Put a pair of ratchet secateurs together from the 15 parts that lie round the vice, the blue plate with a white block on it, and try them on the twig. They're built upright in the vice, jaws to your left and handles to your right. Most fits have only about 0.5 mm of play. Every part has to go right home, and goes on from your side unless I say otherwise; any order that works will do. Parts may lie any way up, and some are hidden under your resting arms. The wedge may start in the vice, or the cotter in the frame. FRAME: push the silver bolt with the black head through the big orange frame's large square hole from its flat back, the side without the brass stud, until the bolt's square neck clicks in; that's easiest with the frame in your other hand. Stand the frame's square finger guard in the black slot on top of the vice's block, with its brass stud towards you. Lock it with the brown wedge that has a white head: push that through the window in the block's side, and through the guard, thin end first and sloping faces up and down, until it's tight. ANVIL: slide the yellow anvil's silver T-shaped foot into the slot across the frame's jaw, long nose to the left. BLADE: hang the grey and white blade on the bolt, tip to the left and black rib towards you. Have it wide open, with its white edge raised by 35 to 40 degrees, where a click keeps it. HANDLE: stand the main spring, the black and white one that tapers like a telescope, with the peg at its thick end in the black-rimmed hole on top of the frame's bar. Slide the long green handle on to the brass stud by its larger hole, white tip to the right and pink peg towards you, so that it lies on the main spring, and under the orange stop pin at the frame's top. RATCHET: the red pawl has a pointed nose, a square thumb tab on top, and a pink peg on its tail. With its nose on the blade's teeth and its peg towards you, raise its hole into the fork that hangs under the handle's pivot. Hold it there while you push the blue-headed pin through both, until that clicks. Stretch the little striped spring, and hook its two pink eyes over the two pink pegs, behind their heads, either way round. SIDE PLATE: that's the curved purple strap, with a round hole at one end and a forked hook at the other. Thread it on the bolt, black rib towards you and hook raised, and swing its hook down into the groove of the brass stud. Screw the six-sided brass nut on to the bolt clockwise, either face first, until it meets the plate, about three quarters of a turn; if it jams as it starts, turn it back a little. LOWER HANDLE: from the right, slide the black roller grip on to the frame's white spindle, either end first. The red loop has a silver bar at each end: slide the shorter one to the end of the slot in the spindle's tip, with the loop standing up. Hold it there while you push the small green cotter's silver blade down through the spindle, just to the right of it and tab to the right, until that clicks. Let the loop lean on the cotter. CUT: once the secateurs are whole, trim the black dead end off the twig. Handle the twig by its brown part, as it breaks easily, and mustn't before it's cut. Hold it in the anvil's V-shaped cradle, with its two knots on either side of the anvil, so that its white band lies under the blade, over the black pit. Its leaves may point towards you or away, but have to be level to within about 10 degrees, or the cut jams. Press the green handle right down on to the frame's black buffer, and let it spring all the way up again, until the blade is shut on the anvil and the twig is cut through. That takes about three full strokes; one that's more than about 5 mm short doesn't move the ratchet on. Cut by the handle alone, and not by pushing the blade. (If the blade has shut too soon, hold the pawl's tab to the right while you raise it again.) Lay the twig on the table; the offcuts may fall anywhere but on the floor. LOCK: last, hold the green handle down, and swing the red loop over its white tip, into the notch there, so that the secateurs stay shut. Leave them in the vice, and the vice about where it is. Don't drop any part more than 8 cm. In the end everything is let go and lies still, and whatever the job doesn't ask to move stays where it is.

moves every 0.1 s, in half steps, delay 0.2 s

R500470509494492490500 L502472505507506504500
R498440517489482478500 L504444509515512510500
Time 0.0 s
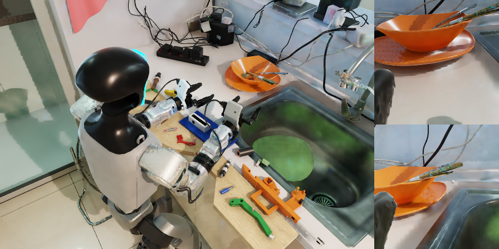C543 R554648442559476577580507440070e500663369 L518654469586489550551507414070e444656416

R484394525475468459500 L506400506528524520500
R467370532465456447500 L509370496535532528500
R448380520449454440500 L503368470542538544500
R439404508438456439500 L497380448544542554500
R447450476426466443500 L473420437543536567500
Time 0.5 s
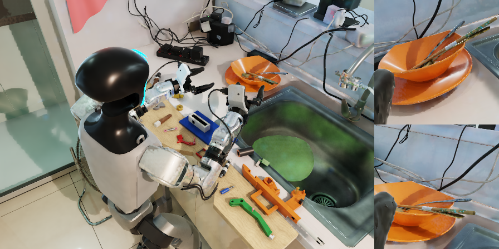C543 R552629446536476590588476459070e511657368 L519637470593493535535530411070e441651425

R463480455420474447500 L453448440538530576500
R492520418410492460500 L418484462532512584500
R516538392406504467500 L394500481527500588500
R536552367414520482500 L370514504517482582500
R547552357422528492500 L358514518509472576500
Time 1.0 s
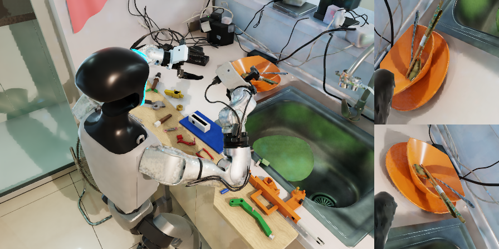C543 R544620437513525596571430508070e529639360 L510622458591537516487564424070e433630440

R545546351435534503500 L350512525499460561500
R542540348442538509500 L349506526494454552500
R531536348451542514500 L351504519490450540500
R523536346455544519500 L353500515488448534500
R509530350460544519500 L356500505484444525500
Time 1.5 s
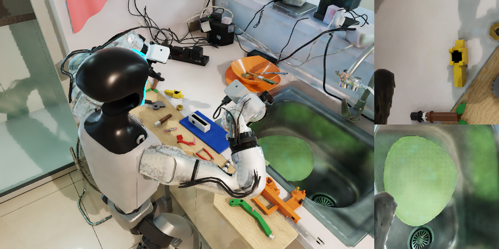C543 R553631404533571562572439532070e532621340 L478625461553577535469556423070e417609438

R502522355464544519500 L358502497481442522500e436440429
R492510373473542515500e428416436 L378502490482448513500e446434416
R487502390479538514500e427420451 L397500484485454507500
R481508414485530515500 L429508484483466502500
R481528426480526519500 L448504490488474500500
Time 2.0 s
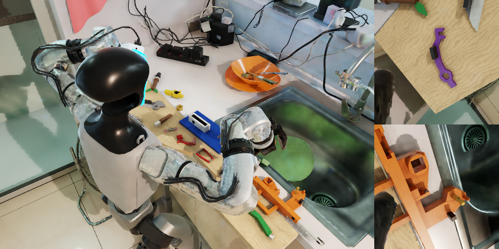C543 R555638371538589523587457523070e522608324 L447627460518590540491542410070e404596425

R493508459491516509500 L475498500495484497500
R501498482499510502500 L487492507502490496500
R504494497 L499488511503494495500
R507492499 L499486511505494496500
R509490500 L499484511505494496500
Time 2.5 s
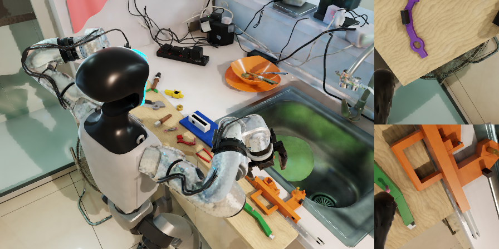C543 R551641360532594510593467516070e514601320 L439630457511593534501534406070e401591417

R509490500 L498484512507494495500
R509488500 L498484512506494497500
R509488500505504496500 L498486512506494497500
R509488500505502496500 L498486512505494496500
R509488500 L497482514507496495500
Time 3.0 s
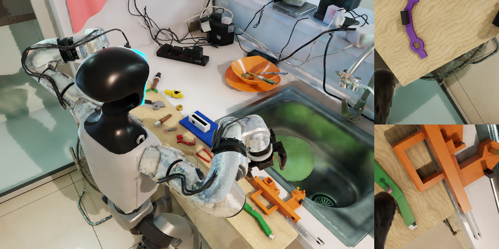C543 R551641360532594510593467516070e514601320 L439630457511594534501534406070e401591417

R507490499 L497482514507494495500
R509490500 L498484512506494497500
R509490500502504496500 L499486511505494496500
R509490500502504496500 L498484512506494497500
R509488500503504495500 L498484512507494495500
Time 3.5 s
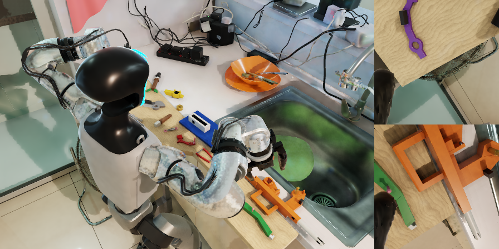C543 R551641360532594510593467516070e514601320 L439630457511594533501533406070e401591417

R511484501503504495500 L498484512507494495500
R511486501505504496500 L498484512506496497500
R512486500505504496500 L496486511505494496500
R512484500506504494500 L498484512506494497500
R510488499503506495500 L497482514507494495500
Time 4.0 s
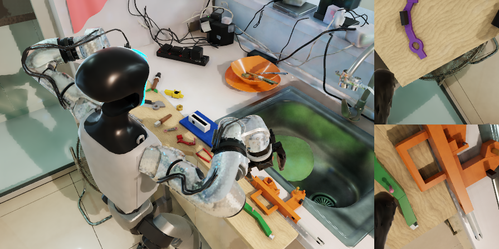C543 R551642360531594510593467517070e514601320 L439630457511594533501534406070e401592418

R509488500505506496500 L497484514507494495500
R511488501505504496500 L497484514506494497500
R511486501505504496500 L499486511505494496500
R510488499502504496500 L498484512506494497500
R510488499504504497500 L497482514507494495500
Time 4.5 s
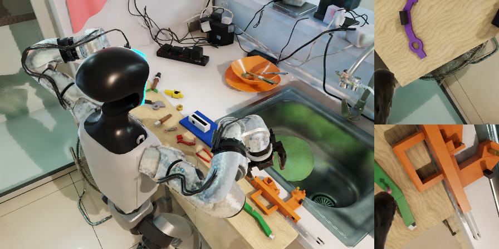C543 R551641360532594510593467517070e514601320 L439630457511594533501533406070e401591417

R511486501505504496500 L497482514507494495500
R511486501505504496500 L497482514507494495500
R512488500503506495500 L498484512506494497500
R512488500503506495500 L498484512506494497500
R496480528513496498500 L522474514504502484500
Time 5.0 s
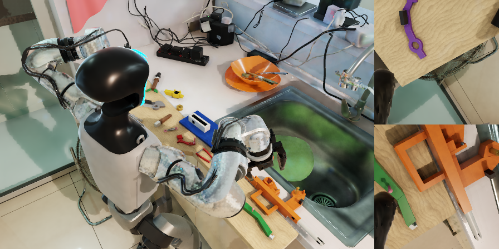C543 R551642360531594510593467517070e514601320 L439630457511594534501534406070e401592418

R480472553521486503500 L544464515504510472500
R454460584534470509500 L579446509502522458500
R439452599541460516500 L598434504501528453500
R446452587538462514500 L602424497502532455500
R457460566532468513500 L591416495504530459500
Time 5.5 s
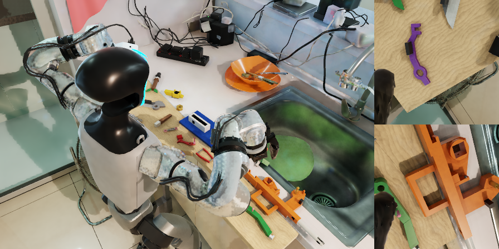C543 R545639370525594524592469525070e517603321 L448626457527591530496532405070e402593421

R482470533520484504500 L563424498507518470500
R496480516512496502500 L541440500508510477500
R504490505506502501500 L517462507505500487500
R507488504506504501500 L503478511502496492500
R508486502505504498500 L498484512501494494500
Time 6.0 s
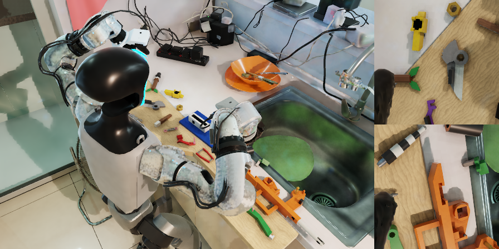C543 R537635380512590541588471538070e520606323 L466615453552583521481535408070e408597430

R508488502504504500500 L496486511501494494500
R509488500505506498500 L498484512502494492500
R511486501505506498500 L499484511502494492500
R508486502505506498500 L499484511502494492500
R507488504504504500500 L497484510501494494500
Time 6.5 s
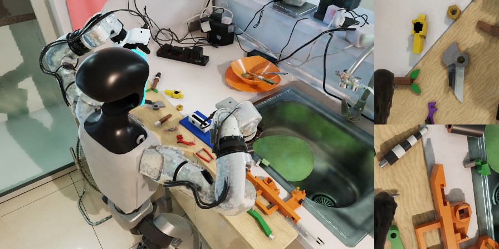C543 R537634380512590541588471538070e520606323 L466614453552583521481535408070e409598431

R511486501506504497500 L497486510501494494500
R511488501506504497500e494496494 L497486510501494494500
R506490501504504500500 L497486510501494494500
R507492504506504501500 L497484510502494492500
R509492500504506500500 L496486511501494494500
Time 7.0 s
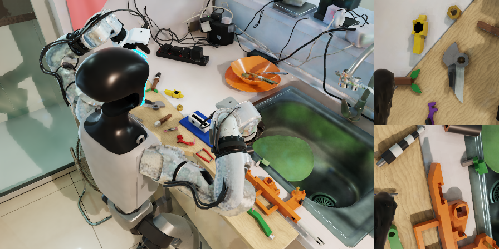C543 R537634380512590542588471538070e520606323 L466614453552583521481535408070e409597431

R509490500504504500500 L499484511502494492500
R505490503 L500484509501494494500
R508488502505504498500 L500484509501494494500
R511486501505506498500 L497486510501494494500e495494493
R511486501505506498500 L496486511501494494500e493494492
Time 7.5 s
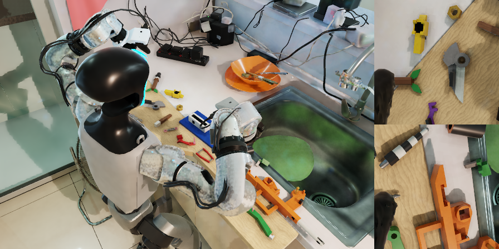C543 R537635380511590541588472538070e520606323 L466614453552583521481535408070e409597431

R509488500505506498500 L498486508499496493500
R510486503505504498500 L500488509499496493500
R508488502505504498500 L497486510501494494500
R508488502505504498500 L497486510501494494500
R511486501506506497500 L497486510501494494500
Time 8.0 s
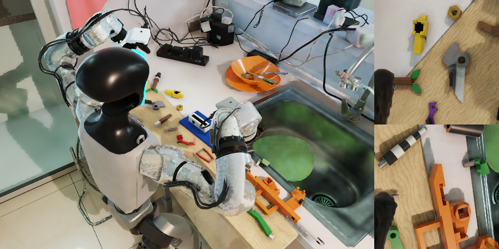C543 R537635380511590541588472538070e520606323 L466614453552583521481535408070e409597430

R507488504504504500500 L497486510502494492500
R508488502504504500500 L497486510502494492500
R511486501506504497500 L498484508502494492500
R509486500506506497500 L500484509501496494500
R505490503504504500500 L497484510501496494500
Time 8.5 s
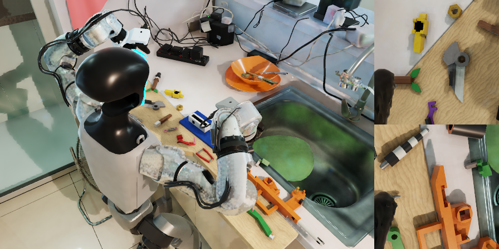C543 R537634380511590541588472538070e521606324 L466614454552583521481535408070e409597430

R507490504504504500500 L497484510501494494500
R511486501506504497500 L498484512504494493500
R494478515512496502500 L506492485496510495500
R475472529519488511500 L516498459489528499500
R452460554525474516500 L525502418478548499500
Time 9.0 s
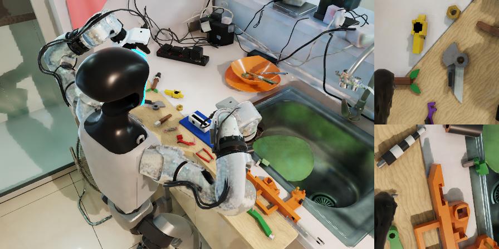C543 R537634380512590542588471538070e521607324 L466614453552583520480535408070e409597430

R439450565528466520500 L527504396471560498500
R441450570525464516500 L522498405473552495500
R446458561518468512500 L516492425477540492500
R461472550510476510500 L510486462487520491500e495494493
R472480539505484507500e509486534 L506486485493506492500e492490489
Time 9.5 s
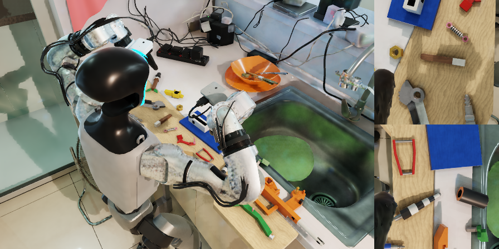C543 R524627393489583555578473557070e528611333 L470618436551585488448519417070e410598431

R493486521504496505500e500486512 L504486502497498494500
R497494510502500505500 L503490506497496494500
R505498503502504505500 L502486508499496493500
R505490503504502505500 L502486508499496493500
R505490503504502505500 L504486509499494493500
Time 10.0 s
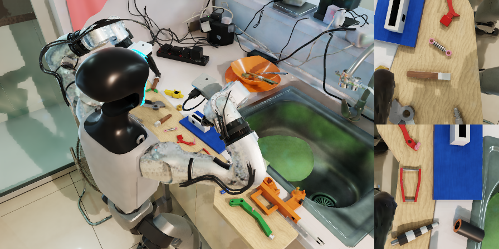C543 R518625399481582555572473565070e531609340 L471618431550584480442516420070e409597431

R504488505504504505500 L504486509499494493500
R503488504504504505500 L502486508498494495500
R505490503504504505500 L502486508500496496500
R505490503504504505500 L502486508500496496500
R505488503505504503500 L503486511501494494500
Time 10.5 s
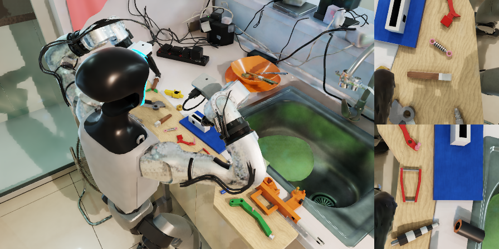C543 R518625399481582554571474565070e531609340 L471618431550584480442516420070e409597431

R503488504505502503500 L503486511501494494500
R505488503505504503500 L503484511501494494500
R505488503505504503500 L503484511499494493500
R505488503505504503500 L503486511499494493500
R504488502505502503500 L503486511499494493500
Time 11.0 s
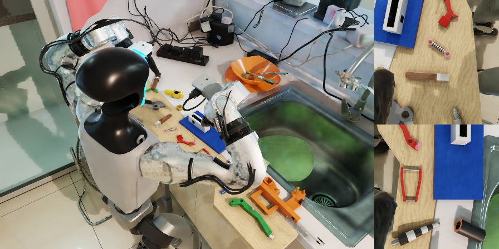C543 R519626399481582554572474565070e531609340 L471618431550584479441515421070e409597431

R505488503505502503500 L503486511501494494500
R503490504505502503500 L501484510501494494500
R503490504505502503500 L501484510501494494500
R504492502504502505500 L501486510501494494500
R504492502 L503486511501494494500
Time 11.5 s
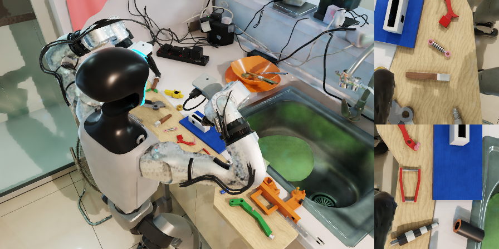C543 R519625399481581555572473564070e531609340 L471618431550584479441515420070e409597431

R504492502 L503486511501494494500
R503490504 L503486511499494493500
R501490503 L503484511501494494500
R501490503 L503484511501494494500
R502492501 L503484511499494493500
R502492501 L503486511499494493500
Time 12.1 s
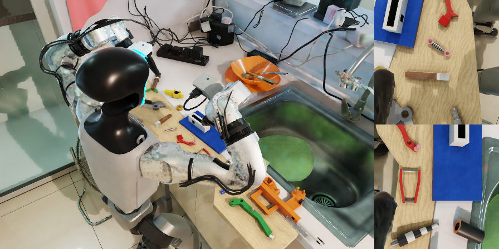C543 R519625399480581555572474564070e531610339 L471618431550584479441515420070e409597431

R501492503 L503486511499494493500
R501492503 L503486511502494492500
R503492504 L501486510501496494500
R504492502 L502486508501496494500
R504492502 L502484508499496493500
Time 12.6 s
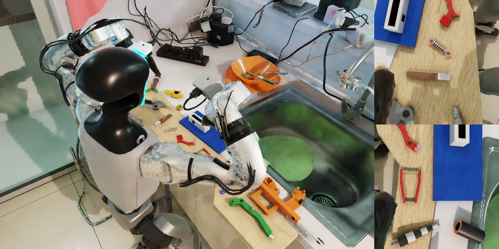C543 R519625399480581555572474564070e531610339 L471618431550584480442516420070e409597431

R504492502 L504484509499496493500
R504492502 L504484509499496493500
R529498489503512504490 L495508522497490494488
R555504475499522506490 L486530538493486496488
R593516455498534508476 L466556550490482497477
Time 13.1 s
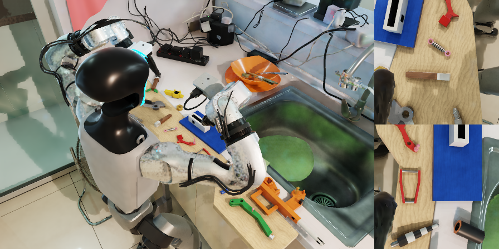C543 R519625399480581556573474564068e530610338 L470618431550584480442515420068e409597430

R617522445497540510481 L459566555493484496483
R629530436499546511470 L440580559494484494485
R623530438501544510479 L437584557495488493494
R619540433500548512481 L423590558496486495500
R618550430500548512490 L414594560496486498500
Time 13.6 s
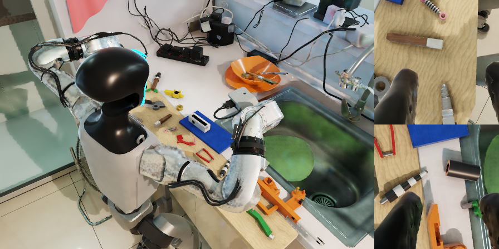C543 R542632386491583555590484540031e524609326 L460636440548585478451505413040e402594421

R613562423498552512495 L407590561500484500500
R611570417497552514500 L408586559501486503500
R600574418495550513500 L423564549504488502500
R593574418494548511500 L437548543505490503500
R571560429494540506500 L461520533508492502500
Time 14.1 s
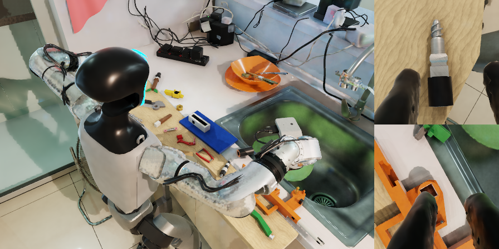C543 R565646370502584554600495505017e523609325 L443657448551582474458498409038e402597423

R553546445495532504500 L478504527508494502500
R530522466497518501500 L487494520508496502500
R514508483498508499500 L490494518507496504500
R505496491 L490494518507496504500
R503496495 L490494518505494503500
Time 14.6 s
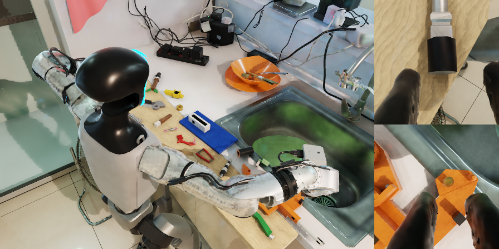C543 R577657359509586550598500482017e527614328 L438662451552582475460498409038e402600425

R502496496 L492492518506494501500
R502496496 L494492519506494501500
R501496498 L494492519506494501500
R501494498 L494492519506494501500
R502496496 L494492519507494499500
R501496498 L494492519507494499500
R501494498 L496492516506496501500
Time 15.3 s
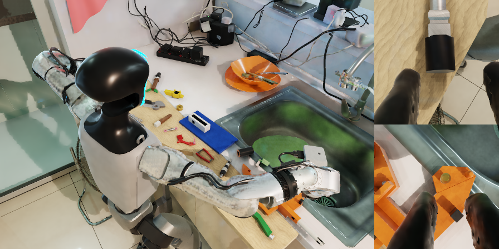C543 R577657359509586550598500481017e527615328 L437663451551582475460497408038e402600425

R501496498 L497492514506496501500
R501496498 L497492514506496501500
R501496498 L497492514504498500500
R501494498 L495492513
R501496498 L497492514506496501500
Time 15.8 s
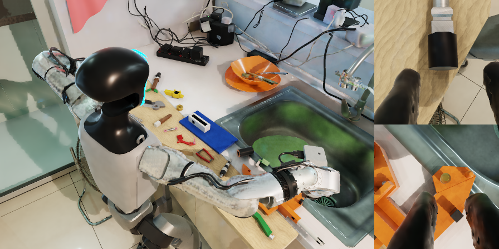C543 R577657359509586550598500481017e527615328 L437662451551583476461498408038e402600425

R501496498 L498492512507496499500
R501496498 L498492512504498500500
R501494498 L495492513
R501496498 L495492513
R501496498 L497492514507496499500
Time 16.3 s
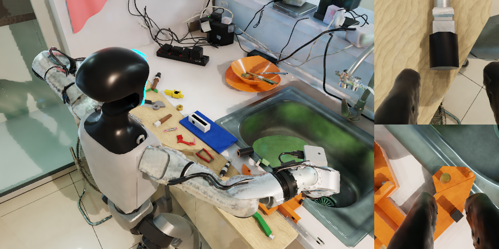C543 R577657359509586550598500481017e527615328 L437662451551583476461498408038e402600425

R501494498 L499492513507496499500
R501496498 L498492512505498498500
R501496498 L496494511
R501496498 L495494513
R501496498 L496494511
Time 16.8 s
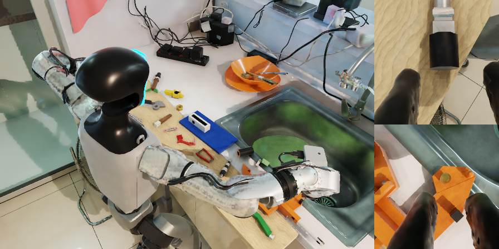C543 R577657359509586550598500481017e527615328 L437662451551583476461498408038e402600425

R501496498 L497498510
R501496498 L495504509
R501496498 L495504509
R501496498 L495500509
R501496498 L494498511505496503500
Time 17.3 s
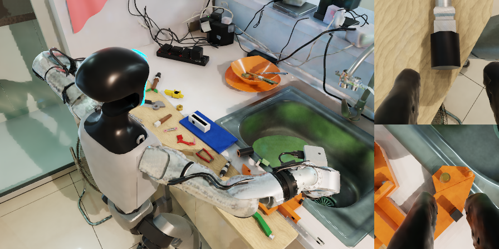C543 R577657359509586550598500481017e526614328 L437663451552582476460498408038e402600425

R501496498 L492498510505496503500
R501496498 L492496510
R501496498 L492496511
R501496498 L492496511
R501496498 L492496511
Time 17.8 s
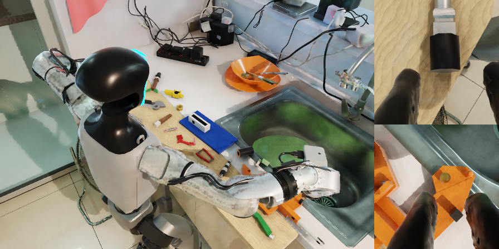C543 R577657359510586550598500481017e526614328 L438663451552582477460499408038e402600425

R501496498 L492496511
R501496498 L492496511
L492496511
L492496511
L495496509
L496498507
L498498504
hold
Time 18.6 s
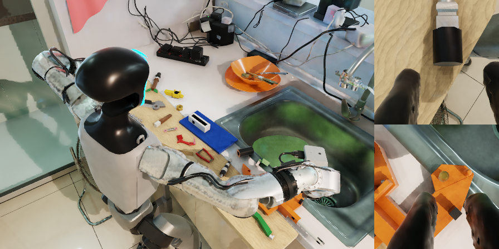C543 R578657358510586549598500481017e526614328 L437663452551583478462499408038e402600425

hold
hold
R501508503
R500516504
R502514505
R499516511
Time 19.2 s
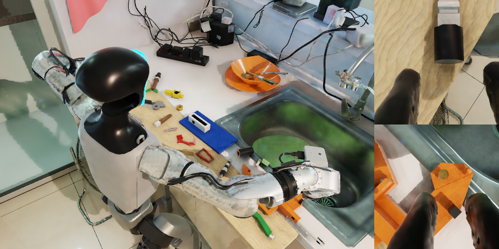C543 R578658358510587549598499480017e526614328 L437663452551583479462500408038e402600425

R498518508
R498518508
R499518511
R500518512
R499518511
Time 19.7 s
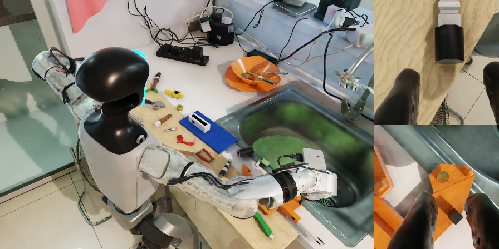C543 R578660359511586549598499481017e527615328 L437663452551583479462500408038e402600425

R499512506
R498508504
R498504504
R498504504
R498504504
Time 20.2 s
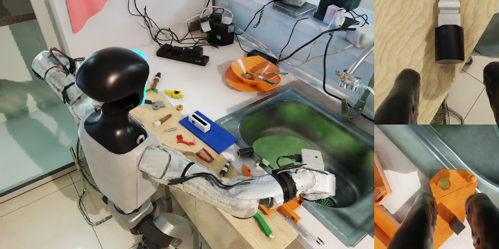C543 R578662360511586549598499481017e527616328 L437663452551583479462500408038e402600425

R498504504
R498504504
R498504504
R498504504
R498504504
R498504504
R498504504
R498504504
R498504504
R498504504
R498504504
R498502504
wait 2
R501504503
R500506504
R501512507
R501514507
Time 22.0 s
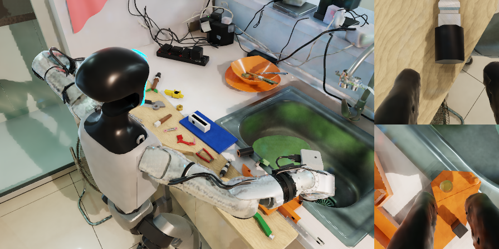C543 R578663361510586549598499481017e527616328 L437663452551583479462500408038e402600425

R501514507
R502514505
R503514506
R503514504
R503510499
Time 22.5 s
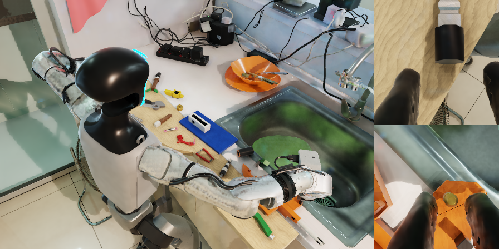C543 R578666363510586550598500482017e528618329 L437663452551583479462500408038e402600425

R504504497
hold
hold
R502500496
hold
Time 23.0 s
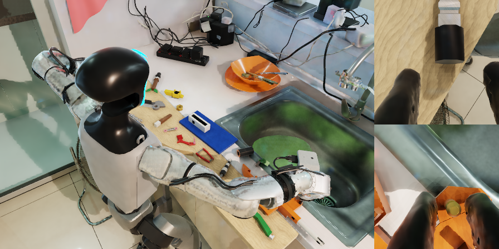C543 R578667364509586550598500481017e528619330 L437663452551583479462500408038e402600425

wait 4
R501500498500500500483
R501498498500500500484
R501498498500502500493
R501500498500500500493
R501500498500500500493
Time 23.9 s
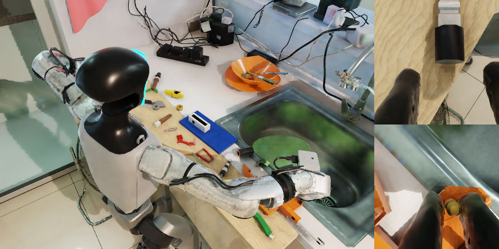C543 R578667363510586550598500481008e528619330 L437663452551583479462500408038e402600425

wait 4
L503506499
L505510498
L505510498
L506514497
L508516498498500499500
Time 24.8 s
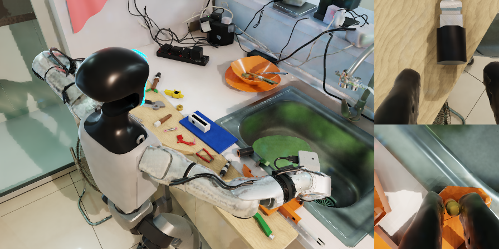C543 R578667363510586550598500481008e528619330 L437663453551583479462501408038e402600425

L506514497
L505512498
L504514497
L504514497
L504514497
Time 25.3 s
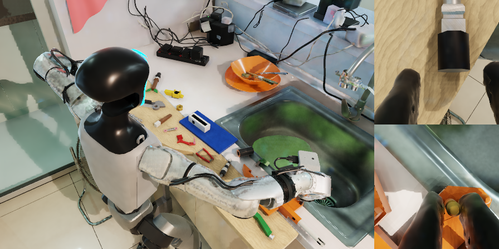C543 R578667363510586550598500481008e528619330 L439665452552583479462501408038e402602426

L506516497498500499500
L505514496
L505514496
L505514496
L507516495
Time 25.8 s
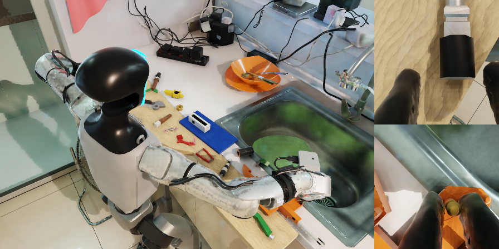C543 R578667363510586550598500481008e528619330 L440668452553582479462501407038e402603427

L508518493
L508518493
L508516493
L505512496
L503508495
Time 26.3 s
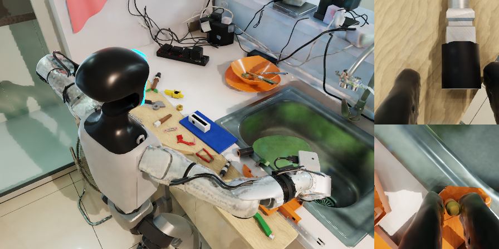C543 R578667363510586550598500481008e528619330 L441670452553582479462501407038e402604428

L500504496
L500504496
L499504497
L499504497
L499504497
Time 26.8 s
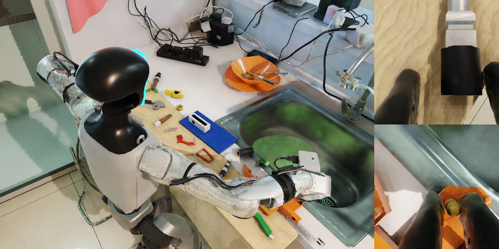C543 R578667363510586550598500481008e528619330 L442671451553582479462501407038e402605428

L499504497
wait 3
L497504496
L497506494
L497504494
L500500496
hold
hold
L500498500500500500462
L500498500500500500462
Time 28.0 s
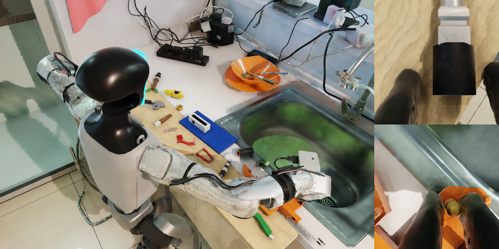C543 R578667363510586550598500481008e528619330 L441672450552582479462500407038e402605428

L501498498500500500476
L501498498500500500480
L500498500500500500480
L499498502500500500480
hold
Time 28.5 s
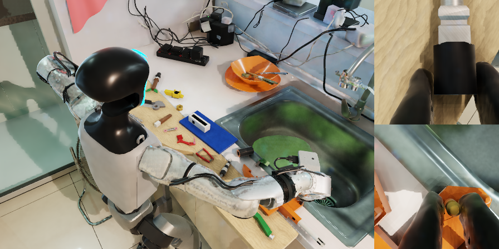C543 R578667363510586550598500481008e528619330 L441672450552582478462500407022e402605428

hold
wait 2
R499484502 L502486501
R500470500 L502472501
R484442516506496501493 L517448498502504488490
R470422529513492501493 L534430496504508477490
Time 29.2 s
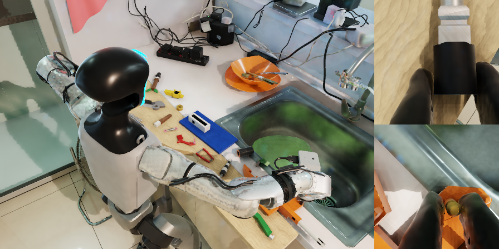C543 R578667363510586549598500481008e528618329 L441671450552583479462500407022e402604428

R438410559528484504493 L573416492509522450490
R412410589541476509493 L603408488514532428490
R396412607546470512493 L620404486518538414490
R390414613548470513493 L620400486520538413490
R387420611550470514493 L612402486519536415490
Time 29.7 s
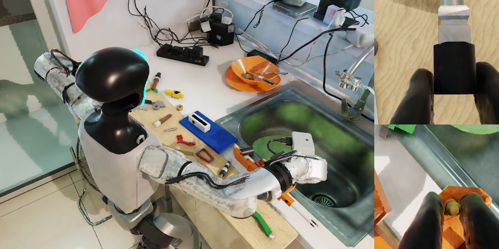C543 R568651372504579561599504489008e524611326 L452657448570566474453516413022e402603427

R385422610551470512493 L603404488519534419490
R382430611552468513493 L580420491515526435490
R382436611552468513493 L560434494514518450490
R380444610552470513493 L532458499508508473490
R379446609552470513493 L516474500504504484490
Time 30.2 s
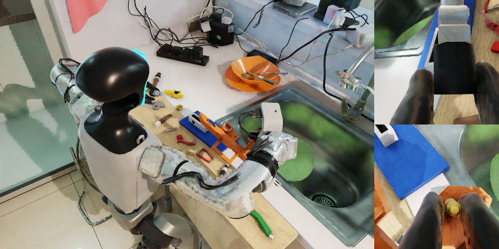C543 R545637395483554582598512513008e522608324 L473641445588525459452551429022e407614434

R379452609552470513493 L508484502502500492490
R381458608554470514493 L507484499501502494490
R388464600552472510493 L507486499
R399472593549476506493 L507486499
R420480570538482505493e518578576 L506486501501500494490
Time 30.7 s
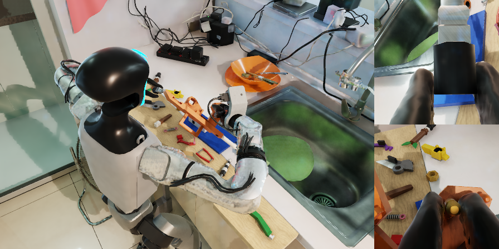C543 R520631419459520589591513539008e529618332 L476638445588520457454556431022e409616435

R441482554530486503493e506564565 L506486501501500494490
R476482528519496499493 L506486501501500494490
R493480512514500496493 L506486501
R500480500508500498493 L506486501
R497480501509498500493 L506488501
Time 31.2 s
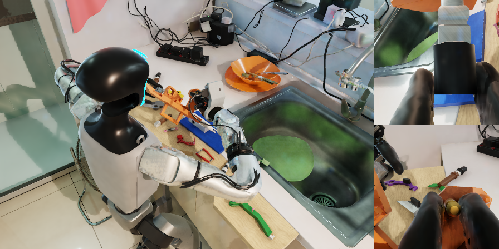C543 R506630432448501585585508552008e532632346 L476638445588520457454556432022e409616435

R497480501509498500493 L504490500
R496480500509498500493 L505490498
R494480499507498499493 L504490500
R494480499506498501493 L504490500
R494480499506498501493 L504492500
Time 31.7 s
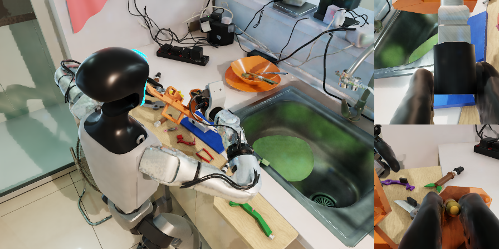C543 R506630432449501586586507551008e532632345 L476638445588520457454557432022e409616435

R494480499507498499493 L505492498
R494480499507498499493 L505492498
R494480499507498499493 L504492500
R494480499507498499493 L504492500
R494480499507498499493 L503492499
R494482499506498501493 L504492497
R496486500 L504490497
R497492501 L503492499
R497494501 L504492500
R497494501 L504492502
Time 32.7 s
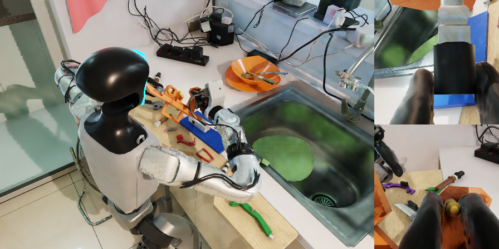C543 R506629432448499586585505552008e532632346 L476638445588519458455557432022e409616435

R497494501 L503492499
R497494501 L503492499
R498496499 L504492497
L503492499
L503492499
L504492500
L503492499
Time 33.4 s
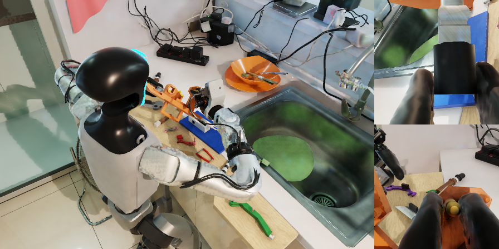C543 R506628432448498585585506552008e532632346 L476638445588519457455557432022e409616435

L508488498
L512484495
L511484497
L510486494503500499490
L511484492
L511486492
L507490495
L505494498
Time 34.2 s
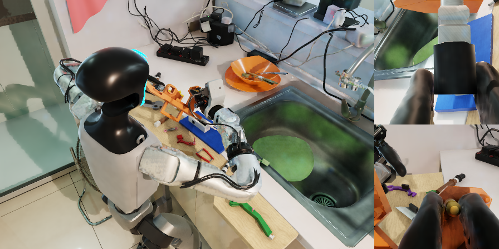C543 R506628432448498585585506552008e532632346 L478636445589519459455557431022e409615435

L503494499
L503492499
L504492497
L503494499
L503494499
L504494500
L504494497
L504494497
L504494497
L503494499
L503494499
L503494499
L503496499
L503496499
L503496499
L503496499
L503496499
L503496499
L504496497
L503496499
L503496499
L503494499
L504494497
L504496493
L505496491
L505496491
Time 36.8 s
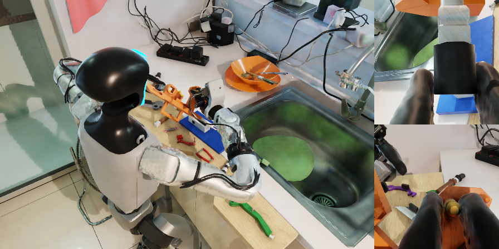C543 R506628432448498585585506552008e532632346 L478635444589519459455558432022e409615435

L503498495
hold
hold
hold
L501496498
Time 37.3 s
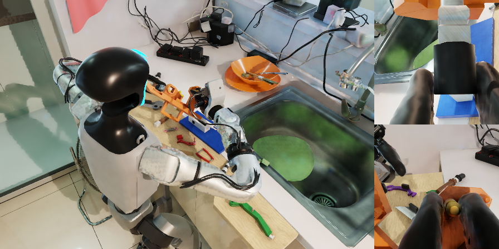C543 R506628432448498585585506552008e532632346 L479635443589519458456558432022e408614435

L503494495
L504494493
L505494491501502498490
L506492489
L508490489
L508492489
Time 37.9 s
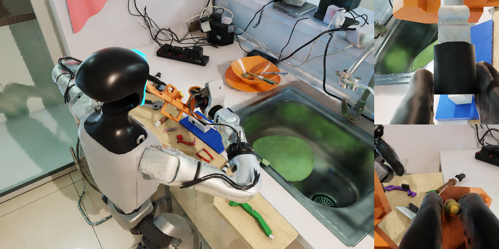C543 R506628432448498585585506552008e532632346 L479634442589519458455558432022e408613434

L509492487
L509492487
L508492489
L505494491
L502496496
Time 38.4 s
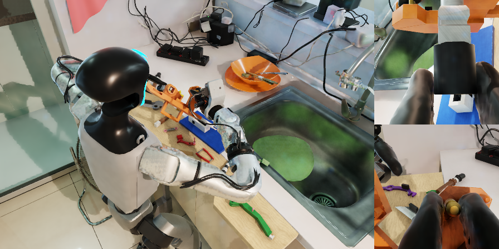C543 R506628432448498585585506552008e532632346 L481633440589519458455558432022e408612434

hold
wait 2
L503496499
L504494497
L503494495
L503494495
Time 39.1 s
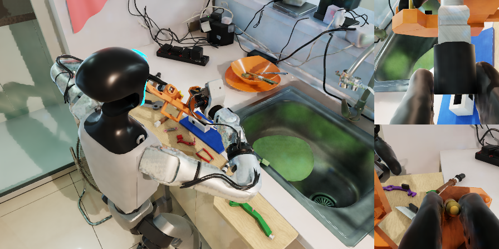C543 R506628432448498585585506552008e532632346 L481632439589519458455558432022e407612434

L504494493
L505494491
L506494489
L508494490
L508496490
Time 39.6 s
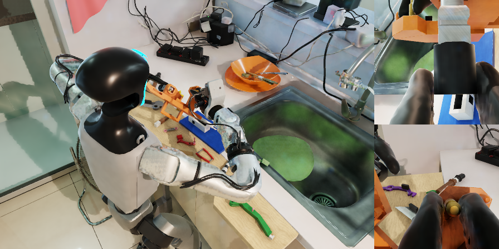C543 R506628432448498585585506552008e532632346 L482631438589519458455558432022e407611434

L508496490
L504496493
L502498496
hold
hold
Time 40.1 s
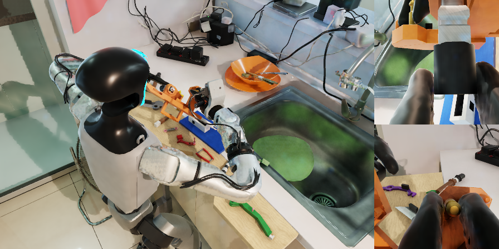C543 R506628432448498585585506552008e532632346 L483630436589519458456558432022e407610433

hold
L502496496
L503492495
L504492493
L507492492
L508492490
L508490489
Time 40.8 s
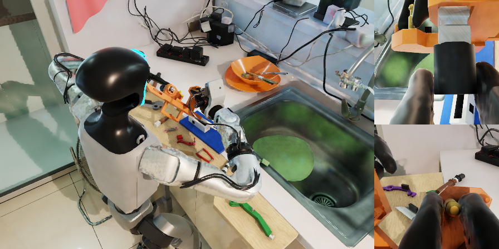C543 R506628432448498585585506552008e532632346 L483630435589519458455558432022e407609433

L509488487
L509490487
L508490489
L509490487
L510488485
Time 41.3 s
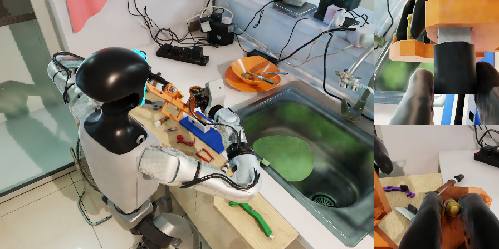C543 R506627432449498586586505551008e532632346 L485629433589520458455558432022e407608433

R496502500 L511486481501502494490
R496502500 L507490488
R496502500 L504494493
R496502500 L500500500500500500490
R496502500
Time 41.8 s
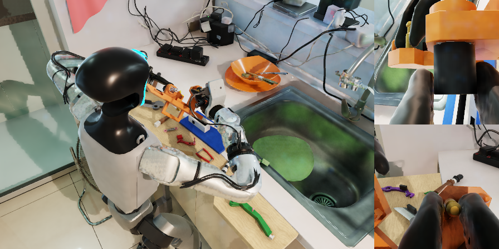C543 R506627432449498586586505551008e532632346 L486628432589520459456559433022e407607432

R496502500
R496502500
R496502500 L501498498500500500518
R496502500 L501498498500500500518
L501500498498500499515
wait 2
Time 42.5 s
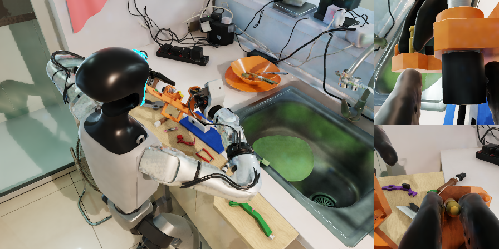C543 R505628432448498585585506552008e532632346 L486627431589520459456559433037e407607432

hold
hold
hold
hold
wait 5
L487496507
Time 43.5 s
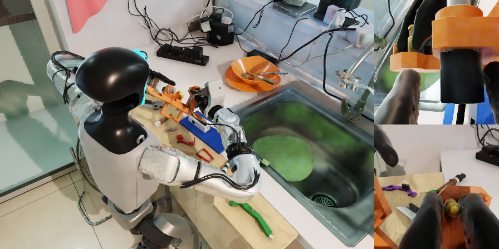C543 R505628432448498585585506552008e532632346 L486627431589520459456559432038e406607432

L475492512
L463500521496498498505
L459508530494494499505
R501478498506512489493 L486556522470474502528
R501456498509524480493 L514596512447456505526
R500428496516542463493 L531624501437448507517
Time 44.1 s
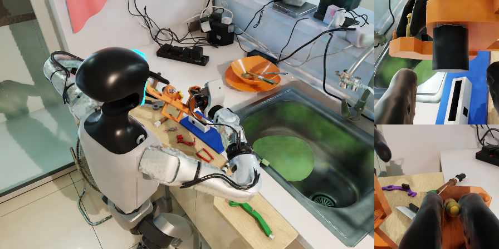C543 R506628432449498586586505551008e533631346 L481629435590517461458556428047e405608431

R500416496521552454493 L533624498440450510500
R503432495521560450493 L526598498454462509500
R509454496521562450493 L517578498466472509500
R518486496519566449493 L508544498484486505500
R524508497519566449493 L501522498494494503500
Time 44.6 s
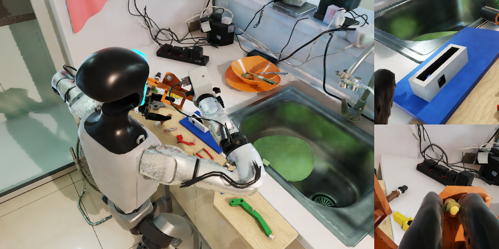C543 R506613432479496598594473519008e534624346 L487651436599509489487517402069e406621433

R531538497520568447493 L499506497
R537554495522570444493 L499504493
R540572494522568444493 L499504493
R538580493521564445493 L499504493
R533570493518552455493 L499504493
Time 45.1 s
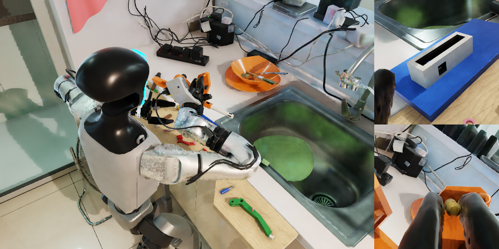C543 R509618431521483596576442473008e533628359 L487655437599510494493512401069e407624433

R524554493515540460493 L499504493
R515524493512522474493e483538502 L498504492
R507506495508510486493e490524497 L498502492
R502490496505504491493 L500502491
R499484497506502494493 L500502491
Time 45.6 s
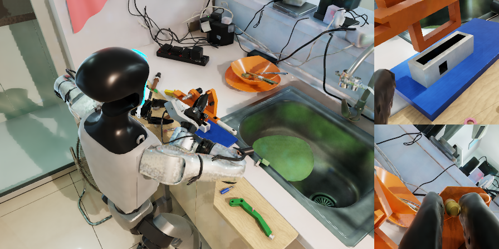C543 R515632430541468585549429450008e528640365 L487655437599510494493512401069e407624433

R499488497505502496493 L500502491
R497490496505502496493 L500502491
R497490496505502496493 L500502491
R496490498505502496493 L500502491
R499490497505502496493 L499500493
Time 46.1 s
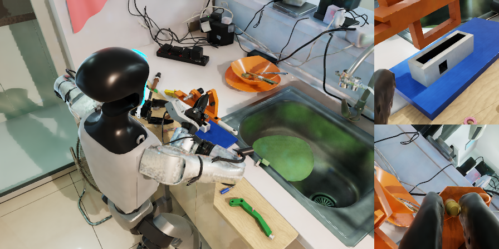C543 R515632430542467585548429449008e528641365 L487655437599510494493512401069e407624433

R499490497505500496493 L500500496
R500490496505502496493
R499490497505502496493
R496490498
R499490497505502496493
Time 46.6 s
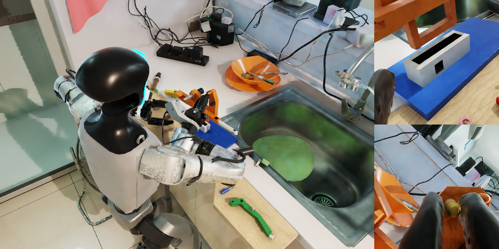C543 R515632430542467585548428449008e528641365 L487655436599510493492512401069e407624433

R499490497505502496493
R499490497505502496493
R499490497505502496493
R499490497505502496493
R499490497505502496493
R499492497
R499494497
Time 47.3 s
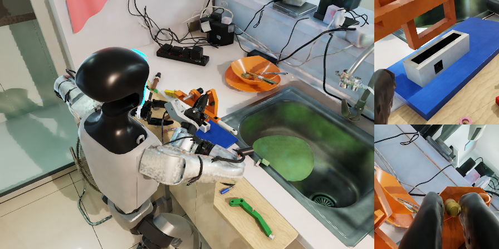C543 R515631430542467584547428448008e527641365 L487655436599511493492512401069e407624433

hold
hold
hold
hold
R496502498503500499493
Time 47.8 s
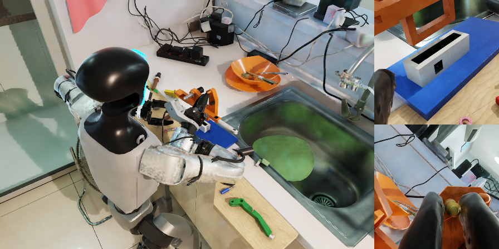C543 R515631430542465584546429447008e527642365 L487655436599511493492512401069e407624433

R494506494504500497493
R492512493503502495493
R492516493503502495493e487530491
R496514495e488528489
R499506497
R502496501
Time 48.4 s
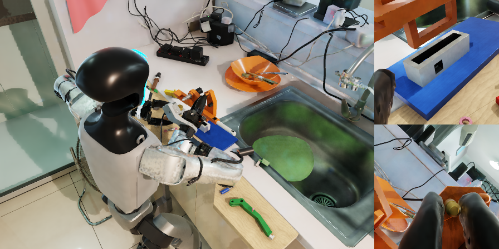C543 R513632429541462583544429445008e526644365 L487655436599511493492512401069e407624433

hold
hold
hold
hold
hold
hold
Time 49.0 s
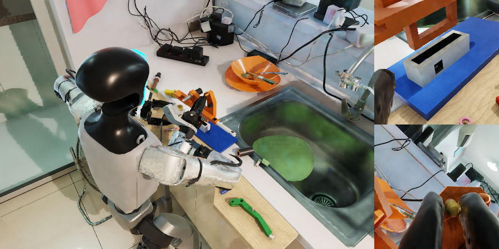C543 R513632429541461582543429444008e525646364 L487655436599511493492512401069e407624433

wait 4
R502504501500500504493
R504510500499498511493
R503508499499498511493
R502504501499498506493
hold
Re497506496
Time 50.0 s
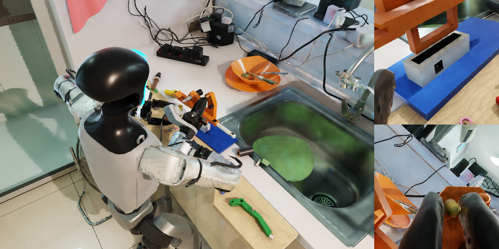C543 R514633429543463582546430445008e525646363 L487655436599511493492512401069e407624433

Re497506496
hold
R498496499
hold
hold
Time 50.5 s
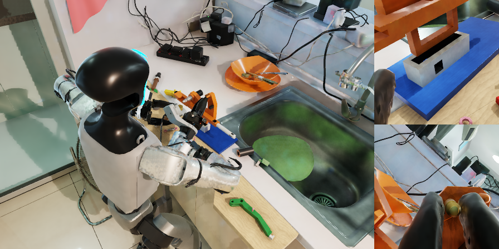C543 R514634429543464583546430445008e525647363 L487655436599511493492512401069e407624433

hold
hold
R496500498
hold
hold
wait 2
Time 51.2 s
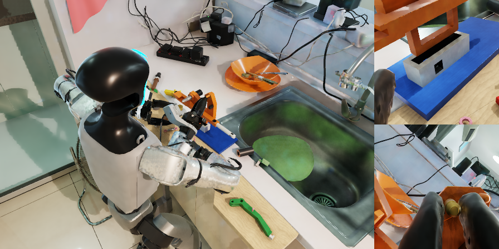C543 R514633429543463583547431445008e525647363 L487655436599511493492512401069e407624433

R498502499
R498506499499498502493
R500508500
R499508502
R499506502e492514493
R501508503e490516492
R504504502
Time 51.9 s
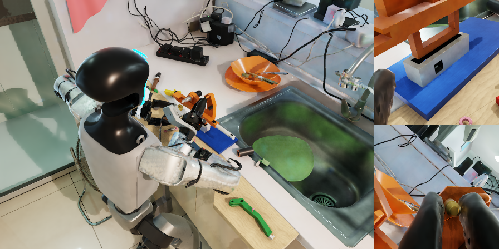C543 R513634429542464583548431446008e525647362 L487655436599511493492512401069e407624433

R501502503
R502504501
R502504501
R502510501
R501516503
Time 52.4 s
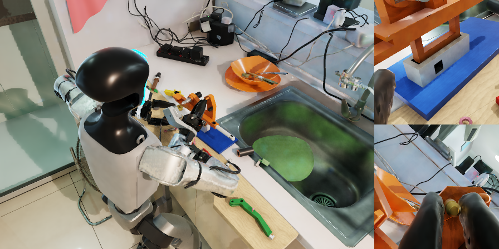C543 R513636429542464583548431446008e524649361 L487655436599511493492512401069e407624433

R501514503
R502514501e492512493
R502514501e491514491
R502512501
R501514503
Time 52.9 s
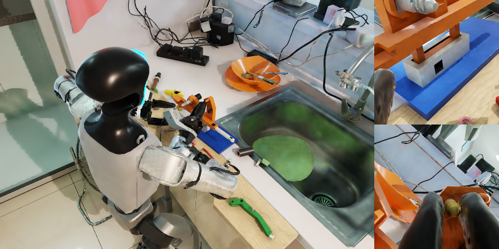C543 R513638429542464583548431446008e523650360 L487655436599511493492512401069e407624433

R501512503
R501512503
R502514501
R502518501
R502516501
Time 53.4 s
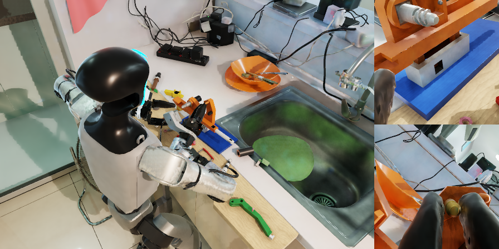C543 R513640429542464583548431446008e522652359 L487655436599511493492512401069e407624433

R500514500
R500514500
R502514501
R501512503
R500500500500500500493
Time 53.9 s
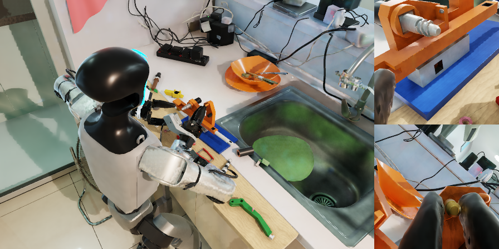C543 R513642429542463583548432445008e522652358 L487655436599511493492512401069e407624433

hold
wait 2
R500502500500500500518
R500502500500500500518
R499502502500500500515
R499506502
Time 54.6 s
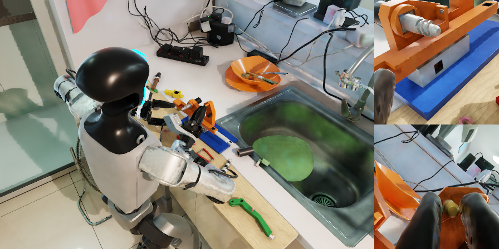C543 R513642428542461582548433444016e522652358 L487655436599511493492512401069e407624433

R501506503
R502506501
R502506501
R502506501
R502506501
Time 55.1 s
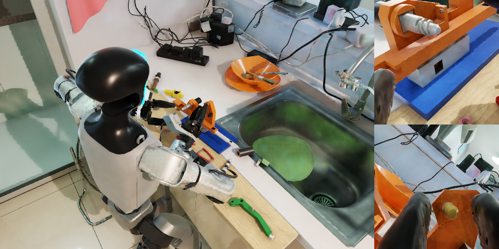C543 R513641429542461582548433443025e521653358 L487655436599511493492512401069e407624433

R502506501
R502506501
R502506501
R500504500
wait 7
R492508489 L494488499514508508495
R487514477 L486476497529518514495
R496500461504504497500 L478462495550532525487
R505480453509508491500 L475456491562542529490
R537438449520516484500 L472460494569546533484
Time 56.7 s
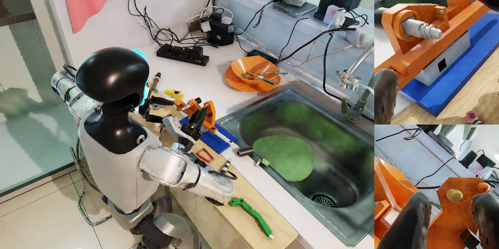C543 R513644427543463582548432445025e521653357 L486654436598515491488519403066e406620433

R563404452529522477500e520478459 L472468494570546534489
R582380454533526473500e523470458 L472478496572546535484
R584372455536528472500 L473484499572546535489
R572366448536528467500 L475494500572546535486
R556366444536526463500 L477500505574546536491
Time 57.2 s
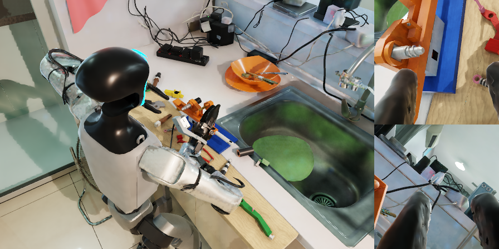C543 R522632417547448572532434432025e525650349 L480645435584548474449554434042e404604429

R537364436533526456500 L478510506575546534495
R525362429530526453500 L478516511575544534500
R502360426526530441500 L483526511575544534500
R489362425521534432500e504432455 L484532512576544532500
R474378435510542423500e497434455 L488542514576546532500
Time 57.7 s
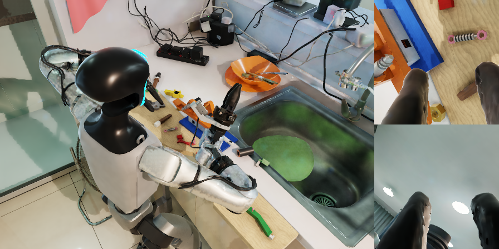C543 R534604405539421548499448415025e530637342 L474645433558579482419558492028e405600428

R467396443505550421500 L489548517578544533500
R474428465492558423500 L494552515572542530500
R484456480486564426500 L493554517569538529500
R503494499476570432500 L494544515554530523500
R518520512471572436500 L497536514543522517500
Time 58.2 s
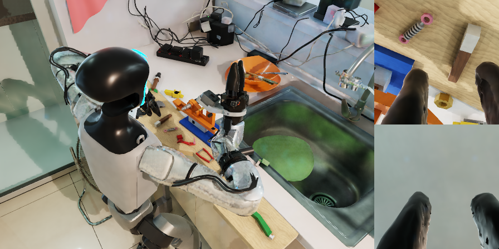C543 R528579392499408539445468423025e529621332 L472656434534593516417521551028e410605435

R538554523462572440500 L496520511525510509500
R549578527457570442500 L499512506511502504500
R560606524448562444500 L497504505
R562622516444552449500 L499504502
R564634503438542455500
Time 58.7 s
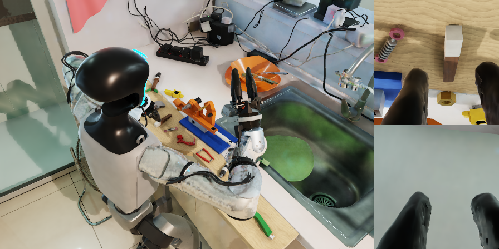C543 R533588396486426566407487466025e526614327 L471661436529589534423501564028e416611438

R563638493435532460500
R560638478434524466500
R558640468431516471500
R555624446432510483500
R552610430432506490500
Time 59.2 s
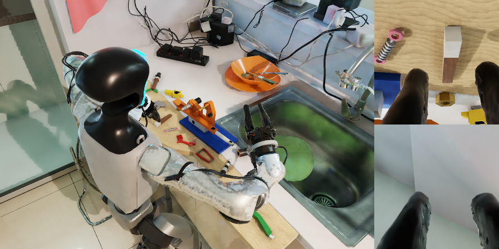C543 R544614396489463592401505490025e524614325 L471661436529590534423501564028e416611439

R544582433445504497500
R537562445458504498500
R527532467476504498500
R520514479487504495500
R515502490496504495500
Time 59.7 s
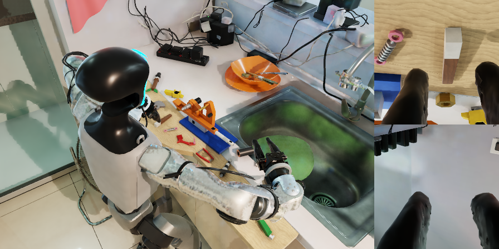C543 R551637385489507599401506488025e523613324 L471661435529590534423501564028e416611439

R514498492497504496500
R513498493497504496500
R513498493497504496500
R513496493498506495500
R513496493498506495500
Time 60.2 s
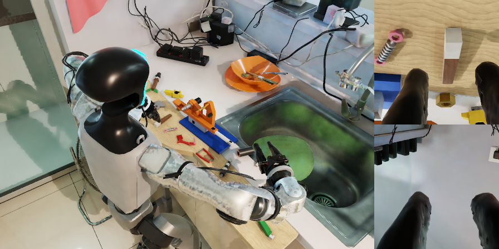C543 R552639384488510599401506488025e523613324 L471661435529590534423501564028e416611439

R511496492498504495500
R511496492
R511496492
R513496493497504496500
R513496493497504496500
R513496493497506496500
R513496493498506495500
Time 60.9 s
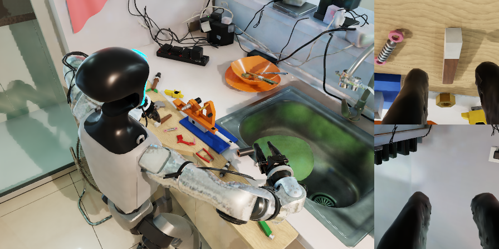C543 R552639384488510599401506488025e523613324 L471661435529590534423501564028e416611439

R513494493498504495500
R513496493498504495500
R513496493
R513496493499504497500
R513496493499504497500
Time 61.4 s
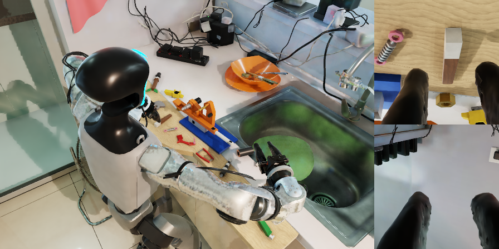C543 R552639384489511599401506488025e523613324 L471661435529590534423501564028e416611439

R513496493499504497500
R513496493498506495500
R513496493498506495500
R513496493498506495500
R513496493497504496500
R513496493497504496500
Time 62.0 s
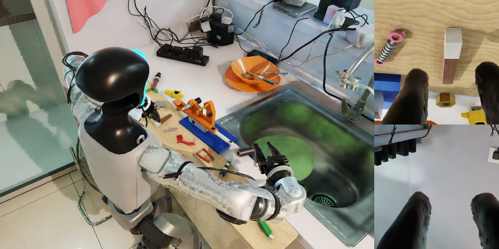C543 R552639383488511599401506487025e523613324 L471661435529590534423501564028e416611439

R513496493497504496500 L501506503
R513494493498506495500 L502510505
R513494493498506495500 L502512505
R513494493500504496500 L502512505
R513496493500504496500 L503514504
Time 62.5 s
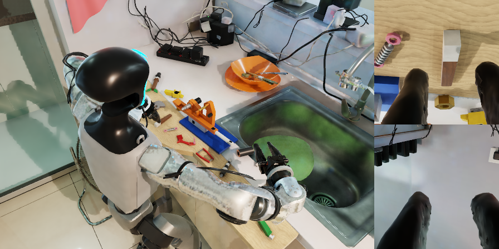C543 R552639383488511599401506488025e523613324 L471662436528590534423500563028e416612439

R513496493498504495500 L503514504
R513496493498506495500 L504514505
R513496493498506495500 L503514506
R513496493498504495500 L503512504
R513496493497504496500 L502512505
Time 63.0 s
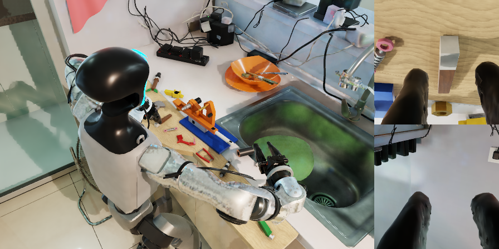C543 R552639384488511599401506487025e523613324 L472665438528590534422500563028e416614439

R513496493497504496500 L503514504
R513496493497504496500 L503512504
R513494493498504495500 L504512505
R513494493498506495500 L504512505
R513494493498506495500 L504514505
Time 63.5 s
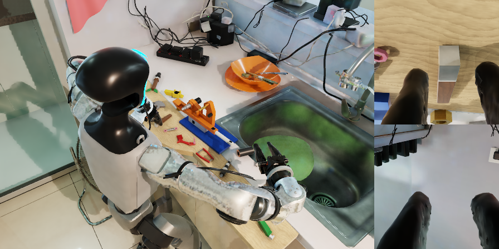C543 R552639384488511599401505488025e523613324 L472668439528590534422500563028e417616439

R513494493500504496500 L504514505
R513496493500504496500 L504514505
R513496493498504495500 L504512505
R513494493498506495500 L503506504
R513494493498506495500
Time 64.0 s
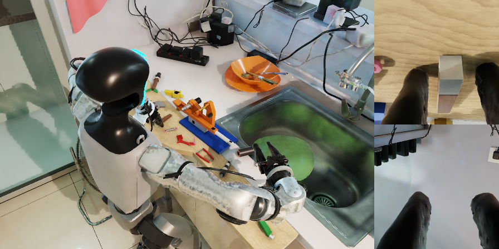C543 R552639384488511599401506487025e523613324 L473671440528590534422500563028e418617440

R513494493498504495500
R513496493497504496500
R513496493497504496500
R513496493498504495500
R513494493498504495500
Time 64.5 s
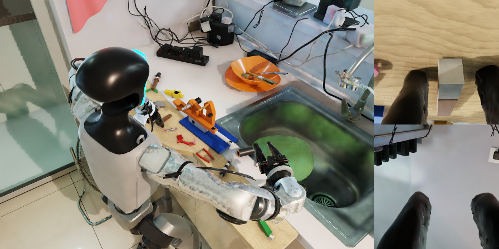C543 R552639383488511599401506488025e523613324 L473672440528590534422500563028e418618440

R513494493500504496500
R513494493500504496500
R513494493498506495500
R515494494498506495500
R513494493498506495500
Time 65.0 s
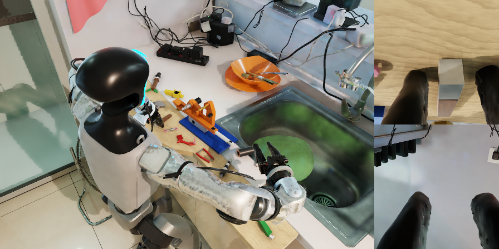C543 R552639383488511599401505487025e523613324 L473672440528590534422500563028e418618440

R512496495500504496500
R512496495500504496500
R512496495500504496500
R513496493498506495500
R513496493498506495500
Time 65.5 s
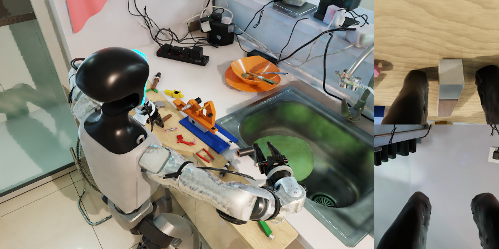C543 R552639384488511599401506487025e523613324 L473672440528590534423500563028e418618440

R513496493497504496500
R513496493497504496500
R513496493497504496500
R513496493498504495500
R513494493498504495500
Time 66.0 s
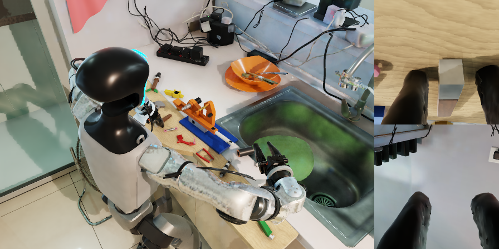C543 R552639384488511599401506488025e523613324 L473672440528590534423500563028e418618440

R513494493498506495500
R513494493500506496500
R513494493500504496500
R513496493498504495500 L500500500501500498472
R513496493497504496500 L500500500501500498472
R513496493497506496500 L500500500500500500485
R513496493498506495500 L500502500500500500490
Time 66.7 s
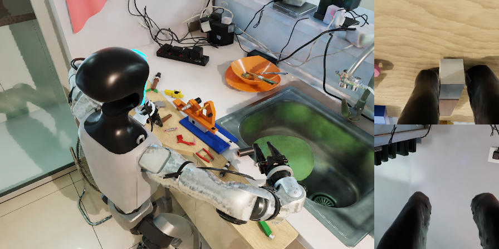C543 R552639384488511599401506487025e523613324 L473672440529589534423500563014e418618440

R513494493498504495500 L500502500500500500490
R513496493498504495500 L500502500500500500490
R513496493497504496500
R513496493497504496500
R513496493499504497500
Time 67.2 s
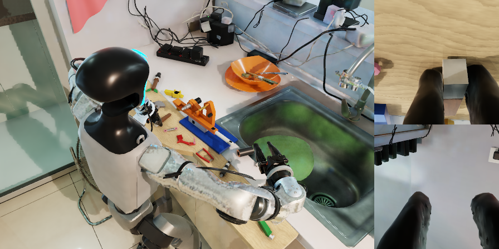C543 R552639383488511599401506488025e523613324 L473672440529589535423500564011e418618440

R513494493500504496500
R515494494498506495500
R515494494498506495500
R515494494498506495500
R512494495500504496500
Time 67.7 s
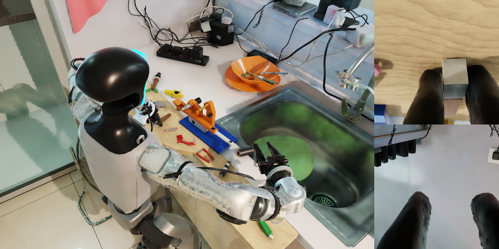C543 R552639383488511599401505487025e523613324 L473672440529589535423500564011e418618440

R512494495500504496500
R512494495500504496500
R513494493498504495500
R513494493498504495500
R512494495500504496500
R509494496
R509494496
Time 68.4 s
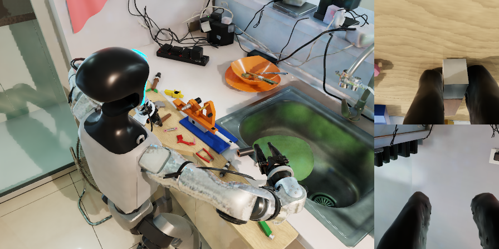C543 R552639383489511599401506488025e523613324 L473672440529589535423500564011e418618440

R509494496
R509496496
R509496496
R509496496
R509496496
R509496496
R509496496
R508496498
R505496498
R504498497
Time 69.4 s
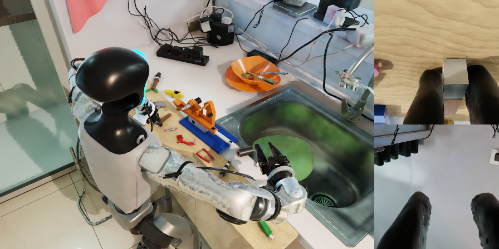C543 R553639383490511599401507489025e523613324 L473672440529589535423500564011e418618440

hold
R483502523490496501515 L500484500
R462504545479492505515 L500468500
R419518577464482508535 L518454476496504498490
R392532593455478512528 L538450452494508494490
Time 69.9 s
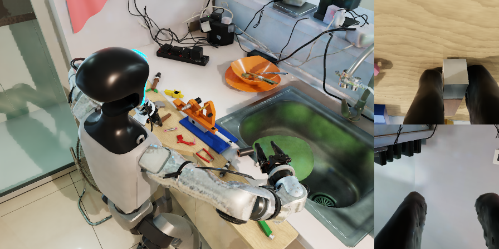C543 R552638385490513599401507489034e523612324 L473671440529589535423500564011e419618440

R370546595452474513520 L566470422493516496490
R363554587451474510507 L580488412496520498490
R368558571457478508500 L576506432502520501490
R372558558459480505500 L558512470512514507490
R402550537467486502500 L534506500513506505490e553482499
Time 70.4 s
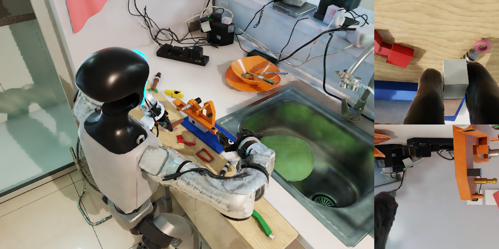C543 R530645404473539588404491475069e523611325 L485666425535590525432506573011e431620442

R426542523475488500500 L518500505508502502490e529470502
R464526508485494499500 L501498510
R480510503494496499500
R494502499 L502494501
R493498501 L504492502
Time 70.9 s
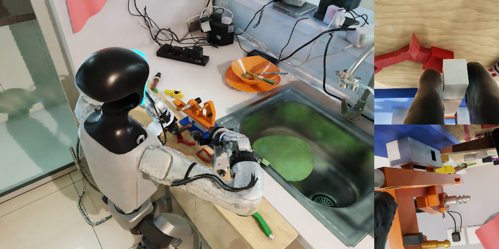C543 R513654411465554577406484469069e529620331 L491668423532590529435499576011e442620442

R493496501 L504492502
R493496501 L504492502
R493496501 L504492502
R495498502 L504492502
R495498502 L504494502
R495496502 L504494502
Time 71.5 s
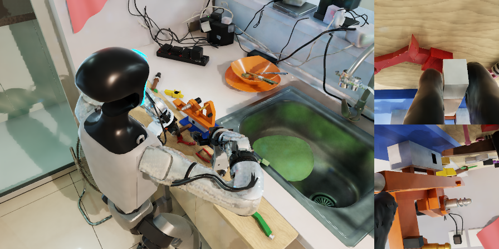C543 R513654411465555576406484469069e529620331 L491668423532590529435499576011e442620442

R495496502 L502496501
R495498502 L502496501
R495496502
R495496502 L502496501
R495496502 L504496502
R495496502 L502498501
R495496502
R495498502 L504498502
R497498501
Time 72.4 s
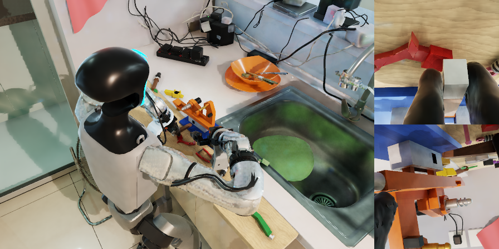C543 R513654411465555576406484469069e529620331 L491667423532590529435499576011e442619442

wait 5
L504498505
L509498509498498499490
L510498510
L506500506e504482500
Le504484500
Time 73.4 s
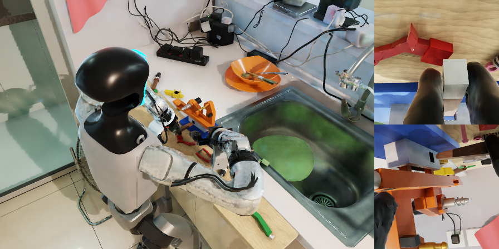C543 R512654411465554576407484468069e529620331 L492667424533590529434500575012e442619442

L497504501
L495506497
L496504498
L496502500
L496502500
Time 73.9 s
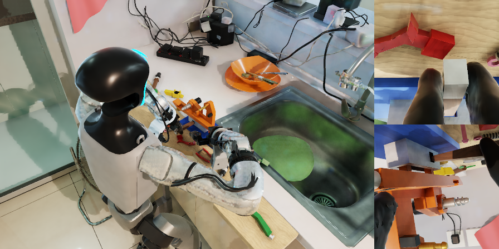C543 R512654411465554576407484468069e529620331 L493666425534590529434500575012e442617442

L496502498
L498502499
L498502499
L498502499
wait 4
L500502500
L503502504
L504502505
L505500503
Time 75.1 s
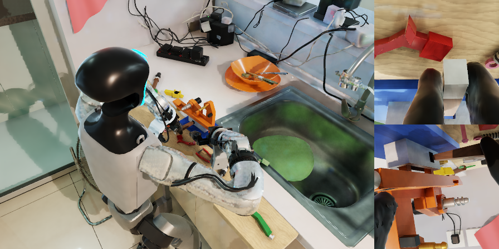C543 R512654411465554576407484468069e529620331 L492667425533590529434500575012e442617442

L504500502e507482499
L504500500e510480499
L502502501
L502504501
L507502504
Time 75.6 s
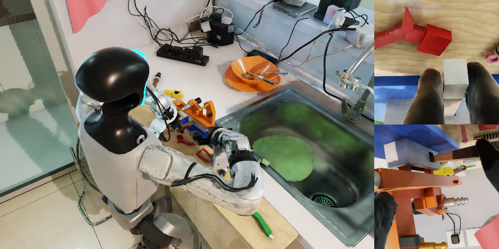C543 R512654411465554576407484468069e529620331 L493667426533590529434500575011e443614442

L511502508
L513502509
L515502510
L513500509e510486499
L513500509e511486497
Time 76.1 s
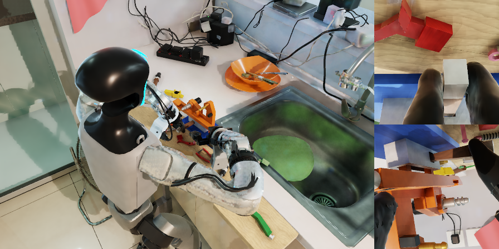C543 R512654411465554576407484468069e529620331 L495667428533590529434500575012e444614442

L513502509
L516502509
L516502509
L514500508
L514500508
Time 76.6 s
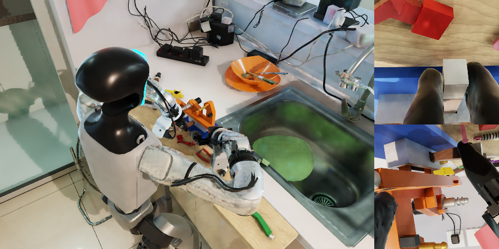C543 R512654411465554576407484468069e529620331 L497667430532590529434500575011e445612442

L516500509
L516500509
L516500509
L516500509
L516502509
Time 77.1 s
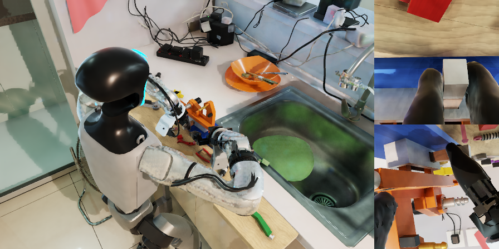C543 R512654411465554576407484468069e529620331 L500668432532590529434500575011e447611441

L500500500500500500490
L500500500
hold
hold
hold
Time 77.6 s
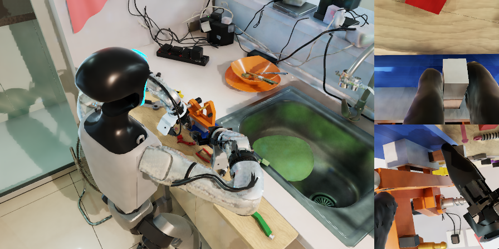C543 R512654411465554576407484468069e529620331 L501668433532591528434500575011e447611441

L502500501500500500518
L502500501500500500518
L502500501500500500514
hold
hold
hold
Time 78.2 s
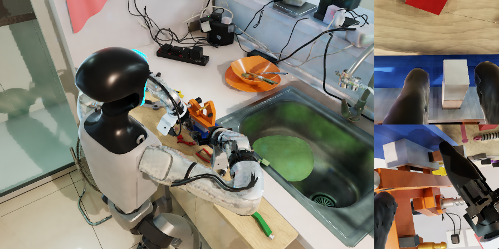C543 R512654411465554576407484468069e529620332 L501668433532591528435500576027e447611441

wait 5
R514490503491512504496 L496488495
R528480506483524507500 L491476491
R548470508467544514488 L477454492504500502500
R561470506455558519490 L465440490505500503500
R562478500451562523487 L434430507513500509500
R558490493450560525491 L412428520518500517500
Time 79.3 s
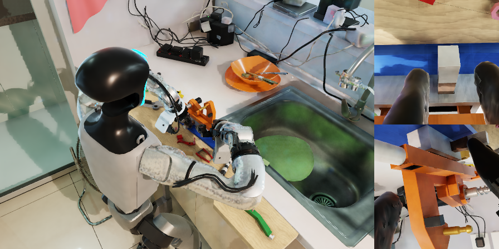C543 R518649413477561576403481486060e530618335 L499663433531590530434498575027e445608441

R558506486449560527487 L398430540524500522500
R558508486449560527491 L399434547527500526500
R562520482446566527493 L411444563529500527500
R563528480443570528500 L422454571529502527500e449464477
R566542475442576527500 L445470568523500524500e468474483
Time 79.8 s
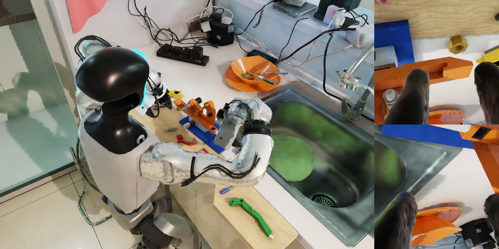C543 R533645413499582557411473538042e533613346 L480647441521586546435477572027e431597440

R566550472442578527500 L458486559518498521500
R561558467444576524500 L475502537508498514500
R559560466449572522500 L487502520503498506500
R546550470462558516500 L493502508
R536540476471544511500 L495502504
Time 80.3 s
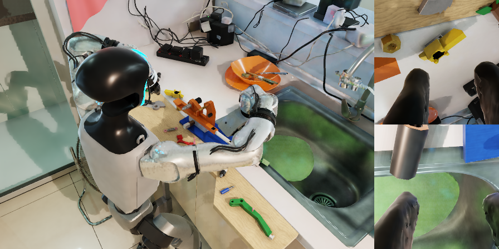C543 R546654409504598517449487585040e533612358 L471641452511581558440459568027e425593437

R520520484484526505500 L495502504e501488494
R510508494492512502500 L495502504e501488494
R505500496e497490505 L493506505
L493510505
L495506504
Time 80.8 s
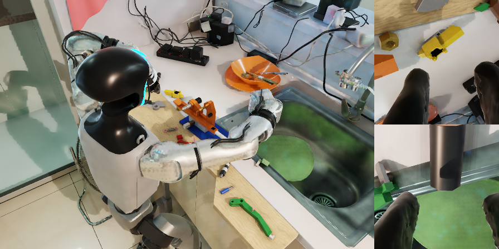C543 R552660405500600501471500596040e532615364 L472640452511580559440458569027e425591436

L495504504
L495504504
L496504503
L495504504
L495504504
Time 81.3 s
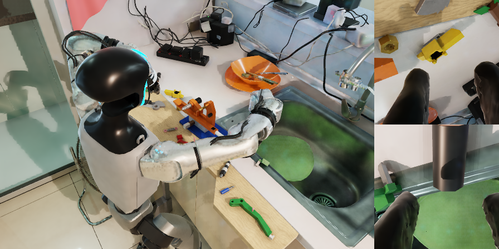C543 R552661405500600499472501596040e532613365 L471641452510581558440458568027e425591436

L496504503
L496504503
L495504504
L495504504
L496504503
L496504503
L495504504
L495504504
L495504504
L495504504
L495504504
L496504503
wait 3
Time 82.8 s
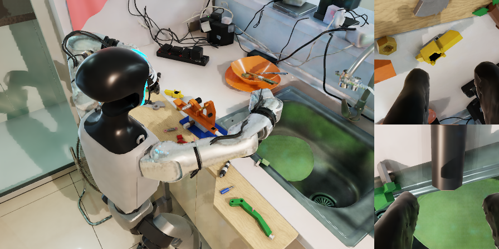C543 R552660405500600499472501596040e532613365 L471641453510581558440458568027e425591436

R500506500
R500512500
R499514497
R500518496
R500520496
R501520494
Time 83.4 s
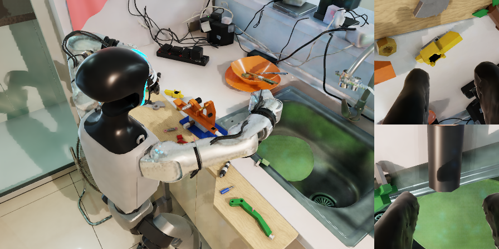C543 R552661405500600501472499596040e532613365 L471641453509581558440458568027e425592436

R500520496e497494505
R500520496e497492505
R498518495
R498522495498500504500
R496520498
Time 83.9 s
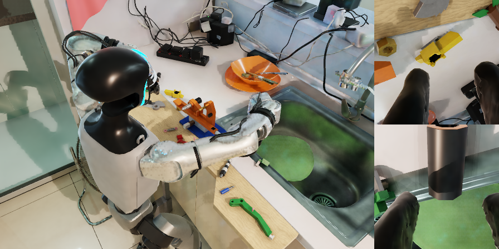C543 R552665405501600500472500596040e532613365 L471641453509581558440458568027e425592436

R499518497
R502516496
R503520495
R503520495
R504520493
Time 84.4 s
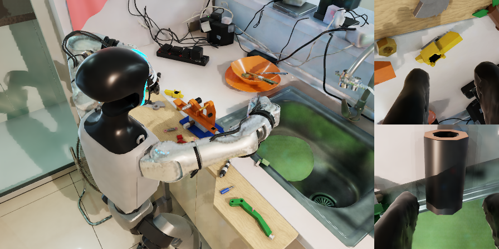C543 R551668405499600501471499596040e532614366 L471641453509581558440458568027e425592436

R504520493
R503520495
R503514495
R502510496
R503506495
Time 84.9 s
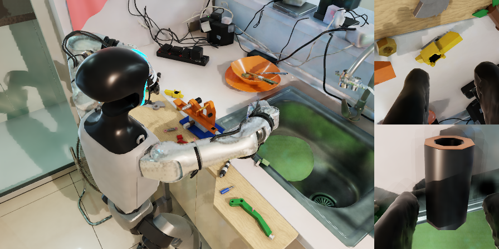C543 R551671405499600501471499596040e532615366 L471641453509581558440458568027e425592436

R503506495
R504506493
R504506493
R504506493
R504506493
R503504495
R503504495
R503506495
R503506495
R503504495
R504504493
R504504493
R504504493
R504504493
R504504493
R504504493
R503504495
R503504495
R503504495
R503504495
R503504495
R502504496
hold
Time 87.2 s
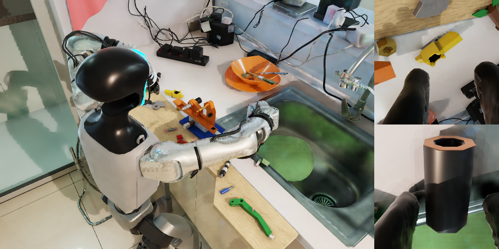C543 R551671405499600500471499596040e532616366 L471641453509581558440458568027e425592436

R501502498500500500460
R501500498500500500460
R501500498500500500474
R501500498500502500476
R501500498500502500476
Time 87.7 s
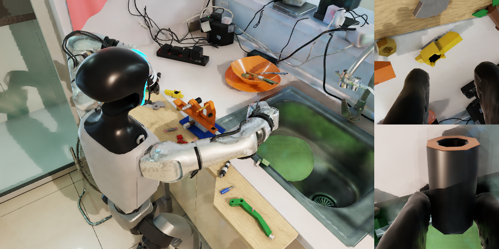C543 R551672405499600500471500596025e532616366 L471641453509581558440458568027e425592436

R500502500500500500476
hold
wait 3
R498486499 L519494486487490495509
R498472499 L538490468473480492509
R504450509502490492490 L568480442449464486520
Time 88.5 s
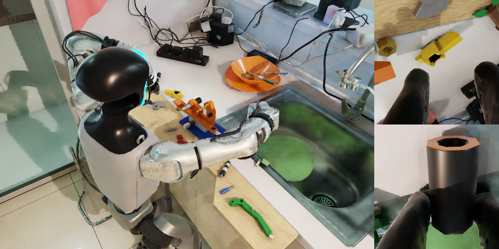C543 R551672405499600500472500596025e532615366 L471641453509581558439459568029e426591436

R508436523507480483490 L588472427434454480515
R524426531509456464490 L602466419424448477523
R536426531507440447490 L602464417422446476516e570482484
R536430501491424445490 L605460416422446476514e565486481
R534436471479420447490 L604460418422444476506
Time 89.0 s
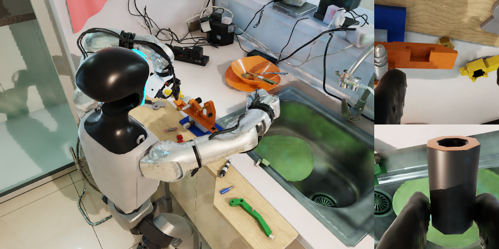C543 R554660408513599505458501591025e531610366 L486638440505597525419490558060e439590436

R529454438464426457490 L604462418420444475500
R523470424457434463490 L607458417420444475500
R519488424450432461490 L603456420425448475500
R518494430450426459490 L599456424430452478500
R511502458457418454490 L577460442444462481500
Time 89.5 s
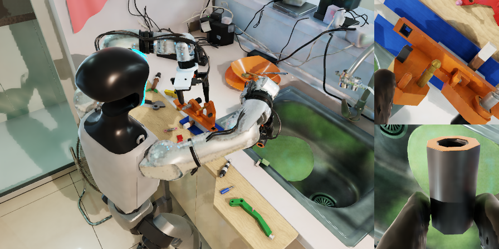C543 R561650400541591502422534553025e530603362 L508633423520595475404524517069e452590433

R505504482463414450490 L560466453456470485500
R481514514478408454490e502506455 L535474474474484488500
R458520534487404457490e500502459 L518480485488494493500
R425538541498408471490 L508484493496498495500
R401550539501414485490 L506486494
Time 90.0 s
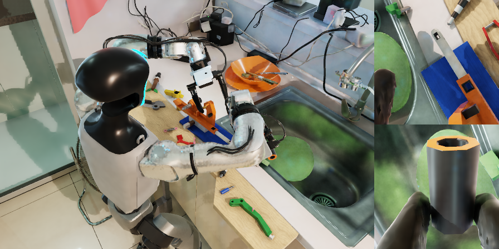C543 R561652391562578507422562497025e532606352 L520628413536581454407533485069e457593432

R407540529506434494490 L505488491
R425526520506450497490 L505488491
R459512512505474498490 L505488491
R482504508504486497490e498494499 L503486490
R495500504e499492502 L503486490
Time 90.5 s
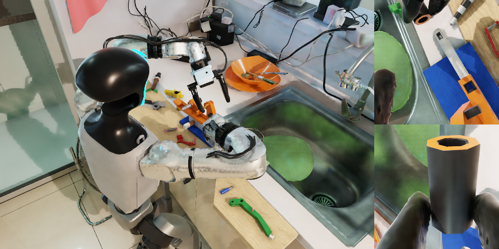C543 R543661398556571543442570458025e532608346 L521628414537581454407533483069e457593432

L505486491
R497504501 L504486493
R496500503 L504486493498502495500
R498498504 L504486493498502495500
R498498504 L504486493
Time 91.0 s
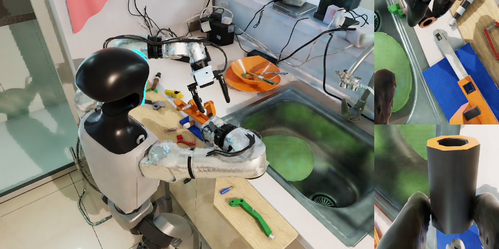C543 R542661398555571545444571457025e532607345 L521628413537581454407533483069e457593432

R498498504 L504486493
R498498504 L504486493
R496498503 L503486495
R498498504 L505486496
R498498504 L505486496
R498498504 L503486495
R498498504 L504486493
R498498504 L504486493
R498498504 L504486493
R498498504 L504486493
R498498504 L504486493
L504486493
L504488493
L504488493
L504486493
L504486493
L504486493
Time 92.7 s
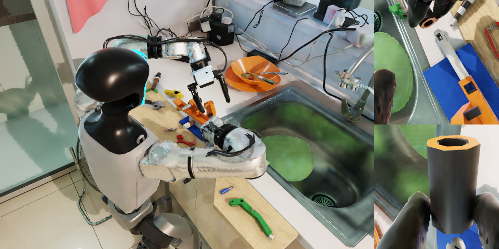C543 R542661398555570545444571457025e532607345 L521628413537580453407533483069e457593432

L504486493
R494500503 L504488493
R490502506 L503488495
R489502503 L503492495
R490502501 L502492496
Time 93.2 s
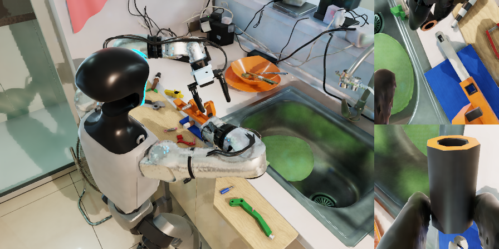C543 R542661399555569547445572457025e532607346 L521628413537580453407534483069e457593432

R491500504 L502492496
R494502503 L502492496
L502494496
R502500496e498490504 L502494496
Re498490504 L500494496
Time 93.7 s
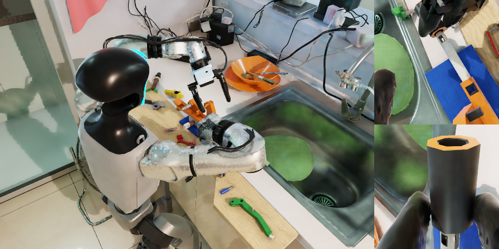C543 R539661400554570547446572456025e532607349 L521627413538580453407534483069e457593432

R500504496 L500494496
R501506494 L500494496
R502504496 L502492496
R502502496 L502492496
R502502496 L502494496
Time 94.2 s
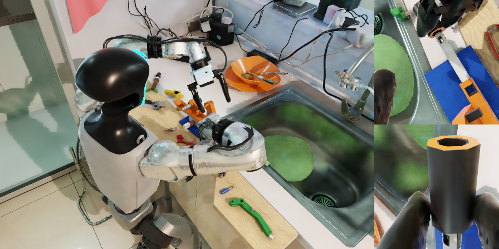C543 R539661400555569547446572457025e532606349 L521627413537580453407534484069e457593432

R502502496 L503496499
R502502496 L503496499
L503496499
L501496498
L501496498
L501496498
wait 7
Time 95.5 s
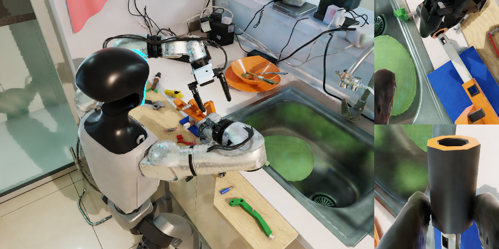C543 R539661400554570546445571457025e532606350 L521627413538579453408535484069e457593432

R499500502
R498498504498502499490
R497498505
R497498505
R497498505
R497496505
R496498507
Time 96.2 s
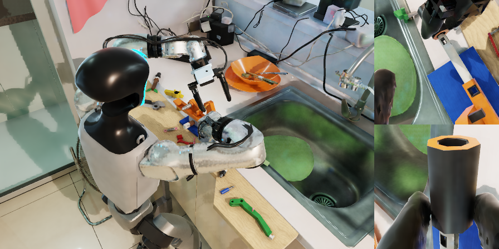C543 R539661400555570545445571456025e532605351 L521626413538579453408535484069e457593432

R496498507
R494498511
R491498513
R491498513
R488498514
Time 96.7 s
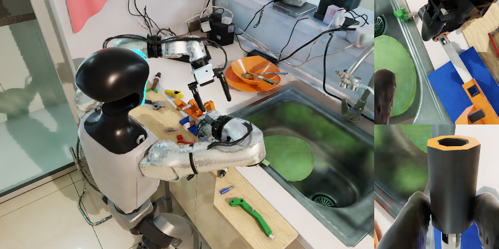C543 R538661401556570544445571456025e532605353 L521626413538579453408535484069e457593432

R500500500500500500490
hold
hold
hold
R496500503
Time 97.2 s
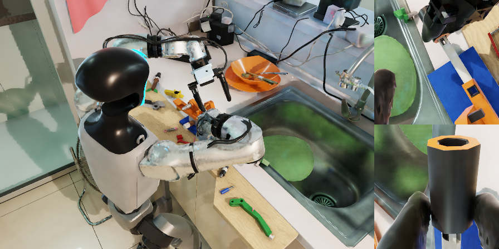C543 R538661402556570543445571457025e532605354 L521626413538579453408535484069e457593432

R493500508500500500508
R490500510
R490500510
R488500514
R489500512
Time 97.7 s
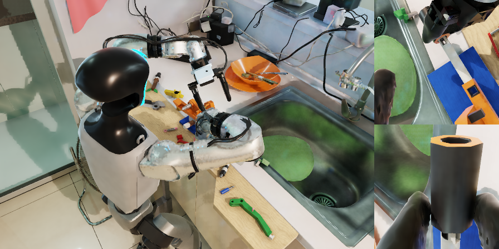C543 R538661402557570543446571455025e532605356 L521626413538579453408535484069e457593432

R489500512
R489500512
R490500510
R492500510
R492500511
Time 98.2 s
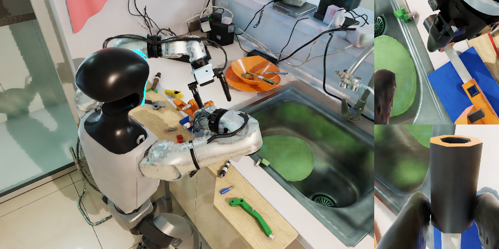C543 R535661405557570543446572456025e531605360 L521626413538579453408535484069e457593432

R489500512
R489500512
R490500510
R489500512
R489500512503500504500
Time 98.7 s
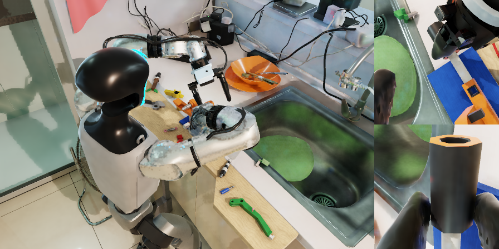C543 R533661407557570543447572455025e530604363 L521626413538579453408535484069e457593432

R492500511
R489500512
R489502512
R486500513
R486498513
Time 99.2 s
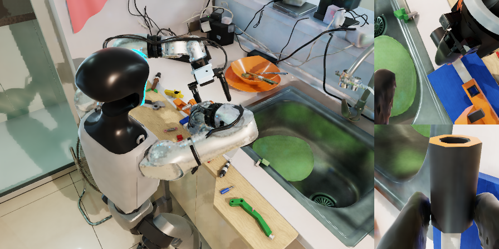C543 R532661409557570544447572455025e530604366 L521626413538579453408535484069e457593432

R489498512
R490500510
R490500510
R490500510
R491500509
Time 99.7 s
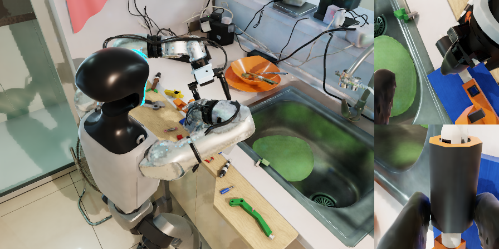C543 R529661412556570545446572455025e528604369 L521626413538579453408535484069e457593432

R491500509
R490498510
R491500509
R490500510
R492500510
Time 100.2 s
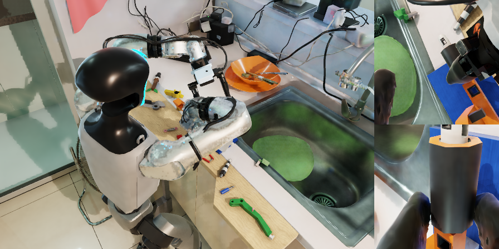C543 R527661415556570545446572455025e527603372 L521626413538579453408535484069e457593432

R494498506
R495498504
R495498504
R495498504
R495498504
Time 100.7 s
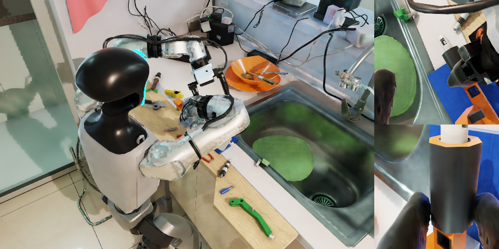C543 R526661415557570544446571455025e526603374 L521626413538579453408535484069e457593432

R495498504
R495498504
R495498504
R495498504502500501518
R495498504502500501518
R501498498499500497512
R506498497
R506498497
R507500495
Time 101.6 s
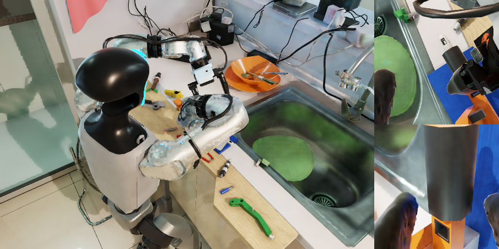C543 R525661417555570545445571456042e525603375 L521626413538579453408535484069e457593432

R507500495
R507500495
R507500495
R507500495
R505500496
R504500497
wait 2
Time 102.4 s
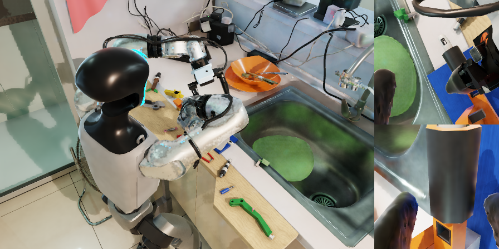C543 R525661417556570545446572456042e525603375 L521626413538579453408535484069e457593432

hold
R493490492
R485482485
R480466466503510504500
R479458452507518508500
R501454428516546516500
R520456413523566520500
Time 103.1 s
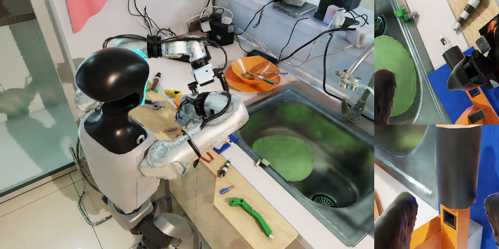C543 R524657415557569545446573458042e525600374 L521626413538579453408535484069e457593432

R537464411529580527500
R542470420529580530500
R548480437532576533500e501496407
R552484451534572534500e497504414
R563494464534568537500
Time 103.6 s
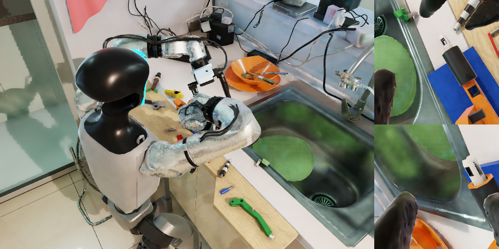C543 R531645398566570528425566510042e527594354 L521626413538579453408535484069e457593432

R571500470535564540500
R565498481529548530500
R553498486522536521500
R531502494510518510500
R515502497504508505500
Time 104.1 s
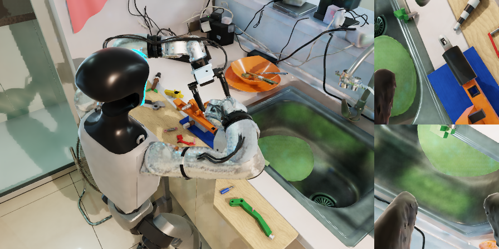C543 R545643390557580519429537559042e527598338 L521626413538579453408535484069e457593432

R504502500
hold
hold
hold
hold
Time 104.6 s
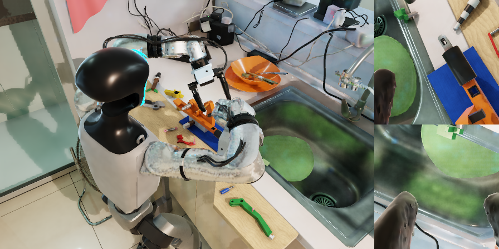C543 R547643390555581518431533564042e527599337 L521626413538579453408535484069e457593432

L488508500512510500489
L479516500525520500489
L465536501549538502472
L458552502563546502478
L455570498572552503470
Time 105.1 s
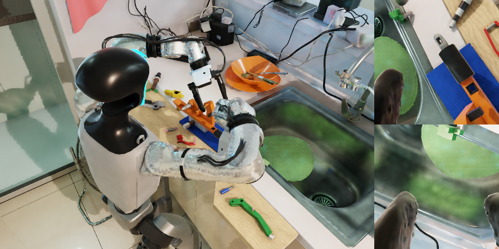C543 R547643390555581518431533564042e527599337 L520627412535583456407536494055e456592432

L459578496572554503480
L466592488572554503489
L468600483572554503500
L475606479568550501500
L481606480564546501500
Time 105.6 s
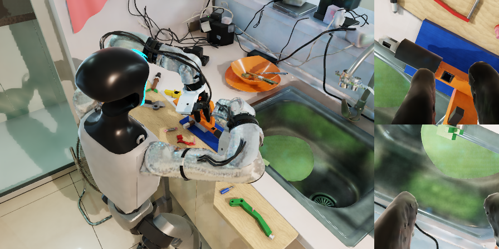C543 R547643390555581518431533564042e527599337 L511642409524597490416526547020e458588428

L489586487550536500500
L497564494539526499500e546526470
L502534505523512496500e525520488
L503516506511504497500
L502504508
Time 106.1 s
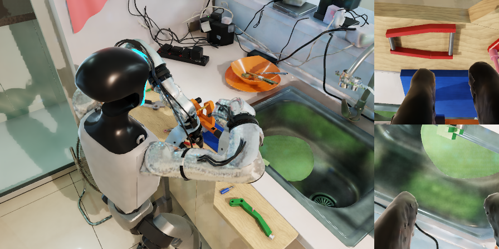C543 R547643390555581518431533564042e527599337 L508660403525595519435501576020e468588419

L499504506
L499504506
L499504506
L499504506
L499504506
L499504506
L499504506
L499504506
L499504506
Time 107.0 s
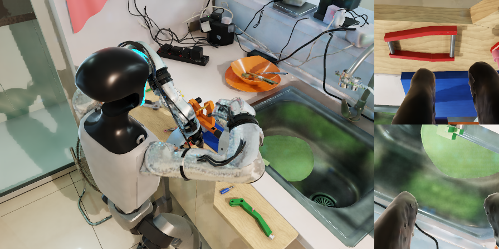C543 R547643390555581518431533564042e527599337 L508661403526594521436500577020e469589419

L499504506
L500502504
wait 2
L501506503
L502512505
L502514505
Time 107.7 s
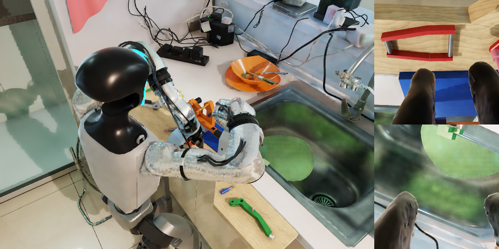C543 R547643390555581518431533564042e527599337 L508661403526594522436500577020e469590419

L504514505
L504516505
L504514505
L504514505
L504516505498498499500
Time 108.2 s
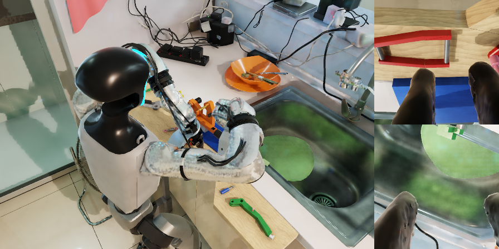C543 R547643390555581518431533564042e527599337 L508664405525594522435499576020e470591419

L504514502
L504514505
L505514503
L504514505
L504514505
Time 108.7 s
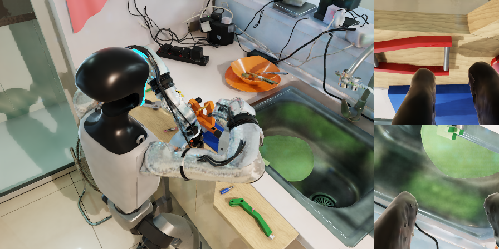C543 R547643390555581518431533564042e527599337 L509666405525594522435500576020e471593420

L504516505
L504516502
L505516503
L505516503
L505516503
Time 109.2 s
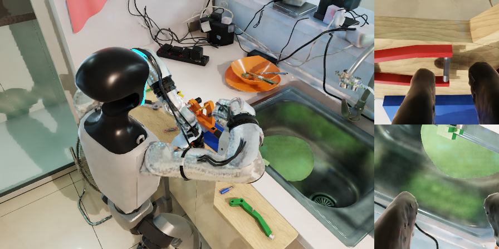C543 R547643390555581518431533564042e527599337 L510670406525594522435500576020e472596420

L504508502
L502504501
hold
hold
hold
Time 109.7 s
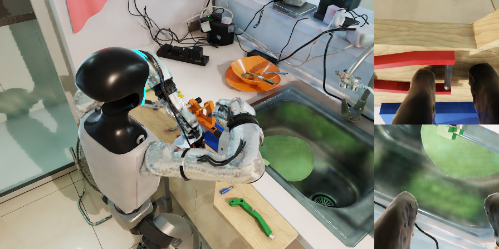C543 R547643390555581518431533564042e527599337 L511672407526594522435500576020e472597420

L499504497
L499504497
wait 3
L498502499500500500480
L500500500500500500480
L500500500500500500492
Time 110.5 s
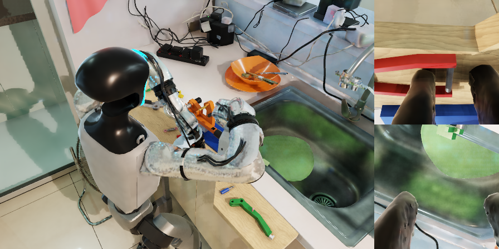C543 R547643390555581518431533564042e527599337 L511672406526594522435500576015e473597420

hold
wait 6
L500486500
L498470499
L486458497486494504498
L471456491474488511498
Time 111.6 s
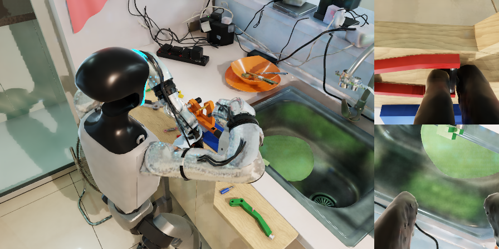C543 R547643390555581518431533564042e527599337 L510672407526594522435500576003e472597420

L447472480446476516498
L430486466425468520498
L427488453411462517498
L436478442408464514498
L451464439409460505498
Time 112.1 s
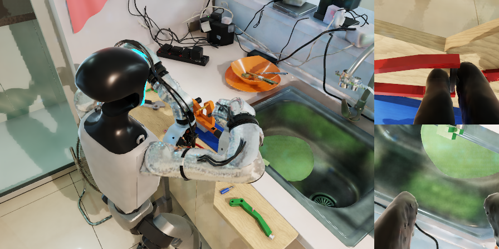C543 R547643390555581518431533564042e527599337 L502665406516599495422516560003e461595430

L463454443410458501498
L477446451413452496498
L485440460415448492498
L496438477419442490498e413540514
L502438488420440488498e417538507
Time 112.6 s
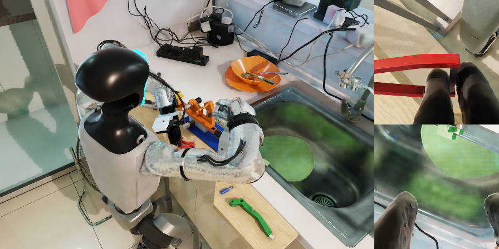C543 R547643390555581518431533564042e527599337 L492659398526578443408538509003e442603441

L509442509427434487498
L512444525432430488498
L506460547437424490498
L502472558439422494498
L491488575446418498498
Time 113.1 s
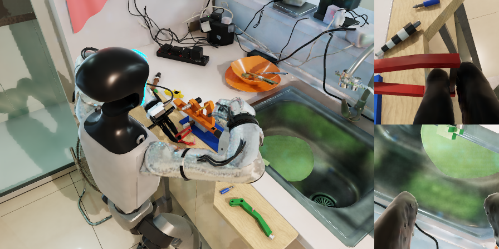C543 R547643390555581518431533564042e527599337 L492651402565540435424531444003e424610441

L483500582450414500498
L464518590456410505498
L449530593459410507498
L434542587465414513498
L425548578470420513498
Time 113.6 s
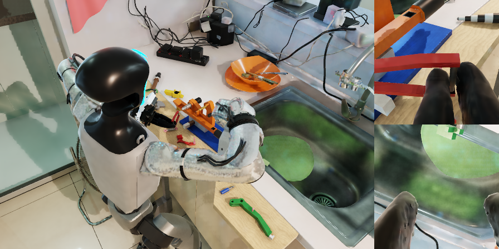C543 R547643390555581518431533564042e527599337 L487653420594525478477503403003e411612436

L433540557477438513498
L444530540484452509498
L469514524492474507498
L486506508494488503498
L496500500496496500498
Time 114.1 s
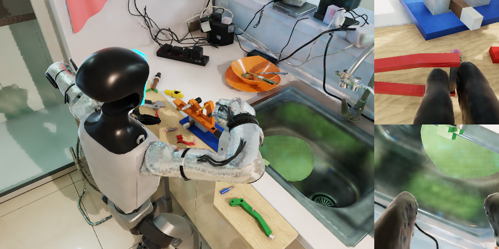C543 R547643390555581518431533564042e527599337 L474662434592533520526488404003e405613432

L497500496
L498500495
L498502495
L498500495
L498500495
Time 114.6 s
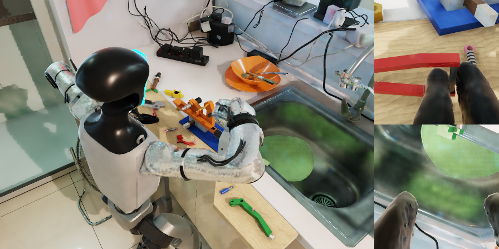C543 R547643390555581518431533564042e527599337 L473662436591534524529488405003e405613432

L498500495
L498500495
L498500495
L498500495
L498500495
L498500495
L498500495
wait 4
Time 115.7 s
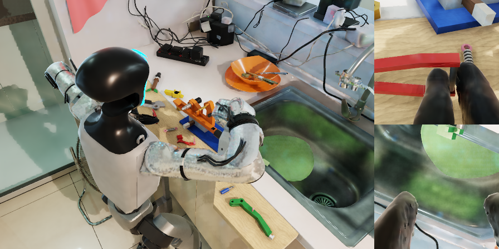C543 R547643390555581518431533564042e527599337 L473662435591534523529486405003e405613432

L501506498
L501512498
L500514500
L499514502499502502498
L500514500
L500514500
L502512501
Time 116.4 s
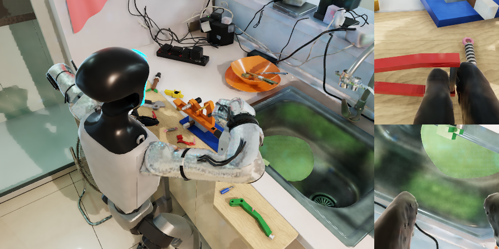C543 R547643390555581518431533564042e527599337 L472665435591535523530485406003e405615432

L499512502
L500512500
L501510503
L502510501
L502510501
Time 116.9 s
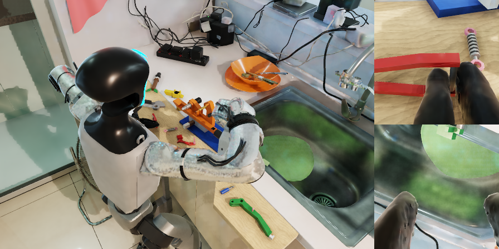C543 R547643390555581518431533564042e527599337 L472667435591535522529484406003e406617433

L500510500
L500500500500500500498
hold
hold
hold
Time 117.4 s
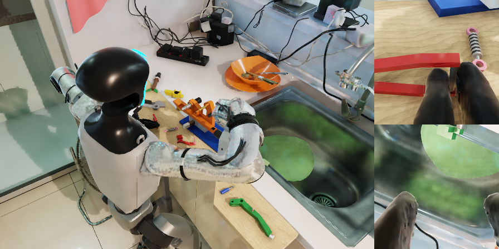C543 R547643390555581518431533564042e527599337 L472668435591534523529484406003e406618433

hold
L502502501500500500514
L501500503500500500514
L501500503501500498511
hold
hold
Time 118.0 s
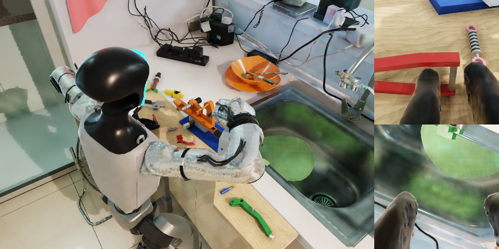C543 R547643390555581518431533564042e527599337 L472668435591535522530483406015e406618433

hold
hold
hold
hold
hold
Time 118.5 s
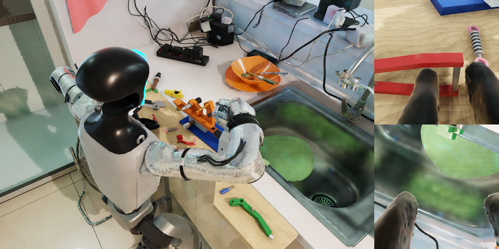C543 R547643390555581518431533564042e527599337 L472668435591535523530484406016e406618433

hold
R514508519508500507500 L494490499
R530516541516498513500 L488480498
R556524560523496520500 L478462495503500499500
R571526571530492524500 L474452493505502498500
R578526561530490524494 L493430521531504494500
R578522549528488520494 L517416548556508490500
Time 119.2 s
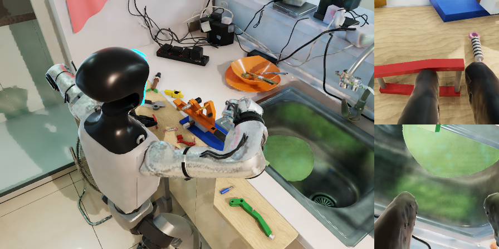C543 R552648397546585526427520565042e528600341 L470664436591534524531486406016e404614431

R570518531523486520493 L531408565571508487500
R563518518519484520500 L529414568572506489500
R548518499514482521500 L521432557557504492500
R540520485509482521500 L515448547544504495500
R524520465504482525500 L507472529527500497500
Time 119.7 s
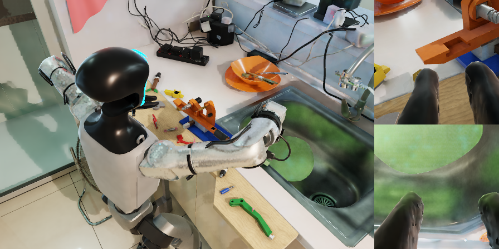C543 R565655405525586544419494558034e531603350 L473647446594516529526521406016e403606429

R512518454501480528500 L502484517514500499500
R496512441498482533500 L501492507
R487508429494484536500 L502494505
R482502433493490533500 L502494505
R481500439495494527500 L502492505
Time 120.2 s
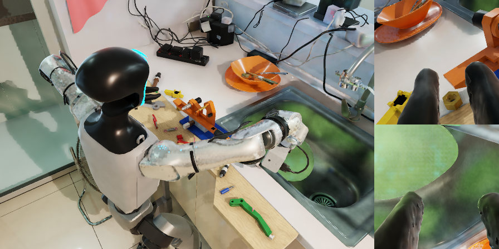C543 R567660400501587549414475545034e532607355 L474643450595510530525534409016e404605429

R489498462496498516500 L502492505
R497500480497500505500 L502492505
R504500489 L502494505
R505500491 L502494505
R504500493 L500496504
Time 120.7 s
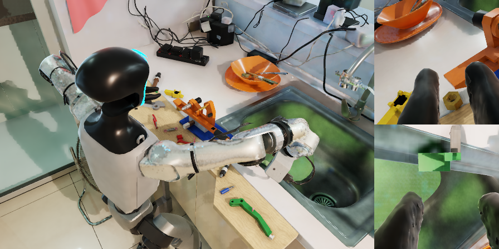C543 R563660391482586547418460541034e533608355 L474642450595510530525535409016e404605429

R506498494 L500496504
R506498494 L500496504
R506498494 L500496504
R506498494 L500496504
R506498494 L500496504
R504498493 L501496503
R503498495
R503498495
R503500495
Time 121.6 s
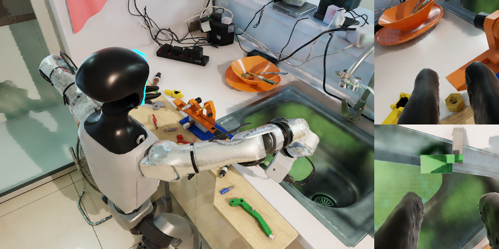C543 R563660391482587547418461541034e533608355 L474642450595509530525535410016e404605429

R503498495
R502498496
R502498496
R503500495
R503500495
R503500495
R503500495
R503500495
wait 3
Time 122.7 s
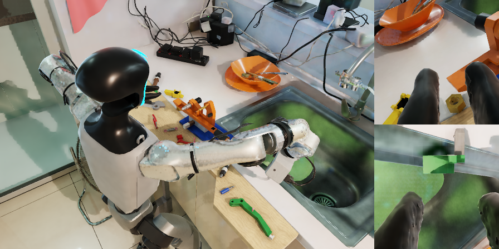C543 R563660390483587547418461542034e533608354 L475642450595509530525535410016e404605429

hold
R501506503
R500514504
R500514504
R499512506500502500500
R498512508
R496514507
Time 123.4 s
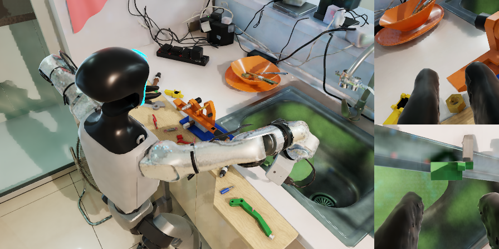C543 R564662390484588545418462543034e533609354 L475642450595509530525535410016e404605429

R495514509
R493514512
R495514513
R496508511
R497504505
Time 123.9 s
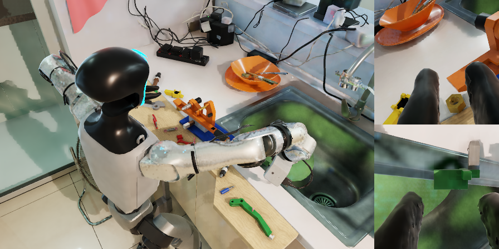C543 R563665391484588545418463544034e533610355 L475642450595509530525535410016e404605429

R500498504
hold
R500498504
R500498504
R498498504
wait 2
R500498504
R500498504
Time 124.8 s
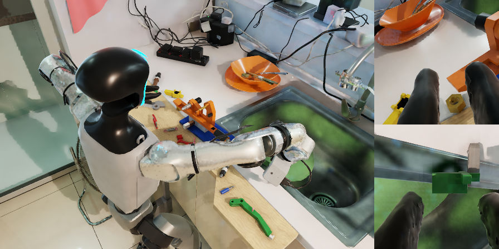C543 R563666391484588545418463543034e533610355 L475642450595509530525535410016e404605429

R500498504
hold
R500504504
R499506506
R500510509
R500512509
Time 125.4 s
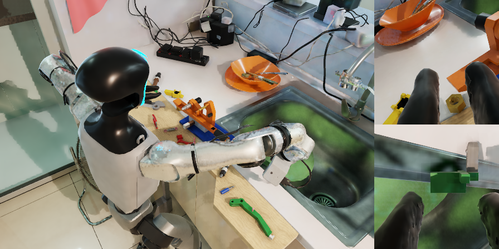C543 R563666392484588545418463543034e533611355 L475642450595509530525535410016e404605429

R500514509
R500512509
R499512511
R499512511
R500508509
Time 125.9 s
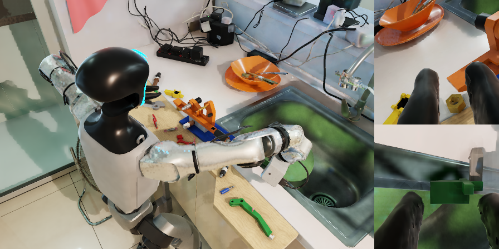C543 R562669393483588545418463543034e533612356 L475642450595509530525535410016e404605429

R502502505
hold
hold
hold
R499500502502502501466
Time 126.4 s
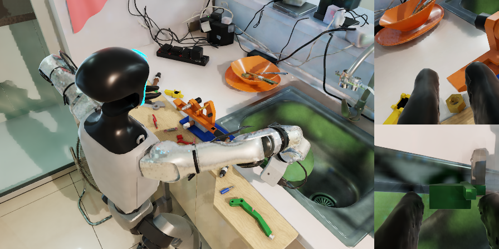C543 R562670394484588545418463543034e534613357 L475642450595509530525535410016e404605429

R499500502502502501466
R500500500502502501477
R498502499500500500477
R498502499500500500477
hold
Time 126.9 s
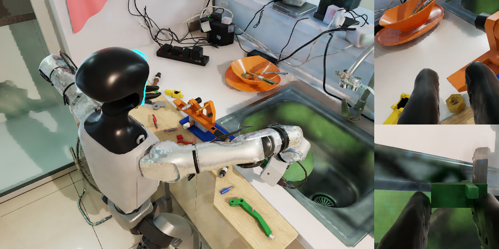C543 R562670394484587546418462543024e534613357 L475642450595509530525535410016e404605429

hold
hold
hold
R498486499
R498470499
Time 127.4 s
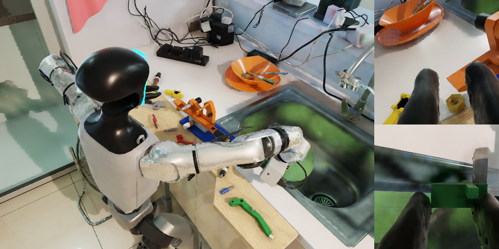C543 R562670394484587546418462543024e534613356 L475642450595509530525535410016e404605429

R510450519515502494490
R519444536527502488490
R538434571556516473490
R551424603577526464490
R557406604583548466490
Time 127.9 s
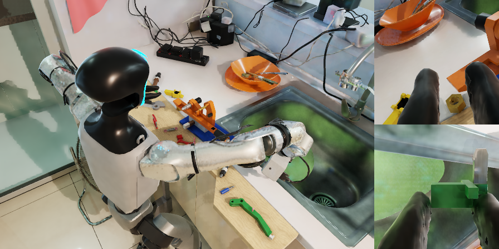C543 R565662398490583555417463541024e533610354 L475642450595509530525535410016e404605429

R560392594578562470490
R553392557569578487490
R546404528559586500490
R527440488543590521490
R510470465531590535490
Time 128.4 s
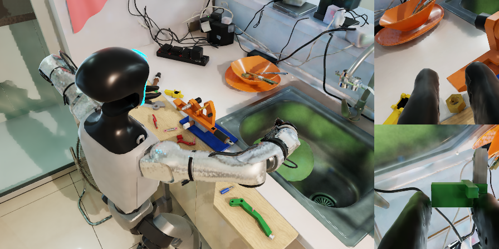C543 R577648412531549581425460553024e532611343 L475642450595509530525535410016e404605429

R479516438515588552490
R455548428506584560490
R427572417494574565490
R410582414489564567490
R402578417484552562490
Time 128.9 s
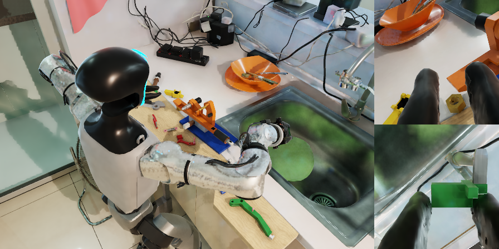C543 R577648401568555549493439579024e530612336 L475642450595509530525535410016e404605429

R401572423483544557490
R419550440486532542490e500512496
R435536455488524530490e502514496
R467512482497512514490
R488492505
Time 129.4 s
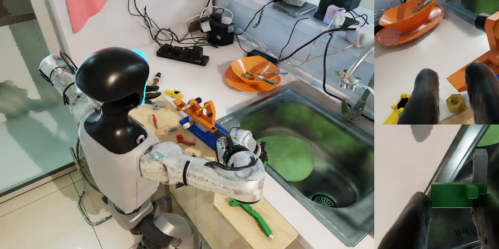C543 R559663384552584518543457579024e530612334 L475642450595509530525535410016e404605429

R499492506
R500494504
R500494504
R500494504
R502494505
R502496505
R502496505
R502494505
R502494505
R502494505
R502496505
R502494505
R500496504
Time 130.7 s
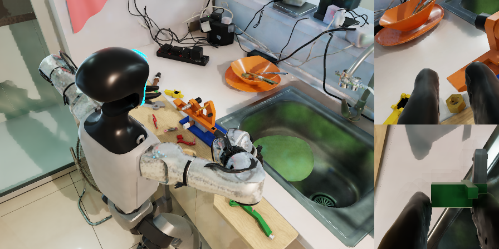C543 R554665381546588512551462578024e530613334 L475642450595509530525535410016e404605429

R500496504
R500496504
R502496505
R502496505
R502496505
R500496504
R500498504
R501498503
R501498503
R501498503
R501504503504498502490
R500510504505498503490
R498510504504500505490
R501512503506500506490
R501514503505500507490
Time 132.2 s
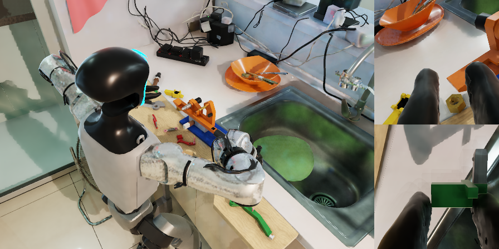C543 R554666382545588515550461577024e529613333 L475642450595509530525535410016e404605429

R499512502505500507490
R501508503
R499508502
R502510501
R502510501
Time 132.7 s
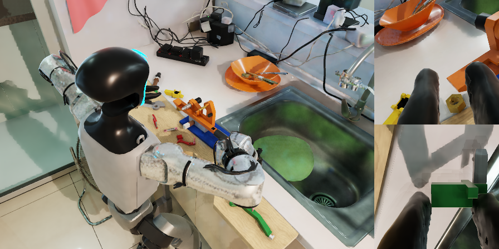C543 R554669382542589517552461576024e529614333 L475642450595509530525535410016e404605429

R503510499
R502510496
R499512497
R499514497
R500500500500500500490
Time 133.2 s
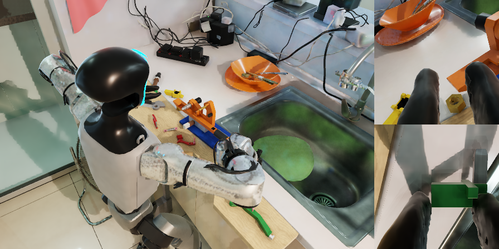C543 R554670383542589518551460576024e529614333 L475642450595509530525535410016e404605429

R500500500
hold
hold
R500502500500500500514
R500502500500500500514
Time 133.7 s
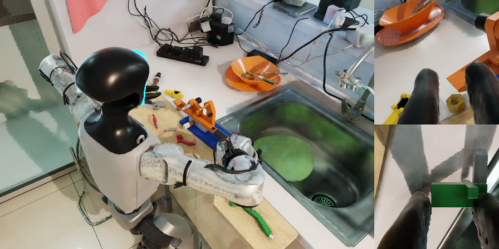C543 R554670383543588519551459576024e530614333 L475642450595509530525535410016e404605429

R500502500500500500512
hold
hold
hold
hold
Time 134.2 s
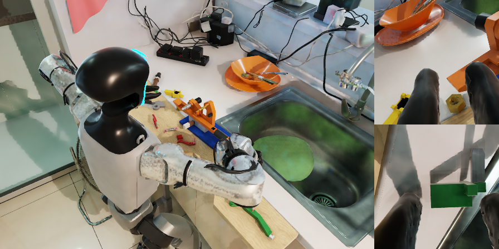C543 R554670383543588519551459576037e529614333 L475642450595509530525535410016e404605429

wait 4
R496484498
R493470496
R492448493504504505500
R493436496508506511500
R514446496520524538493
R530462498530538562493
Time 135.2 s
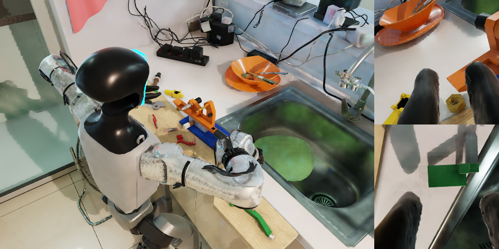C543 R554664382542589518554459574037e528613332 L475642450595509530525535410016e404605429

R542472498540552577488
R538472501545554580492
R529478502545556580489
R522482501545556580492
R513490498547556581495
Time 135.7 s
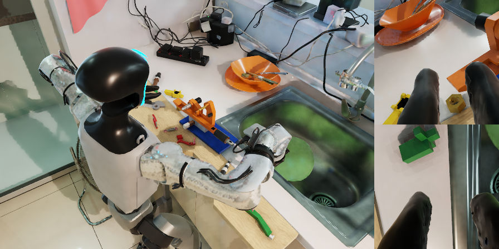C543 R561659380507595530588480543023e527611330 L475642450595509530525535410016e404605429

R506492497547556581500
R497496496548558579500
R493500496546558578500
R485506494544556574500
R481508497543552571500
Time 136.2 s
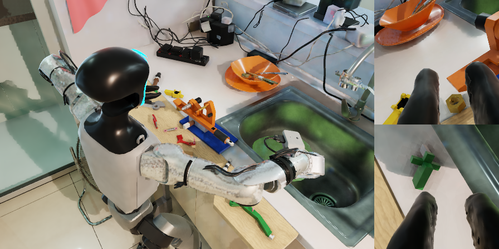C543 R561660378474575561595531503017e530615334 L475642450595509530525535410016e404605429

R483504498535542556500
R487500502530534541500
R495494504518518521500
R501492503511510508500
R504492500
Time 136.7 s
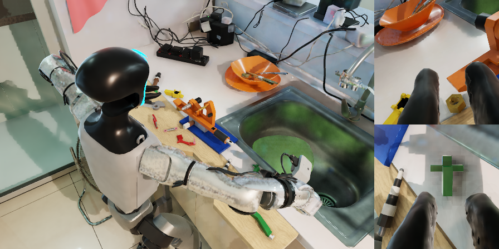C543 R557664377471546584570570487017e530620333 L475642450595509530525535410016e404605429

R504492497
R504494497
R504494497
R504494497
R504494497
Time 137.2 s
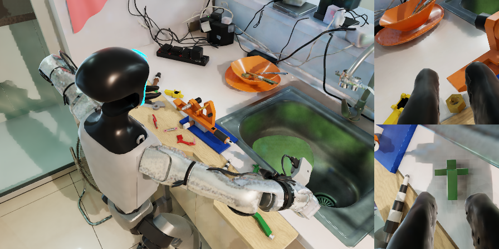C543 R556664377472542586568572487017e530620332 L475642450595509530525535410016e404605429

R504494497
R504494497
R504494497
R504496497
R504496497
R504496497
R504496497
R504496497
R503496499
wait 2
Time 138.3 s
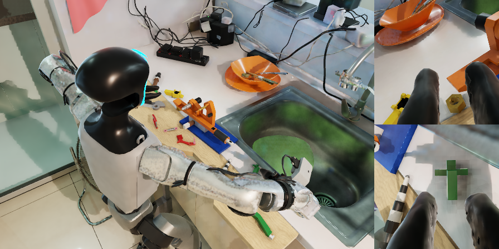C543 R557664377472542586568572487017e530620332 L475642450595509530525535410016e404605429

hold
R501504503498498499500
R500510509498494499500
R499516511497494501500
R498518508497494501500
R498514504
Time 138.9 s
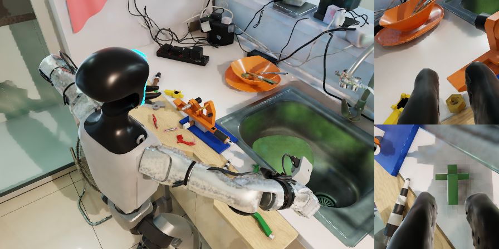C543 R557664378471541586569572488017e530621333 L475642450595509530525535410016e404605429

R496512507
R495510509
R493510512498496499500
R494508511
R496504507
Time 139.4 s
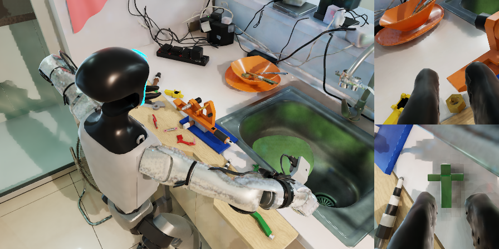C543 R556667380470543585569572489017e531622335 L475642450595509530525535410016e404605429

hold
hold
hold
R498502504
R498504508
R495504513
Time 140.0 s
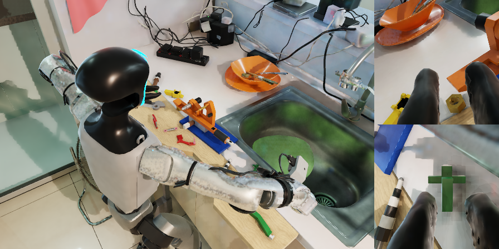C543 R556667381469542585569572489017e531623335 L475642450595509530525535410016e404605429

R493506517
R493506517
R493504517
R493504517
R493504517
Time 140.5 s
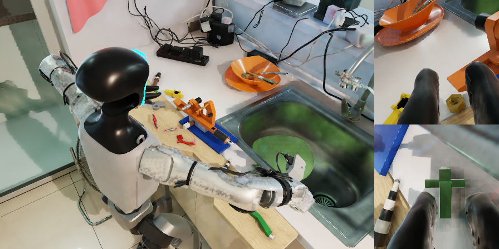C543 R555669383469544584569571489017e531623335 L475642450595509530525535410016e404605429

R496502511
R496500507
R498498504
R498498504
hold
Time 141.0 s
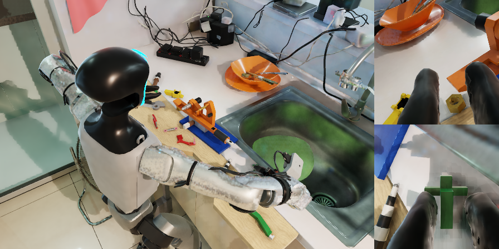C543 R554669384469544584570571489017e531623336 L475642450595509530525535410016e404605429

hold
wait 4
R499500502499500502483
R499500502499500502483
R502508501496502498492
R502510501496502498493
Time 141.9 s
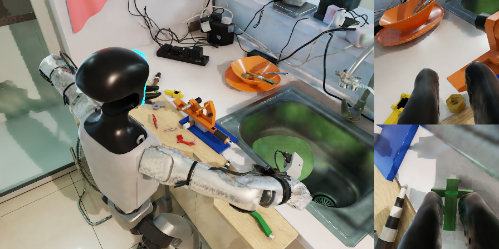C543 R554668385467541585568573491008e531623336 L475642450595509530525535410016e404605429

R502510501496502498493
R501510498496500498494
R499510497
R499510497
R501510498
R501510498
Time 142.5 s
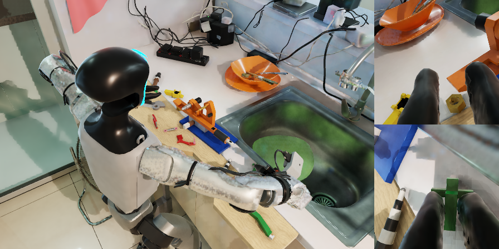C543 R554668385468541585569572491007e531623335 L475642450595509530525535410016e404605429

R501510498
R501510498
R501510498
R501510498
R501494498 L524488486505510496500
R499480497 L545476472510522490500
R497448496497500496494 L576456441519542483500
R496420495499498490494 L591446422528556479500
R493398492499498481494 L592440402540564476500
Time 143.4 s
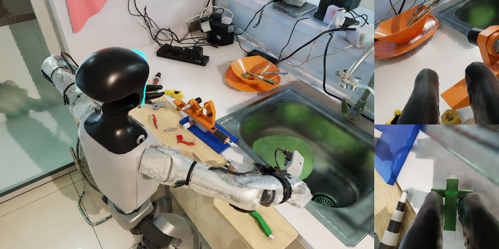C543 R554665385469542585569571490007e530621334 L480639447597504523519537409016e406607431

R490390490500496475494 L585442391546566475500
R489410492499496477494 L567452382554568477500
R491432495499496481494 L556460378558570477500
R495468497499498490494 L534480380563570477500
R498488499 L521494384564570478500
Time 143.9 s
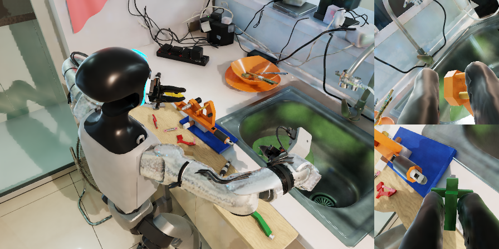C543 R554644384475544586579561492007e526612327 L498627425595488472485562423016e416612439

L499516394565572481500
L487530404566572484500e565518511
L472550426566572488500e563516505
L466558441565572490500
L458570468566570495500
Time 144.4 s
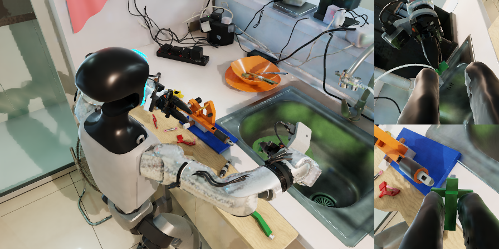C543 R554641383476545586581559493007e525611326 L500630400563502423465590474016e431615443

L454576488565566502500
L455570512560558503500
L460566524553550507500
L463560539551544507500
L464554544552544508500
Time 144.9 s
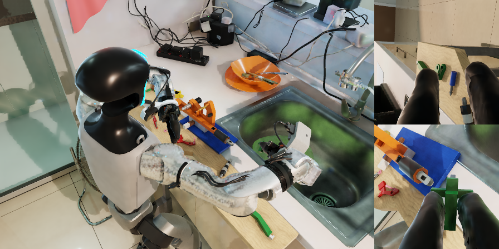C543 R554641383476545586581558493007e525611326 L490645394519542411469588535016e446614441

L462552568560550512500
L461552588567556514500
L456556622581558519500
L456546634579558523500
L470524634575558521500
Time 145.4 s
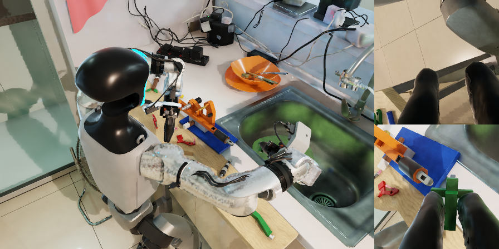C543 R554641383476545586581558492007e525611326 L484655403489572431484567573016e457607437

L482510634572556519500
L491498609556546515500
L493496587542536511500e524470465
L498496554524520506500e513478475
L499496527512508502500
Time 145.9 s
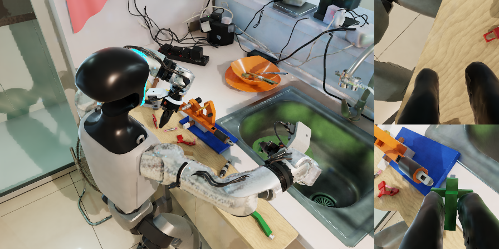C543 R554641383476545586581558492007e525611326 L477661429458590488517521596016e466599428

L499498513
L502496508
L504496509
L504494509
L504494509
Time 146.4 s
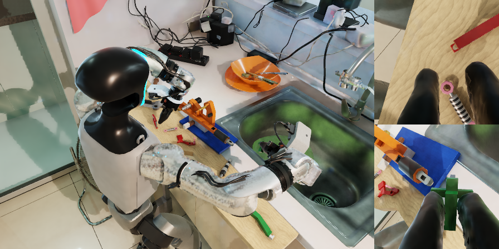C543 R554641383476545586581558492007e525611326 L477661433455589496523516596016e467597426

L504494509
L504496509
L504496509
L504494509
L504494509
L504496509
L504496509
L504494509
L504494509
L504496509
L504496509
L504494509
L504494509
L504496509
L504496509
L504494509
L504494509
L504494509
L502500508
L500506509
L500508509
L497512505
L495514504e504496493
L496512503501496498500e506492489
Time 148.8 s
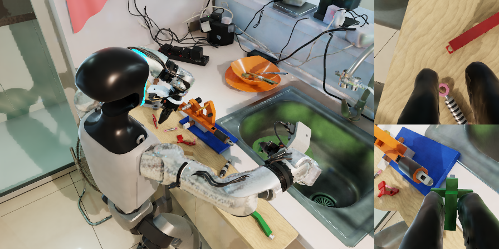C543 R554641383476545586581558492007e525611326 L477662434456590498523514596016e467597426

L495512504
L494514506
L497512505
L494514506
L495514504
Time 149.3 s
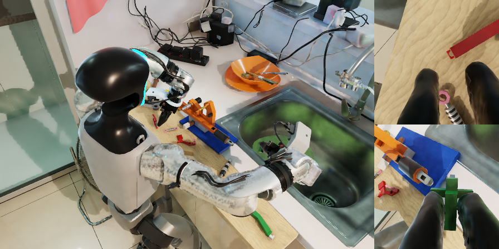C543 R554641383476545586581558492007e525611326 L475665434456590497522514596016e468597426

L495514504e502498496
L496512503e502498496
L494514503
L494512506
L493514505
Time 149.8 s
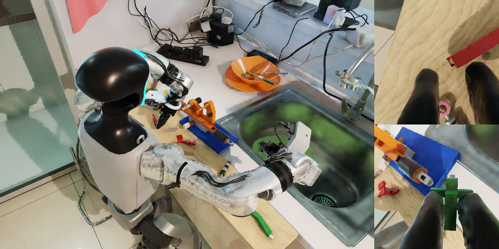C543 R554641383476545586581558492007e525611326 L474668434456590497522514596016e468598426

L493514505
L494514503
L496508503
L499504502
hold
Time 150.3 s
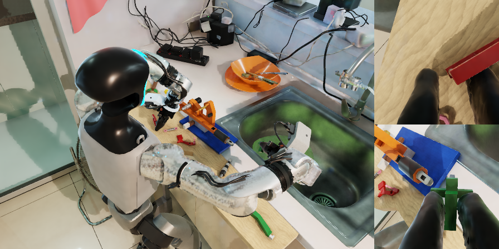C543 R554641383476545586581558492007e525611326 L473670434456590497522514597016e468599427

hold
hold
hold
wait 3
L499500502500500500484
L499500502498500499484
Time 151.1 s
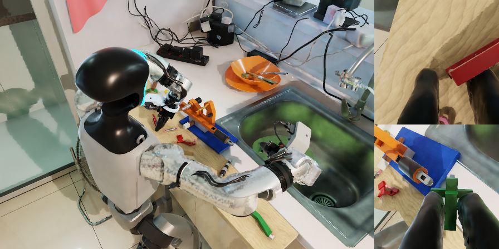C543 R554641383476545586581558492007e525611326 L473671434456590497522514597016e468600427

L499500502498500499494
hold
hold
hold
hold
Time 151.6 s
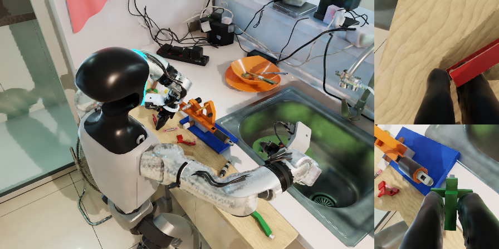C543 R554641383476545586581558492007e525611326 L473671434457590496522514597003e467599427

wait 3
L500486500
L500470500
L508450482492494493499
L514440462482486488499
L533438415459474475499
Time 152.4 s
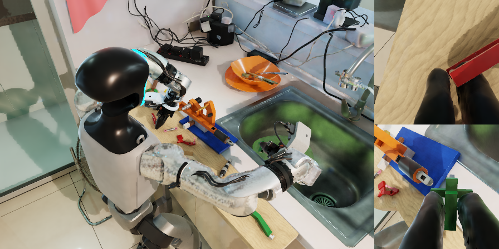C543 R554641383476545586581558492007e525611326 L473669434457590495522515596003e467598427

L551442378440468465499
L565438360431472460499
L573434358430480457499
L579424363432486454499
L582416367432488454499
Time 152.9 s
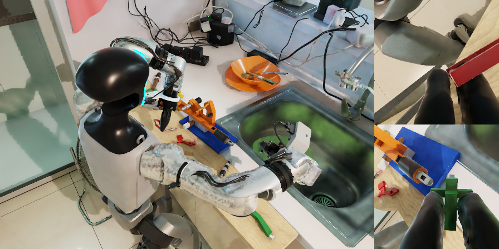C543 R554641383476545586581558492007e525611326 L480656416480589459509544590003e459591429

L584408372432488454499
L583402377432488454499
L585392387433484452499
L585384394431482451499
L591374409427474453499
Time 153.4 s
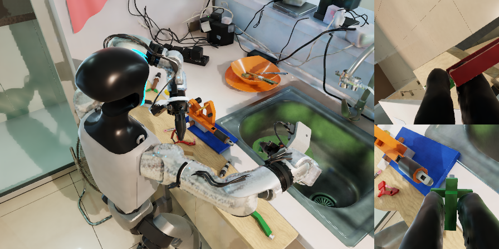C543 R554641383476545586581558492007e525611326 L497641391511562422520575563003e457591431

L596368420427468455499
L605368446424458460499e518550512
L611370468422448464499e524560511
L613392505423436474499
L612412532427430483499
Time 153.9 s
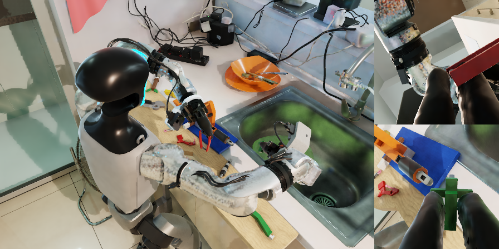C543 R554641383476545586581558492007e525611326 L516620375543511410534590528003e458598433

R479504505497492501494 L603458566434422496499
R458510506497484501494 L595492584438418505499
R431518514496472503494 L571538598448418515499
R415522517496466503494 L554566601458420523499
R423518519497470505494 L522592592469426527499
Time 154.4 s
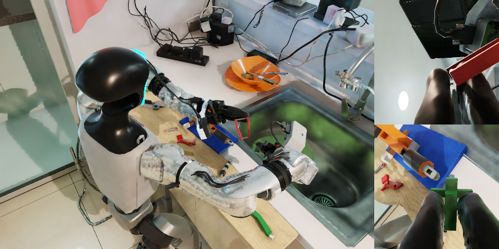C543 R550642384471547584581558496007e524610326 L539614385584475451530595502003e463614433

R438514514498478504494 L503604582479432530499
R466508509500488504494 L479606568489442528499
R482504504501494503494 L467600555495450525499e489568478
R494500503 L465574535500464516499e487556482
R496500503 L471546520502476508499
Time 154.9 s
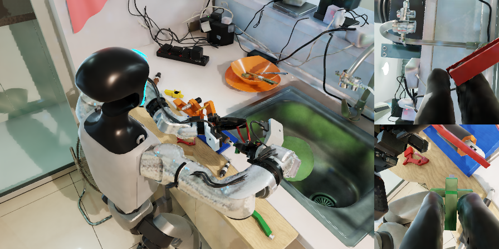C543 R537645386457548576580559508007e523610324 L541639404600493504508600495003e464629429

L485512506502490501499
L495496497
L499484493
L502484492497502494499
L503484490497502494499
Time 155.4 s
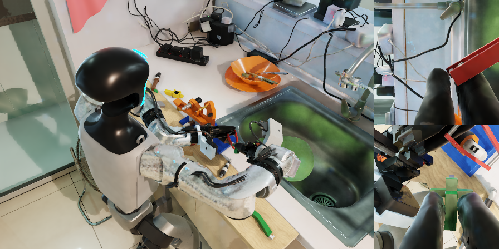C543 R537645386456548576580559509007e523610325 L536650409598501519499600498003e462636427

L502484492497502494499
L502484492496502495499
L503484490496502495499
L502484492496502495499
L504484493496500495499
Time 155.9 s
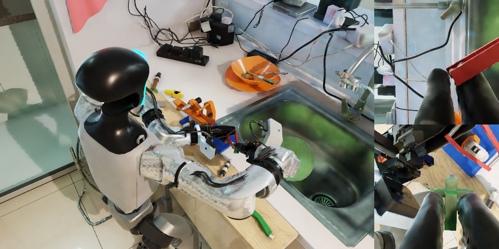C543 R537645387456547576580560509007e523610325 L536650409598501519500600498003e462636427

L503484490496502495499
L504484493496500495499
L505484491496502495499
L504484493496502495499
L504484493496502495499
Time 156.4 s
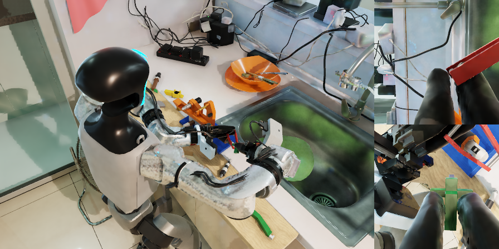C543 R537645387456547576580560509007e523610325 L536650409598501519499600499003e462636427

L504484493496502495499
L504484493497502494499
L505484491497502494499
L504484493497502494499
L502482492496502495499
L503482490496502495499
L503484490496502495499
L504484493496502495499
L504484493497502494499
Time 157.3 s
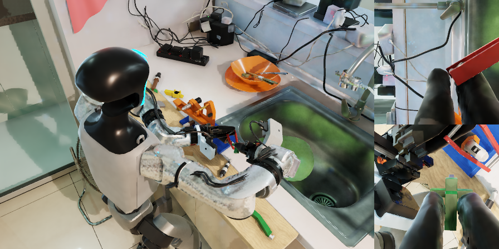C543 R537645387456547576580560509007e523610325 L536650409598501519499600499003e462636427

L505484491497502494499
L502482492502502496499
L500480491505500498499
L500478488511500501499
L499478490511500501499
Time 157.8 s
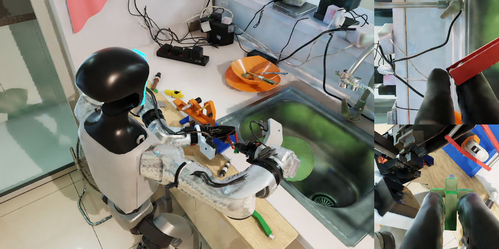C543 R537645387456547576580560509007e523610325 L536650409598501519499600500002e463636427

L500480491506502501499
L501484489
L503484490
L502486492
L503486490496502495499
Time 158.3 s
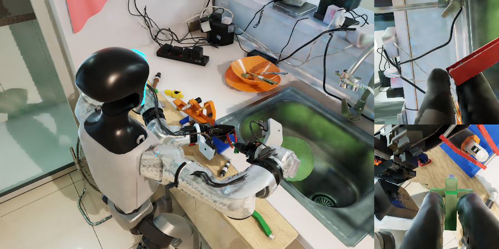C543 R537645387456547576580560509007e523610325 L535649409598503520496600507002e464634427

L504486493496502495499
L505486491496502495499
L505486491496502495499
L504486493496502495499
L503486490496502495499
L502486492496502495499
L502486492496502495499
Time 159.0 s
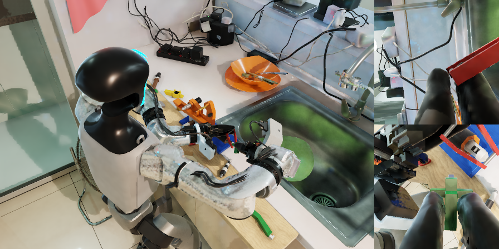C543 R537645387456547576580560509007e523610325 L535648409598503520496600507002e464633427

L503486490496502495499
L503486490496502495499
L502486492496502495499
L502486492496502495499
L502486492496502495499
L502486492496502495499
L502486492496502495499
L504488493
L503490495
L502494496
L501496498
L501496498
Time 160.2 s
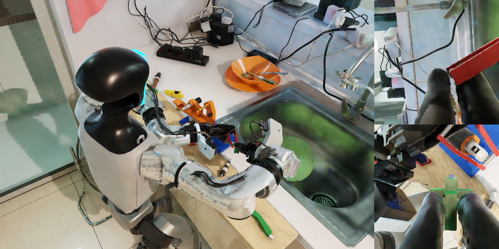C543 R537645387456547576580560509007e523610325 L535647408598502519497600506002e465633427

L501496498
L504492497506500506499
L505490496514500512499
L504494497512500511499
L499506497506500510499
L497508501
hold
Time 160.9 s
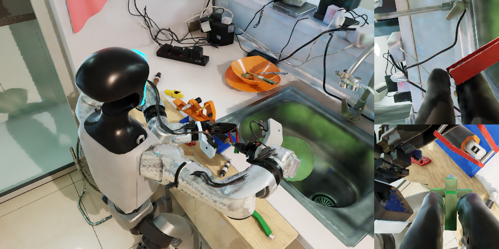C543 R537645387456547576580560509007e523610325 L536645407598504519494599512002e467630426

hold
hold
hold
hold
hold
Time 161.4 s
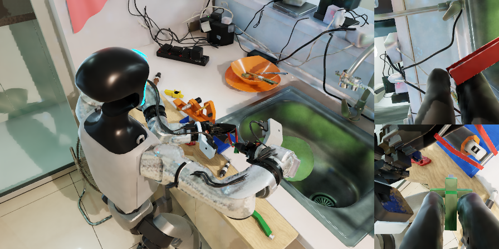C543 R537645387456547576580560509007e523610325 L536646407598506519492599512002e467630426

hold
hold
L500502500
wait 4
L499502502
L496504503
L495504504
L495504504
L496500503
L496500500
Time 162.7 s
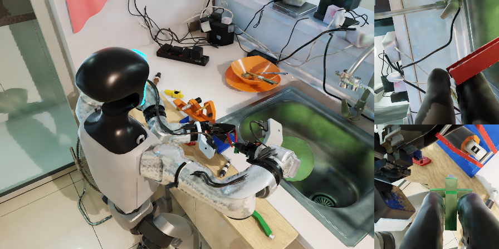C543 R537645387456547576580560509007e523610325 L536647408598506520491599513002e466630427

L496500500
L496500503
L493500508
L491500509
L492500507
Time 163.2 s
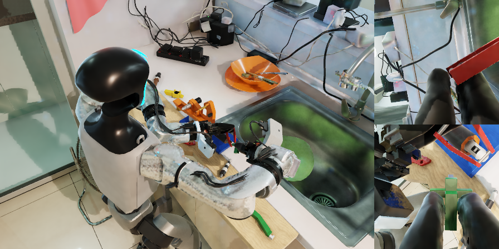C543 R537645387456547576580560509007e523610325 L535647409598506519491599513002e466630428

L492498507
L492498507
L492498507
L492496507
L492496507
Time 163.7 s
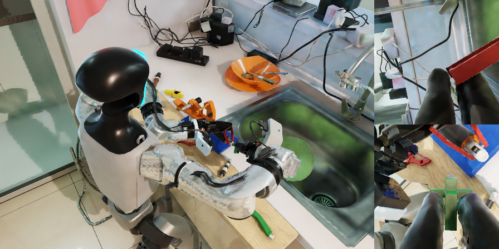C543 R537645387456547576580560509007e523610325 L533647411598507520491599512002e464629429

L494496503
L496498500
hold
hold
hold
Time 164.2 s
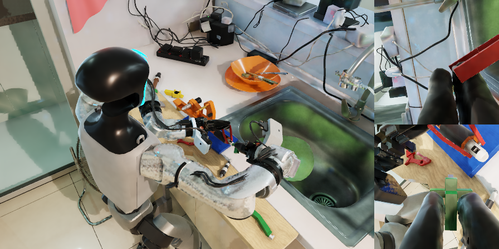C543 R537645387456547576580560509007e523610325 L532647412598507519491599512000e463629431

hold
L512480500487496511500
L523464499473494524500
L530450498452486547500
L529446498438482559500
L515460493429480568500
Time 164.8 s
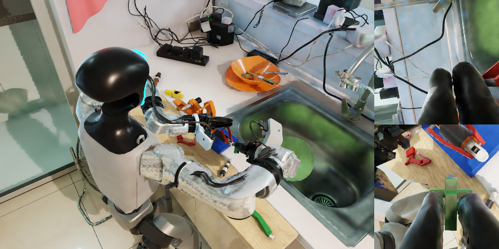C543 R537645387456547576580560509007e523610325 L534643412596517521482598504000e464624430

L503476490423478570500
L484504487422478571500
L472518485422480571500
L454538484427480567500
L446548482431482563500
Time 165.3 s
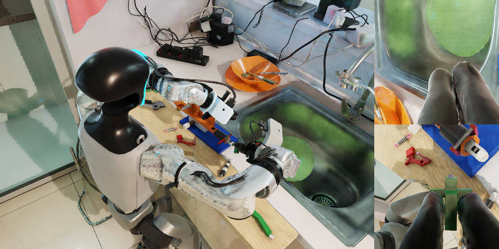C543 R537645387456547576580560509007e523610325 L536637411572569513442569456000e469609428

L450546484446486548500
L458540486457488538500
L474522490475494521500
L488506493486498508500
L496498495494500503500
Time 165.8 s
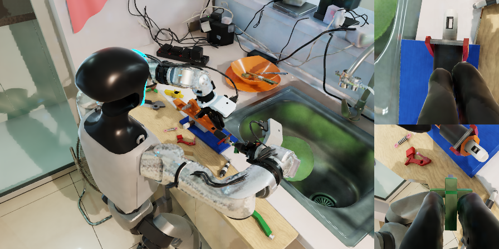C543 R537645387456547576580560509007e523610325 L526647409540591487431521430000e469608427

L497496496
L498496495
L498496495
L498496495
L498496495
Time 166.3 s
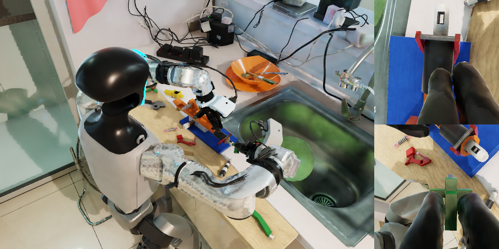C543 R537645387456547576580560509007e523610325 L525648409538591485432517429000e469608428

L500496496
L500496496
L500496496
L498496495
L498496495
L498496495
L500496496
L499496497
L499496497
L500496496
L500496496
L500496496
L500496496
L500496496
L500496496
L500496496
L500496496
L497476501494500499500
L494458506492502498500
L492434511487502495500
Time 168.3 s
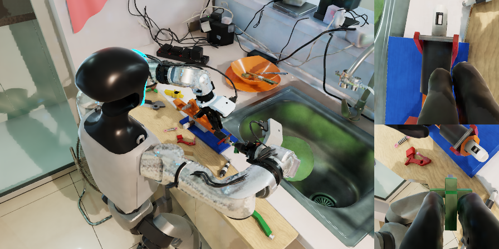C543 R537645387456547576580560509007e523610325 L525647408538591484431516429000e469607428

L491422513484504496500
L490430510484502496500
L492446507488502498500
L495472502491502500500
L499486502
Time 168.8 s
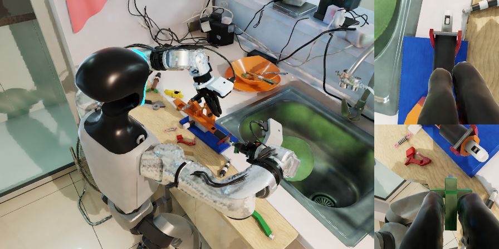C543 R537645387456547576580560509007e523610325 L523634411540588477431512428000e465600430

hold
hold
hold
hold
hold
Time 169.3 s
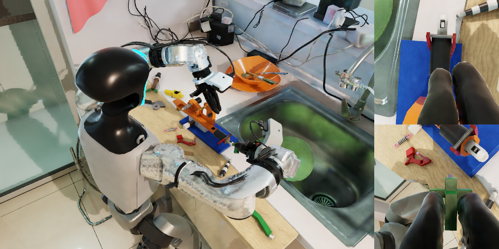C543 R537645387456547576580560509007e523610325 L523631411540588473430510429000e464599430

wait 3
R529510502508504490494
R556522506517508482494
R591544493524510461494
R611556481525510445494
R604562461518504434494
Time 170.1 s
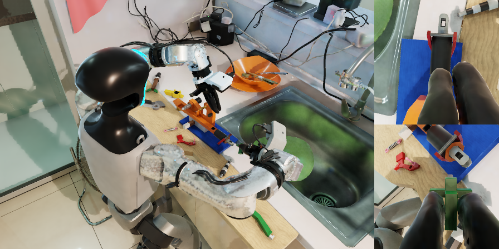C543 R542648387461545580583555510007e524611326 L523631412540588473431510429000e464599430

R589560451511498431494
R560546449503492440494
R537534457501490453494
R520514472499494472494
R509506487499496486494
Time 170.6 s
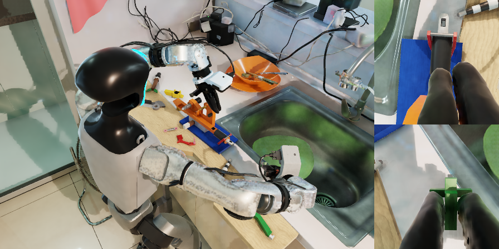C543 R559661379480549585598515514007e527617328 L523631412540588473431510429000e464599430

R505500496
R503502495
R503500495
R503500495
R503502495
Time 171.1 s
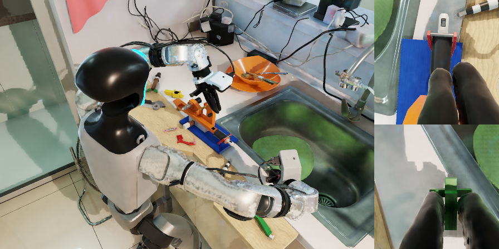C543 R561662378482551584598507517007e527618329 L523631412540588473431510429000e464599430

R503500495
R503500495
R503502495
R503502495
R503502495
R502500496
R502500496
R502500496
R502502496
R502502496
R502500496
R502500496
R502500496
R502500496
R502500496
R502502496
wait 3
R501506498500502500494
R501512498
R500512500500504500494
R501512503
R500512500503504499494
R499512502
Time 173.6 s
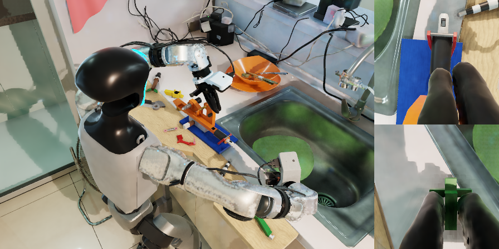C543 R561664377483552584598507516007e528619329 L523631412540588473431510429000e464599430

R499508502
R501506503
R502508501
R502510501
R503510499
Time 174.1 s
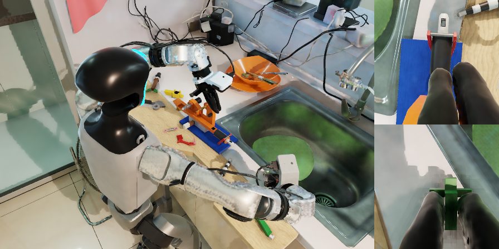C543 R561666377483552584599506516007e528620329 L523631412540588473431510429000e464599430

R503508499
R502508501
R500512500
R498512499
R500500500500500500494
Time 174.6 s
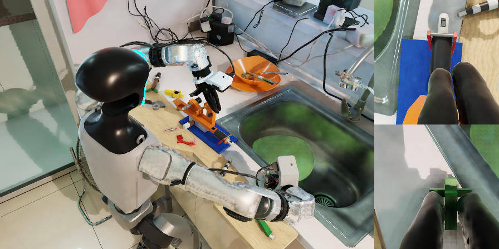C543 R561667377484551585599505516007e528621329 L523631412540588473431510429000e464599430

R500500500
hold
hold
R498502499500500500514
R500502500500500500514
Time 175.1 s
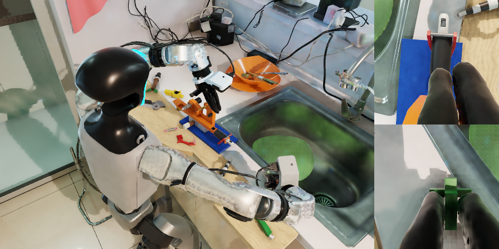C543 R562667377484550585599504516007e528621330 L523631412540588473431510429000e464599430

R500502500500500500511
hold
hold
hold
hold
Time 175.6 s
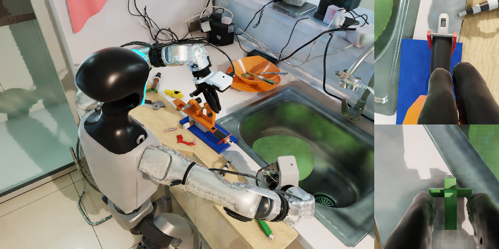C543 R562668377484550585599504516019e528621329 L523631412540588473431510429000e464599430

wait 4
R499488493
R501476485
R499456481499496493500
R494442485501492487500
R476438507496474461500
R459444530492458441500
R447450546489448424500
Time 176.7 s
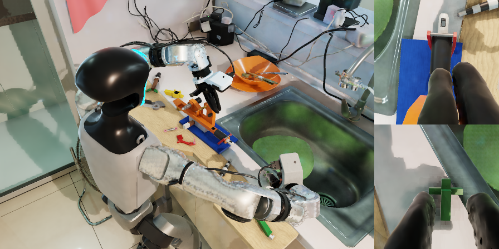C543 R562660374486552584598497517019e526616327 L523631412540588473431510429000e464599430

R444458549490446419500
R439464549491446417500
R439468549489444416500
R437476548490444415500
R440482547490446415500
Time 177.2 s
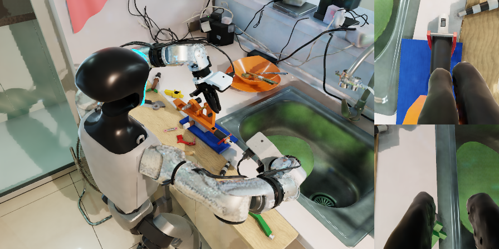C543 R553650382491565575572452550019e520608322 L523631412540588473431510429000e464599430

R439490544490446415500
R439494544490446415500
R438500542490448415500
R438504542491448413500
R440510538491450417500
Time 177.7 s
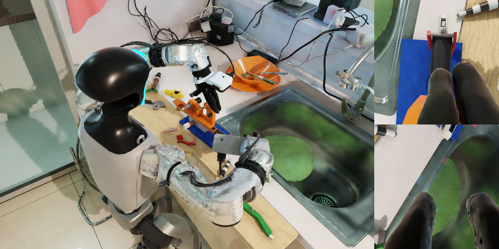C543 R540647391505572569509431572019e516605319 L523631412540588473431510429000e464599430

R443514537493452421500
R453512531496462436500
R464508524497470451500
R482502513500484470500
R490500506501492485500
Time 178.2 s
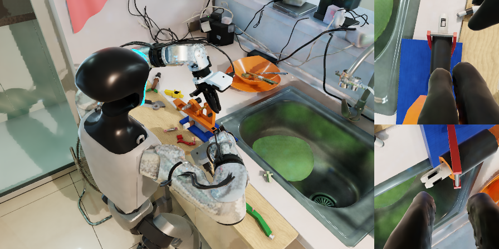C543 R528650398520570568451447569019e517606320 L523631412540588473431510429000e464599430

R496498503
R495500502
R496502500
R495500502
R495500502
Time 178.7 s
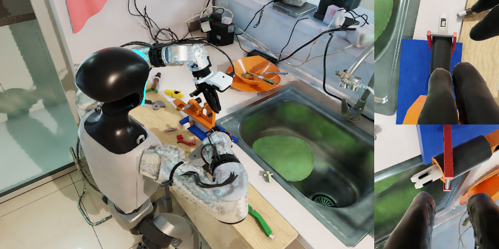C543 R527650399523568570443451567019e518607321 L523631412540588473431510429000e464599430

R495500502
R495500502
R495500502
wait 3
R499504506
R500510509
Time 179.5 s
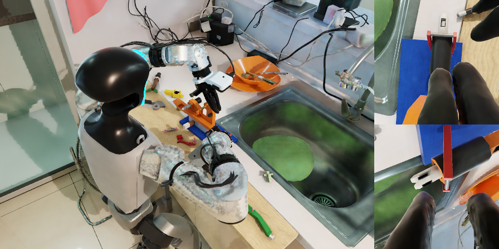C543 R527650399523568570443452566019e519607321 L523631412540588473431510429000e464599430

R501512510
R505510507500504500500
R506510510
R507510508
R508510511
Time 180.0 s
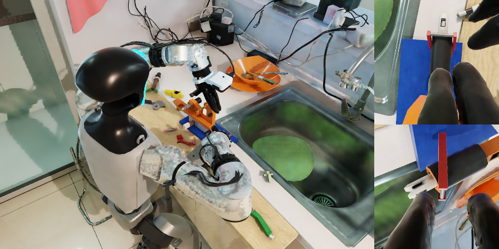C543 R526652401522568570443451566019e521608323 L523631412540588473431510429000e464599430

R510510510
R510508508
R511508506
R510508508
R505508507
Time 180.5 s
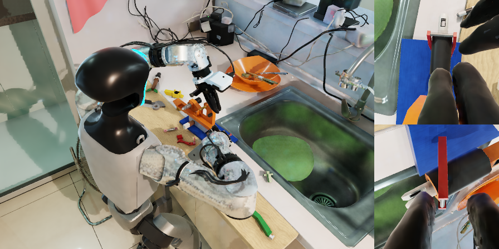C543 R527654403522568570443451566019e524611325 L523631412540588473431510429000e464599430

R507508508
R509508509
R507506508
R507504504
R504500500
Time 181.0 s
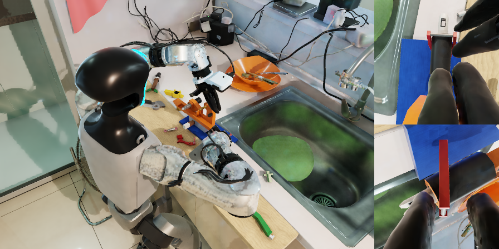C543 R528656405522568570443451566019e526613327 L523631412540588473431510429000e464599430

hold
hold
R502500501501502498481
R502500501501502498481
R502498501501502498491
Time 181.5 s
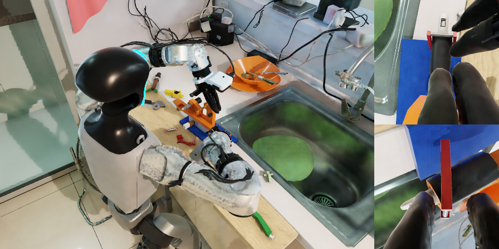C543 R528656405523568570443451566019e526613328 L523631412540588473431510429000e464599430

R502498501500500500494
R502498501500500500495
R500498500500500500495
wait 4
R503498499
R504498497498500499495
R502496496
R502498496496500500495
R506498494
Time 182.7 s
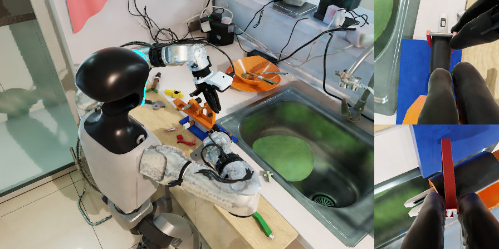C543 R529656405524568569443452567006e526613327 L523631412540588473431510429000e464599430

R509498491496500498495
R510498490
R508498490497500496495
R508498490
R508498490
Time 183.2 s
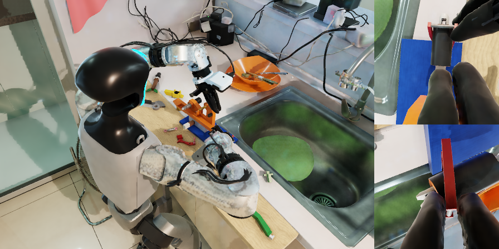C543 R530656403525570567443455569006e525612326 L523631412540588473431510429000e464599430

R510498490498498499495
R510500490496498498495
R510500490
R509498491
R510498490498500499495
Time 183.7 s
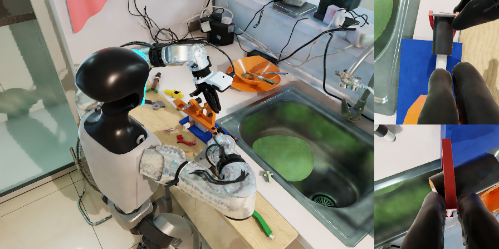C543 R532656400527571565442458570006e523610324 L523631412540588473431510429000e464599430

R510498490
R507498492
R507498492500500500495
R509498491
R511498488498500499495
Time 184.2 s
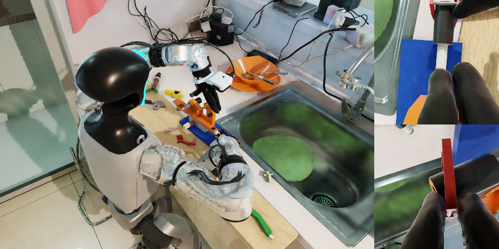C543 R534656398527572564441459570006e521609323 L523631411540588473431510429000e464599430

R508500493
R508500493
R509498491499500497495
R511498488
R509500491
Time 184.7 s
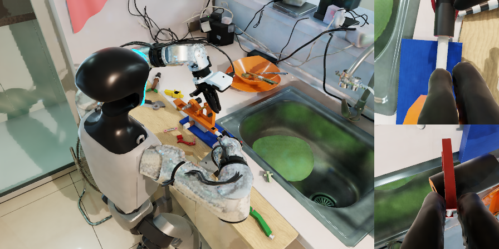C543 R536656396528572563441461571006e520608322 L523631411540588473431510429000e464599430

R500500500
R500500500500500500495
hold
hold
hold
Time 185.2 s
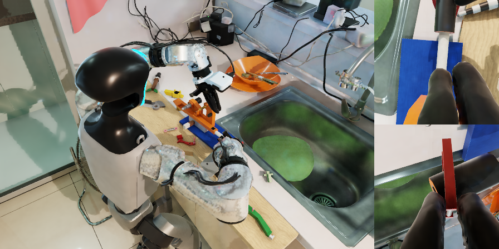C543 R537655395528572563441461570006e519607321 L523631411540588473431510429000e464599430

hold
R498500504
R495500504
R493502508
R493500508
R492500511
R489500512
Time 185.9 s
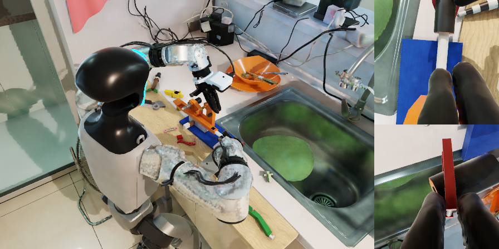C543 R536655395528572564441461570006e519607321 L523631411540588473431510429000e464599430

R491498513
R491496513
R491496513
R490496510
R490498510
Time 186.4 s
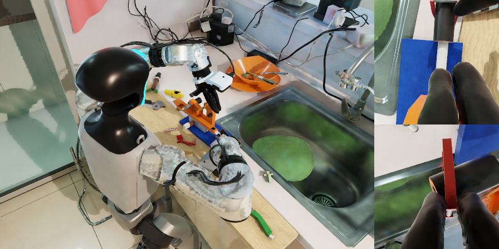C543 R534656397528572563441461570006e521609323 L523631411540588473431510429000e464599430

R489498512
R491496513
R492496511
R491496513
R491496513
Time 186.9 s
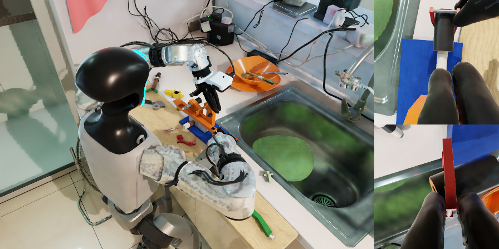C543 R533656399528572563441461570006e523610324 L523631411540588473430510429000e464599430

R491496513
R489496512
R489496512
R489496512
R489496512
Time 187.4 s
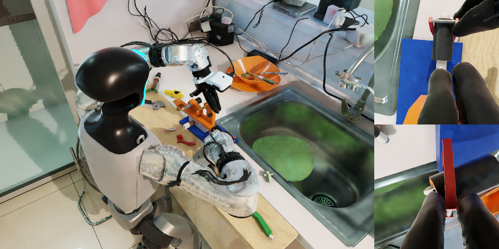C543 R531656402528572563441461571006e525612327 L523631411540588473430510429000e464599430

R492496511
R492496511
R489496512
R492496511
R493494508
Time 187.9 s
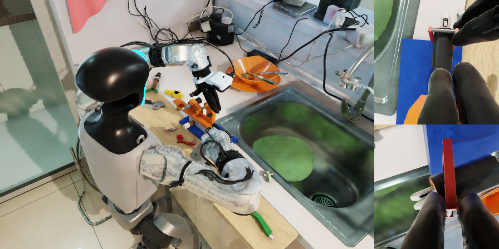C543 R529656404527572563441460571006e527613329 L523631411540588473430510429000e464599430

R497496505
R498496504
R498496504
R499496502
R499496502
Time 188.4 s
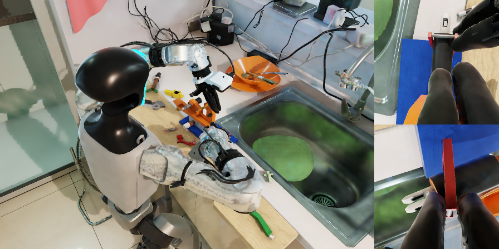C543 R528656405528572563441461571006e528614330 L523631411540588473430510429000e464599430

R499496502
R499496502
R499496502
R499496502
R499496502
R499496502
R499496502
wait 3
R499500502
R499502502499502497495
hold
R499504502500502496495
R500504500493502492495
R500504500486502488495
R501504498481502485495
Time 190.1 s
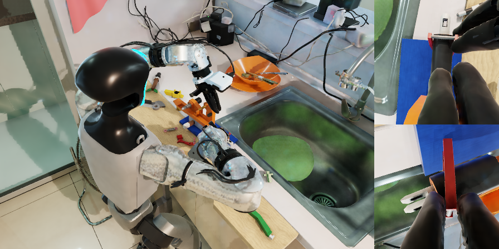C543 R528656405530572563440463571006e529615331 L523631411540588473430510429000e464599430

R502504496481500485495
R503504495481500485495
R503504495479502484495
R506506494477502483495
R506506494477502483495
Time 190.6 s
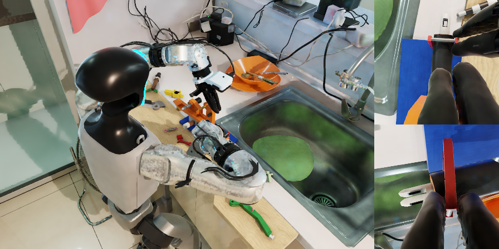C543 R527655406538575555437478574006e531617337 L523631411540588473430510429000e464599430

R509506491485502490495
R508506489491502495495
R511506488
R508506489
R506506489
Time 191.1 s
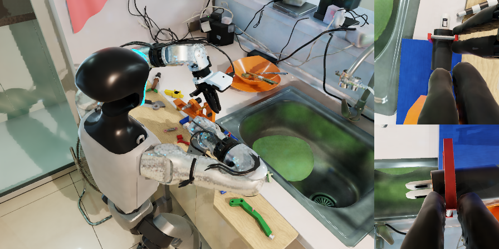C543 R528655405544576548435490576006e533618342 L523631411540588473430510429000e464599430

R506506489
R506506489
R506504489
R504504493
R500504496
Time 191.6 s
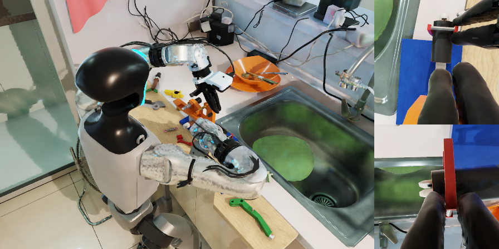C543 R530655403545576547436491576006e532617339 L523631411540588473430510429000e464599430

R499504497
R498504499
R498504499
R499504497
R499504497
R499504497
R498504499
R499504497
R499504497
R501504498
R498504499
R498504499
R498504499
R501504498
R501504498
R501504498
hold
hold
R499504497
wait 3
R496502503
R494502506
R492502510
R492500510
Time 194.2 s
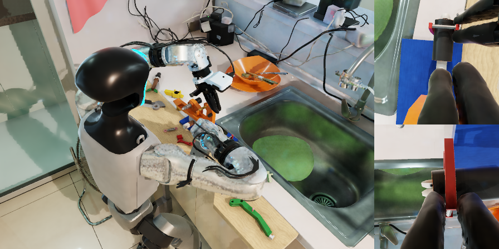C543 R530656403545576547436491576006e532617338 L523631411540588473430510429000e464599430

R492500510
R492498510
R492498511
R492498511
R495500509
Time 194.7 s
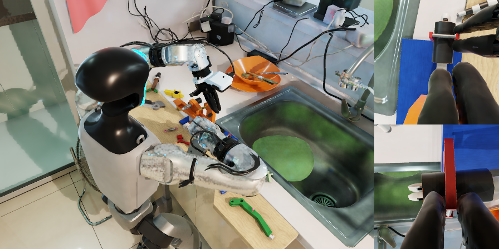C543 R528656404544577546436491577006e533618342 L523631411540588473430510429000e464599430

R498502504
R501504503
R502504501
R502504501
R500506500e500490504
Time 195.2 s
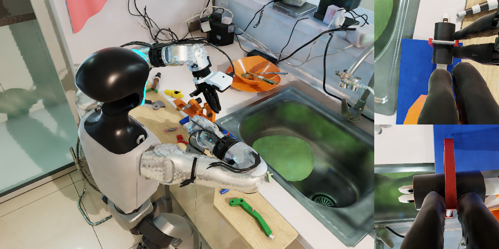C543 R527656406544577546436491576007e533619344 L523631411540588473430510429000e464599430

R500506500e500490504
R500508500
R498506499
R498506499
R496506498
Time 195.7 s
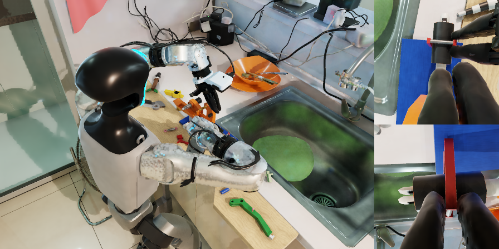C543 R527657406545576546437491577007e533618345 L523631411540588473430510429000e464599430

R498504499
R496504498
R496506498
R496506498
R496504498
R498502499
R498498499502500501494
R500498496
R504498493
R505498491
R505498491
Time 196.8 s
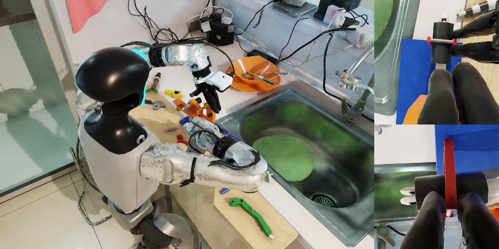C543 R528657406545576547437490577007e533618344 L523631411540588473430510429000e464599430

R505500491
R505500491
R505500491
R505498491
R505498491
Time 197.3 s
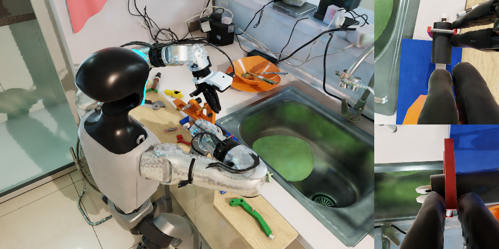C543 R530657404545576547437490577007e532616340 L523631411540588473430510429000e464599430

R505500491
R505500491
R505500491
R505500491
R505500491
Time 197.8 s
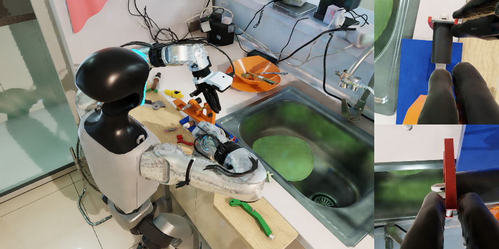C543 R531657401545576547437490577007e531615336 L523631411540588473430510429000e464599430

R503500495
hold
hold
hold
hold
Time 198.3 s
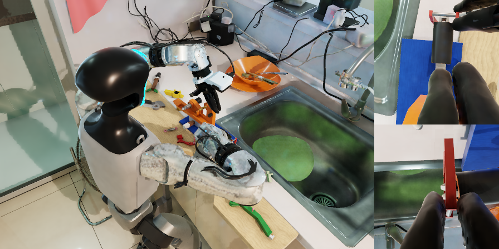C543 R532657400545576547437490577007e530614334 L523631411540588473430510429000e464599430

R501500498
R503500495
R503494495
R502488496
R500490500
R500488500
R500486500
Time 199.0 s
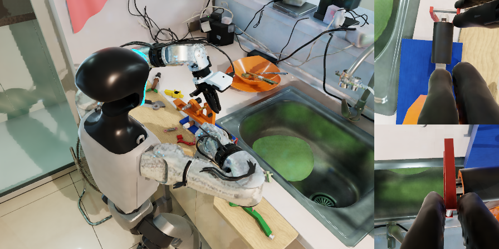C543 R533656399545576547437490577007e529613333 L523631411540588473430510429000e464599430

R502486501
R502486501
R503486499
R503488499
R503488499
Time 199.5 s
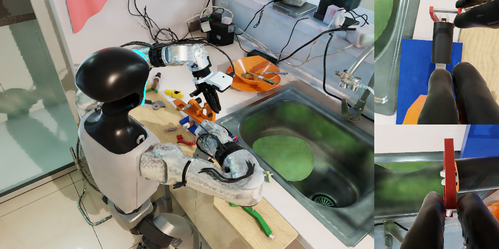C543 R532654399544576548436489576007e529612332 L523631411540588473430510429000e464599430

R503484499
R504486500
R501494503
R498498508
R494498511
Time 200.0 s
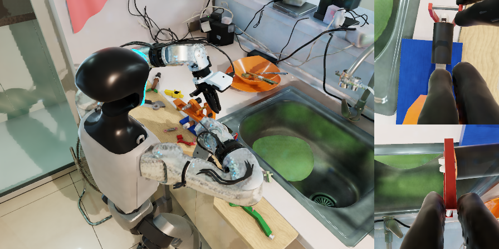C543 R532651399544576548436490576007e529612332 L523631411540588473430510429000e464599430

R494496511
R494496511
R494496511
R494496511
R494496511
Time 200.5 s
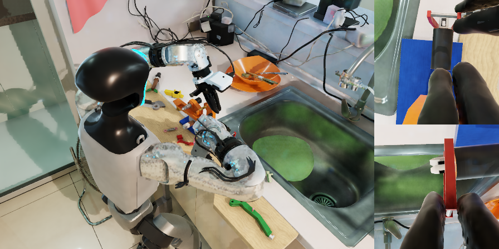C543 R531651401544576547436490576007e530612335 L523631411540588473430510429000e464599430

R496498507
R498498504
R501498503
hold
R501498503
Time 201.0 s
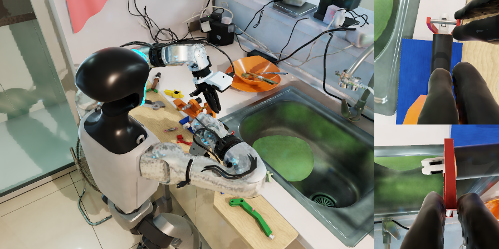C543 R530651402544577547437490577007e531613337 L523631411540588473430510429000e464599430

hold
hold
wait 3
R509500491 L493494501481496497514
R520502481 L487490502463492493507
R533496465 L480480507433484489509
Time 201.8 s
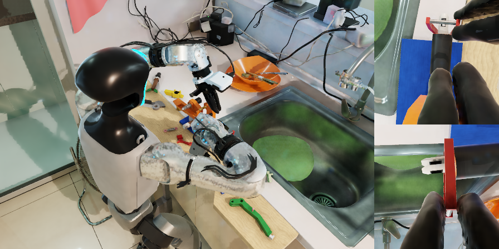C543 R530651402545576547437490577006e530613336 L523631412540587472431509428001e463600431

R538490455 L476472510415482485500
R533456456504512514494 L477466517402480483512
R518426467511524529494 L480460523401480480509
R496402477525536555495 L486458533401480477507
R484396480533542573495 L487458541401480477500
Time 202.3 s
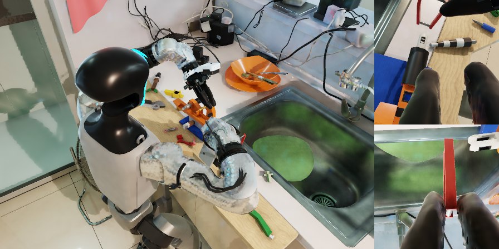C543 R537645395546575547440486579006e524609326 L518629416553559439443471423017e455612438

R468394487541534588494 L490458552401480477500
R459394496545522593494 L491460559401480477500
R458392502550510596494 L493466567405482478500
R462388507552504597494 L496470571409482480500
R472386514555498596494 L499478561429486484500
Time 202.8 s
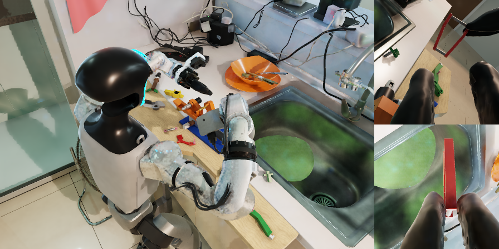C543 R533623393517578561479443579007e520608322 L516624428570499428449429451021e448627439

R482384520556496594494 L498484549445488488500
R503392531559494592494 L497490526470494493500
R524400540559496592494 L498490508485500494500
R547422555559502592494 L497494496496504495500
R561440563559506592494 L499496493
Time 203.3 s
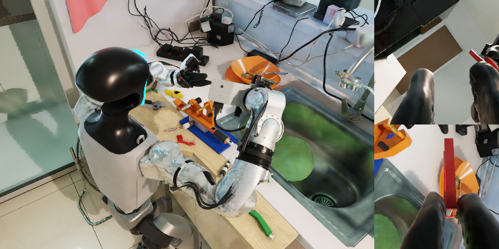C543 R530600397474543586528418550007e522608324 L516622439576466445447418478021e449631438

R569478574556510593494 L501496489
R572504581554514593494 L502496488
R554534580551516594494 L501496489
R538548576549518593495 L502494488
R507552558546514596495e521578546 L501496489
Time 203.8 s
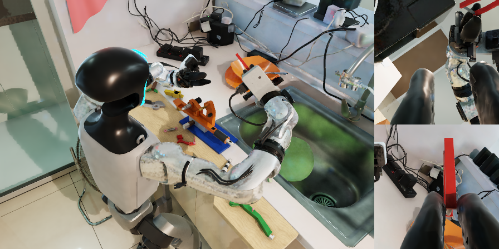C543 R542597415470487594581444518006e529613334 L516622440575463445446418480021e449631438

R483548548544510595495e513590548 L501496489
R462526523542506594495 L501494489
R449506511543502592495 L501494489
R440506497535496594495 L501494489
R436510492529490596495 L501494489
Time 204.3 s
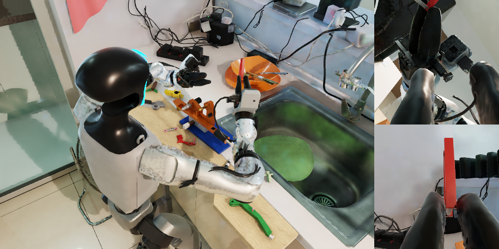C543 R540614429504451587599512502006e532630345 L516622440575464445446418480021e449631438

R441508483523484590495 L501494489
R443508480519480586495 L501494489
R456502480514484567495 L501494489
R463498484512488550495 L500496491
R480494487509494525495 L501496494
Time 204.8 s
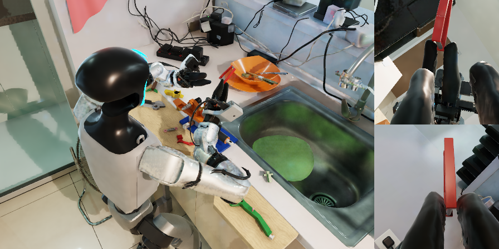C543 R527618428534451580568572514006e529643353 L516622439575464445446419480021e449631438

R491492491508496511495
R499492493
R498492495
R498494495
R498494495
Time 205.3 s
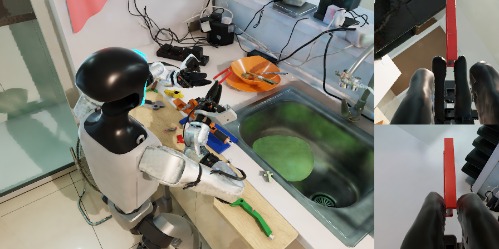C543 R524618427539454580556581519006e526647355 L516621438574464444445419480021e450631438

R500494496
R500496496
R500496496
R499496497
R499494497
R499496497
R499496497
R499496497
R499494497
R499494497
R499496497
R499496497
R499496497
R499496497
R499496497
R499496497
R499496497
R499496497
R499496497
L504498497
L508498493
L508498493
L509496496
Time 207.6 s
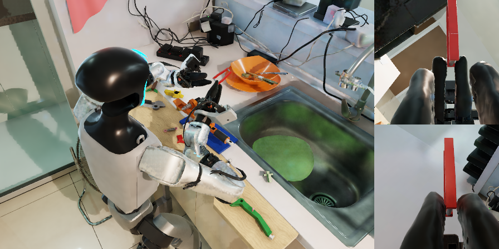C543 R524618427539454580555581520007e526647355 L516621438574463443445419480021e450631437

L509496496
L509496496
L509496496
L512496495503498499500
L509496496
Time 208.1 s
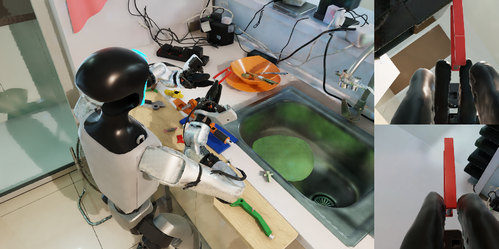C543 R523617426539453580555581521007e526647355 L518620436574464443445419480021e451631437

L509494496
L509494496
L509494496
L509492496
L510492494
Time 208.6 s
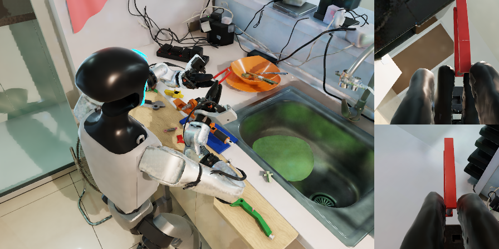C543 R524617426539453580555581521007e526647355 L520620435574464443445419479021e452631436

L507494495
L510494494
R496502503 L511492492
R496504503 L511494492
R493504505 L500500500
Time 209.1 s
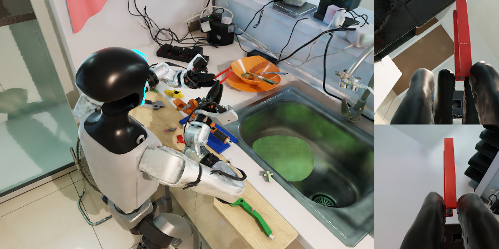C543 R524617426540453579554581521007e526647355 L522619434574464443445419479021e453631436

R493504505 L500500500
R490504506
R493506505
R493506505 L506500497
R493506505 L510498494501498503500
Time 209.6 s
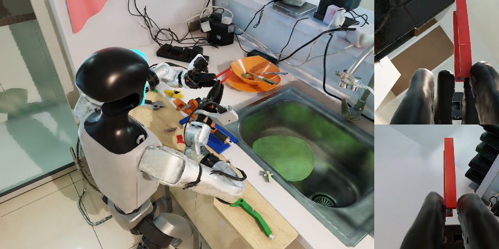C543 R525617425540452578555581521007e526647354 L522618433574464443445419480022e453631436

R493506505 L508498493
R492504507 L506496494
R488506509495496497494 L502498496
R488506509495496497494
R486506508495496497494
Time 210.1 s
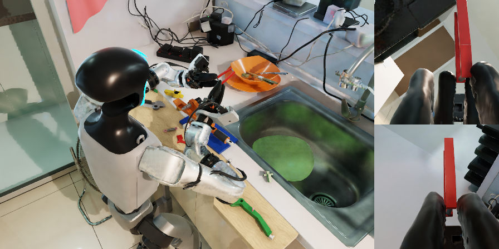C543 R526617425542452577554581521007e527647354 L523618433575465444446419478022e453631436

R488506509495496497494
R488506509496496498494
R488506509496494498494
R488506509496494498494 L501500498498502499479
R488506509496494498494 L501500498498502499479
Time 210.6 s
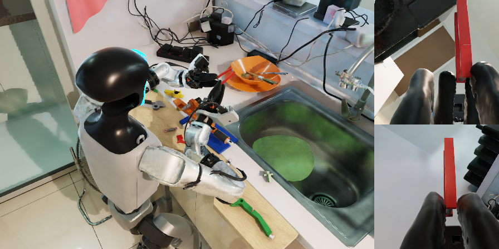C543 R526616425542452577554581521007e527647354 L523618433575465444446419478022e453631436

R486504508496494498494 L504504497501500503490
R486506508496496498494 L505504496
R489506508 L503502495
R498504504
R502504501
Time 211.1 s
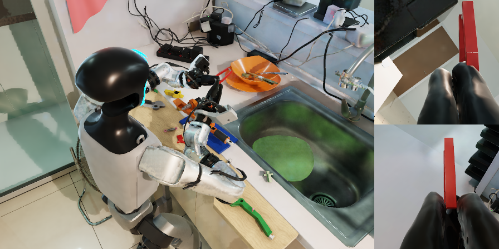C543 R524617426539453579555581521007e526647355 L524618433575464444446419479000e454631436

R502504501
R501504503
R501504503
R502504501
R502504501
R502504501
R501504503
R501504503
R502504501
R502504501
R502504501
R502504501
R502504501
R502504501
R502504501
R502504501
R502502501
R502502501
hold
hold
R502502501
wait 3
L500500500500500500522
L500500500500500500522
L498498499499500497517
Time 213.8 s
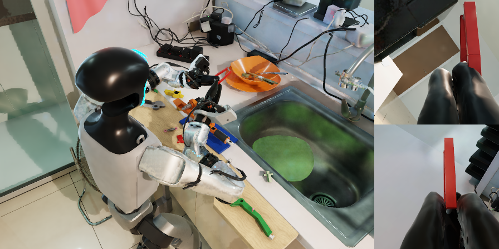C543 R523617426539453579555581521007e526647355 L524618432575465444446419479003e454631436

R505510503 L496494498
R505510503 L496494498
R505510503 L498492499
R504508502 L498492499
R504508502 L498494499
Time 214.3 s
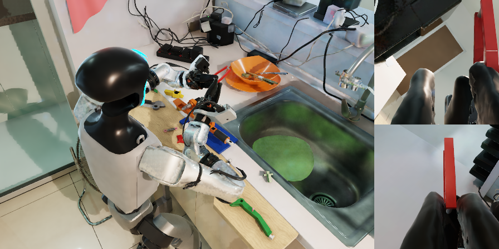C543 R523616426538451579556580523006e526647355 L524619433576466444447418477021e454631436

R504508502 L498494499
R505510503 L499494497
R505510503 L499494497
R504508502 L499492497
R504508502 L499494497
R504508502 L499494497
R504508502 L499492497
R504508502 L498492499
R504508502 L499492497
R504508502 L499494497
R504508502 L499492497
R504508502 L491498504
R504508502 L485502510498500499500
R504508502 L481506514
R504506502 L482506513
R502506501 L485508510500500500500
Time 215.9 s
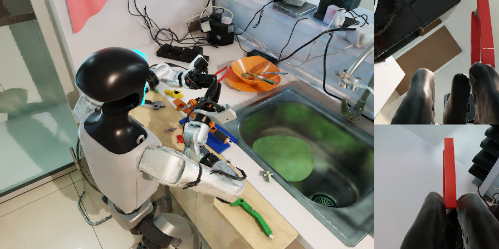C543 R523616426538452579556580522006e526647355 L523620434576466444447418478021e453631436

R496496498 L490514510
R493488496506498497495 L492522511503498506500
R493486496506498497495 L491524513502498505500
R493486496506496497495 L493522512501498507500
R493486496506496497495 L497518510502498505500
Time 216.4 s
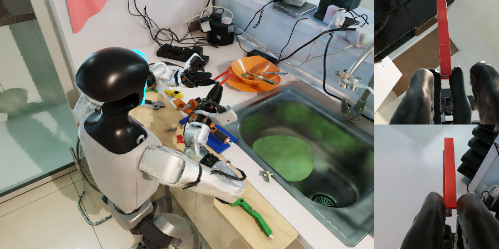C543 R524619427541456580554582518006e526647355 L519619435574464444444420478022e451631437

R492486498506496497495 L500516504502496505500
R490486497506496497495 L503512504502498505500
R490486497506496497495 L503508504
R490486497506496497495 L502506505
R490484497506496497495 L503510504
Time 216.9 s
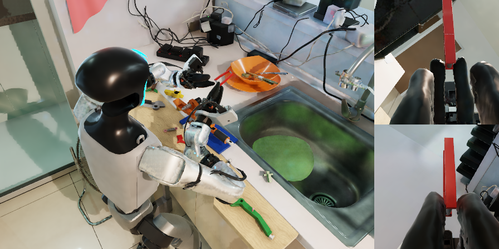C543 R525619427541457580554582517006e526647354 L518621436574465443445419478022e450631437

R490484497506496497495 L503510504
R491484495508496498495 L503510504
R491484495508496498495 L503510504
R491484495508498498495 L504508502
R493484496508498498495 L503508504
R493484496508498498495 L503508504
R493484496506498497495 L503508504
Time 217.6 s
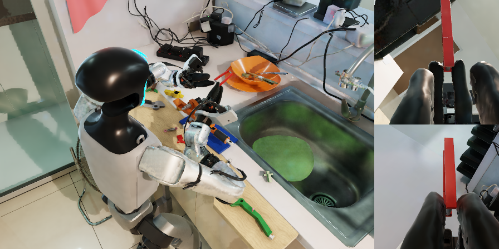C543 R524619427540457581554582517006e526647354 L518621437574465443445419478022e451631437

R493484496506498497495 L504508502
R491484495508496498495 L504508502
R491482495509496496495 L504508502
R491482495509496496495 L502506501
R493484496508498498495 L502506501
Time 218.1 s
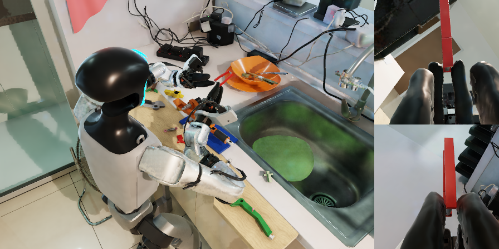C543 R525620427541457581554583517006e526647355 L518621437575465443446419478022e451631437

R493484496508498498495 L502506501
R493484496506498497495 L501506503
R494484494506498497495 L501506503
R494484494508496498495 L501506503
R491482495509496496495 L501506503
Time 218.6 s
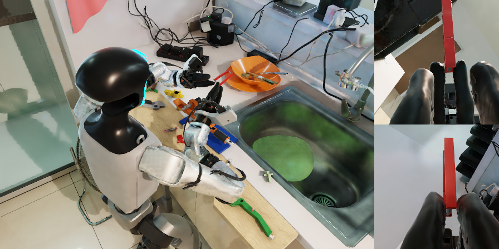C543 R524620427541457581554583517006e526647355 L518621437575465443446419478022e451631437

R491482495509496496495 L502506501
R491484495508496498495 L502506501
R491484495508498498495 L502506501
R491484495508498498495 L501506503
R493484496508498498495 L501506503
R494484494506498497495 L501506503
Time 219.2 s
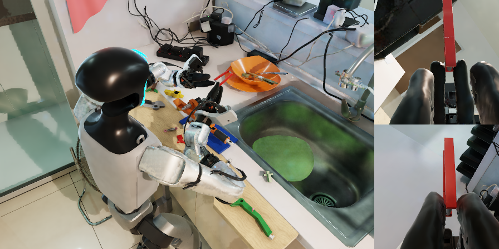C543 R524619427541457581554582517006e526647355 L518621437575465443446419478022e451631437

R494484494506496497495 L501506503
R493484496506496497495 L506504501498498504500
R490484497508496498495 L513502498496500503500
R490484497508496498495 L516498495495500502500
R490484497508496498495 L517494493495502502500
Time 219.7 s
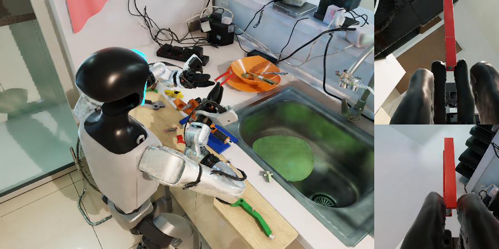C543 R525620427541457581554582516006e526647354 L519621437575466444447418478022e451631437

R491484495509498496495 L515496493
R491484495509498496495 L515494493
R491482495509498496495 L511498492
R493484496506496497495 L512496491
R493484496506496497495 L512494491
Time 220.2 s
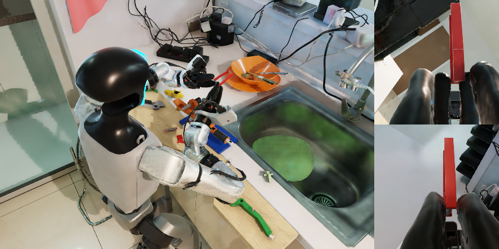C543 R524620427541457580554582517006e526647355 L522621436575466444447417480022e453630436

R493484496506496497495 L510492490
R490482497508496498495 L510488490
R490482497508496498495 L513488489
R490482497508496498495 L510488490
R490482497508496498495 L507492495
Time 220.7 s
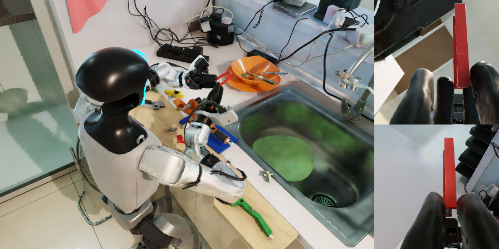C543 R525620427541457581554582517006e526647354 L524620434576466444448417480022e454630436

R490482497508496498495 L504494497
R490482497508496498495 L502494496
R491482495508496498495 L502496496
R491482495508496498495 L502496496
R493484496506498497495
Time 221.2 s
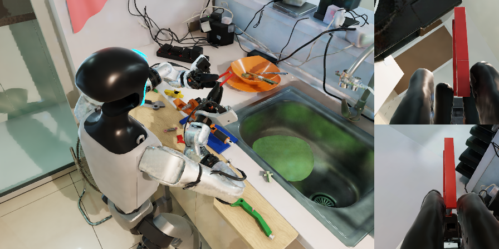C543 R525620427541457581554583517006e526647354 L525619433576466444448417479022e455629436

R495486497506498497495
R495486497506498497495
R493486496506498497495
R495488497506498497495
R495488497506498497495
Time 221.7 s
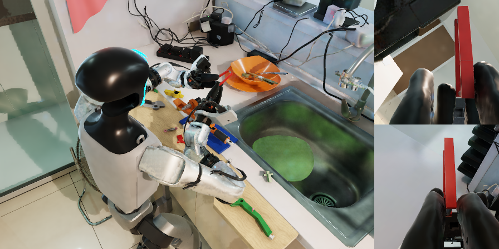C543 R524619427540456581554582518006e526647355 L525619433575466444447417480022e455629435

R495488497506498497495
R495488497505498498495
R495488497
R495490497
R495490497
R495490497
R495490497
R495490497
R495490497
R495490497
R496490498
R496492498
R496492498
R496492498
R496492498 L500502500500500500478
R496492498 L500502500500500500478
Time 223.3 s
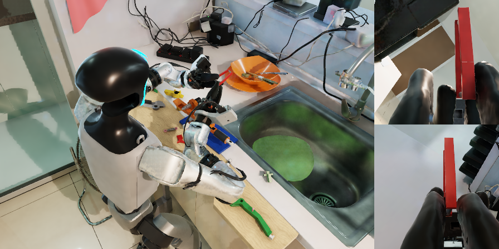C543 R524619427540456580554582518006e526647355 L525619433575465444447418480023e455629435

R495490497 L502506501501498503489
R495488497505498496495 L503508504503498504495
R495490497 L503508504503498504495
R494492499 L503510504502498505495
R494492499 L503510504
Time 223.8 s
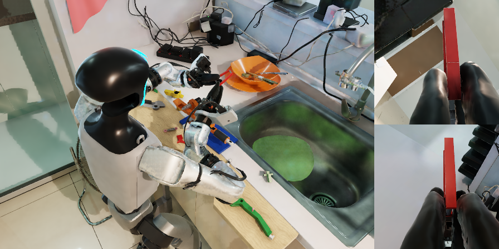C543 R524619426540456580554582518006e526647355 L524617433573462443444419482006e455629435

R494492499 L503510504502498505495
R494492499 L503510504
R494492499 L503512504
R494492499 L503512504503496504495
R494492499 L503512504
R494492499 L503510504
R496494500 L504512505502498505495
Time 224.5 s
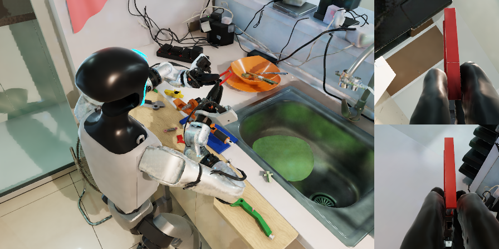C543 R524619426540456580554582518007e526647354 L524617432573462443444419482006e456629435

R496494500 L504512505502498505495
R496494500503498499518 L504512505502498505495
R496494500503498499518 L503512504503496504495
R497496501500500500514 L504512505504496505495
L501508503
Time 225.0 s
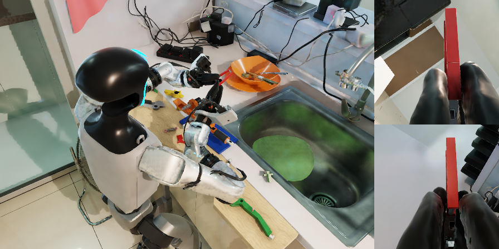C543 R524618426539454580555581520016e526647355 L524617433573462443445418483006e456629435

L501508503
L501508503
L501508503
L501508503
L502508501
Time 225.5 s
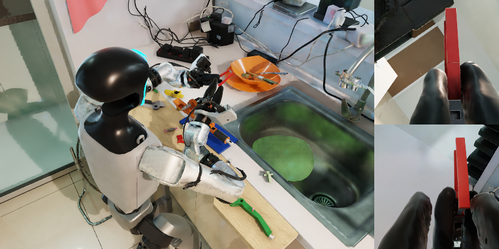C543 R524617426539454580555581520024e526647355 L524618433574463444445418482006e456629435

L502508501
L502506501
L502508501
L502508501
L502508501
L500506500
L500506500
L500506500
L499508502
L499508502
L499508502
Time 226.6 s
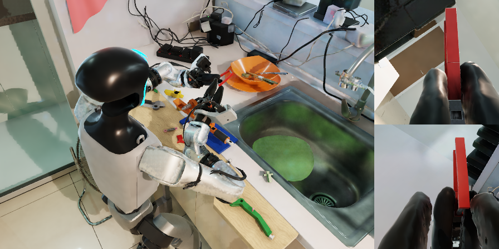C543 R524618426540454580555581520024e526647355 L525618433574464444445418481006e455629435

L501508503
L501508503
L501510503
L502508501
L502506501
L502508501
L500506500
L500506500
L500506500
L499508502
L499508502
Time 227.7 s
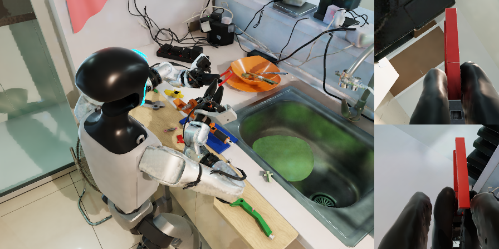C543 R524617426540454580555581520024e526647355 L525617433574464444445418481006e455629435

L499508502
R500506496 L501508503
R500510491499500502500 L501508503
R496514482 L501508503
R490514476 L499506502
R489518478 L498500499
R494518485
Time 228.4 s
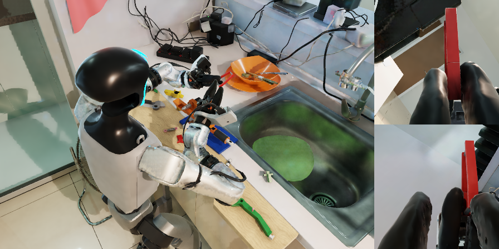C543 R523618425539453579555581521024e526647354 L525619433576466444448417480006e456629435

R497516489 L498496499
R497518489 L496496498
R495518488 L496496498
R498516492e492510486 L496496498e500500500
R498516492 L498496499
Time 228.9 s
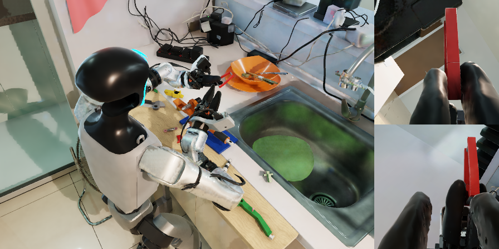C543 R521619421539452579555581522024e525649351 L525619433576466444448417479006e455629435

R497514489 L498496499
R496510491 L496496498
R498510495 L497494496
R501510498 L497494496
R502510501 L497494496
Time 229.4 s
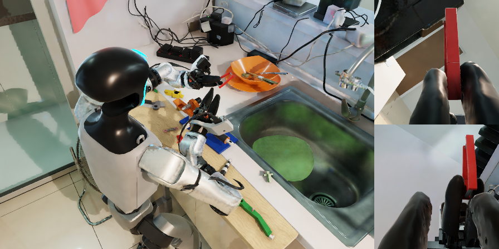C543 R521621419539453579555581521024e524650349 L525620434576467445448417479006e455629435

R502510501 L497494496
R502512501 L497494496
R502512501 L497496496
R502512501 L497496496
R502512501495502504500 L497496496
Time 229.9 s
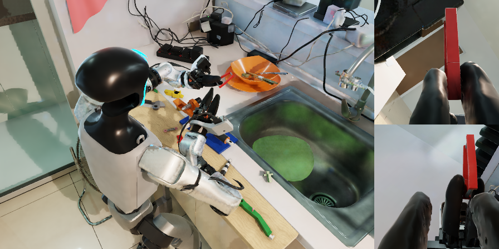C543 R520621419539452579555581522024e524650349 L525620434576467444448417479006e455629435

R502512501494502503500 L497496496
R502510501 L497496496
R502508501 L496496498
R501506498 L498496499
R503506499
R503506499
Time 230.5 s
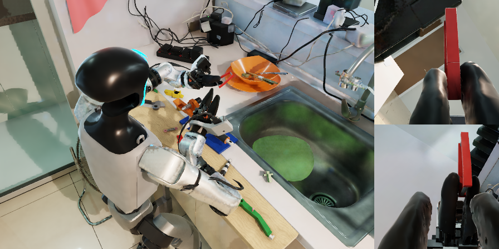C543 R520621419540454579554581520024e524651349 L525619433576466444448417480006e455630435

R502506501
R502506501
R502506501
R502506501
R502506501
R502506501
R500506500
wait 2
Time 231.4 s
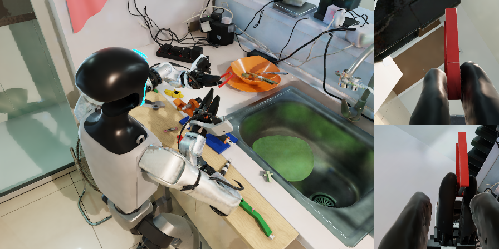C543 R521622419540455580554582519024e524651348 L525619433575466444447417480006e455629435

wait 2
R503500499502500496500e501498498
R509496496502506488500e501498489
R522496494499512472500e502494480
R533496490496520457500e503490470
R538494489494524440500e503484461
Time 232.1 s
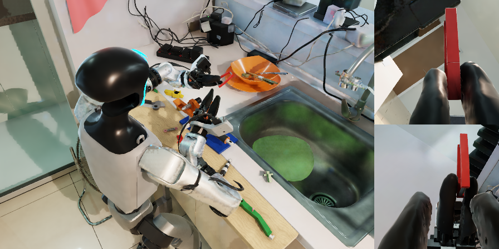C543 R521621419539453579556580520024e524651348 L525619433575466444447417480006e456629435

R540500490489524428500e503482456
R543510492479524418500e502476451
R548524492468522412500e502468446
R555540491456518410500e500464445
R567554486446514411500e499456447
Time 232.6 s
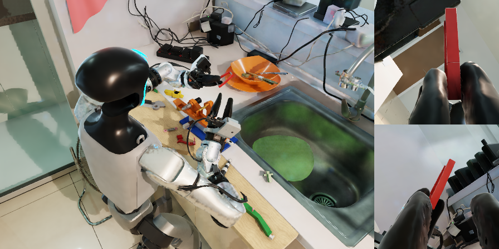C543 R528623416529444578587550504024e524647339 L525619433575466444447417480006e456629435

R580566478436510417500e499450452
R594570465429508425500e500446459
R603572449425508434500e498444462
R610562433423510444500e498442470
R611548422427510455500e497442476
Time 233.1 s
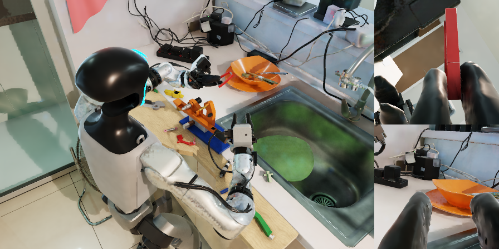C543 R543639411504477597598481492024e524637327 L525619433575466444447417480006e456629435

R605530416432512465500e498444483
R596514416441512474500e499450490
R582502422448512483500e498454495
R569488433459512487500e499462497
R552484446471510491500e500470500
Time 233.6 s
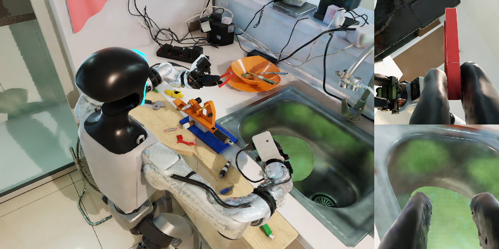C543 R562651394507530595588454508024e523626322 L525619433575466444447417480006e456629435

R537480466485508494500e500480500
R525480484496506495500e502488501
R516484491
R512484495
R512484495
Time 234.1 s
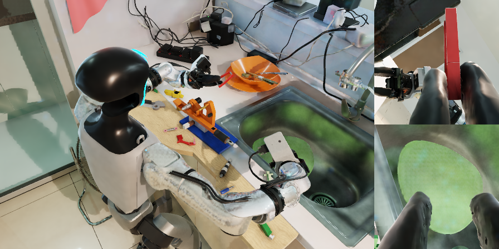C543 R569651386512547588587452514024e523621322 L525619433575466444447417480006e456629435

R513482498
R512482500
R510484499
R509490496
R511488497
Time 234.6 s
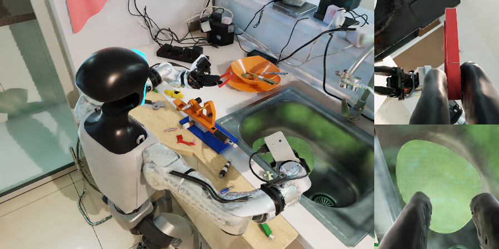C543 R569650386512547588587452514024e523621322 L525619433575466444447417480006e456629435

R512482500
R510486499
R509490496
R509490496
R511486497
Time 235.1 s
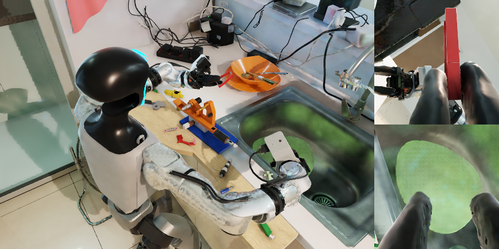C543 R569650386512547588587452514024e523621322 L525619433575466444447417480006e456629435

R511484497
R511486497
R511486497
R511486497
R511486497
R511486497
R511486497
R511488497
R511486497
R511488497
R509488496
R509488496
R511486497
R512480500504504497500
R509490484508508514500
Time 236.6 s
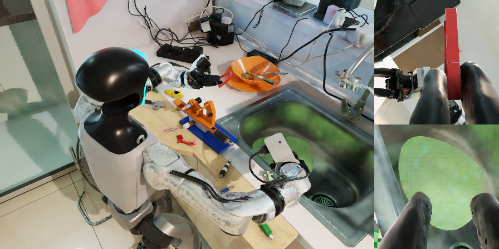C543 R569651386512548587587453514024e523621322 L525619433575466444447417480006e456629435

R508500465510512531500
R502508446520520552500
R498516433524524568500
R489524432527526572500
R487524440528526570500
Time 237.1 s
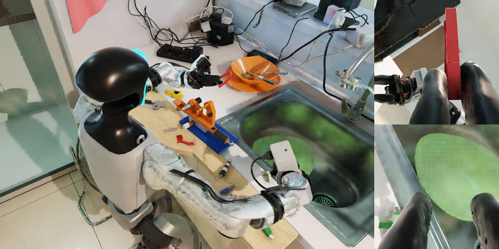C543 R567656379507547588596473507024e522622320 L525619433575466444447417480006e456629435

R486524456520522554500
R490516467516518541500
R499504481509512521500
R506494489507508508500
R510490494504506500500
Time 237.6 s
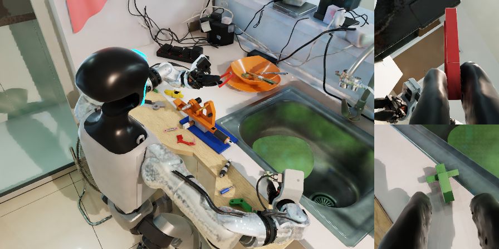C543 R562664369501537593598516492024e519626317 L525619433575466444447417480007e456629435

R512488495
R511488497
R511488497
R512490495
R511490497
R511490497
R512490495
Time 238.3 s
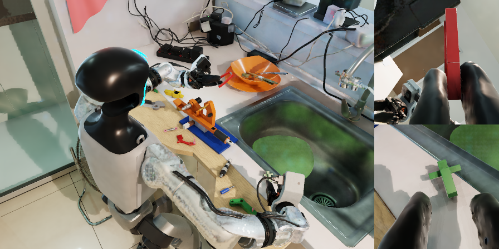C543 R562664368502536593598519491024e518627316 L525619433575466444447417480007e456629435

R512490495
R512490495
R510492494
R512492495
R508492498
R508492498
R506494497
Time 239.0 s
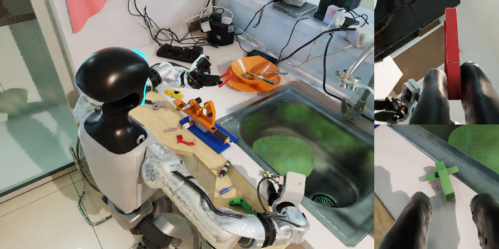C543 R562663368502535594598519490024e518627316 L525619433575466444447417480007e456629435

R507492499
R507492499
R507492499
R507492499
R507492499
R507492499
R505494498
R505496498
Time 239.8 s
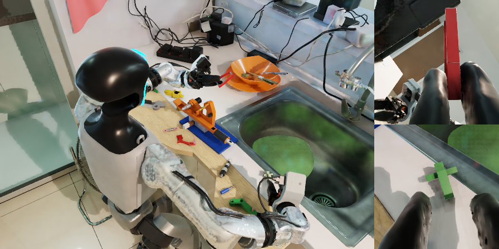C543 R563663368503535594598519490024e518627316 L525619433575466444447417480007e456629435

R503498499
hold
hold
hold
R501506503
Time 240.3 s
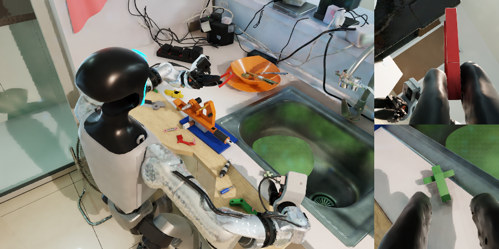C543 R563663368503535594598518490024e518626317 L525619433575466444447417480007e456629435

R499510506
R498516508497502501500
R497522505
R496518507499502502500
R497516510
R496514511
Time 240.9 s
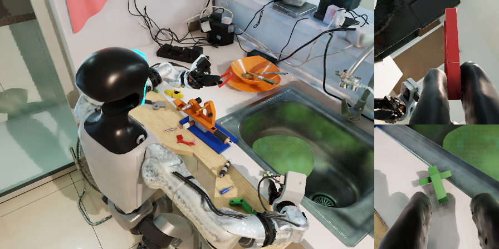C543 R564664369505534594598518488024e519627317 L525619433575466444447417480007e456629435

R497512514
R495510509
R494510503
R495508502
R496506500
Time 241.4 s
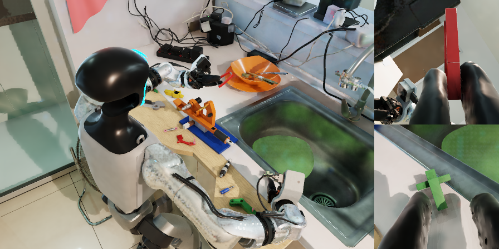C543 R564665371506534594598518487024e519629317 L525619433575466444447417480007e456629435

R496504500
R496504500
R497504501
hold
hold
R497504501
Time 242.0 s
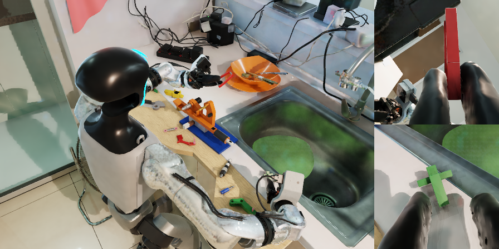C543 R564666371506534594597519487024e519629317 L525619433575466444447417480007e456629435

R497504501
R497504501
R497502501
R497502501
R497502501
R497504501
R497504501
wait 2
R494506503
R492510507
R493508505
R496506507
R499504511
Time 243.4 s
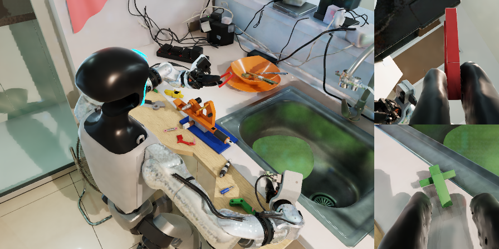C543 R563667372505535594597519487024e519629317 L525619433575466444447417480007e456629435

R499506515
R499508515
R499508513
R498508512
R498506508
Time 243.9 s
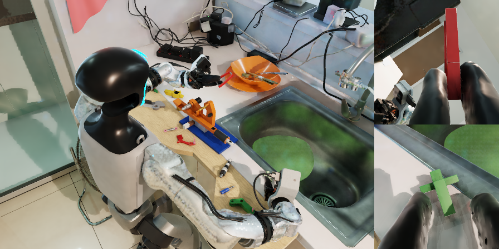C543 R563668375506534594597519488024e519631318 L525619433575466444447417480007e456629435

R497504505
hold
hold
hold
R498502504
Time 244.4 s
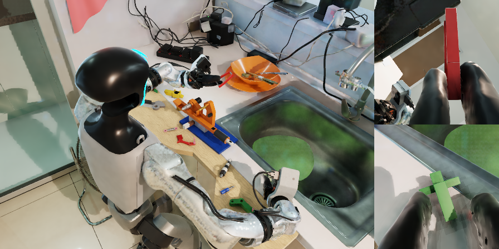C543 R563669376505535594597519487024e519631318 L525619433575466444447417480007e456629435

R498504504
R498504504
hold
hold
hold
hold
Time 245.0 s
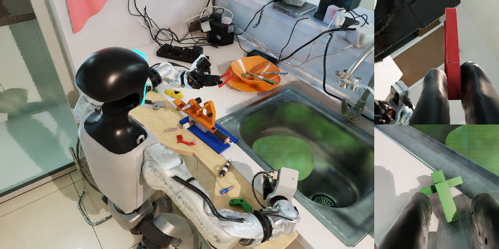C543 R562669376505535594597519488024e519632319 L525619433575466444447417480007e456629435

R500498500500500500476
R500498500500500500476
R500498500500500500488
R501500498498500499493
R501500498498500499493
R501500498498500499493
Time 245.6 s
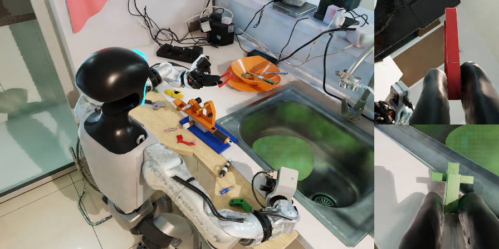C543 R562669376505535594597519488008e519632319 L525619433575466444447417480007e456629435

hold
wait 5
R502484501
R500472500
R498454495499500506493
R499444490497502514493
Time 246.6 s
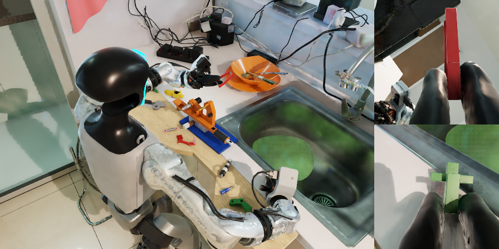C543 R562669376505537593598518488008e519630318 L525619433575466444447417480007e456629435

R486456479488502534493
R471472473484502550493
R467484477489502549493
R469490485494502540493
R483492493499502522493
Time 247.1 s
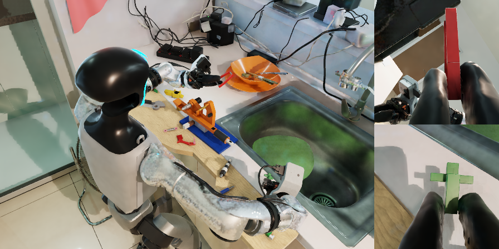C543 R558664369495550587591537483008e520618318 L525619433575466444447417480007e456629435

R494498494500502512493
R501496498
R502498496
R505498496
R505498496
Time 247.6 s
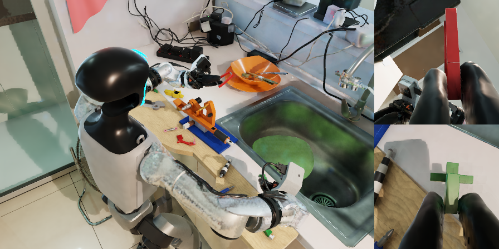C543 R554663369488551585586549483008e520616318 L525619433575466444447417480007e456629435

R503500495
R505500496
R505500496
R505500496
R505498496
R505498496
R505498496
R505498496
R505498496
R505498496
R505498496
R505498496
R505498496
R504498497
hold
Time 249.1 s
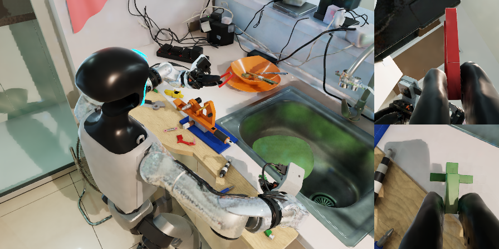C543 R554663369488550586586549483008e520616318 L525619433575466444447417480007e456629435

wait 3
R501506498506504497493
R501512498510508494493
R499514497510508494493
R496514500510506494493
R497516501513508493493
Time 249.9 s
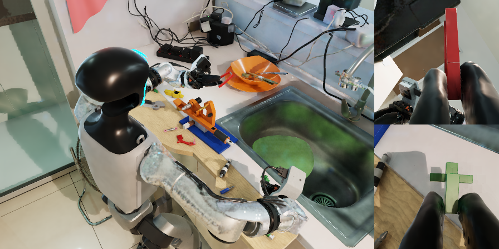C543 R555664368493547588586548481008e519618317 L525619433575466444447417480007e456629435

R497514501510506494493
R496514500
R496512500
R497514501
R497514501
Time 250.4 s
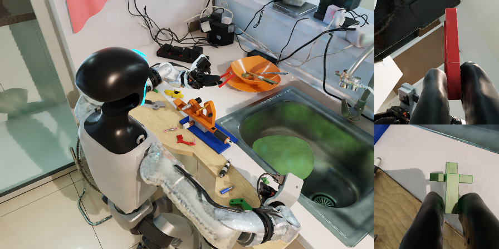C543 R555666368499541591587546480008e517621315 L525619433575466444447417480007e456629435

R496516498
R496518495
R497516496
R497516496
R497514496
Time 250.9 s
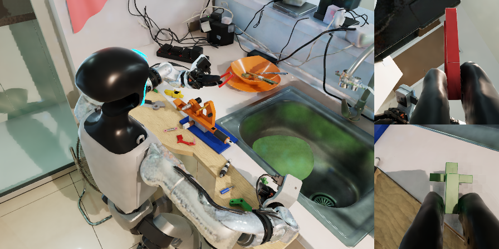C543 R555668368499539592587546481008e517622315 L525619433575466444447417480007e456629435

R497510496
R497508496
R496506498
R496506498
R496504500
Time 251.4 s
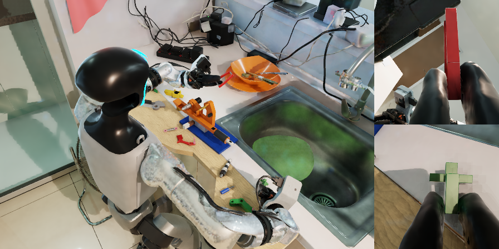C543 R555669368499540592586546481007e517623315 L525619433575466444447417480007e456629435

R496504498
R496504498
R497504501
R497502501
R497504501
R496504498
R496504498
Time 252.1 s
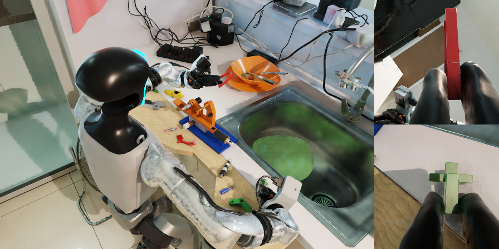C543 R555669368499540592587546481007e517623315 L525619433575466444447417480007e456629435

R496506498
R497502501
R497504501
R496504498
R496504498
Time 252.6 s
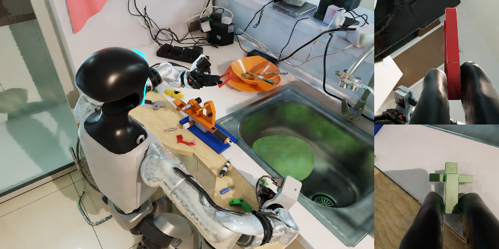C543 R555669368499540592587546481007e517623315 L525619433575466444447417480007e456629435

R496504498
R497504501
R497504501
R497502501
R496504498
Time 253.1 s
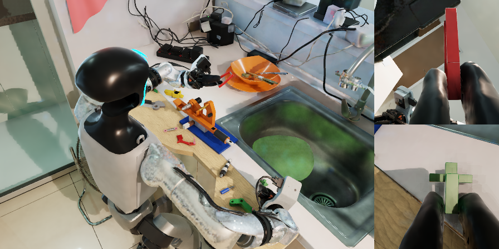C543 R555669368499540592586546481007e517623315 L525619433575466444447417480007e456629435

R496504498
hold
hold
R497502501497500501514
R497502501497500501514
R497502501499500502511
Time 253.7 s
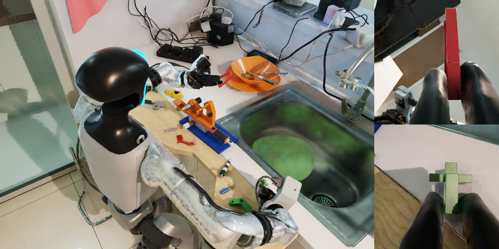C543 R555669368499540592587546481008e517623315 L525619433575466444447417480007e456629435

hold
hold
hold
hold
hold
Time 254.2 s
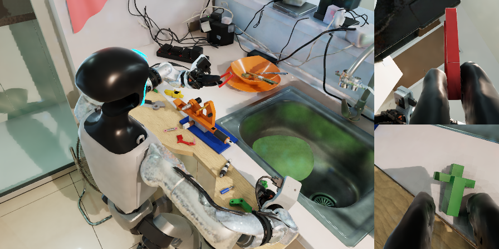C543 R555670368499541591586546480020e517623315 L525619433575466444447417480007e456629435

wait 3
R504490497
R507480492501504498500
R507468488
R508458489506502497500
R509452491506500497500
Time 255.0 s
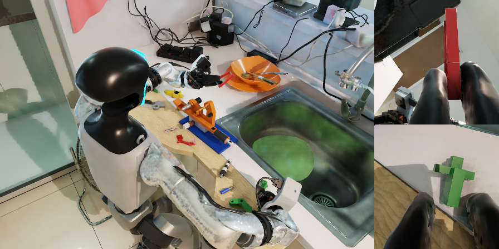C543 R555669366499543590586547478020e517622315 L525619433575466444447417480007e456629435

R507454488506500497500
R508468490
R505480498
R504492500
R503496499
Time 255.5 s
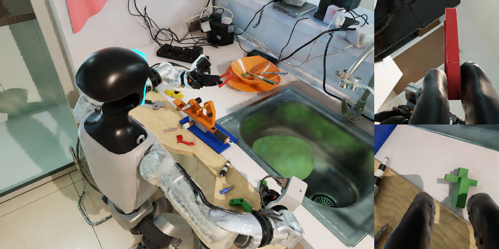C543 R555662363500540592586547479020e515619313 L525619433575466444447417480007e456629435

hold
hold
hold
hold
hold
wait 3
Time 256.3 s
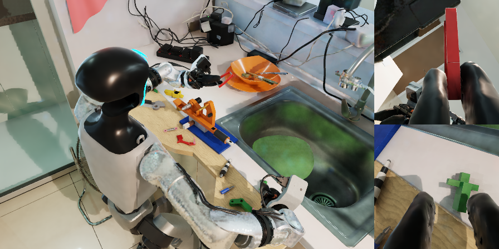C543 R555662363500539592586547480020e515619313 L525619433575466444447417480007e456629435

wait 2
R508494507497490485500
R516486513494478469500
R522480521488460443500
R523480524484450430500
R516486520479442422494
R508492514473440424494
R498502504468436425500
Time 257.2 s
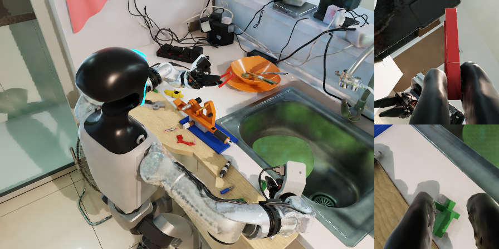C543 R560657368493546589599514501019e519617317 L525619433575466444447417480007e456629435

R494506499467434427500
R485514490468436434500
R482522483466438441500
R482522483472448455500
R484516487477458467500
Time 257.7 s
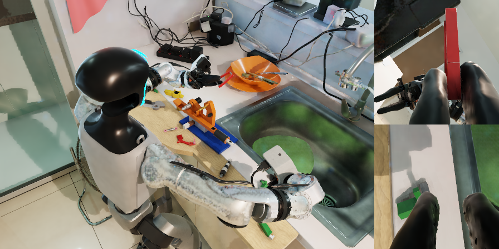C543 R560655370486566573585470544015e523614323 L525619433575466444447417480007e456629435

R491512491488478484500
R495510493492490493500
R497504496
hold
R503494504
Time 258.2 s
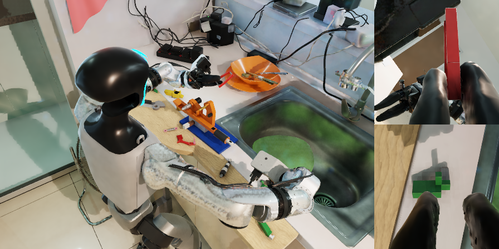C543 R557659367484579559562462568015e523615323 L525619433575466444447417480007e456629435

R504490509
R503492506
hold
hold
R498494504
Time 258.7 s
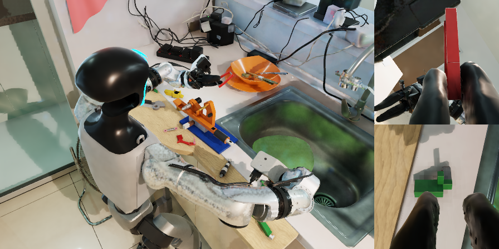C543 R557659367484579559562461569015e523614323 L525619433575466444447417480007e456629435

R497492505
R498488508
R502484513506500497500
R502488508
R503492506e499506497
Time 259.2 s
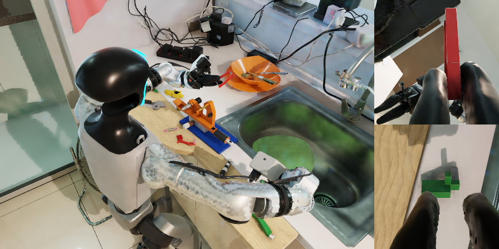C543 R556659367483580557562464570015e523612324 L525619433575466444447417480007e456629435

R501496503e498510495
Re498512492
R493516487494502506500e499514493
R492532477488504509500e499516493
R493524483491502509500e498514495
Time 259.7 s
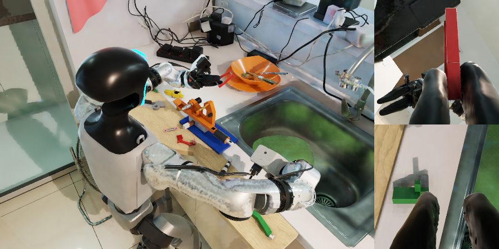C543 R558654370486577562559456568015e523611325 L525619433575466444447417480007e456629435

R496510491495502504500e500510496
R497504496
Re497506496
Re500508496
Re500510496
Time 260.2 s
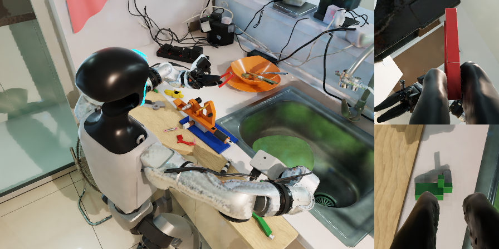C543 R556658368484579559562462569015e523612324 L525619433575466444447417480007e456629435

Re500510496
Re500510496
R500502496e500510496
R500502496e500510496
Re499510497
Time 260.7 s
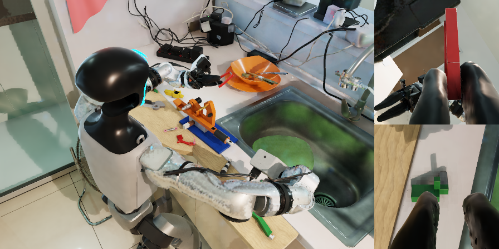C543 R556658368484579559562461569015e523612324 L525619433575466444447417480007e456629435

Re499510497
Re499510497
Re499510497
R499510502
R500518504
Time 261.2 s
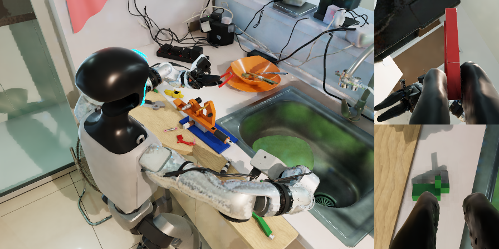C543 R557658368484579559562461568015e523612324 L525619433575466444447417480007e456629435

R499516506
R502514505498502499500
R502512505
R501514507
R500508504
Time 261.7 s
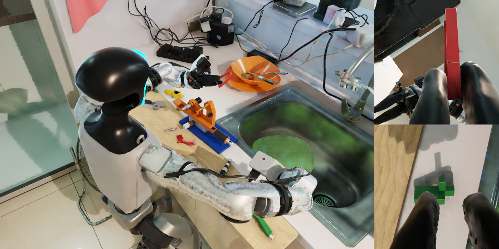C543 R556661369484580558562462569015e524613325 L525619433575466444447417480007e456629435

R501508507
R500508509
R499510511
R499504506
R500500504
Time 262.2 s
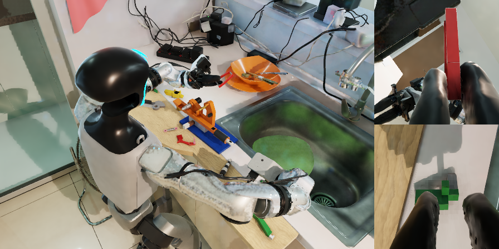C543 R556664370484580558562463569015e524614325 L525619433575466444447417480007e456629435

R501496503
R501496503
R501496503
R501496503
R501496503
R501496503
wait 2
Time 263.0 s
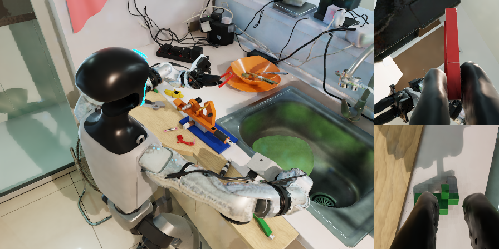C543 R556664371484580558562462569015e524614325 L525619433575466444447417480007e456629435

hold
R499502502
R497506501
R495512504
R495514504
R497516505
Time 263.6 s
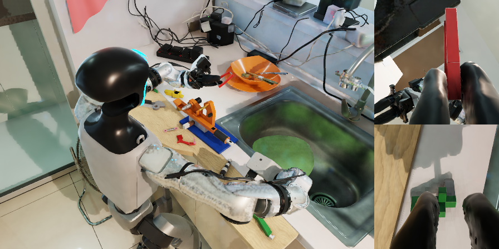C543 R556664371485579559562461568015e524614325 L525619433575466444447417480007e456629435

R496516507
R495516509
R495514509
R496510507
R498504504
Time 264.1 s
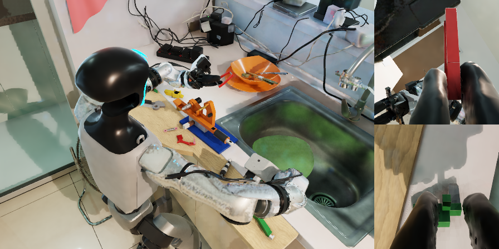C543 R555667373485580558562462568015e525615325 L525619433575466444447417480007e456629435

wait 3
R498504504
R497508505
R497506505
R496504503
hold
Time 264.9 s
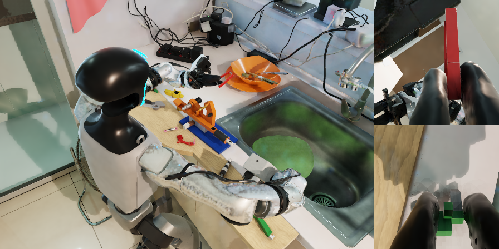C543 R555669374485580558562462568015e525616325 L525619433575466444447417480007e456629435

hold
hold
R501502498497500501486
R501500498497500501486
R501500498497500501495
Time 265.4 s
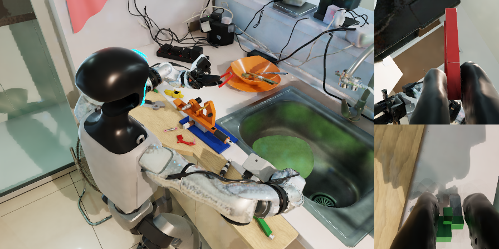C543 R554669374484579559562462568010e525616325 L525619433575466444447417480007e456629435

hold
hold
hold
hold
hold
hold
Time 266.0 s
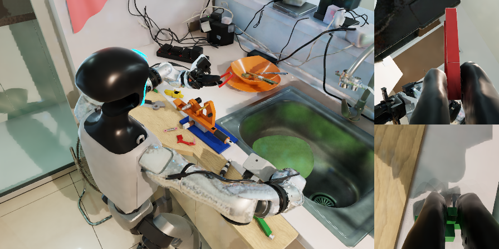C543 R555669374484580558562463569005e525616325 L525619433575466444447417480007e456629435

R500484500
R500468500
R496456511502494483496
R495452527505486466496
R489472542504470438496
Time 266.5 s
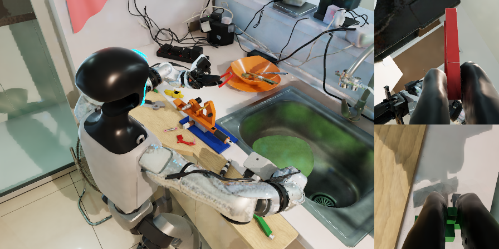C543 R555666373485581556562463569005e524614325 L525619433575466444447417480007e456629435

R485492553506460419496
R482508554503456411496
R483512552503458411496
R488512543504466429496
R492510532504474443496
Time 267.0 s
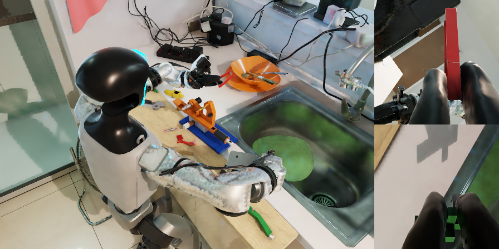C543 R553662382513580558521440578005e520605324 L525619433575466444447417480007e456629435

R497508514501486469496
R496504507501492487496
R496504503
R495504502
R495504502
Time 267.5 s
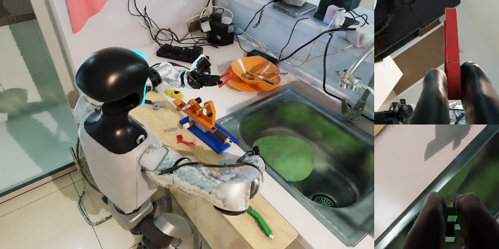C543 R552663387528573562491437578005e520604324 L525619433575466444447417480007e456629435

R496504500
R496502500
R496502500
R496504500
R496504500
R496504500
R496504500
R496504500
R496504500
R496502500
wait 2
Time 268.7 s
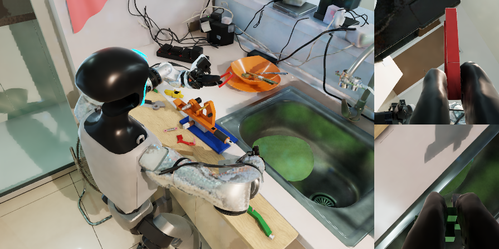C543 R552664387528573563491437577005e520604324 L525619433575466444447417480007e456629435

R500506500
R500512500
R500514500
R503514499
R503514499500498500496
R503512499
R505510498
R503510499
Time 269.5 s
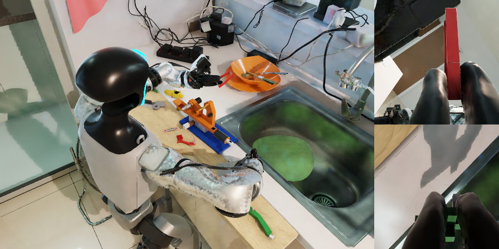C543 R551667387526573563490437577005e521606324 L525619433575466444447417480007e456629435

R503510499
R505508498
R505508498
R505508498
R505508498
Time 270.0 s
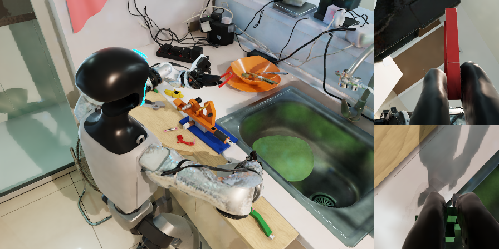C543 R551669387525573563490437577005e522608324 L525619433575466444447417480007e456629435

R504508500
R504506500
R505502498
R504502497
R502502496
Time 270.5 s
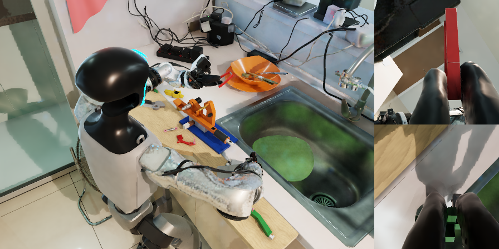C543 R551670387526573564489437577005e522609324 L525619433575466444447417480006e456629435

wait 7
R501502498498500499514
R501502498500500500514
R500500500500500500511
hold
hold
hold
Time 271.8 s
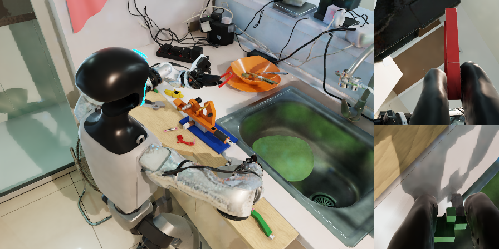C543 R551670387526573564489436577017e522609324 L525619433575466444447417480006e456629435

hold
hold
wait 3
R502488496501502498500
R504474493
R498454487
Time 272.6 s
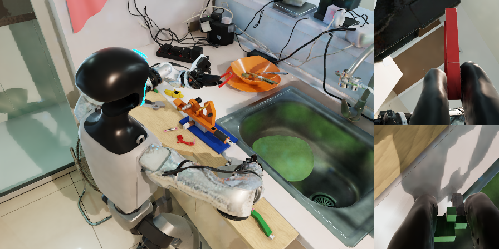C543 R551670387526573563489437577017e522608324 L525619433575466444447417480006e456629435

R486438488505500503500
R491450491516512529500
R498472495526524557500
R512486495536534577500
R518484492535538581500
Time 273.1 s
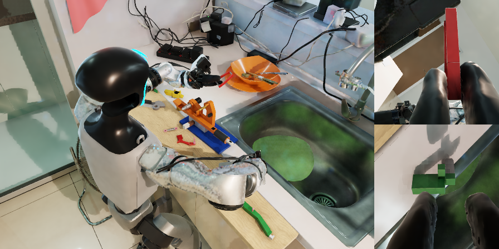C543 R552662382525575561498437578017e518601324 L525619433575466444447417480006e456629435

R516486491537540582500
R518486492535540581500
R519486490535542578500
R521486491536542577500
R520488488536544577500
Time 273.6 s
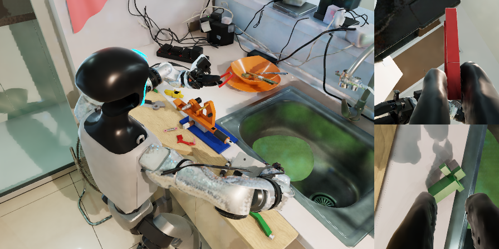C543 R553663379499569573557440557017e522609324 L525619433575466444447417480006e456629435

R520492488536544577500
R520494488533542573500
R520498488530542571500
R518500487524534556500
R517500489517528544500
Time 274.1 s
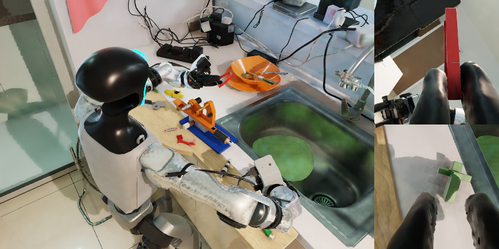C543 R554664376487547587594478526017e524617324 L525619433575466444447417480006e456629435

R515498494511518522500
R514498496504512509500
R510498499502508501500
R509498500
R509498500
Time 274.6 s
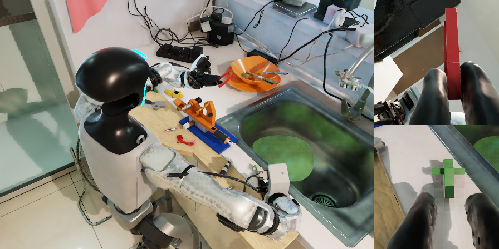C543 R555664375489536592599500512017e524620324 L525619433575466444447417480006e456629435

R510498499
R510498499
R510498499
R510496499
R510496499
R507498499
R507498499
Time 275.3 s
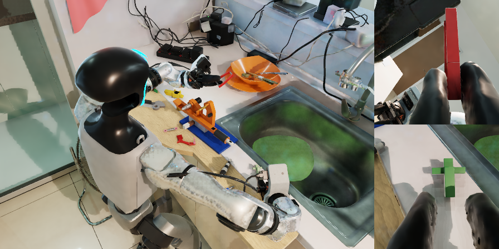C543 R555664375489536593599500511017e524620324 L525619433575466444447417480006e456629435

R507498499
R507498499
R506498501
R506498501
R507498499
R504498500
R504498500
R504498500
R507496499
R505498498
R504498500
R504498500
R504498500
R504502505501500498500
R506508510501498498500
R505514512
R503516511499496497500
R504510509
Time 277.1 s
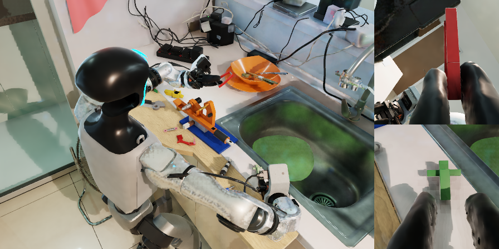C543 R556665376490535593599500510017e525621324 L525619433575466444447417480006e456629435

R505506512
R504504514
R501504514
R501502510
R501500507
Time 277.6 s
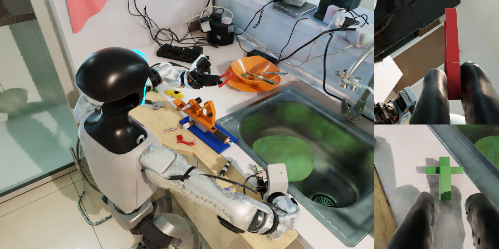C543 R556668378489536593599499512017e525624325 L525619433575466444447417480006e456629435

R501498507
R502498505
R502498505
R500498504
R502498505
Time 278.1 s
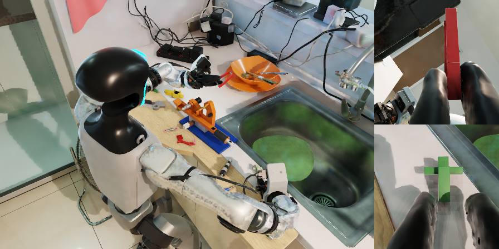C543 R556668379489536593599499512017e525624325 L525619433575466444447417480006e456629435

R503498504
R503496504
R501496503
R503496504
R501496503
R503498504
R503498504
R504498502
R504498502
R503498504
R503496504
R501496503
R501496503
R503496504
R504498502
R504498502
R504496502
R503496504
R503498504
R501500507
R498502508
R497502514
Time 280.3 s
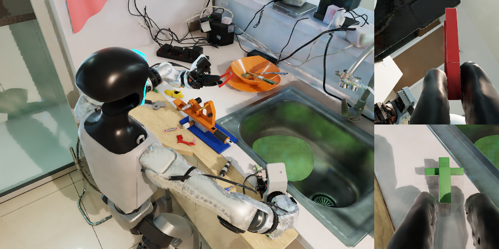C543 R556668379489536593599499512017e525624325 L525619433575466444447417480006e456629435

R497504519
R498504520
R499506518
R498504517
R498504517
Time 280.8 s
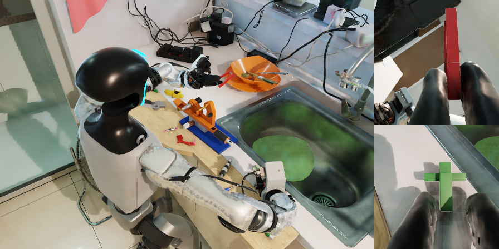C543 R556669381489536593599499512017e526625325 L525619433575466444447417480006e456629435

R498502512
R500500509
R499498506
R499498506
R499498506
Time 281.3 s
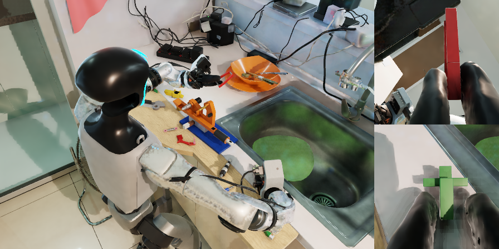C543 R555670383489536593599499512017e526626326 L525619433575466444447417480006e456629435

R500498504
R500498504
R500498504
R500498504
R500498504
R500498504
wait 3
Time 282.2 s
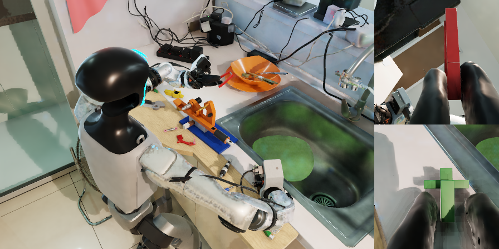C543 R555670383489536593599499512017e526626326 L525619433575466444447417480006e456629435

R501500503
R498502504
hold
hold
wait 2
R500500500500498500483
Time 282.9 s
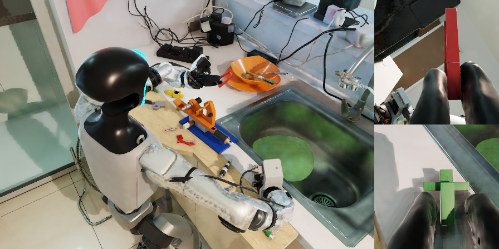C543 R555670384489536593599499512017e526626326 L525619433575466444447417480006e456629435

R500500500500498500483
R500500500500500500492
R503500499500500500493
R503498499500500500494
hold
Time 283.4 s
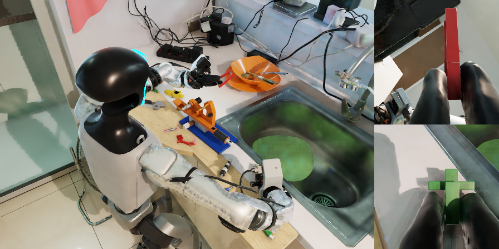C543 R555670384488536593599499513008e526626326 L525619433575466444447417480006e456629435

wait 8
R500486500 L500496475516508504495
R498472499 L502490451533516507495
R480454503503490499493 L501492419560528512495
R460442506504480500493 L500498400578532515495
R425442507510458499493 L497518402591532518495
R398444508514440496493 L491534413593528517495
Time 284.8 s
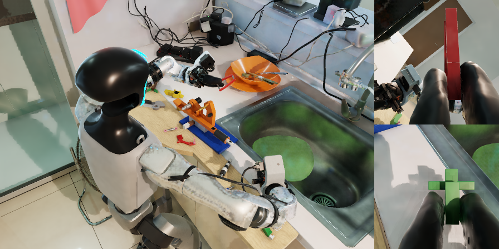C543 R555666383489536592599498513008e526622325 L525617426571477433447420471006e456626436

R402458508514442496493 L491550438596522516495
R420468504510452494493 L489558453597518514495
R452484504506472497493 L493562476598516508495
R477494501503486499493 L494564490597514505495
R490500501 L498562508598514501495
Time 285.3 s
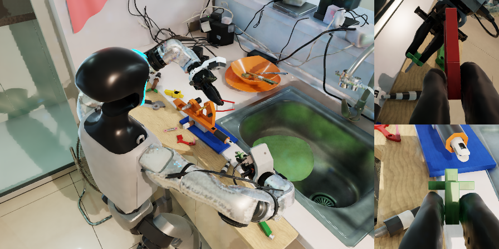C543 R538655385458530585588493546008e525617324 L523622407552542426442453433006e460613436

R493500501 L500558516597514498495
R493502501 L507552529598514492495
R493502501 L512546536597516489495
R496502500 L518536537596522487495
R496502500 L523530538595524484495
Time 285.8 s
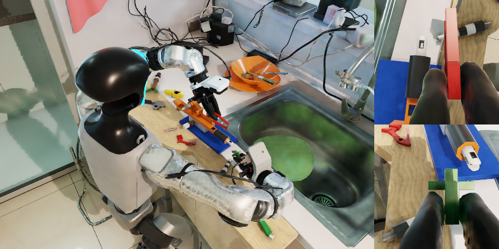C543 R537654385455530584587492549008e525616324 L522634406544583465431506428006e463604432

R496502500 L529522534593530480495
R495502502 L533518532589534478495
R495502502 L537514520587542479495
R495502502 L540514510585546478495
R493502501 L539518496582554479495
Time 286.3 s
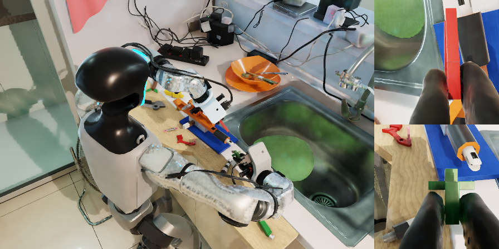C543 R537654385455530584587492549008e525616324 L525641411551585513420552470006e467598426

R494502499 L539520487577558481495
R496502500 L533524473569562483495
L530528466561562485495
R497502501 L524524470545552488495
R496502500 L519518474534542489495
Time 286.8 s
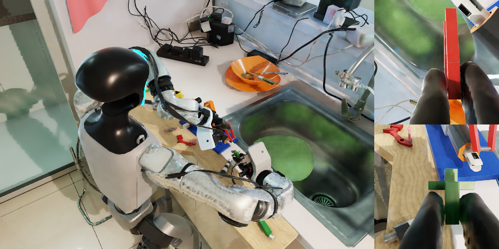C543 R537654385454530584586493550008e525616324 L531647406569566530428559538006e473596418

R496502500 L514508487518524492495
R496502500 L513498493508510493495
L513490501501502494495
R496502500 L513488501499502493495
L512488502499500493495
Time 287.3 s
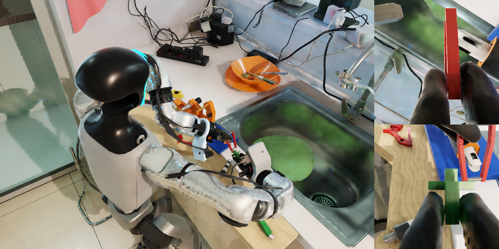C543 R537654385454530584586492550008e525616324 L532652402577559524441551563006e475597415

L511488504499500493495
L512488502499500493495
L512488502499500493495
L512488502499500493495
L512488502499500493495
L512488502499500493495
L512488502499500493495
L512488502499500493495
L510490503501500494495
L505496503
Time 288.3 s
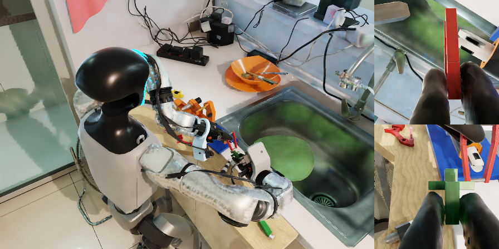C543 R536654385454530584586493550008e525616324 L532652402578558524442552563006e475597415

L504498502
hold
hold
hold
hold
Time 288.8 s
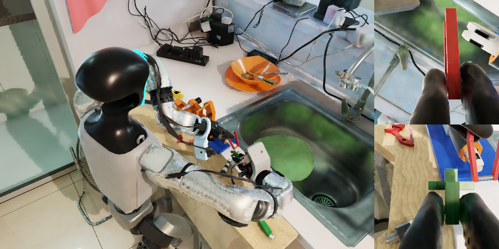C543 R536654385454530584586493550008e525616324 L533650402579557524443553563006e475597415

L496502503505502503495
L492500507511504508495
L493500505511504508495
L495500502506504506495
hold
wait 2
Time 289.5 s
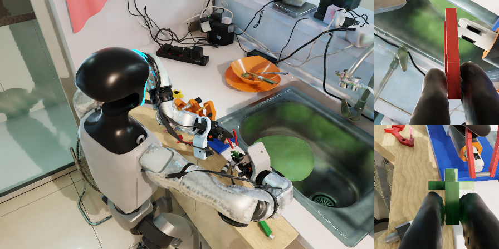C543 R536654385454530584586493550008e525616324 L533651403577558525443548567006e475595414

hold
L499496502507500504495
L500494500512500507495
L500496500510500508495
L499502502504498505495
L498504504
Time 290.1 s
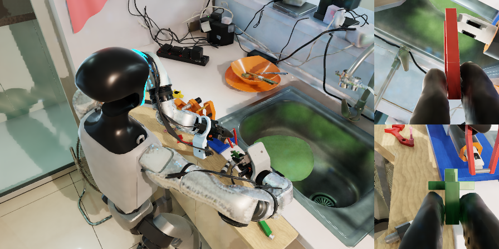C543 R536654385454530584586493550008e525616324 L533649403577558527443543570006e475594413

L500502504
hold
hold
hold
hold
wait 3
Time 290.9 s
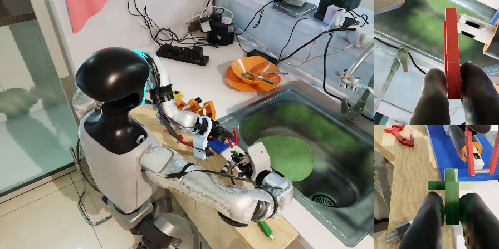C543 R536654385454530584586493550008e525616324 L533650403576559528442542570006e475593412

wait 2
L497502501
hold
L496504503
L496504503
L496504503
L496502503
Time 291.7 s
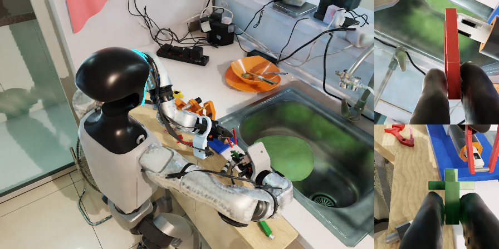C543 R536654385454530584586493550008e525616324 L532650403575559529441541570006e475593412

L495500504
L495502504
L494502506
L495502504
L493502508
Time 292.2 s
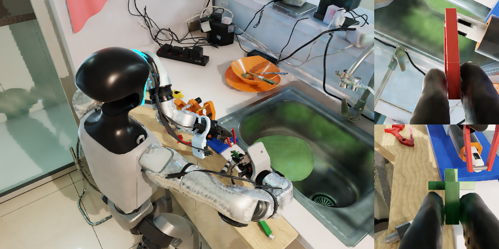C543 R536654385454530584586493550008e525616324 L532650404576559528442542570006e474593412

L491502509
L490502510
L491502509
L491502509
L491502509
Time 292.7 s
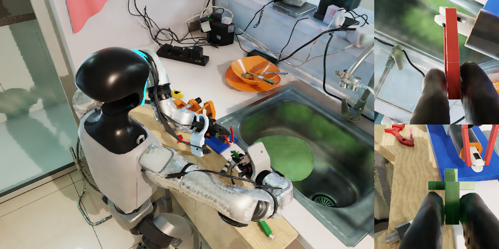C543 R536654385454530584586493550008e525616324 L530650405575559529441542569006e474593414

L491502509
L492500507
L494502503
L495502504
L495502504
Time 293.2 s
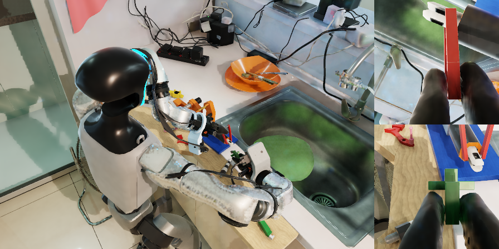C543 R536654385454530584586493550008e525616324 L529650407576559528442542570006e473592415

L496502503
L498502504
L498502504
L498502504
L498502504
L498502504
L498502504
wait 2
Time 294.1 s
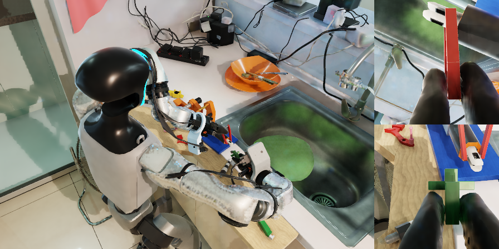C543 R536654385454530584586493550008e525616324 L529650407576559527442542570006e472592415

hold
L497500505
L493500508
L494502506
L494502506
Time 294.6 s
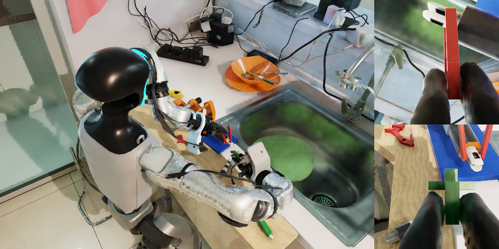C543 R536654385454530584586493550008e525616324 L529650407577559527443543570006e472592416

L500500500500500500495
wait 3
R492492510491490500493
R486484517483480502493
R474476527469468499493
R469478531456464497493
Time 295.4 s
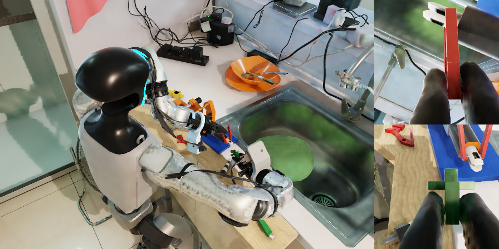C543 R536653386452531582585494552008e525616325 L528649407577558526444543570006e472592416

R476486535444468485493
R490496535438478475493
R517502539441496458493
R535506544444508444493
R543504537459514446493
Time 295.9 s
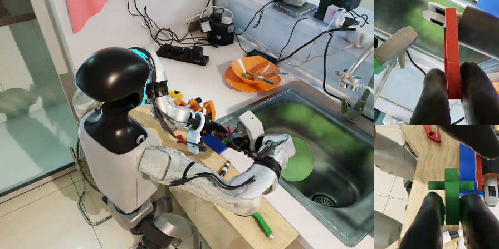C543 R531648394441559555571506570008e529617331 L528649407577558526444543570006e472592416

R542504528471514452493
R528506511483510473493
R512502507493504487493
R504498502
R500494504
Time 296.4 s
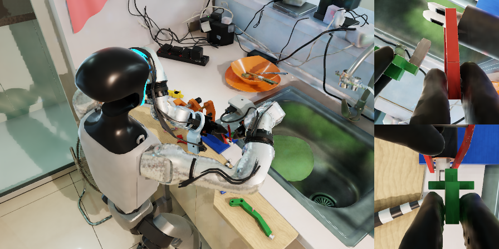C543 R538649401466585540576500565008e533616341 L528649407577558526444543570006e472592416

R500494504
R500494504
R500494504
R500494504
R500494504
R500494504
R500494504
R498496504
R498496504
hold
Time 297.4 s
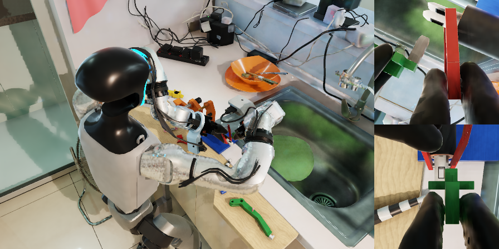C543 R538649401467586539576500565008e533616341 L528649407577558526444543570006e472592416

hold
hold
R497502501499502497493
R494506499498506495493
R494510499500506496493
R496510498
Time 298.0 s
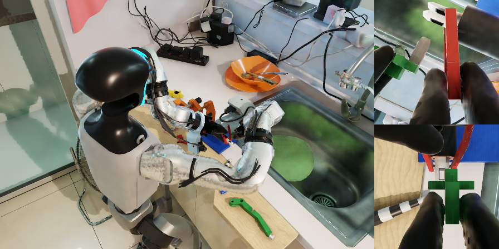C543 R538649401468586539577499564008e533616341 L528649407577558526444543570006e472592416

R497508501
hold
hold
hold
R494504499499498502493
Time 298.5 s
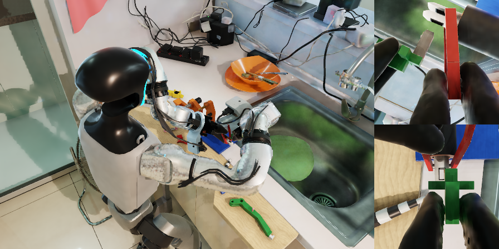C543 R538650401471587540578497563008e532616341 L528649407577558526444543570006e472592416

R491508500
R493506501
R496504500
hold
hold
R498504499498500504493
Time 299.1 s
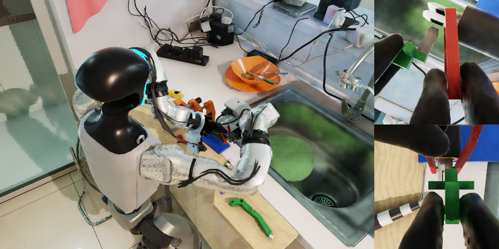C543 R537651401470587540577498563008e532617341 L528649407577558526444543570006e472592416

R497508496
R499510497
R499508497
R500506500
R501506498
R501508498
R500508500
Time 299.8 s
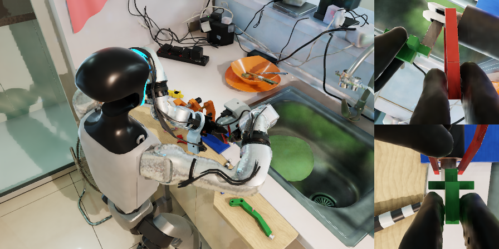C543 R536652400469587539577499564008e532617340 L528649407577558526444543570006e472592416

R498510499
R498512499
R498514499
R500514500e499494497
R500514500e499492497
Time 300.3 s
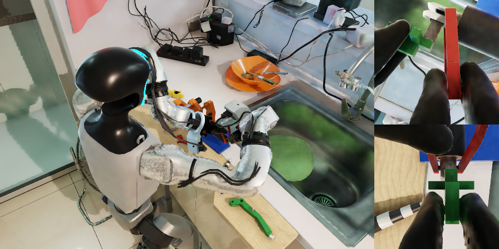C543 R537654400469587539577499563008e532617340 L528649407577558526444543570006e472592416

R498516499
R498518499
R500516500
R500516500
R500514500
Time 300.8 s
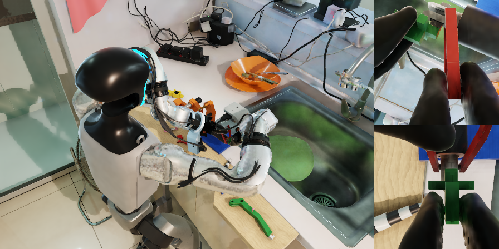C543 R537656400470587539577499563008e532617340 L528649407577558526444543570006e472592416

R500510500
R500510500
R500508500
R498508499
R500508500
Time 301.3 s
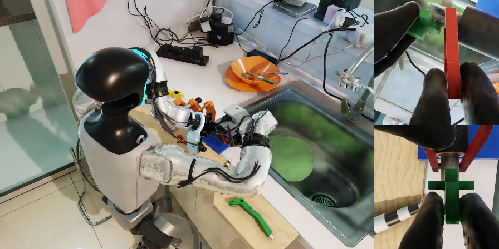C543 R537657400469587539577498564008e532617340 L528650407577559526443543570006e472592416

R500508500
R500508500
R500508500
R500512500
R500518500
R500518500
R500516500
R500500500500500500493 L502496501
L502496501
L502496501
L502496501
R500502500500500500518 L502496501
R500502500500500500518 L502496501
R500502500500500500515
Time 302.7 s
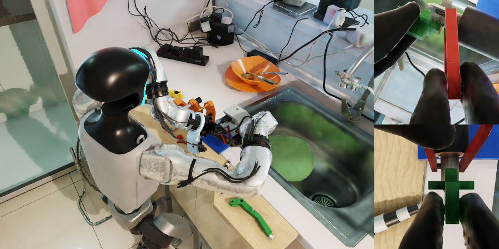C543 R537657401469587540577498564009e532617340 L528650407577559526443543570006e472592416

hold
hold
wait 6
R504486493
R507474488
R527452476501514503500
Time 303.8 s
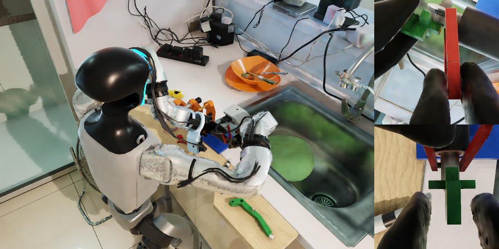C543 R537658401469587540577498564025e532617339 L528650407577559526443543570006e472592416

R545436468503530504500
R571430450507560508500
R584432434508582511500
R588444423509592512500
R584452421509588512500
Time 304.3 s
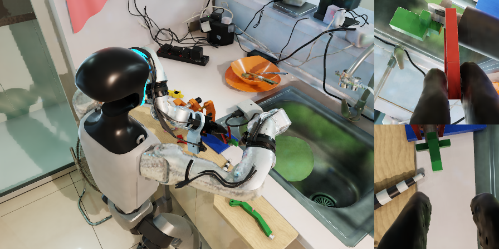C543 R545647393477585546589499546025e530613335 L528650407577558526443543570006e472592416

R565470431509570509500
R552478442507554508500
R527488467504530505500
R515494485502516501500
R505496496
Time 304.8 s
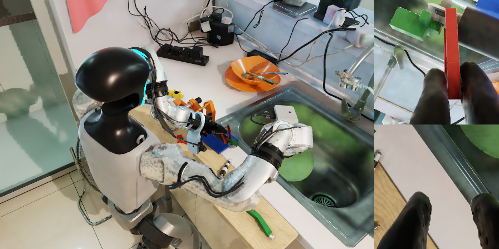C543 R560639378499582557600505495025e525609327 L528650407577558526443543570006e472592416

R504498497
R502498496
R503498499
hold
hold
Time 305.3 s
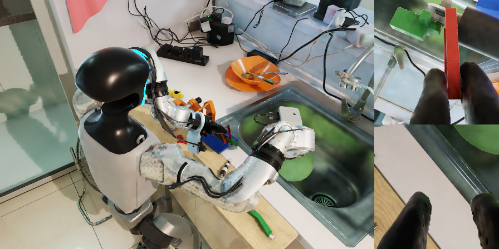C543 R561639377502581558599505490025e525609327 L528650407577558526443543570006e472592416

L500500500500500500514
L500500500500500500512
L500500500500500500509
L501502494
L501502494
L500502496
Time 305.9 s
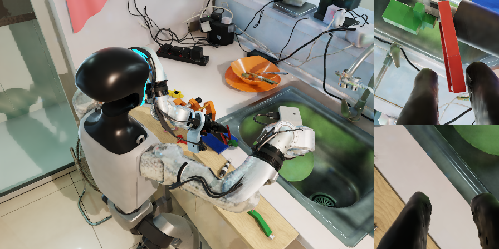C543 R561639377502581558599505490025e525609327 L528649408576559528442542569017e472592416

L500502496
L500502496
L501502494
L500502496
L500502496
L500502496
L500502496
L500502496
L500502496
L500502496
L500502496
L500502496
L500502496
hold
L504500493
L508496490
L509494487
L509494487
L509498487
L510498490
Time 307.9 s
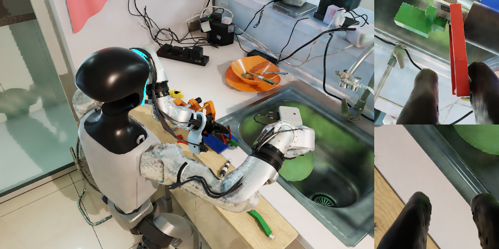C543 R561639377502581558599505490025e525609327 L529649406577558527443542570017e472592415

L510498490
L510498490
L511500488
L511500488
L511500488
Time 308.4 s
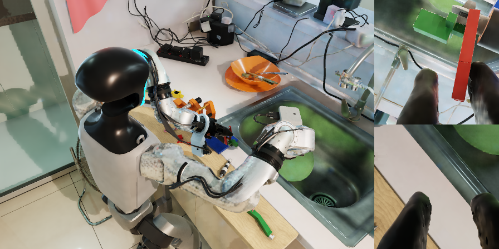C543 R561639377502581558599505490025e525609327 L531649404576558527443542570017e474592413

L510500490
L510502490
L510502490
L506502494
hold
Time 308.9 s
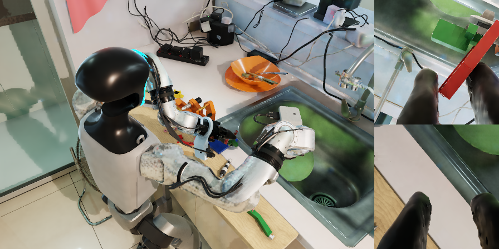C543 R561639377502581558599505490025e525609327 L533649401576559527443542571017e475593411

hold
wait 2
L490492497
L479484493
L470468493496496498500
L466454495493490496500
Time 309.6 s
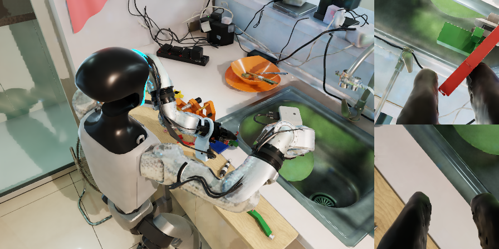C543 R561639377502581558599505490025e525609327 L533649400576559527443542570017e475593410

L498430529474466490510
L530414558455446487510
L542412594439430482514
L533420607435430485509
L507444625433430489513
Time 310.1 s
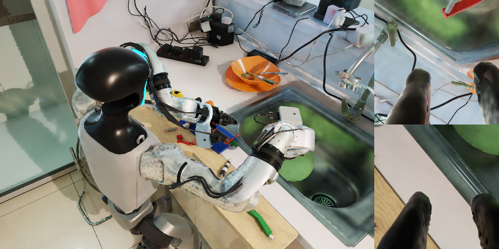C543 R561639377502581558599505490025e525609327 L532637404574558533435553554026e471588413

L491462632434432491509
L471488637438434493509
L459502633441438495505
L444520627445442497500
L439530619447444496500
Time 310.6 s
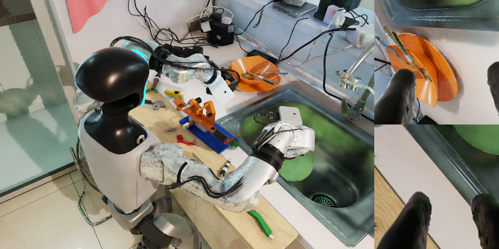C543 R561639377502581558599505490025e525609327 L532627434557572539429567478045e464591426

L430542607452448496500
L424548602455450498500
L416554591458452498500
L413558584462452499500
L405562573463454500500
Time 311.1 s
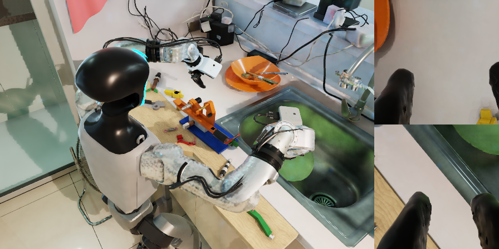C543 R561639377502581558599505490025e525609327 L516637461541586531451550429046e455598435

L403564568466456500500
L403560556470460500500
L407556545475462500500
L428542531481472501500
L447530521487480499500
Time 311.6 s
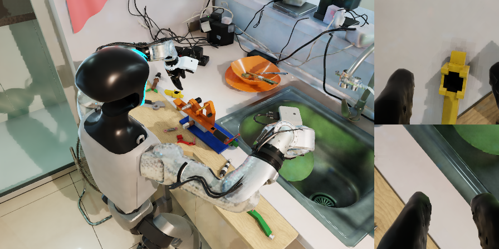C543 R561639377502581558599505490025e525609327 L496651476530593522478529407046e446605441

L476512510492490498500
L491502504
L505496498
L506498497
L506498497
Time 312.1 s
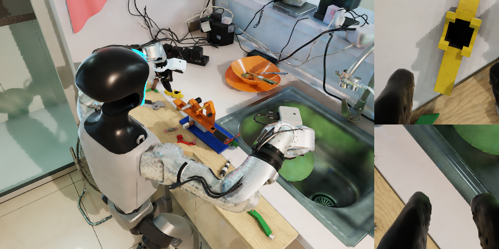C543 R561639377502581558599505490025e525609327 L484658481526595517493520402046e441608442

L506498497
L506498497
L505498496
L505498496
L505498496
L504496497
L504496497
L504498497
L504498497
L504498497
L504498497
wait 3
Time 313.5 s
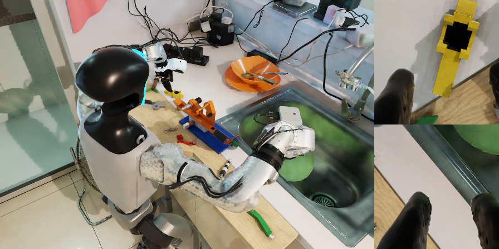C543 R561639377502581558599505490025e525609327 L485658481527595517493519402046e441608442

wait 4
L501504503
L502510501
L504512502
L504516500
L505518498
L504518500
L504516500
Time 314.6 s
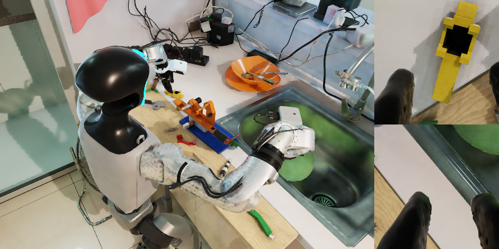C543 R561639377502581558599505490025e525609327 L485660481527595517493519402046e442609442

L504516500
L504516500
L505516498
L505518498
L504516500
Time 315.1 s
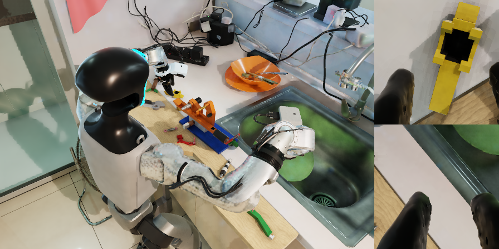C543 R561639377502581558599505490025e525609327 L486663481527595517493519402046e442611442

L504516500
L505514503
L505516503
L505516503
L504516502
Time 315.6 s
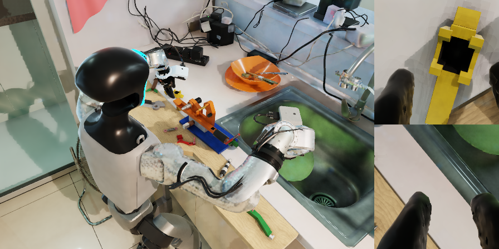C543 R561639377502581558599505490025e525609327 L487666481527595516493519402046e444613442

L503516504
L503512504
L501506503
L499504502
hold
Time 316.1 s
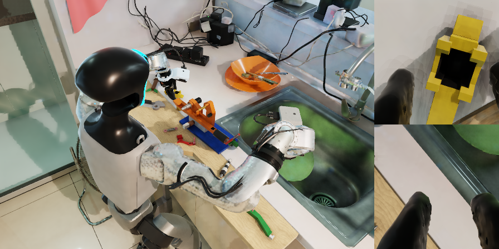C543 R561639377502581558599505490025e525609327 L488669481528595516493518402046e445615442

hold
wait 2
L497502501502502501460
L499502502502502501460
L500500500500502500467
L499500502500500500472
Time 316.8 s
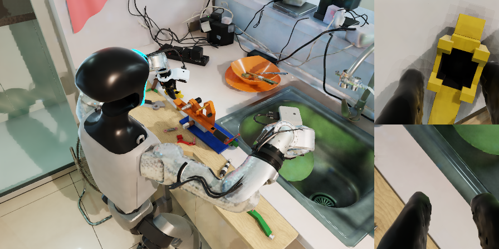C543 R561639377502581558599505490025e525609327 L488669481528595516493519402032e445615442

L500500500500500500472
L500500500500500500472
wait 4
R481484517506488489508 L500486500
R464466537513478477508 L500470500
R427448572524458456519 L500436491500504500490
R403440593533446443515 L501412485501510498490
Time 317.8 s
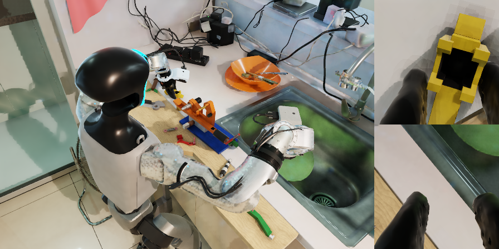C543 R560638378504581559600501492029e524609326 L488668481528595516492519402029e444614442

R380450607538436434525 L499396452501524498490
R372464612539432433517 L499394422501536498490
R367494610539432433518 L500426384499550502490
R365514604539434433510 L504464356494558506490
R368538594538436434506 L511518355493556508490
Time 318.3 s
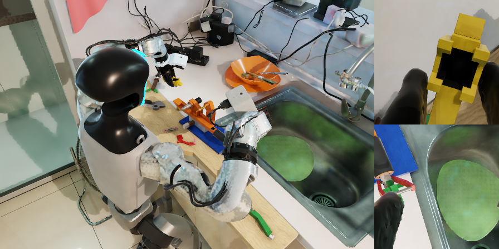C543 R540628398508561579586455526062e519607321 L487648474531594514479522405029e438603442

R371550586537438436500 L518548371493550508490
R382564574535446440500 L519556408493534505490
R392568568534452441500 L514548433494524503490
R412572557532460447500 L509524466496510500490
R424572552531466448500 L505510482
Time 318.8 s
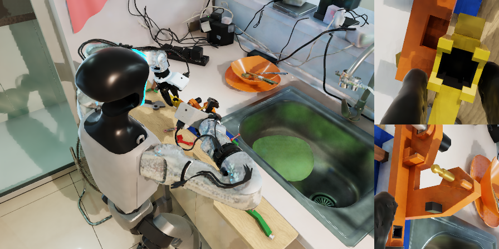C543 R511638418489538592540417540069e528614332 L488654449528596500446515417029e433602441

R445564538523476458500e503578565 L504500493
R461554529517482466500e495560547 L503500495
R483530514509490480500 L503498495
R493512505504494489500 L502498496
R495504497 L502498496
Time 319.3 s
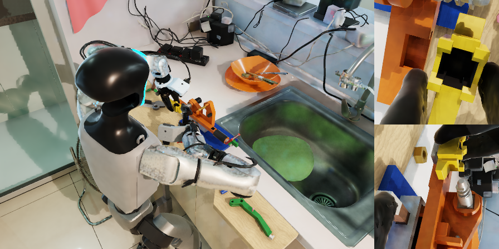C543 R496652428477527593506405529069e533631350 L489656446528596498443515419029e434603442

R495502497 L504498497
R495502497 L502498496
R495500497 L503498495
R495500497 L503498495
R495500497 L502498496
R495500497 L504498497
R495500497 L504498497
R495500497 L502498496
R495500497 L503498495
L503498495
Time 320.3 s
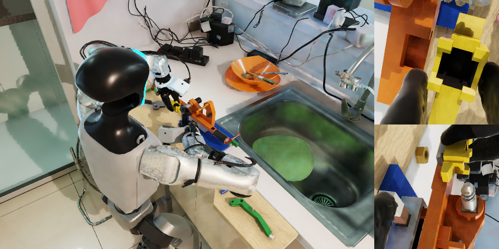C543 R495653429477527593502404529069e533632350 L489656446528596498443515419029e434603442

L502498496
L502498496
L502498496
L503498495
L502498496
L502498496
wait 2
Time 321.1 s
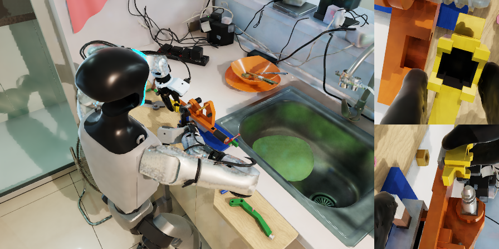C543 R495653428476527593502404529069e533632350 L489656446528596498443515419029e434603442

L506500501501500498490
L511502506501502494490
L512502511504502493490
L515500515504502493490
L511496513505500496490
L507498508
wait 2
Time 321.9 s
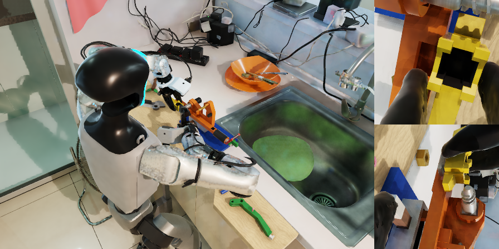C543 R495653428476527593502404529069e533632350 L491656447531595498443517419029e434604442

hold
hold
L503500504
L504500505
L506500506
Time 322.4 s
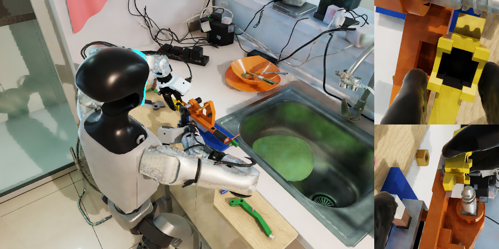C543 R495653428476527593502404529069e533632350 L491656448531595498443517420029e434604442

L507500508501502498490
L500500500500500500490
hold
L498500499
L498498499
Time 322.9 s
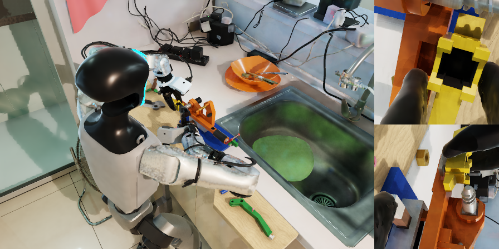C543 R495653428476527593502404529069e533632350 L491656448530595497443516420029e435604442

hold
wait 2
L502498501
L503498504
L506498506
L506498506
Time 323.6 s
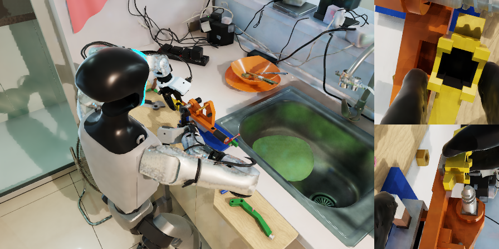C543 R495653428476527593502404529069e533632350 L491656448530595498443516420029e434604442

L508498507
L508500507
L508500507
L508500507
L506500506
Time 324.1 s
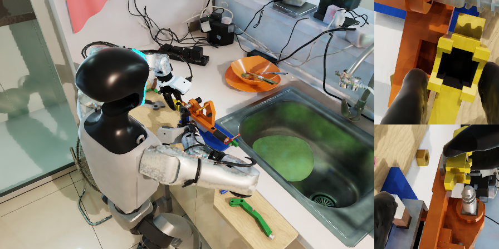C543 R495653428476527593502404529069e533632350 L491656448530595496444514419029e435604442

L506500506
L506500506
L506500506
L504500505
L504500505
L505500503
L504500505
L504500505
L504500505
L504500505
L504500505
L504498505
L504498505
L504498505
L505498503
L505498503
L507500504
L507500504
L507500504
L507502504
L504502505
L504502505
L504502505
L502502505
L502500505
L502500505
L502500505
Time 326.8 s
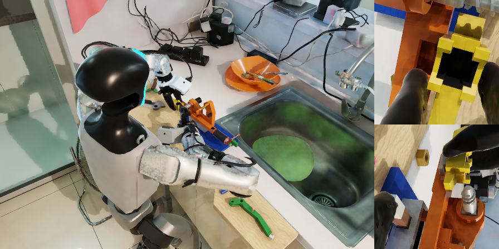C543 R495653428476527593502404528069e533632350 L491656448530595496443515419029e435604442

L503498506
L504498505
L506500506
L509500505
L508500507
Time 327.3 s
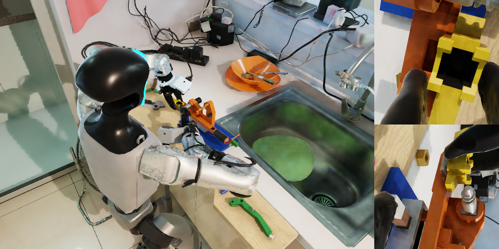C543 R495653428476527593502404528069e533632350 L492656449531595498444516419029e435604442

L510500508
L510496508
L509494509
L507494508
L507492508
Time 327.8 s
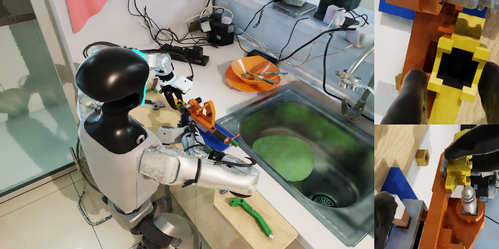C543 R495653428476527593502404528069e533632350 L492656449529595496444513418029e436605442

L507492508
L507492508
L505494507
L507494508
L509496509
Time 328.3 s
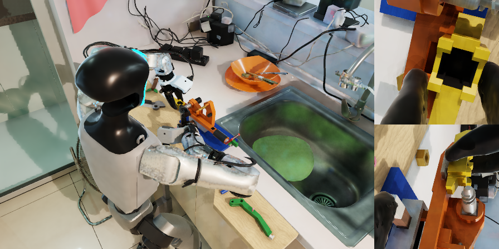C543 R495653428476527593502404528069e533632350 L492656449529595496443514419029e436604442

L509496509
L507494508
L507494508
L505496507
L507498508
L509500509
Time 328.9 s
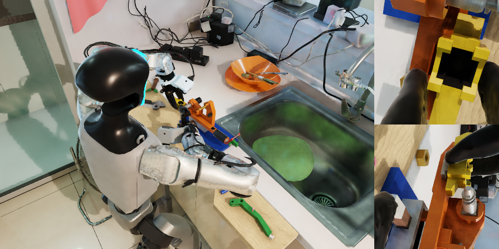C543 R495653428476527593502404528069e533632350 L493656449530595496443514419029e436605442

L510500510
L510502508
L508502507
L506500506
L506500506
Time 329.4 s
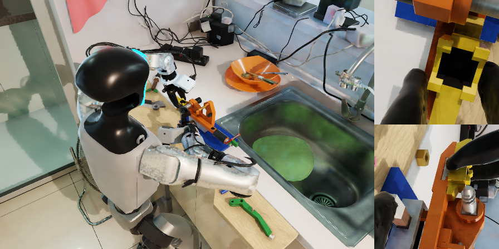C543 R495653428476527593502404528069e533632350 L495656451531595497443516419029e438605442

L506498506
L506496506
L504494505
L504496505
L504496505
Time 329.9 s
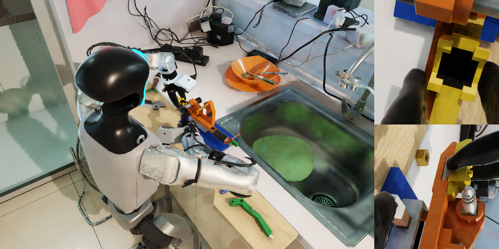C543 R495653428476527593502404528069e533632350 L495656451530595496443514419029e439605442

L503496506
L505496507
L506496506
L505496507
L505496507
L505496507
L505496507
L505496507
L505496507
L505496507
L500500500500500500490
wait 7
L500500500500500500518
L500500500500500500518
L500500500500500500516
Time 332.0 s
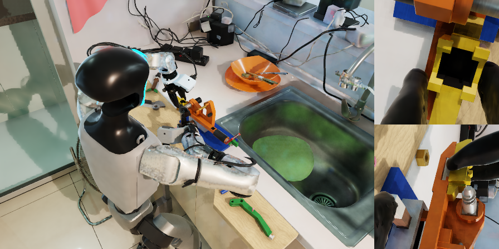C543 R495653428476527593502404528069e533632350 L495656451529595496443514419029e439605442

hold
hold
hold
hold
hold
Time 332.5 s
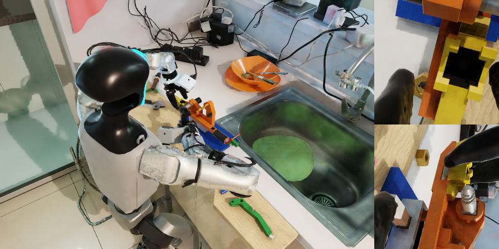C543 R495653428476527593502404528069e533632350 L495656451530595496443514419046e439605442

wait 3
R523480492497500489500 L496486500
R544462486492500477500 L493474501
R575434468484506462500 L474462513496496495493
R583418457478508454500 L460460524491492491493
R597412444476522453500 L430478548481482480476
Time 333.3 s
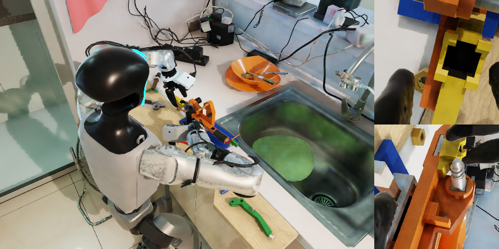C543 R502649427481532593492405531069e533626345 L494653452530595496443514419045e436604441

R597418439476530457500 L410504560471478473479
R604428431477548467500 L394526565470474468484
R613432427480560473500 L397530560472476464494
R619442419488574489500 L404534550475480466500
R628450413494584499500 L411534545479480468500
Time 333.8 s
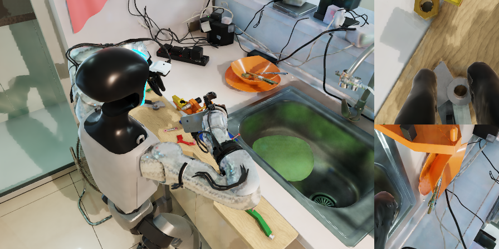C543 R524629414516547587470419550069e526610328 L474654464544589488461507408017e420606439

R625474405501592519500 L430526537487484474500
R623492401506596531500 L443520528492486482500
R617524395511600542500 L471508516497494489500
R611546394513598548500 L487504507497496494500
R596570400508588543500 L496500503
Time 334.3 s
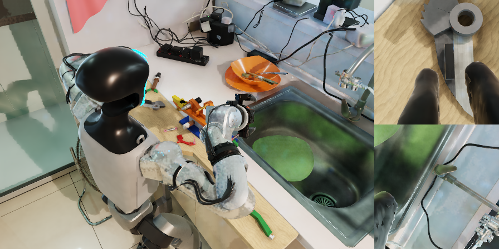C543 R549623395560554560511421560069e521608323 L457661472560578483473500404016e413612437

R584586405504576539500
R562578424499554527500 L496502500
R547560439498538517500 L496504498
R528534465498520508500 L496504498
R515516481500512504500 L496504498
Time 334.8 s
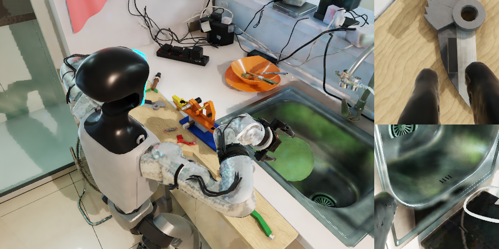C543 R565637377567569527558429539069e522609324 L457661472561577483473500404016e413613437

R509504491 L496504498
R507502492 L496504500
R506502494 L496502500
R505502496 L496502500
R506502494 L496504500
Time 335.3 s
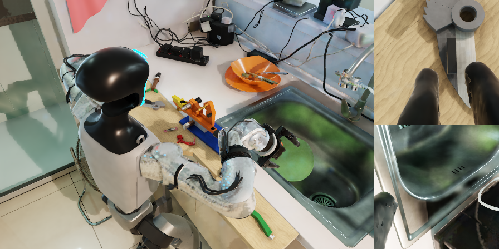C543 R567640374567571523562430536069e522609324 L457661472561577483473500404016e413613437

R505502496 L496504500
R505502496 L496504500
R505500496 L496504500
R505500496 L496504498
R505500496
R505500496
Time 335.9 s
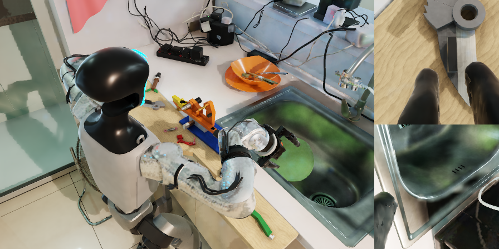C543 R567640374567571522562430536069e522609324 L456661472561577483473500404016e413613437

R506500497
R506500497
R504500497
R504500497
hold
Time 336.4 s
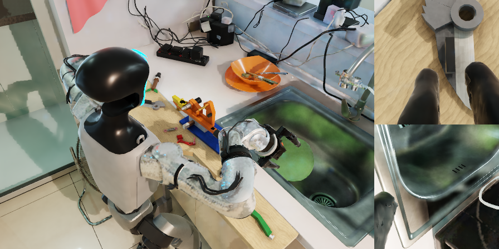C543 R568640373567571522562430535069e522609324 L456662472562577482473499404016e413614437

R504500497
hold
hold
hold
hold
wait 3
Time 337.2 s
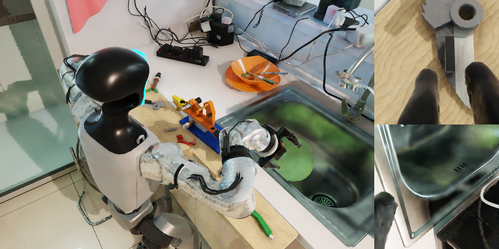C543 R568640373567571521563431535069e522609324 L456662472562577483474499404016e413613437

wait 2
L503508499
L505516498
L505514498
L508514498501502498500
L506514497
L508518498
L509516496
L512516495
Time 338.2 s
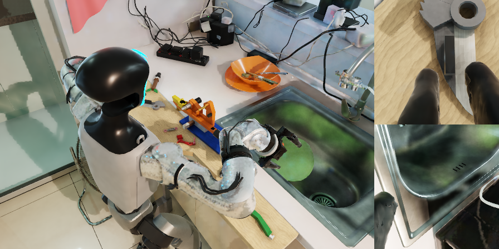C543 R568640373567571522563430535069e522609324 L457664471562576483474499403016e413615437

L509514496
L506512497
L502510496
L499508497
L498508499
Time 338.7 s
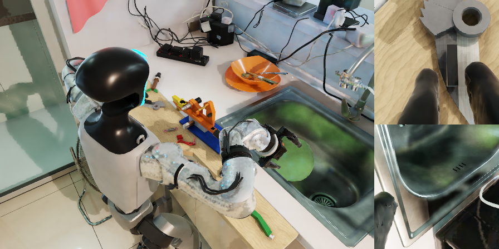C543 R568640373567571522563430535069e522609324 L459666471563576483474500403016e414616438

L498508499
L498508499
L499506497
L499506497
L499506497
L497506496
L499506497
L499506497
L498506499
L498506499
L499504497
L499504497
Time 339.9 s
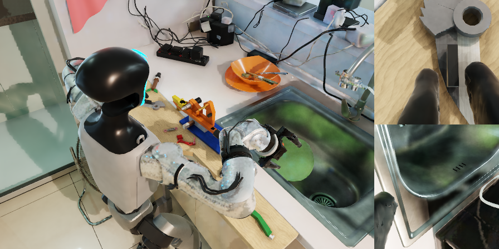C543 R568640373567571522563430535069e522609324 L459666471563576483474500403016e414616438

L499504497
L498504499
L498504499
L498504499
L498504499
L498504499
L498504499
L498504499
L498504499
L499508497
L502512496
L505516496
L510516494
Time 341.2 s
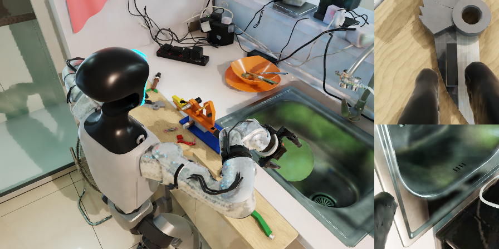C543 R568640373567571522563430535069e522609324 L459667471563576483474499403016e414616438

L510516494
L510516494
L510518494
L510518494
L505512496
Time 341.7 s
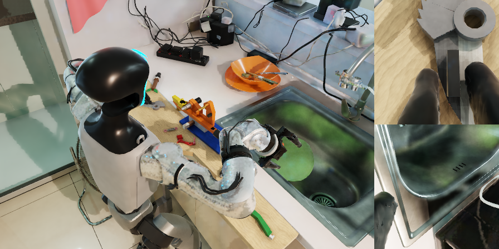C543 R568640373567571522563430535069e522609324 L461669470563576483474500403016e415617438

L502508496
L499506497
L499506497
L499506497
L499504497
L499504497
L499504497
L499504497
L499504497
L501504498
hold
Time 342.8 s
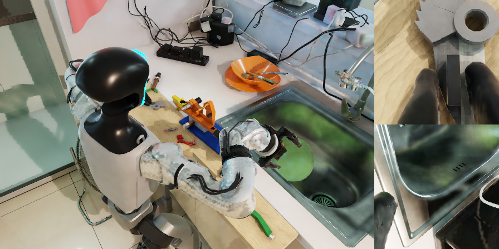C543 R568640373567571522563430535069e522609324 L462671470563576483474500404016e415618438

hold
L500502500503500499485
L500502500501500498485
L501500498500500500495
L501500498500500500495
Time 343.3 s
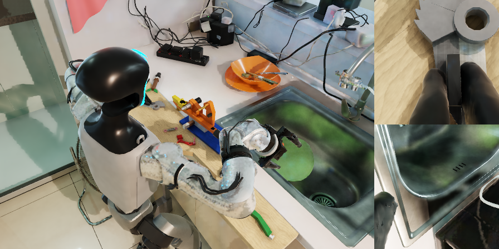C543 R568640373567571522563430535069e522609324 L462671470562576483474500404007e415618438

L501502498500500500494
hold
hold
hold
hold
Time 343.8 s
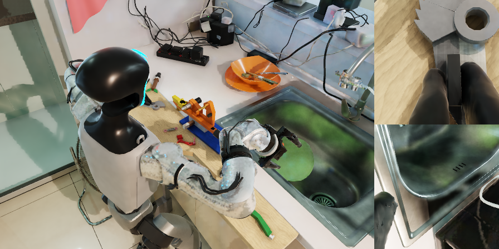C543 R568640373567571522563430535069e523609324 L462671470563576483474500404007e414618438

R483492523503486504500 L500486500
R466482545506474506500 L500472500
R436470579509454509500 L496446486509510496494
R414466599508440514500 L496424475521520491494
R396468610507430513500 L507420447540544485494
R389472606506428510500 L520432422554562484494
R383480600503428506500 L538448407563576484494
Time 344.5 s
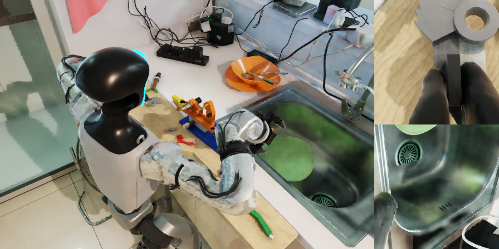C543 R560635384558572538557431544069e523609325 L459664468562577484470505405007e411613436

R379486596504428505500 L549458402566580484494
R375496591503428504500 L556472403567578482494
R373502586504430505500 L553478408568576480494
R370510579503432506500 L554482422573570476494
R371518573502436508500e526522581 L552486435575564471494
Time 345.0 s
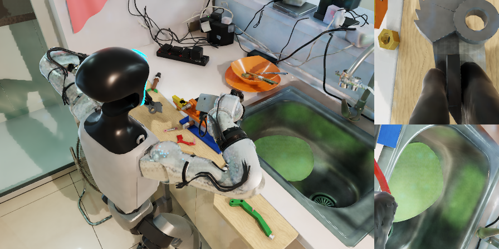C543 R533631409522572566526431567069e529609335 L466654449563576488431549447007e404602429

R380528562501442510500e520530580 L555480457581552465494
R391528554504448509500 L558476473582542458494
R418518537506462506500 L567466486580530455494
R437520527504472505500 L573458492576522453494
R470514513503486504500 L567458494562514458494
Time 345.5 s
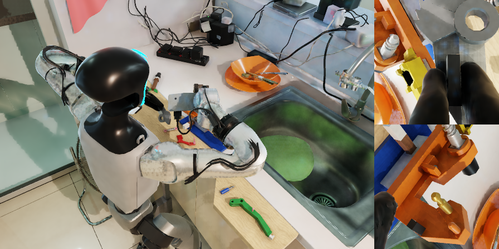C543 R505637424484571568497431572069e534613351 L478650438578563500438577512007e403600427

R487506507 L556460494547510464494
L530472498528504479494
L513486501515502490494
L503496499
hold
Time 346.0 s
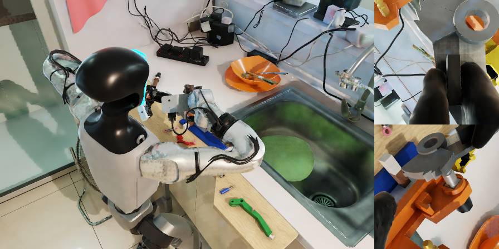C543 R500639426476570567493429571069e534615356 L489643438591540511460580545007e405605431

hold
hold
hold
hold
hold
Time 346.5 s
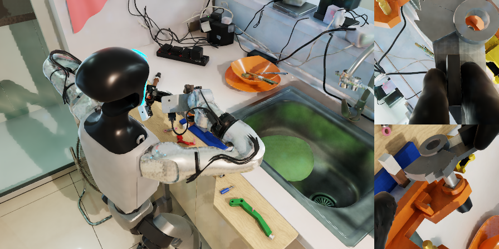C543 R500639426477570568492429570069e534615356 L489643438591539512460579546007e405606431

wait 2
L504500505
L509500509498502499494
L512498511
L509496509
L506494506
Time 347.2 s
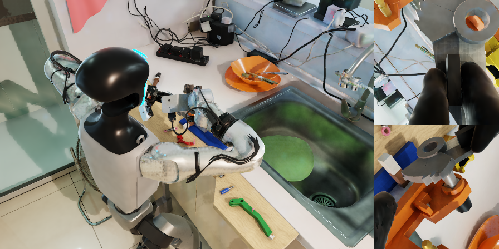C543 R500639426477570568492429570069e534615356 L490644438591539511461580546007e405606431

L503494504
L504492502
L504492500
L504492502
L504494502
L502492501
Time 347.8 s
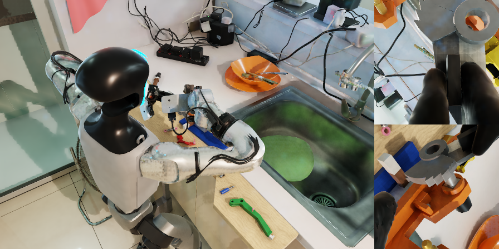C543 R500639426477570568492429570069e534615356 L491644439591539511460579546007e406607432

L502492501
L502492501
L503492499
L503492499
L503494499
L504494502
L504494502
L504494502
L501496503
L501496503
L502496501
L502496501
L502496501
L502496501
L502496501
L502496501
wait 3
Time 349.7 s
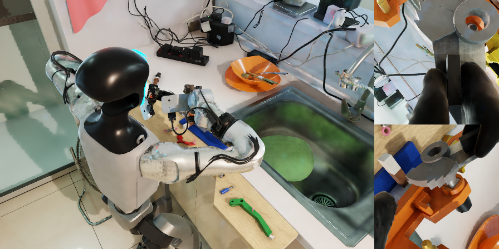C543 R500639426477570568492429570069e534615356 L491643439592539510461580546007e406607432

hold
L501498503
L501498503498502499494
L503498504
L503498504
L503498504
L504500502
L504500502
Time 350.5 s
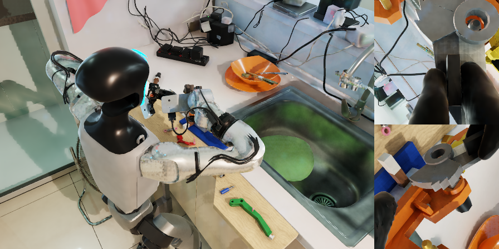C543 R500639426477570568492429570069e534615356 L491643440592538510462580546007e406607432

L505500503
L504500505
L504500505
L506500506
L508500507
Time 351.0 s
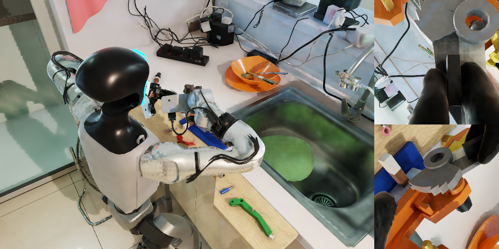C543 R500639426477570568492429570069e534615356 L492642439592538509462580546007e407608433

L510500508
L510498510
L500500500500500500494
L500500500
hold
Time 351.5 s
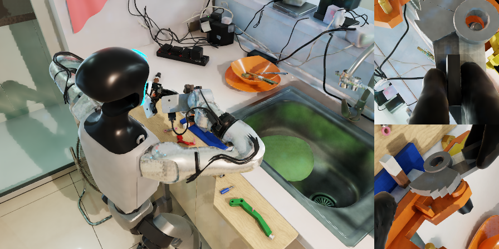C543 R500639426477570568492429570069e534615356 L494643440592539508462580546007e408609434

hold
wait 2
L498498499
L497498501499502497494
hold
L499500502
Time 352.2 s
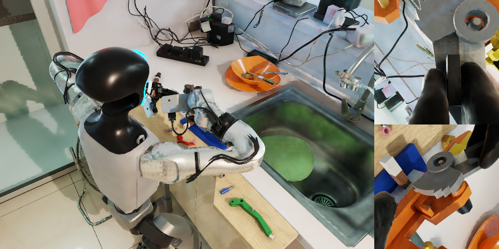C543 R500639426477570568492429570069e534615356 L493643441592539509461580546007e408609434

L501500503
L503500504
L504500502
L505500503
L506500506
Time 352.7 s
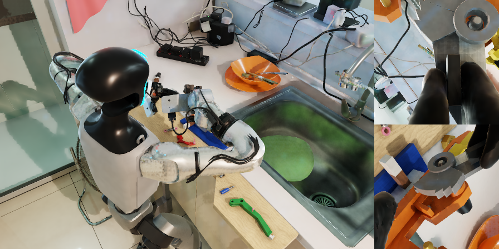C543 R500639426477570568492429570069e534615356 L494643441592538508463581546007e408609434

L508498507
L510498508
L510500508
L510500508
L510498508
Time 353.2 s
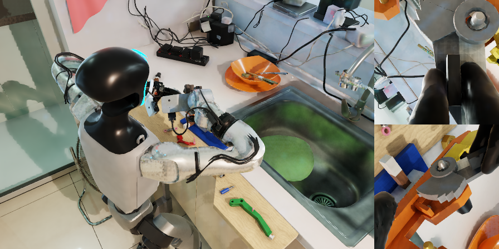C543 R500639426477570568492429570069e534615356 L495643442592538508463581546007e409610435

L510498508
L511498508
L511498508
L510498508
L510500508
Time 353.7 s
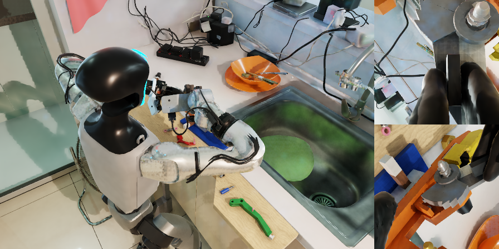C543 R500639426477570568492429570069e534615356 L497643444592538508463581546007e411611436

L510500508
L506498506
hold
L500500500
hold
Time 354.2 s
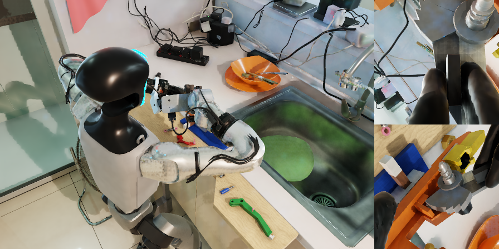C543 R500639426477570568492429570069e534615356 L499643445592538508463581546007e412612437

hold
hold
L501500498500500500518
L500500500500500500518
L500500500500500500514
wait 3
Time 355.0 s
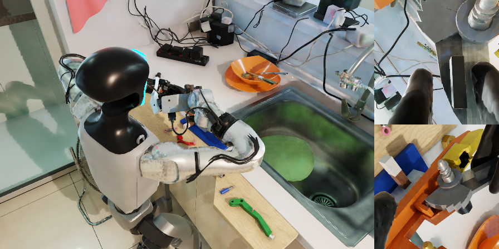C543 R500639426477570568492429570069e534615356 L499643445592538508463581546023e412612437

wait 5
R501508487500488484490 L487496499
R503516474499478468490 L475490500
R515534447492458443474 L448486499504504505500
R523550426487444429479 L429484496507510508500
R544562408476438427478 L406492505517518519500
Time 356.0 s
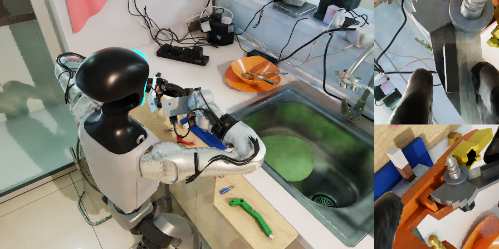C543 R501640424479573566480431570057e534614353 L496642446592538509462580547023e410609435

R553570399469438433488 L396500507523526524500
R570572388458446443494 L408506509523526524500
R581570382453452449500 L426510510518522521500
R581562382450460459500 L459510505508512514500
R577554385449466468500 L477510504505504507500
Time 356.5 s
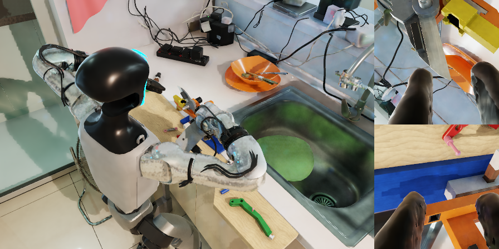C543 R512652404496590544427467560031e532612340 L477639448587549503460567563023e403597424

R560540403459476480500 L492506502
R545530422466482488500 L494506503
R522518455480490496500 L494506503
R510512478489496499500 L494506503
R501508489 L494508503
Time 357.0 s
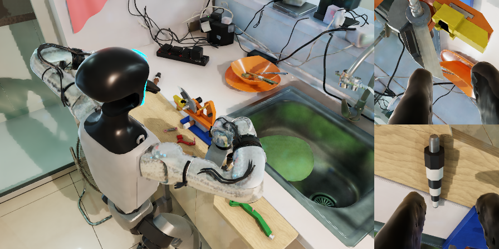C543 R525660385508598519413498548031e529611333 L474640448586551501461563567023e402596423

R499506493 L495508504
R498506495 L494508503
R497506494 L494508503
R497506494 L494508503
R497506494 L494508503
R497506494 L494508503
R497506494 L495504504
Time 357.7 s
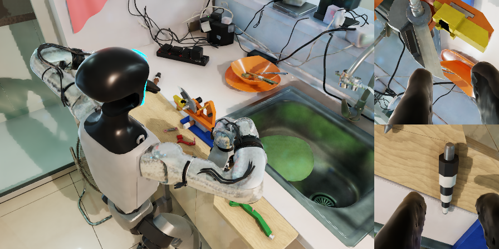C543 R527660382510598516412501547031e529611333 L474640448586551501461563567023e402596423

R496506495 L498502504
R496506495
R496506495
R496506495
R496506495
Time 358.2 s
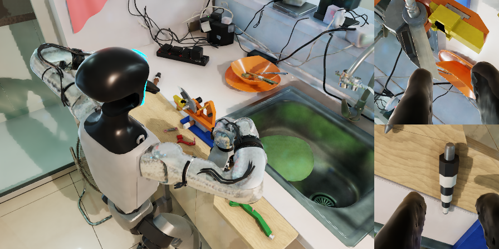C543 R527660382510598516412501547031e529611333 L473640449585552502460563566023e402596423

R497504496
R497504496
R497504496
R497504496
R497504496
R497504496
R497504496
R497504496
R498502499
R498502499
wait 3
R500506500
R499512502497500501500
R501514503
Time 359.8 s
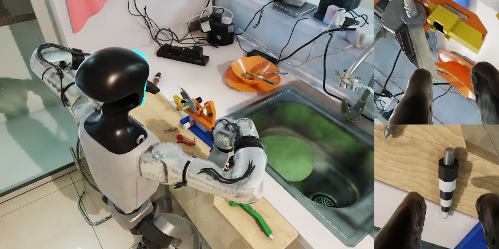C543 R527661382509599515412501547031e529611333 L473641449585552502460563566023e402596423

R502514505
R503514504499502502500
R503514504
R504514505
R504514505499502502500
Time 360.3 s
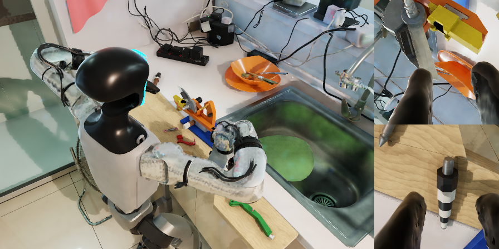C543 R526664382508599513411501546031e530612334 L473641449585552502460563566023e402596423

R504514505
R504514505
R504514505498504499500
R503512506
R504514505
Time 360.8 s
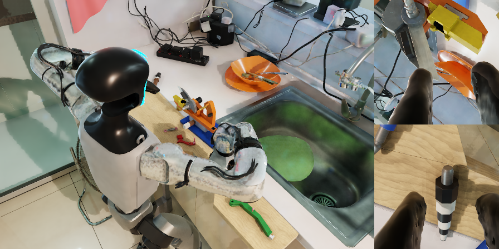C543 R526667382506599511412500547031e530614335 L473641449585552502460563566023e402596423

R507514504
R507514504
R504514505
R504516505
R504514505
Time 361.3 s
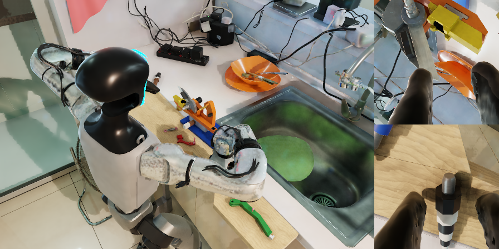C543 R527671383506599510412501548031e531615337 L473641449585552502460563566023e402596423

R504508505
R504502505
R500500500500500500500
hold
hold
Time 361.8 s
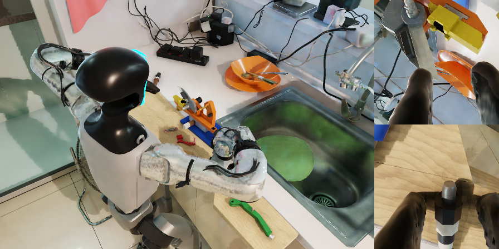C543 R527672383506599510412501548031e531616337 L473641449585552502460563566023e402596423

hold
R502500501500500500469
R502500501500500500469
R503500499501500498482
R502500501501500498485
R502500501501500498485
R502500501500500500485
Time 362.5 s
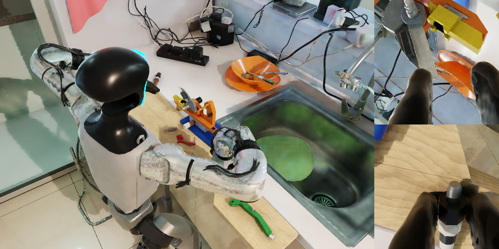C543 R526672383506599510412500548016e531615337 L473641449585552502460563566023e402596423

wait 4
R502484501
R502470501
R475452509509490505490
R447446517516478509490
R403448536533452518490 L510500478489506508500
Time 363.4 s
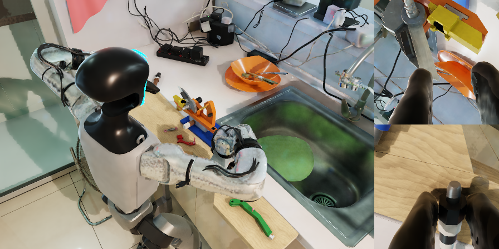C543 R527670383506599511412500547016e531615337 L473641449585552502460563566023e402596423

R373454549546434525490 L519500458479512514500
R379458550554424527490 L539498421461520522500
R400460545555426525490 L550496397451526528500
R431464538550432521490 L554498377442532532500
R450466532548438517490 L550498375440532535500
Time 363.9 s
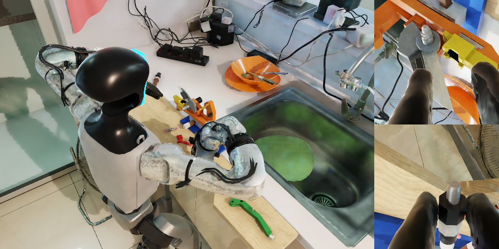C543 R505660391480591535403476507016e531614336 L477642440579560487458568561023e405600428

R472470526542448514490 L546500379439530537500
R485472524539454512490e502530496 L543504384440530538500
R496476520532464508490e503528499 L534504409450522532500
R502478517528472504490 L526502432461516524500
R510482515520486497490 L514498467479506514500
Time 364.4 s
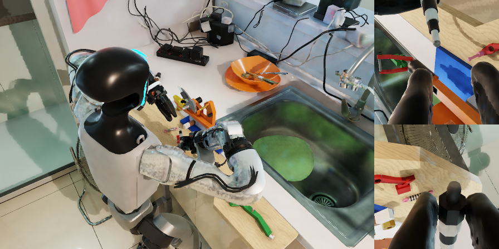C543 R495655396448573544416464460016e531618335 L489643414554563444453578541023e421610440

R506490510510494499490 L507494483490504506500
R503492506 L502492496
R503494504 L501490494
R504496502 L501490494
R504496502 L502490492
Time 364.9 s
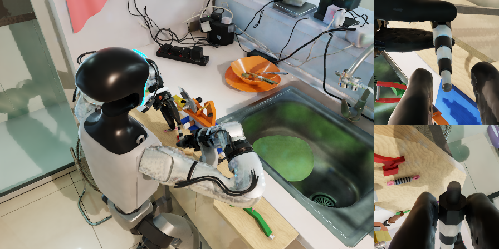C543 R495653398443568546420467450016e531620336 L491644409546560435447577534023e428613442

R504496502 L501490494
R504496502 L502490492
R504496502 L503490495
R504496502 L503490495
R504498502 L503490495
L502490492
L502490492
L502490492
L503490495
L501490494
L501490494
L502490492
L503490495
L501490494
L501490494
L501490494
L503490495
L503490495
L501490494
L502496492
L501502489
L501502489
L501500494
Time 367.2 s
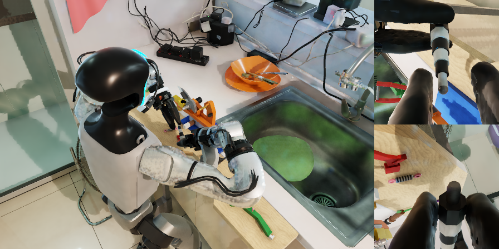C543 R496653398443568546420468450016e531620335 L491644409546560435447578534023e428613442

L501496494
L503494495
L503494495
L501494494
L501494494
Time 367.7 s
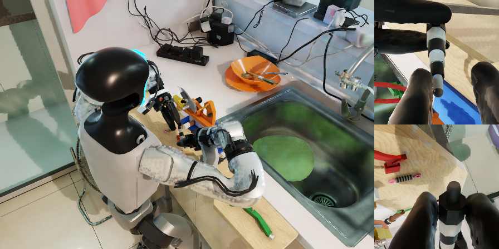C543 R496653398443568546420468450016e531620335 L491645409546560435446578533023e428614442

L501494494
L502494496
L502494496
L502494496
L501492494
L501492494
L500494496
L502494496
L502494496
L502494496
L502494496
L500494496
L502494496
L501494498
L501496498
L501496498
L501496498
L501496498
L501496498
L502496501
L502496501
L505498496498498499500
L508500490
L508500490
L508504490501498498500
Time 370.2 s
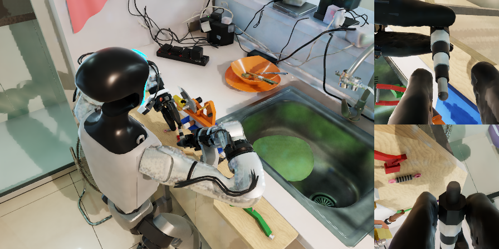C543 R496653398443568546420468450016e531620335 L492645408546559434447578533023e428614442

L508506489
L508506490503498499500
L505506496
L501504498
hold
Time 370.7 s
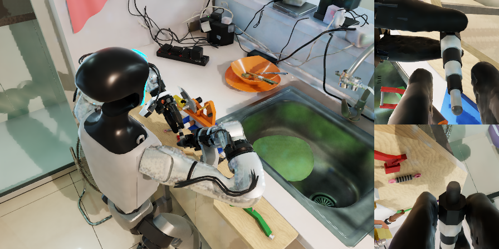C543 R496653398443568546420468450016e531620335 L493645406548559435447579532023e429615442

hold
hold
hold
L501504498
L502506496
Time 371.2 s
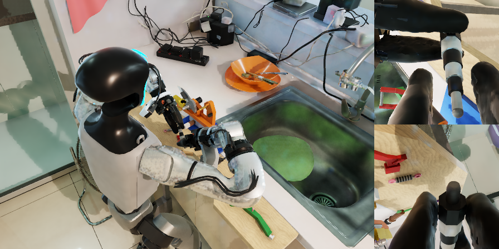C543 R496653398443568546420468450016e531620335 L494645405548559435447579532023e429615442

L504510493
L506512489
L505510491
L507510492
L507512492
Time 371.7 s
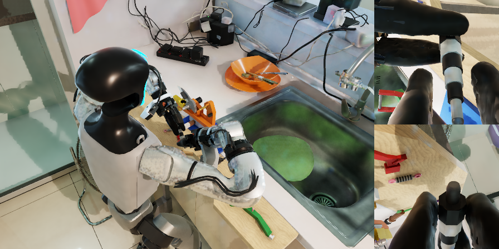C543 R496653398443568546420468450016e531620335 L494646404548559435448579533023e429616443

L505510491
L505512491
L506512489
L503512490
L500508496
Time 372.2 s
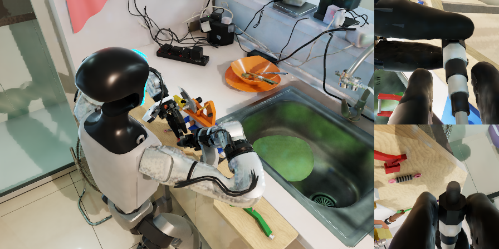C543 R496653398443568546420468450016e531620335 L496648402549559435448579533023e431617443

L498506499
L498506499
L498506499
L498504499
L498504499
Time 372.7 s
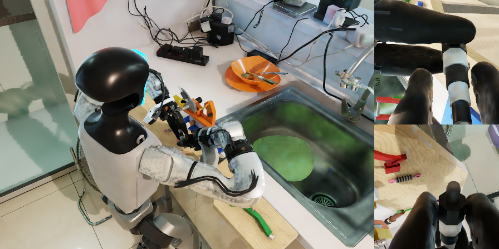C543 R496653398443568546420468450016e531620335 L496648402549559436448579533023e431617443

L498504499
L498504499
L498504499
L498504499
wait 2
L500502500500498500477
L500502500500498500477
L500500500500500500487
L499498502500500500488
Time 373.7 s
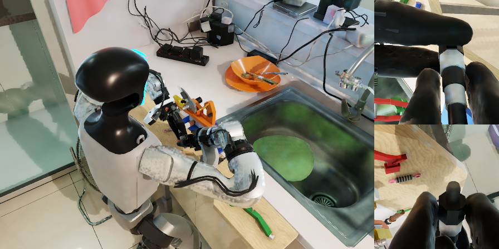C543 R496653398443568546420468450016e531620335 L496649402548559435447578532014e431618443

L500498500500500500489
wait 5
R499498502501500498518
R499498502501500498518
R500500500501500498515
R497502496
R497502496
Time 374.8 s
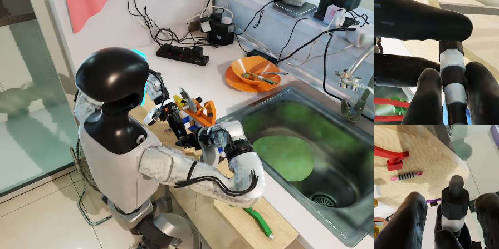C543 R496652399444568547419469450031e531620336 L496649402548559436447578532012e431618443

R498502495
R498502495
R497502496
R497502496
R498502495
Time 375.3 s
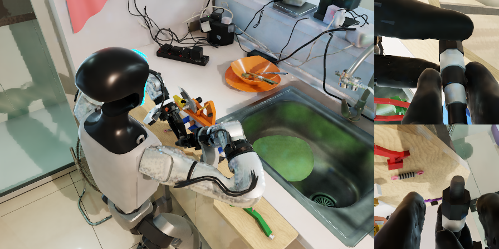C543 R496652399444568548419469450032e531620335 L496649401548559436447578532012e431618443

R498502495
R498502495
R497502496
R497502496
R497502496
R498504495
R498504495
R500502496
R499502497
R499502497
R500502496
R500502496
R500502496
R499502497
hold
hold
R499502497
R499502497
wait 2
R503498495
R507496495
R512488491
R516484491
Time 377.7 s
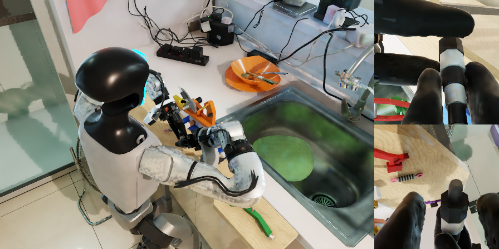C543 R496652398444568547419468450032e531619335 L496649401548559436447578532012e431618443

R520482488
R520480488
R522480489
R522480489
R516488495
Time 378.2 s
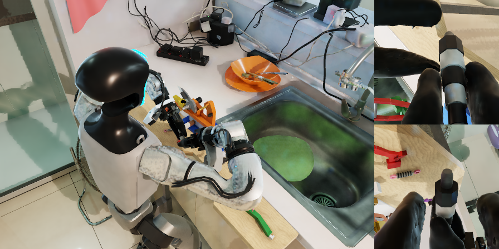C543 R498649395443568546420468449032e529616332 L496649401548559436447578532012e431618443

R510494499
R505498503
R505500503
R506500501
R506500501
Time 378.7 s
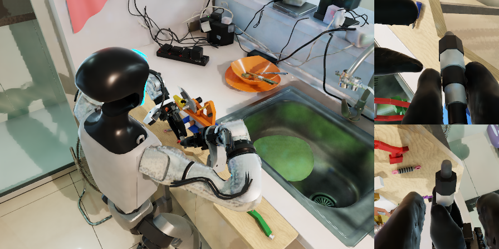C543 R500647393443568546420468449032e528615330 L496649401548559436447578532012e431618443

R506500501
R505500503
R505500503
R505500503
R506500501
R506500501
R506500501
R505500503
R505500503
R505500503
R504500500
R504500500
R504500500
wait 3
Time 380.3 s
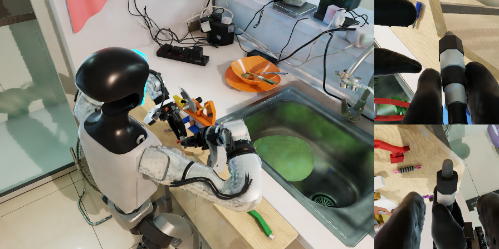C543 R500647394443568546420468449032e528614330 L496649401548559436447578532012e431618443

hold
R508502502496512516507 L516484513510494508490
R513502505493522533507 L532466524520486513490
R521502507491540559515 L551448537536474534490
R525500509491550575512 L557446542543464551490
R530498512492558582518 L556462544545456563490
R533494516492558585513 L550484550545448568490
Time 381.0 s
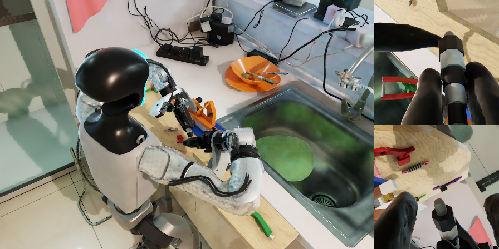C543 R503648394438558553422449465045e527614328 L502641405546574450438567541012e438610442

R535494515491560586517 L551506553548444563490
R536496513490560586511 L554516559552440556490
R537498511490562586506 L555526562555440541490
R538500510490562586500 L555528567559442530490
R540502510489562587500 L543520563550452516490e561496417
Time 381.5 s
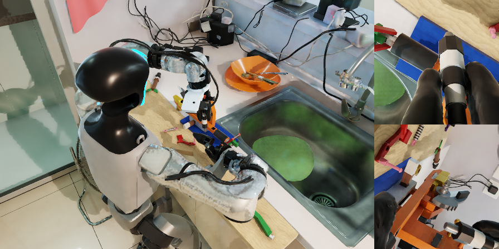C543 R510649396441525577459409499069e525614325 L515639410515599493407517533012e462596430

R541502509489562587500 L534512555544462508490e543500430
R541504509489558583500 L514502544524476502490
R535506508490554581500 L505502528513486501490
R527504505491542566500 L500494525505492498490
R519506503492534552500 L499496518505494498490
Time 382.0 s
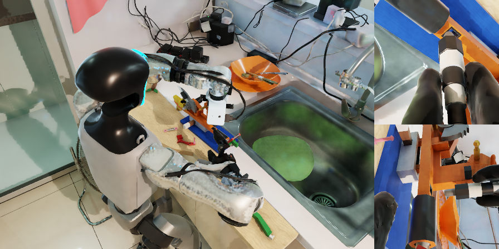C543 R520651397472506596520403512069e524616324 L522643417503597523401500513012e475596414

R508504502495518529500 L500496516505496498490
R500504500498508517500 L500496516505496498490e499490493
R496502498498502508500 L500496516505494498490e499492493
R494502499499500506500 L500498516504494500490
R494502499 L499498518504494500490
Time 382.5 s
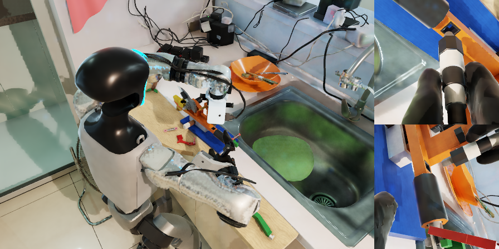C543 R523651398489504599546411508069e524616324 L522643418503597524401500512012e475596414

R494502499 L499498518504496500490
R494502499 L498498517504496500490
R494502499 L499498518504496500490
R494502499 L499498518504494500490
R494502499 L499498518505494498490
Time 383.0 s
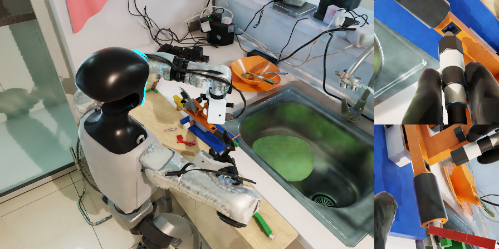C543 R523651398489504599546412508069e524616324 L523643417503597524401500512012e475595414

R494502499 L499500515505496498490
R494502499 L499500515506496501490
R494502499 L499498518504494500490
R496502500 L501496519505494498490
R496502500 L499498518505496498490
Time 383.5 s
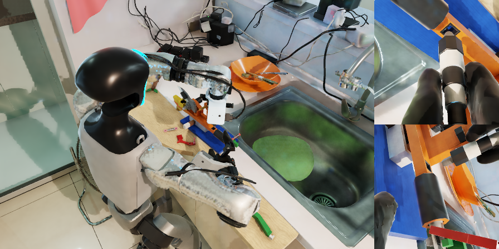C543 R523651398489504599546412508069e524616324 L523643417503597524401500512012e475595414

L499498518504496500490
L499496518504494500490
L499496518505494498490
L499500515504496500490
L499500515504496500490
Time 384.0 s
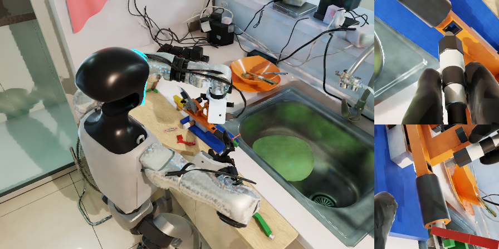C543 R523651398489504599547412509069e524616324 L523643418503597524401500511012e475595414

L499498518504496500490
L500498516504496500490
L500498516504496500490
L500498516505494498490
L499500515505494498490
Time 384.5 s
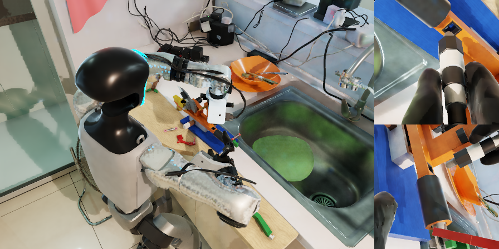C543 R523651398489504599548413509069e524616324 L523643418503597524401500512012e475595414

L497504514504494500490
L497508514504494500490
L499506515505496498490
L498504517505496498490
L499500518504494500490
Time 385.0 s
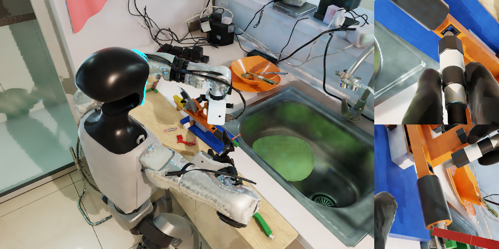C543 R523651398489504599548413509069e524616324 L522644417503597524401500511012e475595414

L501498519504494500490
L501498519504494500490
L499500518504496500490
L498502517504496500490
L498502517504496500490
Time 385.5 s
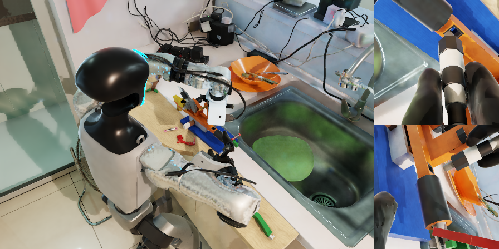C543 R523651398489504599548413509069e524616324 L523644417504597524401501511012e475595414

L498502517504496500490
L498500520504494500490
L498498520504494500490
L498498520504494500490
L499500518504494500490
L499500518505494498490
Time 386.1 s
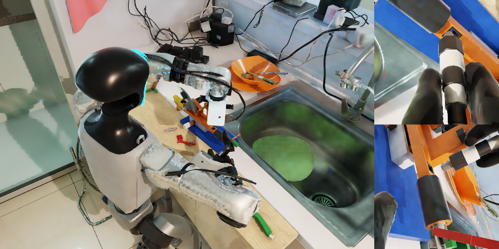C543 R523651398489504599548413509069e524616324 L523644417503597524401500512012e475595414

L499500518505494498490
L498500517504496500490
L499498518504494500490
L499498518504494500490
L499498518504494500490
L500500516504496500490
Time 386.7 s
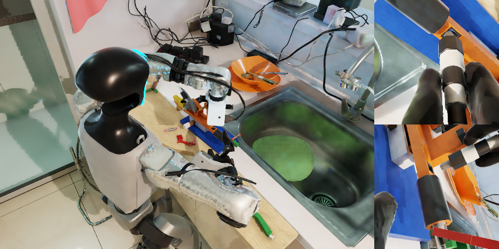C543 R523651398489504599548413509069e524616324 L522644417503597524401500511012e475595414

L500500516504496500490
L500500516504496500490
L498500517504496500490
L498500517504496500490
L498500517504496500490
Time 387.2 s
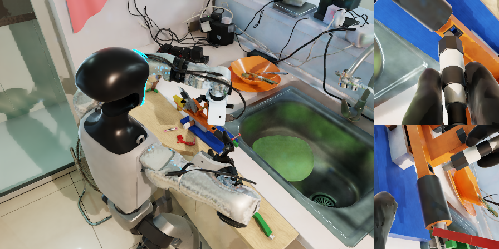C543 R523651398489504599548413509069e524616324 L523644417503597524401501511012e475595414

L499500518504494500490
L499500518504494500490
L498504517505494498490
L496510516505494498490
L493516517507494499490
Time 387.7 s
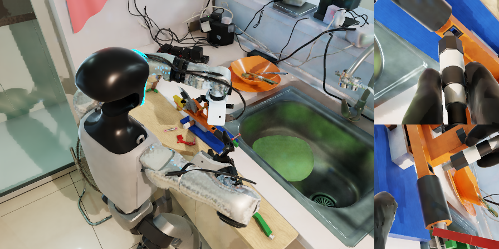C543 R523651398489504599548413509069e524616324 L523644417503597524401501511012e475595414

L494516519508494498490
L496510520506494497490
L498504520505494498490
L499500518505496498490e499494497
L499500518505496498490
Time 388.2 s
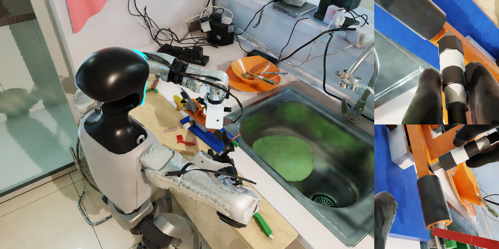C543 R523651398489504599548413509069e524616324 L521647417504597525401501511013e474595415

L499500515
L500498516504496500490
L501496519504496500490
L501494519505496498490
L502496517505496498490
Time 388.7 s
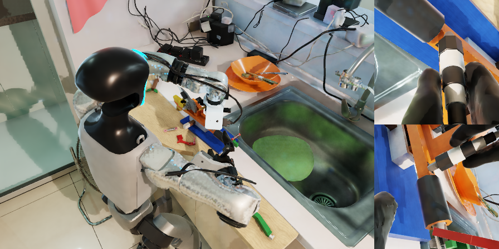C543 R523651398489504599548413509069e524616324 L521647417504597525401501511013e474594415

L500496516505494498490
L499496518505494498490
L500496516505494498490
L500496516504496500490
L502496517505496498490
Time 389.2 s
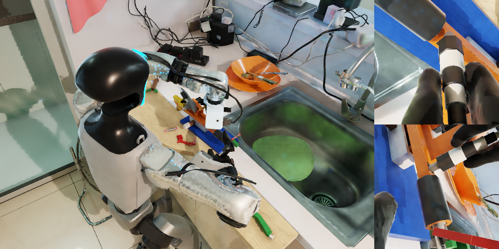C543 R523651398489504599548413509069e524616324 L521647417504597525401501511013e474594415

L502496517505496498490
L500498516505496498490
L500496516506496501490
L500496516506496501490
L502496517505496498490
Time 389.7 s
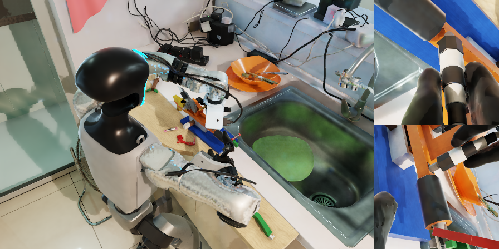C543 R523651398489504599548413509069e524616324 L521647417504597525401501511013e474594415

L501496519505496498490
L499496518505496498490
L499496518505496498490
L501496519505496498490
L501496519505494498490
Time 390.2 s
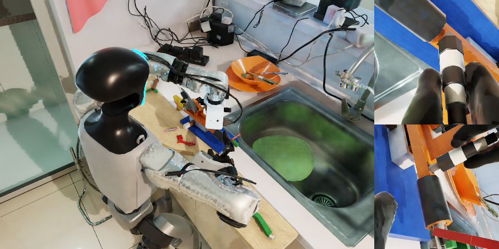C543 R523651398489504599548413509069e524616324 L521647417504597525401501511013e474595414

L501496519505494498490
L502496517505496498490
L502496517505496498490
L503494524507494499490
L504494530508492498490
L505492532510492499490
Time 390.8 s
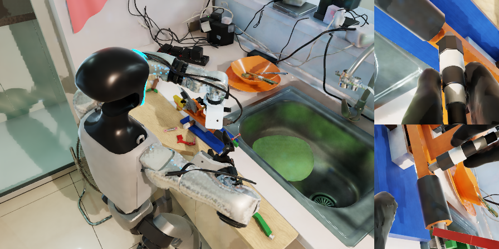C543 R523651398489504599548413509069e524616324 L521647417504597525401501511013e474594414

L503496527508494498490
L501496523507496499490
L499498522507496499490
L499498522507496499490
L499498522507496499490
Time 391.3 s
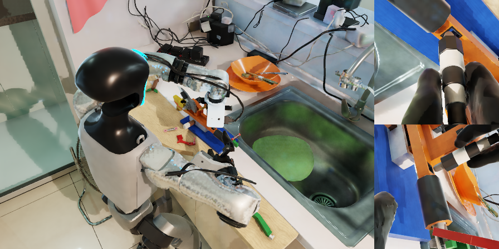C543 R523651398489504599548413509069e524616324 L522647418504597526400502509013e474595414

L499498522507496499490
L499496522507494499490
L499496522507494499490
L499496522507494499490
L502496522507496499490
L502496522507496499490
L502498517505496498490
L499500513
L498500512
L498500512
L499500513
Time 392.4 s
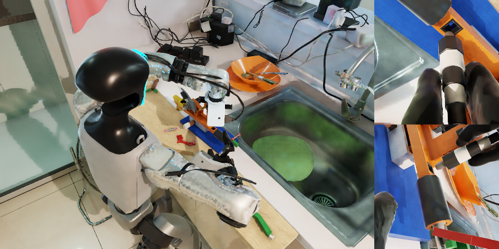C543 R523651398489504599548413509069e524616324 L522646420504596527400502508013e474595414

L499498513
L499498513
L499500513
L500500512
L500500512
L499500513
L500500512
L500500512
L499500513
L499500511
L497502510
L497502510
L499500511
L500498512
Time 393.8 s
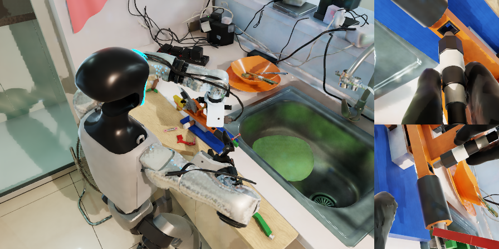C543 R523651398489504599548413509069e524616324 L522647419503596527400501508013e474595414

L500498512
L500498512
L500498512
L500498512
L500498512
L500498512
L502498508
L502500505
hold
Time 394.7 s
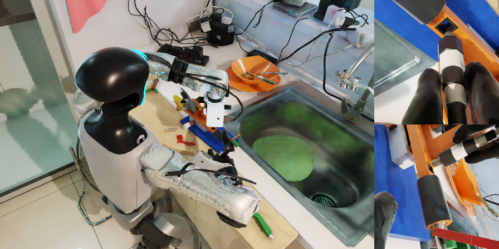C543 R523651398489504599548413509069e524616324 L521647420503596528400501507013e474595415

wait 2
L500494496
L500488488499504502490
L501494489
L503504490
L503510495
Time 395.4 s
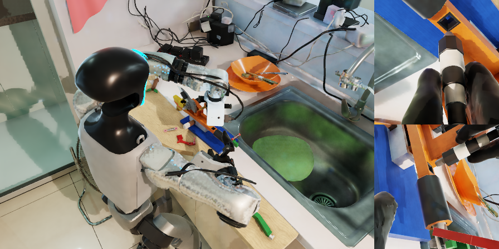C543 R523651398489504599548413509069e524616324 L522646421504596529400502508013e474594414

L500508496
L499504497e499494493
Le500494491
L499500497
L500500496
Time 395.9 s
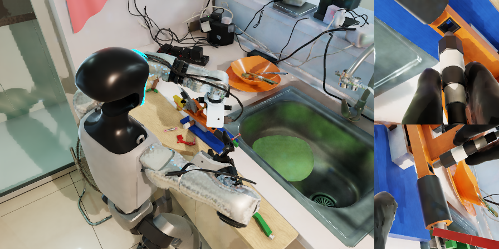C543 R523651398489504599548413509069e524616324 L522647420504596529400501508013e474595414

L500498496
L500498496
L500498496
L502498496
L502498496
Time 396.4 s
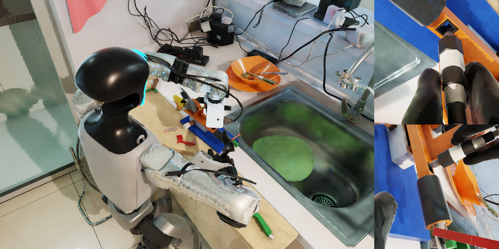C543 R523651398489504599548413509069e524616324 L521647420503596528400501509013e474594414

L502498496
L502498496
L500498496
L499498497
hold
hold
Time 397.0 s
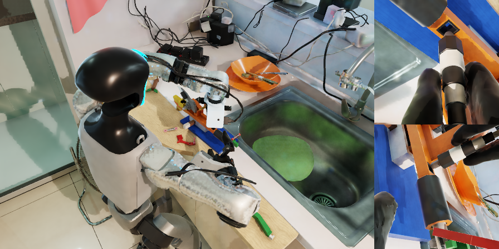C543 R523651398489504599548413509069e524616324 L522647420503596528400501509013e474594413

L500496500
L500496500
hold
hold
hold
hold
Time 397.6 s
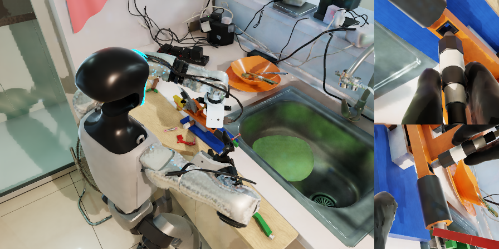C543 R523651398489504599548413509069e524616324 L522647420503596528400501509013e474594413

L502498496
L503496495503498499490
L503498495
L502500496
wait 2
L499502497497502501490
L497502496
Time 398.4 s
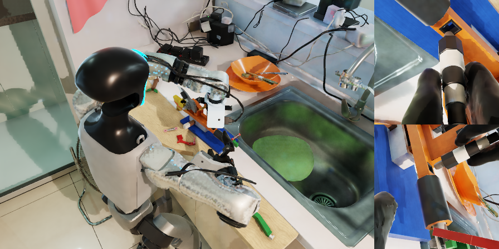C543 R523651398489504599548413509069e524616324 L522646419504595529400502508013e474594413

L497502496
L497504496
hold
hold
hold
L501504498
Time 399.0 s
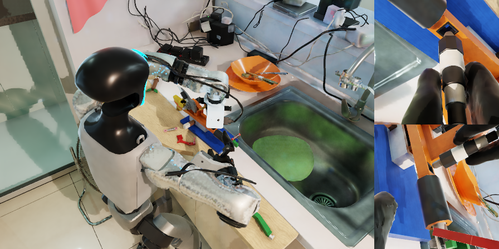C543 R523651398489504599548413509069e524616324 L522647419503596529400501509013e474593413

L501506498
L501506498
L501508498
L500510500
L500510500
L500508500
L500508500
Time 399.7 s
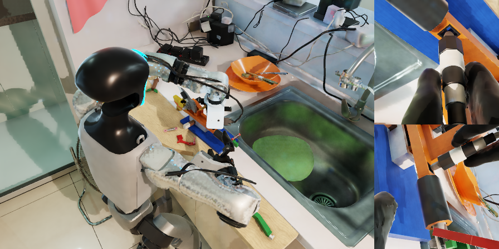C543 R523651398489504599548413509069e524616324 L522647419504596528400501508013e474594413

L500512500
L500516500
L500518500e504500493
L501518498e505500491
L499516497
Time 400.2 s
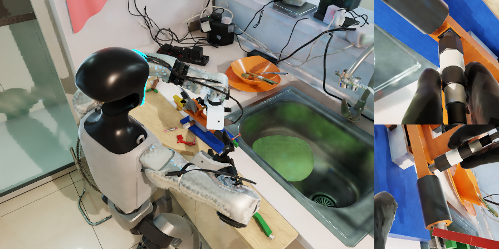C543 R523651398489504599548413509069e524616324 L522649419504596528400501508013e475594413

L501514498
L500510500
L500508500
L501508498
L500500500
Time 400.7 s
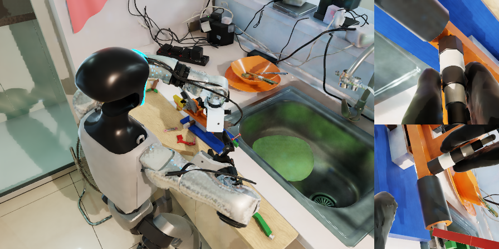C543 R523651398489504599548413509069e524616324 L522651419503596528400501508013e475594412

hold
hold
hold
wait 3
L500500500500500500518
L500500500500500500518
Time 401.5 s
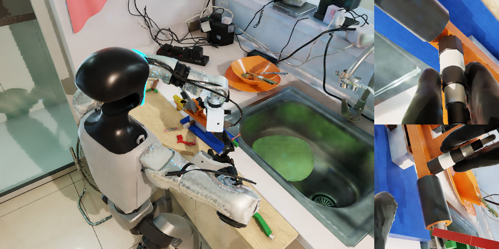C543 R523651398489504599548413509069e524616324 L522651419503596528400501508013e475594412

L500500500500500500514
hold
hold
hold
hold
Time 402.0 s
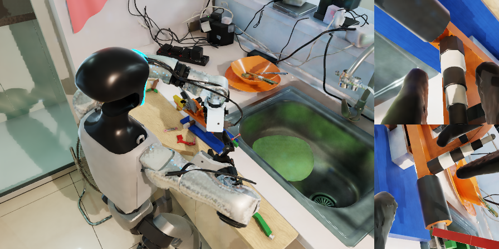C543 R523651398489504599548413509069e524616324 L522651419504596528400501508029e475594412

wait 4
L500488496
L499474493
L488450480496498498500
L478434470492496498500
L451414473482484495500
L432406479474472493500
L427412524470454488500
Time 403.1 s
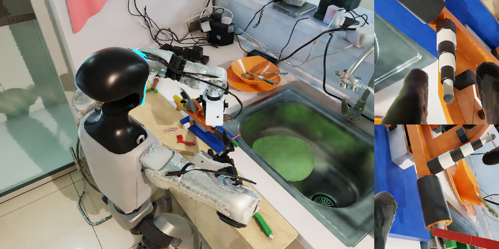C543 R523651398489504599548413509069e524616324 L520641417505596527400504506029e471588412

L434432557470444488500
L436462592477440492500
L431484608485440499500
L419514606491444509500
L410530601495448513500
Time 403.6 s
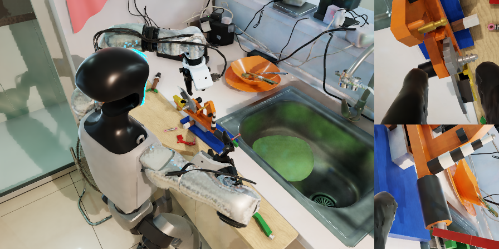C543 R523651398489504599548413509069e524616324 L506624429508599512406512467029e456578420

L397546585496456520500e454504525
L389558574497462526500e456504522
L387564548495470529500
L391564529495476529500
L412554515495484525500
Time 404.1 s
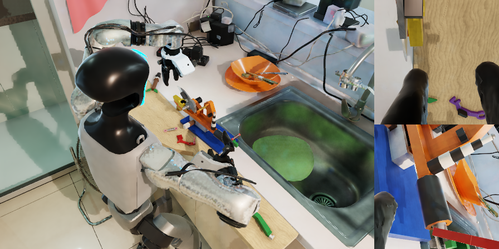C543 R523651398489504599548413509069e524616324 L487629447495599509422501437029e446579427

L430544512498488520500
L462524507500496512500
L482512504501500507500
L497506501
L500504500
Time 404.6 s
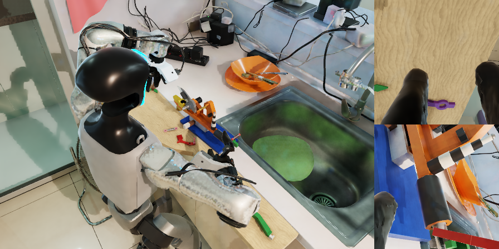C543 R523651398489504599548413509069e524616324 L469639451479598503432488427029e439581430

hold
hold
hold
hold
hold
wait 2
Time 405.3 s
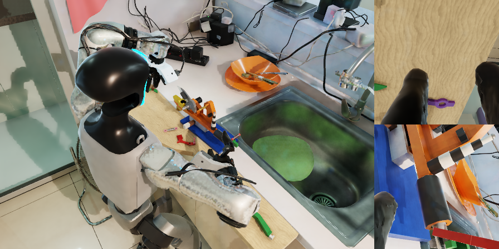C543 R523651398489504599548413509069e524616324 L469640452478597504432487428029e439581430

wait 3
Re500498500
R500506500495500504500e500500500
R498514499491500509500e499504497
R498522499488500514500e499508497
R497522501488500518500e500514496
R499522502487498520500e498516495
R500524500485498524500e496516491
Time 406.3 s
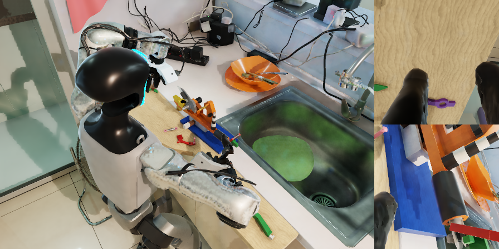C543 R522655397488510599553417514069e524617323 L469640451478597504432487428029e440581430

R501522498484498525500e494518490
R501520494485500528500e492518486
R503514490486500529500e488516484
R505506487489500528500e486516481
R509500480491500529500e482514479
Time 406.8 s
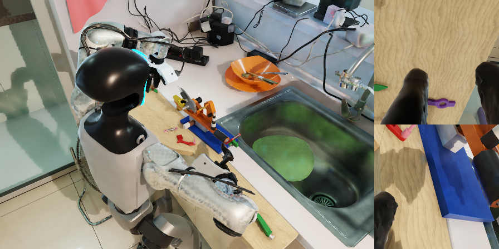C543 R520663395484522596569433527069e522621321 L469640451478597504432487428029e440581430

R512494474495500527500e479510477
R518486471496502523500e477506476
R522482464497502521500e475500475
R526478457498504517500e471496473
R529472452499504513500e471490475
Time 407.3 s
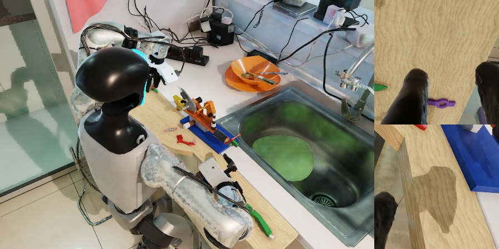C543 R520666389479527594582452532069e518623316 L469640451478597504432487428029e440581430

R529468447499504506500e471484475
R529464447499504502500e471480477
R529462447498504499500e472478480
R527462446497502496500e475476484
R526462448497502494500e477476487
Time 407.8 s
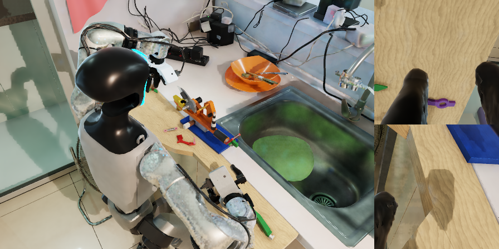C543 R524663376478530593588464532069e511620310 L469640451478597504432487428029e440581430

R521464452496500491500e481476489
R520468459497500489500e482478492
R517472466497500489500e487480495
R514478474498502492500e489484496
R511486481498502495500e490488497
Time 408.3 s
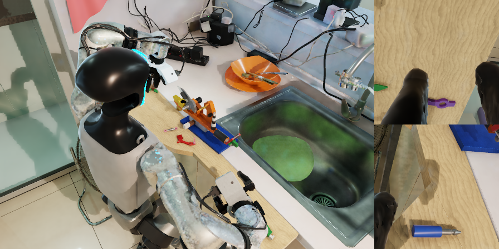C543 R527657365478535591586463535069e507615308 L469640451478597504432487428029e440581430

R510490490e495496497
R508496493
R507498495
R506498494
R506498494
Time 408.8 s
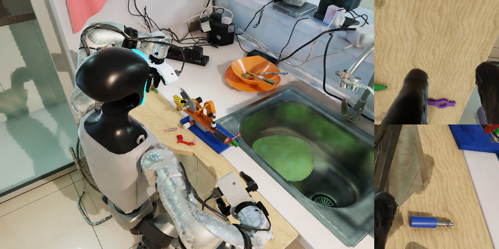C543 R528655363477537590585462537069e506613308 L469640451478597504432487428029e440581430

R505498496
R505498496
R505500496
R506500494
R506500494
R505500496
R505500496
R505500496
R505500496
R505500496
R505500496
R505500496
R505500496
R505500496
R506500494
R505500496
R505500496
R505500496
R505500496
R505500496
R505500496
R505500496
R504500497
hold
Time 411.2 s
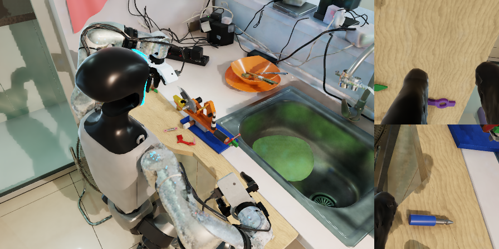C543 R528654363478537590585461536069e506613308 L469640451478597504432487428029e440581430

hold
R517502477485504503485
R535506457468506505485
R566510429445512509464
R587512413432514508472
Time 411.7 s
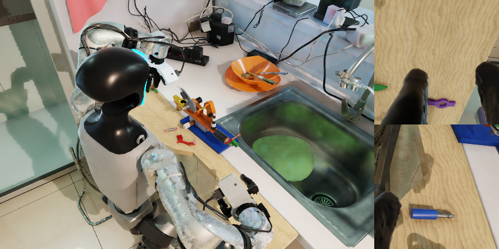C543 R529655360479541589586465537060e507612308 L469640451478597504432487428029e440581430

R596516409427516508483
R595520413429516509500
R577518430443514508500
R561516442454512505500
R533506461473508499500
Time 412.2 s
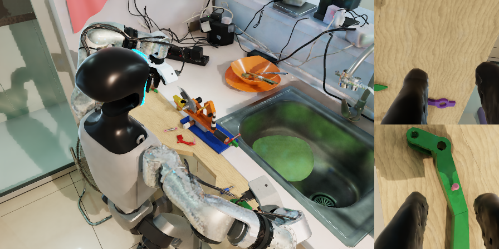C543 R545661344479577560591492541029e512607313 L469640451478597504432487428029e440581430

R517502477487504499500
R507496488
R505498491
R503498495
R503498495
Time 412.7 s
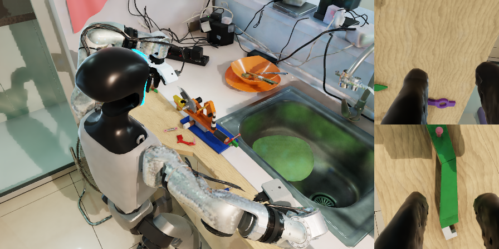C543 R551662338479586547592501539029e516608316 L469640451478597504432487428029e440581430

R504498497
R502498496
R504496497
R505496496
R503496495
R505496496
R504498497
R504498497
R504498497
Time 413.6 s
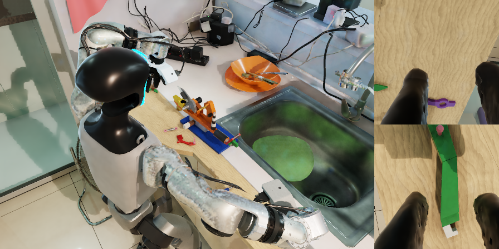C543 R551662338479586547592501539029e516608316 L469640451478597504432487428029e440581430

R502498496
R502498496
R502498496
R502498496
R502498496
R502498496
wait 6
R499506502
R498512504501502498500
R498512504
R494514506
R494516506
R494514506
R494516506500498500500
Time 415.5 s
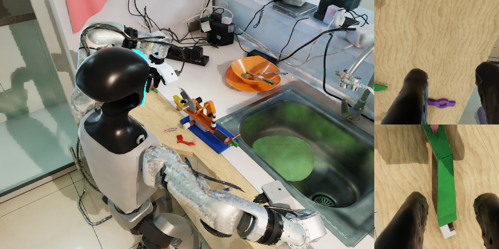C543 R551664338482586548593499537029e516608316 L469640451478597504432487428029e440581430

R494516506
R493516505
R494516506
R494518506500498500500
R494516506
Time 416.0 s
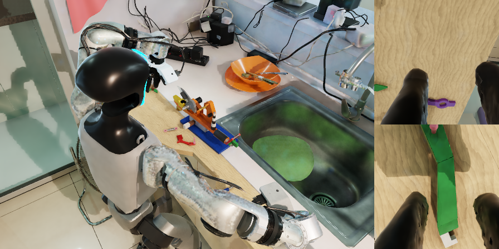C543 R551666339483586549593498536029e516608316 L469640451478597504432487428029e440581430

R492514507
R492516510
R492516510
R493518508
R491518509
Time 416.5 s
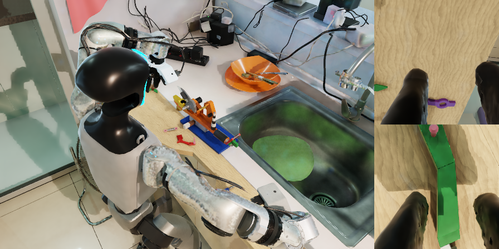C543 R550669340483585549593497536029e516609316 L469640451478597504432487428029e440581430

R491518509
R493512505
R494508503
R495506502
R496504503
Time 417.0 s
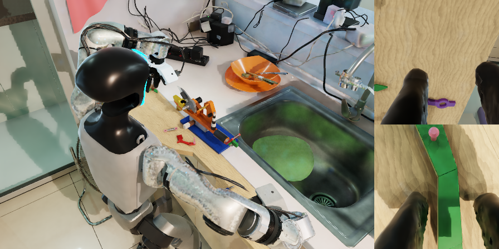C543 R550671341483585549593498536029e517609317 L469640451478597504432487428029e440581430

R495504502
R495504502
R495504502
R497504501
R495504502
R497502501
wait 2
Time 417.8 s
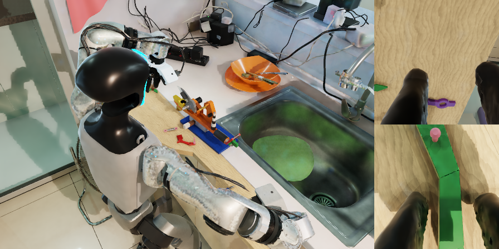C543 R550671341483585549593498536029e517609317 L469640451478597504432487428029e440581430

hold
hold
R495502504
R495504509
R493504508
R498502504
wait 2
R500500500500500500472
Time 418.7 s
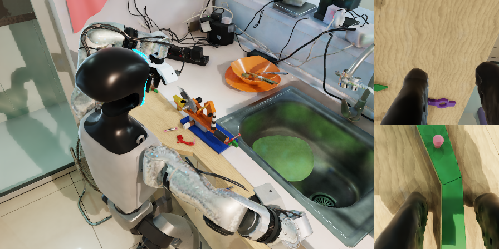C543 R549672342482585549593498537029e517609317 L469640451478597504432487428029e440581430

R500500500500500500472
R500502500500500500484
R500500500501500498488
R500500500500500500488
R500502500500500500488
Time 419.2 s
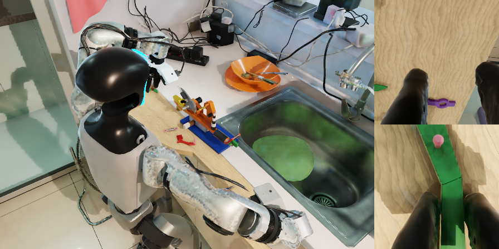C543 R549672342482585549593498537013e517609317 L469640451478597504432487428029e440581430

hold
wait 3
R498486499 L522490485494500490500
R498472499 L547478469488500480500
R495440513503494490490 L585462441478498465500
R491418529508490482490 L611450426474498456500
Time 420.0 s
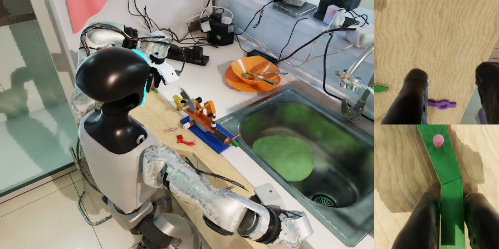C543 R549671342483586549593498536013e516608316 L470639450480598503431488429029e440581430

R483396559515480460490 L627446414471498450500
R477386583519472444490 L629446411470500447500
R474380602523466428490 L630450409466500445500
R472380610524464422490 L630454409466498445500
R474388618528462415490 L631458407465498444500
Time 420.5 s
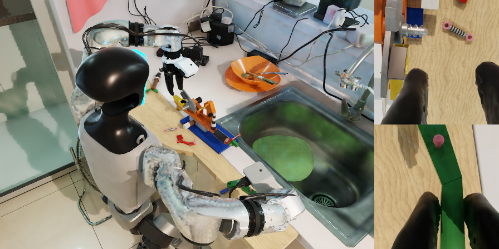C543 R547652350498583556587473542013e504603310 L494631435511598484429497430029e446581428

R474396618529462413490 L631460407465498444500
R478414620528460411490 L624466411466500445500
R482426616529462409490 L618466414467500448500
R488446614529464409490 L592470432474500456500
R492458610530466407490 L573472446480500466500
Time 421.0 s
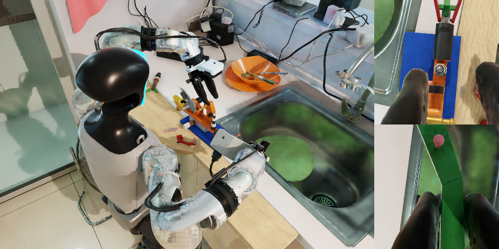C543 R542630374526559576541422546013e497603306 L521626416546581463430507429029e454585428

R499480602527468412490 L541478470489500478500
R504490593527470417490 L520482484492500489500
R504498571523478433490 L506484497497500494500
R505500553520484447490 L502488496
R507496524511494467490 L500490496
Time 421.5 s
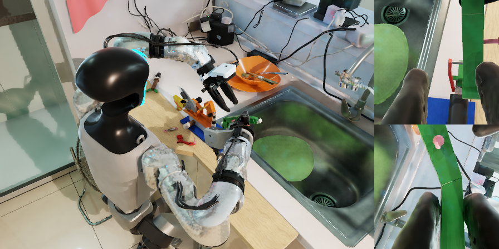C543 R541625398529522593477407529013e510607311 L532624408558568456432512428029e460589428

R503492511505496482490 L500490496
R502488501505500491490 L502490496
R496490503503498495490 L502490496
R496490503503498495490 L501490498
R494490503503496495490 L501490498
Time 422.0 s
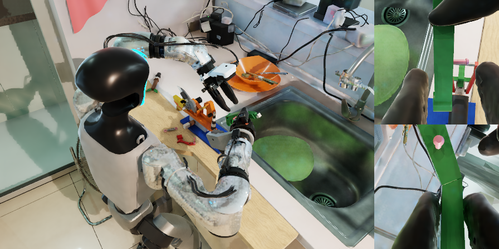C543 R542626402528512595461411523013e515608316 L532624408559568456432512428029e460589428

R494490503503496495490 L502490496
R494490503503496495490 L501490498
R494490503 L501490498
R494492503 L501490498
R494492503 L502490496
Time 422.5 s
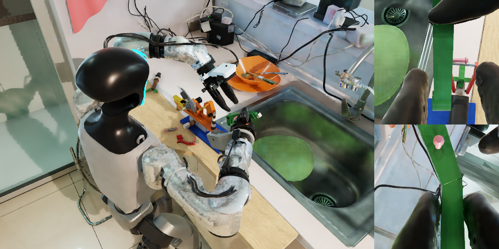C543 R542626402528512595460411522013e516608316 L532624408559568456432512428029e460589428

R494490503 L501490498
R494490503 L501492498
R494490503 L501492498
R494490503 L501492498
R494490503 L501492498
R494490503 L499494497
R494490503 L499494497
R496492503 L499494497
R496494503 L501496498
R496494503 L501496498
R497496501 L501496498
R497496501 L501496498
R499496502 L502496496
R499496502 L501496498
R497496501 L499498497
R496496503 L499498497
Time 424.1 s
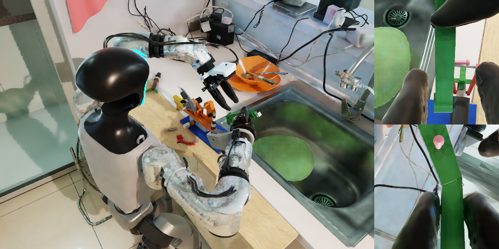C543 R542625402527511596459411522013e515608316 L532623408559567455432512428029e460589428

R496496503 L500498496
R497496501 L499498497
R496496503
R497496501 L505500496
R496496503 L508504493
R496496503 L511506492
R496496503 L513508493
R499496502 L513508493
R499498502 L512506495
R496498503 L511506497501498498500
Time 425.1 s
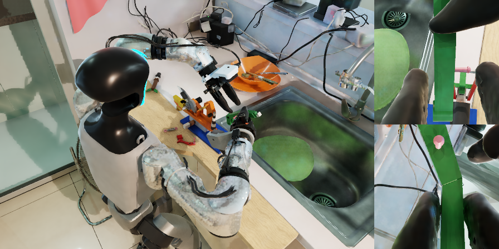C543 R542625402527511596459411522013e515608316 L534624407559567455432512428029e461589427

R496496503 L512508495
R496498503 L510508494
R497498501 L510508494
R497498501 L512508495
R499498502 L509508496
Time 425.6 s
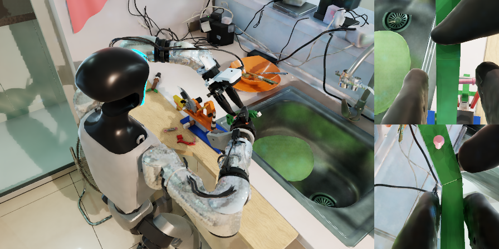C543 R542625402527510596459411521013e515608316 L536626405560567456432513428029e463591426

R499498502 L509508496
R496498503 L509510496
R496498503 L507508495
R496498503 L508508498
L509510496
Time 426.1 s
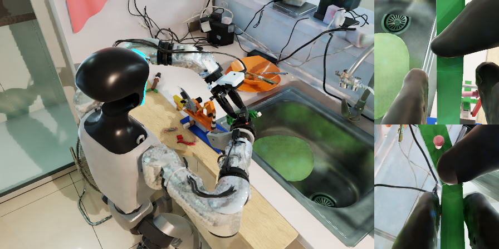C543 R542625402527511596459411521013e515608316 L538628404560567455432512428029e465592425

R496498503 L508510498
R496498503 L504504500
L503502504
hold
hold
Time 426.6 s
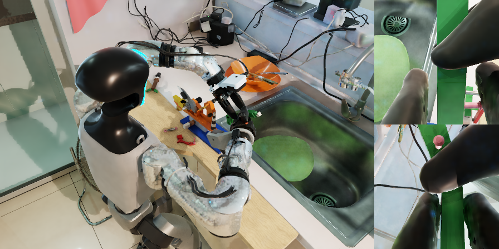C543 R542625402527510596459411521013e515609316 L540629403560566455432512428029e466593424

hold
hold
hold
L500502500500500500472
L500500500500500500472
L500500500500500500484
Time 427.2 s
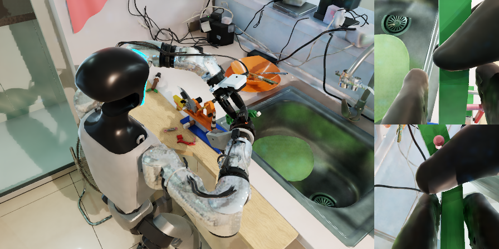C543 R542625402527510596459411521013e516609316 L540629403560566455432512427023e467593424

L498500499500500500487
L498500499500500500487
L498500499500500500487
hold
hold
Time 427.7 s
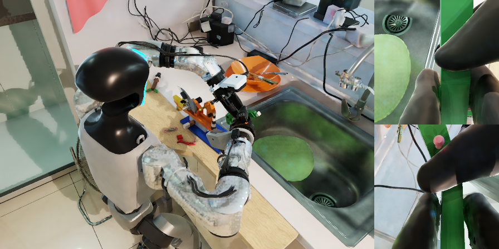C543 R542625402527510596459412521013e516609316 L540629403560566456433513427015e466593424

hold
hold
R501500498500502500518
R501500498500502500518
R501500498500500500515
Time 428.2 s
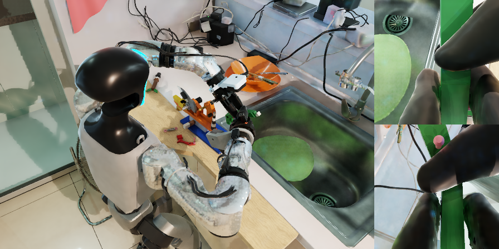C543 R542625402527510596458412521014e516609316 L540629403560566456433513427015e466593425

hold
hold
hold
hold
hold
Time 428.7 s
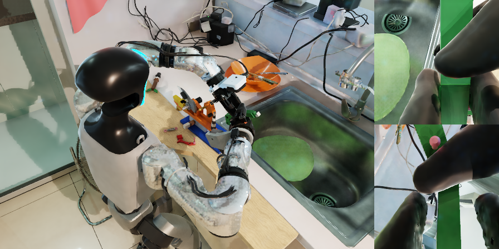C543 R541625403526510596458411521030e516609316 L540630403560567456432513427015e466593425

hold
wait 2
R503500495499502502500
R504500489
R501500482
R494500478
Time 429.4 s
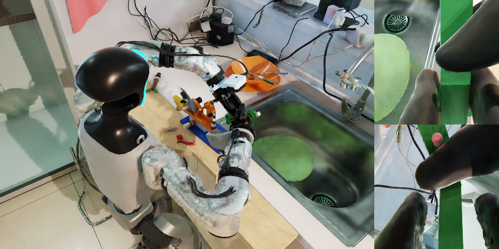C543 R542625402527510596458412521030e515608315 L540629403560566456433513427015e466593425

R493500485
R489502487
R488504489
R490504485
R489506487
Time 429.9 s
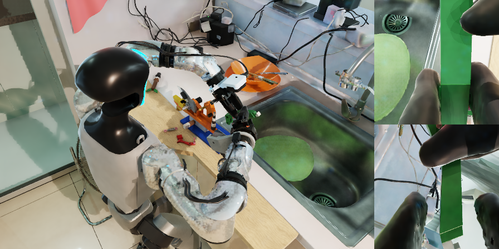C543 R542624398529510595458412521030e512608312 L540629403560566456433513427015e466593425

R490506485
R490506485
R490506490
R491506495
R494508499
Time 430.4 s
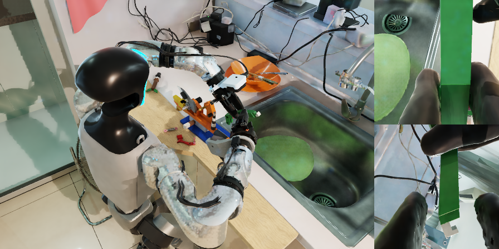C543 R541623394529509595458412521030e508607310 L540629403560566456433513427015e466593425

R495508502
R497506501
R497506501
R497506501
R497506501
R497506501
R497506501
R497506501
R497506501
R497506501
R497504501
hold
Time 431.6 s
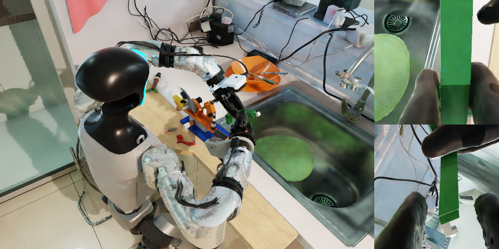C543 R540623394528510596459412521030e507607310 L540629403560566456433513427015e466593425

hold
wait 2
L481510485502502508490
L461518467503506515490
L420534475510512528490
L392542489515518535490
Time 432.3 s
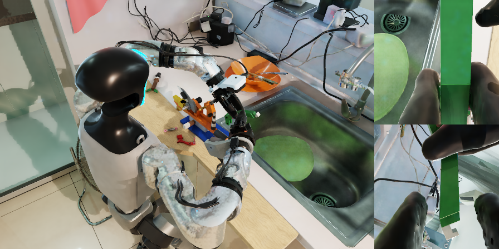C543 R540624394527510596459411521030e507607310 L539630403560567456432512427015e466593425

R477512505503490511519 L391542529517516536490
R451522510505480523519 L400542557516514534490
R412540520512460541533 L431532567514508524490e467506527
R388550525517450553523 L449524559511506517490e477510521
R384560525514448553514 L474516531508504511490
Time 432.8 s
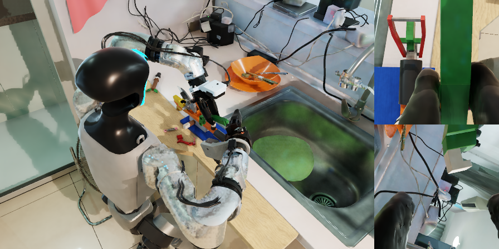C543 R535626395520510597464408517051e509608310 L519636406539581457424501435015e457588429

R392560518510452549500 L489506517506502506490
R417552507506462535500 L494508506
R441542500503472524500 L497506505
R472522496502486513500 L498506504
R488510498501494507500 L498506504
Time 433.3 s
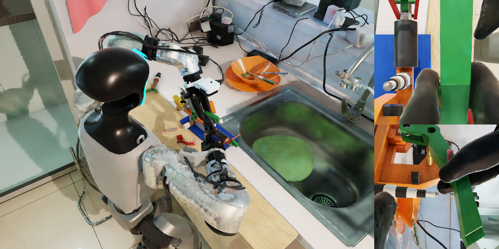C543 R513638400483503598495400502069e517610317 L514638411533584458423499436015e455589431

L498506504
L498506504
L498506504
L498504504
hold
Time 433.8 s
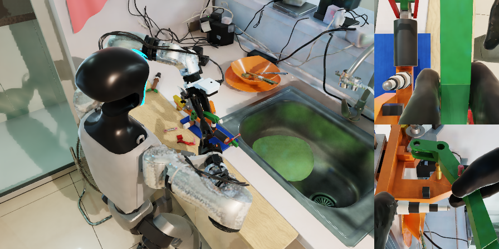C543 R511640399479502598498400502069e519611319 L514638411533585459423499436015e455589431

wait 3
L505502503501500498490
L511504506505500496490
L512502507506498494490
L508502507
L504500505
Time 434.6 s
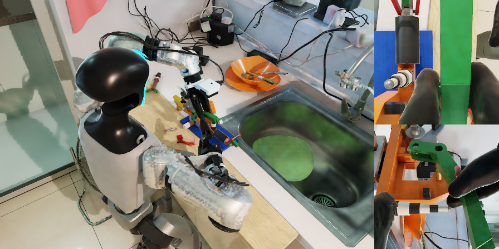C543 R511640399479502598499400502069e519611319 L515639412533586460423500436015e455589431

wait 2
L503502504
L504504505
L506504506
L506504506500502500490
L506502506
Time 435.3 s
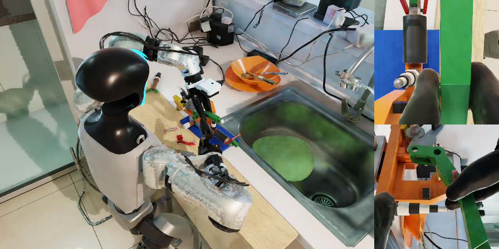C543 R511640399479502598499400502069e519611319 L516639413535586462423502436015e455589431

L504502505
L504500505
L504502505
L504502505
L504502505
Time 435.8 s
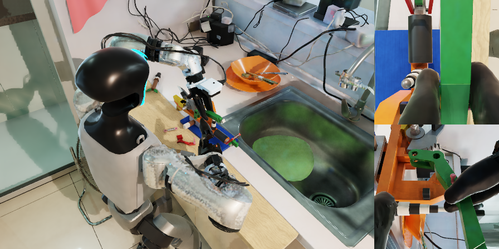C543 R511640399479502598499400502069e519611319 L517639413535586462423503436015e456590431

L507500508
L510500510
L514500512
L514500512
L500500500500500500490
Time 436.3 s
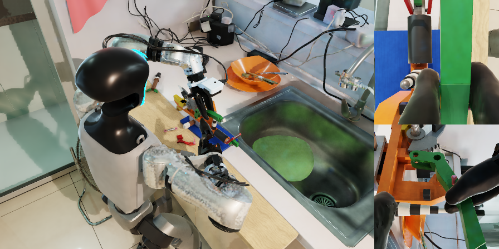C543 R511640399479502598499400502069e519611319 L517639414533586460422501437015e457590430

hold
hold
hold
hold
hold
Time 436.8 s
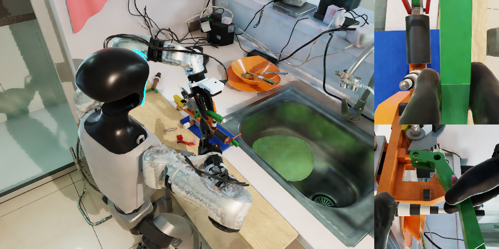C543 R511640399479502598499400502069e519611319 L517639414532586460422500438015e458590430

L506498506
L510498508
L512498511
L512500511
L516500513501500498490
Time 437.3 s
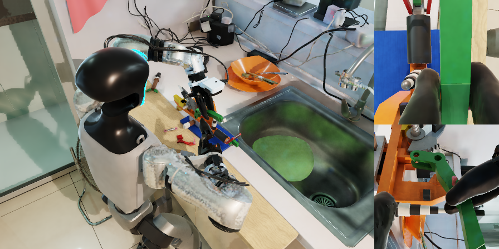C543 R511640399479502598499400502069e519611319 L518639414531586459422499437015e458591430

L511504508
L510502508
L508504507
L508504507
L508504507
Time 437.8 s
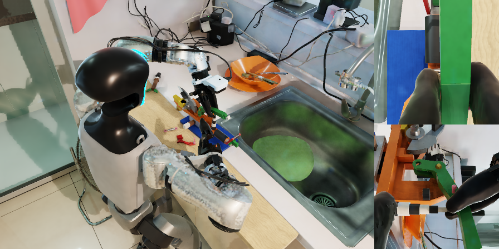C543 R511640399479502598499400502069e519611319 L521639417533586461423500436015e461592429

L508504507
L508504507498502499490
L508504507
L508504507
L504504505
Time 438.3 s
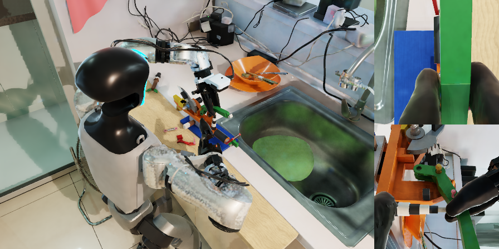C543 R511640399479502598499400502069e519611319 L523638418533585460423500436015e462593428

L503506504
L504506502
L504506502
L504506502
L502506501
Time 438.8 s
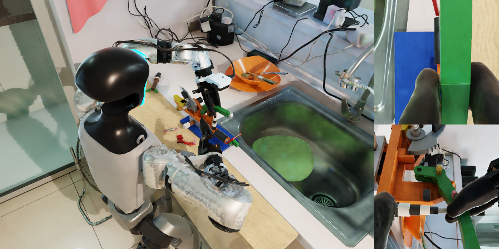C543 R511640399479502598499400502069e519611319 L523638418532585458423499437015e463594428

L502506501
L502506501
L504506502503502499518
L502506501502502501518
L499504502500502500514
L497504501
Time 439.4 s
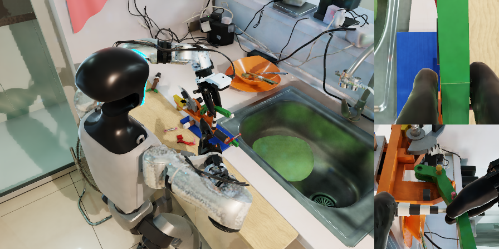C543 R511640399479502598499400502069e519611319 L524639419533585459423500437023e463594428

L497504501
L496504498
L496502498
L496502498
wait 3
L493490505
L489478512
L476462519500494500500
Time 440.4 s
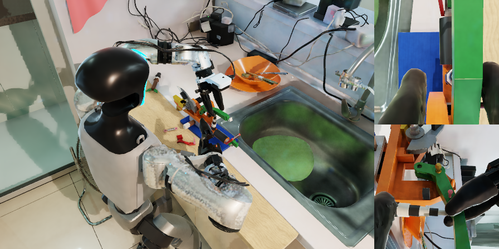C543 R511640399479502598499400502069e519611319 L524639419534585459423500437031e462594429

L469452519500490496500
L445460513495474488491
L432470499489464483491
L419486490485452478484
L419500481486448476489
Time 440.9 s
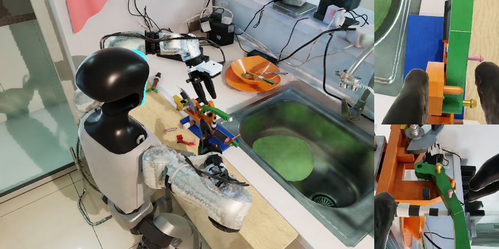C543 R511640399479502598499400502069e519611319 L516631426543583463431504428026e452590432

L424522481483442473482
L428542481483442473487
L442566482482440470500
L455580482484438466500
L469598481484440466500
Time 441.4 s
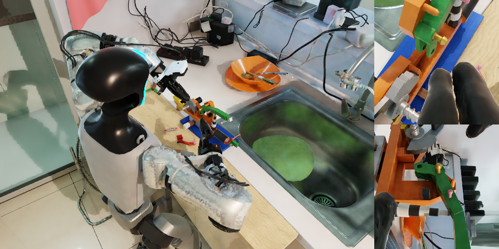C543 R511640399479502598499400502069e519611319 L499634428572567484473506404000e424592436

L481600485487442465500
L494598490491448466500
L504594493493452467500e534648525
L506572497497464473500e524632506
L509550505501472478500
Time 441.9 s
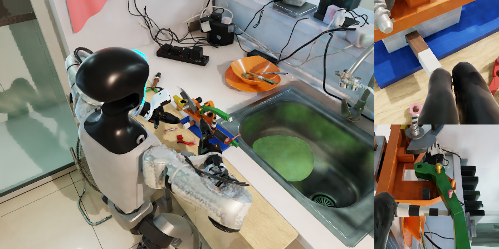C543 R511640399479502598499400502069e519611319 L492659426584552515521495402000e419610439

L512512507504486484500
L506502497500496491500
L504492493
L502494488
L502494488
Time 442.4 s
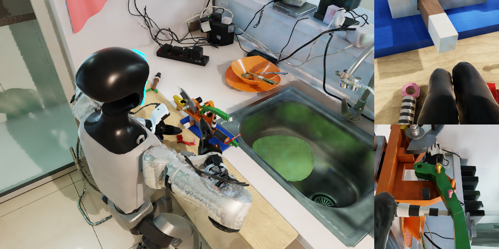C543 R511640399479502598499400502069e519611319 L493669428585543530536493407000e422627439

L503494486
L501494487
L501494485
L503494486
L501494485
L501494485
L501494485
L501494485
L501494485
L502496488
L502498492
L500500496
hold
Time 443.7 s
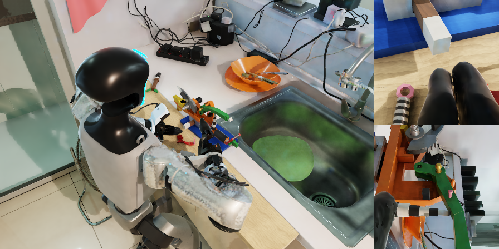C543 R511640399479502598499400502069e519611319 L493668427586542529535492407000e422627439

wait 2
L504500500
L508500502498498499500
L511500508
L512500511
L511500513
L512500511
L512502511
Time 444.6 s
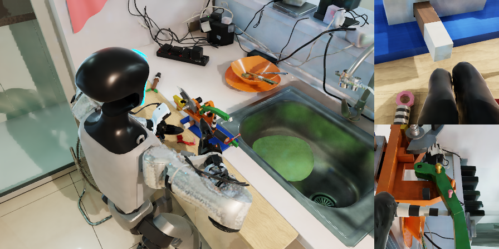C543 R511640399479502598499400502069e519611319 L495668428586542529536491407000e423628439

L514502512
L514500512
L514500512
L514500512
L516500513
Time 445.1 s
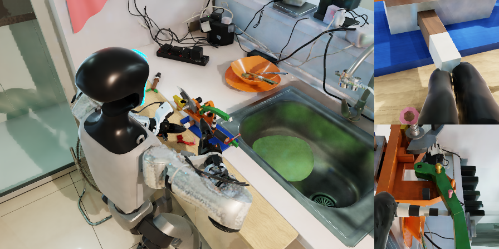C543 R511640399479502598499400502069e519611319 L497668430586542529536491407000e424628440

L500500500500500500500
L500500500
L497498496
hold
hold
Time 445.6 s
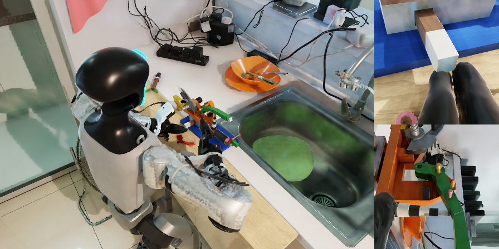C543 R511640399479502598499400502069e519610319 L498669429586543528535490407000e425628440

hold
R505502487487498495494 L489498492
R509504475474496490494 L476494482
R517508452450492479481 L453466506506500494500
R521514441433488477484 L438440534513498489500
R526520432421484473474 L429414568520498481500
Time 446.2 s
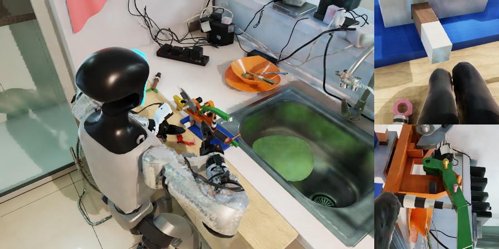C543 R512641396478513597494401512061e515609316 L495668428586542528535491407000e422626439

R526522432417482473482 L433404573521502478500
R530526432416484470483 L435404581522504476500
R537526433420486467491 L440410576520504477500
R538530439420488467495 L450432566515502481500
R542534443421488466500 L459450555510498485500
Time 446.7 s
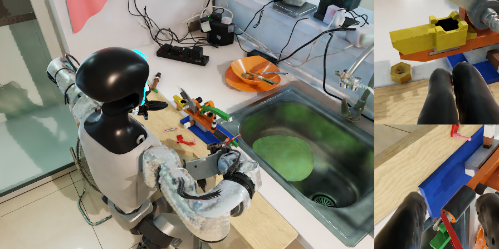C543 R517648381478571567471429565029e510605312 L480649445590525536536502407000e406609432

R540538451426490469500 L477476533504498493500
R542540457430490469500 L486490522
R537532466444496474500 L493502512
R530524475457498479500 L493502512
R519510486477502487500 L494502511
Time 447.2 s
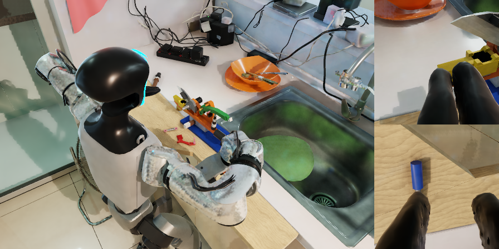C543 R524659369492599514451484586026e518605319 L474641452592516535535505406000e403603427

R510504494491502495500 L494502511
R508498498 L494500511
R504498500 L494502511
R506498501 L494502511
R506498501 L494502511
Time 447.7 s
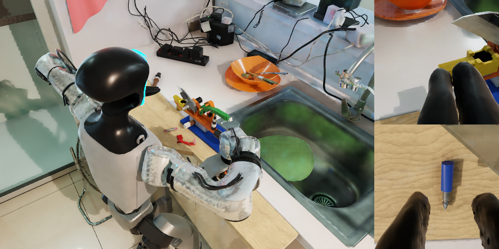C543 R526661367499600500450500586026e521608322 L474641452592516535535505406000e402603427

R506498501 L495502509
R506498501 L495502509
R506498501 L496502507
R506498501 L496502507
R506498501 L496502507
R504498500 L496502507
R504498502 L496502507
L496502507
L497500505
hold
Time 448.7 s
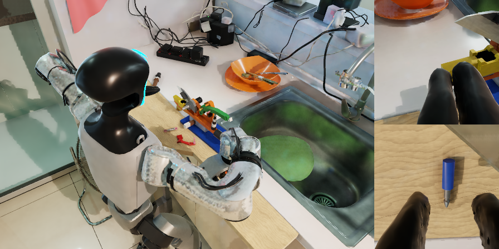C543 R527661367499600500450500587026e521608322 L474641453592516536535505407000e402603427

hold
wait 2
R498506499
R498512499
R498514499
R499516497
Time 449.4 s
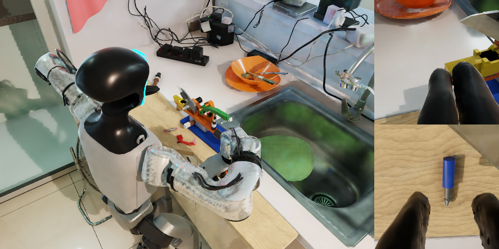C543 R527661367499600500450500587026e521608322 L473641453592516537536505407000e402603427

R496518498
R496518498
R496518498
R496518498
R496518498
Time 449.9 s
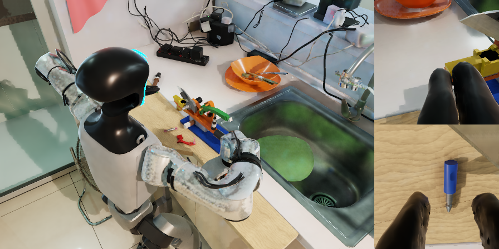C543 R527664367500600500451500587026e521608323 L473641453592516537536505407000e402603427

R496518498498500499500
R496518498
R496518498
R496518498
R496518498
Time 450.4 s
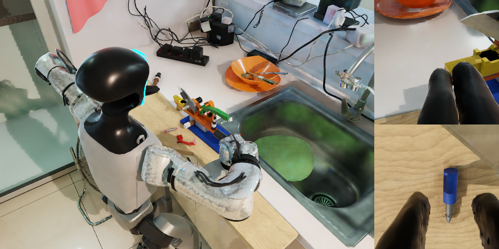C543 R527667367500600500451500587026e522609323 L473641453592516537536505407000e402603427

R496518498
R496518498
R496518498
R496518498
R496512498
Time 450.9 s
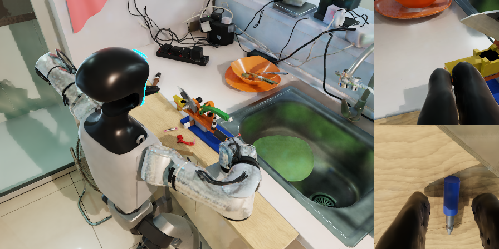C543 R527671367500600500451500587026e522609324 L473641453592516537536505407000e402603427

R497506496
R497504496
R496502498
R497502496
R496502498
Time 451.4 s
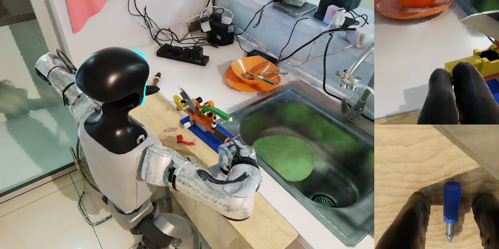C543 R527672367500600500451500587026e523610324 L473641453592516537536505407000e402603427

R497502496
R497502496
R497502496
R497502496
R496502498
R496502498
R497502496
R497502496
R497502496
R496502498
R496502498
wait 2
R499500497500500500474
R499500497500500500474
R501500498500500500486
R500500500500500500492
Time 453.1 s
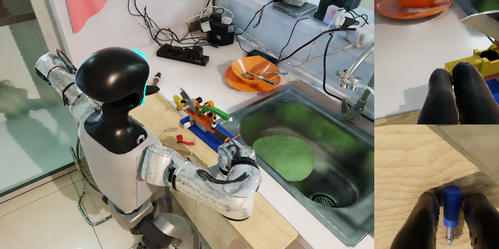C543 R527672367500600499451500587012e523610324 L473641453592516537536505407000e402603427

R500500500500500500492
R500500500500500500492
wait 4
R500484500
R500470500
R493454517507518504492
R486450533516534509492
R485464553519564515492
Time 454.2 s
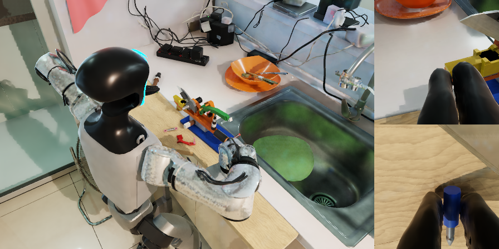C543 R527670366501600499452501588009e522609324 L473641453592516537536505407000e402603427

R485480565521584520492
R497496555510596519492
R508504539500600516492
R522510514486594508492
R532512495479588500492
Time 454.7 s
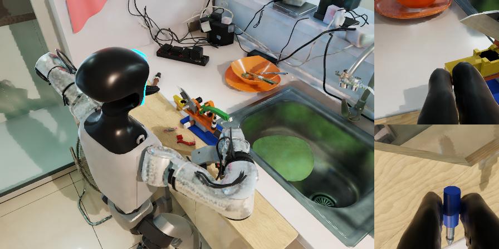C543 R525665377494599511502489599009e523610324 L473641453592516537536505407000e402603427

R536508483481570494492
R537504479482554490492
R522502485488530493492
R514500496496514495492
R507498499
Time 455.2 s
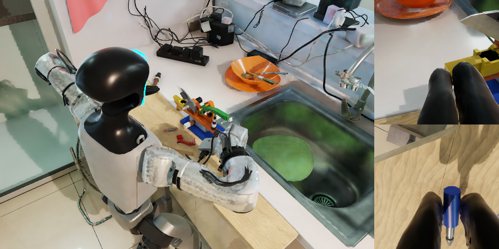C543 R531667376497600501552501585009e526613330 L473641453592516537536505407000e402603427

R505496503
R504496502
R504498502
R504498502
R504496502
R504496502
R504498502
R504498502
R504498502
R504496502
R504496502
R504496502
R503498504
R503498504
R503498504
R503498504
R503498504
R503498504
R503498504
R503498504
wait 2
R501504503
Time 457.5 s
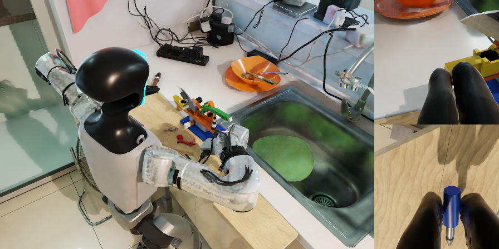C543 R532667375499600499556501583010e526614330 L473641453592516537536505407000e402603427

R501510503499502497492
R502512501
R501514498
R499516497499502497491
R498514499
R498512499
R500510500
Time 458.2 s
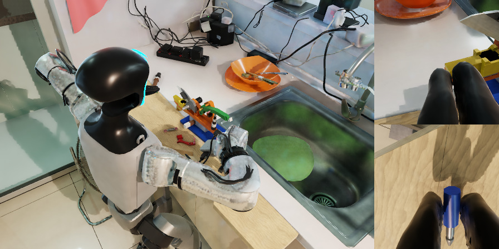C543 R532670375500600499557501582010e527614331 L473641453592516537536505407000e402603427

R498512499
R500512500
R499512497
R500510500
R500510500
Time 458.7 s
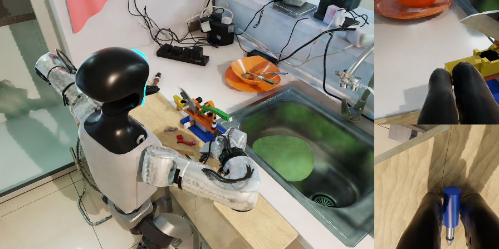C543 R532671375500600499557500582010e527615332 L473641453592516537536505407000e402603427

R500510500
R501508498
R500500500
hold
R500498500
hold
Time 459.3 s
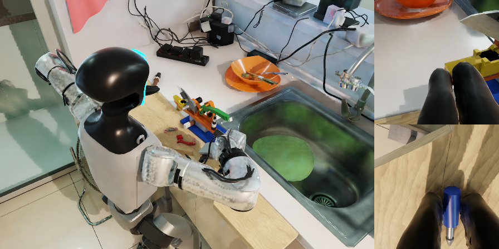C543 R532673376500600499557500582010e527616332 L473641453592516537536505407000e402603427

hold
R500500500500500500514
R500500500500500500514
R500500500500500500512
hold
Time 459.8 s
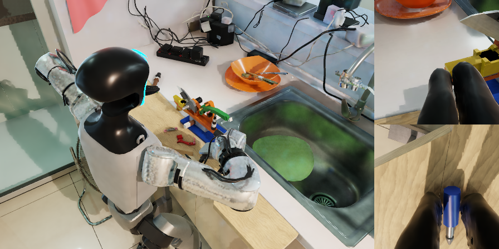C543 R532672376500600499557500582016e527615332 L473641453592516537536505407000e402603427

hold
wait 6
R500488500 L506496494511510508514
R500474500 L513492489524518518506
R499454502 L524486481544534533506
R497442501 L532486474555546541500
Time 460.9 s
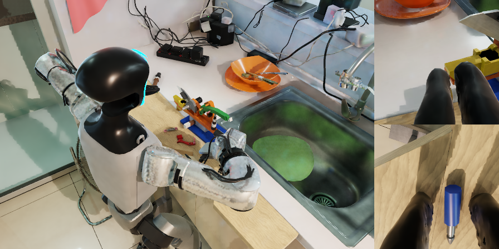C543 R532671376500600499557501582022e527615331 L474641453592517535534509406005e402602427

R517428493521512495500 L535490469563552548506
R539420487541526493500 L533498468563552551505
R557412483560536487500 L533504468565550552508
R557408495569536486500 L533506468566550550505
R560412494571536487500 L534512466566550550507
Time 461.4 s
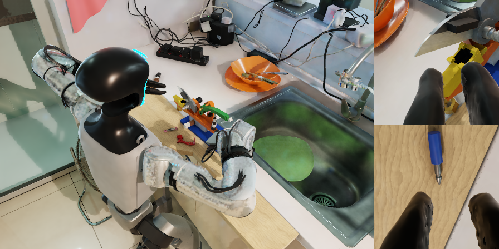C543 R538657373507599512566486574022e522609324 L481638446593536512492551414012e402598425

R557420495568534489500 L533514465566550550505
R547440494551528494500 L533518465567548548505
R537456495540522497500 L533520465568546546500
R520480497522512501500 L535526465568546546500
R510492499511506501500 L535528465569546545500
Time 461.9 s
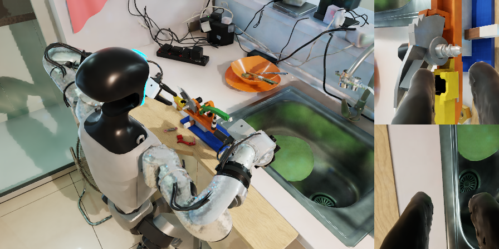C543 R551639371526582551577450540022e508605311 L488641436576565500441569459021e410599431

L535534465569546545500
L534540464569546545500e635504528
L535546462569544545500e651500508
L538546464568544542500
L540546465566542538500
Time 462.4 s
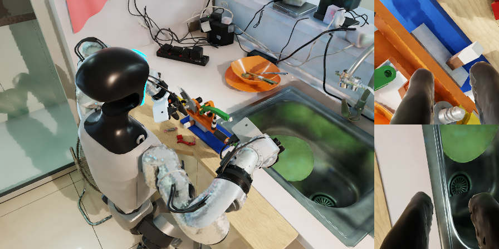C543 R552637371528578555578448534022e507605310 L496650423550586510415547522022e434600439

L536550467561538538500
L530542475548528529500
L525530484537520520500
L515512497520510509500
L512502500511504501500
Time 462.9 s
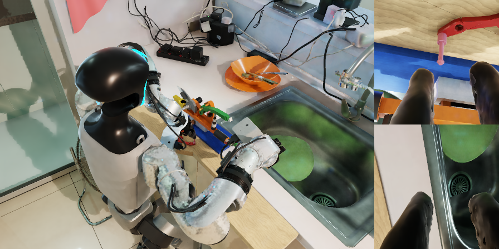C543 R552637371528578555579448533022e507605310 L502660413533588533421508560022e463599431

L509496505
L508496502
L508494502
L509494500
L507494499
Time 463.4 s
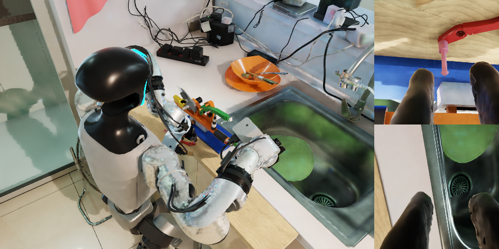C543 R552637371528578555579448533022e507605310 L503662412530587539423499563022e467599427

L507494499
L507494499
L509494500
L509494500
L507496499
L507496499
L505496498
L505496498
L505496498
L505496498
L505498498
L504498500
L504498500
hold
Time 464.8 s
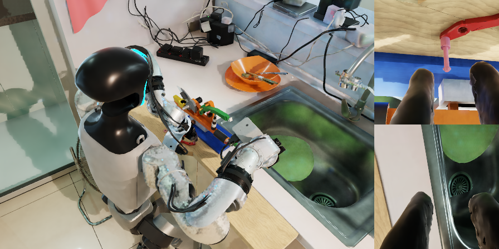C543 R552637371528578555579448533022e507605310 L504662412531587539423499564022e467599427

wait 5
L502504501
L503510504
L503512506
L501518507
L501518507
L501518507497500501500
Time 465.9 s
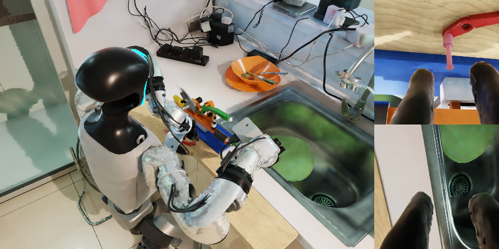C543 R552637371528578555579448533022e507605310 L505662413532586540423499564022e468600427

L501516507
L501518507
L500516509
L501518507
L501520507
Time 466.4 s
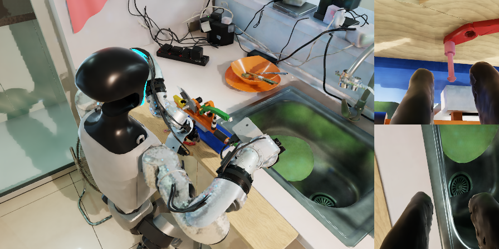C543 R552637371528578556579448533022e507605310 L506665414532586539423500564022e468601427

L501518507497498501500
L500518509
L501518507
L501516510
L501518507
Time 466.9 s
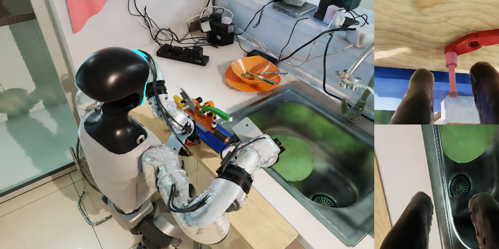C543 R552637371528578556579448533022e507605310 L507668415532587538423501564022e468603428

L501518507
L501518507
L499512506
L498508504
L496506500
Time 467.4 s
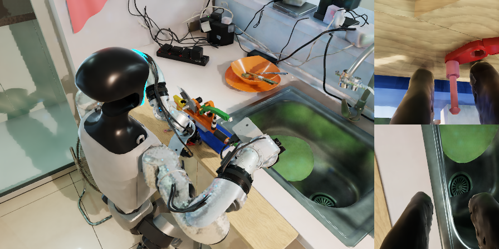C543 R552637371528578556579448533022e507605310 L508670417532586538423501563022e468605428

L495506502
L496506500
L495506502
L496506500
L495506502
L495504502
L495504502
L495504502
L496504503
L496504503
L497504501
L497504501
L497504501
L497504501
L497504501
L496504500
L497504501
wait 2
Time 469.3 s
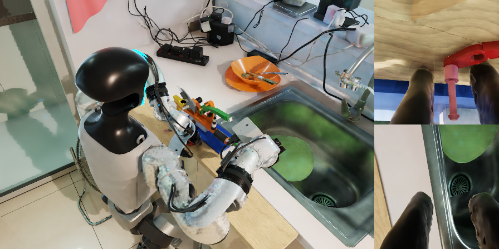C543 R552637371528578556579448533022e507605310 L507671417532587538423501563022e468606428

L497502501502500501479
L497502501502500501479
L498500499500500500490
L498500499500500500495
L498500499500500500495
L500500500500500500495
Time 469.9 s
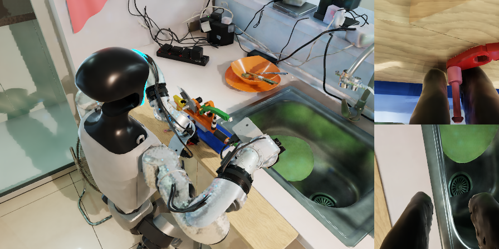C543 R552637371528578556579448533022e507605310 L507671417532587539422500563006e468605428

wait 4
L498484499
L500470500
L496462482484494505495
L491464463467486510495
L486480431439476515495
L484492405417470518495
L487484390404470518495
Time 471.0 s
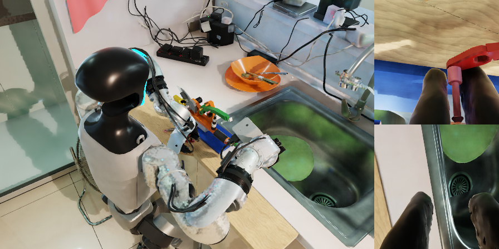C543 R552637371528578556579448533022e507605310 L506666414528591530420505560006e465604430

L495464388399470513495
R495472493506506494500 L506440394399472506495
R488442484513510489500 L514424400396470502495
R465406467524516481500 L520404418396470498495
R448388453530520478500 L522392430397468496495
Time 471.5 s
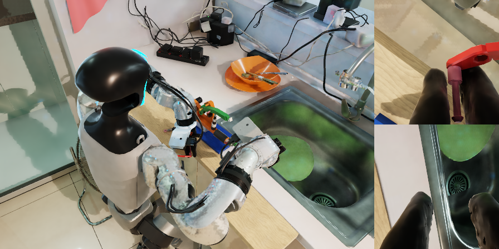C543 R553635370531577556578446531022e505606309 L503662393515593468407525527006e460614436

R422424439544524495500 L528380458399466493495
R406470435555522512500 L529374480399462493495
R418534478566502538500 L528372511401460489495
R439576528570478555500 L527372531404458488495
R458582584569454558500 L524380561406452488495
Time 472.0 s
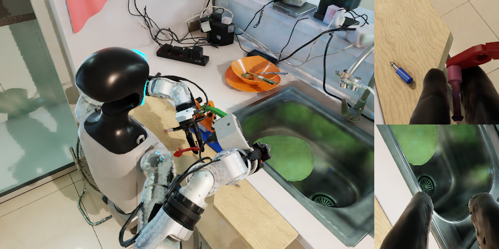C543 R540617356550551570575434494022e486616302 L509643384534549420407528478006e450627438

R467574605568448555500 L519386579406450488495
R464550636559440546500 L507406609410446489495
R460534644553440540500 L496418623413444489495
R446516648536440529500 L479442642419440490495e426554464
R438506646530444521500 L468458646423438490495e428550456
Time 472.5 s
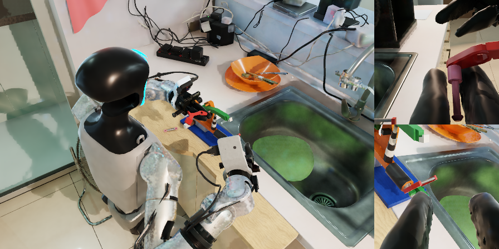C543 R533628375509516598594467496022e491636305 L513625401568491428427499431006e437639436

R424494639518448510500 L452480649431438492495
R416488632514450503500e615474577 L442494644437438495495
R408488618504458493500 L432508629447442496495
R406488606500464488500 L427514613454446497495
R404492591495472479500 L438512584467460498495
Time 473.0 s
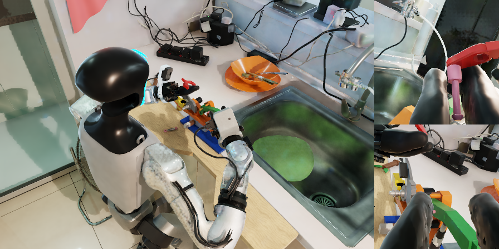C543 R519623406470496595591469528022e517638319 L506625433593466483469456416006e420649426

R403498586491476470500 L450506562477470496495
R409506578489486458500 L472494530489486496495
R415502572492492448500 L485490510494494494495
R438506555495500451500 L495486497
R458506543498506458500 L497490496
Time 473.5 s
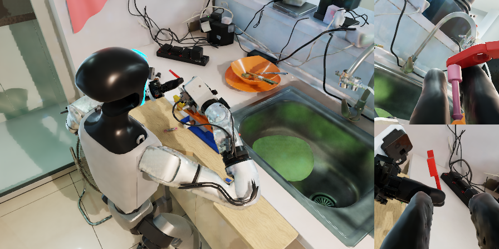C543 R499615426451500587575449542022e532633343 L495630449593467515491439421006e412650419

R483510523498506474500 L498490495
R492506510499504486500 L498490495
R500504500499502493500 L498490495
L498490495
R496496498 L498490495
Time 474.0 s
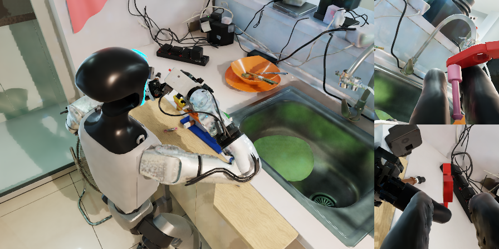C543 R492615433453512588563435542022e534628356 L495629450593467515491439421006e412650419

R496496498 L498492495
R496496498 L499496497
R496496498
R496496498
R496494498
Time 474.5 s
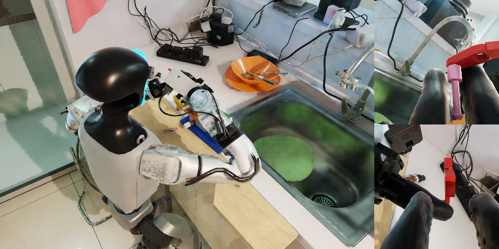C543 R492616433454512588563435542022e534628356 L495628449593465515490439422006e412650419

R496496498
R496496498
R496496498
R495496497
R495496497
R496496498
R498496499
R498496499
R498496499
R498496499
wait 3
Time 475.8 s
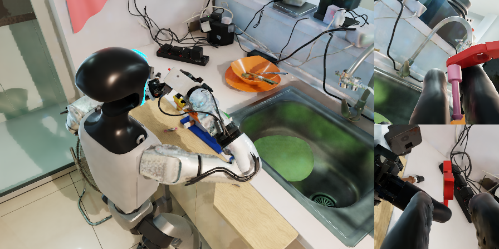C543 R492615433454512588562434542022e534627357 L495628449593465515490439422006e412650419

hold
R497502505
R496504511
R496504511
R499502515501500503500
R500502516
R499500515
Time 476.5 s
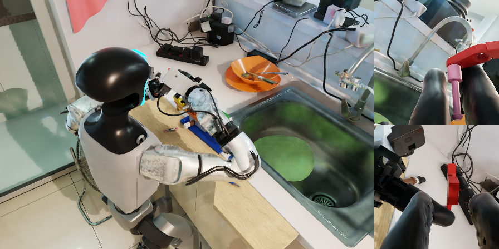C543 R491616434453513587561433543022e533628358 L495628449593465515490439422006e412650419

R499500515501500503500
R496500516
R499500515
R497500514
R496500516
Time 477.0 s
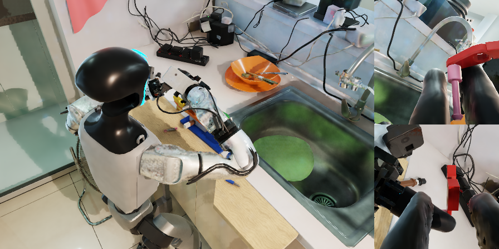C543 R490616437452513587561434543022e533628361 L495628449593465515490439422006e412650419

R494498511
R496498511
R497500514
R497500514
R497500514
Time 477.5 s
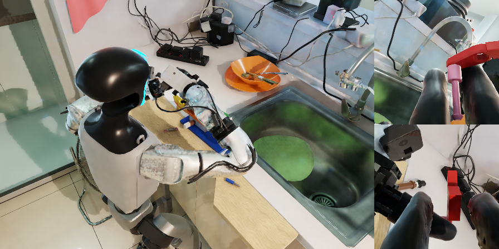C543 R489617439452512587561434543022e532629364 L495628449593465515490439422006e412650419

R497498514
R496498511
R501498507
R501498503
R501496503
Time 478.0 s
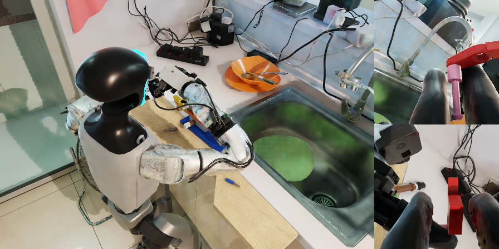C543 R488617442452512587562434543022e531629366 L495628449593465515490439422006e412650419

R501496503
R501496503
hold
hold
R499496502
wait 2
R500498500501500503478
R498498499501500503478
R498498499502500501489
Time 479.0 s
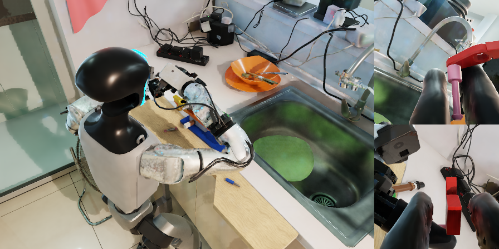C543 R488617442453512587562434543017e531629366 L495628449593465515490439422006e412650419

R498498499500500500494
R500498500499500502494
R500498500499500502494
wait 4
L500500500500500500518
L500500500502500501518
L500500500500500500514
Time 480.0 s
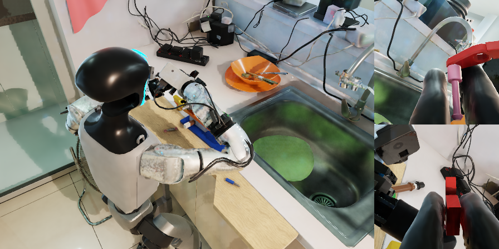C543 R488617442453512587562435543007e531629367 L495628449593465515490439422008e412650419

hold
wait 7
L496502500
L494504499499500502500
L485508499
L480508496
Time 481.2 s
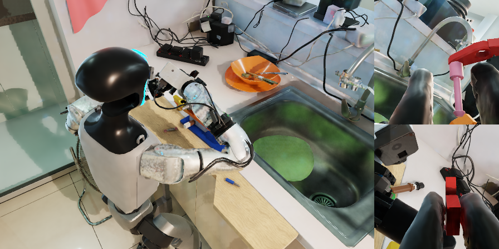C543 R488617442453512587562435543007e531629367 L495628449593465515490439422023e412650419

L483504498
L486500497
L485500499
L483504498
L483502498
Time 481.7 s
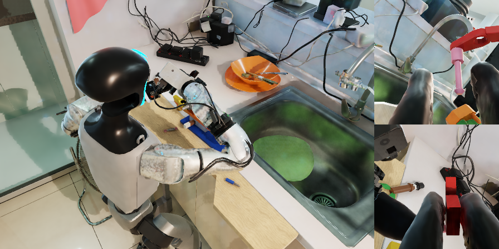C543 R488617442453512587562435543007e531629367 L491630448593466515490438422023e409649417

L483502498
L483502498
L488500498
L491498500
L496498500
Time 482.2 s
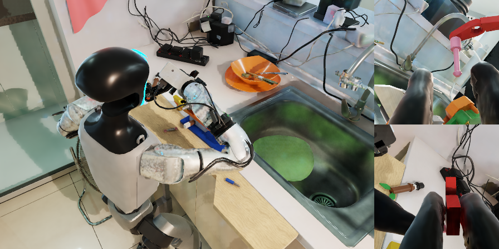C543 R488617442453512587562435543007e531629367 L488632448593466515490438422023e406649415

hold
hold
hold
R529506505492504489494
R558510511483508477494
R604516509468518467494
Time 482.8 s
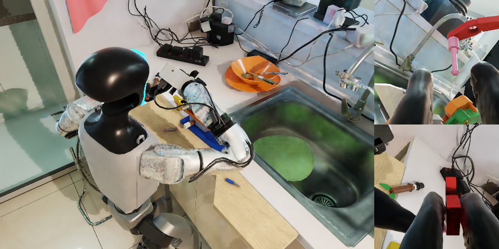C543 R488617442453513587562434543007e531628366 L487632448593466515490438422023e406649415

R631520506459524462494
R650520484455532466494 L520490484496506503500
R651520466454536472494 L541478468494510503500
R646518441455542482494 L572468435491520509500
R638518427458542489494 L589462412490526510500
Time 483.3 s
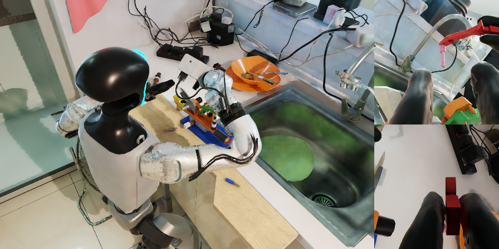C543 R511618442471542586552432551007e533617361 L488630447593466515490438422023e407649416

R625520409461546497494 L592468391491534516500
R615522399462546502494 L586476381496536520500
R597530385464550508494 L576492370506536526500
R583540377466550511494 L569500362513538526500
R559552368469550515494 L561516360523538529500
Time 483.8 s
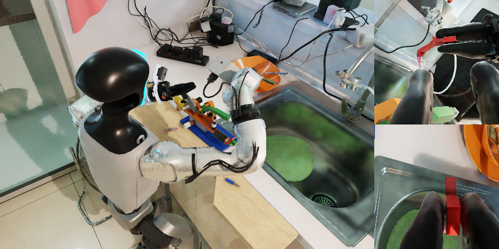C543 R538620423500567575565443551007e533609349 L506621428597474497480434427023e419649424

R538560368471548516494 L555526359530538528500
R515568373472544519494 L549548360541538529500
R498568383473540517494 L545564365548538529500
R490556410479530514494 L543592384560534528500
R489546432484522509494 L540610399565532527500
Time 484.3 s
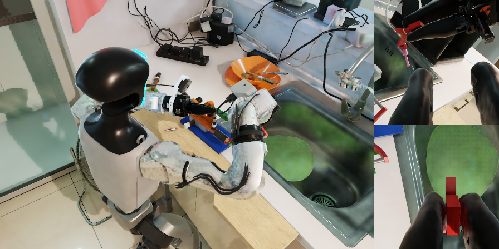C543 R550630395518582555585459533007e528608333 L518623398594495465468445422023e438646430

R492528464492512507494 L533634427570530522500e564482487
R496516482495506504494 L527644446571528521500e555486482
R498508495 L517646477568526517500
R502508496 L509638496565526515500
R503506495 L503610511551520512500
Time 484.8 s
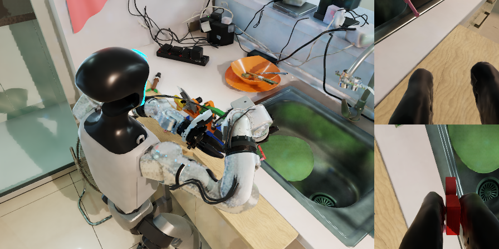C543 R548636384519586547590466526007e523608325 L525644380582527450456474414023e452642430

R503506495 L504584514541514509500
R503506495 L503544506523508504500
R503506495 L505520503513504501500
R503506495 L506502501505502498500
R503506495 L506498501
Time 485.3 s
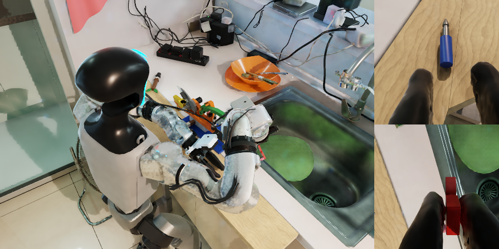C543 R548636384519586547590466526007e523608325 L525666380571551452445497416023e456640429

R502504496 L506496501505502496500
R502504496 L506496501505502496500
R502504496 L506496501
R502504496 L507494499
R502504496 L508494502
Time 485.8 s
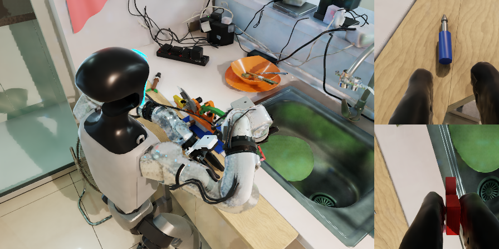C543 R548637384519587546590466526007e523608325 L525667380571551451444498417023e456640429

R502504496 L508494502
R502504496 L508496502
R502504496 L508496502
R502502496 L508494502
L508494502
L508494502
L508494502
L508494502
L508496502
L505496503
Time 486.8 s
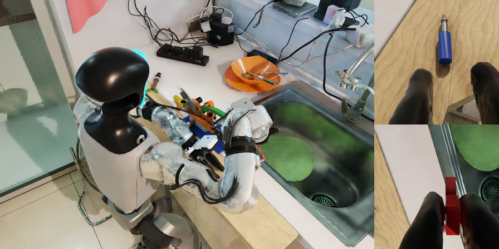C543 R548637384519587546591467526007e523608325 L525667380571551451444498417023e456640429

L504496500
L504496500
L504496500
L504496500
L504496500
L504496500
L504496500
L503504499
L499510497
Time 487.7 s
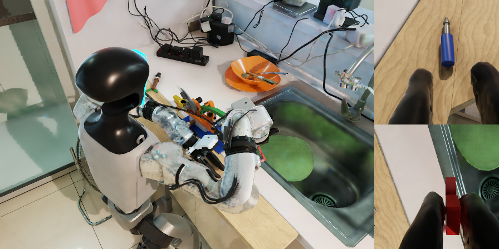C543 R548637384519587546591467525007e523608325 L525666380571551452444499417023e457639429

L499510497
L496508498
L498504499
L498504499
L498504499
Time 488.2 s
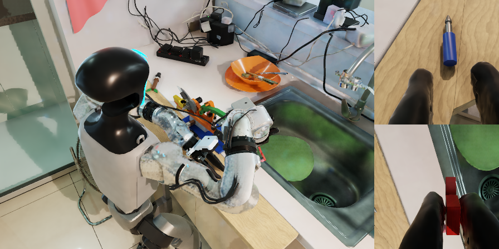C543 R548637384519587546591467525007e523608325 L525667380571551452444501417023e457640429

L498504499
L498504499
L498504499
L498504499
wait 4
L504502497
L508506493
L509508491
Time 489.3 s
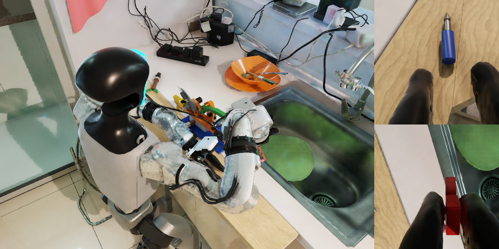C543 R548637384519587546591467525007e523608325 L525668380571551452444500417023e457640429

L508510493500498500500
L510510494
L510508494
L510508494
L510508494500498500500
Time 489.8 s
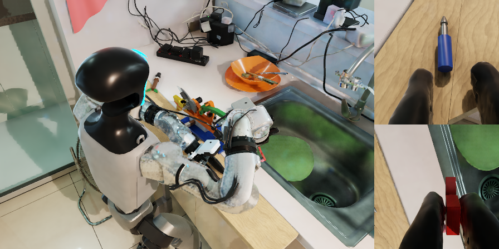C543 R548637384519587546591467525007e523608325 L527669378571551452444499417023e458641427

L508508493
L510508494
L509508496
L510508494
L510508494
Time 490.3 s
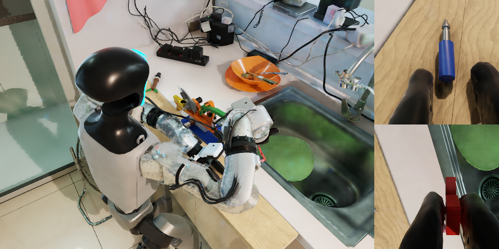C543 R548637384519587546591467525007e523608325 L529671376572551453445499416023e460642425

L511508492
L513508493
L506508497
L502508501
L498508504
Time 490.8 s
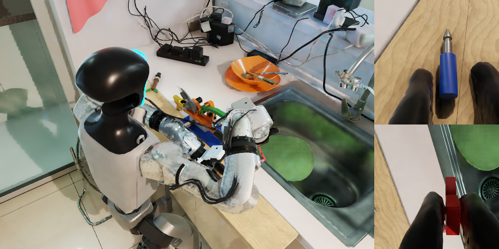C543 R548637384519587546591467525007e523608325 L532672375573550452446499416023e461642422

L498508504
L496506503
L496508503
L496508503
L497506501
L497508501
L496506503
L496506503
L496508503
L496508503
L496506503
L496506503
L496508503
L496508503
L496508503
L496506503
L496508503
L496506503
L496506503
L496506503
L496506503
L496506503
L496508503
L496510503
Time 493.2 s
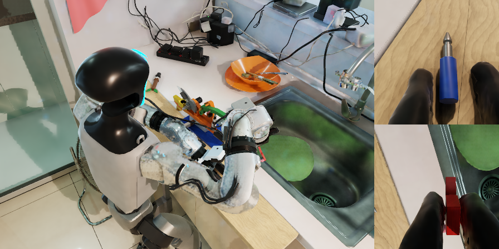C543 R548637384519587546591467525007e523608325 L532672374573549452445499416023e462642422

L496508503
L500500500500500500500
hold
hold
hold
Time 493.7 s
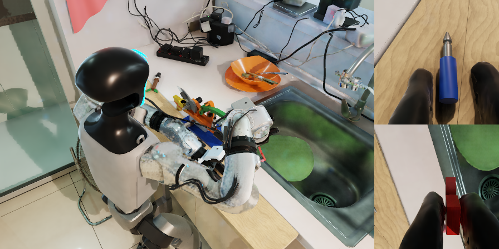C543 R548637384519587546591467525007e523608325 L532672374573549452445500416023e462642422

L499502502500500500477
L499502502500500500477
L500500500500500500489
L500500500500500500492
L500502500500500500492
L500502500500500500492
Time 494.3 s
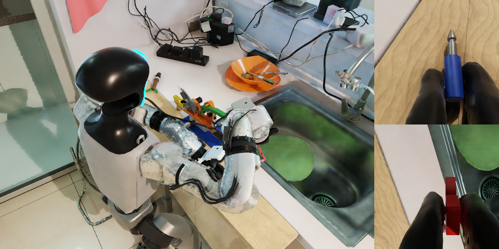C543 R548637384519587546591467525007e523608325 L532672374573549452445500416009e462642422

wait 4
L499486502
L499472502
L485452515498496495492
L476434528494490485492
R475494521506496506494 L448430554488480468492
R453488540515492510494 L422436571486474458492
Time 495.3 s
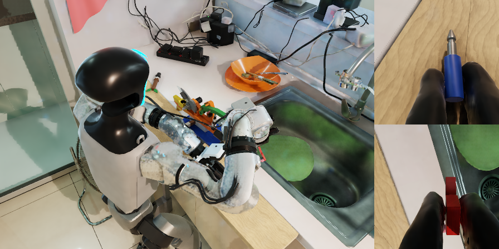C543 R548637384519587546591467525007e523608326 L530670378573551455447502416009e458642425

R409482562523480520494 L409436587488468448492
R380478569525472525494 L407426582489472441492
R354482566517462527494 L410424581489472441492
R345484554506460526494 L410424585490472440492
R347492546495460525494 L419424581492474441492
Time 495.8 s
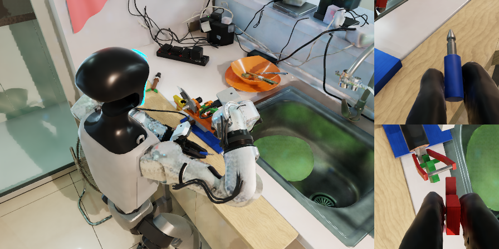C543 R533634395504581558590472532007e526607331 L511664398592529474471506405009e430644432

R351494544487460525494 L423428583494474444492
R397506571481470522494 L439440565497480455492
R439520599479480518494 L452450551497484464492e460492473
R487538616483492514494e488500605 L476464528497494476492e480500482
R514546612489498508494e483504577 L488474514499498486492
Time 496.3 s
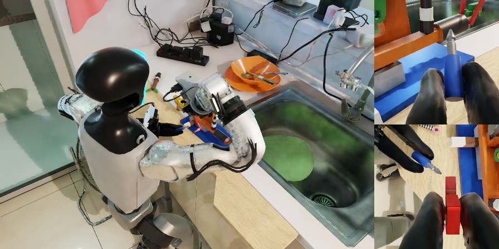C543 R503631410473581552579488560007e531604353 L494655416600498494494507400009e407639426

R517546589493500508494 L498480504500500491492
R510544569493498508494 L498486499498500495492
R509522537497500505494 L498488499
R506508519 L499488497
R502498505 L498488499
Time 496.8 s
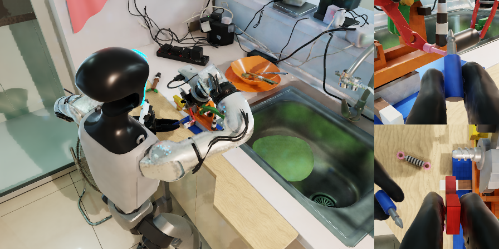C543 R502641429463582543577501563007e529607370 L492652419600492495496508400009e405639424

R499496502 L498488499
R497496501 L498488499
R497496501 L498488499
R497496501 L498488499
R497496501 L498490499
R497496501 L498494499
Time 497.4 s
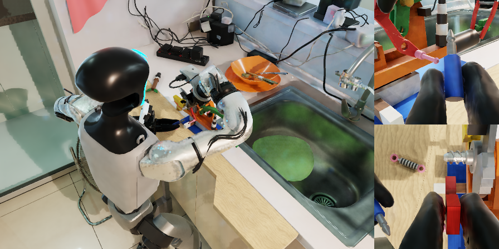C543 R503642430463582543577501563007e529607371 L492652419600492495496508400009e405639424

R497496501
R497496501
R497496501
R497496501
R497496501
R497496501
R497496501
R497496501
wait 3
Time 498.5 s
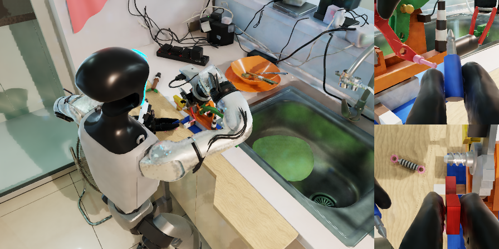C543 R502642431463582544577501564007e528607371 L492651419599490495496507400009e405639424

hold
R504500502
R508500507
R511500508
R514500512
R516500513501502498494
R514500512
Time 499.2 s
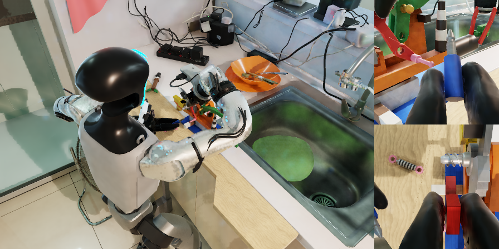C543 R503642431463582543577501564007e528607372 L492651419599490495496507400009e405639424

R511500506
R505500503
R504500502
R504500502
hold
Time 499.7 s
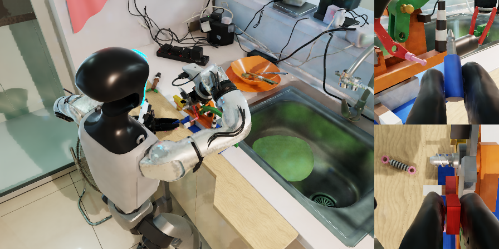C543 R505642433463582544577501563007e528607372 L492651419599490495496507400009e405639424

hold
R505500503
R505500503
R507500504
R505498503501502498494
R505498503
R504500505
R505500503
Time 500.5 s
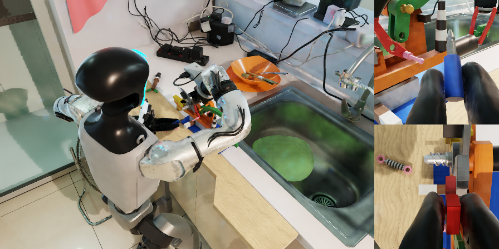C543 R506642433464582544578500563007e528607372 L492651419599490495496507400009e405639424

R507500504
R505498503
R506498506
R504500505
R506500506
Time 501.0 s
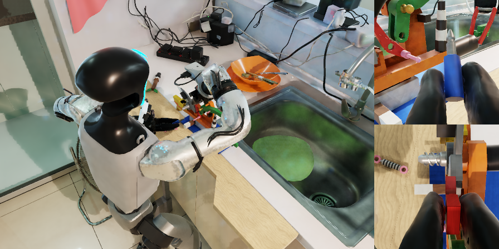C543 R507642434464582544578500563007e528606373 L492651419599490495496507400009e405639424

R509500505
R509498505
R505498503
hold
hold
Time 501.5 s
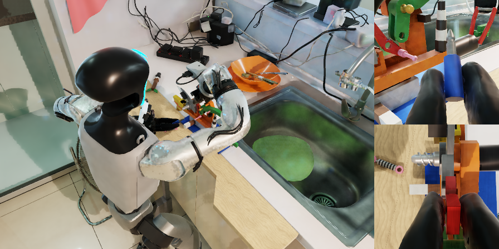C543 R508642435464582544578500563007e527606373 L492651419599490495496507400009e405639424

hold
R502500501495500497494
R502500501492500493494
R503500499490500492494
R506502497489502492494
R506502497489502492494
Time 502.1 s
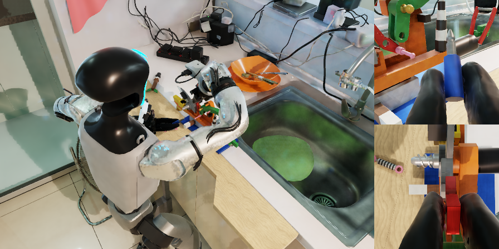C543 R508641436466584542577500563007e526605375 L492651419599490495496507400009e405639424

R506502497489502492494
R506504497489504492494
R506504497489504492494
R506504497490504492494
R506504497490502492494
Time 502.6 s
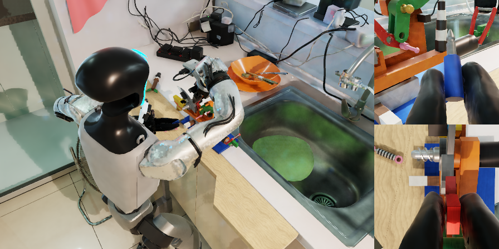C543 R508641435471589536577500564007e523602377 L492651419599490495496507400009e405639424

R506504497490502492494
R505504498490502492494
R508502498490504492494
R508502498490504492494
R508502498490504492494
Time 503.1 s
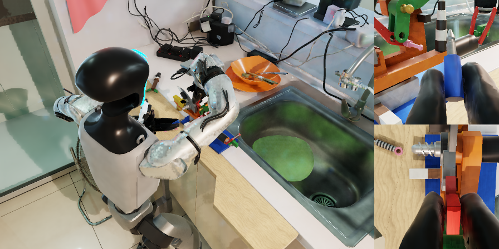C543 R508641435476592530577500564007e520600380 L492651419599490495496507400009e405639424

R508504498490504492494
R508504498490504492494
R508504498490504492494
R508502498490504492494
R510502499490504492494
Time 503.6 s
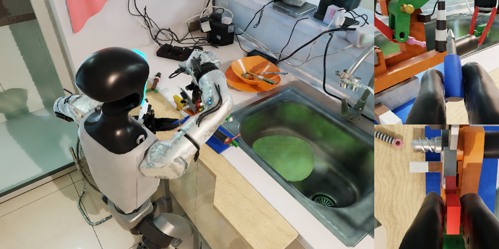C543 R508641435480595524577500564007e517598382 L492651419599490495496507400010e405639424

R511502497494504494494
R510502499
R508502498
R507502499
R507502499
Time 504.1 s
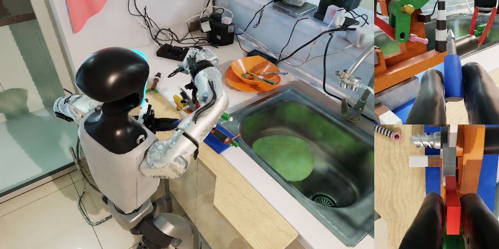C543 R508642435484597520578500563007e514597384 L492651419599490495496507400010e405639424

R507502499
R505500498
R505500498
R505502498
R505502498
R505502498
R505502498
R505502498
R505502498
R505502498
R505502498
R505500498
R505500498
R505500498
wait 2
L506498501485496503492
L512496502468492505492
L523496504441488511492
L528494504425484516492
L530496503415484517492
L530498500412484518492
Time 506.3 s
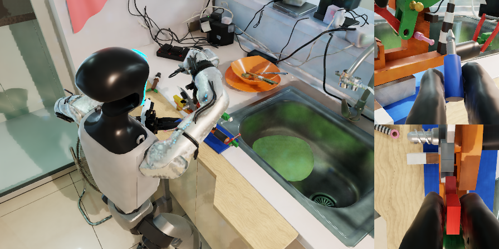C543 R509642435484597520578500563007e515597384 L494650419600493502501486401009e405640424

L528502499412484518492
L525502500412486518492
L522502501418486517492
L521502500422486517492
L516502500439490512492
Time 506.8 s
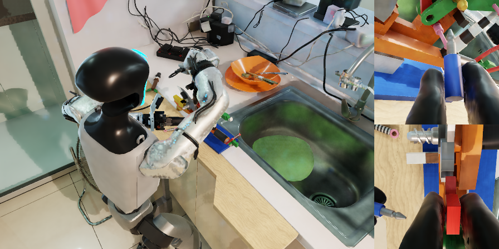C543 R509642435484597520578500562007e515597384 L500649421598512515519431431009e410643426

L512500502454492509492
L507498504475494504492
L504494500490498501492e506510497
L503494499
L501494498
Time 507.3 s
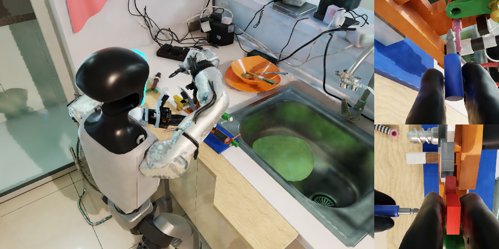C543 R509642435484597520578500562007e515597384 L502650421595526515530412463010e415645427

L501496498
L501496498
hold
L501498498
hold
L501498498
L501498498
L501498498
L501496498
L503496499
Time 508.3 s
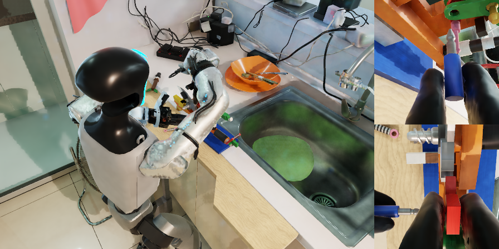C543 R509642435484597520578500562007e515597384 L502650421595526515530412463010e415646426

hold
L505496503504500505492
L510496508509500512492
L511494508512500516492
L512496507513498518492
L507498504507498513492
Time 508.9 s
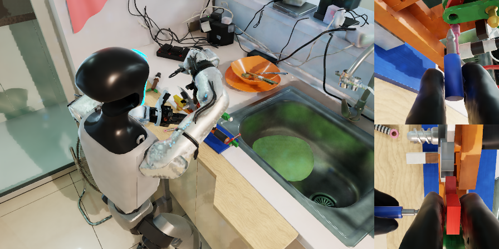C543 R509642435484597520578500562007e515597384 L503650422594529516533415460010e416645428

L504498502503500506492
hold
hold
L502496501
L502496501
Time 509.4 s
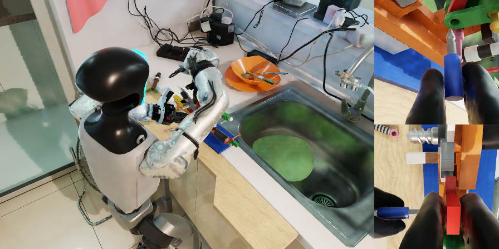C543 R509642435484597520578500562007e515597384 L504650422592535518540419457010e420644430

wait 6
L502498501
L504496502
L504498505
L504500505
L504502505
L504500505
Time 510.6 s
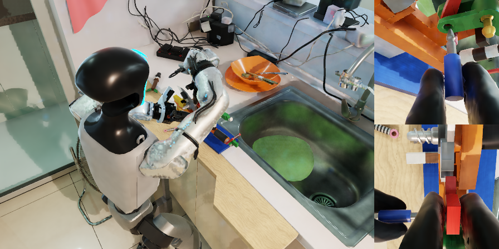C543 R509642435484597520578500562007e515597384 L505649423592535518539419456010e421644430

L505500503
L505500503e505512491
L505500503e504514489
L504502505
L507502508
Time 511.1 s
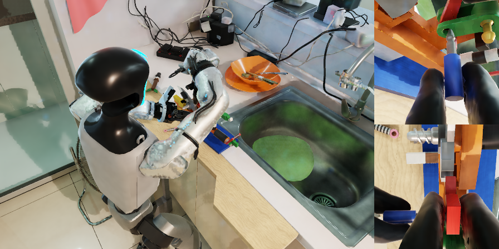C543 R509642435484597520578500562007e515597384 L506648423592535518539419456010e421644431

L509502509
L510502510
L512500511
L512500511e511512492
L512500511e512516491
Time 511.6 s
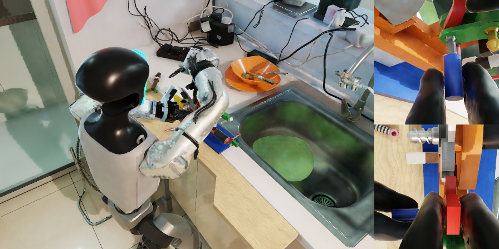C543 R509642435484597520578500562007e515597384 L507649424592535517539419456010e422645430

L511500513
L511500513
L511500513
L513500514
L500500500500500500492
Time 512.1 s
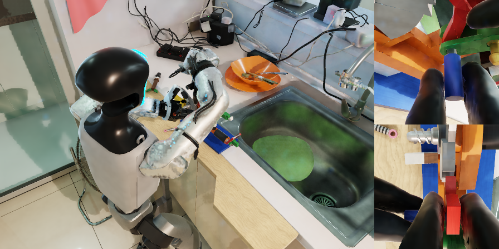C543 R509642435485597520578499562007e515597384 L509649426592535517539419456010e424647429

R494500499 L500500500
R496500500
hold
hold
R499500502500500500518
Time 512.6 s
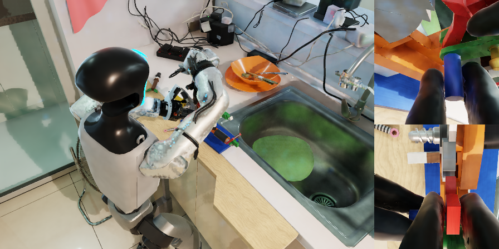C543 R509642434484597519578500562007e515597384 L510649426592536517539420455010e424647430

R499500502500500500518
R499500502500498500515
hold
hold
hold
hold
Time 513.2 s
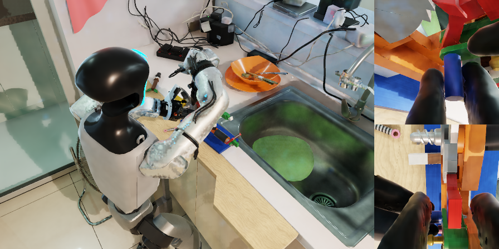C543 R509642435484597519578501563024e514597384 L510649426592536517539420455010e424647429

hold
hold
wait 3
L500500500500502500514
L500500500500502500508
L500500500500500500505
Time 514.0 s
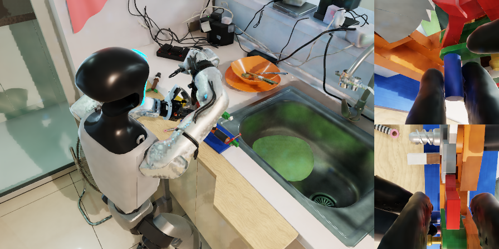C543 R509642435484597519578500563024e514597384 L510649426592535517539420455010e425647429

L499504502
L498504504
L498504504
L498504504
L498504504
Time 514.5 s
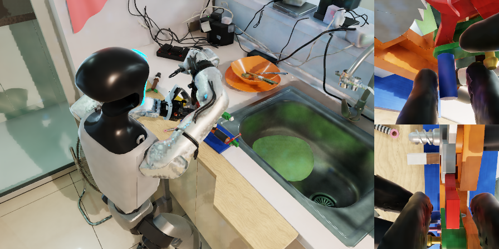C543 R509642435484597520578500563024e514597384 L510649426592534516538419455017e425647429

L498504504
L498504504
L498504504
L498504504
L498502504
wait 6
L497504501500500500484
L496508503500500500484
L497506501500502500492
L499506502500500500492
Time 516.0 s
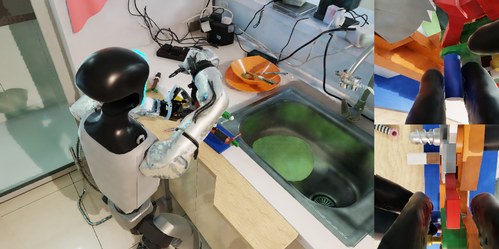C543 R509642435484597520578500563024e514597384 L510649426592535517539420455009e424647430

L499504502499500502492
L499504502
L497504501
L499504502
L499504502
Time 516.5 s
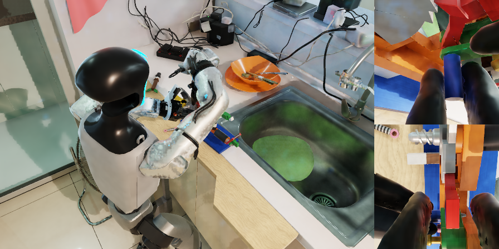C543 R509642435484597520578500563024e514597384 L510649426592535516538419455009e424646429

L499504502
L499504502
L499504502
L499504502
L497504501
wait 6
L502502501
hold
L504502502
L505500503
L505500503
L505500503e507514488
L504500502e505516487
hold
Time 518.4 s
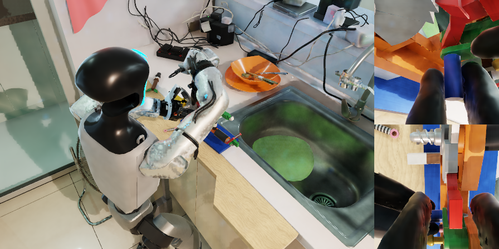C543 R509642435484597520578500563024e514597384 L510649427592535516538419455009e424647429

L500500504
hold
hold
hold
hold
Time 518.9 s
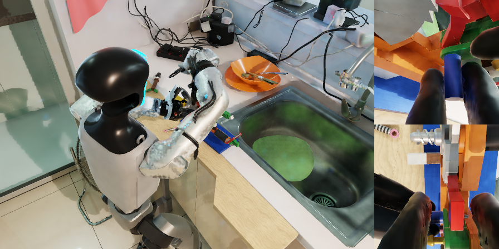C543 R509642435484597520578500563024e514597384 L510649426592535515538419455009e424648428

hold
hold
hold
L502502501500500500514
L502502501500500500508
L502500501500500500505
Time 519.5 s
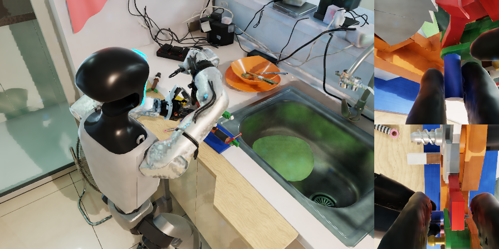C543 R509642435484597520578500563024e514597384 L510649427592535516538419455010e424648428

L502496496
L500496496
L500496496
L502496496
L502496496
L502496496
L500496496
L500496496
L502496496
L502496496
L502496496
L502496496
L502496496
L501496498
L501496498
L501496498
L501496498
L499496497
L501498498
L501498498
L501498498
L501498498
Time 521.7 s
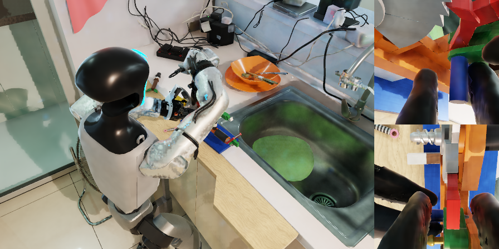C543 R509642435484597520578500563024e514597384 L510650427592536517540420455017e424648428

L502496496
L499498497
L499498497
L500498496
L500498496
hold
R505486496 L487492495
R508472493 L474486493
R522446473501508498500 L449486472504504500500
R534432455500514496500 L433490452507508499500
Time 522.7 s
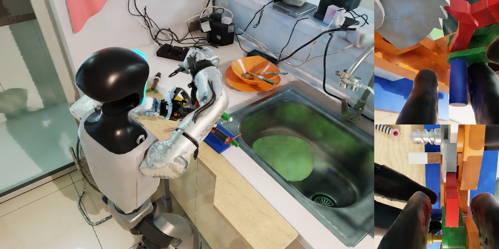C543 R509640434484597519577500563024e515596383 L509650427592536517540420455017e422647428

R551430416499524493500 L427494446530530498500e411466479
R561440390495532493500 L434492455551552494500e405432491
R570466368493540501500 L441498495564560496505
R569492362490544506500 L448500528564554496505
R572532368489546519500 L443506574559544500500
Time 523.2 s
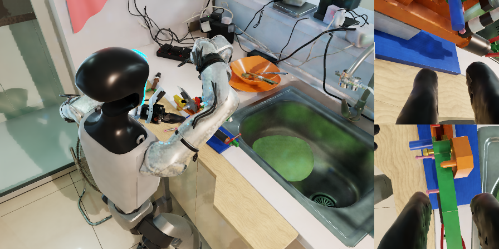C543 R519624420491596525587495550024e518588369 L494650421593535507531432434018e407639425

R576558378490546526500e532528401 L436508600557540504500
R575586404491542529500e529542427 L423512620554534514500
R572598428490536526500 L414514628548528520500
R555590453491526520500 L406516631542522528500
R544566469495520513500 L400518632536516531500
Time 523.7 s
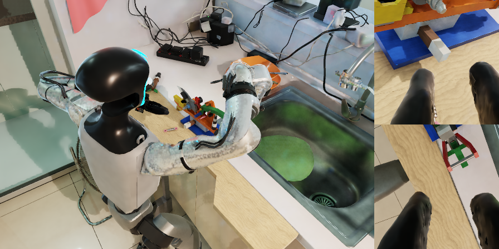C543 R537631393486596526598510516024e525591347 L480653438591540491506467406021e398620425

R523534487497510505500 L394518631530510537500
R509516496 L389524628525504541500
R500504500 L381526629520496547500
R499504502 L377528624515490552500
R497504501 L378530611508482552500
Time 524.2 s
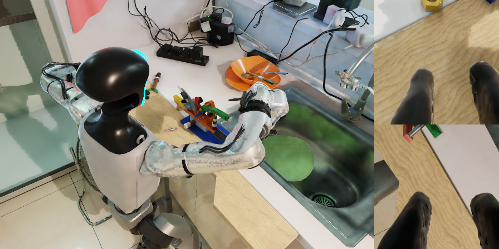C543 R544642388482595525598517504024e528597344 L461655464578562492497492400021e401615429

R499504502 L382530595503476552500
R497504501 L402526570500478541500
R497504501 L420522550499480531500
R497504501 L447516526498488520500
R497504501 L467508510499492511500
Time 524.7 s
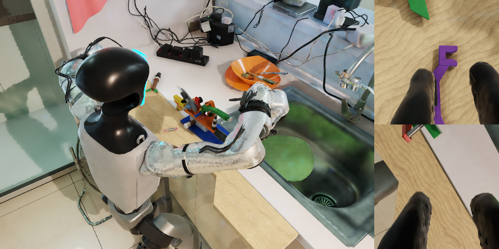C543 R544642388482595525598517504024e528597344 L442659485556583504507500400021e411618436

R496504503 L483502502500496504500
R497504501 L493498501
L492498502
L492498502
L490498501
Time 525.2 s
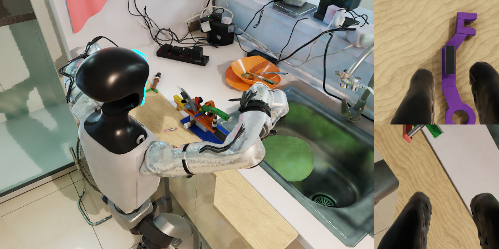C543 R544642388482595524598518504024e528597344 L437661487550586505510500401021e414618438

L490498501
L493498501
L492496502
L492496502
L492496502
L492496502
L492496502
L492496502
L492496502
L492496502
L492496502
L492496502
L492496502
L492496502
L492496502
L492496502
L492496502
L492496502
L494502503
L496508503
L499510502
L503514499
L504514500
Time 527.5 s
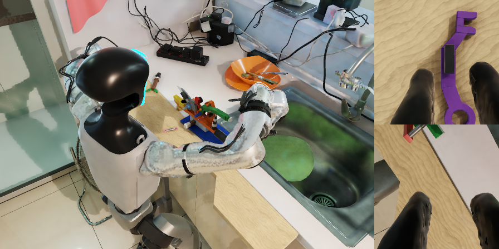C543 R544642388482595524598518504024e528597344 L437662487550587505511500401021e414619438

L504514500
L504514500
L504514500
L503512499
L503514499
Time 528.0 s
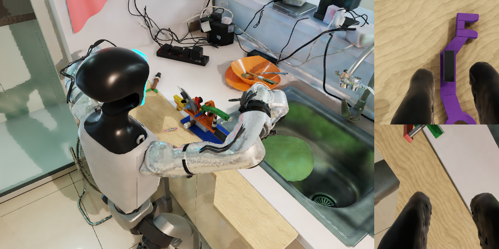C543 R544642388482595524598518504024e528597344 L439664487550587505510500400021e414620438

L504514500
L504514500
L504514500
L506514501
L504514502
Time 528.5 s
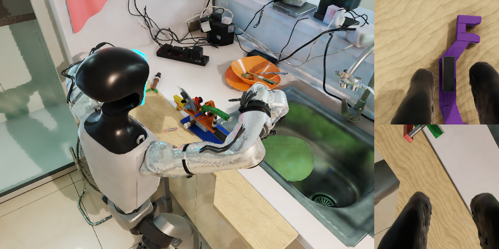C543 R544642388482595524598518504024e528597344 L440667487550587505510500401021e415621438

L504514502
L505514503
L505510503
L503506504
hold
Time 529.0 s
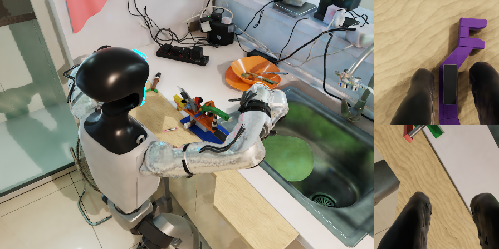C543 R544642388482595524598518504024e528597344 L441671487550586505511499401021e416623438

hold
hold
L499498502501502498479
L500500500501502498479
L500500500500500500491
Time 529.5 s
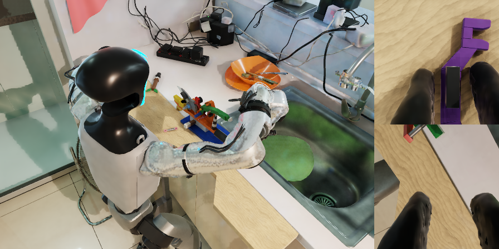C543 R544642388482595524598518504024e528597344 L441671487550586505511499401021e417623438

L498502499500500500495
L496502498499498502495
L496502500499498502495
L496502500
L496502500
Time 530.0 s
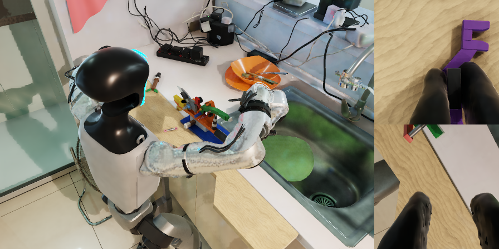C543 R544642388482595524598518504024e528597344 L442671487551586505510500401006e417623439

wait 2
L496502498
L496502500
L496502500
L496502500
hold
R488482521502484492515 L498488499
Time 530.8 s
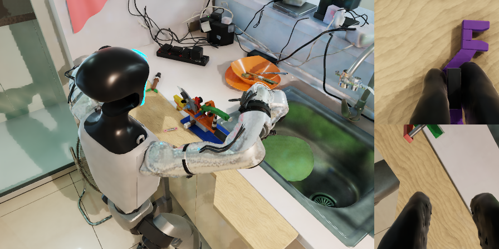C543 R544642388482595524598518504024e528597344 L442671487550586505510500401006e417623438

R478466540505468482514 L498472499
R453444573509446471532 L504456493505502496495
R439436590510436465525 L515444485508502490495
R423440604509432464523 L538446468519504478495
R416450607509436466510 L558452457526506469495
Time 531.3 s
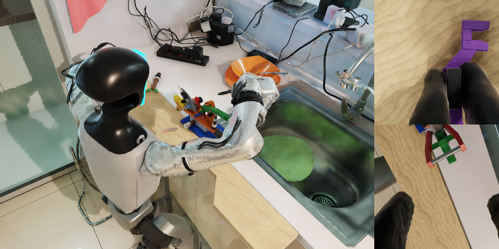C543 R538636396486596524597507525053e526593349 L440667487549587507511501401007e413620437

R407464604510442474505 L581450440534510459495
R400470603511446481500 L599436436541514450495
R400482591509452487500 L609428430546514445495
R402492583509458491500 L616422427549514440495
R423498561506470497500 L623416417556514435495
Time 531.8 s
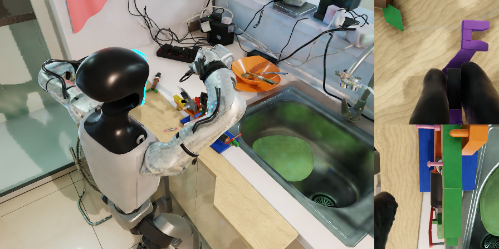C543 R518629419497597523573487567069e519586365 L448662475564575520509519402007e400612427

R443498546505480498500 L626414407561516431495
R475494525504492500500 L626420396564518430495e473580487
R492494514 L615438385561516435495
R504492505 L601466382559512446495
R505494503 L594478383558512452495
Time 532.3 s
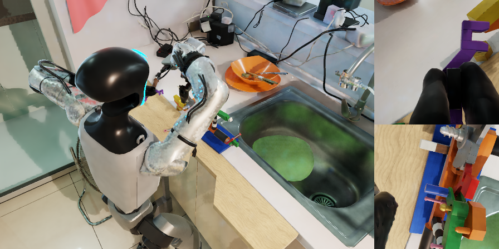C543 R503629430495597524557483581069e512586376 L472647457590525535519550416006e397613422

R505494503e506506501 L588484389554510456495
R505494503e506506501 L582488392552510460495
R508494502 L565494410541508468495
R508494502 L548500428534506475495
R508496502 L524500456518504487495
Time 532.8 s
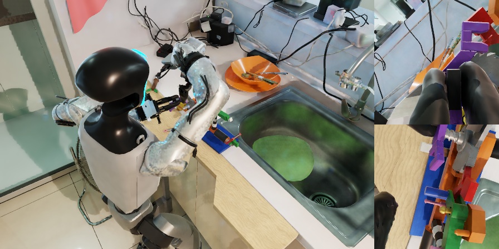C543 R503629430494597524557484581069e512587377 L494640435592476529538569438007e404642421

R508496502 L508500477508502493495
R508496502 L499498490
R506496501 L499496493
R508496502 L500492491
R508496502 L500492491
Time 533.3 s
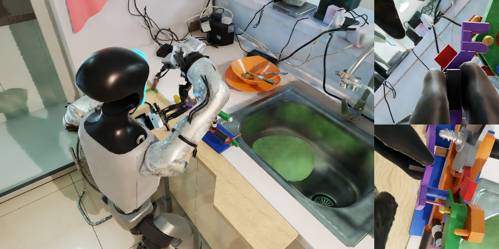C543 R503629430494597524557483581069e512587377 L498641429591466525542573446007e411649420

R508496502 L500492491
R508496502 L499492493
R508496502 L499492493
R506496501 L499492493
R504496500 L498492492
R503498499 L498492492
R504498500 L499492493
R504498500 L499494493
L499494493
L499494493
L498494495
L498494495
L498494495
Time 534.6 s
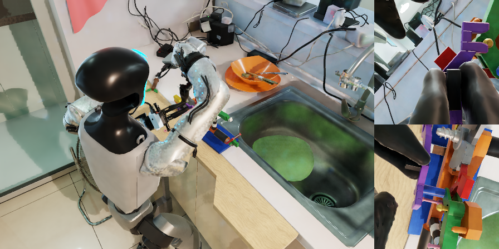C543 R504629430495597525558482580069e512587376 L498641429591465524542573446007e411649419

L498494495
L498496495
L498496495
L498496495
L498496495
L500498496
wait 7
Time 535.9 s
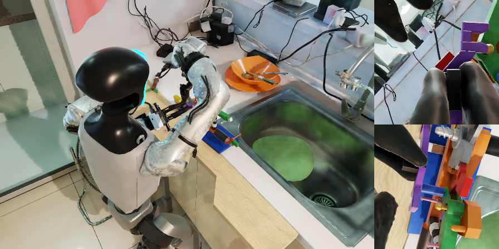C543 R504628430495597525558482580069e512587376 L498640428590465524543572445007e411649419

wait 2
L503498504498502504495
L505496507495502504495
L509496512493504508495
L512494516492502507495
L508494511495502504495
L504496509
L502496505
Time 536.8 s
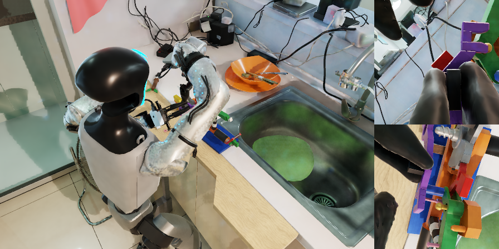C543 R504628430495597525558482580069e512587376 L500640429592470523538572442007e411649420

L502496505
L500496504
L500496504
L500496504
L501496503
L501496503
L501496503
L501496503
L501496503
L500496504
L501498503
hold
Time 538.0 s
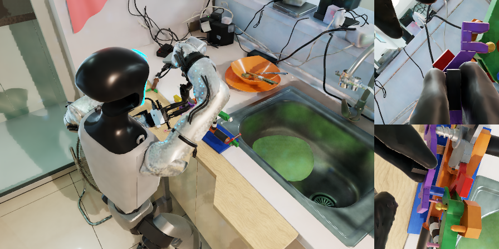C543 R504628430495597525558482580069e512587376 L500640429593470523538572442007e411648421

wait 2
L504498502
L504498505
L504498505
L503500506
L504500505
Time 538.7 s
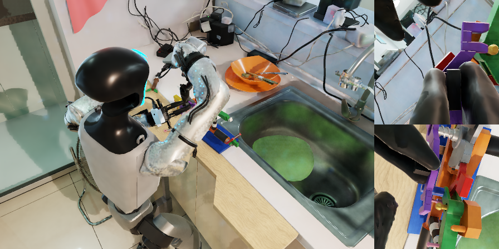C543 R504628430495597525558482580069e512587376 L500639430593470523538572442007e412648421

L504500505
L504500505
L504500505
L507500508
L509500509
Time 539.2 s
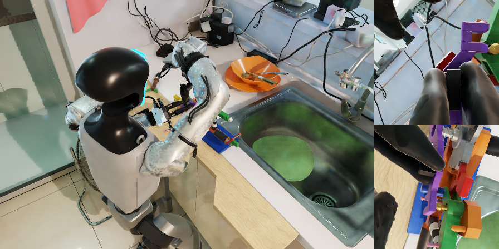C543 R504628430495597525558482580069e512587376 L501639430593470523538572442007e412649422

L509500509
L509502509
L500500500
L500500500
hold
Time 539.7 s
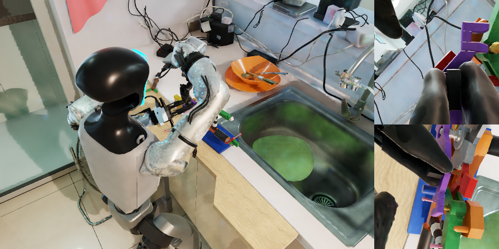C543 R504628430495597525558482580069e512587376 L503639431593470523538572441007e414649422

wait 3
L500500500
L497500501
L499500502
hold
L501500503
L503500504
L504500505
L504500505
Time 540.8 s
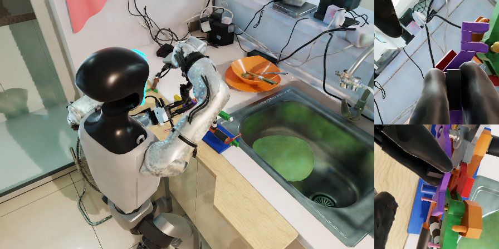C543 R504628430495597525558482580069e512587376 L503639432593470523538572441007e414649422

L508500507
L500500500
L500500500
hold
hold
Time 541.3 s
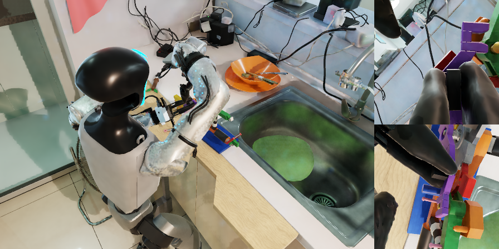C543 R504628430495597525558482580069e512587376 L503639432593470523538572441007e415649422

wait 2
L497500501
L496500500
L497500501
L499500502
L502500505
L502500505
L504498505
L504498505
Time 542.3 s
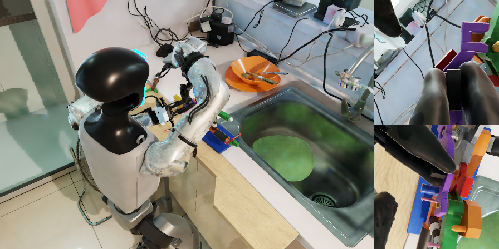C543 R504628430495597525558482580069e512587376 L503640432593470523538572442007e414649422

L506498506
L506500506
L506500506
L508500507
L506500506
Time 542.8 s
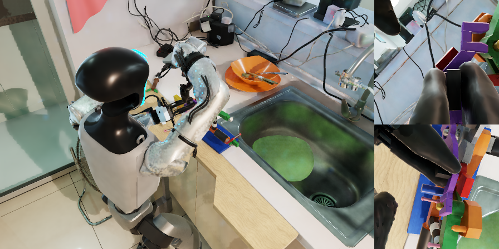C543 R504628430495597525558482580069e512587376 L504640433593470523538572442007e415649423

L503498504
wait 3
L503500499506500501495
L504502497511500506495
L505504496513500509495
L504508493516500513495
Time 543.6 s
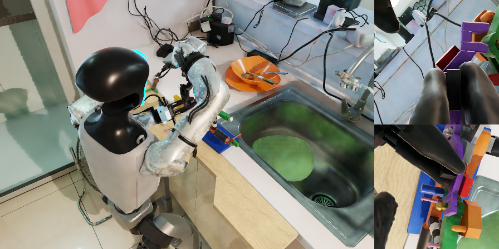C543 R504628430495597525558482580069e512587376 L505640434593470523538572442007e416649423

L505506491515502510495
L505506491513502509495
L505508491512502511495
L505510491512502511495
L505510491512502511495
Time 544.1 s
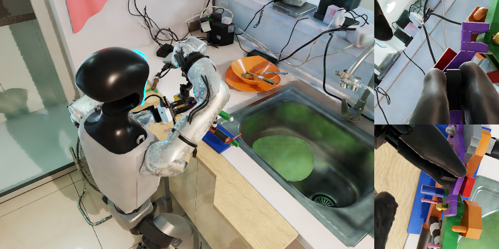C543 R504628430495597525558482580069e512587376 L505640433594473521534579449007e416648424

L506512489512502511495
L500500500500500500495
L500500500500500500495
hold
hold
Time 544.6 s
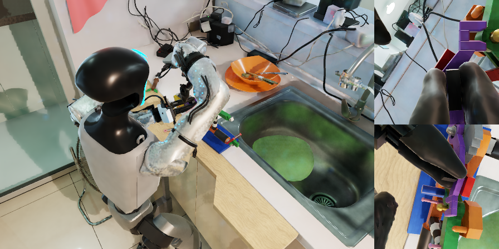C543 R504628430495597525558482580069e512587376 L506640433594475521532582453007e416648425

L502504496
L501504498497502501495
L501502498494502499495
L501502498490502497495
L501504498488502498495
L499504497488502498495
L500504496488504498495
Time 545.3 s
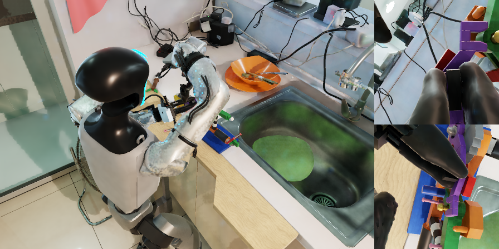C543 R504628430495597525558482580069e512587376 L506640434594475522533580451007e416648425

L500502496489504496495
L501502498489502496495
L499502497490502497495
L499502497494502499495
L499504497
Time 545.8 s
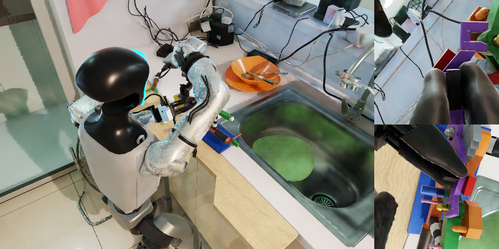C543 R504628430495597525558482580069e512587376 L506640434594474523534576444006e416649424

L501504498
L501504498
L501504498
L501504498
L500504500
L501504498
L500504500
L500504500
L500504500
L500504500
L501504498
L501504498
L501504498
L500504500
L500504500
L500504500
L500504500
hold
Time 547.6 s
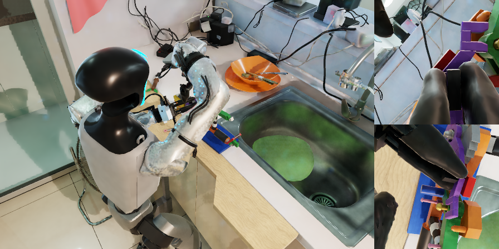C543 R504628430495597525558482580069e512587376 L506640433594473522535574443006e416649424

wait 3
L499504497505498503495
L500506496509498505495
L501508494512498507495
L502508492514500508495
L503508490513500509495
L506510489512502511495
L506512489511502513495
L506512489513504514495
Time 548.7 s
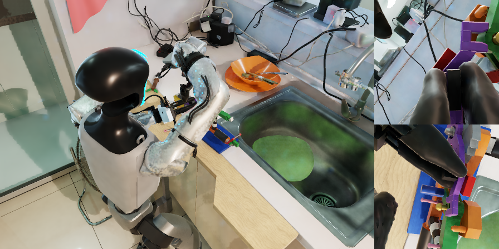C543 R504628430495597525558482580069e512587376 L506640434594474524535579449006e416649424

L500500500500500500495
L500500500500500500495
L498500499
hold
hold
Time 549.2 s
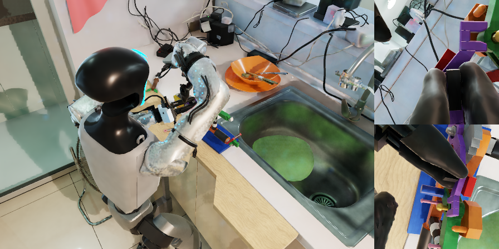C543 R504628430495597525558482580069e512587376 L506640434594475524534581452007e416648424

hold
hold
hold
hold
hold
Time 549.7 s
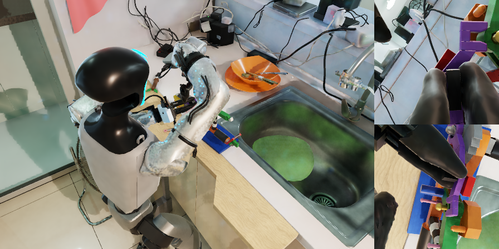C543 R504628430495597525558482580069e512587376 L506640433594475523533581452007e416648424

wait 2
L500502500496502498495
L500502500492502498495
L500500500489502496495
L500500500487502495495
L501500498488502493495
L501498498488502493495
L501498498491502495495
L501496498495502497495
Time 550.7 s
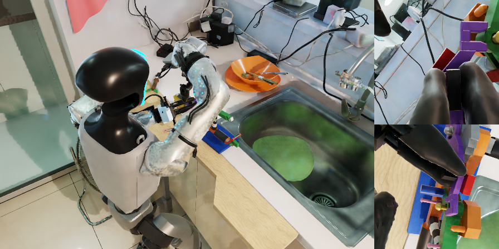C543 R504628430495597525558482580069e512587376 L505640434594475524534577446006e416649424

hold
hold
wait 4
L502500496503500499495
L503502495508500502495
L504502493511500506495
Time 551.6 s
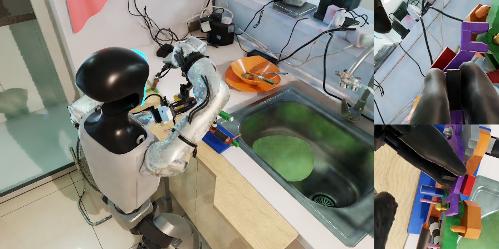C543 R504628430495597525558482580069e512587376 L505641434594475524535575443006e416649423

L504504493512500507495
L505506491513500509495
L505506491513500509495
L505510491512502511495
L506512489514504512495
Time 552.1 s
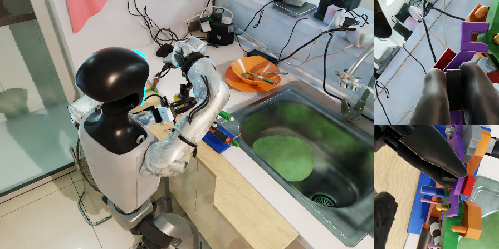C543 R504628430495597525558482580069e512587376 L506640433594475525534578448006e416649424

L500500500500500500495
L500500500500500500495
L499500502
L498500499
L497500501
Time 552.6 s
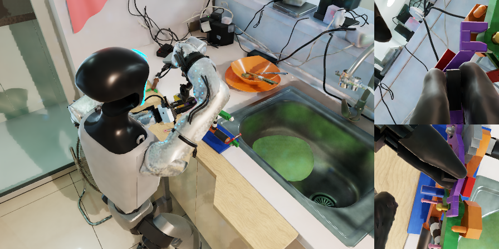C543 R504628430495597525558482580069e512587376 L506640433594476525534580451006e416649424

hold
hold
hold
hold
L499500502498500499495
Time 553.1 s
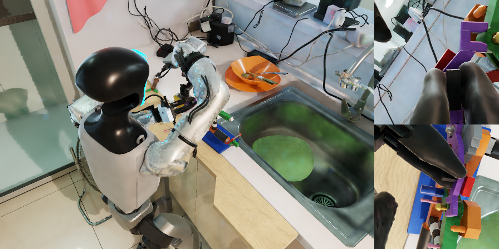C543 R504628430495597525558482580069e512587376 L505640433594476524533580451006e416648424

L499500502493500496495
L499500502489500494495
L501500503488500493495
L501498503489500494495
L501498503489500494495
L501498503492500493495
L501498503496500495495
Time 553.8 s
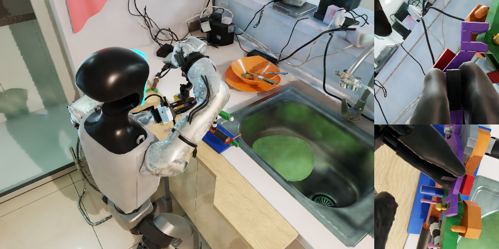C543 R504628430495597525558482580069e512587376 L505640433594475525535576445006e416649423

hold
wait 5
L502498501504498502495
L503500499507500504495
L504500497511500506495
L505502496514500508495
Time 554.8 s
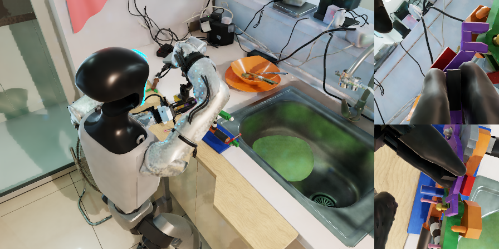C543 R504628430495597525558482580069e512587376 L505640433593475525535574443006e416649423

L503504495514500508495
L504506493513500509495
L504508493512500511495
L505510491514502512495
L505512491513502514495
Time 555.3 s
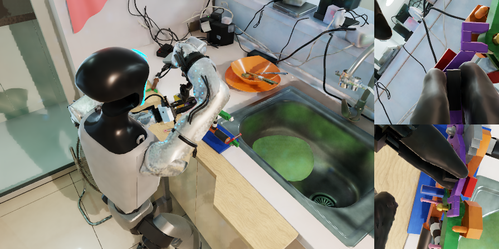C543 R504628430495597525558482580069e512587376 L506640434594475524534579449006e416649424

L500500500500500500495
L500500500500500500495
L498500499
L498500499
hold
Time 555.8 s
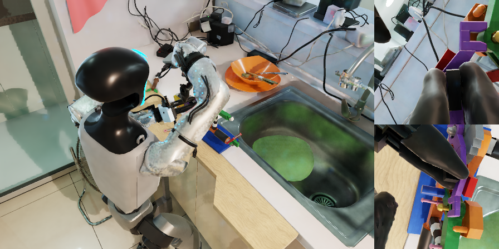C543 R504628430495597525558482580069e512587376 L506640434594476525533581452007e416648424

hold
hold
L498500499498502499495
L497500501495502497495
L497500501493502496495
L500502500490500497495
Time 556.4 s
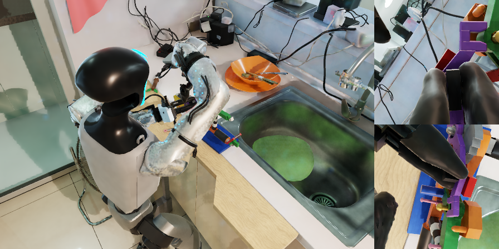C543 R504628430495597525558482580069e512587376 L506640434594477524532581452007e416648424

L500502500490500497495
L500502500489500496495
L500500500489502494495
L500502500489502494495
L500500500493502496495
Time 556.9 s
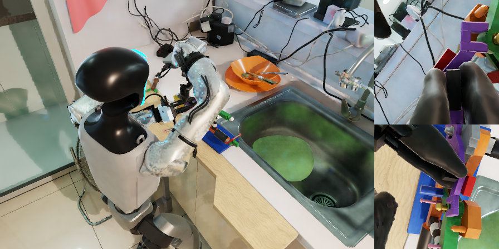C543 R504628430495597525558482580069e512587376 L506640434594476524533578447006e416649424

hold
hold
hold
L501502498502500501495
L502504496507500504495
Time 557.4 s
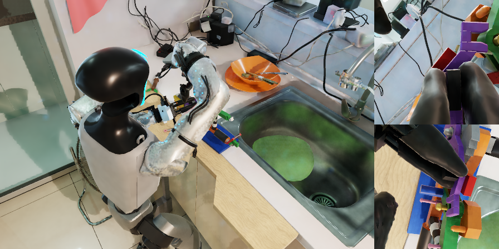C543 R504628430495597525558482580069e512587376 L506640434594476524534575443006e416649423

L502504496511498506495
L503504495512498507495
L503506495514498508495
L504508493513500509495
L504510493512502511495
L505512491511502513495
L505514491513502514495
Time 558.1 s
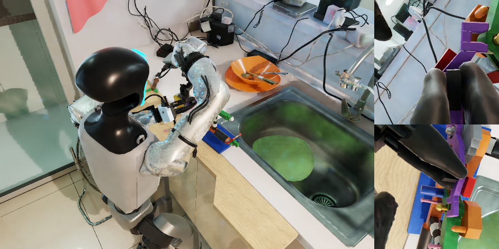C543 R504628430495597525558482580069e512587376 L506640433594476525534580450006e416649424

L508514490515502515495
L500500500500500500495
L500500500500500500494
L498500499
hold
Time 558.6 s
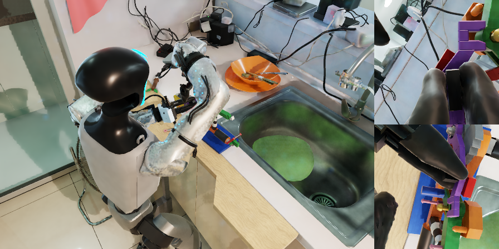C543 R504628430495597525558482580069e512587376 L506640433594478525532583454007e416648425

hold
L501502498497502501494
L501502498494502499494
L501502498490502497494
L500502500489504494494
L500502500489504494495
L500502500489504496495
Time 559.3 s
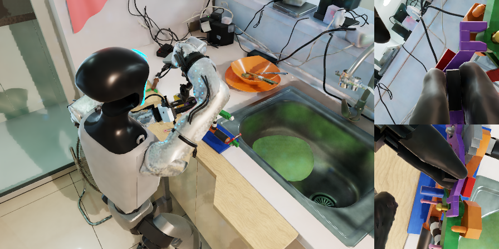C543 R504628430495597525558482580069e512587376 L506640433594477524532581451007e416648424

L501502498489502496495
L501502498489502496495
L501500498493502496495
hold
hold
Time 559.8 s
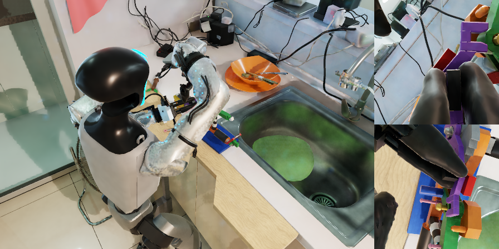C543 R504628430495597525558482580069e512587376 L506640434594476524533576445006e416649424

hold
L502502496502500501495
L503504495505500503495
L503504495509500505495
L504506493512500507495
L505508491514500508495
L505510491513500509495
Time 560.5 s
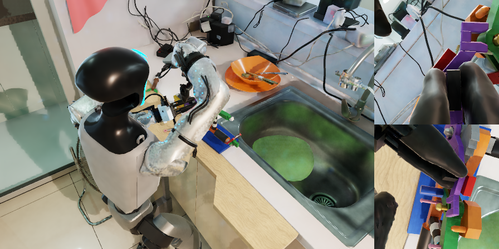C543 R504628430495597525558482580069e512587376 L506640433594476524534577446006e416649424

L507510492512502511495
L500500500500500500495
L500500500500500500495
L498500499
L498500499
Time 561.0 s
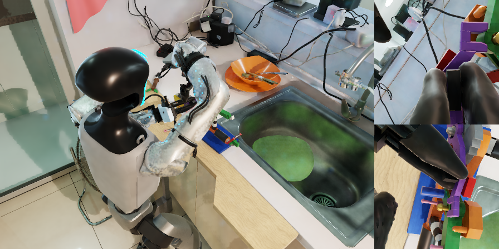C543 R504628430495597525558482580069e512587376 L506640433594476524533580450006e416648424

hold
hold
hold
L499500502496500498495
L499500502493502496495
L499500502491502495495
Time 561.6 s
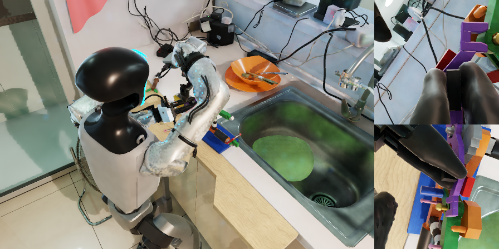C543 R504628430495597525558482580069e512587376 L506640433594476524533580450006e416649424

L502500501489502494495
L502500501489500494495
L501500503489500494495
L499500502493500496495
hold
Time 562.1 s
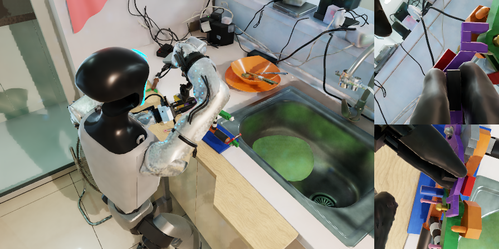C543 R504628430495597525558482580069e512587376 L506640433594475525535576445006e416649423

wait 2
L503500499504500502495
L504502497507500504495
L504504497511500504495
L502504496515500506495
L503506495516500509495
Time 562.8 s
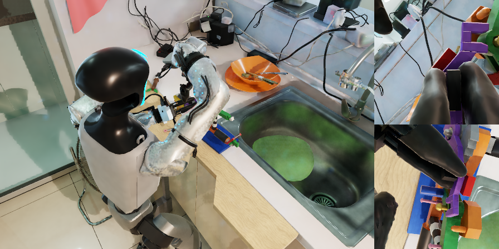C543 R504628430495597525558482580069e512587376 L506640433594475525535575444006e416649423

L506508494515500510495
L506510494514500512495
L507512492513500514495
L500500500500500500495
L500500500500500500495
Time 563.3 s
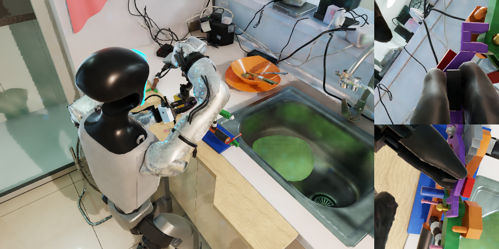C543 R504628430495597525558482580069e512587376 L506640433594475524534580450006e416649424

L498502499
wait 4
L501502498498502499495
L499502497498502495495
L499502497498502492495
L499502497498502492495
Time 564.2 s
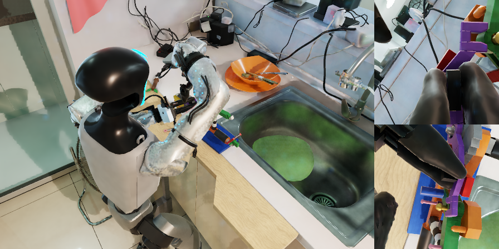C543 R504628430495597525558482580069e512587376 L506640433594475524534580451006e416649424

L499502497496502491495
L497502496496502491495
L499502497497502494495
hold
L500500504
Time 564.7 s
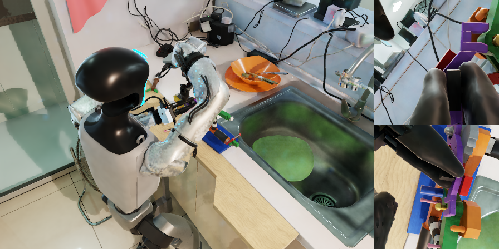C543 R504628430495597525558482580069e512587376 L505640433593471522537578448006e416649423

L500498504
hold
hold
L500498504
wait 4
L498498504502498496495
L496498503503498495495
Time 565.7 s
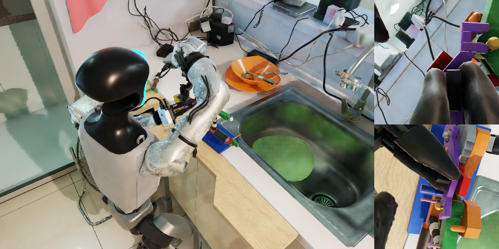C543 R504628430495597525558482580069e512587376 L505641432593471521536577448006e416649423

L497498501505498496495
hold
hold
hold
hold
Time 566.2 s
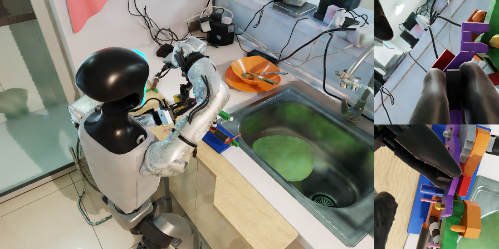C543 R504628430495597525558482580069e512587376 L505641432592468522539577449007e416650423

L500500500504500502495
L500502500505500503495
L503504499506500506495
L504504497508500507495
L504502497508500507495
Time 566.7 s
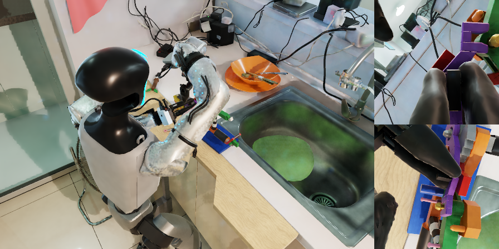C543 R504628430495597525558482580069e512587376 L505641432592468522539577450007e416650423

L502502496508500507495
L502502496508500507495
L502502496508500507495
L502502496509502505495
L502502496511502506495
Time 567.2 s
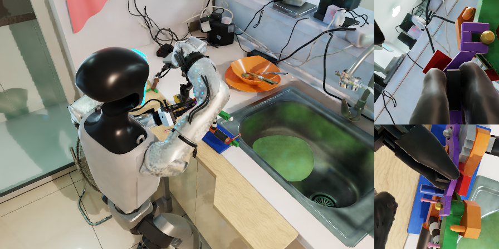C543 R504628430495597525558482580069e512587376 L506642432594472521535582454007e416649424

L504502497510502508495
L504504497510500508495
L504502497508500507495
L502502496508500507495
L502500496506500506495
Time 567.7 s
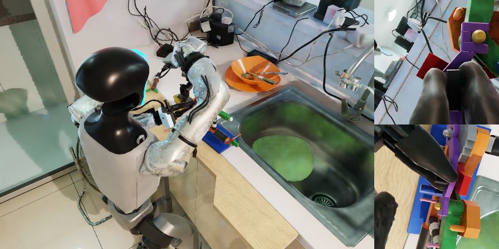C543 R504628430495597525558482580069e512587376 L506642431595474519531586459007e416648424

hold
hold
hold
hold
hold
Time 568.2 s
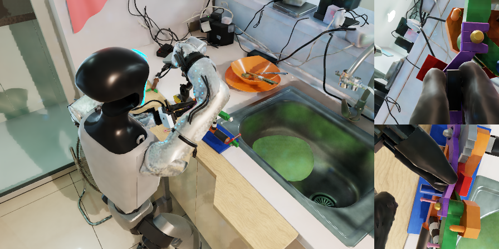C543 R504628430495597525558482580069e512587376 L506642431595476519530587461007e416648425

hold
R505496528517504502494
R512494557531506506494
R532500595543518512488
R548504620550526516491
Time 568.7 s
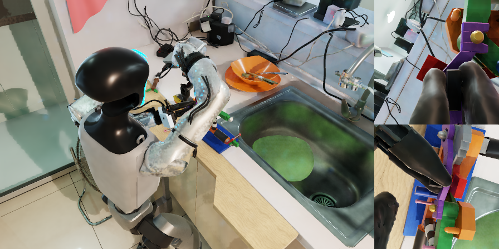C543 R505629433495595530558479578066e513588377 L506642431595476519530588462007e416648425

R566528621543534517495
R578544611533538514500
R578566579518536510500
R573578554506534506500
R560568528499526502500
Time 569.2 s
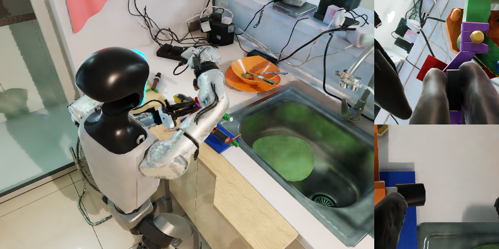C543 R516638455494584554576469557056e514601386 L506642431595476519530588462007e416648425

R547556514496518498500
R532526504497510496500
R515510501
R506498501
hold
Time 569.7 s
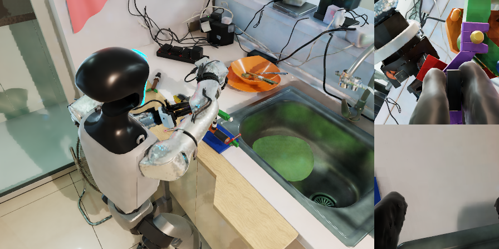C543 R525651460500584554585471544056e510611393 L506642431595476519530588462007e416648425

hold
hold
hold
hold
hold
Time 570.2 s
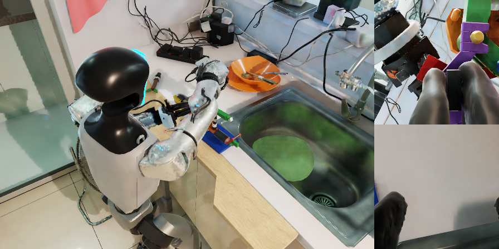C543 R526651460501584554585471544056e509611393 L506642431595476519530588462007e416648425

hold
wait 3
R497502496
R496504495
R495504493
R492504493500500504500
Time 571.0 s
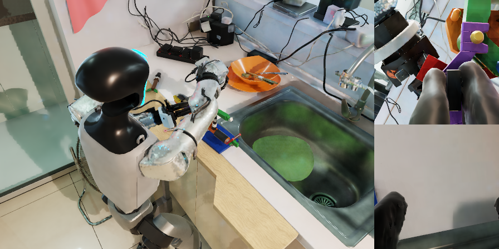C543 R526650460502584554584470544056e509611393 L506642431595476519530588462007e416648425

R490504492
R488504493
R488504493
R487504495
R487502495
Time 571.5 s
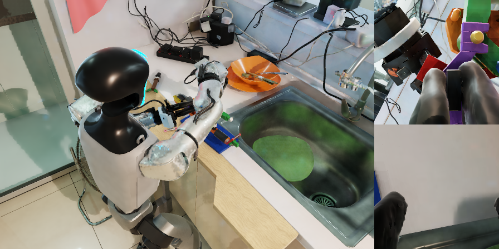C543 R525651458503584554584469545056e513610391 L506642431595476519530588462007e416648425

R488502493
R488502493
R486500492
R486500492
R485502494
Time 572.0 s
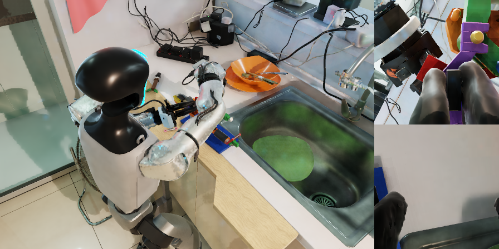C543 R524651457503584554584469545056e514609389 L506642431595476519530588462007e416648425

R486502497
R488502498501500507500
R488502498499498506500
R487502499499498506500
R488504500
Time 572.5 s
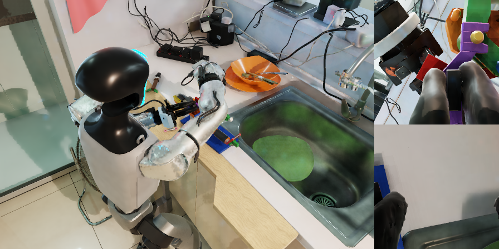C543 R524651456504584554584468543056e515609389 L506642431595476519530588462007e416648425

R488504500499498506500
R488504500499498506500
R487504499499498506500
R487504499
R488504500
R488502500
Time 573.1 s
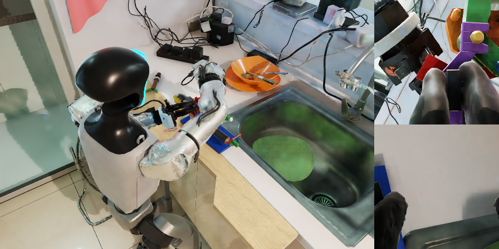C543 R524651456504584554584468543056e515609388 L506642431595476519530588462007e416648425

R488504500
R487504499
R488504500
R488504500
R488502500
R487504499
R487504499
R488504500
R489504499
R488502500
R488504500
R488502500
R488504500
R488504500
R487504499
R485504499
R483504498
R483504498
R481504497499498506500
R480504496499498506500
R477506496498498508500
R475506495498498508500
R474508497498496508500
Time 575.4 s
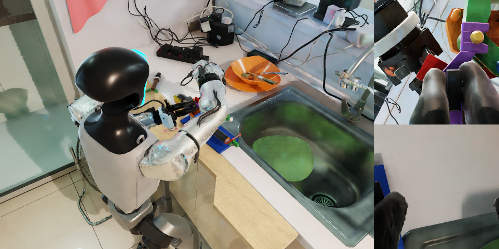C543 R524650456506584555584467543055e516609388 L506642431595476519530588462007e416648425

R472508496498496508500
R472508496497496510500
R472508496497496510500
R474510497496494511500
R474510497496494511500
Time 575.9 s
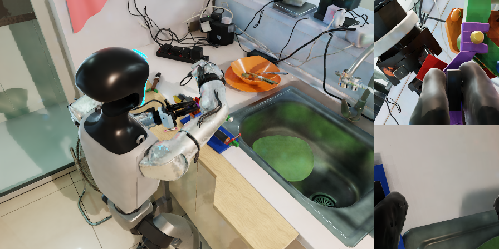C543 R523650456507583555584465541055e516609388 L506642431595476519530588462007e416648425

R474510497496494511500
R474510497497494510500
R474510497497494510500
R474510497497494510500
R474510497497494510500
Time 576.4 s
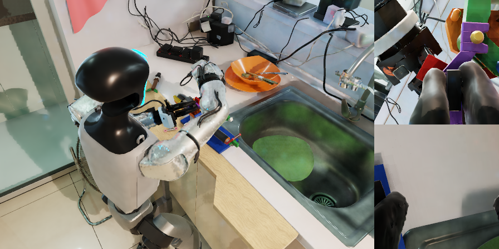C543 R523650456507583555584466541055e516609388 L506642431595476519530588462007e416648425

R474510497497496510500
R474510497497496510500
R478510499497496510500
R478510499497494510500
R479510497497494510500
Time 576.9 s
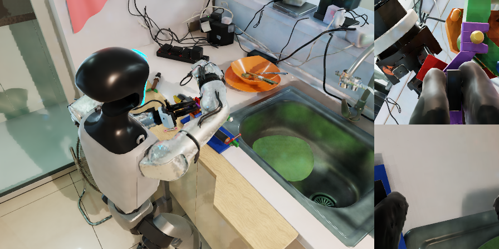C543 R523650456507583555585466541055e516609388 L506642431595476519530588462007e416648425

R476510498496494507500
R474510497496496507500
R473510495496496507500
R471510495496496507500
R469512494497494510500
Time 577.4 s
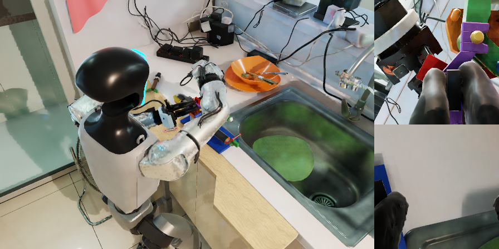C543 R523650455507583555585466541055e517609387 L506642431595476519530588462007e416648425

R469512494497494510500
R466512495496492511500
R466514495494494511500
R464514494494494511500
R464516494494494511500
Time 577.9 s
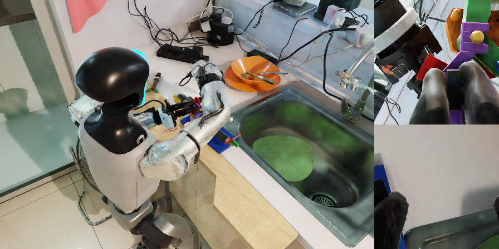C543 R523649455508582556585465540054e517609387 L506642431595476519530588462007e416648425

R462516495494492511500
R462516495493492512500
R462516495493492512500
R462516495493490512500
R462516495493490512500
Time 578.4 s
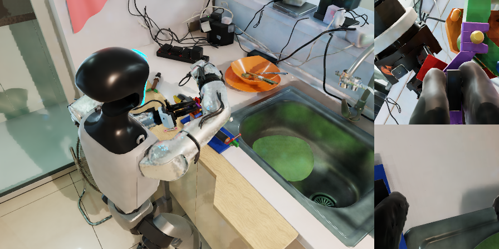C543 R523649455509582556585464539054e517609387 L506642431595476519530588462007e416648425

R462516495493490512500
R463516496493492512500
R463516496493492512500
R463516496493492512500
R464514494493490512500
R465514492493490512500
R465512492493490512500
R466512491493492512500
R468512492493492512500
R469512490493492512500
R471512491494492511500
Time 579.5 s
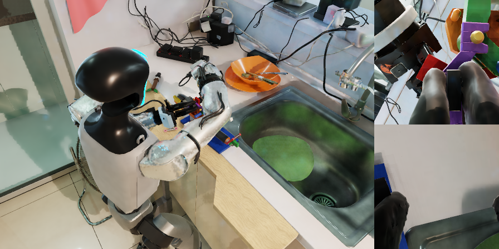C543 R523649455508582557585464539054e518608387 L506642431595476519530588462007e416648425

R471510491494492511500
R473512492494494511500
R472512494494494511500
R472510496494494511500
R472510496495494509500
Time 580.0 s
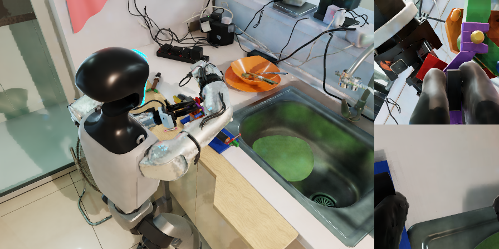C543 R523649454507582556585465540054e518608386 L506642431595476519530588462007e416648425

R472510496495494509500
R472510496495494509500
R472510496495494509500
R472510496495494509500
R478508502495494509500
R485504503496494507500
R492502507497494505500
R497500510
R502496513502498501500
R507494513
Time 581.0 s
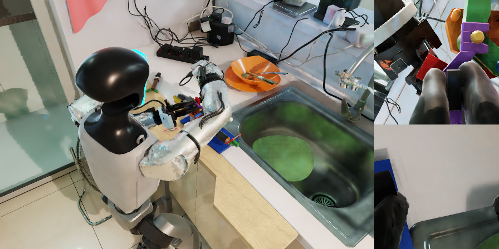C543 R523649454505584554585468541054e518608386 L506642431595476519530588462007e416648425

R504494509
R507494508
R513492509502502496500
R516490509
R521488507503504495500
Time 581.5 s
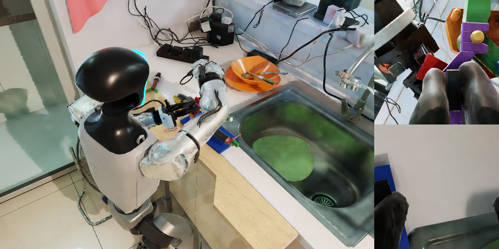C543 R522649455503584554585469543054e516608388 L506642431595476519530588462007e416648425

R526488507505504496500
R521488507505504496500
R518490505
R512494502
R511494501
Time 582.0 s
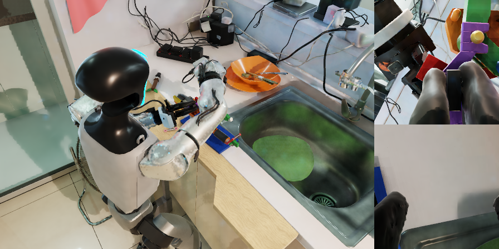C543 R524648457504584555584468543055e515608389 L506642431595476519530588462007e416648425

R510494503
R510494503
R511494501
R511494501
R511494501
R511494501
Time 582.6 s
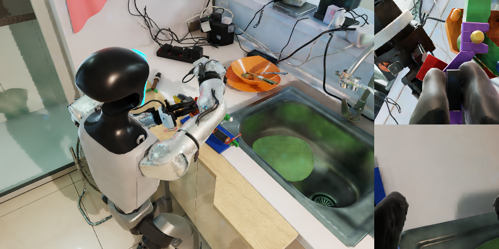C543 R524648457504583555584468543055e515608389 L506642431595476519530588462007e416648425

R511494501
R511494501
R511494501
R511494501
R511494501
R509494500
R506496501
R504498500
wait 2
L500500500500500500518
L500500500500500500518
L499500502500500500514
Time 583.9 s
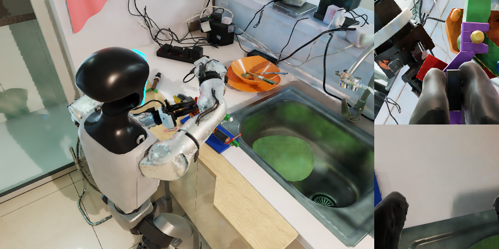C543 R526648457506583556584466542055e515608389 L506642431595476519529588462008e416648425

L497496505
L497496505
L499496506
L499496506
L499496506
L499496506
L499496506
L499496506
L498498504
L498498504
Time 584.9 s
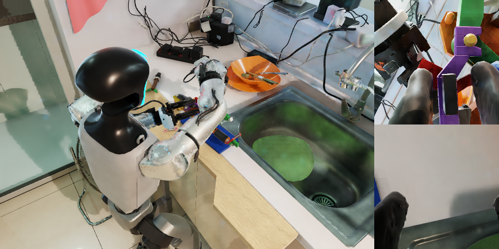C543 R526648457506583556584466541055e515608389 L506643430596477518528588461023e416648425

hold
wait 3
R504478505514498492491 L487506495
R507456508529496484491 L474510493
R484410509553488486481 L459512491488502498500
R453378506571476491486 L453510490476504494500
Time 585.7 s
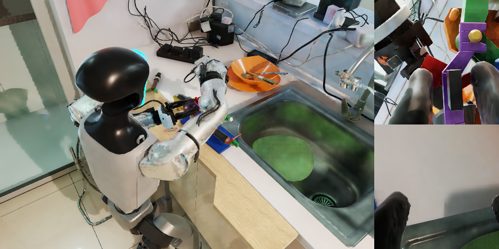C543 R528645457510580560583461539050e517608386 L505643431595477519529588462023e415648424

R440356485580468491480 L462506502446502486500
R437348465584462489487 L474504511422502480500
R434370434576456469492 L482502515406502476500
R430392411570454452500 L484506516401502477500
R422454409543454426500 L484508516399500476505
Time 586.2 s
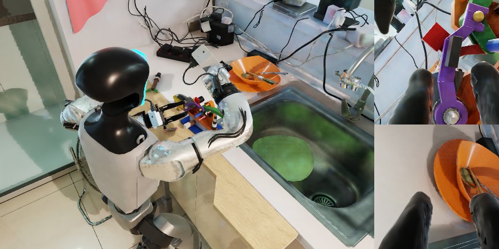C543 R525620453506539592573435523023e529608369 L497645431594477526534569436023e408647420

R413506418521456411500e507514421 L486508513399500476505
R416570433496460404500e502514451 L488508509400502475500
R429604443481466405500 L491510509402502476500
R444620449470470413500 L493512505402502476500
R459628450464474423500 L494512503402502476500
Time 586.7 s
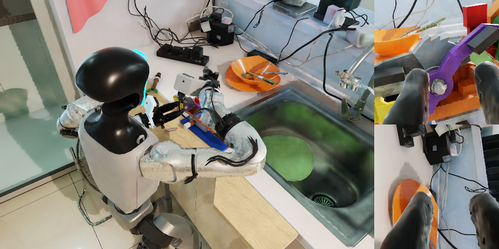C543 R512617436492520598519404522022e533610349 L494647435590486541542503409027e407649415

R476608460468480442500 L495514502399502476500
R482588470474484456500 L497514501399502476500e499510477
R491552484484492475500 L499514497403502477500e501512478
R491528491491496491500 L500516496411502479500
R497512496e503512499 L501514494431502485500
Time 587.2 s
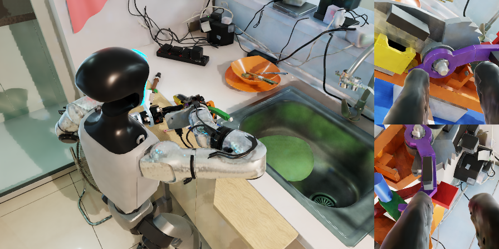C543 R505638427491544589468414539022e533611348 L493649437589502546536435433027e406651411

R497508496 L501514494445502488500
R496504498 L498510495467500493500
R496500500 L498506495483500498500
R496504500 L497502496494500499500
R496506500 L499502497
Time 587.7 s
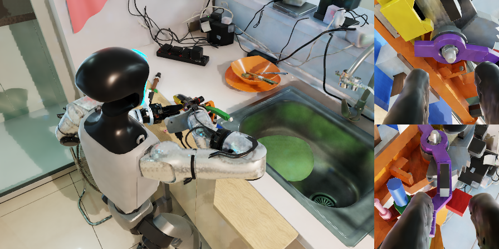C543 R505640427492546588466415541022e533612348 L493651436590512542528411465027e407652410

R496506498 L499504497
R496506498 L500504496
R496506498 L500504496
R496506498 L500504496
R496506498 L500504496
R496506498 L499504497
R496506498 L500504496
R496506498 L500504496
R496504500 L499504497
R497502501 L499504497
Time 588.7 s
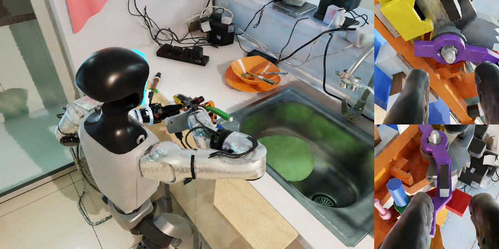C543 R505640426492546588466415541022e533612348 L493651436590512542528410466027e407652410

R498502499 L499504497
L499504497
L500504496
L500504496
L500504496
L499504497
L499504497
L499504497
L499504497
L499504497
L499504497
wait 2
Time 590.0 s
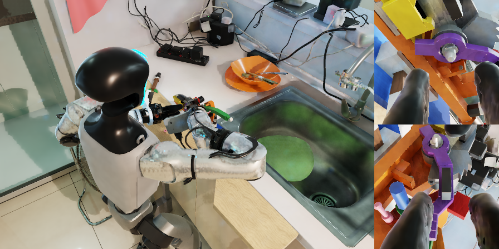C543 R504640426491547588466415541022e533612348 L493651436590512542528410467027e406652409

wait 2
R500502504 L505500503
R498506508503498499500 L510500503501498498500
R499508511 L513500505
R503508511 L513498505502498496500
R504506514 L515498506
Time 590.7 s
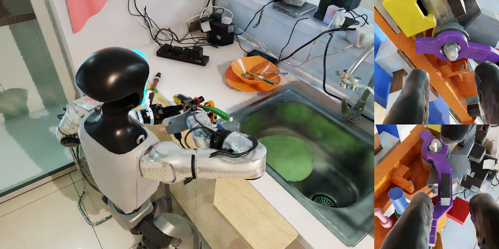C543 R503641427490546588466415540022e533613349 L494652436590512542527409468027e407653409

R503506515 L517498507
R502504513 L512498507
R502506513 L511500506
R504506514 L513500505
R503506511 L511500504
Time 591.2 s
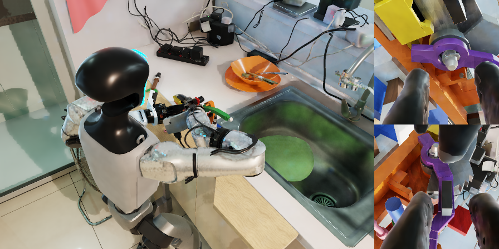C543 R503642429490546588465415540022e534614352 L497652437590511543526409468027e410654410

R505504512 L511500504
R501506514 L511500504
R500504512e500514512 L511498501
R503502506e501512503 L506500501
R504494505 L504500500
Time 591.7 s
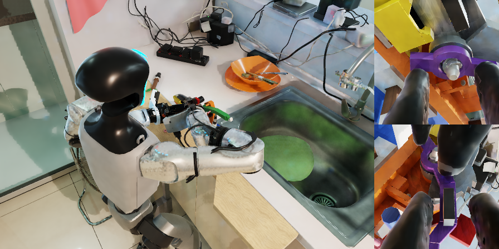C543 R503644431490546588465415540022e534615354 L499652438589510544526409467027e412655411

R503490504 L504498500
R501494503 L503498499
R501494503 L504496497
R501496503 L504496497
R501496503 L504498497
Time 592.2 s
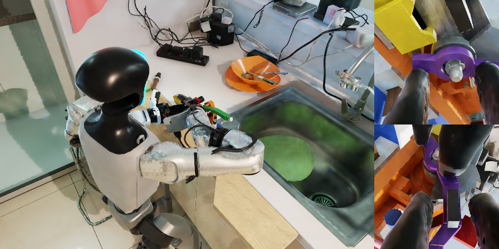C543 R503644432490546588466415541022e534616355 L499652439589511543527409467027e413655411

R501496503 L503498499
R501496503 L503496499
R501496503 L503496499
R501496503 L503496499
R499496502 L503496499
R499496502 L503496499
R499496502
R499496502
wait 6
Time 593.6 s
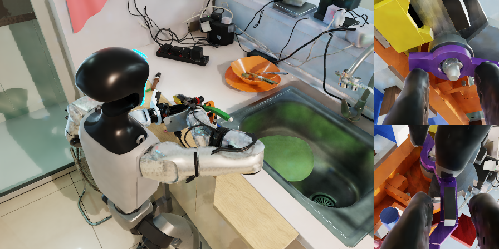C543 R503644432490546588465415540022e534616355 L499652438590511543526409467027e413655411

hold
L502500501
L504500502
L505500503
L504502505
L503502504
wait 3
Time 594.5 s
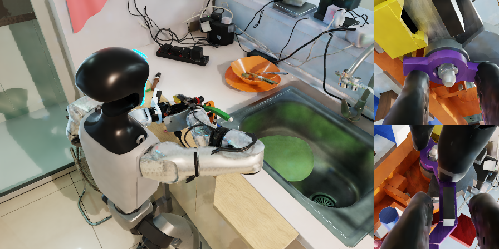C543 R503644432490546588465415540022e534616355 L500651439590510543526409467027e414655412

hold
R500500500502500501478 L500502500500498500473
R500498500502500501478 L500502500500500500473
R500498500502500501490 L500502500500500500485
R500500500500500500494 L500500500500500500491
R500500500500500500494 L500500500500500500491
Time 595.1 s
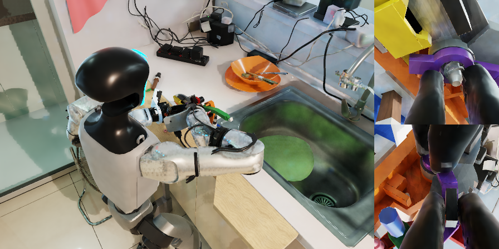C543 R503643432490545589465415540007e534616355 L500652439590511543527409468010e414655412

R500500500500500500494 L498500499500500500491
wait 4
L499500497
L497500496
L496500495
L496500495
L494500494
L494500494
L500500500
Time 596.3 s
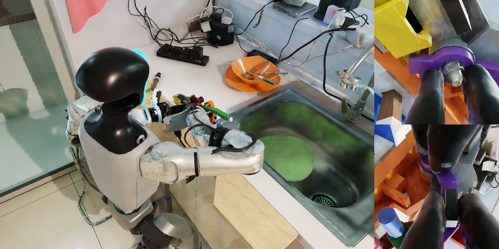C543 R503643432490545589465415540007e534616355 L500652439590511543527409468010e414655412

L500500500
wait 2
R503502499499502497494 L502500501
L504500502
L504502502
L503504504
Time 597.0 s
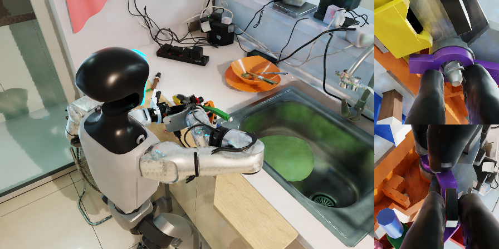C543 R503643432490545588465415540006e534616355 L499652439590511543527409468010e413655412

L504502502
hold
hold
hold
hold
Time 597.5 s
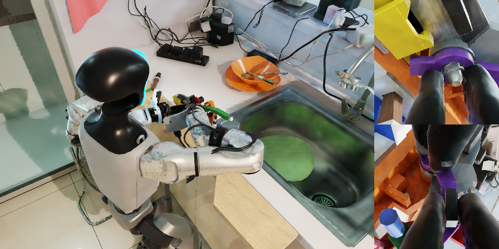C543 R503643432491545589465415540006e534616355 L500652439590510543526409467010e413655412

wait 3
L498502499
L496502498
L495502497
L496502495
L494502494
L494502494
L492502493
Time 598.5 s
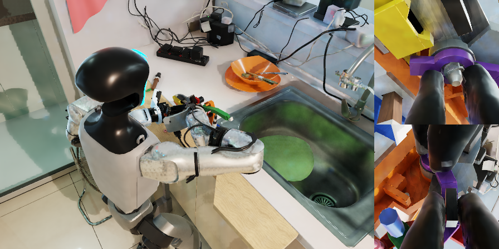C543 R503643432491545589464415540006e534616355 L500652439590510543526409467010e414655412

L492502493
L492502493
L500500500
hold
hold
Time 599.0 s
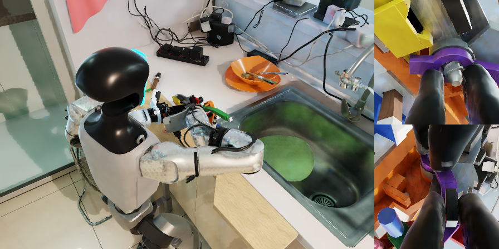C543 R503643432490546588464415540006e534616355 L499652439590510543526409468010e413655411

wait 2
R502500501 L496500498
R503500504 L495498497
R503500504 L496498495
R505500503 L497500494
R507500504 L495500493
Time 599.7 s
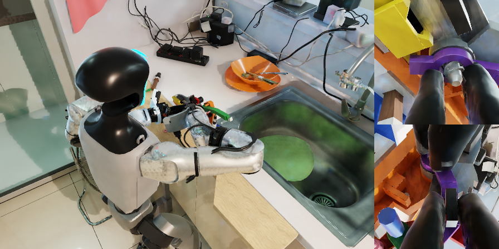C543 R503644432490546588464416540006e534616355 L499652439590511543527409467010e413655412

R507500504 L492502493
R509500505 L492500493
R500500500500500500495 L500500500
hold
hold
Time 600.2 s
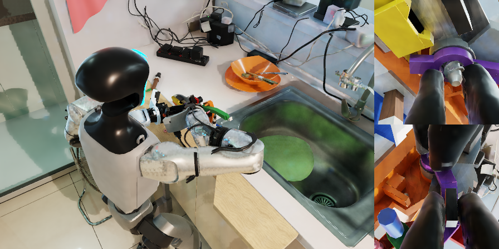C543 R502644432489546588463416539007e534616355 L499652439589511544527409468010e413655411

hold
hold
R498498499
R496498498
R496496498
R496498498
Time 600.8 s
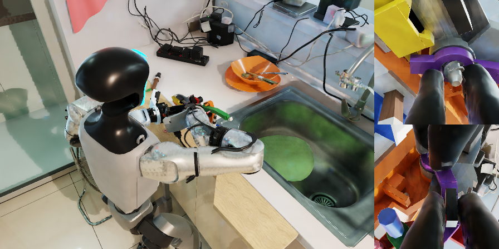C543 R502643432489546588464416539006e534616355 L499652439589511543527409467010e413655411

R496498498
R496498500
R496498500
R496498500
R496498500
R496498500
R496498500
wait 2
L499500497
L500498496
L500500496492500493491
L500500496486500488491
L501500498488500489491
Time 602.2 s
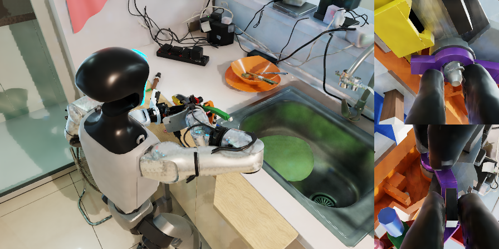C543 R503643432490546588464416540006e534616355 L499652439590511543527409467010e413655411

L502502501492500493491
L502500501503500504492
L497500501510500510492
L494500499517500514492
L494500499523500517492
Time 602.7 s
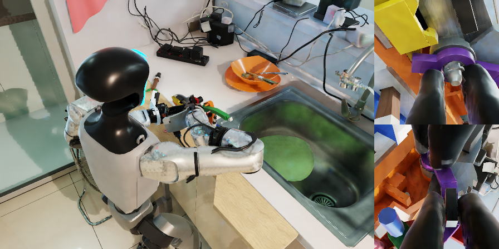C543 R503643432490546588464416540007e534616355 L499652439590509543523407472010e412655410

L496498503517498511492
L500496504510498508492
L502494505497498496492
L502494505490498490492
L499492502484498484492
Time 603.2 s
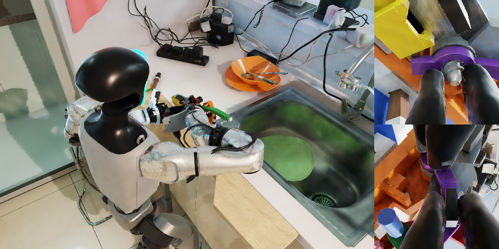C543 R502644432490546588464416540007e534616355 L498652438589513543530412464010e412654412

L496492498480498482492
L496490498487498486492
L499490497493500492492
L502492496506500501493
L504494497514500508493
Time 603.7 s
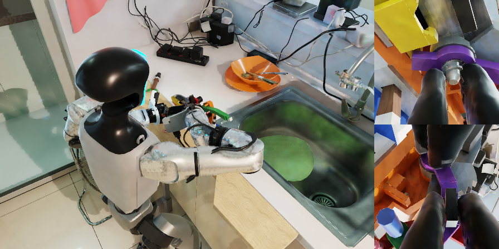C543 R502643432490546588464416540007e534616355 L498652438590511543524407473008e412655410

L504496497521500512493
L505498496522500514493
L502500496516500509493
L502502496509500505493
L501502498497502496493
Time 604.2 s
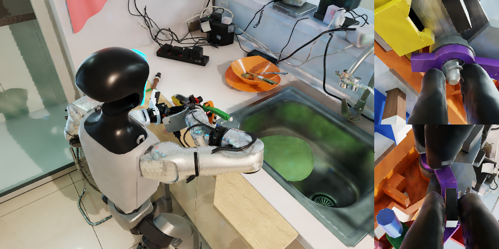C543 R502643432490546588464416540007e534616355 L498652438589512544529410467008e412655411

L499504497490502490493
L496504498483502486493
L496502498481502485493
L496502500487500491493
L498502504491500495493
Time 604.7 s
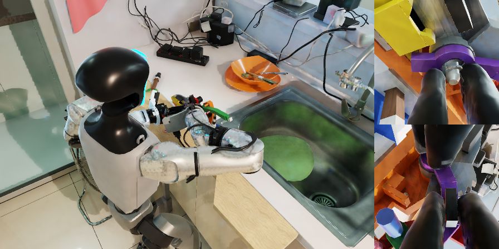C543 R502643432490546588463416540007e534616355 L498652438590510543525409468008e412655411

L499500506503498504494
L500498509512498511494
L499496506518498517494
L496496503521498516494
L494494499515498510494
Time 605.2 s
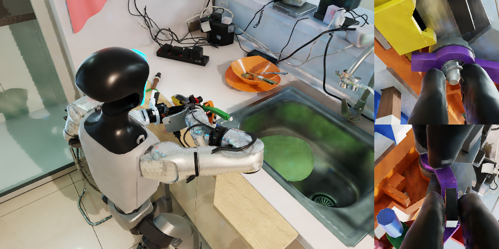C543 R502643432490546588464416540007e534616355 L498652438590510542525408469008e412655411

L496494498509498505493
L500492500497498496493
L504492500490498490493
L507494499484498484493
L505494498481500480493
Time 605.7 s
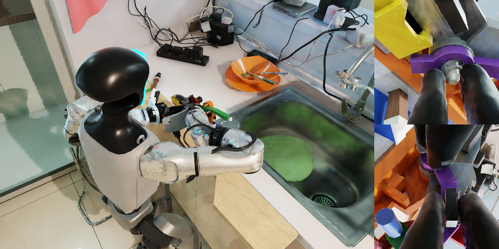C543 R502643432489546588463416539007e534616355 L498652438589513544530411465008e412654412

L503498499496500491493
L498500499508502502493
L496500498511500506494
L496500495507500504494
L497498496
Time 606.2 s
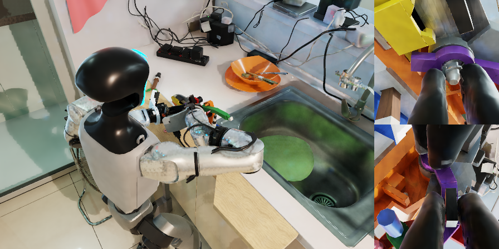C543 R502643432490546588464416539007e534616355 L498652438590511543525408470008e412655411

hold
L500500500
L502498501
L500500500
hold
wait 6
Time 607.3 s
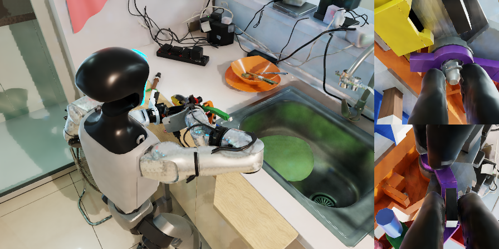C543 R502643432489546588463416539007e534616355 L498652438589511543526409468008e412655411

R502500501500500500516 L504500502
R504500502500500500516 L504500505
R502500501500498500513 L504500505
R492502498
R490500497
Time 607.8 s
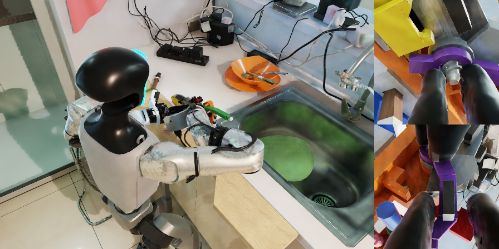C543 R504643432492546589464416540020e534616355 L498652438589510544526409468008e412655411

R489500499
R490502497
R489502499
R488500498
R488502498
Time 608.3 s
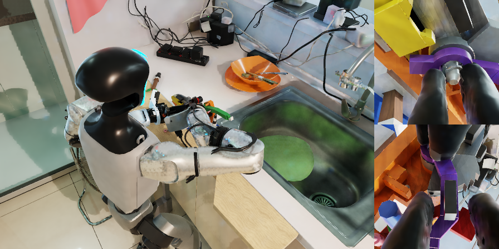C543 R504643432492545589464416540021e534616355 L499652438589510544526409468008e412655411

R488502498
R488502498
R488502498
R488502498
R488502498
R492500498
R496500498
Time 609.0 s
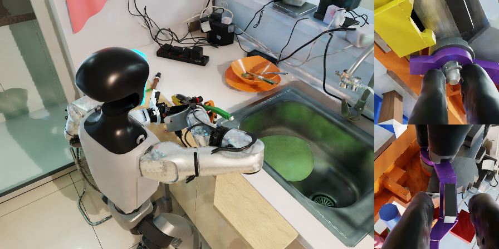C543 R504643432491545589464416539021e534616355 L499652439589511543526409468008e413655411

hold
hold
hold
R501494487
R503488474
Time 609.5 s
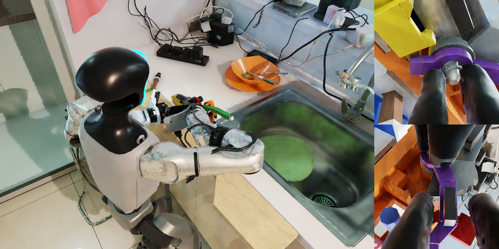C543 R503643432490546588463416539021e534615354 L499652439589511543526409468008e413655411

R502472467497504505500
R498460467492506510500
R498442487482516524515
R500430504474526536515
R504422523462540552526
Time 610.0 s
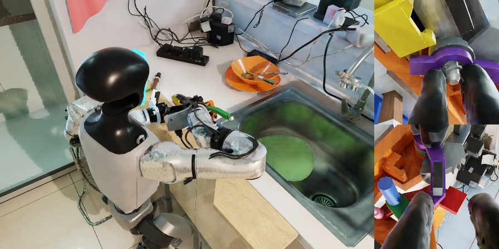C543 R505637427492547588468415542024e533612350 L499652439589511543526409468008e413655411

R518422530455554562518
R522438535451558569527e473460588
R526456535450560571518e466466582
R528482536453562570511
R530496537454562568500
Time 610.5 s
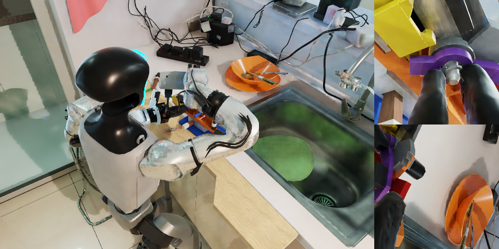C543 R504622433494568573513428568063e529602363 L499652439589511543526409468008e413655411

R532528538454562568500
R535550540452562567500
R533566536456556560500
R531572531461550554500
R529560523473538537500
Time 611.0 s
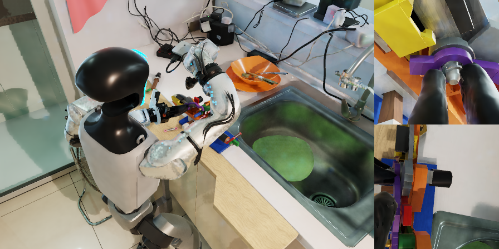C543 R508626442483585550568474568069e520600379 L499652439589511543526409468008e413655411

R523546517481526526500
R517524507489514512500
R512510502495508504500
R510502499
R505500498
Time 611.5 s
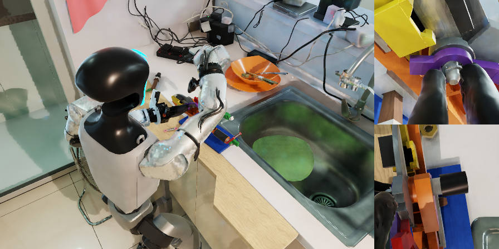C543 R511636447471587540585504553069e515604388 L499652439589511543526409468008e413655411

R505500498
R504500497
R504500497
R504500497
hold
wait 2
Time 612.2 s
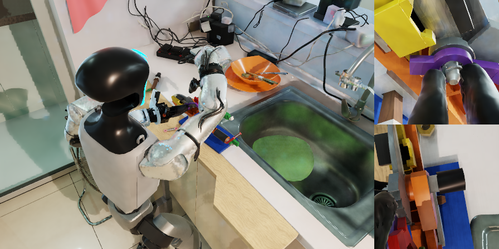C543 R512637446471587540585504552069e515604387 L499652439589511543526409468008e413655411

hold
L500502500
hold
L498502499
L497502496
L497502496
L496502495
L496502495
L496502495
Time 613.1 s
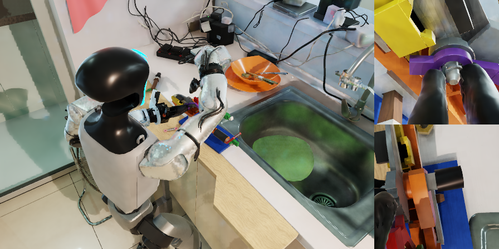C543 R512637446472587540585503552069e515604387 L499652439589510544526409468008e412655411

L496502495
L494502494
L494502494
L494502494
L500500500
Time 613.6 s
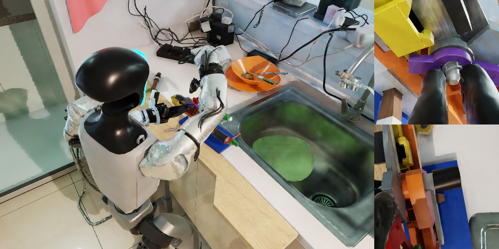C543 R512636446472587540585503552069e515604387 L498652438589510544526409468008e412655411

hold
hold
hold
hold
L498500499
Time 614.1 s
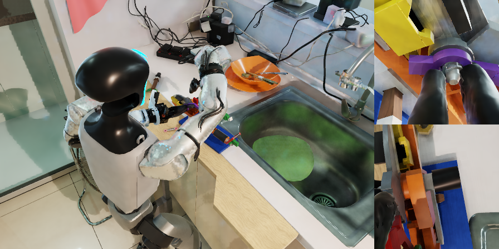C543 R512636446472587540585503552069e515604387 L498652438589511544526409468008e412655411

L497500496
L496500495
L496500495
L494500494
L494500494
L494500494
L496500495
L496500495
L497500496
L497500496
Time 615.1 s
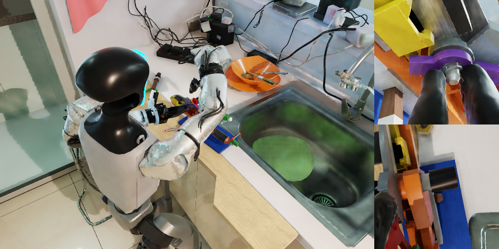C543 R512636446472587540585503552069e515604387 L497652438589511544526409468008e411655410

L497500496
L497500496
L497500496
L497502496
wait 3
L499500497498500499506
L499500497496500498500
L499502497496500495500
L499502497497500494500
L499502497498500495500
L497502496
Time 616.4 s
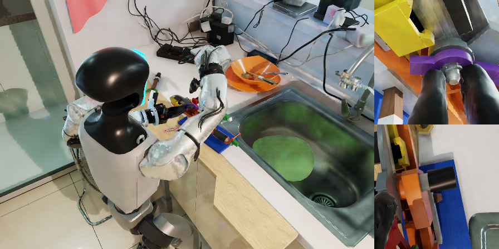C543 R512636446472587540585503552069e515604387 L497652437589510544526409469008e411655410

L497502496499500497500
L497502496
L499502497502500496500
L499502497
L497502496
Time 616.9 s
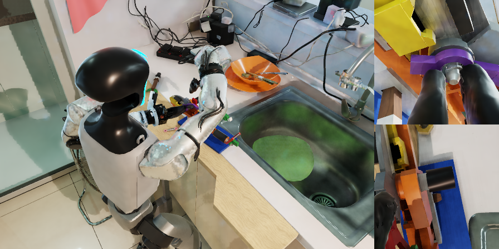C543 R512636446472587540585503552069e515604387 L497652437590508544523408469008e411655409

L497502496
L497502496
L499502497
L499502497
L499502497
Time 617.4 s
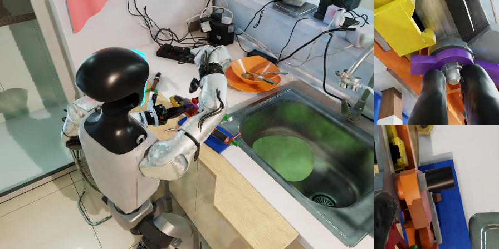C543 R512636446472587540585503552069e515604387 L497652437590507544523408468008e411655409

L499502497
L499502497
L499502497
L499502497
L499502497
L499502497
L499502497501500498500
L499502497501498498500
L502502496499496497500
hold
L502502496499494497500
L502502496
L502502496501494498500
L500502496
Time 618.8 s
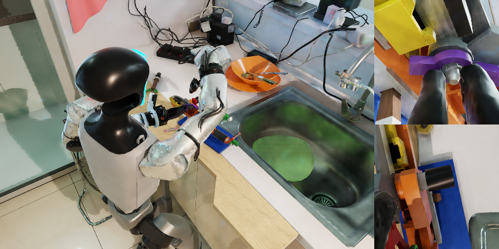C543 R512636446472587540585503552069e515604387 L497652437588505547522408468008e411656407

L500502496
L500500496
L498500495
L498500495
L498500495
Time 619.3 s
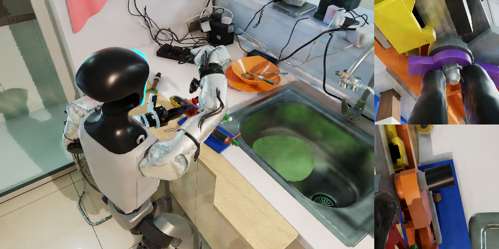C543 R512636446472587540585503552069e515604387 L497652437587504548522408468008e412657406

L498502495
L498502495
L500500496
L500500496
hold
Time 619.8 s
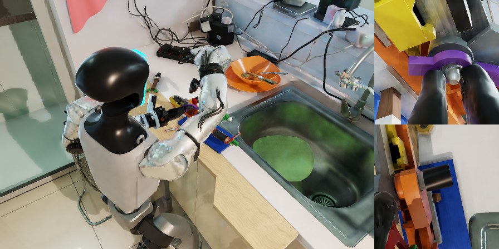C543 R512636446472587540585503552069e515604387 L497652437587504549522408468008e412657405

hold
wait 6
L499500497
L497500496
L497500496
L497500496
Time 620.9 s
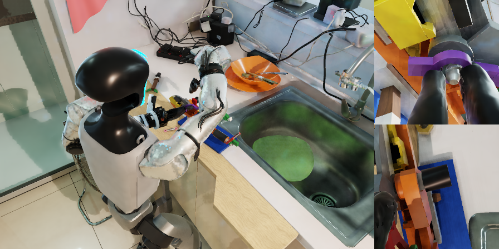C543 R512636446472587540585503552069e515604387 L497652436587504549522408469008e412657405

L497500496499502502500
L497500496
L497502496
L497502496
hold
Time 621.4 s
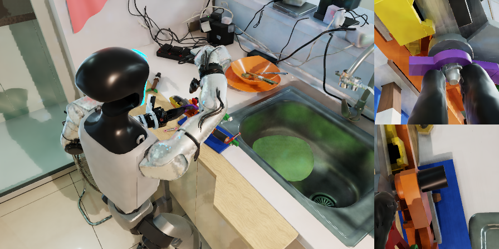C543 R512636446472587540585503552069e515604387 L496652436587505549523408469008e411656405

hold
hold
hold
hold
hold
hold
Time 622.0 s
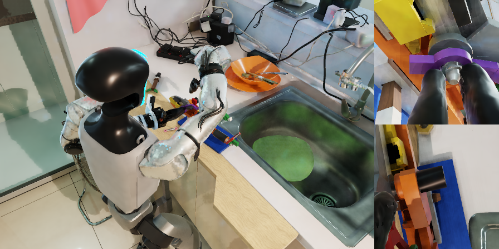C543 R512636446472587540585503552069e515604387 L496652436587505548523408469008e411656405

R493494496507492492495
R484488491510486485495
R466478483522472473483
R451476478530462466486
R446474470540450456475
R441474466546442450481
R446480461550438443471
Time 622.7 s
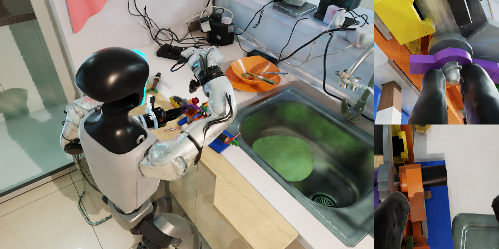C543 R509633443481585549575480563049e521604381 L496652436587505548523408469008e411656405

R452486458553434440480
R466498458554434439488
R473506458556434439500
R480520457553434440500
R486528456552434439500
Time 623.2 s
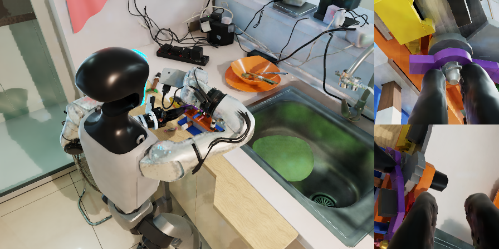C543 R502631434489570570525433570017e530608367 L496652436587505548523408469008e411656405

R491532458546438445500
R492536461541442450500
R494534469531452460500
R496530475524462468500
R498518487514478483500
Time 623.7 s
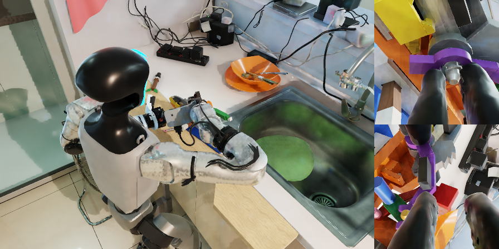C543 R503637425481549585470415542016e533614345 L496652436587505548523408469008e411656405

R498512495506490494500
R496506498
R500506500
R500506500
R500506500
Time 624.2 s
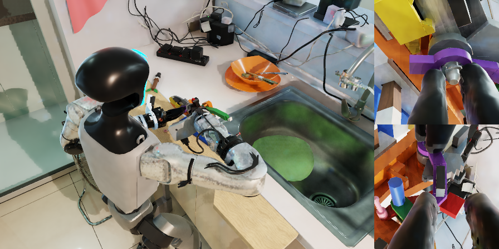C543 R502639423475544586455416530016e532615340 L496652436587505548523408469008e411656405

R500504500
R500504500
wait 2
R500506504
R499508511500502500500
R499506511
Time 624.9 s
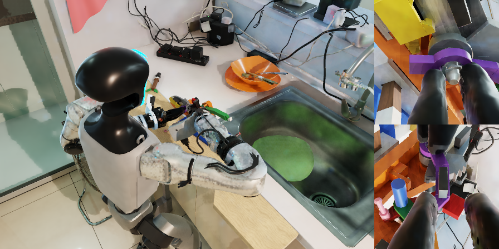C543 R502640423474544586456415530016e532615340 L496652436587505548523408469008e411656405

R503508511498506499500
R503512511498506499500
R500510509
R501510510
R500508512
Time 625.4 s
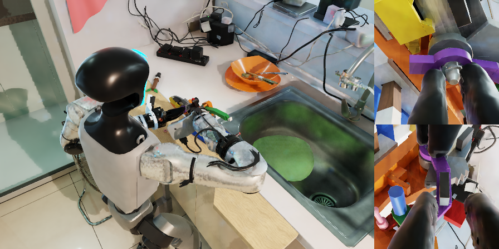C543 R502641425476544586457415531016e533616343 L496652436587505548523408469008e411656405

R499508511
R501508510
R500508512
R501506510
R501506510
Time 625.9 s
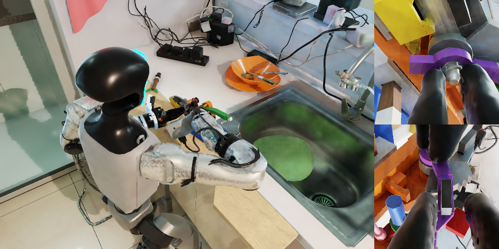C543 R501642427476544586457415531016e534618346 L496652436587505548523408469008e411656405

R500508512
R499508511
R503504506
R504502502
hold
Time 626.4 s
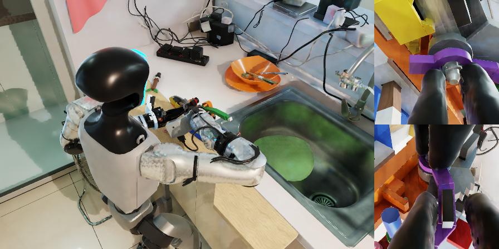C543 R500644430476544586457415531016e534619349 L496652436587505548522408469008e411656405

hold
hold
R500500500498500499484
R500500500498500499484
R500500500500500500494
R500498500500500500494
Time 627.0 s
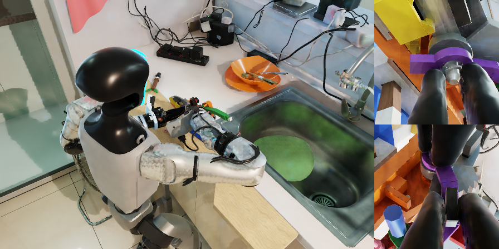C543 R501644430477545586456416532007e534619349 L496652436587505548522408469008e411656405

R500498500500500500494
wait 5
R501498498
hold
hold
R504498502500504500494
R504498502500506500494
R504498502500510500494
R504498502500510500494
R504498502500510500494
R502500501502510501494
R502500501502510501494
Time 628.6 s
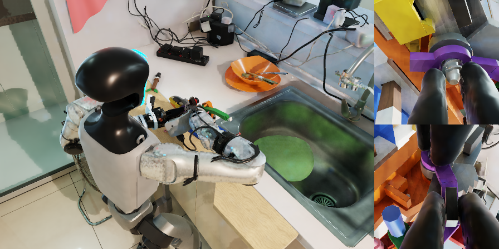C543 R501644430480546587458416534007e534619350 L496652435587505548522408469008e411656405

R502500501502510501494
R502500501500510500494
R502500501501510498494
R502500501501510498494
R502500501501508498494
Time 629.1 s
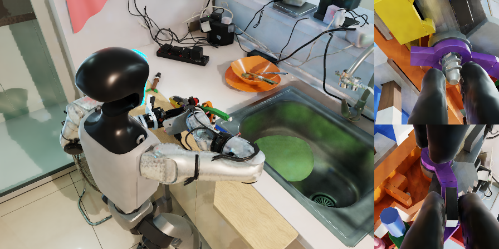C543 R501644431486545588461416537007e534621352 L496652435587505548522408469008e411656405

Re499516506
Re499514502
hold
hold
hold
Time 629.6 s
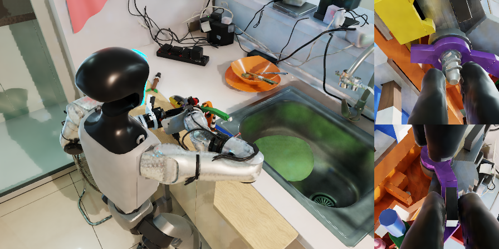C543 R501644431490545589463416539007e534623354 L496652435587505548522408469008e411656405

hold
R500500500500502500514 L500500500500498500519
R500500500500502500513 L500500500500498500519
R500500500500500500510 L499498502501498498513
R496498500 L498496504
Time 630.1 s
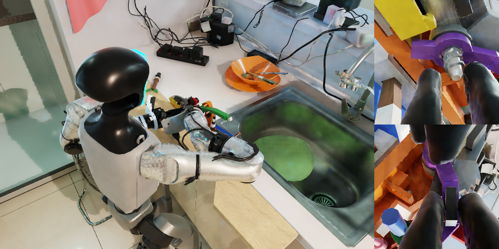C543 R502644431491546588463416540013e534623354 L496653435588506548523408469019e411656405

R496498500 L498496504
L497494505
L499494506
L499494506
L499494506
L499492506
L500492504
L498492504
L498492504
L498492504
L498494504
L498494504
L498496504
L498496504
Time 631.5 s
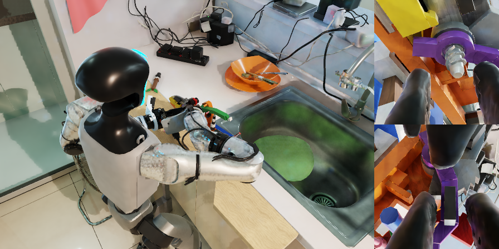C543 R501644431490546588462416539018e534623354 L496653435588506548523408470026e411656404

L498496504
L500496504
L498496504
L498496504
L498496504
L498496504
L498496504
L500496504
L501498503
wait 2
R501494485 L488500493
R504488472 L476500485
R503484465 L455496478
R498486467 L445492472503504499500
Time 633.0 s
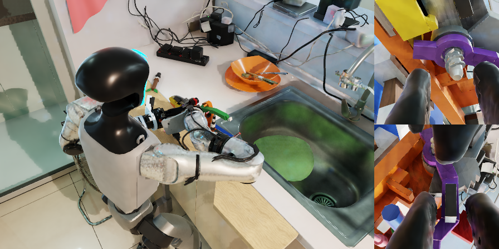C543 R502643430491545589462416539018e534622353 L494653435587506549523408469026e409655404

R495492468486500508500 L426484494517518507500
R493496467476502514500 L415476517531530510500
R527506437451514510500 L409474541540538515509
R563514407432526499500e478458431 L411474549542540514509
R590508385428540490500e471460425 L421480564552546517511
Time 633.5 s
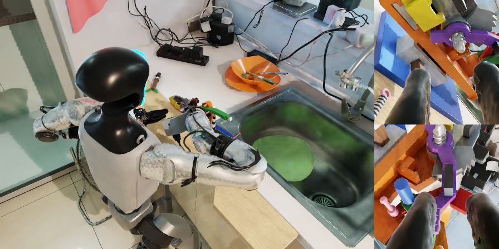C543 R504640423492552585465418546018e533618345 L479652433592507538526415455028e394639406

R596496386433546484500 L432484574559552521507
R611478390453562490500 L458496582564554524507
R614468396468574501500 L475510582565552527500e530510549
R619482419489580517500 L503526574561548526500e537544552
R618494446503578527500 L514548567552540533500
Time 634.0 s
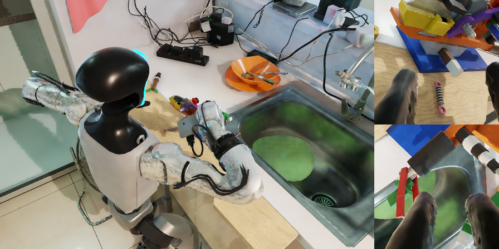C543 R524638399523582553483450585018e527610331 L466649445599513503510445417042e393617418

R596520479505558523500 L535558565548538533500
R569534504502536517500 L549562565548538533500
R537528507500516509500 L562564561544534531500
R523512499500510504500 L565564561542530532500
R512502495499506502500 L552552551532520524500
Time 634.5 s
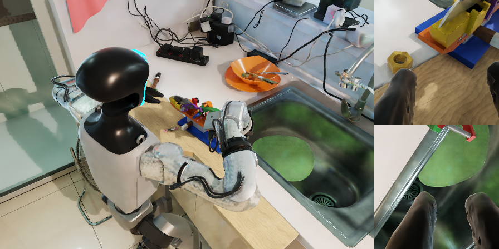C543 R543640393531586541524452584018e525609327 L477656457591533476481484403043e407628431

R506502497 L536536543525512516500
R506504497 L510518531515502510500
R506502494 L505500521508498502500
R505502496 L498490517
R505502496 L501484514502496496500
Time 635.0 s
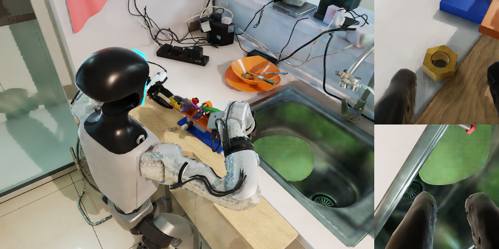C543 R545640393532586540526452584018e526610328 L487666463581551470467498406043e424632438

R505502496 L501484514
R505502496 L501484514
R505502496 L503484515502496496500
R505502496 L504484514503496495500
R505502496 L504484514503496495500
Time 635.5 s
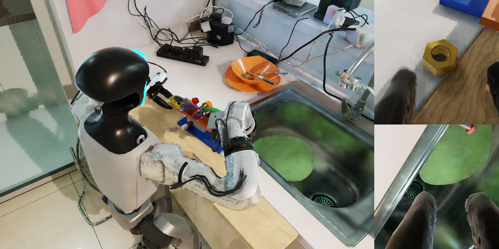C543 R545640393532586540526452584018e526610328 L486667463580552470466498406043e424632438

R505502496 L504482514503496495500
R505502496 L504484514502496496500
R505502496 L504484514502496496500
R505502496 L502484513500496496500
R504502497 L504484514500496496500
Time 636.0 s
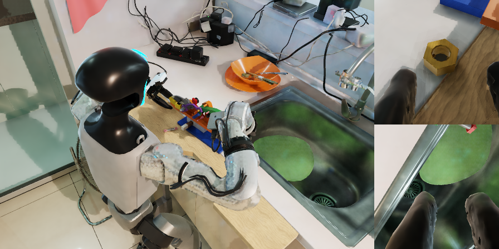C543 R545640393532586540526452584018e526610328 L486667463580552470466498406043e424632438

L504482514501496494500
L505482512503496495500
L505480512503496495500
L504482514503496495500
L501484514500494496500
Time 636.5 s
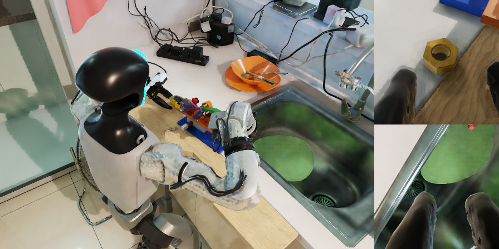C543 R545640392532586539527452584018e526610328 L487667463580552470466498406043e425632438

L500484516500494496500
L501484514500496496500
L501484514500494496500
L504484514503494495500
L505482512503496495500
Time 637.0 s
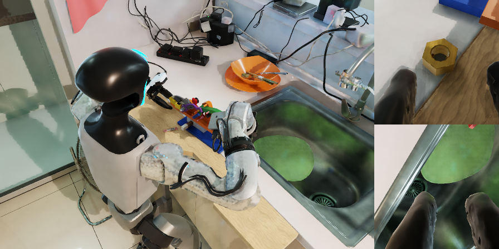C543 R545640392532586539527452584018e526610328 L486667463580552470466498406043e424632438

L501482514502496496500
L500484516500494496500
L502484517500494496500
L502482517502494496500
L503482515503494495500
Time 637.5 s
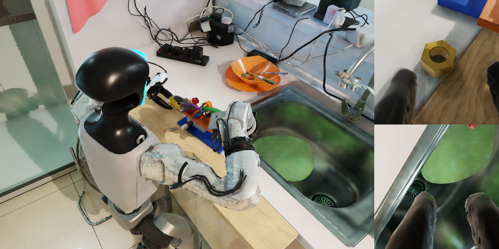C543 R545641392532586539527452584018e525610328 L487667463580552470466498406043e425632438

L509488512501496494500
L512494511501496494500
L512500511501496494500
L512498511503496495500
L512494511503496495500
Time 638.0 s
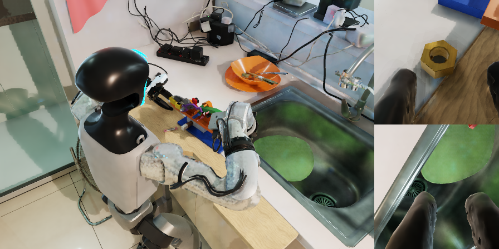C543 R545641392532586539527452584018e525610328 L487668462580551469466497406043e425633438

L514492512502496496500
L518492510502496496500
L518492510503496495500
L512490511503494495500
L508486514503496495500
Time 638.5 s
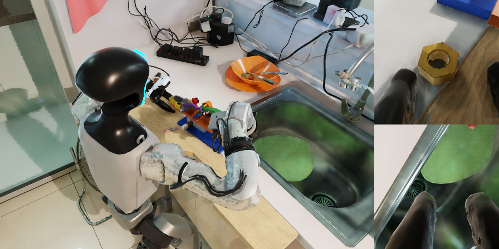C543 R545641392532586539527452584018e525610328 L489670461580551469465497406043e427634438

L504484514
L502486513
L504484514
L504484514
L504484514502496496500
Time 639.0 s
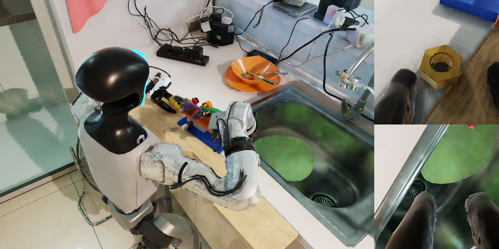C543 R545641392532586539527452584018e525610328 L490671462581550470466498406043e428635438

L504484514502496496500
L504484514
L504484514502496496500
L504484514502496496500
L504484514502496496500
L504484514502496496500
L504484514502496496500
L502486513
L502488508
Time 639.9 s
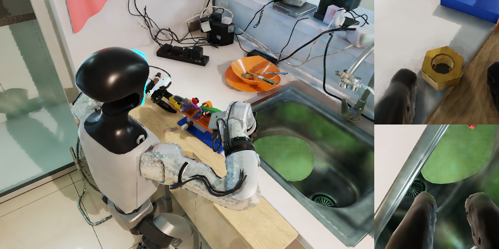C543 R545641392532586539527452584018e525610328 L490670462581551470466499406043e428635438

L502492505
L503492504
L503492504
L503492504
L503492504
L503492504
L503492504
L504494502
L502496501
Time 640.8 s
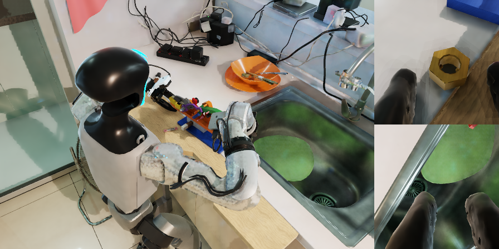C543 R545641392532586539527452584018e525610328 L490669463581551471467499406043e428634438

L504498500
L508500498
L514502496
L515506494
L515508494
L513512493
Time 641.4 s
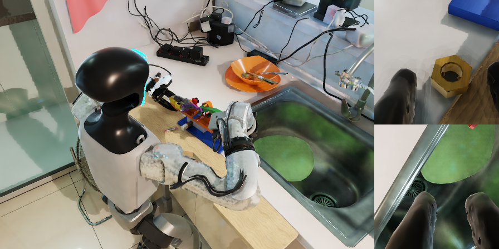C543 R545641392532586539527452584018e525610328 L492669463582549471467500406043e429634438

L513514493
L512514495
L506510497
L504508497
L501504498
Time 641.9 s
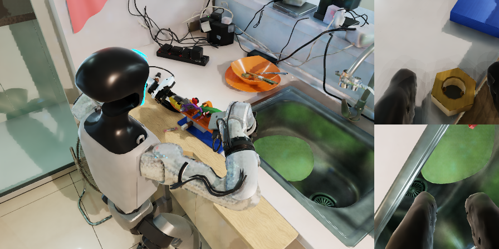C543 R545641392532586539527452584018e525610328 L495670462582549471468499405043e431635438

L499504497
L499504497
L500504496
L499504497
L499504497
L498506499
L498506499
L498506499
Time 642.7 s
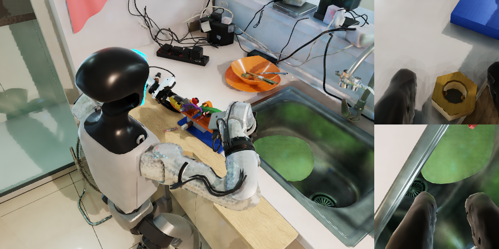C543 R545641392532586539527452584018e525610328 L495670462582549471467499405043e431635438

L499504497
L499504497
L500504496
L500504496
L499504497
L498506499
L498506499
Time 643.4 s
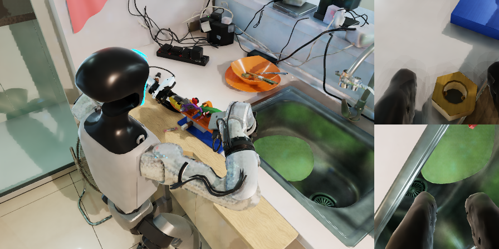C543 R545641392532586539527452584018e525610328 L495670462582549471467499405043e431635438

L499506497
L499504497
L499504497
L499504497
L499504497
L499504497
L499504497
L500506496
L498508495
L498508495
L498508495
L497508496
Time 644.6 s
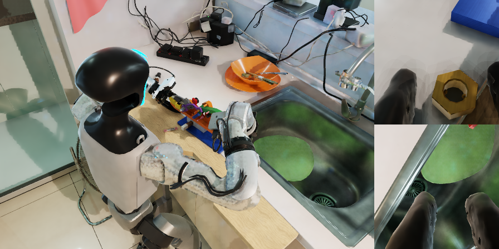C543 R545641392532586539527452584018e525610328 L495670462582549471467500405043e431635438

L497508496
L497508496
L497508496
L497508496
L497508496
L497506496
L499504497
hold
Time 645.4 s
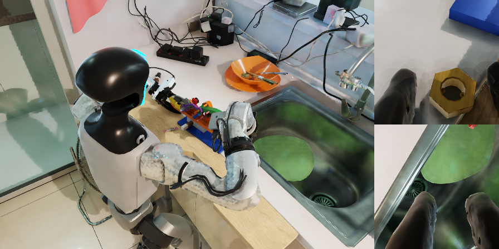C543 R545641392532586539527452584018e525610328 L495671462582550471467500406043e431635438

hold
L500502500500500500460
L500502500500500500460
L500500500500500500471
L499500502500500500475
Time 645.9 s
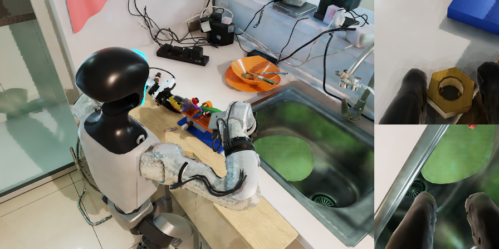C543 R545641392532586539527452584018e525610328 L495671461582550471467500406028e431636438

L500502500500500500475
L500502500500500500475
hold
L500500500
L500500500
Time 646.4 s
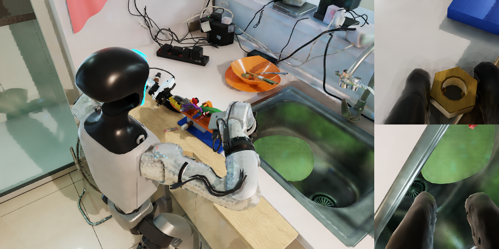C543 R545641392532586539527452584018e525609328 L495671461582549471467500406026e431636438

hold
R482482515516490509514 L499500502
R465466531531480515514 L499500502
R430454553555464525535 L498502499
R402452570570454534528 L500500500
R382474570575448539528
R369500565574446540515
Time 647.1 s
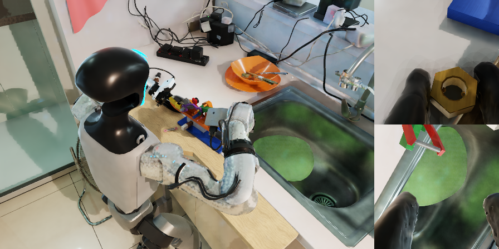C543 R539635398519578560523438575048e523608325 L495671461582549471467500406026e431636438

R366528552567450537508
R367542543564454533500
R375556532558460527500
R381562526553464524500
R407554515541472518500
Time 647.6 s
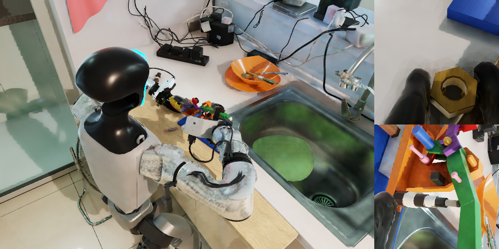C543 R514639411477537590523412542069e523610324 L495671461582549471467500406026e431636438

R432542511531480510500
R471524502517492502500
R485510499506496501500e501524503
R495502497e497510494
R494494499
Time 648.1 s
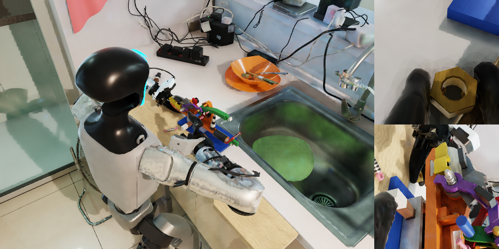C543 R498649414459511591528407524069e530623334 L495671461582549471467500406026e431636438

R492490502
R492494498
R492496498
R492496498
R492494498
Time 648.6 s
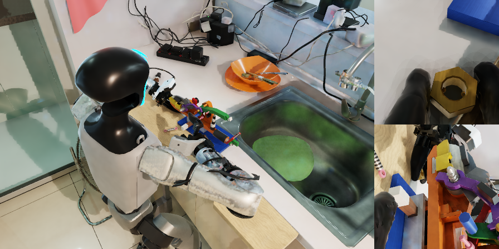C543 R499649414459511591528407524069e530624333 L495671461582549471467500406026e431636438

R492494498
R492496498
R491496500
R491496500
R492496498
R492496498
R492496498
R492496498
R492496498
R492496498
R492496498
R494496499
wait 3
L500486500
L498472499
L478452506505496498490
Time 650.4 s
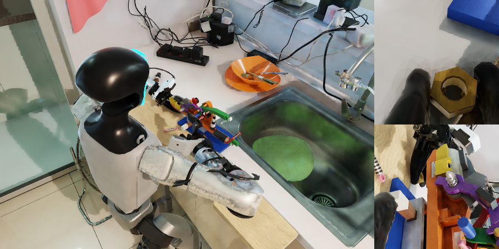C543 R498649414459511590528407524069e530624333 L495671461582550471467500406026e430635438

L460440510510492494490
L419442524522484494490
L396446527532480492490
L407424490542494494490
L438396450549512493490
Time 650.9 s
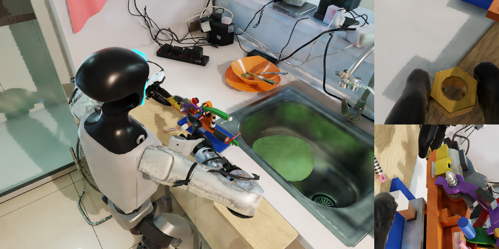C543 R498649414459511590528407524069e530624333 L481665466581556483476507403026e417628437

L498390399545532488490
L542400370535542483490
L575410354526548473490
L579418356522546469490
L584408372524542452490
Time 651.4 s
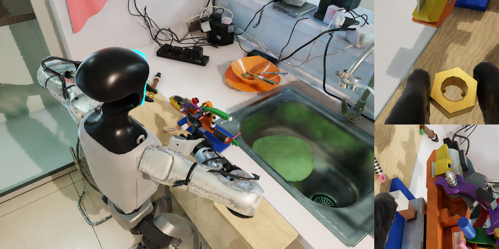C543 R498649414459511590528407524069e530624333 L471650452580560492465535413026e400609427

L579400388531538439490
L572386430542526423490
L564376462550516413490
L546386503552502410490
L535398528550494409490
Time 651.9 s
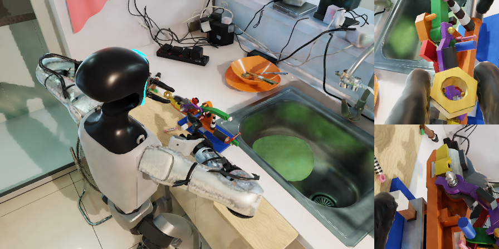C543 R498649414459511590528407524069e530624333 L488629430594528480466569436026e401609427

L523448542548488417490e540624515
L517488548548486426490
L508566527539494453490
L504618502536504476490
L495646477522514498490
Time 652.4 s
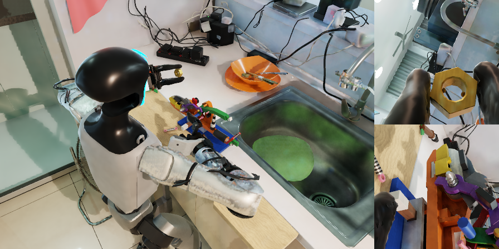C543 R498649414459511590528407524069e530624333 L495614437595471486523591465026e408632431

L488648464510518510490
L485616465504516514490
L488586468501514510490
L491544479498510504490
L494520485497506501490
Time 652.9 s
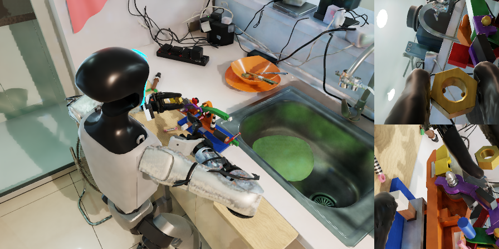C543 R498649414459511590528407524069e530624333 L494641434593473476521595477026e414644427

L497502489
L499496490495504497490
L499494490495504497490
L499494493495502497490
L499494493496502495490
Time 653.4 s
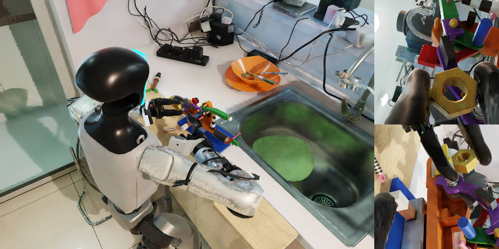C543 R498649414459511590528407524069e530624333 L494646432593476474518596477026e415645427

L499492493496502495490
L498492495496502495490
L498494495496502495490
L498494495496502495490
L499494493
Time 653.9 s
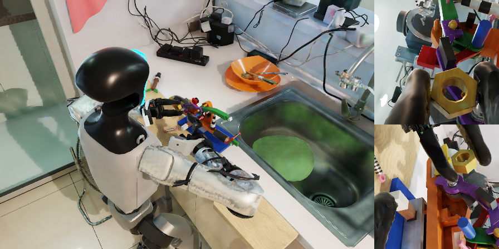C543 R498649414459511590528407524069e530624333 L494646432593476473518595477026e415645427

L498494492
L499494493
L499494493
L499494493
L499492493
L498492492
L499494493
L498494495
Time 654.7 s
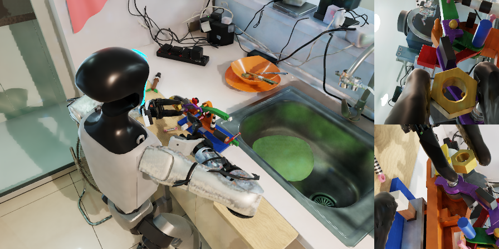C543 R498649414459511590528407524069e530624333 L494646432593475474519595476026e415645427

L498496495
L498496495
L498496495
L498496495
L498496495
L498502495
L498508495
L499512497
L499516497
L499516497
L500514496
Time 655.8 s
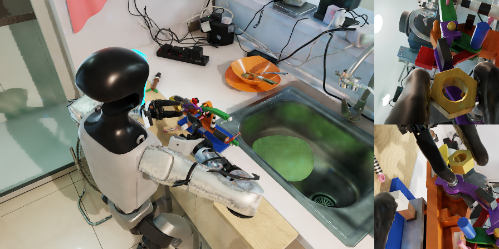C543 R498649414459511590528407524069e530624333 L494647432593474474520595475026e415646426

L500514496
L500514496
L502512496
L502508496
L502502496
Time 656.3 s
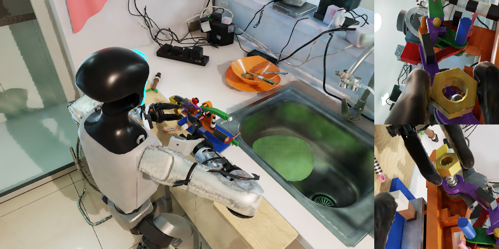C543 R498649414459511590528407524069e530624333 L493650432593474474520595475026e416647426

L500500496
L500498496
L500498496
L500498496
L500498496
L502498496
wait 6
L500498500498500495490
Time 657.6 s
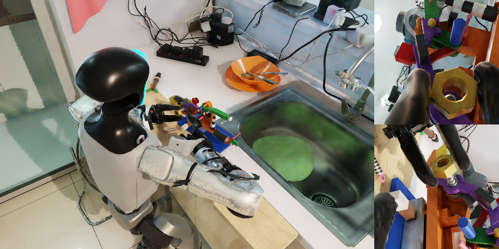C543 R498649414459511590528407524069e530624333 L494651431593474473520595475026e417647426

L501498503499498490490
L501502503499496486490
L502504505499496486490
L502506505499496490490
L501516503
L498520499
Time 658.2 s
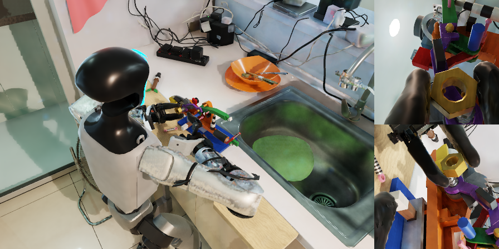C543 R498649414459511590528407524069e530624333 L494648431589463473530592475026e419648426

L500522500497496505490
L500522500497496505490
L500522500497496505490
L500522500497496505490
L500522500497496505490
L500528500496496507490
L497534501495496509490
L499534502495496509490
L499540502494494511490
L500500500500500500490
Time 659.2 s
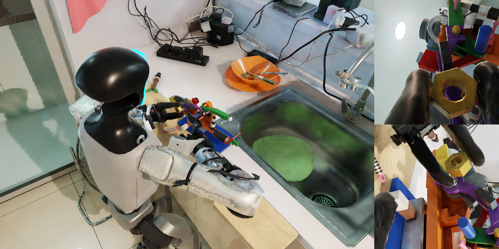C543 R498649414459511590528407524069e530624333 L494647431588461472532591475026e420648426

L500500500500500500490
L501496494
L499492497
L499492502
L497498505
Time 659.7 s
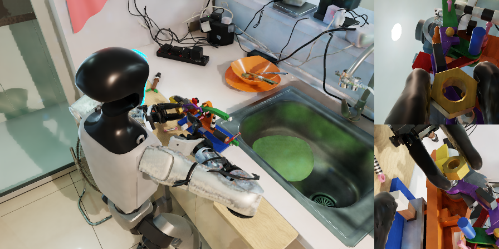C543 R498649414459511590528407524069e530624333 L495648430589463471530592476026e420648426

L497500505
L497500505
L495506509497496501490
L494512511496494503490
L494512511496494503490
L495514509495494504490
L495516509494492506490
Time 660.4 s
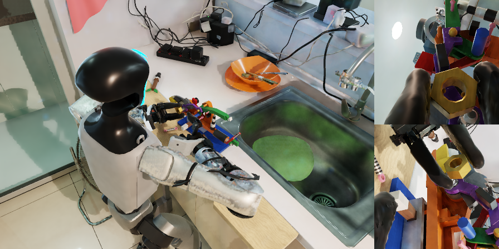C543 R498649414459511590528407524069e530624333 L494648431589463472530592475026e420648426

L496514507495494504490
L495514504495496504490
L496514503495498504490
L496514503495498504490
L496514503495496504490
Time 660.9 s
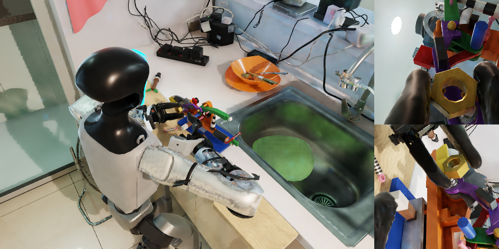C543 R498649414459511590528407524069e530624333 L494648432590463475530592475026e419649426

L496514503496496503490
L496514503
L495514502
L496516500497498505490
L497516501497498505490
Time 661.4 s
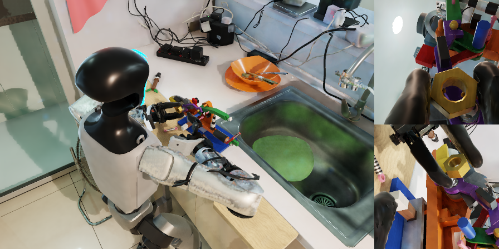C543 R498649414459511590528407524069e530624333 L494648432589463475531592474026e419649426

L497516501497498505490
L496516500497498505490
L496516500497498505490
L496518503497498505490
L496520503497498505490
L498522504497498505490
L498526504497498505490
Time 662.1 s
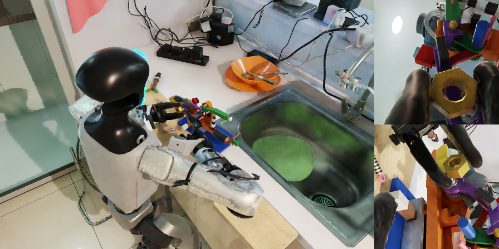C543 R498649414459511590528407524069e530624333 L494648432589463475531592474026e419649426

L501526503497498505490
L501530503498496508490
L500500500500500500490
L500500500500500500490
L500500496
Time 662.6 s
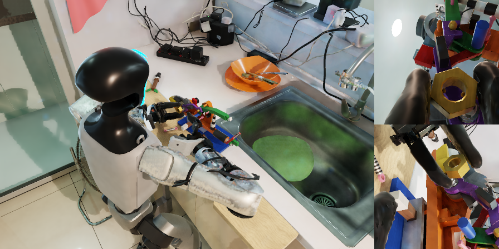C543 R498649414459511590528407524069e530624333 L494648432589463474531592474026e420648426

hold
hold
L498502504
L498502504
hold
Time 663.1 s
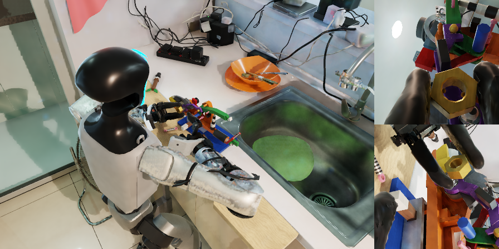C543 R498649414459511590528407524069e530624333 L495647432589463473530592474026e420648426

hold
L498504504
L498508504
L500510504499498502490
L502512501
L502516501500498504490
L502518501
L502520501499496506490
L504522502497496505490
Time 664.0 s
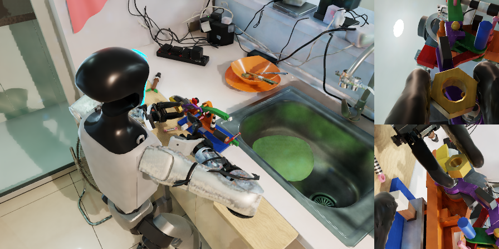C543 R498649414459511590528407524069e530624333 L494647432589462473531591474026e420648426

L504524502497496505490
L503526504497494505490
L502524501497496505490
L502524501497496505490
L502524501497496505490
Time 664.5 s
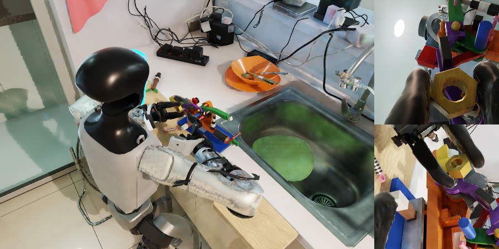C543 R498649414459511590528407524069e530624333 L495647432589462473532591474026e420648427

L503524499497496505490
L503526499496496507490
L503526499496496507490
L503524499496496507490
L501524498497496505490
L500524500497496505490
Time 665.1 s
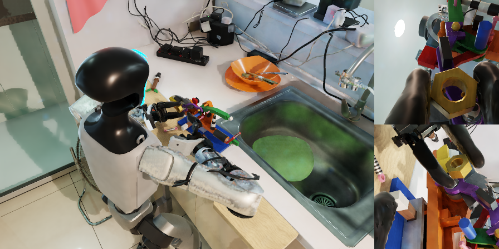C543 R498649414459511590528407524069e530624333 L495647432589462473532591475026e420648427

L501524498497498505490
L501524498497498505490
L501524498496496507490
L500524500496496507490
L501524498496496507490
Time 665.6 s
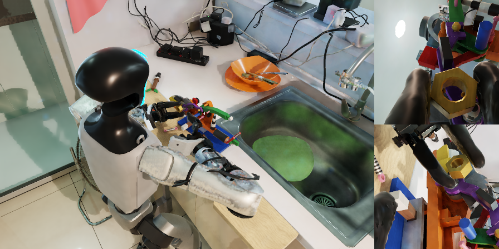C543 R498649414459511590528407524069e530624333 L495647432588462473532591475026e420648427

L501524498494498506490
L501524498494498506490
L501524498494498506490
L500522500497496505490
L500522500497496505490
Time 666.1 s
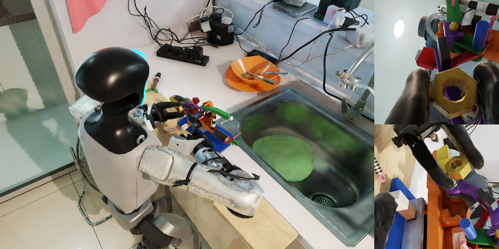C543 R498649414459511590528407524069e530624333 L495647432589462473532592475026e420648427

L500522500497496505490
L501524498497496505490
L500524500496496507490
L502524501496496507490
L502526501494498506490
L504526502494498506490
L504526502494496506490
L500500500500500500490
L500500500500500500490
L500500496
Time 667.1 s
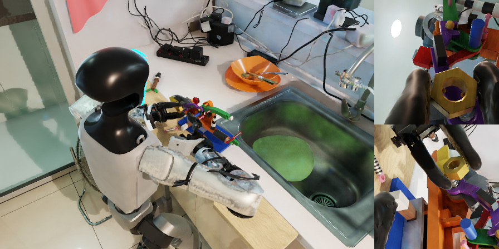C543 R498649414459511590528407524069e530624333 L495648433589463473531592475026e421648427

hold
hold
hold
hold
L499504502
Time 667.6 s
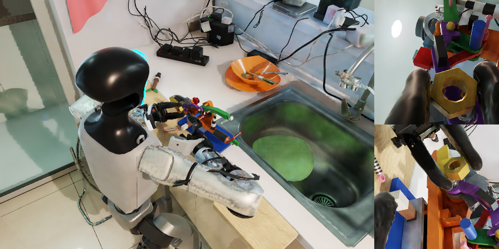C543 R498649414459511590528407524069e530624333 L495648432589463473530592475026e421648427

L499508502498498504490
L499510502
L499512502495496504490
L498514499495496504490
L498516499495496504490
L498518499494498506490
L498522499493498505490
L498520499493498505490
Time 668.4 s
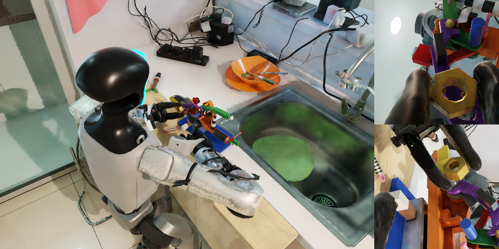C543 R498649414459511590528407524069e530624333 L495648433590464475530592475026e420648426

L498520499493498505490
L497516496494498503490
L497518496494498503490
L497518496495498504490
L498518499494498506490
L498520499494498506490
L498520499493498505490
L498520499495498504490
L497522496495498504490
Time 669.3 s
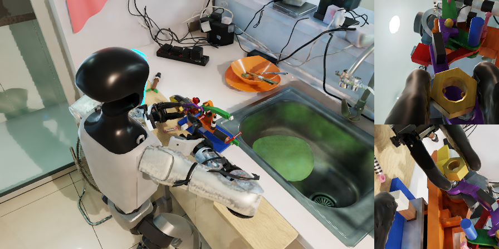C543 R498649414459511590528407524069e530624333 L495648433590464475529592474026e420648426

L497522496493498505490
L497526496493498505490
L497530496492498507490
L498530495492498507490
L497534496493496508490
L497534496493496508490
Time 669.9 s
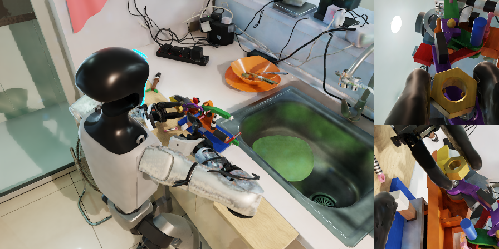C543 R498649414459511590528407524069e530624333 L495648433590463475530592474026e420648426

L497532496493498508490
L497532496493498508490
L499532497493498508490
L499534497493496508490
L499536497492496510490
L499536497494496511490
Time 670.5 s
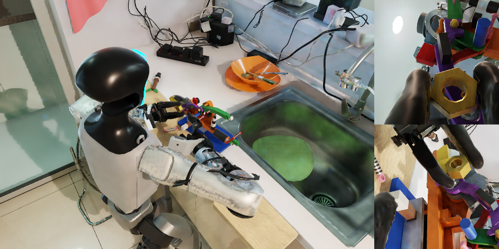C543 R498649414459511590528407524069e530624333 L495647433589462475531591473026e420648426

L499534497495496509490
L500534496495496509490
L500534496495496509490
L499534497495496509490
L499534497493496508490
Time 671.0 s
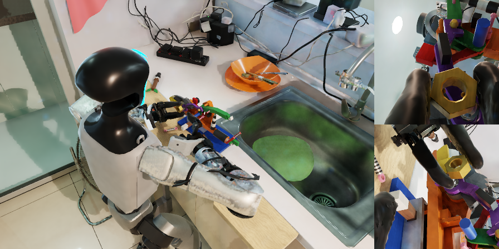C543 R498649414459511590528407524069e530624333 L495648433589463475531591473026e420648426

L500534496493496508490
L499534497494496511490
L501536498494496511490
L503536499494496511490
L503536499493496508490
L503538499492496510490
L503540499492496510490
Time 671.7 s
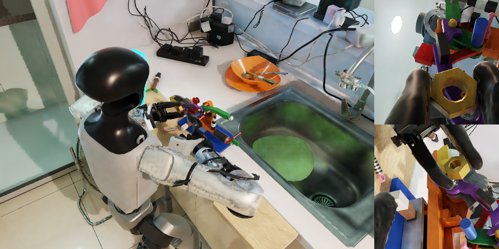C543 R498649414459511590528407524069e530624333 L495648433589463475530592474026e420648426

L500500500500500500490
L500500500500500500490
L498496492
L496492495
L497494496e495500497
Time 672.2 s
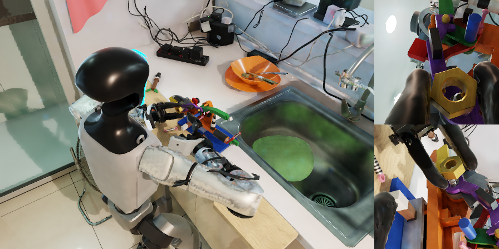C543 R498649414459511590528407524069e530624333 L495649433591466475528593475026e420648427

L500496500
hold
hold
hold
hold
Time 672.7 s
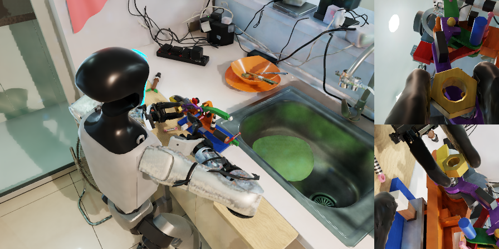C543 R498649414459511590528407524069e530624333 L494648433590464475529592474026e419648426

L500502500
L501504498
L501506498497498501490
L502510496
L504510497
L503512495
L503514495
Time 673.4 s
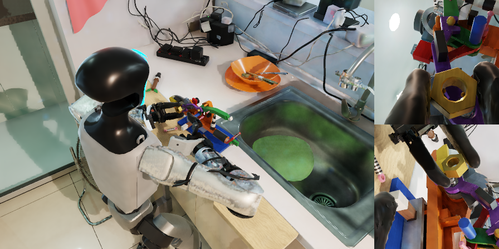C543 R498649414459511590528407524069e530624333 L494648433590464476529592474026e419648426

L504518493496498503490
L506518494
L505518496
L504518493495500504490
L504518493495500504490
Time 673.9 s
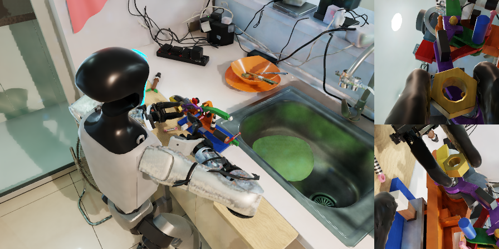C543 R498649414458511590528407524069e530624333 L494648433590464476530592474026e419648426

L504518493
L503516495
L503516495
L503516495
L504518493
L504520493
L500500500500500500490
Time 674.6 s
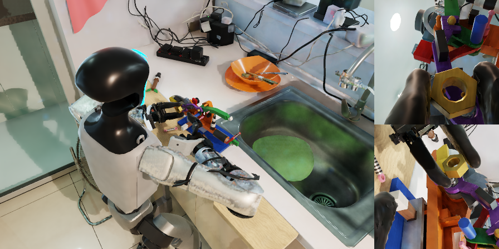C543 R498649414458511590528407524069e530624333 L494648433590464476530592474026e419648426

L500500500500500500490
L500496496
L498490499
L498490499
L499490502
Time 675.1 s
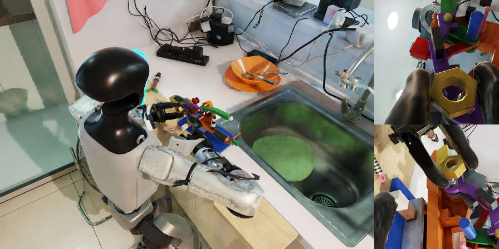C543 R498649414458511590528407524069e530624333 L494649433591466477528592474026e419648426

L499492502
L499492502
L499494502
L500494504
L502496505
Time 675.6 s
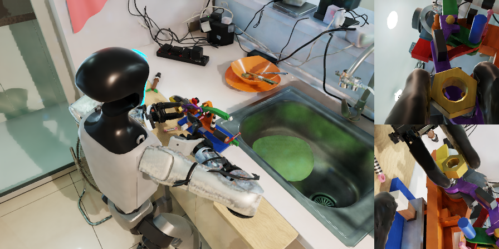C543 R498649414458511590528407524069e530624333 L494648433591465477528592473026e418648426

L502496505
L503496504
L504496502
L505496503
L505496503
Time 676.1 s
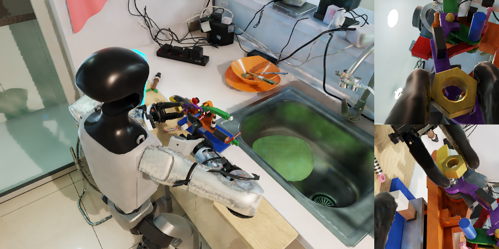C543 R498649414458511590528407524069e530624333 L494649433591465478529592473026e419648426

L500500500500500500490
hold
L500498500
L499496502
L499496502
L499496502
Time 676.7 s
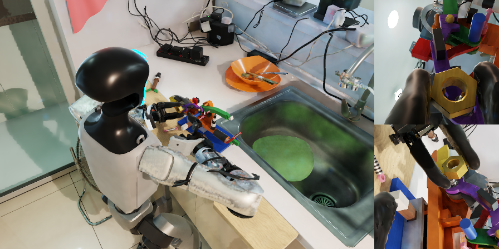C543 R498649414458511590528407524069e530624333 L495648433591465477529592473026e419648426

L499496502
L499496502
L499498502
L500500500
L500504500
L501506498
L504512497
L504514497503500504490
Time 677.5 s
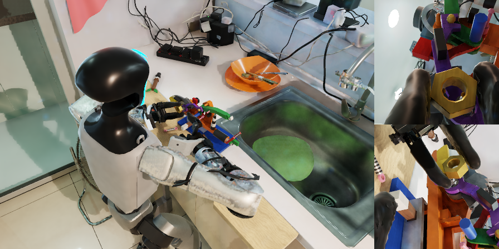C543 R498649414458511590528407524069e530624333 L495648433591464477529592472026e419648426

L504514497
L504512497
L503514499
L503514499
L503512499
L503512499
L503512499
L502512496
L502512496
L504516497
L503520499
L503520499
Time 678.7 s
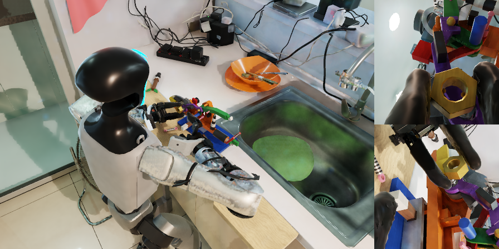C543 R498649414458511590528407524069e530624333 L495648433590464476529592473026e419648426

L501522498
L503524499500496504490
L503528499499494506490
L503530499499494506490
L503528499499496506490
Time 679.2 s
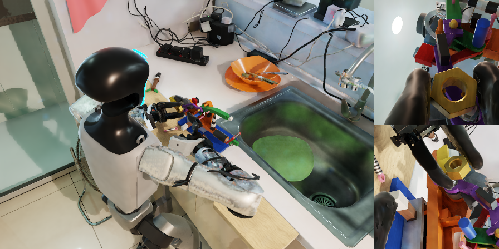C543 R498649414458511590528407524069e530624333 L495648432589463475531592474026e420648426

L503528499499496506490
L500500500500500500490
L500500500500500500490
L502494496
L501490498
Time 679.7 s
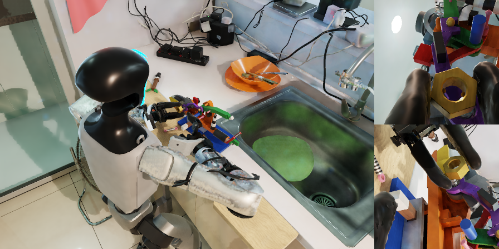C543 R498649414458511590528407524069e530624333 L495648433590464475530592476026e420648426

L500490500
L499492502
L498494504
L498494504
L500494504
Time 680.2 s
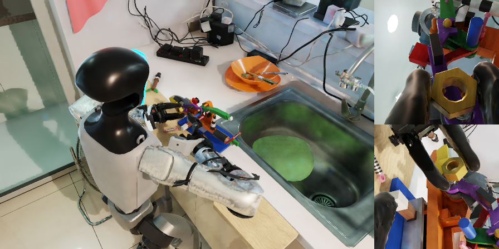C543 R498649414458511590528407524069e530624333 L495649432591465475528593475026e419648426

L500494504
L500494504
L502494505
L502494505
L503494506
L504494505501500498490
L504496505
L500500500500500500490
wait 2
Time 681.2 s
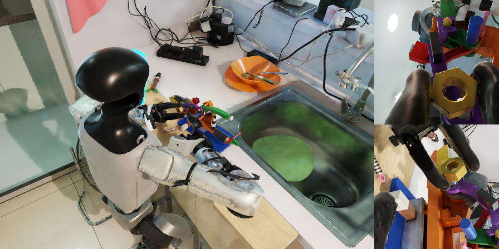C543 R498649414458511590528407524069e530624333 L495649433590465475528592474026e419648426

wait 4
L500502500
L500506500499498502490
L500508500
L500510500
L500512500496498503490
L500514500495498504490
L500514500495498504490
L500514500
L500512500
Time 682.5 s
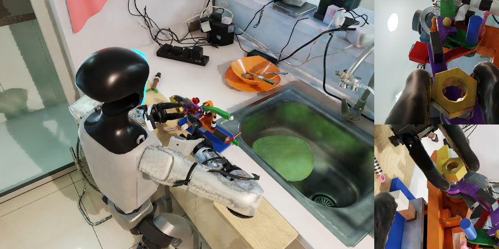C543 R498649414458511590528407524069e530624333 L495649433591465476528592474026e419648426

L500512500
L500512500
L500512500
L500512500
L499512497
L499510497
L501506498
L501510498
L501512498
L501514498
L500520496497498505490
L502522496497498505490
L504520497
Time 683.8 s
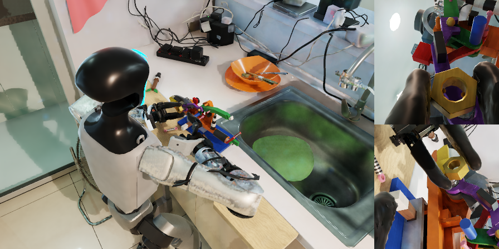C543 R498649414458511590528407524069e530624333 L495648433590464476530592473026e419648426

L502520496
L502520496
L502520496
L502520496
L502520496
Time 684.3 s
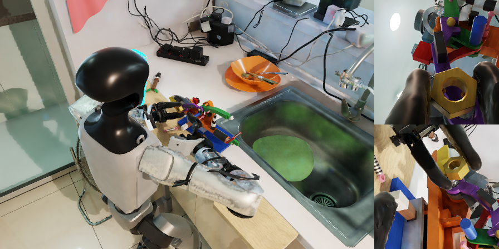C543 R498649414458511590528407524069e530624333 L495648433590464476530592473026e419648426

L502520496
L504522497497498505490
L504522497497498505490
L505522498499498506490
L500500500500500500490
hold
L498500499
hold
L498498499
hold
L497496501
L497496501
L497494501
L497492501
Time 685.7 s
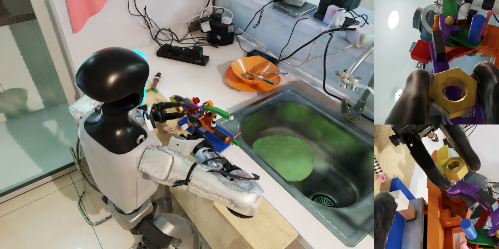C543 R498649414458511590528407524069e530624333 L495648433591465477529592473026e419649426

L497492501
L499492502
L499492502
L499492502
L499494502
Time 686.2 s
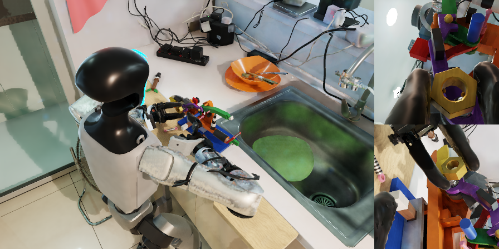C543 R498649414458511590528407524069e530624333 L495649433591465478528592472026e419649425

L499496502
L500500500
L500504500504500500490
L501506498
L502508496
L501510498505500503490
L503512499
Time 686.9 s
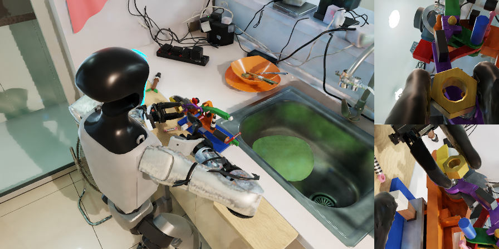C543 R498649414458511590528407524069e530624333 L495648433590464477529591472026e419649425

L503512499
L502512501
L502510501
L502510501
L502510501
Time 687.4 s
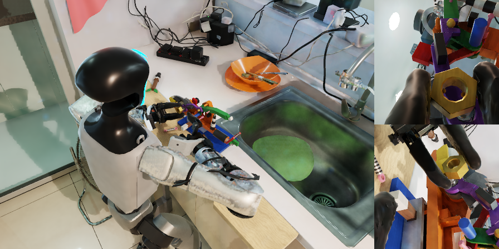C543 R498649414458511590528407524069e530624333 L495648432590464476529592473026e419649426

L502510501
L502510501
L502510501
L502512501
L504514502
L504518502
L503520504
L500500500500500500490
L500500500
L500504496
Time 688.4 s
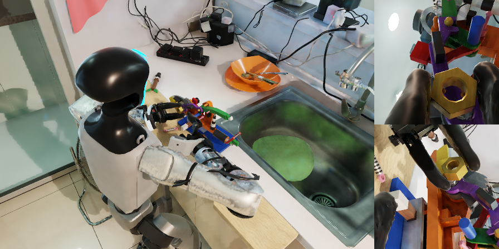C543 R498649414458511590528407524069e530624333 L495648433590464476530592474026e419649426

L499502497
L498498499
L498496499
L498496499
L498494499
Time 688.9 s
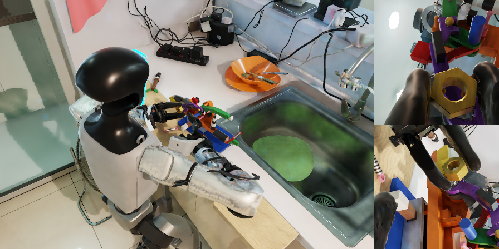C543 R498649414458511590528407524069e530624333 L495648433591465477529592473026e419649425

L498494499
L498494499
L498494499
L498494499
L497494501
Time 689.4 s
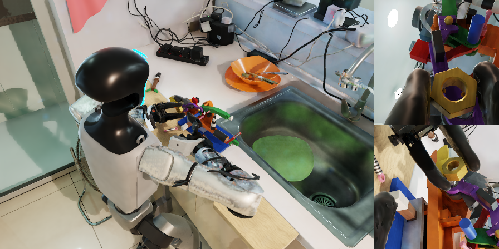C543 R498649414458511590527407524069e530624333 L495649433591465478529592473026e419649425

L497494501
L499494502
L499494502
L501496503
L503496504
L503498504
L504500505
L504500505
L505500503504500500490
L507500504
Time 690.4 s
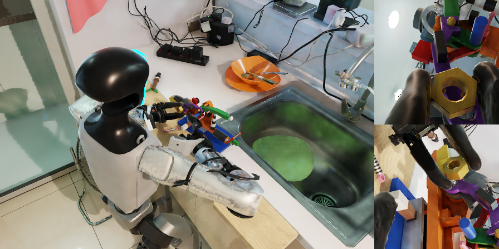C543 R498649414458511590527407524069e530624333 L495648433590464477529591472026e419649426

L507500504
L507502504
L500500500500500500490
hold
L500498500
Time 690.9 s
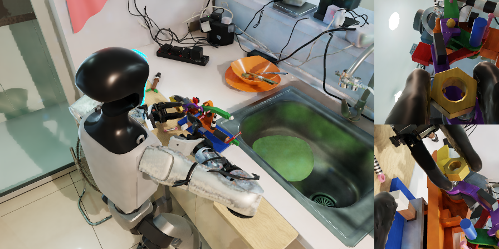C543 R498649414458511590527407524069e530624333 L495648433590464476529591472026e420649426

L498500504
L498496504
L498494504
L498494504
L498490504
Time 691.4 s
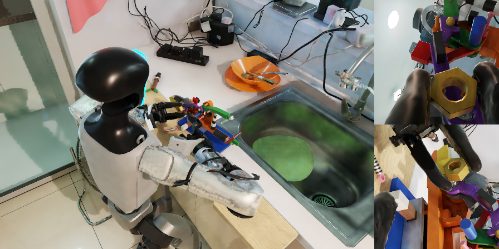C543 R498649414458511590527407524069e530624333 L495648433591464477529591471026e419649426

L500488504
L500486504
L500486504
L501486503
L501486503
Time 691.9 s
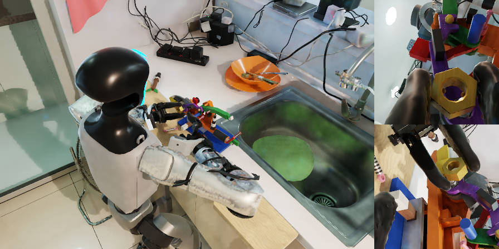C543 R498649414458511590527407524069e530624333 L495649433591465478528591470026e419649425

L501486503
L501488503506502497490
L501492503506502497490
L502496501508500498490
L502500501508500498490
L504500500508500498490
L504504502508500498490
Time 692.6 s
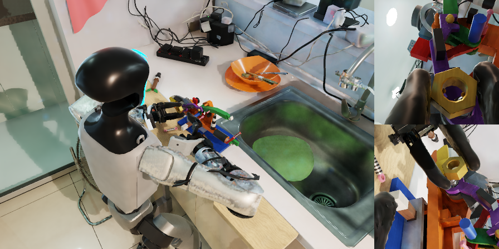C543 R498649414458511590527407524069e530624333 L495648433591465478528592471026e419649426

L504504502507500499490
L502504501
L502504501
L501504503
L503504504
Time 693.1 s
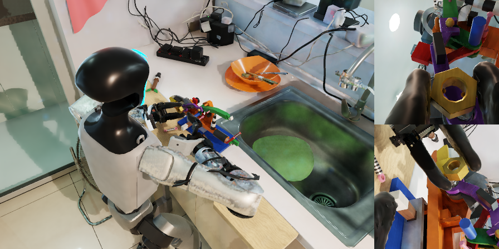C543 R498649414458511590527407524069e530624333 L495648433590464476529592474026e420649426

L503504504
L501504503
L501502503
L502506501
L503510504
L503512504501498503490
L502514501
L502516501
L502518501
L504520502
L500500500500500500490
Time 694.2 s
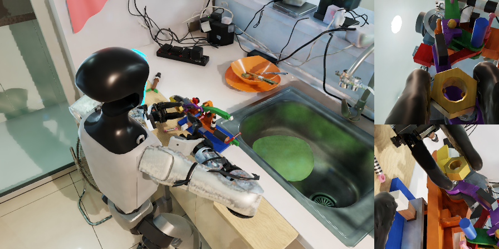C543 R498649414458511590527407524069e530624333 L495648432590463475530592474026e420648426

L500500500
L500498496
L500498500
hold
hold
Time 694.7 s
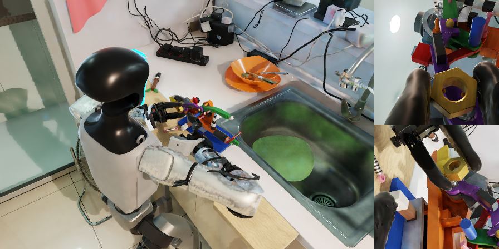C543 R498649414458511590527407524069e530624333 L495648433590464475530592474026e420648426

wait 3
L502500501
hold
L503500504
L503502504
L504504505
L505504503
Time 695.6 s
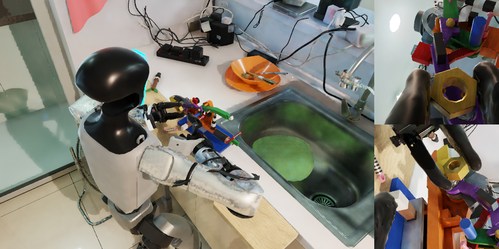C543 R498649414458511590527407524069e530624333 L495648433590464475530592473026e420649426

L507506504
L507508504
L506508506501498503490
L500500500500500500490
L500500500
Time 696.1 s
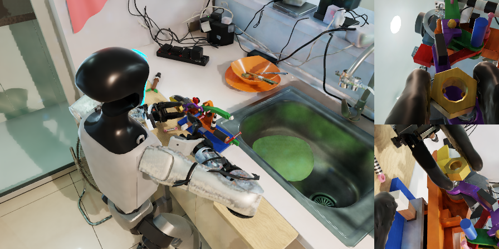C543 R498649414458511590527407524069e530624333 L495648433589463475530592473026e420648426

L500500500
L499500502
L499496502
L499496502
L499496502
L499496502
L499496502
L501496503
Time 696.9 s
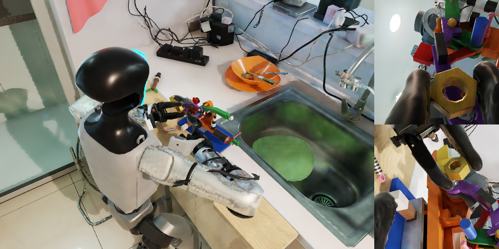C543 R498649414458511590527407524069e530624333 L495648433590464475529591472026e420648426

L501494503
L501494503
R503500495 L500496500504498502490
R506500489 L498496499506498506490
R506498485 L496496498509498509490
R505500487 L498492499508498507490
R505500487 L499492497506498506490
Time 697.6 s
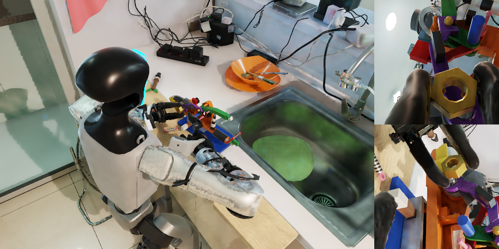C543 R498648413459511590527407524069e530623332 L495648433591466476528592473026e419648426

R505500487 L499494497508498507490
R509502484 L496494498510498508490
R505502487 L496494498507500504490
R505502487 L500496500507500504490
R506502485 L502502501507500504490
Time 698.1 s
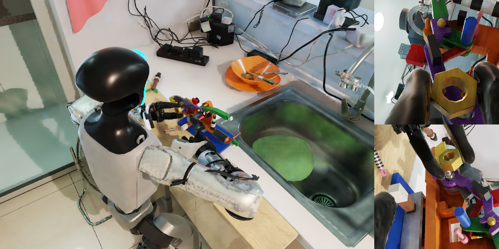C543 R500648410459511590527407523069e528621330 L494648432593474475521595479026e415647425

R507502483 L501504503508500507490
R508502486 L501504503509500505490
R507502488 L501504503509500505490
R508504486 L502504501509500505490
R507504483 L502508501511500508490
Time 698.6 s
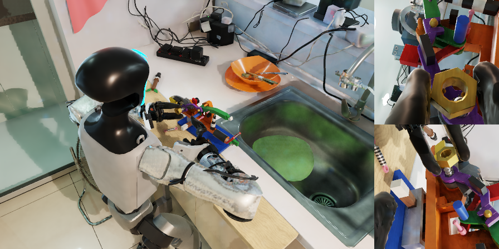C543 R501647408458510590527407523069e527618328 L494650432594479475517597482026e414646426

R508504486 L502506501511500506490
R505502491 L500502500507500504490
R503504495
R502504496
R501504498 L501496503
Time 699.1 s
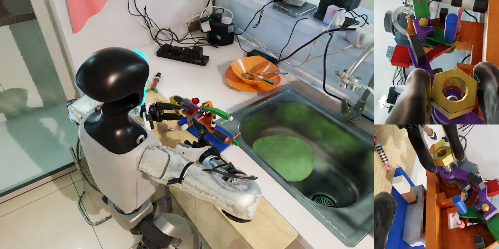C543 R502647405458510590527407523069e526617327 L494651432595483474513598486026e414646426

R503504499 L501496503
R503504499
R501504498
R501504498
R501504498
R501504498
R501504498
R501504498
R503504499
R503504499
R501504498
R501504498
R501504498
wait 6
L500502500503502499490
L501502503505502498490
L503504504
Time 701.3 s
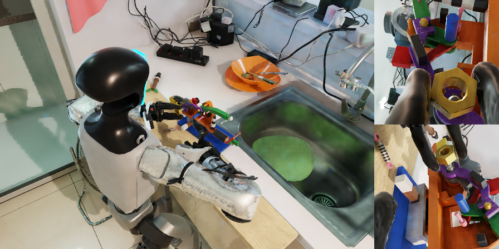C543 R502648405458511590528407524069e526617327 L494651432595484474513598487026e414646426

L503504504
L504502505
L505500503
L504500500
hold
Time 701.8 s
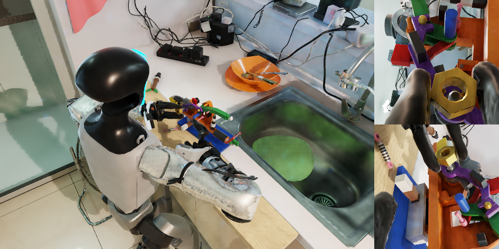C543 R502648405459511590528407524069e526617327 L495651433595484473514599490026e415645427

L501502498
L502502496
L502502496
L501502498
L502502496
L502502496
L502502496
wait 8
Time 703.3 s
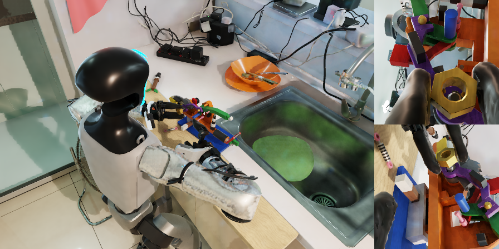C543 R502648405459511590528407524069e526617327 L495651433595484473514599490026e416645427

L500502500
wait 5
L500502500
L500504500
L502504501
L502504501
hold
hold
hold
hold
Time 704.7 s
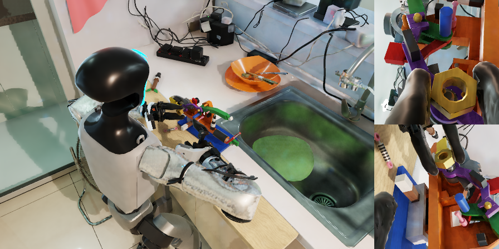C543 R502648405459511590528407524069e526617327 L495652433595484473514598489026e416646427

L501498498
L503496499
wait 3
L502496501
L503496504
L503498504
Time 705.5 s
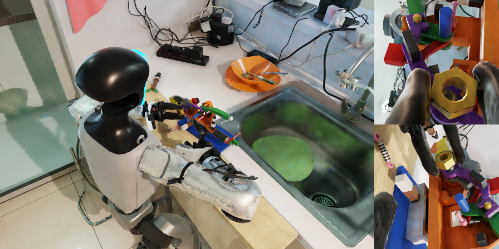C543 R502648405459511590528407524069e526617327 L496652433595484473513599490026e416646427

L503500504
L503500504
L502500505
L503500506
L503500506
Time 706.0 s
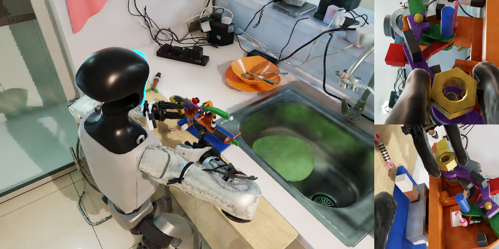C543 R502648405459511590528407524069e526617327 L496651433595484472513599490026e417646428

L503500506
L500500500500500500490
hold
hold
hold
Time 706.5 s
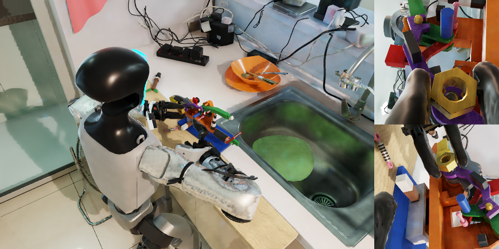C543 R502648405459511590528407524069e526617327 L497651433594484471513598489026e417646428

L498500504499498502490
L495500504496496503490
L495500504
L498500504
L500500504
L498500504
L500500504
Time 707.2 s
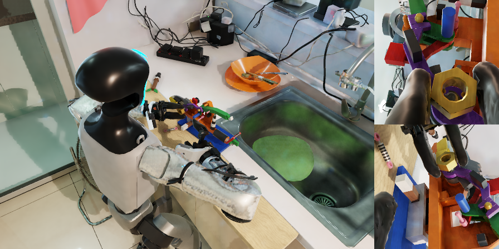C543 R502648405459511590528407524069e526617327 L496651433595484472513598488026e417646428

L499500506
L501500507
L501500507
L502500508
L502500508
L502500508
L504500509
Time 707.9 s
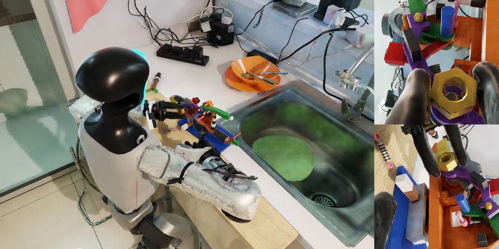C543 R502648405459511590528407524069e526617327 L496651433595484472512598487026e417645428

L500500500500500500490
hold
hold
hold
hold
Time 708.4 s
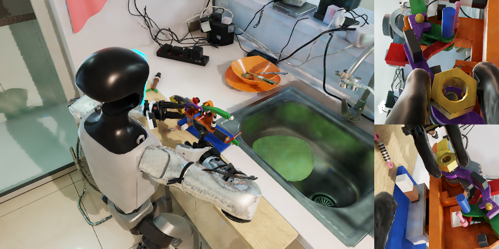C543 R502648405459511590528407524069e526617327 L497651433595484472513598487026e417645428

hold
L498502504
L496502503
L495500504
L495500504
L496500503
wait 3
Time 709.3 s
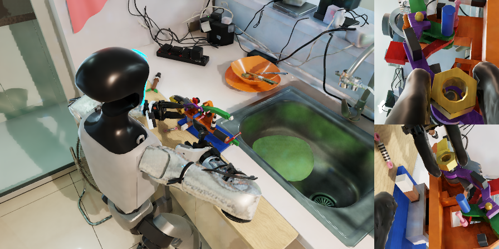C543 R502648405459511590528407524069e526617327 L496651434595484472512598487026e417645428

hold
hold
hold
hold
hold
hold
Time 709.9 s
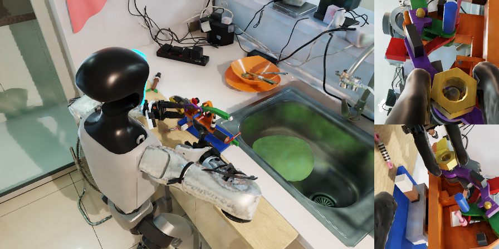C543 R502648405459511590528407524069e526617327 L496651434595484473513598487026e417645428

L499500502
L501500503
hold
L504500505
L504500505
L506500506
L500500500
hold
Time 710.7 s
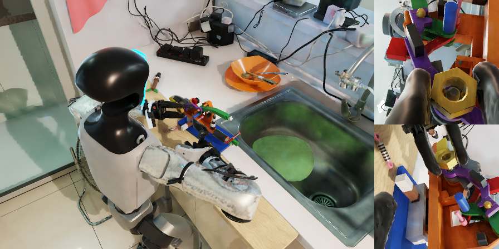C543 R502648405459511590528407524069e526617327 L496651434595484472513598487026e417645428

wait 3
L504500502
L504500502
L504500502
L504500505
L506500506
L507500504
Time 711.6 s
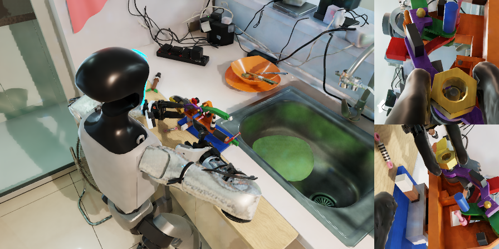C543 R502648405459511590528407524069e526617327 L496651434595484472513598487026e417645428

L504500505
L504500505
L504500505
L506500506
L506500506
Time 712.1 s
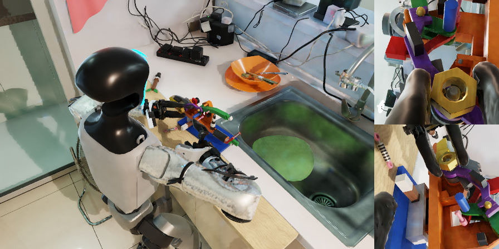C543 R502648405459511590528407524069e526617327 L496651435595484472512598487026e418645429

L506500506
L504500505
L506500506
L504500505
L504500505
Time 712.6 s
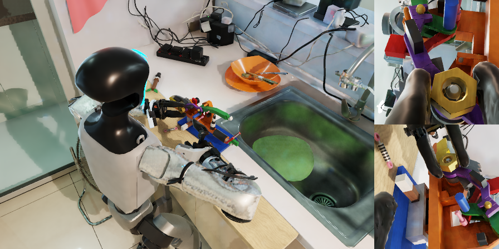C543 R502648405459511590528407524069e526617327 L497651435595484472512598487026e419645429

L505500503
L505500503
L504500502
L504500502
L504500502
L504500502
L504500502
L504500502
L503500504
L503500504
L504500502
L500500500
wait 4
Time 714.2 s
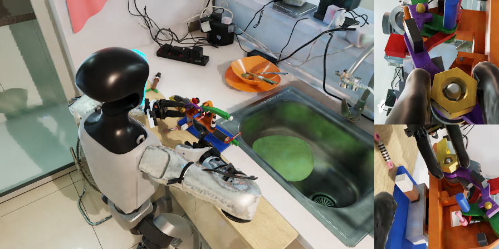C543 R502648405459511590528407524069e526617327 L497651435595484472513598487026e419645429

L500502500510500510490
L502502501522500521490
L502502501529500530490
L502502501531498531490
L504502502531498531490
L503502504531498531490
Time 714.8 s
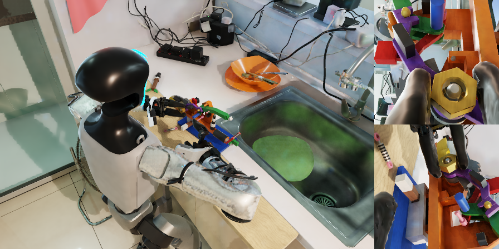C543 R502648405459511590528407524069e526617327 L497652435596500470500600500026e416642430

L503502504533498532490
L503502504533498532490
L502502505533498532490
L502502505531498531490
L500502504531498531490
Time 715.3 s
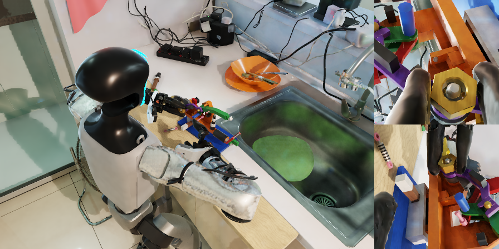C543 R502648405459511590528407524069e526617327 L497653435592530475476594525026e414635433

L500504504533498532490
L500504504533498532490
L500504504533498532490
L499504506533496532490
L499504506533496532490
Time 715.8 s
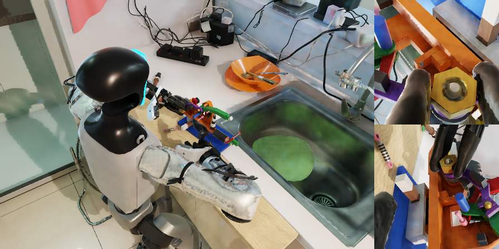C543 R502648405459511590528407524069e526617327 L497653436582556485456577546026e416630436

L499504506533498532490
L499504506533498532490
L498504508533498532490
L498504508533496532490
L498504508533496532490
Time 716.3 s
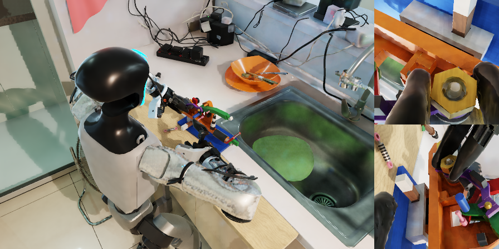C543 R502648405459511590528407524069e526617327 L497653436566575503440551562026e422625440

L498504508533496532490
L497504510533498532490
L497504510535498533490
L497504510534496534490
L497502510535496533490e556462501
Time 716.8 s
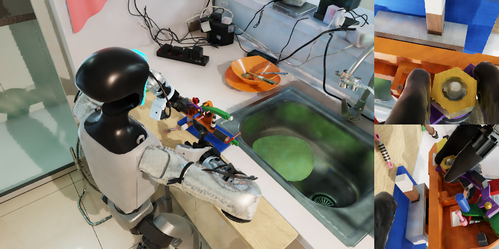C543 R502648405459511590528407524069e526617327 L496654437547585523432519571026e432622442

L497502510533496532490e554456498
L494504511535496533490
L500500500500500500490
L500500500500500500490
L503496499
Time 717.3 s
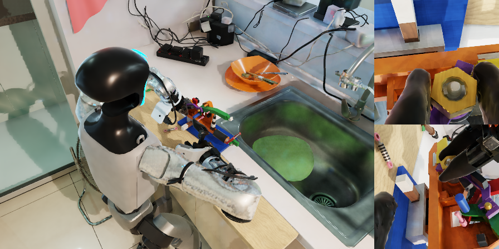C543 R502648405459511590528407524069e526617327 L496654437528586542431488572026e443615442

L505496503509500505490
L504496505
L505496503e504512500
L506496501e504512500
L507494504
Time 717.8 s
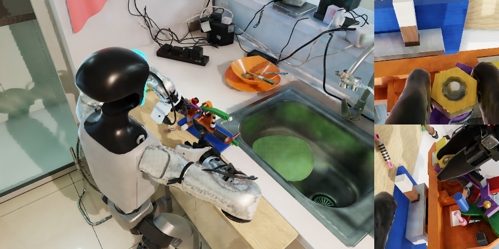C543 R502648405459511590528407524069e526617327 L495654437528587541431489571026e443614442

L507494504
L507496504
L507496504
L507496504
L506496506514500508490
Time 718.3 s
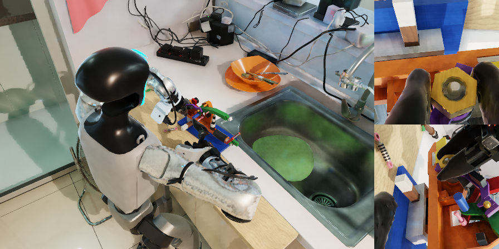C543 R502648405459511590528407524069e526617327 L495654437528587541431489571026e443614442

L504496505524500518490
L501498507531498526490
L496502507530496528490
L498500508532496529490
L498502508531496531490
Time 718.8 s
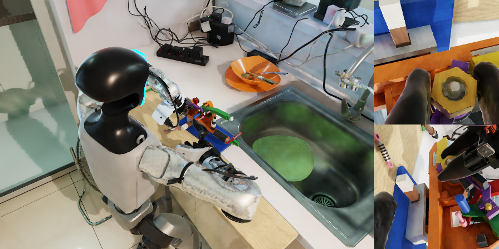C543 R502648405459511590528407524069e526617327 L496653437519583553434471569026e450608440

L499502511531496531490
L500502512532496529490
L500502509522496519490
L500500509510496508490
L502500505
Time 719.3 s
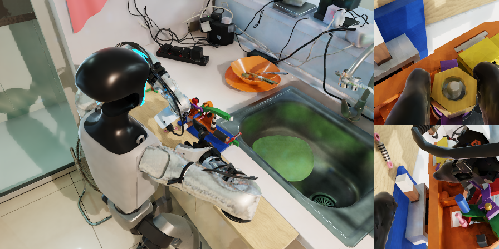C543 R502648405459511590528407524069e526617327 L495654438501571571443442559026e462599432

L503498506
L503498506
L503498506
L503498506
L503498506
L502498505
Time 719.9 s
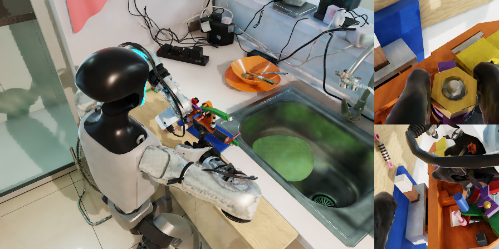C543 R502648405459511590528407524069e526617327 L495654438499570572444441557026e464598430

L503498504
hold
L501498503502500501520
L502500501502500501520
L502498501502500501517
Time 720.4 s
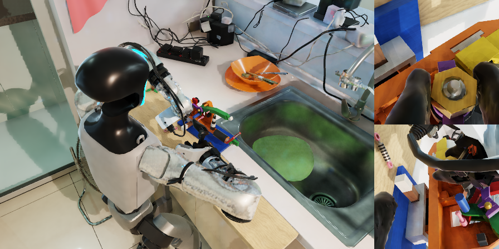C543 R502648405459511590528407524069e526617327 L495654438499570572444441557026e464598430

hold
L498496504
L499496502
L499496502
L499496502
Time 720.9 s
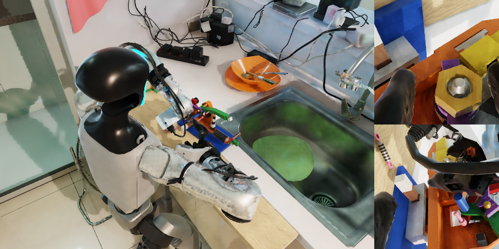C543 R502648405459511590528407524069e526617327 L496654438500570571444441558044e464598430

L499496502
L499496502
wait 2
L494498494
L486500488
L482502483
L481504485e504476484
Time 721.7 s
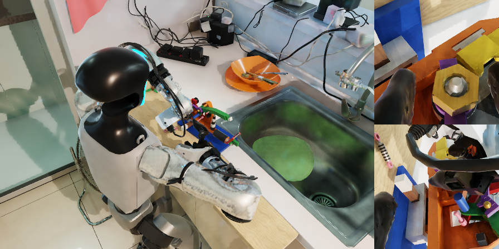C543 R502648405459511590528407524069e526617327 L495654437500569572444440557044e464597429

L483502489e506474481
L483506489
L482510490
L483506489
L489504492e508478477
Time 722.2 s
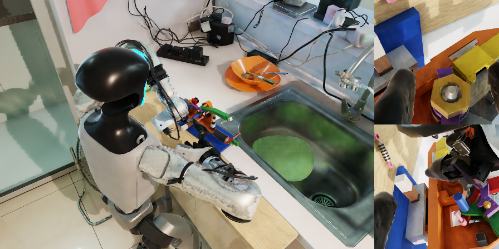C543 R502648405459511590528407524069e526617327 L492653435500569572444440557044e464593427

L493502496e508478477
L495504502
L492510502
L496506503
L496504503
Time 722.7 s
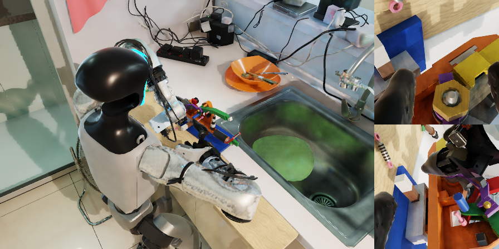C543 R502648405459511590528407524069e526617327 L491653433500569572444440557044e465590424

L497504501
L497504501
L497504501
L497504501
L497504501
L496504503
L496504503
L498504504
L498504504
L498504504
L499504502
L499504502
L499504502
L498504504
L498504504
L499504502
L499502502
hold
L497502501
L497502501
L495502502488500489500
L493502501474500477500
L492500498454502454500
L495502493442506443500e381486555
L497500489435508435500e358502550
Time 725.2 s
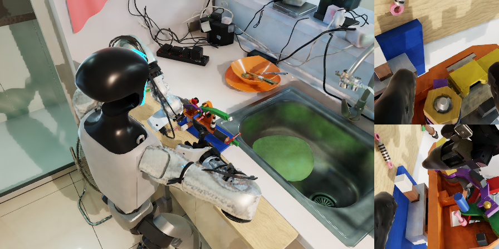C543 R502648405459511590528407524069e526617327 L489653434505576565437452561044e458589427

L497504485435510435500
L499506486434510437500
L504504484435510435500
L507502483437510436500
L509500484439510437500
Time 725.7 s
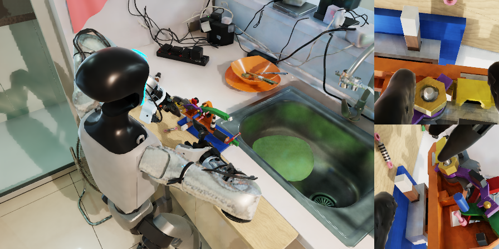C543 R502648405459511590528407524069e526617327 L488653433546585524429520568044e429591436

L512498486442510439500
L513498489442508439500
L514496492445506442500
L515496494446504445500
L515494494456504455500
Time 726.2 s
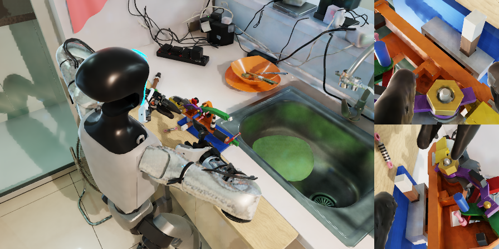C543 R502648405459511590528407524069e526617327 L490653431582557488454576546044e416599436

L511494497466502466500e512538516
L505492498481498480500e502524505
L505492498491500488500
L506490497497502494500
L502496496
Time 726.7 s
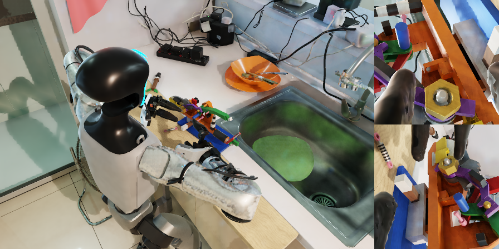C543 R502648405459511590528407524069e526617327 L492653432593530476476594524044e418606439

L500498496
L501498494
L501498494
L501496494
L501498494
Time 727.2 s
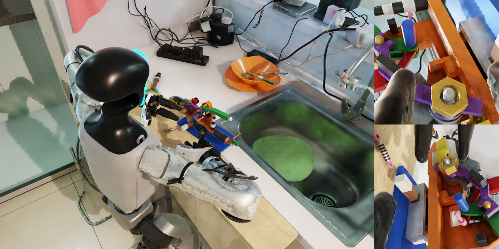C543 R502648405459511590528407524069e526617327 L492653432593528476478594524044e418606439

L501498494
L500498496
L500498496
L501498494
L501498494
L501498494
L501498494
L501498494
L500498496
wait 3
L504500502499500497500
L511500506500500496500
L510502508
L510500510500498496500
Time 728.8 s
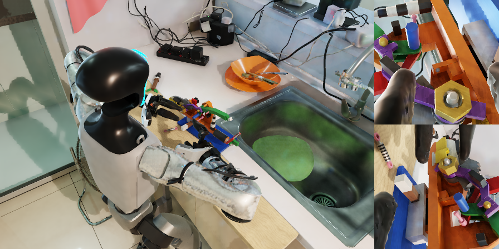C543 R502648405459511590528407524069e526617327 L493652431593527475479595523044e419606439

L511500513500498496500
L508500511
L509500512
L509500512
L509500512
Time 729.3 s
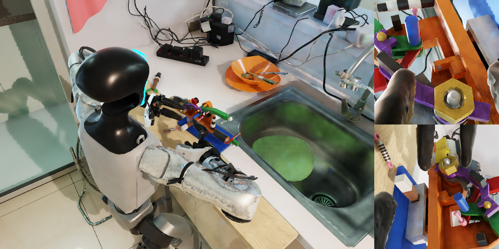C543 R502648405459511590528407524069e526617327 L495652433594524475481596522044e421607440

L509498512
L511496513
L512496511
L509494509
L506494506
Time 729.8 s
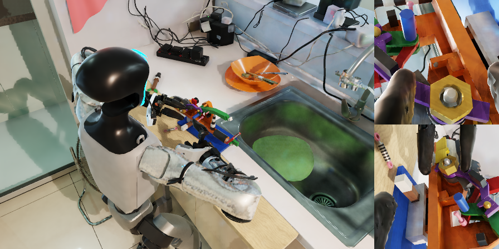C543 R502648405459511590528407524069e526617327 L497653434594524475481596521044e422608441

L503494504
L503494504
L504494502
L503494504
L503494504
L503494504
L503494504
L503494504
L503496504
hold
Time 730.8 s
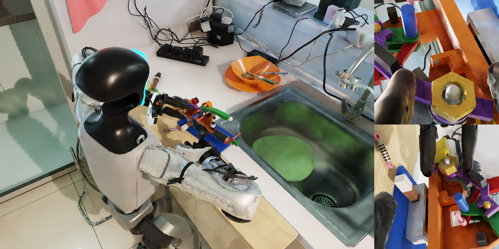C543 R502648405459511590528407524069e526617327 L497653434594524475481596521044e423608441

hold
L500500500501500498460
L500500500501500498460
L500500500501500498470
L500500500500500500478
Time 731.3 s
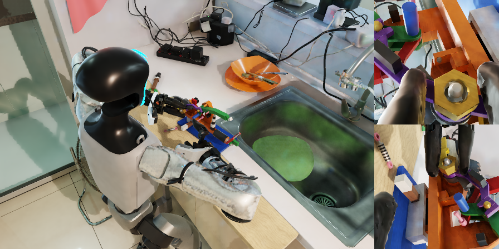C543 R502648405459511590528407524069e526617327 L497652435594524475482596522027e423608441

L500502500500500500478
L500502500500500500477
hold
hold
hold
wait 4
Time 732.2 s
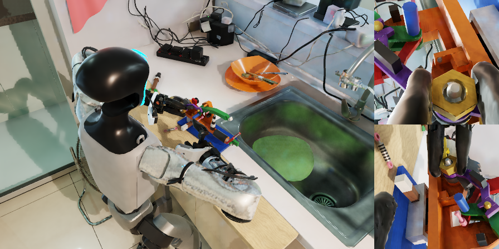C543 R502648405459511590528407524069e526617327 L498652435594524475482596522024e423608441

hold
L500502500512498511490
L500502500524498522490
L498504504533498532490
L498504504534498534490
L496506503534496534490
L496506503534496534490
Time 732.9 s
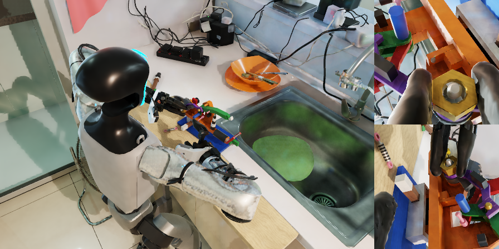C543 R502648405459511590528407524069e526617327 L498653435590538480470589534024e422604440

L496506503535496533490
L495504504535498533490
L496504503535498533490
L496504503534498534490
L498502504534498534490
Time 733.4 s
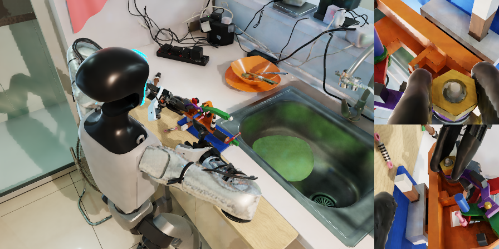C543 R502648405458511590528407524069e526617327 L497654436578563494449568553024e423599439

L498502504532498533490
L496502503532496533490
L496500503533496532490
L495500504533496532490e541492500
L495500504533498532490e547492498
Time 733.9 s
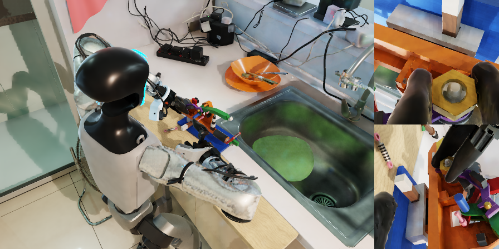C543 R502648405458511590528407524069e526617327 L497654436559579513435537566024e430595438

L496498503532498533490
L496498503534498534490
L496500503532498533490
L496500503532498533490
L496498503532498533490
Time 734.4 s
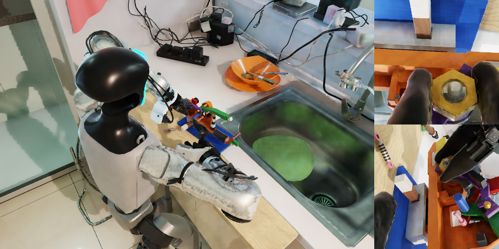C543 R502648405458511590528407524069e526617327 L496654437538585535429503571024e441592437

L495498504532498533490
L497498505532498533490
L499494511532498533490
L499492513533498532490
L501490514533498532490
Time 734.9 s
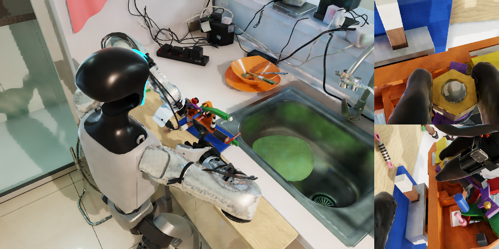C543 R502648405458511590528407524069e526617327 L496654437517581556432468566024e455590432

L502492513522496519490
L502492513511496508490
L500500500500500500490
hold
hold
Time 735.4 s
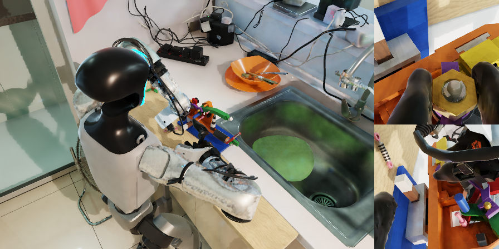C543 R502648405458511590528407524069e526617327 L495654438503574568440447560024e463591427

hold
hold
L501498503
L502498505499504502490
L500498504503504504490
L500498504508502507490e513486477
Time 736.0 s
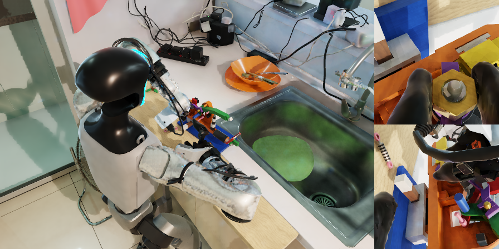C543 R502648405458511590528407524069e526617327 L495654438504574568439448560024e463591426

L502498505511500508490e519484469
L500498504510498508490
L502498505508498507490
L502498505508500507490
L502498505510500508490e515492472
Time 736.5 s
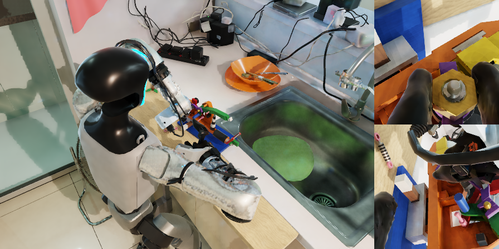C543 R502648405458511590528407524069e526617327 L495654438501570571443442558024e465589423

L502498505510500508490e517490468
L500498504508500507490
L502498505506500506490
L500500500500500500490
hold
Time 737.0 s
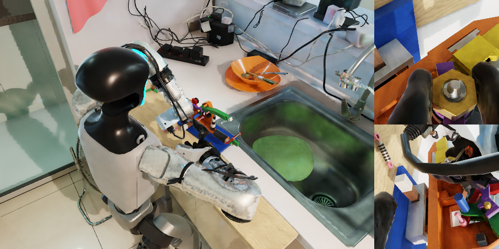C543 R502648405458511590528407524069e526617327 L495654438497566575446436555024e468588419

hold
hold
hold
L500500500500500500521
L500500500500500500521
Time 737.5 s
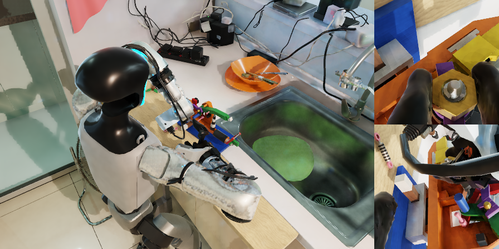C543 R502648405458511590528407524069e526617327 L495654438497566575446436554024e469588418

L499500502502500501518
L497494510
L499494511
L499494511
L499494511
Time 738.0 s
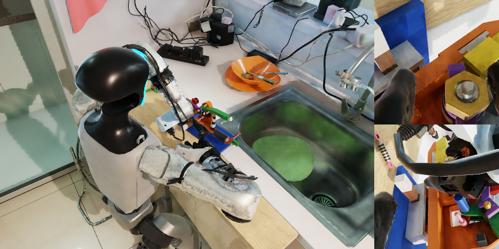C543 R502648405458511590528407524069e526617327 L495655436498568573447437557043e469589418

L498494512
L496494511
L496494511
L496494511
L498494512
L498492512
L499494511
L497494510
L497494510
L498494508
L498494508
L499494511
L500494509
L500494509
L498494508
L498494508
L498494508
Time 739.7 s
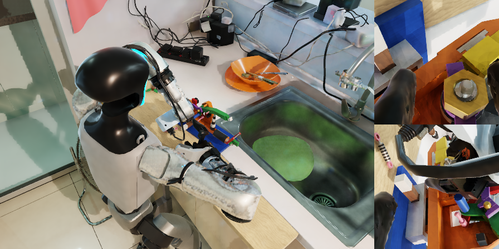C543 R502648405458511590528407524069e526617327 L496655436498568574446437556043e469588418

L498496508
L498494508
L498494508
L498496508
L498496508
L498494508
L498494508
L498496508
L490498497502500501500
L484500484
L473492474496510500500
L469480474490518497500
R501490514492502502494 L478460490477544492500e420436518
R501480528485504507494 L494448506467568489500e379436534
R505462549472508514485 L498448520462580490493
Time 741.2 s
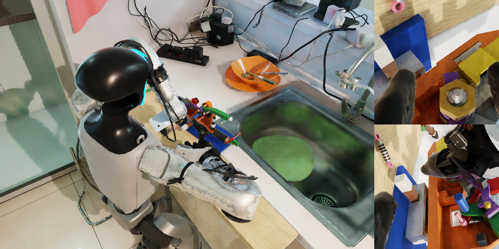C543 R502648405458512590527407524069e526617327 L491653432504572570449441563043e463585419

R506454560463510518488 L494462524463584496493
R506450567454512522479 L493474526471576498493
R506454565446514527485 L493478530477566496500
R512462561440518531475 L495486527481558497500
R516466559434520532482 L496484528482552495500
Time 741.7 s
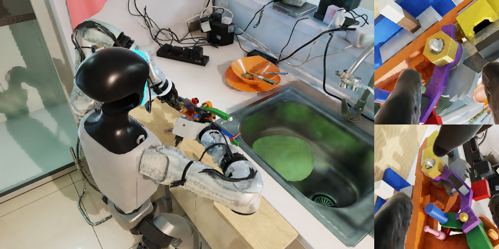C543 R503639417461528588536417543045e529615332 L492643435542585532487471595036e437578427

R526474553424522534489 L498488529482550495500
R533478548419526535500 L499488531483548493500
R537490532418528537500 L501492535482552492500
R537498520421528536500 L501492535479556488500
R536506506438522530500e483478564 L498498542477560487500
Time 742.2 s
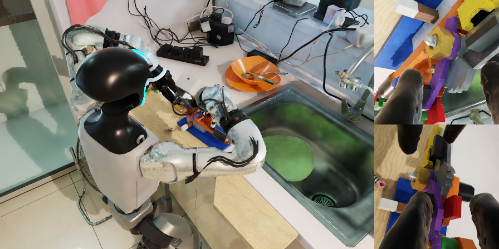C543 R504632429460561569556457571023e533611353 L491641439552585496523490597035e427585432

R529504502454518522500e487486545 L496500545475564487500
R522498501478512511500 L496502545479558488500
R511490504494508503500 L497500544482550488500
R508490502 L500492534489536487500
R504488505 L501490528493524487500
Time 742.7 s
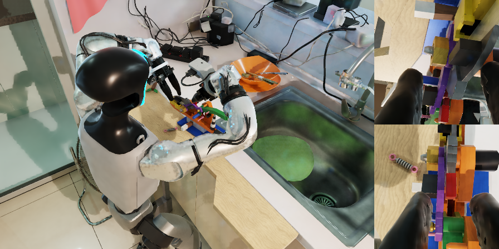C543 R508634430454576546569497573023e530606366 L489644445547576455561509578035e432594438

R503488504 L504484518499512490500
R502488505 L506488510501504494500e514500499
R502488505 L504490505
R502488505 L503494504
R502488505 L503496504
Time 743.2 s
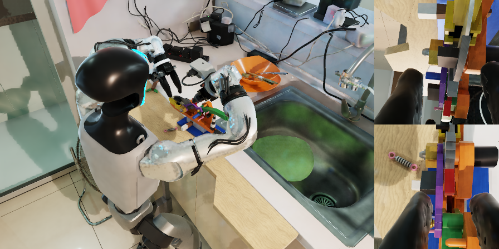C543 R509635430455576546569497572023e530606366 L489643449542571444573510568035e439601441

R502488505 L504494505
R501488503 L504492505
R501490503 L504492505
R499494502 L504494505
R499496502 L504492505
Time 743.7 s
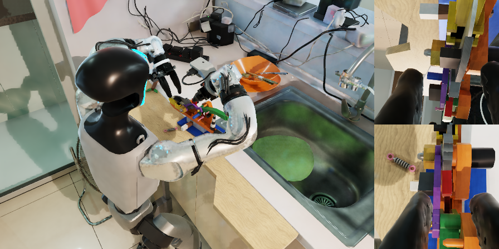C543 R509634430455576547570497572023e530606366 L489644449542571444573510567035e439601441

R499496502 L504492505
R500496500 L504492505
R499496502 L504492505
R499496502 L504492505
R499496502 L504492505
R500496500 L504492505
R500496500 L504492505
L504494505
L504492505
R500496500 L503494504
L503494504
L503496504
L503494504
L503494504
L503494504
L503496504
L503496504
L503496504
L501496503
R496504503 L504500500
R494508506 L506504497
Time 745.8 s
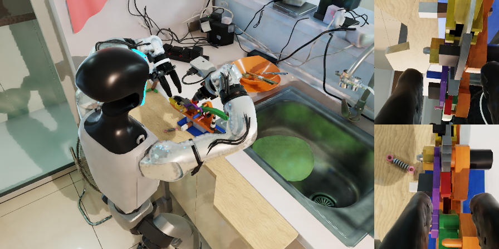C543 R509633430455576548570496572023e530606366 L489643449543571444573510568035e439600441

R492510507 L507506495501498498500
R492514507498500499500 L508508493
R490516506 L508508493502498496500
R491516504 L507508495
R493516505 L506508494e506490497
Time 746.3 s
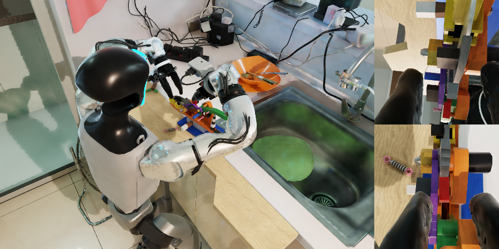C543 R508634431456576548570494572023e530606367 L491644448544571444573509568035e439600441

R490516506 L506510494e511490497
R490514506 L506508494
R490514506 L506512494
R490514506 L508510493
R491512504 L508506493
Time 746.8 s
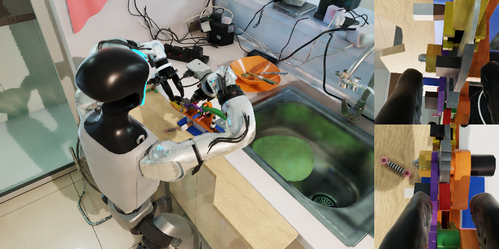C543 R507637433457577548570494572023e530607368 L492646446545571445572508569035e440599440

R491512504 L506508494
R490514506 L507510492
R491512504 L507510492
R494508503 L503508495
R496504500 L500504500
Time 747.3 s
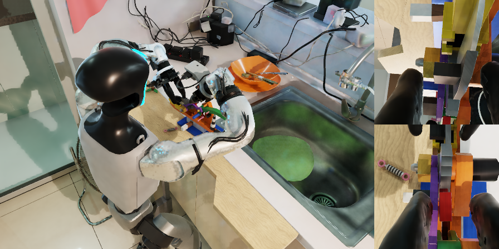C543 R506639434457577548570494572023e530608369 L493648445545571445572507569035e441599440

R496504500
R497504501
R498504499
R498504499
R497504501
R498504499
R498504499
R498504499
R498504499
R498502499
R497502501
R497500501500500500477 L500500500500500500466
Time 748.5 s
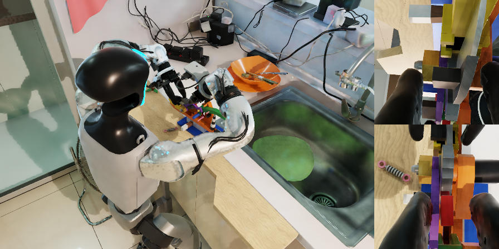C543 R505640434457577548569495572023e530609370 L494648445545571446572507569035e441599440

R500500500500500500477 L500500500500500500466
R498500499500500500489 L500500500500500500479
R498500499500500500494 L500500500500500500483
R500500500500500500494 L500500500500500500483
R500500500500500500494 L500500500500500500482
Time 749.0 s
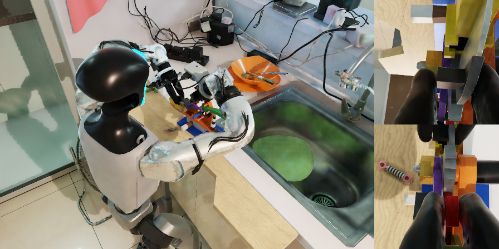C543 R505640434457576548570495572007e530609369 L493648445545571445572508569019e441599440

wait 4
R501500498504500505494
R504498497509500509494
R503496495514498512494
R505496496514498512494
R505496496514500512494
R505496496514500512494
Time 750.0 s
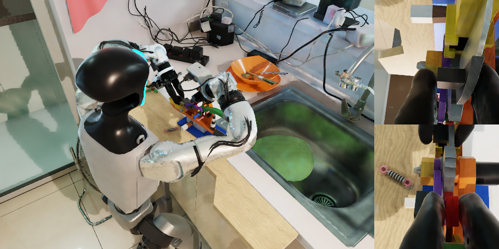C543 R506639434452571551569495572007e531611367 L493648445545571445572508569019e441599440

R503496495516500513494
R505496496514500512494
R505496496514500512494
R505496496514500512494
R502496496510500508494
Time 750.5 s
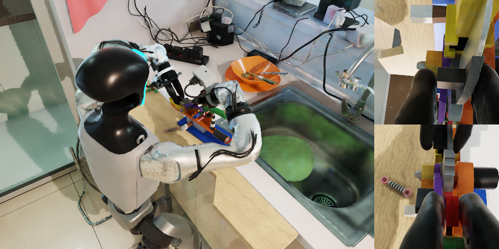C543 R507638432446560558570494571007e533615361 L493648445545571445572508569019e441599440

hold
hold
hold
hold
L500498500506500506490
L501496498512500511490
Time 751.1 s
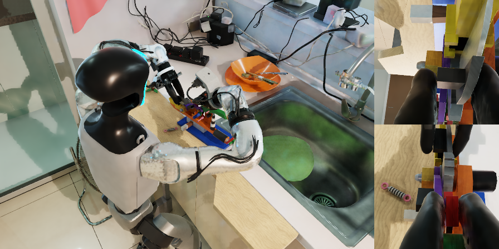C543 R507638432443556561570493571007e534617359 L493648445545571445572508569019e441599440

L501494498516500516490
L503494499518500517490
L503496499518498517490
L501496498517498519490
L502496496517498519490
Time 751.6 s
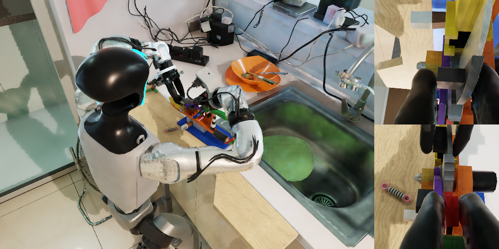C543 R507638432444555561570493571007e534617358 L494647444539579452572507569019e442595439

L501496498517500519490
L501496498518500517490
L501496498518500517490
L501496498518498517490
L501496498517498519490
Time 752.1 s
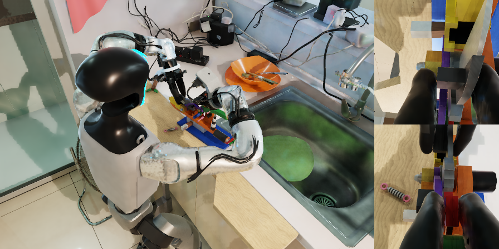C543 R507638432444555561570493571007e534617358 L494646444529588462570507571019e446590435

L501496498517498519490
L503494499518500517490
L501496498516500516490
L501496498515500515490
L500496500514498512490
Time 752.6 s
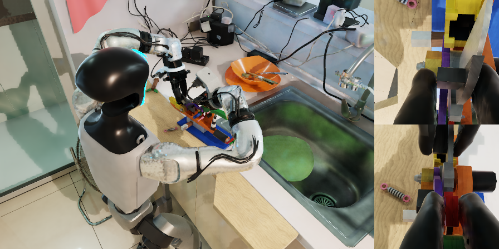C543 R507638432444555561570493571007e534617358 L495645443518595474569507572019e450586432

L500496500514498512490
L500498500512498511490
L500496500512500511490
L502496501512500511490
L501496503512500511490
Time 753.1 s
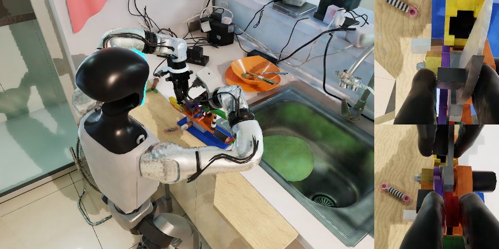C543 R507638432444555561570493571007e534617358 L496645442510598482568506573019e453584428

L501498503510498508490
L500498504507498504490
L500498504
hold
L498498504
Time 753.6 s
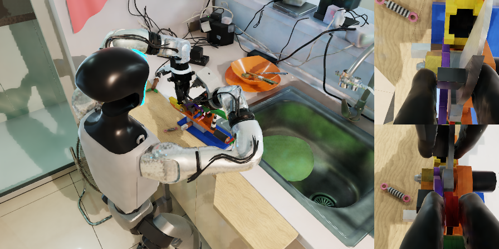C543 R507638432444555561570493571007e534617358 L496644442504599487568506573019e456584426

L498498504
L498498504
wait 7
L499498502500500500517
L501498503500500500517
L501498503500500500514
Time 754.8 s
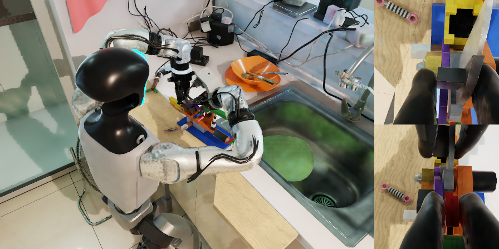C543 R507638432443555561570493571007e534617358 L496644442504599488568506573019e456584426

hold
hold
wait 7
R501502503495500497494
R499504506489502496494
R499506506483502493494
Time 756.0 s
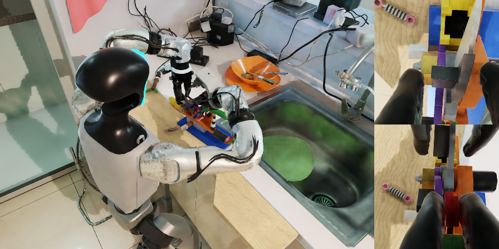C543 R507638432443555561570493571007e534617359 L496644443504599489568505573034e456584426

R499506506482502492494
R499506506482502492494
R499508506482502492494
R499508506482502492494
R501506507482502492494
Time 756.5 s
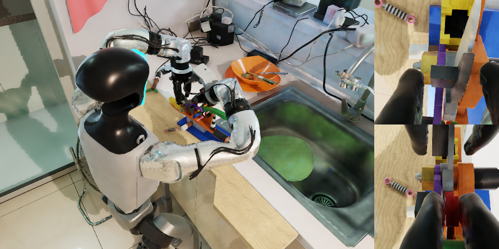C543 R506638433447564555570498571007e532614364 L496644443504599489568505573034e456584426

R502506505487502495494
R504504502495502497494
hold
hold
hold
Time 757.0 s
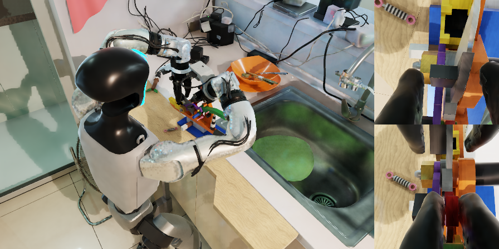C543 R506639434449570550571502570007e531611368 L496644443504599489568505573034e456584426

R500502500498500499518
R500502500498500499518
R500502500498500499514
hold
hold
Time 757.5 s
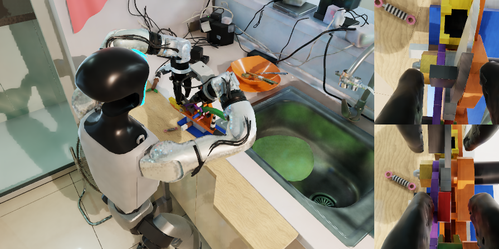C543 R506639434450571550571502570022e531611368 L496644443504599489568505573034e456584426

hold
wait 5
R508488493 L500486500
R515478485502500501500 L499472502
R535456469499508502500 L498448492495488497496
R551442457498516504500 L495430484490476492500
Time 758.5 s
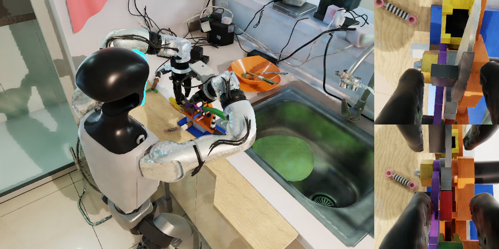C543 R506638434450571549571502570023e531610367 L496643443504599488568506573034e456583426

R571436434493532505500 L493432459476446485486
R584440418488546509500 L490444440464426478488
R588466398485552510500 L487472431455414478483
R581492385484548512500 L487490431452414479489
R573524383485542510500 L488514439456418480486
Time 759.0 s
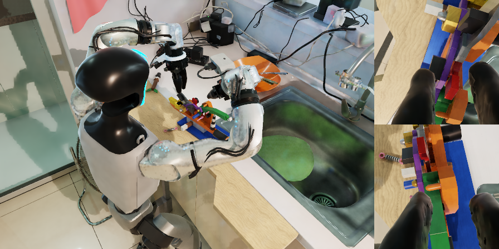C543 R522625421461572558585504552023e531604355 L495630437519596480543510590018e449577423

R560536391486536508500 L490526444458422481491
R543540417488526505500 L492550448455424482500e422530535
R530536437491518504500 L494566453454422479500e421544541
R516526467495508502500 L500578459459426480500
R505516487 L502582462465432481500
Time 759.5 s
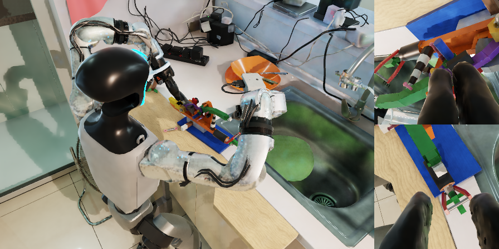C543 R537627398475574563596513523023e529605336 L492635429550583476486535593000e434578427

R498510499 L501588478467438484500
R498510499 L501584485470442484500e491566541
R498510499 L503578490476450485500e506572542
R498508499 L508568490482458483500
R498508499 L513544493491470484500
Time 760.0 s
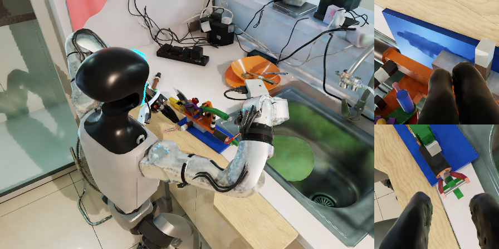C543 R538629395477575563597513521023e527606333 L490656424568572486451559564000e426590435

R498508499 L510534494492478486500
R498508499 L509510496497488489500
R498508499 L507500492497496494500
R498508499 L506492489
R498508499 L501496485
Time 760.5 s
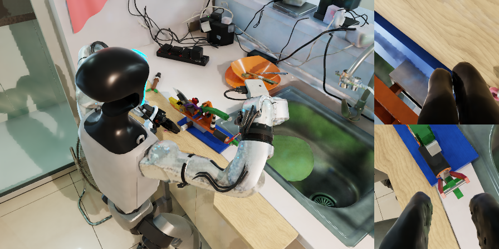C543 R538629395477575562597513521023e528606333 L491666425575566497443566549000e430602441

R498508499 L501496485
R498506499 L501496485
R498504499 L499496486
L499498486
L499498486
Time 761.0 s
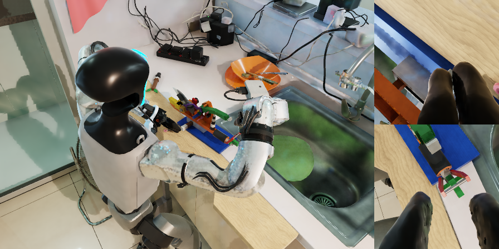C543 R538630395477575562597513521023e528606333 L492666426576565498444567549000e430602441

L500498484
L500498484
L500498484
L499498486
L499498486
L500498488
L500498488
L500498488
L500498488
L499498490
L499500490
L499500493
L498500495
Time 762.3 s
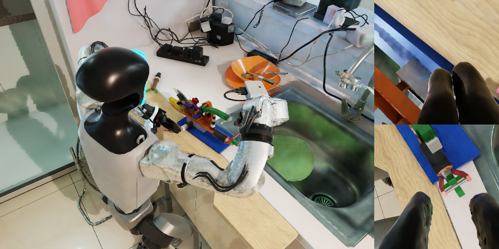C543 R538630395476575562597513521023e528606333 L492666424576565496445568549000e430602441

L500500496
L500500496
L500500496
L498504495
L498510495
L500508496
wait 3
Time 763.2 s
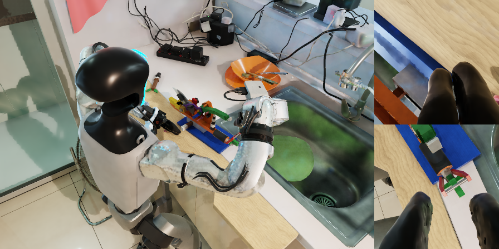C543 R538630395476575562597513521023e528606333 L492667424576565496444568548000e430603441

hold
L502500501502502496500
L504502505501504494500
L507504508501504494500
L507506508
L508506507
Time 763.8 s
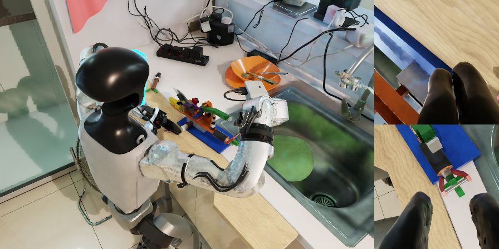C543 R538630395476575562597513521023e528606333 L493667424577563495447569549000e430604441

L509504509
L509502512e497506501
L509500512e497506501
L510500510
L512498511
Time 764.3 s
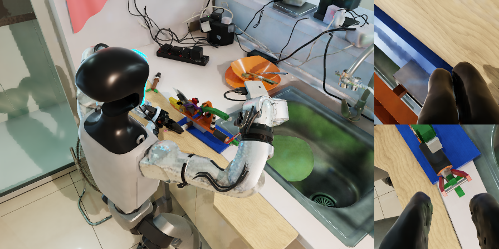C543 R538630395476575562597513521023e528606333 L495668426578562494448569550000e431605442

L510500510
L511500513
L514496517
L515496515
L516494520
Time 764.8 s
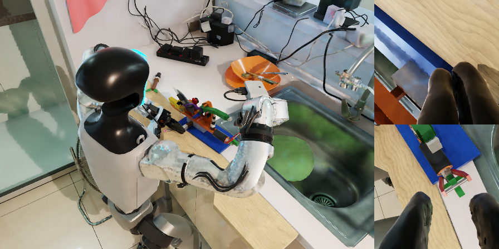C543 R538630395476575562597513521023e528606333 L496668426577563492448570550000e432605442

L519492524505496496500
L520488527506496494500
L521486532506494494500
L500500500500500500500
L500500500
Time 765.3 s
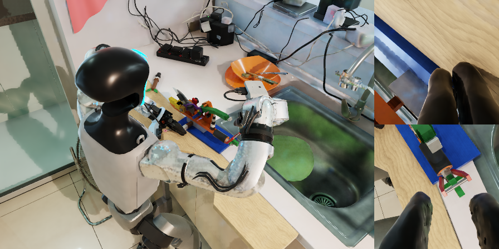C543 R538630395476575562597513521023e528606333 L497670426576564489448570550000e433606442

hold
L502498505
L501498507
L501498507
L493494505
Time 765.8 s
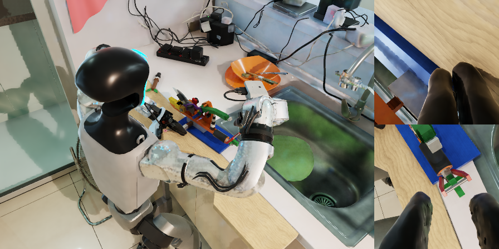C543 R538630395476575562597513521023e528606333 L497670426576564489448570549000e433605442

L485490503505494496500
L474480497512498500514
L470474493519502503507
L471466498531522522514
L475462504541538538509
L473472512547548551513
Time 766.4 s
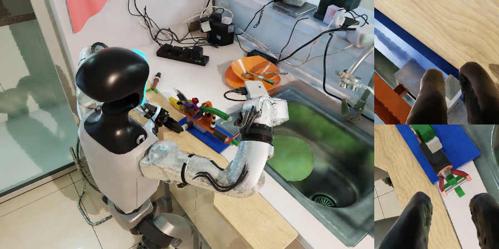C543 R538630395476575562597513521023e528606333 L493666426576565494448565555009e430602441

L463490518546546557507
L461500529543540555500e526460482
L463502534541538550500e531470485
L474502531534532537500
L484500530529526527500
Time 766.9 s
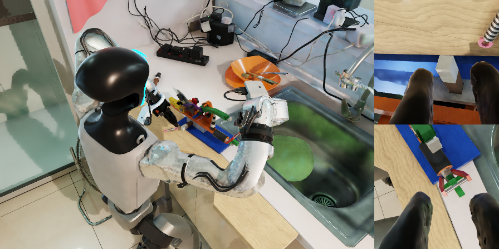C543 R538630395476575562597513521023e528606333 L488661428548588498459524588022e433588435

L491500520516512516500
L499496515508504507500
L501496510
L502494508
L502494508
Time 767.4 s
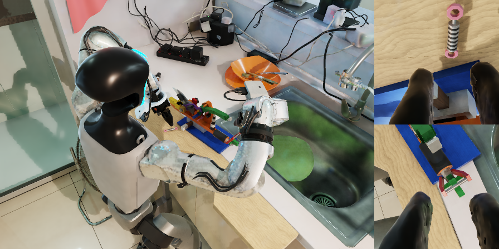C543 R538630395476575562597513521023e528606333 L485661432534594505471506595022e438586434

L502496508
L502496508
L502494508
L503496506
L503496506
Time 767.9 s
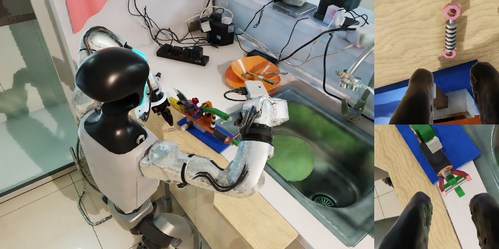C543 R538630395476575562597513521023e528606333 L485661432533594505471505596022e438586434

L503496506
L503496506
L503496506
L502496505
L500496504
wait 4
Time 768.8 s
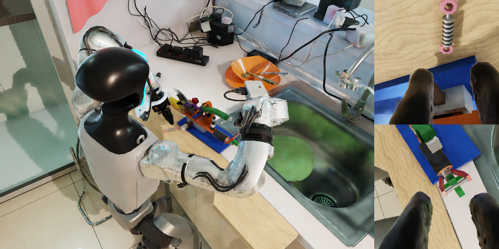C543 R538630395476575562597513521023e528606333 L485661433534594506471504596022e438586434

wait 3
L506500501504498502500
L512502502506498501500
L519500503508500502500
L521498503509500500500
L515498501
L509498500
L506498501
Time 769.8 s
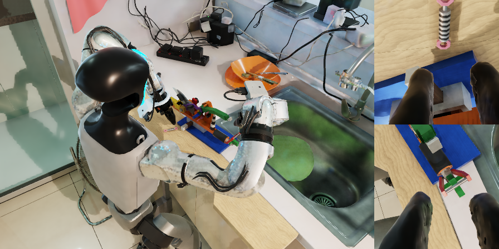C543 R538630395476575562597513521023e528606333 L487661433532594510470500595022e441585433

L505498498
L504498497
L504498497
L504498497
L504500497
L504498497
L504498497
L504500497
L504500497
L504500497
L504500497
L504500497
L504500497
L504500497
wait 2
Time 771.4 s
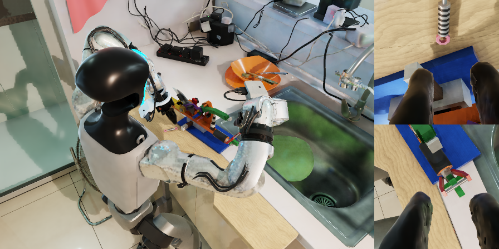C543 R538630395476575562597513521023e528606333 L488661434532594511470499595022e442585433

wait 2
L500506500
L502512501
L502512501
L503512504
L504514505
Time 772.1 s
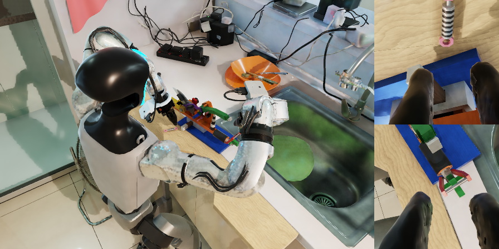C543 R538630395476575562597513521023e528606333 L488662433532594510470500595022e442586433

L504514505
L504514505
L503514506
L502512505
L503512506
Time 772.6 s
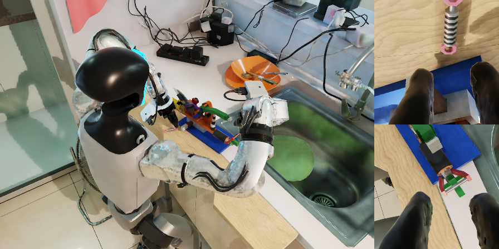C543 R538630395476575562597513521023e528606333 L489665433532594510470500595022e444588434

L503514504
L503514504
L502514505
L503514506
L503514506
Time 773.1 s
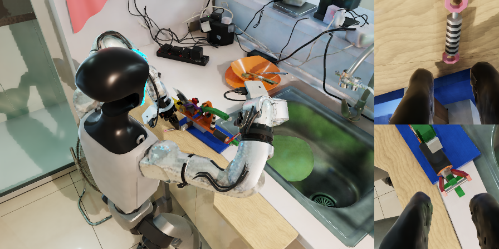C543 R538630395476575562597513521023e528606333 L490668433533594510470500595022e446590435

L503514506
L503514506
L502516505
L500510504
L500504504
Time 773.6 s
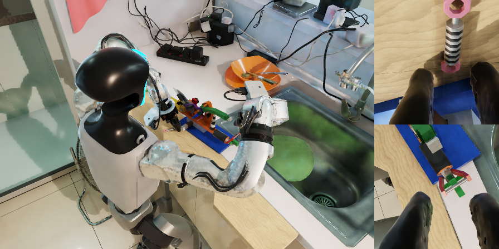C543 R538630395476575562597513521023e528606333 L491671434532594510470500595022e448592436

L498500504
L498502504
L496502503
L496502503
L496502503
L496502503
L496502503
L496502503
L496502503
hold
L496500498
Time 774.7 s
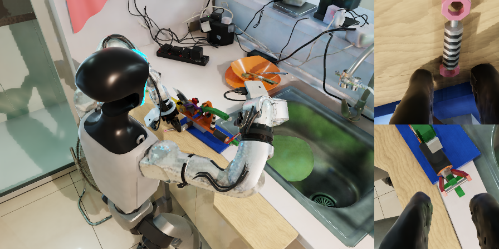C543 R538630395476575562597513521023e528606333 L492672435533594511470499595022e448593436

L496502495
L496502495
hold
hold
hold
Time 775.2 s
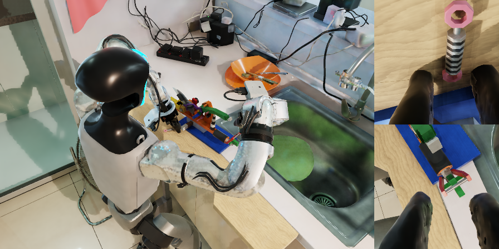C543 R538630395476575562597513521023e528606333 L491672434532594511470499595022e448593436

L500500500500500500478
L500500500500500500478
L500500500500500500489
L500500500500500500491
L500500500500500500491
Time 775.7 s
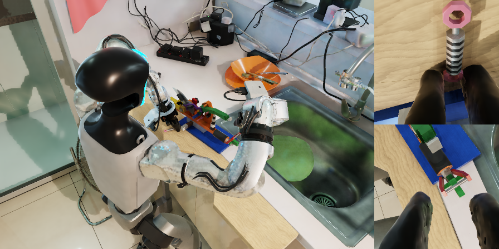C543 R538630395476575562597513521023e528606333 L491672434532594511470499595010e448592436

L500500500500500500491
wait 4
L500484500
L500470500
L479454488488492509491
L456450476477484517491
L444442435448474520491
L442440402426466519491
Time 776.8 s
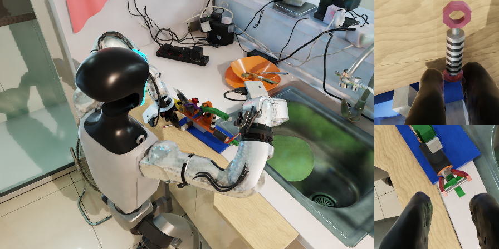C543 R538630395476575562597513521023e528606333 L489667435530595511468499595010e445589435

L475422379413468505491
L509406375413470489491
L541386388419474474491
L555374400422474467491
L562362420427474462491e466504500
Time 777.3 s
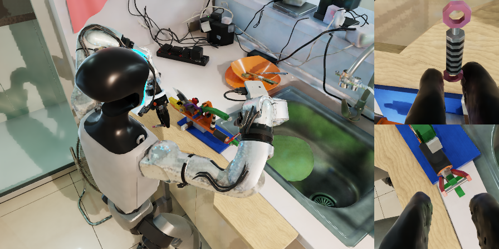C543 R538630395476575562597513521023e528606333 L483651416529591469448542574010e435583432

L565354435428472461491e468506501
L565344456431468460491
L562340470432468462491
L561336497431462464491
L559336514427458467491
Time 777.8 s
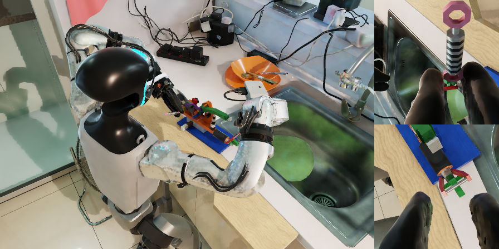C543 R538630395476575562597513521023e527606333 L495623403559555441453583531010e428583431

R491498509508490486500 L552344542422450476491
R480494516518478471500 L547354564416446483491
R459490530532460449500 L539392587412446502491
R445484538541450434500 L533424598410448514491e487506499
R434482546548442426500 L523474599412454532491e489508503
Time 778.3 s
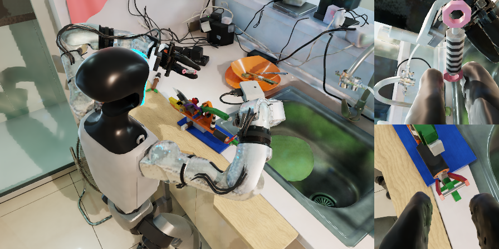C543 R537630396480574564596502528023e526607331 L506593409585513449468590470010e423583430

R432482549549440422500 L514506590415460542491
R432484549549440422500 L503548565420474554491
R433488548548440421500 L494572552421482561491
R434490546548440421500 L481592531423494565491
R436492542548440421500 L474600518422500567491e517516519
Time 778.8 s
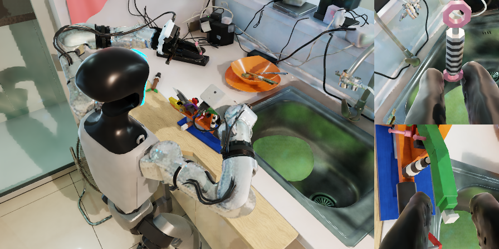C543 R525627406488558581564442551023e522608323 L510594428594518471466544417010e422584430

R437494541548442421500 L464600503421508566491e517536532
R435496540547442423500 L458588489422512562491
R438498539547444423500 L455564473423518553491
R440498538548444421500 L454552472423518549491
R450498537546450425500 L458540477422514542491
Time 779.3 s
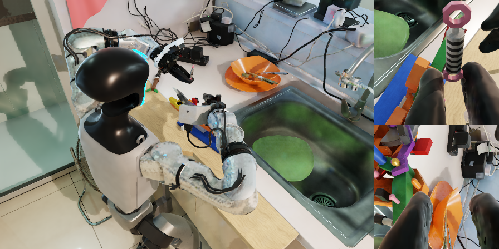C543 R511625416476536590497407536023e525610327 L501620431576543452461470413010e425590435

R455500537543454430500e534536555 L464532483426508539491
R468502528535466444500e525536546 L474520488438504530491
R479490522531474456500 L482510492453504520491
R492478514524488470500 L493498496473502508491
R497492505509494487500 L498494499487500502491e500516504
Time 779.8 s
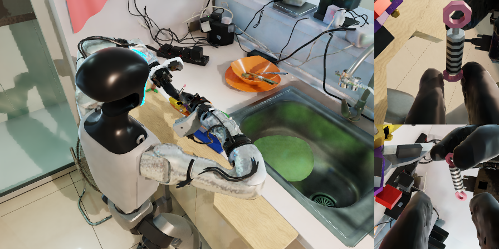C543 R499628422458527587450413502023e531615338 L492632427559535427474422443010e430598440

R504494502505500496500 L503490499e496510503
R502494501 L505488498
R502494501 L507484499503500495491
R502496501 L506488501
R502496501 L507488499
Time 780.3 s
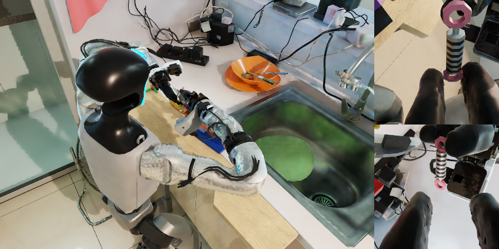C543 R498626424456524586440420491023e532616340 L491633427556529423479414453010e431602441

R502496501 L507486499501500494491
R502496501 L505486498501500494491
R502496501 L505486498501500494491
R502496501 L505486498
R502496501 L508486498501500494491
R502496501 L508486498501500494491
L508486498501500494491
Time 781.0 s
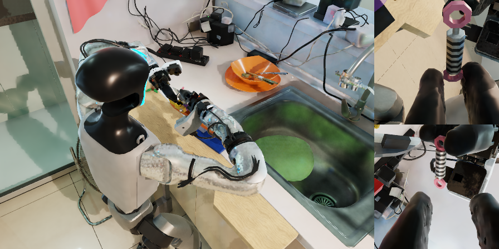C543 R498625424456524586440421491023e532616340 L490633427557529423480415452010e431601441

L506484497499502493491
L506484497499502493491
L505484498499502493491
L507486499501500494491
L507486499
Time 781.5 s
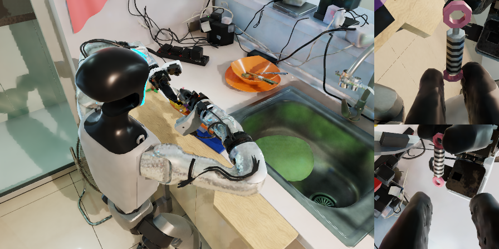C543 R498625424456523587440421491023e532616340 L490633427557529423479415452010e431601441

L507486499
L508486498501500494491
L508486498499500493491
L506486497499502493491
L506484497499502493491
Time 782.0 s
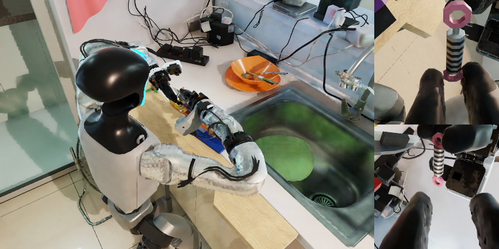C543 R498625424456523587440421491023e532616340 L490633427557530423480415452010e431601441

L506484497
L507486499
L508490498
L508496498
L506500497
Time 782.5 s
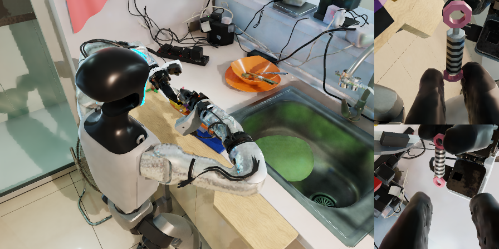C543 R498625424456523587440421491023e532616340 L491633427557529423479415452010e431602441

L506502497
L507498495e495516504
L506494497e496514503
L506488497
L508484498503500495491
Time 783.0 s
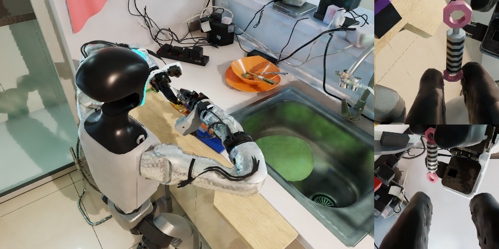C543 R498625424456523587440421491023e532616340 L491635427557529423479414453010e431603441

L508488498
L506486497
L506484497498500495491
L506484497498502495491
L508484498499502493491
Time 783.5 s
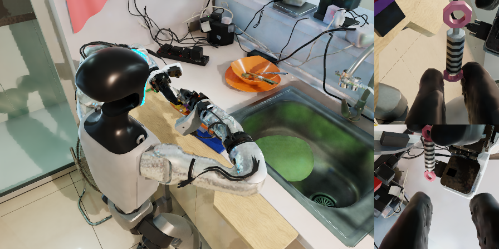C543 R498625424456523587440421491023e532616340 L491636427557530424480415451010e431604442

L508484498499500493491
L505486498499500493491
L506486497499500493491
L508484498499500493491
L508484498498500495491
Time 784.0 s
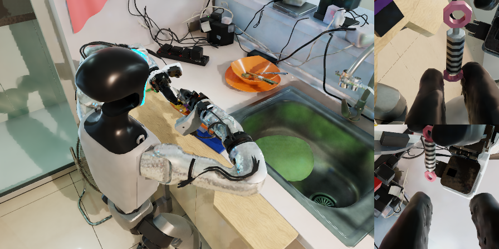C543 R498625424456523587440421491023e532616340 L491635427557530423480415452010e431604442

L507484499
L505484498498500495491
L506484497499502493491
L506486497499502493491
L506486497499502493491
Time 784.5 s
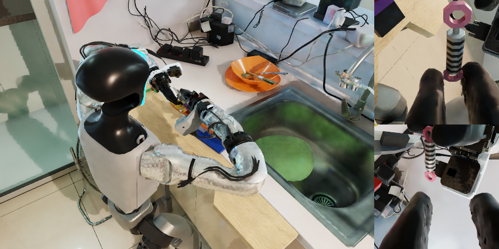C543 R498625424456523587440421491023e532616340 L491635427557530423480415452010e431604442

L506486497
L506488497
L506488497
L506488497
L506488497
L506488497
L505488498
L505492498
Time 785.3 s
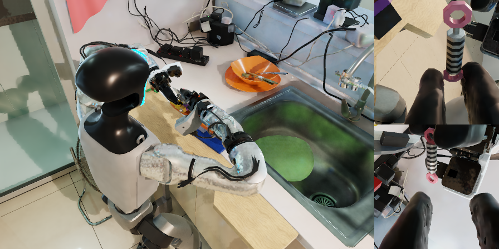C543 R498625424456523587440421491023e532616340 L491635427557529423478415452010e431604442

L504492497
L503492499
L503492499
L503492499
R497508505 L503492499
R495512509 L503492499
R494518511502500501500 L504492502
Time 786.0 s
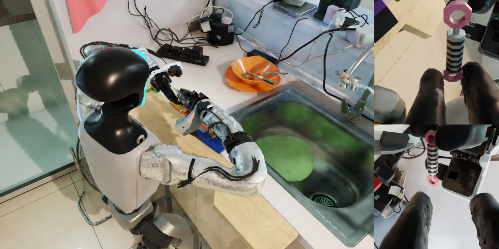C543 R498625424456523587440421491023e532616340 L491634427557529423478415452010e431604442

R498516508 L504492502
R496516507 L504494502
R494514506 L503494499
R495518509499500502500 L503494499
R495518509 L503494499
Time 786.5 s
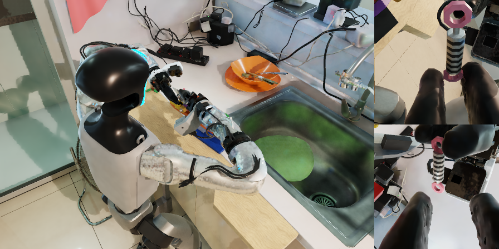C543 R498627426456522587440421489023e533618342 L491634427557529423478415452010e431604442

R497514505 L503494499
R499508502 L503494499
R500506500 L503494499
R498506499 L503494499
R498506499 L502494501
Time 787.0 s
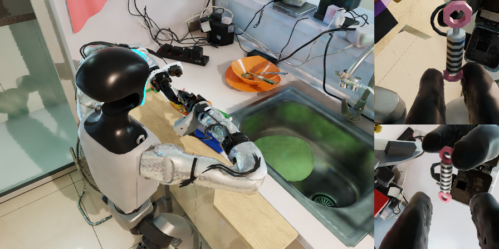C543 R497629427456521587440421489023e533619343 L491634427557528423477415452010e431604442

R498506499 L502496501
R496506498
R496506498
R496506498
R498506499
R498506499
R497504501
R496504500
R496504498
hold
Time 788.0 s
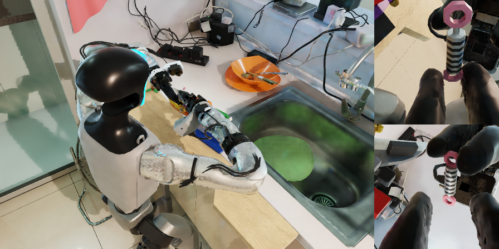C543 R497629428456521587440421489023e533619343 L492634427557528423477415452010e431604442

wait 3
R499498502
R498494504499502497500
R495494509
R493496512
R492496511
R495500513
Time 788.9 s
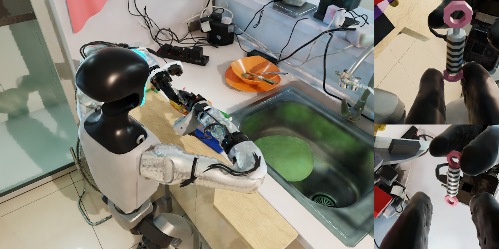C543 R497629428457523588439421491023e533619344 L492634427557528423477415452010e431604442

R497502514
R498500512
R498500512
R497500514
R495500513
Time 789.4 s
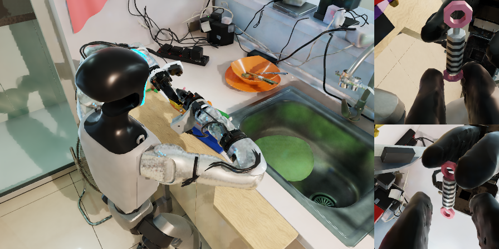C543 R495630431457523587440421490023e534620347 L492634427557528423477415452010e431604442

R500498509
R501496503
R502496501
hold
hold
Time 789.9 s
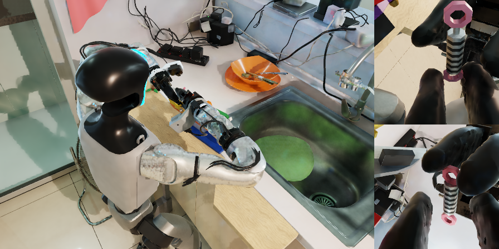C543 R495630432457523587440421491023e534621349 L492634427557528423477415452010e431604442

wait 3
R499498502500500500477
R500500500500500500477
R500500500500500500488
R499498502502500501494
R499498502502500501494
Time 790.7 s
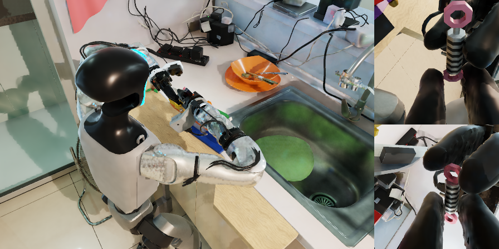C543 R495630432458523588439421491007e534621349 L492633427557528423477415452010e431604442

R497498501502500501494
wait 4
L498500499500500500518
L498500499500500500518
L500500500500500500514
L499500502
hold
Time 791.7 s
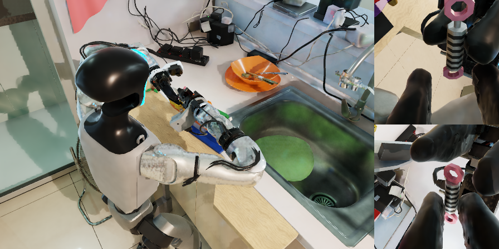C543 R495629433458522588439421491008e534621350 L491634427557528423477415452025e431604442

hold
hold
hold
hold
hold
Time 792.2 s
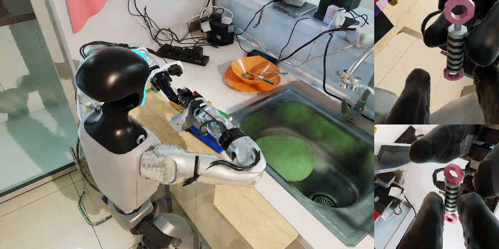C543 R495630433458522588439421491008e534621350 L491634427557528423477415452026e431604442

hold
L499498506
L498494512
L491492520
L486494522
L484496521e495510502
L485498519e492512502
L489496517
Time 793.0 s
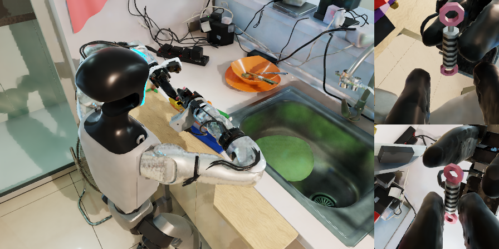C543 R495630432458522588439421491008e534621350 L490632430558527423476415453026e431604441

L490494515
L488498514
L488498514
L492500511
L493502508
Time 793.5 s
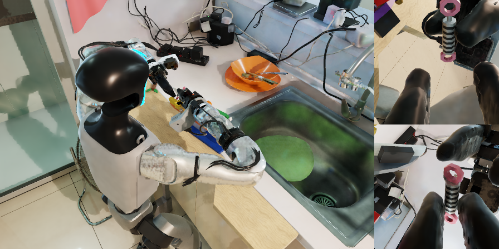C543 R495630432458522588439421491008e534621350 L488631433557527423476415452026e430605442

L497502505
hold
hold
hold
hold
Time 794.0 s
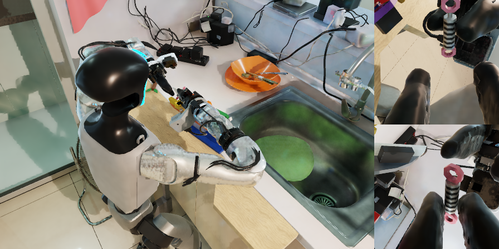C543 R495630432458522588439421491008e534621350 L487630434558527423476415452026e430605442

R487506491491492516493
R473514483483484532493
R453514470471474557493
R442510464466468575493
R441492458465468588493
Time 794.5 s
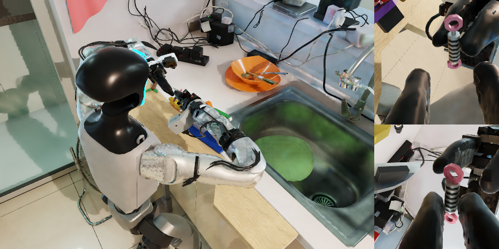C543 R491631430450522584448415491008e534622349 L487631434557528423477415452026e431605442

R447474460469470595493
R465458465471478598493e494542494
R476450469473482599493e492548493
R498442478476490601493
R510438482479494600493
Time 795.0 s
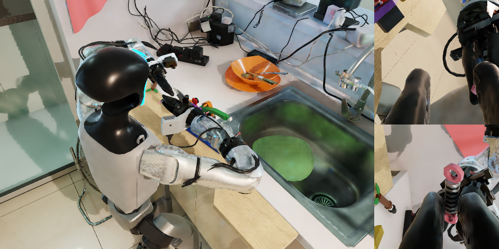C543 R481629423427498569511401509008e533628349 L487631434557528423477415452026e431605442

R525450488476500601493
R535460494475504600493
R549482502471510598493 L493500496516502491508
R558500507468514596493e479546477 L486502492531504481508
R564524508464520594493e474546472 L481500485554512464517
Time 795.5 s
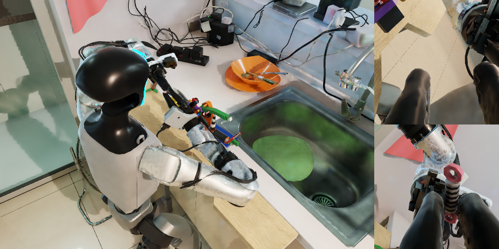C543 R486619420445460573574437522008e531637346 L487631434557529423477416451028e429605441

R566536509463524592493 L483502477567516452513
R563560502459528587493 L487504474577520447520e428502474
R558580498456528585493 L494506474582520447514e434502471
R543598487452528579493 L505502473585522444519
R533602482452526572493 L513498475586522442512
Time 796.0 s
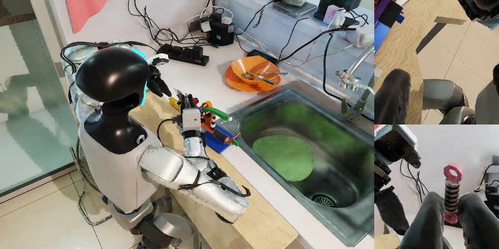C543 R501627422491460591599504511008e526645340 L482633432562543435455452425054e417603437

R518586480460520556493 L522504473584522443507
R510570482469514544493 L524506472583522445500
R497540489482506524493 L532508472583520445500
R492518493492500514493 L539510471582520447500
R489504496499498506493 L543514471578520449500
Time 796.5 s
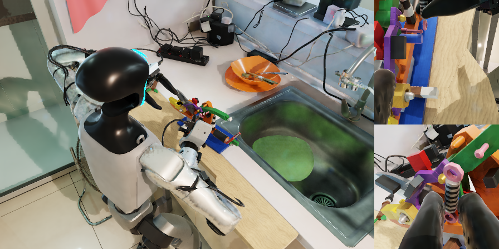C543 R509646418522490597588545485008e522649335 L485635428573551455438523425069e409603433

R488504498497496505493 L544516474573518454500
R488502498498496504493 L537514479559514464500
R488502498 L529512484545510472500
R488504498 L515510493524504486500
R488504498 L505510496510502494500
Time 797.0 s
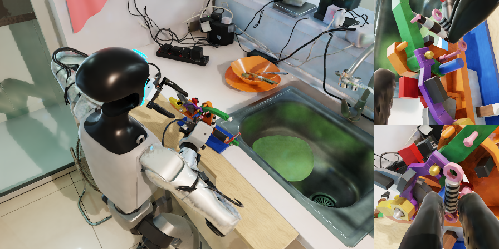C543 R509647418523493597587547483008e521649335 L494637424586543471448575459069e410605434

R488502498 L498508499
R488502498 L496506498
R488502498 L497506496
R488502498 L497506496
R488502498 L497506496
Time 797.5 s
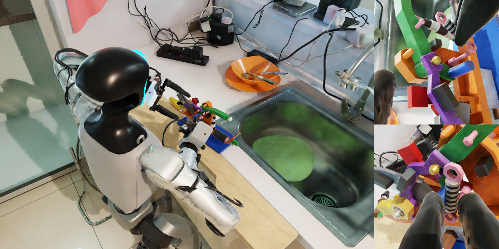C543 R509647418523493597587547483008e521649335 L496637423587541474452581467069e411607435

R488502498 L496506498
R490502497 L496506498
R494500499 L497506496
L496504495
L496504495
L496504498
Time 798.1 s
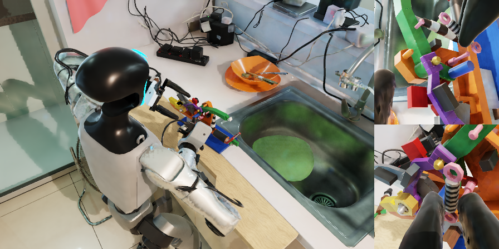C543 R507647418522494597586548484008e521649335 L496637423587541474452581467069e411607435

L497506496
L496506498
L496506498
L496504498
L497504496
L496504495
L497506496
L497504496
L497504496
L496504498
L496504498
L496506498
R505502503503500499494 L496506498
R510504508504498497494 L496504498
R515506510503498495494 L496504498
R514504508 L497504496
R510500503 L496504498
R506500501 L496506498
R506498501 L496504498
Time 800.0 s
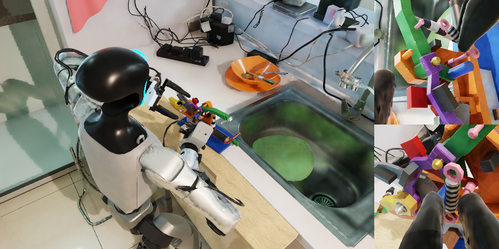C543 R508648419519492598588546487007e522649335 L496637423587541474452581467069e411607435

R506498501 L496504495
R506498501 L496504495
R506498501 L497504496
R506498501 L496506498
R504500500 L496506498
L496504498
L496504498
L497504496
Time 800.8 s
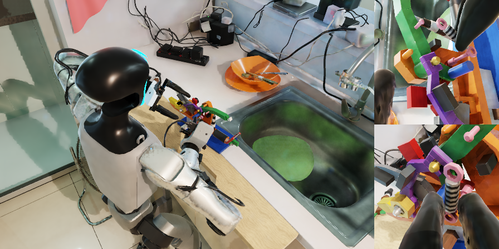C543 R509648419520492598588546486007e522649335 L496637423587541474452581467069e411607435

L497504496
L497504496
L496504498
L496504498
L496504498
L496504498
L496502498
L497502496
L499502497
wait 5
R502498501
R504498502501502498494
R503498504
R504500505
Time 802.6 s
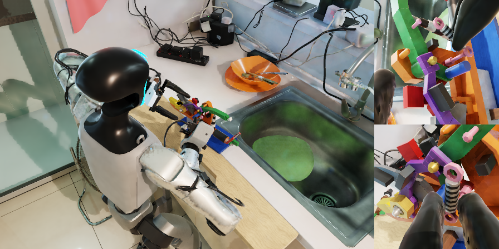C543 R509648419520491598588546486007e522649335 L496638423587542473451580466069e411607435

R504500505
R504500505
R504500505
R504502505
R504502505
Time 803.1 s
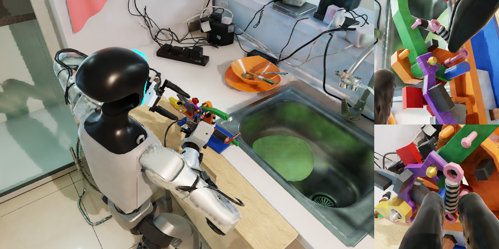C543 R510647420521490597588545486007e522649335 L496638423587541473451580466069e411607435

R506502506
R506502506
R506502506
R503500504
hold
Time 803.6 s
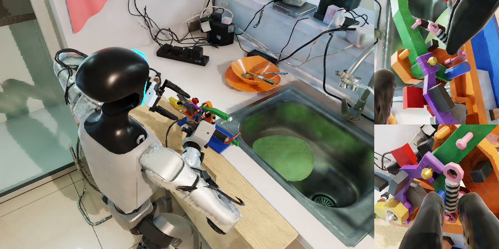C543 R511648420521491597588545486007e522649336 L496638423587541473451580466069e411607435

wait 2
R503498499502502496494
R502496496506504494494
R505490496503504495494
R506486494501502498494
R507486492496498503494
R506486494495496504494
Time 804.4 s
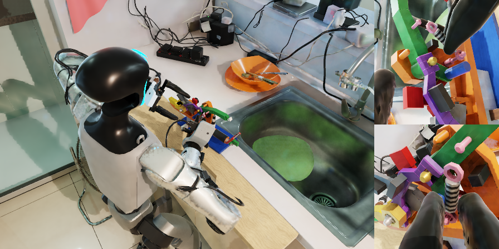C543 R511647420522489597589544485007e522649336 L496638423587541473451580466069e411607435

R502490496
R500494500
hold
hold
hold
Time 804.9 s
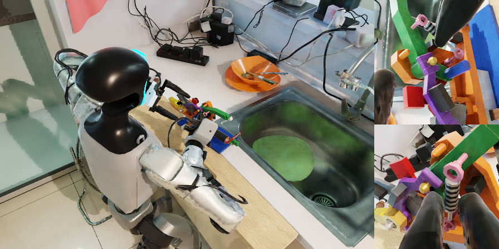C543 R512645419521491597588544485007e524646335 L496638423587541473451580466069e411607435

hold
R499498497497498501494
R501498498
hold
hold
hold
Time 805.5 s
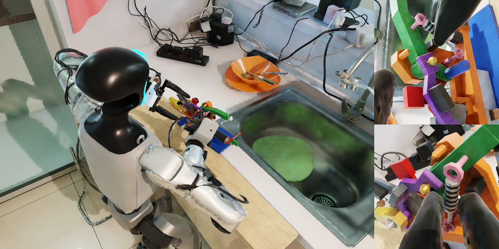C543 R512645419520492598588544485007e524645334 L496638423587541473451580466069e411607435

hold
R500500500497498501494
R500498500496496503494
R500498500496494503494
R500500500496494503494
R500502500495496504494
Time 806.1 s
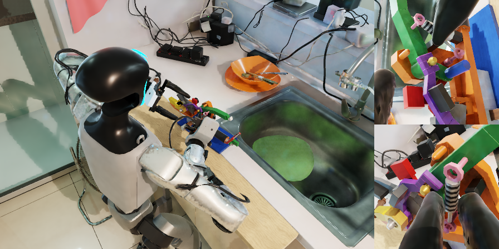C543 R512645419519494598588545486007e525644334 L496638423587541473451580466069e411607435

R499502502495496504494
R501502503495496504494
R502500501495496504494
R502500501495496504494
R502500501494496506494
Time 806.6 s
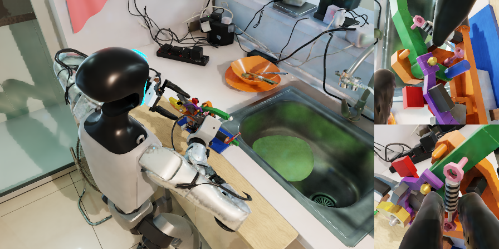C543 R512645419515497599588546488007e526641334 L496638423587541473451580466069e411607435

R501502503495496504494
R502502501497498505494
R502500501497498505494
R502500501495496504494
R504500502495496504494
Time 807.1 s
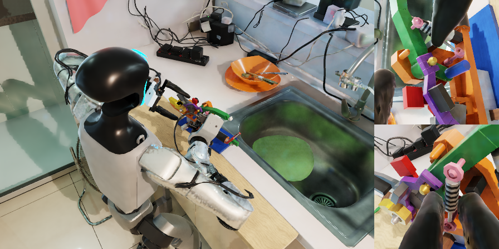C543 R513645420513501599586549489007e527639334 L496638423587541473451580466069e411607435

R504502502495496504494
R501502503495498504494
R501500503495498504494
hold
hold
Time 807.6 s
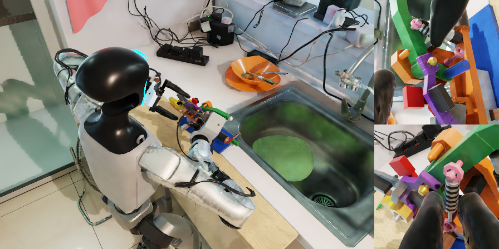C543 R513645420510504599585552489007e528637333 L496638423587541473451580466069e411607435

hold
hold
R503500499500500500518
R503500499500500500518
R503500499500500500514
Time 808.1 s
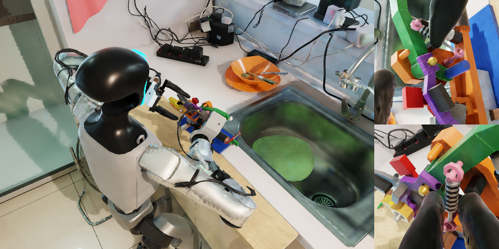C543 R513645420509506599584553489009e528636333 L496638423587541473451580466069e411607435

hold
hold
hold
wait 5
R499502486 L477512504484490500479
R497500473 L457524508468480501479
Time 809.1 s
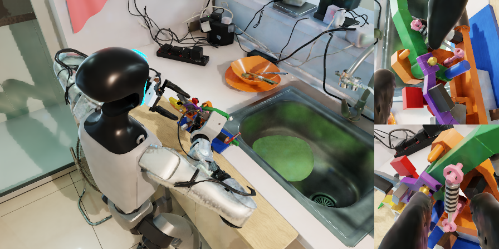C543 R513645420509506599584553490024e528635333 L496638423587541473451580466069e410607435

R478484461506490501500 L446542511447462501460
R460464460513476501500 L451548510436450499461
R432436470525450500495 L470564513433438502462
R408414481534428500495 L489574519434432505480
R399406481538416498492 L512592507441436516500
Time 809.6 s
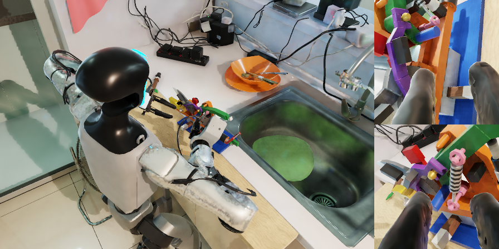C543 R510642413501503600585552497023e527629328 L487646426592536484463565433012e406607432

R398412474535412494494 L522604494446442523500
R409426462531410485492 L520592477461460526500
R420436454527412480495 L513572473475476525500
R437448452522414473494 L501542482488490518500
R449454452516414470500 L500518488495498509500
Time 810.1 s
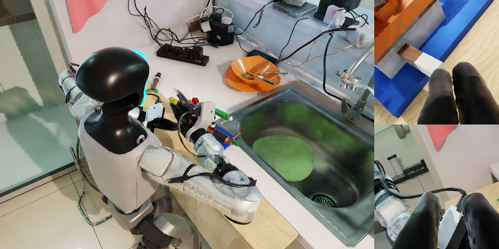C543 R489622408441479578569537562012e528620329 L491663425590542507493531405000e411621436

R471460466507418463492 L496506495
R486464479501422457500e534512608 L497502494
R502478526484440450500e526488644 L498500492
R514492567474458443500 L498500492
R522522610466490438500 L499500493
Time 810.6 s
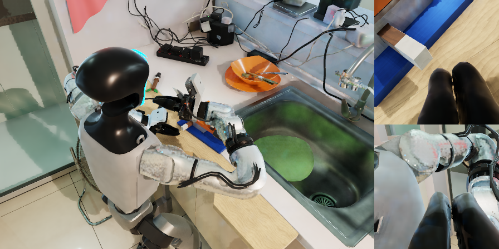C543 R478611399404491526525514596000e533621341 L491667424588547509495528404000e413624437

R529552634461512438500 L499500493
R541582637467528436500 L498500492
R551594631473532433500 L498500492
R570604614482534429500 L499500493
R578604602489532424500 L499500493
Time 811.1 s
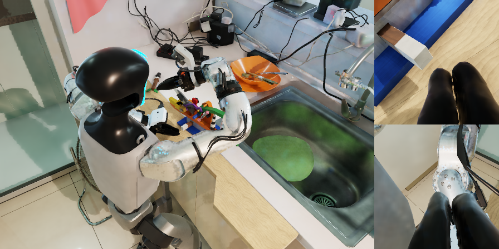C543 R480618421410542507519525595000e527608374 L491667424588548509495528404000e413624437

R595594584497524418500 L498500492
R605582571501518416500 L498500492
R596558550503512428500 L499500493
R578542536501510444500 L499500493
R548518520502508467500 L498500492
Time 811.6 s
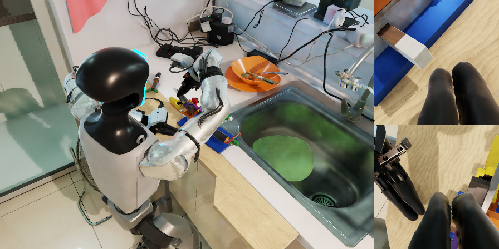C543 R495639439447584514544513589000e516605387 L491667424588548509495528404000e413624437

R527502513502506483500 L499500493
R515492506502504492500 L499500493
R511492506504502493500 L498500492
R509492505503502495500 L498500492
R507492504503502495500 L499500493
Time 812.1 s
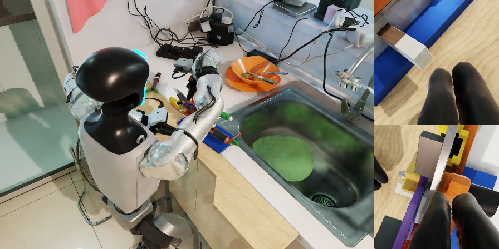C543 R502644442463592515547505588000e513605389 L491667424588548509495528404000e413624437

R506492506503502495500 L499500493
R506492506503504495500 L498500492
R506492506503504495500 L499500493
R506492506503504495500 L499500493
R505492503 L498500492
R505490503 L499500493
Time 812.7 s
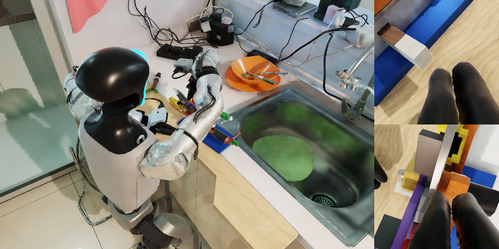C543 R502644442463592515547505588000e513605389 L491667424588548509495528404000e413624437

R504494502 L499500493
R505494503 L499500493
R505494503 L498500492
R505494503 L498500492
R505494503 L499500493
R504494505 L498500495
R504494505 L498500495
R504496502 L498498495
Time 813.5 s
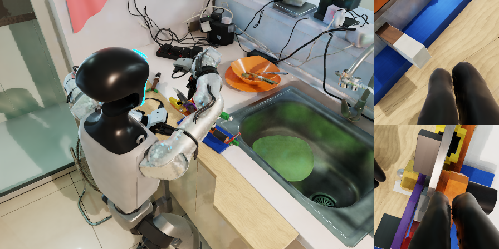C543 R503643443464592516548504588000e512605389 L491667424587548509495527404000e413624437

R504498502 L498498495
L498498495
L499500493
R504498502 L500500496
R502498501 L500500496
R502498501 L500500496
L500500496
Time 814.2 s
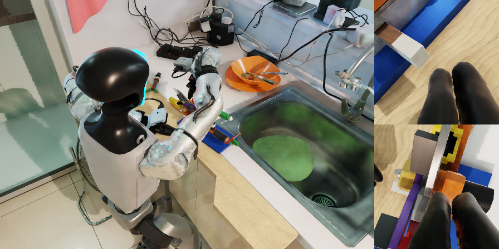C543 R503643443465592516548503588000e512605389 L491667424587548508494527404000e413624437

L500500496
R502502501 L500498496
R502506501
R502508501
R502512501
R502514501501498498500
R503514499
R503514499
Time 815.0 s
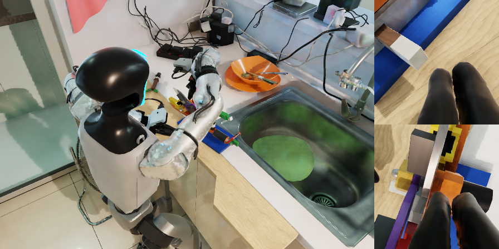C543 R503644443466592516548502588000e512605389 L491667423588548508494527404000e413624437

R502514501
R502514501
R502512501e502494496
R502512501e502494496
R498512499
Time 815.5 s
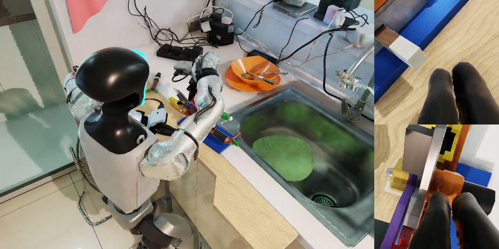C543 R504646443467593517548501588000e513606389 L491667423588548508494527404000e413624437

R500512500
R498512499
R498510499
R496510498
R496508498
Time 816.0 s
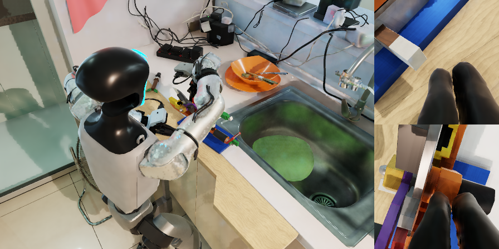C543 R504648444468593517548500588000e513606389 L491667423588548508494527404000e413624437

R496508498
R496508498
R496510498
R496510498
R496508498
R497510496
R497512496
R497512496
R496512495
R496512495
R496512495
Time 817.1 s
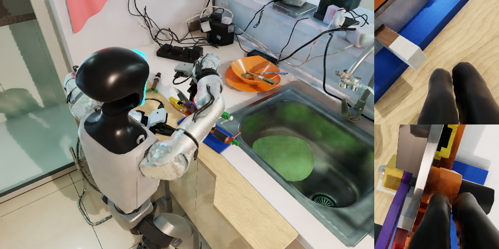C543 R504648444468593518548499588000e513606389 L491667423588548508494527404000e413624437

R497512496
R497510496
R497512496
R496512495
R496512495 L503502504
R496512495 L504502505
R497512496 L507502508
R497510496 L508500507
R496512495 L510500508
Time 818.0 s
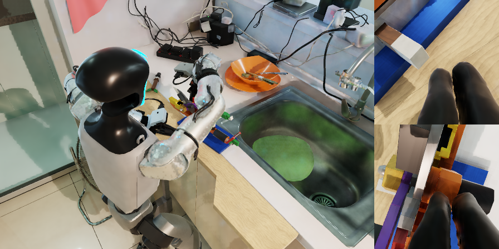C543 R504648444468593518548499588000e513605389 L491667424587548508494528404000e413624437

R496512495 L511498506
R496512495 L511498506
R497512496 L510498508
R497512496 L511500508499500497500
R496512495 L511498508
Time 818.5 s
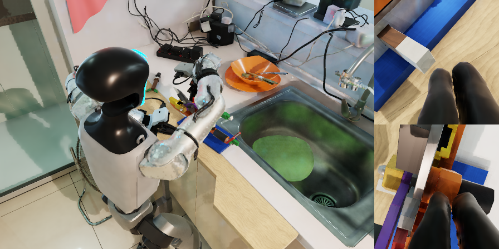C543 R504648444468593518548499588000e513605389 L493668425587548508494527404000e414624437

R496512495 L511498508
R496512495 L511496508
R497510496 L511496508
R497512496 L511496508
R496512495 L511496508
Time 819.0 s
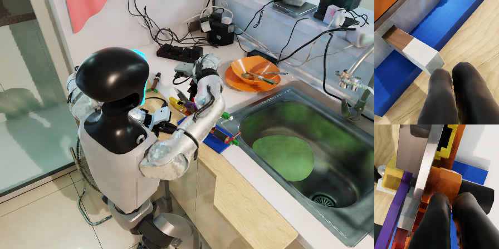C543 R504648444468593518548499588000e513605389 L494668426587548508494527404000e415625437

R496512495 L512496507
R496512495 L514496508
R496512495 L513496509
R497510496 L512496511
R497512496 L512494516
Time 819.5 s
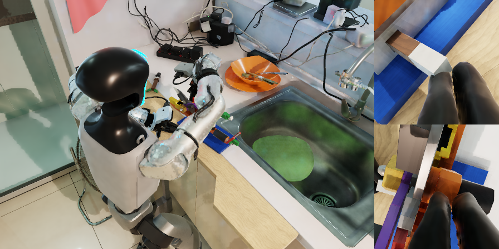C543 R504648444468593518548499588000e513605389 L496668427587548507493526404000e416625438

R497512496 L513492518503496495500
R495512497 L515492522505496496500
R495512497 L500500500500500500500
R496512495 L500500500
R496512495 L500498504
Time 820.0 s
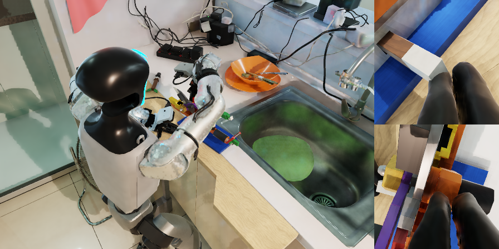C543 R504648444468593518548499588000e513605389 L496669426587549504491524403000e417626438

R496512495 L502500505
R497512496 L502500505
R496512498 L500498504
R498514499 L498494504
R498514499 L498494504
R498516499 L501496503
R498516499 L504496502
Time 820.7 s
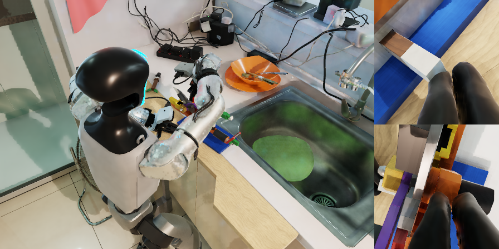C543 R504648444467593518548500588000e513606389 L496669427587549505491525404000e417625438

R498516499 L504496502
R499516497 L504496502
R499516497 L504496502
R499516497 L504496502
R497516496 L504496502
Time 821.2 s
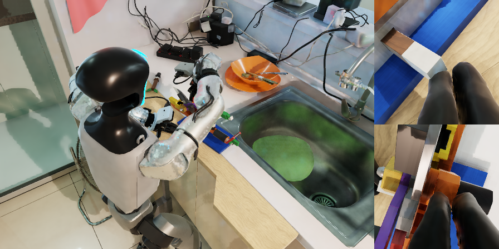C543 R504648444467592518548500588000e513606389 L496669427587550505492525404000e417625438

R497516496 L502496501
R497516496 L502496501
R499516497 L504496502
R499514497
R499514497
R497516496
R499516497
R497516496 L503500504
R497516496 L504500505
R499516497 L506500506
R499514497 L507498508
R499516497 L508498511
R499516497 L508498514
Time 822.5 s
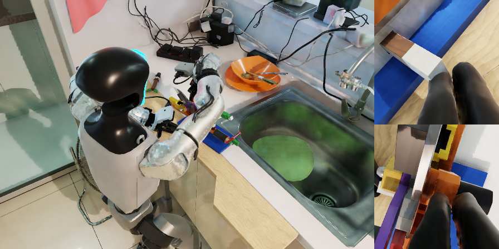C543 R504648444467592518547500588000e513606389 L496669427587550504491524403000e417625438

R497516496 L509496516
R497516496 L509494516
R497516496 L509492516
R499514497 L510492519505496496500
R499514497 L510490519505496496500
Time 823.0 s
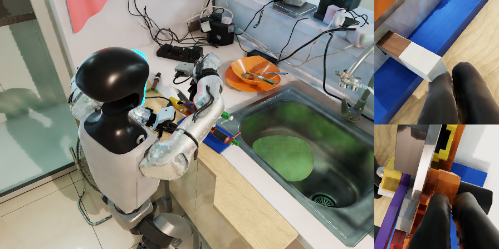C543 R504648444467592518547500588000e513606389 L497670427586551502489523403000e418626438

R499516497 L509488516505496496500
R497516496 L508488514505496496500
R497516496 L508488514506496494500
R497516496 L507488515506496494500
R499514497 L509488516506496494500
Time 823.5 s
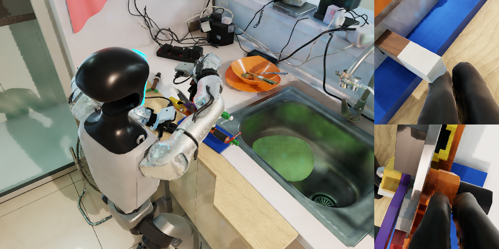C543 R504648444466592518547500588000e513606389 L497670427586552502489522403000e418625438

R499514497 L508486514506496494500
R499516497 L508486514506496494500
R499500497499500502500 L500492504504498497500
R501486498 L489500499503498499500
R501462498 L471482502507502504514
R502438501 L455464507512508511506
R505422478505510496500 L443440537523520524507
R508418452506522494500 L440426563530530532500
R519432412501530489500 L439424587535534540510
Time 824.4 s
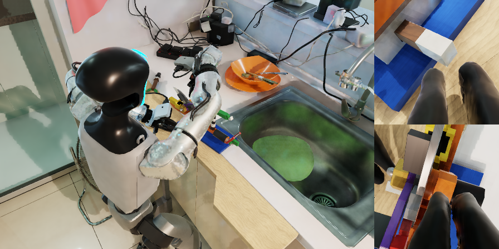C543 R504640444467592519547499588000e512602388 L492666430583555504486528405007e414619437

R515454390495530484500 L439432590536536543508
R540476374491536479500 L438440605545538547513
R551492366487538477500 L433444618550538550510
R568512368488542480500 L435454626557544554513
R579522372488544484500 L434464633561546556509
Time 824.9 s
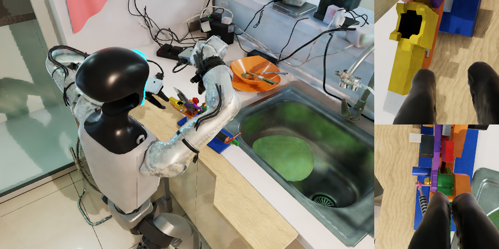C543 R513625424485595528567489574000e519590369 L479650447564577500450543425022e408602432

R591540388489544492500 L441486632564548558505
R602550401490544497500 L442500630566546559500
R607560422491538500500 L451526623565548561500
R604562436490534501500 L451542619566546563500
R581554456490522501500 L460560606560544560500
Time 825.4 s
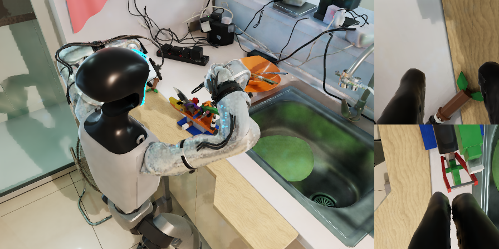C543 R532630399500597525587487547000e525591348 L470646472534592520412539471032e415604437

R566540468494516499500 L468564596557540554500
R536522483496508498500 L477558574545532543500
R517512493 L479546559536522534500
R506504501 L481526535521510520500
R504504502 L486510522510502510500
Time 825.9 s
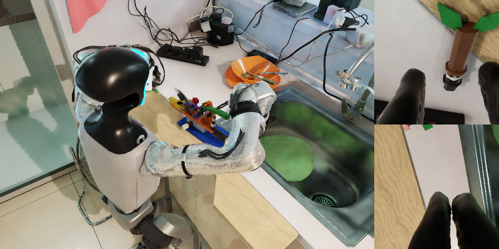C543 R546639390503598521593490534000e527597342 L466659491513586549401507513032e425609441

R504502502 L489500512
L491500509
L492498507
L492498507
L492498507
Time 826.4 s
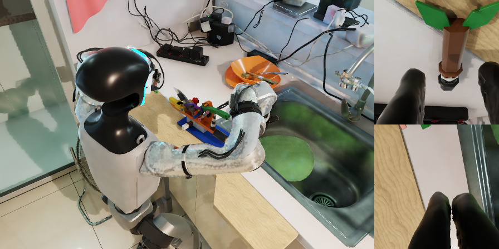C543 R546639390503598521594490534000e527597342 L465661493509584553401501517032e427610442

L492498507
L492498507
L494498506
L494498506
L494498506
L495498504
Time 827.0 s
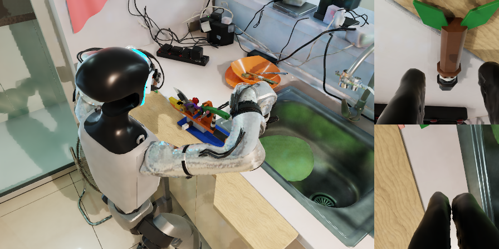C543 R547639390503598520593490534000e527597342 L465661494509584553401500516032e427610442

L496498503
L496498503
L496498503
L495498504
L494498506
L494498506
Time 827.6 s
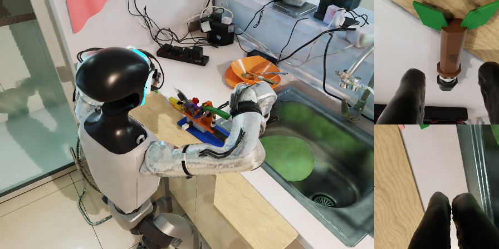C543 R547639390503598520593490534000e527597342 L465662493509584553401500517032e427610442

L494498506
L495498504
L495498504
L495498504
L495498504
L495498504
L496504507
L497510510
L494510511
L492512511
L493512512
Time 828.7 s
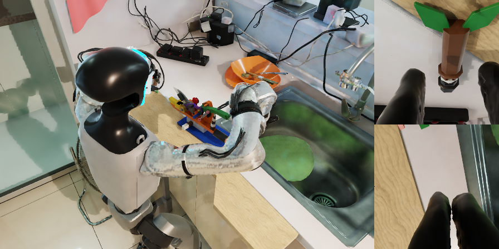C543 R547639390503598520593490534000e527597342 L465662494509584553401500517032e427611442

L494512511500498500500
L494512511
L492514511
L492514510
L490514510
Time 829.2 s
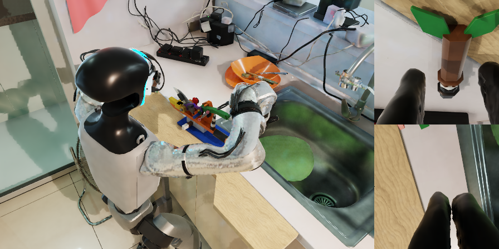C543 R547639390503598520593490534000e527597342 L465665495510584553401501517032e429612442

L492514510
L492514510499498502500
L492514510
L492514511
L493512512
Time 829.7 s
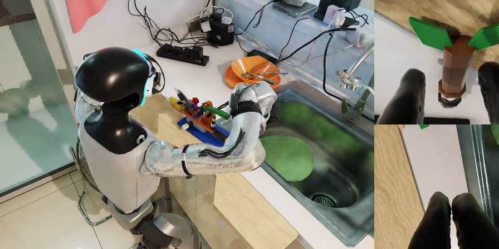C543 R547639390503598520593490534000e527597342 L465668496510585552401501517032e431614443

L492514514
L491514513
L491512513
L490508510
L489504508
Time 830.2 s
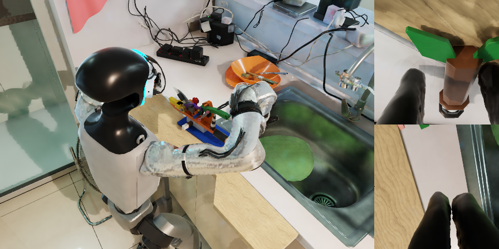C543 R547639390503598520593490534000e527597342 L466671498510585552401502517032e433615443

L490502506
L492500502
L491500504
L491500504
L491500504
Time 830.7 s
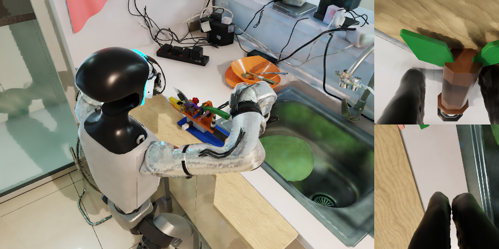C543 R547639390503598520593490534000e527597342 L466671499510585552401502517032e434616443

L491500504
L491500504
L491500504
L491500504
L491500504
L491500504
L491500504
L491500504
L494500503
L496498503
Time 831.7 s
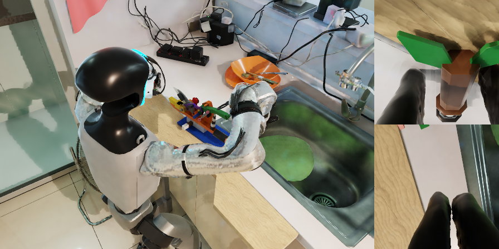C543 R547639390503598520593490534000e527597342 L465672499510585552401501516032e434616443

L496498503
L496498503
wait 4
L499498502500500500468
L499500502500500500468
L500500500500500500481
L503500499500502500484
L504500497500502500484
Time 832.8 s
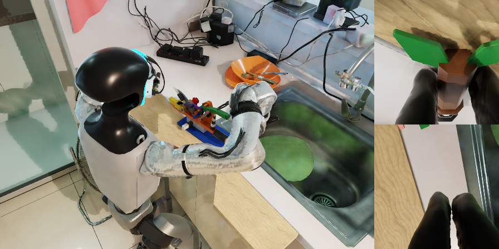C543 R547639390503598520593490534000e527597342 L464671499509585552401501515018e434616443

L503500499500502500484
L504500497
hold
hold
hold
hold
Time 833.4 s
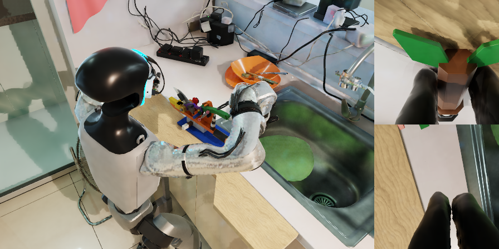C543 R547639390503598520593490534000e527597343 L464671499509585552401500516018e434616443

R487486520501490498514 L503486499
R473470540505482496510 L503472499
R449448572508466493528 L509454484497502496490
R432436591514458492520 L515442469493506492490
R415438601514448492535 L532438429487516486490
R408446602515444494525 L548440396485526482490
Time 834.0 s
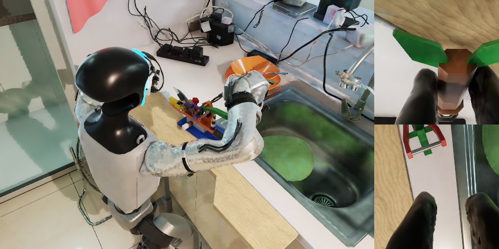C543 R541634398505597522587485546023e526594348 L464666498509585552401500517018e432613442

R400462603514440496531 L554442372485534485490
R396474603514436499519 L558442361489540487490
R393496599518434505511 L549446356496544495490
R392506598520432509500 L544452353500548500490
R396520586522434514500 L539468357504552505490
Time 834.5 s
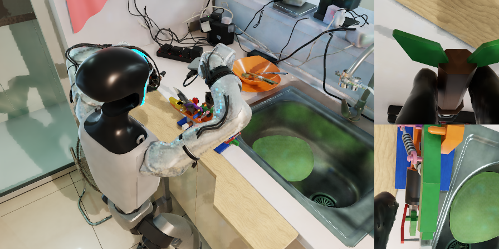C543 R520627421497595530557477579068e522590363 L469654477523587543406507534018e420605439

R399524579524438518500 L537482363508552507490
R423522558522450519500 L531494394511544506490
R442516543520462518500 L528498420510536503490
R473502524514480508500 L520500456506522501490
R489494512510492503500 L511498481505510498490
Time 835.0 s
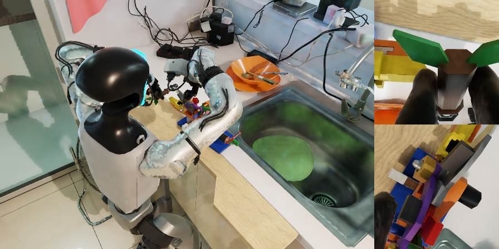C543 R499634438471589534520471594069e521597376 L475649450533587537424501565018e416601436

R499490506 L506496497
R501490503 L505496498
R501492503 L504496500
R501492503 L505498498
R502492501 L504498500
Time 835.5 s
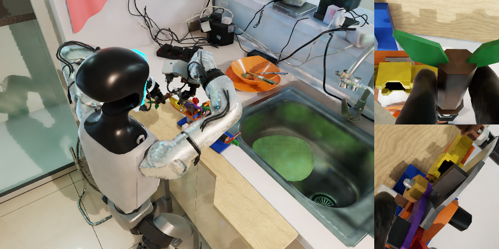C543 R496635440466587536515468593069e522599377 L477649446535586537428500569018e417601437

R502492501 L504498500
R502492501 L504498497
R502492501 L504498497
R502492501 L504498497
R499494502 L504498500
R497494501 L504498500
L504498500
L504498500
L504498500
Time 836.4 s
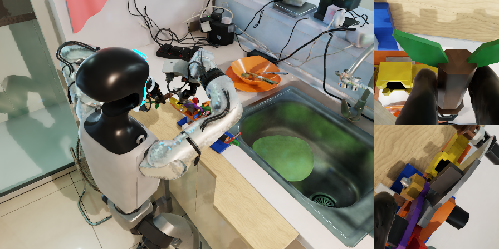C543 R497634440466587537516467593069e522599377 L477649446535586537428499569017e417601437

hold
hold
hold
hold
L503502495
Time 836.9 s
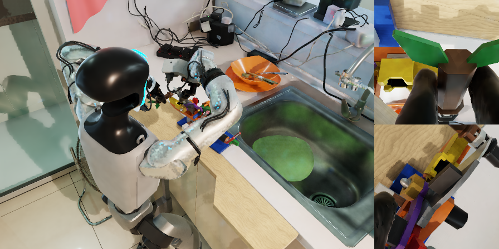C543 R497634440467587537516466593069e522599377 L477649446536586537428500570017e417601437

L506502489
L507502488
L508500486
L510500485498500499490
L510500485
L510500485
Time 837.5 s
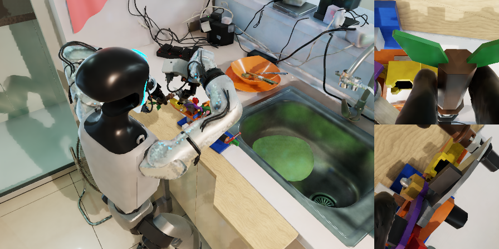C543 R497634440467587537516466593069e522599377 L479649445536586537428499570017e418602438

L510500485
L510500485498500499490
L505498491
L500498496
L500498496
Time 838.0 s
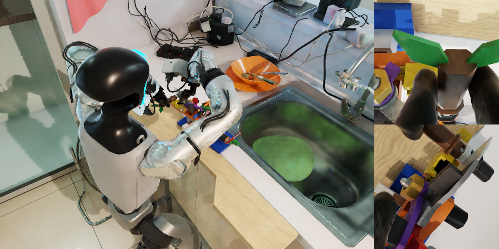C543 R497634440467587537516466593069e522599377 L481650442536586537428500570017e421603439

hold
hold
hold
hold
hold
hold
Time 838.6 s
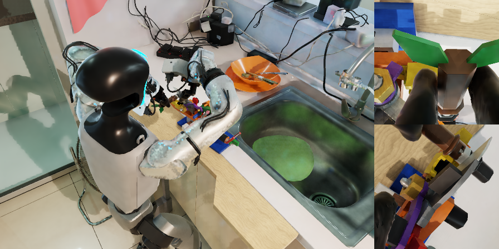C543 R497634440467587537516466593069e522599377 L481650442536586537428501570017e421602439

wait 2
L500502500
L501504498
L503504495
L504504493499500502490
L504504493
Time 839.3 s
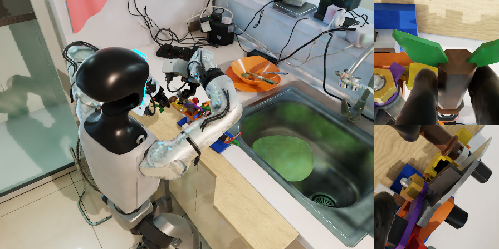C543 R497634440467587537516466593069e522599377 L481650441536586536428501570017e421602439

L503502495
L505502496
L506502494
L506504494
L506504494
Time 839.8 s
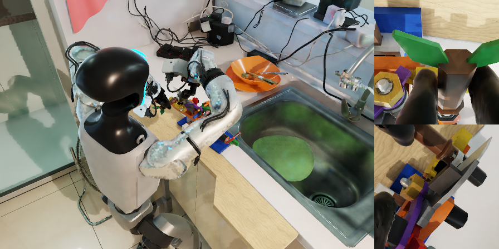C543 R497634440467587537516466593069e522599377 L482650440536586536428501570017e423603440

L505504496
L504504497
L503504499
L504506497
L504506497
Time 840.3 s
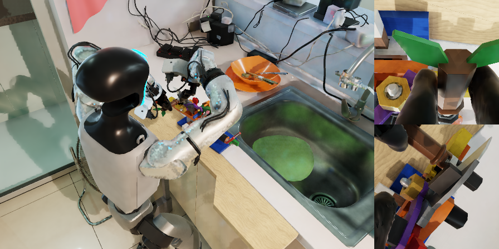C543 R497634440467587537516466593069e522599377 L483651438535587535428501569017e424604440

L503508499
L502508501
L501510498
L501510498
L500508500
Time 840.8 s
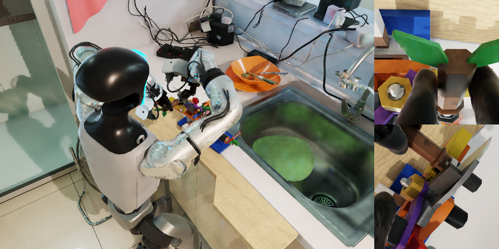C543 R497634440467587537516466593069e522599377 L484652438535586536428500569017e425604441

L499506502
L499506502
L499506502
L499506502
L499504502
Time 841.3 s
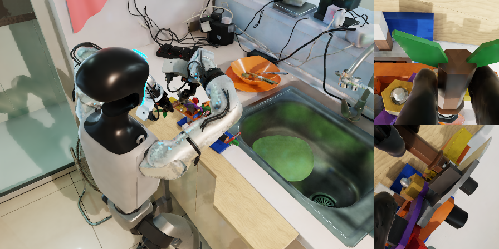C543 R497634440467587537516466593069e522599377 L484652438536586536428501570017e426604441

L499504502
L497504501
L497504501
L499504502
L499504502
L499504502
L497504501
L497504501
L497504501
L497504501
L497504501
L500500500
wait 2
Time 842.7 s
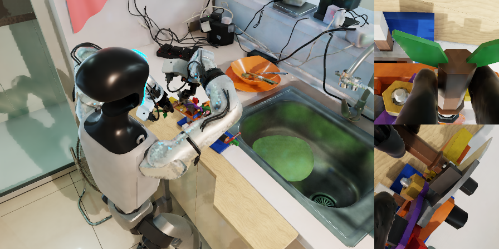C543 R497634440467587537516466593069e522599377 L484652438536586536428501570017e426605441

hold
L500500500500500500508
L500498500
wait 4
R517492477493514492476
R530482453486528483476
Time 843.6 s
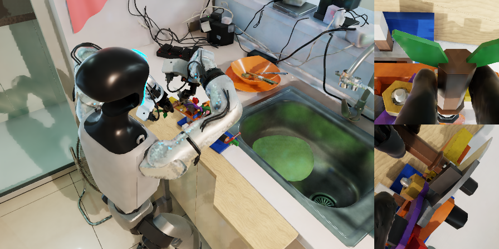C543 R497634440467587537516466593069e522598376 L484652438536586536428501570018e426605441

R566482417474556472460
R593492396466576466460
R615502399467586468472
R621510409470586472491
R605514434477570480500
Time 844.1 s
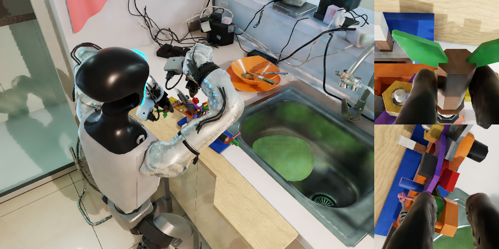C543 R508628427494594534539471587013e520589369 L484652438536586536428501570018e426605441

R588512452484556484500
R555510475491532491500
R532504488497518494500
R516502495499508497500
R513502498499506497500
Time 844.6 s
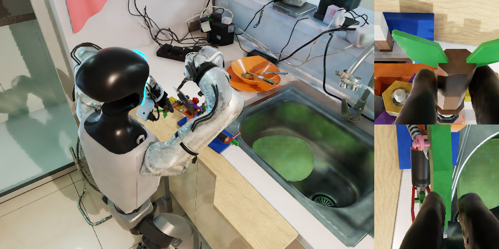C543 R523629416516597519567475570007e518586366 L484652438536586536428501570018e426605441

R513502498
R512502500
R512502500
R512500500
R510502499
R510502499
R510502499
R510502499
R510502499
R510502499
R510502499
R509502500
R506502501
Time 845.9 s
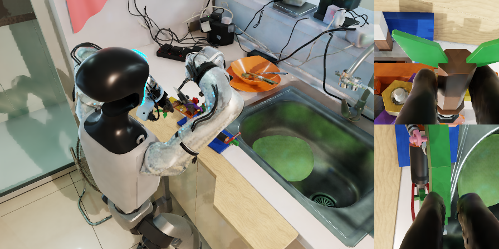C543 R524629416517597518568475569007e518586366 L484652438536586536428501570018e426605441

R504500500
hold
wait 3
R502506496
R501512494
R500516491497500501500
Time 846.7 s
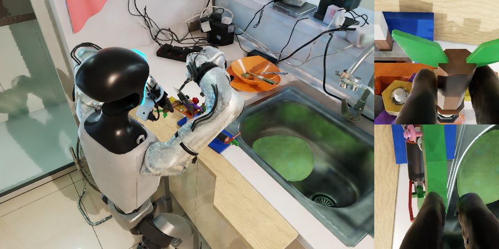C543 R525629415518597518569475568007e518586366 L484652438536586536428501570018e426605441

R497514494
R497514494
R498516495
R498516495
R497516496
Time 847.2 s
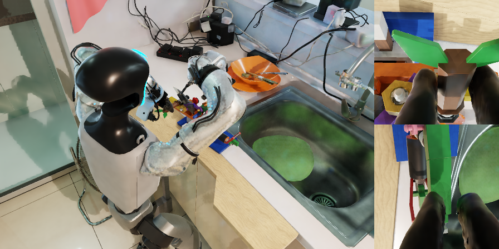C543 R526632414518597517570475567007e520587365 L484652438536586536428501570018e426605441

R497516496
R497516496
R497516496
R496518495
R495516497
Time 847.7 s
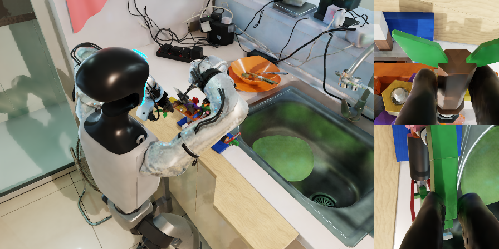C543 R527635413518597517570475567007e521589365 L484652438536586536428501570018e426605441

R495516497
R495518497
R495518497
R492520498
R492522498
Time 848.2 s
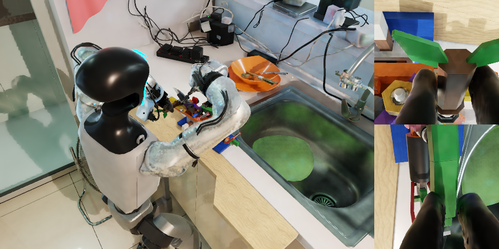C543 R528638413519597518570474567007e522590364 L484652438536586536428501570018e426605441

R492520498
R492520498
R491520500
R491518500e499500502
R491516500e497498501
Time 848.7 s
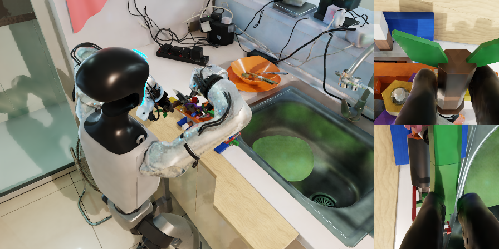C543 R528641413519597517570474566007e524592365 L484652438536586536428501570018e426605441

R489520499
R491520500
R491508500
R489496499
R490490497
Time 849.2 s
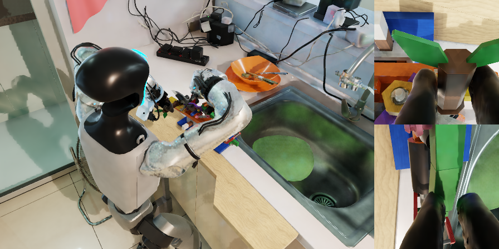C543 R528644413519597518570474566007e524592365 L484652438536586536428501570018e426605441

R492488498
R496486500
R497486501
R495486502
R495484502
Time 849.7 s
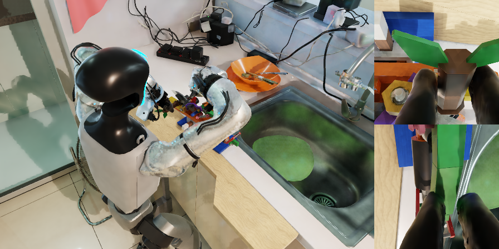C543 R528641412518597517570475567007e523591365 L484652438536586536428501570018e426605441

R495484502
R496484503
R496486503
R497488501
R496488503
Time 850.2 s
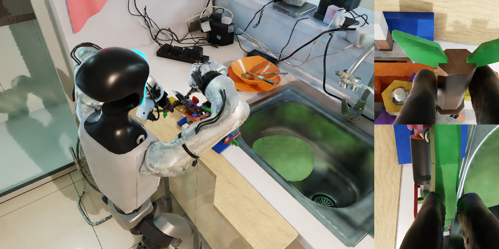C543 R527638413518597517570475567007e521589364 L484652438536586536428501570018e426605441

R495488502
R494486503
R494484503
R495484504
R495484504
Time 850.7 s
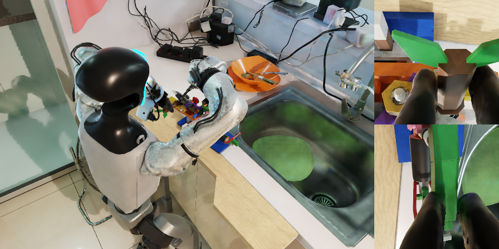C543 R527635413518597517570475567007e520587364 L484652438536586536428501570018e426605441

R498490504
R498496504
hold
hold
hold
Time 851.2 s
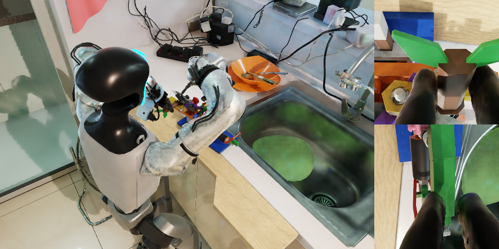C543 R526633414517597517570476567007e519586365 L484652438536586536428501570018e426605441

R497496501
R496494503
R500500500
R504508497
R505512496
R502516496
R500516496
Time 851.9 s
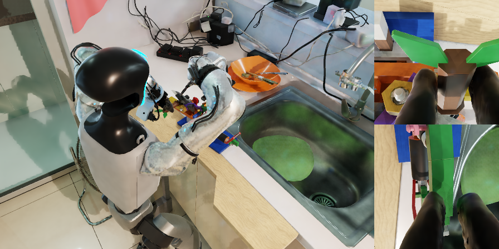C543 R526633414518597517570475567007e519586365 L484652438536586536428501570018e426605441

R497514496
R498514495
R496518495
R496518495
R496518495
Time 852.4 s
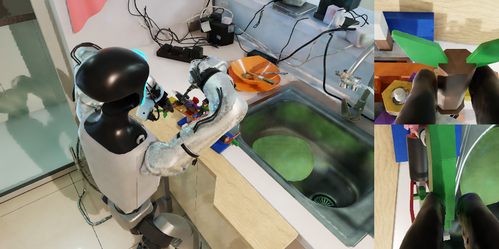C543 R527635413518597517569475567007e520588364 L484652438536586536428501570018e426605441

R496518495
R496518495
R495518497
R495520497
R493520496
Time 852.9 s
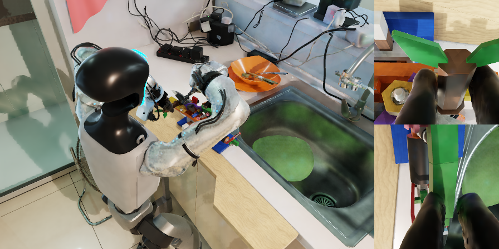C543 R528638413519597518569474567007e522589364 L484652438536586536428501570018e426605441

R493522496
R493522496
R492520498
R490520497
R489520499
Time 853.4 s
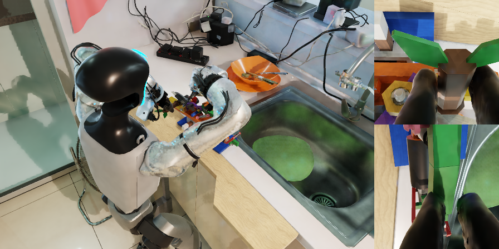C543 R528642413519597518570474567007e523591365 L484652438536586536428501570018e426605441

R489520499
R489508499
R490496497
R490490497
R493488496
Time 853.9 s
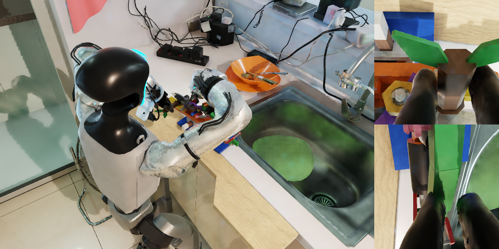C543 R528644413519596518570474566007e524592365 L484652438536586536428501570018e426605441

R496488498
R496486498
R496486500
R497484501
R497486501
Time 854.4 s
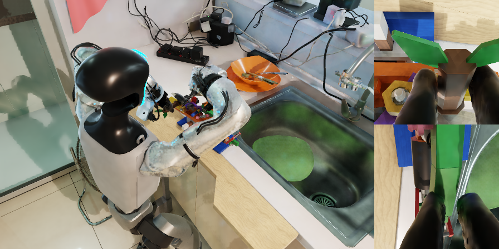C543 R527641413518597517570475567007e523590365 L484652438536586536428501570018e426605441

R497484501
R497484501
R497488501
R497490501
R496488500
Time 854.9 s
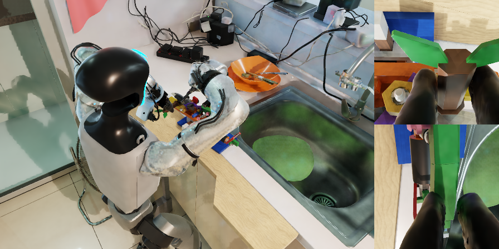C543 R527637413518597517570475567007e521588364 L484652438536586536428501570018e426605441

R496484503
R496484503
R495486504
R495486504
R496490503
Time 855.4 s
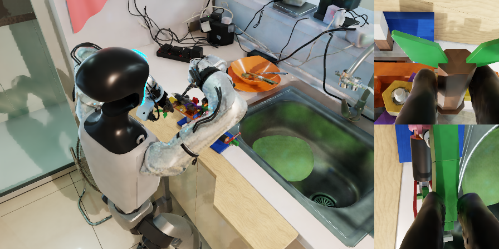C543 R526634413518597517570476567007e520587364 L484652438536586536428501570018e426605441

R500494500
hold
hold
R499496502
R498492504
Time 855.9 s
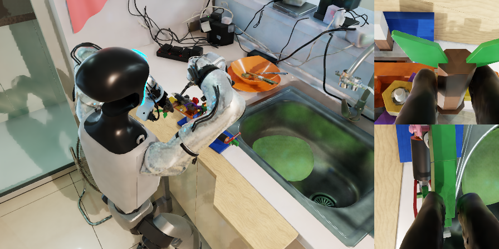C543 R526633414517597517570476568007e519586365 L484652438536586536428501570018e426605441

R500500500
R504508497
R505512496
R500516496
R500518496
R498516495
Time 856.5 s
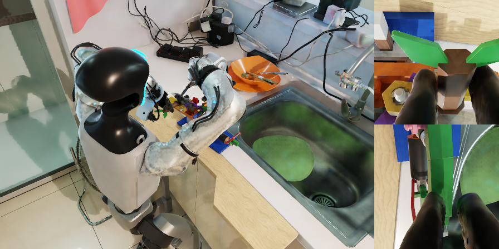C543 R527633414518597517570475567007e519587364 L484652438536586536428501570018e426605441

R498516495
R496518495
R496518495
R496518495
R496520495
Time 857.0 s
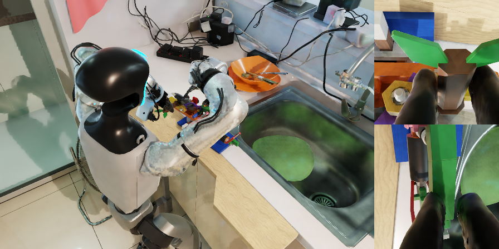C543 R527636413519597517569475567007e521588364 L484652438536586536428501570018e426605441

R496520495
R495520497
R495520497
R493520496
R493520496
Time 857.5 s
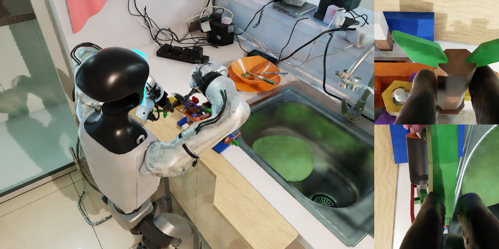C543 R528639413519597518570474567007e522590364 L484652438536586536428501570018e426605441

R492520498
R492520498
R492520498
R491520500
R489518499
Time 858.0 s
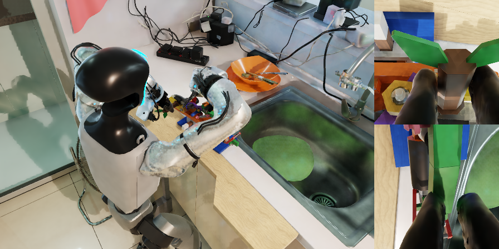C543 R528642413519597517570474567007e523591365 L484652438536586536428501570018e426605441

R491506500
R490496497
R490490497
R492488498
R496488498
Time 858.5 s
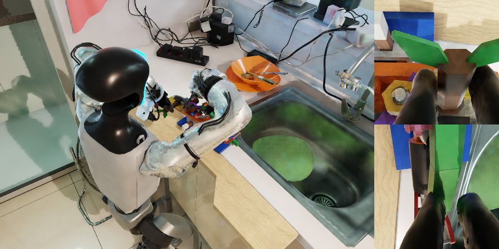C543 R528643413519597517570474567007e524592365 L484652438536586536428501570018e426605441

R498486499
R496486500
R496486500
R497486501
R497486501
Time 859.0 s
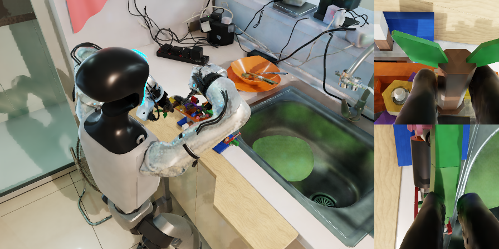C543 R527640413518597517570475567007e522590364 L484652438536586536428501570018e426605441

R497486501
R498488499
R497488501
R496488503
R496486503
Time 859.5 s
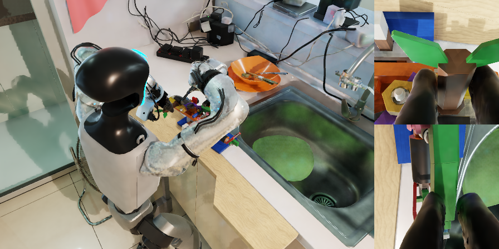C543 R527636413518597517570475567007e521588364 L484652438536586536428501570018e426605441

R495486502
R495486502
R495486504
R498490504
R499496502
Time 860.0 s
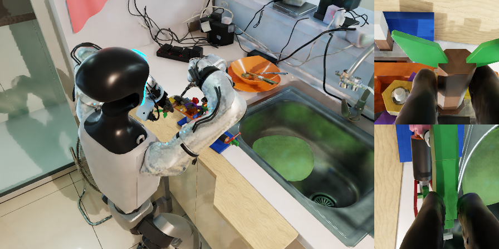C543 R526633413517597517570476567007e519587364 L484652438536586536428501570018e426605441

hold
hold
L496500495500500500504
L490500492
L491500491
L490500490
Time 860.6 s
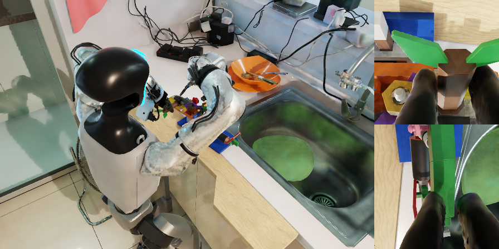C543 R526633414517597517570476567007e519586365 L484652438536586536428501570018e426605441

L490500490
L489500492
L490500490
L488502489
L488502489
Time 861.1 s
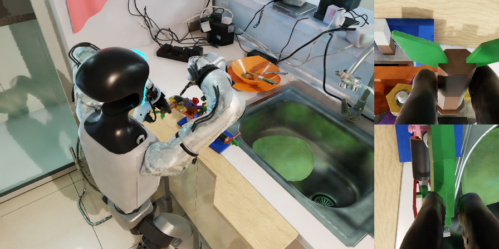C543 R526632414517597517570476568007e519586365 L482652436536586536429501570018e424604440

L488502489
L488502489
L488502489
L492502493
L495502497
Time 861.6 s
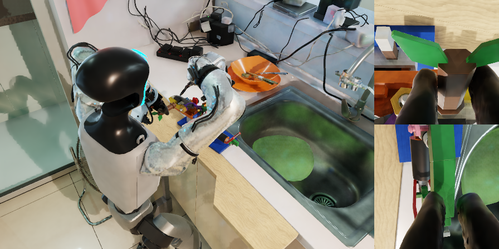C543 R526632414518597517570476568007e519586365 L480652434537586536429501570018e423604440

L496504498
L496504498
L496504498
hold
hold
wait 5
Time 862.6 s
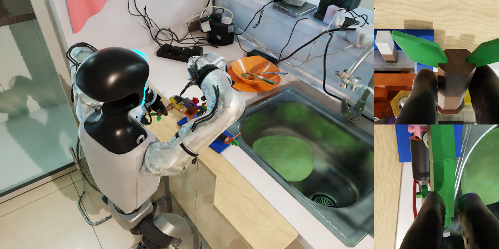C543 R526632414518597517570476568007e519586364 L479652433536586536428501570018e422604439

R494488506 L484498521498488499500
R490476510 L471494541496476498500
R515466485506502497500 L444498572495454497500
R543462455514504492500 L435504585493444496500
R565484424516504488500 L427522597496436495500
R568508414515500485500 L429536596499436497500
R558524427509498487500 L434552587505442498500
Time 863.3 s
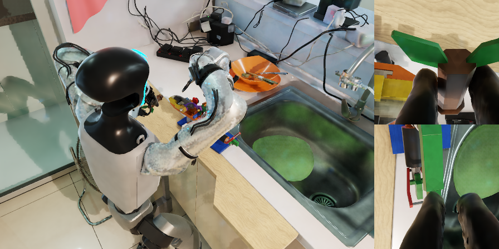C543 R529626410520595523570470564007e519585358 L469652446525587543411503546018e413602435

R541528445504496489500 L441556582511446501500
R522520473499496490500 L455552562512460502500
R510510490 L469542544512472502500
R503504499 L483520527509486500500
L495506513505494498500
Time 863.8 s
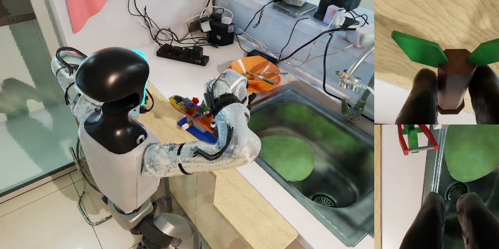C543 R539629397526592530568460561007e523591341 L455664461505586551400501508018e410605434

L501498507
L500498504
hold
hold
hold
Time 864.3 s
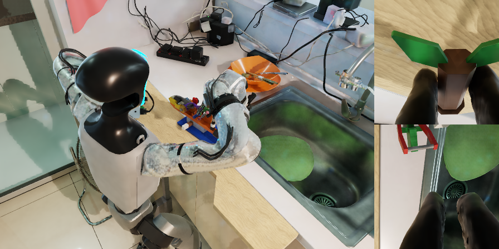C543 R539629397527592530568460562007e523591341 L454666464503585553400501503018e411607435

hold
hold
hold
hold
L502506501
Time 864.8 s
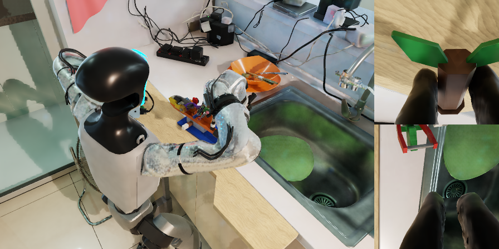C543 R539629397527592530568460562007e523591341 L454666464503584553400501504018e411607435

L502512501501500503500
L502512501
L502514501
L499514502
L502514501500502500500
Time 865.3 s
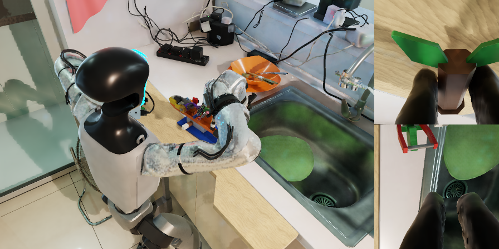C543 R539629397527592530568460562007e523591341 L454667464503584554400501504018e411608436

L502510501
L503510499
L503510499
L503510499
L503510499
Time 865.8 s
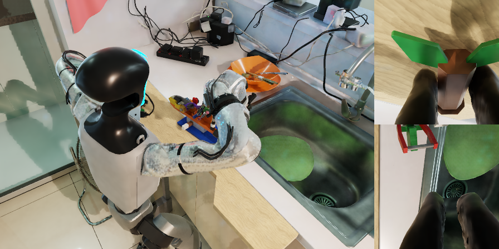C543 R539629397527592530568460562007e523591341 L454670464502584554400500504018e412609436

L503510499
L503510499
L503510499
L500500500
L500500500500500500500
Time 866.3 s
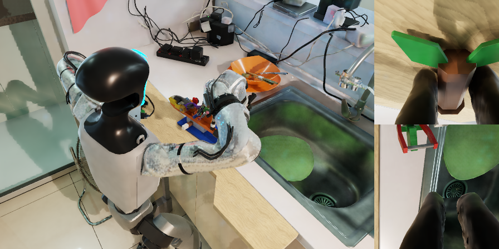C543 R539629397527592530568460562007e523591341 L454671465502584555400500504018e412610436

hold
hold
L502502496500500500514
L502502496500500500514
L503500499500500500510
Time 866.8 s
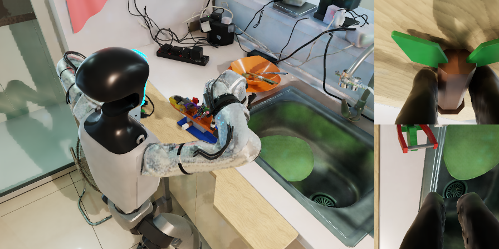C543 R539629397527592530568460562007e523591341 L454671465503583555400501504019e412610436

hold
hold
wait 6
R501512494503494515506 L501486494
R500522488505490528506 L502472488
R506552485511486547517 L510450485499504497500
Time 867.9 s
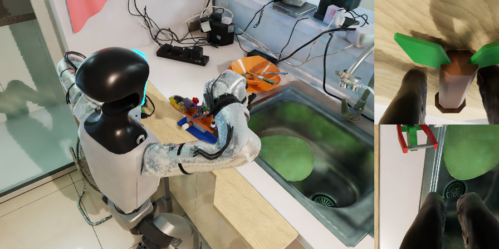C543 R539629397526592530567460562008e524592340 L454671465502583556400500504030e412610436

R508574486515482556514 L518438485501508494500
R508590507524488556508 L563432502510528482496
R502588530529492548500 L607434517518548471500
R498568542527500533500 L637430520525564466493
R498546540523504524500 L641422518530568466495
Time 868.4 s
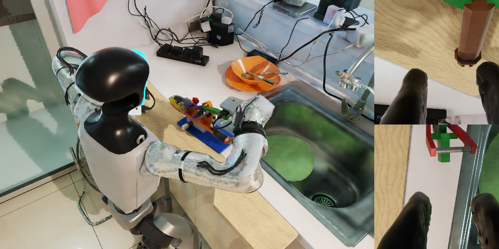C543 R541645394492592539574480564025e526602333 L461660464513581558401506514029e411605435

R496516528517504511500 L639414501531574469492
R496500516511502506500 L635410487530576471494
R495490509507502504500 L628412465529580477491
R494492506 L625414447531584481494
R494492506 L613422427534588489493
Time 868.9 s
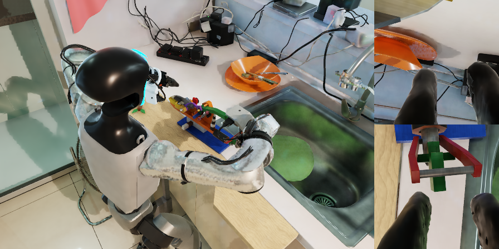C543 R542654399482586548577482561025e528605336 L491643463562561550427521565017e418604438

R494492506 L604428414535592494500
R495494504 L584446400536592506500
R495494504 L569462394536592513500e573484504
R495494504 L547484398538588526500e574478497
R495494504 L533498402544584533500
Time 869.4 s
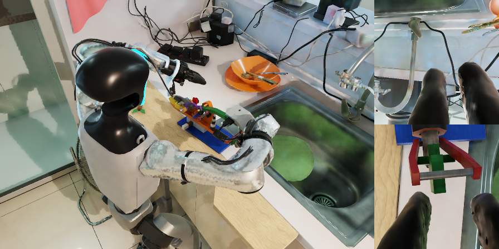C543 R542654399482585549577482561025e528605336 L515629444586550508488505599007e431601440

R495494504 L515508422548572538500
R497494505 L503526436547562544500
R498494504 L494530465539542537500
R498496504 L493524483531530531500
R499496502 L496512500518512517500
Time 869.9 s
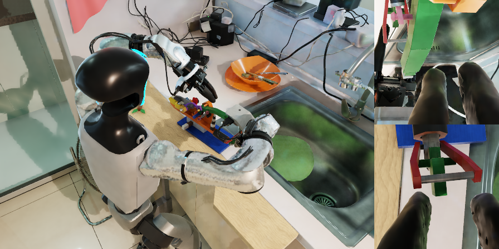C543 R541654399481585549578483560025e528605336 L521629422568570478546482587007e446594437

R499496502 L500504504511504506500e507484488
R499496502 L500498509
R499496502 L502496505
R499496502 L501498503
R499496502 L503494504
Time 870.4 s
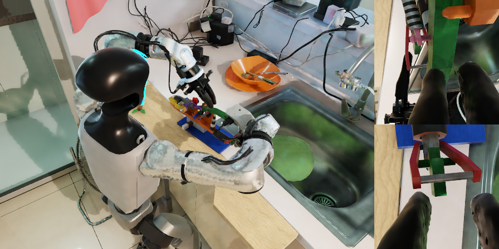C543 R541654399481585549578483560025e528605335 L520633420555582481560478577007e451590433

R499496502 L504494502
R499496502 L504494502
L504494502
L504494502
L503494504
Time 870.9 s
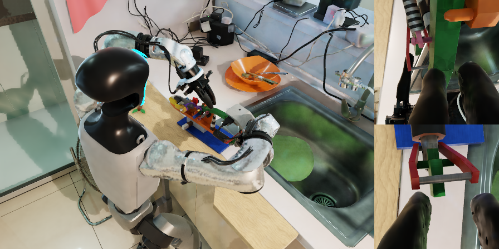C543 R541654400481585550578482560025e528605335 L519633420554582481560478577007e451590433

L501494503
L502496501
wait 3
L502502496
L502508492498502499500
L502510492
L502512492
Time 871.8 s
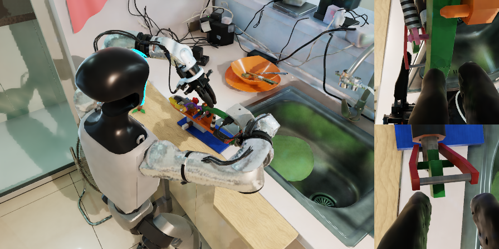C543 R541653400481585550578482560025e528605335 L520632420555581481559478577007e451590433

L504514493e503492495
L504516493e504492493
L503518495
L502518496
L503516495
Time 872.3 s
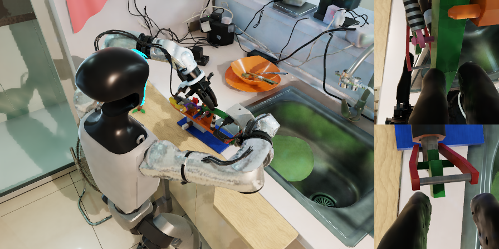C543 R541653400481585550578482560025e528605335 L521634419556581480560478577007e452589433

L502518496
L500522496
L500522496
L499524497e504500497
L497524496e504498497
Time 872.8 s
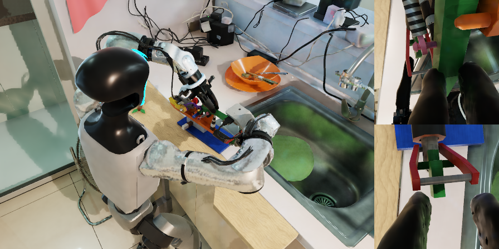C543 R541653400481585550578482560025e528605335 L522636418556580480560477577007e453590433

L496524498
L496524500
L496524500
L495522502
L495518502
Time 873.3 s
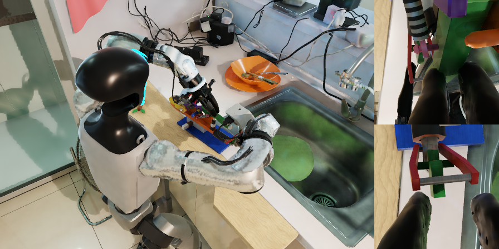C543 R541653400481585550578482560025e528605335 L522639417557580480560477577007e454590432

L495514502
L495514502
L493512501
L493512501
L493512501
L495512502
L494512503
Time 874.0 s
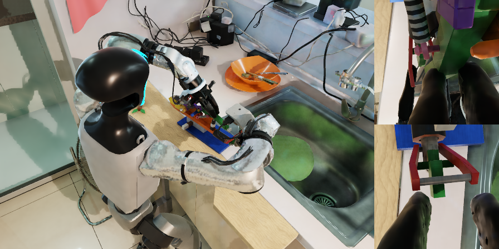C543 R541653400481585550578482560025e528605335 L522640417557580480560477576007e454591433

L494512503
L495512502
L495512502
L495512502
L495512502
L495512502
L495510502
L496506503
L496504503
L496504503
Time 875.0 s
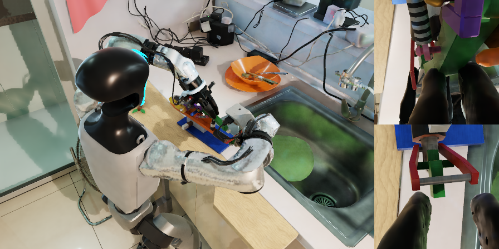C543 R541653400481585550578482560025e528605335 L522641417556580479560478577007e454591433

L496504503
L496504503
L496504503
L496504503
L496504503
L496504503
R496496500 L496504503
R490494501503502499500 L496504503
R487492499 L496504503
R488494500 L496504503
R491492504 L498504504
R492492507 L499504502
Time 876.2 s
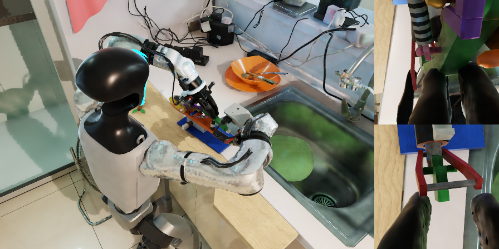C543 R540652400481584551578481560025e528605334 L522641417556580479560478577007e454591433

R492490510 L499502502
R490490510 L498502504
R490492510
R490492510 L499502502
R490494510 L499502502
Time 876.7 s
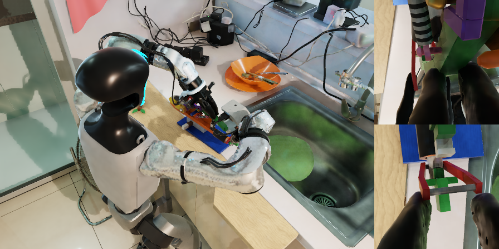C543 R538650401481584551578481560025e528604335 L522641417556580479560478577007e454591433

R489494512 L498502504
R489496512 L499504502
R489496512
R489496512
R489498512
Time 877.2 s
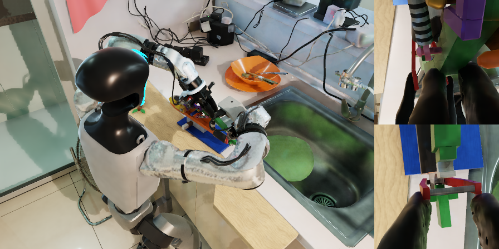C543 R536649403481584551578481560025e528603337 L522641417556580479560478577007e454591433

R491498513 L499502502
R491500513
R492500510
R495500504
hold
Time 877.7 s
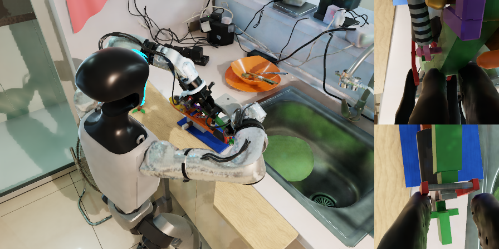C543 R533649406481584551578481559025e528602338 L522641417556580479560478577007e454591433

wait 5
L499494502
L499484502
L499482502
L501480503
L504474500
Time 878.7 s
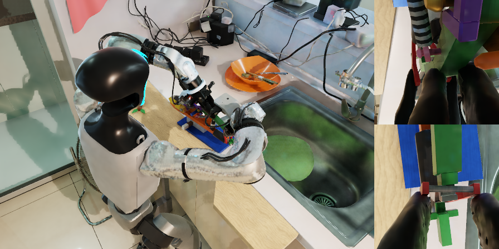C543 R533649406482584551579481559025e528602339 L521641418555581480560479577007e454591433

L504470500
L505464498501502494500
L505464498499502493500
L508470498500502491500
L509476496500502491500
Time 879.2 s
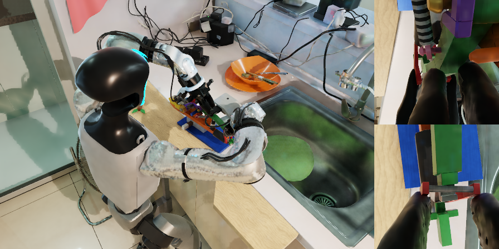C543 R533649406482584551579481559025e528602339 L520639419552583480560480577007e453590432

L510478494500502491500
L510478494500504491500
L510478494499504493500
L511478492499504493500
L510478494502502492500
L511480492502502492500
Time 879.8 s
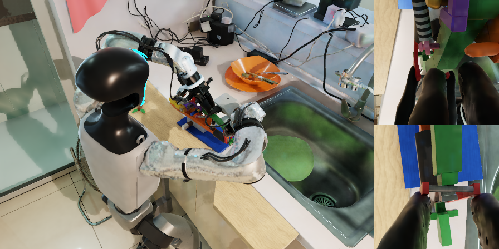C543 R533649406482584551579481559025e528602339 L519638419552583480560481578007e453589432

L509480491502504492500
L511480492500504491500
L511480492500504491500
L509480491500504491500
L509480491500504491500
L509480491500504491500
L511480492500502491500
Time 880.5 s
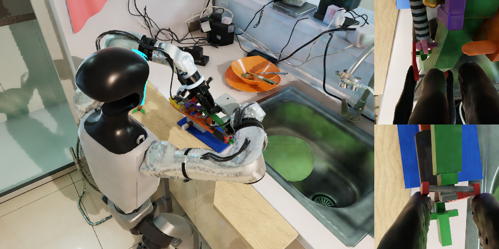C543 R533649406482584551579481559025e528602339 L519638419552583480560481578007e453589432

L511480492500502491500
L511480492499502493500
L511480492499504493500
L510480494499504493500
L511480492500504491500
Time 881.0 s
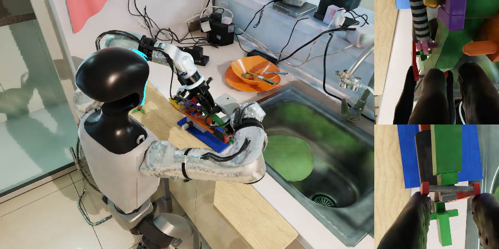C543 R533649406482584551579481559025e528602339 L520638419553583480560480578007e453589432

L511480492502504492500
L511480492502504492500
L511480492502504492500
L510480494500504491500
L510480494500504491500
R506500494 L511480492502504492500
R514500487 L510482494502504492500
R515502485 L510482494502504492500
R518506485 L510482494502502492500
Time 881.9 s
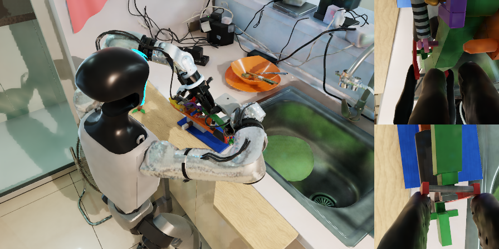C543 R533649406481584551579481559025e528602338 L520638419553583480560481578007e453589432

R523510483 L510482494502502492500
R524512481 L510482494502502492500
R524512481 L509480491499504493500
R524512481 L509480491499504493500
R520510484 L509480491499504493500
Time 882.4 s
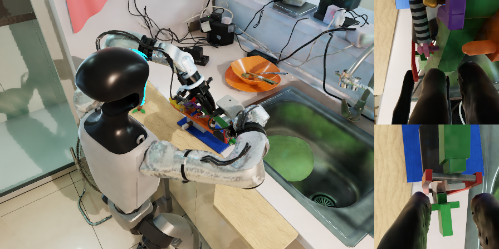C543 R534649404479583552577481561025e528603336 L520638419553583481560480578007e453589432

R517510489 L510480494500504491500
R514508492 L510480494500504491500
R512508491 L510480494500504491500
R511508492 L510482494502502492500
R511508492 L510482494502502492500
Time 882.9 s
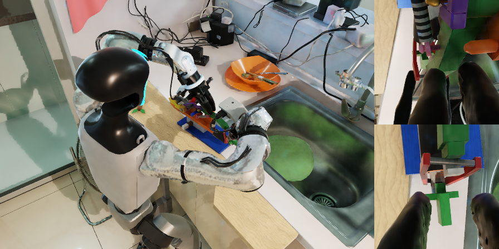C543 R536649403480583552577481561025e528604335 L519638419552583480560481578007e453589432

R511506492 L510484494501502494500
R511506492 L508484493500502496500
R511506492 L508486493500502496500
R511506492 L507486495501502494500
R511506492 L506486494501504494500
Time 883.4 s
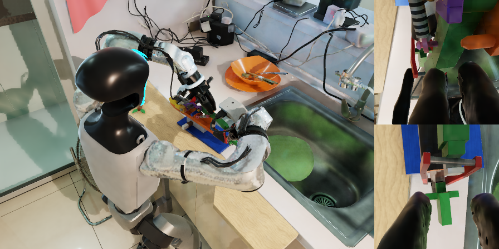C543 R536649403479583552577481561025e528604335 L520638419553582480560480578007e453589432

R510506494 L506486494501504494500
R507504495 L507486495500502496500
R504504497 L507486495
L507486495
L507486495501502494500
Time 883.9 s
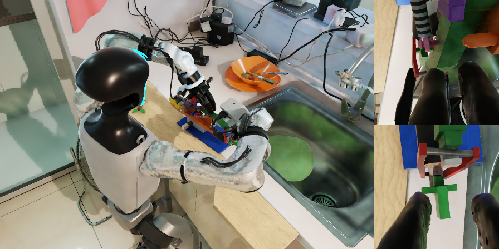C543 R537650402481584551578481560025e528604335 L520638419553582480560480577007e453589432

L507486495501502494500
L507486495501502494500
L507486495500502496500
L507486495500502496500
L507486495500502496500
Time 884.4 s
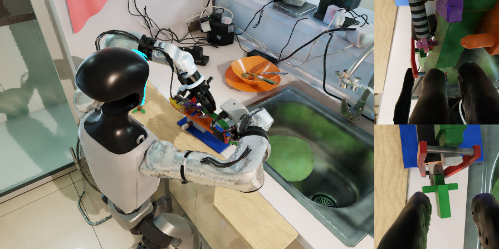C543 R537650402481584551578481560025e528604335 L520638419553582480560480578007e453589432

L507486495501502494500
L507488495501502494500
L506490494
L506490494
L505490496
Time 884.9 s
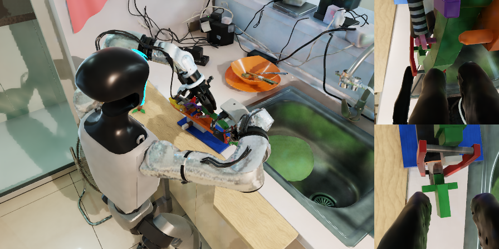C543 R537650402481584551578481559025e528604335 L520637419554582480560479577007e453588432

L505490496
L505490496
R507508492 L498474504501502498500
R516518484 L489458512502500501500
R507482488504474480508 L460424535511490513519
R492438498509448459508 L434402557520480522519
R477414504511428442514 L405398569517466527533
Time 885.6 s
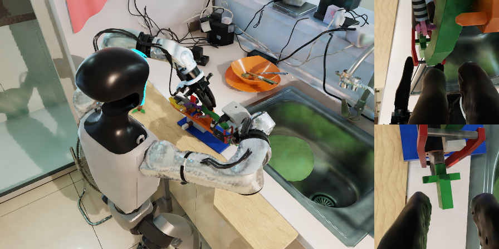C543 R539652400481584551578481560026e528605334 L519633419553583481560480577010e451586431

R468416505511420438510 L390410572511458526523
R462430499510420437514 L374452577500450525516
R456438497510420437509 L365488579493446521505e424482485
R450454491510420437506 L373538569487450520500e424502502
R447464489510420437500 L386572554482458520500
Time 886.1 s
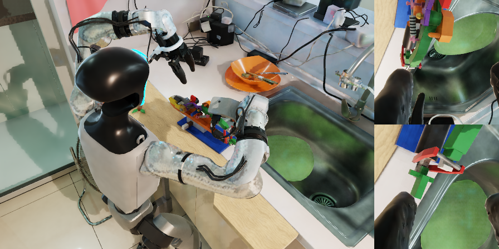C543 R534636400490586551526453584046e526604331 L498613433541591500542481589048e439576424

R440478485510420437500 L417584534483472518500
R436486483510420437500 L441570520489482512500
R433502481508424440500 L471542507494492506500
R433510481507428445500 L486520504
R443516483503442456500 L497508501
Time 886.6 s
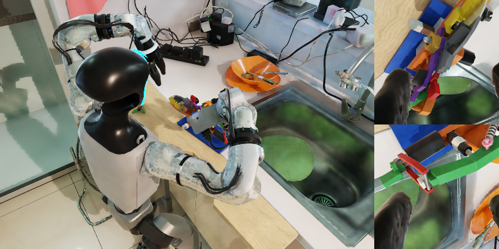C543 R522629398499584555455451574049e524605328 L478624443532595500519493598050e426578426

R456516485503456465500 L499506502
R475510491501476482500 L499504502
R489506494500488491500 L499504502e504492493
R496504498 L499504502e504494493
L500504500
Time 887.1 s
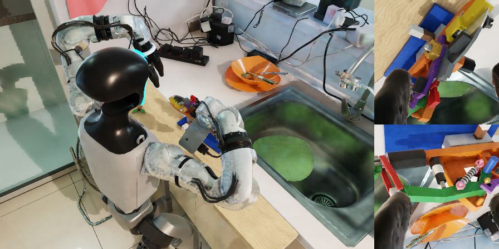C543 R513631395502581558421466551049e523606326 L477625443532595500519494598050e425579426

L502506501
L502504501
hold
hold
hold
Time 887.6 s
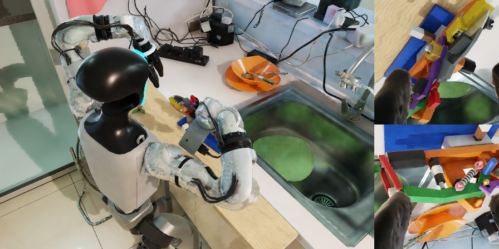C543 R513631395502581558420466550049e523606326 L477625443532595500518494598050e425578426

hold
L520512493500508496481
L540522485501516489481
L572534469504528480460
L594538458506536469468
L602538451505540466482
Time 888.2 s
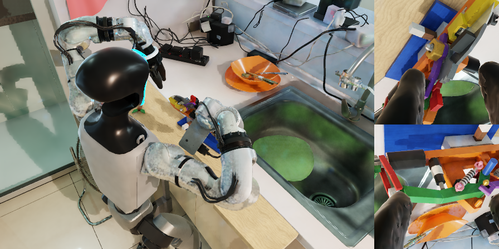C543 R513631395502581558420466550049e523606326 L481629442534594499523493597026e427579427

L601534453506538464500
L582522463505532471500
L562514470505524475500
L536500483504514484500
L520496493505508491500
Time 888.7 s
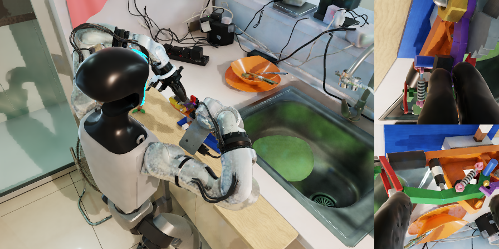C543 R513631395502582558420467550049e523606326 L499638433550586490544485589000e434583432

L508492498502504496500
L504492500
L503494499
L503494499
L503494499
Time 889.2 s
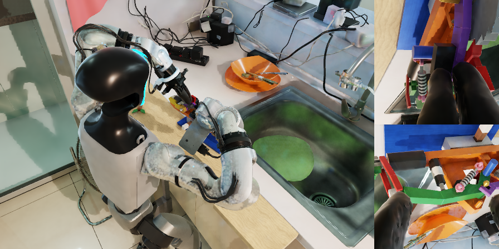C543 R513631395502582558420467550049e523606326 L502639432553584488547482587000e435584432

L503494499
L503494499
L503494499
L503496499
L503496499
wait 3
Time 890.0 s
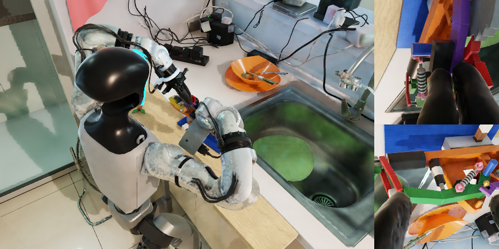C543 R513631395502582558420467550049e523606326 L502638432554584488547482586000e435584432

L500502500
L501504498501500498500
L499506497500502496500
L497508496
L497510496
L499510497501502498500
L499510497
L501510498
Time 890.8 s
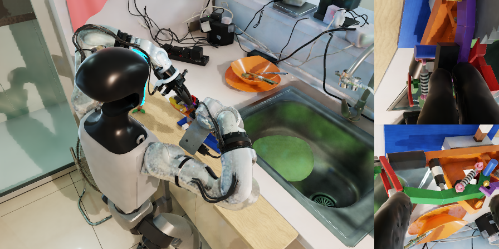C543 R513631395502582558420467550049e523606326 L502640431555582488548480586000e435584433

L502510496
L502510496
L503510495
L503510495
L504510493
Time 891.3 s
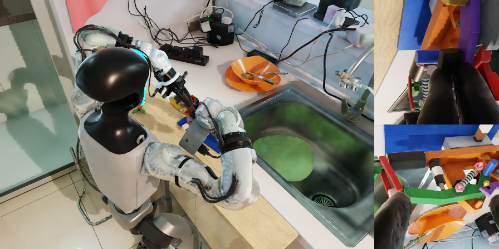C543 R513631395502582558420467550049e523606326 L502641431556582488548479585000e435585433

L504512493
L502512492
L502512492
L500512491
L500500500500500500500
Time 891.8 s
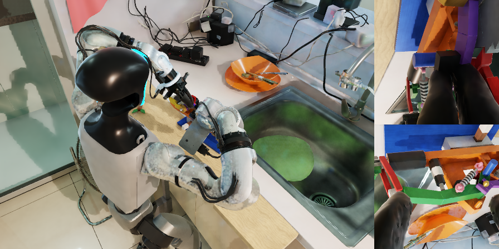C543 R513631395502582558420467550049e523606326 L503642431557582489548478585000e436585434

hold
L498500499
hold
L491492500
L484484505498502504500
L460468515501494514529
L438458525503486527529
L419452535507472541540
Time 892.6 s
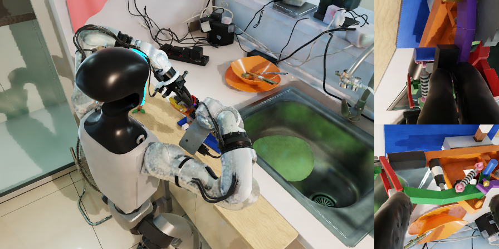C543 R513631395502582558420467550049e523606326 L502640431556582489548479585004e434584433

L411456538507464549525
L424466534507464545514
L441476529507470538500
L465490522504482523500
L480496516503490511500
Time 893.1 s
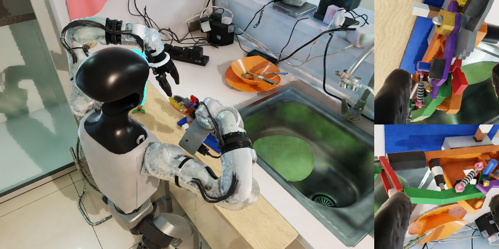C543 R513631395502582558420467550049e523606326 L488629437534594502538484591050e432577426

L491502509501494503500
L493502508
L495502504
L495502504
L496502503
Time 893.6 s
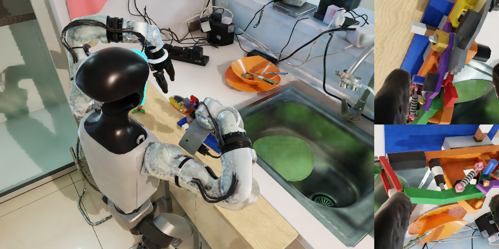C543 R513631395502582558420467550049e523606326 L485628439527596506534485593050e433576425

L496502503
L495502504
L496502503
L496502503
L495502504
L496502503
L496502503
L496502503
L496502503
L496502503
L496502503
L496502503
L496502503
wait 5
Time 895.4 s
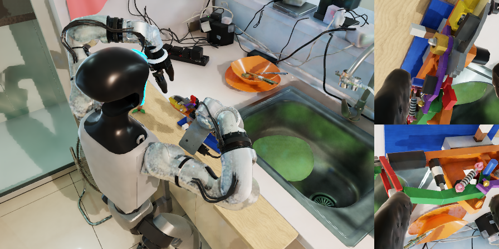C543 R513631395502582558420467550049e523606326 L485628439527596506533485593050e433576425

hold
hold
hold
hold
hold
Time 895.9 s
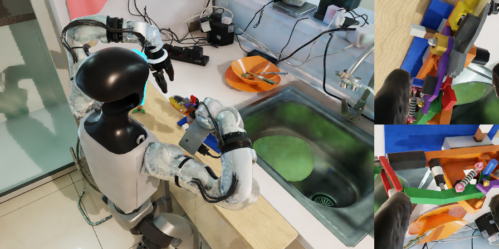C543 R513631395502582558420467550049e523606326 L484628439527596506533485593050e433576425

hold
hold
hold
hold
hold
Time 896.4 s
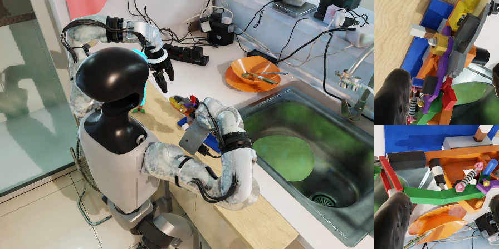C543 R513631395502582558420467550049e523606326 L484628439527596506533485593050e433576425

done
